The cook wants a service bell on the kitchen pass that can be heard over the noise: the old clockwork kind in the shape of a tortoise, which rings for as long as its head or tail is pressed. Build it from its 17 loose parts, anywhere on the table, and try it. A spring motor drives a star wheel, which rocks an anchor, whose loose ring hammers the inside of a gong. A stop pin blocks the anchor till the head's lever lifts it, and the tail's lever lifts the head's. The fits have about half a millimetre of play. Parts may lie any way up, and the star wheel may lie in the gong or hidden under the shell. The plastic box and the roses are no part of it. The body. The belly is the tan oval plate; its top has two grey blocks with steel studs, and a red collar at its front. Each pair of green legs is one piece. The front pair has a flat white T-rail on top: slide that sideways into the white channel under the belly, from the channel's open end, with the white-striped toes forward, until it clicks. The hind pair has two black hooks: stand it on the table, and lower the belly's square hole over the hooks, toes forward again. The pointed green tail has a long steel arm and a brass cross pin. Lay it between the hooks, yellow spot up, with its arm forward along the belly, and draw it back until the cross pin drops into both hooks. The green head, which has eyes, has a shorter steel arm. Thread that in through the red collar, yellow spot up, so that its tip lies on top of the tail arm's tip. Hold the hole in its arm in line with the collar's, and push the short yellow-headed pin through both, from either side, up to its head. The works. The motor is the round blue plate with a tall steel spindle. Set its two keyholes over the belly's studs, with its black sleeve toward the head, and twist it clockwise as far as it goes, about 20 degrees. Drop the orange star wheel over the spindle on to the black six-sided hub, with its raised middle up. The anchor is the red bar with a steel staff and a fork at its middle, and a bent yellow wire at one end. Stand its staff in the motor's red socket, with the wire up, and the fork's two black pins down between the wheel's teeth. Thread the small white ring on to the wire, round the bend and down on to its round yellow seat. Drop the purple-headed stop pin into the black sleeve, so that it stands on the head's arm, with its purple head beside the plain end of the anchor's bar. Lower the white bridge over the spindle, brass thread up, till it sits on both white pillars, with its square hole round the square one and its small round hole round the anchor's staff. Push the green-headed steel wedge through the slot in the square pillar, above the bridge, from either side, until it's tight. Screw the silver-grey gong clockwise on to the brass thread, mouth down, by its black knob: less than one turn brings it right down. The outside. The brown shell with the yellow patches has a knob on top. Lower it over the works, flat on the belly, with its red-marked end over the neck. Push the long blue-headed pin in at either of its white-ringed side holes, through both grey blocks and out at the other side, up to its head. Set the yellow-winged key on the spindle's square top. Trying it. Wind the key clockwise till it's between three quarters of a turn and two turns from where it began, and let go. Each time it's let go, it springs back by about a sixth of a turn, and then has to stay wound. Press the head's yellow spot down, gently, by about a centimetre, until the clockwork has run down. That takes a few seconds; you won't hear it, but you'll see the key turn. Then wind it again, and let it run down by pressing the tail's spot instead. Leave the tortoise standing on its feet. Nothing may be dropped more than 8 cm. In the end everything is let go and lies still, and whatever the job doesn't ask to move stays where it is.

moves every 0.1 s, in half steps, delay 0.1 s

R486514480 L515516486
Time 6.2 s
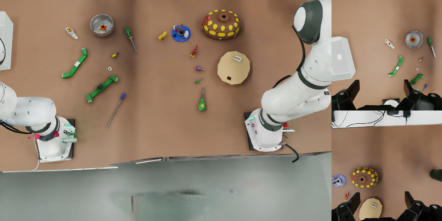C573 R623698488500599511600499504088e624657366 L355697449500600498600500498088e361651335

R472528463498498499500 L532534473
R448552429498494499500 L562560449502502501500
R430566400498494499500 L586580428
R421578374498494499500 L603594408504502499500
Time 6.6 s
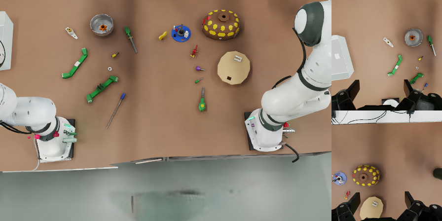C573 R617705483499600509600500507088e624655360 L360704446500600496600500496088e362650331

R419582358499494497500 L608600395504502499500
R421586353499494497500 L607604391505502498500
R424588351499492497500 L605606390507502498500
R427590355499492496500 L603606391507500498500
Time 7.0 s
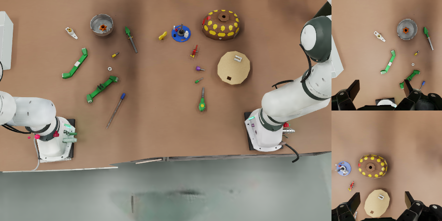C573 R603717466498600505599501511088e623651346 L377719433499600496600500493088e363649318

R428590357501494496500 L602606393507500498500
R429590360501494496500 L601604395507500498500
R431588362503494497500 L601604397507500498500
R429586366503494499500 L594598403507500498500
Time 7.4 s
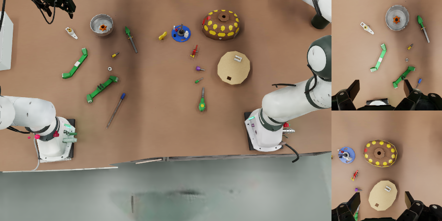C573 R591730449500600502599500516088e624649334 L390733421499600496600501491088e364649308

R427584367502494501500 L590592410507500498500
R429580374502494501500 L577578423508500496500
R431576379501496503500 L567566434508498496500
R441564395501498503500 L554552447508498496500
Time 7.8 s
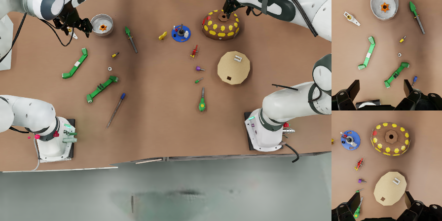C573 R578745428501600500598499521088e625649323 L405748407499600497599501489088e365650301

R449556409501498503500 L547542455507498498500
R459542427 L540534463507498498500
R464534439503500503500 L536528468505498498500
R470526452 L532522475506498496500
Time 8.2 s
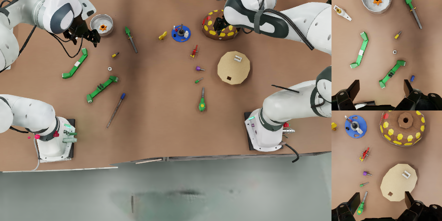C573 R570753416501600499597499524088e626649319 L411755401498600498599501488088e365650299

R474520457503500503500 L529516478506496496500
R480516466 L524512481505496498500
R482512471 L523510482505496498500
R483508475 L519504487505498498500
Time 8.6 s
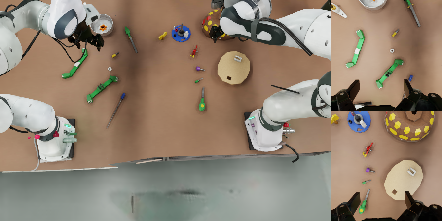C573 R567757411501600499597499525088e626649317 L413758399498600498599501488088e365651299

R484506478501502503500 L514502490505498498500
R489500483 L511498493503498497500
R493498489 L510496495504496495500
R496496494 L510496495504496495500
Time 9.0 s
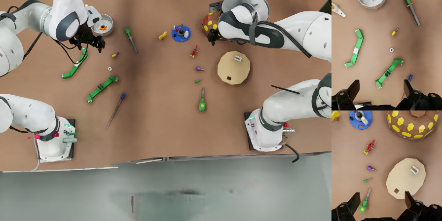C573 R565759409502600499597499525088e626649317 L414759398498600498599501488088e365651299

R496494494 L510496497503498497500
R496494494 L508496496505498498500
R496494494 L508496496505498498500
R496494494 L508496496505498498500
R496494494 L508496496
R498494495 L508496496
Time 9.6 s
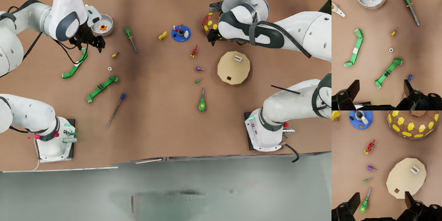C573 R565758409501600499597499525088e626649316 L414758398499600498599501488088e365651298

R499496497 L508498494
L506498496
L503498497
hold
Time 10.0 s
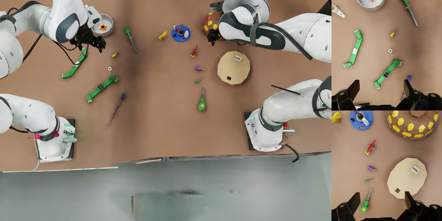C573 R565758408500600500597500524088e626650315 L415758398499600500599501489088e365651297

hold
hold
hold
L502524488496512501460
L502548475490526503460
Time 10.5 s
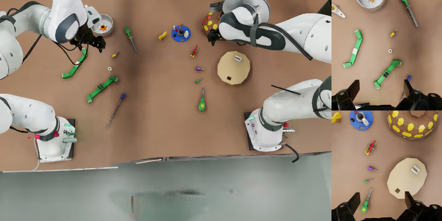C573 R565758408500600500597500524088e627650315 L415758398499600500599501489087e364651297

L500572462485540506460
L502588458483548507468
L501570473485540506478
L500572475485542506489
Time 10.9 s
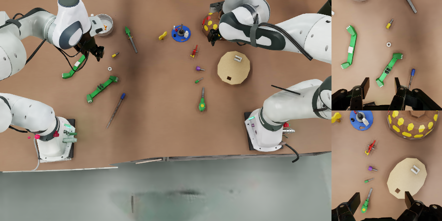C573 R565758408500600500597500524088e627650315 L415768391496600494596502471044e365650300

L498574474485546507500
L498582470484552509500
L496586467484554509500
L497588465484554509500
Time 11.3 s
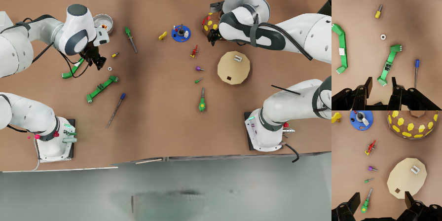C573 R565758408500600500597500524088e626650315 L415779385492599488588502452043e367649307

L496586467484552509500
L497564478487540508500
L499558485487534506500
L499550491490530505500
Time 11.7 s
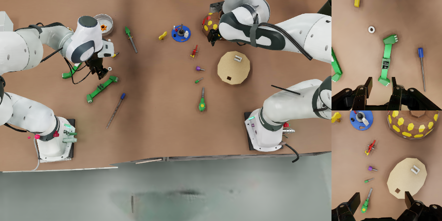C573 R565758408500600500597500524088e626650315 L415789380486598484577501436043e369649314

L498540495492526504500
L498540499495520502500
L497536501495516502500
L497534503497514503500
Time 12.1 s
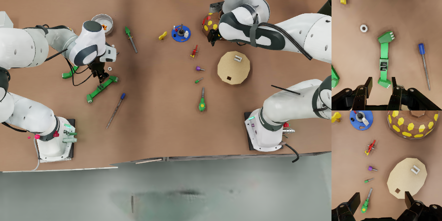C573 R565758408500600500597500524088e626650315 L415794379484597483572500431043e371649319

L497530503497512503500
L499528504497510503500
L498526506497508501500
L498526506497508501500
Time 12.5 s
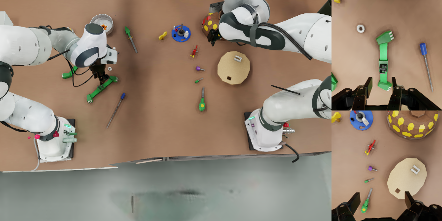C573 R565758408500600500597500524088e626650315 L415797378483597483571500430043e373649322

L496528505497506501500
L494522506499506504500
L494516506499506504500
L494512506499506504500
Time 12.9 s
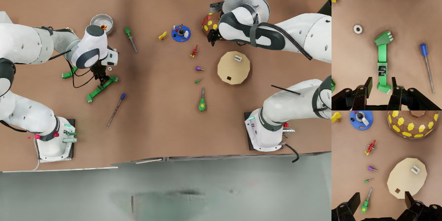C573 R565758408500600500597500524088e626650315 L415800378484597483570499429043e373650325

L495508509
L495506509
L495506509
L495506509
L495506509
L495506509
L497506508
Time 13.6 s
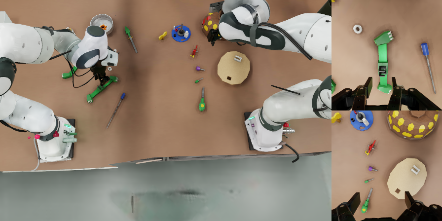C573 R565758408500600500597500524088e626650315 L415800378482597483569500428043e374650326

L500504506
L502502507
L504500508
L504498508
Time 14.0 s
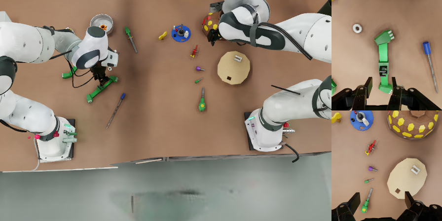C573 R565758408500600500597500524088e626650315 L414801378482597483568500427043e374650326

L504498508
L502498505
L502498505
L502498505
L502498505
L502498505
L502500505
L501500504
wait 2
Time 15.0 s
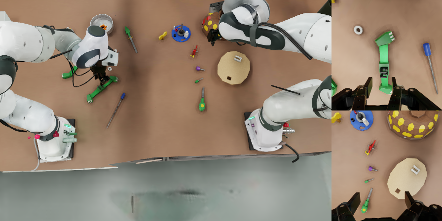C573 R565758408500600500597500524088e626650315 L415801379482597483569500427043e374650327

hold
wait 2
L499518497
L498536495
L498554493
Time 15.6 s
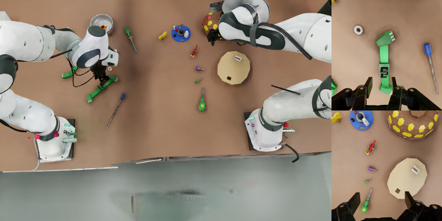C573 R565758408500600500597500524088e626650315 L414802379481597483568500427043e375651329

L499562491
L499554491
L497546490
L496538494
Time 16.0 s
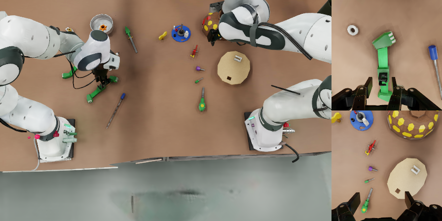C573 R565758408500600500597500524088e626650315 L414809378481597482568500427043e377652335

L495532496
L492528497
L493524496
L493522496
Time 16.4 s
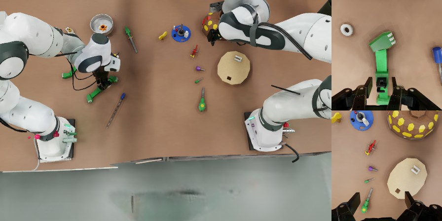C573 R565758408500600500597500524088e626650315 L414814378481597482568500427043e378654340

L491522495
L491522495
L491518495
L493512496
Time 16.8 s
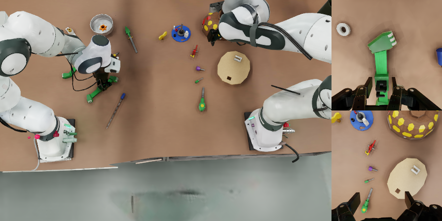C573 R565758408500600500597500524088e626650315 L414817378481597482569500427043e379655343

L493506496
L494502498
L494502498
L494502498
L494502498
L494502498
L494502498
L495502496
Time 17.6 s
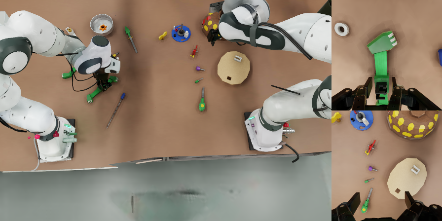C573 R565758408500600500597500524088e626650315 L414817378482597482569500427043e379655344

L496500494
L498498495
L499498497
hold
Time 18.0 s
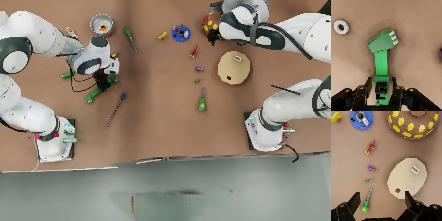C573 R565758408500600500597500524088e626650315 L413818377482597482569499427043e379655344

L500496500
L500496500
L501496498
L501496498
L501496498
L500496500
L500496500
L500496500499500502460
L500496500499500502460
L500496500499500502460
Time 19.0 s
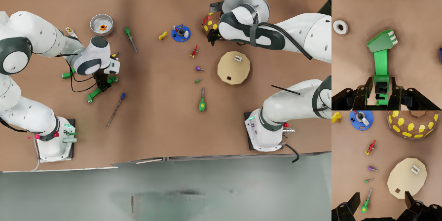C573 R565758408500600500597500524088e626650315 L413818377482597482569500427030e379655344

L500496500499500502470
L500496500499500502471
L500496500499500502471
L500496500499500502471
L500496500
L497496501
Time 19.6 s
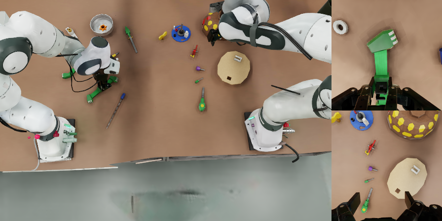C573 R565758408500600500597500524088e626650315 L413818377482597482569500427029e379655344

L497496501
L499496502
L499496502
L499496504
L499496504
L499496504
L499496504
L499496504
L501498504
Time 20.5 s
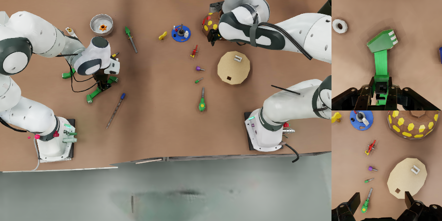C573 R565758408500600500597500524088e626650315 L413818377481596482569500427029e379655344

hold
hold
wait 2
L500476500
L500452500
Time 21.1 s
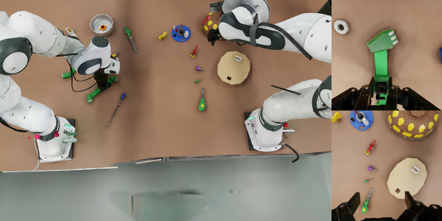C573 R565758408500600500597500524088e626650315 L413817377481596482569500427029e379655342

L514434507501504498490
L530422512501508496490
L554440522499514496490
L571462528499518497490
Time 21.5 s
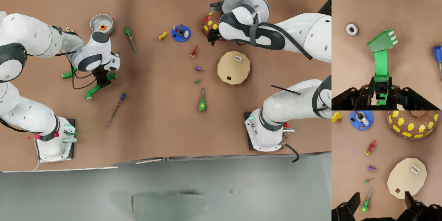C573 R565758408500600500597500524088e626650315 L415808380479597484567502426029e378653337

L582484532497520497490
L587500536494522498490
L590512539492524497490
L595518543492524499490
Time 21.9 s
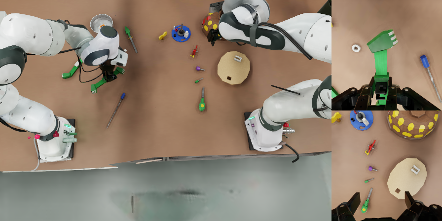C573 R565758408500600500597500524088e626650315 L426803386478597488560504420029e379653338

L576522532490520499490
L576522532490520499490
L577520535492520497490
L584518539492522497490
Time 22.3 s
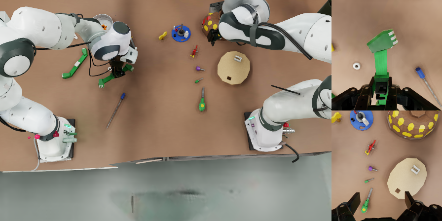C573 R565758408500600500597500524088e626650315 L436804392477597489552503415029e383657345

L591516542492524497490
L595518545492526499490
L598520546492526499490
L577522535492520499490
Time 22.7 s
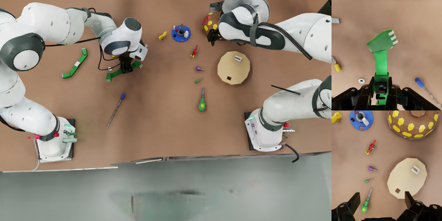C573 R565758408500600500597500524088e626650315 L447803398475597492543503410029e388661351

L577524535492518499490
L576524537492520499490
L584520544492522497490
L590520546492524497490
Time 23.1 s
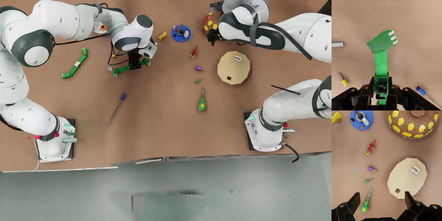C573 R565758408500600500597500524088e626650315 L457803404474596494535503406029e393666357

L596522547492526499490
L597524550492526499490
L576526537492520499490
L574528538492520499490
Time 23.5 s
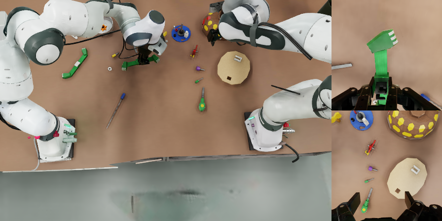C573 R565758408500600500597500524088e626650315 L469802410474596496525503403029e399673361

L575528540492520499490
L581526547492522499490
L585526548492522499490
L566528537492518499490
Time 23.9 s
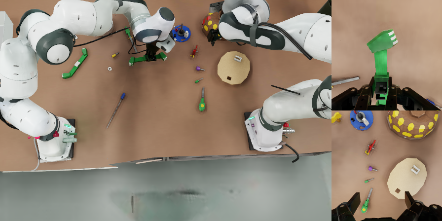C573 R565758408500600500597500524088e626650315 L479802415473596498516502401029e404680365

L559534533492516499490
L551538530494514498490
L542536527494512498490
L531544519494510500490
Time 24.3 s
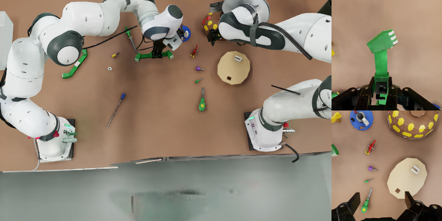C573 R565758408500600500597500524088e626650315 L485803419473596499511502401029e408686367

L523548514494508500490
L518548510494508500490
L512548508494506500490
L509546505494506498490
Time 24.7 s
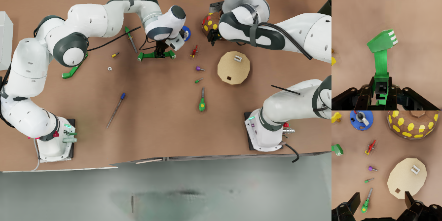C573 R565758408500600500597500524088e626650315 L488806421473596499509501400029e411690368

L507544504494504498490
L507544504494504498490
L509544505494504498490
L509540505497506497490
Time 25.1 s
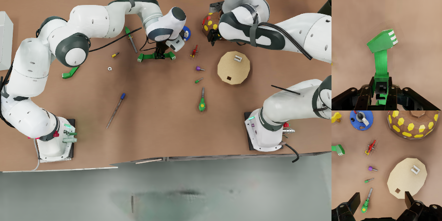C573 R565758408500600500597500524088e626650315 L488808421472596498509501400029e412692369

L509534505497506497490
L509530503497506497490
L511528504497504497490
L511526504495504496490
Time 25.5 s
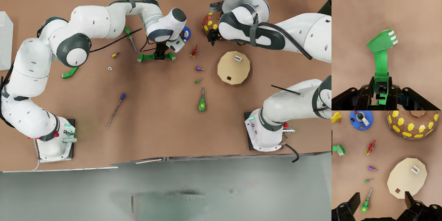C573 R565758408500600500597500524088e626650315 L488810421471596499509501400029e412693369

L509528505495504496490
L509528505495504496490
L508528503495504496490
L508528503495504496490
L508528503495504496490
L508528503495504496490
L508528503495504496490
L510526501495504496490
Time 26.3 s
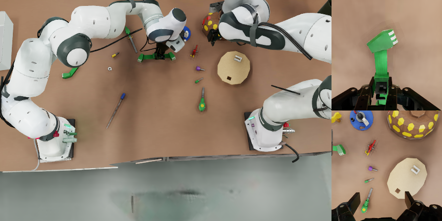C573 R565758408500600500597500524088e626650315 L488811421471596498508501400029e412693369

L510520501
L508510501
L506502500
L506498500
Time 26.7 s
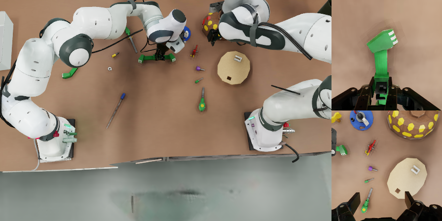C573 R565758408500600500597500524088e626650315 L488813421472596497507499400029e413695370

L504498499
L503500497
L501500496
L501502496
L501502496
L501502496
L501500496
L501500496
L501500496
L501508496
L501516496
L501520496
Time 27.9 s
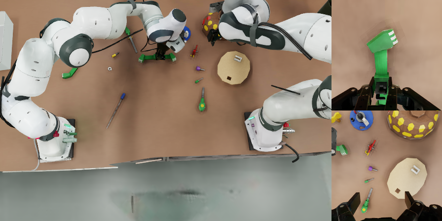C573 R565758408500600500597500524088e626650315 L489813422473596498506499400029e413696370

L499522496
L499522497
L501520498
L501518498
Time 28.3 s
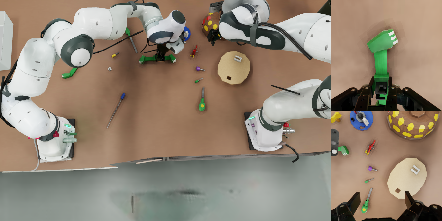C573 R565758408500600500597500524088e626650315 L488817421473596497506499400029e413697371

L500510500
L502506501
hold
hold
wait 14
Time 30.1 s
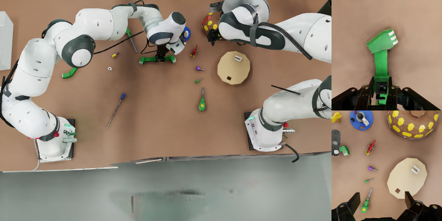C573 R565758408500600500597500524088e626650315 L489818421473596497506499400029e414698371

hold
L500500500
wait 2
L500500500500500500516
L500500500500500500516
L500500500500500500516
L500498500500500500510
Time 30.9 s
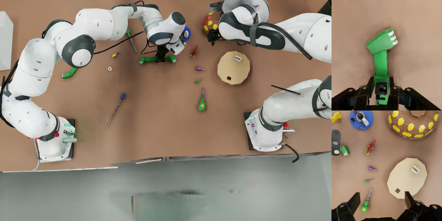C573 R565758408500600500597500524088e626650315 L489819421473596497506498400044e414698371

L499492502
L499490502
L499490502
L499490502
L498490499
L498490499
L498490499
L498490499
L498492499
L502480501
L504468501
L506456500
L503446497
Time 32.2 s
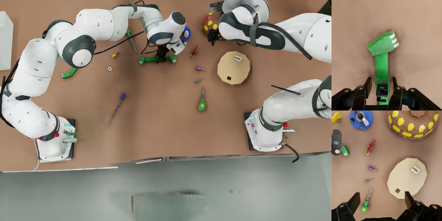C573 R565758408500600500597500524088e626650315 L490818422474597498506499400045e414698371

L500438494
L497430490
L495432490
L494436487
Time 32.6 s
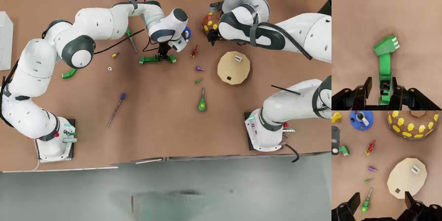C573 R565758408500600500597500524088e626650315 L492811423475597499507500400045e414697370

L492444487
L492452487
L491458489495502502500
L489460488495502502500
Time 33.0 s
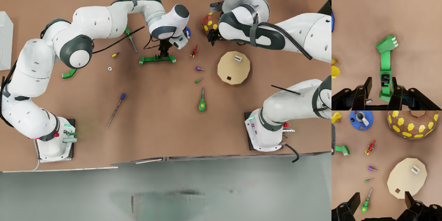C573 R565758408500600500597500524088e626650315 L493806423475597499508501400045e414695369

L489466488495502502500
L487472487494504504500
L487476487494504504500
L487478487494504504500
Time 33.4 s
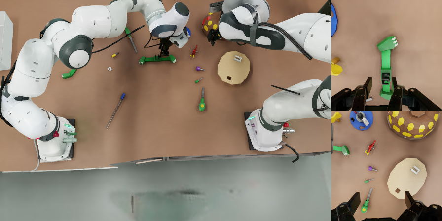C573 R565758408500600500597500524088e626650315 L493805423474597499508501400045e414694368

L487480487495504502500
L487480487495504502500
L487480487495504502500
L487480487495504502500
L487480487495502502500
L487480487
L489482490
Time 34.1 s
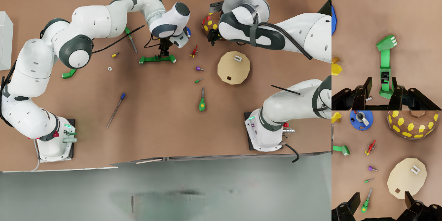C573 R565758408500600500597500524088e626650315 L493804423474597498508500400045e414694368

L488484492
L488486492
L488488492
L488488492
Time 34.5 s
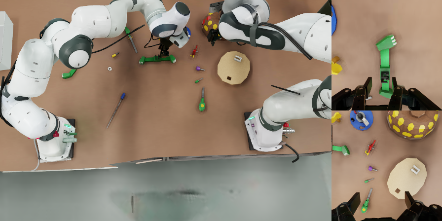C573 R565758408500600500597500524088e626650315 L493804422474596498508500400045e414694368

L490488492
L492490493
L491490495
L491492495
L491492495
L491492495
L491492495
L493492496
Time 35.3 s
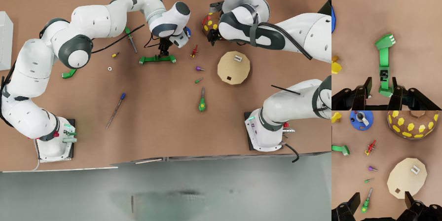C573 R565758408500600500597500524088e626650315 L493803422473596497507499400045e414693368

L493494496
L494498498
L495500496
L495502496
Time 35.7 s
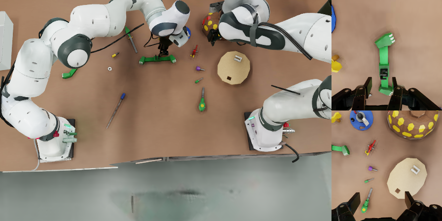C573 R565758408500600500597500524088e626650315 L492802422473596497507499400045e413693368

L495502496
L495502496
L495502496
L495500496
L497500497
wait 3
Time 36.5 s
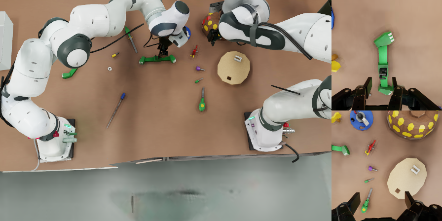C573 R565758408500600500597500524088e626650315 L492802422473596497507498400045e413693368

R520516505499486502460 L479486499502496501493
R537532510499472502460 L458472498502490501493
R562552517499458504460 L417462497503480499494
R578570525497448508468 L381456495503470499500
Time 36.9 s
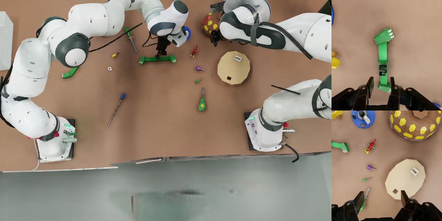C573 R569760409500600499594500535065e627650316 L487800421472596495509498400037e409688368

R580574525497448508477 L353462492503462497500
R574574525497450508487 L337472489505458498500
R568572523498450506500 L330482484505456498500
R566572524498448506500 L329490480507454498500
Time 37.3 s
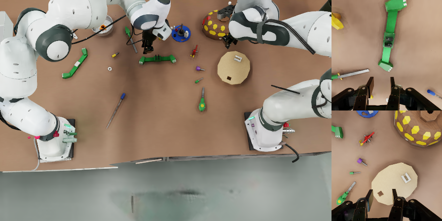C573 R581769413498600496581504559042e628649319 L465795422474596489528496404037e397676365

R566572524498446506500 L333494481507454498500
R569574526497446508500 L334494484509456499500
R568572525498450506500 L338494487510456497500
R566568524498452506500 L341494488510456497500
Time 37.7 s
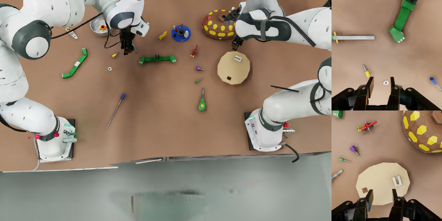C573 R592778416496600493562508578042e628649325 L439795419476596483548496412037e385665359

R554564521499460504500 L343492491510454497500
R543562517499466504500 L344492491511454498500
R528558512501478503500 L346492494511456498500
R516556510501486503500 L350494495511456498500
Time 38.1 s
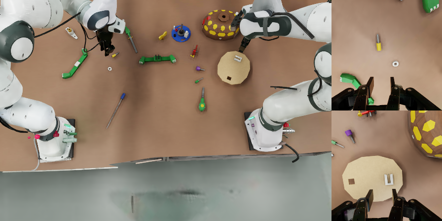C573 R599786418496600491546510588042e627649332 L413795417480596479566497425037e376658352

R509550505502492501500 L362494497509458499500
R503546503 L373494501509462499500
R501540503 L395494504509468499500
R499534502 L413496508510474497500
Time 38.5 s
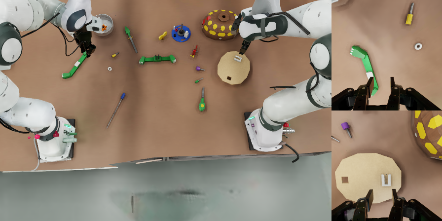C573 R600791418496600491542510590042e625649337 L390795415484596475580498440037e370654345

R499526502 L434500509510478497500
R497520501 L447504512508482496500
R497514501 L470514515507490498500
R497512501 L487524519507494498500
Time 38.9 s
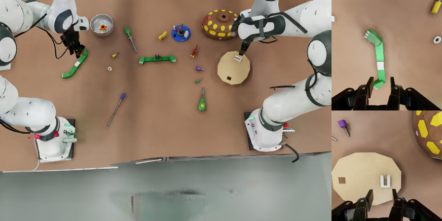C573 R601793419497600491542510590042e625649339 L379796414487596475586498449037e367653343

R497510501 L501530522507498498500
R497510501 L507532523507500498500
R497510501 L508532526507500498500
R497510501 L507530528
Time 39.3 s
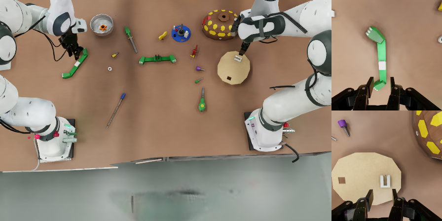C573 R601793419497600491542510590042e624649339 L379800413488596475586498450037e367654344

R497510501 L506522527
R496510499 L506516527
R496508499 L505510529
R494504498 L505506529
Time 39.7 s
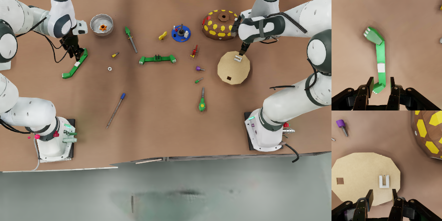C573 R601794419496600492543509590042e624649339 L379802413488596475586498450037e367654346

R492502497 L505506529
R492502497 L505506529
R492502497 L505506529
R494500498 L503506528
R494500498 L503506528
R494500498 L502506524
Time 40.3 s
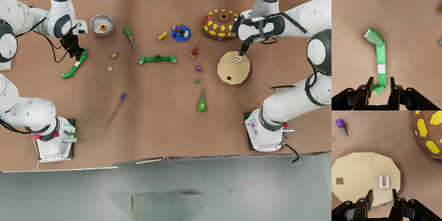C573 R601794419496600492543509590042e624649340 L379802413489596476586498450037e367654346

R494500498 L503504522
R494500498 L503504522
R494500498 L504504520
R496500499 L502502518
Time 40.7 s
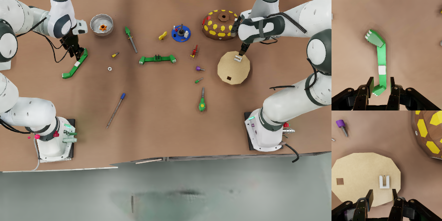C573 R601794419496600492543509590042e624649340 L379802414489597477586498450037e367654346

L502502518
L502502518
L502502518
L502502518
L502502518
L503502516
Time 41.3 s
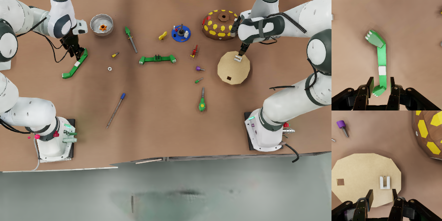C573 R600794419496600492543509590042e624649340 L379803414489597477586498450037e367654346

L502500511
L502500507
hold
hold
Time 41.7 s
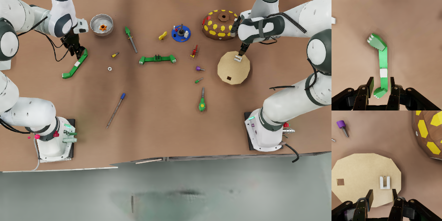C573 R600794419496600492543509590042e624649340 L379803416488597478586499450037e367655348

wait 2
L501518498
L501536496499500502500
L499554496
L500562494
L499550496
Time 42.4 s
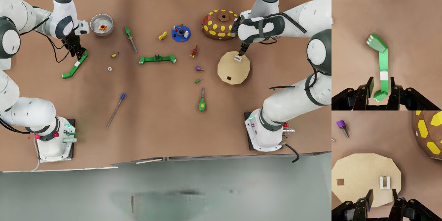C573 R600794419496600492543509590042e624649340 L379807416487597478586500450037e367656351

L499542496499500502500
L499534497
L501526498
L501524498
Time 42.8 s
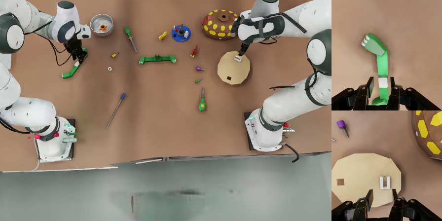C573 R600794419496600492543509590042e624649340 L379814415486596477586500450037e368659356

L499522497
L499520497
L499520497
L499520497
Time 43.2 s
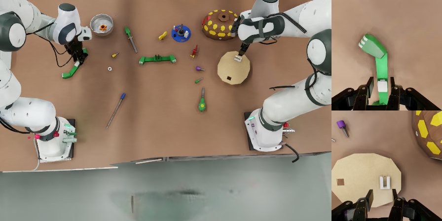C573 R600794419496600492543509590042e624649340 L379817415486596477586501450037e368660358

L499514497
L499510497
L501504498
hold
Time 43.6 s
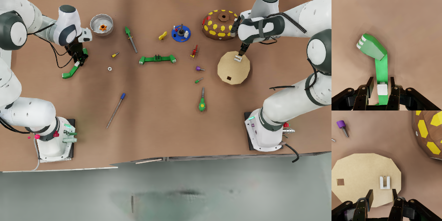C573 R600794419496600492543509590042e624649340 L378819414486596477586500450037e368661359

hold
hold
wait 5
L499500497500500500462
L499500496500500500462
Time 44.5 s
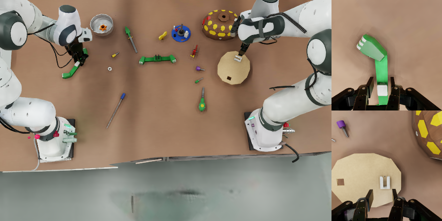C573 R600794419496600492543509590042e624649340 L379819415486597478586501450035e368661359

L499500496500500500465
L499500496500500500476
L499500496500500500478
L499500496500500500478
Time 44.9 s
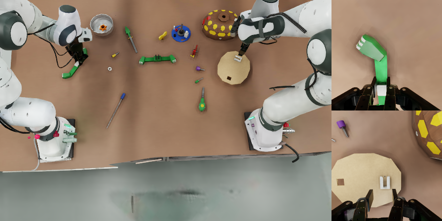C573 R600794419496600492543509590042e624649340 L379819415486597478586501450022e368661359

L499500496500500500478
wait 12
L500476500
L500450500
L506422500
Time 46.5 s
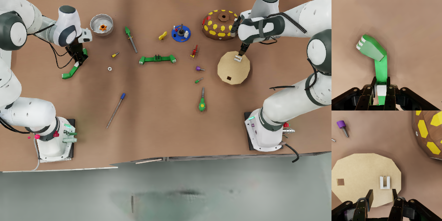C573 R600794419496600492543509590042e624649339 L378818414486597478586501450022e368660357

L514396503500504500490
L534386499499508497490
L551386494499512497490
L588392484499522497490
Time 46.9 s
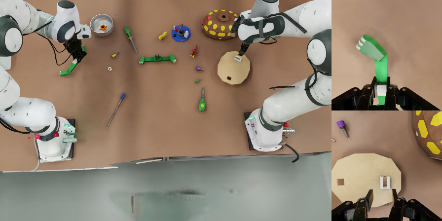C573 R600794419496600492543509590042e624649339 L381807414484596479585502448022e368656350

L618400475497530497490
L648418468498538495490
L663432469498542495490
L670448471495544496490
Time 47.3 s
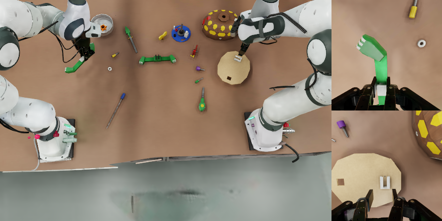C573 R600794419496600492543509590042e624649339 L396797410482597482578503437022e371653342

L673458476495544496490
L674468479494542498490
L677478482494542498490
L678486485494542500490
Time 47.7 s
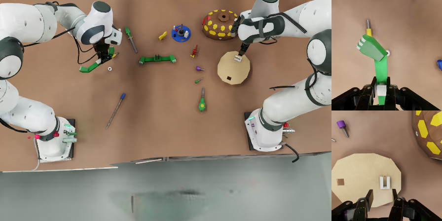C573 R600794419496600492543509590042e624649339 L423792403479597488559503419022e377653340

L679492489494542500490
L680496492493540502490
L682500492493540502490
L682506492495540502490
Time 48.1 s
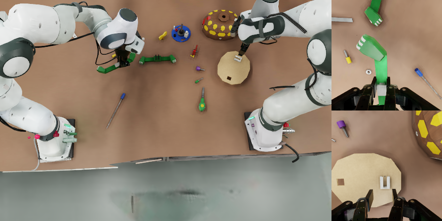C573 R600794419496600492543509590042e624649339 L448792398476597492539502408022e385658345

L685514491495540502490
L676526492495538502490
L667536494493534502490
L642546500493528502490
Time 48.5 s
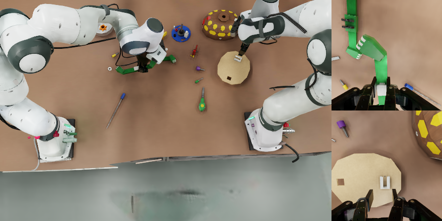C573 R600794419496600492543509590042e624649339 L472795393475597498518503402022e396665352

L619554505495522502490
L591556512495516502490
L569554515495512502490
L548546521495506502490
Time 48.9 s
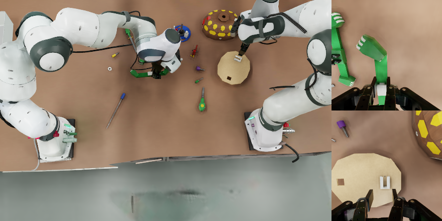C573 R600794419496600492543509590042e624649339 L485803390475597500509502400022e405674357

L535540522
L525532525
L521526524
L519520524
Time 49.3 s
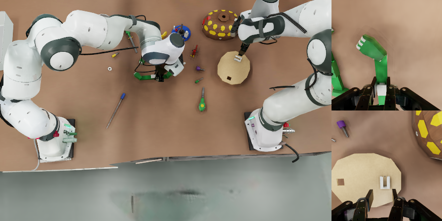C573 R600794419496600492543509590042e624649339 L487811390474596498507500400022e409680360

L522516522
L523508520
L523502520
L523498520
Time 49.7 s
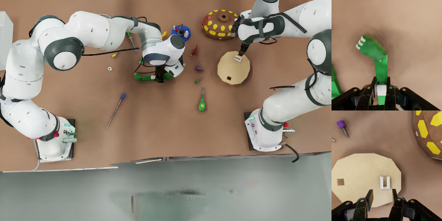C573 R600794419496600492543509590042e624649339 L487814390473596498506499400022e410682361

L522496522
L522496522
L519496519
L511498512
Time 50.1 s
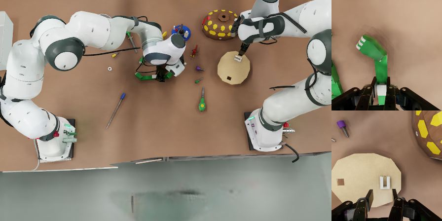C573 R600794419496600492543509590042e624649339 L489814392474597498507500400022e411683362

L502500505
hold
L494498498
L494496498
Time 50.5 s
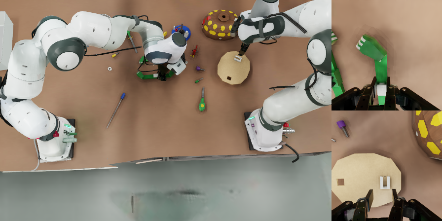C573 R600794419496600492543509590042e624649339 L491814393475597498508500400022e412684362

L494496498
L492496497
L492496497
L492496499
L492496499
L492496499
L492504499
L492510499
L492514497
L494518498
L496518499
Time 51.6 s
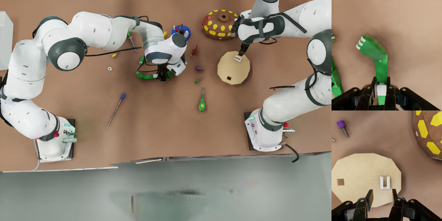C573 R600794419496600492543509590042e624649339 L490816393474597498507500400022e412685362

L500518500
L502518501
L504512499
L504508499
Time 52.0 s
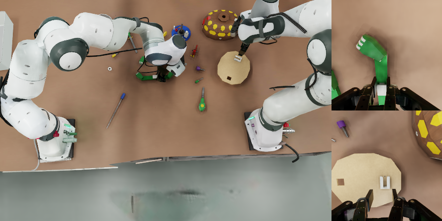C573 R600794419496600492543509590042e624649339 L489818393473596498507500400022e413686363

L504504499
L504502499
L504502501
L502502501
hold
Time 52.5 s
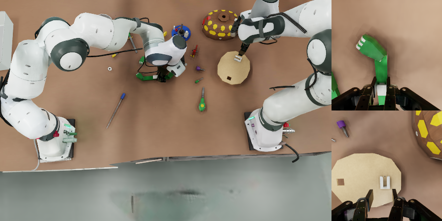C573 R600794419496600492543509590042e624649339 L490818393473596498507500400022e413686363

hold
hold
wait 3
L498500499500500500516
L498500499499500502516
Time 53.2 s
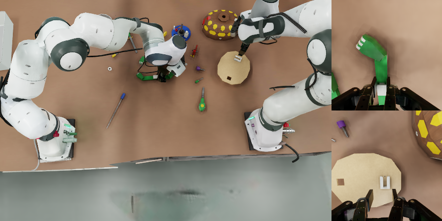C573 R600794419496600492543509590042e624649339 L490819393474596498507500400022e413686363

L498500499499500502516
L498500499499500502509
hold
hold
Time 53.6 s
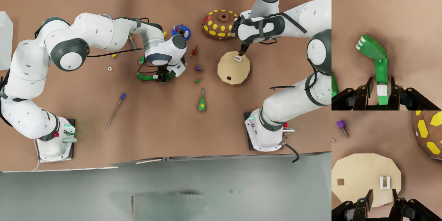C573 R600794419496600492543509590042e624649339 L490819393474596498507500400038e413687363

hold
hold
hold
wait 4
L503486499
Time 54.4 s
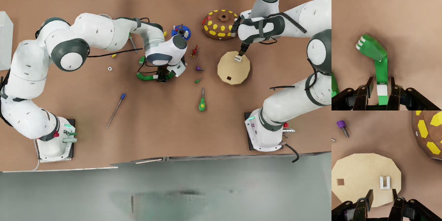C573 R600794419496600492543509590042e624649339 L490819393473596498507500400038e413687363

L505476498
L509464499
L510454497
L508446494
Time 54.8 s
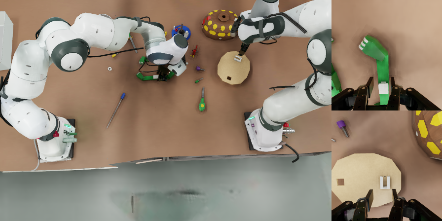C573 R600794419496600492543509590042e624649339 L491816394472596499507501400038e413686362

L505438491
L504440489
L502444488
L500452487
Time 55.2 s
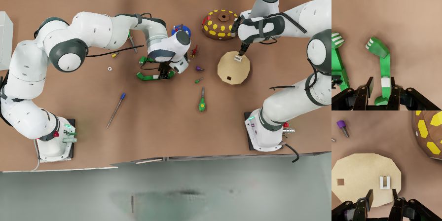C573 R600794419496600492543509590042e624649339 L493809395472596500506502400038e413684361

L498458487
L498464487
L498468487
L496474488
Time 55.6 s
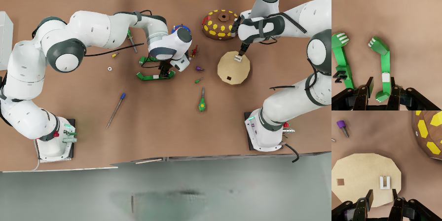C573 R600794419496600492543509590042e624649339 L493805395472596500506502400038e412683360

L496480488
L494484487
L494486487
L496486488
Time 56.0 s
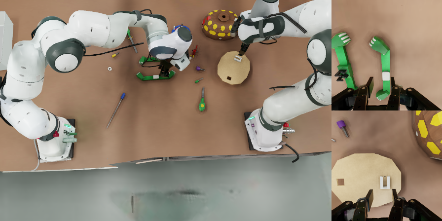C573 R600794419496600492543509590042e624649339 L493804395472596500506502400038e412682360

L496486488
L496486488
L496486488
L496486488
L495488490
L494492494
L491496495
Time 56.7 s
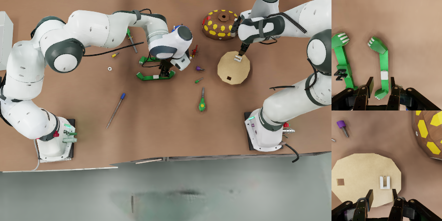C573 R600794419496600492543509590042e624649339 L494803393473596498507500400038e411682360

L491500497
L492504497
L494504498
L495504496
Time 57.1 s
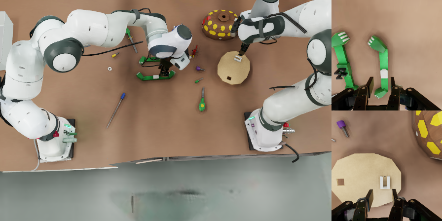C573 R600794419496600492543509590042e624649339 L493802393473596498507500400038e411681360

L495504496
L497504497
L496502499
L496502499
L496502499
L496502499
L496502499
L496502499
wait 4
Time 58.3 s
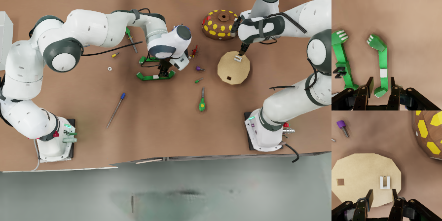C573 R600794419496600492543509590042e624649340 L492802393472596498507499400038e411681360

hold
R500520500 L504502499
R498538499 L504502501
R498556499 L504502501
R497566503 L504502501
R496558505 L504502501
R494554504 L504502501
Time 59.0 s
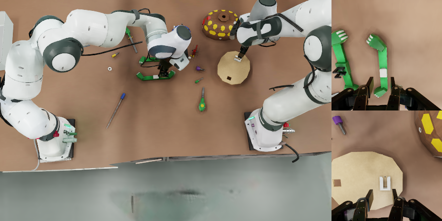C573 R601800418496600491543510590042e623650343 L492802393472596498507499400038e411681360

R494546506
R491540508
R492536506
R492532506
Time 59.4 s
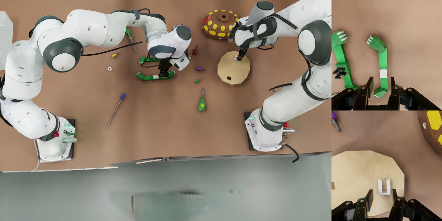C573 R601805417497599491543510590042e620651349 L493802393473596498507500400038e411681360

R494530506
R494530506
R494530506
R494526506
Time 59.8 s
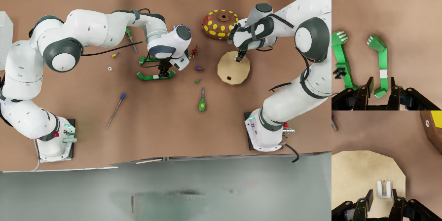C573 R601808417496599491543510590042e619652352 L493802393473596498507500400038e411681360

R494520506
R493514508
R495512509
R495510509
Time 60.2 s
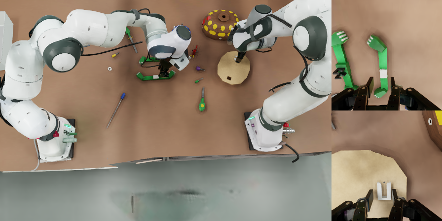C573 R601810417497599490543510590042e618653353 L493802393473596498507500400038e411681360

R495510509
R495510509
R495510509
R495510509
R496510507
R494508504
R495504502
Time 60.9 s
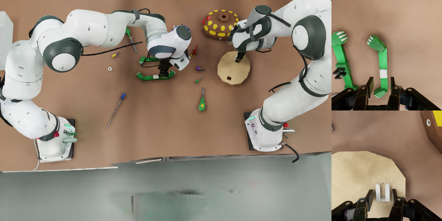C573 R600811418496600492543509590042e618653354 L493802393473596498507500400038e411681360

R495500502
R497498503
R499498504
R499496504
R499498504
R499498504
R499498504
R499498504
R499498504
R499498504
hold
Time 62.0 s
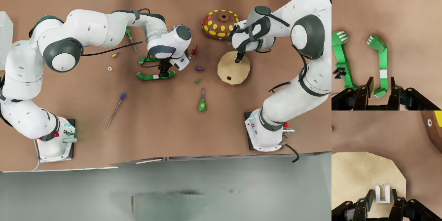C573 R600811418496600492543509590042e617653355 L493802393473596498507500400038e411681360

hold
R500498500500502500460
R501500498500502500460
R501500498500502500461
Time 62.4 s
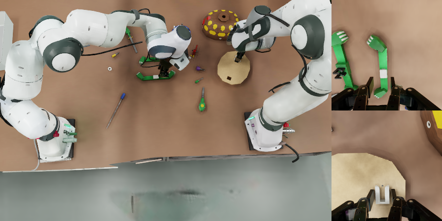C573 R600811418496600492543509590029e617653355 L493802393473596498507500400038e411681360

R503500499501502498471
R503500499501502498471
R503500499501502498471
hold
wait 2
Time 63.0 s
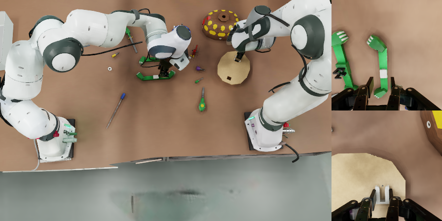C573 R600811418496600492543509590028e617653355 L493802393473596498507500400038e411681360

hold
hold
hold
hold
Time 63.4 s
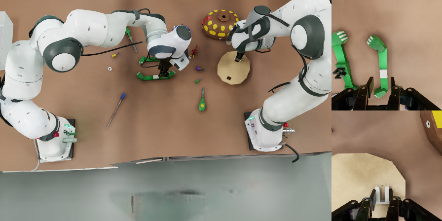C573 R600811418496600492544509590028e617653355 L493802393473596498507500400038e411681360

hold
hold
R503474499 L493490508495492490514
R503450499 L486480516487484481514
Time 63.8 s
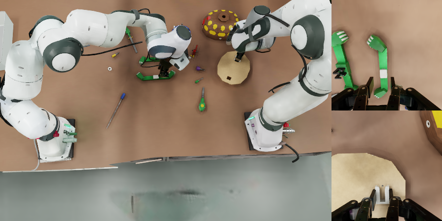C573 R600811418496600492544509590028e617653354 L493803393473596498507500400039e410681360

R487428502497500501490 L474464527477472469512
R470408500493502502490 L461446535469464462500
R444412504488502504490 L454436535467464459500
R423424510486504504490 L454436529469468460500
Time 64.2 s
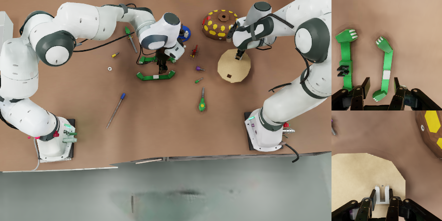C573 R599805419497600491545509589028e619652350 L491800398489598485521488403052e403678363

R411442512484506505490 L460438518471470461500
R403456513481506506490 L467442510473470461500
R394462514478508509490 L470444509473470461500
R390466519477508511490 L468444512473470461500
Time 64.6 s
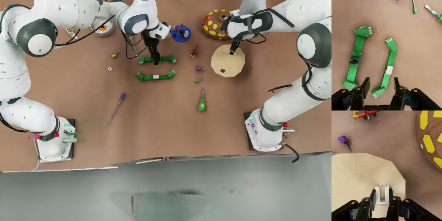C573 R586796421495599486548515586028e618651349 L485791405516594469536465414052e388671367

R387468521474508514490 L470444515473472461500
R387470521473510516490 L471444518475472462500
R390470519473510518490 L472444520475470462500
R392470520472510520490 L474442521476468460500
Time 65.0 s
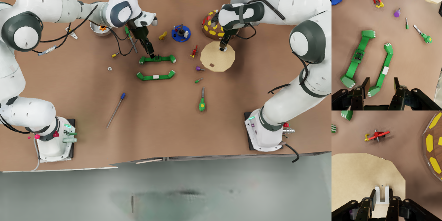C573 R572793424488597477552526582028e614653354 L481785410539583460542446427052e377669368

R387468521471510522490 L476442519476470460500
R383466521472512526490 L476442519477472463500
R379464520471512528490 L478440522477470463500
R379464520470514532490 L479436525476468460500
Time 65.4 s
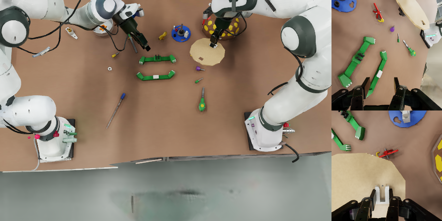C573 R559789427478592468554539574028e610657360 L476779416560569459542429443052e368668369

R383462519469514534490 L480436523476470460500
R387460521469514534490 L478438520476472460500
R387458523470516538490 L480436521474472457500
R384456524469516540490 L481430525473470455500
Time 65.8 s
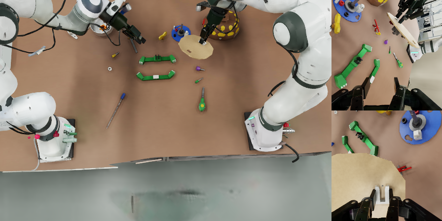C573 R544787430463584461555554563028e607661367 L471773421578552464538416461052e359668369

R382454525470518545490 L485432526475470456500
R379452526469520547490 L485434526477472456500
R383450526471520549490 L486430529475470456500
R388450525473518548490 L485426533474466453500
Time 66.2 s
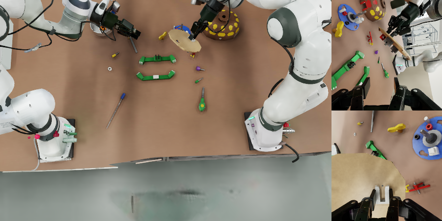C573 R530783433445571457553570548028e605665374 L467766426591532474527406479052e351669369

R390448526474520550490 L485426533476468454500
R388444525474522552490 L483428532478470454500
R388442525475524555490 L493434527482474460500
R390440526475524555490 L504438525486478466500
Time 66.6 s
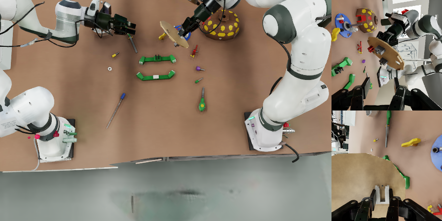C573 R518781435429556457545582534028e604669379 L464761430598514486514401494052e345670369

R397440528478524554490 L524448517493484472500
R404440528478524552490 L537454510496490480500
R407438530480524552490 L542460506501496485500
R410436528483524551490 L540468505504498489500
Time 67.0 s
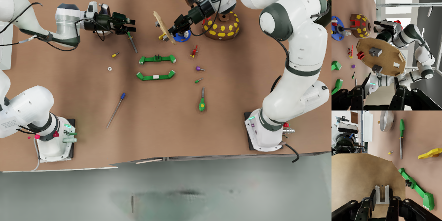C573 R503778438413535464531594516028e603675384 L466757432600503493504400502052e342672371

R420438530485522550490 L537472508505498491500
R429440529486522546490 L536474512506496494500
R440442528490518541490 L530476517506496494500
R449442527492516537490 L523476518506496494500
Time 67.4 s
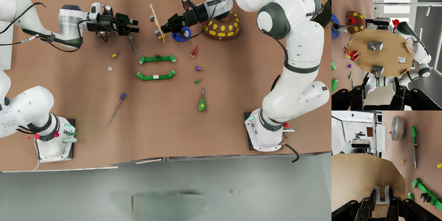C573 R494776440406518472518598505028e603679388 L469757430600502492503400503052e343673371

R455442527495514534490 L519476519506496494500
R461442527495512532490 L516474522506496494500
R466444524499510529490 L516474522506496494500
R471446524499510527490 L514474520506496494500
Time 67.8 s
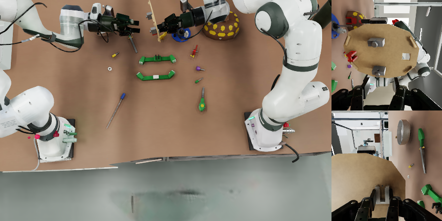C573 R489774441403510477511599500028e602681390 L470757430600502492502400503052e343673372

R476448521500508525490 L514476520506498494500
R482450521501506522490 L514476520506498494500
R485450520502504520490 L514476520506498494500
R487450519504504520490 L514476520506498496500
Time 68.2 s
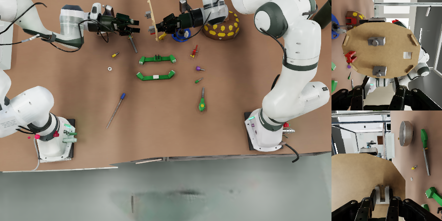C573 R488774441403508478509600498028e602682390 L470756430600502493502400503052e343673372

R487450519504504520490 L515476518506498496500
R488450517504504520490 L514478515506498496500
R488452517504504518490 L513482513504498495500
R488452517502504518490 L511482512
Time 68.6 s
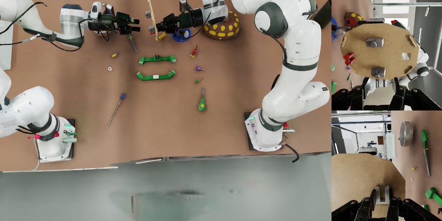C573 R488774441403508479508600499028e602682391 L470756431600502493502400501052e343673372

R488452517502504518490 L511484512
R488452517502504518490 L511484512
R488452517502504518490 L511484512
R488452517502504518490 L509482511
R490460516503504516490 L509482511
R494474511502502511490 L509484510
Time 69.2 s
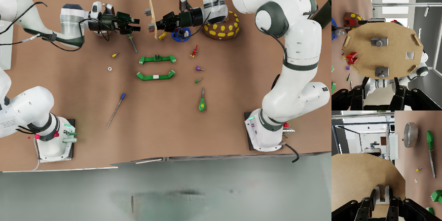C573 R487770442402503480504600499028e603682391 L470755431600501493501400501052e343673372

R496488505502500507490 L508488507
R497496501 L506488506
L506488506
L506488506
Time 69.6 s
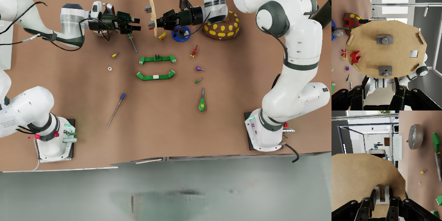C573 R487768443402500480500600500028e604682391 L471755432600501493501400501052e343673372

L506488506
L506488506
L504490506
L503494503
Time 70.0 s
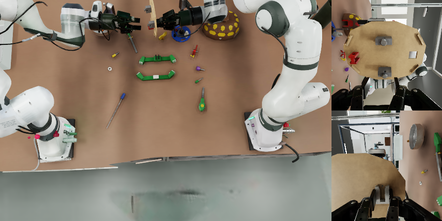C573 R486768443402500480500600500028e604683392 L471754432600500493500400500052e343673372

hold
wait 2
L515498499
L531498496
L544498494
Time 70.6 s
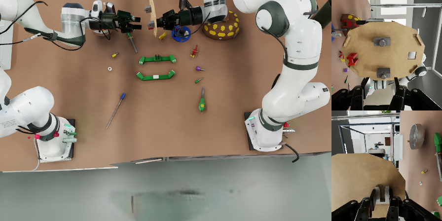C573 R486768443402499480500600500028e604683392 L473753432600499494499400500052e344674373

L546500495499498502500
L535502497
L527502501
L520502503
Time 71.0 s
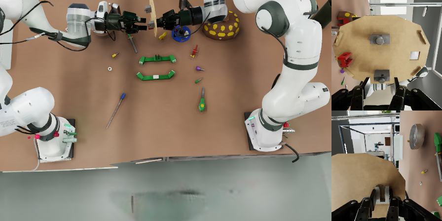C573 R486768443402499480500600500028e604683392 L479753431600500494500400501052e347674374

L515502505
L516502503
L518504504
L514504503
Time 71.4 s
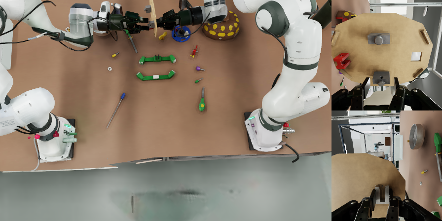C573 R486768443402499480499600500028e604683392 L482753431600500494500400501052e348675375

L516504503
L514502503
L511502504
L507502504
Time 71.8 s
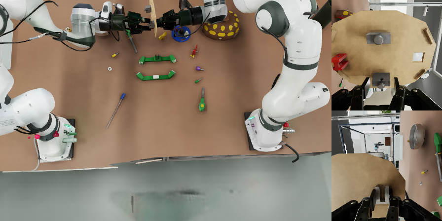C573 R486768443402499480499600500028e604683392 L484753430600499494500400501052e349675375

L502504505
L501504504
L499504504
L499504504
L499502504
L499502504
L499502504
L499504504
L499504504
L499502504
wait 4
L499502502499500502460
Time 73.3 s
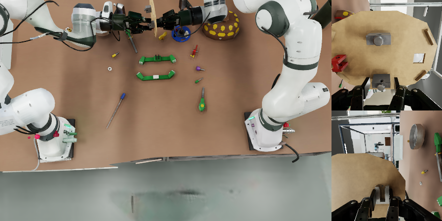C573 R486768443402499480499600500028e604683392 L484753431600500494500400500052e349675376

L499502502499500502460
L500500500500500500460
L500500500500500500461
L501500498500500500463
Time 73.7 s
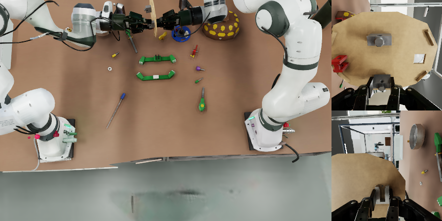C573 R486768443402499480499600500028e604683392 L484753431600500495500400500037e349675376

L501500498500500500463
L501500498500500500463
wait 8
R500502500501500498514
R500502500501500498512
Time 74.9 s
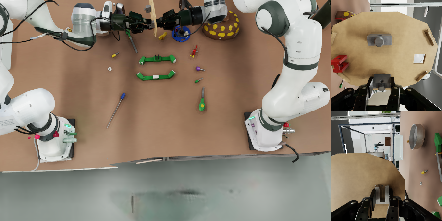C573 R486768443402499480499600500028e604683392 L484753431600500495500400500037e349675376

R500502500501500498512
R500502500501500498505
hold
L497496501
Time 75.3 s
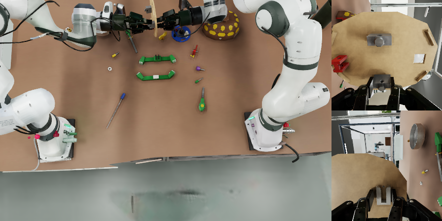C573 R486768443402499480499600500040e604683392 L484754431600501495501400501037e349676376

L497496501
L497496501
L497496501
L497496501
L497496501
L497496501
L497496501
L497496501
L497496501
L497496501
L498496499
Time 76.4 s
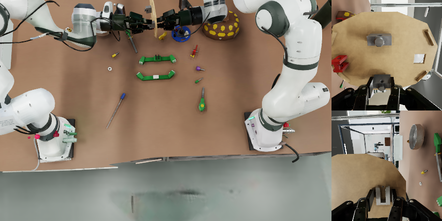C573 R486768444402500480500600500040e604683392 L484753431600500495500400500037e349675376

hold
hold
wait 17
L482502498501502503490
L463504498
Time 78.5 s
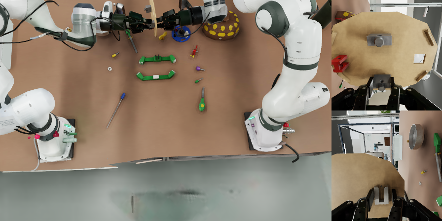C573 R486768443402500480500600500040e603683391 L484753431600500495500400500037e349675375

L453510484508512513490
L450520468515522524490
L454528450521532537490
L457532439527538545490
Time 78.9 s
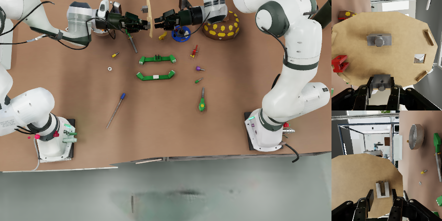C573 R486768443402500480500600500040e603683391 L478754429599506488505400493037e348673373

R520500503 L463530441527536545490
R538500507 L466528446526534543490
R557498511 L467530447526532543490
R570494511 L466532446527534545490
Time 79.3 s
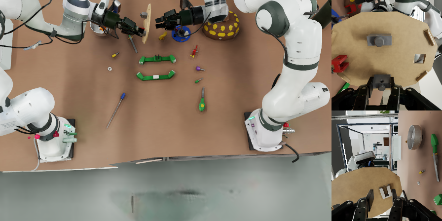C573 R489769445402502480502600501040e605682391 L472759420591531471523406473037e353665365

R586496502506494502500 L465532448526532543490
R597500493515488501500 L466528452524530540490
R577512467535472497505 L465528454526530541490
R552522446552460497505 L463528454528532543490
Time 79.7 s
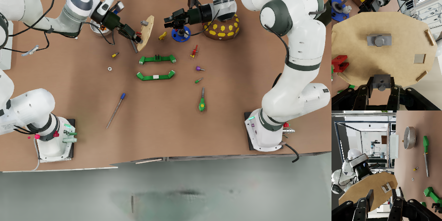C573 R502771445403507475505600507042e608680391 L468763412576552461534417455037e360660357

R528530431562452498500 L462526455528532541490
R510532427568448500500 L464524458526530541490
R505536430570444505500 L464524458527530539490
R504538434571442507500 L462524457529530539490
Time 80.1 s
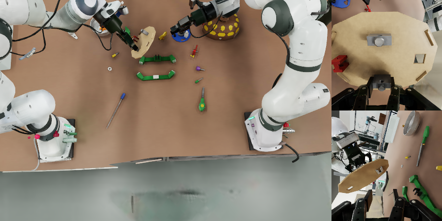C573 R507776435411519458504594535045e608679390 L463767405559569458539430440037e365656351

R506540439575440511500 L464524458529530539490
R507542443573440514500 L464522458529530538490
R508542446574440519500 L465520459529530538490
R508542446573438521500 L465520459529532538490
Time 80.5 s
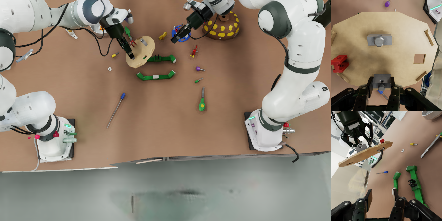C573 R509782424427535442486576564045e604677387 L458771398537584460538447424037e370653342

R509544444573438523500 L465520459531532538490
R509544442572436525500 L469518460531532538490
R511542436571434528500 L471518461530530536490
R512540434570434530500 L472518463531530534490
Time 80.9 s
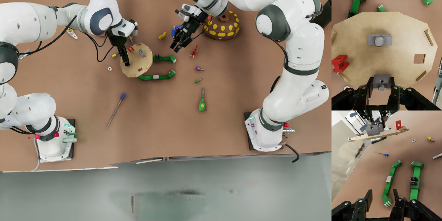C573 R510789416444554437454543578045e600674382 L452775391510595470531468410037e375651333

R512534439562438530500 L474516464530530531490
R514530441556442528500 L477516467528528531490
R513528449547450524500 L482514473527526526490
R511526455539456522500 L487510477524522523490
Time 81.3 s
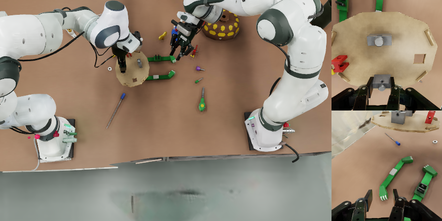C573 R512794408455567440429515569045e598670377 L447778384489598482520485403037e378651326

R507532467528468518500 L491508482519520517490
R505538474518476515500 L496506486516516514490
R504540482511484510500 L499504489513514511490
R500540487506488508500 L503504491512512508490
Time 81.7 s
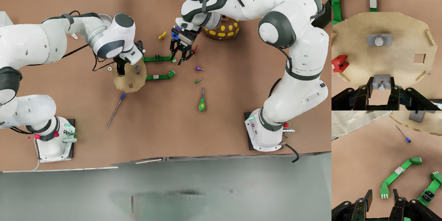C573 R513799405459571443421504561045e598669375 L444780381478597492512494401037e379651322

R496536492504492508500 L505502491511510506490
R492536493502494507500 L507500492509510505490
R489528494500494506500 L512498496506506502490
R488522492500494506500 L513498498504504499490
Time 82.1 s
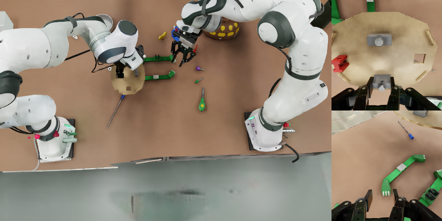C573 R514802405460572444420503561045e597669375 L442781380474597496509498400037e380651320

R486516493499494508500 L515496499
R486512493499494508500 L515496499
R485512495500494506500 L517496499
R485512495500494506500 L517496499
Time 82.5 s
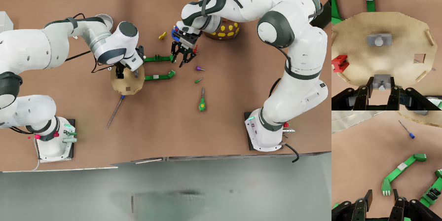C573 R515803404460572444420503560045e597670376 L442781380474596496508499400037e380651320

R485512495500494506500 L517496499
R485512495500494506500 L517496499
R485512495500494506500 L517496499
R485512495500496506500 L517496499
R487510495498496506500 L516496503
R489508501498498506500 L513496505
R492504504 L511498506
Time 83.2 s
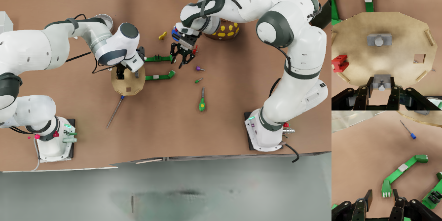C573 R514804403460572443419502559045e597670376 L443780379474596497507499400037e380651319

R492502506 L509498505
R492500506 L507500504
R492500506 L507500504
R492500506 L507500504
R492500506 L507500504
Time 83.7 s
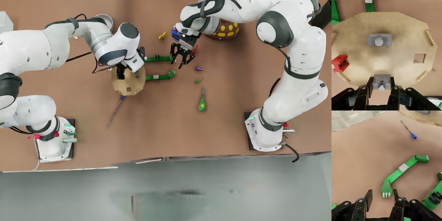C573 R514804403460572443419501558045e597671377 L443780379474596498507499400037e380651319

R494500504 L507500504
R495500502 L507500504
R496498499 L505500504
R496496499
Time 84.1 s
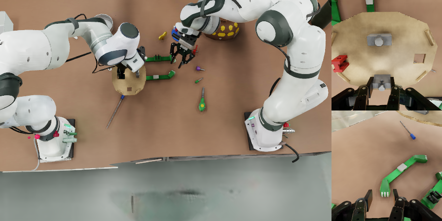C573 R513804404459571443419500558045e597671378 L444780380475597498507500400037e380651320

R496496499
R498496499
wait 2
R499498497
R499498497
R499498497
R499498497
R499496497
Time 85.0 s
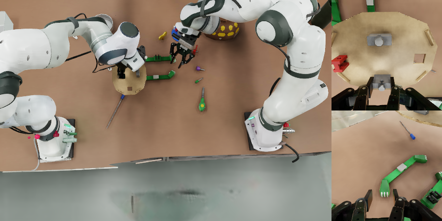C573 R513804404459571443419500558045e597672378 L444780380475597497507499400037e380651320

R499496497
R499496497
R499498497
R496514494
R492532491
R489548488
R487556489
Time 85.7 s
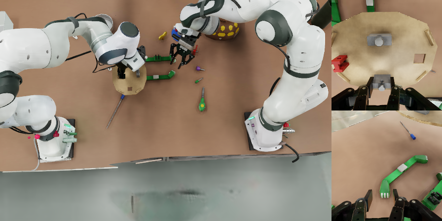C573 R513807403459571442419500558045e596673379 L444780380475597497508499400037e380651321

R487546494
R487538494
R485528495
R485522495
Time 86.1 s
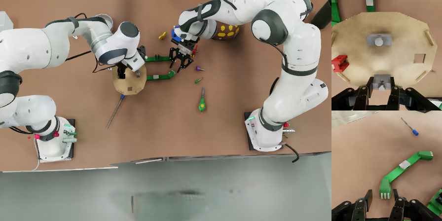C573 R512813401459570442419501558045e595676382 L444780380475597497508499400037e380651321

R486520493
R486518493
R488518492
R488518492
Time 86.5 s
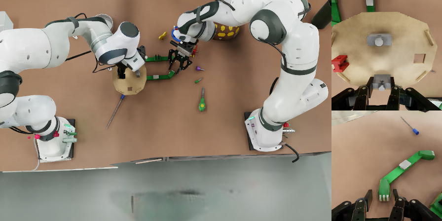C573 R510815400458570442419500558045e594678383 L444780380475597497508499400037e380651321

R488518492
R489516494
R491512497
R494508498
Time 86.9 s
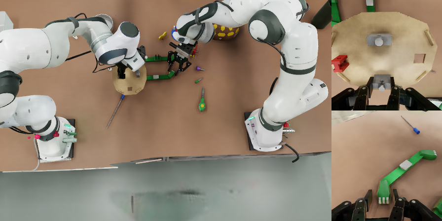C573 R509817399458570442419501558045e593678383 L444780380475597497508499400037e380651321

R496506501
R496506501
R496506501
R496506501
R496506501
R496504499
R498504499
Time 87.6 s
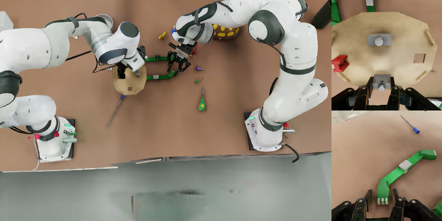C573 R509817398458570442419500559045e593679383 L444780380475597497508499400037e380651321

hold
R505502504
R505502504
R505502504
R505502504
R505502504
R505502504
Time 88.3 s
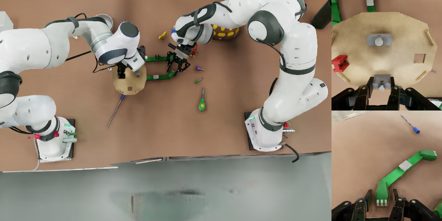C573 R508817398458571443419500559045e592679383 L444780380475597498508499400037e380651320

hold
hold
hold
hold
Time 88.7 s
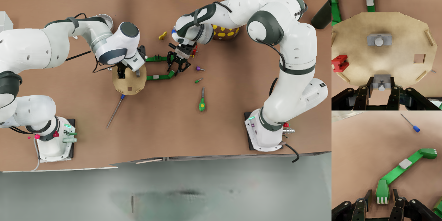C573 R509818399459571443419500559045e592679383 L444780380475597498508499400037e380651320

R499498497500500500460
R501498498500502500460
R501498498500502500460
R503498499500500500468
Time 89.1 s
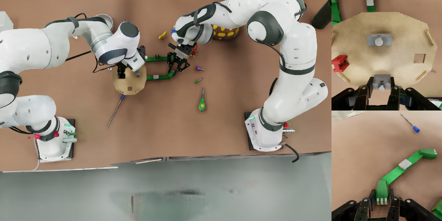C573 R509818399458571443419500559030e592679383 L444780380475597498508499400037e380651320

R503498499500500500469
R503498499502500501469
R503498499502500501469
hold
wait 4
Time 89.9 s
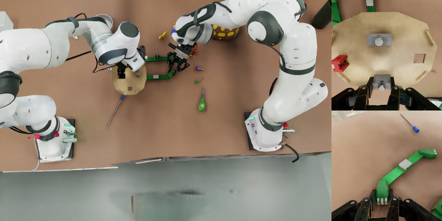C573 R508818399458571443419500559030e592679383 L444780380475597498508499400037e380651320

hold
R503498497
R503498497
R503498497
R503498497
R503498497
hold
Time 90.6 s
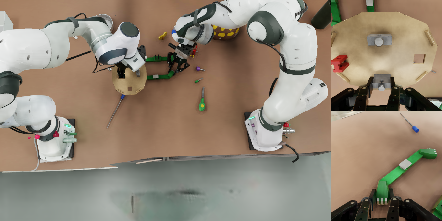C573 R509818399458571444419499559030e592678382 L444780380475597498508499400037e380651320

hold
hold
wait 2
L520512496
L541526493
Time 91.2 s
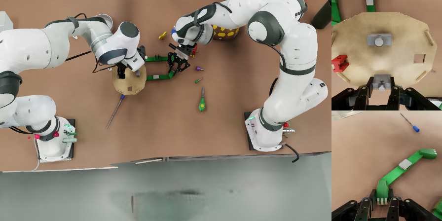C573 R509818399458571444419499559030e592678382 L444780380475597498507500400037e380651323

L563540490
L585550487496500494490
L597556487492498491490
L600560485490496492490
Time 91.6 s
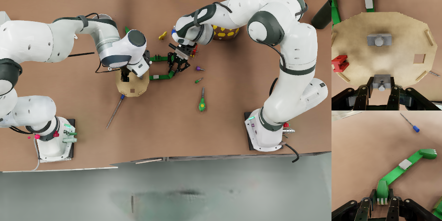C573 R509818399458571444419499559030e592678382 L449784379472596504505505400037e380652332

L597562489489496494490
L590562490489496496490
L565548495491496497490
L549548498492496499490
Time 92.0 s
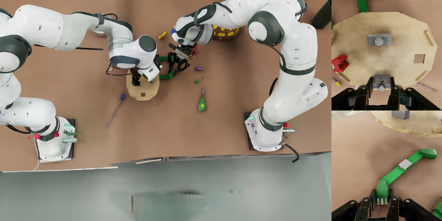C573 R509818399458571444419499559030e592678382 L463792377476597502505503400037e382659350

L535546503496496501490
L526538505
L520538505
L515536505
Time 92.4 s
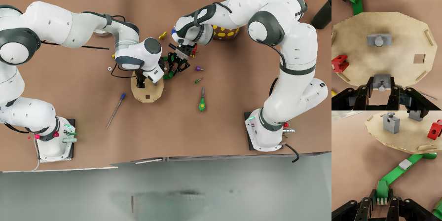C573 R509818399458571444419499559030e592678382 L466797376476597500506502400037e385663357

L513534506
L511534506
L513532506
L513532505
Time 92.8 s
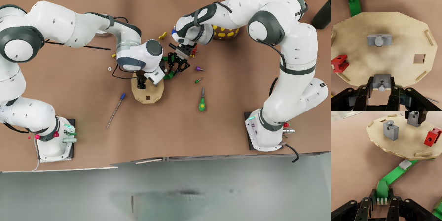C573 R509818398458571444419499559030e592678382 L465801376475597500506502400037e387665359

L515532505
L515532505
L513528505
L513522505
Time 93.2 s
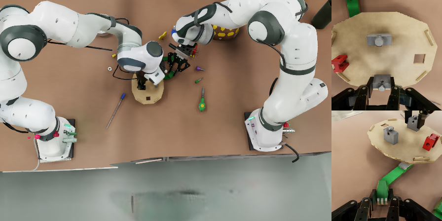C573 R509818398458571443419499559030e592678382 L465803376475597500506502400037e388666360

L513518505
L513514505
L513514505
L511512504
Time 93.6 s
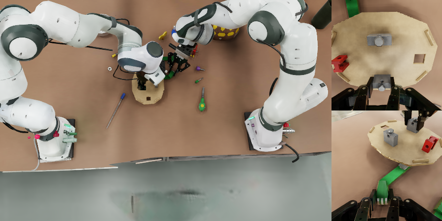C573 R509818398458571443419499559030e592678382 L466804377475597500507502400037e388667361

L509510503
L508510503
L508508503
L508508503
L508508503
L506508502
L506510502
L506508502
L506508502
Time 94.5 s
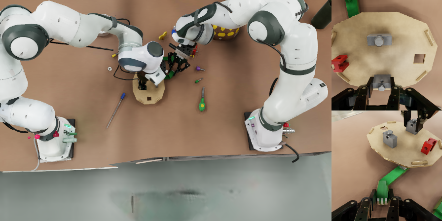C573 R509817399458571443419499559030e592678382 L466804377475597500507501400037e389668362

L506506502
L506506502
L504506501
L504506501
L504506501
L504504501
L504504501
L502504501
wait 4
L503508499
L503516499
L503514499
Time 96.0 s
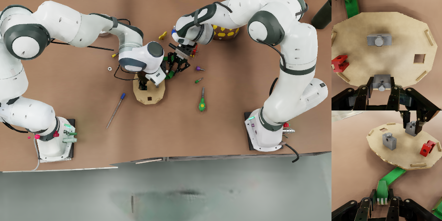C573 R509817399458571443419499559030e592678382 L467806377476597500507501400037e389668362

L503516499
L503516499
L503516499
L503516499
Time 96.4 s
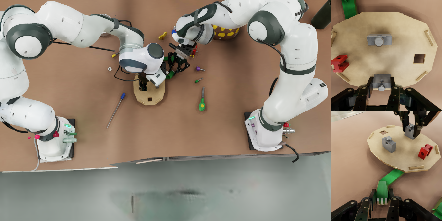C573 R509817399458571443419499559030e592678382 L467808377476597499507501400037e390670364

L503518499498498499490
L503512499
L503508499
hold
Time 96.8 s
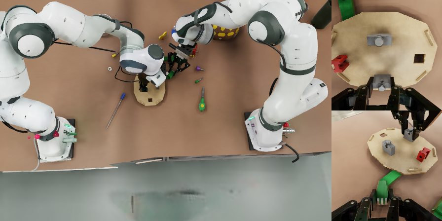C573 R509817399458571443419499559030e592678382 L467811376476597499508500400037e391671365

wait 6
L502500501
L506500500
L508500501
L510500501
L510500501
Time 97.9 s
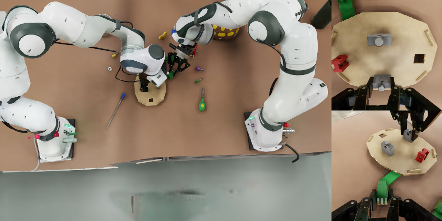C573 R509817399458571443419499559030e592678382 L469811377476597499508500400037e391671365

L510500501
L508500503
L508500503
L506500502
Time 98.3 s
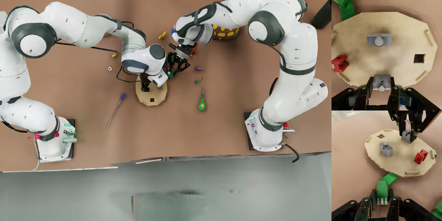C573 R509817399458571443419499559030e592678382 L470811377477597499508501400037e392672365

L506500502
L504500501
L504500501
L504500501
L504500501
L504498501
L504500501
L504500501
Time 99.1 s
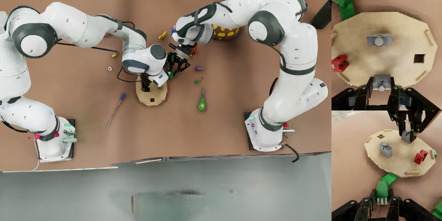C573 R509817399458571443419500559030e592678382 L470811377476597499508501400037e392672365

L504500501
L504500501
L504500501
L504500501
hold
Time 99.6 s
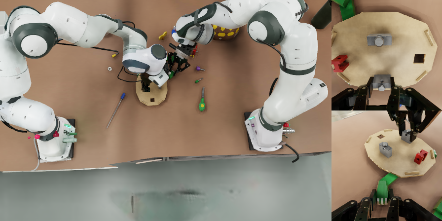C573 R509817399458571443419500559030e592678382 L470811377476597499508501400037e393672365

hold
hold
hold
L494500498
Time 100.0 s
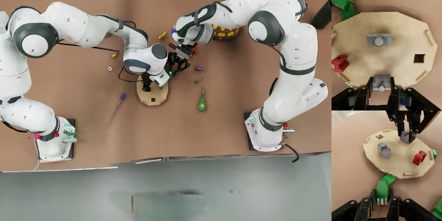C573 R509817399458571443419499559030e592678382 L472811377476597498508500400037e393673366

L492500499
L492500499
L500500500
L510500501
L518500502
L521500501
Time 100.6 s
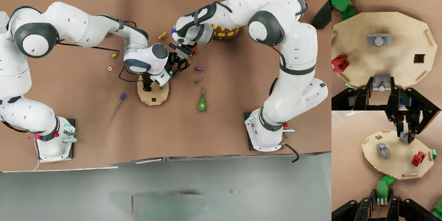C573 R509817399458571443419499559030e592678382 L473811377477597498508500400037e393674366

L513500500
L508500501
L506500500
L506500502
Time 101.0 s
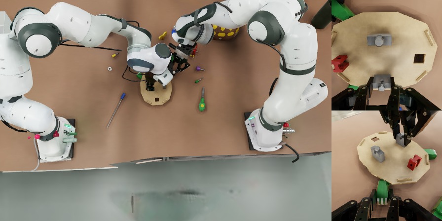C573 R509817399458571443419499559030e592678382 L477811377478597498508500400037e395675367

L506500502
L510500501
L510502501
L510502501
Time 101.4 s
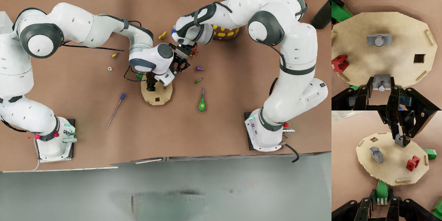C573 R509817399458571443419499559030e592678382 L477811377475597499507500400037e396676367

L510502501
L510502501
L510502501
L510502501
L510502501
L510502501
L510502501
L510502501
L510502501
L510502501
L510502501
L508502501
L508502501
L508502501
L508502501
L506502502
L502500501
L500500500
L496500499499500497490
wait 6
R500500500500500500514
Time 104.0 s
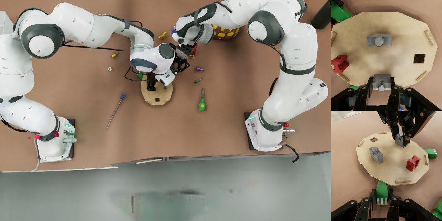C573 R509818399458571443419500559030e592678382 L477811377475597499507501400037e397676367

R500500500500500500510
R500500500500500500510
R503502503 L492498497
R507502504 L491498497
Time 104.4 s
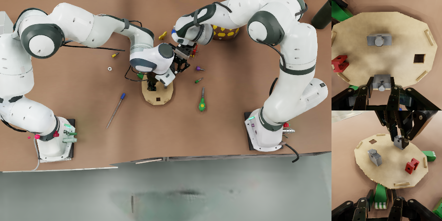C573 R508817398458571443420499559040e592678382 L478811378476597499508500400037e397676367

R507502504 L491498497
R507502504 L491498497
R507502504 L491498497
R507502504 L491498497
R507502504 L491498497
R507502504 L491498497
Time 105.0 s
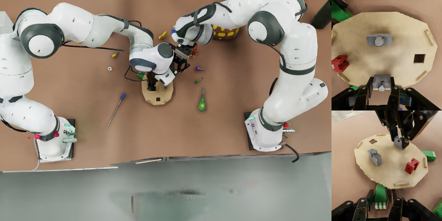C573 R508817398458571443420499559040e592678382 L478811378477597498507500400037e396676367

R507502504 L491498497
R507502504 L491498497
R511494510 L491498497
R517486518 L493498496
R520474522 L495498496
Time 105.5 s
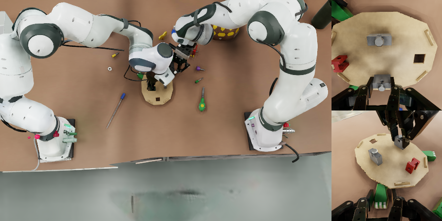C573 R508817399458571444420499560040e593678382 L477811378477597498507500400037e396676367

R522466522 L495498496
R521458520 L497498497
R521456518 L497498497
R518466510 L497498497
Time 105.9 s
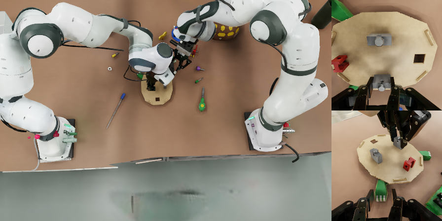C573 R510812402457571444419498559040e594676381 L477811378477597498507500400037e396676367

R518470508 L497498497
R517474506 L497498497
R518480504 L497498497
R518480504 L497498497
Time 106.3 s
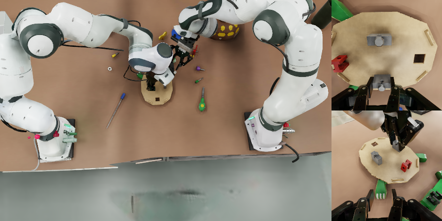C573 R511808404457571444419498559040e596674380 L477811378477597498507500400037e396676367

R518480504 L499498497
R516482501
R516482501
R516484501
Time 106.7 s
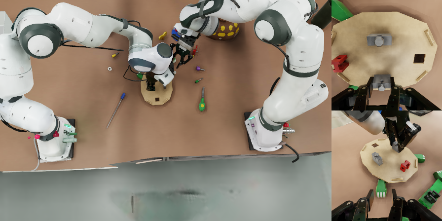C573 R511806405457571444419498559040e596673379 L477811378476597498507500400037e396676367

R516488501
R515492499
R513494498
R514496496
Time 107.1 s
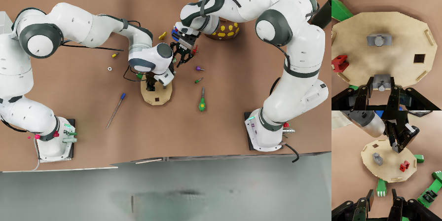C573 R512805405457571444419498559040e597672379 L476811377476597498507500400037e396676367

R514496496
R514496496
R514496496
R514496496
R511496498
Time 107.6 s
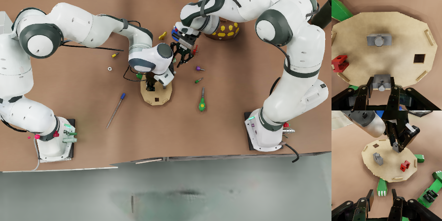C573 R513805405458571444419499559040e597672379 L476811377476597498507500400037e396676367

R507498498
R504500499
hold
hold
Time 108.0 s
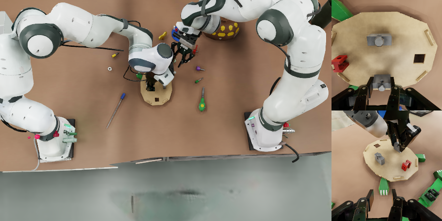C573 R514805405458571443419499559040e598671378 L476811377476597498507500400037e396676367

hold
R519490506501514492509
R536480512504528482509
R562464521507546473507
R579450529512558464500
R580446525514560465500 L504474501
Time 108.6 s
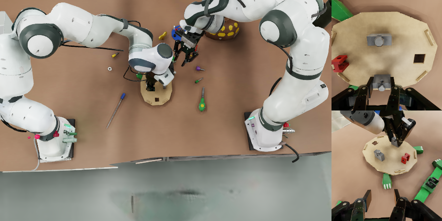C573 R521802408458576451431509572049e601666373 L476811377476597498507500400037e396675367

R578448520514556467500 L504450501
R576452518514556465500 L503422503500496500490
R580454521515558463500 L501400511500494500490
R575458521515556463500 L504394520503476499490
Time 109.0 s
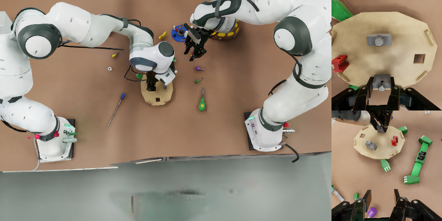C573 R533794412461586466457516589049e606658360 L478804375475597496511499401037e395673365

R569458519515554467500 L505398529503460499490
R571456522515556467500 L509416535503436499490
R574454525516558465500 L513434536503420499490
R572456525514556467500 L519454538503408499490
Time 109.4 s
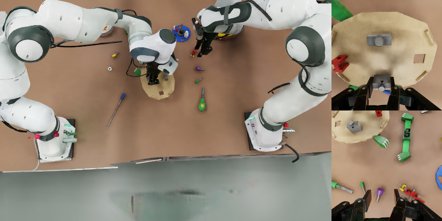C573 R545788416471594480487517598049e612653349 L480790378477597490537499407037e392669361

R564456524515552469500 L519470543503402499490
R557458524513550473500 L521480543502400501490
R556460523513548473500 L521486543502398501490
R549464523512544477500 L527488545503398499490
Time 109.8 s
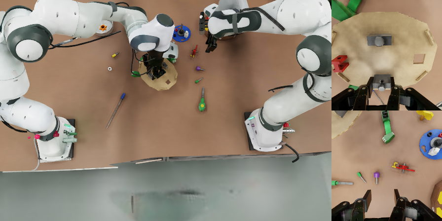C573 R556782419484598492515511598049e616650341 L483786381484596479577499437037e392668361

R546466520510540478500 L531492544505398498490
R538472517506532483500 L531494544505398498490
R531474515505526485500 L531496546506398500490
R523480512504522489500 L529496546506396500490
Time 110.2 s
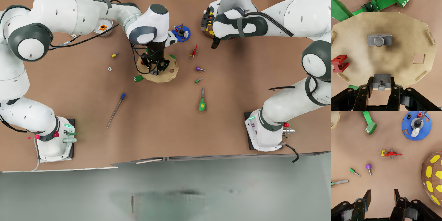C573 R562779421493600497532505594049e618649337 L487786385494596473597500477037e391669361

R517482512503518491500 L526498547506396500490
R511484512504514493500 L522498546508396501490
R506484513504512493500 L517500544508396501490
R499486510504506495500 L513502542508396501490
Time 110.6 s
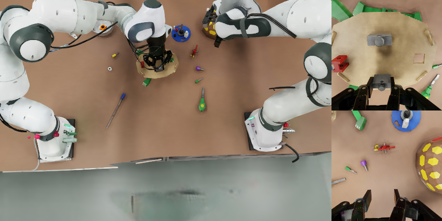C573 R567777422498600499542502591049e619649336 L493786390507596474596501529037e391668360

R493490508 L511502542508396501490
R489492507 L509504543508396501490
R487492506 L508506545508396501490
R487494506 L506510544508396501490
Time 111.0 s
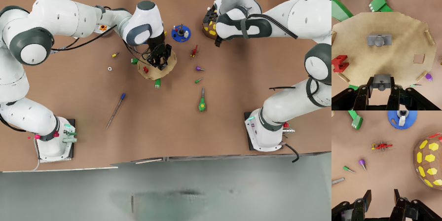C573 R568776422500600499544501590049e620649335 L498787394519597482563502577037e393666357

R487494508 L507512542506398500490
R487494508 L504518539506408500490
R487494508 L502520537506416500490
R487494508 L499528534506430500490
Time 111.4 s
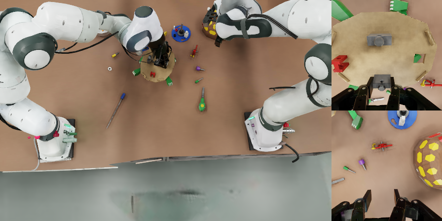C573 R568776422500600499544501590049e620649335 L501789398524597493520502598037e396666354

R487494508 L495536532506442500490
R489492509 L492542529506460500490
R491494508 L488550528508476501490
R496496507 L489550526508488501490
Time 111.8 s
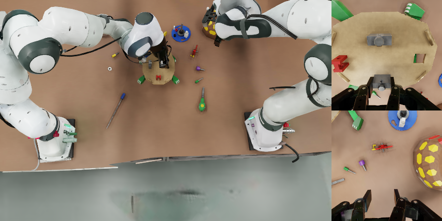C573 R567776423500600500544500590049e619649335 L502793399524597498498503600037e398666352

R499500504 L490548524508494501490
L490542522507496498490
L491536520507498498490
L491526520507498498490
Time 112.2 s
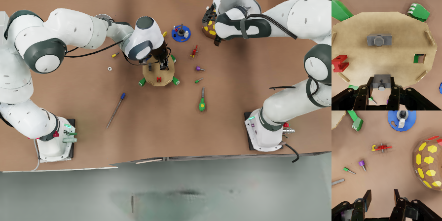C573 R567775423500600500544500590049e619649335 L502799400524597499494502600037e401669353

L491518520507498498490e509504499
L491512520509498499490e508502496
L492508518507500498490
L492506516507500498490
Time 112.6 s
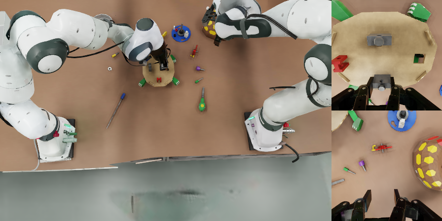C573 R567775423500600500544500590049e619649335 L502800400524597500494501600037e402669354

L492506516
L492506518
L490506518
L490506518
L490506518
L490506516
L490506516
L491506514
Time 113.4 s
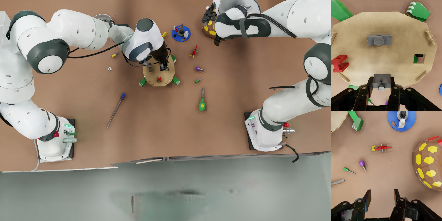C573 R567776423500600500544500590049e619649335 L502800401524597501494501600037e402669353

L492506510
L492506510
L492506510
L492506510
L492506510
L492506510
L491504508
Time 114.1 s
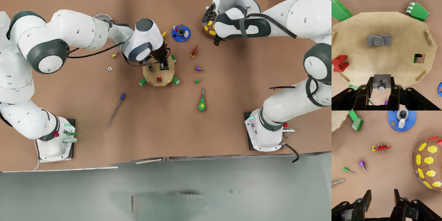C573 R566776423500600500544500590049e619649336 L502801402524597501493500600037e402669353

L494504504
L495502502
hold
hold
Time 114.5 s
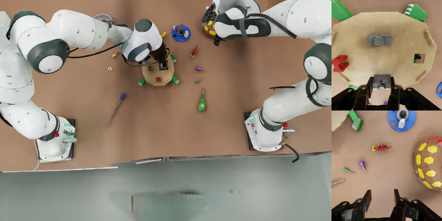C573 R566776423500600500544500590049e619649336 L501801402525597502493499600037e402669354

hold
L499506504
L499512504
L499514504
L501518503
L501520503
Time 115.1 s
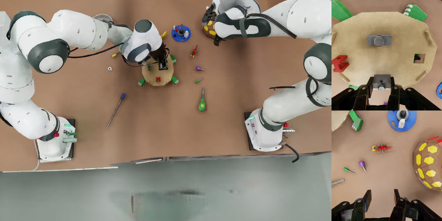C573 R566776423500600500544500590049e619649336 L501802403524597503494499600037e402670354

L503518503
L503514503
L503508503
L503506503
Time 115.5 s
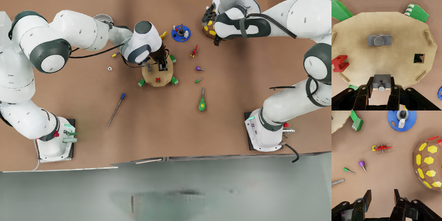C573 R566776423500600500544500590049e619649336 L500804403524597503494499600037e403671355

L503504503
L503504503
L504506501
L504506501
L504506501
L503506503
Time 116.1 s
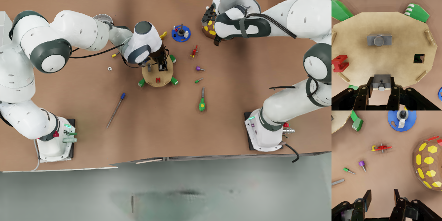C573 R566776423500600500544500590049e619649336 L501805403524597503494499600037e403671355

L503506503
L503506503
L503506503e510504495
L501506503e510504495
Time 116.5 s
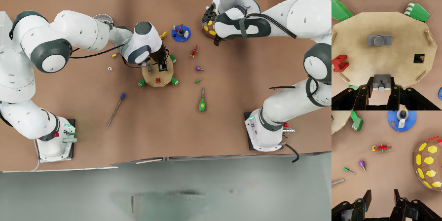C573 R566776423500600500544500590049e619649336 L501805403524597503494498600037e403671355

L504506501
L506502500
L506500500
L506498500
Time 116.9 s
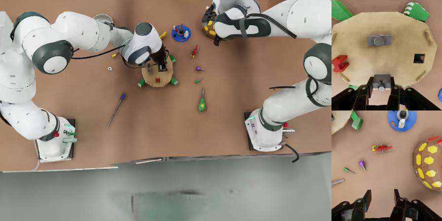C573 R566776423500600500544500590049e619649336 L500806403523597504494497600037e404671354

L506498500
L506498500
L506498500
L506498500
L506498500
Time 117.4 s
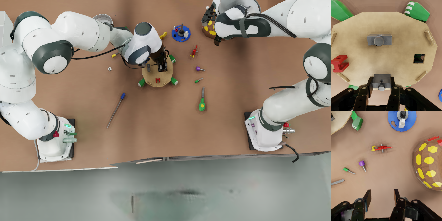C573 R567776423500600500544500590049e619649336 L500806403524597503494498600037e404671354

L506498500
L504500499
hold
hold
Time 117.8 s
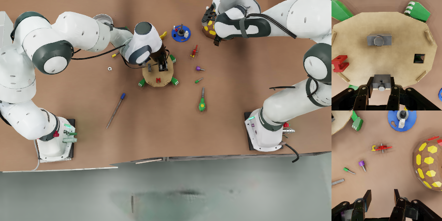C573 R567776423500600500544500590049e619649336 L501806403525597503494499600037e404671354

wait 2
L500506500
L500512500
L500512500
L499516502
L501518503
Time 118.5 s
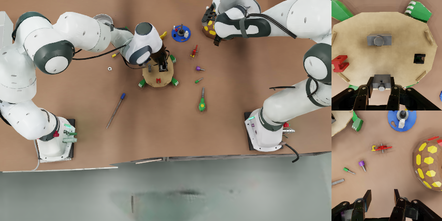C573 R566776423500600500544500590049e619649336 L501807403524597502494499600037e405672355

L501514503
L501516503
L501516503
L501512503
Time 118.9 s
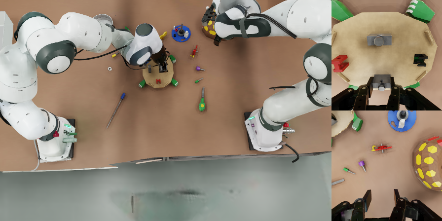C573 R566775423500600500544500590049e619649336 L501810403524597502494499600037e406673355

L501506503
L501502503
hold
hold
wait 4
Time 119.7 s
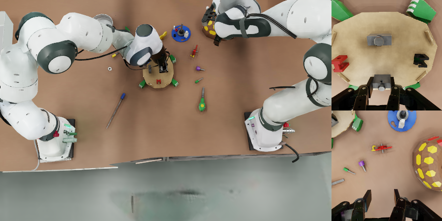C573 R566775423500600500544500590049e619649336 L501810403524597502494499600037e406674356

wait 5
L500500500
hold
hold
L500500500500500500514
L500500500500500500512
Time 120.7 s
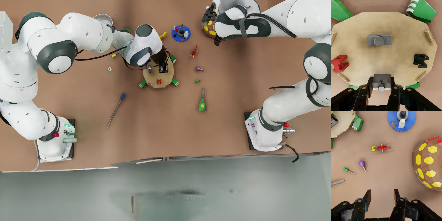C573 R567776423500600500544500590049e619649336 L501810403525597503494499600037e406674356

L500500500500500500512
L498502499500500500507
L497502497
L497502497
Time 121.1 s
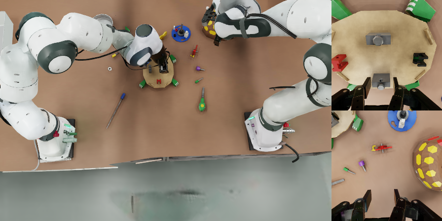C573 R567776423500600500544500590049e619649335 L502810404525597503494498600049e406674356

L495502496
L495502496
L495502496
L495502496
L495500496
L495500496
L495500496
L492488497
L489474496
L487460495
L483446494
L474420495497502503500
L461402495496506505500
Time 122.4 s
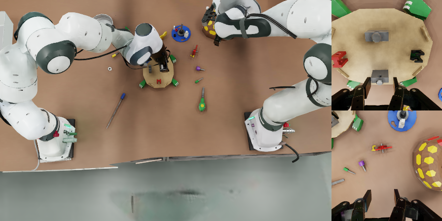C573 R567776423500600500544500590049e619649335 L502807404526596504494497600049e405673355

L444414510496518505477
L431434523496528505477
L418462536496538505479
L416482543496544505490
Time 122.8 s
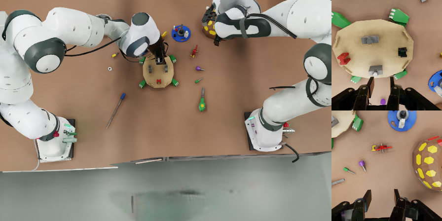C573 R567776423500600500544500590049e619649335 L497796409525597503503496600031e399668354

L419492544494548504500
L424492544494550504500
L435490543495550502500
L442488546493550502500
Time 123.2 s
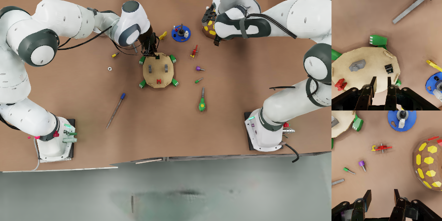C573 R567776423500600500544500590049e619649335 L482796420521598498529496596026e393667358

L448488548494550500500
L452490549494550500500
L452494555496550501500
L448496558495552502500
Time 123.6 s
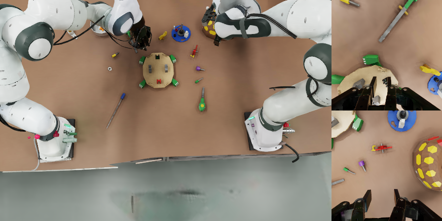C573 R567776423500600500544500590049e619649335 L473795428518598493552496586026e388668362

L448496560495552502500
L447496562495552502500
L449496563496550501500
L452496562496550501500
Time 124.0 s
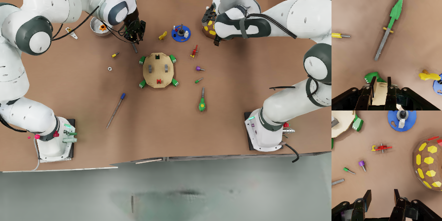C573 R567776423500600500544500590049e619649335 L462796438513599490572497570026e385670367

L452496560496548501500
L456496555496546501500
L472494539494534500500
L478498533494530500500
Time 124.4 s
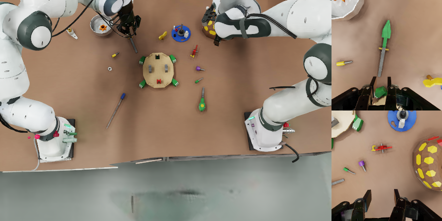C573 R567776423500600500543500590049e619649335 L454796447509599488585498552026e383674371

L482502528494528500500e500524523
L488502521496522501500e502520520
L490510516496516501500
L494514511496510501500
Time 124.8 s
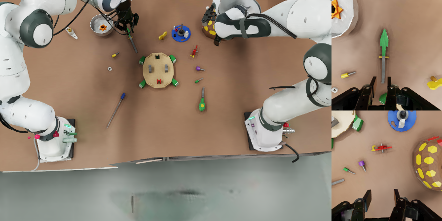C573 R567776423500600500543500590049e619649335 L451797451508599487590498543026e383676374

L496516505496508501500
L497514503496506501500
L499514504
L501512504
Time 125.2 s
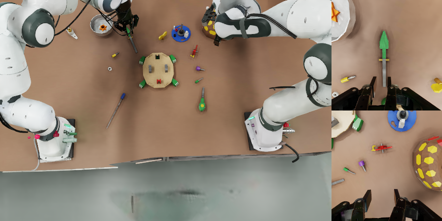C573 R567776423500600500543500590049e619649335 L451801451507599486591499541026e383678375

L500512506
L502512507
L502508507
L504504508
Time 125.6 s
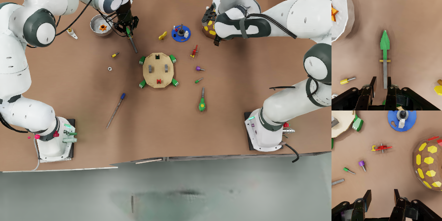C573 R567776423500600500543500590049e619649335 L450803450507599485591500540026e383679376

L506500508
L506496508
L506496508
L504496508
L504496508
L504496508
L504496508
L504496508
L504496508
L504498506
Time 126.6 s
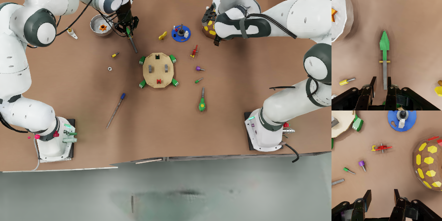C573 R567776423500600500543500590049e619649335 L450803451507599485592500540026e384679377

hold
hold
hold
hold
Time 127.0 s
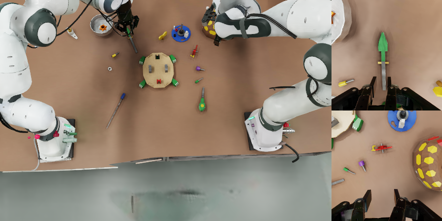C573 R567776423500600500543500590049e619649335 L451803452507599485592499540026e384680377

L499498496
L499496496
L499496496
L499496496
L499496496
L500516494
L503534492502500501500
L503550492
L504558495
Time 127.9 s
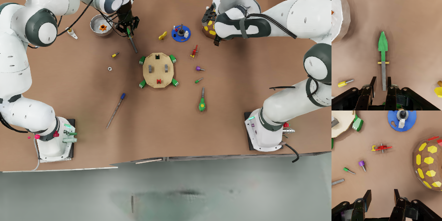C573 R567776423500600500543500590049e619649335 L451806451507598484592500539026e384681378

L503550499
L500544500506500500500
L499534502506500500500
L499528502
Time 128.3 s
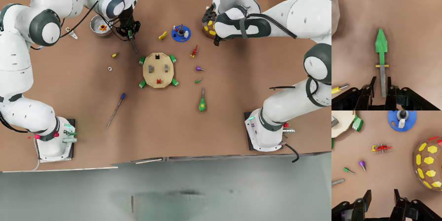C573 R567776423500600500543500590049e619649335 L452813450507598484592500538026e385684380

L500524500
L500524500
L497522501
L497524501
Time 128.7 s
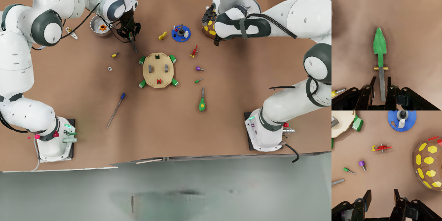C573 R567776423500600500543500590049e619649335 L452815450507599484593500538026e386686381

L497524501
L497518501
L497512501
L499508502
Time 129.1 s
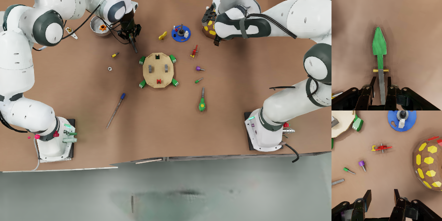C573 R567776423500600500543500590049e619649335 L452818449507599484593500538026e386687381

L499504504504496499500
L497504503504496499500
L497504503504496499500
L497504503
L499504502
L499504502
L498504499
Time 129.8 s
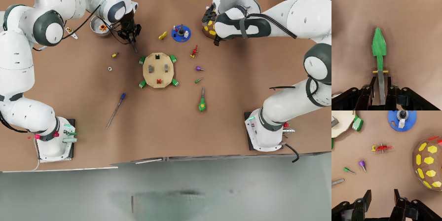C573 R567776423500600500543500590049e619649335 L452818450507599485593499538026e386687381

L497504497
L497504497
L497502497
L497502497
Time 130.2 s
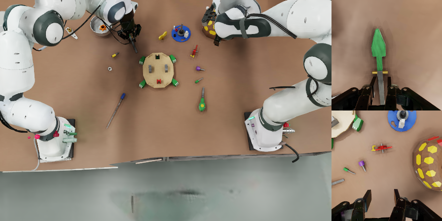C573 R567776423500600500543500590049e619649335 L452819450507599485592499538026e386687381

hold
L497500497
L497500497
L499500497
L499500497502498501474
L499500497502498501474
L497500497502498501476
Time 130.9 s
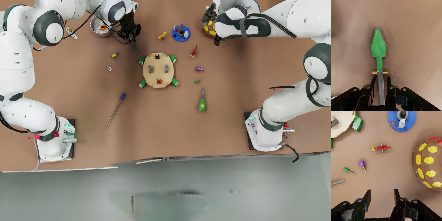C573 R567776423500600500544500590049e619649335 L452819450507599485592499538018e386687381

L497500497502498501487
L497500497502498501490
L497500497502498501490
L497500497502498501490
L497500497
L497500497
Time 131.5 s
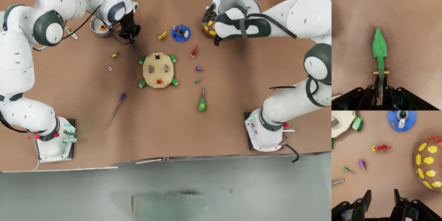C573 R567776423500600500544500590049e619649335 L452819450507599486592499538010e386687381

L497500497
L497500497
L497500497
L497500497
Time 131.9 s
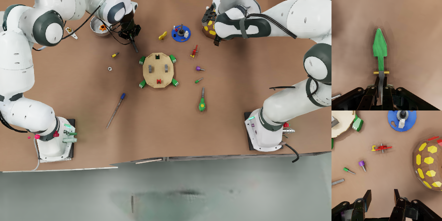C573 R567776423500600500544500590049e619649335 L452819450508599487592498539010e386686381

L497500497
L497500497
L497500497
L497500497
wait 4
R489498501491514501489
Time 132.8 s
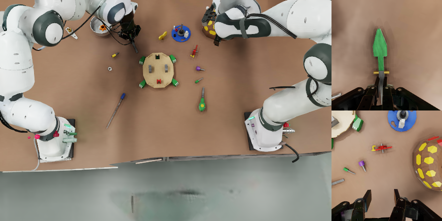C573 R567776423500600500544500590049e619649336 L452819450507599487592499539010e386686381

R479498499482528502489
R466496499469548504492
R456496506459562503500
R449498512451572502500
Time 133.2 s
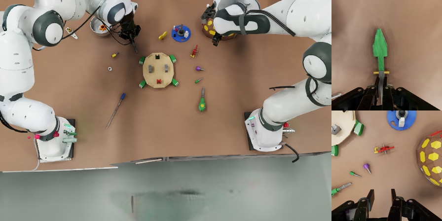C573 R563775421495599490559511580038e618650339 L452819450507599487592499539010e386686381

R444500515447574501500
R444502517443574500500
R442502516442572497500
R442502514440572496500
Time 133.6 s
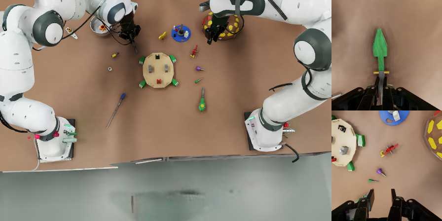C573 R557774421486595472581527553038e615652348 L452819450507599487592499539010e386686381

R440500514439570494500
R443498512437568493500
R443498512435566493500
R443496512433564492500 L498476499
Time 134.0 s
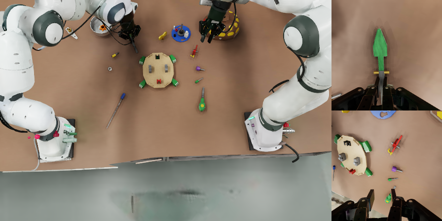C573 R547773421470582451592538506038e612657361 L452819450507599487592499539010e386686381

R445498513433562492500 L498450499
R446496511430560493500 L507424492504506495490
R446496509429558493500 L520402484508514488490
R448496510426556494500 L538400458516530472490
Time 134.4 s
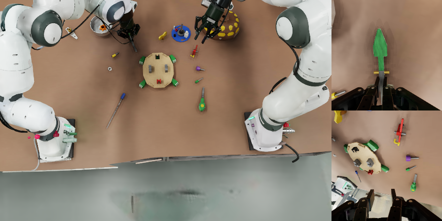C573 R539772421452565441588533465038e611662371 L451813450506599488593499537010e385682378

R448496510426552494500 L554406436521544458490
R448496510424550495500 L555420426523548451490
R449494508424548495500 L549430424525548451490
R449494508421546496500 L546434427527548452490
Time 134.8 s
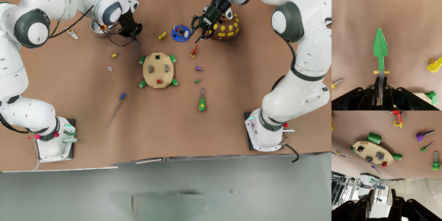C573 R532771422437546438575518436038e611667378 L459803442521598493596481518010e380674373

R449494506420542498500 L547434431529548453490
R451494502419540502500 L547432438528546455490
R450494498418538504500 L545432443527544457490
R451494496418536506500 L548430447530546455490
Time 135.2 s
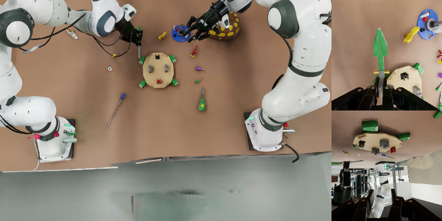C573 R523770424420520444555489417038e611672385 L466796429543590496590457489010e369668368

R451492494417534508500 L552426448531548452490
R453492495420532513500 L554428453529544451490
R455490495421530515500 L558430461527542452490e404536535
R461492495427524515500 L562428466524538449490e404552546
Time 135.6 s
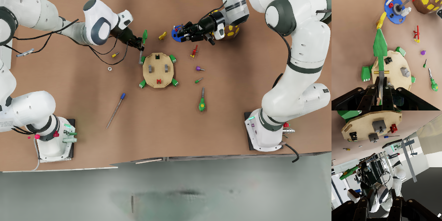C573 R515769424409496458540461417038e611677389 L471789418557582494575446461010e358668369

R466492495433520515500 L567424470524538449490
R466490495445514513500 L565424476521534450490
R462486493454512512500 L561426483520530454490
R461484491465506509500 L553430493517524457490
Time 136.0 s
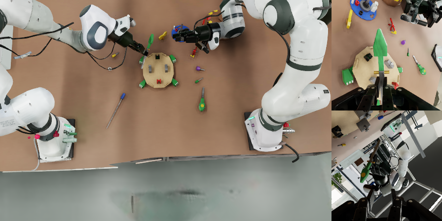C573 R510769424406482471534444424038e611680392 L476785410567573488557439444010e349673373

R460482486475500506500 L546432501515518463490
R467484486482498504500 L539436509514514467490
R468488487487496502500 L535438514514510471490
R472494488489496501500 L531442519513508473490
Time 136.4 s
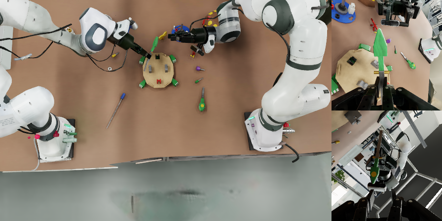C573 R504766423406476476534439428038e610681392 L481782404574565481540436435010e343680378

R475498487490496499500 L529444520512506477490
R480502489491496497500 L523448527509502480490
R484506490491496497500 L519450532508498484490
R488508492493494496500 L516454535507496486490
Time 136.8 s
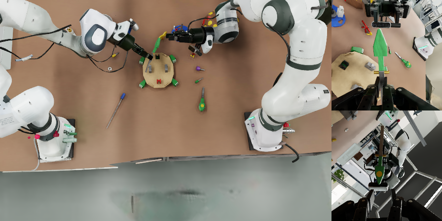C573 R502765423406475477534439429038e609681392 L483780402576561479534435432010e340683380

R488508492493494496500 L513454536506494487490
R490508492493494496500 L513456536506494487490
R490508492492494497500 L512456538506494487490
R490508492492494497500 L512456538506494489490
R490508492492494497500 L512458538506494489490
R490508492492494497500 L512458538506494489490
R490508492492494497500 L512458538506494489490
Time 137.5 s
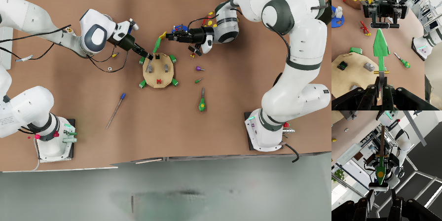C573 R502765423406475476534438429038e609681392 L483780402576561479533435432010e340684380

R490506492493496496500 L512458538506494489490
R491506495497496497500 L512458538506494489490
R494504498 L512462534506496489490
L508474526504496493490
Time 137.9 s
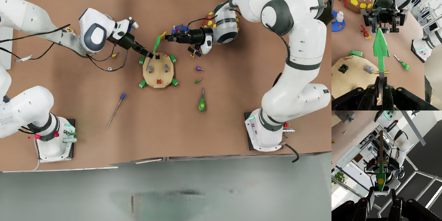C573 R501766421406475476535436431038e608681392 L484776404578559482532435431010e339684380

L507486515
L506492508
L506494506
L506496506
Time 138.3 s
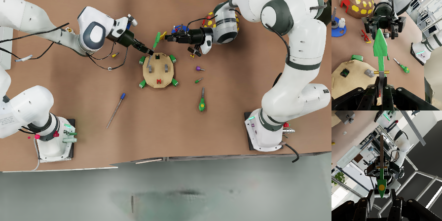C573 R501766422406476476534436431038e608682392 L484775406579558483532435431010e338685380

L504496506
L504496506
L504496506
L504496506
L504496506
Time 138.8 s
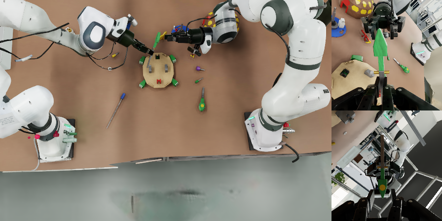C573 R500766422406476475535436431038e608682392 L484775406579558483532436431010e338685380

L505496504
L505498504
L503498503
L503500503
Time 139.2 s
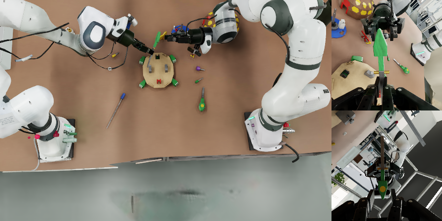C573 R500766421406476475535436431038e608682392 L484774406580558483532436431010e338685380

L504500501
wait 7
R482498496497502501500
R469496492497504503500
R467496491497504503500
R460496493497506503500
R461496497497506501500
R464496500499506502500
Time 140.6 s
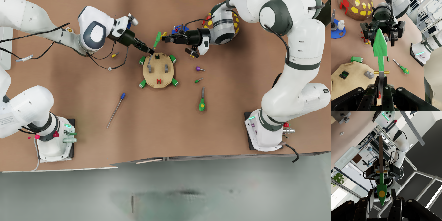C573 R496765419407475475535435433038e607682392 L485774406580558483532436430010e338685380

R468496502499506502500
R470496502499506502500
R472496503499506502500
R473496504499506502500
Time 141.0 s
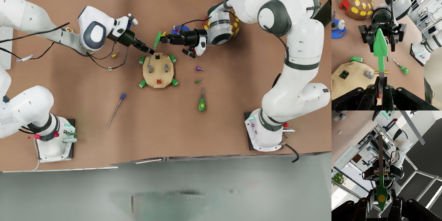C573 R493765418407474475536435433038e605682392 L485774406580558483532435431010e338685380

R473496504500506500500
R478498503
R484498505
R488498504
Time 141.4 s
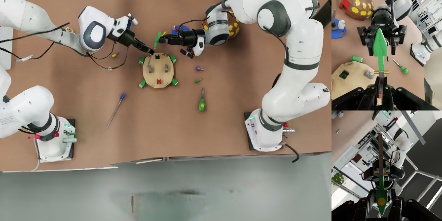C573 R491764418406474476535435432038e605682392 L485774406580558483532435431010e338685380

R490500505
R492500506
R492500506
R492498506
R492498506
R492500504
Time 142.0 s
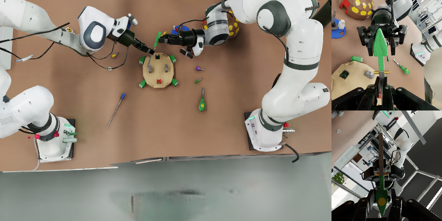C573 R490764418406474476535435432038e604682391 L485774406580558483532435431010e338685380

R493500502
R493500502
R493500502
R493500502
R495500502
R496500501
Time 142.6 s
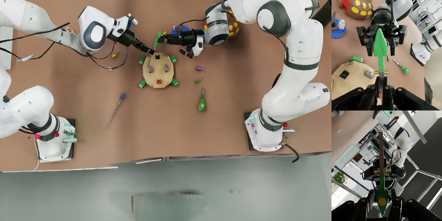C573 R490764419406474477534435432038e604682391 L485774406580558483532435431010e338685380

hold
hold
hold
hold
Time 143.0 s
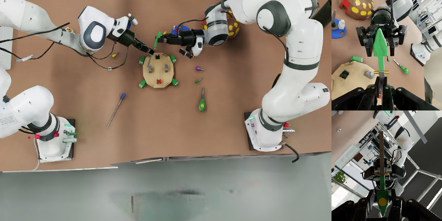C573 R489764419406474477534435432038e604682391 L485774406580558483532435431010e338685380

hold
hold
hold
hold
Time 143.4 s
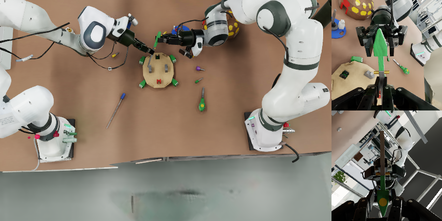C573 R489764419406474478534435432038e604682391 L485774406580558483532435431010e338685380

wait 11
R500498500500500500461
R500498500500500500461
R500498500500500500465
R500498500500500500475
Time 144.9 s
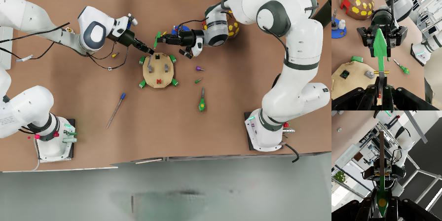C573 R489764419406474478534435432024e604682391 L485775406580558483532436431010e338685380

R502498501500500500475
R502498501500500500475
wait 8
L500498500500502500514
L500498500500502500512
L500498500500502500512
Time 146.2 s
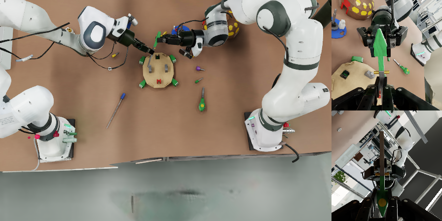C573 R489764419406474478534435432024e604682391 L485775406580558483532436431014e338685380

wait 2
L496502501
L496502499
L496502499
L496502499
L496502499
L496502499
L496502499
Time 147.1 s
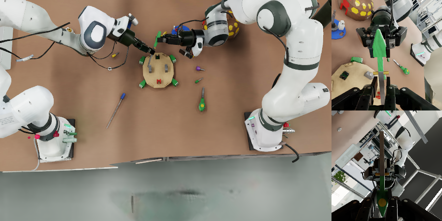C573 R489764419406474478534435432024e604682391 L485774406580558483532436430022e338685380

L496502501
L496502501
L496502501
L496502501
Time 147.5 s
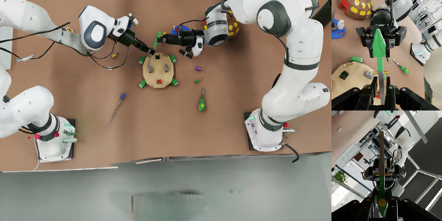C573 R489764419406474478534435432024e604682391 L485774406580558482531435430022e338685380

L496502501
L496502501
L496502501
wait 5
L485490501
L471480505
L455466508
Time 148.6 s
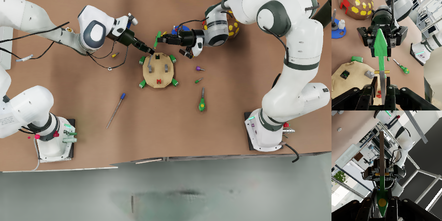C573 R489764419406474478534435432024e604682391 L484774407580558482531435431022e336684379

L444458508
R516504503502500501490 L422454511501496504500
R533508509504500499490 L405454512501494511500
R533500509530504500490 L387476514499484529508
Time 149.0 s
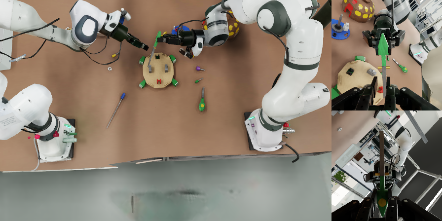C573 R490765419406475478533435431024e605682391 L474767410580557482531435431022e330680372

R526488505554506497490 L378500518497476546508
R513478498575504496490 L383520515496472554507
R502476494589502492490 L392532514499470559500
R496482492596500491490 L399536516499470559500
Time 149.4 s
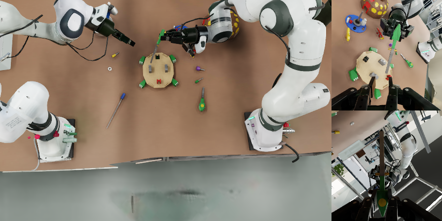C573 R494762422405481476530458414024e606678388 L457766413570570488549440437030e328669358

R494488492601498490490 L402536520500470557500
R493494489603496491490 L399534525500470557500
R492498491602492492490 L395532528500468557500
R492502491601488494490 L393530529500468557500
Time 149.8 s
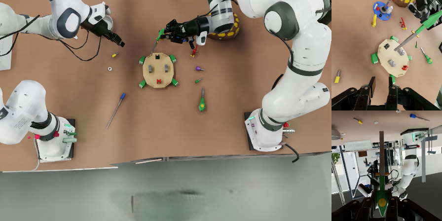C573 R493760422404498471529503404024e606671381 L443770415551586494570454446030e338657344

R493504496601484494490 L397528530500468555500
R492504499601480496490 L402524532500470551500
R490504503600476498490 L412516534501472547500
R489504507599472500490 L424508536503474541500
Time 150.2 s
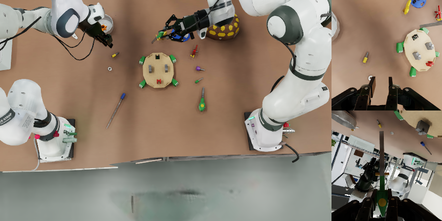C573 R493759421407515467536547420024e605666375 L426776417527596497587474457030e349652336

R489506507599468500490 L435500537502476537500
R489508509597464501490 L450494536502480530500
R487508508596462503490 L459492535504484527500
R486508510594458504490 L470488532506486521500
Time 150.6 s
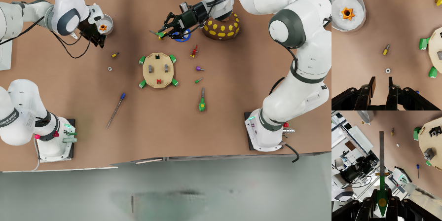C573 R493759421412532464546578457024e605663371 L415779419510599497594490466030e355651334

R486508510594454504490 L477488530507488517500
R487508513592450504490 L485486526506490513500
R487508513589446505490 L489484526505492510500
R487508514587444506490 L498482525506494506500
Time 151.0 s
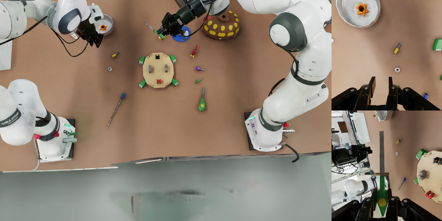C573 R492759422419545462549587500024e604662368 L411780420502600498595497470030e359650334

R487508514585440506490 L507480523505496504500
R487510514582436507490 L512478521506498502500
R486510516580434506490 L514478520506498500500
R486510516576430507490 L516478520507498498500
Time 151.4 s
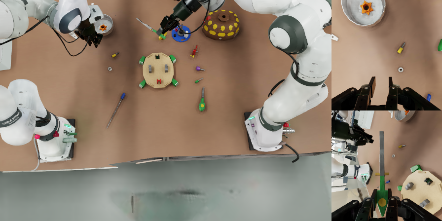C573 R492759422431561461537576553024e602661366 L409781420499600497596500472030e360650334

R486510516574428506490 L516478520507498498500
R483512518570424507490 L514478520505498498500
R483514519567422508490 L514478520505500498500
R481516519565418507490 L516478520505500498500
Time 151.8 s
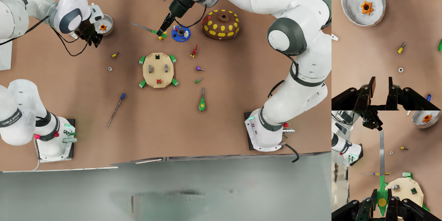C573 R492759423443573462510552585024e600661365 L409781420499600497596500472030e361650334

R478520520561416508490 L516478520505500498500
R476524519557412507490 L516478520505500498500
R475528519551410505490 L517478518505500498500
R475532517547406505490 L517478518506500496500
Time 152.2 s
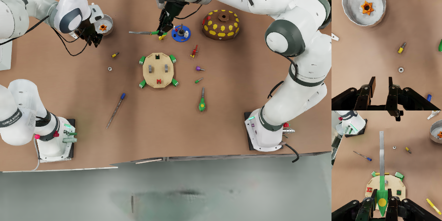C573 R492760424457584466473524593024e598662365 L409781420498600497596501472030e361650334

R476536515541404503490 L517478518506500496500
R478542516537402502490 L517478518506500496500
R478546516535402502490 L517478518506500496500
R475558517531400502490 L517478518506500496500
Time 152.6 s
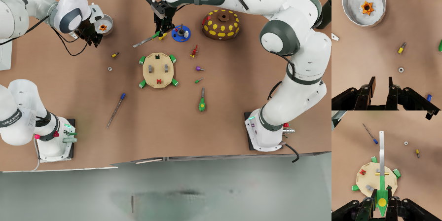C573 R492764425472591469433505574024e594666367 L409780421499600498596501472030e361650334

R476566515527400501490 L516482516505500498500
R476580515522404499490 L511486510
R476590515516408497490 L507492504
R476600515511418498490 L502496501
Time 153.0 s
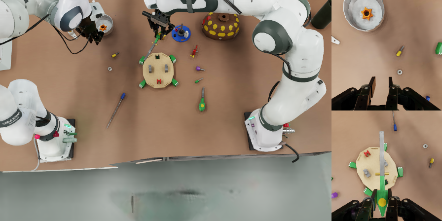C573 R492773425487595473407498537024e589671371 L411778423499600499596500471030e361650334

R477606513507426498490
R477608513504438499490
R477608511503448499490
R477598513502460501490
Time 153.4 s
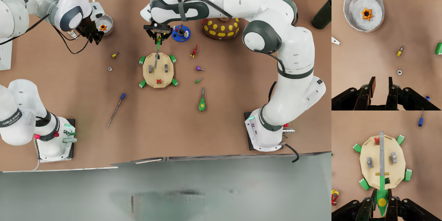C573 R492786426497597474401499510024e585677375 L411778423499600500596501472030e361650334

R475588512501470503490
R473576512501478503490
R475566511501484503490
R476556509501488503490
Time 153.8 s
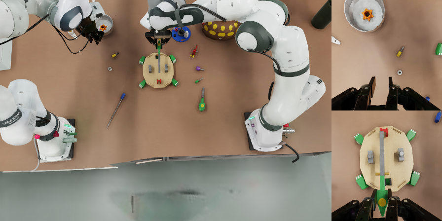C573 R492798426501597475400501498024e581683378 L411778423499600500596501472030e361650334

R476550509501490504490
R477544507501490504490
R478540507501490503490
R480534508501492503490
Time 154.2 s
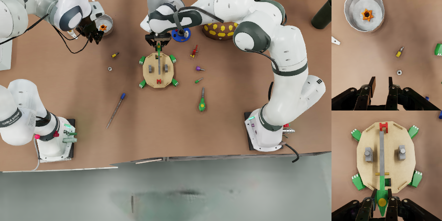C573 R491802426501597475400500497024e580685380 L411778423500600500596500472030e360650334

R478528507501492503490
R478522507501492503490
R479520506501492503490
R481520506501492503490
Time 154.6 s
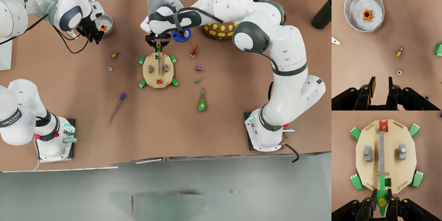C573 R491803427501597475400500497024e580686380 L411778423500600500596500472030e360650334

R481520506501492503490
R481520506501492503490
R481520506501492503490
R481520506501492503490
R484520505499494502490
R488516504
R492508504
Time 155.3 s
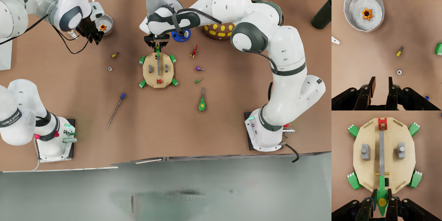C573 R489805427501597475400499495024e579688381 L411778423500600500596500472030e360650334

R497502503
hold
hold
hold
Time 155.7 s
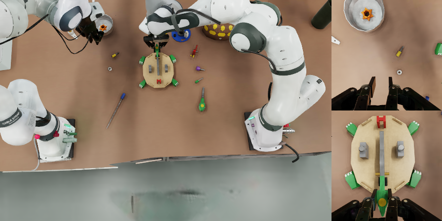C573 R489806428500597475400499494024e578689381 L411778423500600500596500472030e360650334

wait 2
R500504500497500501490
R501510503493500502490
R501512504492500504490
R501514504492502504490
R500510500492502504490
R499506497492502504490
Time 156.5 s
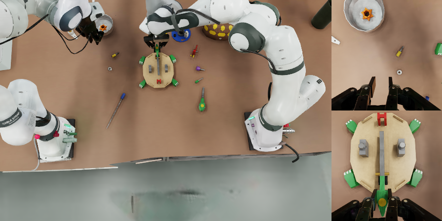C573 R489808428500597474400498493024e578690382 L411778423500600500596500472030e360650334

R498502495492502504490
R498500495495502502490
R498500495495502502490
R498498495495502502490
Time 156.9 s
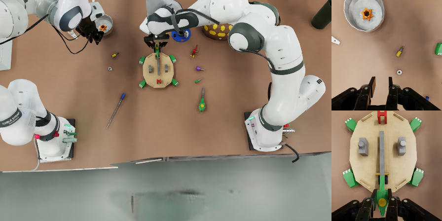C573 R489809429500596474400498493024e578691383 L411778423500600500596500472030e360650334

R498498495495502502490
R498500493495502502490
R498500493495502502490
R498500493495502502490
R498500495495502502490
R498500495495502502490
R499500496495502502490
R499500496495502502490
R499500496495502502490
R499500496495502502490
R499500496
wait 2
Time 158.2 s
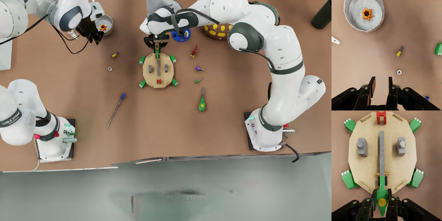C573 R489809428499596472400497494024e578692383 L411778423500600500596500472030e360650334

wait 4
R501502498
R501504498
R501508498
R501510498
R501508498
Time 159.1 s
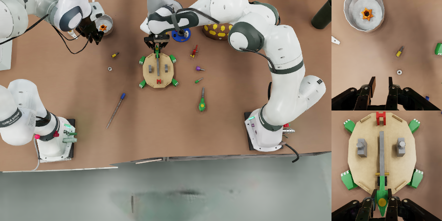C573 R489810428499596471400497494024e578692383 L411778423500600500596500472030e360650334

R500506500
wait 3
R500502506
R501502511
R499504515
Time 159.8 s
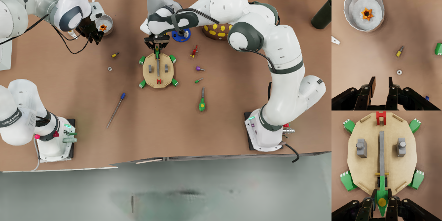C573 R489810428499596471400497494024e578693384 L411778423500600500596500472030e360650334

R501504517
R501504515
R502502513
R504502512
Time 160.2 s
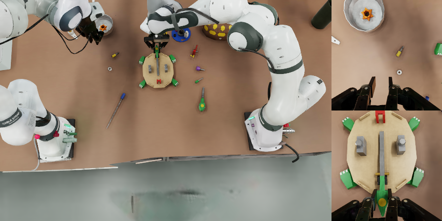C573 R488811429498596471400496495024e578694384 L411778423500600500596500472030e360650334

R504500512
R504500512
R504500514
R505500516
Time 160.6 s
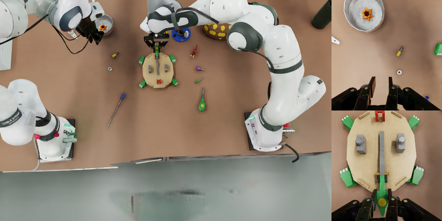C573 R488811430498596471400496495024e578694385 L411778423500600500596500472030e360650334

R504502518
R505502516
R506502515
R506502513
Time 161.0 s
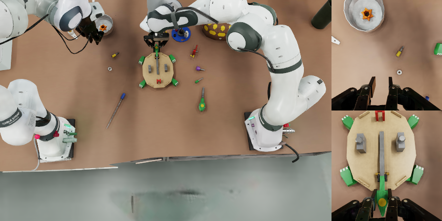C573 R488811431498595470400496495024e578695385 L411778423500600500596500472030e360650334

R506500513
R506500513
R506500513
R506500513
R506500513
R507502511
R506502508
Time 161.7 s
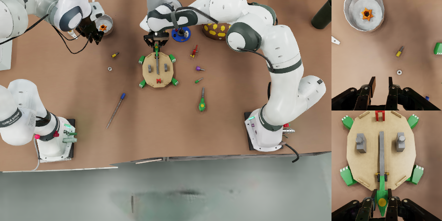C573 R488811432498596471400496495024e578695385 L411778423500600500596500472030e360650334

R504502506
R505502504
R505502504
R505502504
R505502504
R505502504
R505502504
R504502501
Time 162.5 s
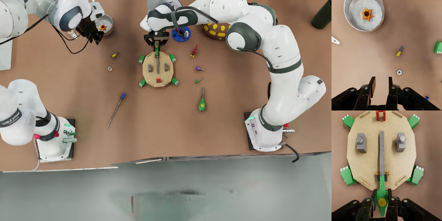C573 R488811432498596471400496494024e578696385 L411778423500600500596500472030e360650334

hold
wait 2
R502502501501500496490
R499502502500500494490
R499504502500500494490
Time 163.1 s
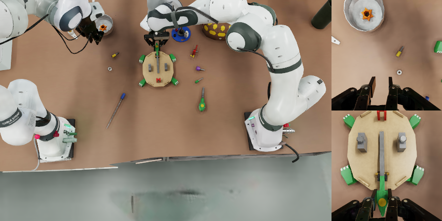C573 R489811433499596471400497494024e577696385 L411778423500600500596500472030e360650334

R495504502
R494504500
R494502498
R494500498
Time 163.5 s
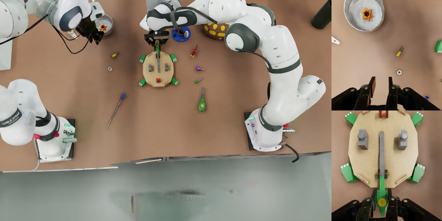C573 R489811434501596471400499493024e577697385 L411778423500600500596500472030e360650334

R494498498
R494500500
R493500502
R493502502
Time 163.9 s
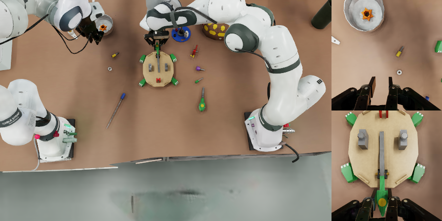C573 R489811434501596471400499493024e577698386 L411778423500600500596500472030e360650334

R493502502
R494502500
R494502500
R494500500
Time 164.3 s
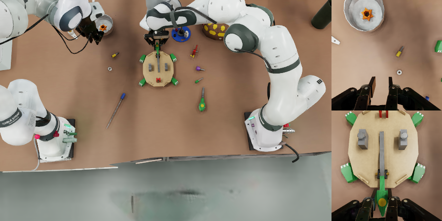C573 R489812434501596471400499493024e576698386 L411778423500600500596500472030e360650334

R494500500
R494500500
R494500500
R494500498
R494500498
R494500498
R496500499
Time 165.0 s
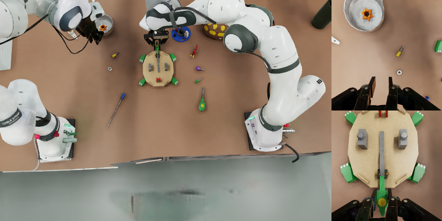C573 R488812434501596471400499493024e576699386 L411778423500600500596500472030e360650334

R497500497
R497500497
R497500497
R497500497
R497500497
R497500497
R497500497
R498500499500504500490
R502500501500506500490
hold
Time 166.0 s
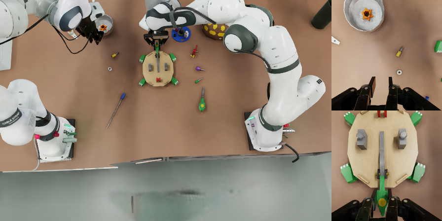C573 R488812434501596471400500495024e576699386 L411778423500600500596500472030e360650334

hold
hold
hold
hold
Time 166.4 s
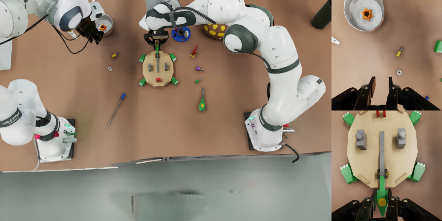C573 R488812434501596471400500496024e576699386 L411778423500600500596500472030e360650334

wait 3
R500500500500500500514
R500500500500500500509
R500500500500500500509
hold
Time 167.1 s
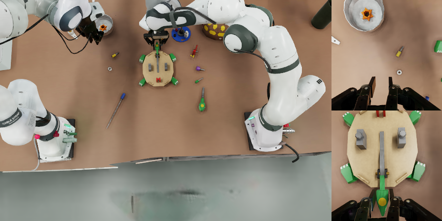C573 R489812435501596472400500496034e576699386 L411778423500600500596500472030e360650334

R498498495
R498498495
R498498495
R498498495
R498498495
R498498495
R499498496
hold
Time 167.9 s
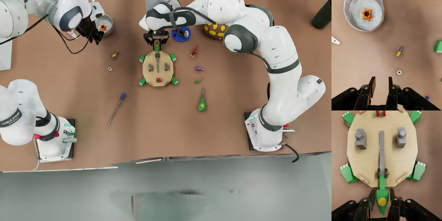C573 R488812435501596472400500496033e576699386 L411778423500600500596500472030e360650334

hold
R501486503
R500474506
R501462509
R503454510
R506446508
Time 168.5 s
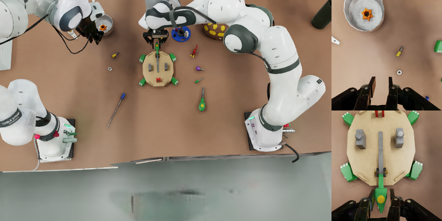C573 R488809436501596473400500496033e576698385 L411778423500600500596500472030e360650334

R508444507
R509448505
R509452505
R509460503
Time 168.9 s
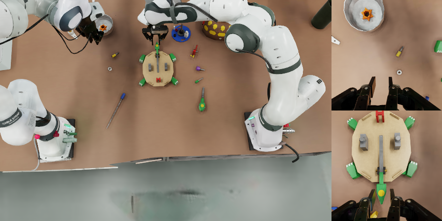C573 R487802437501596473400500496033e577696384 L411778423500600500596500472030e360650334

R509466503
R509472503
R509474503
R508480501
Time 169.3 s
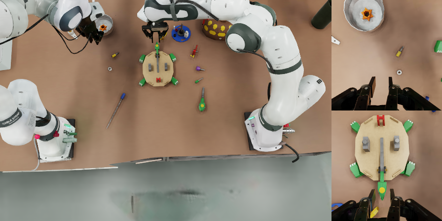C573 R487798438501596473400500496033e577694384 L411778423500600500596500472030e360650334

R509486499
R509490499
R509492499
R509492499
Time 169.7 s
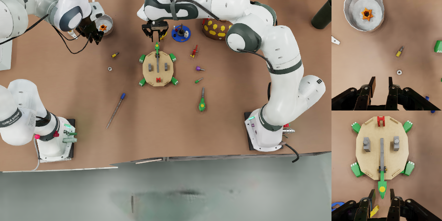C573 R487797438501596473400500496033e577694384 L411778423500600500596500472030e360650334

R509492499
R509492499
R509492499
R506494500
R504496499
hold
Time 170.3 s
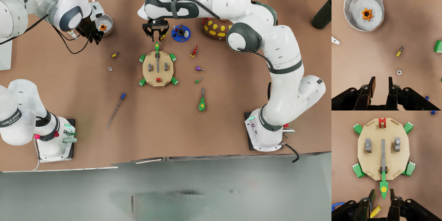C573 R488796438501596472400500496033e578694384 L411778423500600500596500472030e360650334

hold
hold
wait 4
R513500479508500501512 L514516503498516493500
R527500458515502501512 L528532505498532487500
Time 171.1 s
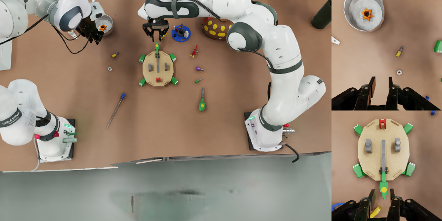C573 R488796437501596471400500496036e578692383 L411778423500600500596500471030e362650334

R544500433523502500509 L540550507499548485500
R561498415530504498500 L542564512502556488500
R576496408533504496500 L543572517511560498500
R583494404535504495500 L541578522521564505500
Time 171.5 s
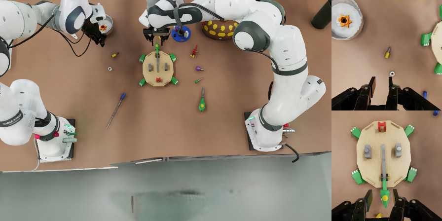C573 R490797430500598479400499498045e581684379 L418783422511599497586489451030e369651334

R584492408535502495500 L535576520525556508500
R582492414535502497500 L528572516523548508500
R581492418534502499500 L513566511516532508500
R580492421534504499500 L501560509511520506500
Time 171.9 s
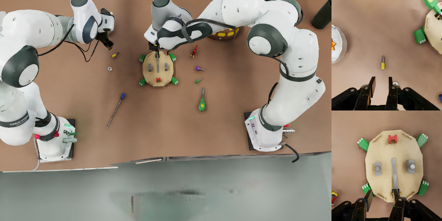C573 R499797415502600494400502500045e587669367 L426793425510599507568498427030e387655333

R578490421536504500500 L494552506505510504500
R576488420536504500500 L492546506502506501500
R571488421535502502500 L494538504
R567486421533502503500 L497534503
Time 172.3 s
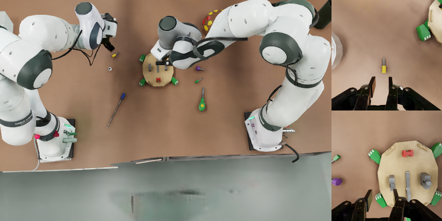C573 R508797403505599509400505503045e592661356 L425799425509599509565501424030e394657334

R564486423532502505500 L499524502
R562484424530502506500 L501516503
R561484421532502507500 L503510503
R559484419532502507500 L503508503
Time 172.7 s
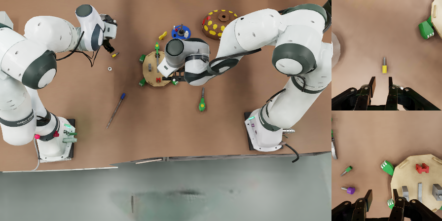C573 R517797391507597524400506506045e596656346 L425802425509599509565502424030e396658335

R558486416530500506500 L503508503
R556486416530500506500 L502506505
R555484419528500505500 L502506505
R554484423528502503500 L505504504
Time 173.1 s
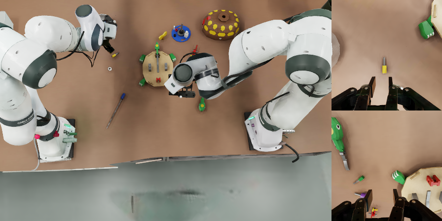C573 R525797379507593537400504508045e601653338 L424802425509599509565501424030e396658335

R554482421528502503500 L505504504
R555482419531502502500 L505504504
R555482419531500502500 L505504504
R553484419530500504500 L505504504
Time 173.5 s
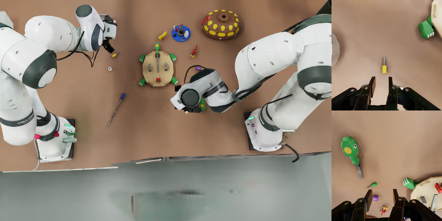C573 R533797367509586549401504511045e604651332 L425802425509599509565501424030e396659335

R552484423530498504500 L502504505
R548484428530498504500 L501502504
R545486429528498503500
R543488428528500505500
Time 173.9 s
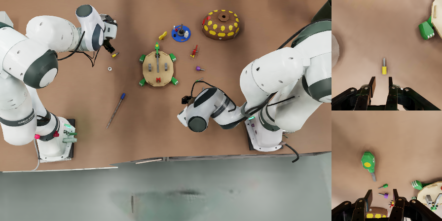C573 R540796356510579560401503513045e606651327 L425802426509599509565501424030e397659336

R540494433524500504500
R536502438518500502500
R526518454513500500500
R517532468506502500500
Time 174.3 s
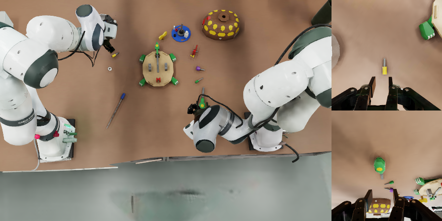C573 R546795346509570571401500513045e605651323 L425802426509599509565501424030e397659336

R508538482
R498540489
R490534492
R486532493
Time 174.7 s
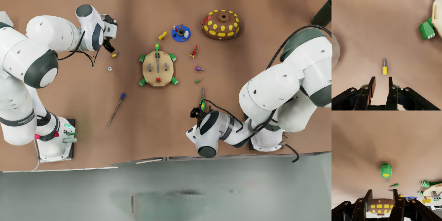C573 R549799345511569571401500515045e600653324 L425802426509599509565501424030e397659336

R485522495
R484516497
R484510497
R485506499
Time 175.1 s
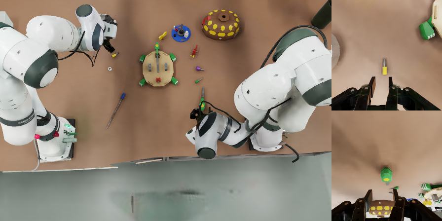C573 R549801344511569571401501515045e597654325 L425802426509599509565501424030e397659336

R485506499
R485506499
R485506499
R485506499
R487506500
R490506499
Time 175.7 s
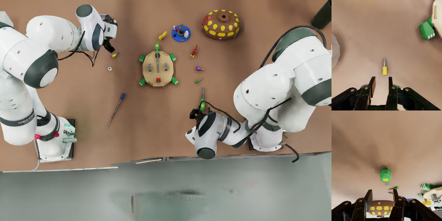C573 R548801344511569572401500514045e597654325 L425802426509599509565501424030e397659336

R492506497
R495504496
R495504496
R495502496
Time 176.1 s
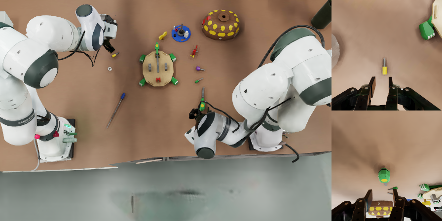C573 R548802345510569572401500514045e595654325 L425802426509599509565501424030e397659336

R495502496
R497502497
R497502497
R497502497
R497502497
R497502497
R497502497
R497502497
R499520502 L503520499500498500500
R501538509 L503538499500496500500
R503552516 L502554501499494502500
R506560515 L498560506501494504500
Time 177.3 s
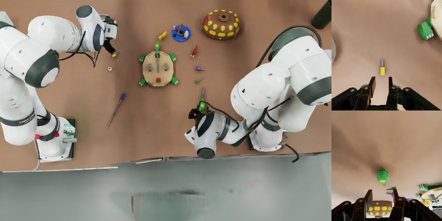C573 R547804346509568573401499513045e593656326 L426806424511599507566498425030e399660337

R505550510 L498548512502496505500
R504544508 L497542516504496506500
R500534506 L498534518507496504500
R500528506 L499528516508498503500
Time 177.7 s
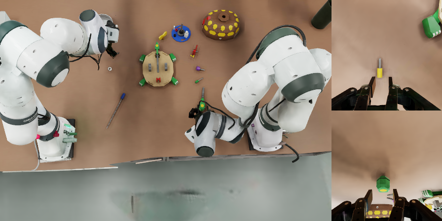C573 R548811349510568573401500513045e586659329 L426813424510599506568498426030e404664340

R499524508 L499526516508498503500
R501522509 L497522516506500502500
R501520509 L497518516506500502500
R503520510 L497518516506500502500
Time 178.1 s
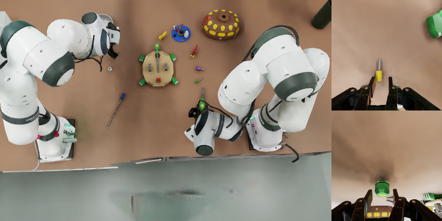C573 R548813350509568573401500513045e583660330 L426816424510599506568498427030e407667341

R503520510 L499518516508500503500
R502516505 L499512516508500503500
R502512501 L497508516508500503500
R501508498 L497502514508500503500
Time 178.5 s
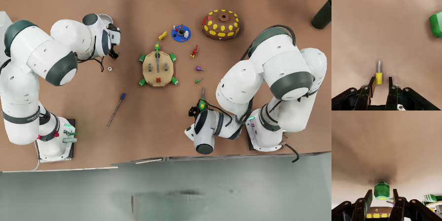C573 R548815352509568573401500513045e582661331 L427819424510599506568498427030e408668343

R501506498 L495500513508500503500
R501506498 L495498513506500502500
R502504501 L495498513506500502500
L495498513506500502500
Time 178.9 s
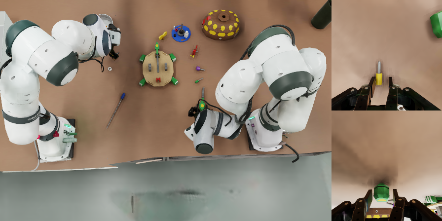C573 R548815352510569572401500514045e581661332 L427819425509599506568498426030e408668343

L496498511506500502500
L496498511506500502500
L497498509506500502500
L497500509
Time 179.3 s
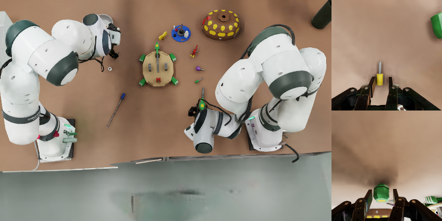C573 R548816352510569572401500514045e581661332 L427819425509599506568498426030e408668343

L497500508
L497500508
R503500497 L497500508
R503500497 L497498508
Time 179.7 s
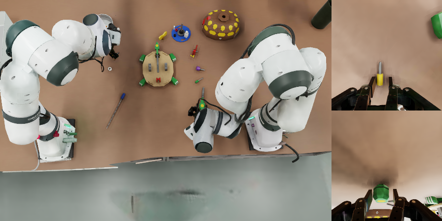C573 R548816352510569571401499514045e581661332 L427819425509599506568498426030e408668343

R503498499 L497498508
R504498499 L498498506
L498500506
L499500504
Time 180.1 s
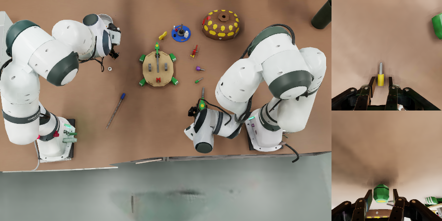C573 R548816352510570571401500514045e581661332 L426819426509599508568499426030e408668343

hold
hold
hold
R500498500502498501460 L497500501502498501470
R500498500502498501460 L497500501502498501470
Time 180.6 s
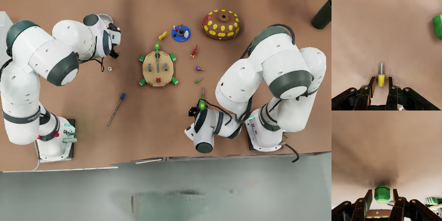C573 R549816351510570571401500514042e581661332 L426819426509599508568500426028e409669343

R499498502502498501460 L498500499500500500472
R499498502502500501468 L498500499500500500483
R499498502502500501469 L498500499500500500489
R499498502502500501469 L498500499500500500489
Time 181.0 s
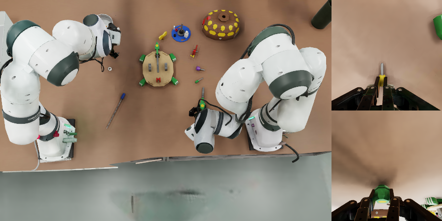C573 R549816351509569571401500513031e582661332 L426819426509599508568500427011e409669343

R499498502502500501469 L498500499500500500489
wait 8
R499474502 L501476498
R499452502 L501452498
R494426500 L504424493
R491404501 L511402485498502499490
R477390505500498500490 L526394462495506496490
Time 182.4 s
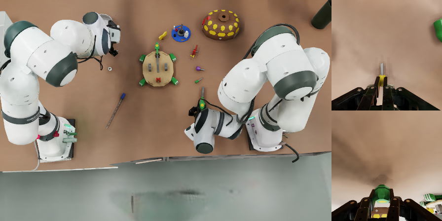C573 R547811351509569572401499514031e587658330 L426812429507599511566504425011e406666340

R464386507500496500490 L535394442494512494490
R447398507500494500490 L544410426494516494490
R432412507501492498490 L550426416492520493490
R420436505501492498490 L563448403492526493490
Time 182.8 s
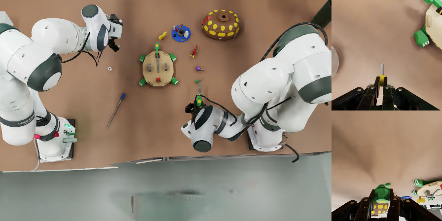C573 R540797352506568573401498510031e597654327 L434798425510599512559504420011e397659333

R411456501499492496490 L569464397492530493490
R388476500499492496490 L586478385494538492490
R365488500500490494490 L598486379494544492490
R346506500500490494490 L608496374499550491490
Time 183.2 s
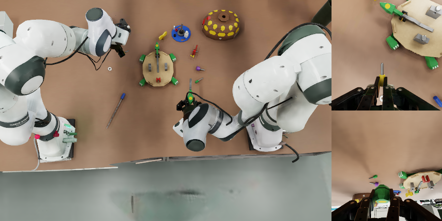C573 R528790352502567574400497506031e598653327 L445794414516598509546501411011e391655330

R335522501498490493490 L612502376501554492490
R349540503498492493490 L604512386501552492490
R363550504499494491490 L596520398501548492490
R393562504499494491490 L575532422502538494490
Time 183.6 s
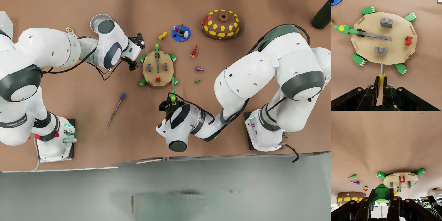C573 R505790353497566575400496499031e585660332 L465794394523597503518499402011e392655326

R411568501501496492490 L559542444503530497490
R437570500500496494490 L542552470502522501490
R456568500 L532560486502514501490e575536483
R471562499 L521558501501508503490e572538487
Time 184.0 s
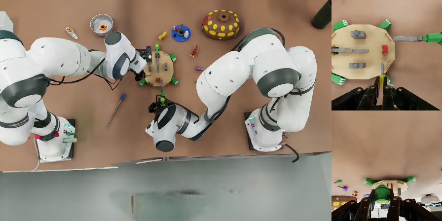C573 R495799353497567574400499497031e574667335 L473800385526597500504499400011e398657324

R479554499 L516554508
R484544499 L514546509
R485538499 L514538509
R487532500 L512530508
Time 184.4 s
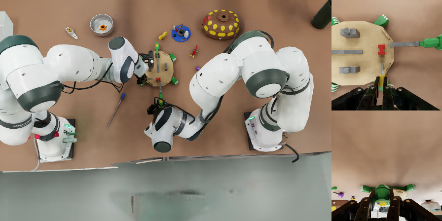C573 R494806354497567574400500496031e569672337 L474808385525597500503499400011e405661323

R487528502 L512524508
R487520500 L512514508
R487514500 L511508506e518512491
R488510498 L511502506e514508490
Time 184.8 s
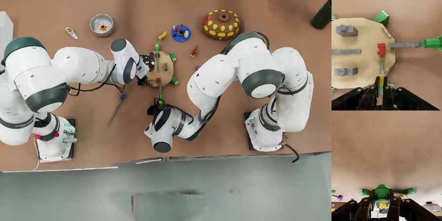C573 R494808354497567574400500496031e567674337 L474810385525597500503499400011e408663323

R488508498 L509500503
R490506499 L508498503
R494506498 L508498503
L508498503
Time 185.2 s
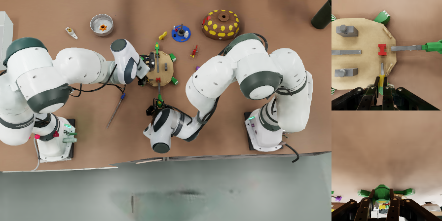C573 R493809354497567574400499496031e566675336 L474811386525597500503500400011e409664322

L506498500
L505500498
R503498503 L505500498
L505500498
L505498498
L505498498
L503498497
L503500497
L503500499
hold
L503498497
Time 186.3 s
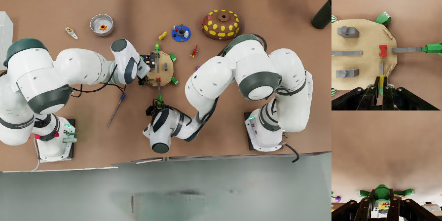C573 R493810354497566575400500497031e565675336 L475811386525597501503500400011e410664322

R499496504 L503498497
R497494508502498501490 L503498497
R497492509 L503498497
R496492511 L503498497
R497492509 L503500497
R496492507 L503500497
R496492505
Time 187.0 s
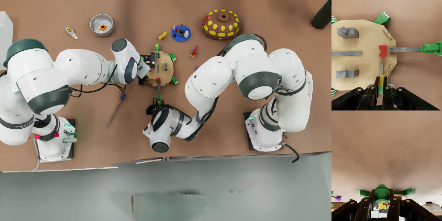C573 R493810355498566575400500497031e565675336 L475810386525597501502500400011e410664322

R496492505
R496492505
R496492505
R495492502
R497494503
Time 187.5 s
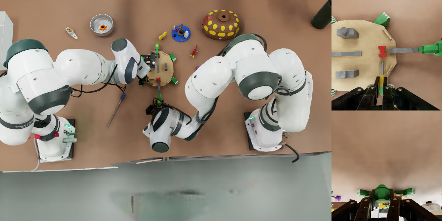C573 R492809355497566575400499497031e566675336 L475810386525597500502500400011e410664321

R499494502
R499496502
R499496502
R499496502
R499496502
R499496502
R501496503
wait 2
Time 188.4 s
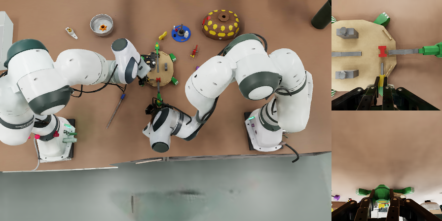C573 R492809355496566575400499496031e566675336 L475811386525597500502500400011e410664321

hold
hold
hold
hold
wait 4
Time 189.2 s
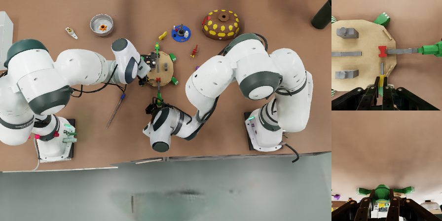C573 R492808356497565576400499496031e566675336 L475811386525597500503499400011e410664321

R499502497
R498502495
R497502497
R499502497
R499502497
R499502497
R499502497
R499502497
R499502497
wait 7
R500500500
R499500502
hold
hold
R499500502
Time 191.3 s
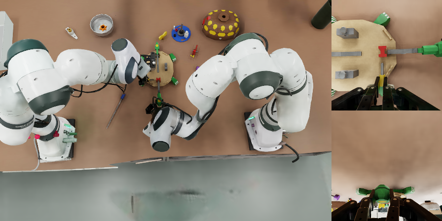C573 R492808356496566575400499496031e566674337 L475811386525597500503499400011e410664321

hold
R499500502
hold
R499500502
hold
R499500502
hold
R499500502
R499500502
R499500504
hold
R501500504
hold
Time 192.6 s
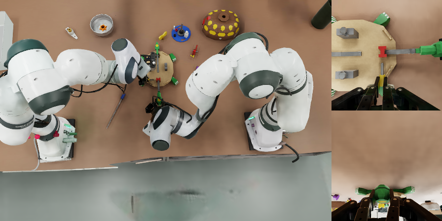C573 R492808357496566575400499496031e566674337 L475811386525597500503499400011e410664321

hold
R499500502
R499500502
R501500504
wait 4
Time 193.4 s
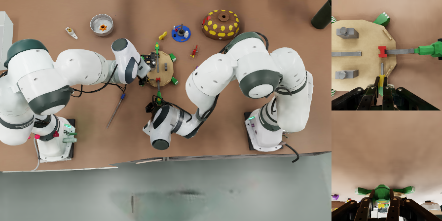C573 R492809358496566575400499496031e566674338 L475811386525597500503499400011e410664321

hold
R499500510
R499500521 L502500501
R499500529
R497498533 L503502499501498503490
R499498534 L504502499
R498498531 L504502499
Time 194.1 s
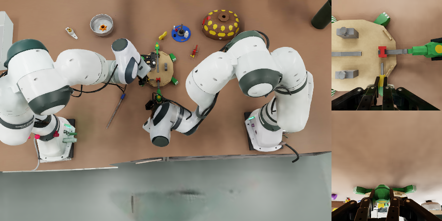C573 R492809362496566575400499496031e567674339 L475810386524597500503500400011e410664321

R498500531 L504502499
R498500531 L504502501
R499500527 L506504502501498503490
R499500521 L506504502
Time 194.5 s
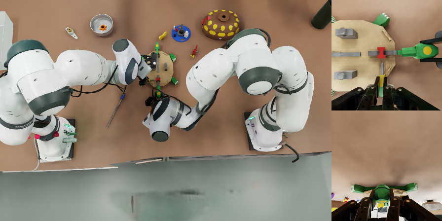C573 R491809367496566575400499496031e567674341 L476810385524597500504499400011e410664321

R499498515 L506504502
R501498511 L506504502
R499498510 L506506502499500504490
R501500511 L506506502
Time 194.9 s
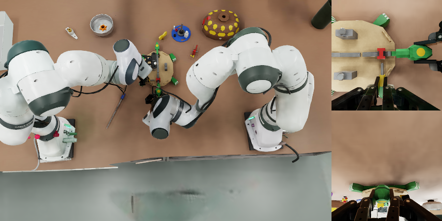C573 R491809369496566575400499496031e567674341 L476810385523597501504500400011e410664321

R501500511 L504504501
R501500511 L504504501
R499500510 L502504501e510506491
R499500510 L502504501
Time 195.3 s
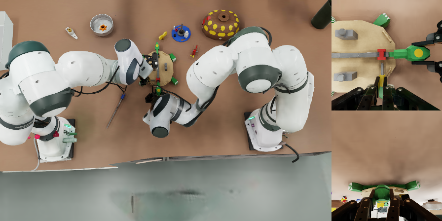C573 R491809371496566575400499496031e568674342 L476811385522598500504499400011e411665320

R499500510 L502504501
R499498510498502499490 L504504499
R499498508 L504504499
R499498508 L504502499
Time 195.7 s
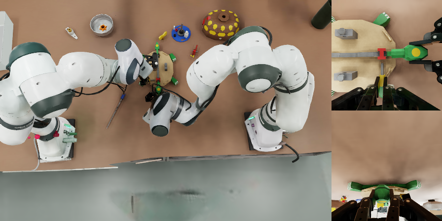C573 R491809372496566575400499496031e568674342 L476811385521598500504500400011e411665319

R500500506497500501490 L504502499
R501500504 L503502499
L503502499
L503502499
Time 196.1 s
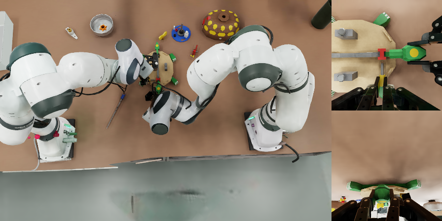C573 R491809373496567574400499496031e568674343 L476811385521598500504500400011e412665319

L503502499
L503502499
L503502499
hold
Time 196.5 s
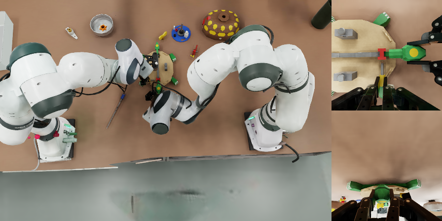C573 R491808373496567574400499496031e568673343 L476811385522598500504499400011e412666319

hold
hold
hold
hold
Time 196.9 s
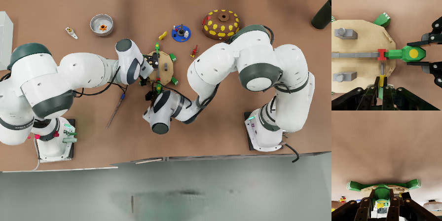C573 R491808373496567574400499496031e568673343 L477811385522598500505499400011e412666319

L504500501501500498490
L508500501500500494490
L510500501
L508500501
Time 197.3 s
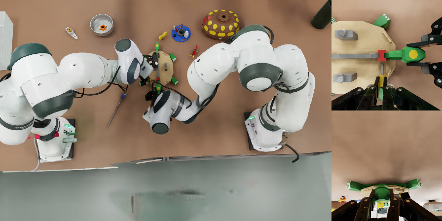C573 R491808373496567574400499496031e568673343 L477811385523597500505499400011e412666319

L508502501
L506502500
L506502500
L504502499
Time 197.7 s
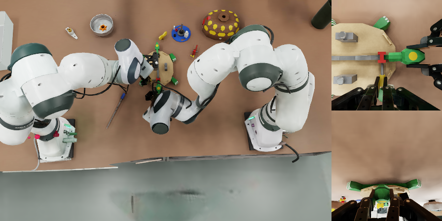C573 R491808373496567574400499496031e568673343 L478811385524597500504499400011e412666319

L504502499
L504504499
L504504499
L504504499
L504502499
L504502499
L504502501
L504502501
L506502502
L506502502
L506500502
L504502499
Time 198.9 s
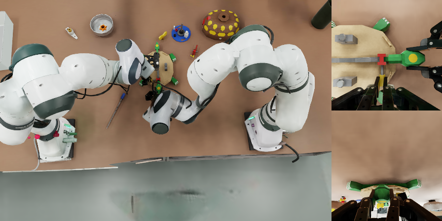C573 R491808373496567574400499496031e568673343 L479811385524597500504499400011e413666319

hold
hold
hold
hold
hold
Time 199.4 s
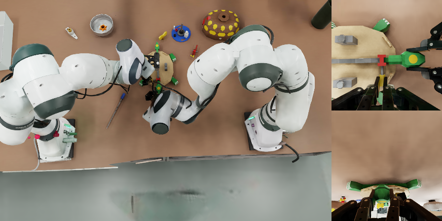C573 R491808373496567574400499496031e568673343 L480811386525597500504499400011e413667319

hold
hold
hold
L500500500
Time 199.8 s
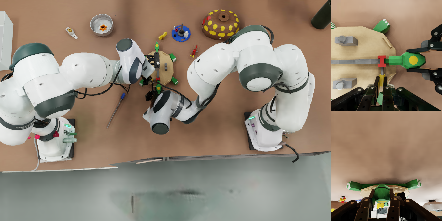C573 R491808373496567574400499496031e568673343 L480811386525597500504499400011e413667320

L503500499
L504500499
L506500500
L508500501
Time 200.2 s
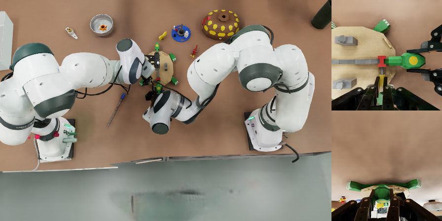C573 R491808373496567574400499496031e568673343 L480811385525597500505498400011e413667320

L510500501
L510500501
L512500502
L512500502
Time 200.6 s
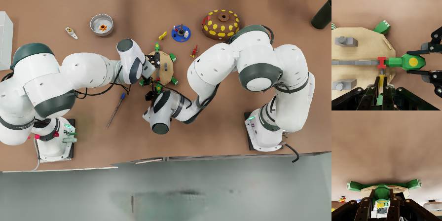C573 R491809373496567574400499496031e568673343 L481811385525597500505498400011e413667320

L512500502
L512500502
L512500502
L512500502
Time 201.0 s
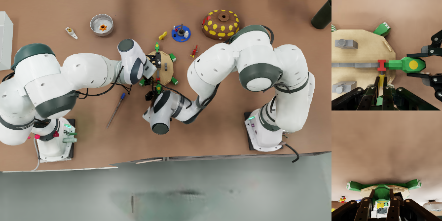C573 R491808373496567574400499496031e568673343 L482811385525597500505499400011e414667320

L512500502
L512500502
L512500502
L512500502
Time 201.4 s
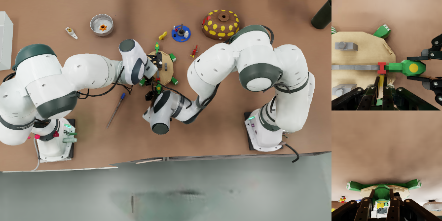C573 R491808373496567574400499496031e568673343 L484811385526597500505499400011e414668319

L512500502
L508500501
L506500502
L506500502
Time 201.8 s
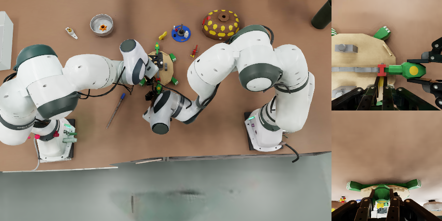C573 R491808373496567574400499496031e568673343 L484811386526597500505499400011e415668319

L506500502
L506500502
L506500502
L506500502
L506500502
L504500501
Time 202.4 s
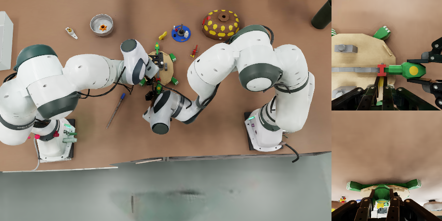C573 R491809373496567574400499496031e568673343 L485811386525597500505499400011e415668319

L504500501
L504500501
L504500501
L504500501
hold
L502500501
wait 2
L502500501500500500514
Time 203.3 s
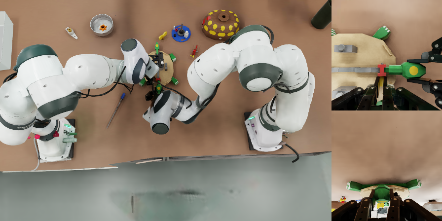C573 R491809373496567574400499496031e568673343 L485811386525597500505499400011e415668319

L502500501500500500508
L502500501500500500508
hold
L496498501
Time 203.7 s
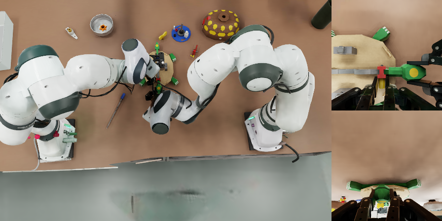C573 R491808373496567574400499496031e569673343 L486812386524597500504498400019e416669319

L494496500
L494496500
L494496500
L494496500
L494496500
L494496500
L494496498
R500500500500500500514 L492484497
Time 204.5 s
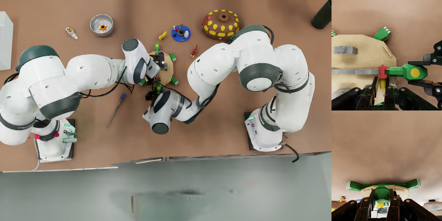C573 R491808373496567574400499496031e569673343 L485812386524597500505499400019e416669319

R500500500500500500512 L489472496
R500500500500500500512 L487460495
R500502500498500499506 L486452493
R501492490 L484444492
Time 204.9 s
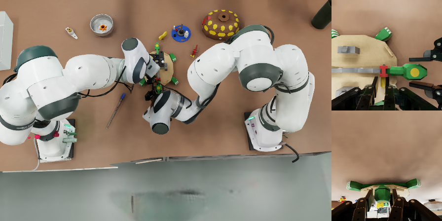C573 R491808373496567574400499496043e569673343 L485809387524597501505500400019e415668318

R501482479 L482440490
R503470472 L482444485
R505460466 L482450483
R510456470 L485458482
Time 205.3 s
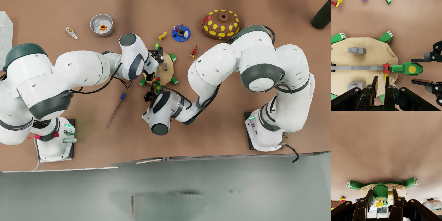C573 R490805370495567574400497496043e570672342 L484801388524597502505500400019e409664318

R513454473 L485466482
R518460479 L486472485
R521466482 L486476485
R522472486 L488482485
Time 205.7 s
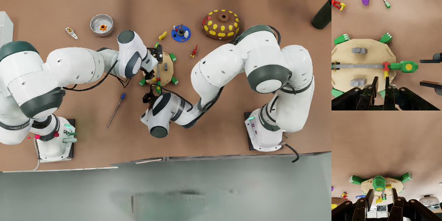C573 R489799366495568574400497496043e573669340 L483797387525597501505500400019e405661318

R521478488 L490488486
R520486492 L492492487
R518492496 L491496489
R518496498 L491496489
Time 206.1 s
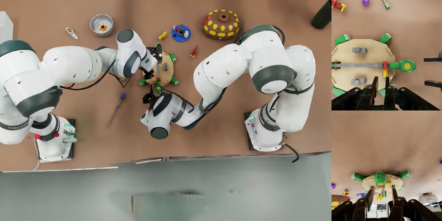C573 R490796365495567574400497495043e574667338 L483796387525597501505500400019e404660318

R517500499 L492496491
R513500498 L492496491
R509500499 L492496491
R506500500 L492496491
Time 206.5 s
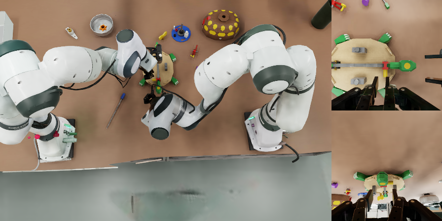C573 R491796364496567574400498496043e575667338 L483796387525597501505499400019e404660318

R506500502 L492496491
R504500501 L494494492
L496494492
L498496495
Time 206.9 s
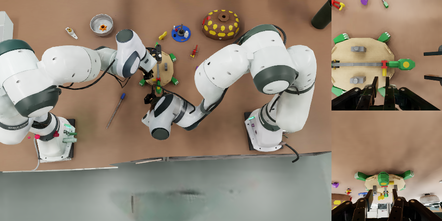C573 R492796364496567574400499496043e575667338 L482795386525597500505499400019e403660318

L499498496
hold
hold
hold
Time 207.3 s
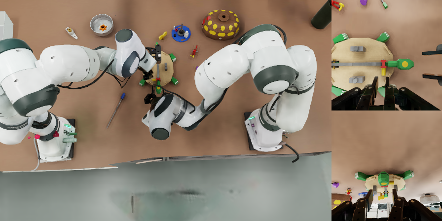C573 R492796364496567574400499496043e575667338 L482795386525597500505498400019e402659319

hold
hold
hold
hold
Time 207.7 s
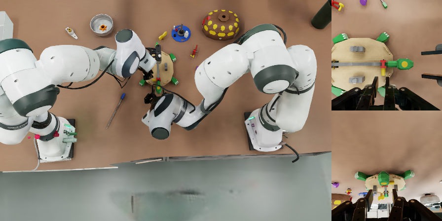C573 R492796365496567574400499496043e575667338 L482795385525597500505498400019e402659319

hold
L482498521500492500523
L464496543499484502523
L446494566499474504521
L435490579496468505511
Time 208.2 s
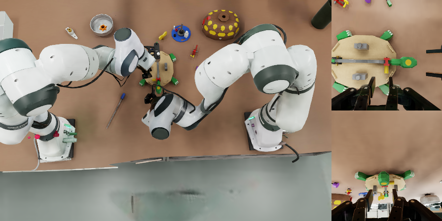C573 R492796365496567574400499496043e575666338 L478795390524597501511499401041e402659319

R505478510499506502491 L432490581494466506500
R508456520498512506491 L435490579494466506500
R514430539496522511494 L440492577494468504500
R520412553493530514500 L445492574496470505500
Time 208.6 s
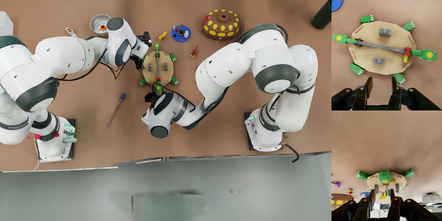C573 R493792367499568573400497501033e578665339 L467793402520598503529497404042e401658322

R527414564492536516500 L446492577496470505500
R530426567492540518500 L446492583496468507500
R539442585488552523500 L446492589497468508500e537522510
R546454600484562528500 L444494595497468508500e547528512
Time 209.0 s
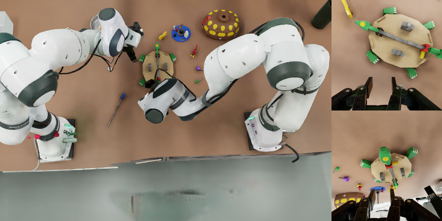C573 R496782375507572570402490519033e585660339 L458792410519598502542494409042e400658324

R549466618482572534500 L447496594499470510500
R545476627483578538500 L450500591499470510500
R538486629482580540500 L451500593499468508500
R535494628482582540500 L451500595499466508500
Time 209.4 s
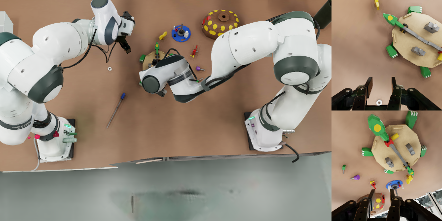C573 R507775395521580556421480558033e592657343 L447790423515599503558494418042e403660327

R531500627482582540500 L447500598499466508500
R530502629484582541500 L447500598499466508500
R528506628484582541500 L450500597497468508500
R528510630485584539500 L453502594497468508500
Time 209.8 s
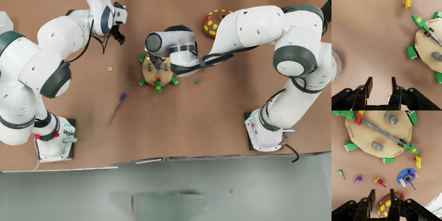C573 R516774414525589537457476587033e595657349 L437788434511599503571495430042e406663331

R525516631483584538500 L453502594497468508500
R524522635483584538500 L452502598497468508500
R522532639483584537500 L449504599497468508500
R524540641483584537500 L449504601497466508500
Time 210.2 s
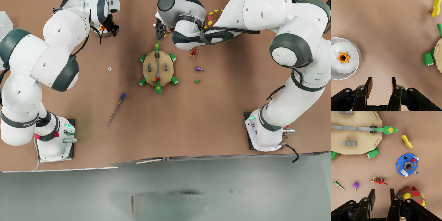C573 R524774432519596518501481598033e597659357 L427787446507600503582496443042e410667337

R519552635485578533500 L452506598497468508500
R516562628485574531500 L455508595497470508500
R507572608488562523500 L457510595496470507500
R501576591489552520500 L457512595496470505500
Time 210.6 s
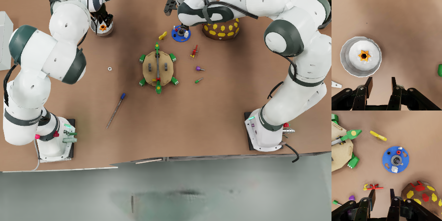C573 R530780450507600504539494592033e598663367 L417785457503600502590498457042e412673345

R493576570494538513500 L463518591496472505500e530574574
R490574554495528509500 L470522583497476503500e524572572
R489566539499518504500 L484536566497484503500
R488560530499512502500 L495548551499490504500
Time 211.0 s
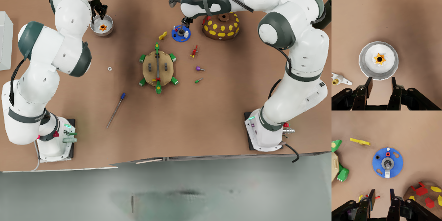C573 R532788456501600499552500586033e598668374 L410784466501600500595499469042e414678351

R487552525502510501500 L507556536
R488548521502508501500 L514558526
R490542522502506501500 L516552522
R493538521 L515546524
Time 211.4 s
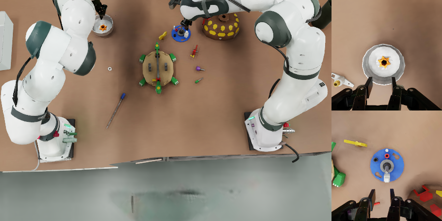C573 R531794457500600499554501584033e596671377 L409789468498600499596502472042e416683355

R493530521 L512534525
R495524521 L512528527
R495520520 L512522527
R495518520 L512520525502500494500
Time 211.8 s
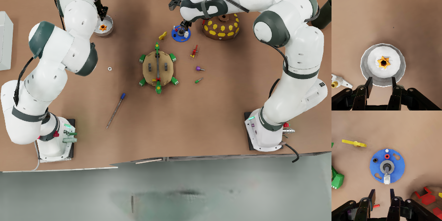C573 R531796457500600498554501584033e596672378 L409791468497600499596502472042e417684356

R495516520 L512520525502500494500
R495518520 L513522523502500494500
R495518520 L515522524
R495518520 L516522522
R495518520 L516522522
R495518520 L514522522
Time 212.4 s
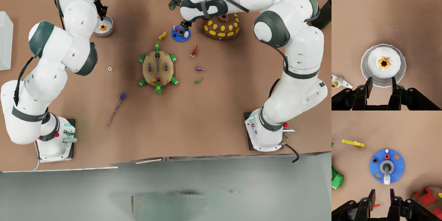C573 R531796457500600499554501584033e596672378 L409791468498600499596502473042e417684356

R494516517 L513520523
R494512511 L513520523
R496506507 L513520523
R497502503 L514522522
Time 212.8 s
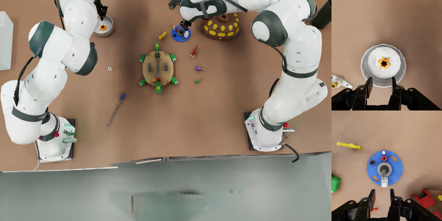C573 R530798459499600499556501583033e595674379 L409791468498600499596502473042e417685356

L514522522
L510520520
L509516518
L509514518
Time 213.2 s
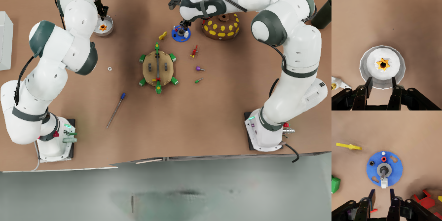C573 R530798460499600499556501583033e595674380 L409792469499600499596501473042e417685357

L509512516
L507512515
L507514515
L507514515
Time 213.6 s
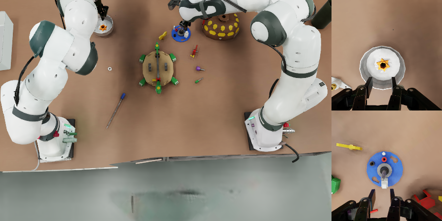C573 R530798459500600499556501583033e595674379 L409792469499600499596501473042e417685357

L507514515
L507514515
L507514515
L506512513
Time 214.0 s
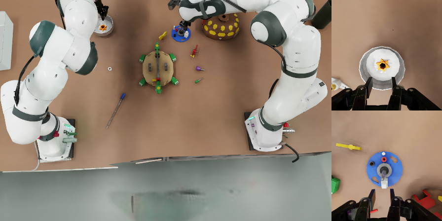C573 R530798460500600499556501583033e595674379 L410793470500600499596500473042e417686357

L503508510
L502504507
L501500504
hold
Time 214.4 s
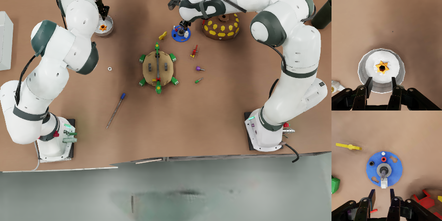C573 R530798460500600499556500583033e594674379 L410794471500600499596500473042e417687358

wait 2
R500518500
R500536500
R500554500502500501500
R500562500
R503552499
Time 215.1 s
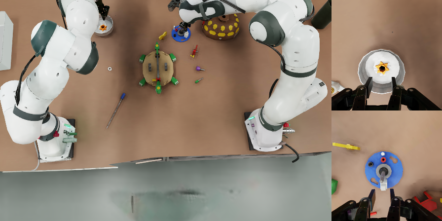C573 R530803460500600500556500583033e594676381 L410794471500600499596500473042e417687358

R503544497
R503534499
R503528499
R501526498
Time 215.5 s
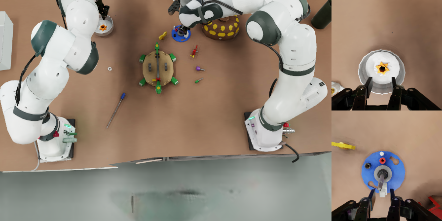C573 R530809460500600500556500583033e593678383 L410794471500600500596500472042e417687358

R501524498
R501524498
R503524499
R502524501
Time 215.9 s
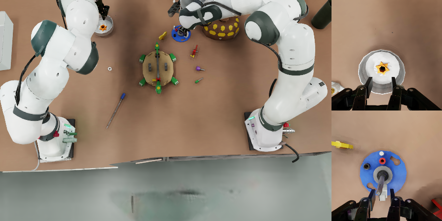C573 R530812460500600500556500583033e592680384 L410794471500600500596500472042e417687358

R502518501
R500512500
R500508500
R500504500
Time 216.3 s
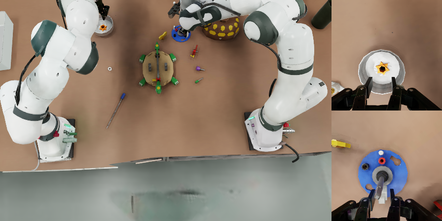C573 R530814460500600500556500583033e592681384 L410794471500600500596500472042e417687358

hold
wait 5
R501502498502500501466
R501500498502500501466
R501500498500500500470
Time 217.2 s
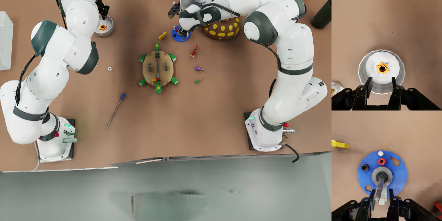C573 R530814460500600501556499583020e591681384 L410794471500600499596500472042e417687358

R503500497500500500479
R503500497500500500481
R503500497500500500481
R503500497500500500481
R503500497
R503500497
R503500497
R503500497
R503500497
R503500497
R503500497
R503500497
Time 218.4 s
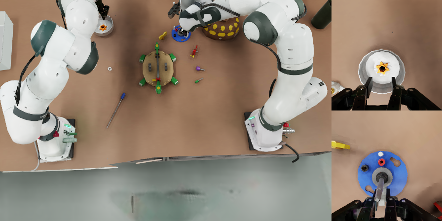C573 R530814460500600501556499583019e591681384 L410794471500600499596500472042e417687358

R503500497
R503500497
R503500497
R503500497
R503500497
R503500497
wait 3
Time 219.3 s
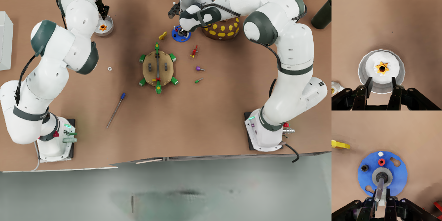C573 R530814460500600501556499583019e592680384 L410794471500600499596500472042e417687358

hold
R501476498
R501452498
R498424495500498500490
R491398495500494500490
R481380483500484500490
R472372469499472502490
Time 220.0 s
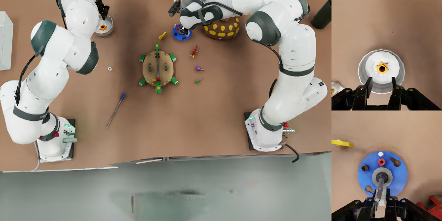C573 R531808459501600501555499583019e593677382 L410794471500600499596500472042e417687358

R459384452499458502490
R455398440497448501490
R446420429497436501490
R442438423497428501490
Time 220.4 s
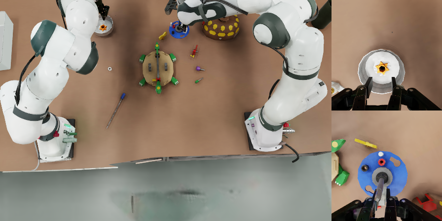C573 R525794453501600501539499592019e595671375 L410794471500600499596500472042e417687358

R431454411499416502490
R424464400499406502490
R420472394499400502490
R416474393499396502490
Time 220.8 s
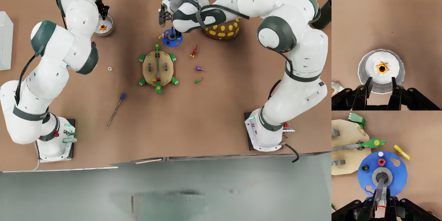C573 R516790439501600500498500600019e595667371 L410794471500600499596500472042e417687358

R415476397499398502490
R415478401499400504490
R423480415499410504490
R430480427499418504490
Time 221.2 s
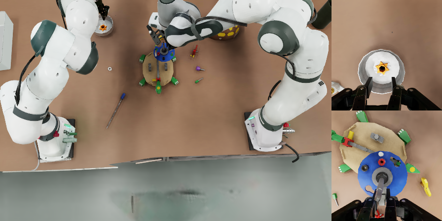C573 R504790421502600499450502587019e593666368 L410794471500600499596500472042e417687358

R442488446501434504490
R450498462501448504490
R460510480501466504490
R466520495498478506490
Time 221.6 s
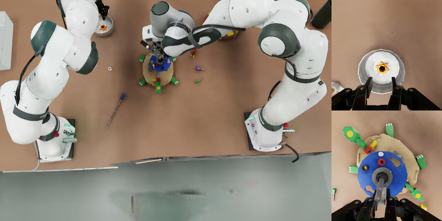C573 R499791411503600499426503567019e591666366 L410794471500600499596500472042e417687358

R468524506500486506490
R469522511499492508490
R469516511499494508490
R470510513499496508490
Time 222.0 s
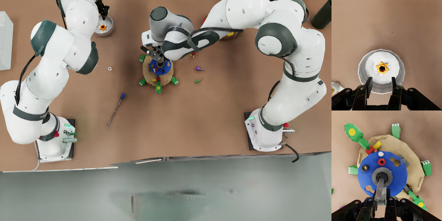C573 R498796409504600499422504562019e589668368 L410794471500600499596500472042e417687358

R472500514499496508490
R471494516501496509490
R471488516502496507490
R471486516502496507490
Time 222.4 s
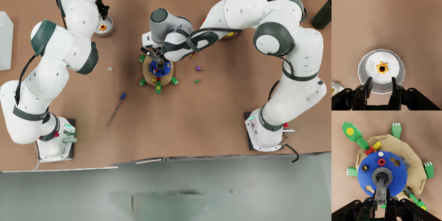C573 R498798409503600498422504562019e589669369 L410794471500600499596500472042e417687358

R472486514502498507490
R472486514502498507490
R472486514502498507490
R472486514502498507490
R472486514502498507490
R472486514502498507490
R475486512500498506490
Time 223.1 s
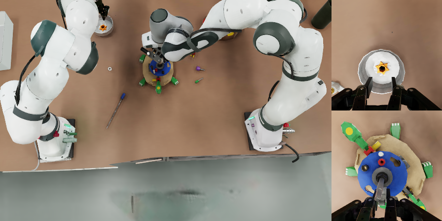C573 R497798409502600499421502562019e589669369 L410794471500600499596500472042e417687358

R480488510
R485494507
R489498502
R491498501
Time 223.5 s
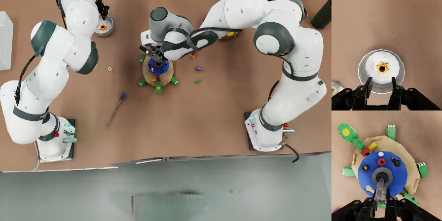C573 R496797411501600500421501561019e589669369 L410794471500600499596500472042e417687358

R491500501
R491500501
R491500501
R491500501
R491500501
R491500501
R494500500
R496500499
R497500497
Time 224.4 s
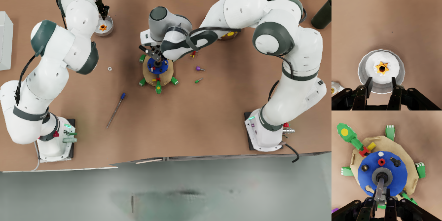C573 R495797411500600500421500561019e588670369 L410794471500600499596500472042e417687358

R499498496
R499498496
R499498496
R499498496
R501498496
R502498494
R502498494
R501504498
R501508503499500502490
R501510504
R501512503
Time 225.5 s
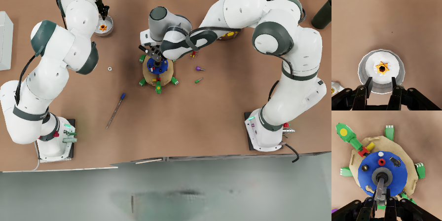C573 R494797411500600499421500561019e588670370 L410794471500600499596500472042e417687358

R504514501
R502510501
R502506501
hold
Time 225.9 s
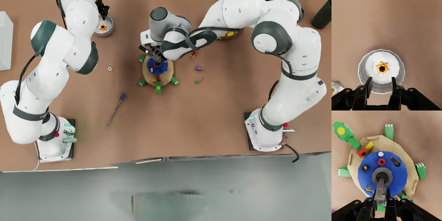C573 R494799412499600499421500561019e588671370 L410794471500600499596500472042e417687358

hold
hold
hold
hold
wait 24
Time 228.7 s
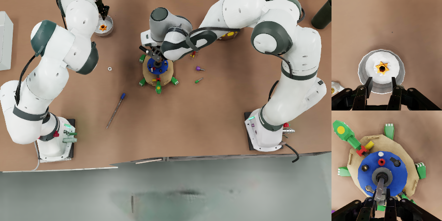C573 R495799412499600499421500561019e588671370 L410794471500600499596500472042e417687358

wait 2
R500502500
R500504500
R500504500
R500506500
R498506499
R498506499
R498508499
R496508501
R496508501
R496508501
R496510501
R496510501
R496512501
R496512499
R496514499
R496514499
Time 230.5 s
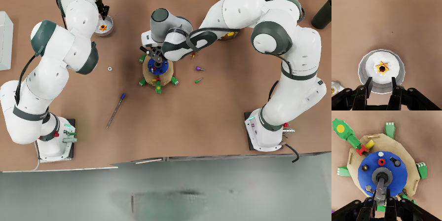C573 R495800412499600500420499560019e588671370 L410794471500600499596500472042e417687358

R496516499
R496516499
R498516499
R498514499
R498514499
R498514499
R498514499
R498514499
R498514499
R498514499
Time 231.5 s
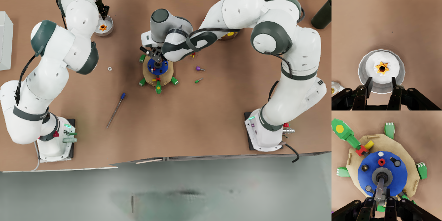C573 R495800412499600500421499561019e588671370 L410794471500600499596500472042e417687358

R498512499
R497508501
R495502502
R495502502
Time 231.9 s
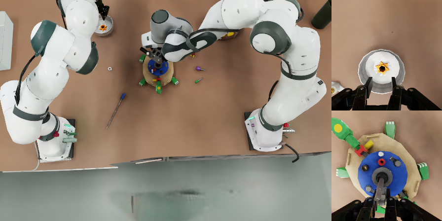C573 R495802411499600500421500561019e587672371 L410794471500600499596500472042e417687358

R495502502
R495502502
R495502502
R495502502
R495502502
R495502502
R497502501
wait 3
R501502498500508500490
R503500497501518498490
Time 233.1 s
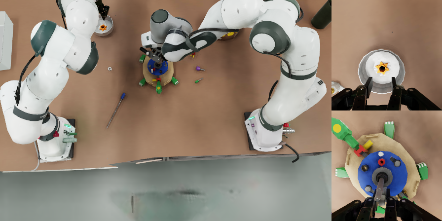C573 R495802412499600500421499561019e587672371 L410794471500600499596500472042e417687358

R506500496501524498490
R507500492501528498490
R510500491501530498490
R512500489500534500490
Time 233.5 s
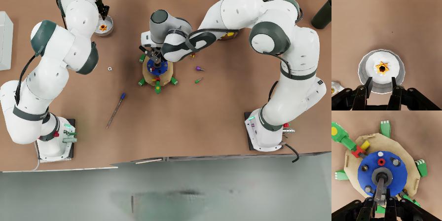C573 R494802412499600500428499570019e587672371 L410794471500600499596500472042e417687358

R515500488498534499490
R517500487498534499490
R516500484498532499490
R515500482498530499490
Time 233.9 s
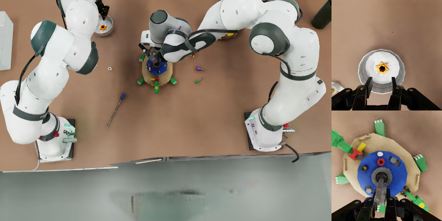C573 R495802412500600501439499579019e586672370 L410794471500600499596500472042e417687358

R515500482497526501490
R515500482497524501490
R517500482497518501490
R516500484497512501490
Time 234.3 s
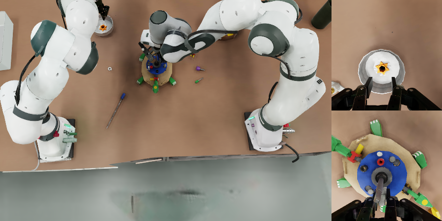C573 R495802411500600501447499585019e586671369 L410794471500600499596500472042e417687358

R516500484497508501490
R516500484497506501490
R516500484497506501490
R516500484497506501490
R516500484497506501490
R516500484497506501490
R516500484497506501490
R516500484
R516500484
R516500484
R514500484
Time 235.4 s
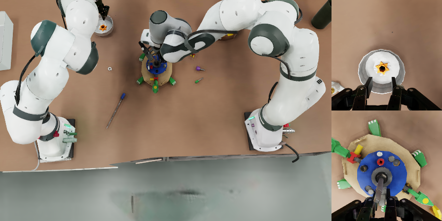C573 R495802411500600501449499586019e586671369 L410794471500600499596500472042e417687358

R514500484
R514500484
R514500484
R514500484
R514500484
R514500484
R514500484
R514500484
R514500484
R514500484
R514500484
R514500484
R514500484
R514500484
R514500484
R514500484
R514500484
R513500486
R513500486
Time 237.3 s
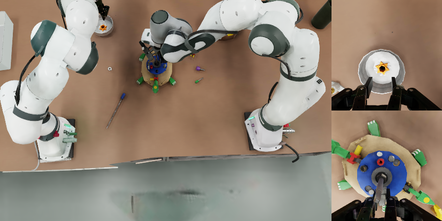C573 R495802411499600500451499587019e586671369 L410794471500600499596500472042e417687358

R512500489
R510500491
R509500492
R509500492
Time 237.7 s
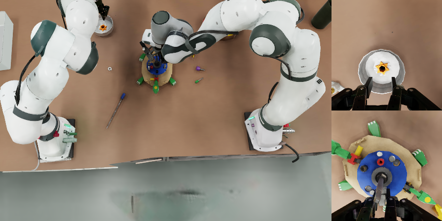C573 R496802410498600500451499587019e586670368 L410794471500600499596500472042e417687358

R509500492
R509500492
R509500492
R508500494
R508500496
R506500496
R505500498
R505500498
R505500498
R505500498
R505500498
R505500498
R505500498
R504500499
R504500499
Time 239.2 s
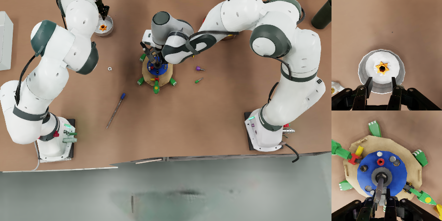C573 R497802409499600500451499587019e587670368 L410794471500600499596500472042e417687358

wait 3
R503500499501502498490
hold
R501500498501506498490
R501500498503508499490
R500500500503510499490
R500500500503510499490
R499500502503510499490
R499500502503510499490
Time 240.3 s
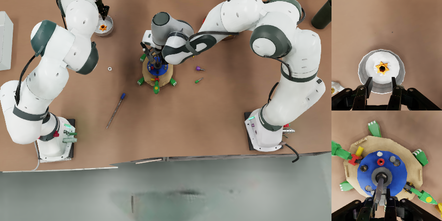C573 R497802409499600500453499588019e586670367 L410794471500600499596500472042e417687358

R497500501503512499490
R497500501503512499490
R497500501502512501490
R497500501502512501490
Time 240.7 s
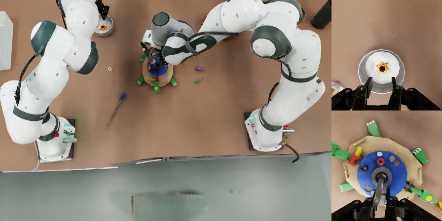C573 R497802409500600501456499590019e586669367 L410794471500600499596500472042e417687358

R497500501502512501490
R497500501502510501490
R495500502502508501490
R495500502502508501490
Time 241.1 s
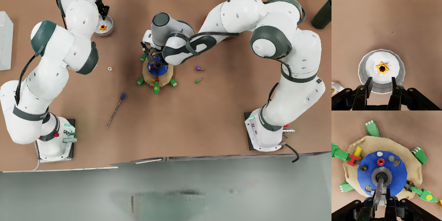C573 R497802408500600501458499591019e586669367 L410794471500600499596500472042e417687358

R495500502502506501490
R495500502502506501490
R495500502502506501490
R495500502502506501490
R495500502502506501490
R495500502502506501490
R495500502502506501490
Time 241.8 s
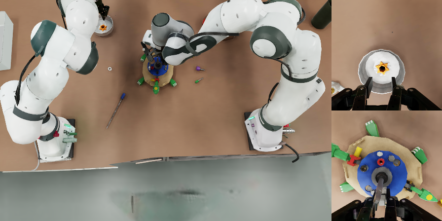C573 R497802408500600501459499591019e586669366 L410794471500600499596500472042e417687358

R494500504
R494500504
R494500506
R494500506
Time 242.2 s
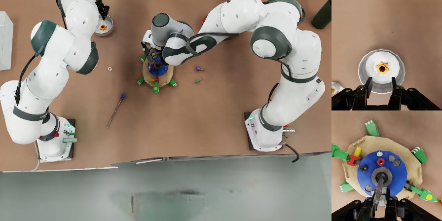C573 R498802408500600501460499592019e586669366 L410794471500600499596500472042e417687358

R497500503500502500514
R500500500500500500512
R500500500500500500512
R492496504
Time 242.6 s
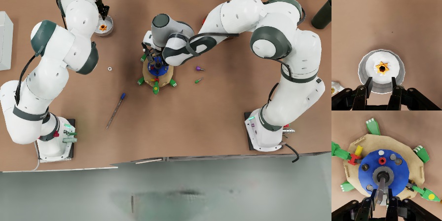C573 R499803407502600501460500592029e586669366 L410794471500600499596500472042e417687358

R487490508
R486490510
R487476508
R487462508
R487444508
R487430508
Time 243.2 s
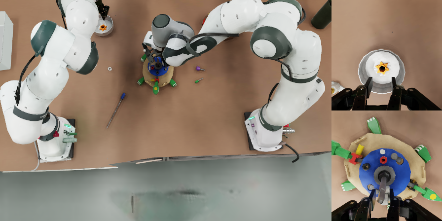C573 R499802407502600501460500592031e587668365 L410794471500600499596500472042e417687358

R487418508
R487414508
R489418509
R488426511
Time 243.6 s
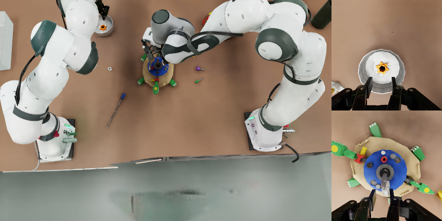C573 R499794407502600501462500592031e589665362 L410794471500600499596500472042e417687358

R488436511
R489444513
R489452513499496504500
R489456515499496504500
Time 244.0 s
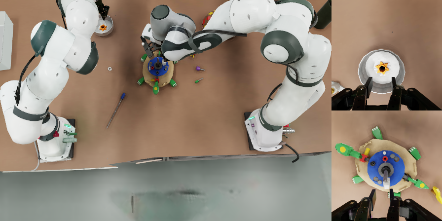C573 R499786406502600502462499592031e591663359 L410794471500600499596500472042e417687358

R487466514499496504500
R487472514499494504500
R485476514499494504500
R485478514499496504500
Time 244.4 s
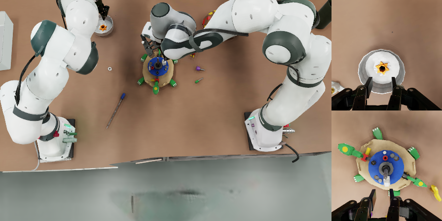C573 R499784406502600501461500592031e592662359 L410794471500600499596500472042e417687358

R485480514
R485480514501496504500
R485480514501496504500
R485480514501496504500
R487480514501496504500
R487480514
R489482515
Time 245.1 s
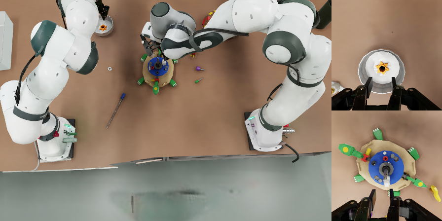C573 R499784406502600501461499592031e592662359 L410794471500600499596500472042e417687358

R489484513
R490486511
R490486509
R490488509
R492488510
R492488512
R492488512
R492488512
R492488510
R490488509
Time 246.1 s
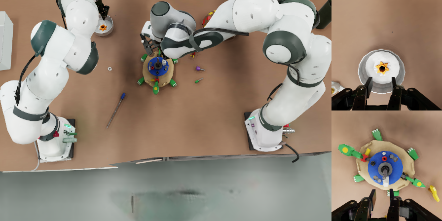C573 R498783407501600501461499592031e592662359 L410794471500600499596500472042e417687358

R492488510
R493490508
R494492506
R494492506
R494492506
R496492507
R496492507
R496492507
R496492507
R494492506
R496494505
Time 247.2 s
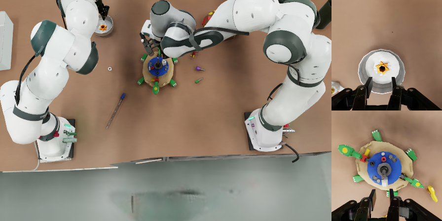C573 R498782407501600502460499592031e593662359 L410794471500600499596500472042e417687358

R497496503
hold
hold
L497518501500514500500
L497536501500528500500
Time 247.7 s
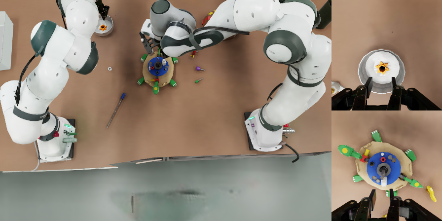C573 R498782408500600502460499592031e593662359 L410794471500600499596500472042e417687358

L494554500500540500500
L490570505502546501500
L486576510504542499500
L487572513504536499500
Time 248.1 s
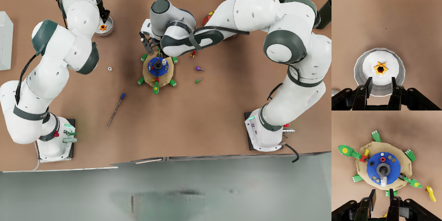C573 R498782408500600502460499592031e593662359 L410800470499600498589500455042e417688359

L492554512504526499500
L494546513505518498500
L497540514505512498500
L497532514505508498500
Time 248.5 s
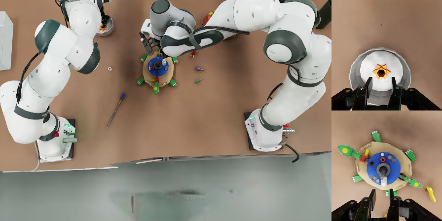C573 R498782408500600502460499592031e593662359 L409807469499600498585500447042e418691361

L498532512505506498500
L497530514505506498500
L497528514505506498500
L497530514505506498500
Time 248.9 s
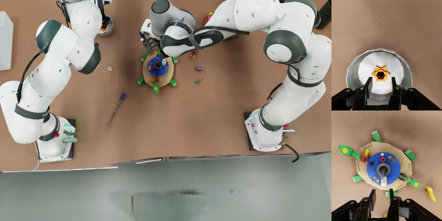C573 R498782408500600502460499592031e593662359 L409809469499600498584500446042e418692362

L497530514505504498500
L499528515505504498500
L497524514505504498500
L499522515505506498500
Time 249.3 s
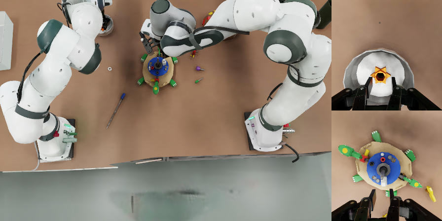C573 R498782408500600502460499592031e593662359 L409811469499600498584500446042e418693362

L499522515505506498500
L499522515505506498500
L499520515505504498500
L497518514505504498500
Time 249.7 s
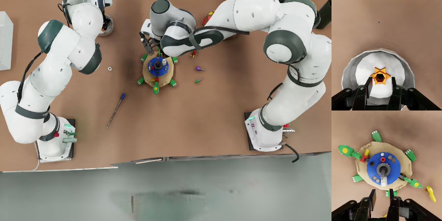C573 R498782408500600501460499592031e593662359 L409812469499600498584500446042e418693363

L497516516505504498500
L499514516505504498500
L499514515505504498500
L499514515505504498500
L499514515505504498500
L499514515505504498500
L499514515505504498500
L498512512
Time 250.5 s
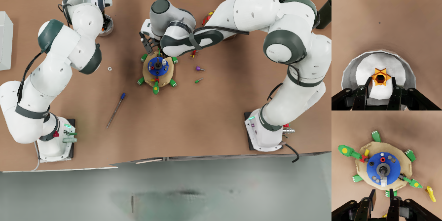C573 R497782408500600501460499592031e593662359 L409813470500600499584500446042e418694363

L497510508
L501504504
hold
hold
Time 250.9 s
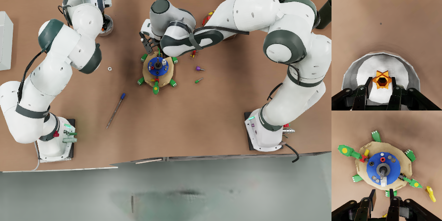C573 R497782408500600502460499591031e593662359 L409814471500600500583500445042e418694364

hold
hold
hold
hold
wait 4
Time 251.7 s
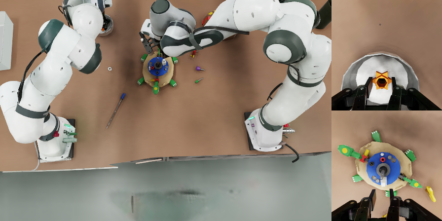C573 R497782408500600502460499591031e593662359 L409814471500600500583500445042e418694364

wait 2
L498500499500500500460
L498500499500500500460
L498500499500500500460
L499502497497500501471
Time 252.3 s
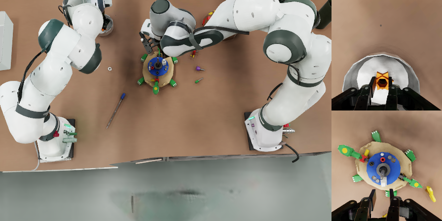C573 R497782408500600502460499591031e593662359 L409814471500600501583500445028e418694364

L499502496497500501474
L499502496497500501474
L499502496497500501474
L499502496
L499502496
L499502496
L499502496
L499502496
L499502496
L499502497
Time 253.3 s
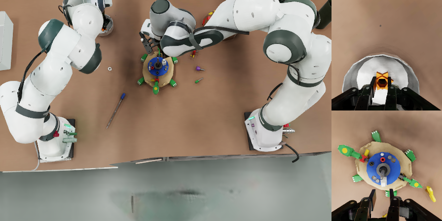C573 R497782408500600502460499591031e593662359 L409814471500600500583500444026e418694364

L497502497
L496502499
L496502499
L496502499
L496502499
L496502499
L496502499
L496502499
L496502499
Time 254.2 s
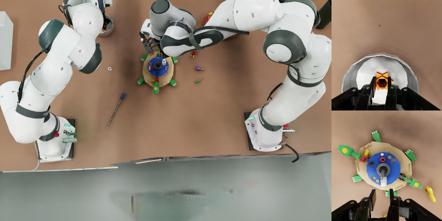C573 R497782408500600502460499591031e593662359 L409814471500600500583500444026e418694364

L496502499
R524494504500508500500 L496502499
R549486506500516500500 L496502499
R577478509500524500500 L496502499
R599468506500528500500 L496502499
R589468499499524502500 L496502499
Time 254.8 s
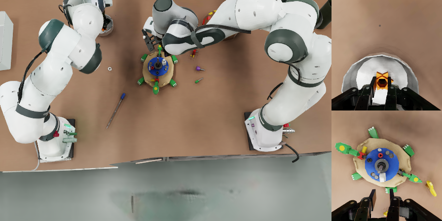C573 R503781411501600501467499595031e595660358 L409814471500600500583500444026e418694364

R594464496499526502500 L496502499
R597466493501528503500 L496502499
R605466496502530501500 L496502499
R609466497502532501500 L496502499
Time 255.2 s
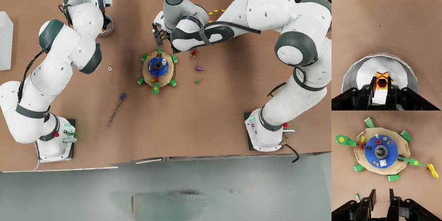C573 R514777412501600500479500598031e602656353 L409814471500600500583500445026e418694364

R611464498501532503500 L496502499
R613462498501534503500 L496502499
R589470494501526503500 L496502499
R589470492501526503500
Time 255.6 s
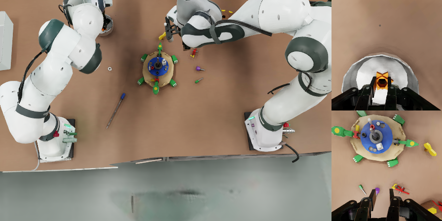C573 R527773415501600501493499600031e607653346 L409814471500600500583500445026e418694364

R592470491501528503500
R575476490499522502500
R583474492499524502500
R587472494499526502500
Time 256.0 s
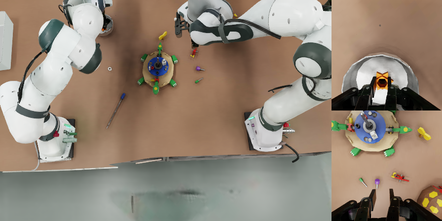C573 R537770416502600501503499600031e612651340 L409814471500600500583500445026e418694364

R597468495499530502500
R605464496501532503500
R608462494501534503500
R608462493501534504500
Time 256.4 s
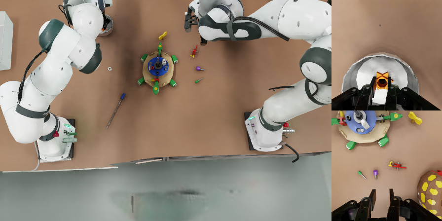C573 R548767418502600500515499599031e616649335 L409814471500600500583500445026e418694364

R582472488501526504500
R577474486501524504500
R575476485501524504500
R558482486499520504500
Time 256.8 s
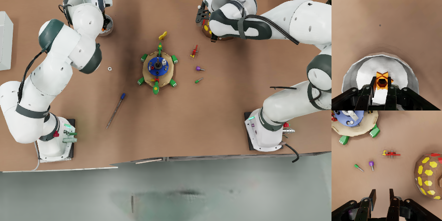C573 R561763419502600501528498596031e620649328 L409814471500600500583500445026e418694364

R557480488499520504500
R553482486499518504500
R545484486501516504500
R542484487500516506500
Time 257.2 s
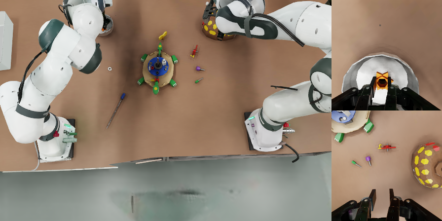C573 R567761420503600501535498594031e622649325 L409814471500600500583500445026e418694364

R539486486500514506500
R535488484498514506500
R532488486499512504500
R529490484499510504500
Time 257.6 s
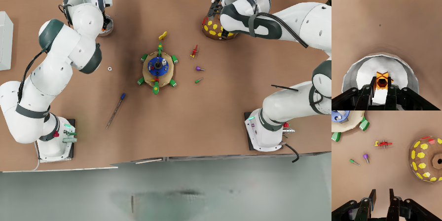C573 R572760421502600501540498592031e623649323 L409814471500600500583500445026e418694364

R526490486501510504500
R528490486501510504500
R528490486501510504500
R524492485499508504500
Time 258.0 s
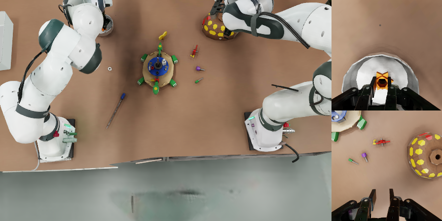C573 R574759421502600501543498590031e624649322 L409814471500600500583500445026e418694364

R518494485499506504500
R513496486499506504500
R511496485501504504500
R510496484501504504500
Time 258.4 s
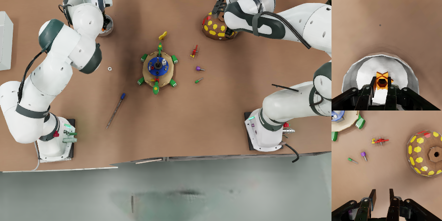C573 R576758421503600501544498590031e624649321 L409814471500600500583500445026e418694364

R510496484501504504500
R509496486501504504500
R509496486501504504500
R509496486501504504500
R509496486501504504500
R509496486501504504500
R509496486501504504500
R506496487
R505498491
R502498494
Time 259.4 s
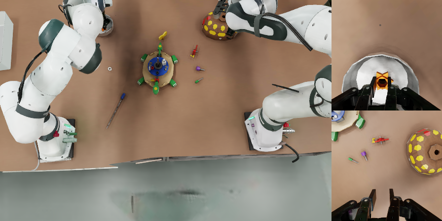C573 R577758419501600501546499589031e625649319 L409814471500600500583500445026e418694364

hold
hold
R495502502
R495504502
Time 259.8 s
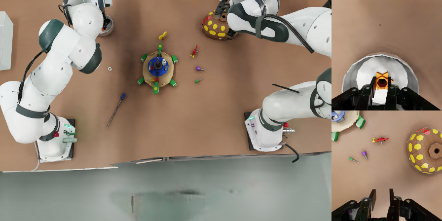C573 R577758418501600501546499589031e626649317 L409814471500600500583500445026e418694364

R495504502
R495504502
R495502502
R495502502
R495502502
R495502502 L498478499
R495502502 L498454499
R495502502 L500424500
R497502503 L508398503
R497502503 L521378501504502495490
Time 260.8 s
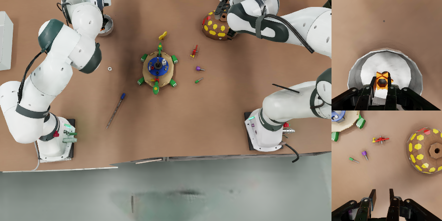C573 R577758418501600501546499589031e626649317 L405810471496600498583502445026e417693363

R496502505 L530368498505502491490
R496502505 L539366492503502491490
R496502505 L541370484503500491490
R496502505 L552364471503502491490
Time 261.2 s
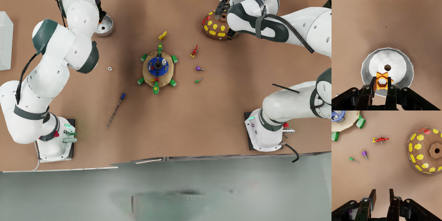C573 R577758418501600501546499589031e626649317 L407797471496600499583503444026e417688359

R496502505 L562358462503502492490
R496502505 L578362444503504492490e487428420
R497502503 L591372432501506490490
R497502503 L590400427501506490490
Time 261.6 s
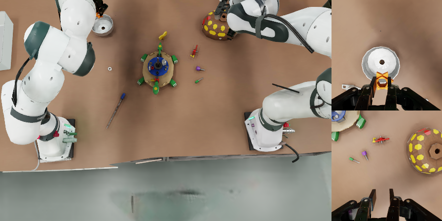C573 R577758419501600501546499589031e626649317 L415777467495600500582504443026e416680351

L585428425501504490490
L589448418501504492490
L597458408501506492490
L613464397499508491490
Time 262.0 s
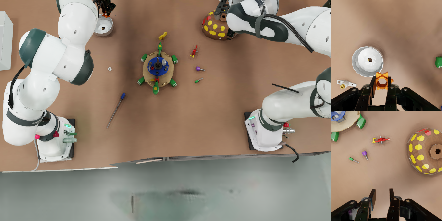C573 R577758419501600501546499589031e626649318 L426770459495600500581504441026e417675342

L625468386499508491490
L631474382499508491490
L630480379499508491490
L627484381499508491490
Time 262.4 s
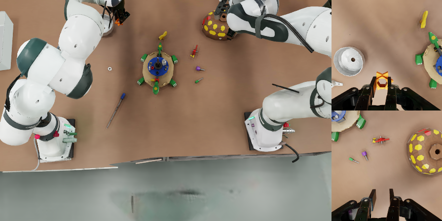C573 R577758419501600501546499589031e626649318 L445767444494600501579505438026e418673330

L625488382499508491490
L624490384499508491490
L623492386499508491490
L618498395499508491490e500498449
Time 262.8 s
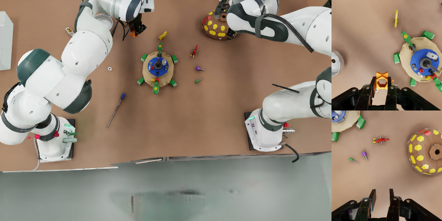C573 R577758419500600501546499589031e626649318 L467767425494600502576506435026e420673319

L614502401496508492490e504504457
L602508418496506492490
L595510431498506493490
L581512447499504491490
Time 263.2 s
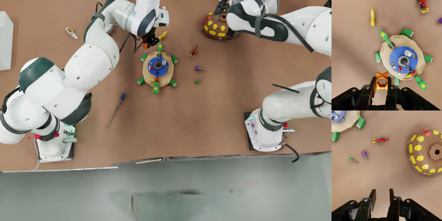C573 R577758419500600501546499589031e625649318 L479769413493600502573506432026e421674313

L572514455499504491490
L560516466497502490490
L553518474497502490490
L541516484498500489490
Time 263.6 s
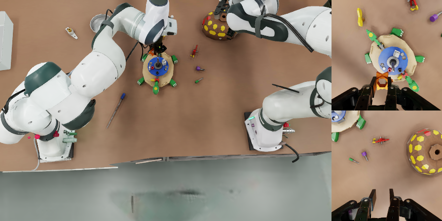C573 R577758419500600501546499589031e625649318 L486774406492600502572507431026e423677311

L537516491498500489490
L532512498500500487490
L532510500500500487490
L531504502500502487490
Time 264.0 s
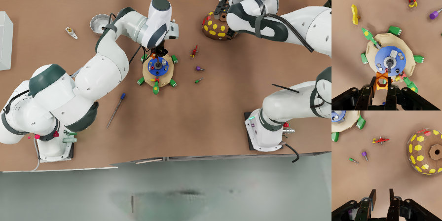C573 R577758419500600501546499589031e625649318 L487778405491600501572507431026e425678310

L530498500498502487490
L530494500498502487490
L530490500499502485490
L532490500499502485490
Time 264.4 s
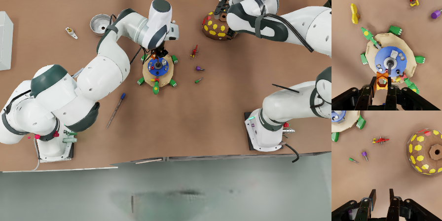C573 R577758419500600501546499589031e625649318 L487779405491600501572507431026e425679311

L532490498499502485490
L530490498498502487490
L530490498500502487490
L530490500500502487490
L530490500500502487490
L530490500500502487490
L530490498498502487490
L530490498498502487490
L526490498499502489490
L524490498499502489490
L522490497499502489490
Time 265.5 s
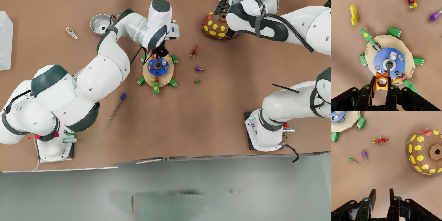C573 R577758419500600501546499589031e625649318 L488779405493600502572506431026e425679311

L522490497499502489490
L520490496499502489490
L520490496497502490490
L521490494497502490490
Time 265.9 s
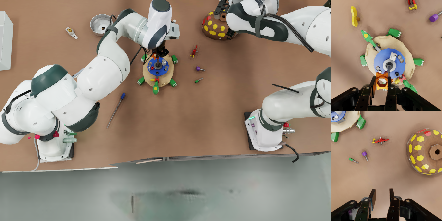C573 R577758419501600501546499589031e625649318 L488779406493600502573506431026e425679311

L519490494497502490490
L519490494497502490490
L519490494497502490490
L519490494497502490490
L519490494497502490490
L518490496499504491490
L514492496498504493490
L508494496
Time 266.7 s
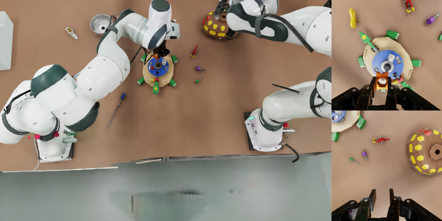C573 R577758419501600501546499589031e625649318 L490778406496600502573504431026e425679311

L504496495
L503496497
L503496497
L503498497
L503498497
L503498497
L503498497
L503498497
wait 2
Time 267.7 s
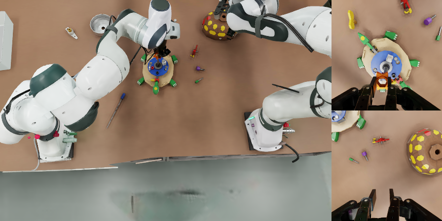C573 R577758419501600501546499589031e625649318 L491778405497600501572503431026e425678311

hold
hold
hold
hold
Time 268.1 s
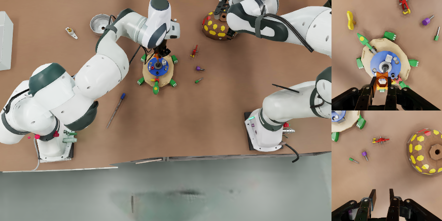C573 R577758419501600501546499589031e625649318 L491778405497600501572502430026e424678311

hold
L497506497498496499490
L498512495498492499490
L499516496496490499490
L499520497498488499490
L498522499498490499490
L500522500500492500490
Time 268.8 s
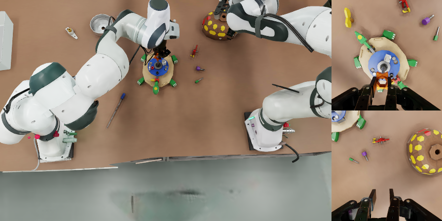C573 R577758419501600501546499589031e625649318 L491780404499600498573500432026e425678312

L499526502501492503490
L499530502501494503490
L499538504503494503490
L498546506503494503490
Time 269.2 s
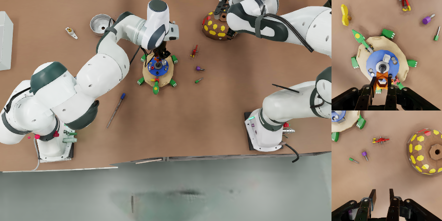C573 R577758419501600501546499589031e625649318 L491783403500600497574498433026e425679312

L497552508505496504490
L497552509505496504490
L497542509505496504490
L497536508
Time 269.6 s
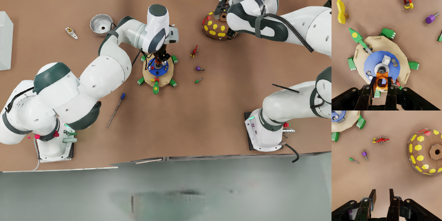C573 R577758419501600501546499589031e625649318 L491789403500600498575499434026e427681313

L497530508
L497528508
L497524508
L497524508
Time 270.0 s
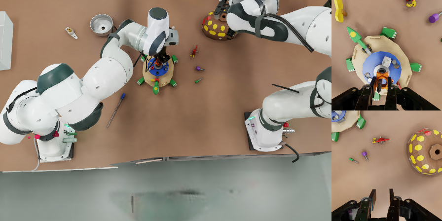C573 R577758419501600501546499589031e625649318 L491792403500600498575499434026e428682313

L497524508
L497524508
L497524508
L497520508
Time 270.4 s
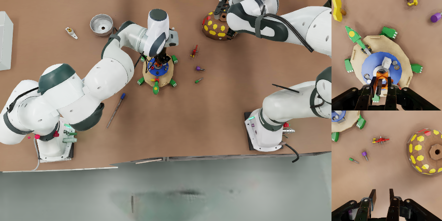C573 R577758419501600501546499589031e625649318 L491794403500600498576499435026e428683313

L497516508
L497512508
L497510508
L497508508
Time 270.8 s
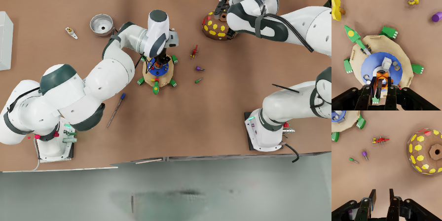C573 R577758419501600501546499589031e626649318 L491795403499600498576499435026e429684313

L498504506
L501500504
L503498503
L503496503
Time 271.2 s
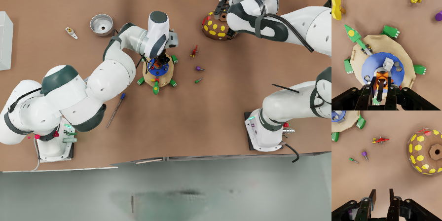C573 R577758419501600501546499589031e626649318 L490797404498600499576500435026e429685312

L503494503
L503494503
L503494503
L503494503
L504494501
L503494503
L501496503
hold
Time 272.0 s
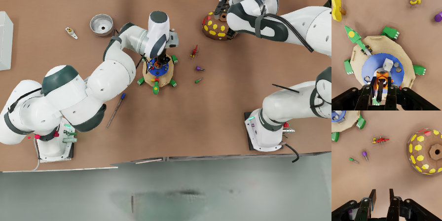C573 R577758419501600501546499589031e626649318 L491796404499600499576500435026e430685312

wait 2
L499502502
L497506501503502499490
L498506499
L498506499
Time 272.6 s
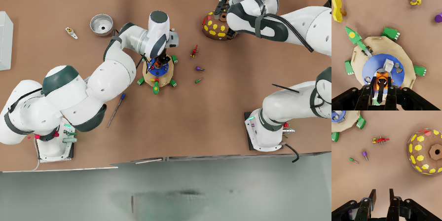C573 R577758419501600501546499589031e626649318 L491796405499600500575501434026e430685312

L497506497
L497506497
L497506497
L495506496
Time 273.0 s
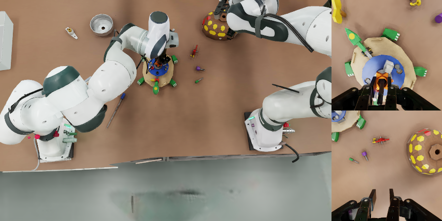C573 R577758419501600501546499589031e626649318 L491797405499600500575501434026e430685312

L495506496
L495508496
L495508496
L495510496
L495510496
L495510496
L495510496
L495510496
L495510496
L495510496
L495510496
L495510496
L495510496
L495510496
L495510496
L495510496
L495510496
L495510496
L495510496
L496506494
L494504494
L494500494
L492496493499498502490
L491492490
L491488490
L491484490
L491480490
L491482490
L491484490
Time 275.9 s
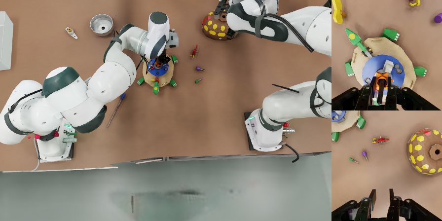C573 R577758419501600501546499589031e626649318 L491796405499600501575501434026e430685311

L489486490
L489488490
L489492490
L491494490
L491498490
L493500489
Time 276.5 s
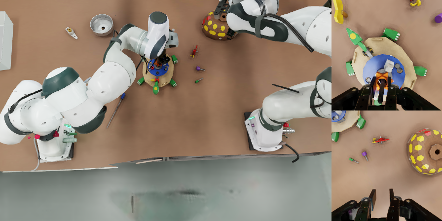C573 R577758419501600501546499589031e626649318 L491796405499600501575502434026e430685311

L493504489
L495506490
L497506490
L499506491
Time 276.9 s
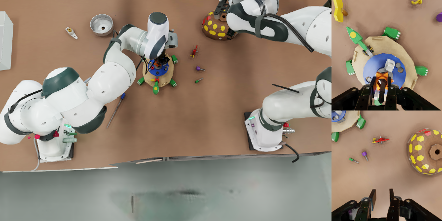C573 R577758419501600501546499589031e626649318 L490797405498600501575502434026e430685311

L498504493
L500502494
L500502494
L500504494
L500504494
L500504494
L498504495
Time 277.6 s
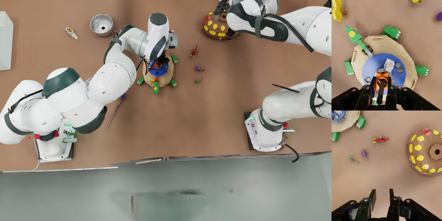C573 R577758419501600501546499589031e626649318 L490798404498600501575502434026e430686311

L498504495
L498504495
L498504495
L498504495
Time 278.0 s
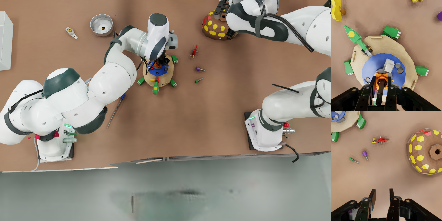C573 R577758419501600501546499589031e626649318 L490798404498600501575502434026e430686311

L499502497
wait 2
L499498497
L499498497
L499498497
L499498496
L499498496
L499496496
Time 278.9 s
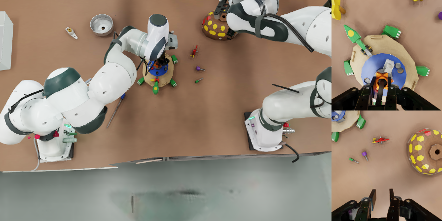C573 R577758419501600501546499589031e626649318 L490799404499600501576501434026e430686311

L499496496
L499496496
L499496496
L501498498500502500490
L501500498
L501502498501506498490
L500504500501508498490
L500504500501508498490
L499506502501510498490
L499506502501510496490
L499508502501512496490
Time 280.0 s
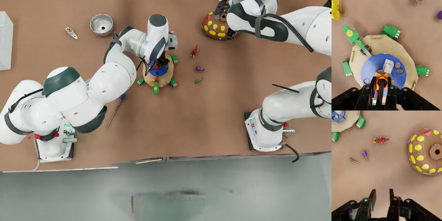C573 R577758419501600501546499589031e626649318 L490800404499600501574501433026e430685312

L499506502501510496490
L499504502501508496490
L499504502501506498490
L499504502501506498490
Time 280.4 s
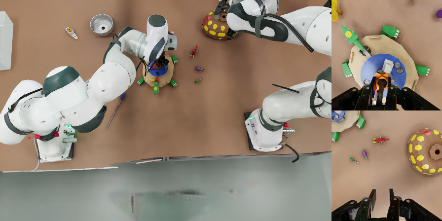C573 R577758419501600501546499589031e626649318 L490800404500600501573501432026e430685312

L499504502501506498490
L499504502501506498490
L499504502501506498490
L499504502501506498490
L499504502
L499504502
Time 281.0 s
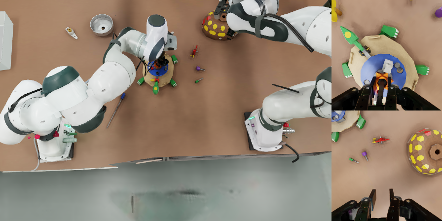C573 R577758419501600501546499589031e626649318 L490800404501600501572500431026e430685312

L499504502
L499504502
hold
hold
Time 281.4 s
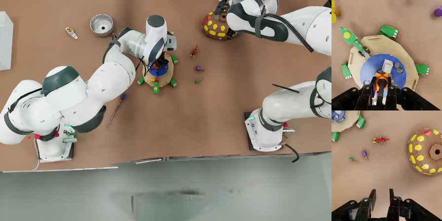C573 R577758419501600501546499589031e626649318 L490800404501600501571500430026e430685312

hold
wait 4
L499500502500500500514
L499500502500500500507
L499500502500500500507
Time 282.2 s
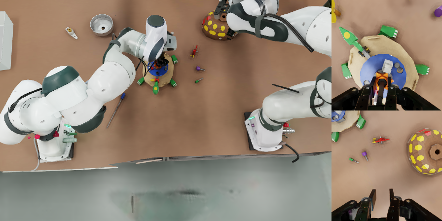C573 R577758419501600501546499589031e626649318 L490800404501600501571500430029e430685312

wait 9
L503484499
L503472499
L503454499
L503438499
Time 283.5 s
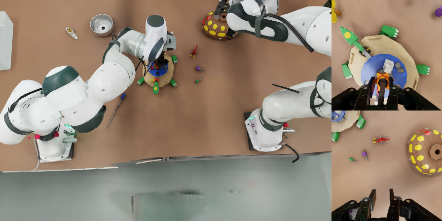C573 R577758419501600501546499589031e626649318 L490799405501600501571500430032e429684312

L499424496
L495418490
L491420489
L491426489
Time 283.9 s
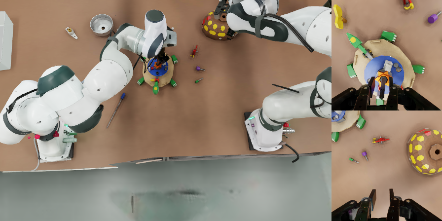C573 R577758419501600501546499589031e626649318 L491791405503600502571499429032e427681311

L489438488498498506500
L489446488498496506500
L489456490498496506500
L489460490497496508500
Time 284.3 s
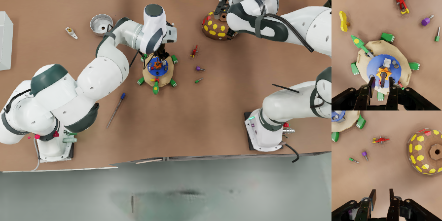C573 R577758419501600501546499589031e626649318 L491784405504600502570498429032e425679310

L489468490497496508500
L488474492499496508500
L488478492500494506500
L488480492500494506500
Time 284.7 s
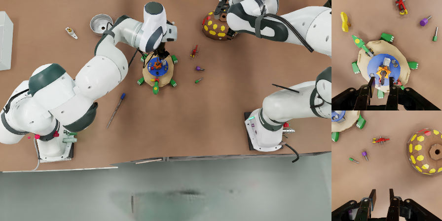C573 R577758419501600501546499589031e626649318 L491783405504600501570498428032e424678310

L488482492500496506500
L488482492500496506500
L488482492500496506500
L487482494500496506500
L486482493500496506500
L486482493500496506500
L486482493498496506500
L486482493498496506500
L486482493498496506500
L492482497501506496489
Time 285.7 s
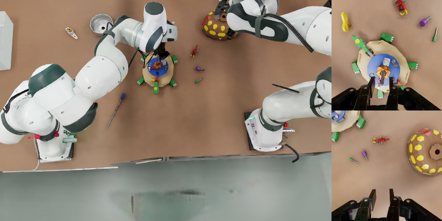C573 R577758419501600501546499589031e626649318 L492782405504600502570498429032e424677310

L499482502505514485489
L511484510511530468491
L517488512514540454500
L521492512512546445500
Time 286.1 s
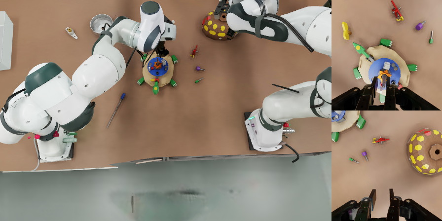C573 R577758419501600501546499589031e626649318 L494780409515599506561496421021e421674312

L523494508512548441500
L527492509512546439500
L527488513512546439500
L531484519515544437500
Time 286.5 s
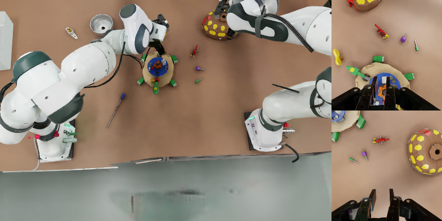C573 R577758419501600501546499589031e626649318 L498781411541591506541487410021e416669317

L535482522515542437500
L541482529518540436500
L545484528516538436500
L553484537516538436500
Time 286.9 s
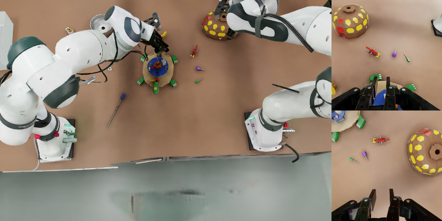C573 R577758419501600501546499589031e626649318 L504779415572569499513485402021e413668329

L562488548516536436500
L579502567514532441500e566592584
L595516581511530449500e582624594
L596538579510528472500
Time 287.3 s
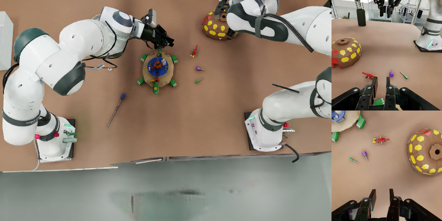C573 R577758419501600501546499589031e626649318 L512774423590542489493490401021e416674339

L594556572510526491500
L587580561511526506500
L581592553512526515500
L566602542510526520500
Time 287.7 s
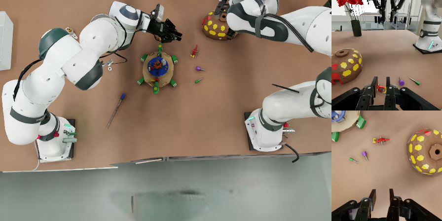C573 R577758419501600501546499589031e626649318 L523781432590540482481497402021e425690349

L551608530507524523500
L537600523504520520500
L526590517501516517500
L519574513500512513500
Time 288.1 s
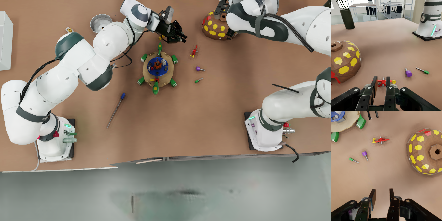C573 R577758419501600501546499589031e626649318 L528794436584548477473500404021e429703354

L514564509499508510500
L509552503497506508500
L508544503496504505500
L508536503496504505500
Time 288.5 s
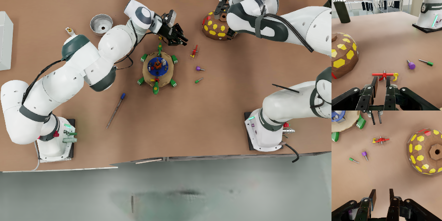C573 R577758419501600501546499589031e626649318 L529802437582551475471501404021e430710356

L508530503
L508522503
L506516502
L506510502
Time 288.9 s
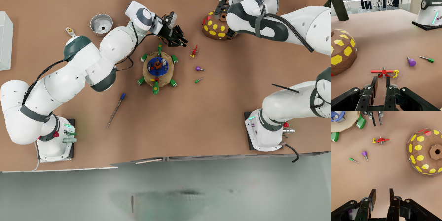C573 R577758419501600501546499589031e626649318 L529805437582552474470500405021e430712357

L506508502
L506508502
L506508500
L504508499
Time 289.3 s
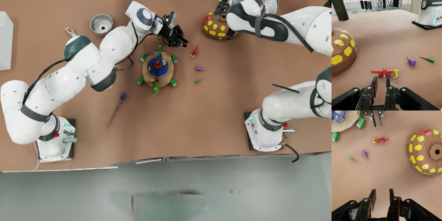C573 R577758419501600501546499589031e626649318 L529805437582551474470500405021e430712357

L503508499
L503508499
L502506501
L500506500
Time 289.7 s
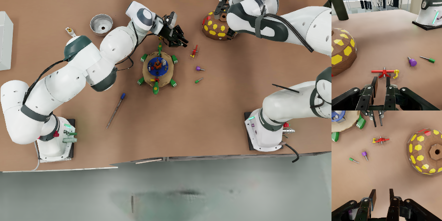C573 R577758419501600501546499589031e626649318 L530805437582551474470500405021e430713358

L500506500
L501504498
L501504498
L501504498
L501504498
L499504497
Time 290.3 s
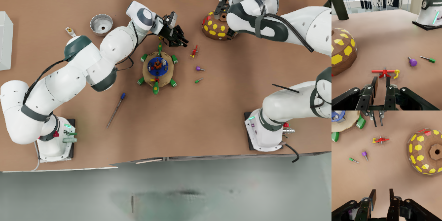C573 R577758419501600501546499589031e626649318 L530806437582552474470499405021e430713358

L501504498
hold
hold
hold
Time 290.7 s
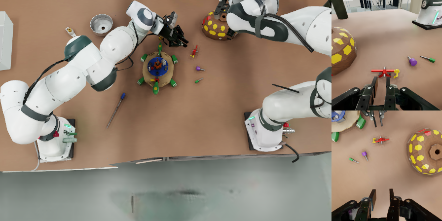C573 R577758419501600501546499589031e626649318 L530806437581552473470499405021e430714358

hold
L506514494502500505500
L516526491505498510500
L523538489507498515500
L527544488509496518500
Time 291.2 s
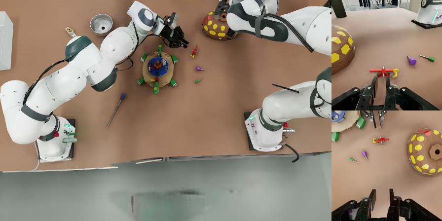C573 R577758419501600501546499589031e626649318 L531808436580554473469498405021e431715358

L524538491509496516500
L522532497509496511500
L518528502508498509500
L513522506506498506500
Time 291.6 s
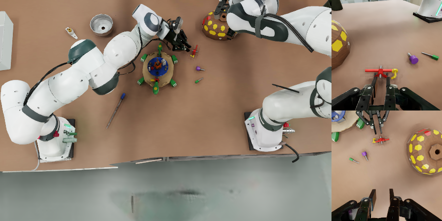C573 R577758419501600501546499589031e626649318 L535813433577558474469498405021e432718356

L511522506506498506500
L512520508505496504500
L509514510505496504500
L508512509505496504500
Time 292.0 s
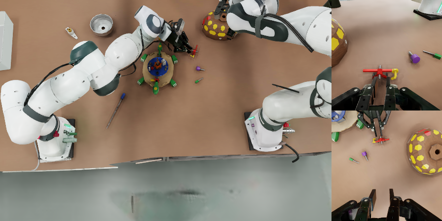C573 R577758419501600501546499589031e626649318 L536815433576559474469498405021e433720356

L508508509506496502500
L508506509506496502500
L508506509506496502500
L508506509506496502500
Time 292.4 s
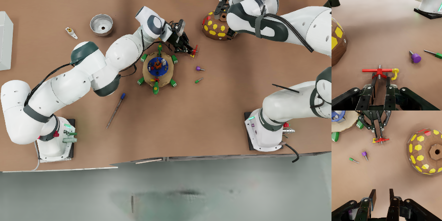C573 R577758419501600501546499589031e626649318 L536816433576560474469498405021e433721356

L506506508504496501500
L506506508
L506506508
L505504510504496501500
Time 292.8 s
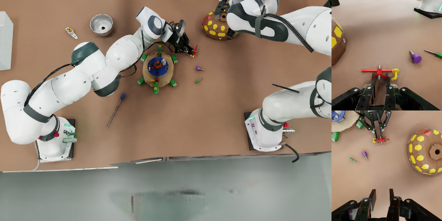C573 R577758419501600501546499589031e626649318 L537817432576560474469498405021e433722356

L507504511504496501500
L505502510504496501500
L504502512506496502500
L502502511506496502500
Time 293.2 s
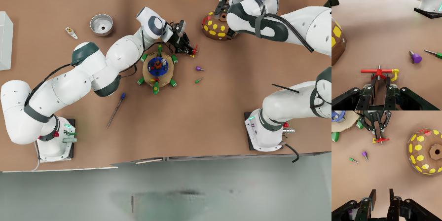C573 R577758419501600501546499589031e626649318 L537817432575560474469498405021e433722356

L502502511506496502500
L502502511504496501500
L503502510504496501500
L503502510504496501500
L502502511504496501500
L502502511504496501500
L501502511506496502500
L501502511506496502500
L501502511506496502500
L501502509504496501500
L501502509
L502500507
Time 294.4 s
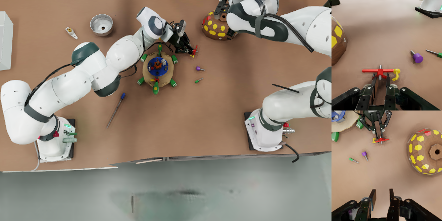C573 R577758419501600501546499589031e626649318 L537817433575560475469498405021e433722356

L502500505
L502500505
L502500505
L502500505
L502500505
L502500505
hold
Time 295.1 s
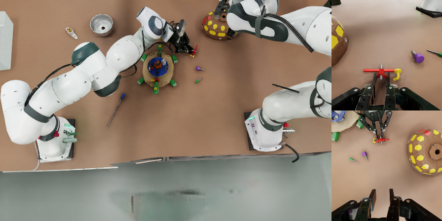C573 R577758419501600501546499589031e626649318 L538817434576561476470499405021e433722356

hold
hold
hold
hold
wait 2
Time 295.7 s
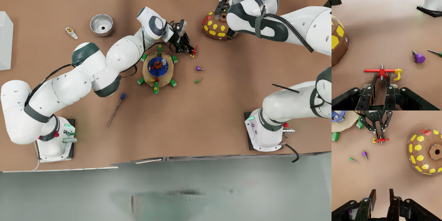C573 R577758419501600501546499589031e626649318 L538817434575561476470499405021e433723356

hold
L501500503501500498500
hold
L501498503
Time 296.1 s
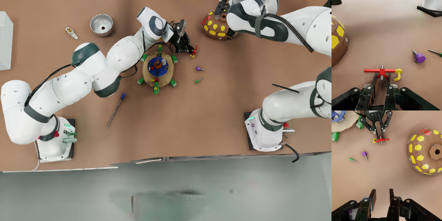C573 R577758419501600501546499589031e626649318 L538817434575561476471499404021e433723356

hold
L501496503
L501496503
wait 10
L500500500501500498478
L501500498501502498478
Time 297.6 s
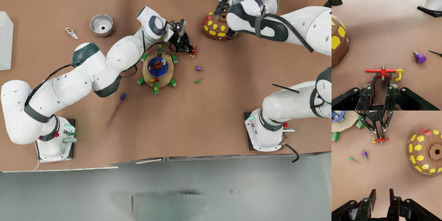C573 R577758419501600501546499589031e626649318 L538817434576561477471500404019e433723356

L501500498501502498481
L501500498501502498492
L501500498501500498495
L501500498501500498495
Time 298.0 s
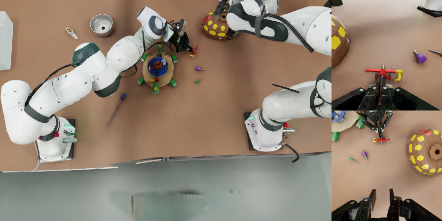C573 R577758419501600501546499589031e626649318 L538817435576561477471500404005e433723356

L501500498500500500495
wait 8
L501476498
L501452498
L497424497
L493402496497498501495
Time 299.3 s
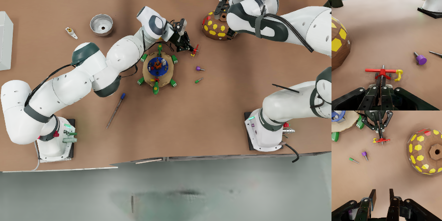C573 R577758419501600501546499589031e626649318 L539813435577560477470501404005e433721356

L485388489492494506495
L477382482487490508495
L467366472477482511495
L458350467470476513495
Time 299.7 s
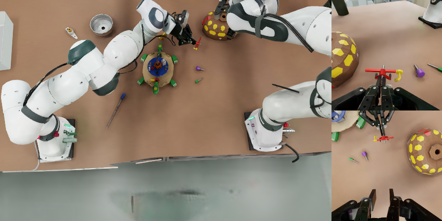C573 R577758419501600501546499589031e626649318 L540797437577560479474500403005e432712353

L450344460461466516495
L441342455453460520495e478368421
L435366448447454520495e475378420
L434394446445452519495
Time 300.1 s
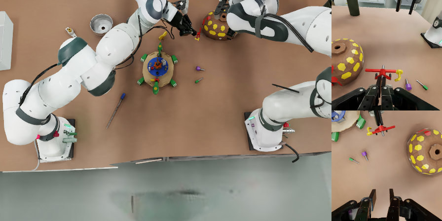C573 R577758419501600501546499589031e626649318 L537773435576563482492482402005e431698346

L430422445440446520495
L428438444439442519495
L424452444434434520495
L421458446430428520495
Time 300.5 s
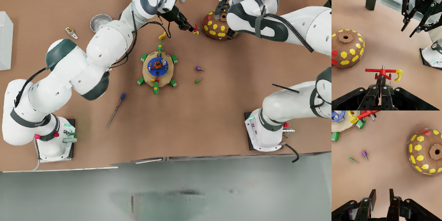C573 R577758419501600501546499589031e626649318 L531762431574565486521457412005e427687337

L420470443428424520495
L420478443428422520495
L421486441427420517495
L421492441427420515495
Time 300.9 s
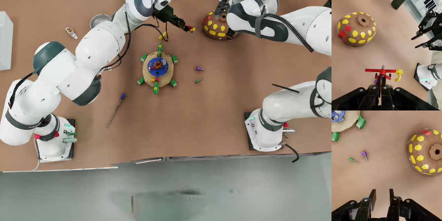C573 R577758419501600501546499589031e626649318 L524757426572568492554436445005e423678329

L419498441428420513495
L419502441428418512495e447440440
L419506441428418512495e444444441
L419510441429418510495
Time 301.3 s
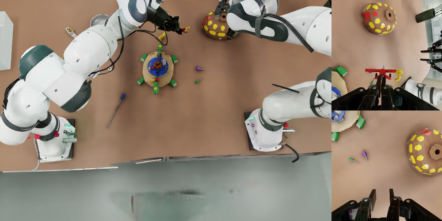C573 R577758419501600501546499589031e626649318 L516755421571571498570429494005e418671322

L419514441430418508495
L418516443430416506495
L419518441430416506495
L419522441431416504495
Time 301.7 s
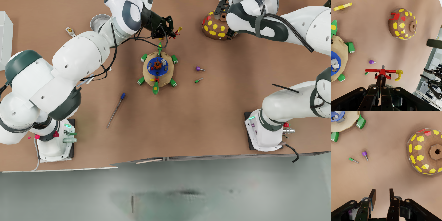C573 R577758419501600501546499589031e626649318 L508755416568573505564437545005e412666315

L421528439432416502495
L421534441432416500495
L421546441433416498495e445468464
L421554441433416498495e451476464
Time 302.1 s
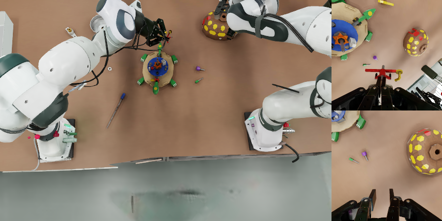C573 R577758419501600501546499589031e626649318 L501756411566575511535457583005e406662309

L424564444437418498495
L426572450442420497495
L433582454449428495495
L438590458453434495495
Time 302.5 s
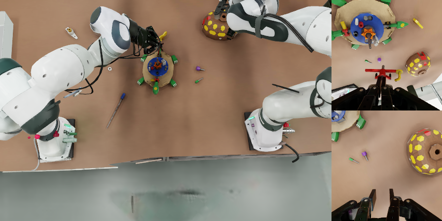C573 R577758419501600501546499589031e626649318 L493763406563577514498483599005e403660305

L443600464461444497495
L448608467466452499495
L456604474475462500495
L461598485482472502495
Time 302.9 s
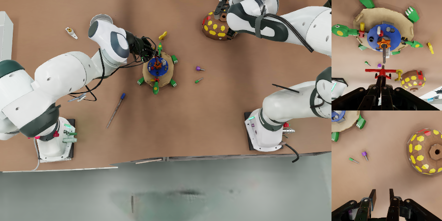C573 R577758419501600501546499589031e626649318 L489773402562577516476499597005e404661304

L467586493488480504495
L472578497494486504495
L474568495496492505495
L479562495496496505495
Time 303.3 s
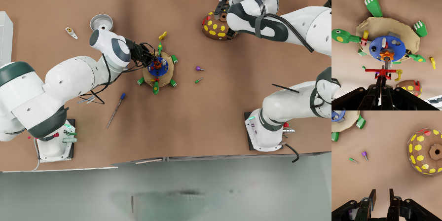C573 R577758419501600501546499589031e626649318 L487782401561577518467504594005e408664304

L481552494
L484546497
L486534497
L488526498
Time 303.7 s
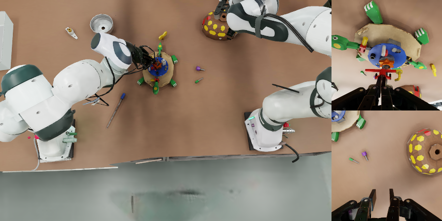C573 R577758419501600501546499589031e626649318 L486787401560578518466505594005e412667303

L489522496
L489518494
L489518494
L489518494
L489518494
L489518494
L489518494
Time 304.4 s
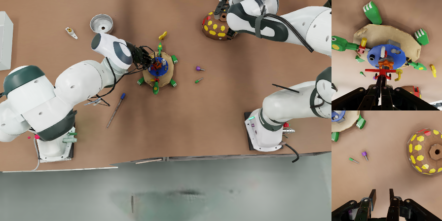C573 R577758419501600501546499589031e626649318 L486788401560578518466505594005e413668303

L489518496
L489514496
L489510496
L491506495
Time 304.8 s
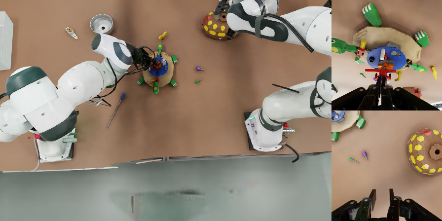C573 R577758419501600501546499589031e626649318 L486790401559579517466505594005e414669303

L491504495
L492504493
L494504494
L494502494
L496502494
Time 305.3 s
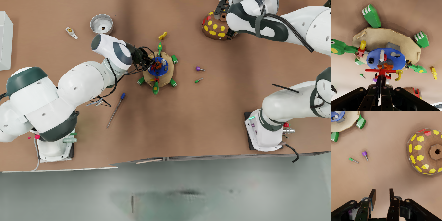C573 R577758419501600501546499589031e626649318 L485790401559579517466505594005e414669303

L496502494
L496502494
L496502494
L496502494
L496502494
L498500495
L499498496
L499498496
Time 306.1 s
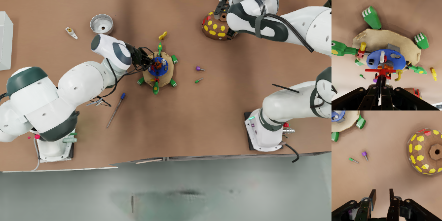C573 R577758419501600501546499589031e626649318 L485791401559579517466505594005e414669303

L501498496
L501498496
L501498496
L501498496
L501498496
L501498498
L501498498
L499500497
L499504497502502501495
L499508497
L499510497503502503495
L498512499
L497512503
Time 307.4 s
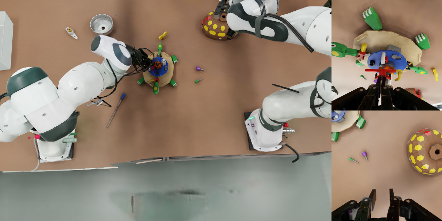C573 R577758419501600501546499589031e626649318 L485792400559579517467504594005e414669302

L496510505
L496508507
L497506508
L497506508
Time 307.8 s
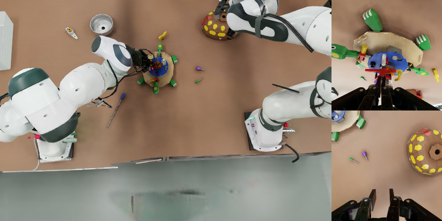C573 R577758419501600501546499589031e626649318 L485793400559579517467504594005e415670302

L498506506
L498504506
L500502506
L500502506
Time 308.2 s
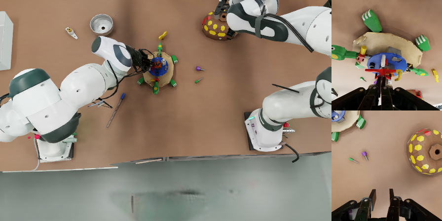C573 R577758419501600501546499589031e626649318 L484793400558579518467503594005e415670302

L500502506
L500502506
L501502504
L501502504
L501500504
L501500504
L501500504
L502500505
L503500503
hold
hold
L503500503
L503500503
L503500503
L503500503
L503500503
L503498503
L503498503
L503498503
L503498503
L504498501
L504498501
L504498501
L504498501
L504498501
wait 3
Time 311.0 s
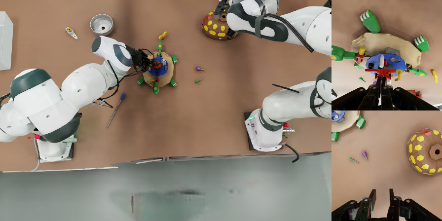C573 R577758419501600501546499589031e626649318 L484793400558579518467503594005e416670302

hold
hold
hold
L502498501
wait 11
L498502499
hold
hold
L498504499
L498504499
L498504499
L500504500
L500504500
L500504500
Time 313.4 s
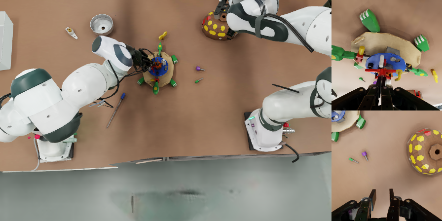C573 R577758419501600501546499589031e626649318 L484794401558579518467503594005e416671302

L500504500
L500504500
L502504501
L503504499
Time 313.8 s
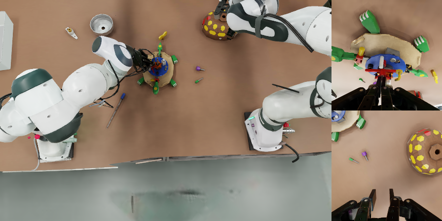C573 R577758419501600501546499589031e626649318 L484794401558580518467503594005e416671302

L503504499
L502504501
L502504501
hold
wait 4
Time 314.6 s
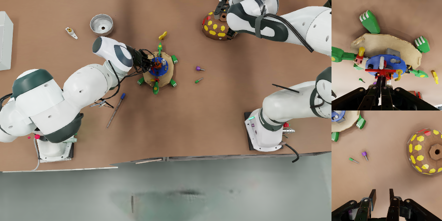C573 R577758419501600501546499589031e626649318 L484795400558580518467503594005e417671302

L500504500
hold
hold
L500502500
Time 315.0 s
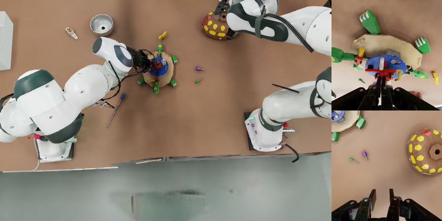C573 R577758419501600501546499589031e626649318 L484795400558580518466503594005e417672302

hold
L500502500
L500502500
L500502500
L500502500
L500504500
L500504500
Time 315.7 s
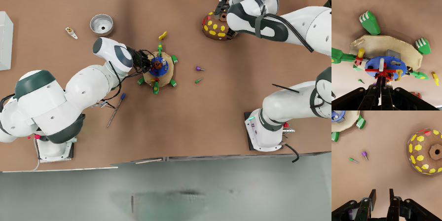C573 R577758419501600501546499589031e626649318 L484796400558580518466504594005e418672302

L500504500
L500504500
L500504500
L500504500
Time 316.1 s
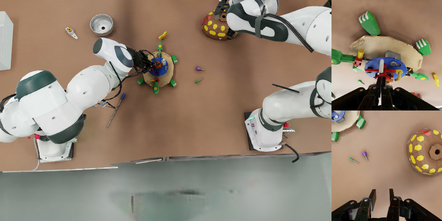C573 R577758419501600501546499589031e626649318 L484797400558580518466504594005e418673302

hold
hold
hold
hold
hold
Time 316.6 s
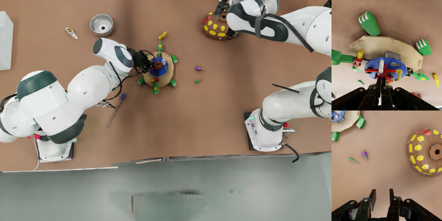C573 R577758419501600501546499589031e626649318 L484797401558579518466503594005e418673302

hold
hold
hold
L500500500500498500514
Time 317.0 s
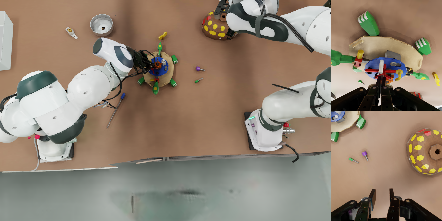C573 R577758419501600501546499589031e626649318 L484797401558579518467503594005e418673302

L500500500500498500508
L500500500500498500508
hold
L500496500
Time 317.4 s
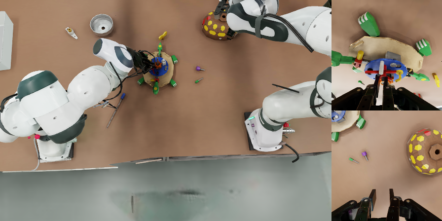C573 R577758419501600501546499589031e626649318 L484798400558579518467503594013e419673302

L500496500
L500496500
L500496500
L500496500
L500496500
L500496500
L500496500
L500496500
L494486498
L486476497
L481464494
L477458488
L473454480
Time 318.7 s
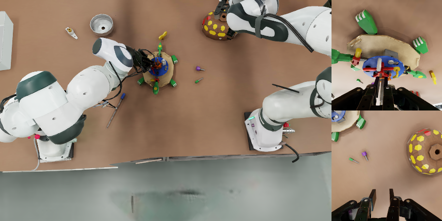C573 R577758419501600501546499589031e626649318 L484794402558579521466501594013e417672301

L470452477494502500500
L469456474493502502500
L470460475491500501500
L472468476491500501500
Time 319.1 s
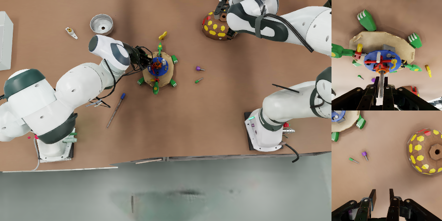C573 R577758419501600501546499589031e626649318 L481787402558579521467500594013e411667301

L475474475492500499500
L476482477491500501500
L476486477491500501500
L480494478493500502500
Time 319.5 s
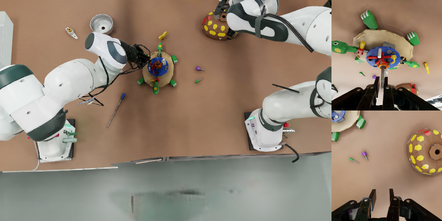C573 R577758419501600501546499589031e626649318 L480783401559578520467500594013e407663302

L483498482493500502500
L485504482493500502500
L484504484493500502500
L484504484494500504500
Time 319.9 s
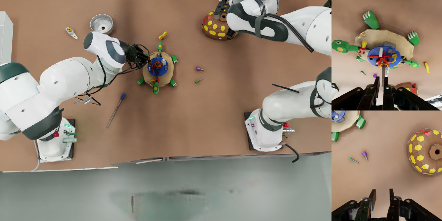C573 R577758419501600501546499589031e626649318 L480783400559578520467501594013e405662303

L484504484494500504500
L486504485495500502500
L486506485493500502500
L486506487493498502500
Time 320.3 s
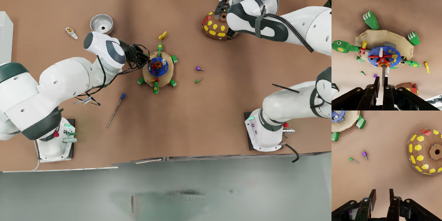C573 R577758419501600501546499589031e626649318 L480782400559578520467501594013e404662303

L486506487493498502500
L486504487493500502500
L486504487493500502500
L486504487493500502500
L486504487493500502500
L486506487495500502500
L489504488
L493502489
L496502492
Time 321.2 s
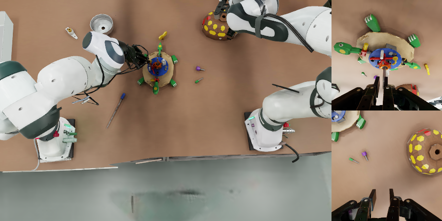C573 R577758419501600501546499589031e626649318 L478783399559579519467502594013e403661303

L496502494
L495502496
L495502496
L497502497
L497502497
L497500497
L497500497
L497500497
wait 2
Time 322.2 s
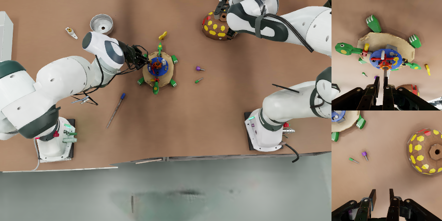C573 R577758419501600501546499589031e626649318 L478783399558579518467503594013e403661303

hold
hold
hold
hold
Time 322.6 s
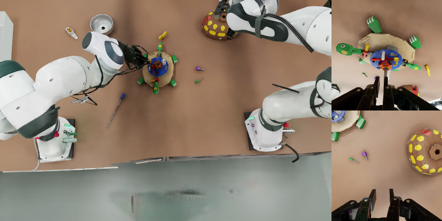C573 R577758419501600501546499589031e626649318 L478783398558579518467503594013e402661303

L490490503506516500521
L482480504513532498521
L468472506525558496519
L461470504530576491509
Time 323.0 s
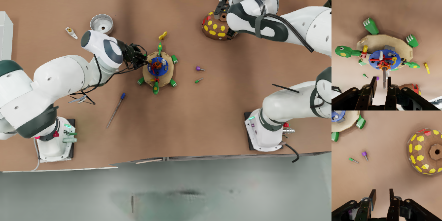C573 R577758419501600501546499589031e626649318 L475781400559579517477496597034e400659305

L454474503538586488500
L453478501541590484500
L456482500546590482500
L458484500549590479500
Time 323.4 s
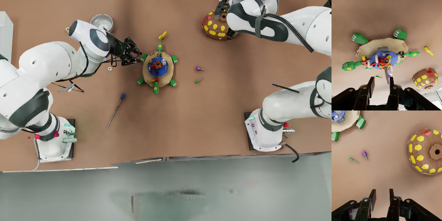C573 R577758419501600501546499589031e626649318 L467778401566575505519477595034e394656311

L458484505555588476500
L458484507555586474500
L459482509558584471500
L458482511559584469500
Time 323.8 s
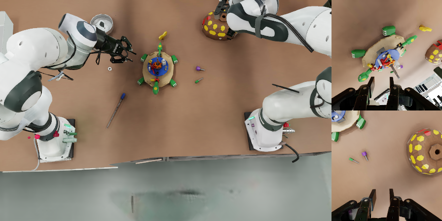C573 R577758419501600501546499589031e626649318 L459778402571570494553452570034e388653320

L458480511562582466500
L462478512563580462500
L468472514565578459500e469500559
L469470517565576457500
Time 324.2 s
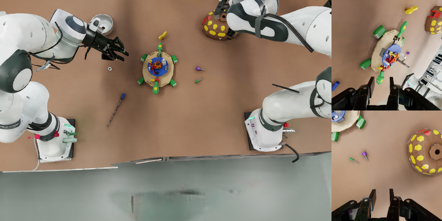C573 R577758419501600501546499589031e626649318 L450778402575564484565429527034e381652329

L464474519569574458500
L459486520572572463500
L456496519573572466500
L454504518573570466500
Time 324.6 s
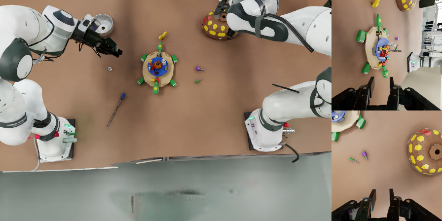C573 R577758419501600501546499589031e626649318 L444775404581555478552416484034e381653334

L451508519572570463500
L449512521572568463500
L449518521572568461500
L449522521571566459500
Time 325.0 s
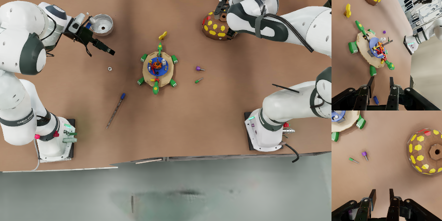C573 R577758419501600501546499589031e626649318 L435775405581549469521426436034e388657341

L451528521570566456500
L449536521569566454500
L451548521567564453500
L451560519563560452500
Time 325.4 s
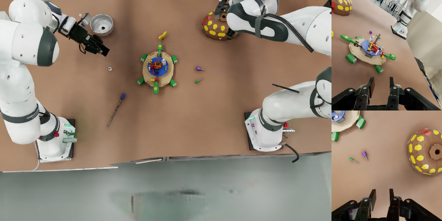C573 R577758419501600501546499589031e626649318 L427778407580546462488449415034e393662349

L458572517555554455500e545598608
L463580517546548459500
L470590515538542464500
L477596513530536468500
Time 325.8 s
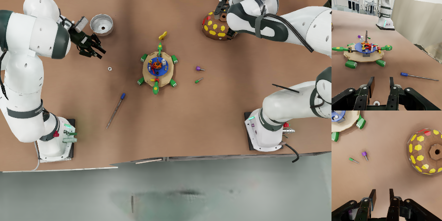C573 R577758419501600501546499589031e626649318 L421787408578543455460480411034e396672361

L483590511522528472500
L488578511515522475500e368522588
L492558516512512479500e358508574
L497532527511506480500e371504555
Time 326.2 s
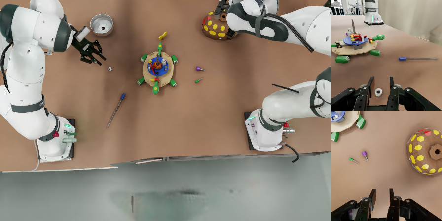C573 R577758419501600501546499589031e626649318 L417805407574541447445492417034e390680374

L502514526510502482500
L507510522507500486500
L512510515506500489500
L514510509503502491500
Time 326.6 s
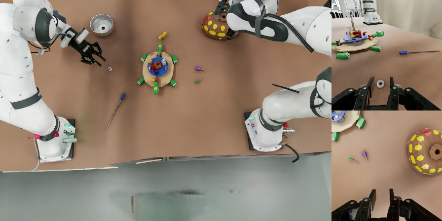C573 R577758419501600501546499589031e626649318 L416808409576540448445497417034e378680379

L512506508503502491500
L510504508503502491500
L507502511501500490500
L505498510501500490500
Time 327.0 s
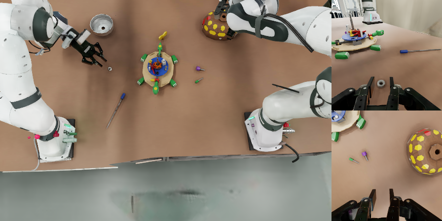C573 R577758419501600501546499589031e626649318 L417809409575540448444497417034e376680379

L505498510501500490500
L505498510501500492500
L507498511501500492500
L507498511501500490500
L507498511501500490500
L508498509501500492500
L508498509501500492500
L506498508501500492500
L505498510501500492500
L505498510501500492500
L507498511501500492500
L507498511501500492500
L507498511501500492500
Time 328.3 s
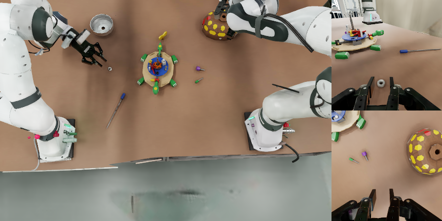C573 R577758419501600501546499589031e626649318 L417809409575540448444497417034e376680380

L506500508501500492500
L502500505500500494500
L502500501500500494500
L505498498
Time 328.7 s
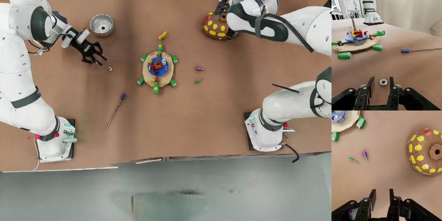C573 R577758419501600501546499589031e626649318 L416809411576539448444499417034e375681380

L508496496
L510496497
L510496495
L510496497
L510496497
L508496496
L508496496
L511478498
L514460496
L516448497e529478476
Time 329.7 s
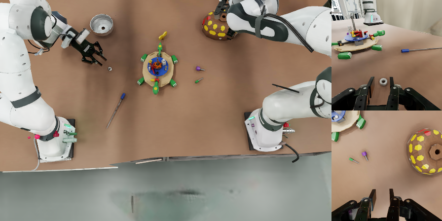C573 R577758419501600501546499589031e626649318 L417809411576539448444500417034e375681380

L516440497e538472469
L513442498
L515448501
L515454501
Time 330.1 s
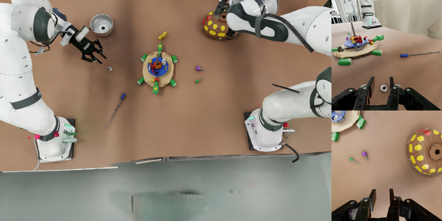C573 R577758419501600501546499589031e626649318 L418803410575538446441501419034e378679378

L511458499498492499500e541484472
L508466496496492501500e540488476
L508476494497492501500
L510484495498494499500
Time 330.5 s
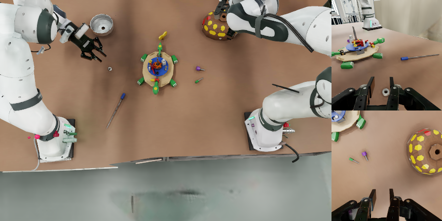C573 R577758419501600501546499589031e626649318 L418800411575538446442501419034e381678376

L508486494496494499500
L506486496496492499500
L503488497496492499500
L505488498496492499500
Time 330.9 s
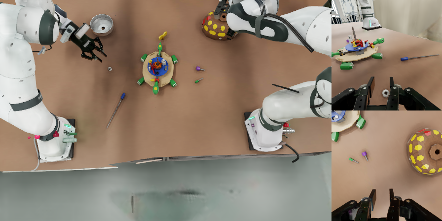C573 R577758419501600501546499589031e626649318 L419799411575539446441500419034e382677375

L505488498497492497500
L508488496497492497500
L505488498498494499500
L505488498498494499500
L505488498498494499500
L505488498498494499500
L505488498498494499500
L503492497498494499500e504494493
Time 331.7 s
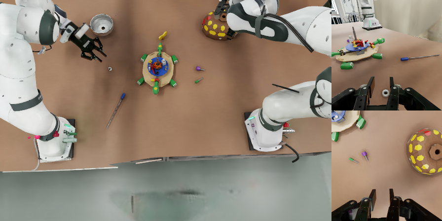C573 R577758419501600501546499589031e626649318 L419799411575539447442500419034e383677375

L496500494e498498499
L490504492e495500502
L491502495e493500502
L494500498
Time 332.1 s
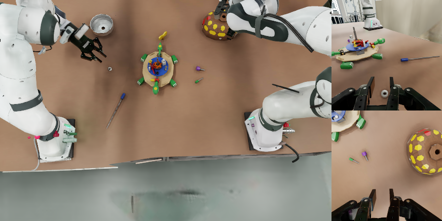C573 R577758419501600501546499589031e626649318 L418799410576538447443499418034e383677375

hold
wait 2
L501518498
L506536496
L508554494
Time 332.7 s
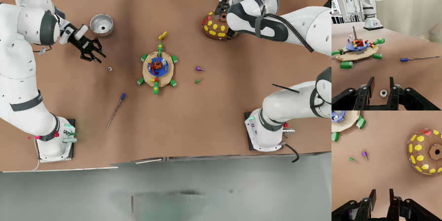C573 R577758419501600501546499589031e626649318 L418800409577538448444499417034e382678376

L509562492
L503552492
L501550492
L500546494
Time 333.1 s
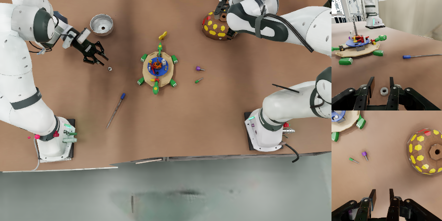C573 R577758419501600501546499589031e626649318 L420807409578537450446499416034e378679379

L501542496502506501500
L503540497503506499500
L504538499501506503500
L503532503501506503500
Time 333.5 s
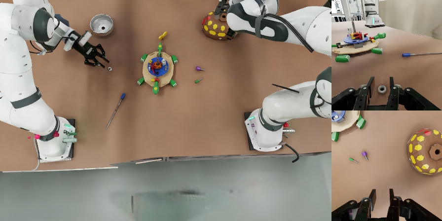C573 R577758419501600501546499589031e626649318 L420810407578537449446497416034e377681380

L502526507503506503500
L501522509504506501500
L501518509504504501500
L502518507
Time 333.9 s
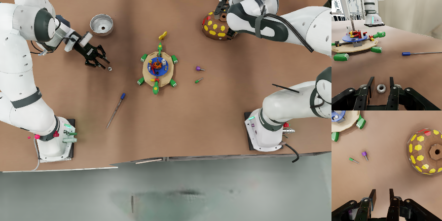C573 R577758419501600501546499589031e626649318 L421811407577537449446497416034e377682381

L500518506
L500518506
L500518506
L500518506
L500518506
L500516506
L501512504
L499508502
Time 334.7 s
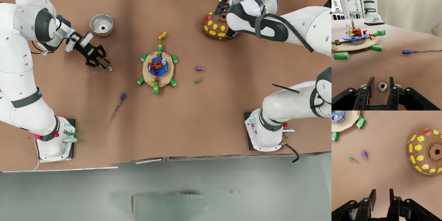C573 R577758419501600501546499589031e626649318 L421813408577538448445498416034e377683381

hold
hold
hold
hold
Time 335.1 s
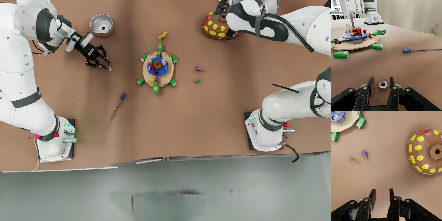C573 R577758419501600501546499589031e626649318 L421813408577538448445498417034e377683382

hold
L501498496
L506498496
L508498494
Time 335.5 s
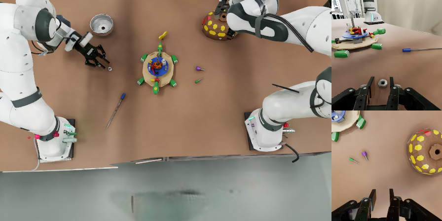C573 R577758419501600501546499589031e626649318 L420813408577538448445498417034e377683382

L510498495
L510498495
L508498494
L508498494
L508498494
L508498494
L508498494
L508498494
L508498494
L508498494
L508498494
L508498494
L509482499
L508466501
L507454504e524478479
L504442506e531474472
L495444509
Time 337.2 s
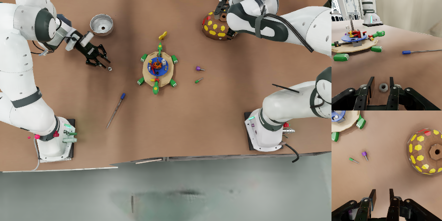C573 R577758419501600501546499589031e626649318 L423810407576537446442499419034e378682381

L483448518501494504500
L477452524499490504500e530480474
L473456523499488504500e532484475
L474462521499488504500
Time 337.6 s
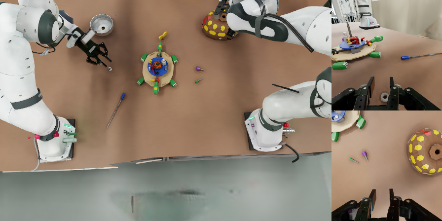C573 R577758419501600501546499589031e626649318 L423805407574537444440499420034e382680378

L480466521499490504500
L483472519499488502500
L482474521499488502500e517492487
L480478523499486502500e515492488
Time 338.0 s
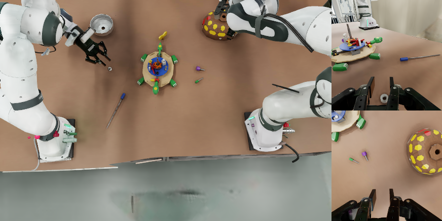C573 R577758419501600501546499589031e626649318 L423803407574537443439499421034e385680377

L480480521499488502500
L481484519499488502500
L481486519499488502500
L481488519499488502500
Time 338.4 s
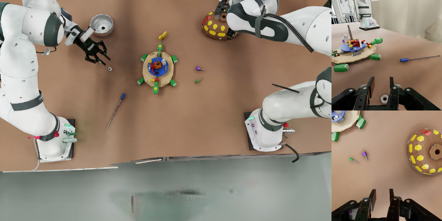C573 R577758419501600501546499589031e626649318 L423802407573537443439499421034e386680376

L481488519499488502500
L481488519499488502500
L481488519499488502500
L481488519499488502500
L480490516499488502500
L483492513499490502500
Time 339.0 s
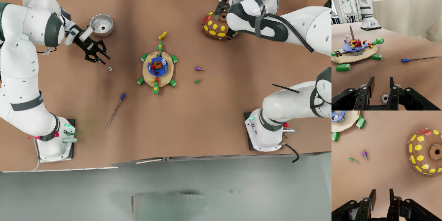C573 R577758419501600501546499589031e626649318 L422801409575537446442499419034e386679376

L487496506499494502500
L492496504
L495498502
L497496503
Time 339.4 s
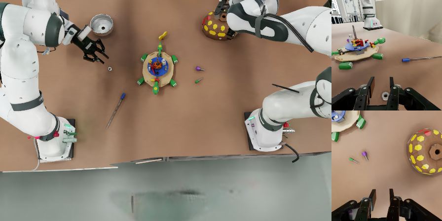C573 R577758419501600501546499589031e626649318 L421801409576538447443499418034e386679375

L494496504
L494496504
L494496504
L494496504
L494496504
L494498504
L495498502
L498498499
hold
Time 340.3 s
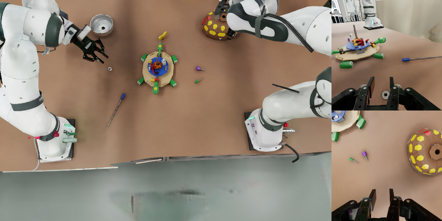C573 R577758419501600501546499589031e626649318 L421801410576538447444498417034e387679375

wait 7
L499492504501500503500e500494494
L495476513507502504500e502480482
L490452528515506511500e503462461
L486422542524510517500e500438437
L479388554535512522500e494418411
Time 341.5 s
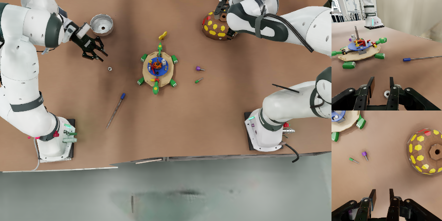C573 R577758419501600501546499589031e626649318 L420796413575542449443501418034e387675370

L474360563542512525500e479402387
L473334567549510525500e459396372
L469316561550506519500e431396362
L462310555551502513500e402404361
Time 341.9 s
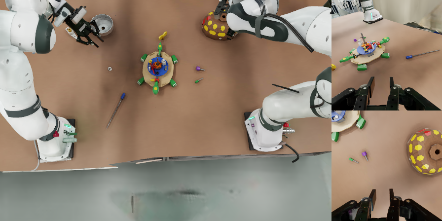C573 R577758419501600501546499589031e626649318 L417773423567560457439512422034e383663356

L455316544547498505500e369420369
L449336533539494498500e340440386
L445368526529490491500e317462410
L442408520520488484500e304488437
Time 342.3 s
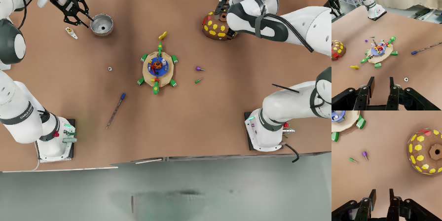C573 R577758419501600501546499589031e626649318 L411746430568568471440527424034e366653340

L445452517511488480500e295512468
L455500514501490477500e290538502
L471542509491492476500e299560533
L489570507484496478500e323574556
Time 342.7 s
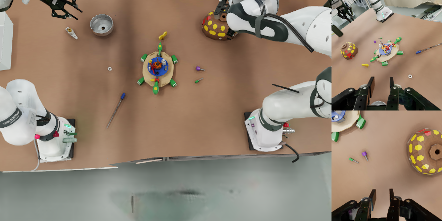C573 R577758419501600501546499589031e626649318 L402741432575562477448534422034e343654336

L504584506481498481500e355582567
L513586506482500485500e388578569
L514574509486500491500e420568561
L508552513492500497500e450548542
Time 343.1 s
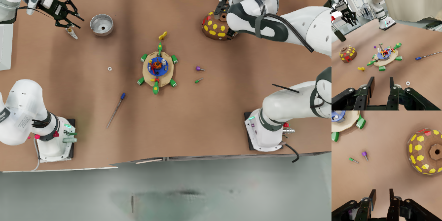C573 R577758419501600501546499589031e626649318 L404755429581550470452529417034e324663344

L499528521e475526523
L492510525506500506500
L487502527509498510500
L484500528509498511500
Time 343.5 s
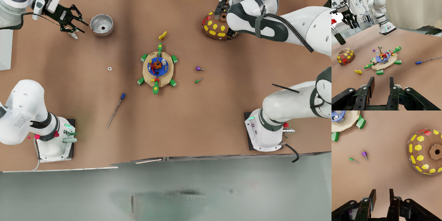C573 R577758419501600501546499589031e626649318 L406758428583545468453527416034e319669348

L482498528509498511500
L483498526511500512500
L483498526511500510500
L483498526511500510500
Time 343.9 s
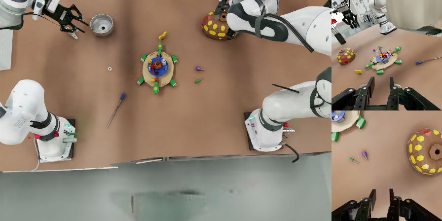C573 R577758419501600501546499589031e626649318 L406758428583545468453527416034e318669348

L483498526511500510500
L483498526511500510500
L483498526511500510500
L486498523509500510500
L490496516508500509500
L495498509504500506500
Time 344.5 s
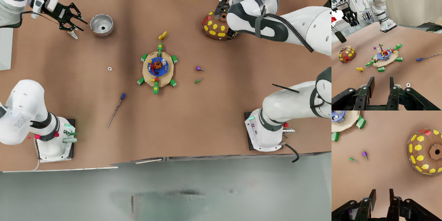C573 R577758419501600501546499589031e626649318 L404758431582549470453529417034e319669348

L497500503
L497502501
L497502501
L497502501
L497502501
hold
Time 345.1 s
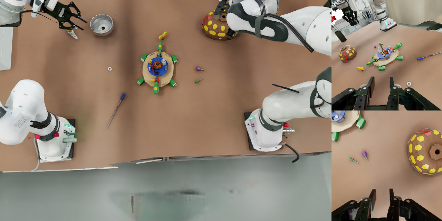C573 R577758419501600501546499589031e626649318 L404758432582549470453529417034e319668348

hold
L504522495496502501500e496508511
L518578477484504499500e474546546
L544658445465506497500e454596592
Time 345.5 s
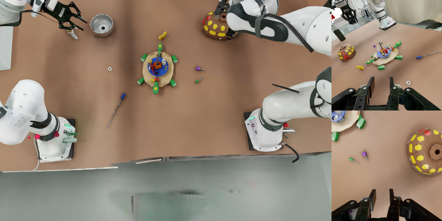C573 R577758419501600501546499589031e626649318 L404761431580552469451527417034e319670351

L576730401447510495500e445648631
L574686413455508489500e447636613
L589690389451510488500e454654615
L573646402459508490500e467632590
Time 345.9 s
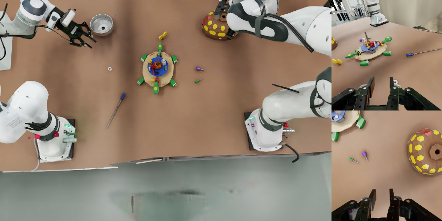C573 R577758419501600501546499589031e626649318 L411789419577546455446509417034e317681363

L549598430470504494500e480594559
L531550460481502494500
L517516482489500496500
L506504494492500497500
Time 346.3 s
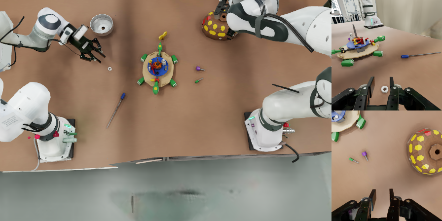C573 R577758419501600501546499589031e626649318 L417801410576539449444502417034e314692371

L504502493494500498500
L506502489494500498500
L507502486492500497500
L507502486492500497500
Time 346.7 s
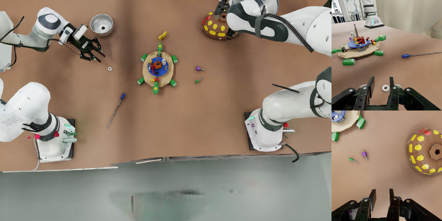C573 R577758419501600501546499589031e626649318 L417801412577540449444502417034e314692371

L507502486492500497500
L507502486492502497500
L507502486495502496500
L507502486495502496500
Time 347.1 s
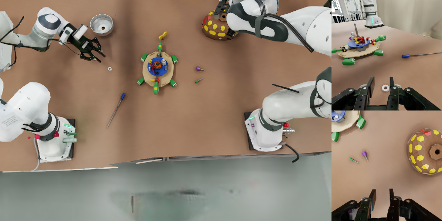C573 R577758419501600501546499589031e626649318 L417801412577540449445501417034e314693371

L509502486495502496500
L509502486495502496500
L513518481495502496500
L518534479495502496500
L523548476495502496500
L527556477495500496500
L525546481496500494500
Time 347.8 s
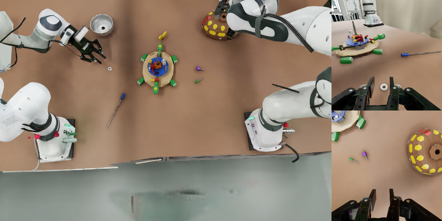C573 R577758419501600501546499589031e626649318 L417806410576540449444500417034e315694373

L525540483496500494500
L522536486498500493500
L518532489500500494500
L519528487500502494500
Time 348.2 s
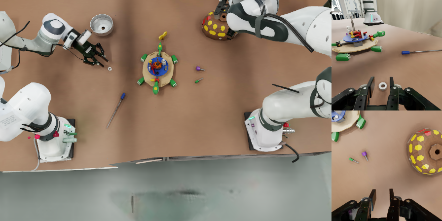C573 R577758419501600501546499589031e626649318 L419810408576539449445499417034e315698374

L519526487500502494500
L519522487500502494500
L518522489500502494500
L518522489500502494500
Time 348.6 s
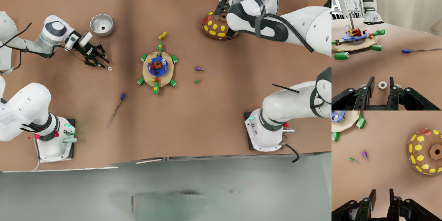C573 R577758419501600501546499589031e626649318 L420812408576539449445499417034e315699375

L517522489
L517522487
L517518489
L514516490
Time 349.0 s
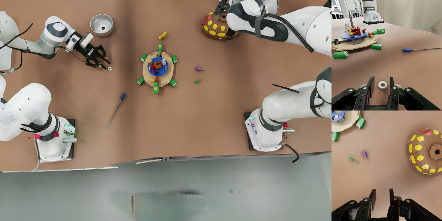C573 R577758419501600501546499589031e626649318 L421813407576539449445499417034e315700376

L514514490
L511512491
L511512491
L511512491
L512512489
L512512489
L511510491
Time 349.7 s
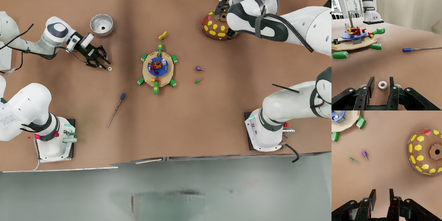C573 R577758419501600501546499589031e626649318 L421814407576539449444499417034e315701376

L511508493
L508508494
L508506496
L505506498
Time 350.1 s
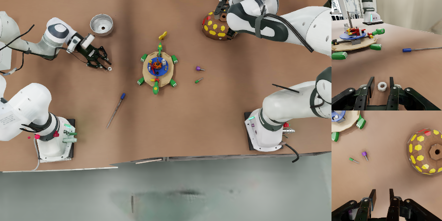C573 R577758419501600501546499589031e626649318 L422815407577538448444500417034e315702377

L505504498
L503504497
L504504495
L504504495
L504504495
L504504495
L504504495
L503504497
L503502497
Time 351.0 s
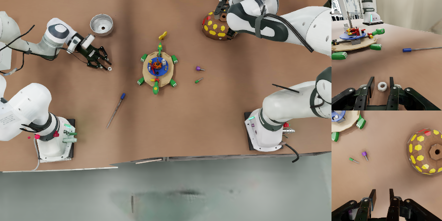C573 R577758419501600501546499589031e626649318 L422815406577538448444500417034e315703377

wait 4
L502502501
L503504499
L504506499
L505508498
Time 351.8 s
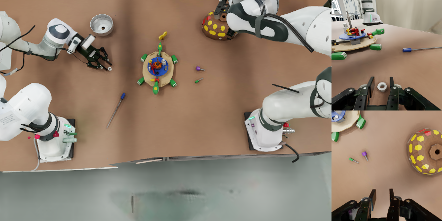C573 R577758419501600501546499589031e626649318 L423815406577537448444500417034e315703377

L505508498
L503510497
L503508499
L503508499
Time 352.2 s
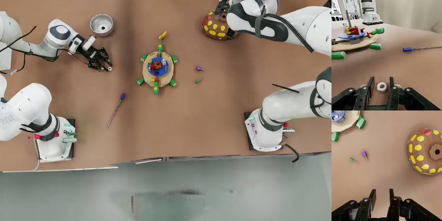C573 R577758419501600501546499589031e626649318 L423817405577537448444500417034e315704378

L502506501
L500506500
L500504500
hold
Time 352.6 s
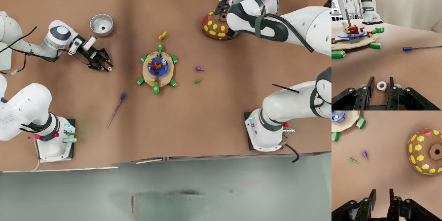C573 R577758419501600501546499589031e626649318 L423817405577537448444500417034e315704378

L500504500
hold
hold
L500504500
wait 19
L500504500500500500466
L502504501500500500466
L502504501500500500468
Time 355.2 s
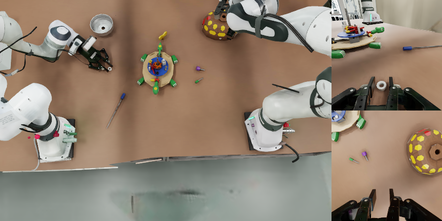C573 R577758419501600501546499589031e626649318 L423818405577537448444500417021e315705378

L499498502500500500479
L499498502499500502480
L499498502499500502480
L499498502499500502480
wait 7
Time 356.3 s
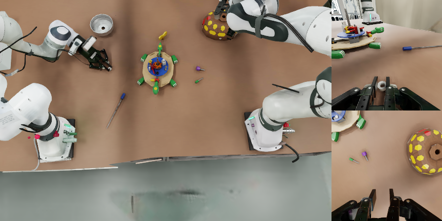C573 R577758419501600501546499589031e626649318 L424818405577537448444500417020e315705378

hold
hold
L497498497
L497498497
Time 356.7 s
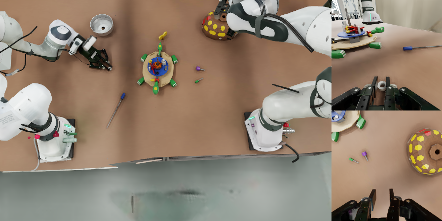C573 R577758419501600501546499589031e626649318 L424818406577538448444500417020e315705378

L497498497
L497498497
L497498497
L497498497
L497498497
L497498497
L497488497
L499480497
L499468496
L502456494
L510432491500500500490
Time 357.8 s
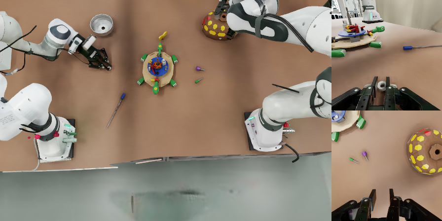C573 R577758419501600501546499589031e626649318 L423816407576539448444499417020e316702378

L516412491502498501490
L540412488508498513490
L561424487514496526490
L558448486514496526490
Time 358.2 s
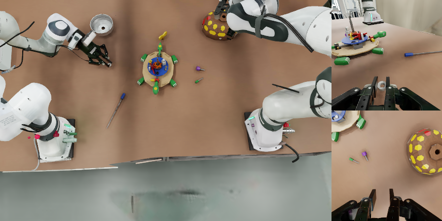C573 R577758419501600501546499589031e626649318 L426808407575543449444500417020e317696375

L567462483517498531490
L570472486519498536490
L579472491524496542490
L587468492527496545490
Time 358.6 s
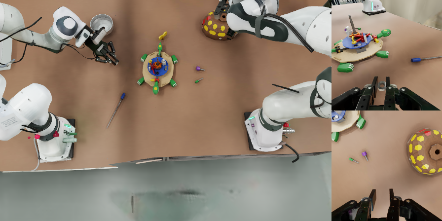C573 R577758419501600501546499589031e626649318 L438802407566560455445498417020e329682373

L562474492519496536490
L557476494519496536490
L553478499521494537490
L563476502523494539490
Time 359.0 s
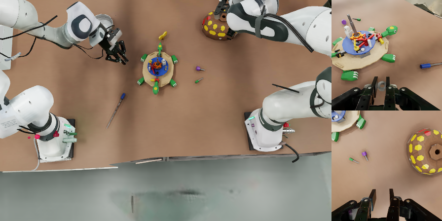C573 R577758419501600501546499589031e626649318 L450798406553576463446497416020e346671370

L574472500526494543490
L579470504529496546490
L583468511531496546490
L558472516522496535490
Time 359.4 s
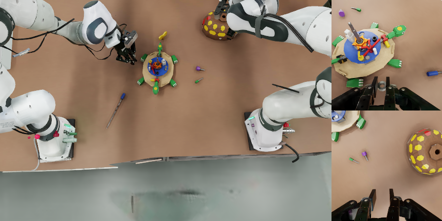C573 R577758419501600501546499589031e626649318 L463795404536590474448496415020e363664363

L554474514521496532490
L548480514518496534490
L555484512517496537490
L565484507516494539490
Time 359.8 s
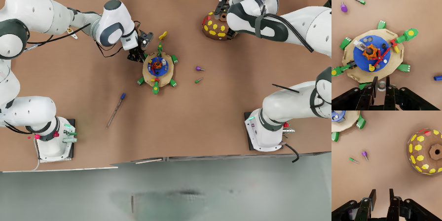C573 R577758419501600501546499589031e626649318 L473790405520597487449499414020e377661357

L551490505511496531490
L547496505507496528490
L535506508506496525490
L526518511501496522490
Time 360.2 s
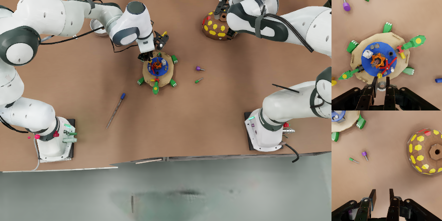C573 R577758419501600501546499589031e626649318 L481785405506600498451501413020e385662355

L520534509499496516490
L514548507495498513490
L508552507494498511490
L503554503493498508490
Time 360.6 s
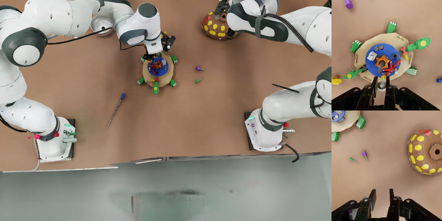C573 R577758419501600501546499589031e626649318 L485786406501600501452501412020e389664356

L501552503494500506490
L497550501494500506490
L497548501492500506490
L497548501492500504490
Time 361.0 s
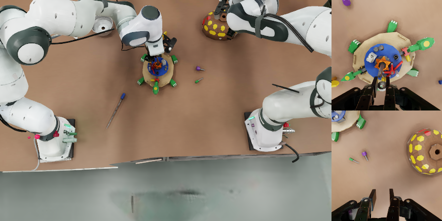C573 R577758419501600501546499589031e626649318 L485789406499600501452500412020e390666358

L499544502492500504490
L499538502494500504490
L499534502495500502490
L500532500495500502490
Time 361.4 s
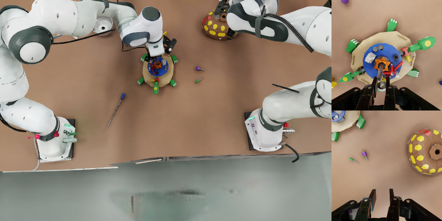C573 R577758419501600501546499589031e626649318 L485791406499600500452500412020e391667359

L500530500495500502490
L499530502495500502490
L499530502493500502490
L499530502493500502490
L497530501493500502490
L498530499493500502490
L498532499493500502490
L498532499493500502490
L498532499493500502490
L498530499493500502490
L498530499493500502490
L500528500495500502490
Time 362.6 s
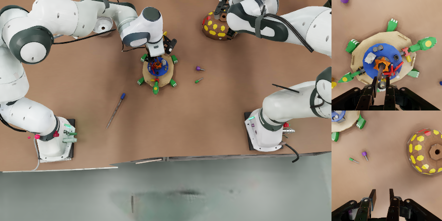C573 R577758419501600501546499589031e626649318 L485791406498600500452499412020e391667359

L499522502
L501520503
L499518502
L499518502
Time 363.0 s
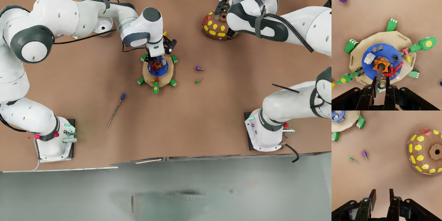C573 R577758419501600501546499589031e626649318 L485793406498600499452499412020e392668360

L500518500
L500518500
L500518500
L500518500
L499518502
L499516502
L499512502
L500506500
hold
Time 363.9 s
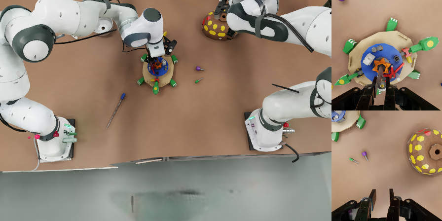C573 R577758419501600501546499589031e626649318 L485794406498600498452498412020e392669361

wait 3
L498504499
L498508499497500501490
L500510500
L500510500496500501490
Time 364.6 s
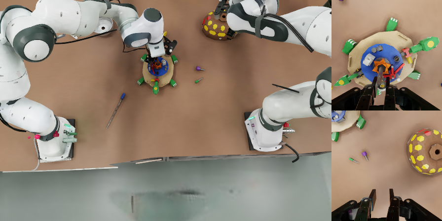C573 R577758419501600501546499589031e626649318 L485795406498600498452497412020e392669361

L499508502
L499508502
L499506502
L500504500
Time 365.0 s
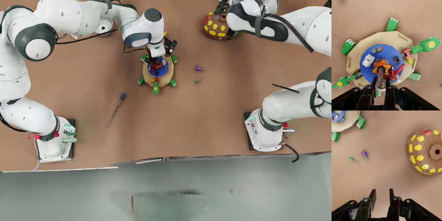C573 R577758419501600501546499589031e626649318 L485796406498600497453496412020e393670363

L500504500
hold
L500502500
L499504502
L499502502
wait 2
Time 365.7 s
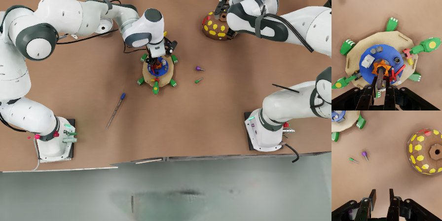C573 R577758419501600501546499589031e626649318 L485797406497600496453495412020e393671363

hold
hold
hold
hold
hold
hold
hold
L498500499
hold
L498502499
hold
hold
hold
L499504497
L499504497
L499504497
hold
hold
hold
L498502499
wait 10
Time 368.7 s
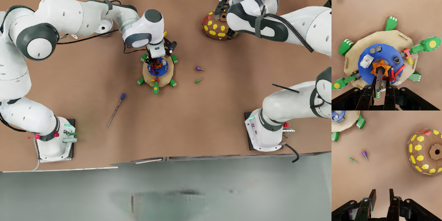C573 R577758419501600501546499589031e626649318 L485798406497600496452495412020e393671363

hold
hold
L500500500
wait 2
L500500500499500497490
L500502500
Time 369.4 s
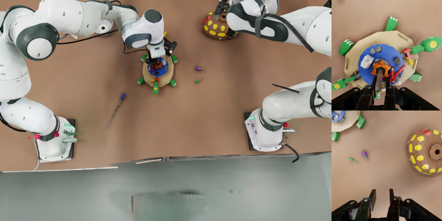C573 R577758419501600501546499589031e626649318 L485798406498600496452496412020e393671363

hold
hold
hold
L498500499
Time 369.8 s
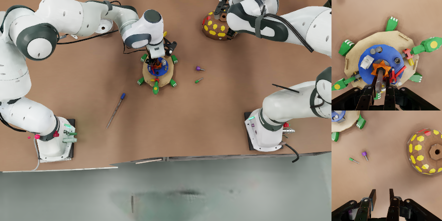C573 R577758419501600501546499589031e626649318 L485799406498600496452496412020e393671364

L500500500
L500502500
hold
L501502496
L503502497
L503500497
L503500497
L503500497
L503500497
L503500497
L503500497
L503500497
L503500497
L503500497
L503500497
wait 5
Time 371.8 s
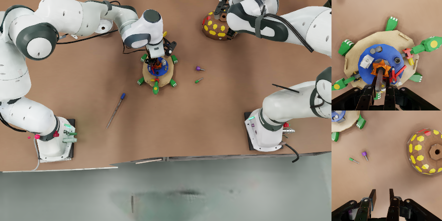C573 R577758419501600501546499589031e626649318 L485799406499600496452496412020e393671364

L500500500
hold
L499500502501502498490
hold
L497500501
L496500501
L494500500
L494500500
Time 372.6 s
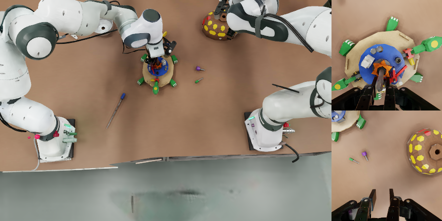C573 R577758419501600501546499589031e626649318 L485799406499600496452496413020e392671364

L494500500
L494500500501502503490
L494500500
L494500500
L494500500
L492500499
L491500501502502501490
L491500501
L491500501501502503490
L491498501
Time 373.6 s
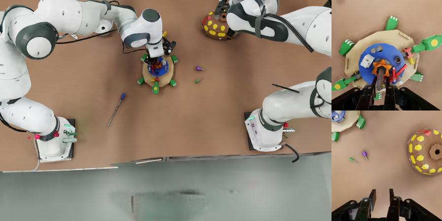C573 R577758419501600501546499589031e626649318 L485799406499600496451496413020e392671364

L491498501
L491498501
L491498501
L491498501
L491498501
L491498501
L491498501
L491498501
L491500501
L493500502
hold
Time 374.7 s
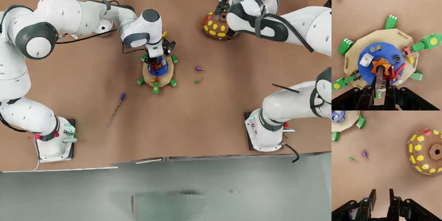C573 R577758419501600501546499589031e626649318 L484799406499600496451496413020e392671364

hold
hold
hold
hold
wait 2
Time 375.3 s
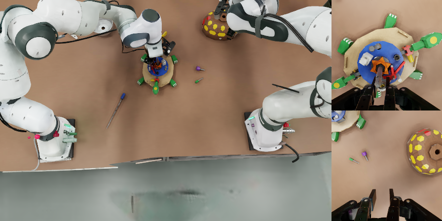C573 R577758419501600501546499589031e626649318 L483799406498600496450496413020e392671364

hold
L502498501
hold
hold
L503498499
L503498499
L503496499
L503496499
L503496499502500501490
L503496499
L503496499
L503496499
L502496501
L504496501
L504496501
L502498501
hold
L501498503
L501498503
L501498503
L501498503
L501496503
L503496503
L503498503
L503498503
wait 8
L502500501501496498490
L501500503501494498490
L501500503501492496490
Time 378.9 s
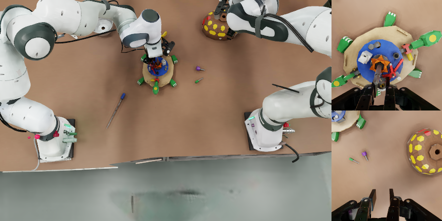C573 R577758419501600501546499589031e626649318 L482799407498600497451496413020e392670363

L502500501499490496490
L500502500500490494490
L501502498500490494490
L499502496499490491490
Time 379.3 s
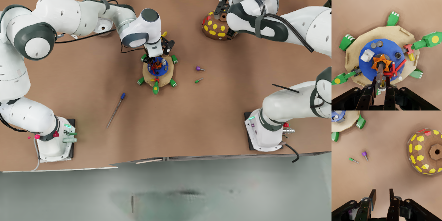C573 R577758419501600501546499589031e626649318 L483799408499600498454497411020e391670363

L498500495499490491490
L496500494499488491490
L496500492496488492490
L498500493497490490490
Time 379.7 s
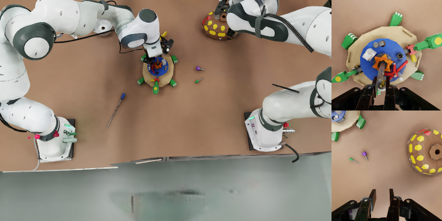C573 R577758419501600501546499589031e626649318 L482799408501600498458499409020e391669363

L498498493495490490490
L499498491494492487490
L499498491494494487490
L499498491493498485490
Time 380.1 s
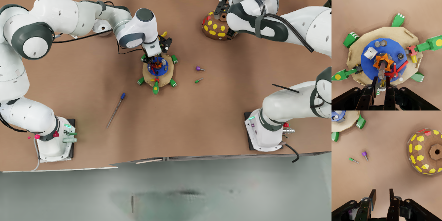C573 R577758419501600501546499589031e626649318 L482799408504600497461499408020e389669363

L499496489493500485490
L499496489493500485490
L499496489493502485490
L501496490493502485490
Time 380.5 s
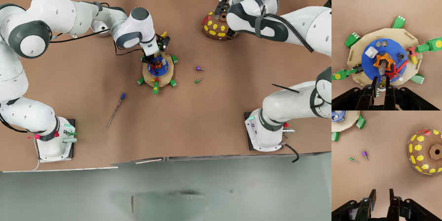C573 R577758419501600501546499589031e626649318 L482799408509599495462499407020e387668363

L501496490493502485490
L501496490493502485490
L501496492493502483490
L501496492493502483490
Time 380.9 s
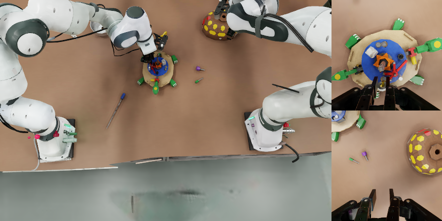C573 R577758419501600501546499589031e626649318 L481799408514599493462499407020e385668364

L501496492493502485490
L503496492494502487490
L504496493495502490490
L504498493496502492490
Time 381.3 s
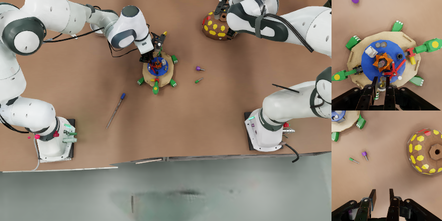C573 R577758419501600501546499589031e626649318 L481799408519598491462499408020e383668365

L506498494496502492490
L506498494498502495490
L506498494498500495490
L506498494498500495490
L506498494498500495490
L506498494498500495490
L506498494498500495490
L504498493498502495490
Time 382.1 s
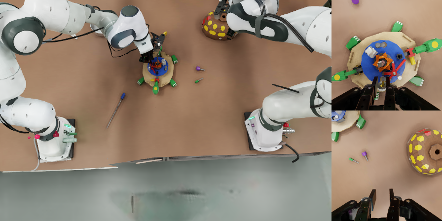C573 R577758419501600501546499589031e626649318 L481799408519598491462499407020e383668365

L504498495
L501498496
hold
L503498497
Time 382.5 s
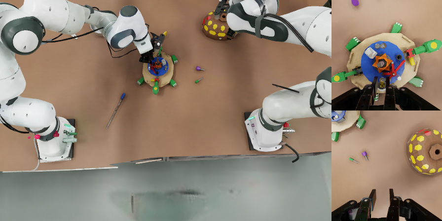C573 R577758419501600501546499589031e626649318 L481798408520597490462499408020e382668365

L503500497
L503500497
L503500497
L503500497
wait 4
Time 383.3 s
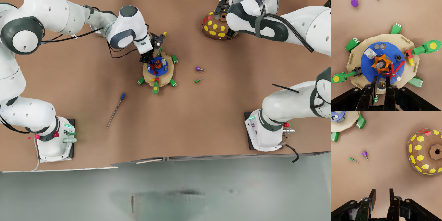C573 R577758419501600501546499589031e626649318 L481798407521597490461499408020e382668365

hold
L499500502496498494490
L499500502494498487490
L499502502493498485490
L497504501491498482490
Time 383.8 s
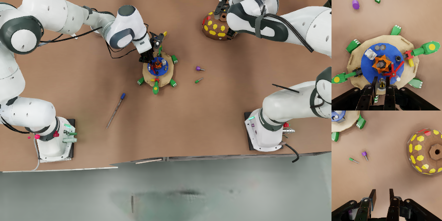C573 R577758419501600501546499589031e626649318 L481798407525596488462499408020e380668366

L501504503491498482490
L504504501489500482490
L504504501489500482490
L506504502490500480490
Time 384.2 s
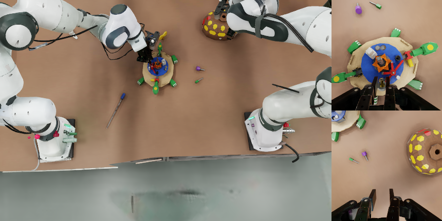C573 R577758419501600501546499589031e626649318 L480798407533593484462498407020e375669369

L506504502490498480490
L506504500490498480490
L506502500490498480490
L506502500492500480490
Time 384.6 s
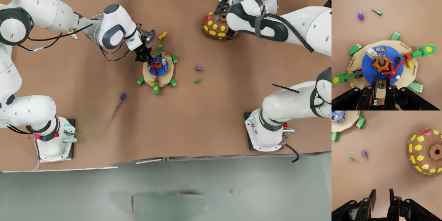C573 R577758419501600501546499589031e626649318 L480798408542589481463498407020e369672373

L506502500492500480490
L506502500490500480490
L506502500491500478490
L506504500491500478490
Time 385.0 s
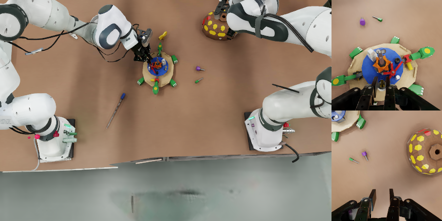C573 R577758419501600501546499589031e626649318 L480798408550584478462498407020e363675377

L508504501491498478490
L508504501490498480490
L506504500490498480490
L506502500488498479490
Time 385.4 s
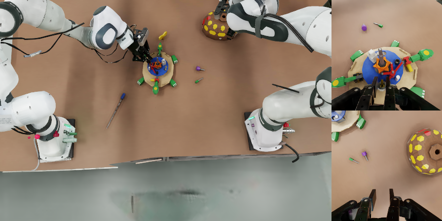C573 R577758419501600501546499589031e626649318 L480798408558578475462498407020e356681381

L506502500489500477490
L508502501489500477490
L508504501490498480490
L508504501490498480490
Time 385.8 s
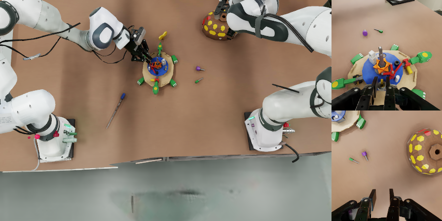C573 R577758419501600501546499589031e626649318 L480798408564571472462498408020e350686384

L508504501491498482490
L508502501493498485490
L508502501495498490490
L508502501496500494490
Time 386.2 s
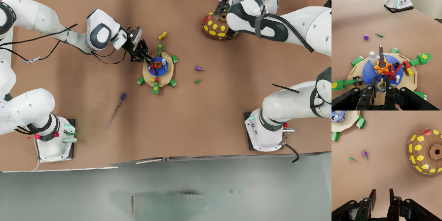C573 R577758419501600501546499589031e626649318 L480798408570565470462498407020e344693387

L509502499
L508500501
L508500501
L506500500
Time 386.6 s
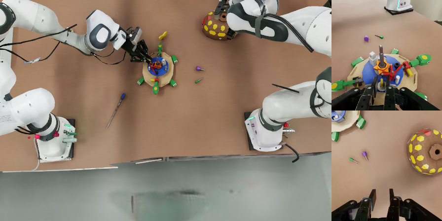C573 R577758419501600501546499589031e626649318 L480798408571564470462498407020e343694387

L506502500
L506502502
L506502502
L506502502
L506502502
L506502502
L506502502
L506502502
L506502502
L504502501
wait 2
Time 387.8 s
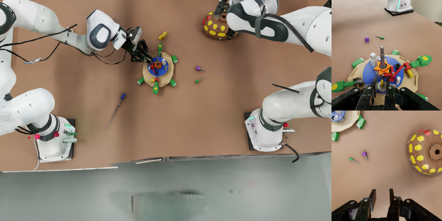C573 R577758419501600501546499589031e626649318 L481798408571563470463498407020e343695388

hold
hold
hold
hold
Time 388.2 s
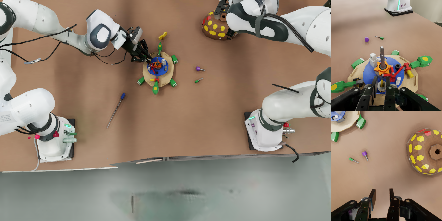C573 R577758419501600501546499589031e626649318 L481798408571563469462498407020e343695388

hold
L498504499
L498504499
L498504499
L497504501499498497490
L497504501498496495490
L497504503496496492490
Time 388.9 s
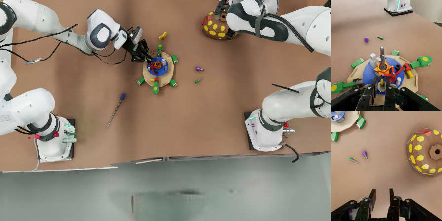C573 R577758419501600501546499589031e626649318 L481798408571563469462497408020e343696388

L499502504498494489490
L500498506498494489490
L501496504499496489490
L502496505503498492490
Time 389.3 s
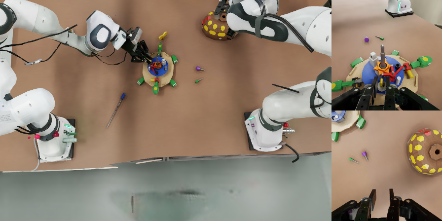C573 R577758419501600501546499589031e626649318 L481799408573561468464495407020e342698389

L502496505503498492490
L505496504504498493490
L504496506504498493490
L504496506504498493490
L507496504504498493490
L507496504504498493490
L506496506504498493490
L508496507504498493490
L509496505504498493490
L509496505504498493490
L511496506504498495490
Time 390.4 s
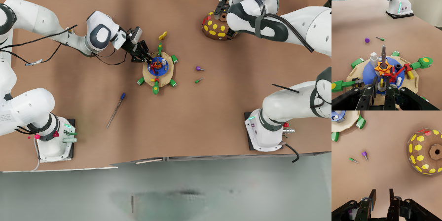C573 R577758419501600501546499589031e626649318 L481799408573560468464495407020e342699389

L511496506506498496490
L509496505506498496490
L509496505504498495490
L506496506504498495490
L506496506504498495490
L506496506504498495490
L506496506504498495490
L506496506504498495490
L505496504504500495490
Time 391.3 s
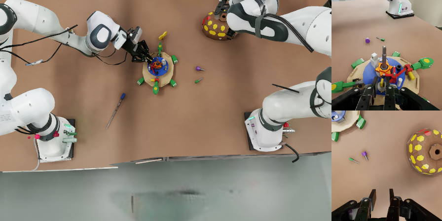C573 R577758419501600501546499589031e626649318 L482799408574560469464496407020e342699389

L503496503
L502496501
L501496503
L501496503
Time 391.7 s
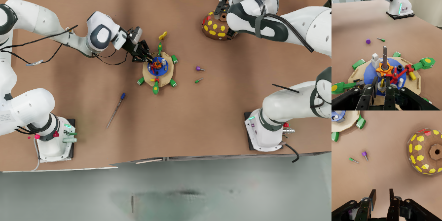C573 R577758419501600501546499589031e626649318 L482799408574559469464497407020e342700390

L501496503
L501496503
L501496503
L500496500
L500496500
L500496500
L501496498
L501496498500500500514
L500498500500500500507
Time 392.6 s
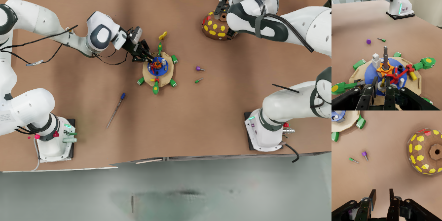C573 R577758419501600501546499589031e626649318 L482799409575559470464498407020e342700390

L500498500500500500507
hold
hold
hold
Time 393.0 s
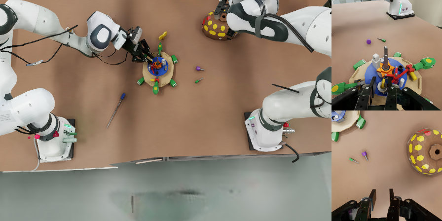C573 R577758419501600501546499589031e626649318 L482799409575559470464498407027e342700390

L490490503
L481484506
L474474508
L468466508
L465464503
L463464496
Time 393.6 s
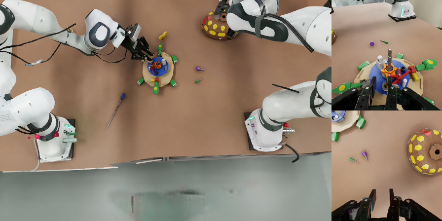C573 R577758419501600501546499589031e626649318 L481795412576558471465499406027e339699389

L463468490
L465474486498502506500
L465478484497502508500
L467482485497502508500
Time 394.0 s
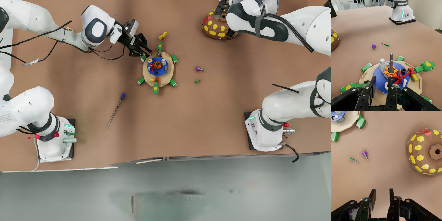C573 R577758419501600501546499589031e626649318 L479790414577557471465500406027e336698387

L470490483497504508500
L474496483497504508500
L476500483497502508500
L479500482497502508500
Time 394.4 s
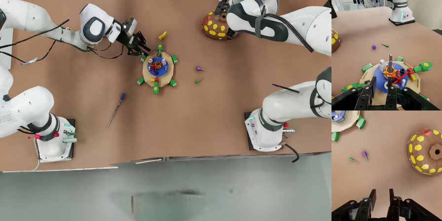C573 R577758419501600501546499589031e626649318 L478789414577557471465500406027e335696386

L478500484497502508500
L478500484497502508500
L478500484497502508500
L478500484497502508500
L478500484497502508500
L479500487499502508500
L484500492500500506500
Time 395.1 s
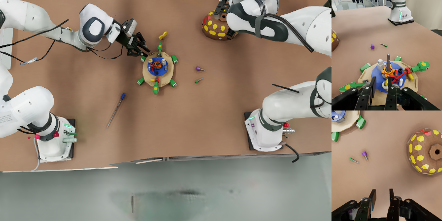C573 R577758419501600501546499589031e626649318 L477789412576558470464499407027e335695385

L491500497
L497500497
hold
hold
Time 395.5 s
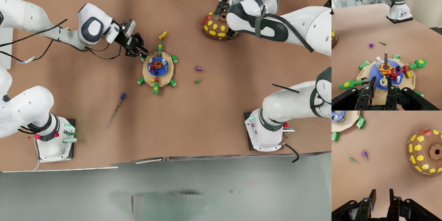C573 R577758419501600501546499589031e626649318 L476789411575559470464499407027e335693384

hold
hold
hold
L479502512507504504519
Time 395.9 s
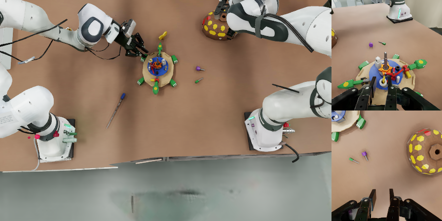C573 R577758419501600501546499589031e626649318 L476789411575559470464498407027e335693384

L454504522516506508519
L427506534525512513517
L408508540531516515507
L419506532527516513500
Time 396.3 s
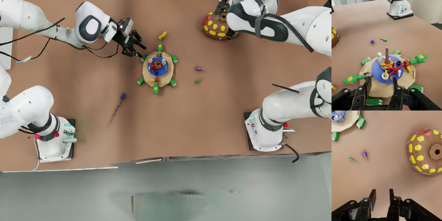C573 R577758419501600501546499589031e626649318 L469789416572564473462503407046e334689381

L418508529529516514500
L419508527530518517500
L416510530532520517500
L411508533534520518500
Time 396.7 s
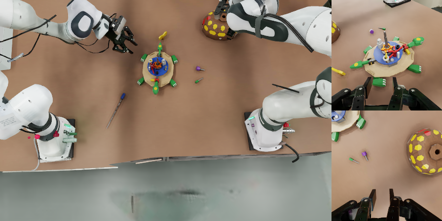C573 R577758419501600501546499589031e626649318 L457789421566572477457511411046e331682375

L407508538534522518500
L403508537533522520500
L427506528526518515500
L427506528526520515500
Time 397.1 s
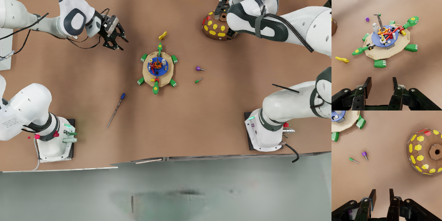C573 R577758419501600501546499589031e626649318 L446790426559579483450519415046e331677370

L427506528526522517500
L419506534528524518500
L413506538529524520500
L406506540531524521500
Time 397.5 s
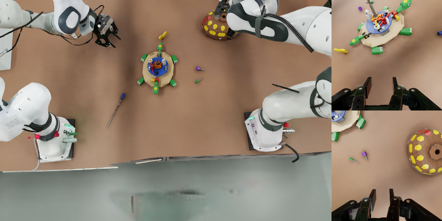C573 R577758419501600501546499589031e626649318 L434791431551585488442524422046e331672365

L404506541530524523500
L426504530523520518500
L426506530521522518500
L425506534523524518500
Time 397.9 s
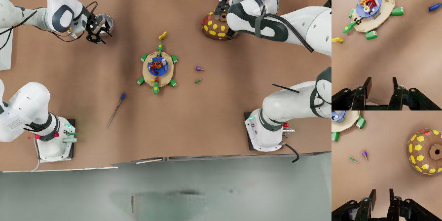C573 R577758419501600501546499589031e626649318 L422791436542591495434526429046e332668360

L415508539525524521500
L407508542524524523500
R483516494497496497507 L403508543525526525500
R464534488496490492507 L402508545525528525500
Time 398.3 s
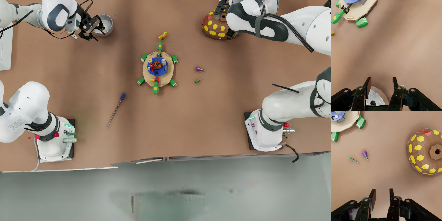C573 R577758419501600501545499589033e625649319 L410792441533594501426526438046e333666357

R463534490496490492500 L426506536521522520500
R451546490497486490500 L435504535517520518500
R444554491498484489500 L439502536518520517500
R443554493498484487500 L443502536516520516500
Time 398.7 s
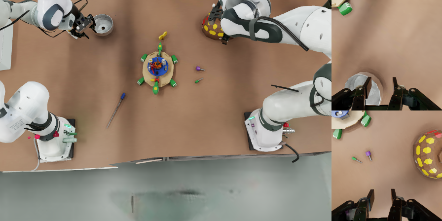C573 R571764415504600498540500592038e623649323 L399793444524597505419523445046e335663355

R437558493498482487500 L433502543519522517500
R435560493496482486500 L424502550521524520500
R430562493496482486500 L416500556522526522500
R427566492496480486500 L414500560522528522500
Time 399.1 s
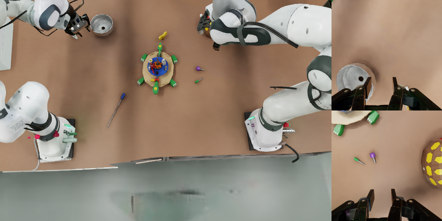C573 R562773412511599497531499595038e618649331 L388794448515598510414518453046e336662353

R440554496498484489500 L436500550519524519500
R438556496498484489500 L441500550517524518500
R436556497496484488500 L441502548516524520500
R448544499497488490500 L456500542514522515500
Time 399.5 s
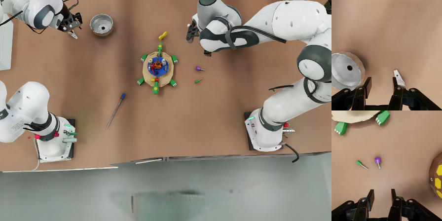C573 R554781410518598497523499597038e612651341 L377794454506599516409512460046e337661353

R440550496497486490500 L449502544513522517500
R441552495498484489500 L447502545513522517500
R451542496497486490500 L457504540512520515500
R453544495497488490500 L459508539510520514500
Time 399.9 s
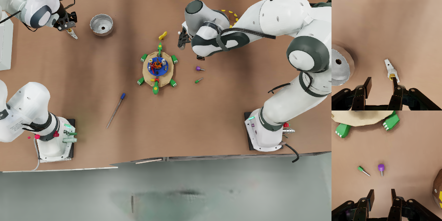C573 R547788408522598497516499599038e607653348 L369794457500598519407506465046e338661353

R461540497497490490500 L464512536510520514500
R470530500498492493500 L472512533509518511500
R477530500498496493500 L485520526506516506500
R484526503498496493500 L492528523505514504500
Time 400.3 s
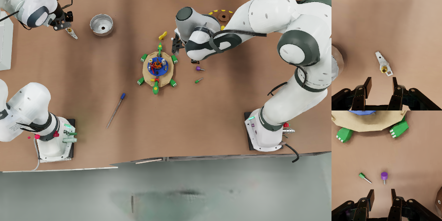C573 R542795407525597497511500599038e602657355 L362794460494597523405501470046e338662354

R489524502 L500532519504512501500
R492522504 L506534519504510499500
R494520504 L511536517503508497500
R496518505 L513538517503508497500
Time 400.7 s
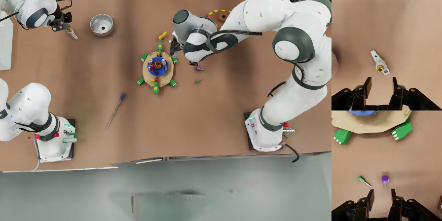C573 R541798406527596496510501599038e600659358 L361796461492597524404499472046e339662355

R496512505 L516534516501508496500
R494512506 L515536518501508496500
R494514506 L515536518501508496500
R493512508 L515534518501508496500
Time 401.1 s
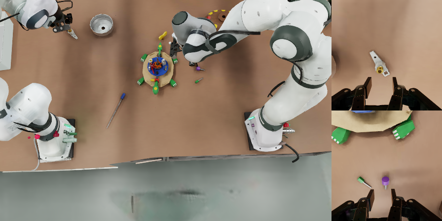C573 R541800406528596496511501599038e599659360 L360798461491597524404498472046e338663356

R494510506 L516532516502508494500
R493506508 L516528516502506494500
R493502508 L514526515501506496500
R493500508 L514524515501506496500
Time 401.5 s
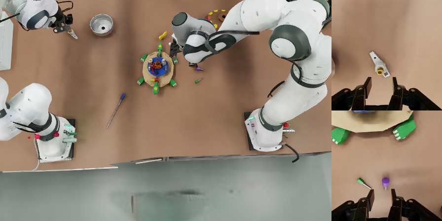C573 R541801406528596496511501599038e599660361 L361799461492597524404499472046e338664357

R495500509 L514522515501508496500
R496500507 L514522515501508496500
R496502507 L514524515501508496500
R496502507 L514524513501508496500
R496502505 L514524513501508496500
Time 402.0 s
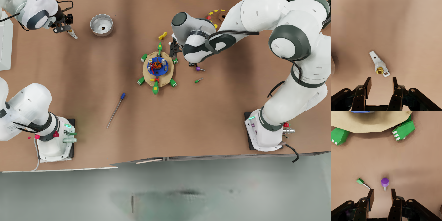C573 R541801406528596496510501599038e599660361 L361799461492597524404499472046e337664357

R496502505 L514524513501508496500
R496502505 L514524513501508496500
R496502505 L514524513501508496500
R496502505 L513522513501506496500
R496502505 L509516510
R497500503 L506510508
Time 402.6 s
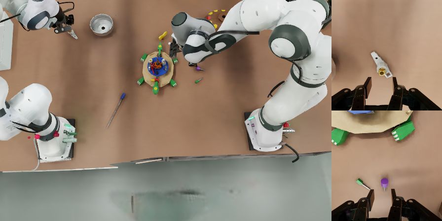C573 R540801407528596497510501599038e598660361 L362802462494597524403500475046e336665359

L502502505
L501498504
L499496502
L499496502
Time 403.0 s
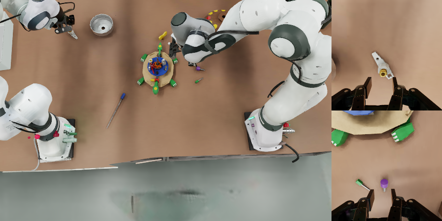C573 R540801407528596497510500599038e598661361 L362802463494597525403501475046e336667360

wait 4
R504518499499502502500 L499516504
R506538500 L499536504
R509554499499504502500 L500554506
R510562497499506502500 L504562508501500498500
R509550492 L504550508
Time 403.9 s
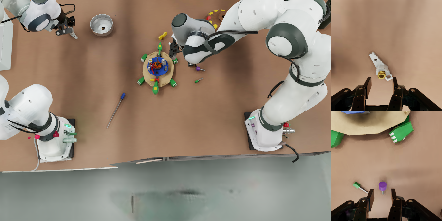C573 R540807408527596496512500599038e597662364 L362807463493596525403499475046e335669363

R509542492 L503544510
R509532492 L501534511
R508526494 L500528513
R509522492 L502524513
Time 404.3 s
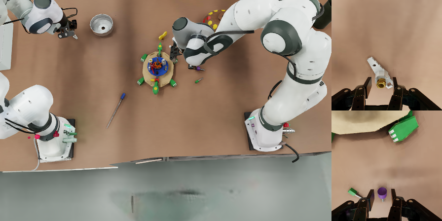C573 R541813408527596496513501599038e595665367 L362813463494597525403500475046e334672367

R511520493 L502522511
R511520493 L502522511
R511520493 L501520509
R511520491 L501522509
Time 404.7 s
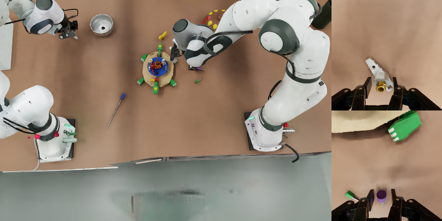C573 R542815408527596496513501599038e594666368 L362816465494597525403500475046e334675369

R510516491 L502516507
R507510492 L502510507
R507504492 L501506504
R506500494 L501502504
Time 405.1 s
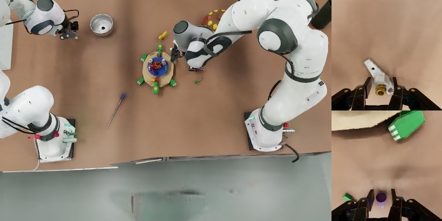C573 R542817408527596496513501599038e594667369 L362818465494597525403500475046e333676371

R506500494
R506500494
R506500494
R506500494
R506500494
R506498496
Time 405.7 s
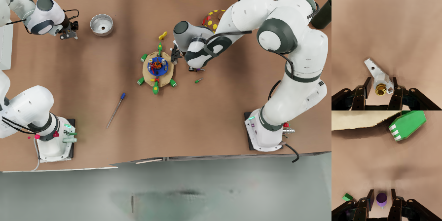C573 R542818407526596496513501599038e594667369 L362818465494597525403500475046e333676371

R505496498
R503494499
R502492501
R502492501
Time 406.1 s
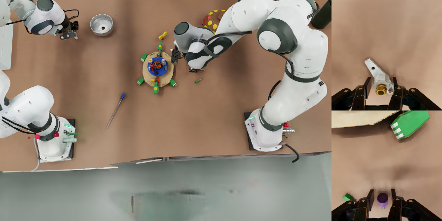C573 R543818407526596496513501599038e594667369 L362819465494597525403501475046e333676371

R502494501
R502496501
hold
hold
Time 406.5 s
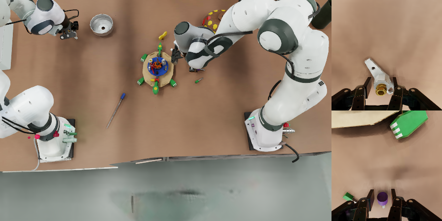C573 R543818407526596496513501599038e594666369 L362819465494597525403501475046e333676371

hold
R501498498500502500462 L500500500500500500460
R501500498500502500462 L500500500500500500460
R501500498500500500465 L500500500500500500460
R500500500500500500475 L500500500500500500467
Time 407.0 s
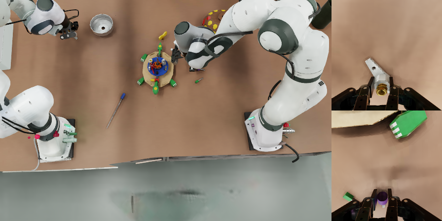C573 R543817407526596496513500599021e594666369 L362818466494596526403501475031e333676371

R500500500500500500478 L499502496500500500469
R500500500500500500478 L499502496500500500469
R500500500500500500478 L499502496500500500469
L499502496
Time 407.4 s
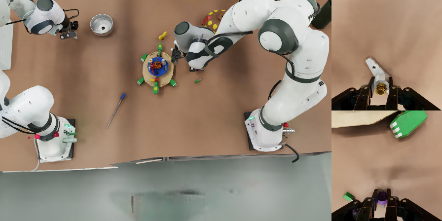C573 R543817407526596496513500599021e594666369 L362818466494596526403501475031e333676371

L499502496
L499502496
L499502496
L499502496
L499502496
L499502496
L499502496
L499502496
L499502496
L499502496
L499502496
L499502496
L499502496
L499502496
L499502496
L499502496
L499476496
L499452496
L502422494498498499490
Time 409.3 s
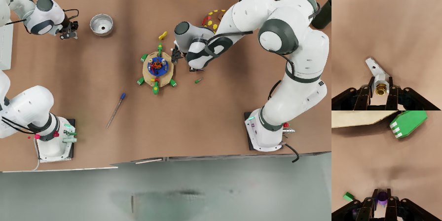C573 R543817407526596496513500599021e594666369 L362818466495596526403501475031e333675370

L501392496500496500490
L499368497500488500490
L499356491499480502490
L503356484497472501490
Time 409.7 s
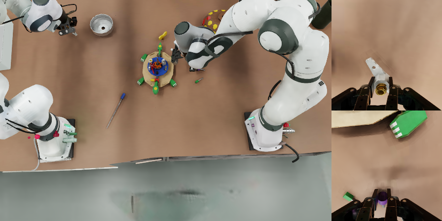C573 R543817407526596496513500599021e594666369 L364808466497597525405505470031e335671365

L509362480497466501490
L518368472496454499490
L522372467498442495490
R500476500 L530380462498422493490
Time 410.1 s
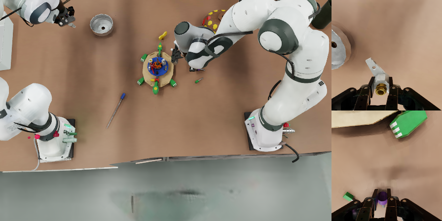C573 R543817407526596496513500599021e594666368 L367789464495597522415507449031e343661354

R500452500 L536388457498410493490
R499426497 L541406455499402491490
R500406494499504497490 L545420454499398491490
R496392486499508497490 L549438455501396490490
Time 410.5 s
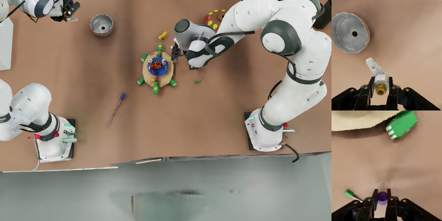C573 R542812408526597498514498599021e596664366 L372778459492598518443511419031e353655346

R493386483499510496490 L553450457501396490490
R486376480503516492490 L557460458504396489490
R479368480505522491490 L558466461504396489490
R467378480510530489490 L558472461505396487490
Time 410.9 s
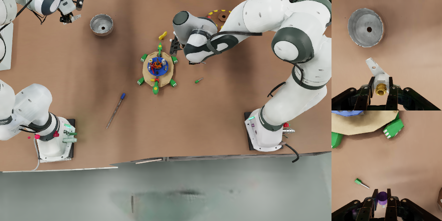C573 R541794408528596500522494597021e600658356 L380772453489598514500514401031e361652340

R457392479513534487490 L560474461505396487490
R441410476522544486490 L560478459503396486490
R427424471529554484490 L562478460503396486490
R418444474541562484490 L564480461503396486490
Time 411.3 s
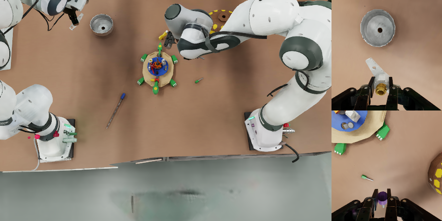C573 R536779406533594505537482591021e601655350 L386772448489599510546514413031e365651338

R410460478550564483490 L564480461503396486490
R407482481557564488490 L566482461503396484490
R407498483560562491490 L566482461503396484490
R410508486562558498490 L565484459503396484490
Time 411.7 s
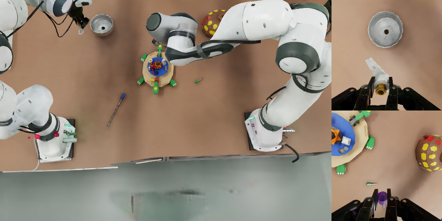C573 R524771401542588522564454562021e595657349 L395771442493600507589509456031e368651335

R413512489564556503490 L565484459501398485490
R416514492566552510490 L565484459499398485490
R418512493569548515490 L566484461497398484490
R422514493569544521490 L566486461495398484490
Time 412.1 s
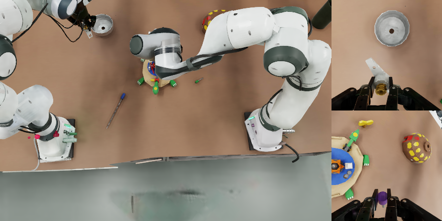C573 R512771399545579541579443524021e586662349 L403772436498600504600502508031e371651332

R425516491569540526490 L568486462495398484490
R427518490569536532490 L568488462493400483490
R429520491568532536490 L568488462491400482490
R431526491564528541490 L566488461489402482490
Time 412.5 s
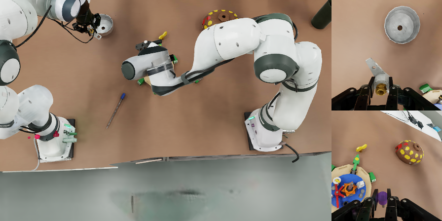C573 R502772397540568562590457489021e578666345 L411772430506600501581495558031e374651329

R435528493561526544490 L565488463487404483490
R443534493552520541490 L562488466486414485490
R451538496544516538490 L558488471486422485490
R460548499534512531490 L553488476487436487490
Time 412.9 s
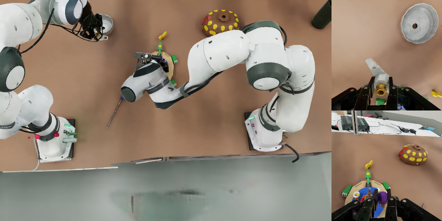C573 R494774395531556577595486472021e573669342 L418772425515599498545495589031e378651326

R468556500526510524490 L548486478489444488490
R478560503516508514490 L542486483491456490490
R482562502508506507490 L541486484492464491490
R484556503 L538484488492472493490
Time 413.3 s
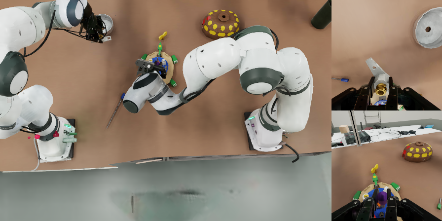C573 R491780395528550582594501467021e569673340 L422772423520598497520499598031e380651323

R484552503 L535484489494476494490
R484546503 L535484491496482494490
R485544501 L532486492496484494490
R485536501 L530486493498492495490
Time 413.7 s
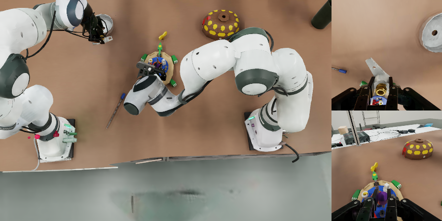C573 R491784395528549582594502466021e567675341 L424772422522597496509502600031e381651322

R485530499 L527488494
R485524499 L527488496
R487522500 L526486498
R489520501 L526486498
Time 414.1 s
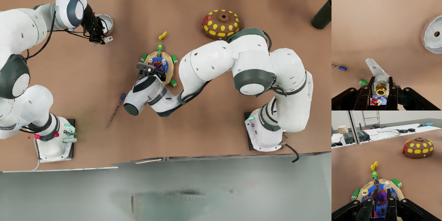C573 R490786395528550582594502466021e565676341 L424772421523597496506503600031e381651322

R493516502 L526486498
R496510501 L526486498
R496506501 L526486498
R498504499 L522486499
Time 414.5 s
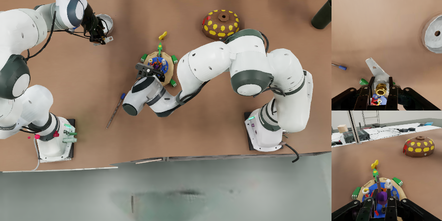C573 R490788395529550582594502466021e564678341 L425772421524597496506503600031e382651321

L514488503
L506490506
L502492507
L499494508
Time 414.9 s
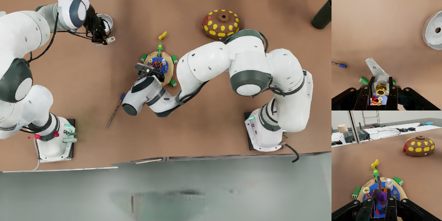C573 R489788395529550582594502466021e564678341 L427771420523597496506502600031e383651320

L501494509
L502494507
L502494507
L502494507
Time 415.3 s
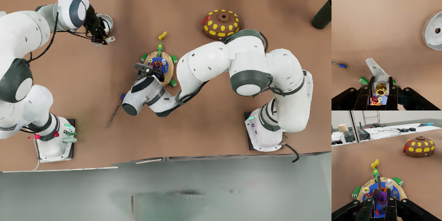C573 R489788395529550582594501467021e564678341 L427771420523597496506502600031e383651320

L502494507
L502494507
L502494507
L502496505
L503498503
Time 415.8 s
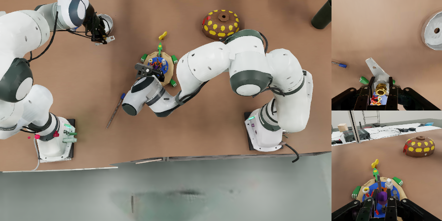C573 R489788395529550582594500466021e564678341 L427770421524597496506502600031e383652320

hold
hold
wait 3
R500502500
R500504500501500498490
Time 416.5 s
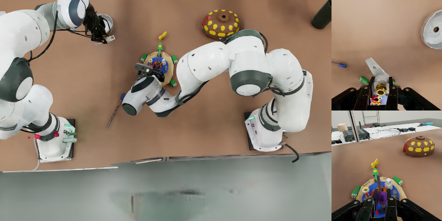C573 R490788395529550582594500466021e564678341 L427770421524597496507502600031e383652320

R500506500
R500508500
R500510500
R499508502
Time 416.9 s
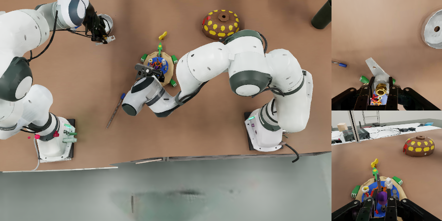C573 R490789395529550582594500466021e563679341 L427770421524597496507503600031e383651321

R499506502
R499504502
hold
R497502501
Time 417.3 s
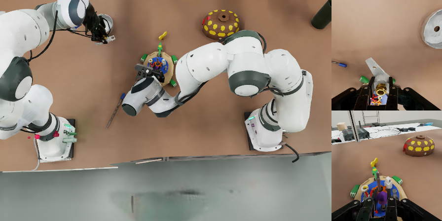C573 R490790395530550581594499466021e563679341 L427770421525597496507503600031e383651321

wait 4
R500500500
R500502500
hold
hold
R499502502
R499502502503500499490
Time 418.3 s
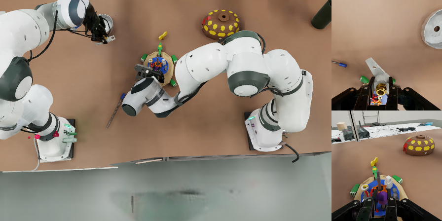C573 R489791395530550581594499466021e562680341 L427770421525597496507503600031e383651321

hold
R500502500
R499502502
hold
R499502502
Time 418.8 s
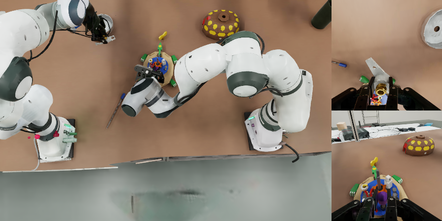C573 R490792395530549581594499466021e562680341 L427770421525597496507503600031e383651321

hold
hold
R499502502
R500502500
R500504500
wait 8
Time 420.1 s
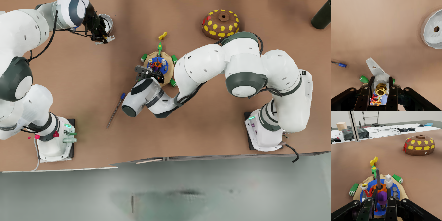C573 R490793395530549582594499466021e561681341 L427770421525597496507503600031e383651321

R500496500
R500496500
R500502500
R500506500
R499512502
R499516502
R499520502
R497520501
R497520501
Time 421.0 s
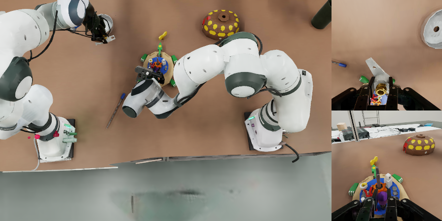C573 R490794395530548582594499466021e561682342 L427770421525597496507503600031e383651321

R497520501
R497518501
R497516501
R496514501
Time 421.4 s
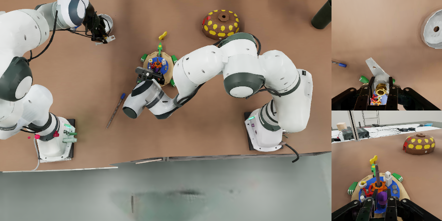C573 R490796395530548582594499466021e560683342 L427770421525597496507503600031e383651321

R496512501
R496510501
R496508501
R496508501
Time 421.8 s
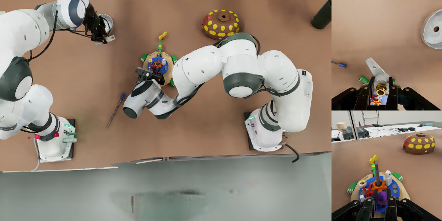C573 R490797395530548582594499466021e560683342 L427770421524597496507503600031e383651321

R497506501
R497506501
R497504501
R497504501
R497504501
R497504501
hold
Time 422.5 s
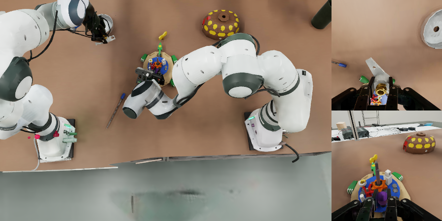C573 R490797395530548582594499466021e560684342 L427770421524597496507502600031e383651321

hold
hold
R500500500500500500514
R501498498500500500508
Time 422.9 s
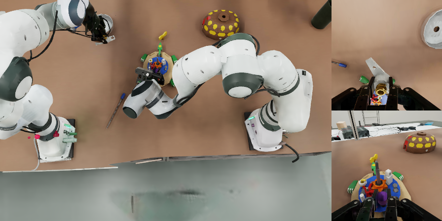C573 R490798395530549582594499466021e560684342 L427770421524597496507503600031e383651321

R501498498500500500508
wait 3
R499490489
R494484479
R493474470
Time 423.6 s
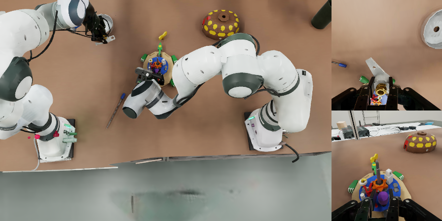C573 R489797395529549582594499467029e559684342 L427770421524597496507503600031e383651321

R495464466
R500458468
R504452470
R507452473
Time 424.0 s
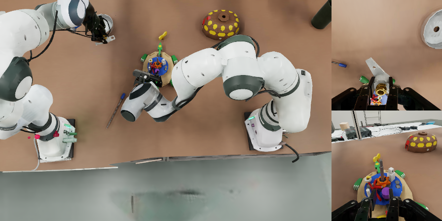C573 R486794391528549583595501468029e560683340 L427770421524597496507503600031e383651321

R510456476499504496500
R511462480498502493500
R512466483498502493500
R513472486498502493500
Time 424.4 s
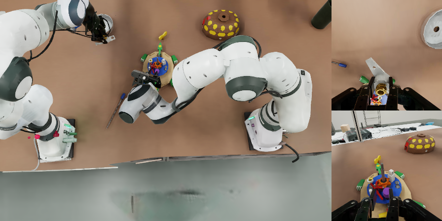C573 R485791389528549583594502467029e560682338 L427770421524597496507502600031e383651321

R514478490498502493500
R516482491498502493500
R515484493498502493500
R515484493498504493500
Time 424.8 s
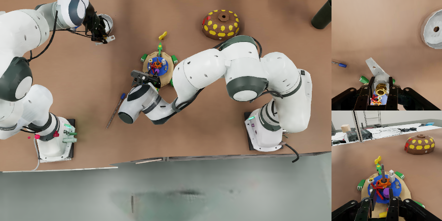C573 R485789388528549583595502467029e561681338 L427770421524597496507502600031e383651321

R515484493498504493500
R515484493498502493500
R515486493498502493500
R515486493498502493500
R515486493498502493500
R515486493498502493500
R515486493498502493500
R513486494
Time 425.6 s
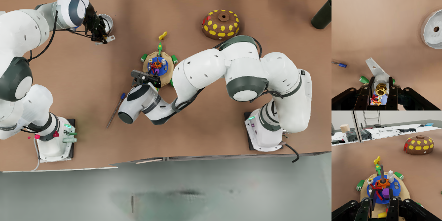C573 R486789388529548583594500467029e561681338 L427770421524597496507502600031e383651321

R508490496
R506494500
R506498502
R506500502
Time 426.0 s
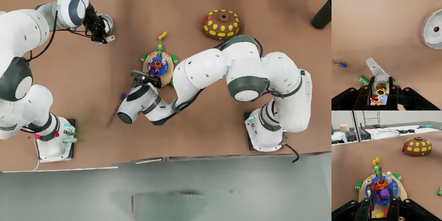C573 R486787387530548582594499467029e561680338 L427770421524597496507502600031e383651321

R506500502
R506500502
R504500501
R504500501
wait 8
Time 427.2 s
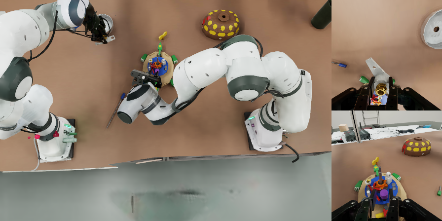C573 R487787387530549582594498466029e562680339 L427770421524597496507502600031e383651321

hold
R523500500487506500500
R544498500473510499500
R571496501457518502500 L524498491
R587492504445522507500 L549496485
R599492506438526515500 L591494474
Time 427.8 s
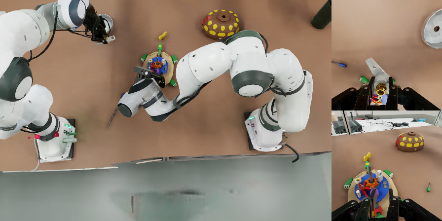C573 R494788386537559572591492460029e566676341 L428770421524597496507503600031e383652321

R606494505438528521500 L627492467500496500490
R609496501442530527500 L654488464
R613498498447534533500 L665488461
R614500494452536541500 L662488466
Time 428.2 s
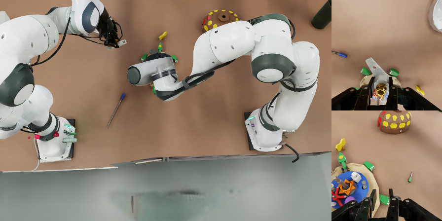C573 R511788387541583538583483447029e582664347 L448771413521598497506501600031e386652320

R580498494468526531500 L620484484498498493490
R582496494473528535500 L620478488497498490490
R584502490476534540500 L620478490498496489490
R596508492475542549500 L634482484499496491490
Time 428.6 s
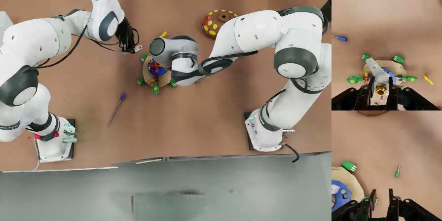C573 R524788386530594514576486436029e598655344 L466771408523597497506502600031e390654321

R600514504481544549500 L627492482499496496490
R596520509488544547500 L615502484
R578528507495536539500 L596510492
R558534505500530530500 L581512498
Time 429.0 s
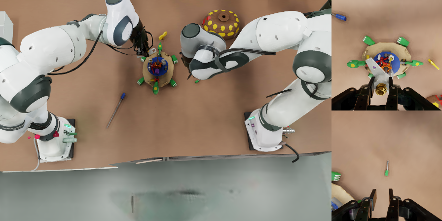C573 R536792386512599499564492423029e608651339 L480772403525597498506501600031e398657319

R535536503504520520500 L562516504
R515536505504512514500 L552516507
R502532507503506510500 L539514509
R494530511502504507500 L532512511495500496490
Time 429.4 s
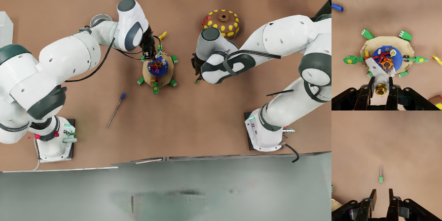C573 R544799385502600499556498417029e611650337 L487777402522597499505500600031e407662316

R489528513 L528508510496500494490
R487528514 L527504509496502494490
R486520516 L527496509496502492490
R488514517 L529488508496504492490
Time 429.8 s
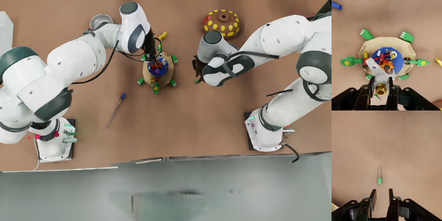C573 R544802384501600499556499417029e610651338 L487781402521598499503501600031e410664316

R488508517 L529484508496504492490
R488506517 L527484507496504492490
R486504516 L527484507496504492490
R486504516 L527484507496504492490
R486504516 L527484507496504492490
R486504516 L527484507496504492490
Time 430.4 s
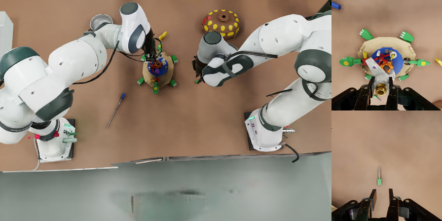C573 R544802384501600499556499417029e609651339 L488781403522598499503501600031e410664316

R486504516 L523484506496502492490
R489504515 L516488503
R488504511 L508494501
R489502507 L503496497
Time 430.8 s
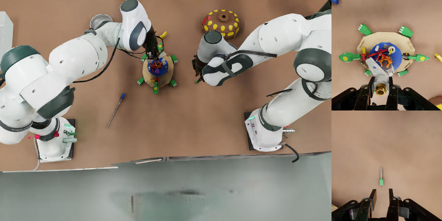C573 R544803386500600500555500416029e609651340 L490779404525597497504502600031e410665317

R490500503 L503498497
R492500504 L503498497
R493500502 L503498497
R495500502
R495498502
R495498502
R493498502
R493498502
R493498502
R493498502
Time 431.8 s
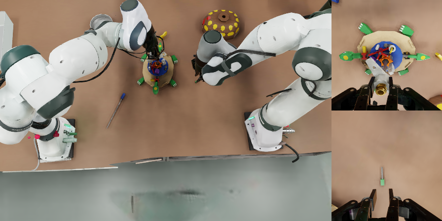C573 R543803386499600499555500416029e608651341 L491779403525597497504502600031e410665317

R495498502
R496500501
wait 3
L499502502
L501504503498498495490
L501506504498498493490
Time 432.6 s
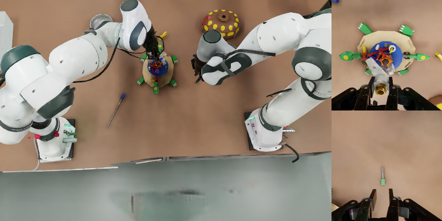C573 R543803387499600500555500416029e608651341 L491779403526597497504502600031e410665318

L501510504498498493490
L499508504
L497508501
L497506501
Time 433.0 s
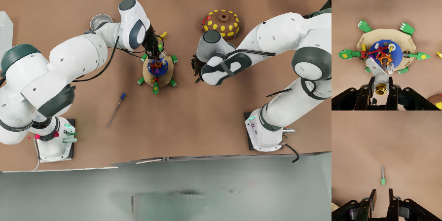C573 R543803387499600500555500417029e608651341 L491780404529596495504504600031e411665319

L498506499
L496504501
L496504501
L496504501
L496504501
L496504501
L496504501
L496504501
L497504501
hold
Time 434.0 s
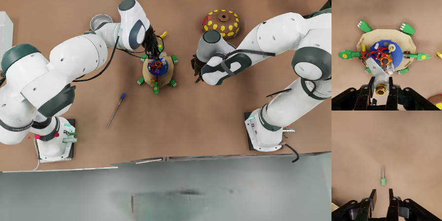C573 R543803387499600500555500417029e608651341 L491780404529596496503504600031e411665319

hold
hold
hold
L501502498
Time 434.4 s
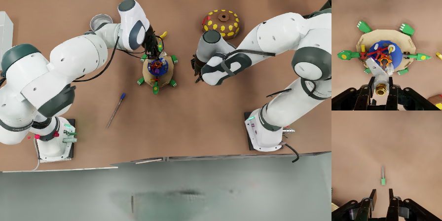C573 R543803387499600500555500417029e608651341 L491781404529596496503503600031e411665319

L501506498
L501510498499498497490
L498512499
L497514501
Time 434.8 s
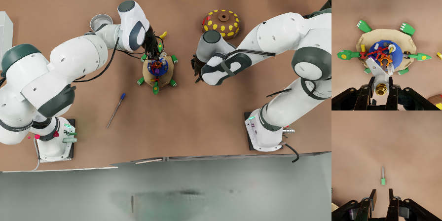C573 R543803387499600500555500417029e608651341 L491782404530595496503504600031e411665319

L499514504
L499520504
L501526503
L501534503
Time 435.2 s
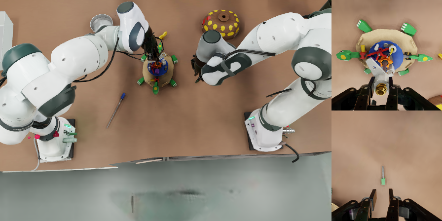C573 R543803387499600500555500417029e608651341 L491783404530595495502504600031e411665319

L501538503
L501532504
L501528504
L501526504
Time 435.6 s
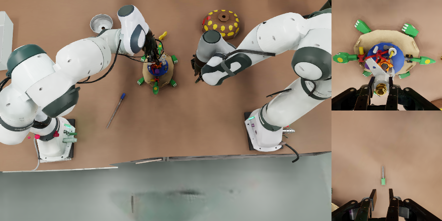C573 R543803387499600500555500417029e608651341 L491788404530595496502504600031e413667319

L501524503
L501524504
L501524504
L501520504
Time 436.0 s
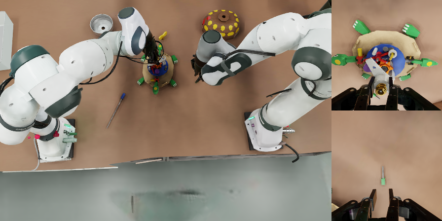C573 R543803387499600500555500417029e608651341 L491790403530595496502504600031e415668319

L501514504
L501508504
L502506505
L502504505
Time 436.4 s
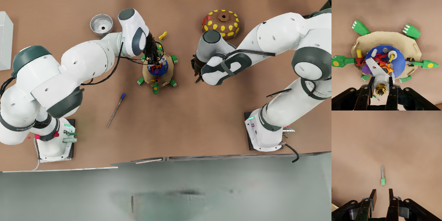C573 R543803387499600500555500417029e608651341 L490792404530595496502504600031e416669320

L502504505
L502504505
L502504505
L502504505
L503504503
L503504503
L503502503
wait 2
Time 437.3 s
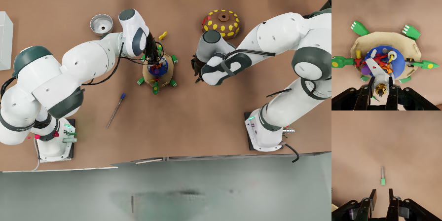C573 R543803387499600500555500417029e608651341 L490792404530595496502503600031e416669320

hold
hold
hold
hold
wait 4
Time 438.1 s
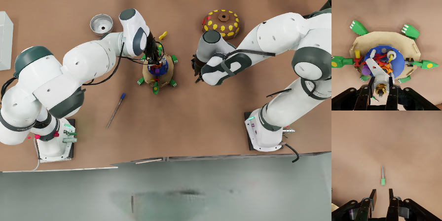C573 R543803387499600500555500417029e608651341 L491792404530595496503503600031e417670320

hold
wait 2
L501500498501502498490
L501502496501502496490
L499502496
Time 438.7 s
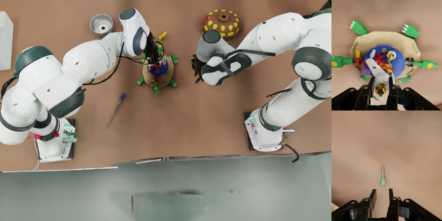C573 R543803387499600500555500417029e608651341 L491792404530595496503504600031e417670320

L499504497
L497504497
L497506497
L498508495
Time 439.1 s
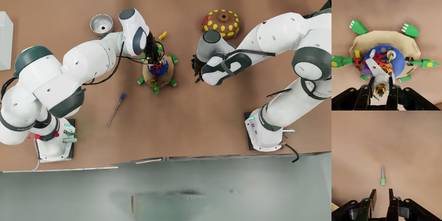C573 R543803387499600500555500417029e608651341 L491792404531595496503504600031e417670320

L498508495
L498510495
L498510495
L498512495
L498512495
L498514495
L498516495
L498516495
L498518495
L498518495
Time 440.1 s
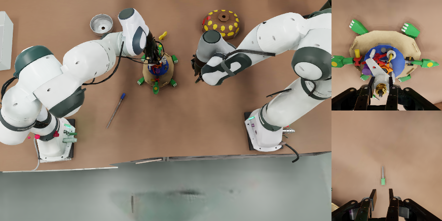C573 R543803387499600500555500417029e608651341 L491792405532595495504504600031e417670320

L498520495
L498522495
L498522495
L498522495
L496522494
L496522494
L496522494
L496522494
L496522494
L496522494
L496522494
L496522494
L496522494
L496522494
L496522494
L496522494
L498518495
L498514495
L499510497501498503490
L499506497501496503490
L499502497501496503490
L501498498501494503490
L500494500501494504490
L502490501501492504490
L502490501501494504490
L502490501501496503490
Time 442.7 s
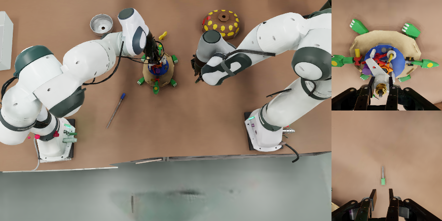C573 R543803387499600500555500417029e608651341 L491792405532595495502504600031e417670320

L501490498
L501490498
L501490498
L501490498
L501490498
L501490498
L501490498
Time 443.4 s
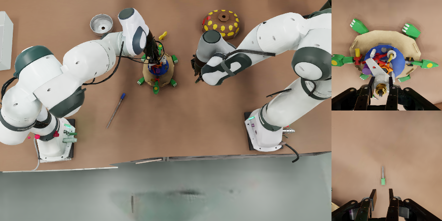C573 R543803387499600500555500417029e608651341 L491792405531595496501504600031e417670320

L501494498
hold
hold
hold
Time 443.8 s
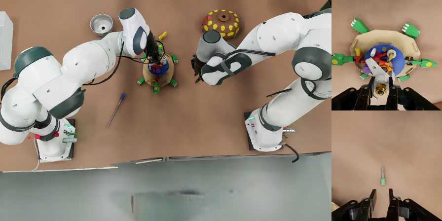C573 R543803387499600500555500417029e608651341 L492791405531595496500504600031e416670319

L500498500501498503490
hold
L502498501501496503490
L504500501
hold
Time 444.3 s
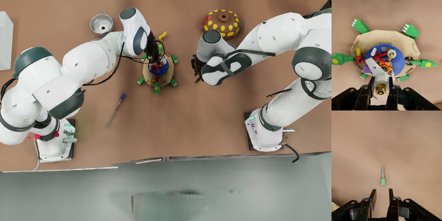C573 R543803387499600500555500417029e608651341 L492791405530595497499504600031e417670319

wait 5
L502504501
L502506501
L502506501
L500508500
L500510500
L500510500
L500512500
L500512500
L500512500
L500512500
L500514500
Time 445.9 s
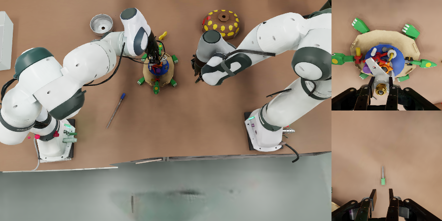C573 R543803387499600500555500417029e608651341 L492791405529596497499503600031e417670319

L500514500
L502512501
L502510501
L502508501
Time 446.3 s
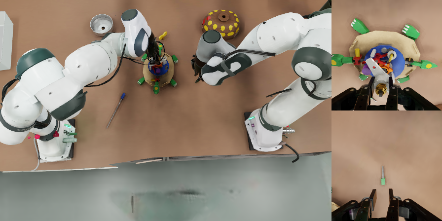C573 R543803387499600500555500417029e608651341 L492792405528596498499502600031e418671318

L502508501
L502506501
L502504501
L502504501
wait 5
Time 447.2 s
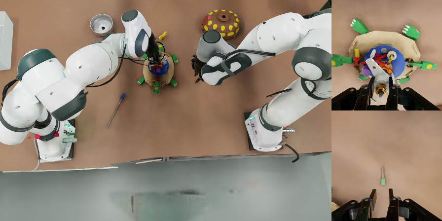C573 R543803387499600500555500417029e608651341 L492793405528596498498503600031e418671318

hold
hold
hold
hold
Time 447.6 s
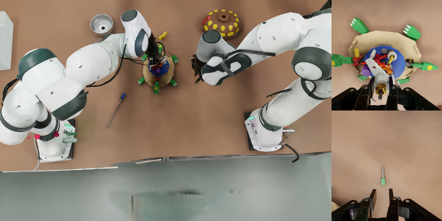C573 R543803387499600500555500417029e608651341 L492794405529596498498503600031e418671319

hold
hold
hold
L502498501500498500490
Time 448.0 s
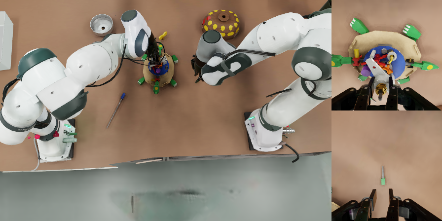C573 R543803387499600500555500417029e608651341 L492794405529596498498503600031e418671319

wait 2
L500500500
hold
L500502500
L500504500
L500504500
L500506500
L498506499
L498508499
L498508499
L498508499
L498508499
L498508499
L498508499
L498508499
L498508499
L498508499
L497508501
L497508501
L497508501
L497508501
L497508501
L497508501
L497508501
L497510501
L500510500
L500512500
L499514502
L497514501
L497516501
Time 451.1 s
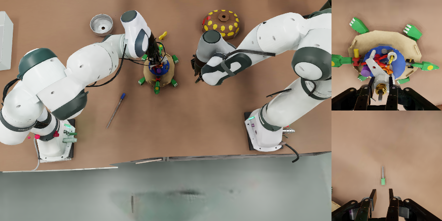C573 R543803387500600500555500417029e608651341 L492794405530595498497503600031e418671319

L497518501
L497520501
L497520501
L497522501
L496524501
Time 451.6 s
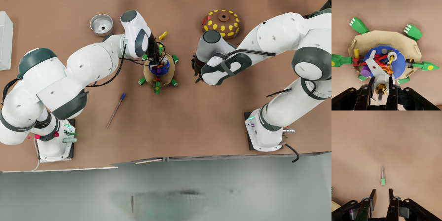C573 R543803386500600500555500417029e608651341 L493794405531595498497504600031e418671319

L496526501
L496526501
L496526501
L496526501502502507490
L496526501502502507490
L496526501502502507490
L496526501502502507490
L494526500500502506490
L494526500500502506490
L494526500500502506490
L494526500500502506490
L494526500500502506490
L494526500500502506490
L494526500500502506490
L494526500500502506490
L494526500500502506490
L494520500
L496516499501500504490
L496512499
L496508499501500503490
L498504499
L498500499500500500490
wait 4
L498500499500500500514
L498500499500500500508
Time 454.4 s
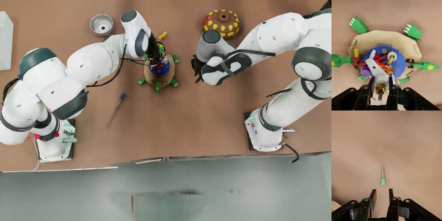C573 R543803386500600500555500417029e608651341 L493794405531595498497503600031e419672319

L498500499500500500508
hold
L495494502
L497490503
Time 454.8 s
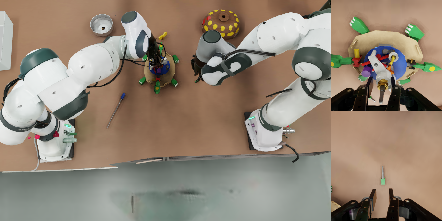C573 R543803386500600500555500417029e608651341 L493795404531595498497504600039e419672319

L497490503
L497490501
L497490501
L497490501
L497490501
L497490501
L497490501
L497492501
L496492499
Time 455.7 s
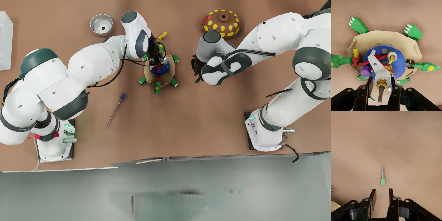C573 R543803386500600500555500417029e608651341 L493795405531595498497503600039e419672319

L497494497
L498496495
L498496493
L498496493
L498496493
L498496493
L498496493
L498496493
L498496493
L498498495
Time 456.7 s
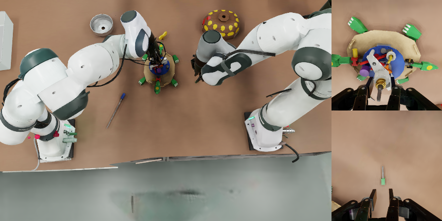C573 R543803386500600500555500417029e608651341 L493794405531595498497503600039e419672319

L496500494
L495500496
L495502496
L493502496
L492490497
L491476497
L486464497
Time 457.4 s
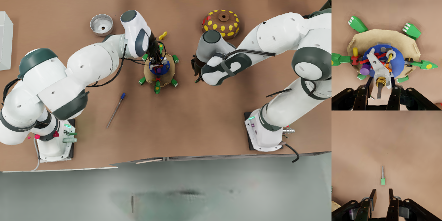C573 R543803386500600500555500417029e608651341 L493793406532595499497502600039e418671319

L485456495
L480444491
L476436490
L477436488495496502500
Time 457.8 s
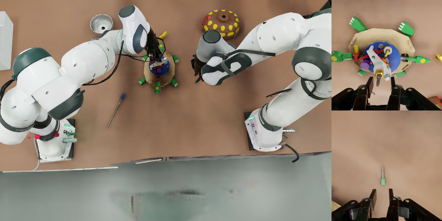C573 R543803386500600500555500417029e608651341 L493784407532595499499501600039e415668318

L477440486495496502500
L478452484495496502500
L480460485495496502500
L482470485495496502500
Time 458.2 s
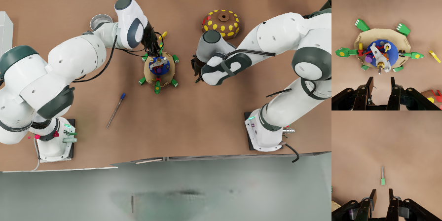C573 R543803386500600500555500417029e608651341 L491775407533595499499501600039e409664317

L483476488497496503500
L485482489497496503500
L485486489496496505500
L487492489496496505500
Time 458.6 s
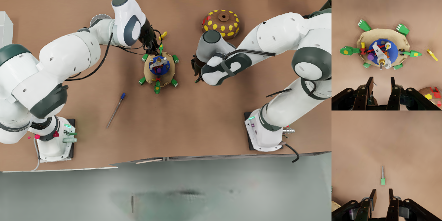C573 R543803386500600500555500417029e608651341 L490771407533594499499501600039e406661317

L489498490496496505500
L490502492497496503500
L490506492497496503500
L490506492497496503500
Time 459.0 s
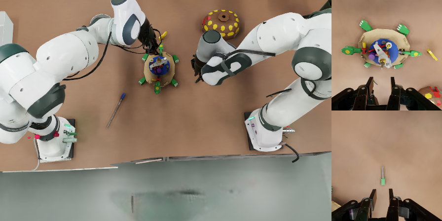C573 R543803386500600500555500417029e608651341 L489770406533594499498502600039e405661317

L492506493497496503500
L492504493497496503500
L492504493
L492504493
L492504493
L492504493
L493504496
L495502496
hold
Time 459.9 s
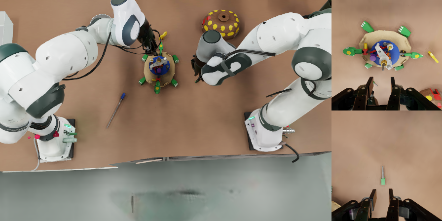C573 R543803386500600500555500417029e608651341 L489771405532595498497503600039e405661317

hold
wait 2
L499496502e500500500
L497484508502502501500e494496498
L497466516505502498500e486492497
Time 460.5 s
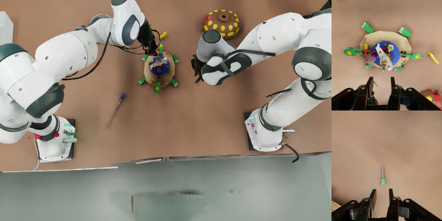C573 R543803386500600500555500417029e608651341 L488771405531595498497503600039e404660317

L495444528508502494500e475486498
L492424535511504493500e465480498
L485410544513504492500e453476501
L480398552514506490500e446472505
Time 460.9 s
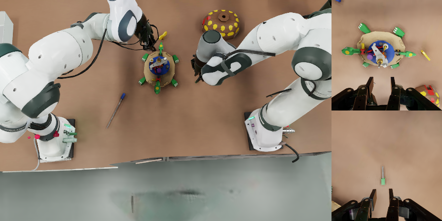C573 R543803386500600500555500417029e608651341 L486762410533594503498498600039e400658316

L474392559515506488500e437472510
L465390564515506488500e431470517
L455396569515506488500e426472524
L446408572513506487500e423474533
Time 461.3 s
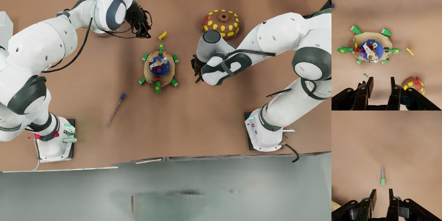C573 R543803386500600500555500417029e608651341 L479747420536593509498491600039e391654318

L437426578510506489500e422478543
L430448582509506492500e422482554
L423474584506506494500e426488563
L420498585505506498500e431494572
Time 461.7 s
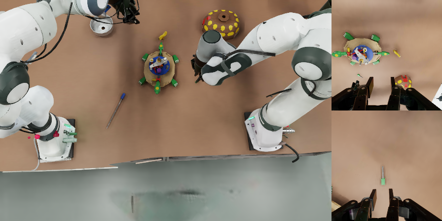C573 R543803386500600500555500417029e608651341 L465739431538592512497488599039e380651324

L418526584503506499500e441500579
L417552584501506504500e453508583
L414576578499506508500e465514585
L413592574500506513500e475518585
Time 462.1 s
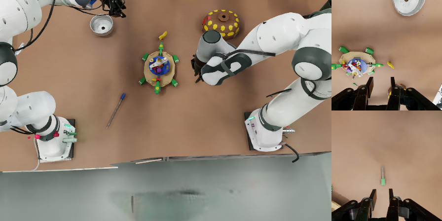C573 R543803386500600500555500417029e608651341 L448747442534594509498491600039e372651334

L412600567499508515500e487522582
L412606561498508518500e498526575
L412606554499508521500e507526568
L413600551501510522500e513528561
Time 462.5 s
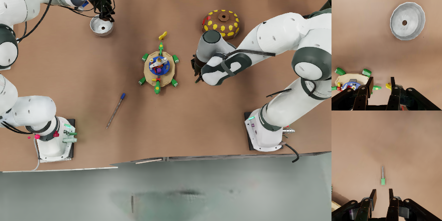C573 R543803386500600500555500417029e608651341 L433765448525597504500496600039e370654345

L417590546501510522500e517526555
L420578542503510522500e520526547
L427564541504510520500e523522539
L436548539504510518500e521520531
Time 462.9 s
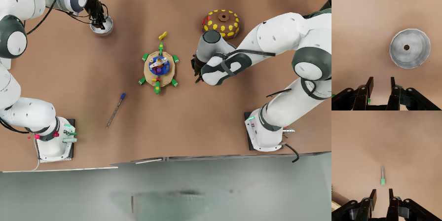C573 R543803386500600500555500417029e608651341 L416785450509600499503501600039e372659354

L449532538506510515500e519516524
L464516536507510511500e516512516
L482502534506508506500e511508510
L497488533508506501500e507504504
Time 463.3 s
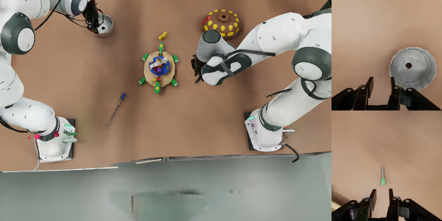C573 R543803386500600500555500417029e608651341 L407793451500600497505503600039e375661358

L506480532507506498500
L509476530508506496500
L511474529508506496500
L509476529508504496500
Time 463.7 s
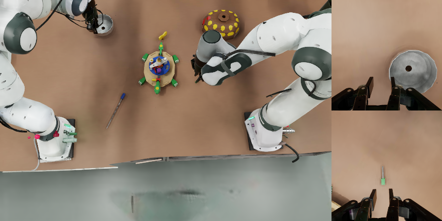C573 R543803386500600500555500417029e608651341 L407793452499600497506503600039e375662359

L509476529508504496500
L510476527508504496500
L510476527508504496500
L510476527508504496500
L510476527508504496500
L510476527508504496500
L509478524506504496500
L506484515
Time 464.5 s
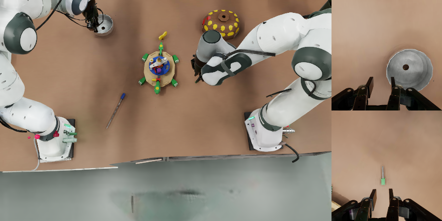C573 R543803386500600500555500417029e608651341 L408791454500600500508500600039e375662359

L504490508
L502496501
L503496499
L503496499
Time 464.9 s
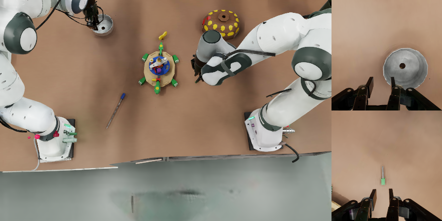C573 R543803386500600500555500417029e608651341 L408791455500600500509500600039e375662359

L503496499
L503496499
L503496499
L503496499
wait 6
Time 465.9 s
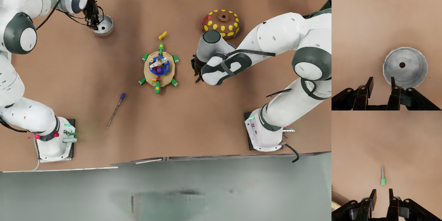C573 R543803386500600500555500417029e608651341 L408790455501600500508500600039e375661359

hold
hold
hold
L497502497
R499518502 L499518497500498500480
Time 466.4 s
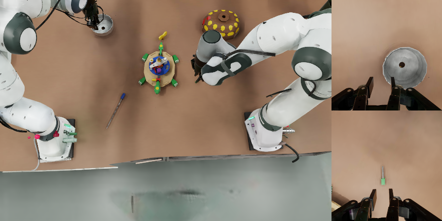C573 R543803386500600500555500417029e608651341 L408790456501600500508500600039e375661359

R499538502 L499536497500498500480
R499556502499500502500 L501552498500498500482
R499570504 L503568499500498500493
R499572504 L502572501
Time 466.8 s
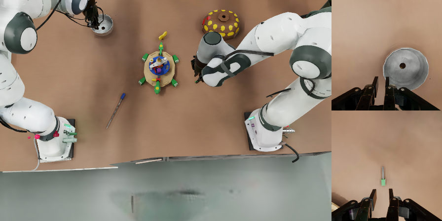C573 R543807386498600500555501416029e606652344 L408794455501600500508499600019e376662360

R498566506 L504568501
R497552508496502499500 L503552503
R495542509 L503542503
R492536510 L505536504
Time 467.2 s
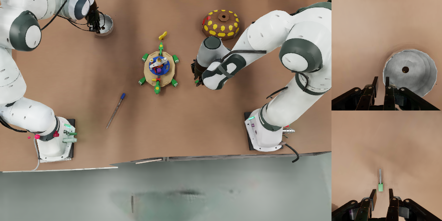C573 R544814386498600499555500416029e602655349 L408801455501600500508500600019e377665363

R490530509 L505532504
R492530510 L505532504
R492530510 L506532502
R494528511 L506530502
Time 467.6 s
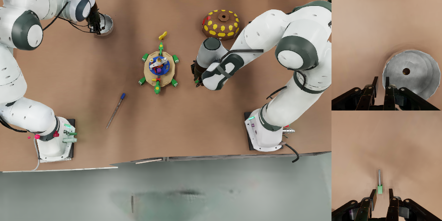C573 R543816386497600499555500416029e600656351 L408804455501600500507500600019e377666365

R492524510 L506530502
R492520510 L506530502
R492518510 L506526502
R493516508 L506520502
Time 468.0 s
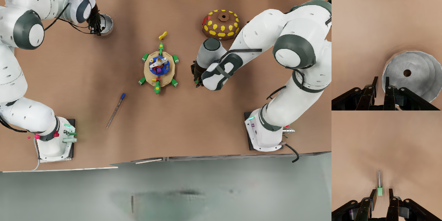C573 R543817386497600498555500416029e599657353 L407806455501600500507500600019e378667366

R493516508 L506516502
R493516508 L506514502
R493514508 L506514502
R493514508 L506514502
R493514508 L506512502
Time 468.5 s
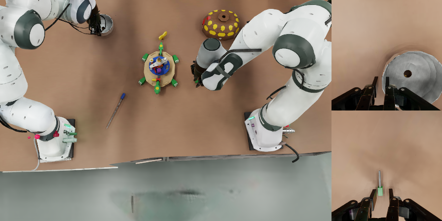C573 R543817386497600498555500416029e599657353 L407807455501600500507499600019e378668366

R493514508 L506508502
R493514508 L506504502
R494514506 L506500502
R495512502 L505498504
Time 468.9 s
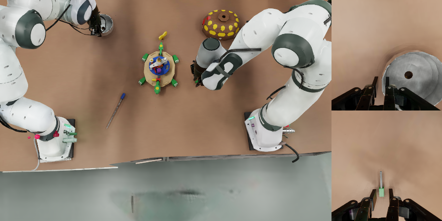C573 R543818387498600499555500416029e598657354 L407809455501600500507500600019e378668367

R496508499 L505498504
L505498504
L503498503
R500496500 L503500503
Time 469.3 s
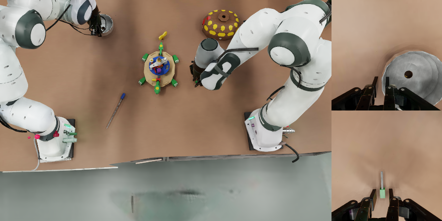C573 R542820387498600498554499416029e597658355 L408809455501600501507499600019e378668367

R502496501
R502496501
R502496501
R502496501
R502496501
R502496501
R502496501
R502496501
R502496501
R502496501
R502496501
R503496499
R503498499
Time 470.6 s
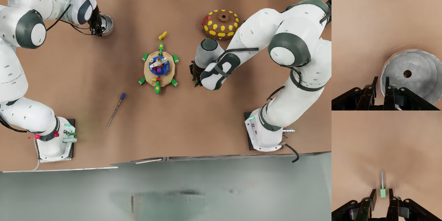C573 R542819387498600498554500416029e597658355 L408809456501600501507499600019e378668367

R504498499
R505500498
R505500498
R505500498
R505500498
R505500498
R505500498
R505500498
R505500498
R503500497
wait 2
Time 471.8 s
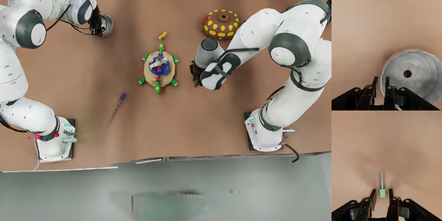C573 R542819387498600498555500416029e597658355 L408809456501600501507499600019e378668367

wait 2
R500500500500500500471 L500498500499498502481
R500500500500500500471 L500498500499498502481
R500500500500500500474 L500498500500500500484
R500500500500500500484 L500498500502500501494
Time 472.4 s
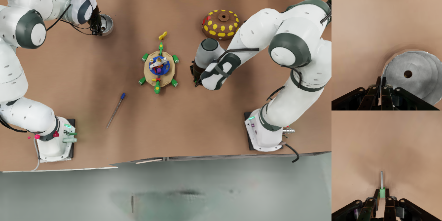C573 R542819387498600498555500416009e597658355 L408809455501600500506500600003e378668367

R500500500500500500490
R500500500500500500491
R500500500500500500490
hold
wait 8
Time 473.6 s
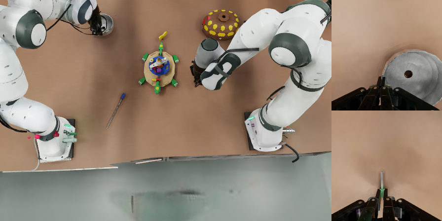C573 R542819387498600498555500416009e597658355 L409809455501600500506499600003e378668367

L496500499
L496500499
L496498499
L496498499
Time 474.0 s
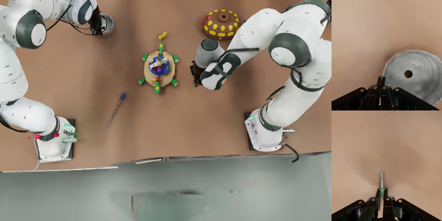C573 R542819387498600498555500416009e597658355 L409809455501600501506499600003e378668367

L496498499
L496498499
L496498499
L496498499
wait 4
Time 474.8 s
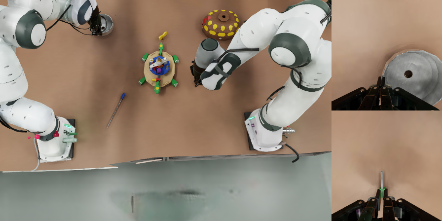C573 R542819387498600499555500416009e598657353 L408808455501600501506499600003e378668367

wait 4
R500476500
R500450500
R500424500500498500490
R501404498500494500490
R499390497500486500490
R499384497499480497490
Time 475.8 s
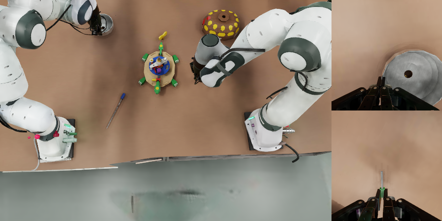C573 R541808388498600499556501417009e604654346 L408808455501600501506499600003e378668367

R496378499498470499490
R490374503498462499490
R483380507498454499490
R478390509498450499490
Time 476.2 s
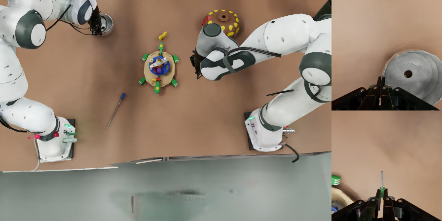C573 R541791389499600500569501428009e614650335 L408808455501600501506499600003e378668367

R468394512496434501490
R461394516494418500490
R454406522494406500490
R451418526494400500490
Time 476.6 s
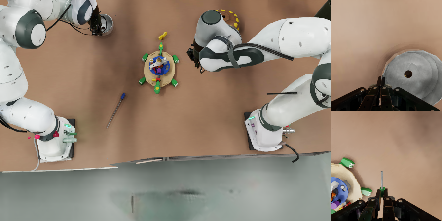C573 R538775392500600500591500458009e619649328 L408808455501600501506499600003e378668367

R449438527494398500490
R449452527494396498490
R445468530494394498490
R445480532494394498490
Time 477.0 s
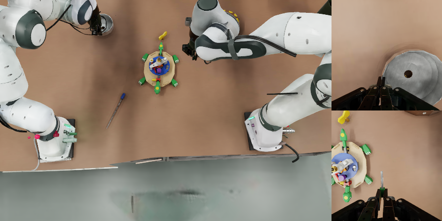C573 R533766394499600500600501501009e620649329 L408808455501600501506499600003e378668367

R442490533493394496490
R442496535493394496490
R441500537495394496490
R439502536494392498490
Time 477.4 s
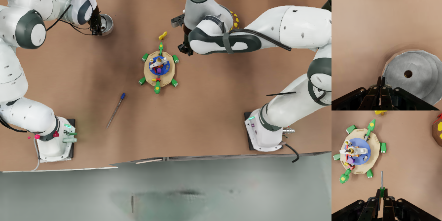C573 R527762399500600499582501557009e616649334 L408808455501600501506499600003e378668367

R441506537494392498490
R441506537494392498490
R441508537494394498490
R438510538496394499490
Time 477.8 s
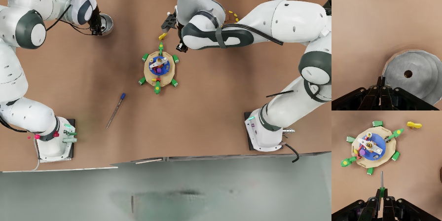C573 R521761403500600499541501591009e611651339 L408808455501600501506499600003e378668367

R438510538496394499490
R439512536496394499490
R437512536496394499490
R435512535496392499490
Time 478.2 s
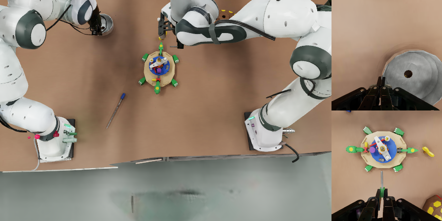C573 R516761408500600499490501599009e606652343 L408808455501600501506499600003e378668367

R435514535496392501490
R435516535496392501490
R437520536496394501490
R437524538496394501490
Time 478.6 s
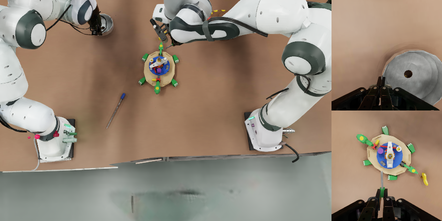C573 R509762411500600499440501580009e602654347 L408808455501600501506499600003e378668367

R436528539497394501490
R436532539497394501490
R433538541497394501490
R431544540497394503490
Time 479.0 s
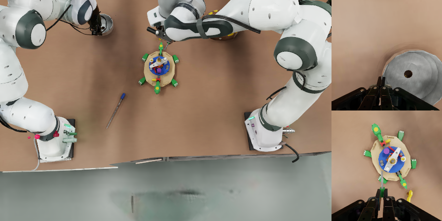C573 R504764416501600500408501538009e598657352 L408809455501600501506499600003e378668367

R429556541496396505490
R429566541498398506490
R432576538498410506490
R435582535498420506490
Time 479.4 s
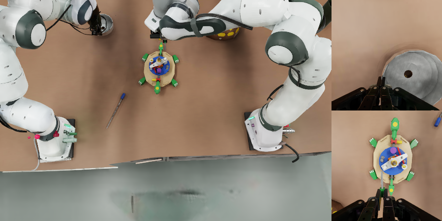C573 R498770420501600501401501489009e593661359 L408809455501600501506499600003e378668367

R442590529498432506490
R445598526497440508490
R453596520496454507490
R459590516496468507490
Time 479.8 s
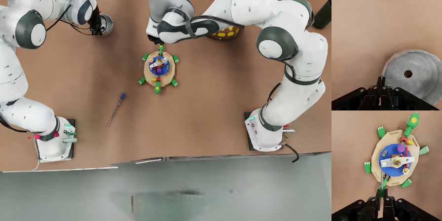C573 R495782423501600501409501459009e589666365 L408809455501600501506499600003e378668367

R463576509496480505490
R466566505496488505490
R470554502498492506490
R472548501498494506490
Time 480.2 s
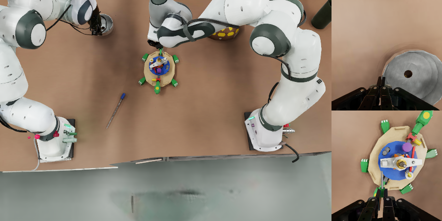C573 R493791424501600501412501453009e587670369 L408809455501600501506499600003e378668367

R475544500498496506490
R477542499496496505490
R477534499496496505490
R479528499496496505490
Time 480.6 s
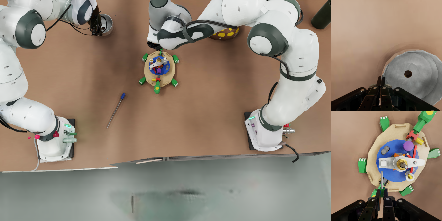C573 R493794423500600500412500452009e586672370 L408809455501600501506499600003e378668367

R478522501
R478520501
R478520501
R478520501
R478520501
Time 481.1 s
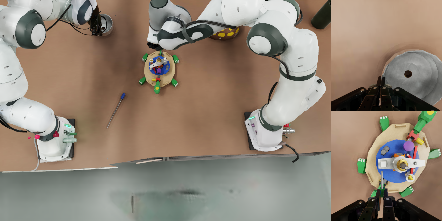C573 R493795423500600500412500452009e586672370 L408809455501600501506499600003e378668367

R481518500
R486512504
R490506503
R494500504
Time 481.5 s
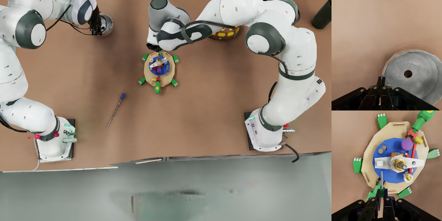C573 R491797423498600499413498451009e585674372 L408809455501600501506499600003e378668367

R495498502
R496498501
hold
hold
hold
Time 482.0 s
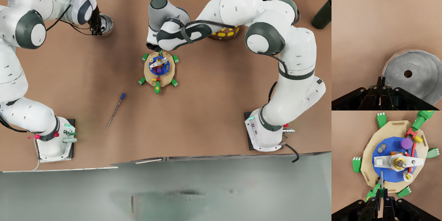C573 R490797423498600499413498451009e585674372 L408809455501600501506499600003e378668367

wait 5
R504498499501502498490
R509496499
R512496496501504496490
R515494494499504496490
R515494493499504496490
R518494489499504496490
R519494487499504496490
R520494486499504496490
R520494486499504496490
R520494486499504496490
R520494486499504496490
R519494487499504496490
R518494489
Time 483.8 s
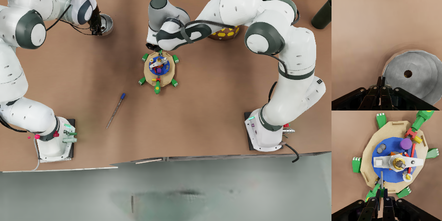C573 R491797423499600498413498451009e585674372 L408808455501600501506499600003e378668367

R515492493
R513492494
R510492495
R510492495
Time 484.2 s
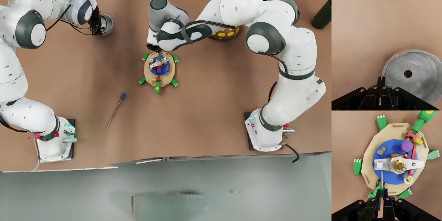C573 R492797422499600498413499452009e585674372 L408808455501600501506499600003e378668367

R510492497
R508494496
R507496498
R505496498
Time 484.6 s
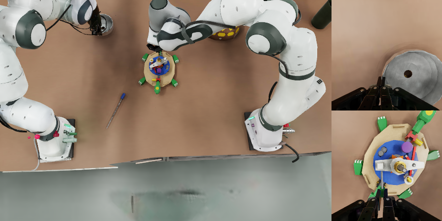C573 R492797422500600498412499452009e586673371 L408808455501600501506499600003e378668367

R505496498
R505496498
R505496498
R505496498
R505496498
R504496499
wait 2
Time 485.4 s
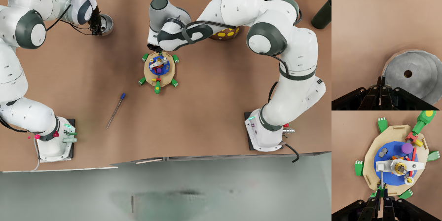C573 R493796422500600499412499452009e586672371 L408808455501600501506499600003e378668367

hold
hold
hold
hold
hold
R500502500
R501502498
R503502499
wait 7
R501500498
hold
hold
hold
R499502497
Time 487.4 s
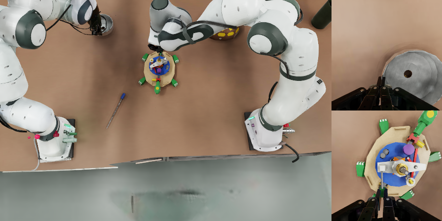C573 R494796421500600499412500452009e586672371 L408808455501600501506499600003e378668367

hold
R499502497
hold
R499502497
R499500497
R499500496
R499500496
R498502495e506502506
R497502497e506502508
hold
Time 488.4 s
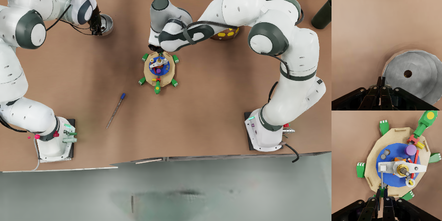C573 R494796421500600498412499452009e587672370 L408808455501600501506499600003e378668367

R498502499
R498504499
R496504499
R496504499
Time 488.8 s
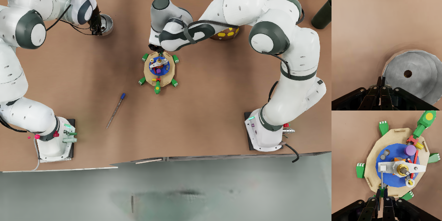C573 R494796421500600498412499452009e587672371 L408808455501600501506499600003e378668367

R496504499
R496504499
R496504499
R498504499
R498504499
R498504499
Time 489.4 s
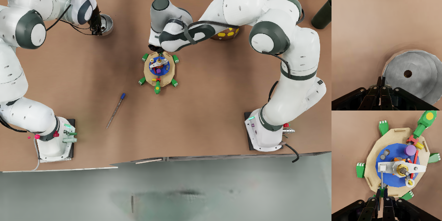C573 R494796421500600499412499452009e587672371 L408808455501600501506499600003e378668367

R498504499
R498504499
R498504499
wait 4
R500504500498504499490
R500504500497506501490
R500504500497506501490
R500502500497506501490
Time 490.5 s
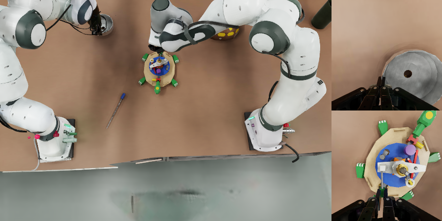C573 R494796421500600499411499454009e587672371 L408808455501600501506499600003e378668367

R500502500497506501490
R500500500497508501490
R498500499497506501490
hold
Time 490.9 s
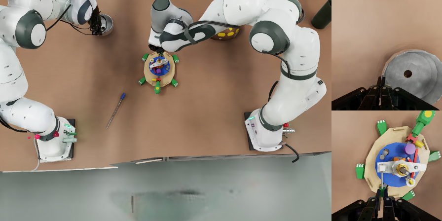C573 R494796421500600498410499456009e588672371 L408808455501600501506499600003e378668367

hold
hold
hold
hold
hold
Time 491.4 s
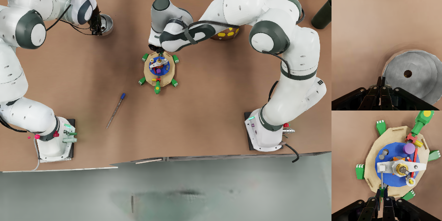C573 R494796421499600498410499457009e588672371 L408808455501600501506499600003e378668367

hold
hold
hold
R499496504
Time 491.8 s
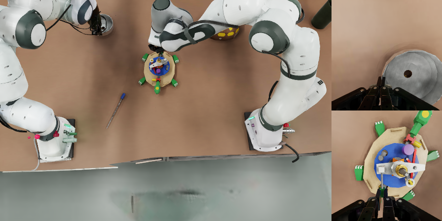C573 R494797420499600497409498458009e588672372 L408808455501600501506499600003e378668367

R499496504
R499496504
R499496504
R499496504
R499496504
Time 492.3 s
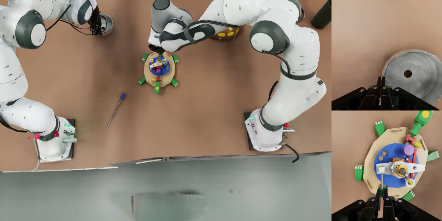C573 R494797420499600497409498458009e587672372 L408808455501600501506499600003e378668367

R499496504
R499496504
R499496504
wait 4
R503500499
R503500497
R504500495
R504500493
R505500491499500497490
R506502489
R506502487
R509502486
R510502484
R510502482
R511502480
R514502477
R515502475
R518502472
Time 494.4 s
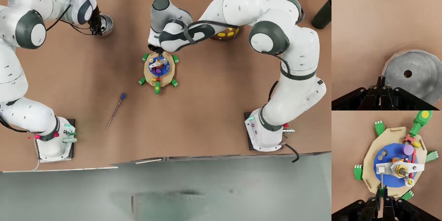C573 R494797420499600497410498457009e587672371 L408808455501600501506499600003e378668367

R518502472
R519502470
R518502472
R516500472
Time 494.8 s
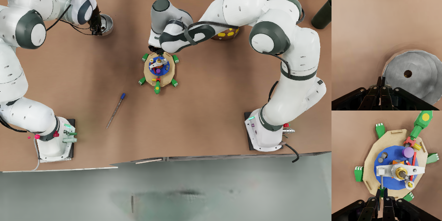C573 R495797419500600497410499456009e587671371 L408808455501600501506499600003e378668367

R515500474
R515500475
R514500477
R513500481
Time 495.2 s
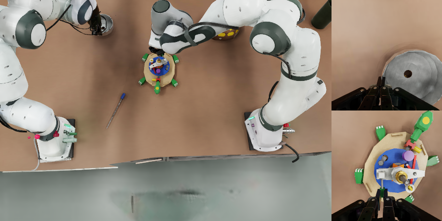C573 R495797417500600497410499456009e588671370 L408808455501600501506499600003e378668367

R513500481
R512500483
R512500483
R510500482
R510500484
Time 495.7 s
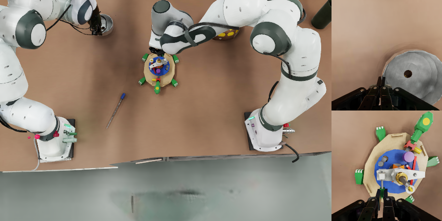C573 R495797417500600497410499456009e588670370 L408808455501600501506499600003e378668367

R509498486
R508498488
R508498488
R508498488
R508498490
R508498490
R508498490
R508498490
R508498490
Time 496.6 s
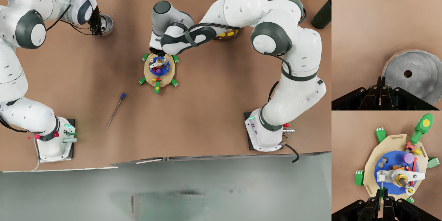C573 R496797416500600497410499456009e588670369 L408808455501600501506499600003e378668367

R506498489
R504498493
R502498494
hold
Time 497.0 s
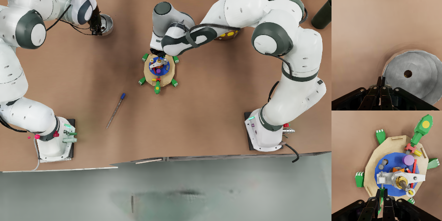C573 R497797415500600497410499457009e588669369 L408809455501600501506499600003e378668367

hold
hold
R500498500
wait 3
R500500500498500499514
R500500500498500499508
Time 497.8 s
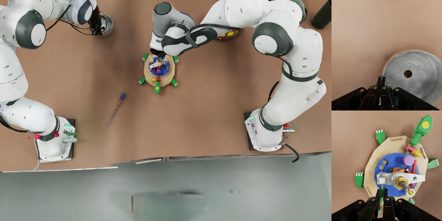C573 R497797415500600497410499457009e589669369 L408809455501600501506499600003e378668367

R500500500498500499508
hold
R504506501
R504508501
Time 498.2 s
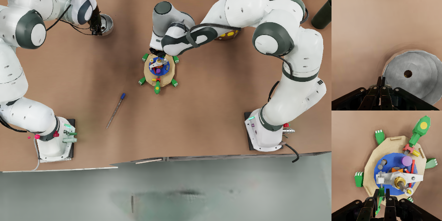C573 R496796415499600497410498457017e589669369 L408809455501600501506499600003e378668367

R504508501
R504508501
R504508501
R504508501
R504508501
R502506501
R500492500
R497476501
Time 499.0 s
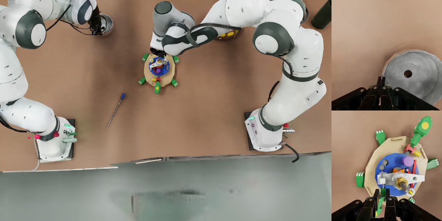C573 R497796415500600497409499458017e589669369 L408809455501600501506499600003e378668367

R497460501
R497444503
R497434503502518501538
R497432501503538499538
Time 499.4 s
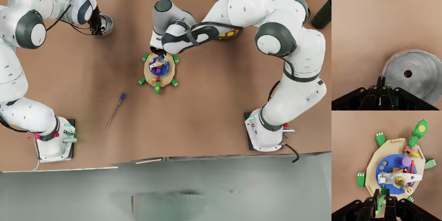C573 R497791415500600496408498460021e591667367 L408809455501600501506499600003e378668367

R500452500503562499535
R501474496503576499526
R500492494503578499516
R503502492503576497508
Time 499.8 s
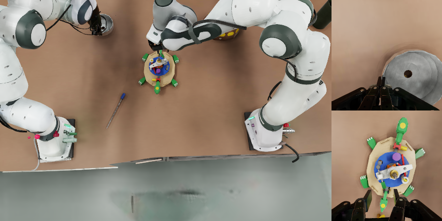C573 R497785414499600497400498493056e592665364 L408809455501600501506499600003e378668367

R504504495503574497500
R503502497504574499500
R503500497504576499500
R503500497504578499500
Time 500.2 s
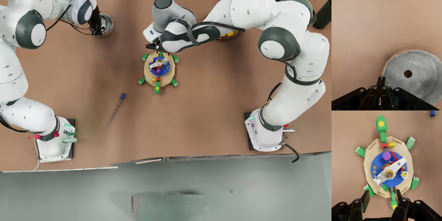C573 R498787413500600497405501530056e591664362 L408809455501600501506499600003e378668367

R501500498506576500500
R501500498506572500500
R498500499506570500500
R498500499506570502500
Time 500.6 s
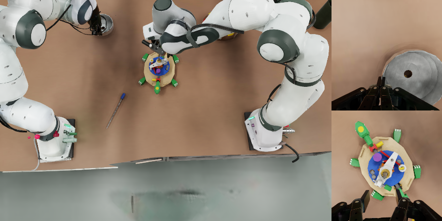C573 R499787412500600497423502563056e590664361 L408809455501600501506499600003e378668367

R497500501508564503500
R497500501508558503500
R497502501506548502500
R497502501506540502500
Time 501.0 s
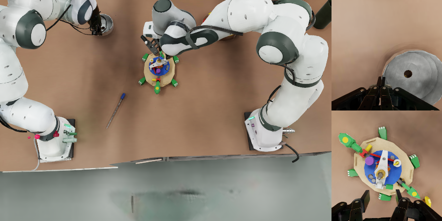C573 R499788411500600498443502582056e589664360 L408809455501600501506499600003e378668367

R497510503506528502500
R496518505506518502500
R494522504506510502500
R492522506506506502500
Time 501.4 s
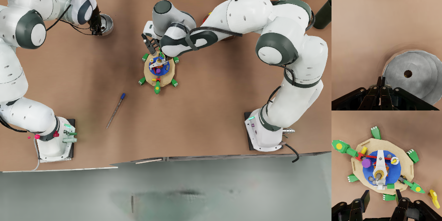C573 R500790410501600499456501590056e589664359 L408809455501600501506499600003e378668367

R489518507506502502500
R489514509
R488512511
R487510513
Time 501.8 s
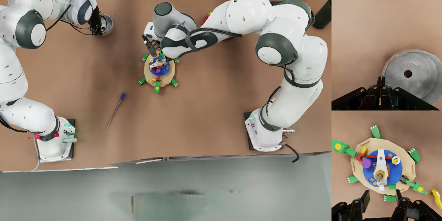C573 R500791410501600499456501590056e588664359 L408809455501600501506499600003e378668367

R487508513
R488508511
R488508511
R488508511
R488508511
R488508511
R489508509
R492506506
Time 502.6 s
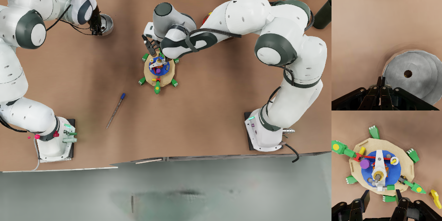C573 R499791411500600500457500590056e588664359 L408809455501600501506499600003e378668367

R496504507
R497502508
R497500508
R497500508
R498500506
R498500506
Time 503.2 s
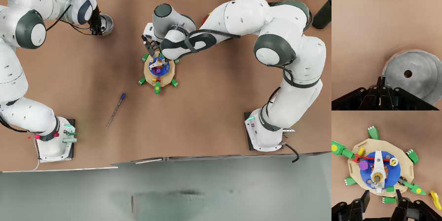C573 R499792411499600501457499590056e587665359 L408809455501600501506499600003e378668367

R498500506
R496500505
R497500503
R497500503
R497500503
R497500503
R497500503
R497498503
R497498503
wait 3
R498504499
R500508500
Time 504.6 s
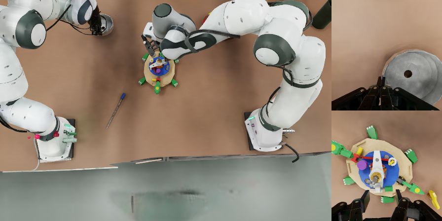C573 R498792411499600501456499590056e587665359 L408809455501600501506499600003e378668367

R500510500
R497512501
R497512501
R497512501
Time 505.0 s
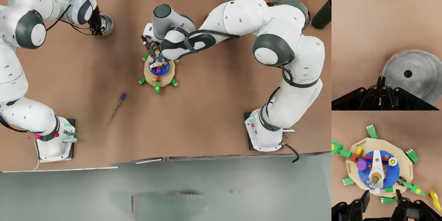C573 R499793411500600501456499590056e586665359 L408809455501600501506499600003e378668367

R497512501
R497512501
R497512501
R497512501
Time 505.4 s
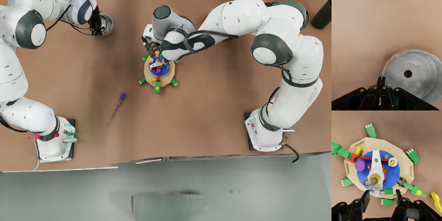C573 R498795411500600501456499590056e586666360 L408809455501600501506499600003e378668367

R497508501
R497504501
hold
hold
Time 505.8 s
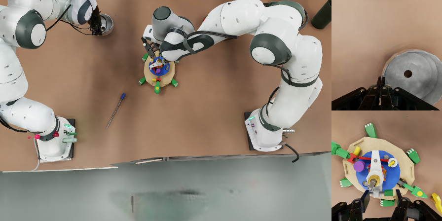C573 R498796412500600501456499590056e585667361 L408809455501600501506499600003e378668367

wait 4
R500502500498500499460
R500502500498500499460
R501500498498500499460
R501500498498500499460
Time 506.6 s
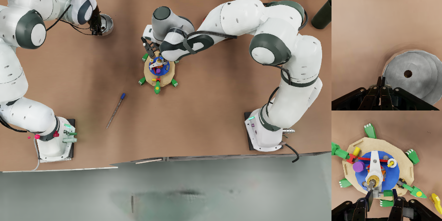C573 R498796412500600501456499590038e585667361 L408809455501600501506499600003e378668367

R501500498498500499462
R501500498497500501462
R501500498497500501462
hold
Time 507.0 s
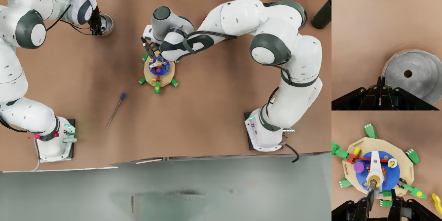C573 R498796412500600501457499590037e585667361 L408809455501600501506499600003e378668367

hold
hold
hold
hold
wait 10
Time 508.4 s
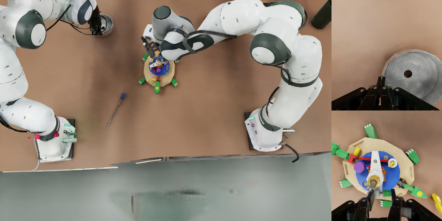C573 R498796412499600500457500590037e585667361 L408809455501600501506499600003e378668367

hold
hold
hold
R501500498500500500514
R501500498500500500514
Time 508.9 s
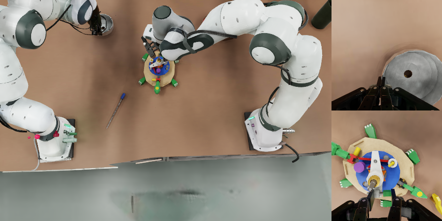C573 R498796412499600500457500590037e585667361 L408809455501600501506499600003e378668367

R501500498500500500514
R500500500501500498509
hold
hold
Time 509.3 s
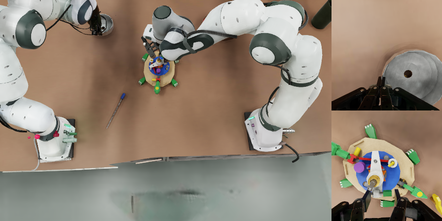C573 R498796412499600500457500590052e585667361 L408809455501600501506499600003e378668367

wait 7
R502484501
R503468499
R503452499
R505440498
R507414498499502502500 L500476500
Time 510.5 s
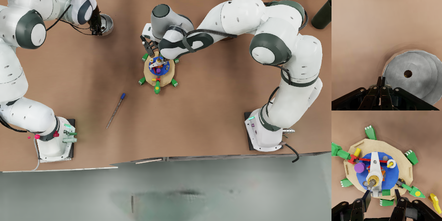C573 R497793412500600500456500590052e586666360 L408809455501600501506499600003e378668367

R510394497 L500450500
R516402508485514520500 L513426494496496492497
R521418518473524535500 L523410487492494487497
R531446532466530545500 L551412475485486470497
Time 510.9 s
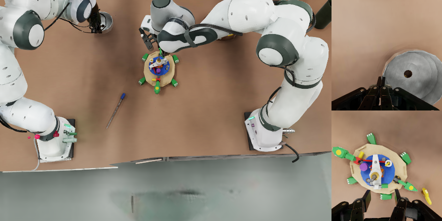C573 R495780413493600495461502592052e591663358 L409802456503600501505499600003e377666364

R540468539464532549500 L574420468479482457497
R535484535467530546500 L583436467476480452497
R527490526473528542500 L582448469478480452497
R522488522473528542500 L586452472477480450497
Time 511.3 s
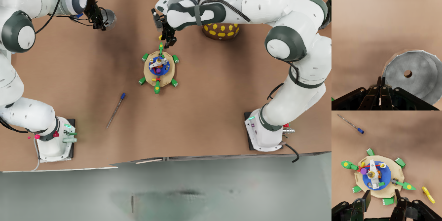C573 R500776421469592478475514596052e598661361 L420791451525597493494508599003e373662360

R519486524472532545500 L590450472478480448497
R523486527475530542500 L587450475479482451497
R526488530476530538500 L584450478480482453497
R526488530474530540500 L586446477481482451497
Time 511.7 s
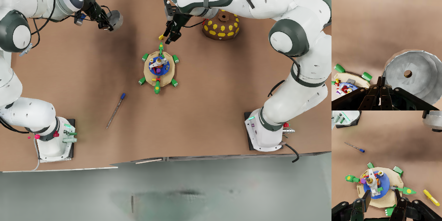C573 R501773425446579472485524596052e602661365 L432785447549586488486521597003e371661359

R524488529471530543500 L589444473480480447497
R524490529471530543500 L587444473480480447497
R526494530472528539500 L582448471481480449497
R525494532469530540500 L580448470481480451497
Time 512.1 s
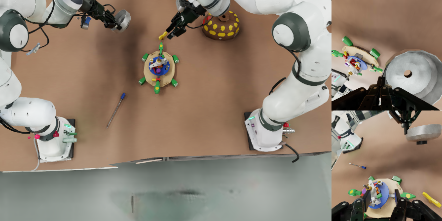C573 R503771430426561470493537593052e606662369 L445777443571570487482535592003e369661359

R523492533469532542500 L581448468481480451497
R523494533469530540500 L582446469481480449497
R523496531472528539500 L582444469482480447497
R523496533469530540500 L579446472483480450497
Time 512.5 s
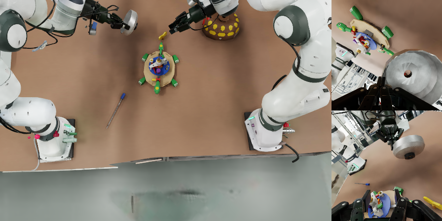C573 R506768436412539473496551586052e610665375 L457770439586549490482549585003e369661359

R522494535469534542500 L576448475483480452497
R524496536469532540500 L573450478483480452497
R524498534470532538500 L572452480483478452497
R516498529474526533500 L567456485486480455497
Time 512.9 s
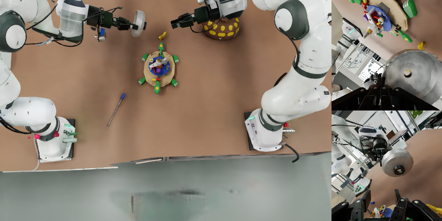C573 R508766442403515483496564577052e614669381 L469763435596528496485561578003e369661360

R507500522478524528500 L560462486488482460497
R490502511483518518500 L549466491491486465497
R477504505490514511500 L541468497492488468497
R473506499494508504500 L534472501493490472497
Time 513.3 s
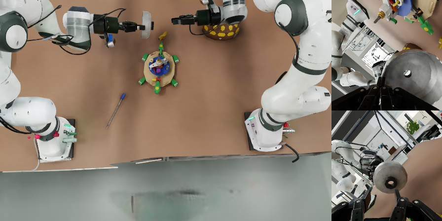C573 R506765445400501490494570571052e615673386 L477759431599512503490568573003e370662361

R473506499497506501500 L528474503496490475497
R478510503 L524478504496490480497
R480514504499506496500 L522480503496492482497
R487518506499506496500 L515484505499494485497
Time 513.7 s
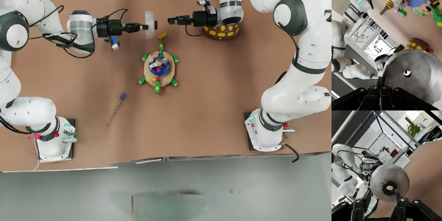C573 R502764444400497490491571570052e615674387 L480757430600505506492571570003e370663362

R492520506500506494500 L510486508500496487497
R497522508500506494500 L506488508501496490497
R500522506501506492500 L505488510501496492497
R500522506501506492500 L506488508501496492497
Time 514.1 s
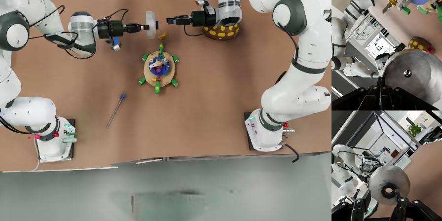C573 R501763444401497490491571570052e614674387 L481757430600503507493571570003e370663362

R500522506501506492500 L506488508501498492497
R500522506501506492500 L506490506501498492497
R501522504501506492500 L506490506501498492497
R501522504501506492500 L506490506501498492497
R499518502500506494500 L506490506501498492497
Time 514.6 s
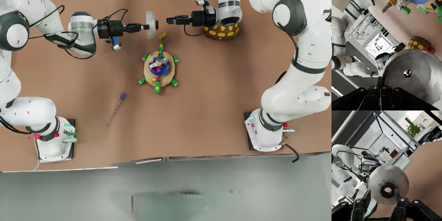C573 R501764444400498491492571570052e614674387 L481756430600503507493571570003e370663362

R501516503501504496500 L506490506501498492497
R502514501501504496500 L504492506502498494497
R502514501 L504494506
R502514501 L502496505
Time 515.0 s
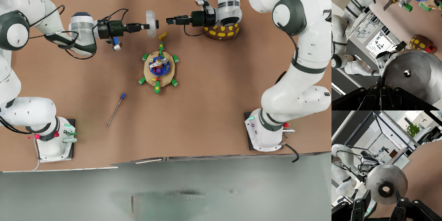C573 R501764444400498491493571570052e614674387 L481756431600501508494571570003e370664363

R502514501 L502496505
R502514501 L502496505
R502512501 L502496505
R503510499 L502498505
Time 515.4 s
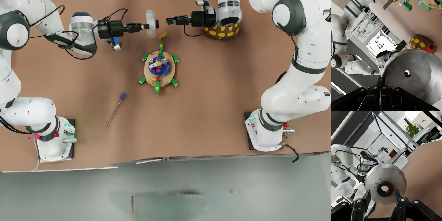C573 R501765445400499492494571570052e614674387 L481755431600500508494571570003e370664363

R503506497 L502498505
R503504497 L502498505
R503502497 L503498503
R503502497 L503498503
R505502498 L503500503
R505502498
R505502498
R505502498
R505502498
R505502498
R503502497
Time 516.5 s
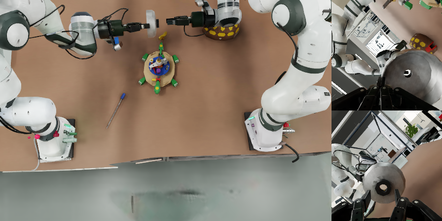C573 R501766445400499493494571570052e614674387 L481755431600500508495571570003e370664363

R503500497
hold
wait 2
R493498496515500499500
R485500495530502500500
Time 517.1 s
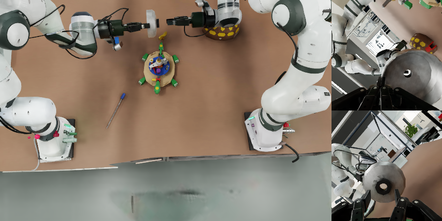C573 R501766445400499493495570571052e614674387 L481755431600500508495571570003e370664363

R477500492540502501500
R472500490546500501500
R472498490544500500500
R475498494540500501500
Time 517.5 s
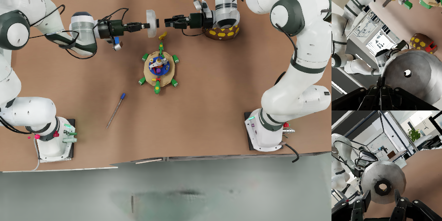C573 R498767443400500494495553585052e612674387 L481755431600500508495571570003e370664363

R473496497532500500500
R472494501521500501500
R475492504515500501500
R475492506508500501500
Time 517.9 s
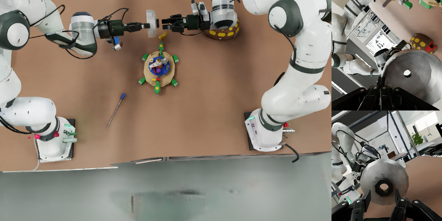C573 R495768442400501494495542590052e610674387 L481755431600500508495571570003e370664363

R475492506
R477494507
R477494507
R475496506
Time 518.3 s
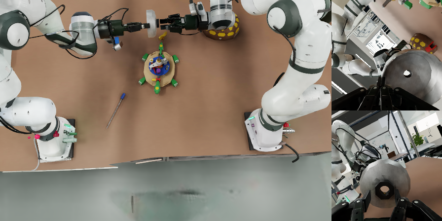C573 R493767442400501494495540591052e609674386 L481755431600500508495571570003e370664363

R478496507
R482496509
R486498510
R488498511
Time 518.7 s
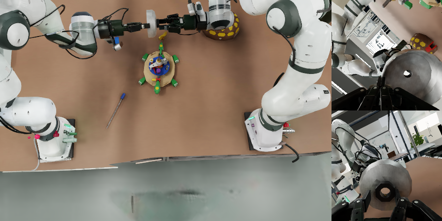C573 R491767442400501494495540592052e609675386 L481755431600500508495571570003e370664363

R490498509
R491500508
R494502506
R494502506
R494502506
R494500506
R494500506
R494500506
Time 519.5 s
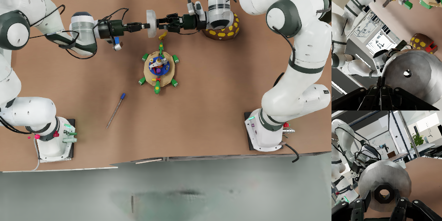C573 R490767442400501494495540592052e608675386 L481755431600500508495571570003e370664363

R494500506
R496500505
R496500505
R496500505
R496500505
R496500505
R496500505
R497500503
hold
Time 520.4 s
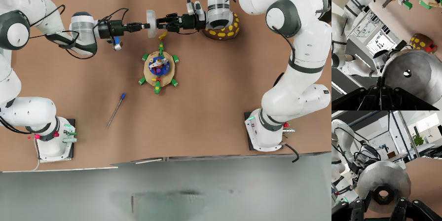C573 R490767442400501494495540592052e608675387 L481755431600500508495571570003e370664363

hold
hold
R504498501
R504498501
hold
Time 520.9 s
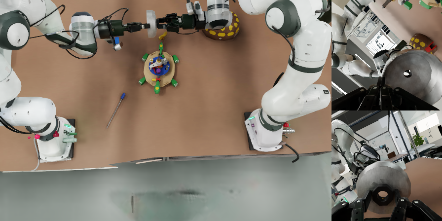C573 R489767443400501494495540592052e608676387 L481755431600500508495571570003e370664363

hold
hold
hold
hold
R501502496500500500460
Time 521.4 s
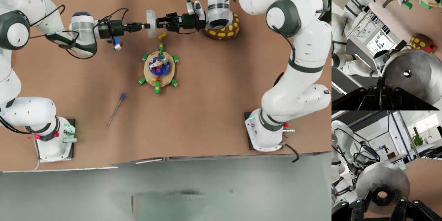C573 R490767443400500494495540592052e609676387 L481755431600500508495571570003e370664363

R501500498500500500460
R501500498501500498460
R501500498501500498460
R501500498501500498460
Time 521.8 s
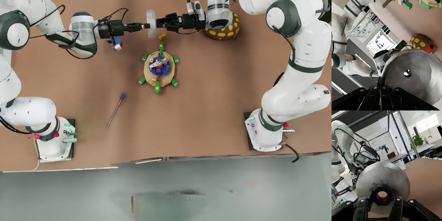C573 R490767443400500494495540592041e609676387 L481755431600500508495571570003e370664363

R501500498501500498460
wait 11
R501502496
R501502496
R501502496
R501502496
R501502496
hold
L500498500501500498515
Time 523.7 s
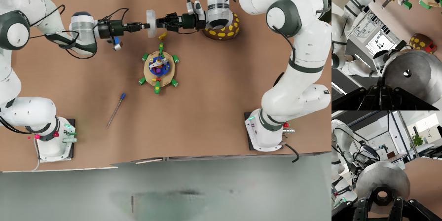C573 R490767443400501495496539592041e609675387 L481755431600500508494571570003e370664363

L498498499501500498515
L498498499501500498514
R497492501 L498500499499500497505
R496488505
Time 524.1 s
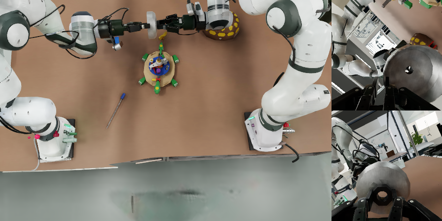C573 R490768442400503494496540592041e609675387 L481755431600500508495571571018e370664363

R498488506
R498488506
R498488506
R498490506
R499492504
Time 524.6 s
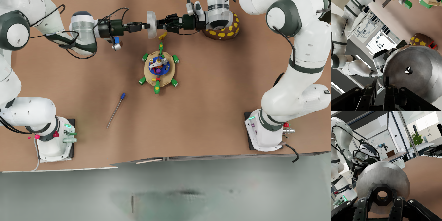C573 R490768442400503494496540592041e609675387 L482755431600500508495571571018e370664363

R497492503 L497504501
R499494504 L497504501
R499494504 L497504501
R499494504 L497504501
R499494504 L497504501
R499494504 L497504501
R499496504 L497504501
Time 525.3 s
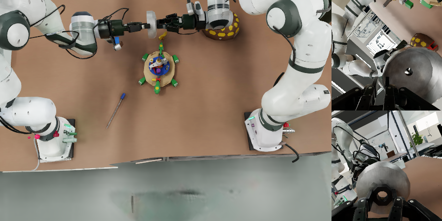C573 R490767442400502494496539592041e609675387 L482755431600499507495571570018e370664363

R499498504 L497502503
L497500503
hold
hold
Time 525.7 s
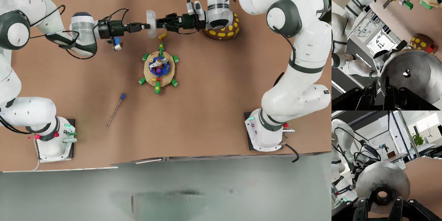C573 R490767443400501494495539592041e609675387 L481755431600499508495571570018e370664364

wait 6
L482500498502500501482
L463500498502500501482
L443500493501500503484
L429502491501500503495
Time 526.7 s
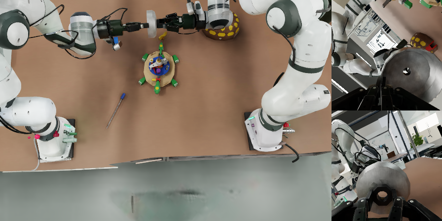C573 R489767443400501494495540592041e608675387 L479755432600498508496571570004e369664364

R504500501 L403504486508504507500
R511502504 L377506483517506512500
R522504510 L375508483539516522527
R533510515 L379510482558522528527
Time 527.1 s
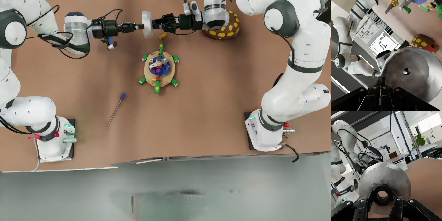C573 R484765440400499492492539592041e607676387 L472755429600499501500567574005e367663362

R545514522499506497490 L388512483574528530525
R532508511 L415504475580534527515
R525498488502496501490 L446500467580542525505
R527490476503492499490 L462498470583546524500
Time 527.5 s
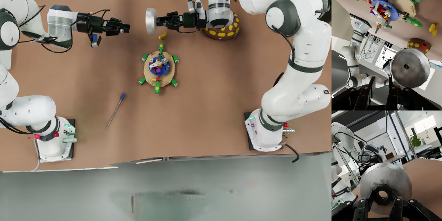C573 R491767446400500497497540592041e609676388 L455758427598515489505536593030e364660357

R523470463513478494490 L464498475581548521500
R519450456522466491490 L460500480582550520500
R508440446532452486490 L457502483581552517500
R498436444540444482490 L457502483581554515500
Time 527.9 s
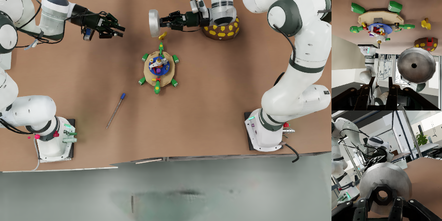C573 R495765443401504484486533594041e610675387 L449758422591532474528499596030e364657353

R490448444545438479490 L456502485580556513500
R485460444547438480490 L457502483579558510500
R483474445549438481490 L457500483577562509500
R483484445549438481490 L456500485578564507500
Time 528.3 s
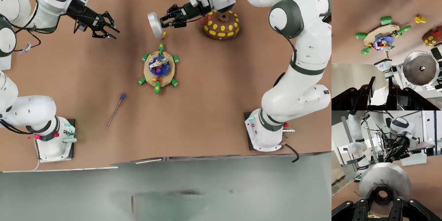C573 R496758435411519458460514591041e609672384 L442759419580549465554467577030e364656349

R484490448551438481490 L456500485576566507500
R485490452552438484490 L456500487574568506500
R486492455554438485490 L456500487572570506500
R485492457555438487490 L457500490570572505500
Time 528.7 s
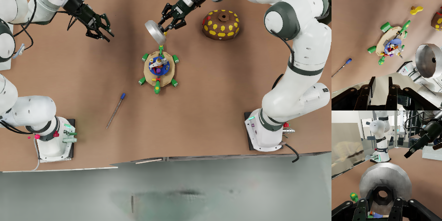C573 R495758428430540440434498575041e604672383 L434760415565564459576448539030e366654344

R486494459556436490490 L456500491568574504500
R486494459558436490490 L456502491568576504500
R488494460560436493490 L457504490566576504500
R488492460560436493490 L456506487564578503500
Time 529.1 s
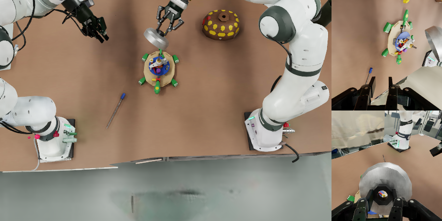C573 R494759422453562437414487550041e599672380 L427760414549577460582443491030e367652338

R491490459561436495490 L455506483560580504500
R491490459561436495490 L454506480560582504500
R490490461563436496490 L452506479558584505500
R489492463565436497490 L452506479558586505500
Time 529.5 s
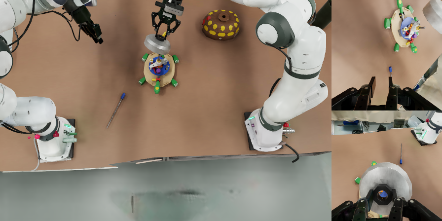C573 R494760417474578444404482521041e595670375 L421761412535586464572450451030e368650331

R488496462564438499490 L452504479555588506500
R491502459564438499490 L452504479552588507500
R494506456563438500490 L452502479548588508500
R497510454561438500490 L452502479547588510500
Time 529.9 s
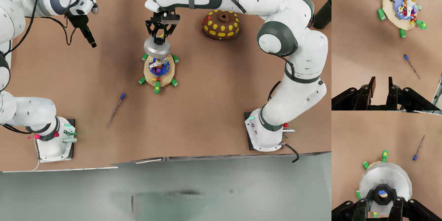C573 R492761412493594468402487483041e592665365 L413762409518595475538470412030e369649320

R498514457556444502490 L455502483541580510500
R499518460550448502490 L459502484537574508500
R501528466541458503490 L467500486531562508500
R500536470532464505490 L470498490527554507500
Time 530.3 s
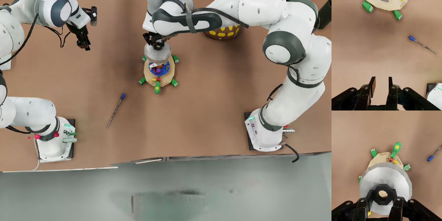C573 R492766408500600491409496459041e593661358 L407763406507599486503486401030e368649309

R500538477521474505490 L475498494523546506500
R496536482513482505490 L480498495521540505500
R493526485509486505490 L484498497518532504500
R487520487506488506490 L488496498516528503500
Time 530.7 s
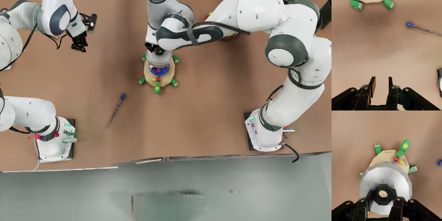C573 R494773406501600498412500452041e593660356 L404764405502600493484494401030e368650303

R484516490506490506490 L491496501514524503500
R482516490506490506490 L493496502514522503500
R482510492504490506490 L495496502512516502500
R480504491504490506490 L499496504510512501500
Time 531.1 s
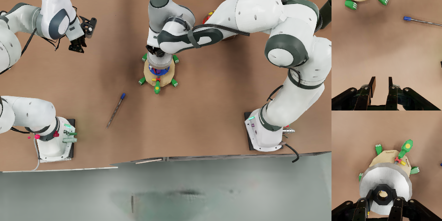C573 R494776406501600498412500452041e593660356 L402764404500600496476497403030e367650300

R479500493504492506490 L501496504508508501500
R479496493504492506490 L502496505506506500500
R479496493504492506490 L502496507506506500500
R479496493504492506490 L502496507506506500500
R479496493504492506490 L502496507506506500500
R480496491504492506490 L502496505506506500500
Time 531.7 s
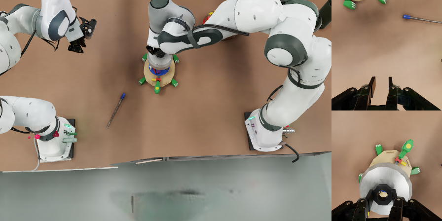C573 R494776406500600498412500452041e592661356 L402764404500600497475497403030e367651299

R482496490504492506490 L502496505506506500500
R487498489503492503490 L503496503506504500500
R492498491501494503490 L503496503504504499500
R494496492501494503490 L501498503
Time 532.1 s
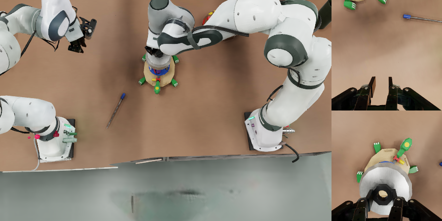C573 R493776406499600500413499450041e592661356 L402763404500600498474498404030e366651299

R494496492 L501498504
R494496492 L501498504
R494498492 L503498503
R494498492 L503498503
R496496492 L503498503
R496496492 L503498503
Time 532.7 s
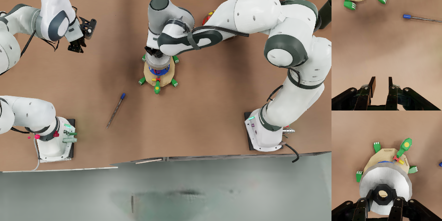C573 R492776406499600500414499449041e592661356 L402763404500600498474498404030e366651299

R498496493 L503498503
R498496493
R498496495
R498496495
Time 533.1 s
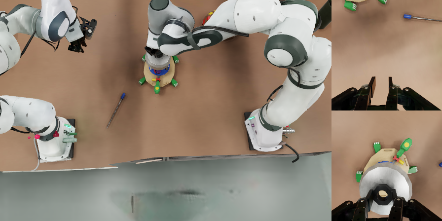C573 R492776406499600500414499449041e592661356 L403763405500600499472499404030e366651299

R498496495
R498496495
R498496495
R498496495
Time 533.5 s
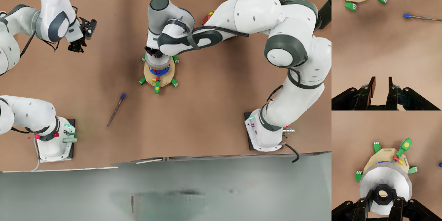C573 R492776406498600500414499449041e592661356 L402763405500600500472500404030e366651298

R499496496
R501496496
R503498499
R504498499
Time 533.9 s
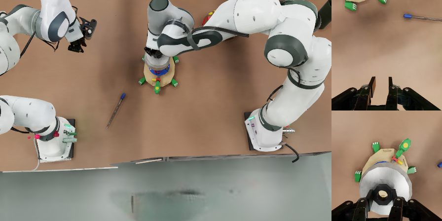C573 R491776405498600500414498448041e592661356 L402763405500600500472500404030e366651298

R504498501
R504496501
R504496501
R504496501
R504496501
R504496501
R504502501502500494490
R504508499501500490490
R504514499501502485490
R503518497500504481490
R497522497498504480490
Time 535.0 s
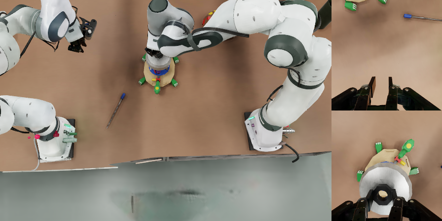C573 R493777405502600502415503447041e592661356 L402763405500600500472500404030e366651298

R492522499498504480490
R489526502499504485490
R487528506499506489490
R487530506498506493490
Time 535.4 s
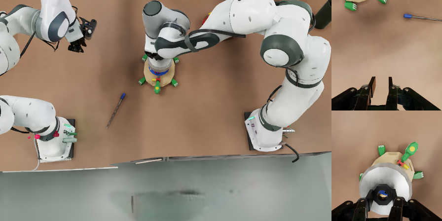C573 R494780404508600501416507446041e589663357 L402763405500600500472500404030e366651298

R489528507498506493490
R491522508499504496490
R489520507499504496490
R489522507501504496490
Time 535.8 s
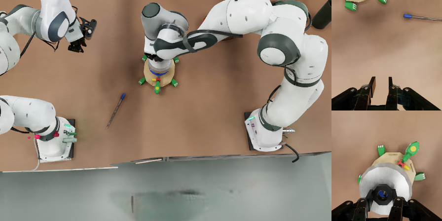C573 R494782404509600500416508446041e588664359 L402763405500600500472500404030e366651298

R487522506501504496490
R487524506501506496490
R487526506501506498490
R488524504
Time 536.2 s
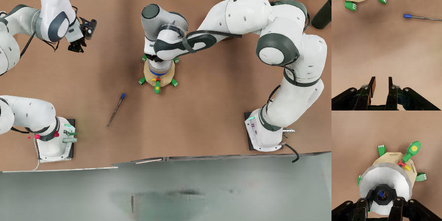C573 R494784404510600501416509446041e587665359 L402763405500600500472500404030e366651298

R488520504
R488516504
R488512504
R488510504
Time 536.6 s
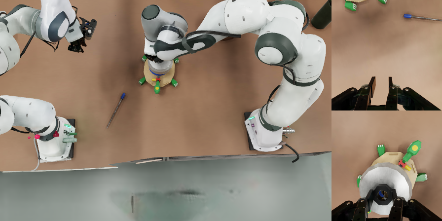C573 R494785404510600500416508447041e587665360 L402763404500600500472500404030e366651298

R488510504
R488510504
R489510502
R490508503
R495504502
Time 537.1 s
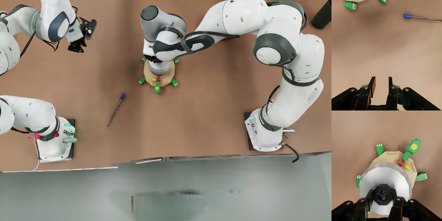C573 R493787404510599501415509448041e586666360 L402763404500600499472500404030e366651298

R496500505
R498496506
R501496504
R501496504
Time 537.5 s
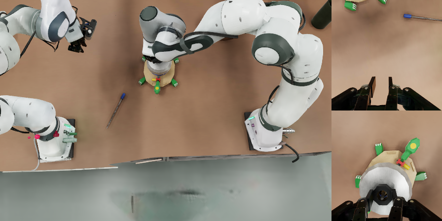C573 R492787405510600501415509448041e585667360 L402763404500600499472500404030e366651298

R501498503
R501498503
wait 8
R503500499
R500502500
R500504500
R497506501501500498490
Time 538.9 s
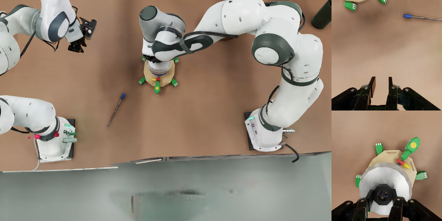C573 R492787405510599501415509448041e585667360 L402763404500600500472500404030e366651298

R497508501
R498508499
R498508499
R500506500
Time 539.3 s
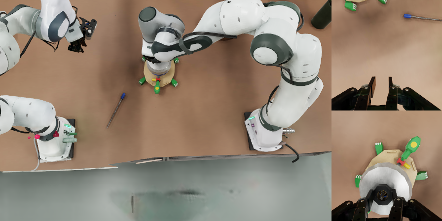C573 R492788405511599501415510448041e584667361 L402763405500600500472500404030e366651298

R500504500
R499504502
hold
R499504502
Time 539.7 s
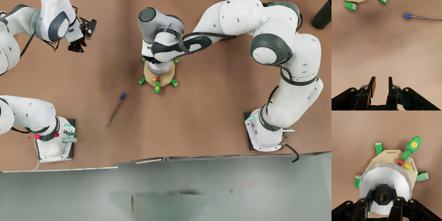C573 R492789405511599501415510448041e584668361 L402763405500600500472500404030e366651298

hold
R500504500
R500504500
R500506500
R500506500
R499508502
R497506501
R497504501
hold
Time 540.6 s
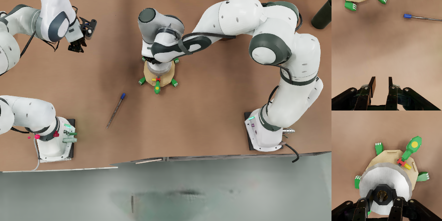C573 R492790405511599501415510448041e584668361 L402763405500600500472500404030e366651298

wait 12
R500504500500500500514
R502504501500500500513
R502504501500500500513
R503502499499500497507
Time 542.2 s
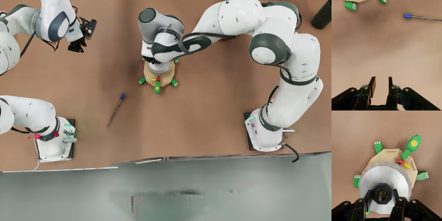C573 R491790405511599501415510448050e583668361 L402763405500600500472500404030e366651298

R506498496
R504494495
R504492495
R504492495
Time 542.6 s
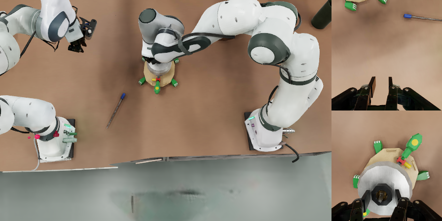C573 R491791405511599501415510448054e583669362 L402763405500600500472500404030e366651298

R504492495
R504492495
R504492495
R504492495
R503492497
R505490498499498504500
R503490499497496509500
R503490499495496513500
R505492498494494517500
R510492495494494517500
R511492491495494515500
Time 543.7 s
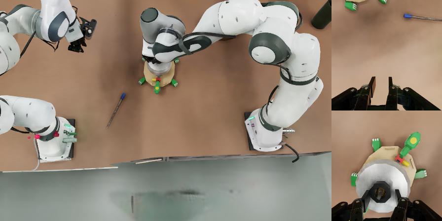C573 R490791407505600501415505447054e584668362 L402763405500600500472500404030e366651298

R513490487496496511500
R511490487495496509500
R509490486496498507500
R508490488496498507500
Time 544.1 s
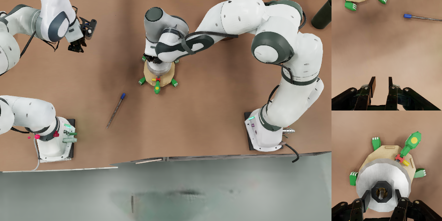C573 R491791407503600501416503446054e586667362 L402763405500600500472500404030e366651298

R508492488496498505500
R508492488496498505500
R508492490496498505500
R508492490496498505500
R508492490496498505500
R508492490496498505500
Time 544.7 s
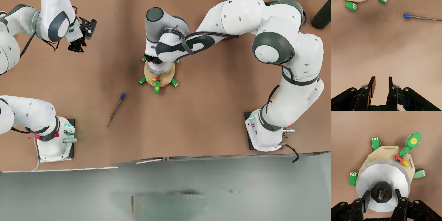C573 R491791406502600501416502446054e586667361 L402763405500600500472500404030e366651298

R509492492
R508494494
R503496497
hold
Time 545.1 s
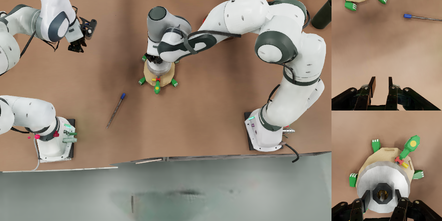C573 R492789405500600499416500446054e588665361 L402763405500600500472500404030e366651298

hold
R496504499
R496504499
R496504501
R496502501
R496502501
R496502501
R496502501
R497506501
R497508501
R497508501
R497508501
R497508501
R497506501
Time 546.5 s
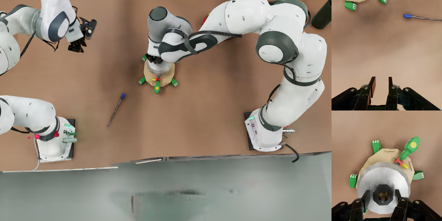C573 R492790405500600499416500445054e588665361 L402763405500600500472500404030e366651298

R497506501
R497506503
R497506503
R497506503
R497506503
R497506503
R497506503
R497506503
R497504503
R497502503
R497500503
R497498503
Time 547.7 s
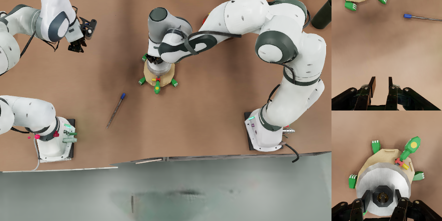C573 R492791405500600499416499445054e588665361 L402763405500600500472500404030e366651298

R497498503
R497498503500502500460
R497498503500502500460
R497500501500500500460
R499500502500500500460
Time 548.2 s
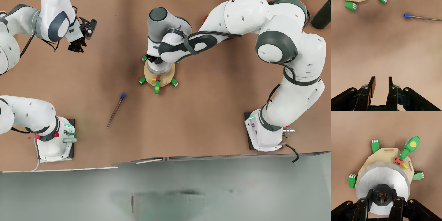C573 R492790405500600499416499445041e588665361 L402763405500600500472500404030e366651298

R500500500500500500460
R500500500500500500460
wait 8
R500502500500518500490
R500502500500536500490
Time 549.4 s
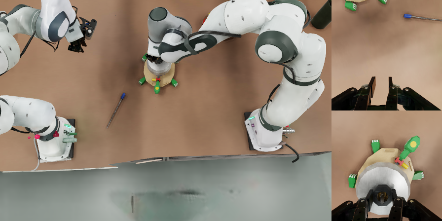C573 R492790405500600499416499446041e588665361 L402763405500600500472500404030e366651298

R500502500500564500490
R498502499500584500490
R500502500501596498490
R501502498501600498490
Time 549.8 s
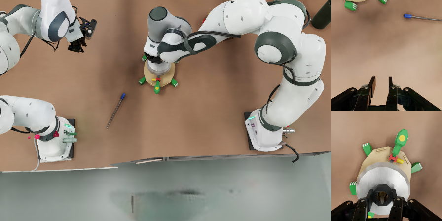C573 R491791405499600498402499479041e587665360 L402763405500600500472500404030e366651298

R501504498501602498490
R503504499499604496490
R503504499499604496490
R503504499499606496490
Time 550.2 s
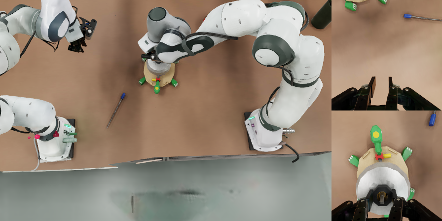C573 R491791405498600499405499530041e585666358 L402763405500600500472500404030e366651298

R503504499499606496490
R503504499499606496490
R503504499499604496490
R503504499499604496490
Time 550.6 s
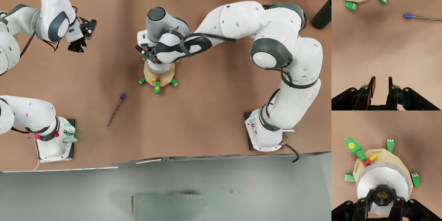C573 R491791405498600499433499575041e584666357 L402763405500600500472500404030e366651298

R501504498499604496490
R501504498499604496490
R501504498499604496490
R503504499498604495490
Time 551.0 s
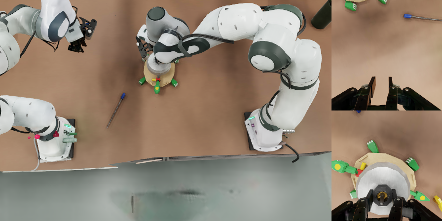C573 R491791405498600499473500596041e583666355 L402763405500600500472500404030e366651298

R502504501498602495490
R502504501498600495490
R502504501498590493490
R503504499498582493490
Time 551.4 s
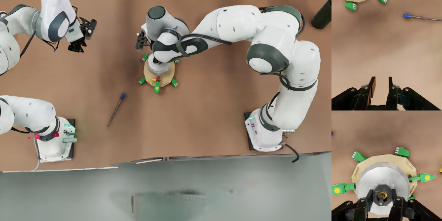C573 R491791405498600499529502596041e581666354 L402763405500600500472500404030e366651298

R503504499500568494490
R503504499499560496490
R503502499499550496490
R503502499499542496490
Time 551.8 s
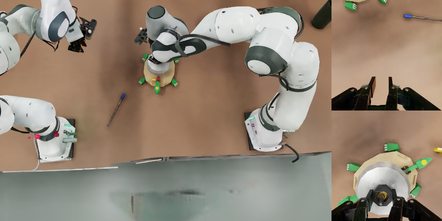C573 R491792405498600499557502582041e581666353 L402763405500600500472500404030e366651298

R503502499499534496490
R503502499499530496490
R503502499499526496490
R503502499499522496490
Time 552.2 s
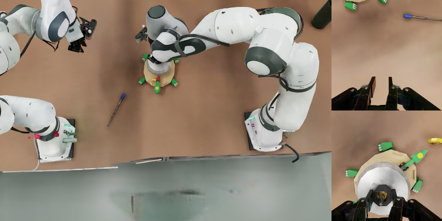C573 R491792406498600499568502573041e580666352 L402763405500600500472500404030e366651298

R503502499499516496490
R503502499499510496490
R503502499499508496490
R503502499499506496490
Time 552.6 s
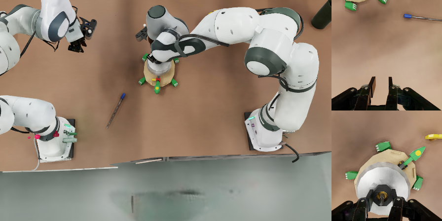C573 R491792406498600499572502570041e580666352 L402763405500600500472500404030e366651298

R503502499499506496490
R503502499499504496490
R503502499499504496490
R503502499499504496490
R503502499499504496490
R503502499499504496490
hold
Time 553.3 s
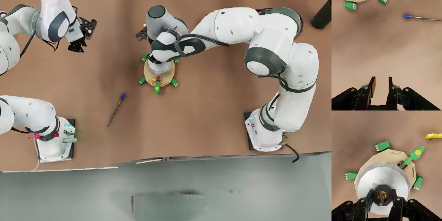C573 R491792405499600499572502569041e580666352 L402763405500600500472500404030e366651298

hold
hold
hold
hold
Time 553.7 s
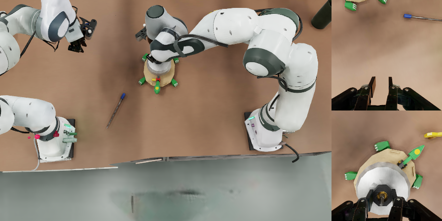C573 R491792405500600499573501568041e579667352 L402763405500600500472500404030e366651298

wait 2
R502502501503516499490
R500502500503530499490
R500502500503548499490
R502502501503558499490
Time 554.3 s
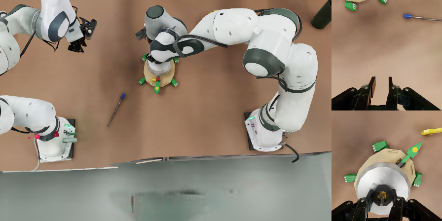C573 R491792405501600500581500558041e579667351 L402763405500600500472500404030e366651298

R502502501502564501490
R503502499500566500490
R503502499500568500490
R503502499500568500490
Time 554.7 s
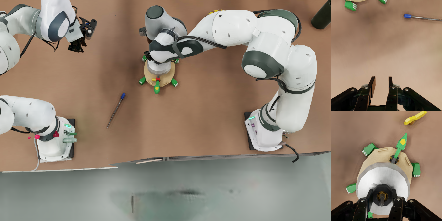C573 R491792406501600500595499532041e578667350 L402763405500600500472500404030e366651298

R501502498500564500490
R501502498502560501490
R501502498501552503490
R501502498501546503490
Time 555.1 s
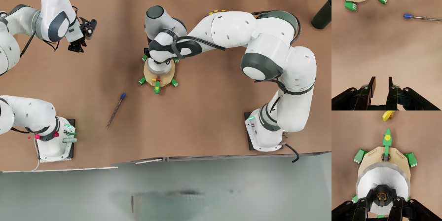C573 R491792406502600500600498497041e577667349 L402763405500600500472500404030e366651298

R503502499499540502490
R503502499499534502490
R503502499501528503490
R503502499501524503490
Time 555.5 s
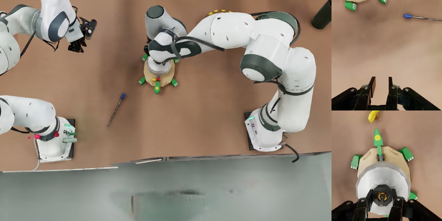C573 R491792406502600500598498480041e577667348 L402763405500600500472500404030e366651298

R503502499501520503490
R503502499501518503490
R503502499501512504490
R503502499501506504490
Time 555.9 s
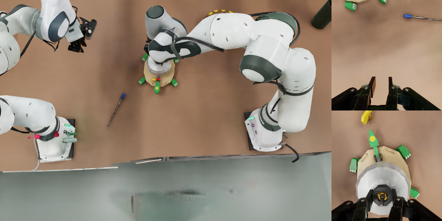C573 R491792406502600500596498470041e577667348 L402763405500600500472500404030e366651298

hold
hold
hold
hold
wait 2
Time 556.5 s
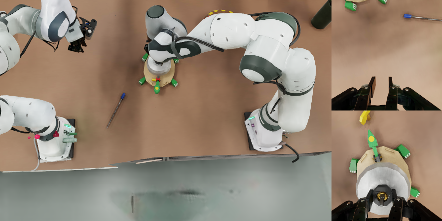C573 R491792406502600500595498469041e577667348 L402763405500600500472500404030e366651298

hold
hold
hold
hold
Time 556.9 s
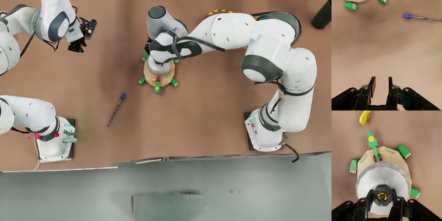C573 R492792406500600500595500468041e578667348 L402763405500600500472500404030e366651298

hold
hold
hold
R501502498499512497490
R501504498498526499490
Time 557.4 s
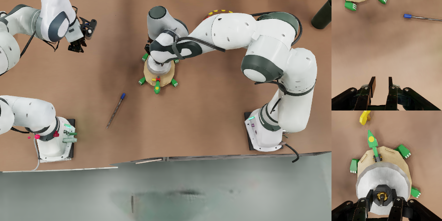C573 R492792406500600500595500468041e578667348 L402763405500600500472500404030e366651298

R501504498498536499490
R501504498499540497490
R501504498501538498490
R501504498501534498490
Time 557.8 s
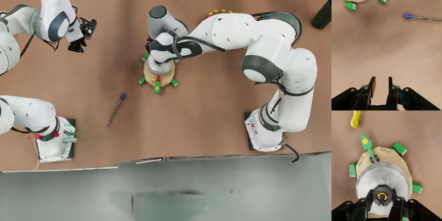C573 R492792406500600500587500451041e578666347 L402763405500600500472500404030e366651298

R501504498501530498490
R501504498500526500490
R501504498498524499490
R501504498498522499490
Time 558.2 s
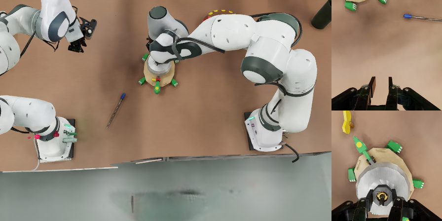C573 R492792405500600500581500441041e577666346 L402763405500600500472500404030e366651298

R501504498499516497490
R501504498501510498490
R501504498501508498490
R501504498501506498490
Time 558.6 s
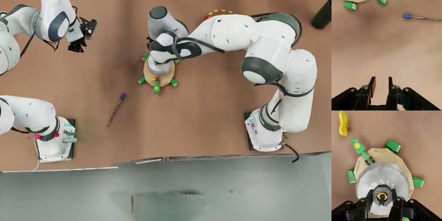C573 R492792406500600500578500437041e577666346 L402763405500600500472500404030e366651298

R501504498499506497490
R501504498
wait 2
R501504498
R501504498
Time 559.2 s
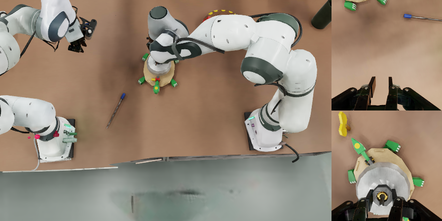C573 R492792406500600500577500437041e577666346 L402763405500600500472500404030e366651298

R501504498
R501504498
R501504498
R501504498498508499490
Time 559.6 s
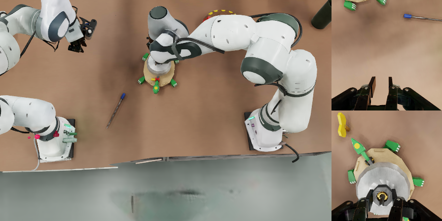C573 R492792406500600500576500436041e577666346 L402763405500600500472500404030e366651298

R500504500498514499490
R500506500498518499490
R500506500498518499490
R500506500499516497490
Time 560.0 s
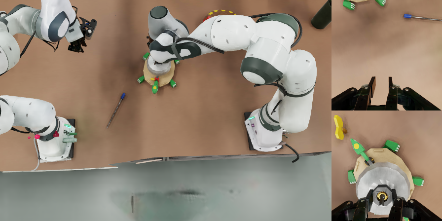C573 R492792406500600500571500430041e577666346 L402763405500600500472500404030e366651298

R501506498499514497490
R501506498499508497490
R501506498
R501506498
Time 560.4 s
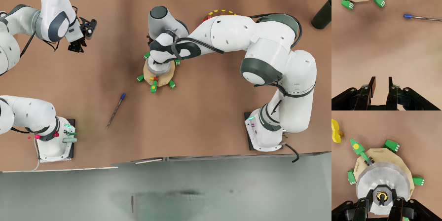C573 R492792406500600500567500426041e577667346 L402763405500600500472500404030e366651298

R501506498
R501506498
R501506498
R501506498
R501506498
R501506498
R501506498
R501506498
R501506498
R501506498
R501504498
R500502500
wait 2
R500502500500500500514
R500502500500500500514
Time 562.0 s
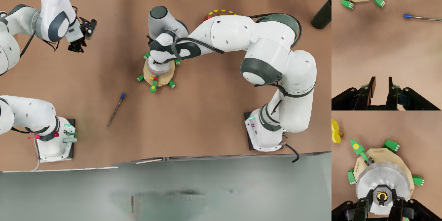C573 R492792406500600500567500426041e577667346 L402763405500600500472500404030e366651298

R500502500500500500514
R500498500500498500508
R497492501
R497492501
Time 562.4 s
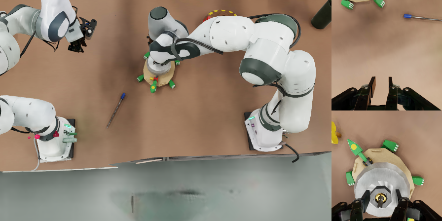C573 R492793405500600499566499425055e576667346 L402763405500600500472500404030e366651298

R497492501
R497492501
R497492501
R497492501
R497492501
R497492501
R497492501
R497480501
R499466502
R502452501
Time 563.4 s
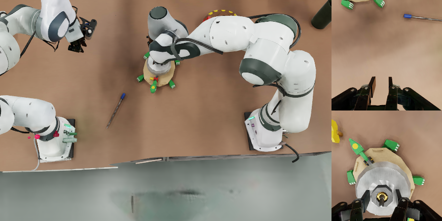C573 R491792406500600500567500426055e577667346 L402763405500600500472500404030e366651298

R507442498
R513416500499496497500
R518396502499494497500
R549410525501472498517
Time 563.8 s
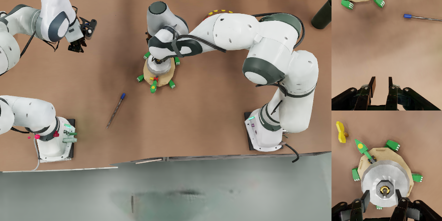C573 R491783406500600499568500426055e580664345 L402763405500600500472500404030e366651298

R577432547500452500517
R594462558501442498514
R603484558501442498500
R604496554499440497500
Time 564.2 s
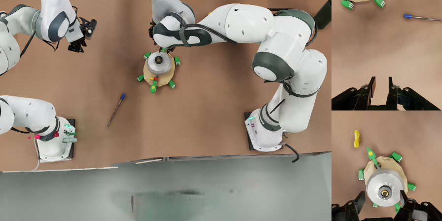C573 R499775415499600500584501446072e586661347 L402763405500600500472500404030e366651298

R601496549498438499500
R598494546500438500500
R595492545500440500500
R591492544500440500500
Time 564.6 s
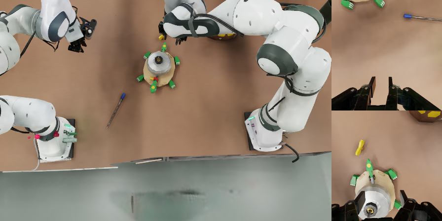C573 R512775425500600499597500474072e590659349 L402763405500600500472500404030e366651298

R589492543500440500500
R592492546500440500500
R596492547500438500500
R594492547500438500500
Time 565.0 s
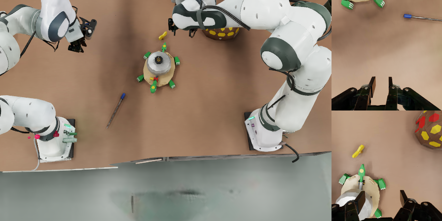C573 R524775434500600499600500504072e594658352 L402763405500600499472500404030e366651298

R592492546500440500500
R591492544501440498500 L515512488495516502500
R589492543501442498500 L529524476490534505500
R590492546501440498500 L555542457480560508500
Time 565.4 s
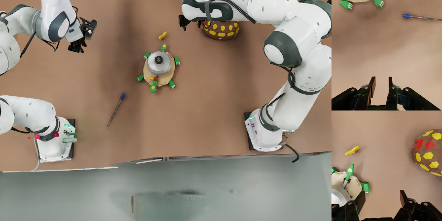C573 R534774442500600499595501531072e597658354 L403764404500600499469499405030e366651299

R591492548500438500500 L574556445474578508500
R591490548500438500500 L584564440470588507500
R589490547500440500500 L585570442466594505500
R586490546501440498500 L583572444466596501500
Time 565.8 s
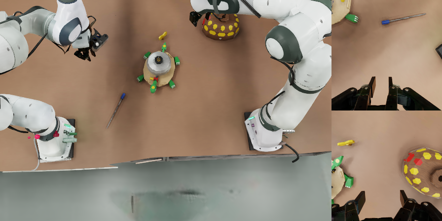C573 R548774451499600499579501561072e600658357 L415771393494599487433486427030e367650307

R583490547501440498500 L582572446463596498500
R584490552501440498500 L582572446463596492500
R586490557501438498500 L584572446461596489500
R585490561501440498500 L584570446461594485500
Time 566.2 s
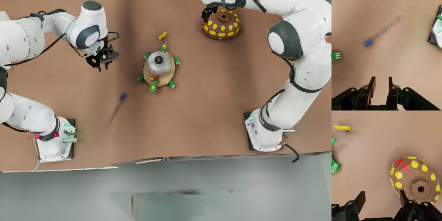C573 R559774458499600499560501580072e602658359 L425780385489596475409480464030e371649320

R581492561501440498500 L584570444460592480500
R578496563501442498500 L579564449463582479500
R574498561501442496500 L573558453465572478500
R565504556499448496500 L562552460469558481500
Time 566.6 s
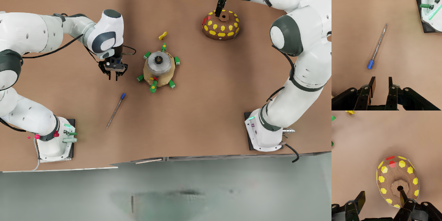C573 R572772467499600500530501595072e605659362 L438790375483592463402488516030e379652334

R557508551499454496500 L553548467474548483500
R540520539499466497500 L537548477481534487500
R524530527499478497500 L527548484486522491500
R509534518500488500500 L518546491493512496500
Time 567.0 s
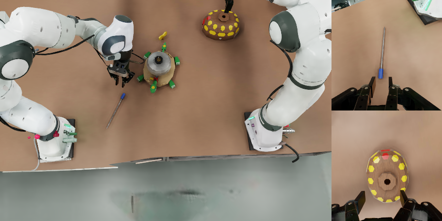C573 R581774472500600499511501599072e605660366 L443796370482588457407498536030e383656343

R500534513500494500500 L511544498497506497500
R495530513 L509540503e506518538
R493526514 L509536505e503516535
R495518515 L506528508
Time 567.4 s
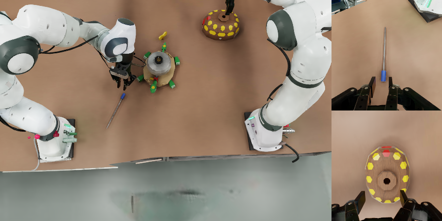C573 R581779472502600498509502600072e604661368 L444800369482587454408501538030e385658347

R495510515 L503522510
R495506515505500504500 L502518511
R495502515505500504500 L501516509506502500500
R494502513 L501514509506502500500
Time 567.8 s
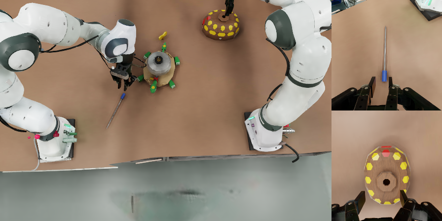C573 R581780473502600498509502600072e604662368 L445801369482587454408501538030e384659349

R494504511 L501514509506502502500
R494504511 L499514508506502502500
R496504511 L499514510506500502500
R496504511 L499514508
R496504511 L499514508
R496504511 L499514508
R496504511 L499514508
R497504509 L500512506
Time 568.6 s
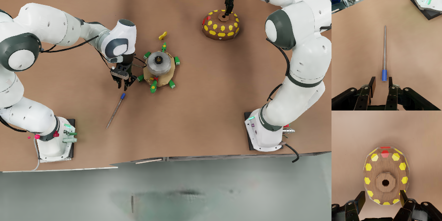C573 R581780473501600499509501600072e604662368 L445802370482587455408501539030e385659350

R498502506 L501510504
L499506502
hold
hold
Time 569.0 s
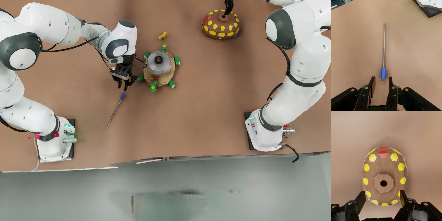C573 R581780474501600499509500600072e604662369 L445803370482588456408500538030e385660351

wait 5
R500518500 L498516495
R501538498 L496534492
R501556498 L494552485498502499500
R503562497 L494560481
R504550495 L493550483e502524545
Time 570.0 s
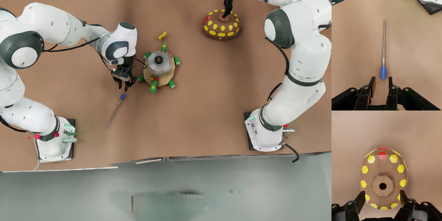C573 R580785475500600500509500600072e603664371 L445808370482588456408500539030e386661353

R504542495 L493544485e497522541
R502532494 L494536485
R503528492 L492530487
R503524492 L492526487
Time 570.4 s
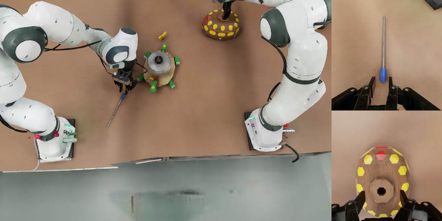C573 R580791475500600500509500600072e602666373 L445813368481588456408500539030e386664358

R503524492 L490522486e490512524
R503522492 L490520486e487512525
R503522492 L490520486
R503522492 L488520485
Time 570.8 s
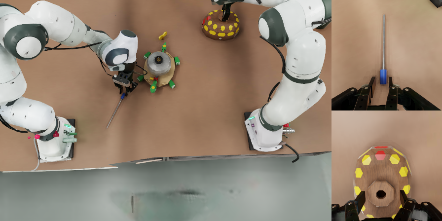C573 R580794475500600500509500600072e601667375 L444816367481588456408500540030e385666361

R503516492 L490516486
R503510492 L491512489e491508514
R503504492 L492506491e492504512
R503502492 L492504493
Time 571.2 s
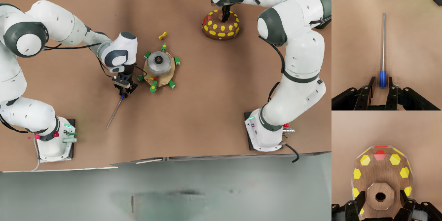C573 R580796475500600500509500600072e601668375 L444818366481588456408500540030e384667363

R503502492 L492504493
R503500492 L492504493
R500498494 L492504493
R499496496 L492504493
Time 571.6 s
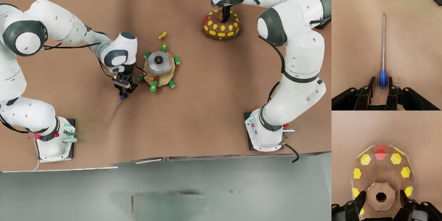C573 R581797474501600500509500600072e601668375 L444818366482588456408501539030e384667364

R499494497 L494504494
R499494497 L495502496
R499494497
R499494497
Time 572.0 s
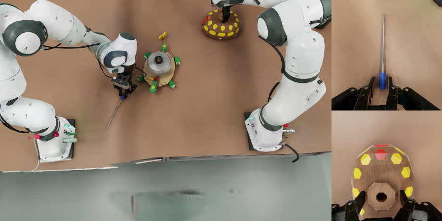C573 R581797474501600500509500600072e601668375 L443818365482588455408501539030e383667364

R499494497
R499494497
R499494497
R499494497
R499496496
R501498496
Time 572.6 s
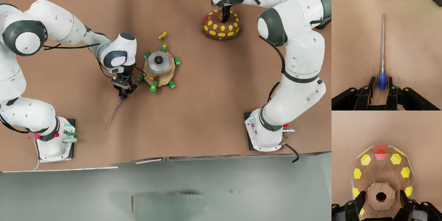C573 R581796475500600500509500600072e601668375 L443818365482588455408501539030e383667364

R501500496
hold
hold
hold
R501502498500500500460 L500500500500500500470
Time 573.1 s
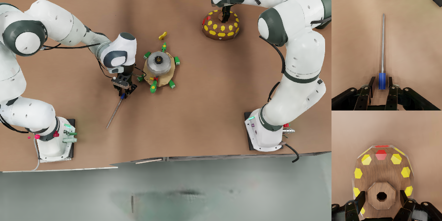C573 R581796474500600500509500600072e601667375 L443818365482588455408501539030e383667364

R501500498500500500460 L500500500500500500470
R501500498502500501460 L500500500500500500473
R500500500502500501460 L500500500500500500483
R500500500502500501460 L500500500500500500486
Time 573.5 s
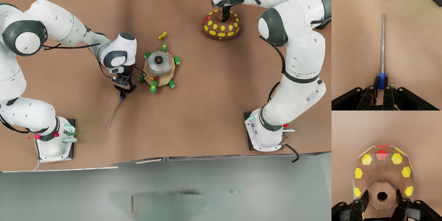C573 R581796474500600500509500600056e601667375 L443818365482588455408501539014e383667364

R500500500500500500460 L500500500500500500486
R500500500500500500460 L500500500500500500487
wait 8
R500476500 L500474500
R500452500 L500450500
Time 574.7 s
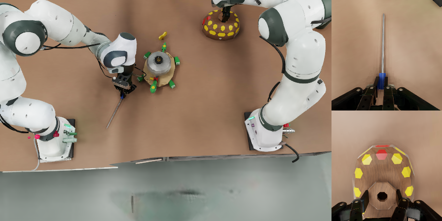C573 R581796474500600500509500600056e601667374 L443818365482588455408501539014e383667363

R498424499 L490428516499488502490
R498404495 L478414528499476504490
R495388490499496497490 L458426555497452503490e444456453
R492382487499494496490 L444444576497432503490e436464465
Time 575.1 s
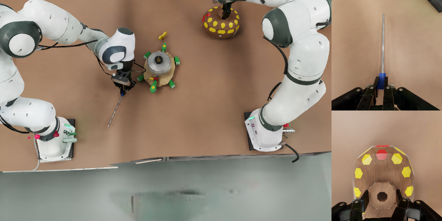C573 R579786474498600500508500600056e604663370 L443810370487588454404501529014e379664360

R481366481499488496490 L434462587495418502490
R471354473500484494490 L433474591495410502490
R457354464500478494490 L441480592496408501490
R448362455500474494490 L447482594500406500490
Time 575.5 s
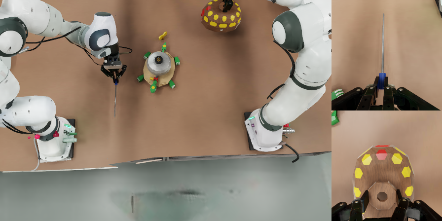C573 R574766470497600501500499600056e608658362 L433806385507587451401500486014e370660358

R444390453500472494490 L449482595500406500490
R446416454501472492490 L449480595500406500490
R439436450499466491490 L449478595500408500490
R428448444499462491490 L451478595500408500490
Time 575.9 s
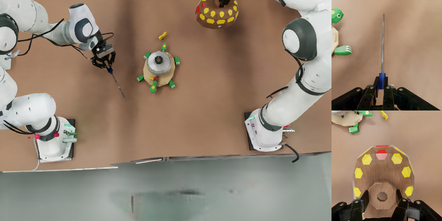C573 R565753462497600501487499599056e611654355 L426805398527587458416500446014e364659356

R409456431501454492490 L456480586500416500490
R396462420503448492490 L461482578500424500490
R387472411503442492490 L468482563500438500490
R384482406503440492490 L473484554500446500490
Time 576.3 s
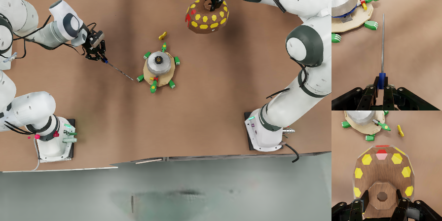C573 R550747451497600500463499593056e611653350 L418804412542587473445500416014e361658354

R387490404503440492490 L481484544500456500490
R391494406503440492490 L483484538499462497490
R392498408503440492490 L487486532499468497490
R391500410503440492490 L489486526499472497490
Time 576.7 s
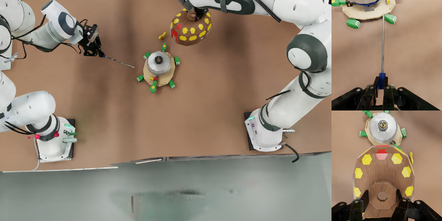C573 R529746435498600500436499577056e609652347 L414803419547587483465500406014e360657353

R388504413503440492490 L490488522501478498490
R382508418503440492490 L494488519501480498490
R385514429504444495490 L495488513501486498490
R385520440504448495490 L499488508501490498490
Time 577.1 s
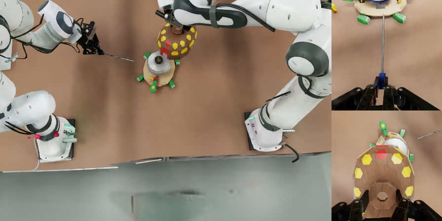C573 R512746417499600499415499553056e605653344 L413803422549586487475500403014e360657353

R398524457504454495490 L501490504
R407526468504460495490 L501490503
R421530484505470498490 L501490503
R432534494505476498490 L501488503
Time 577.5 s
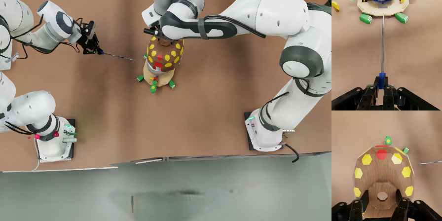C573 R498750405500600499404500529056e599655345 L412803423549586488477500403014e360657353

R449538506505484498490 L501488503
R464542513505490498490 L502490501
R474538521505496498490 L503492499
R480536523 L503492499
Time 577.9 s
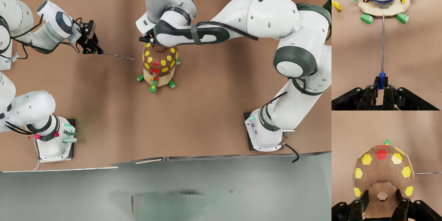C573 R494755403500600499403500523056e596656346 L412802423549586489478500402014e360657353

R482530521 L503494499
R485526518 L504494501
R486518516 L504494501
R488512517 L504492501
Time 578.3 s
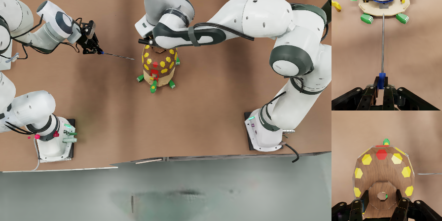C573 R493759403501600499403501523056e594657347 L412802423549586489478500402014e360657353

R489508515 L504492501
R489508515 L504492501
R489506515 L504492501
R490506516 L504494501
R490506516 L504494499
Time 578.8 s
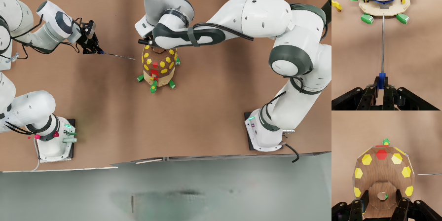C573 R493759403501600499403501523056e594657348 L412802423549586489479500402014e360657352

R490506516 L503496499
R490506516 L503496497
R490506516 L503498497
R489506513 L503498497
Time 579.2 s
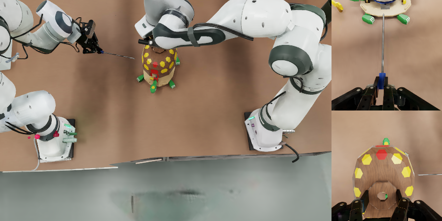C573 R493759404501600500402501522056e594657348 L412802423549586490479501402014e360657352

R490506509 L503498497
R491502508 L503498497
R492498506 L503498497
R492496506 L503498497
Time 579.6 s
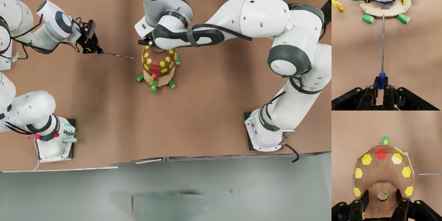C573 R493761405501600501402501522056e593658348 L412802423549586490479500402014e360657352

R492496506 L503498497
R494496504
R494498504
hold
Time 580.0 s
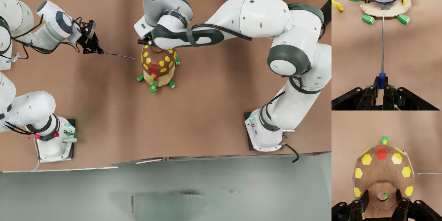C573 R492760405501600501402500522056e593658348 L413802423549586490479501402014e361657352

hold
hold
hold
hold
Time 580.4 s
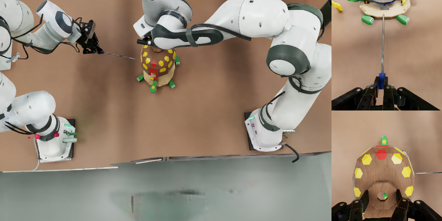C573 R491760405501600502402500522056e592658348 L413801423550586489478500402014e361657352

hold
hold
R503500499
R505500498
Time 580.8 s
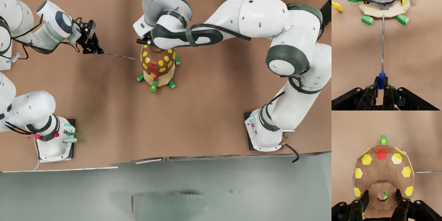C573 R491760405501600502403500523056e592658348 L413801423550586489478500402014e361657352

R503520499
R503540499
R501560498
R500574500
R498580499499498504490
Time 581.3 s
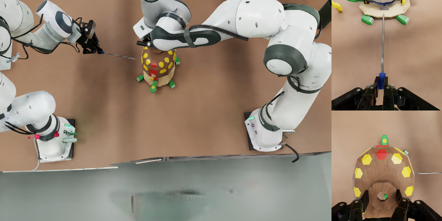C573 R491766405503600501403502523056e590660350 L413801423550586489478500402014e361657352

R500580500
R501556498
R503548499
R503540499
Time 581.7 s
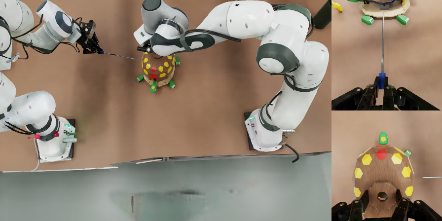C573 R491777405503600500403503523056e586662352 L413801423550586489478500402014e361657352

R504532499
R504532499
R506530500
R506526500
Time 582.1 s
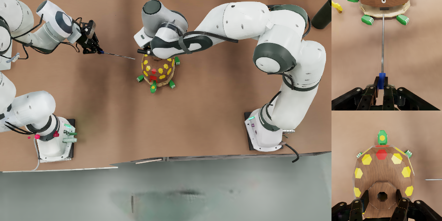C573 R490781405502600500403502522056e585664353 L413801423550586489478500402014e361657352

R506524500
R506522500
R507520498
R507520498
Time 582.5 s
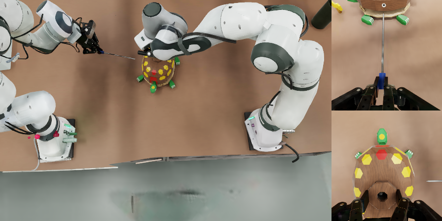C573 R490784405502600500403502522056e584664354 L413801423550586489478500402014e361657352

R507522498
R507516498
R506512500
R506506500
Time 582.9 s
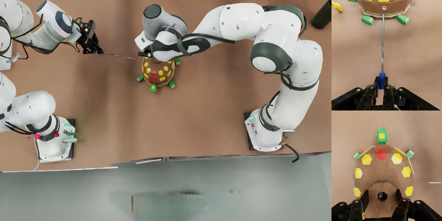C573 R490786405502600500403502522056e583665354 L413801423550586489478500402014e361657352

R506504500
R505502498
R505502498
R507502498
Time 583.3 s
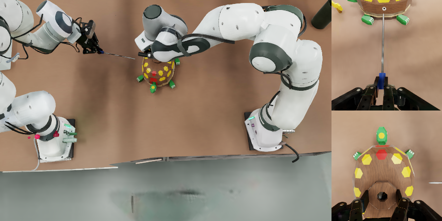C573 R490787405502600500402502522056e583665354 L413801423550586489478500402014e361657352

R507500498
R507500498
R507498498
R507498498
R507498498
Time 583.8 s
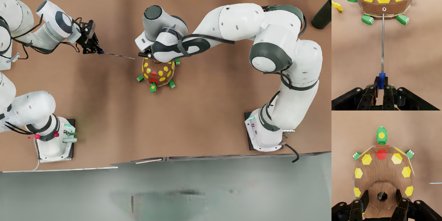C573 R490787405502600500402502522056e583665354 L413801423550586489478500402014e361657352

R507496498
R506496500
R506494500
R506498500
R508500501
R508500501
R508500501
R506498500
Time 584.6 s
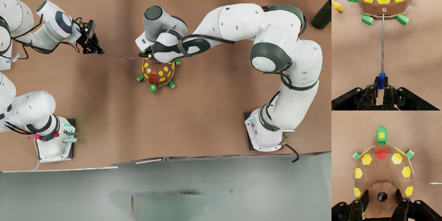C573 R490788405501600500402501522056e583665354 L413801423550586489478500402014e361657352

R506498500
R507496498
R507496498
R505496498
R505496498
R505496498
R505496498
R505496498
R505494498
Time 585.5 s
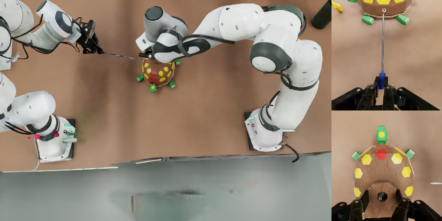C573 R491788406501600500402501522056e583665354 L413801423550586489478501402014e361657352

R505494498
R503494497
R503494497
R501496496
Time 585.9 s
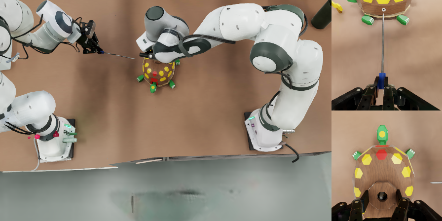C573 R491788406501600501403501522056e584665354 L413801423550586489478501402014e361657352

R501498496
hold
hold
hold
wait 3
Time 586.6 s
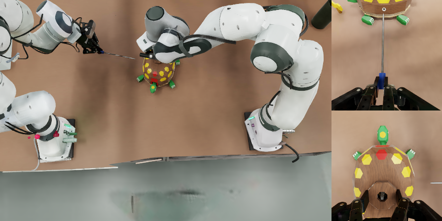C573 R491788405501600501402501522056e584665354 L413801423550586489478501402014e361657352

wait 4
R500502500
R500504500
R499506502
R499506502
R497506501
R497508501
R497508501
R497510501
R497510501
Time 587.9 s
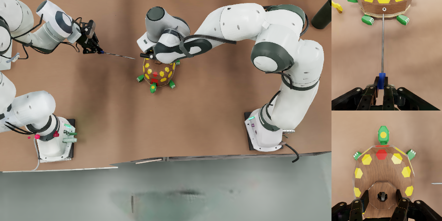C573 R492788405501600500402500522056e584664354 L413801423550586489478501402014e361657352

R496510501
R496510501
R495512502
R496512501
R496514501
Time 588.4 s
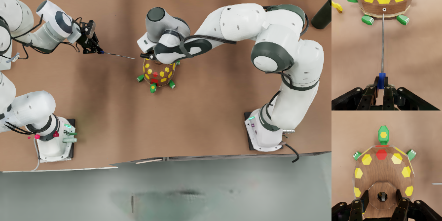C573 R492789405500600501402500522056e584664354 L413801423550586489478500402014e361657352

R496514501
R496514501
R496512501
R496512501
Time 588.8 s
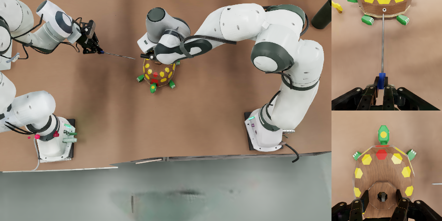C573 R492789405500600501402500522056e584665354 L413801423550586489478500402014e360657352

R496512501
R496512501
R496510501
R496508501
R497506501
R497506501
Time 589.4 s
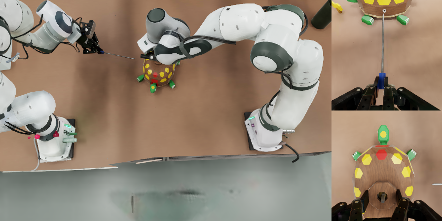C573 R492790405500600501402500522056e584665354 L413801423550586489478500402014e360657352

R497506501
R497506501
R497506501
R497504501
R497504501
R497504501
R497504501
R497504501
R497504501
hold
R500500500
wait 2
R498500499500500500514
R498500499500500500514
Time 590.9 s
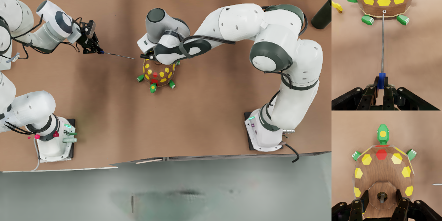C573 R492790405500600501402500522056e583665355 L413801423550586489478500402014e360657352

R498500499500500500514
R498498499500500500508
R498494499
R498492499
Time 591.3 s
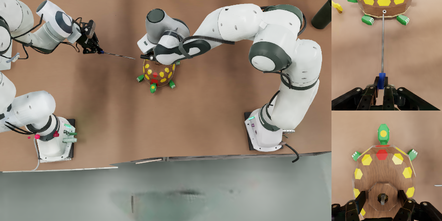C573 R492791405501600500402501522070e583665355 L413801423550586489478500402014e360657352

R498490499
R498490499
R498492499
R500492500
R500492500
R500492500
R500492500
R500480500 L510516497
R500468500 L519532494499500497490
R503456499 L528542493
R506446496 L532546494499500496490
R508438494 L535536495
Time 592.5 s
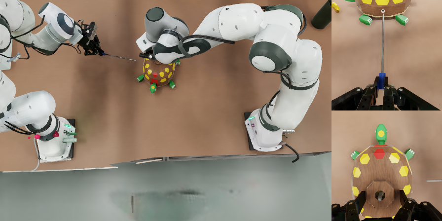C573 R490788406500600501402500522070e584665354 L415805421551585488478499402014e360658355

R511438493 L534524499
R511450493 L527514501
R511456491 L524506504
R511462491 L520504503
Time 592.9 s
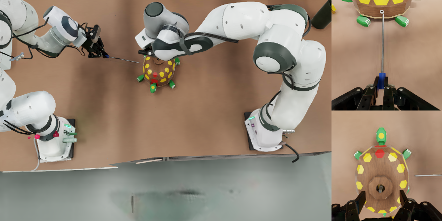C573 R490782406500600501402500522070e585663353 L419808420552584487478498403014e359660359

R511468491 L516502501
R511468493 L512502502
R511470493 L508504503
R509472492 L505504504
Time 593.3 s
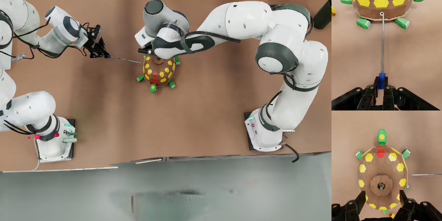C573 R490778406500600502402500522070e587662352 L421808420552584487477499403014e359661359

R509470492 L503504503
R510470491 L503504503
R510474491 L503504503
R510480491 L503504503
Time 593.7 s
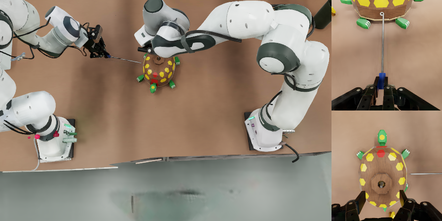C573 R490776406500600502402500522070e587662352 L421808420552584487477499403014e359661359

R511484493 L503504503
R511488493 L504504501
R509488492
R507490492
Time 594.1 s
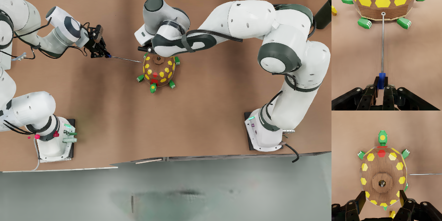C573 R491775406501600502402500522070e588661352 L422808421552585488478500402014e360661359

R507492492 L494502498
R507492492 L494502498
R507492492 L494502498
R506494494 L497500497
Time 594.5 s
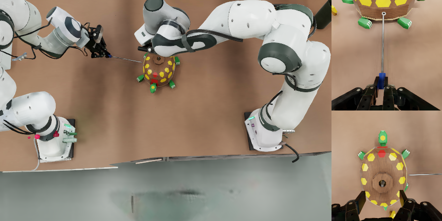C573 R491774406501600501402500522070e588661352 L422808421552585489478500402014e360661359

R506496496 L497500497
R506500496 L497500497
R506502496 L497500497
R506502496 L497500497
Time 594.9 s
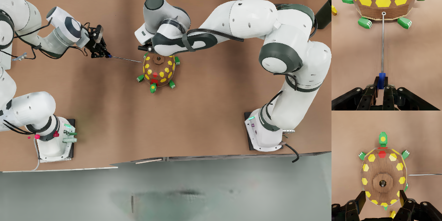C573 R491774405500600501402500522070e589661351 L421809421552585489478500402014e360661359

R505502498 L497500497
R505502498 L497500497
R505502498 L497500497
R505502498 L497500497
R505502498
R505502498
R503502499
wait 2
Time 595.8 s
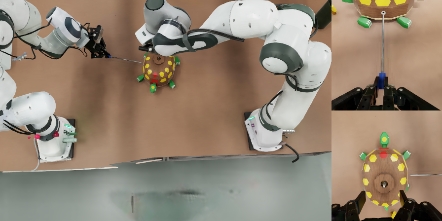C573 R492774405501600500402501522070e589661351 L421809420552585488478500402014e360661359

hold
L501500498
L503500499501500503490
L505500498
L507502498
L507502498501498504490
L506500500
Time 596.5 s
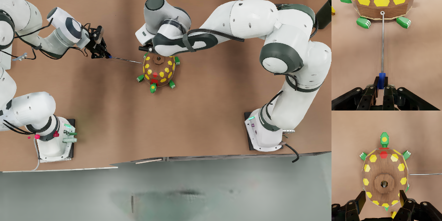C573 R492774405501600500402501522070e589661351 L422809420551585488477500403014e361661359

L506500500
L504500499
hold
hold
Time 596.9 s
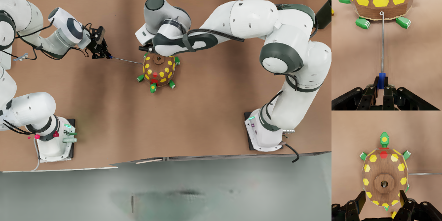C573 R492774405501600500402501522070e589661351 L423809420551585489477501403014e361661360

hold
hold
hold
hold
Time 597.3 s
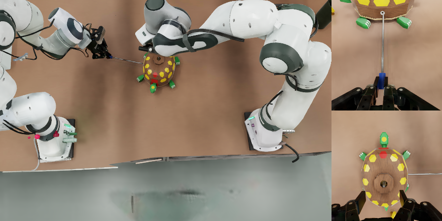C573 R491774405500600501402500522070e589661351 L423809420550586489478500402014e361661360

hold
hold
hold
hold
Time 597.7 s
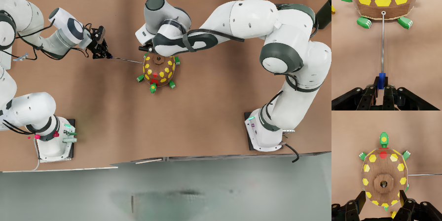C573 R491774405500600501402500522070e589661351 L423809420550586489479500402014e361661359

L500498500
hold
L503498499
L503498499
L503498499
hold
L503500499
L505500498
L505500498
L505500498
L504500499
L504500499
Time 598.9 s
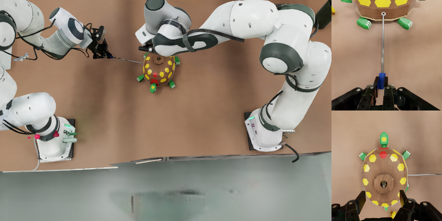C573 R491774405500600501402500522070e589661351 L424809420550586489479500402014e362661359

L504500499
L504500499
L506500500
L504500499
L504500499
hold
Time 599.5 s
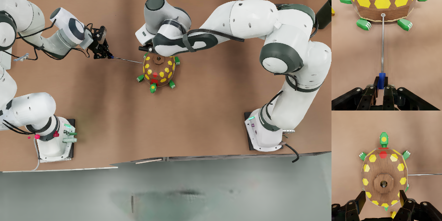C573 R491774405500600501402500522070e589661351 L425809419550586489479500402014e362661359

L504502501
L504502501
L504502499
L504502499
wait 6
L507502498
L516502497
L522502497
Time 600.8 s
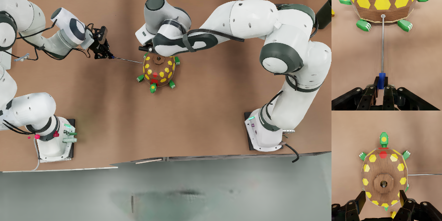C573 R491774405500600501402500522070e589661351 L426808419550586489479500402014e362661359

L527504494
L527504494
L527506496
L520506496
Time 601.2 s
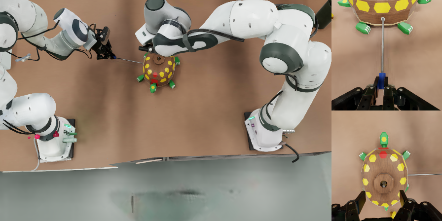C573 R491774405500600501402500522070e589661351 L429808418549586489479500402014e364661359

L518506498
L515506499
L515506499
L515506499
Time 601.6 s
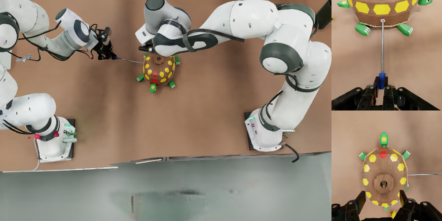C573 R491774405500600501402500522070e589661351 L430808418549587490479500402014e364661359

L517506499
L517506499
L520506498
L520506498
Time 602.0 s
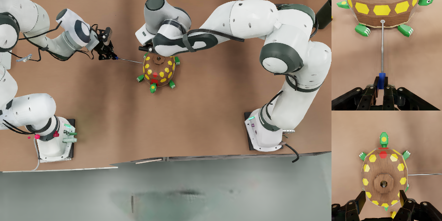C573 R491774405500600501402500522070e589661351 L431808418549587490479500402014e364661359

L517506499
L515506501
L513504500
L512504502
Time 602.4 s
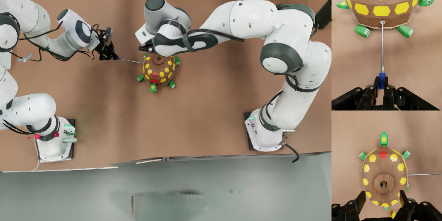C573 R491774405500600501402500522070e589661351 L432808417549587490479500402014e365661359

L512504502
L510504501
L510504501
L510504501
L510502501
L510502501
L509502503
L508502503
L508502503
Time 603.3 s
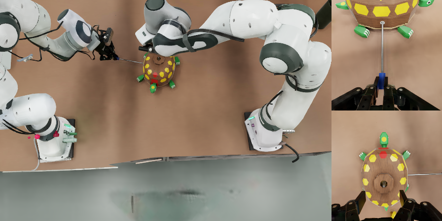C573 R491774405500600501402500522070e589661351 L433809417549586489479500402014e365661360

L508500503
L508500503
L506500502
L505500504
L505500504
L505500504
L505500504
L505500504
L508500503
L509500503
L510498501
L512498502
L512498502
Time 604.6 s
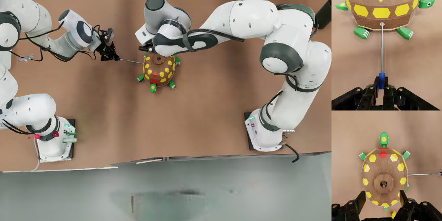C573 R491774405500600501402500522070e589661351 L434809417550586489479499402014e365662361

L514498503
L515498501
L515498501
L510498501
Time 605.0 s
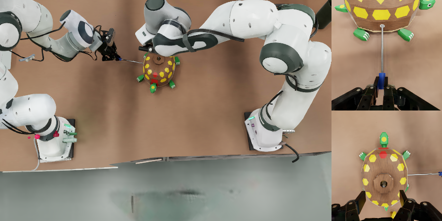C573 R491774405500600501402500522070e589661351 L436809417550586489478500402014e365662361

L506498500
L504498501
hold
hold
L501498503
L501498503
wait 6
L513498500
L524498498
L534498495
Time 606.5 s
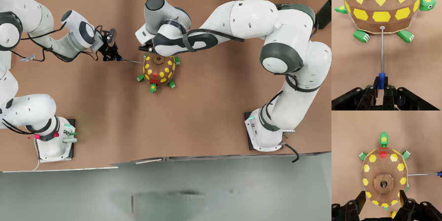C573 R491774405500600501402500522070e589661351 L438809416550586489479500402014e366662361

L539498492
L541500493
L538500494
L536502493
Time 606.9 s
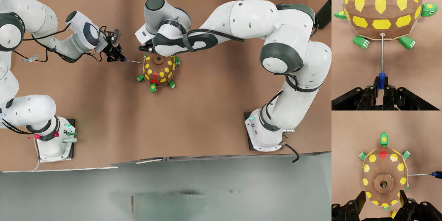C573 R491774405500600501402500522070e589661351 L444809415550586489479500402014e368663362

L534502495
L527502496
L522502497
L518502498
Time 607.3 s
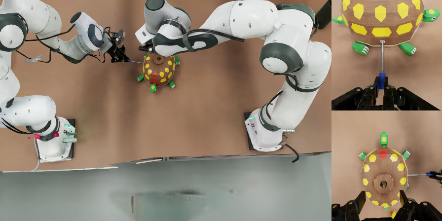C573 R491774405500600501402500522070e589661351 L448809414550586489479500402014e369663363

L518500498
L518500498
L518500498
L513502498
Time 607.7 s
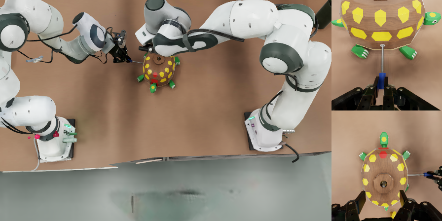C573 R491774405500600501402500522070e589661351 L451809414550586489479500402014e370664363

L509502499
L504502499
hold
hold
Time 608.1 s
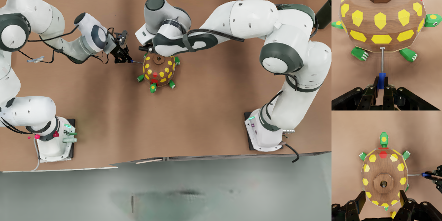C573 R491774405500600501402500522070e589661351 L452809413550586489479500402014e371664364

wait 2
R503506522500508500460
R505514546500514500460
R506522574499524502460
R503530592499530502466
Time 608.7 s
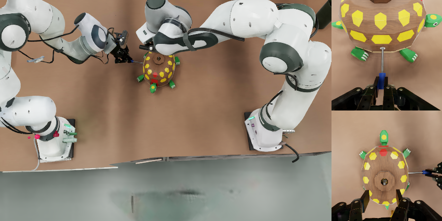C573 R493774408500600501403500524052e589661352 L452809413550586489479500402014e371664364

R493528578499526502475
R486532578499526502485
R482532578499528502494
R484534585499530502500 L500500500
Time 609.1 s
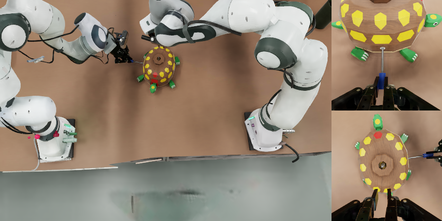C573 R496777420500600500407500537022e587664357 L452809413550586489479500402014e371664364

R485534592500530500500 L502500501
R488536597500532500500 L504500499
R487538599500534500500 L505500498
R486530573500526500500 L504500499
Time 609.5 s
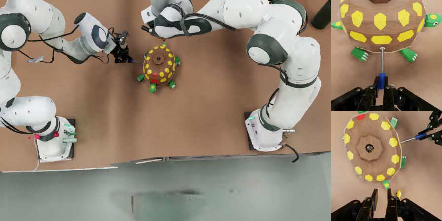C573 R497781433499600501414499550022e584668362 L453809414550586489478500402014e371664364

R486530571498524499500 L505500498
R488530572498526499500 L505500498
R490530579498528499500 L507500498
R492532584499528497500 L507500498
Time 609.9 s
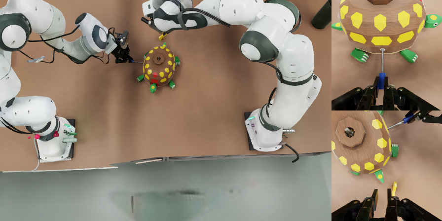C573 R497784442498600501419498558022e581673367 L453809413550586489478500402014e371664364

R491528564499522497500 L505500498
R490532556497520497500 L504500499
R489532545497518497500 L504500499
R488528534499514497500
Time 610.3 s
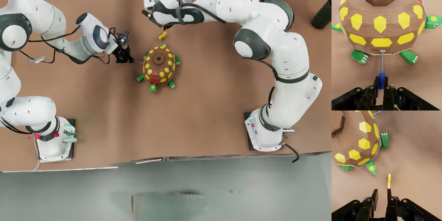C573 R498787452498600501426498567022e579678371 L454809413550586489478500402014e372665364

R489532526499510497500 L504500499
R490534518499508497500 L504500499
R489532513499506497500 L503500499
R490532511499506497500 L503500499
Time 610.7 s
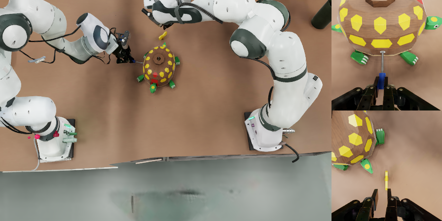C573 R497790454499600501427499569022e578681373 L455809413550586489478500402014e372665364

R490530511 L504500499
R490530511 L505500498
R490530511 L507500498
R490530511 L510500497
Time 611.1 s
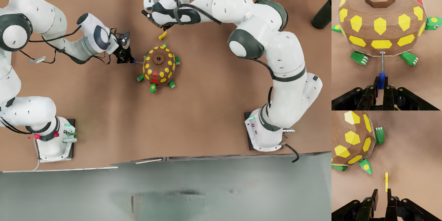C573 R498793454500600500428500569022e577683374 L455809413550586489478500402014e372665364

R490524511 L510500497
R487518513 L507500498
R487514513 L505502498
R487512513
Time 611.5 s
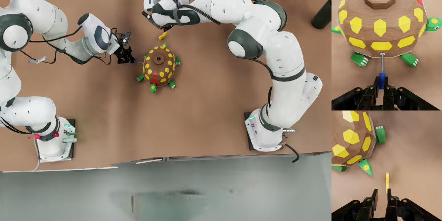C573 R498795454500600500428500569022e576684375 L456809413550586489478500402014e372665364

R487512513
R487514513
R487514513
R489514513
R489514513
R490514511
R488512511
R488512511
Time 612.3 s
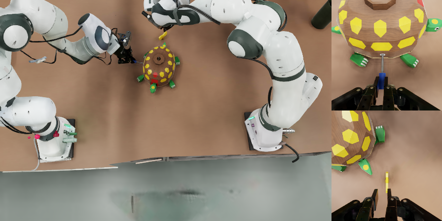C573 R498795454500600500428500569022e576684375 L456809413550586489479500402014e373665364

R488512511
R488512511 L507500498
R488514511 L516500497
R490512511 L523500495
R491510508 L527500494
R494506506 L528500493
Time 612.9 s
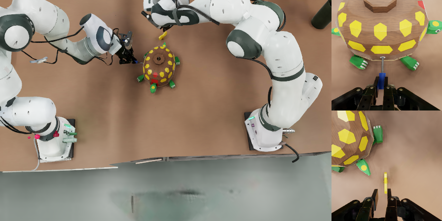C573 R497796455500600500429500570022e576685375 L459809412550586489479500402014e374665365

R494504504 L527500494
R496504505 L523500495
R496504505 L516500497
R497504503 L511500498
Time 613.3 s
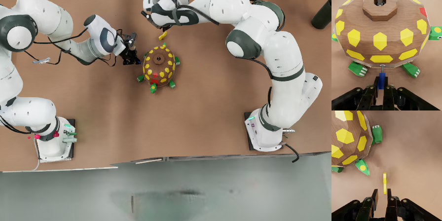C573 R497796455500600500429500570022e576685375 L464809411550586489479500402014e376666365

R497504503 L506500500
R497502503 L504500499
R497502503 L503500499
L502500501
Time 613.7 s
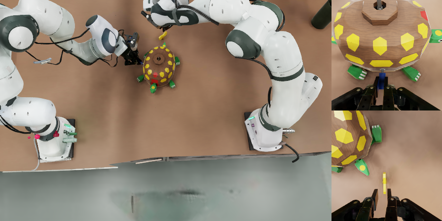C573 R496796455500600500429500570022e575685375 L465809411550586489479500402014e377667366

L502500501
L503500499
L504500499
L504500499
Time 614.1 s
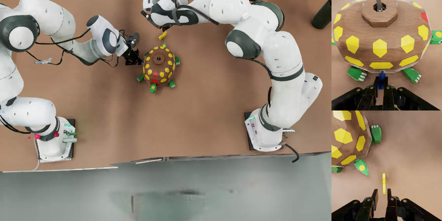C573 R496796455500600500429500570022e575686376 L466809410550586489479500402014e377667366

L504500499
L504500499
L504500499
hold
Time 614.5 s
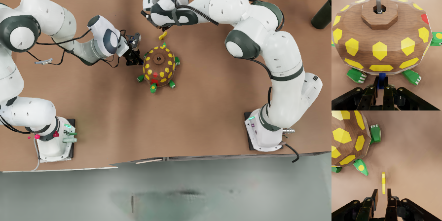C573 R496796456500600500429500571022e575686376 L467809410550586489479500402014e378667366

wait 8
L504500499
L505500498
L505500498
L503500499
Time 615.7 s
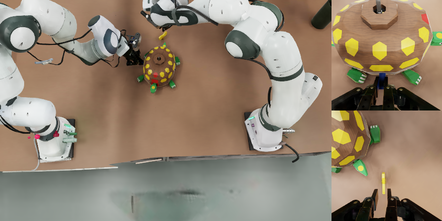C573 R496796456500600501429500571022e575686376 L467809410550586489479500402014e378667366

L503500499
hold
hold
L500500500
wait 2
L500500500500500500514
L500500500500500500512
L500500500500500500512
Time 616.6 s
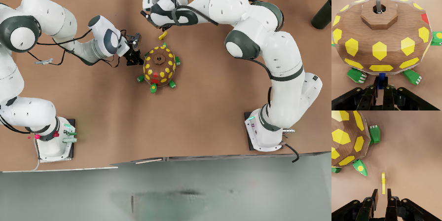C573 R496796456500600501429499571022e575686376 L468809410550586489479500402021e378667366

hold
L490498505
L487498506
L487498506
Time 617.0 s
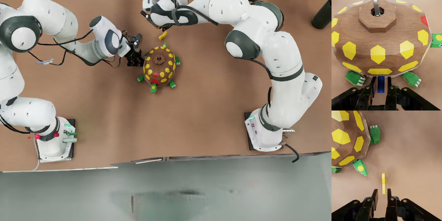C573 R496796456500600501429499571022e575686376 L469809409550586489478500402026e379667366

L487498506
L487498506
L488498504
L490498503
L494498500
L497498497
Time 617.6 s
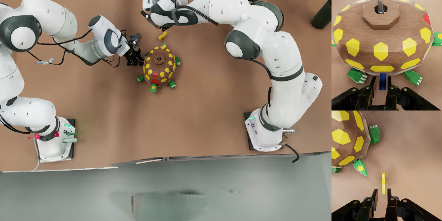C573 R496796456500600501429499571022e575686376 L468809411550586489480500402026e378667366

L491486497
L484476497
L479462499
L476450496
L472424488
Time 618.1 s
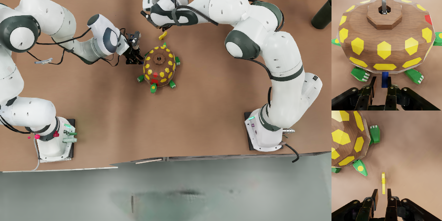C573 R496796456500600501429500571022e575686376 L467807412550586490480501402026e377665363

L467402485499502502500
L478386459508498509475
L491378434514496513475
L512394390526494522477
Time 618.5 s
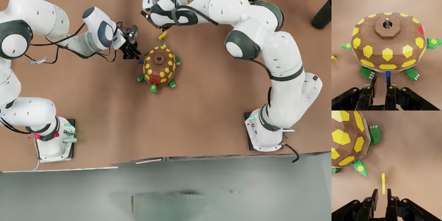C573 R496796456500600501429499571022e575686376 L466793413550587493480504402013e376659352

L523414358536492529487
R501518498 L521446357542490533500
R501518498 L510468383537490527500
R500536500 L501482410535490522500
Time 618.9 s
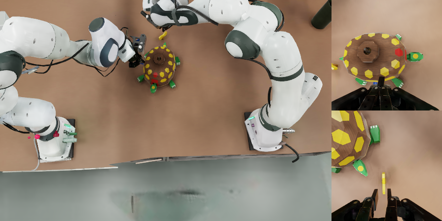C573 R496797455500600500429500571022e575686376 L473783395539592507481515403000e379652332

R499532502 L495494433530490519500
R496544505499502502500 L501500435530490519500
R496534505 L500502449525492515500
R496542507 L509502437530490519500
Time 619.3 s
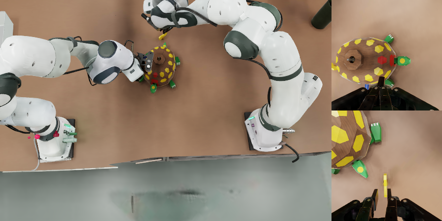C573 R497802455501600499429501571022e574688376 L476782381529593522481528406000e380651319

R495544509 L511506438531490519500
R494546511 L510510434535488522500
R494544511 L509512448533490522500
R494540511 L508512465533490520500
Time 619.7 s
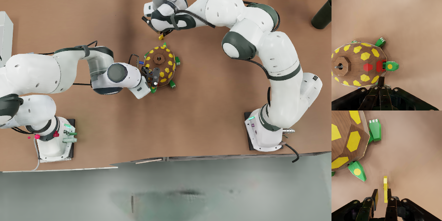C573 R497808454501600499429501571022e573690377 L479784368522592533482537409000e384653307

R492532510 L508514482528492516500
R492528510 L510514491525492515500
R492518510 L510514495520494511500
R492512510 L512512496516494510500
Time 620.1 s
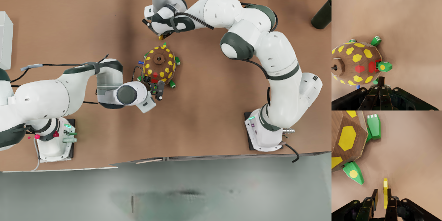C573 R497811454501600499429502571022e572692378 L480787363516589542481545413000e389656295

R492506512 L512510496513494506500e525522464
R492504512 L512508496509494505500e522520472
R492504512 L511504499507496504500
R492504510 L509500503505498504500
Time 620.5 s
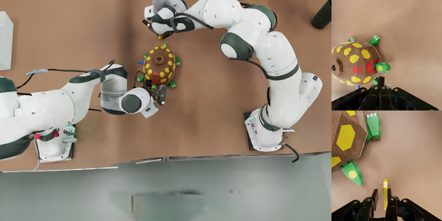C573 R497812454501600499429501571022e572692378 L481789361513587547481549415000e392659290

R492504510 L509498505
R492504510 L508496503
R493504508 L508496503
R493504508 L508496503
R493504508 L508496503
R493504508 L508496503
R493504508 L508498503
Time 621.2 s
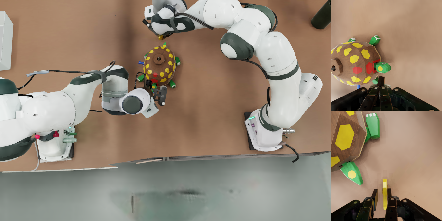C573 R497812455501600499430501571022e572693378 L481789361512587548481549415000e393660289

R493504508 L508498501
R494504504 L506498502
R495502502 L502500501
R496502501
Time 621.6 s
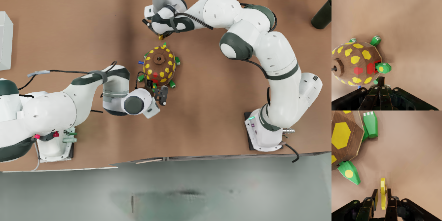C573 R497812456500600500430500571022e572693379 L482789362512587548481550415000e393660289

R496500499
hold
hold
hold
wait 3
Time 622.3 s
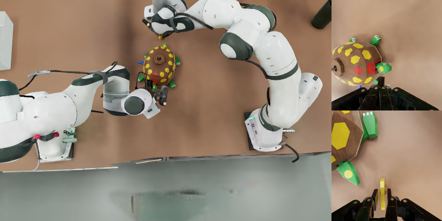C573 R496812456500600500430500571022e572693379 L482789362511587549481550416000e393660288

hold
hold
R500500500500500500477
R500500500500500500477
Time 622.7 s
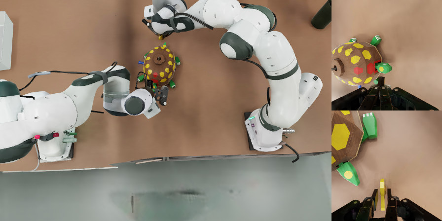C573 R496812456500600500430500571019e572693379 L482789362511587549481550415000e393660288

R500500500500500500480
R500500500500500500490
R499500502500500500493
R499500502500500500493
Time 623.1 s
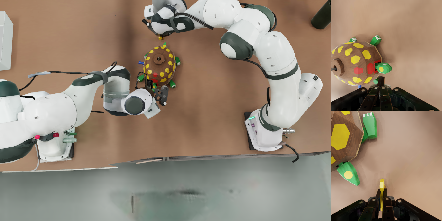C573 R496812456499600500430500571007e572693379 L482789362511587549481550415000e393660288

R500500500500500500493
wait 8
R500476500
R500452500
R501426498
R507404492
R510390482497496497493
R513384475497496497493
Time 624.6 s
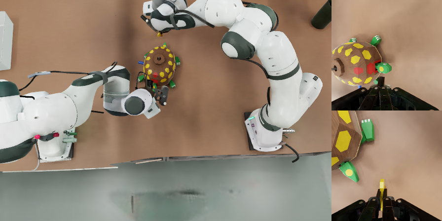C573 R494805457498600501430498571007e573691378 L482789362511587549481550416000e393660288

R514368465498492495493
R516356459498490495493
R520344448498484493493
R523338440498480493493
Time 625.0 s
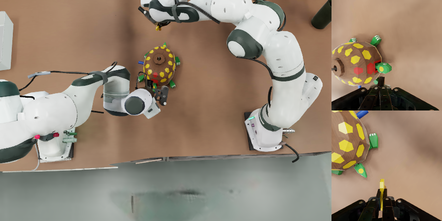C573 R492784454497600500428498570007e577682373 L482789362511587549481550415000e393660288

R522354410500470494493
R521376383501462492493
R523420370501458492493
R526456369503458491493
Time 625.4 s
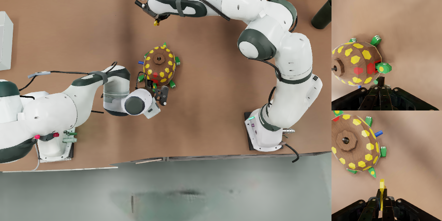C573 R490763442496600499419497559007e582672366 L482789362511587549481550415000e393660288

R531482378503460491493
R534494406503468492493
R532502414504470495493
R529504415505468498493
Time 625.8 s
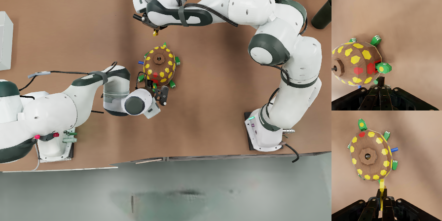C573 R490762426499600498411500545007e586666359 L482789362511587549481550415000e393660288

R526506418505468498493
R525512414505468498493
R526514418505468498493
R527512439505476498493
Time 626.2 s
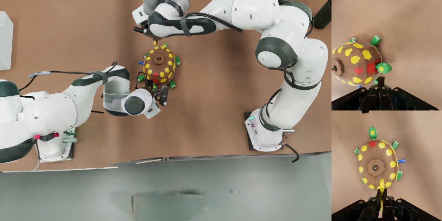C573 R489764416499600498406500534007e588663356 L482789362511587549481550415000e393660288

R528516448505478498493
R527518458505482498493
R526514469505484498493
R524518474505486498493
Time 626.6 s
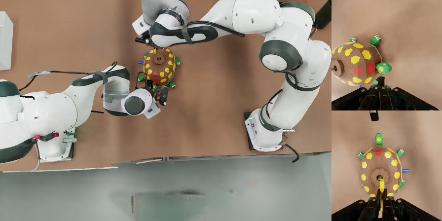C573 R489768407500600498403500525007e589661353 L482789362511587549481550415000e393660288

R524516481505488498493
R524516485505490498493
R522514491504492499493
R521514494504492499493
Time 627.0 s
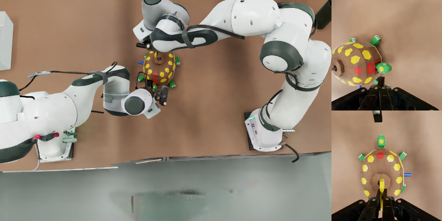C573 R489770405500600498403500523007e589661353 L482789362511587549481550415000e393660288

R520514496504494499493
R520514496505494498493
R518516498505494498493
R518512498505494498493
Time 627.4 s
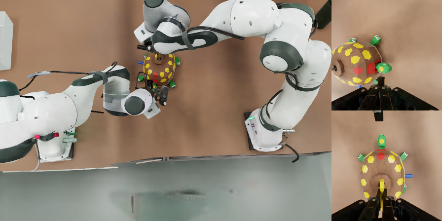C573 R490773405500600499402500522007e589661353 L482789362511587549481550415000e393660288

R515508499504494499493
R513506498504496499493
R513502498504496499493
R515502499503496497493
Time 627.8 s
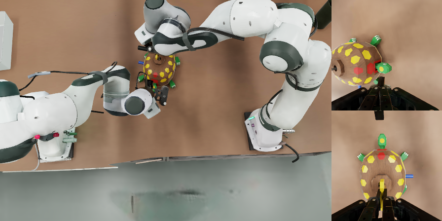C573 R490774405499600499402499522007e589661353 L482789362511587549481550415000e393660288

R515502499503496497493
R515500499503496497493
R515500499503496497493
R515500499503496497493
R515502499503496497493
R515502499503496497493
R513500498
R513500498
R513500498
R513500498
R513498498
R511498498
R511498498
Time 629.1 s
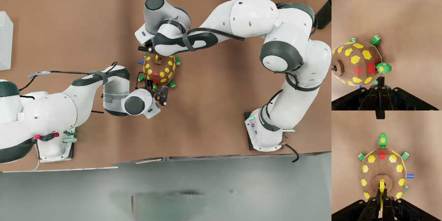C573 R491774405500600500402500521007e589661352 L482789362511587549481550415000e393660288

R511498499
R511496499
R511496499
R511496499
R511496499
R511496499
R511496499
R508496501
R506496500
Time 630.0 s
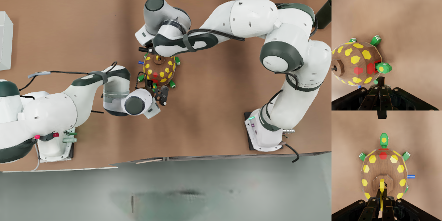C573 R492774404501600500402501520007e589661352 L482789362511587549481550415000e393660288

R504496501
hold
hold
hold
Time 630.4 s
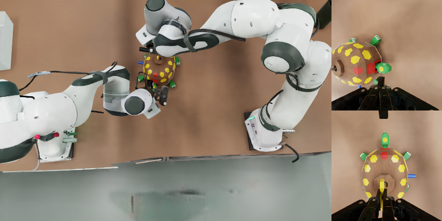C573 R492774405501600501402501520007e590660352 L482789362511587549481550415000e393660288

hold
R499502502
R499504502
R499506502
R497506501497500501493
R497508503
R495508502
R495508502
R494508500
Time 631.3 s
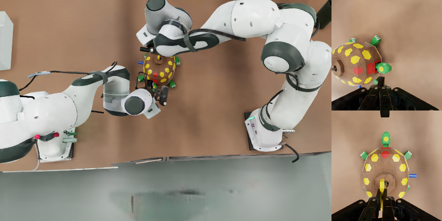C573 R493775405501600501402501520007e590660352 L482789362511587549481550415000e393660288

R494506500
R494506500
R494506500
R494506500
R493506502
R494506500
R494506500
R494506500
R494504500
R494504500
R494504500
R494504500
R494504500
R496504501
R495502502
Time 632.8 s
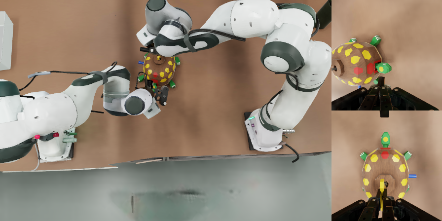C573 R492775405500600500402500520007e590661352 L482789362511587549481550415000e393660288

R495500502
R497500503
R495498502
R497498503
R497498503
R497498503
R495498502
R495498502
R495500502
R496500501
R496500501
R496500501
R496500501
R496500501
R496498501
R496498501
R496498501
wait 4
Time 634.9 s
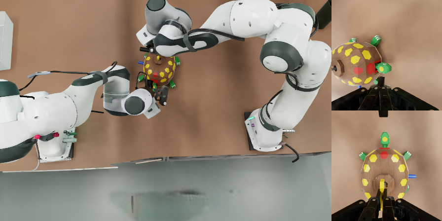C573 R492775405500600500402500520007e589661352 L482789362511587549481550415000e393660288

hold
hold
hold
hold
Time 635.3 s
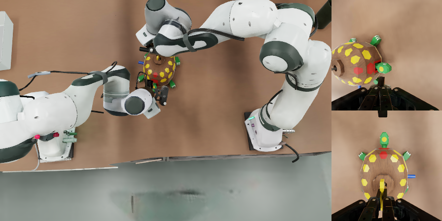C573 R492776405500600500402500520007e589661352 L482789362511587549481550415000e393660288

R503500499
R502502501
hold
R502504501
R502504501
R500504500
R500504500
R500504500
R500504500
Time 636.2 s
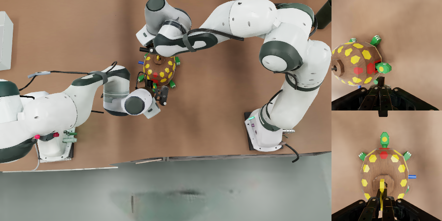C573 R492776405500600499402500520007e589661353 L482789362511587549481550415000e393660288

R499504502
R499504502
R497504501
R497506501
R497506501
R497508501
R497508501
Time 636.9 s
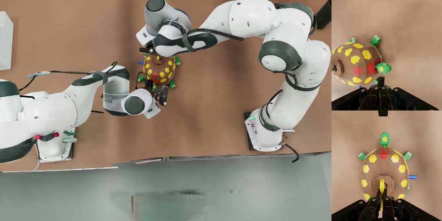C573 R492777405501600499402501520007e588662353 L482789362511587549481550415000e393660288

R497510501
R497512501
R497514501
R497514501
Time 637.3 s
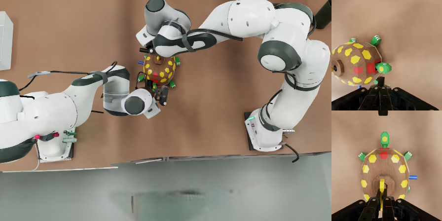C573 R492778405501600499402501520007e588662353 L482789362511587549481550415000e393660288

R497510501
R497508501
R497504501
hold
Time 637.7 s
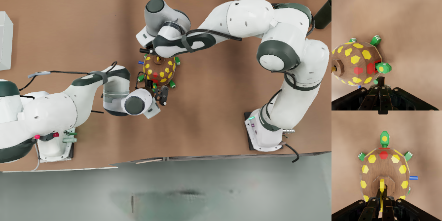C573 R492779405501600499402501520007e588662354 L482789362511587549481550415000e393660288

hold
hold
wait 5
R503502499501518498493
R503502499501536498493
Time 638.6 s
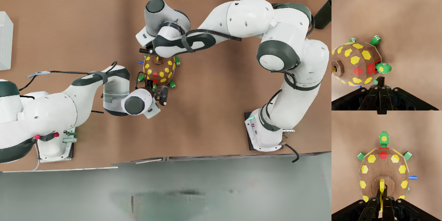C573 R491779405500600499402501521007e587662354 L482789362511587549481550415000e393660288

R503502499498560499493
R502502501498578499493
R503502499498588499493
R502502501499592497493
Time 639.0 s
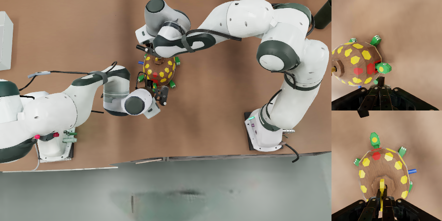C573 R491779405500600499412500547007e587662354 L482789362511587549481550415000e393660288

R502502501499596497493
R500502500498596499493
R502502501498596499493
R502502501498596499493
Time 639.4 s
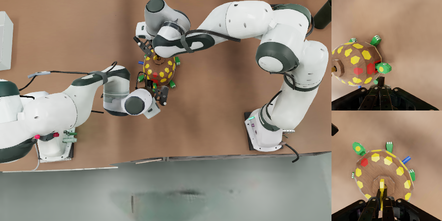C573 R491779405499600499447500585007e587662352 L482789362511587549481550415000e393660288

R500502500498588499493
R500502500498582499493
R500502500498570499493
R500502500498562499493
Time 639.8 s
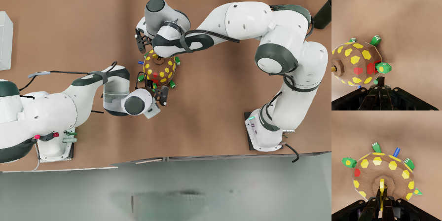C573 R492779405499600500485500599007e586662352 L482789362511587549481550415000e393660288

R500500500498550499493
R500500500498544499493
R500500500498536499493
R500500500498532499493
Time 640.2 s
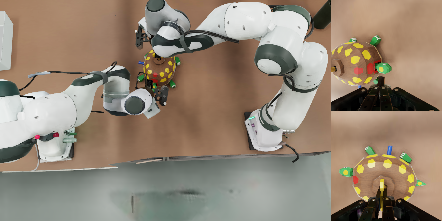C573 R492779405498600500506500600007e586662351 L482789362511587549481550415000e393660288

R500502500498528499493
R500500500498524499493
R500500500498518499493
R500500500498512499493
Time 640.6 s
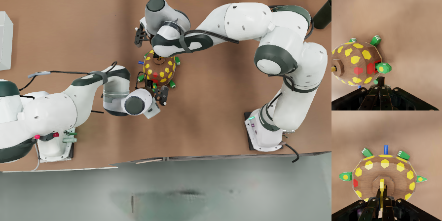C573 R492779405498600500516500599007e586662351 L482789362511587549481550415000e393660288

R500502500498510499493
R500502500498508499493
R500502500498506499493
R500502500498524499493
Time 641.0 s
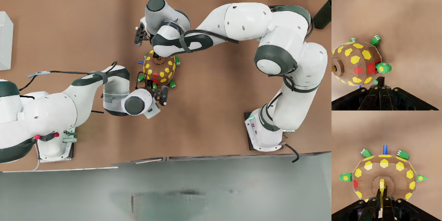C573 R492779405498600500518500598007e586662351 L482789362511587549481550415000e393660288

R500502500500542500493
R500500500500574500493
R500502500500600500493
R500500500500620500493
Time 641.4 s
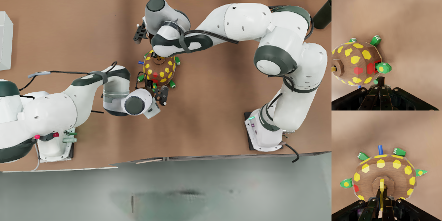C573 R492779405498600501545500589007e585662350 L482789362511587549481550415000e393660288

R502500501500634500493
R502502501500640500493
R502502501500644500493
R502500501500644500493
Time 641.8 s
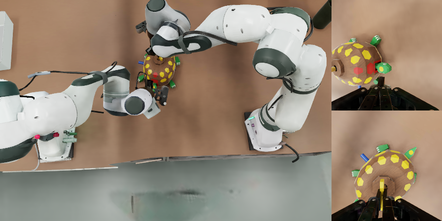C573 R492779405499600502591500541007e585662349 L482789362511587549481550415000e393660288

R502500501500646500493
R502502501500646500493
R500500500499646502493
R500500500497644501493
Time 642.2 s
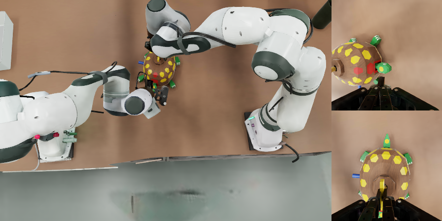C573 R492779405501600502595500470007e584662347 L482789362511587549481550415000e393660288

R500502500497644501493
R500502500498632499493
R501500498500622500493
R501500498500604500493
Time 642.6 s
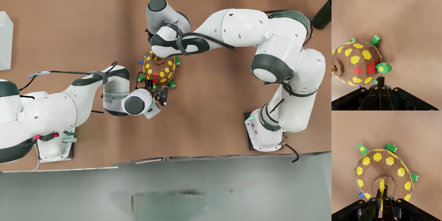C573 R492779405501600501555500417007e583662345 L482789362511587549481550415000e393660288

R500502500498590499493
R500502500498574499493
R500502500498564499493
R501502498498554499493
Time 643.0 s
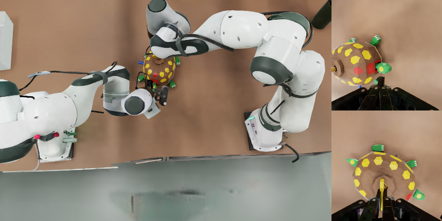C573 R492779405502600501519501402007e583662344 L482789362511587549481550415000e393660288

R501502498498546499493
R501502498498538499493
R501502498498534499493
R500502500498528499493
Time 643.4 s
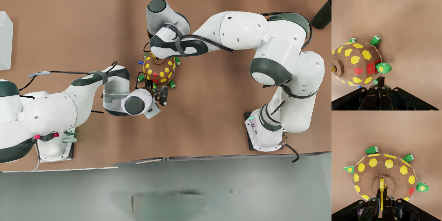C573 R492779405502600501502501400007e582662343 L482789362511587549481550415000e393660288

R500502500498524499493
R500502500498518499493
R501502498498514499493
R501502498498510499493
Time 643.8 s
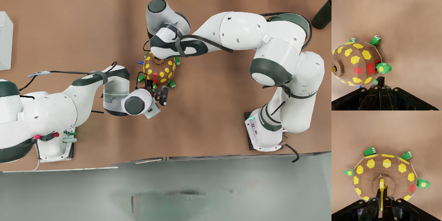C573 R492779405502600501493501400007e582662343 L482789362511587549481550415000e393660288

R501502498498508499493
R500502500498506499493
R501502498498506499493
R501502498498506499540
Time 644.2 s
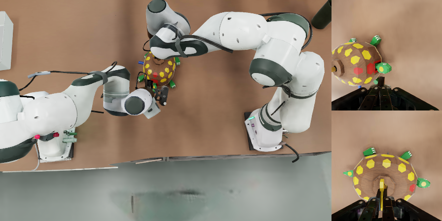C573 R492779405502600501492501400007e582662343 L482789362511587549481550415000e393660288

R501502498498506499540
R503502499498506499540
R501498496496506499540
R501496496496504499540
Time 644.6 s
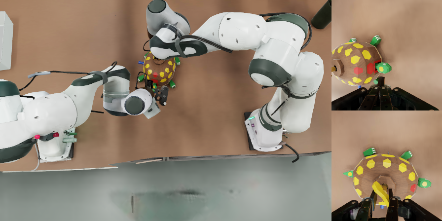C573 R492780406502600501491501400032e582663343 L482789362511587549481550415000e393660288

R499494496497504501540
R498494493497502501536
R500494494498502499527
R501494492496502499518
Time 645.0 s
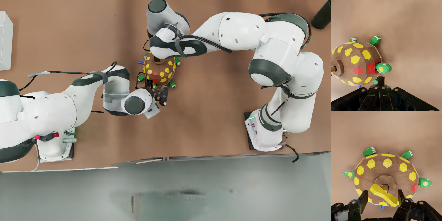C573 R492780406502600501490501400072e581663343 L482789362511587549481550415000e393660288

R502494494496502499509
R502494494
R502494494
R502494494
R502494494
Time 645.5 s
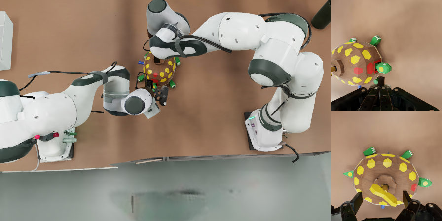C573 R492780406501600501490501400081e581663343 L482789362511587549481550415000e393660288

R502494494
R502494494
R502494494
R501496496
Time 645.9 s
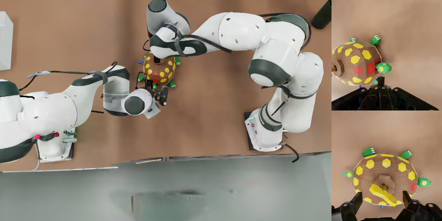C573 R492780405502600500489500401081e581663342 L482789362511587549481550415000e393660288

hold
hold
hold
R500498500500480500500
R500498500500462500500
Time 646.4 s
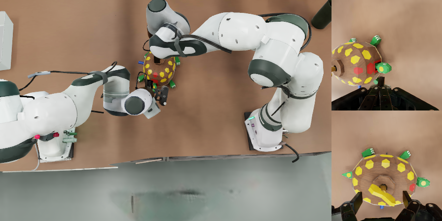C573 R492780405502600500491500400081e581663342 L482789362511587549481550415000e393660288

R500498500500426500500
R500498500500398500500
R501498503500374500500
R502496505500358500500
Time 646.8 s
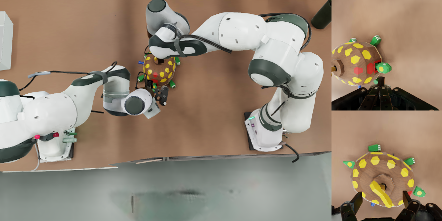C573 R491780404502600500534499406081e582663343 L482789362511587549481550415000e393660288

R504496508500350500500
R504494506502346501500
R504492506500344500500
R505492504500342500500
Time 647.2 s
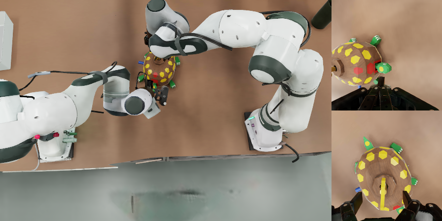C573 R491780405501600500585500447081e582663345 L482789362511587549481550415000e393660288

R505490504500342500500
R507492504500342500500
R507492504502342501500
R507492504502342501500
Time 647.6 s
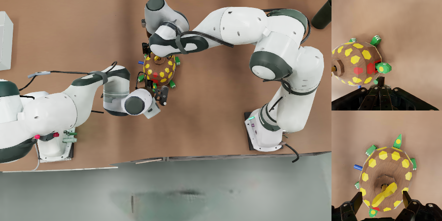C573 R491780405500600500594500534081e583663348 L482789362511587549481550415000e393660288

R507492504502342501500
R507490504503342499500
R507490504503344499500
R507490504503344499500
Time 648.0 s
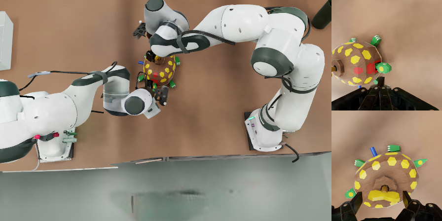C573 R491780405500600499542501591081e584663351 L482789362511587549481550415000e393660288

R505490504502358501500
R504490506502370501500
R506490506504390501500
R506490506504404499500
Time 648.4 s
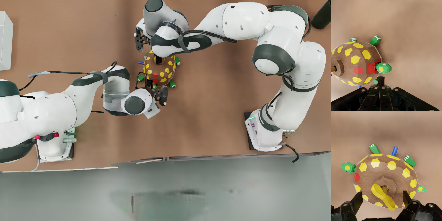C573 R491781405500600498476502597081e585663352 L482789362511587549481550415000e393660288

R504490506504420499500
R505490504504432501500
R505490504504444501500
R505490504504452501500
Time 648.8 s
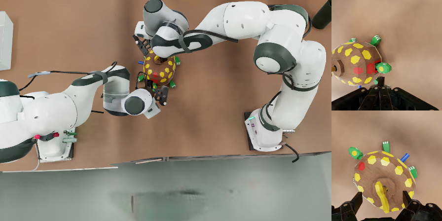C573 R491780405500600498444502582081e585663353 L482789362511587549481550415000e393660288

R507490504504460501500
R505490504504466501500
R507490504504472501500
R507490504504476501500
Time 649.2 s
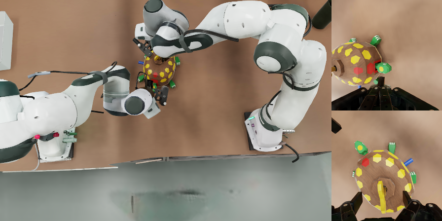C573 R491780405501600498431502572081e586663354 L482789362511587549481550415000e393660288

R507490504504482501500
R505492504504488501500
R506492502506492502500
R506492502506494502500
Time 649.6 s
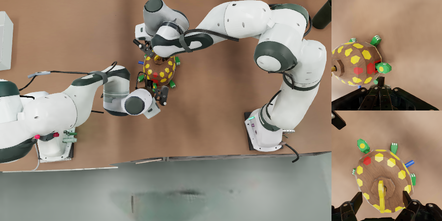C573 R491780405501600498428502569081e586663354 L482789362511587549481550415000e393660288

R506492502504494501500
R505492504504494501500
R507492504504494501500
R507492504504494501500
R505492504504494501500
R506492502504494501500
R506492502504494501500
R506492502504494501500
R506492502504494501500
R506492502504496501500
R506492502
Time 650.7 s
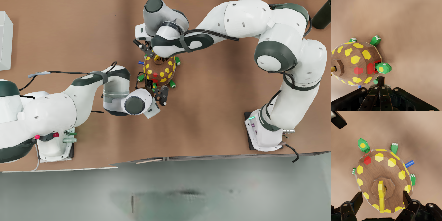C573 R491780405501600498426502568081e586663354 L482789362511587549481550415000e393660288

R506494502
R506496500
R506498500
R504498499
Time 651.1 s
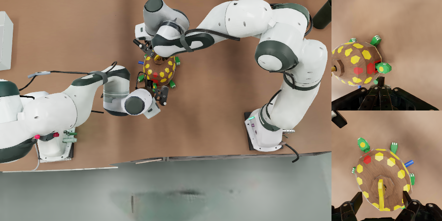C573 R491779405501600499426501567081e587663354 L482789362511587549481550415000e393660288

R504498499
R504498499
R504498499
R504498499
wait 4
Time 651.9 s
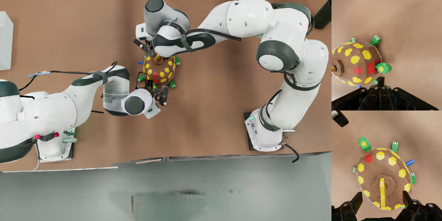C573 R492779405501600499426501567081e587662354 L482789362511587549481550415000e393660288

hold
R497502501
hold
hold
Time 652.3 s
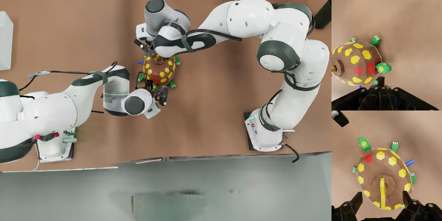C573 R492779405500600499426500567081e588662354 L482789362511587549481550415000e393660288

hold
hold
R498502499500500500460
R498502499500500500460
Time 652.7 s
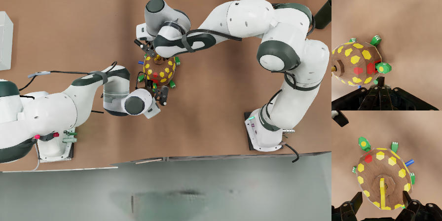C573 R492779405500600499426500567078e588662354 L482789362511587549481550415000e393660288

R498502499500500500460
R498502499500500500460
R498502499500500500460
R500502500500500500460
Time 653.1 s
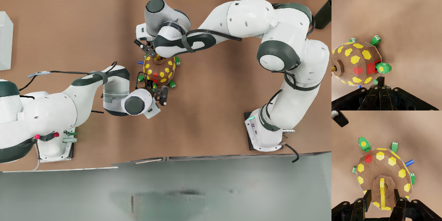C573 R492779405500600500426500567044e588662353 L482789362511587549481550415000e393660288

R499502502500500500460
R499500502500500500470
R499500502500500500479
R499500502500500500489
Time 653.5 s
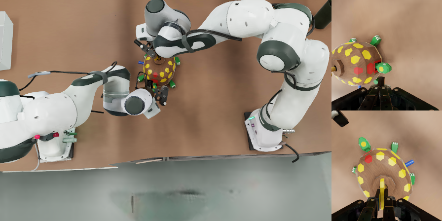C573 R492779405500600500426500567007e588662353 L482789362511587549481550415000e393660288

R499500502500500500492
R499500502500500500493
R499500502500500500493
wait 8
R500502500500518500493
R500502500500536500493
R500502500500568500493
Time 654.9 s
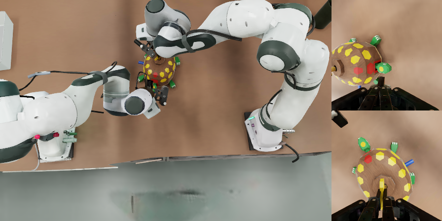C573 R492779405500600500430500571007e588662353 L482789362511587549481550415000e393660288

R500502500500594500493
R500502500500616500493
R500502500500630500493
R500502500498636499493
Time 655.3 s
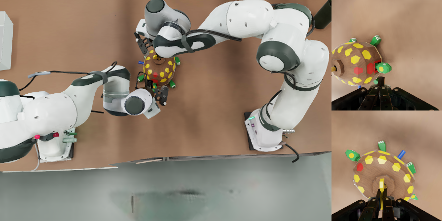C573 R492779405499600500474500597007e587662353 L482789362511587549481550415000e393660288

R500502500498640499493
R500502500498640499493
R501502498499642497493
R501502498499642497493
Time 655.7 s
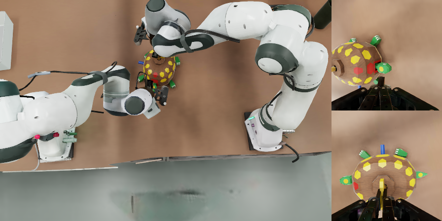C573 R492779405499600500535500594007e586662352 L482789362511587549481550415000e393660288

R501502498499642497493
R501502498499642497493
R501502498498642499493
R501502498498642499493
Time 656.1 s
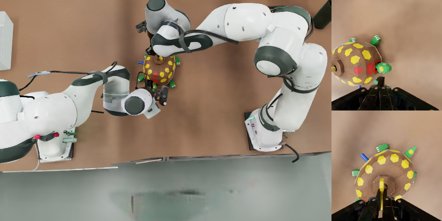C573 R492779405499600501592500540007e585662350 L482789362511587549481550415000e393660288

R501502498498642499493
R501502498498642499493
R501502498498642499493
R501502498498640499493
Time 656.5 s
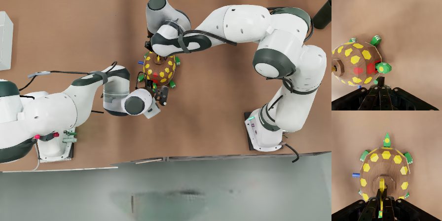C573 R492779405500600501598500479007e585662348 L482789362511587549481550415000e393660288

R501502498498638499493
R501502498500626500493
R499502497500616500493
R499502496500598500493
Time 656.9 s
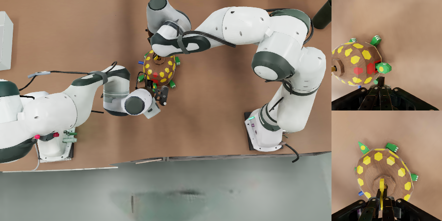C573 R492779405501600500564500423007e584662347 L482789362511587549481550415000e393660288

R501502496500586500493
R501502498499570502493
R501502498499562502493
R501502498497550501493
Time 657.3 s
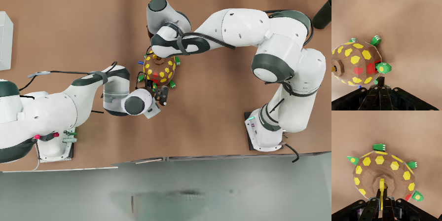C573 R492779405501600501528500404007e584662345 L482789362511587549481550415000e393660288

R499502497499544502493
R499502497499536502493
R499502496500532500493
R499502496500526500493
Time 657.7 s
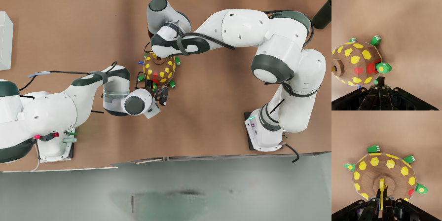C573 R492779405501600500507500400007e583662345 L482789362511587549481550415000e393660288

R499502497499524502493
R499502497499518502493
R499502497497512501493
R499502497497508501493
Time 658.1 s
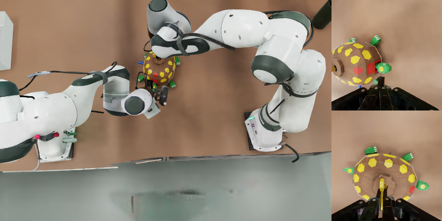C573 R492779405501600500500500400007e583662345 L482789362511587549481550415000e393660288

R499502497500508500493
R499502496500506500493
R499502496500506500493
R499502496
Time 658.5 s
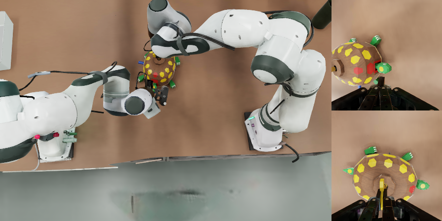C573 R492779406501600500499500400007e583662344 L482789362511587549481550415000e393660288

R499502496
R499502496
R499502496
R499502497
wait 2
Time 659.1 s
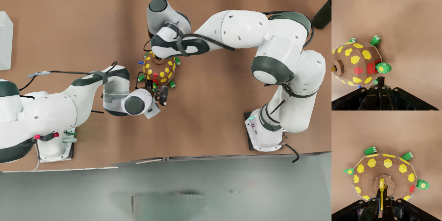C573 R492779405501600501497501400007e583662344 L482789362511587549481550415000e393660288

hold
hold
hold
hold
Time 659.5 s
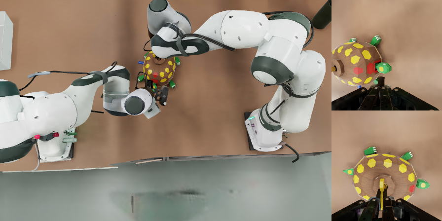C573 R492779405501600500496501400007e583662344 L482789362511587549481550415000e393660288

hold
R499502497498500499540
R499502497498500499540
R499502497498500499540
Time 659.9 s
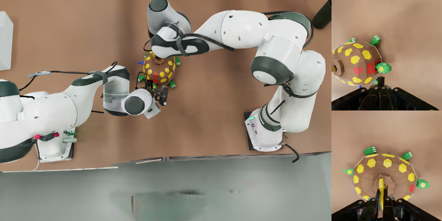C573 R492779405500600500496500400018e583662344 L482789362511587549481550415000e393660288

R499500497500498500540
R499498497500498500540
R497496497500498500540
R497496497500498500536
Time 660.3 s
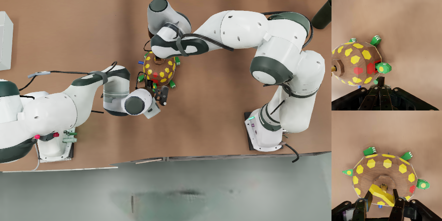C573 R492780405501600500496500400054e583662344 L482789362511587549481550415000e393660288

R497496497500498500527
R497496497500498500518
R497496497500498500509
R499496497
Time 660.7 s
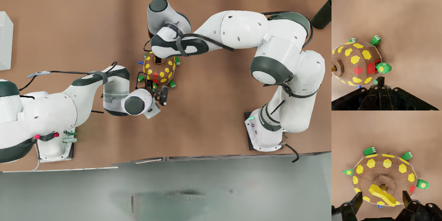C573 R492780405501600500496500400081e583662344 L482789362511587549481550415000e393660288

R498496499
hold
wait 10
R503496499500482500500
R503494499500464500500
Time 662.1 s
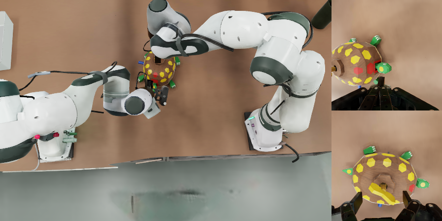C573 R491779405500600500498500400081e583662344 L482789362511587549481550415000e393660288

R503486499500434500500
R503480499498410499500
R504474499498386499500
R508470501499370497500
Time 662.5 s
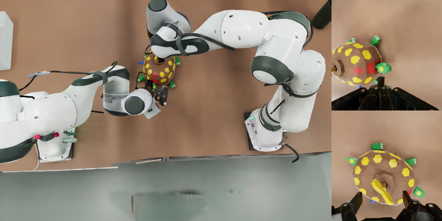C573 R491778405500600500531500405081e583662344 L482789362511587549481550415000e393660288

R508468501501362498500
R508468501501358498500
R507472498499356497500
R507476498499356497500
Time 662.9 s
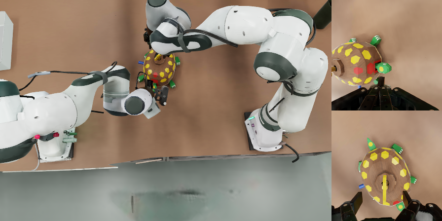C573 R491773405499600501590501456081e586661346 L482789362511587549481550415000e393660288

R508484501499356497500
R508492501501356498500
R508496501501354498500
R508498501501354496500
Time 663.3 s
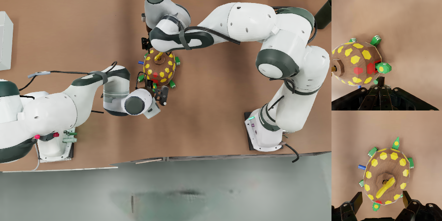C573 R491772405499600500595501530081e587661348 L482789362511587549481550415000e393660288

R508498501501354496500
R506498500501356498500
R506500502501356498500
R508500503501356498500
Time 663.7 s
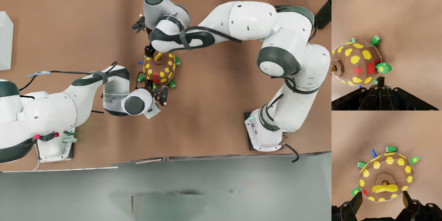C573 R491771405499600500549501587081e587661349 L482789362511587549481550415000e393660288

R508498503501354498500 L505508516
R506498502501354498500 L508518532
R506498502501360498500 L513526549
R506498502503364499500 L518532559
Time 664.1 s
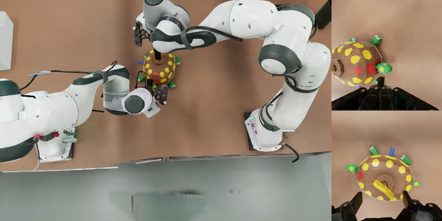C573 R491771405499600499477500597081e588661351 L482791364511587548483549415000e396661290

R506500502503378499500 L522530560
R508500501503392499500 L524528555
R508500501503410499500 L524528540
R508500501503422499500 L523530527
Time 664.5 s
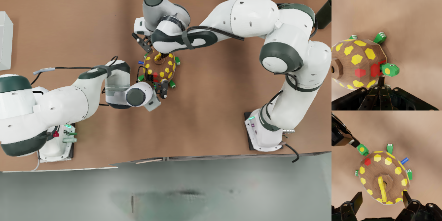C573 R491771405500600499427500568081e589661352 L482795372511587548483549414000e402663293

R508502501500436500500 L520530515
R509502499500446500500 L520530511
R509502499502456501500 L518526508
R509502499502462501500 L516524508
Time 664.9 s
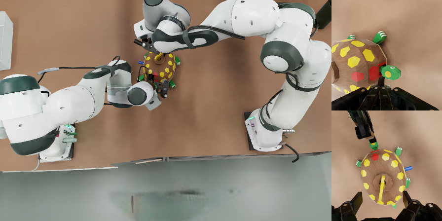C573 R491771405500600499410500543081e589661352 L483799373511587548482549415000e406665294

R509504499502468501500 L516516508
R509504499502474501500 L516510508
R509504499502478501500 L517506506
R509504499502482501500 L517504506
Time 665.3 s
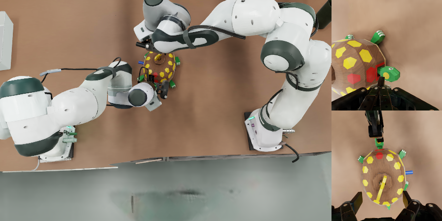C573 R491771405500600499404501530081e590661353 L483801373511587548482550415000e407666293

R509504499502488501500 L515502505
R509504499502492501500 L511502504
R509504499 L511502504
R510504497 L509502503
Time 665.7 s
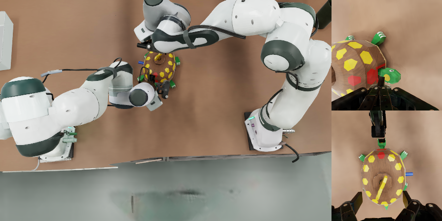C573 R491771405500600499403501525081e590661353 L484801374511587549482550415000e408667293

R510504497 L509502503
R509504499 L509502503
R509504499 L509502503
R509504499 L509502503
R509504499 L507502504
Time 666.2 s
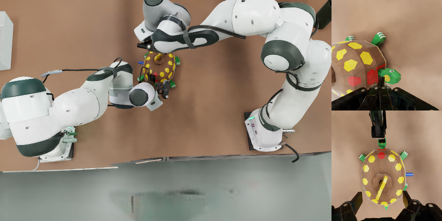C573 R491771405500600499403501525081e590661353 L484801374511587549482550415000e408667293

R509504499 L505502504
R507502498
R504500499
hold
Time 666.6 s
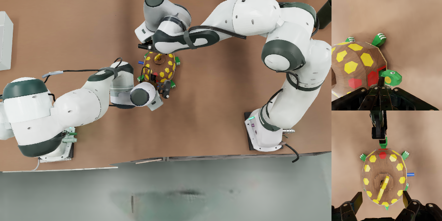C573 R492771405501600499403501524081e590660353 L485801374511587549481550416000e409668293

hold
hold
hold
hold
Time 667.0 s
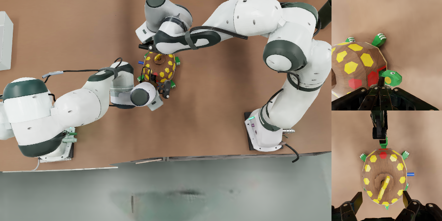C573 R492771405500600500403500524081e591660352 L485801374511587549481550416000e409668293

hold
L499504497
L501508498
L501510498
L500512500
L502510501
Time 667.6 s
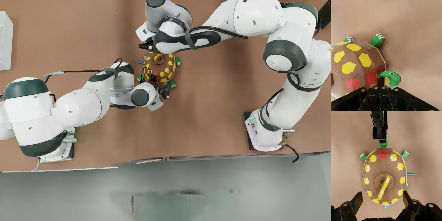C573 R492771405500600500403500524081e591660352 L485802374511587548481550415000e410668293

L502510501
L502508501
L502508501
L500508500
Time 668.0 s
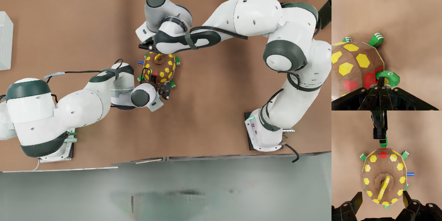C573 R492771405500600500403500524081e591660352 L485804373511587548481550415000e410669293

L501508498
L501508498
L500508500
L500508500
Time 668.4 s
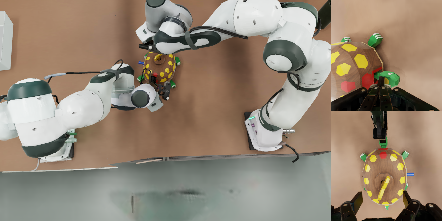C573 R492771405500600500403500524081e591660352 L485805373511587548480550415000e411669293

L500508500
L500506500
L502504501
hold
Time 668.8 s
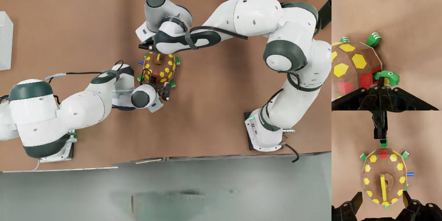C573 R492771405500600500403500524081e591660352 L485806373511587548480550415000e412670293

hold
hold
hold
hold
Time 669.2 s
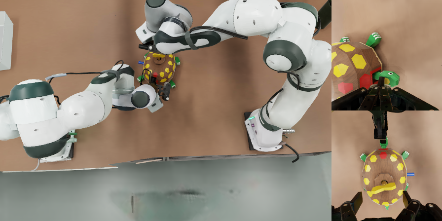C573 R492771405500600500403500524081e591660352 L485806373511587548480550415000e412670292

hold
hold
hold
hold
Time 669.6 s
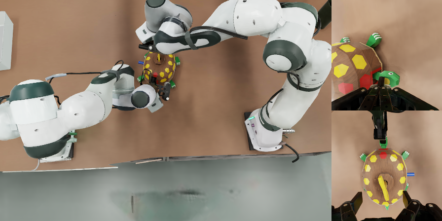C573 R492771405500600500403500524081e591660352 L485806373511587549481550416000e412670292

hold
hold
hold
hold
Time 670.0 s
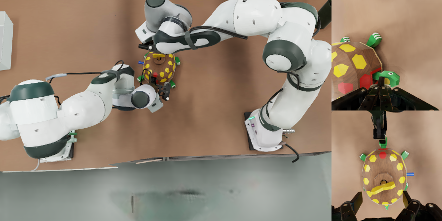C573 R492771405500600500403500524081e591660352 L485806373511587549481550415000e412670292

hold
hold
hold
hold
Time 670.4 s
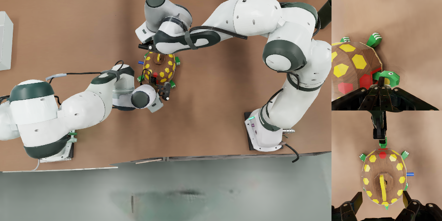C573 R492771405500600500403500524081e591660352 L485806373511587549481550415000e412670292

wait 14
L500494500
L499490502
L499484502
L499480504
L497476503
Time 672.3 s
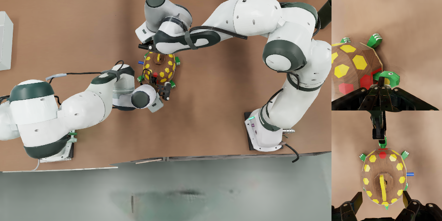C573 R492771405500600500403500524081e591660352 L485805373511586549481550416000e412670292

L496472501
R502508501500490500460 L492470491
R502516501500480500460 L489468483
R502526501500478500462 L482460466
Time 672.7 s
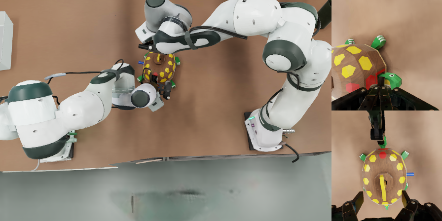C573 R492772405500600500402500522068e590660353 L487802374513586550481552416000e410669291

R502534501500480500472 L476454454497498503500
R500530500502486501481 L472464459494496504500
R500528500501490503491 L466470457494496504500
R501526498501492503500 L465474461492496504500
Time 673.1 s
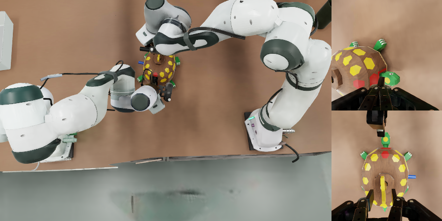C573 R492775405501600500401501516040e589661354 L488797370513585551481553417000e405667288

R501520498501492503500 L465480471494498504500
R503518497501494503500 L465482471492498504500
R503518497501494503500 L465486473492498504500
R503516497501494503500 L466488476494496504500
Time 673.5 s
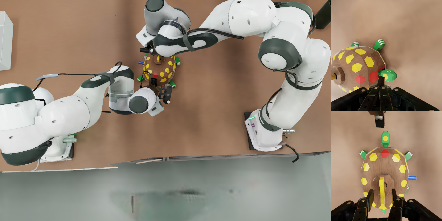C573 R492777406501600500401501515039e589662354 L487792366513585551481553417000e400665287

R503514497501494503500 L469490474494496504500
R501510496 L468492476494496504500
R501508496 L469494479494498506500
R503506497 L469496481494498506500
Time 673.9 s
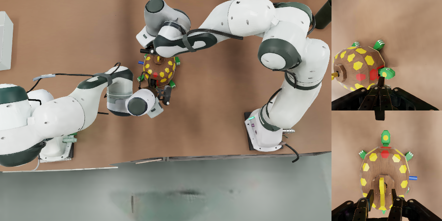C573 R492778406501600500401501515039e588662355 L486790363513585551481553417000e397663286

R503506497 L469496481494498506500
R503506497 L470500483494498504500
R503506497 L471504486494496504500
R503506497 L470506490494496504500
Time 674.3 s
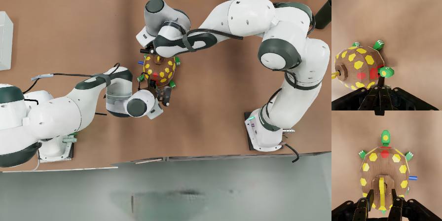C573 R492779406501600500401501515039e588662355 L486788362514585551481553417000e395662286

R503504497 L471508492494496506500
R503502497 L472508495494498506500
R503498497 L472508495494498506500
R503496499 L474508495494498504500
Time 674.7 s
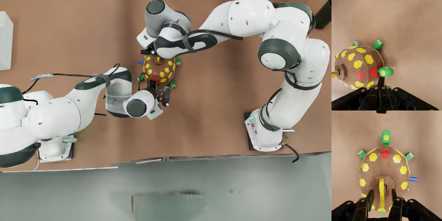C573 R492780405500600500401500513039e588662355 L485789362513585551482553417000e395662286

R503496499 L474508495494498504500
R503496499 L474508495494498504500
R503496499 L474508495494498504500
R503496499 L475506494494498504500
R503494499 L477506494494498504500
R504494499 L484504492494498504500
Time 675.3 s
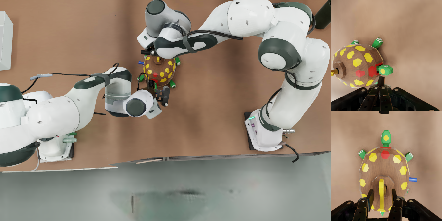C573 R491780405500600500401500513039e588662355 L483789362512586550482552416000e395662287

R504496499 L489504494
R504496501 L491502495
R504496499 L493502496
R504494499 L494500498
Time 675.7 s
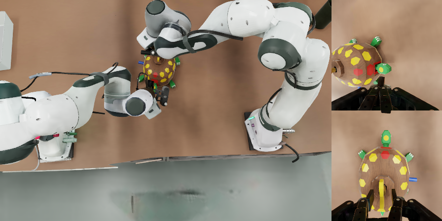C573 R492780405500600500401500513039e588662355 L483789361511586549482550416000e394661288

R504494499 L494500498
R504494499 L494500498
R504494499 L494500498
R504496499 L494500498
R504496501 L496500499
R504496501
R502498501
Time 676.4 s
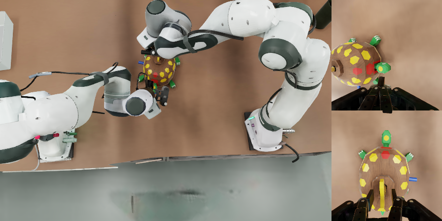C573 R492779405500600500401500513039e589662354 L482789361510587549482550415000e394661288

hold
hold
hold
R503500499498500499460
R503500499498500499460
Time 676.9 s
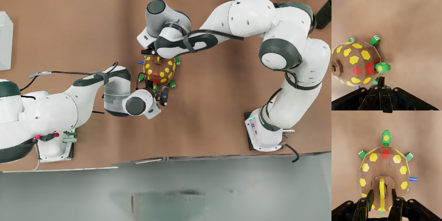C573 R492779405500600500401500513036e589662354 L482789361510587549482550415000e394660288

R503500499498500499464
R501498498500500500473
R501498498500500500483
R501498498500500500492
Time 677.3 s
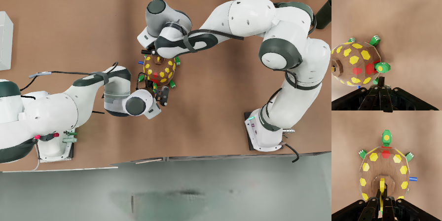C573 R492779405500600500401500513008e589662355 L482789361510587549482550415000e394660288

R501498498500500500492
R501498498500500500493
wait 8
R500502500500520500493
R500502500500540500493
R500502500500574500493
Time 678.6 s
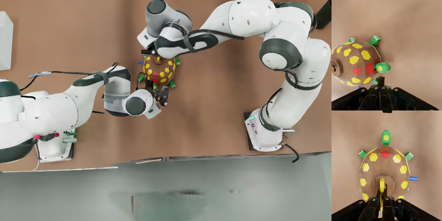C573 R492779405500600500402500519007e589662354 L482789361510587549481550415000e394660288

R500502500500602500493
R500502500500624500493
R500502500498636499493
R500502500498644499493
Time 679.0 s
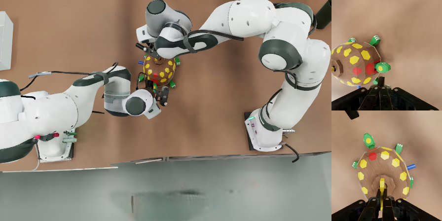C573 R492779405499600501426499567007e588662353 L482789361510587549481550415000e394660288

R498502499499648497493
R498502499497648497493
R498502499497648497493
R496502501497650497493
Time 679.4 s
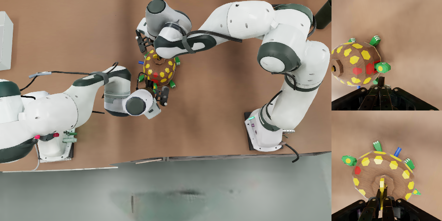C573 R493779405499600501490499599007e587662352 L482789361510587549481550415000e394660288

R496502501497650497493
R496502501497650497493
R496502501495650496493
R496502501495648496493
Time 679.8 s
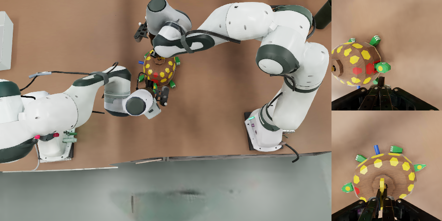C573 R493779405498600501561500580007e587662351 L482789361510587549481550415000e394660288

R493502502496648494493
R494502500498648495493
R494502500498650495493
R496502501498650495493
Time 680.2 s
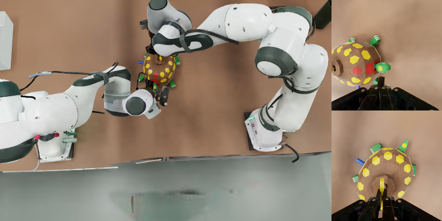C573 R492779405499600500596501527007e586662349 L482789361510587549481550415000e394660288

R495502502497650497493
R495502502497648497493
R495502502499648497493
R495502502499638497493
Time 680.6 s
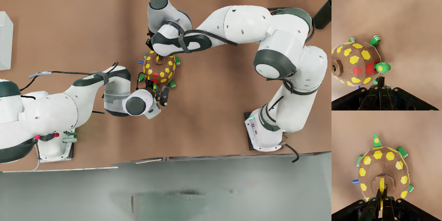C573 R492779405499600500589500454007e585662348 L482789361510587549481550415000e394660288

R495502502499628497493
R495502502498610499493
R495502502500596500493
R496502501500578500493
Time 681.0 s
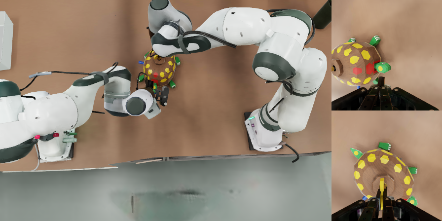C573 R492779405500600499541499409007e584662346 L482789361510587549481550415000e394660288

R497502501500568500493
R497502501500556500493
R497502501500548500493
R497502501500540500493
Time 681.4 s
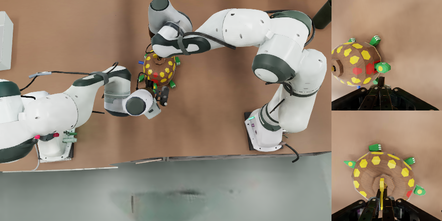C573 R492779405499600499513500401007e584662345 L482789361510587549481550415000e394660288

R497502501500534500493
R497502501500528500493
R497502501500526500493
R497502501501518498493
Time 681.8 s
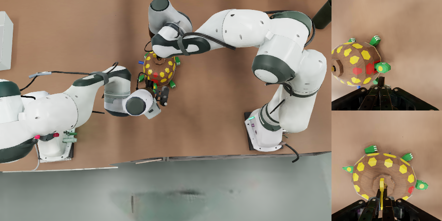C573 R492779405499600499500499400007e584661344 L482789361510587549481550415000e394660288

R497502501501514498493
R497502501501510498493
R497502501500508500493
R497502501500506500493
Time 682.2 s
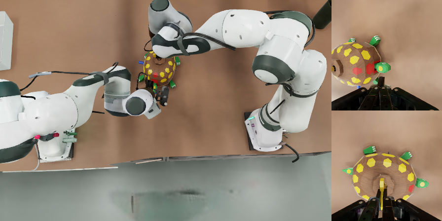C573 R492779405499600500497500400007e584661344 L482789361510587549481550415000e394660288

R497502501500506500493
R497502501500506500493
R497502501500506500493
R497502501500506500493
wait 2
R497502501
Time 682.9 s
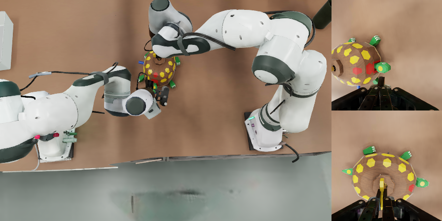C573 R492779405499600499496499400007e584661344 L482789361510587549481550415000e394660288

R496502501
R496502501
R497502501
R497502501
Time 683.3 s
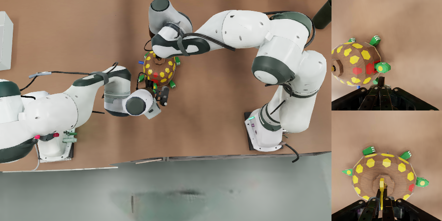C573 R492779405499600500494499400007e584661344 L482789361510587549481550415000e394660288

R497502501501500498540
R497502501501500498540
R497502501501500498540
R496502501501498498540
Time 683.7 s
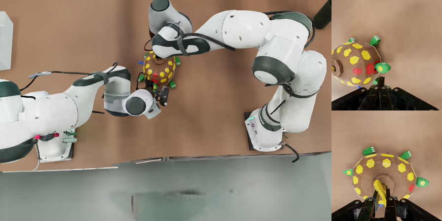C573 R492779405499600500494500400027e584661344 L482789361510587549481550415000e394660288

R496502501501498498540
R497502501501498498540
R497502501501498498536
R497502501501498498527
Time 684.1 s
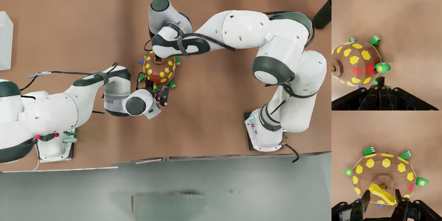C573 R492779405499600500494500400063e584661343 L482789361510587549481550415000e394660288

R497502501501498498518
R497502501501498498509
R497502501
R497502501
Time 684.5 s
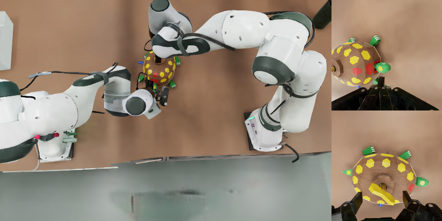C573 R492779405499600500494500400081e584661343 L482789361510587549481550415000e394660288

R497502503
R497502503
R497500503
R497498503
R496498505
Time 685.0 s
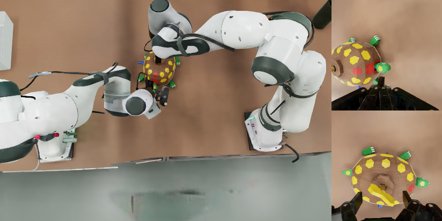C573 R492779405499600500494500400081e583662343 L482789361510587549481550415000e394660288

R496498505
R497498503
R499498504
R499498504
R499498504
R499498504
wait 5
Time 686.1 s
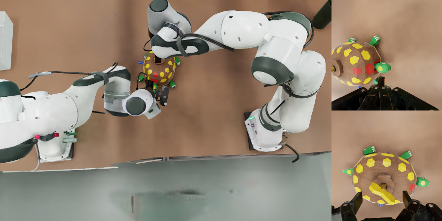C573 R492779405500600500494500400081e583662344 L482789361510587549481550415000e394660288

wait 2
R500500500500480500500
R500500500500462500500
R500500500497428501500
R500500500497400501500
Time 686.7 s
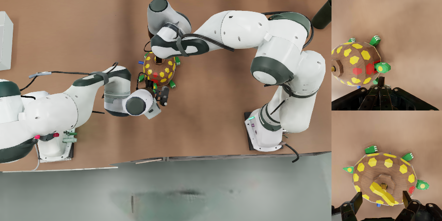C573 R492779405500600500511500401081e583662344 L482789361510587549481550415000e394660288

R499500502497376501500
R499500502500362500500
R498500499500352500500
R497500497500348500500
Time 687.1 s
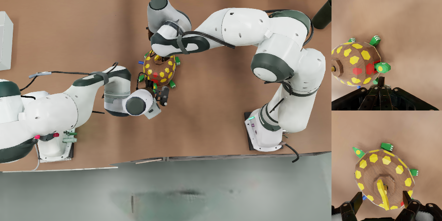C573 R492779406500600500570500428081e584662346 L482789361510587549481550415000e394660288

R497500497498346499500
R499500497498346499500
R498502499498346499500
R498502499497346501500
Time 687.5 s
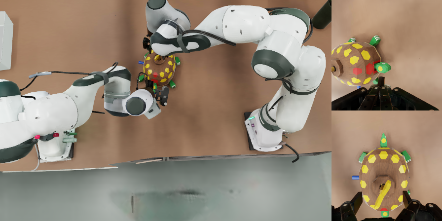C573 R492779406501600500600499499081e584662349 L482789361510587549481550415000e394660288

R496502499497346501500
R496502499497344501500
R498502499500344500500
R496502499500344500500
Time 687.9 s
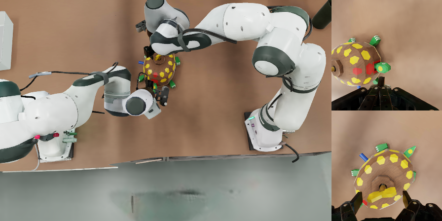C573 R492779406501600500570500571081e585663351 L482789361510587549481550415000e394660288

R497502497500346500500
R497502497499348502500
R497500497499362502500
R499500497499374502500
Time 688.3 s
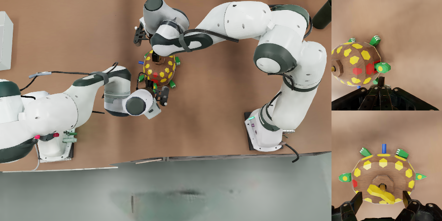C573 R492779406501600500501500600081e586663353 L482789361510587549481550415000e394660288

R499502497499394502500
R497502497499408502500
R498502495499424502500
R498504495499434502500
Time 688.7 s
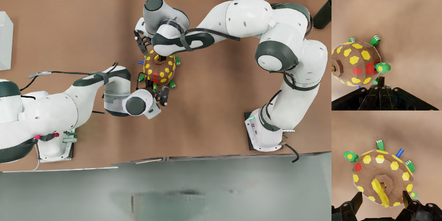C573 R492779406501600500454501589081e587663354 L482789361510587549481550415000e394660288

R498504495501446503500
R498504493501454503500
R498504493501464503500
R498504493501470503500
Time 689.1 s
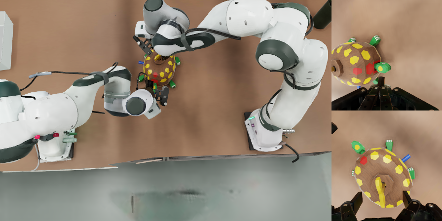C573 R492778406501600500436501576081e587663354 L482789361510587549481550415000e394660288

R500504494501474503500
R500504494501478503500
R500506494499484502500
R498506493499490504500
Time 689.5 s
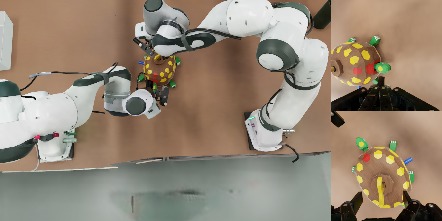C573 R492778406502600500427501568081e587663355 L482789361510587549481550415000e394660288

R498506493499492504500
R498504493501494504500
R499504491
R497504490
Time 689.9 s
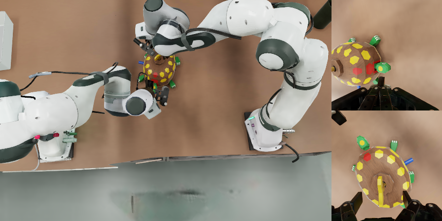C573 R492779407502600500426501567081e587663355 L482789361510587549481550415000e394660288

R497504490
R499504491
R499504491
R498504493
R498504493
R498504493
R498504493
R498504493
R498504493
R500502494
R501500496
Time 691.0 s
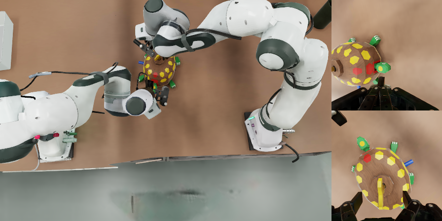C573 R491779406500600500425500566081e587663355 L482789361510587549481550415000e394660288

R503496497
R504494499
R504492499
R504492499
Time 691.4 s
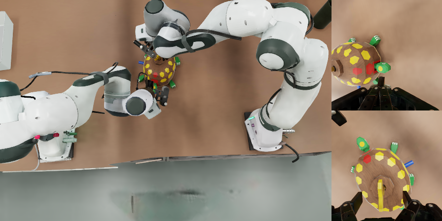C573 R491780406500600500425500566081e588663355 L482789361510587549481550415000e394660288

R504492499
R503494499
R503496499
hold
hold
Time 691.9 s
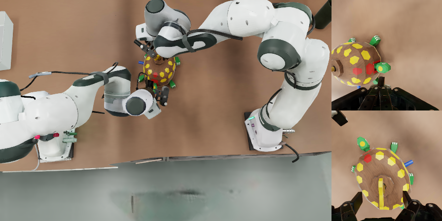C573 R492779406500600500425499566081e588662354 L482789361510587549481550415000e394660288

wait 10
R501502498
R501502496
R501502496
R501502496
hold
hold
hold
hold
hold
hold
R499500497500500500460
R498500499500500500460
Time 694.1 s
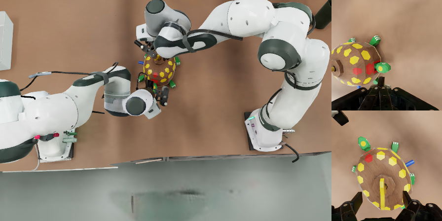C573 R492779405500600500425500566078e588662354 L482789361510587549481550415000e394660288

R498500499500500500460
R498500499500500500460
R498500499500500500460
R500500500500500500460
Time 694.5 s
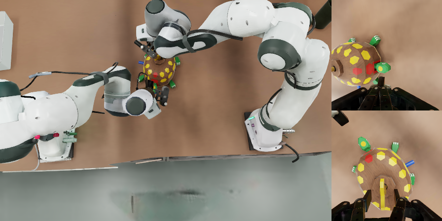C573 R492779405500600500425500566039e588662354 L482789361510587549481550415000e394660288

R500500500500500500460
R500500500500500500470
R500500500500500500479
R500500500500500500489
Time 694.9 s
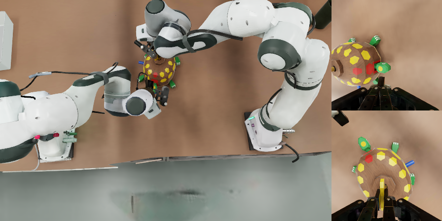C573 R492779405500600500425500566007e588662354 L482789361510587549481550415000e394660288

R500500500500500500492
R500500500500500500492
R500500500500500500492
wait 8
R500500500500518500492
R500502500500536500493
R500502500500570500493
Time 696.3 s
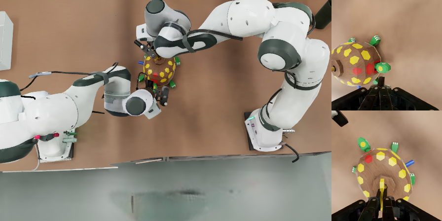C573 R492779405500600500427500568007e588662354 L482789361510587549481550415000e394660288

R500502500501594498493
R500502500501616498493
R500502500501628498493
R500502500501634498493
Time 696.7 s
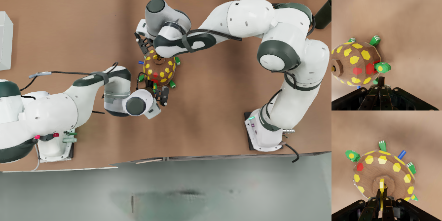C573 R492779405499600500466500594007e588662353 L482789361510587549481550415000e394660288

R497502501499638497493
R497502501499640496493
R497502501499640496493
R498502499499640496493
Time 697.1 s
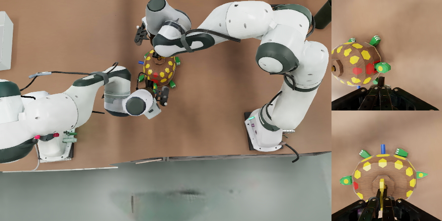C573 R492779405498600500542501591007e587662352 L482789361510587549481550415000e394660288

R498502499499640496493
R500502500499640496493
R500502500498640495493
R500502500499640497493
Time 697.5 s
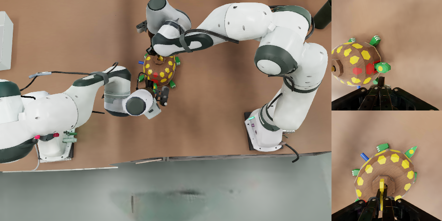C573 R492779405499600500587501549007e586662351 L482789361510587549481550415000e394660288

R500502500499640497493
R501502498499640496493
R501502498499642496493
R501502498499640497493
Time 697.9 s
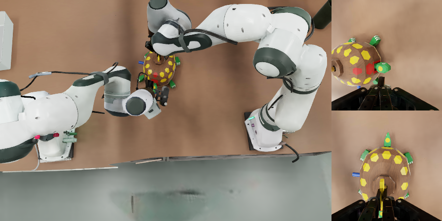C573 R492779405499600500596501471007e585662349 L482789361510587549481550415000e394660288

R501502498499638497493
R501502498501624498493
R501502496501612498493
R501502496501596498493
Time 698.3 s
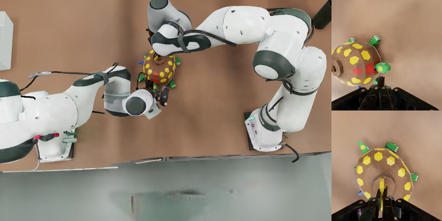C573 R492779405500600499559500419007e584662347 L482789361510587549481550415000e394660288

R501502496501584498493
R501502496501570498493
R501502496501560498493
R501502496500548500493
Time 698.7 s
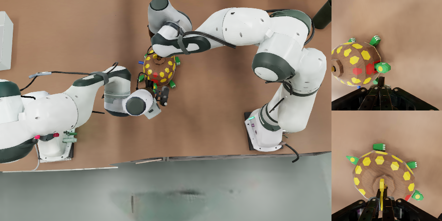C573 R492779405500600500525500403007e584662346 L482789361510587549481550415000e394660288

R501502496500542500493
R501502496500534500493
R501502496501530498493
R499502496501524498493
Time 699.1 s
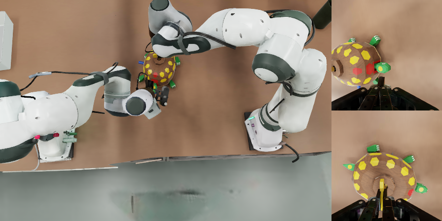C573 R492779405499600499508499400007e584662345 L482789361510587549481550415000e394660288

R499502497501522498493
R499502497501516498493
R499502497501510498493
R499502497501506498493
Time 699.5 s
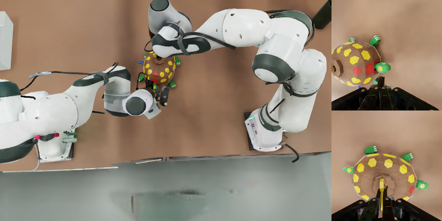C573 R492779405500600500501500400007e584662345 L482789361510587549481550415000e394660288

hold
hold
hold
hold
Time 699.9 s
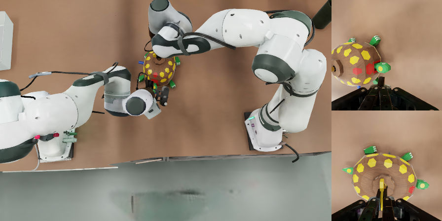C573 R492779405500600500499500400007e584662345 L482789361510587549481550415000e394660288

hold
hold
hold
hold
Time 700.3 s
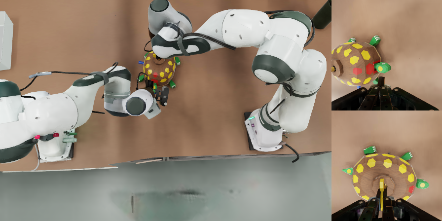C573 R492779405500600500498500400007e584662345 L482789361510587549481550415000e394660288

R500502500500500500540
R500502500500500500540
R500502500500500500540
R502502501500500500540
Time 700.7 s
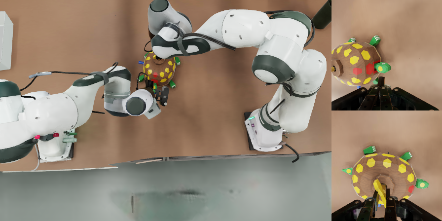C573 R492779405500600500498500400027e584662344 L482789361510587549481550415000e394660288

R503502503500500500540
R502502505500500500540
R502502505500500500536
R502502505500498500527
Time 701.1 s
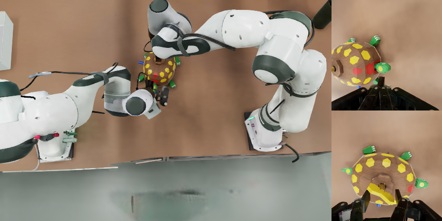C573 R492779404500600500498500400063e584662344 L482789361510587549481550415000e394660288

R502502505500498500518
R502502505500498500509
R502502505
R502502505
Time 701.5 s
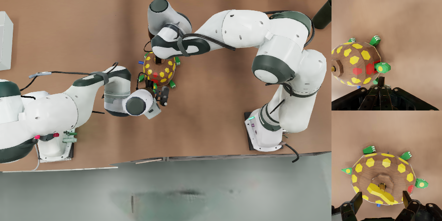C573 R492779405500600500498500400081e584662344 L482789361510587549481550415000e394660288

R502502505
R502502505
R502502505
R503502503
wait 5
R499478502500500500507
R498458499500500500507
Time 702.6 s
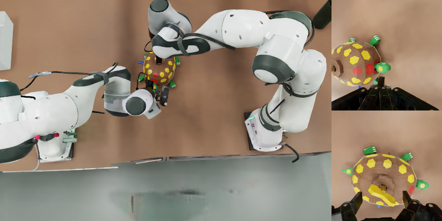C573 R492780405500600500499500400083e584661345 L482789361510587549481550415000e394660288

R501442511494502500505
R506432521489504501500
R515442549474510502460
R519456574463514504460
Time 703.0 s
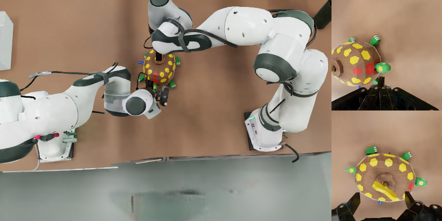C573 R493773408499600496497496400085e585662347 L482789361510587549481550415000e394660288

R522478603450520504460
R519498625441522505460
R509544621444520504460
R498586611450516504460
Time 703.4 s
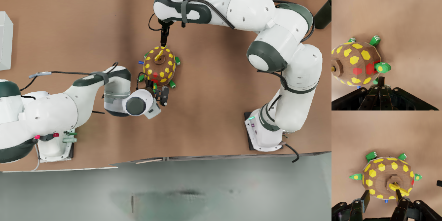C573 R499769420493596473487472405051e584666356 L482789361510587549481550415000e394660288

R486616578464508500460
R477628549473504499463
R470614526482502498473
R471592516485500499482
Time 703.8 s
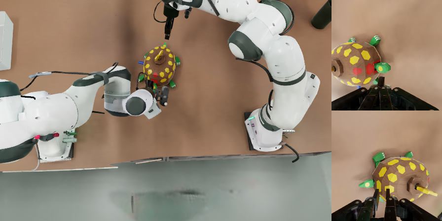C573 R502788434489589456481454413008e576682372 L482789361510587549481550415000e394660288

R477568511489500501492
R482552511491500501500
R485540507494500500500
R486536504
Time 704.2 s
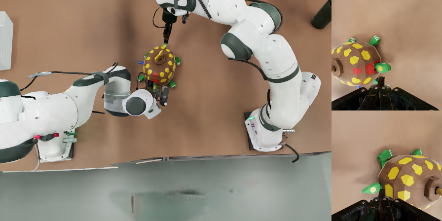C573 R501799435489587453480451415000e573690377 L482789361510587549481550415000e394660288

R485530501
R485528499
R485524501
R484522503
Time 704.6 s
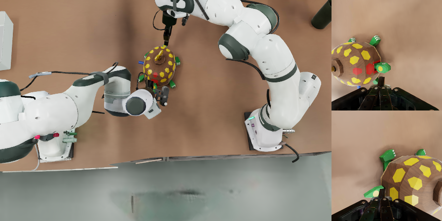C573 R501804435490587452481451415000e572693378 L482789361510587549481550415000e394660288

R484514505
R484508505
R485504506
R485502506
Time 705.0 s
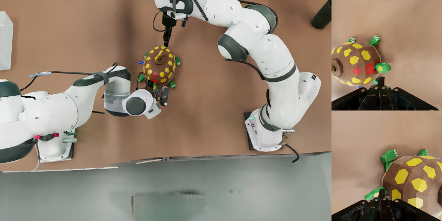C573 R500805435490587451481450415000e572694379 L482789361510587549481550415000e394660288

R488502504
R490502503
R491502501
R491502501
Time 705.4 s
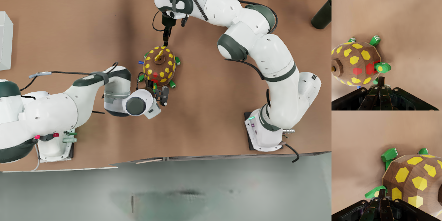C573 R500805435489587451481450415000e572695379 L482789361510587549481550415000e394660288

R491502501
R493502502
R494502500
R496502501
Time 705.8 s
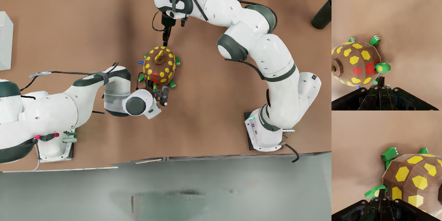C573 R500805435489587451481450415000e572695379 L482789361510587549481550415000e394660288

R496500501
R496500501
R496500501
R494500500
R494500500
R496500501
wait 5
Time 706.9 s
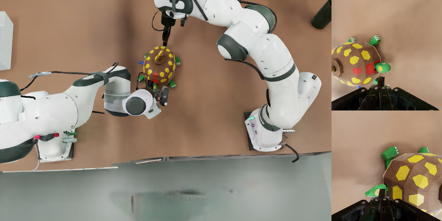C573 R499805436489587452481450415000e572696380 L482789361510587549481550415000e394660288

hold
hold
hold
hold
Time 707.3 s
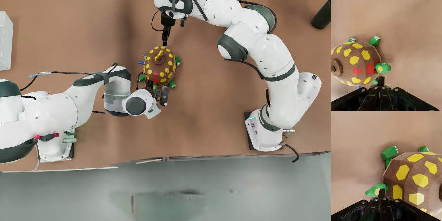C573 R499805436489587452481450415000e571696380 L482789361510587549481550415000e394660288

hold
R501504498
R501508498
R501512498
R500514500
R499512502
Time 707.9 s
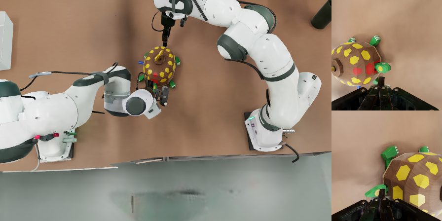C573 R499807435489587451480450416000e571696380 L482789361510587549481550415000e394660288

R499512504
R499510504
R499508504
R498508506
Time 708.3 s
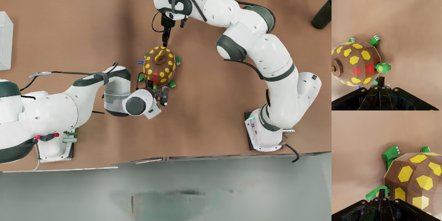C573 R499808435490587451480450416000e571697380 L482789361510587549481550415000e394660288

R498510506
R498514506
R499514504
R499514504
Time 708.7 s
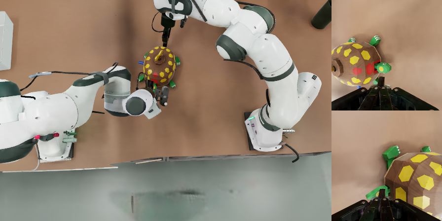C573 R499808436489586451480450416000e571698380 L482789361510587549481550415000e394660288

R499512504
R499512504
R499510504
R499508504
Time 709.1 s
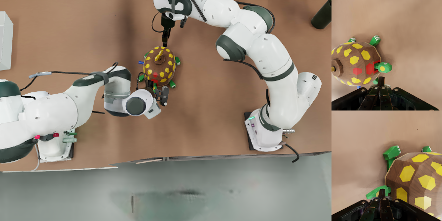C573 R499809436489586451480450416000e571698381 L482789361510587549481550415000e394660288

R499508502
R499506502
R499506502
R499504502
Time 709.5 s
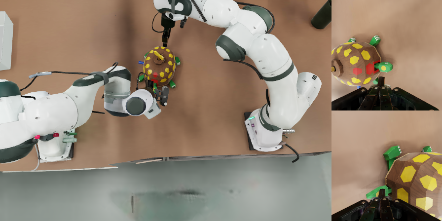C573 R499809436490586451480450416000e571698381 L482789361510587549481550415000e394660288

R499504502
R499504502
R499504502
R499504502
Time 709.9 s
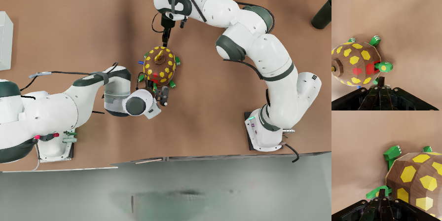C573 R499809436490586451480450416000e571699381 L482789361510587549481550415000e394660288

R499504502
R499504502
hold
hold
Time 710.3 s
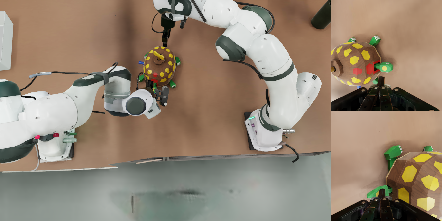C573 R499810436489587451480450416000e571699381 L482789361510587549481550415000e394660288

hold
hold
hold
hold
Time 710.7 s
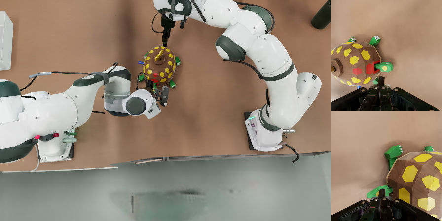C573 R499810436489587451481450416000e571699381 L482789361510587549481550415000e394660288

hold
hold
hold
hold
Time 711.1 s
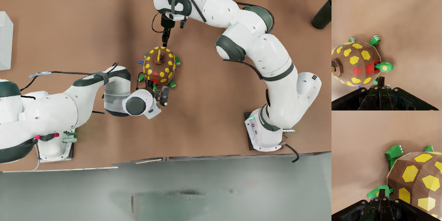C573 R499810436489587451481450416000e571699381 L482789361510587549481550415000e393660288

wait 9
R501494498 L500486500
R501490498 L499472497
R501484498 L498460495
R501480498 L495452490
R501476498 L489454482499502504540
R501472498 L485456476497502503540
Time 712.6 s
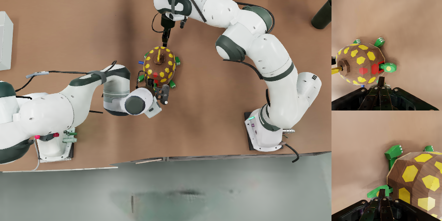C573 R499809436489587451481450415000e571699381 L484783361512586550483552416002e390659287

R503470499 L484462473496502505540
R504468499 L479468474496500507540
R507458504 L478478478496500507540
R510448508 L477482480496500507540
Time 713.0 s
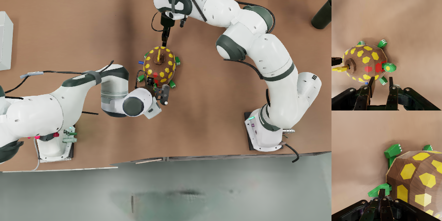C573 R498807437488587452481451415000e571697381 L484777358513585551483552416042e384658286

R513428517 L479486482496500507540
R515410524 L478488484496500507537
R516400527 L479496488494500506527
R516400527498500493500 L480500491494500506517
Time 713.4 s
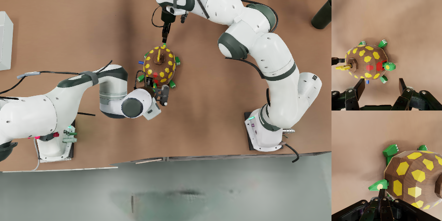C573 R498799440486586452482450415000e573695381 L484774357513585551483553417081e382657286

R514426520498500493500 L479506493494500506507
R513436513499500491540 L479508493494500506500
R512446508499500491540 L480510491494500506500
R511456504499500489540 L480510491494500506500
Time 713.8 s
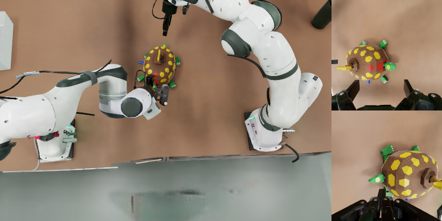C573 R499789442485586451483449416012e575693382 L484773357514585551483553417089e381657286

R511456504499500489540 L480510491494500506500
R511456504501500490540 L480510491494500506500
R513458505501500490540 L480510491494500506500
R513460505501500492540 L482510492496500507500
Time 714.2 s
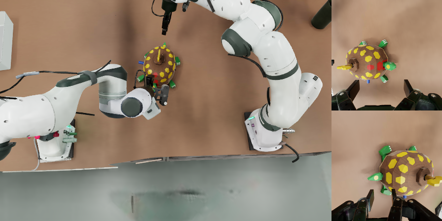C573 R499786443485586451483449416044e576693382 L483773357513585550482552416089e381657286

R514460503499500491540 L486508493496500505500
R514464503499500491531 L491506495
R514464503499500489522 L494504498
R514464503499500489513 L496502499
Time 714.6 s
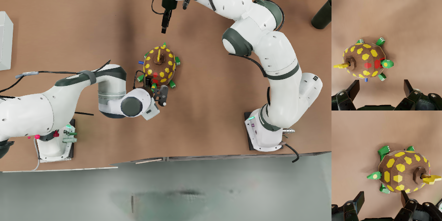C573 R499782443485586451483449416084e576692382 L481774356511586549481550416089e380656287

R512470502501500490500
R512476502501500490500
R515480501501500490500
R513482500499500489500
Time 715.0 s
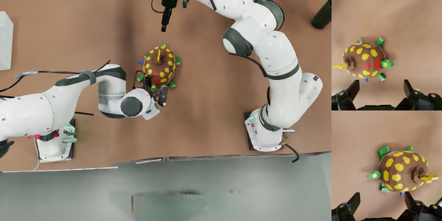C573 R499781444486586451483449416088e576692382 L481774356511586549481550416089e380656287

R513482500499500491500
R513482500499500491500
R512484502501500492500
R512484502501500492500
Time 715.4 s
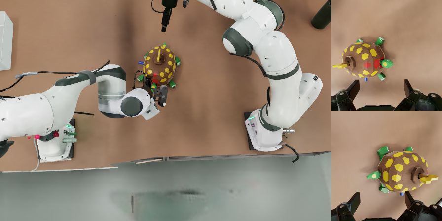C573 R499781443486586451483449416088e576692382 L481774356511587549481550415089e380656287

R512484502501500492500
R512484502501500492500
R512484502501500492500
R510484501501500492500
R506488500500500494500
R503494499
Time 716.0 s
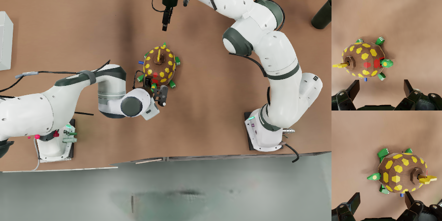C573 R500779444488586451482450416088e577692382 L481774356511587549481550415089e380656287

hold
hold
hold
hold
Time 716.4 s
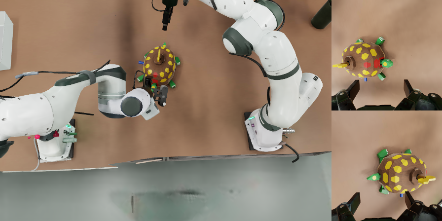C573 R501778444489586451481449416088e577692382 L481774356511587549481550415089e380656287

hold
hold
hold
hold
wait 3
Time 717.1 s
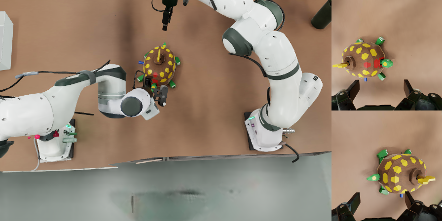C573 R501778443489586451481450416088e576692382 L481774356511587549481550415089e380656287

hold
hold
hold
hold
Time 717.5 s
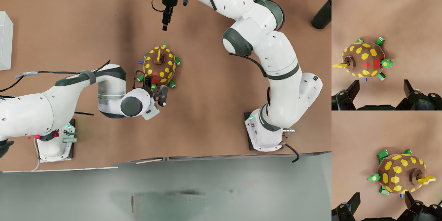C573 R501778443489586451481450416088e576692382 L481774356511587549481550415089e380656287

hold
hold
hold
hold
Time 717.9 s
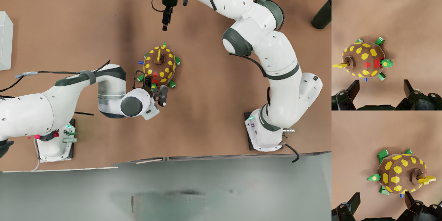C573 R501778443489586451481450416088e576692382 L481774356511587549481550415089e380656287

done
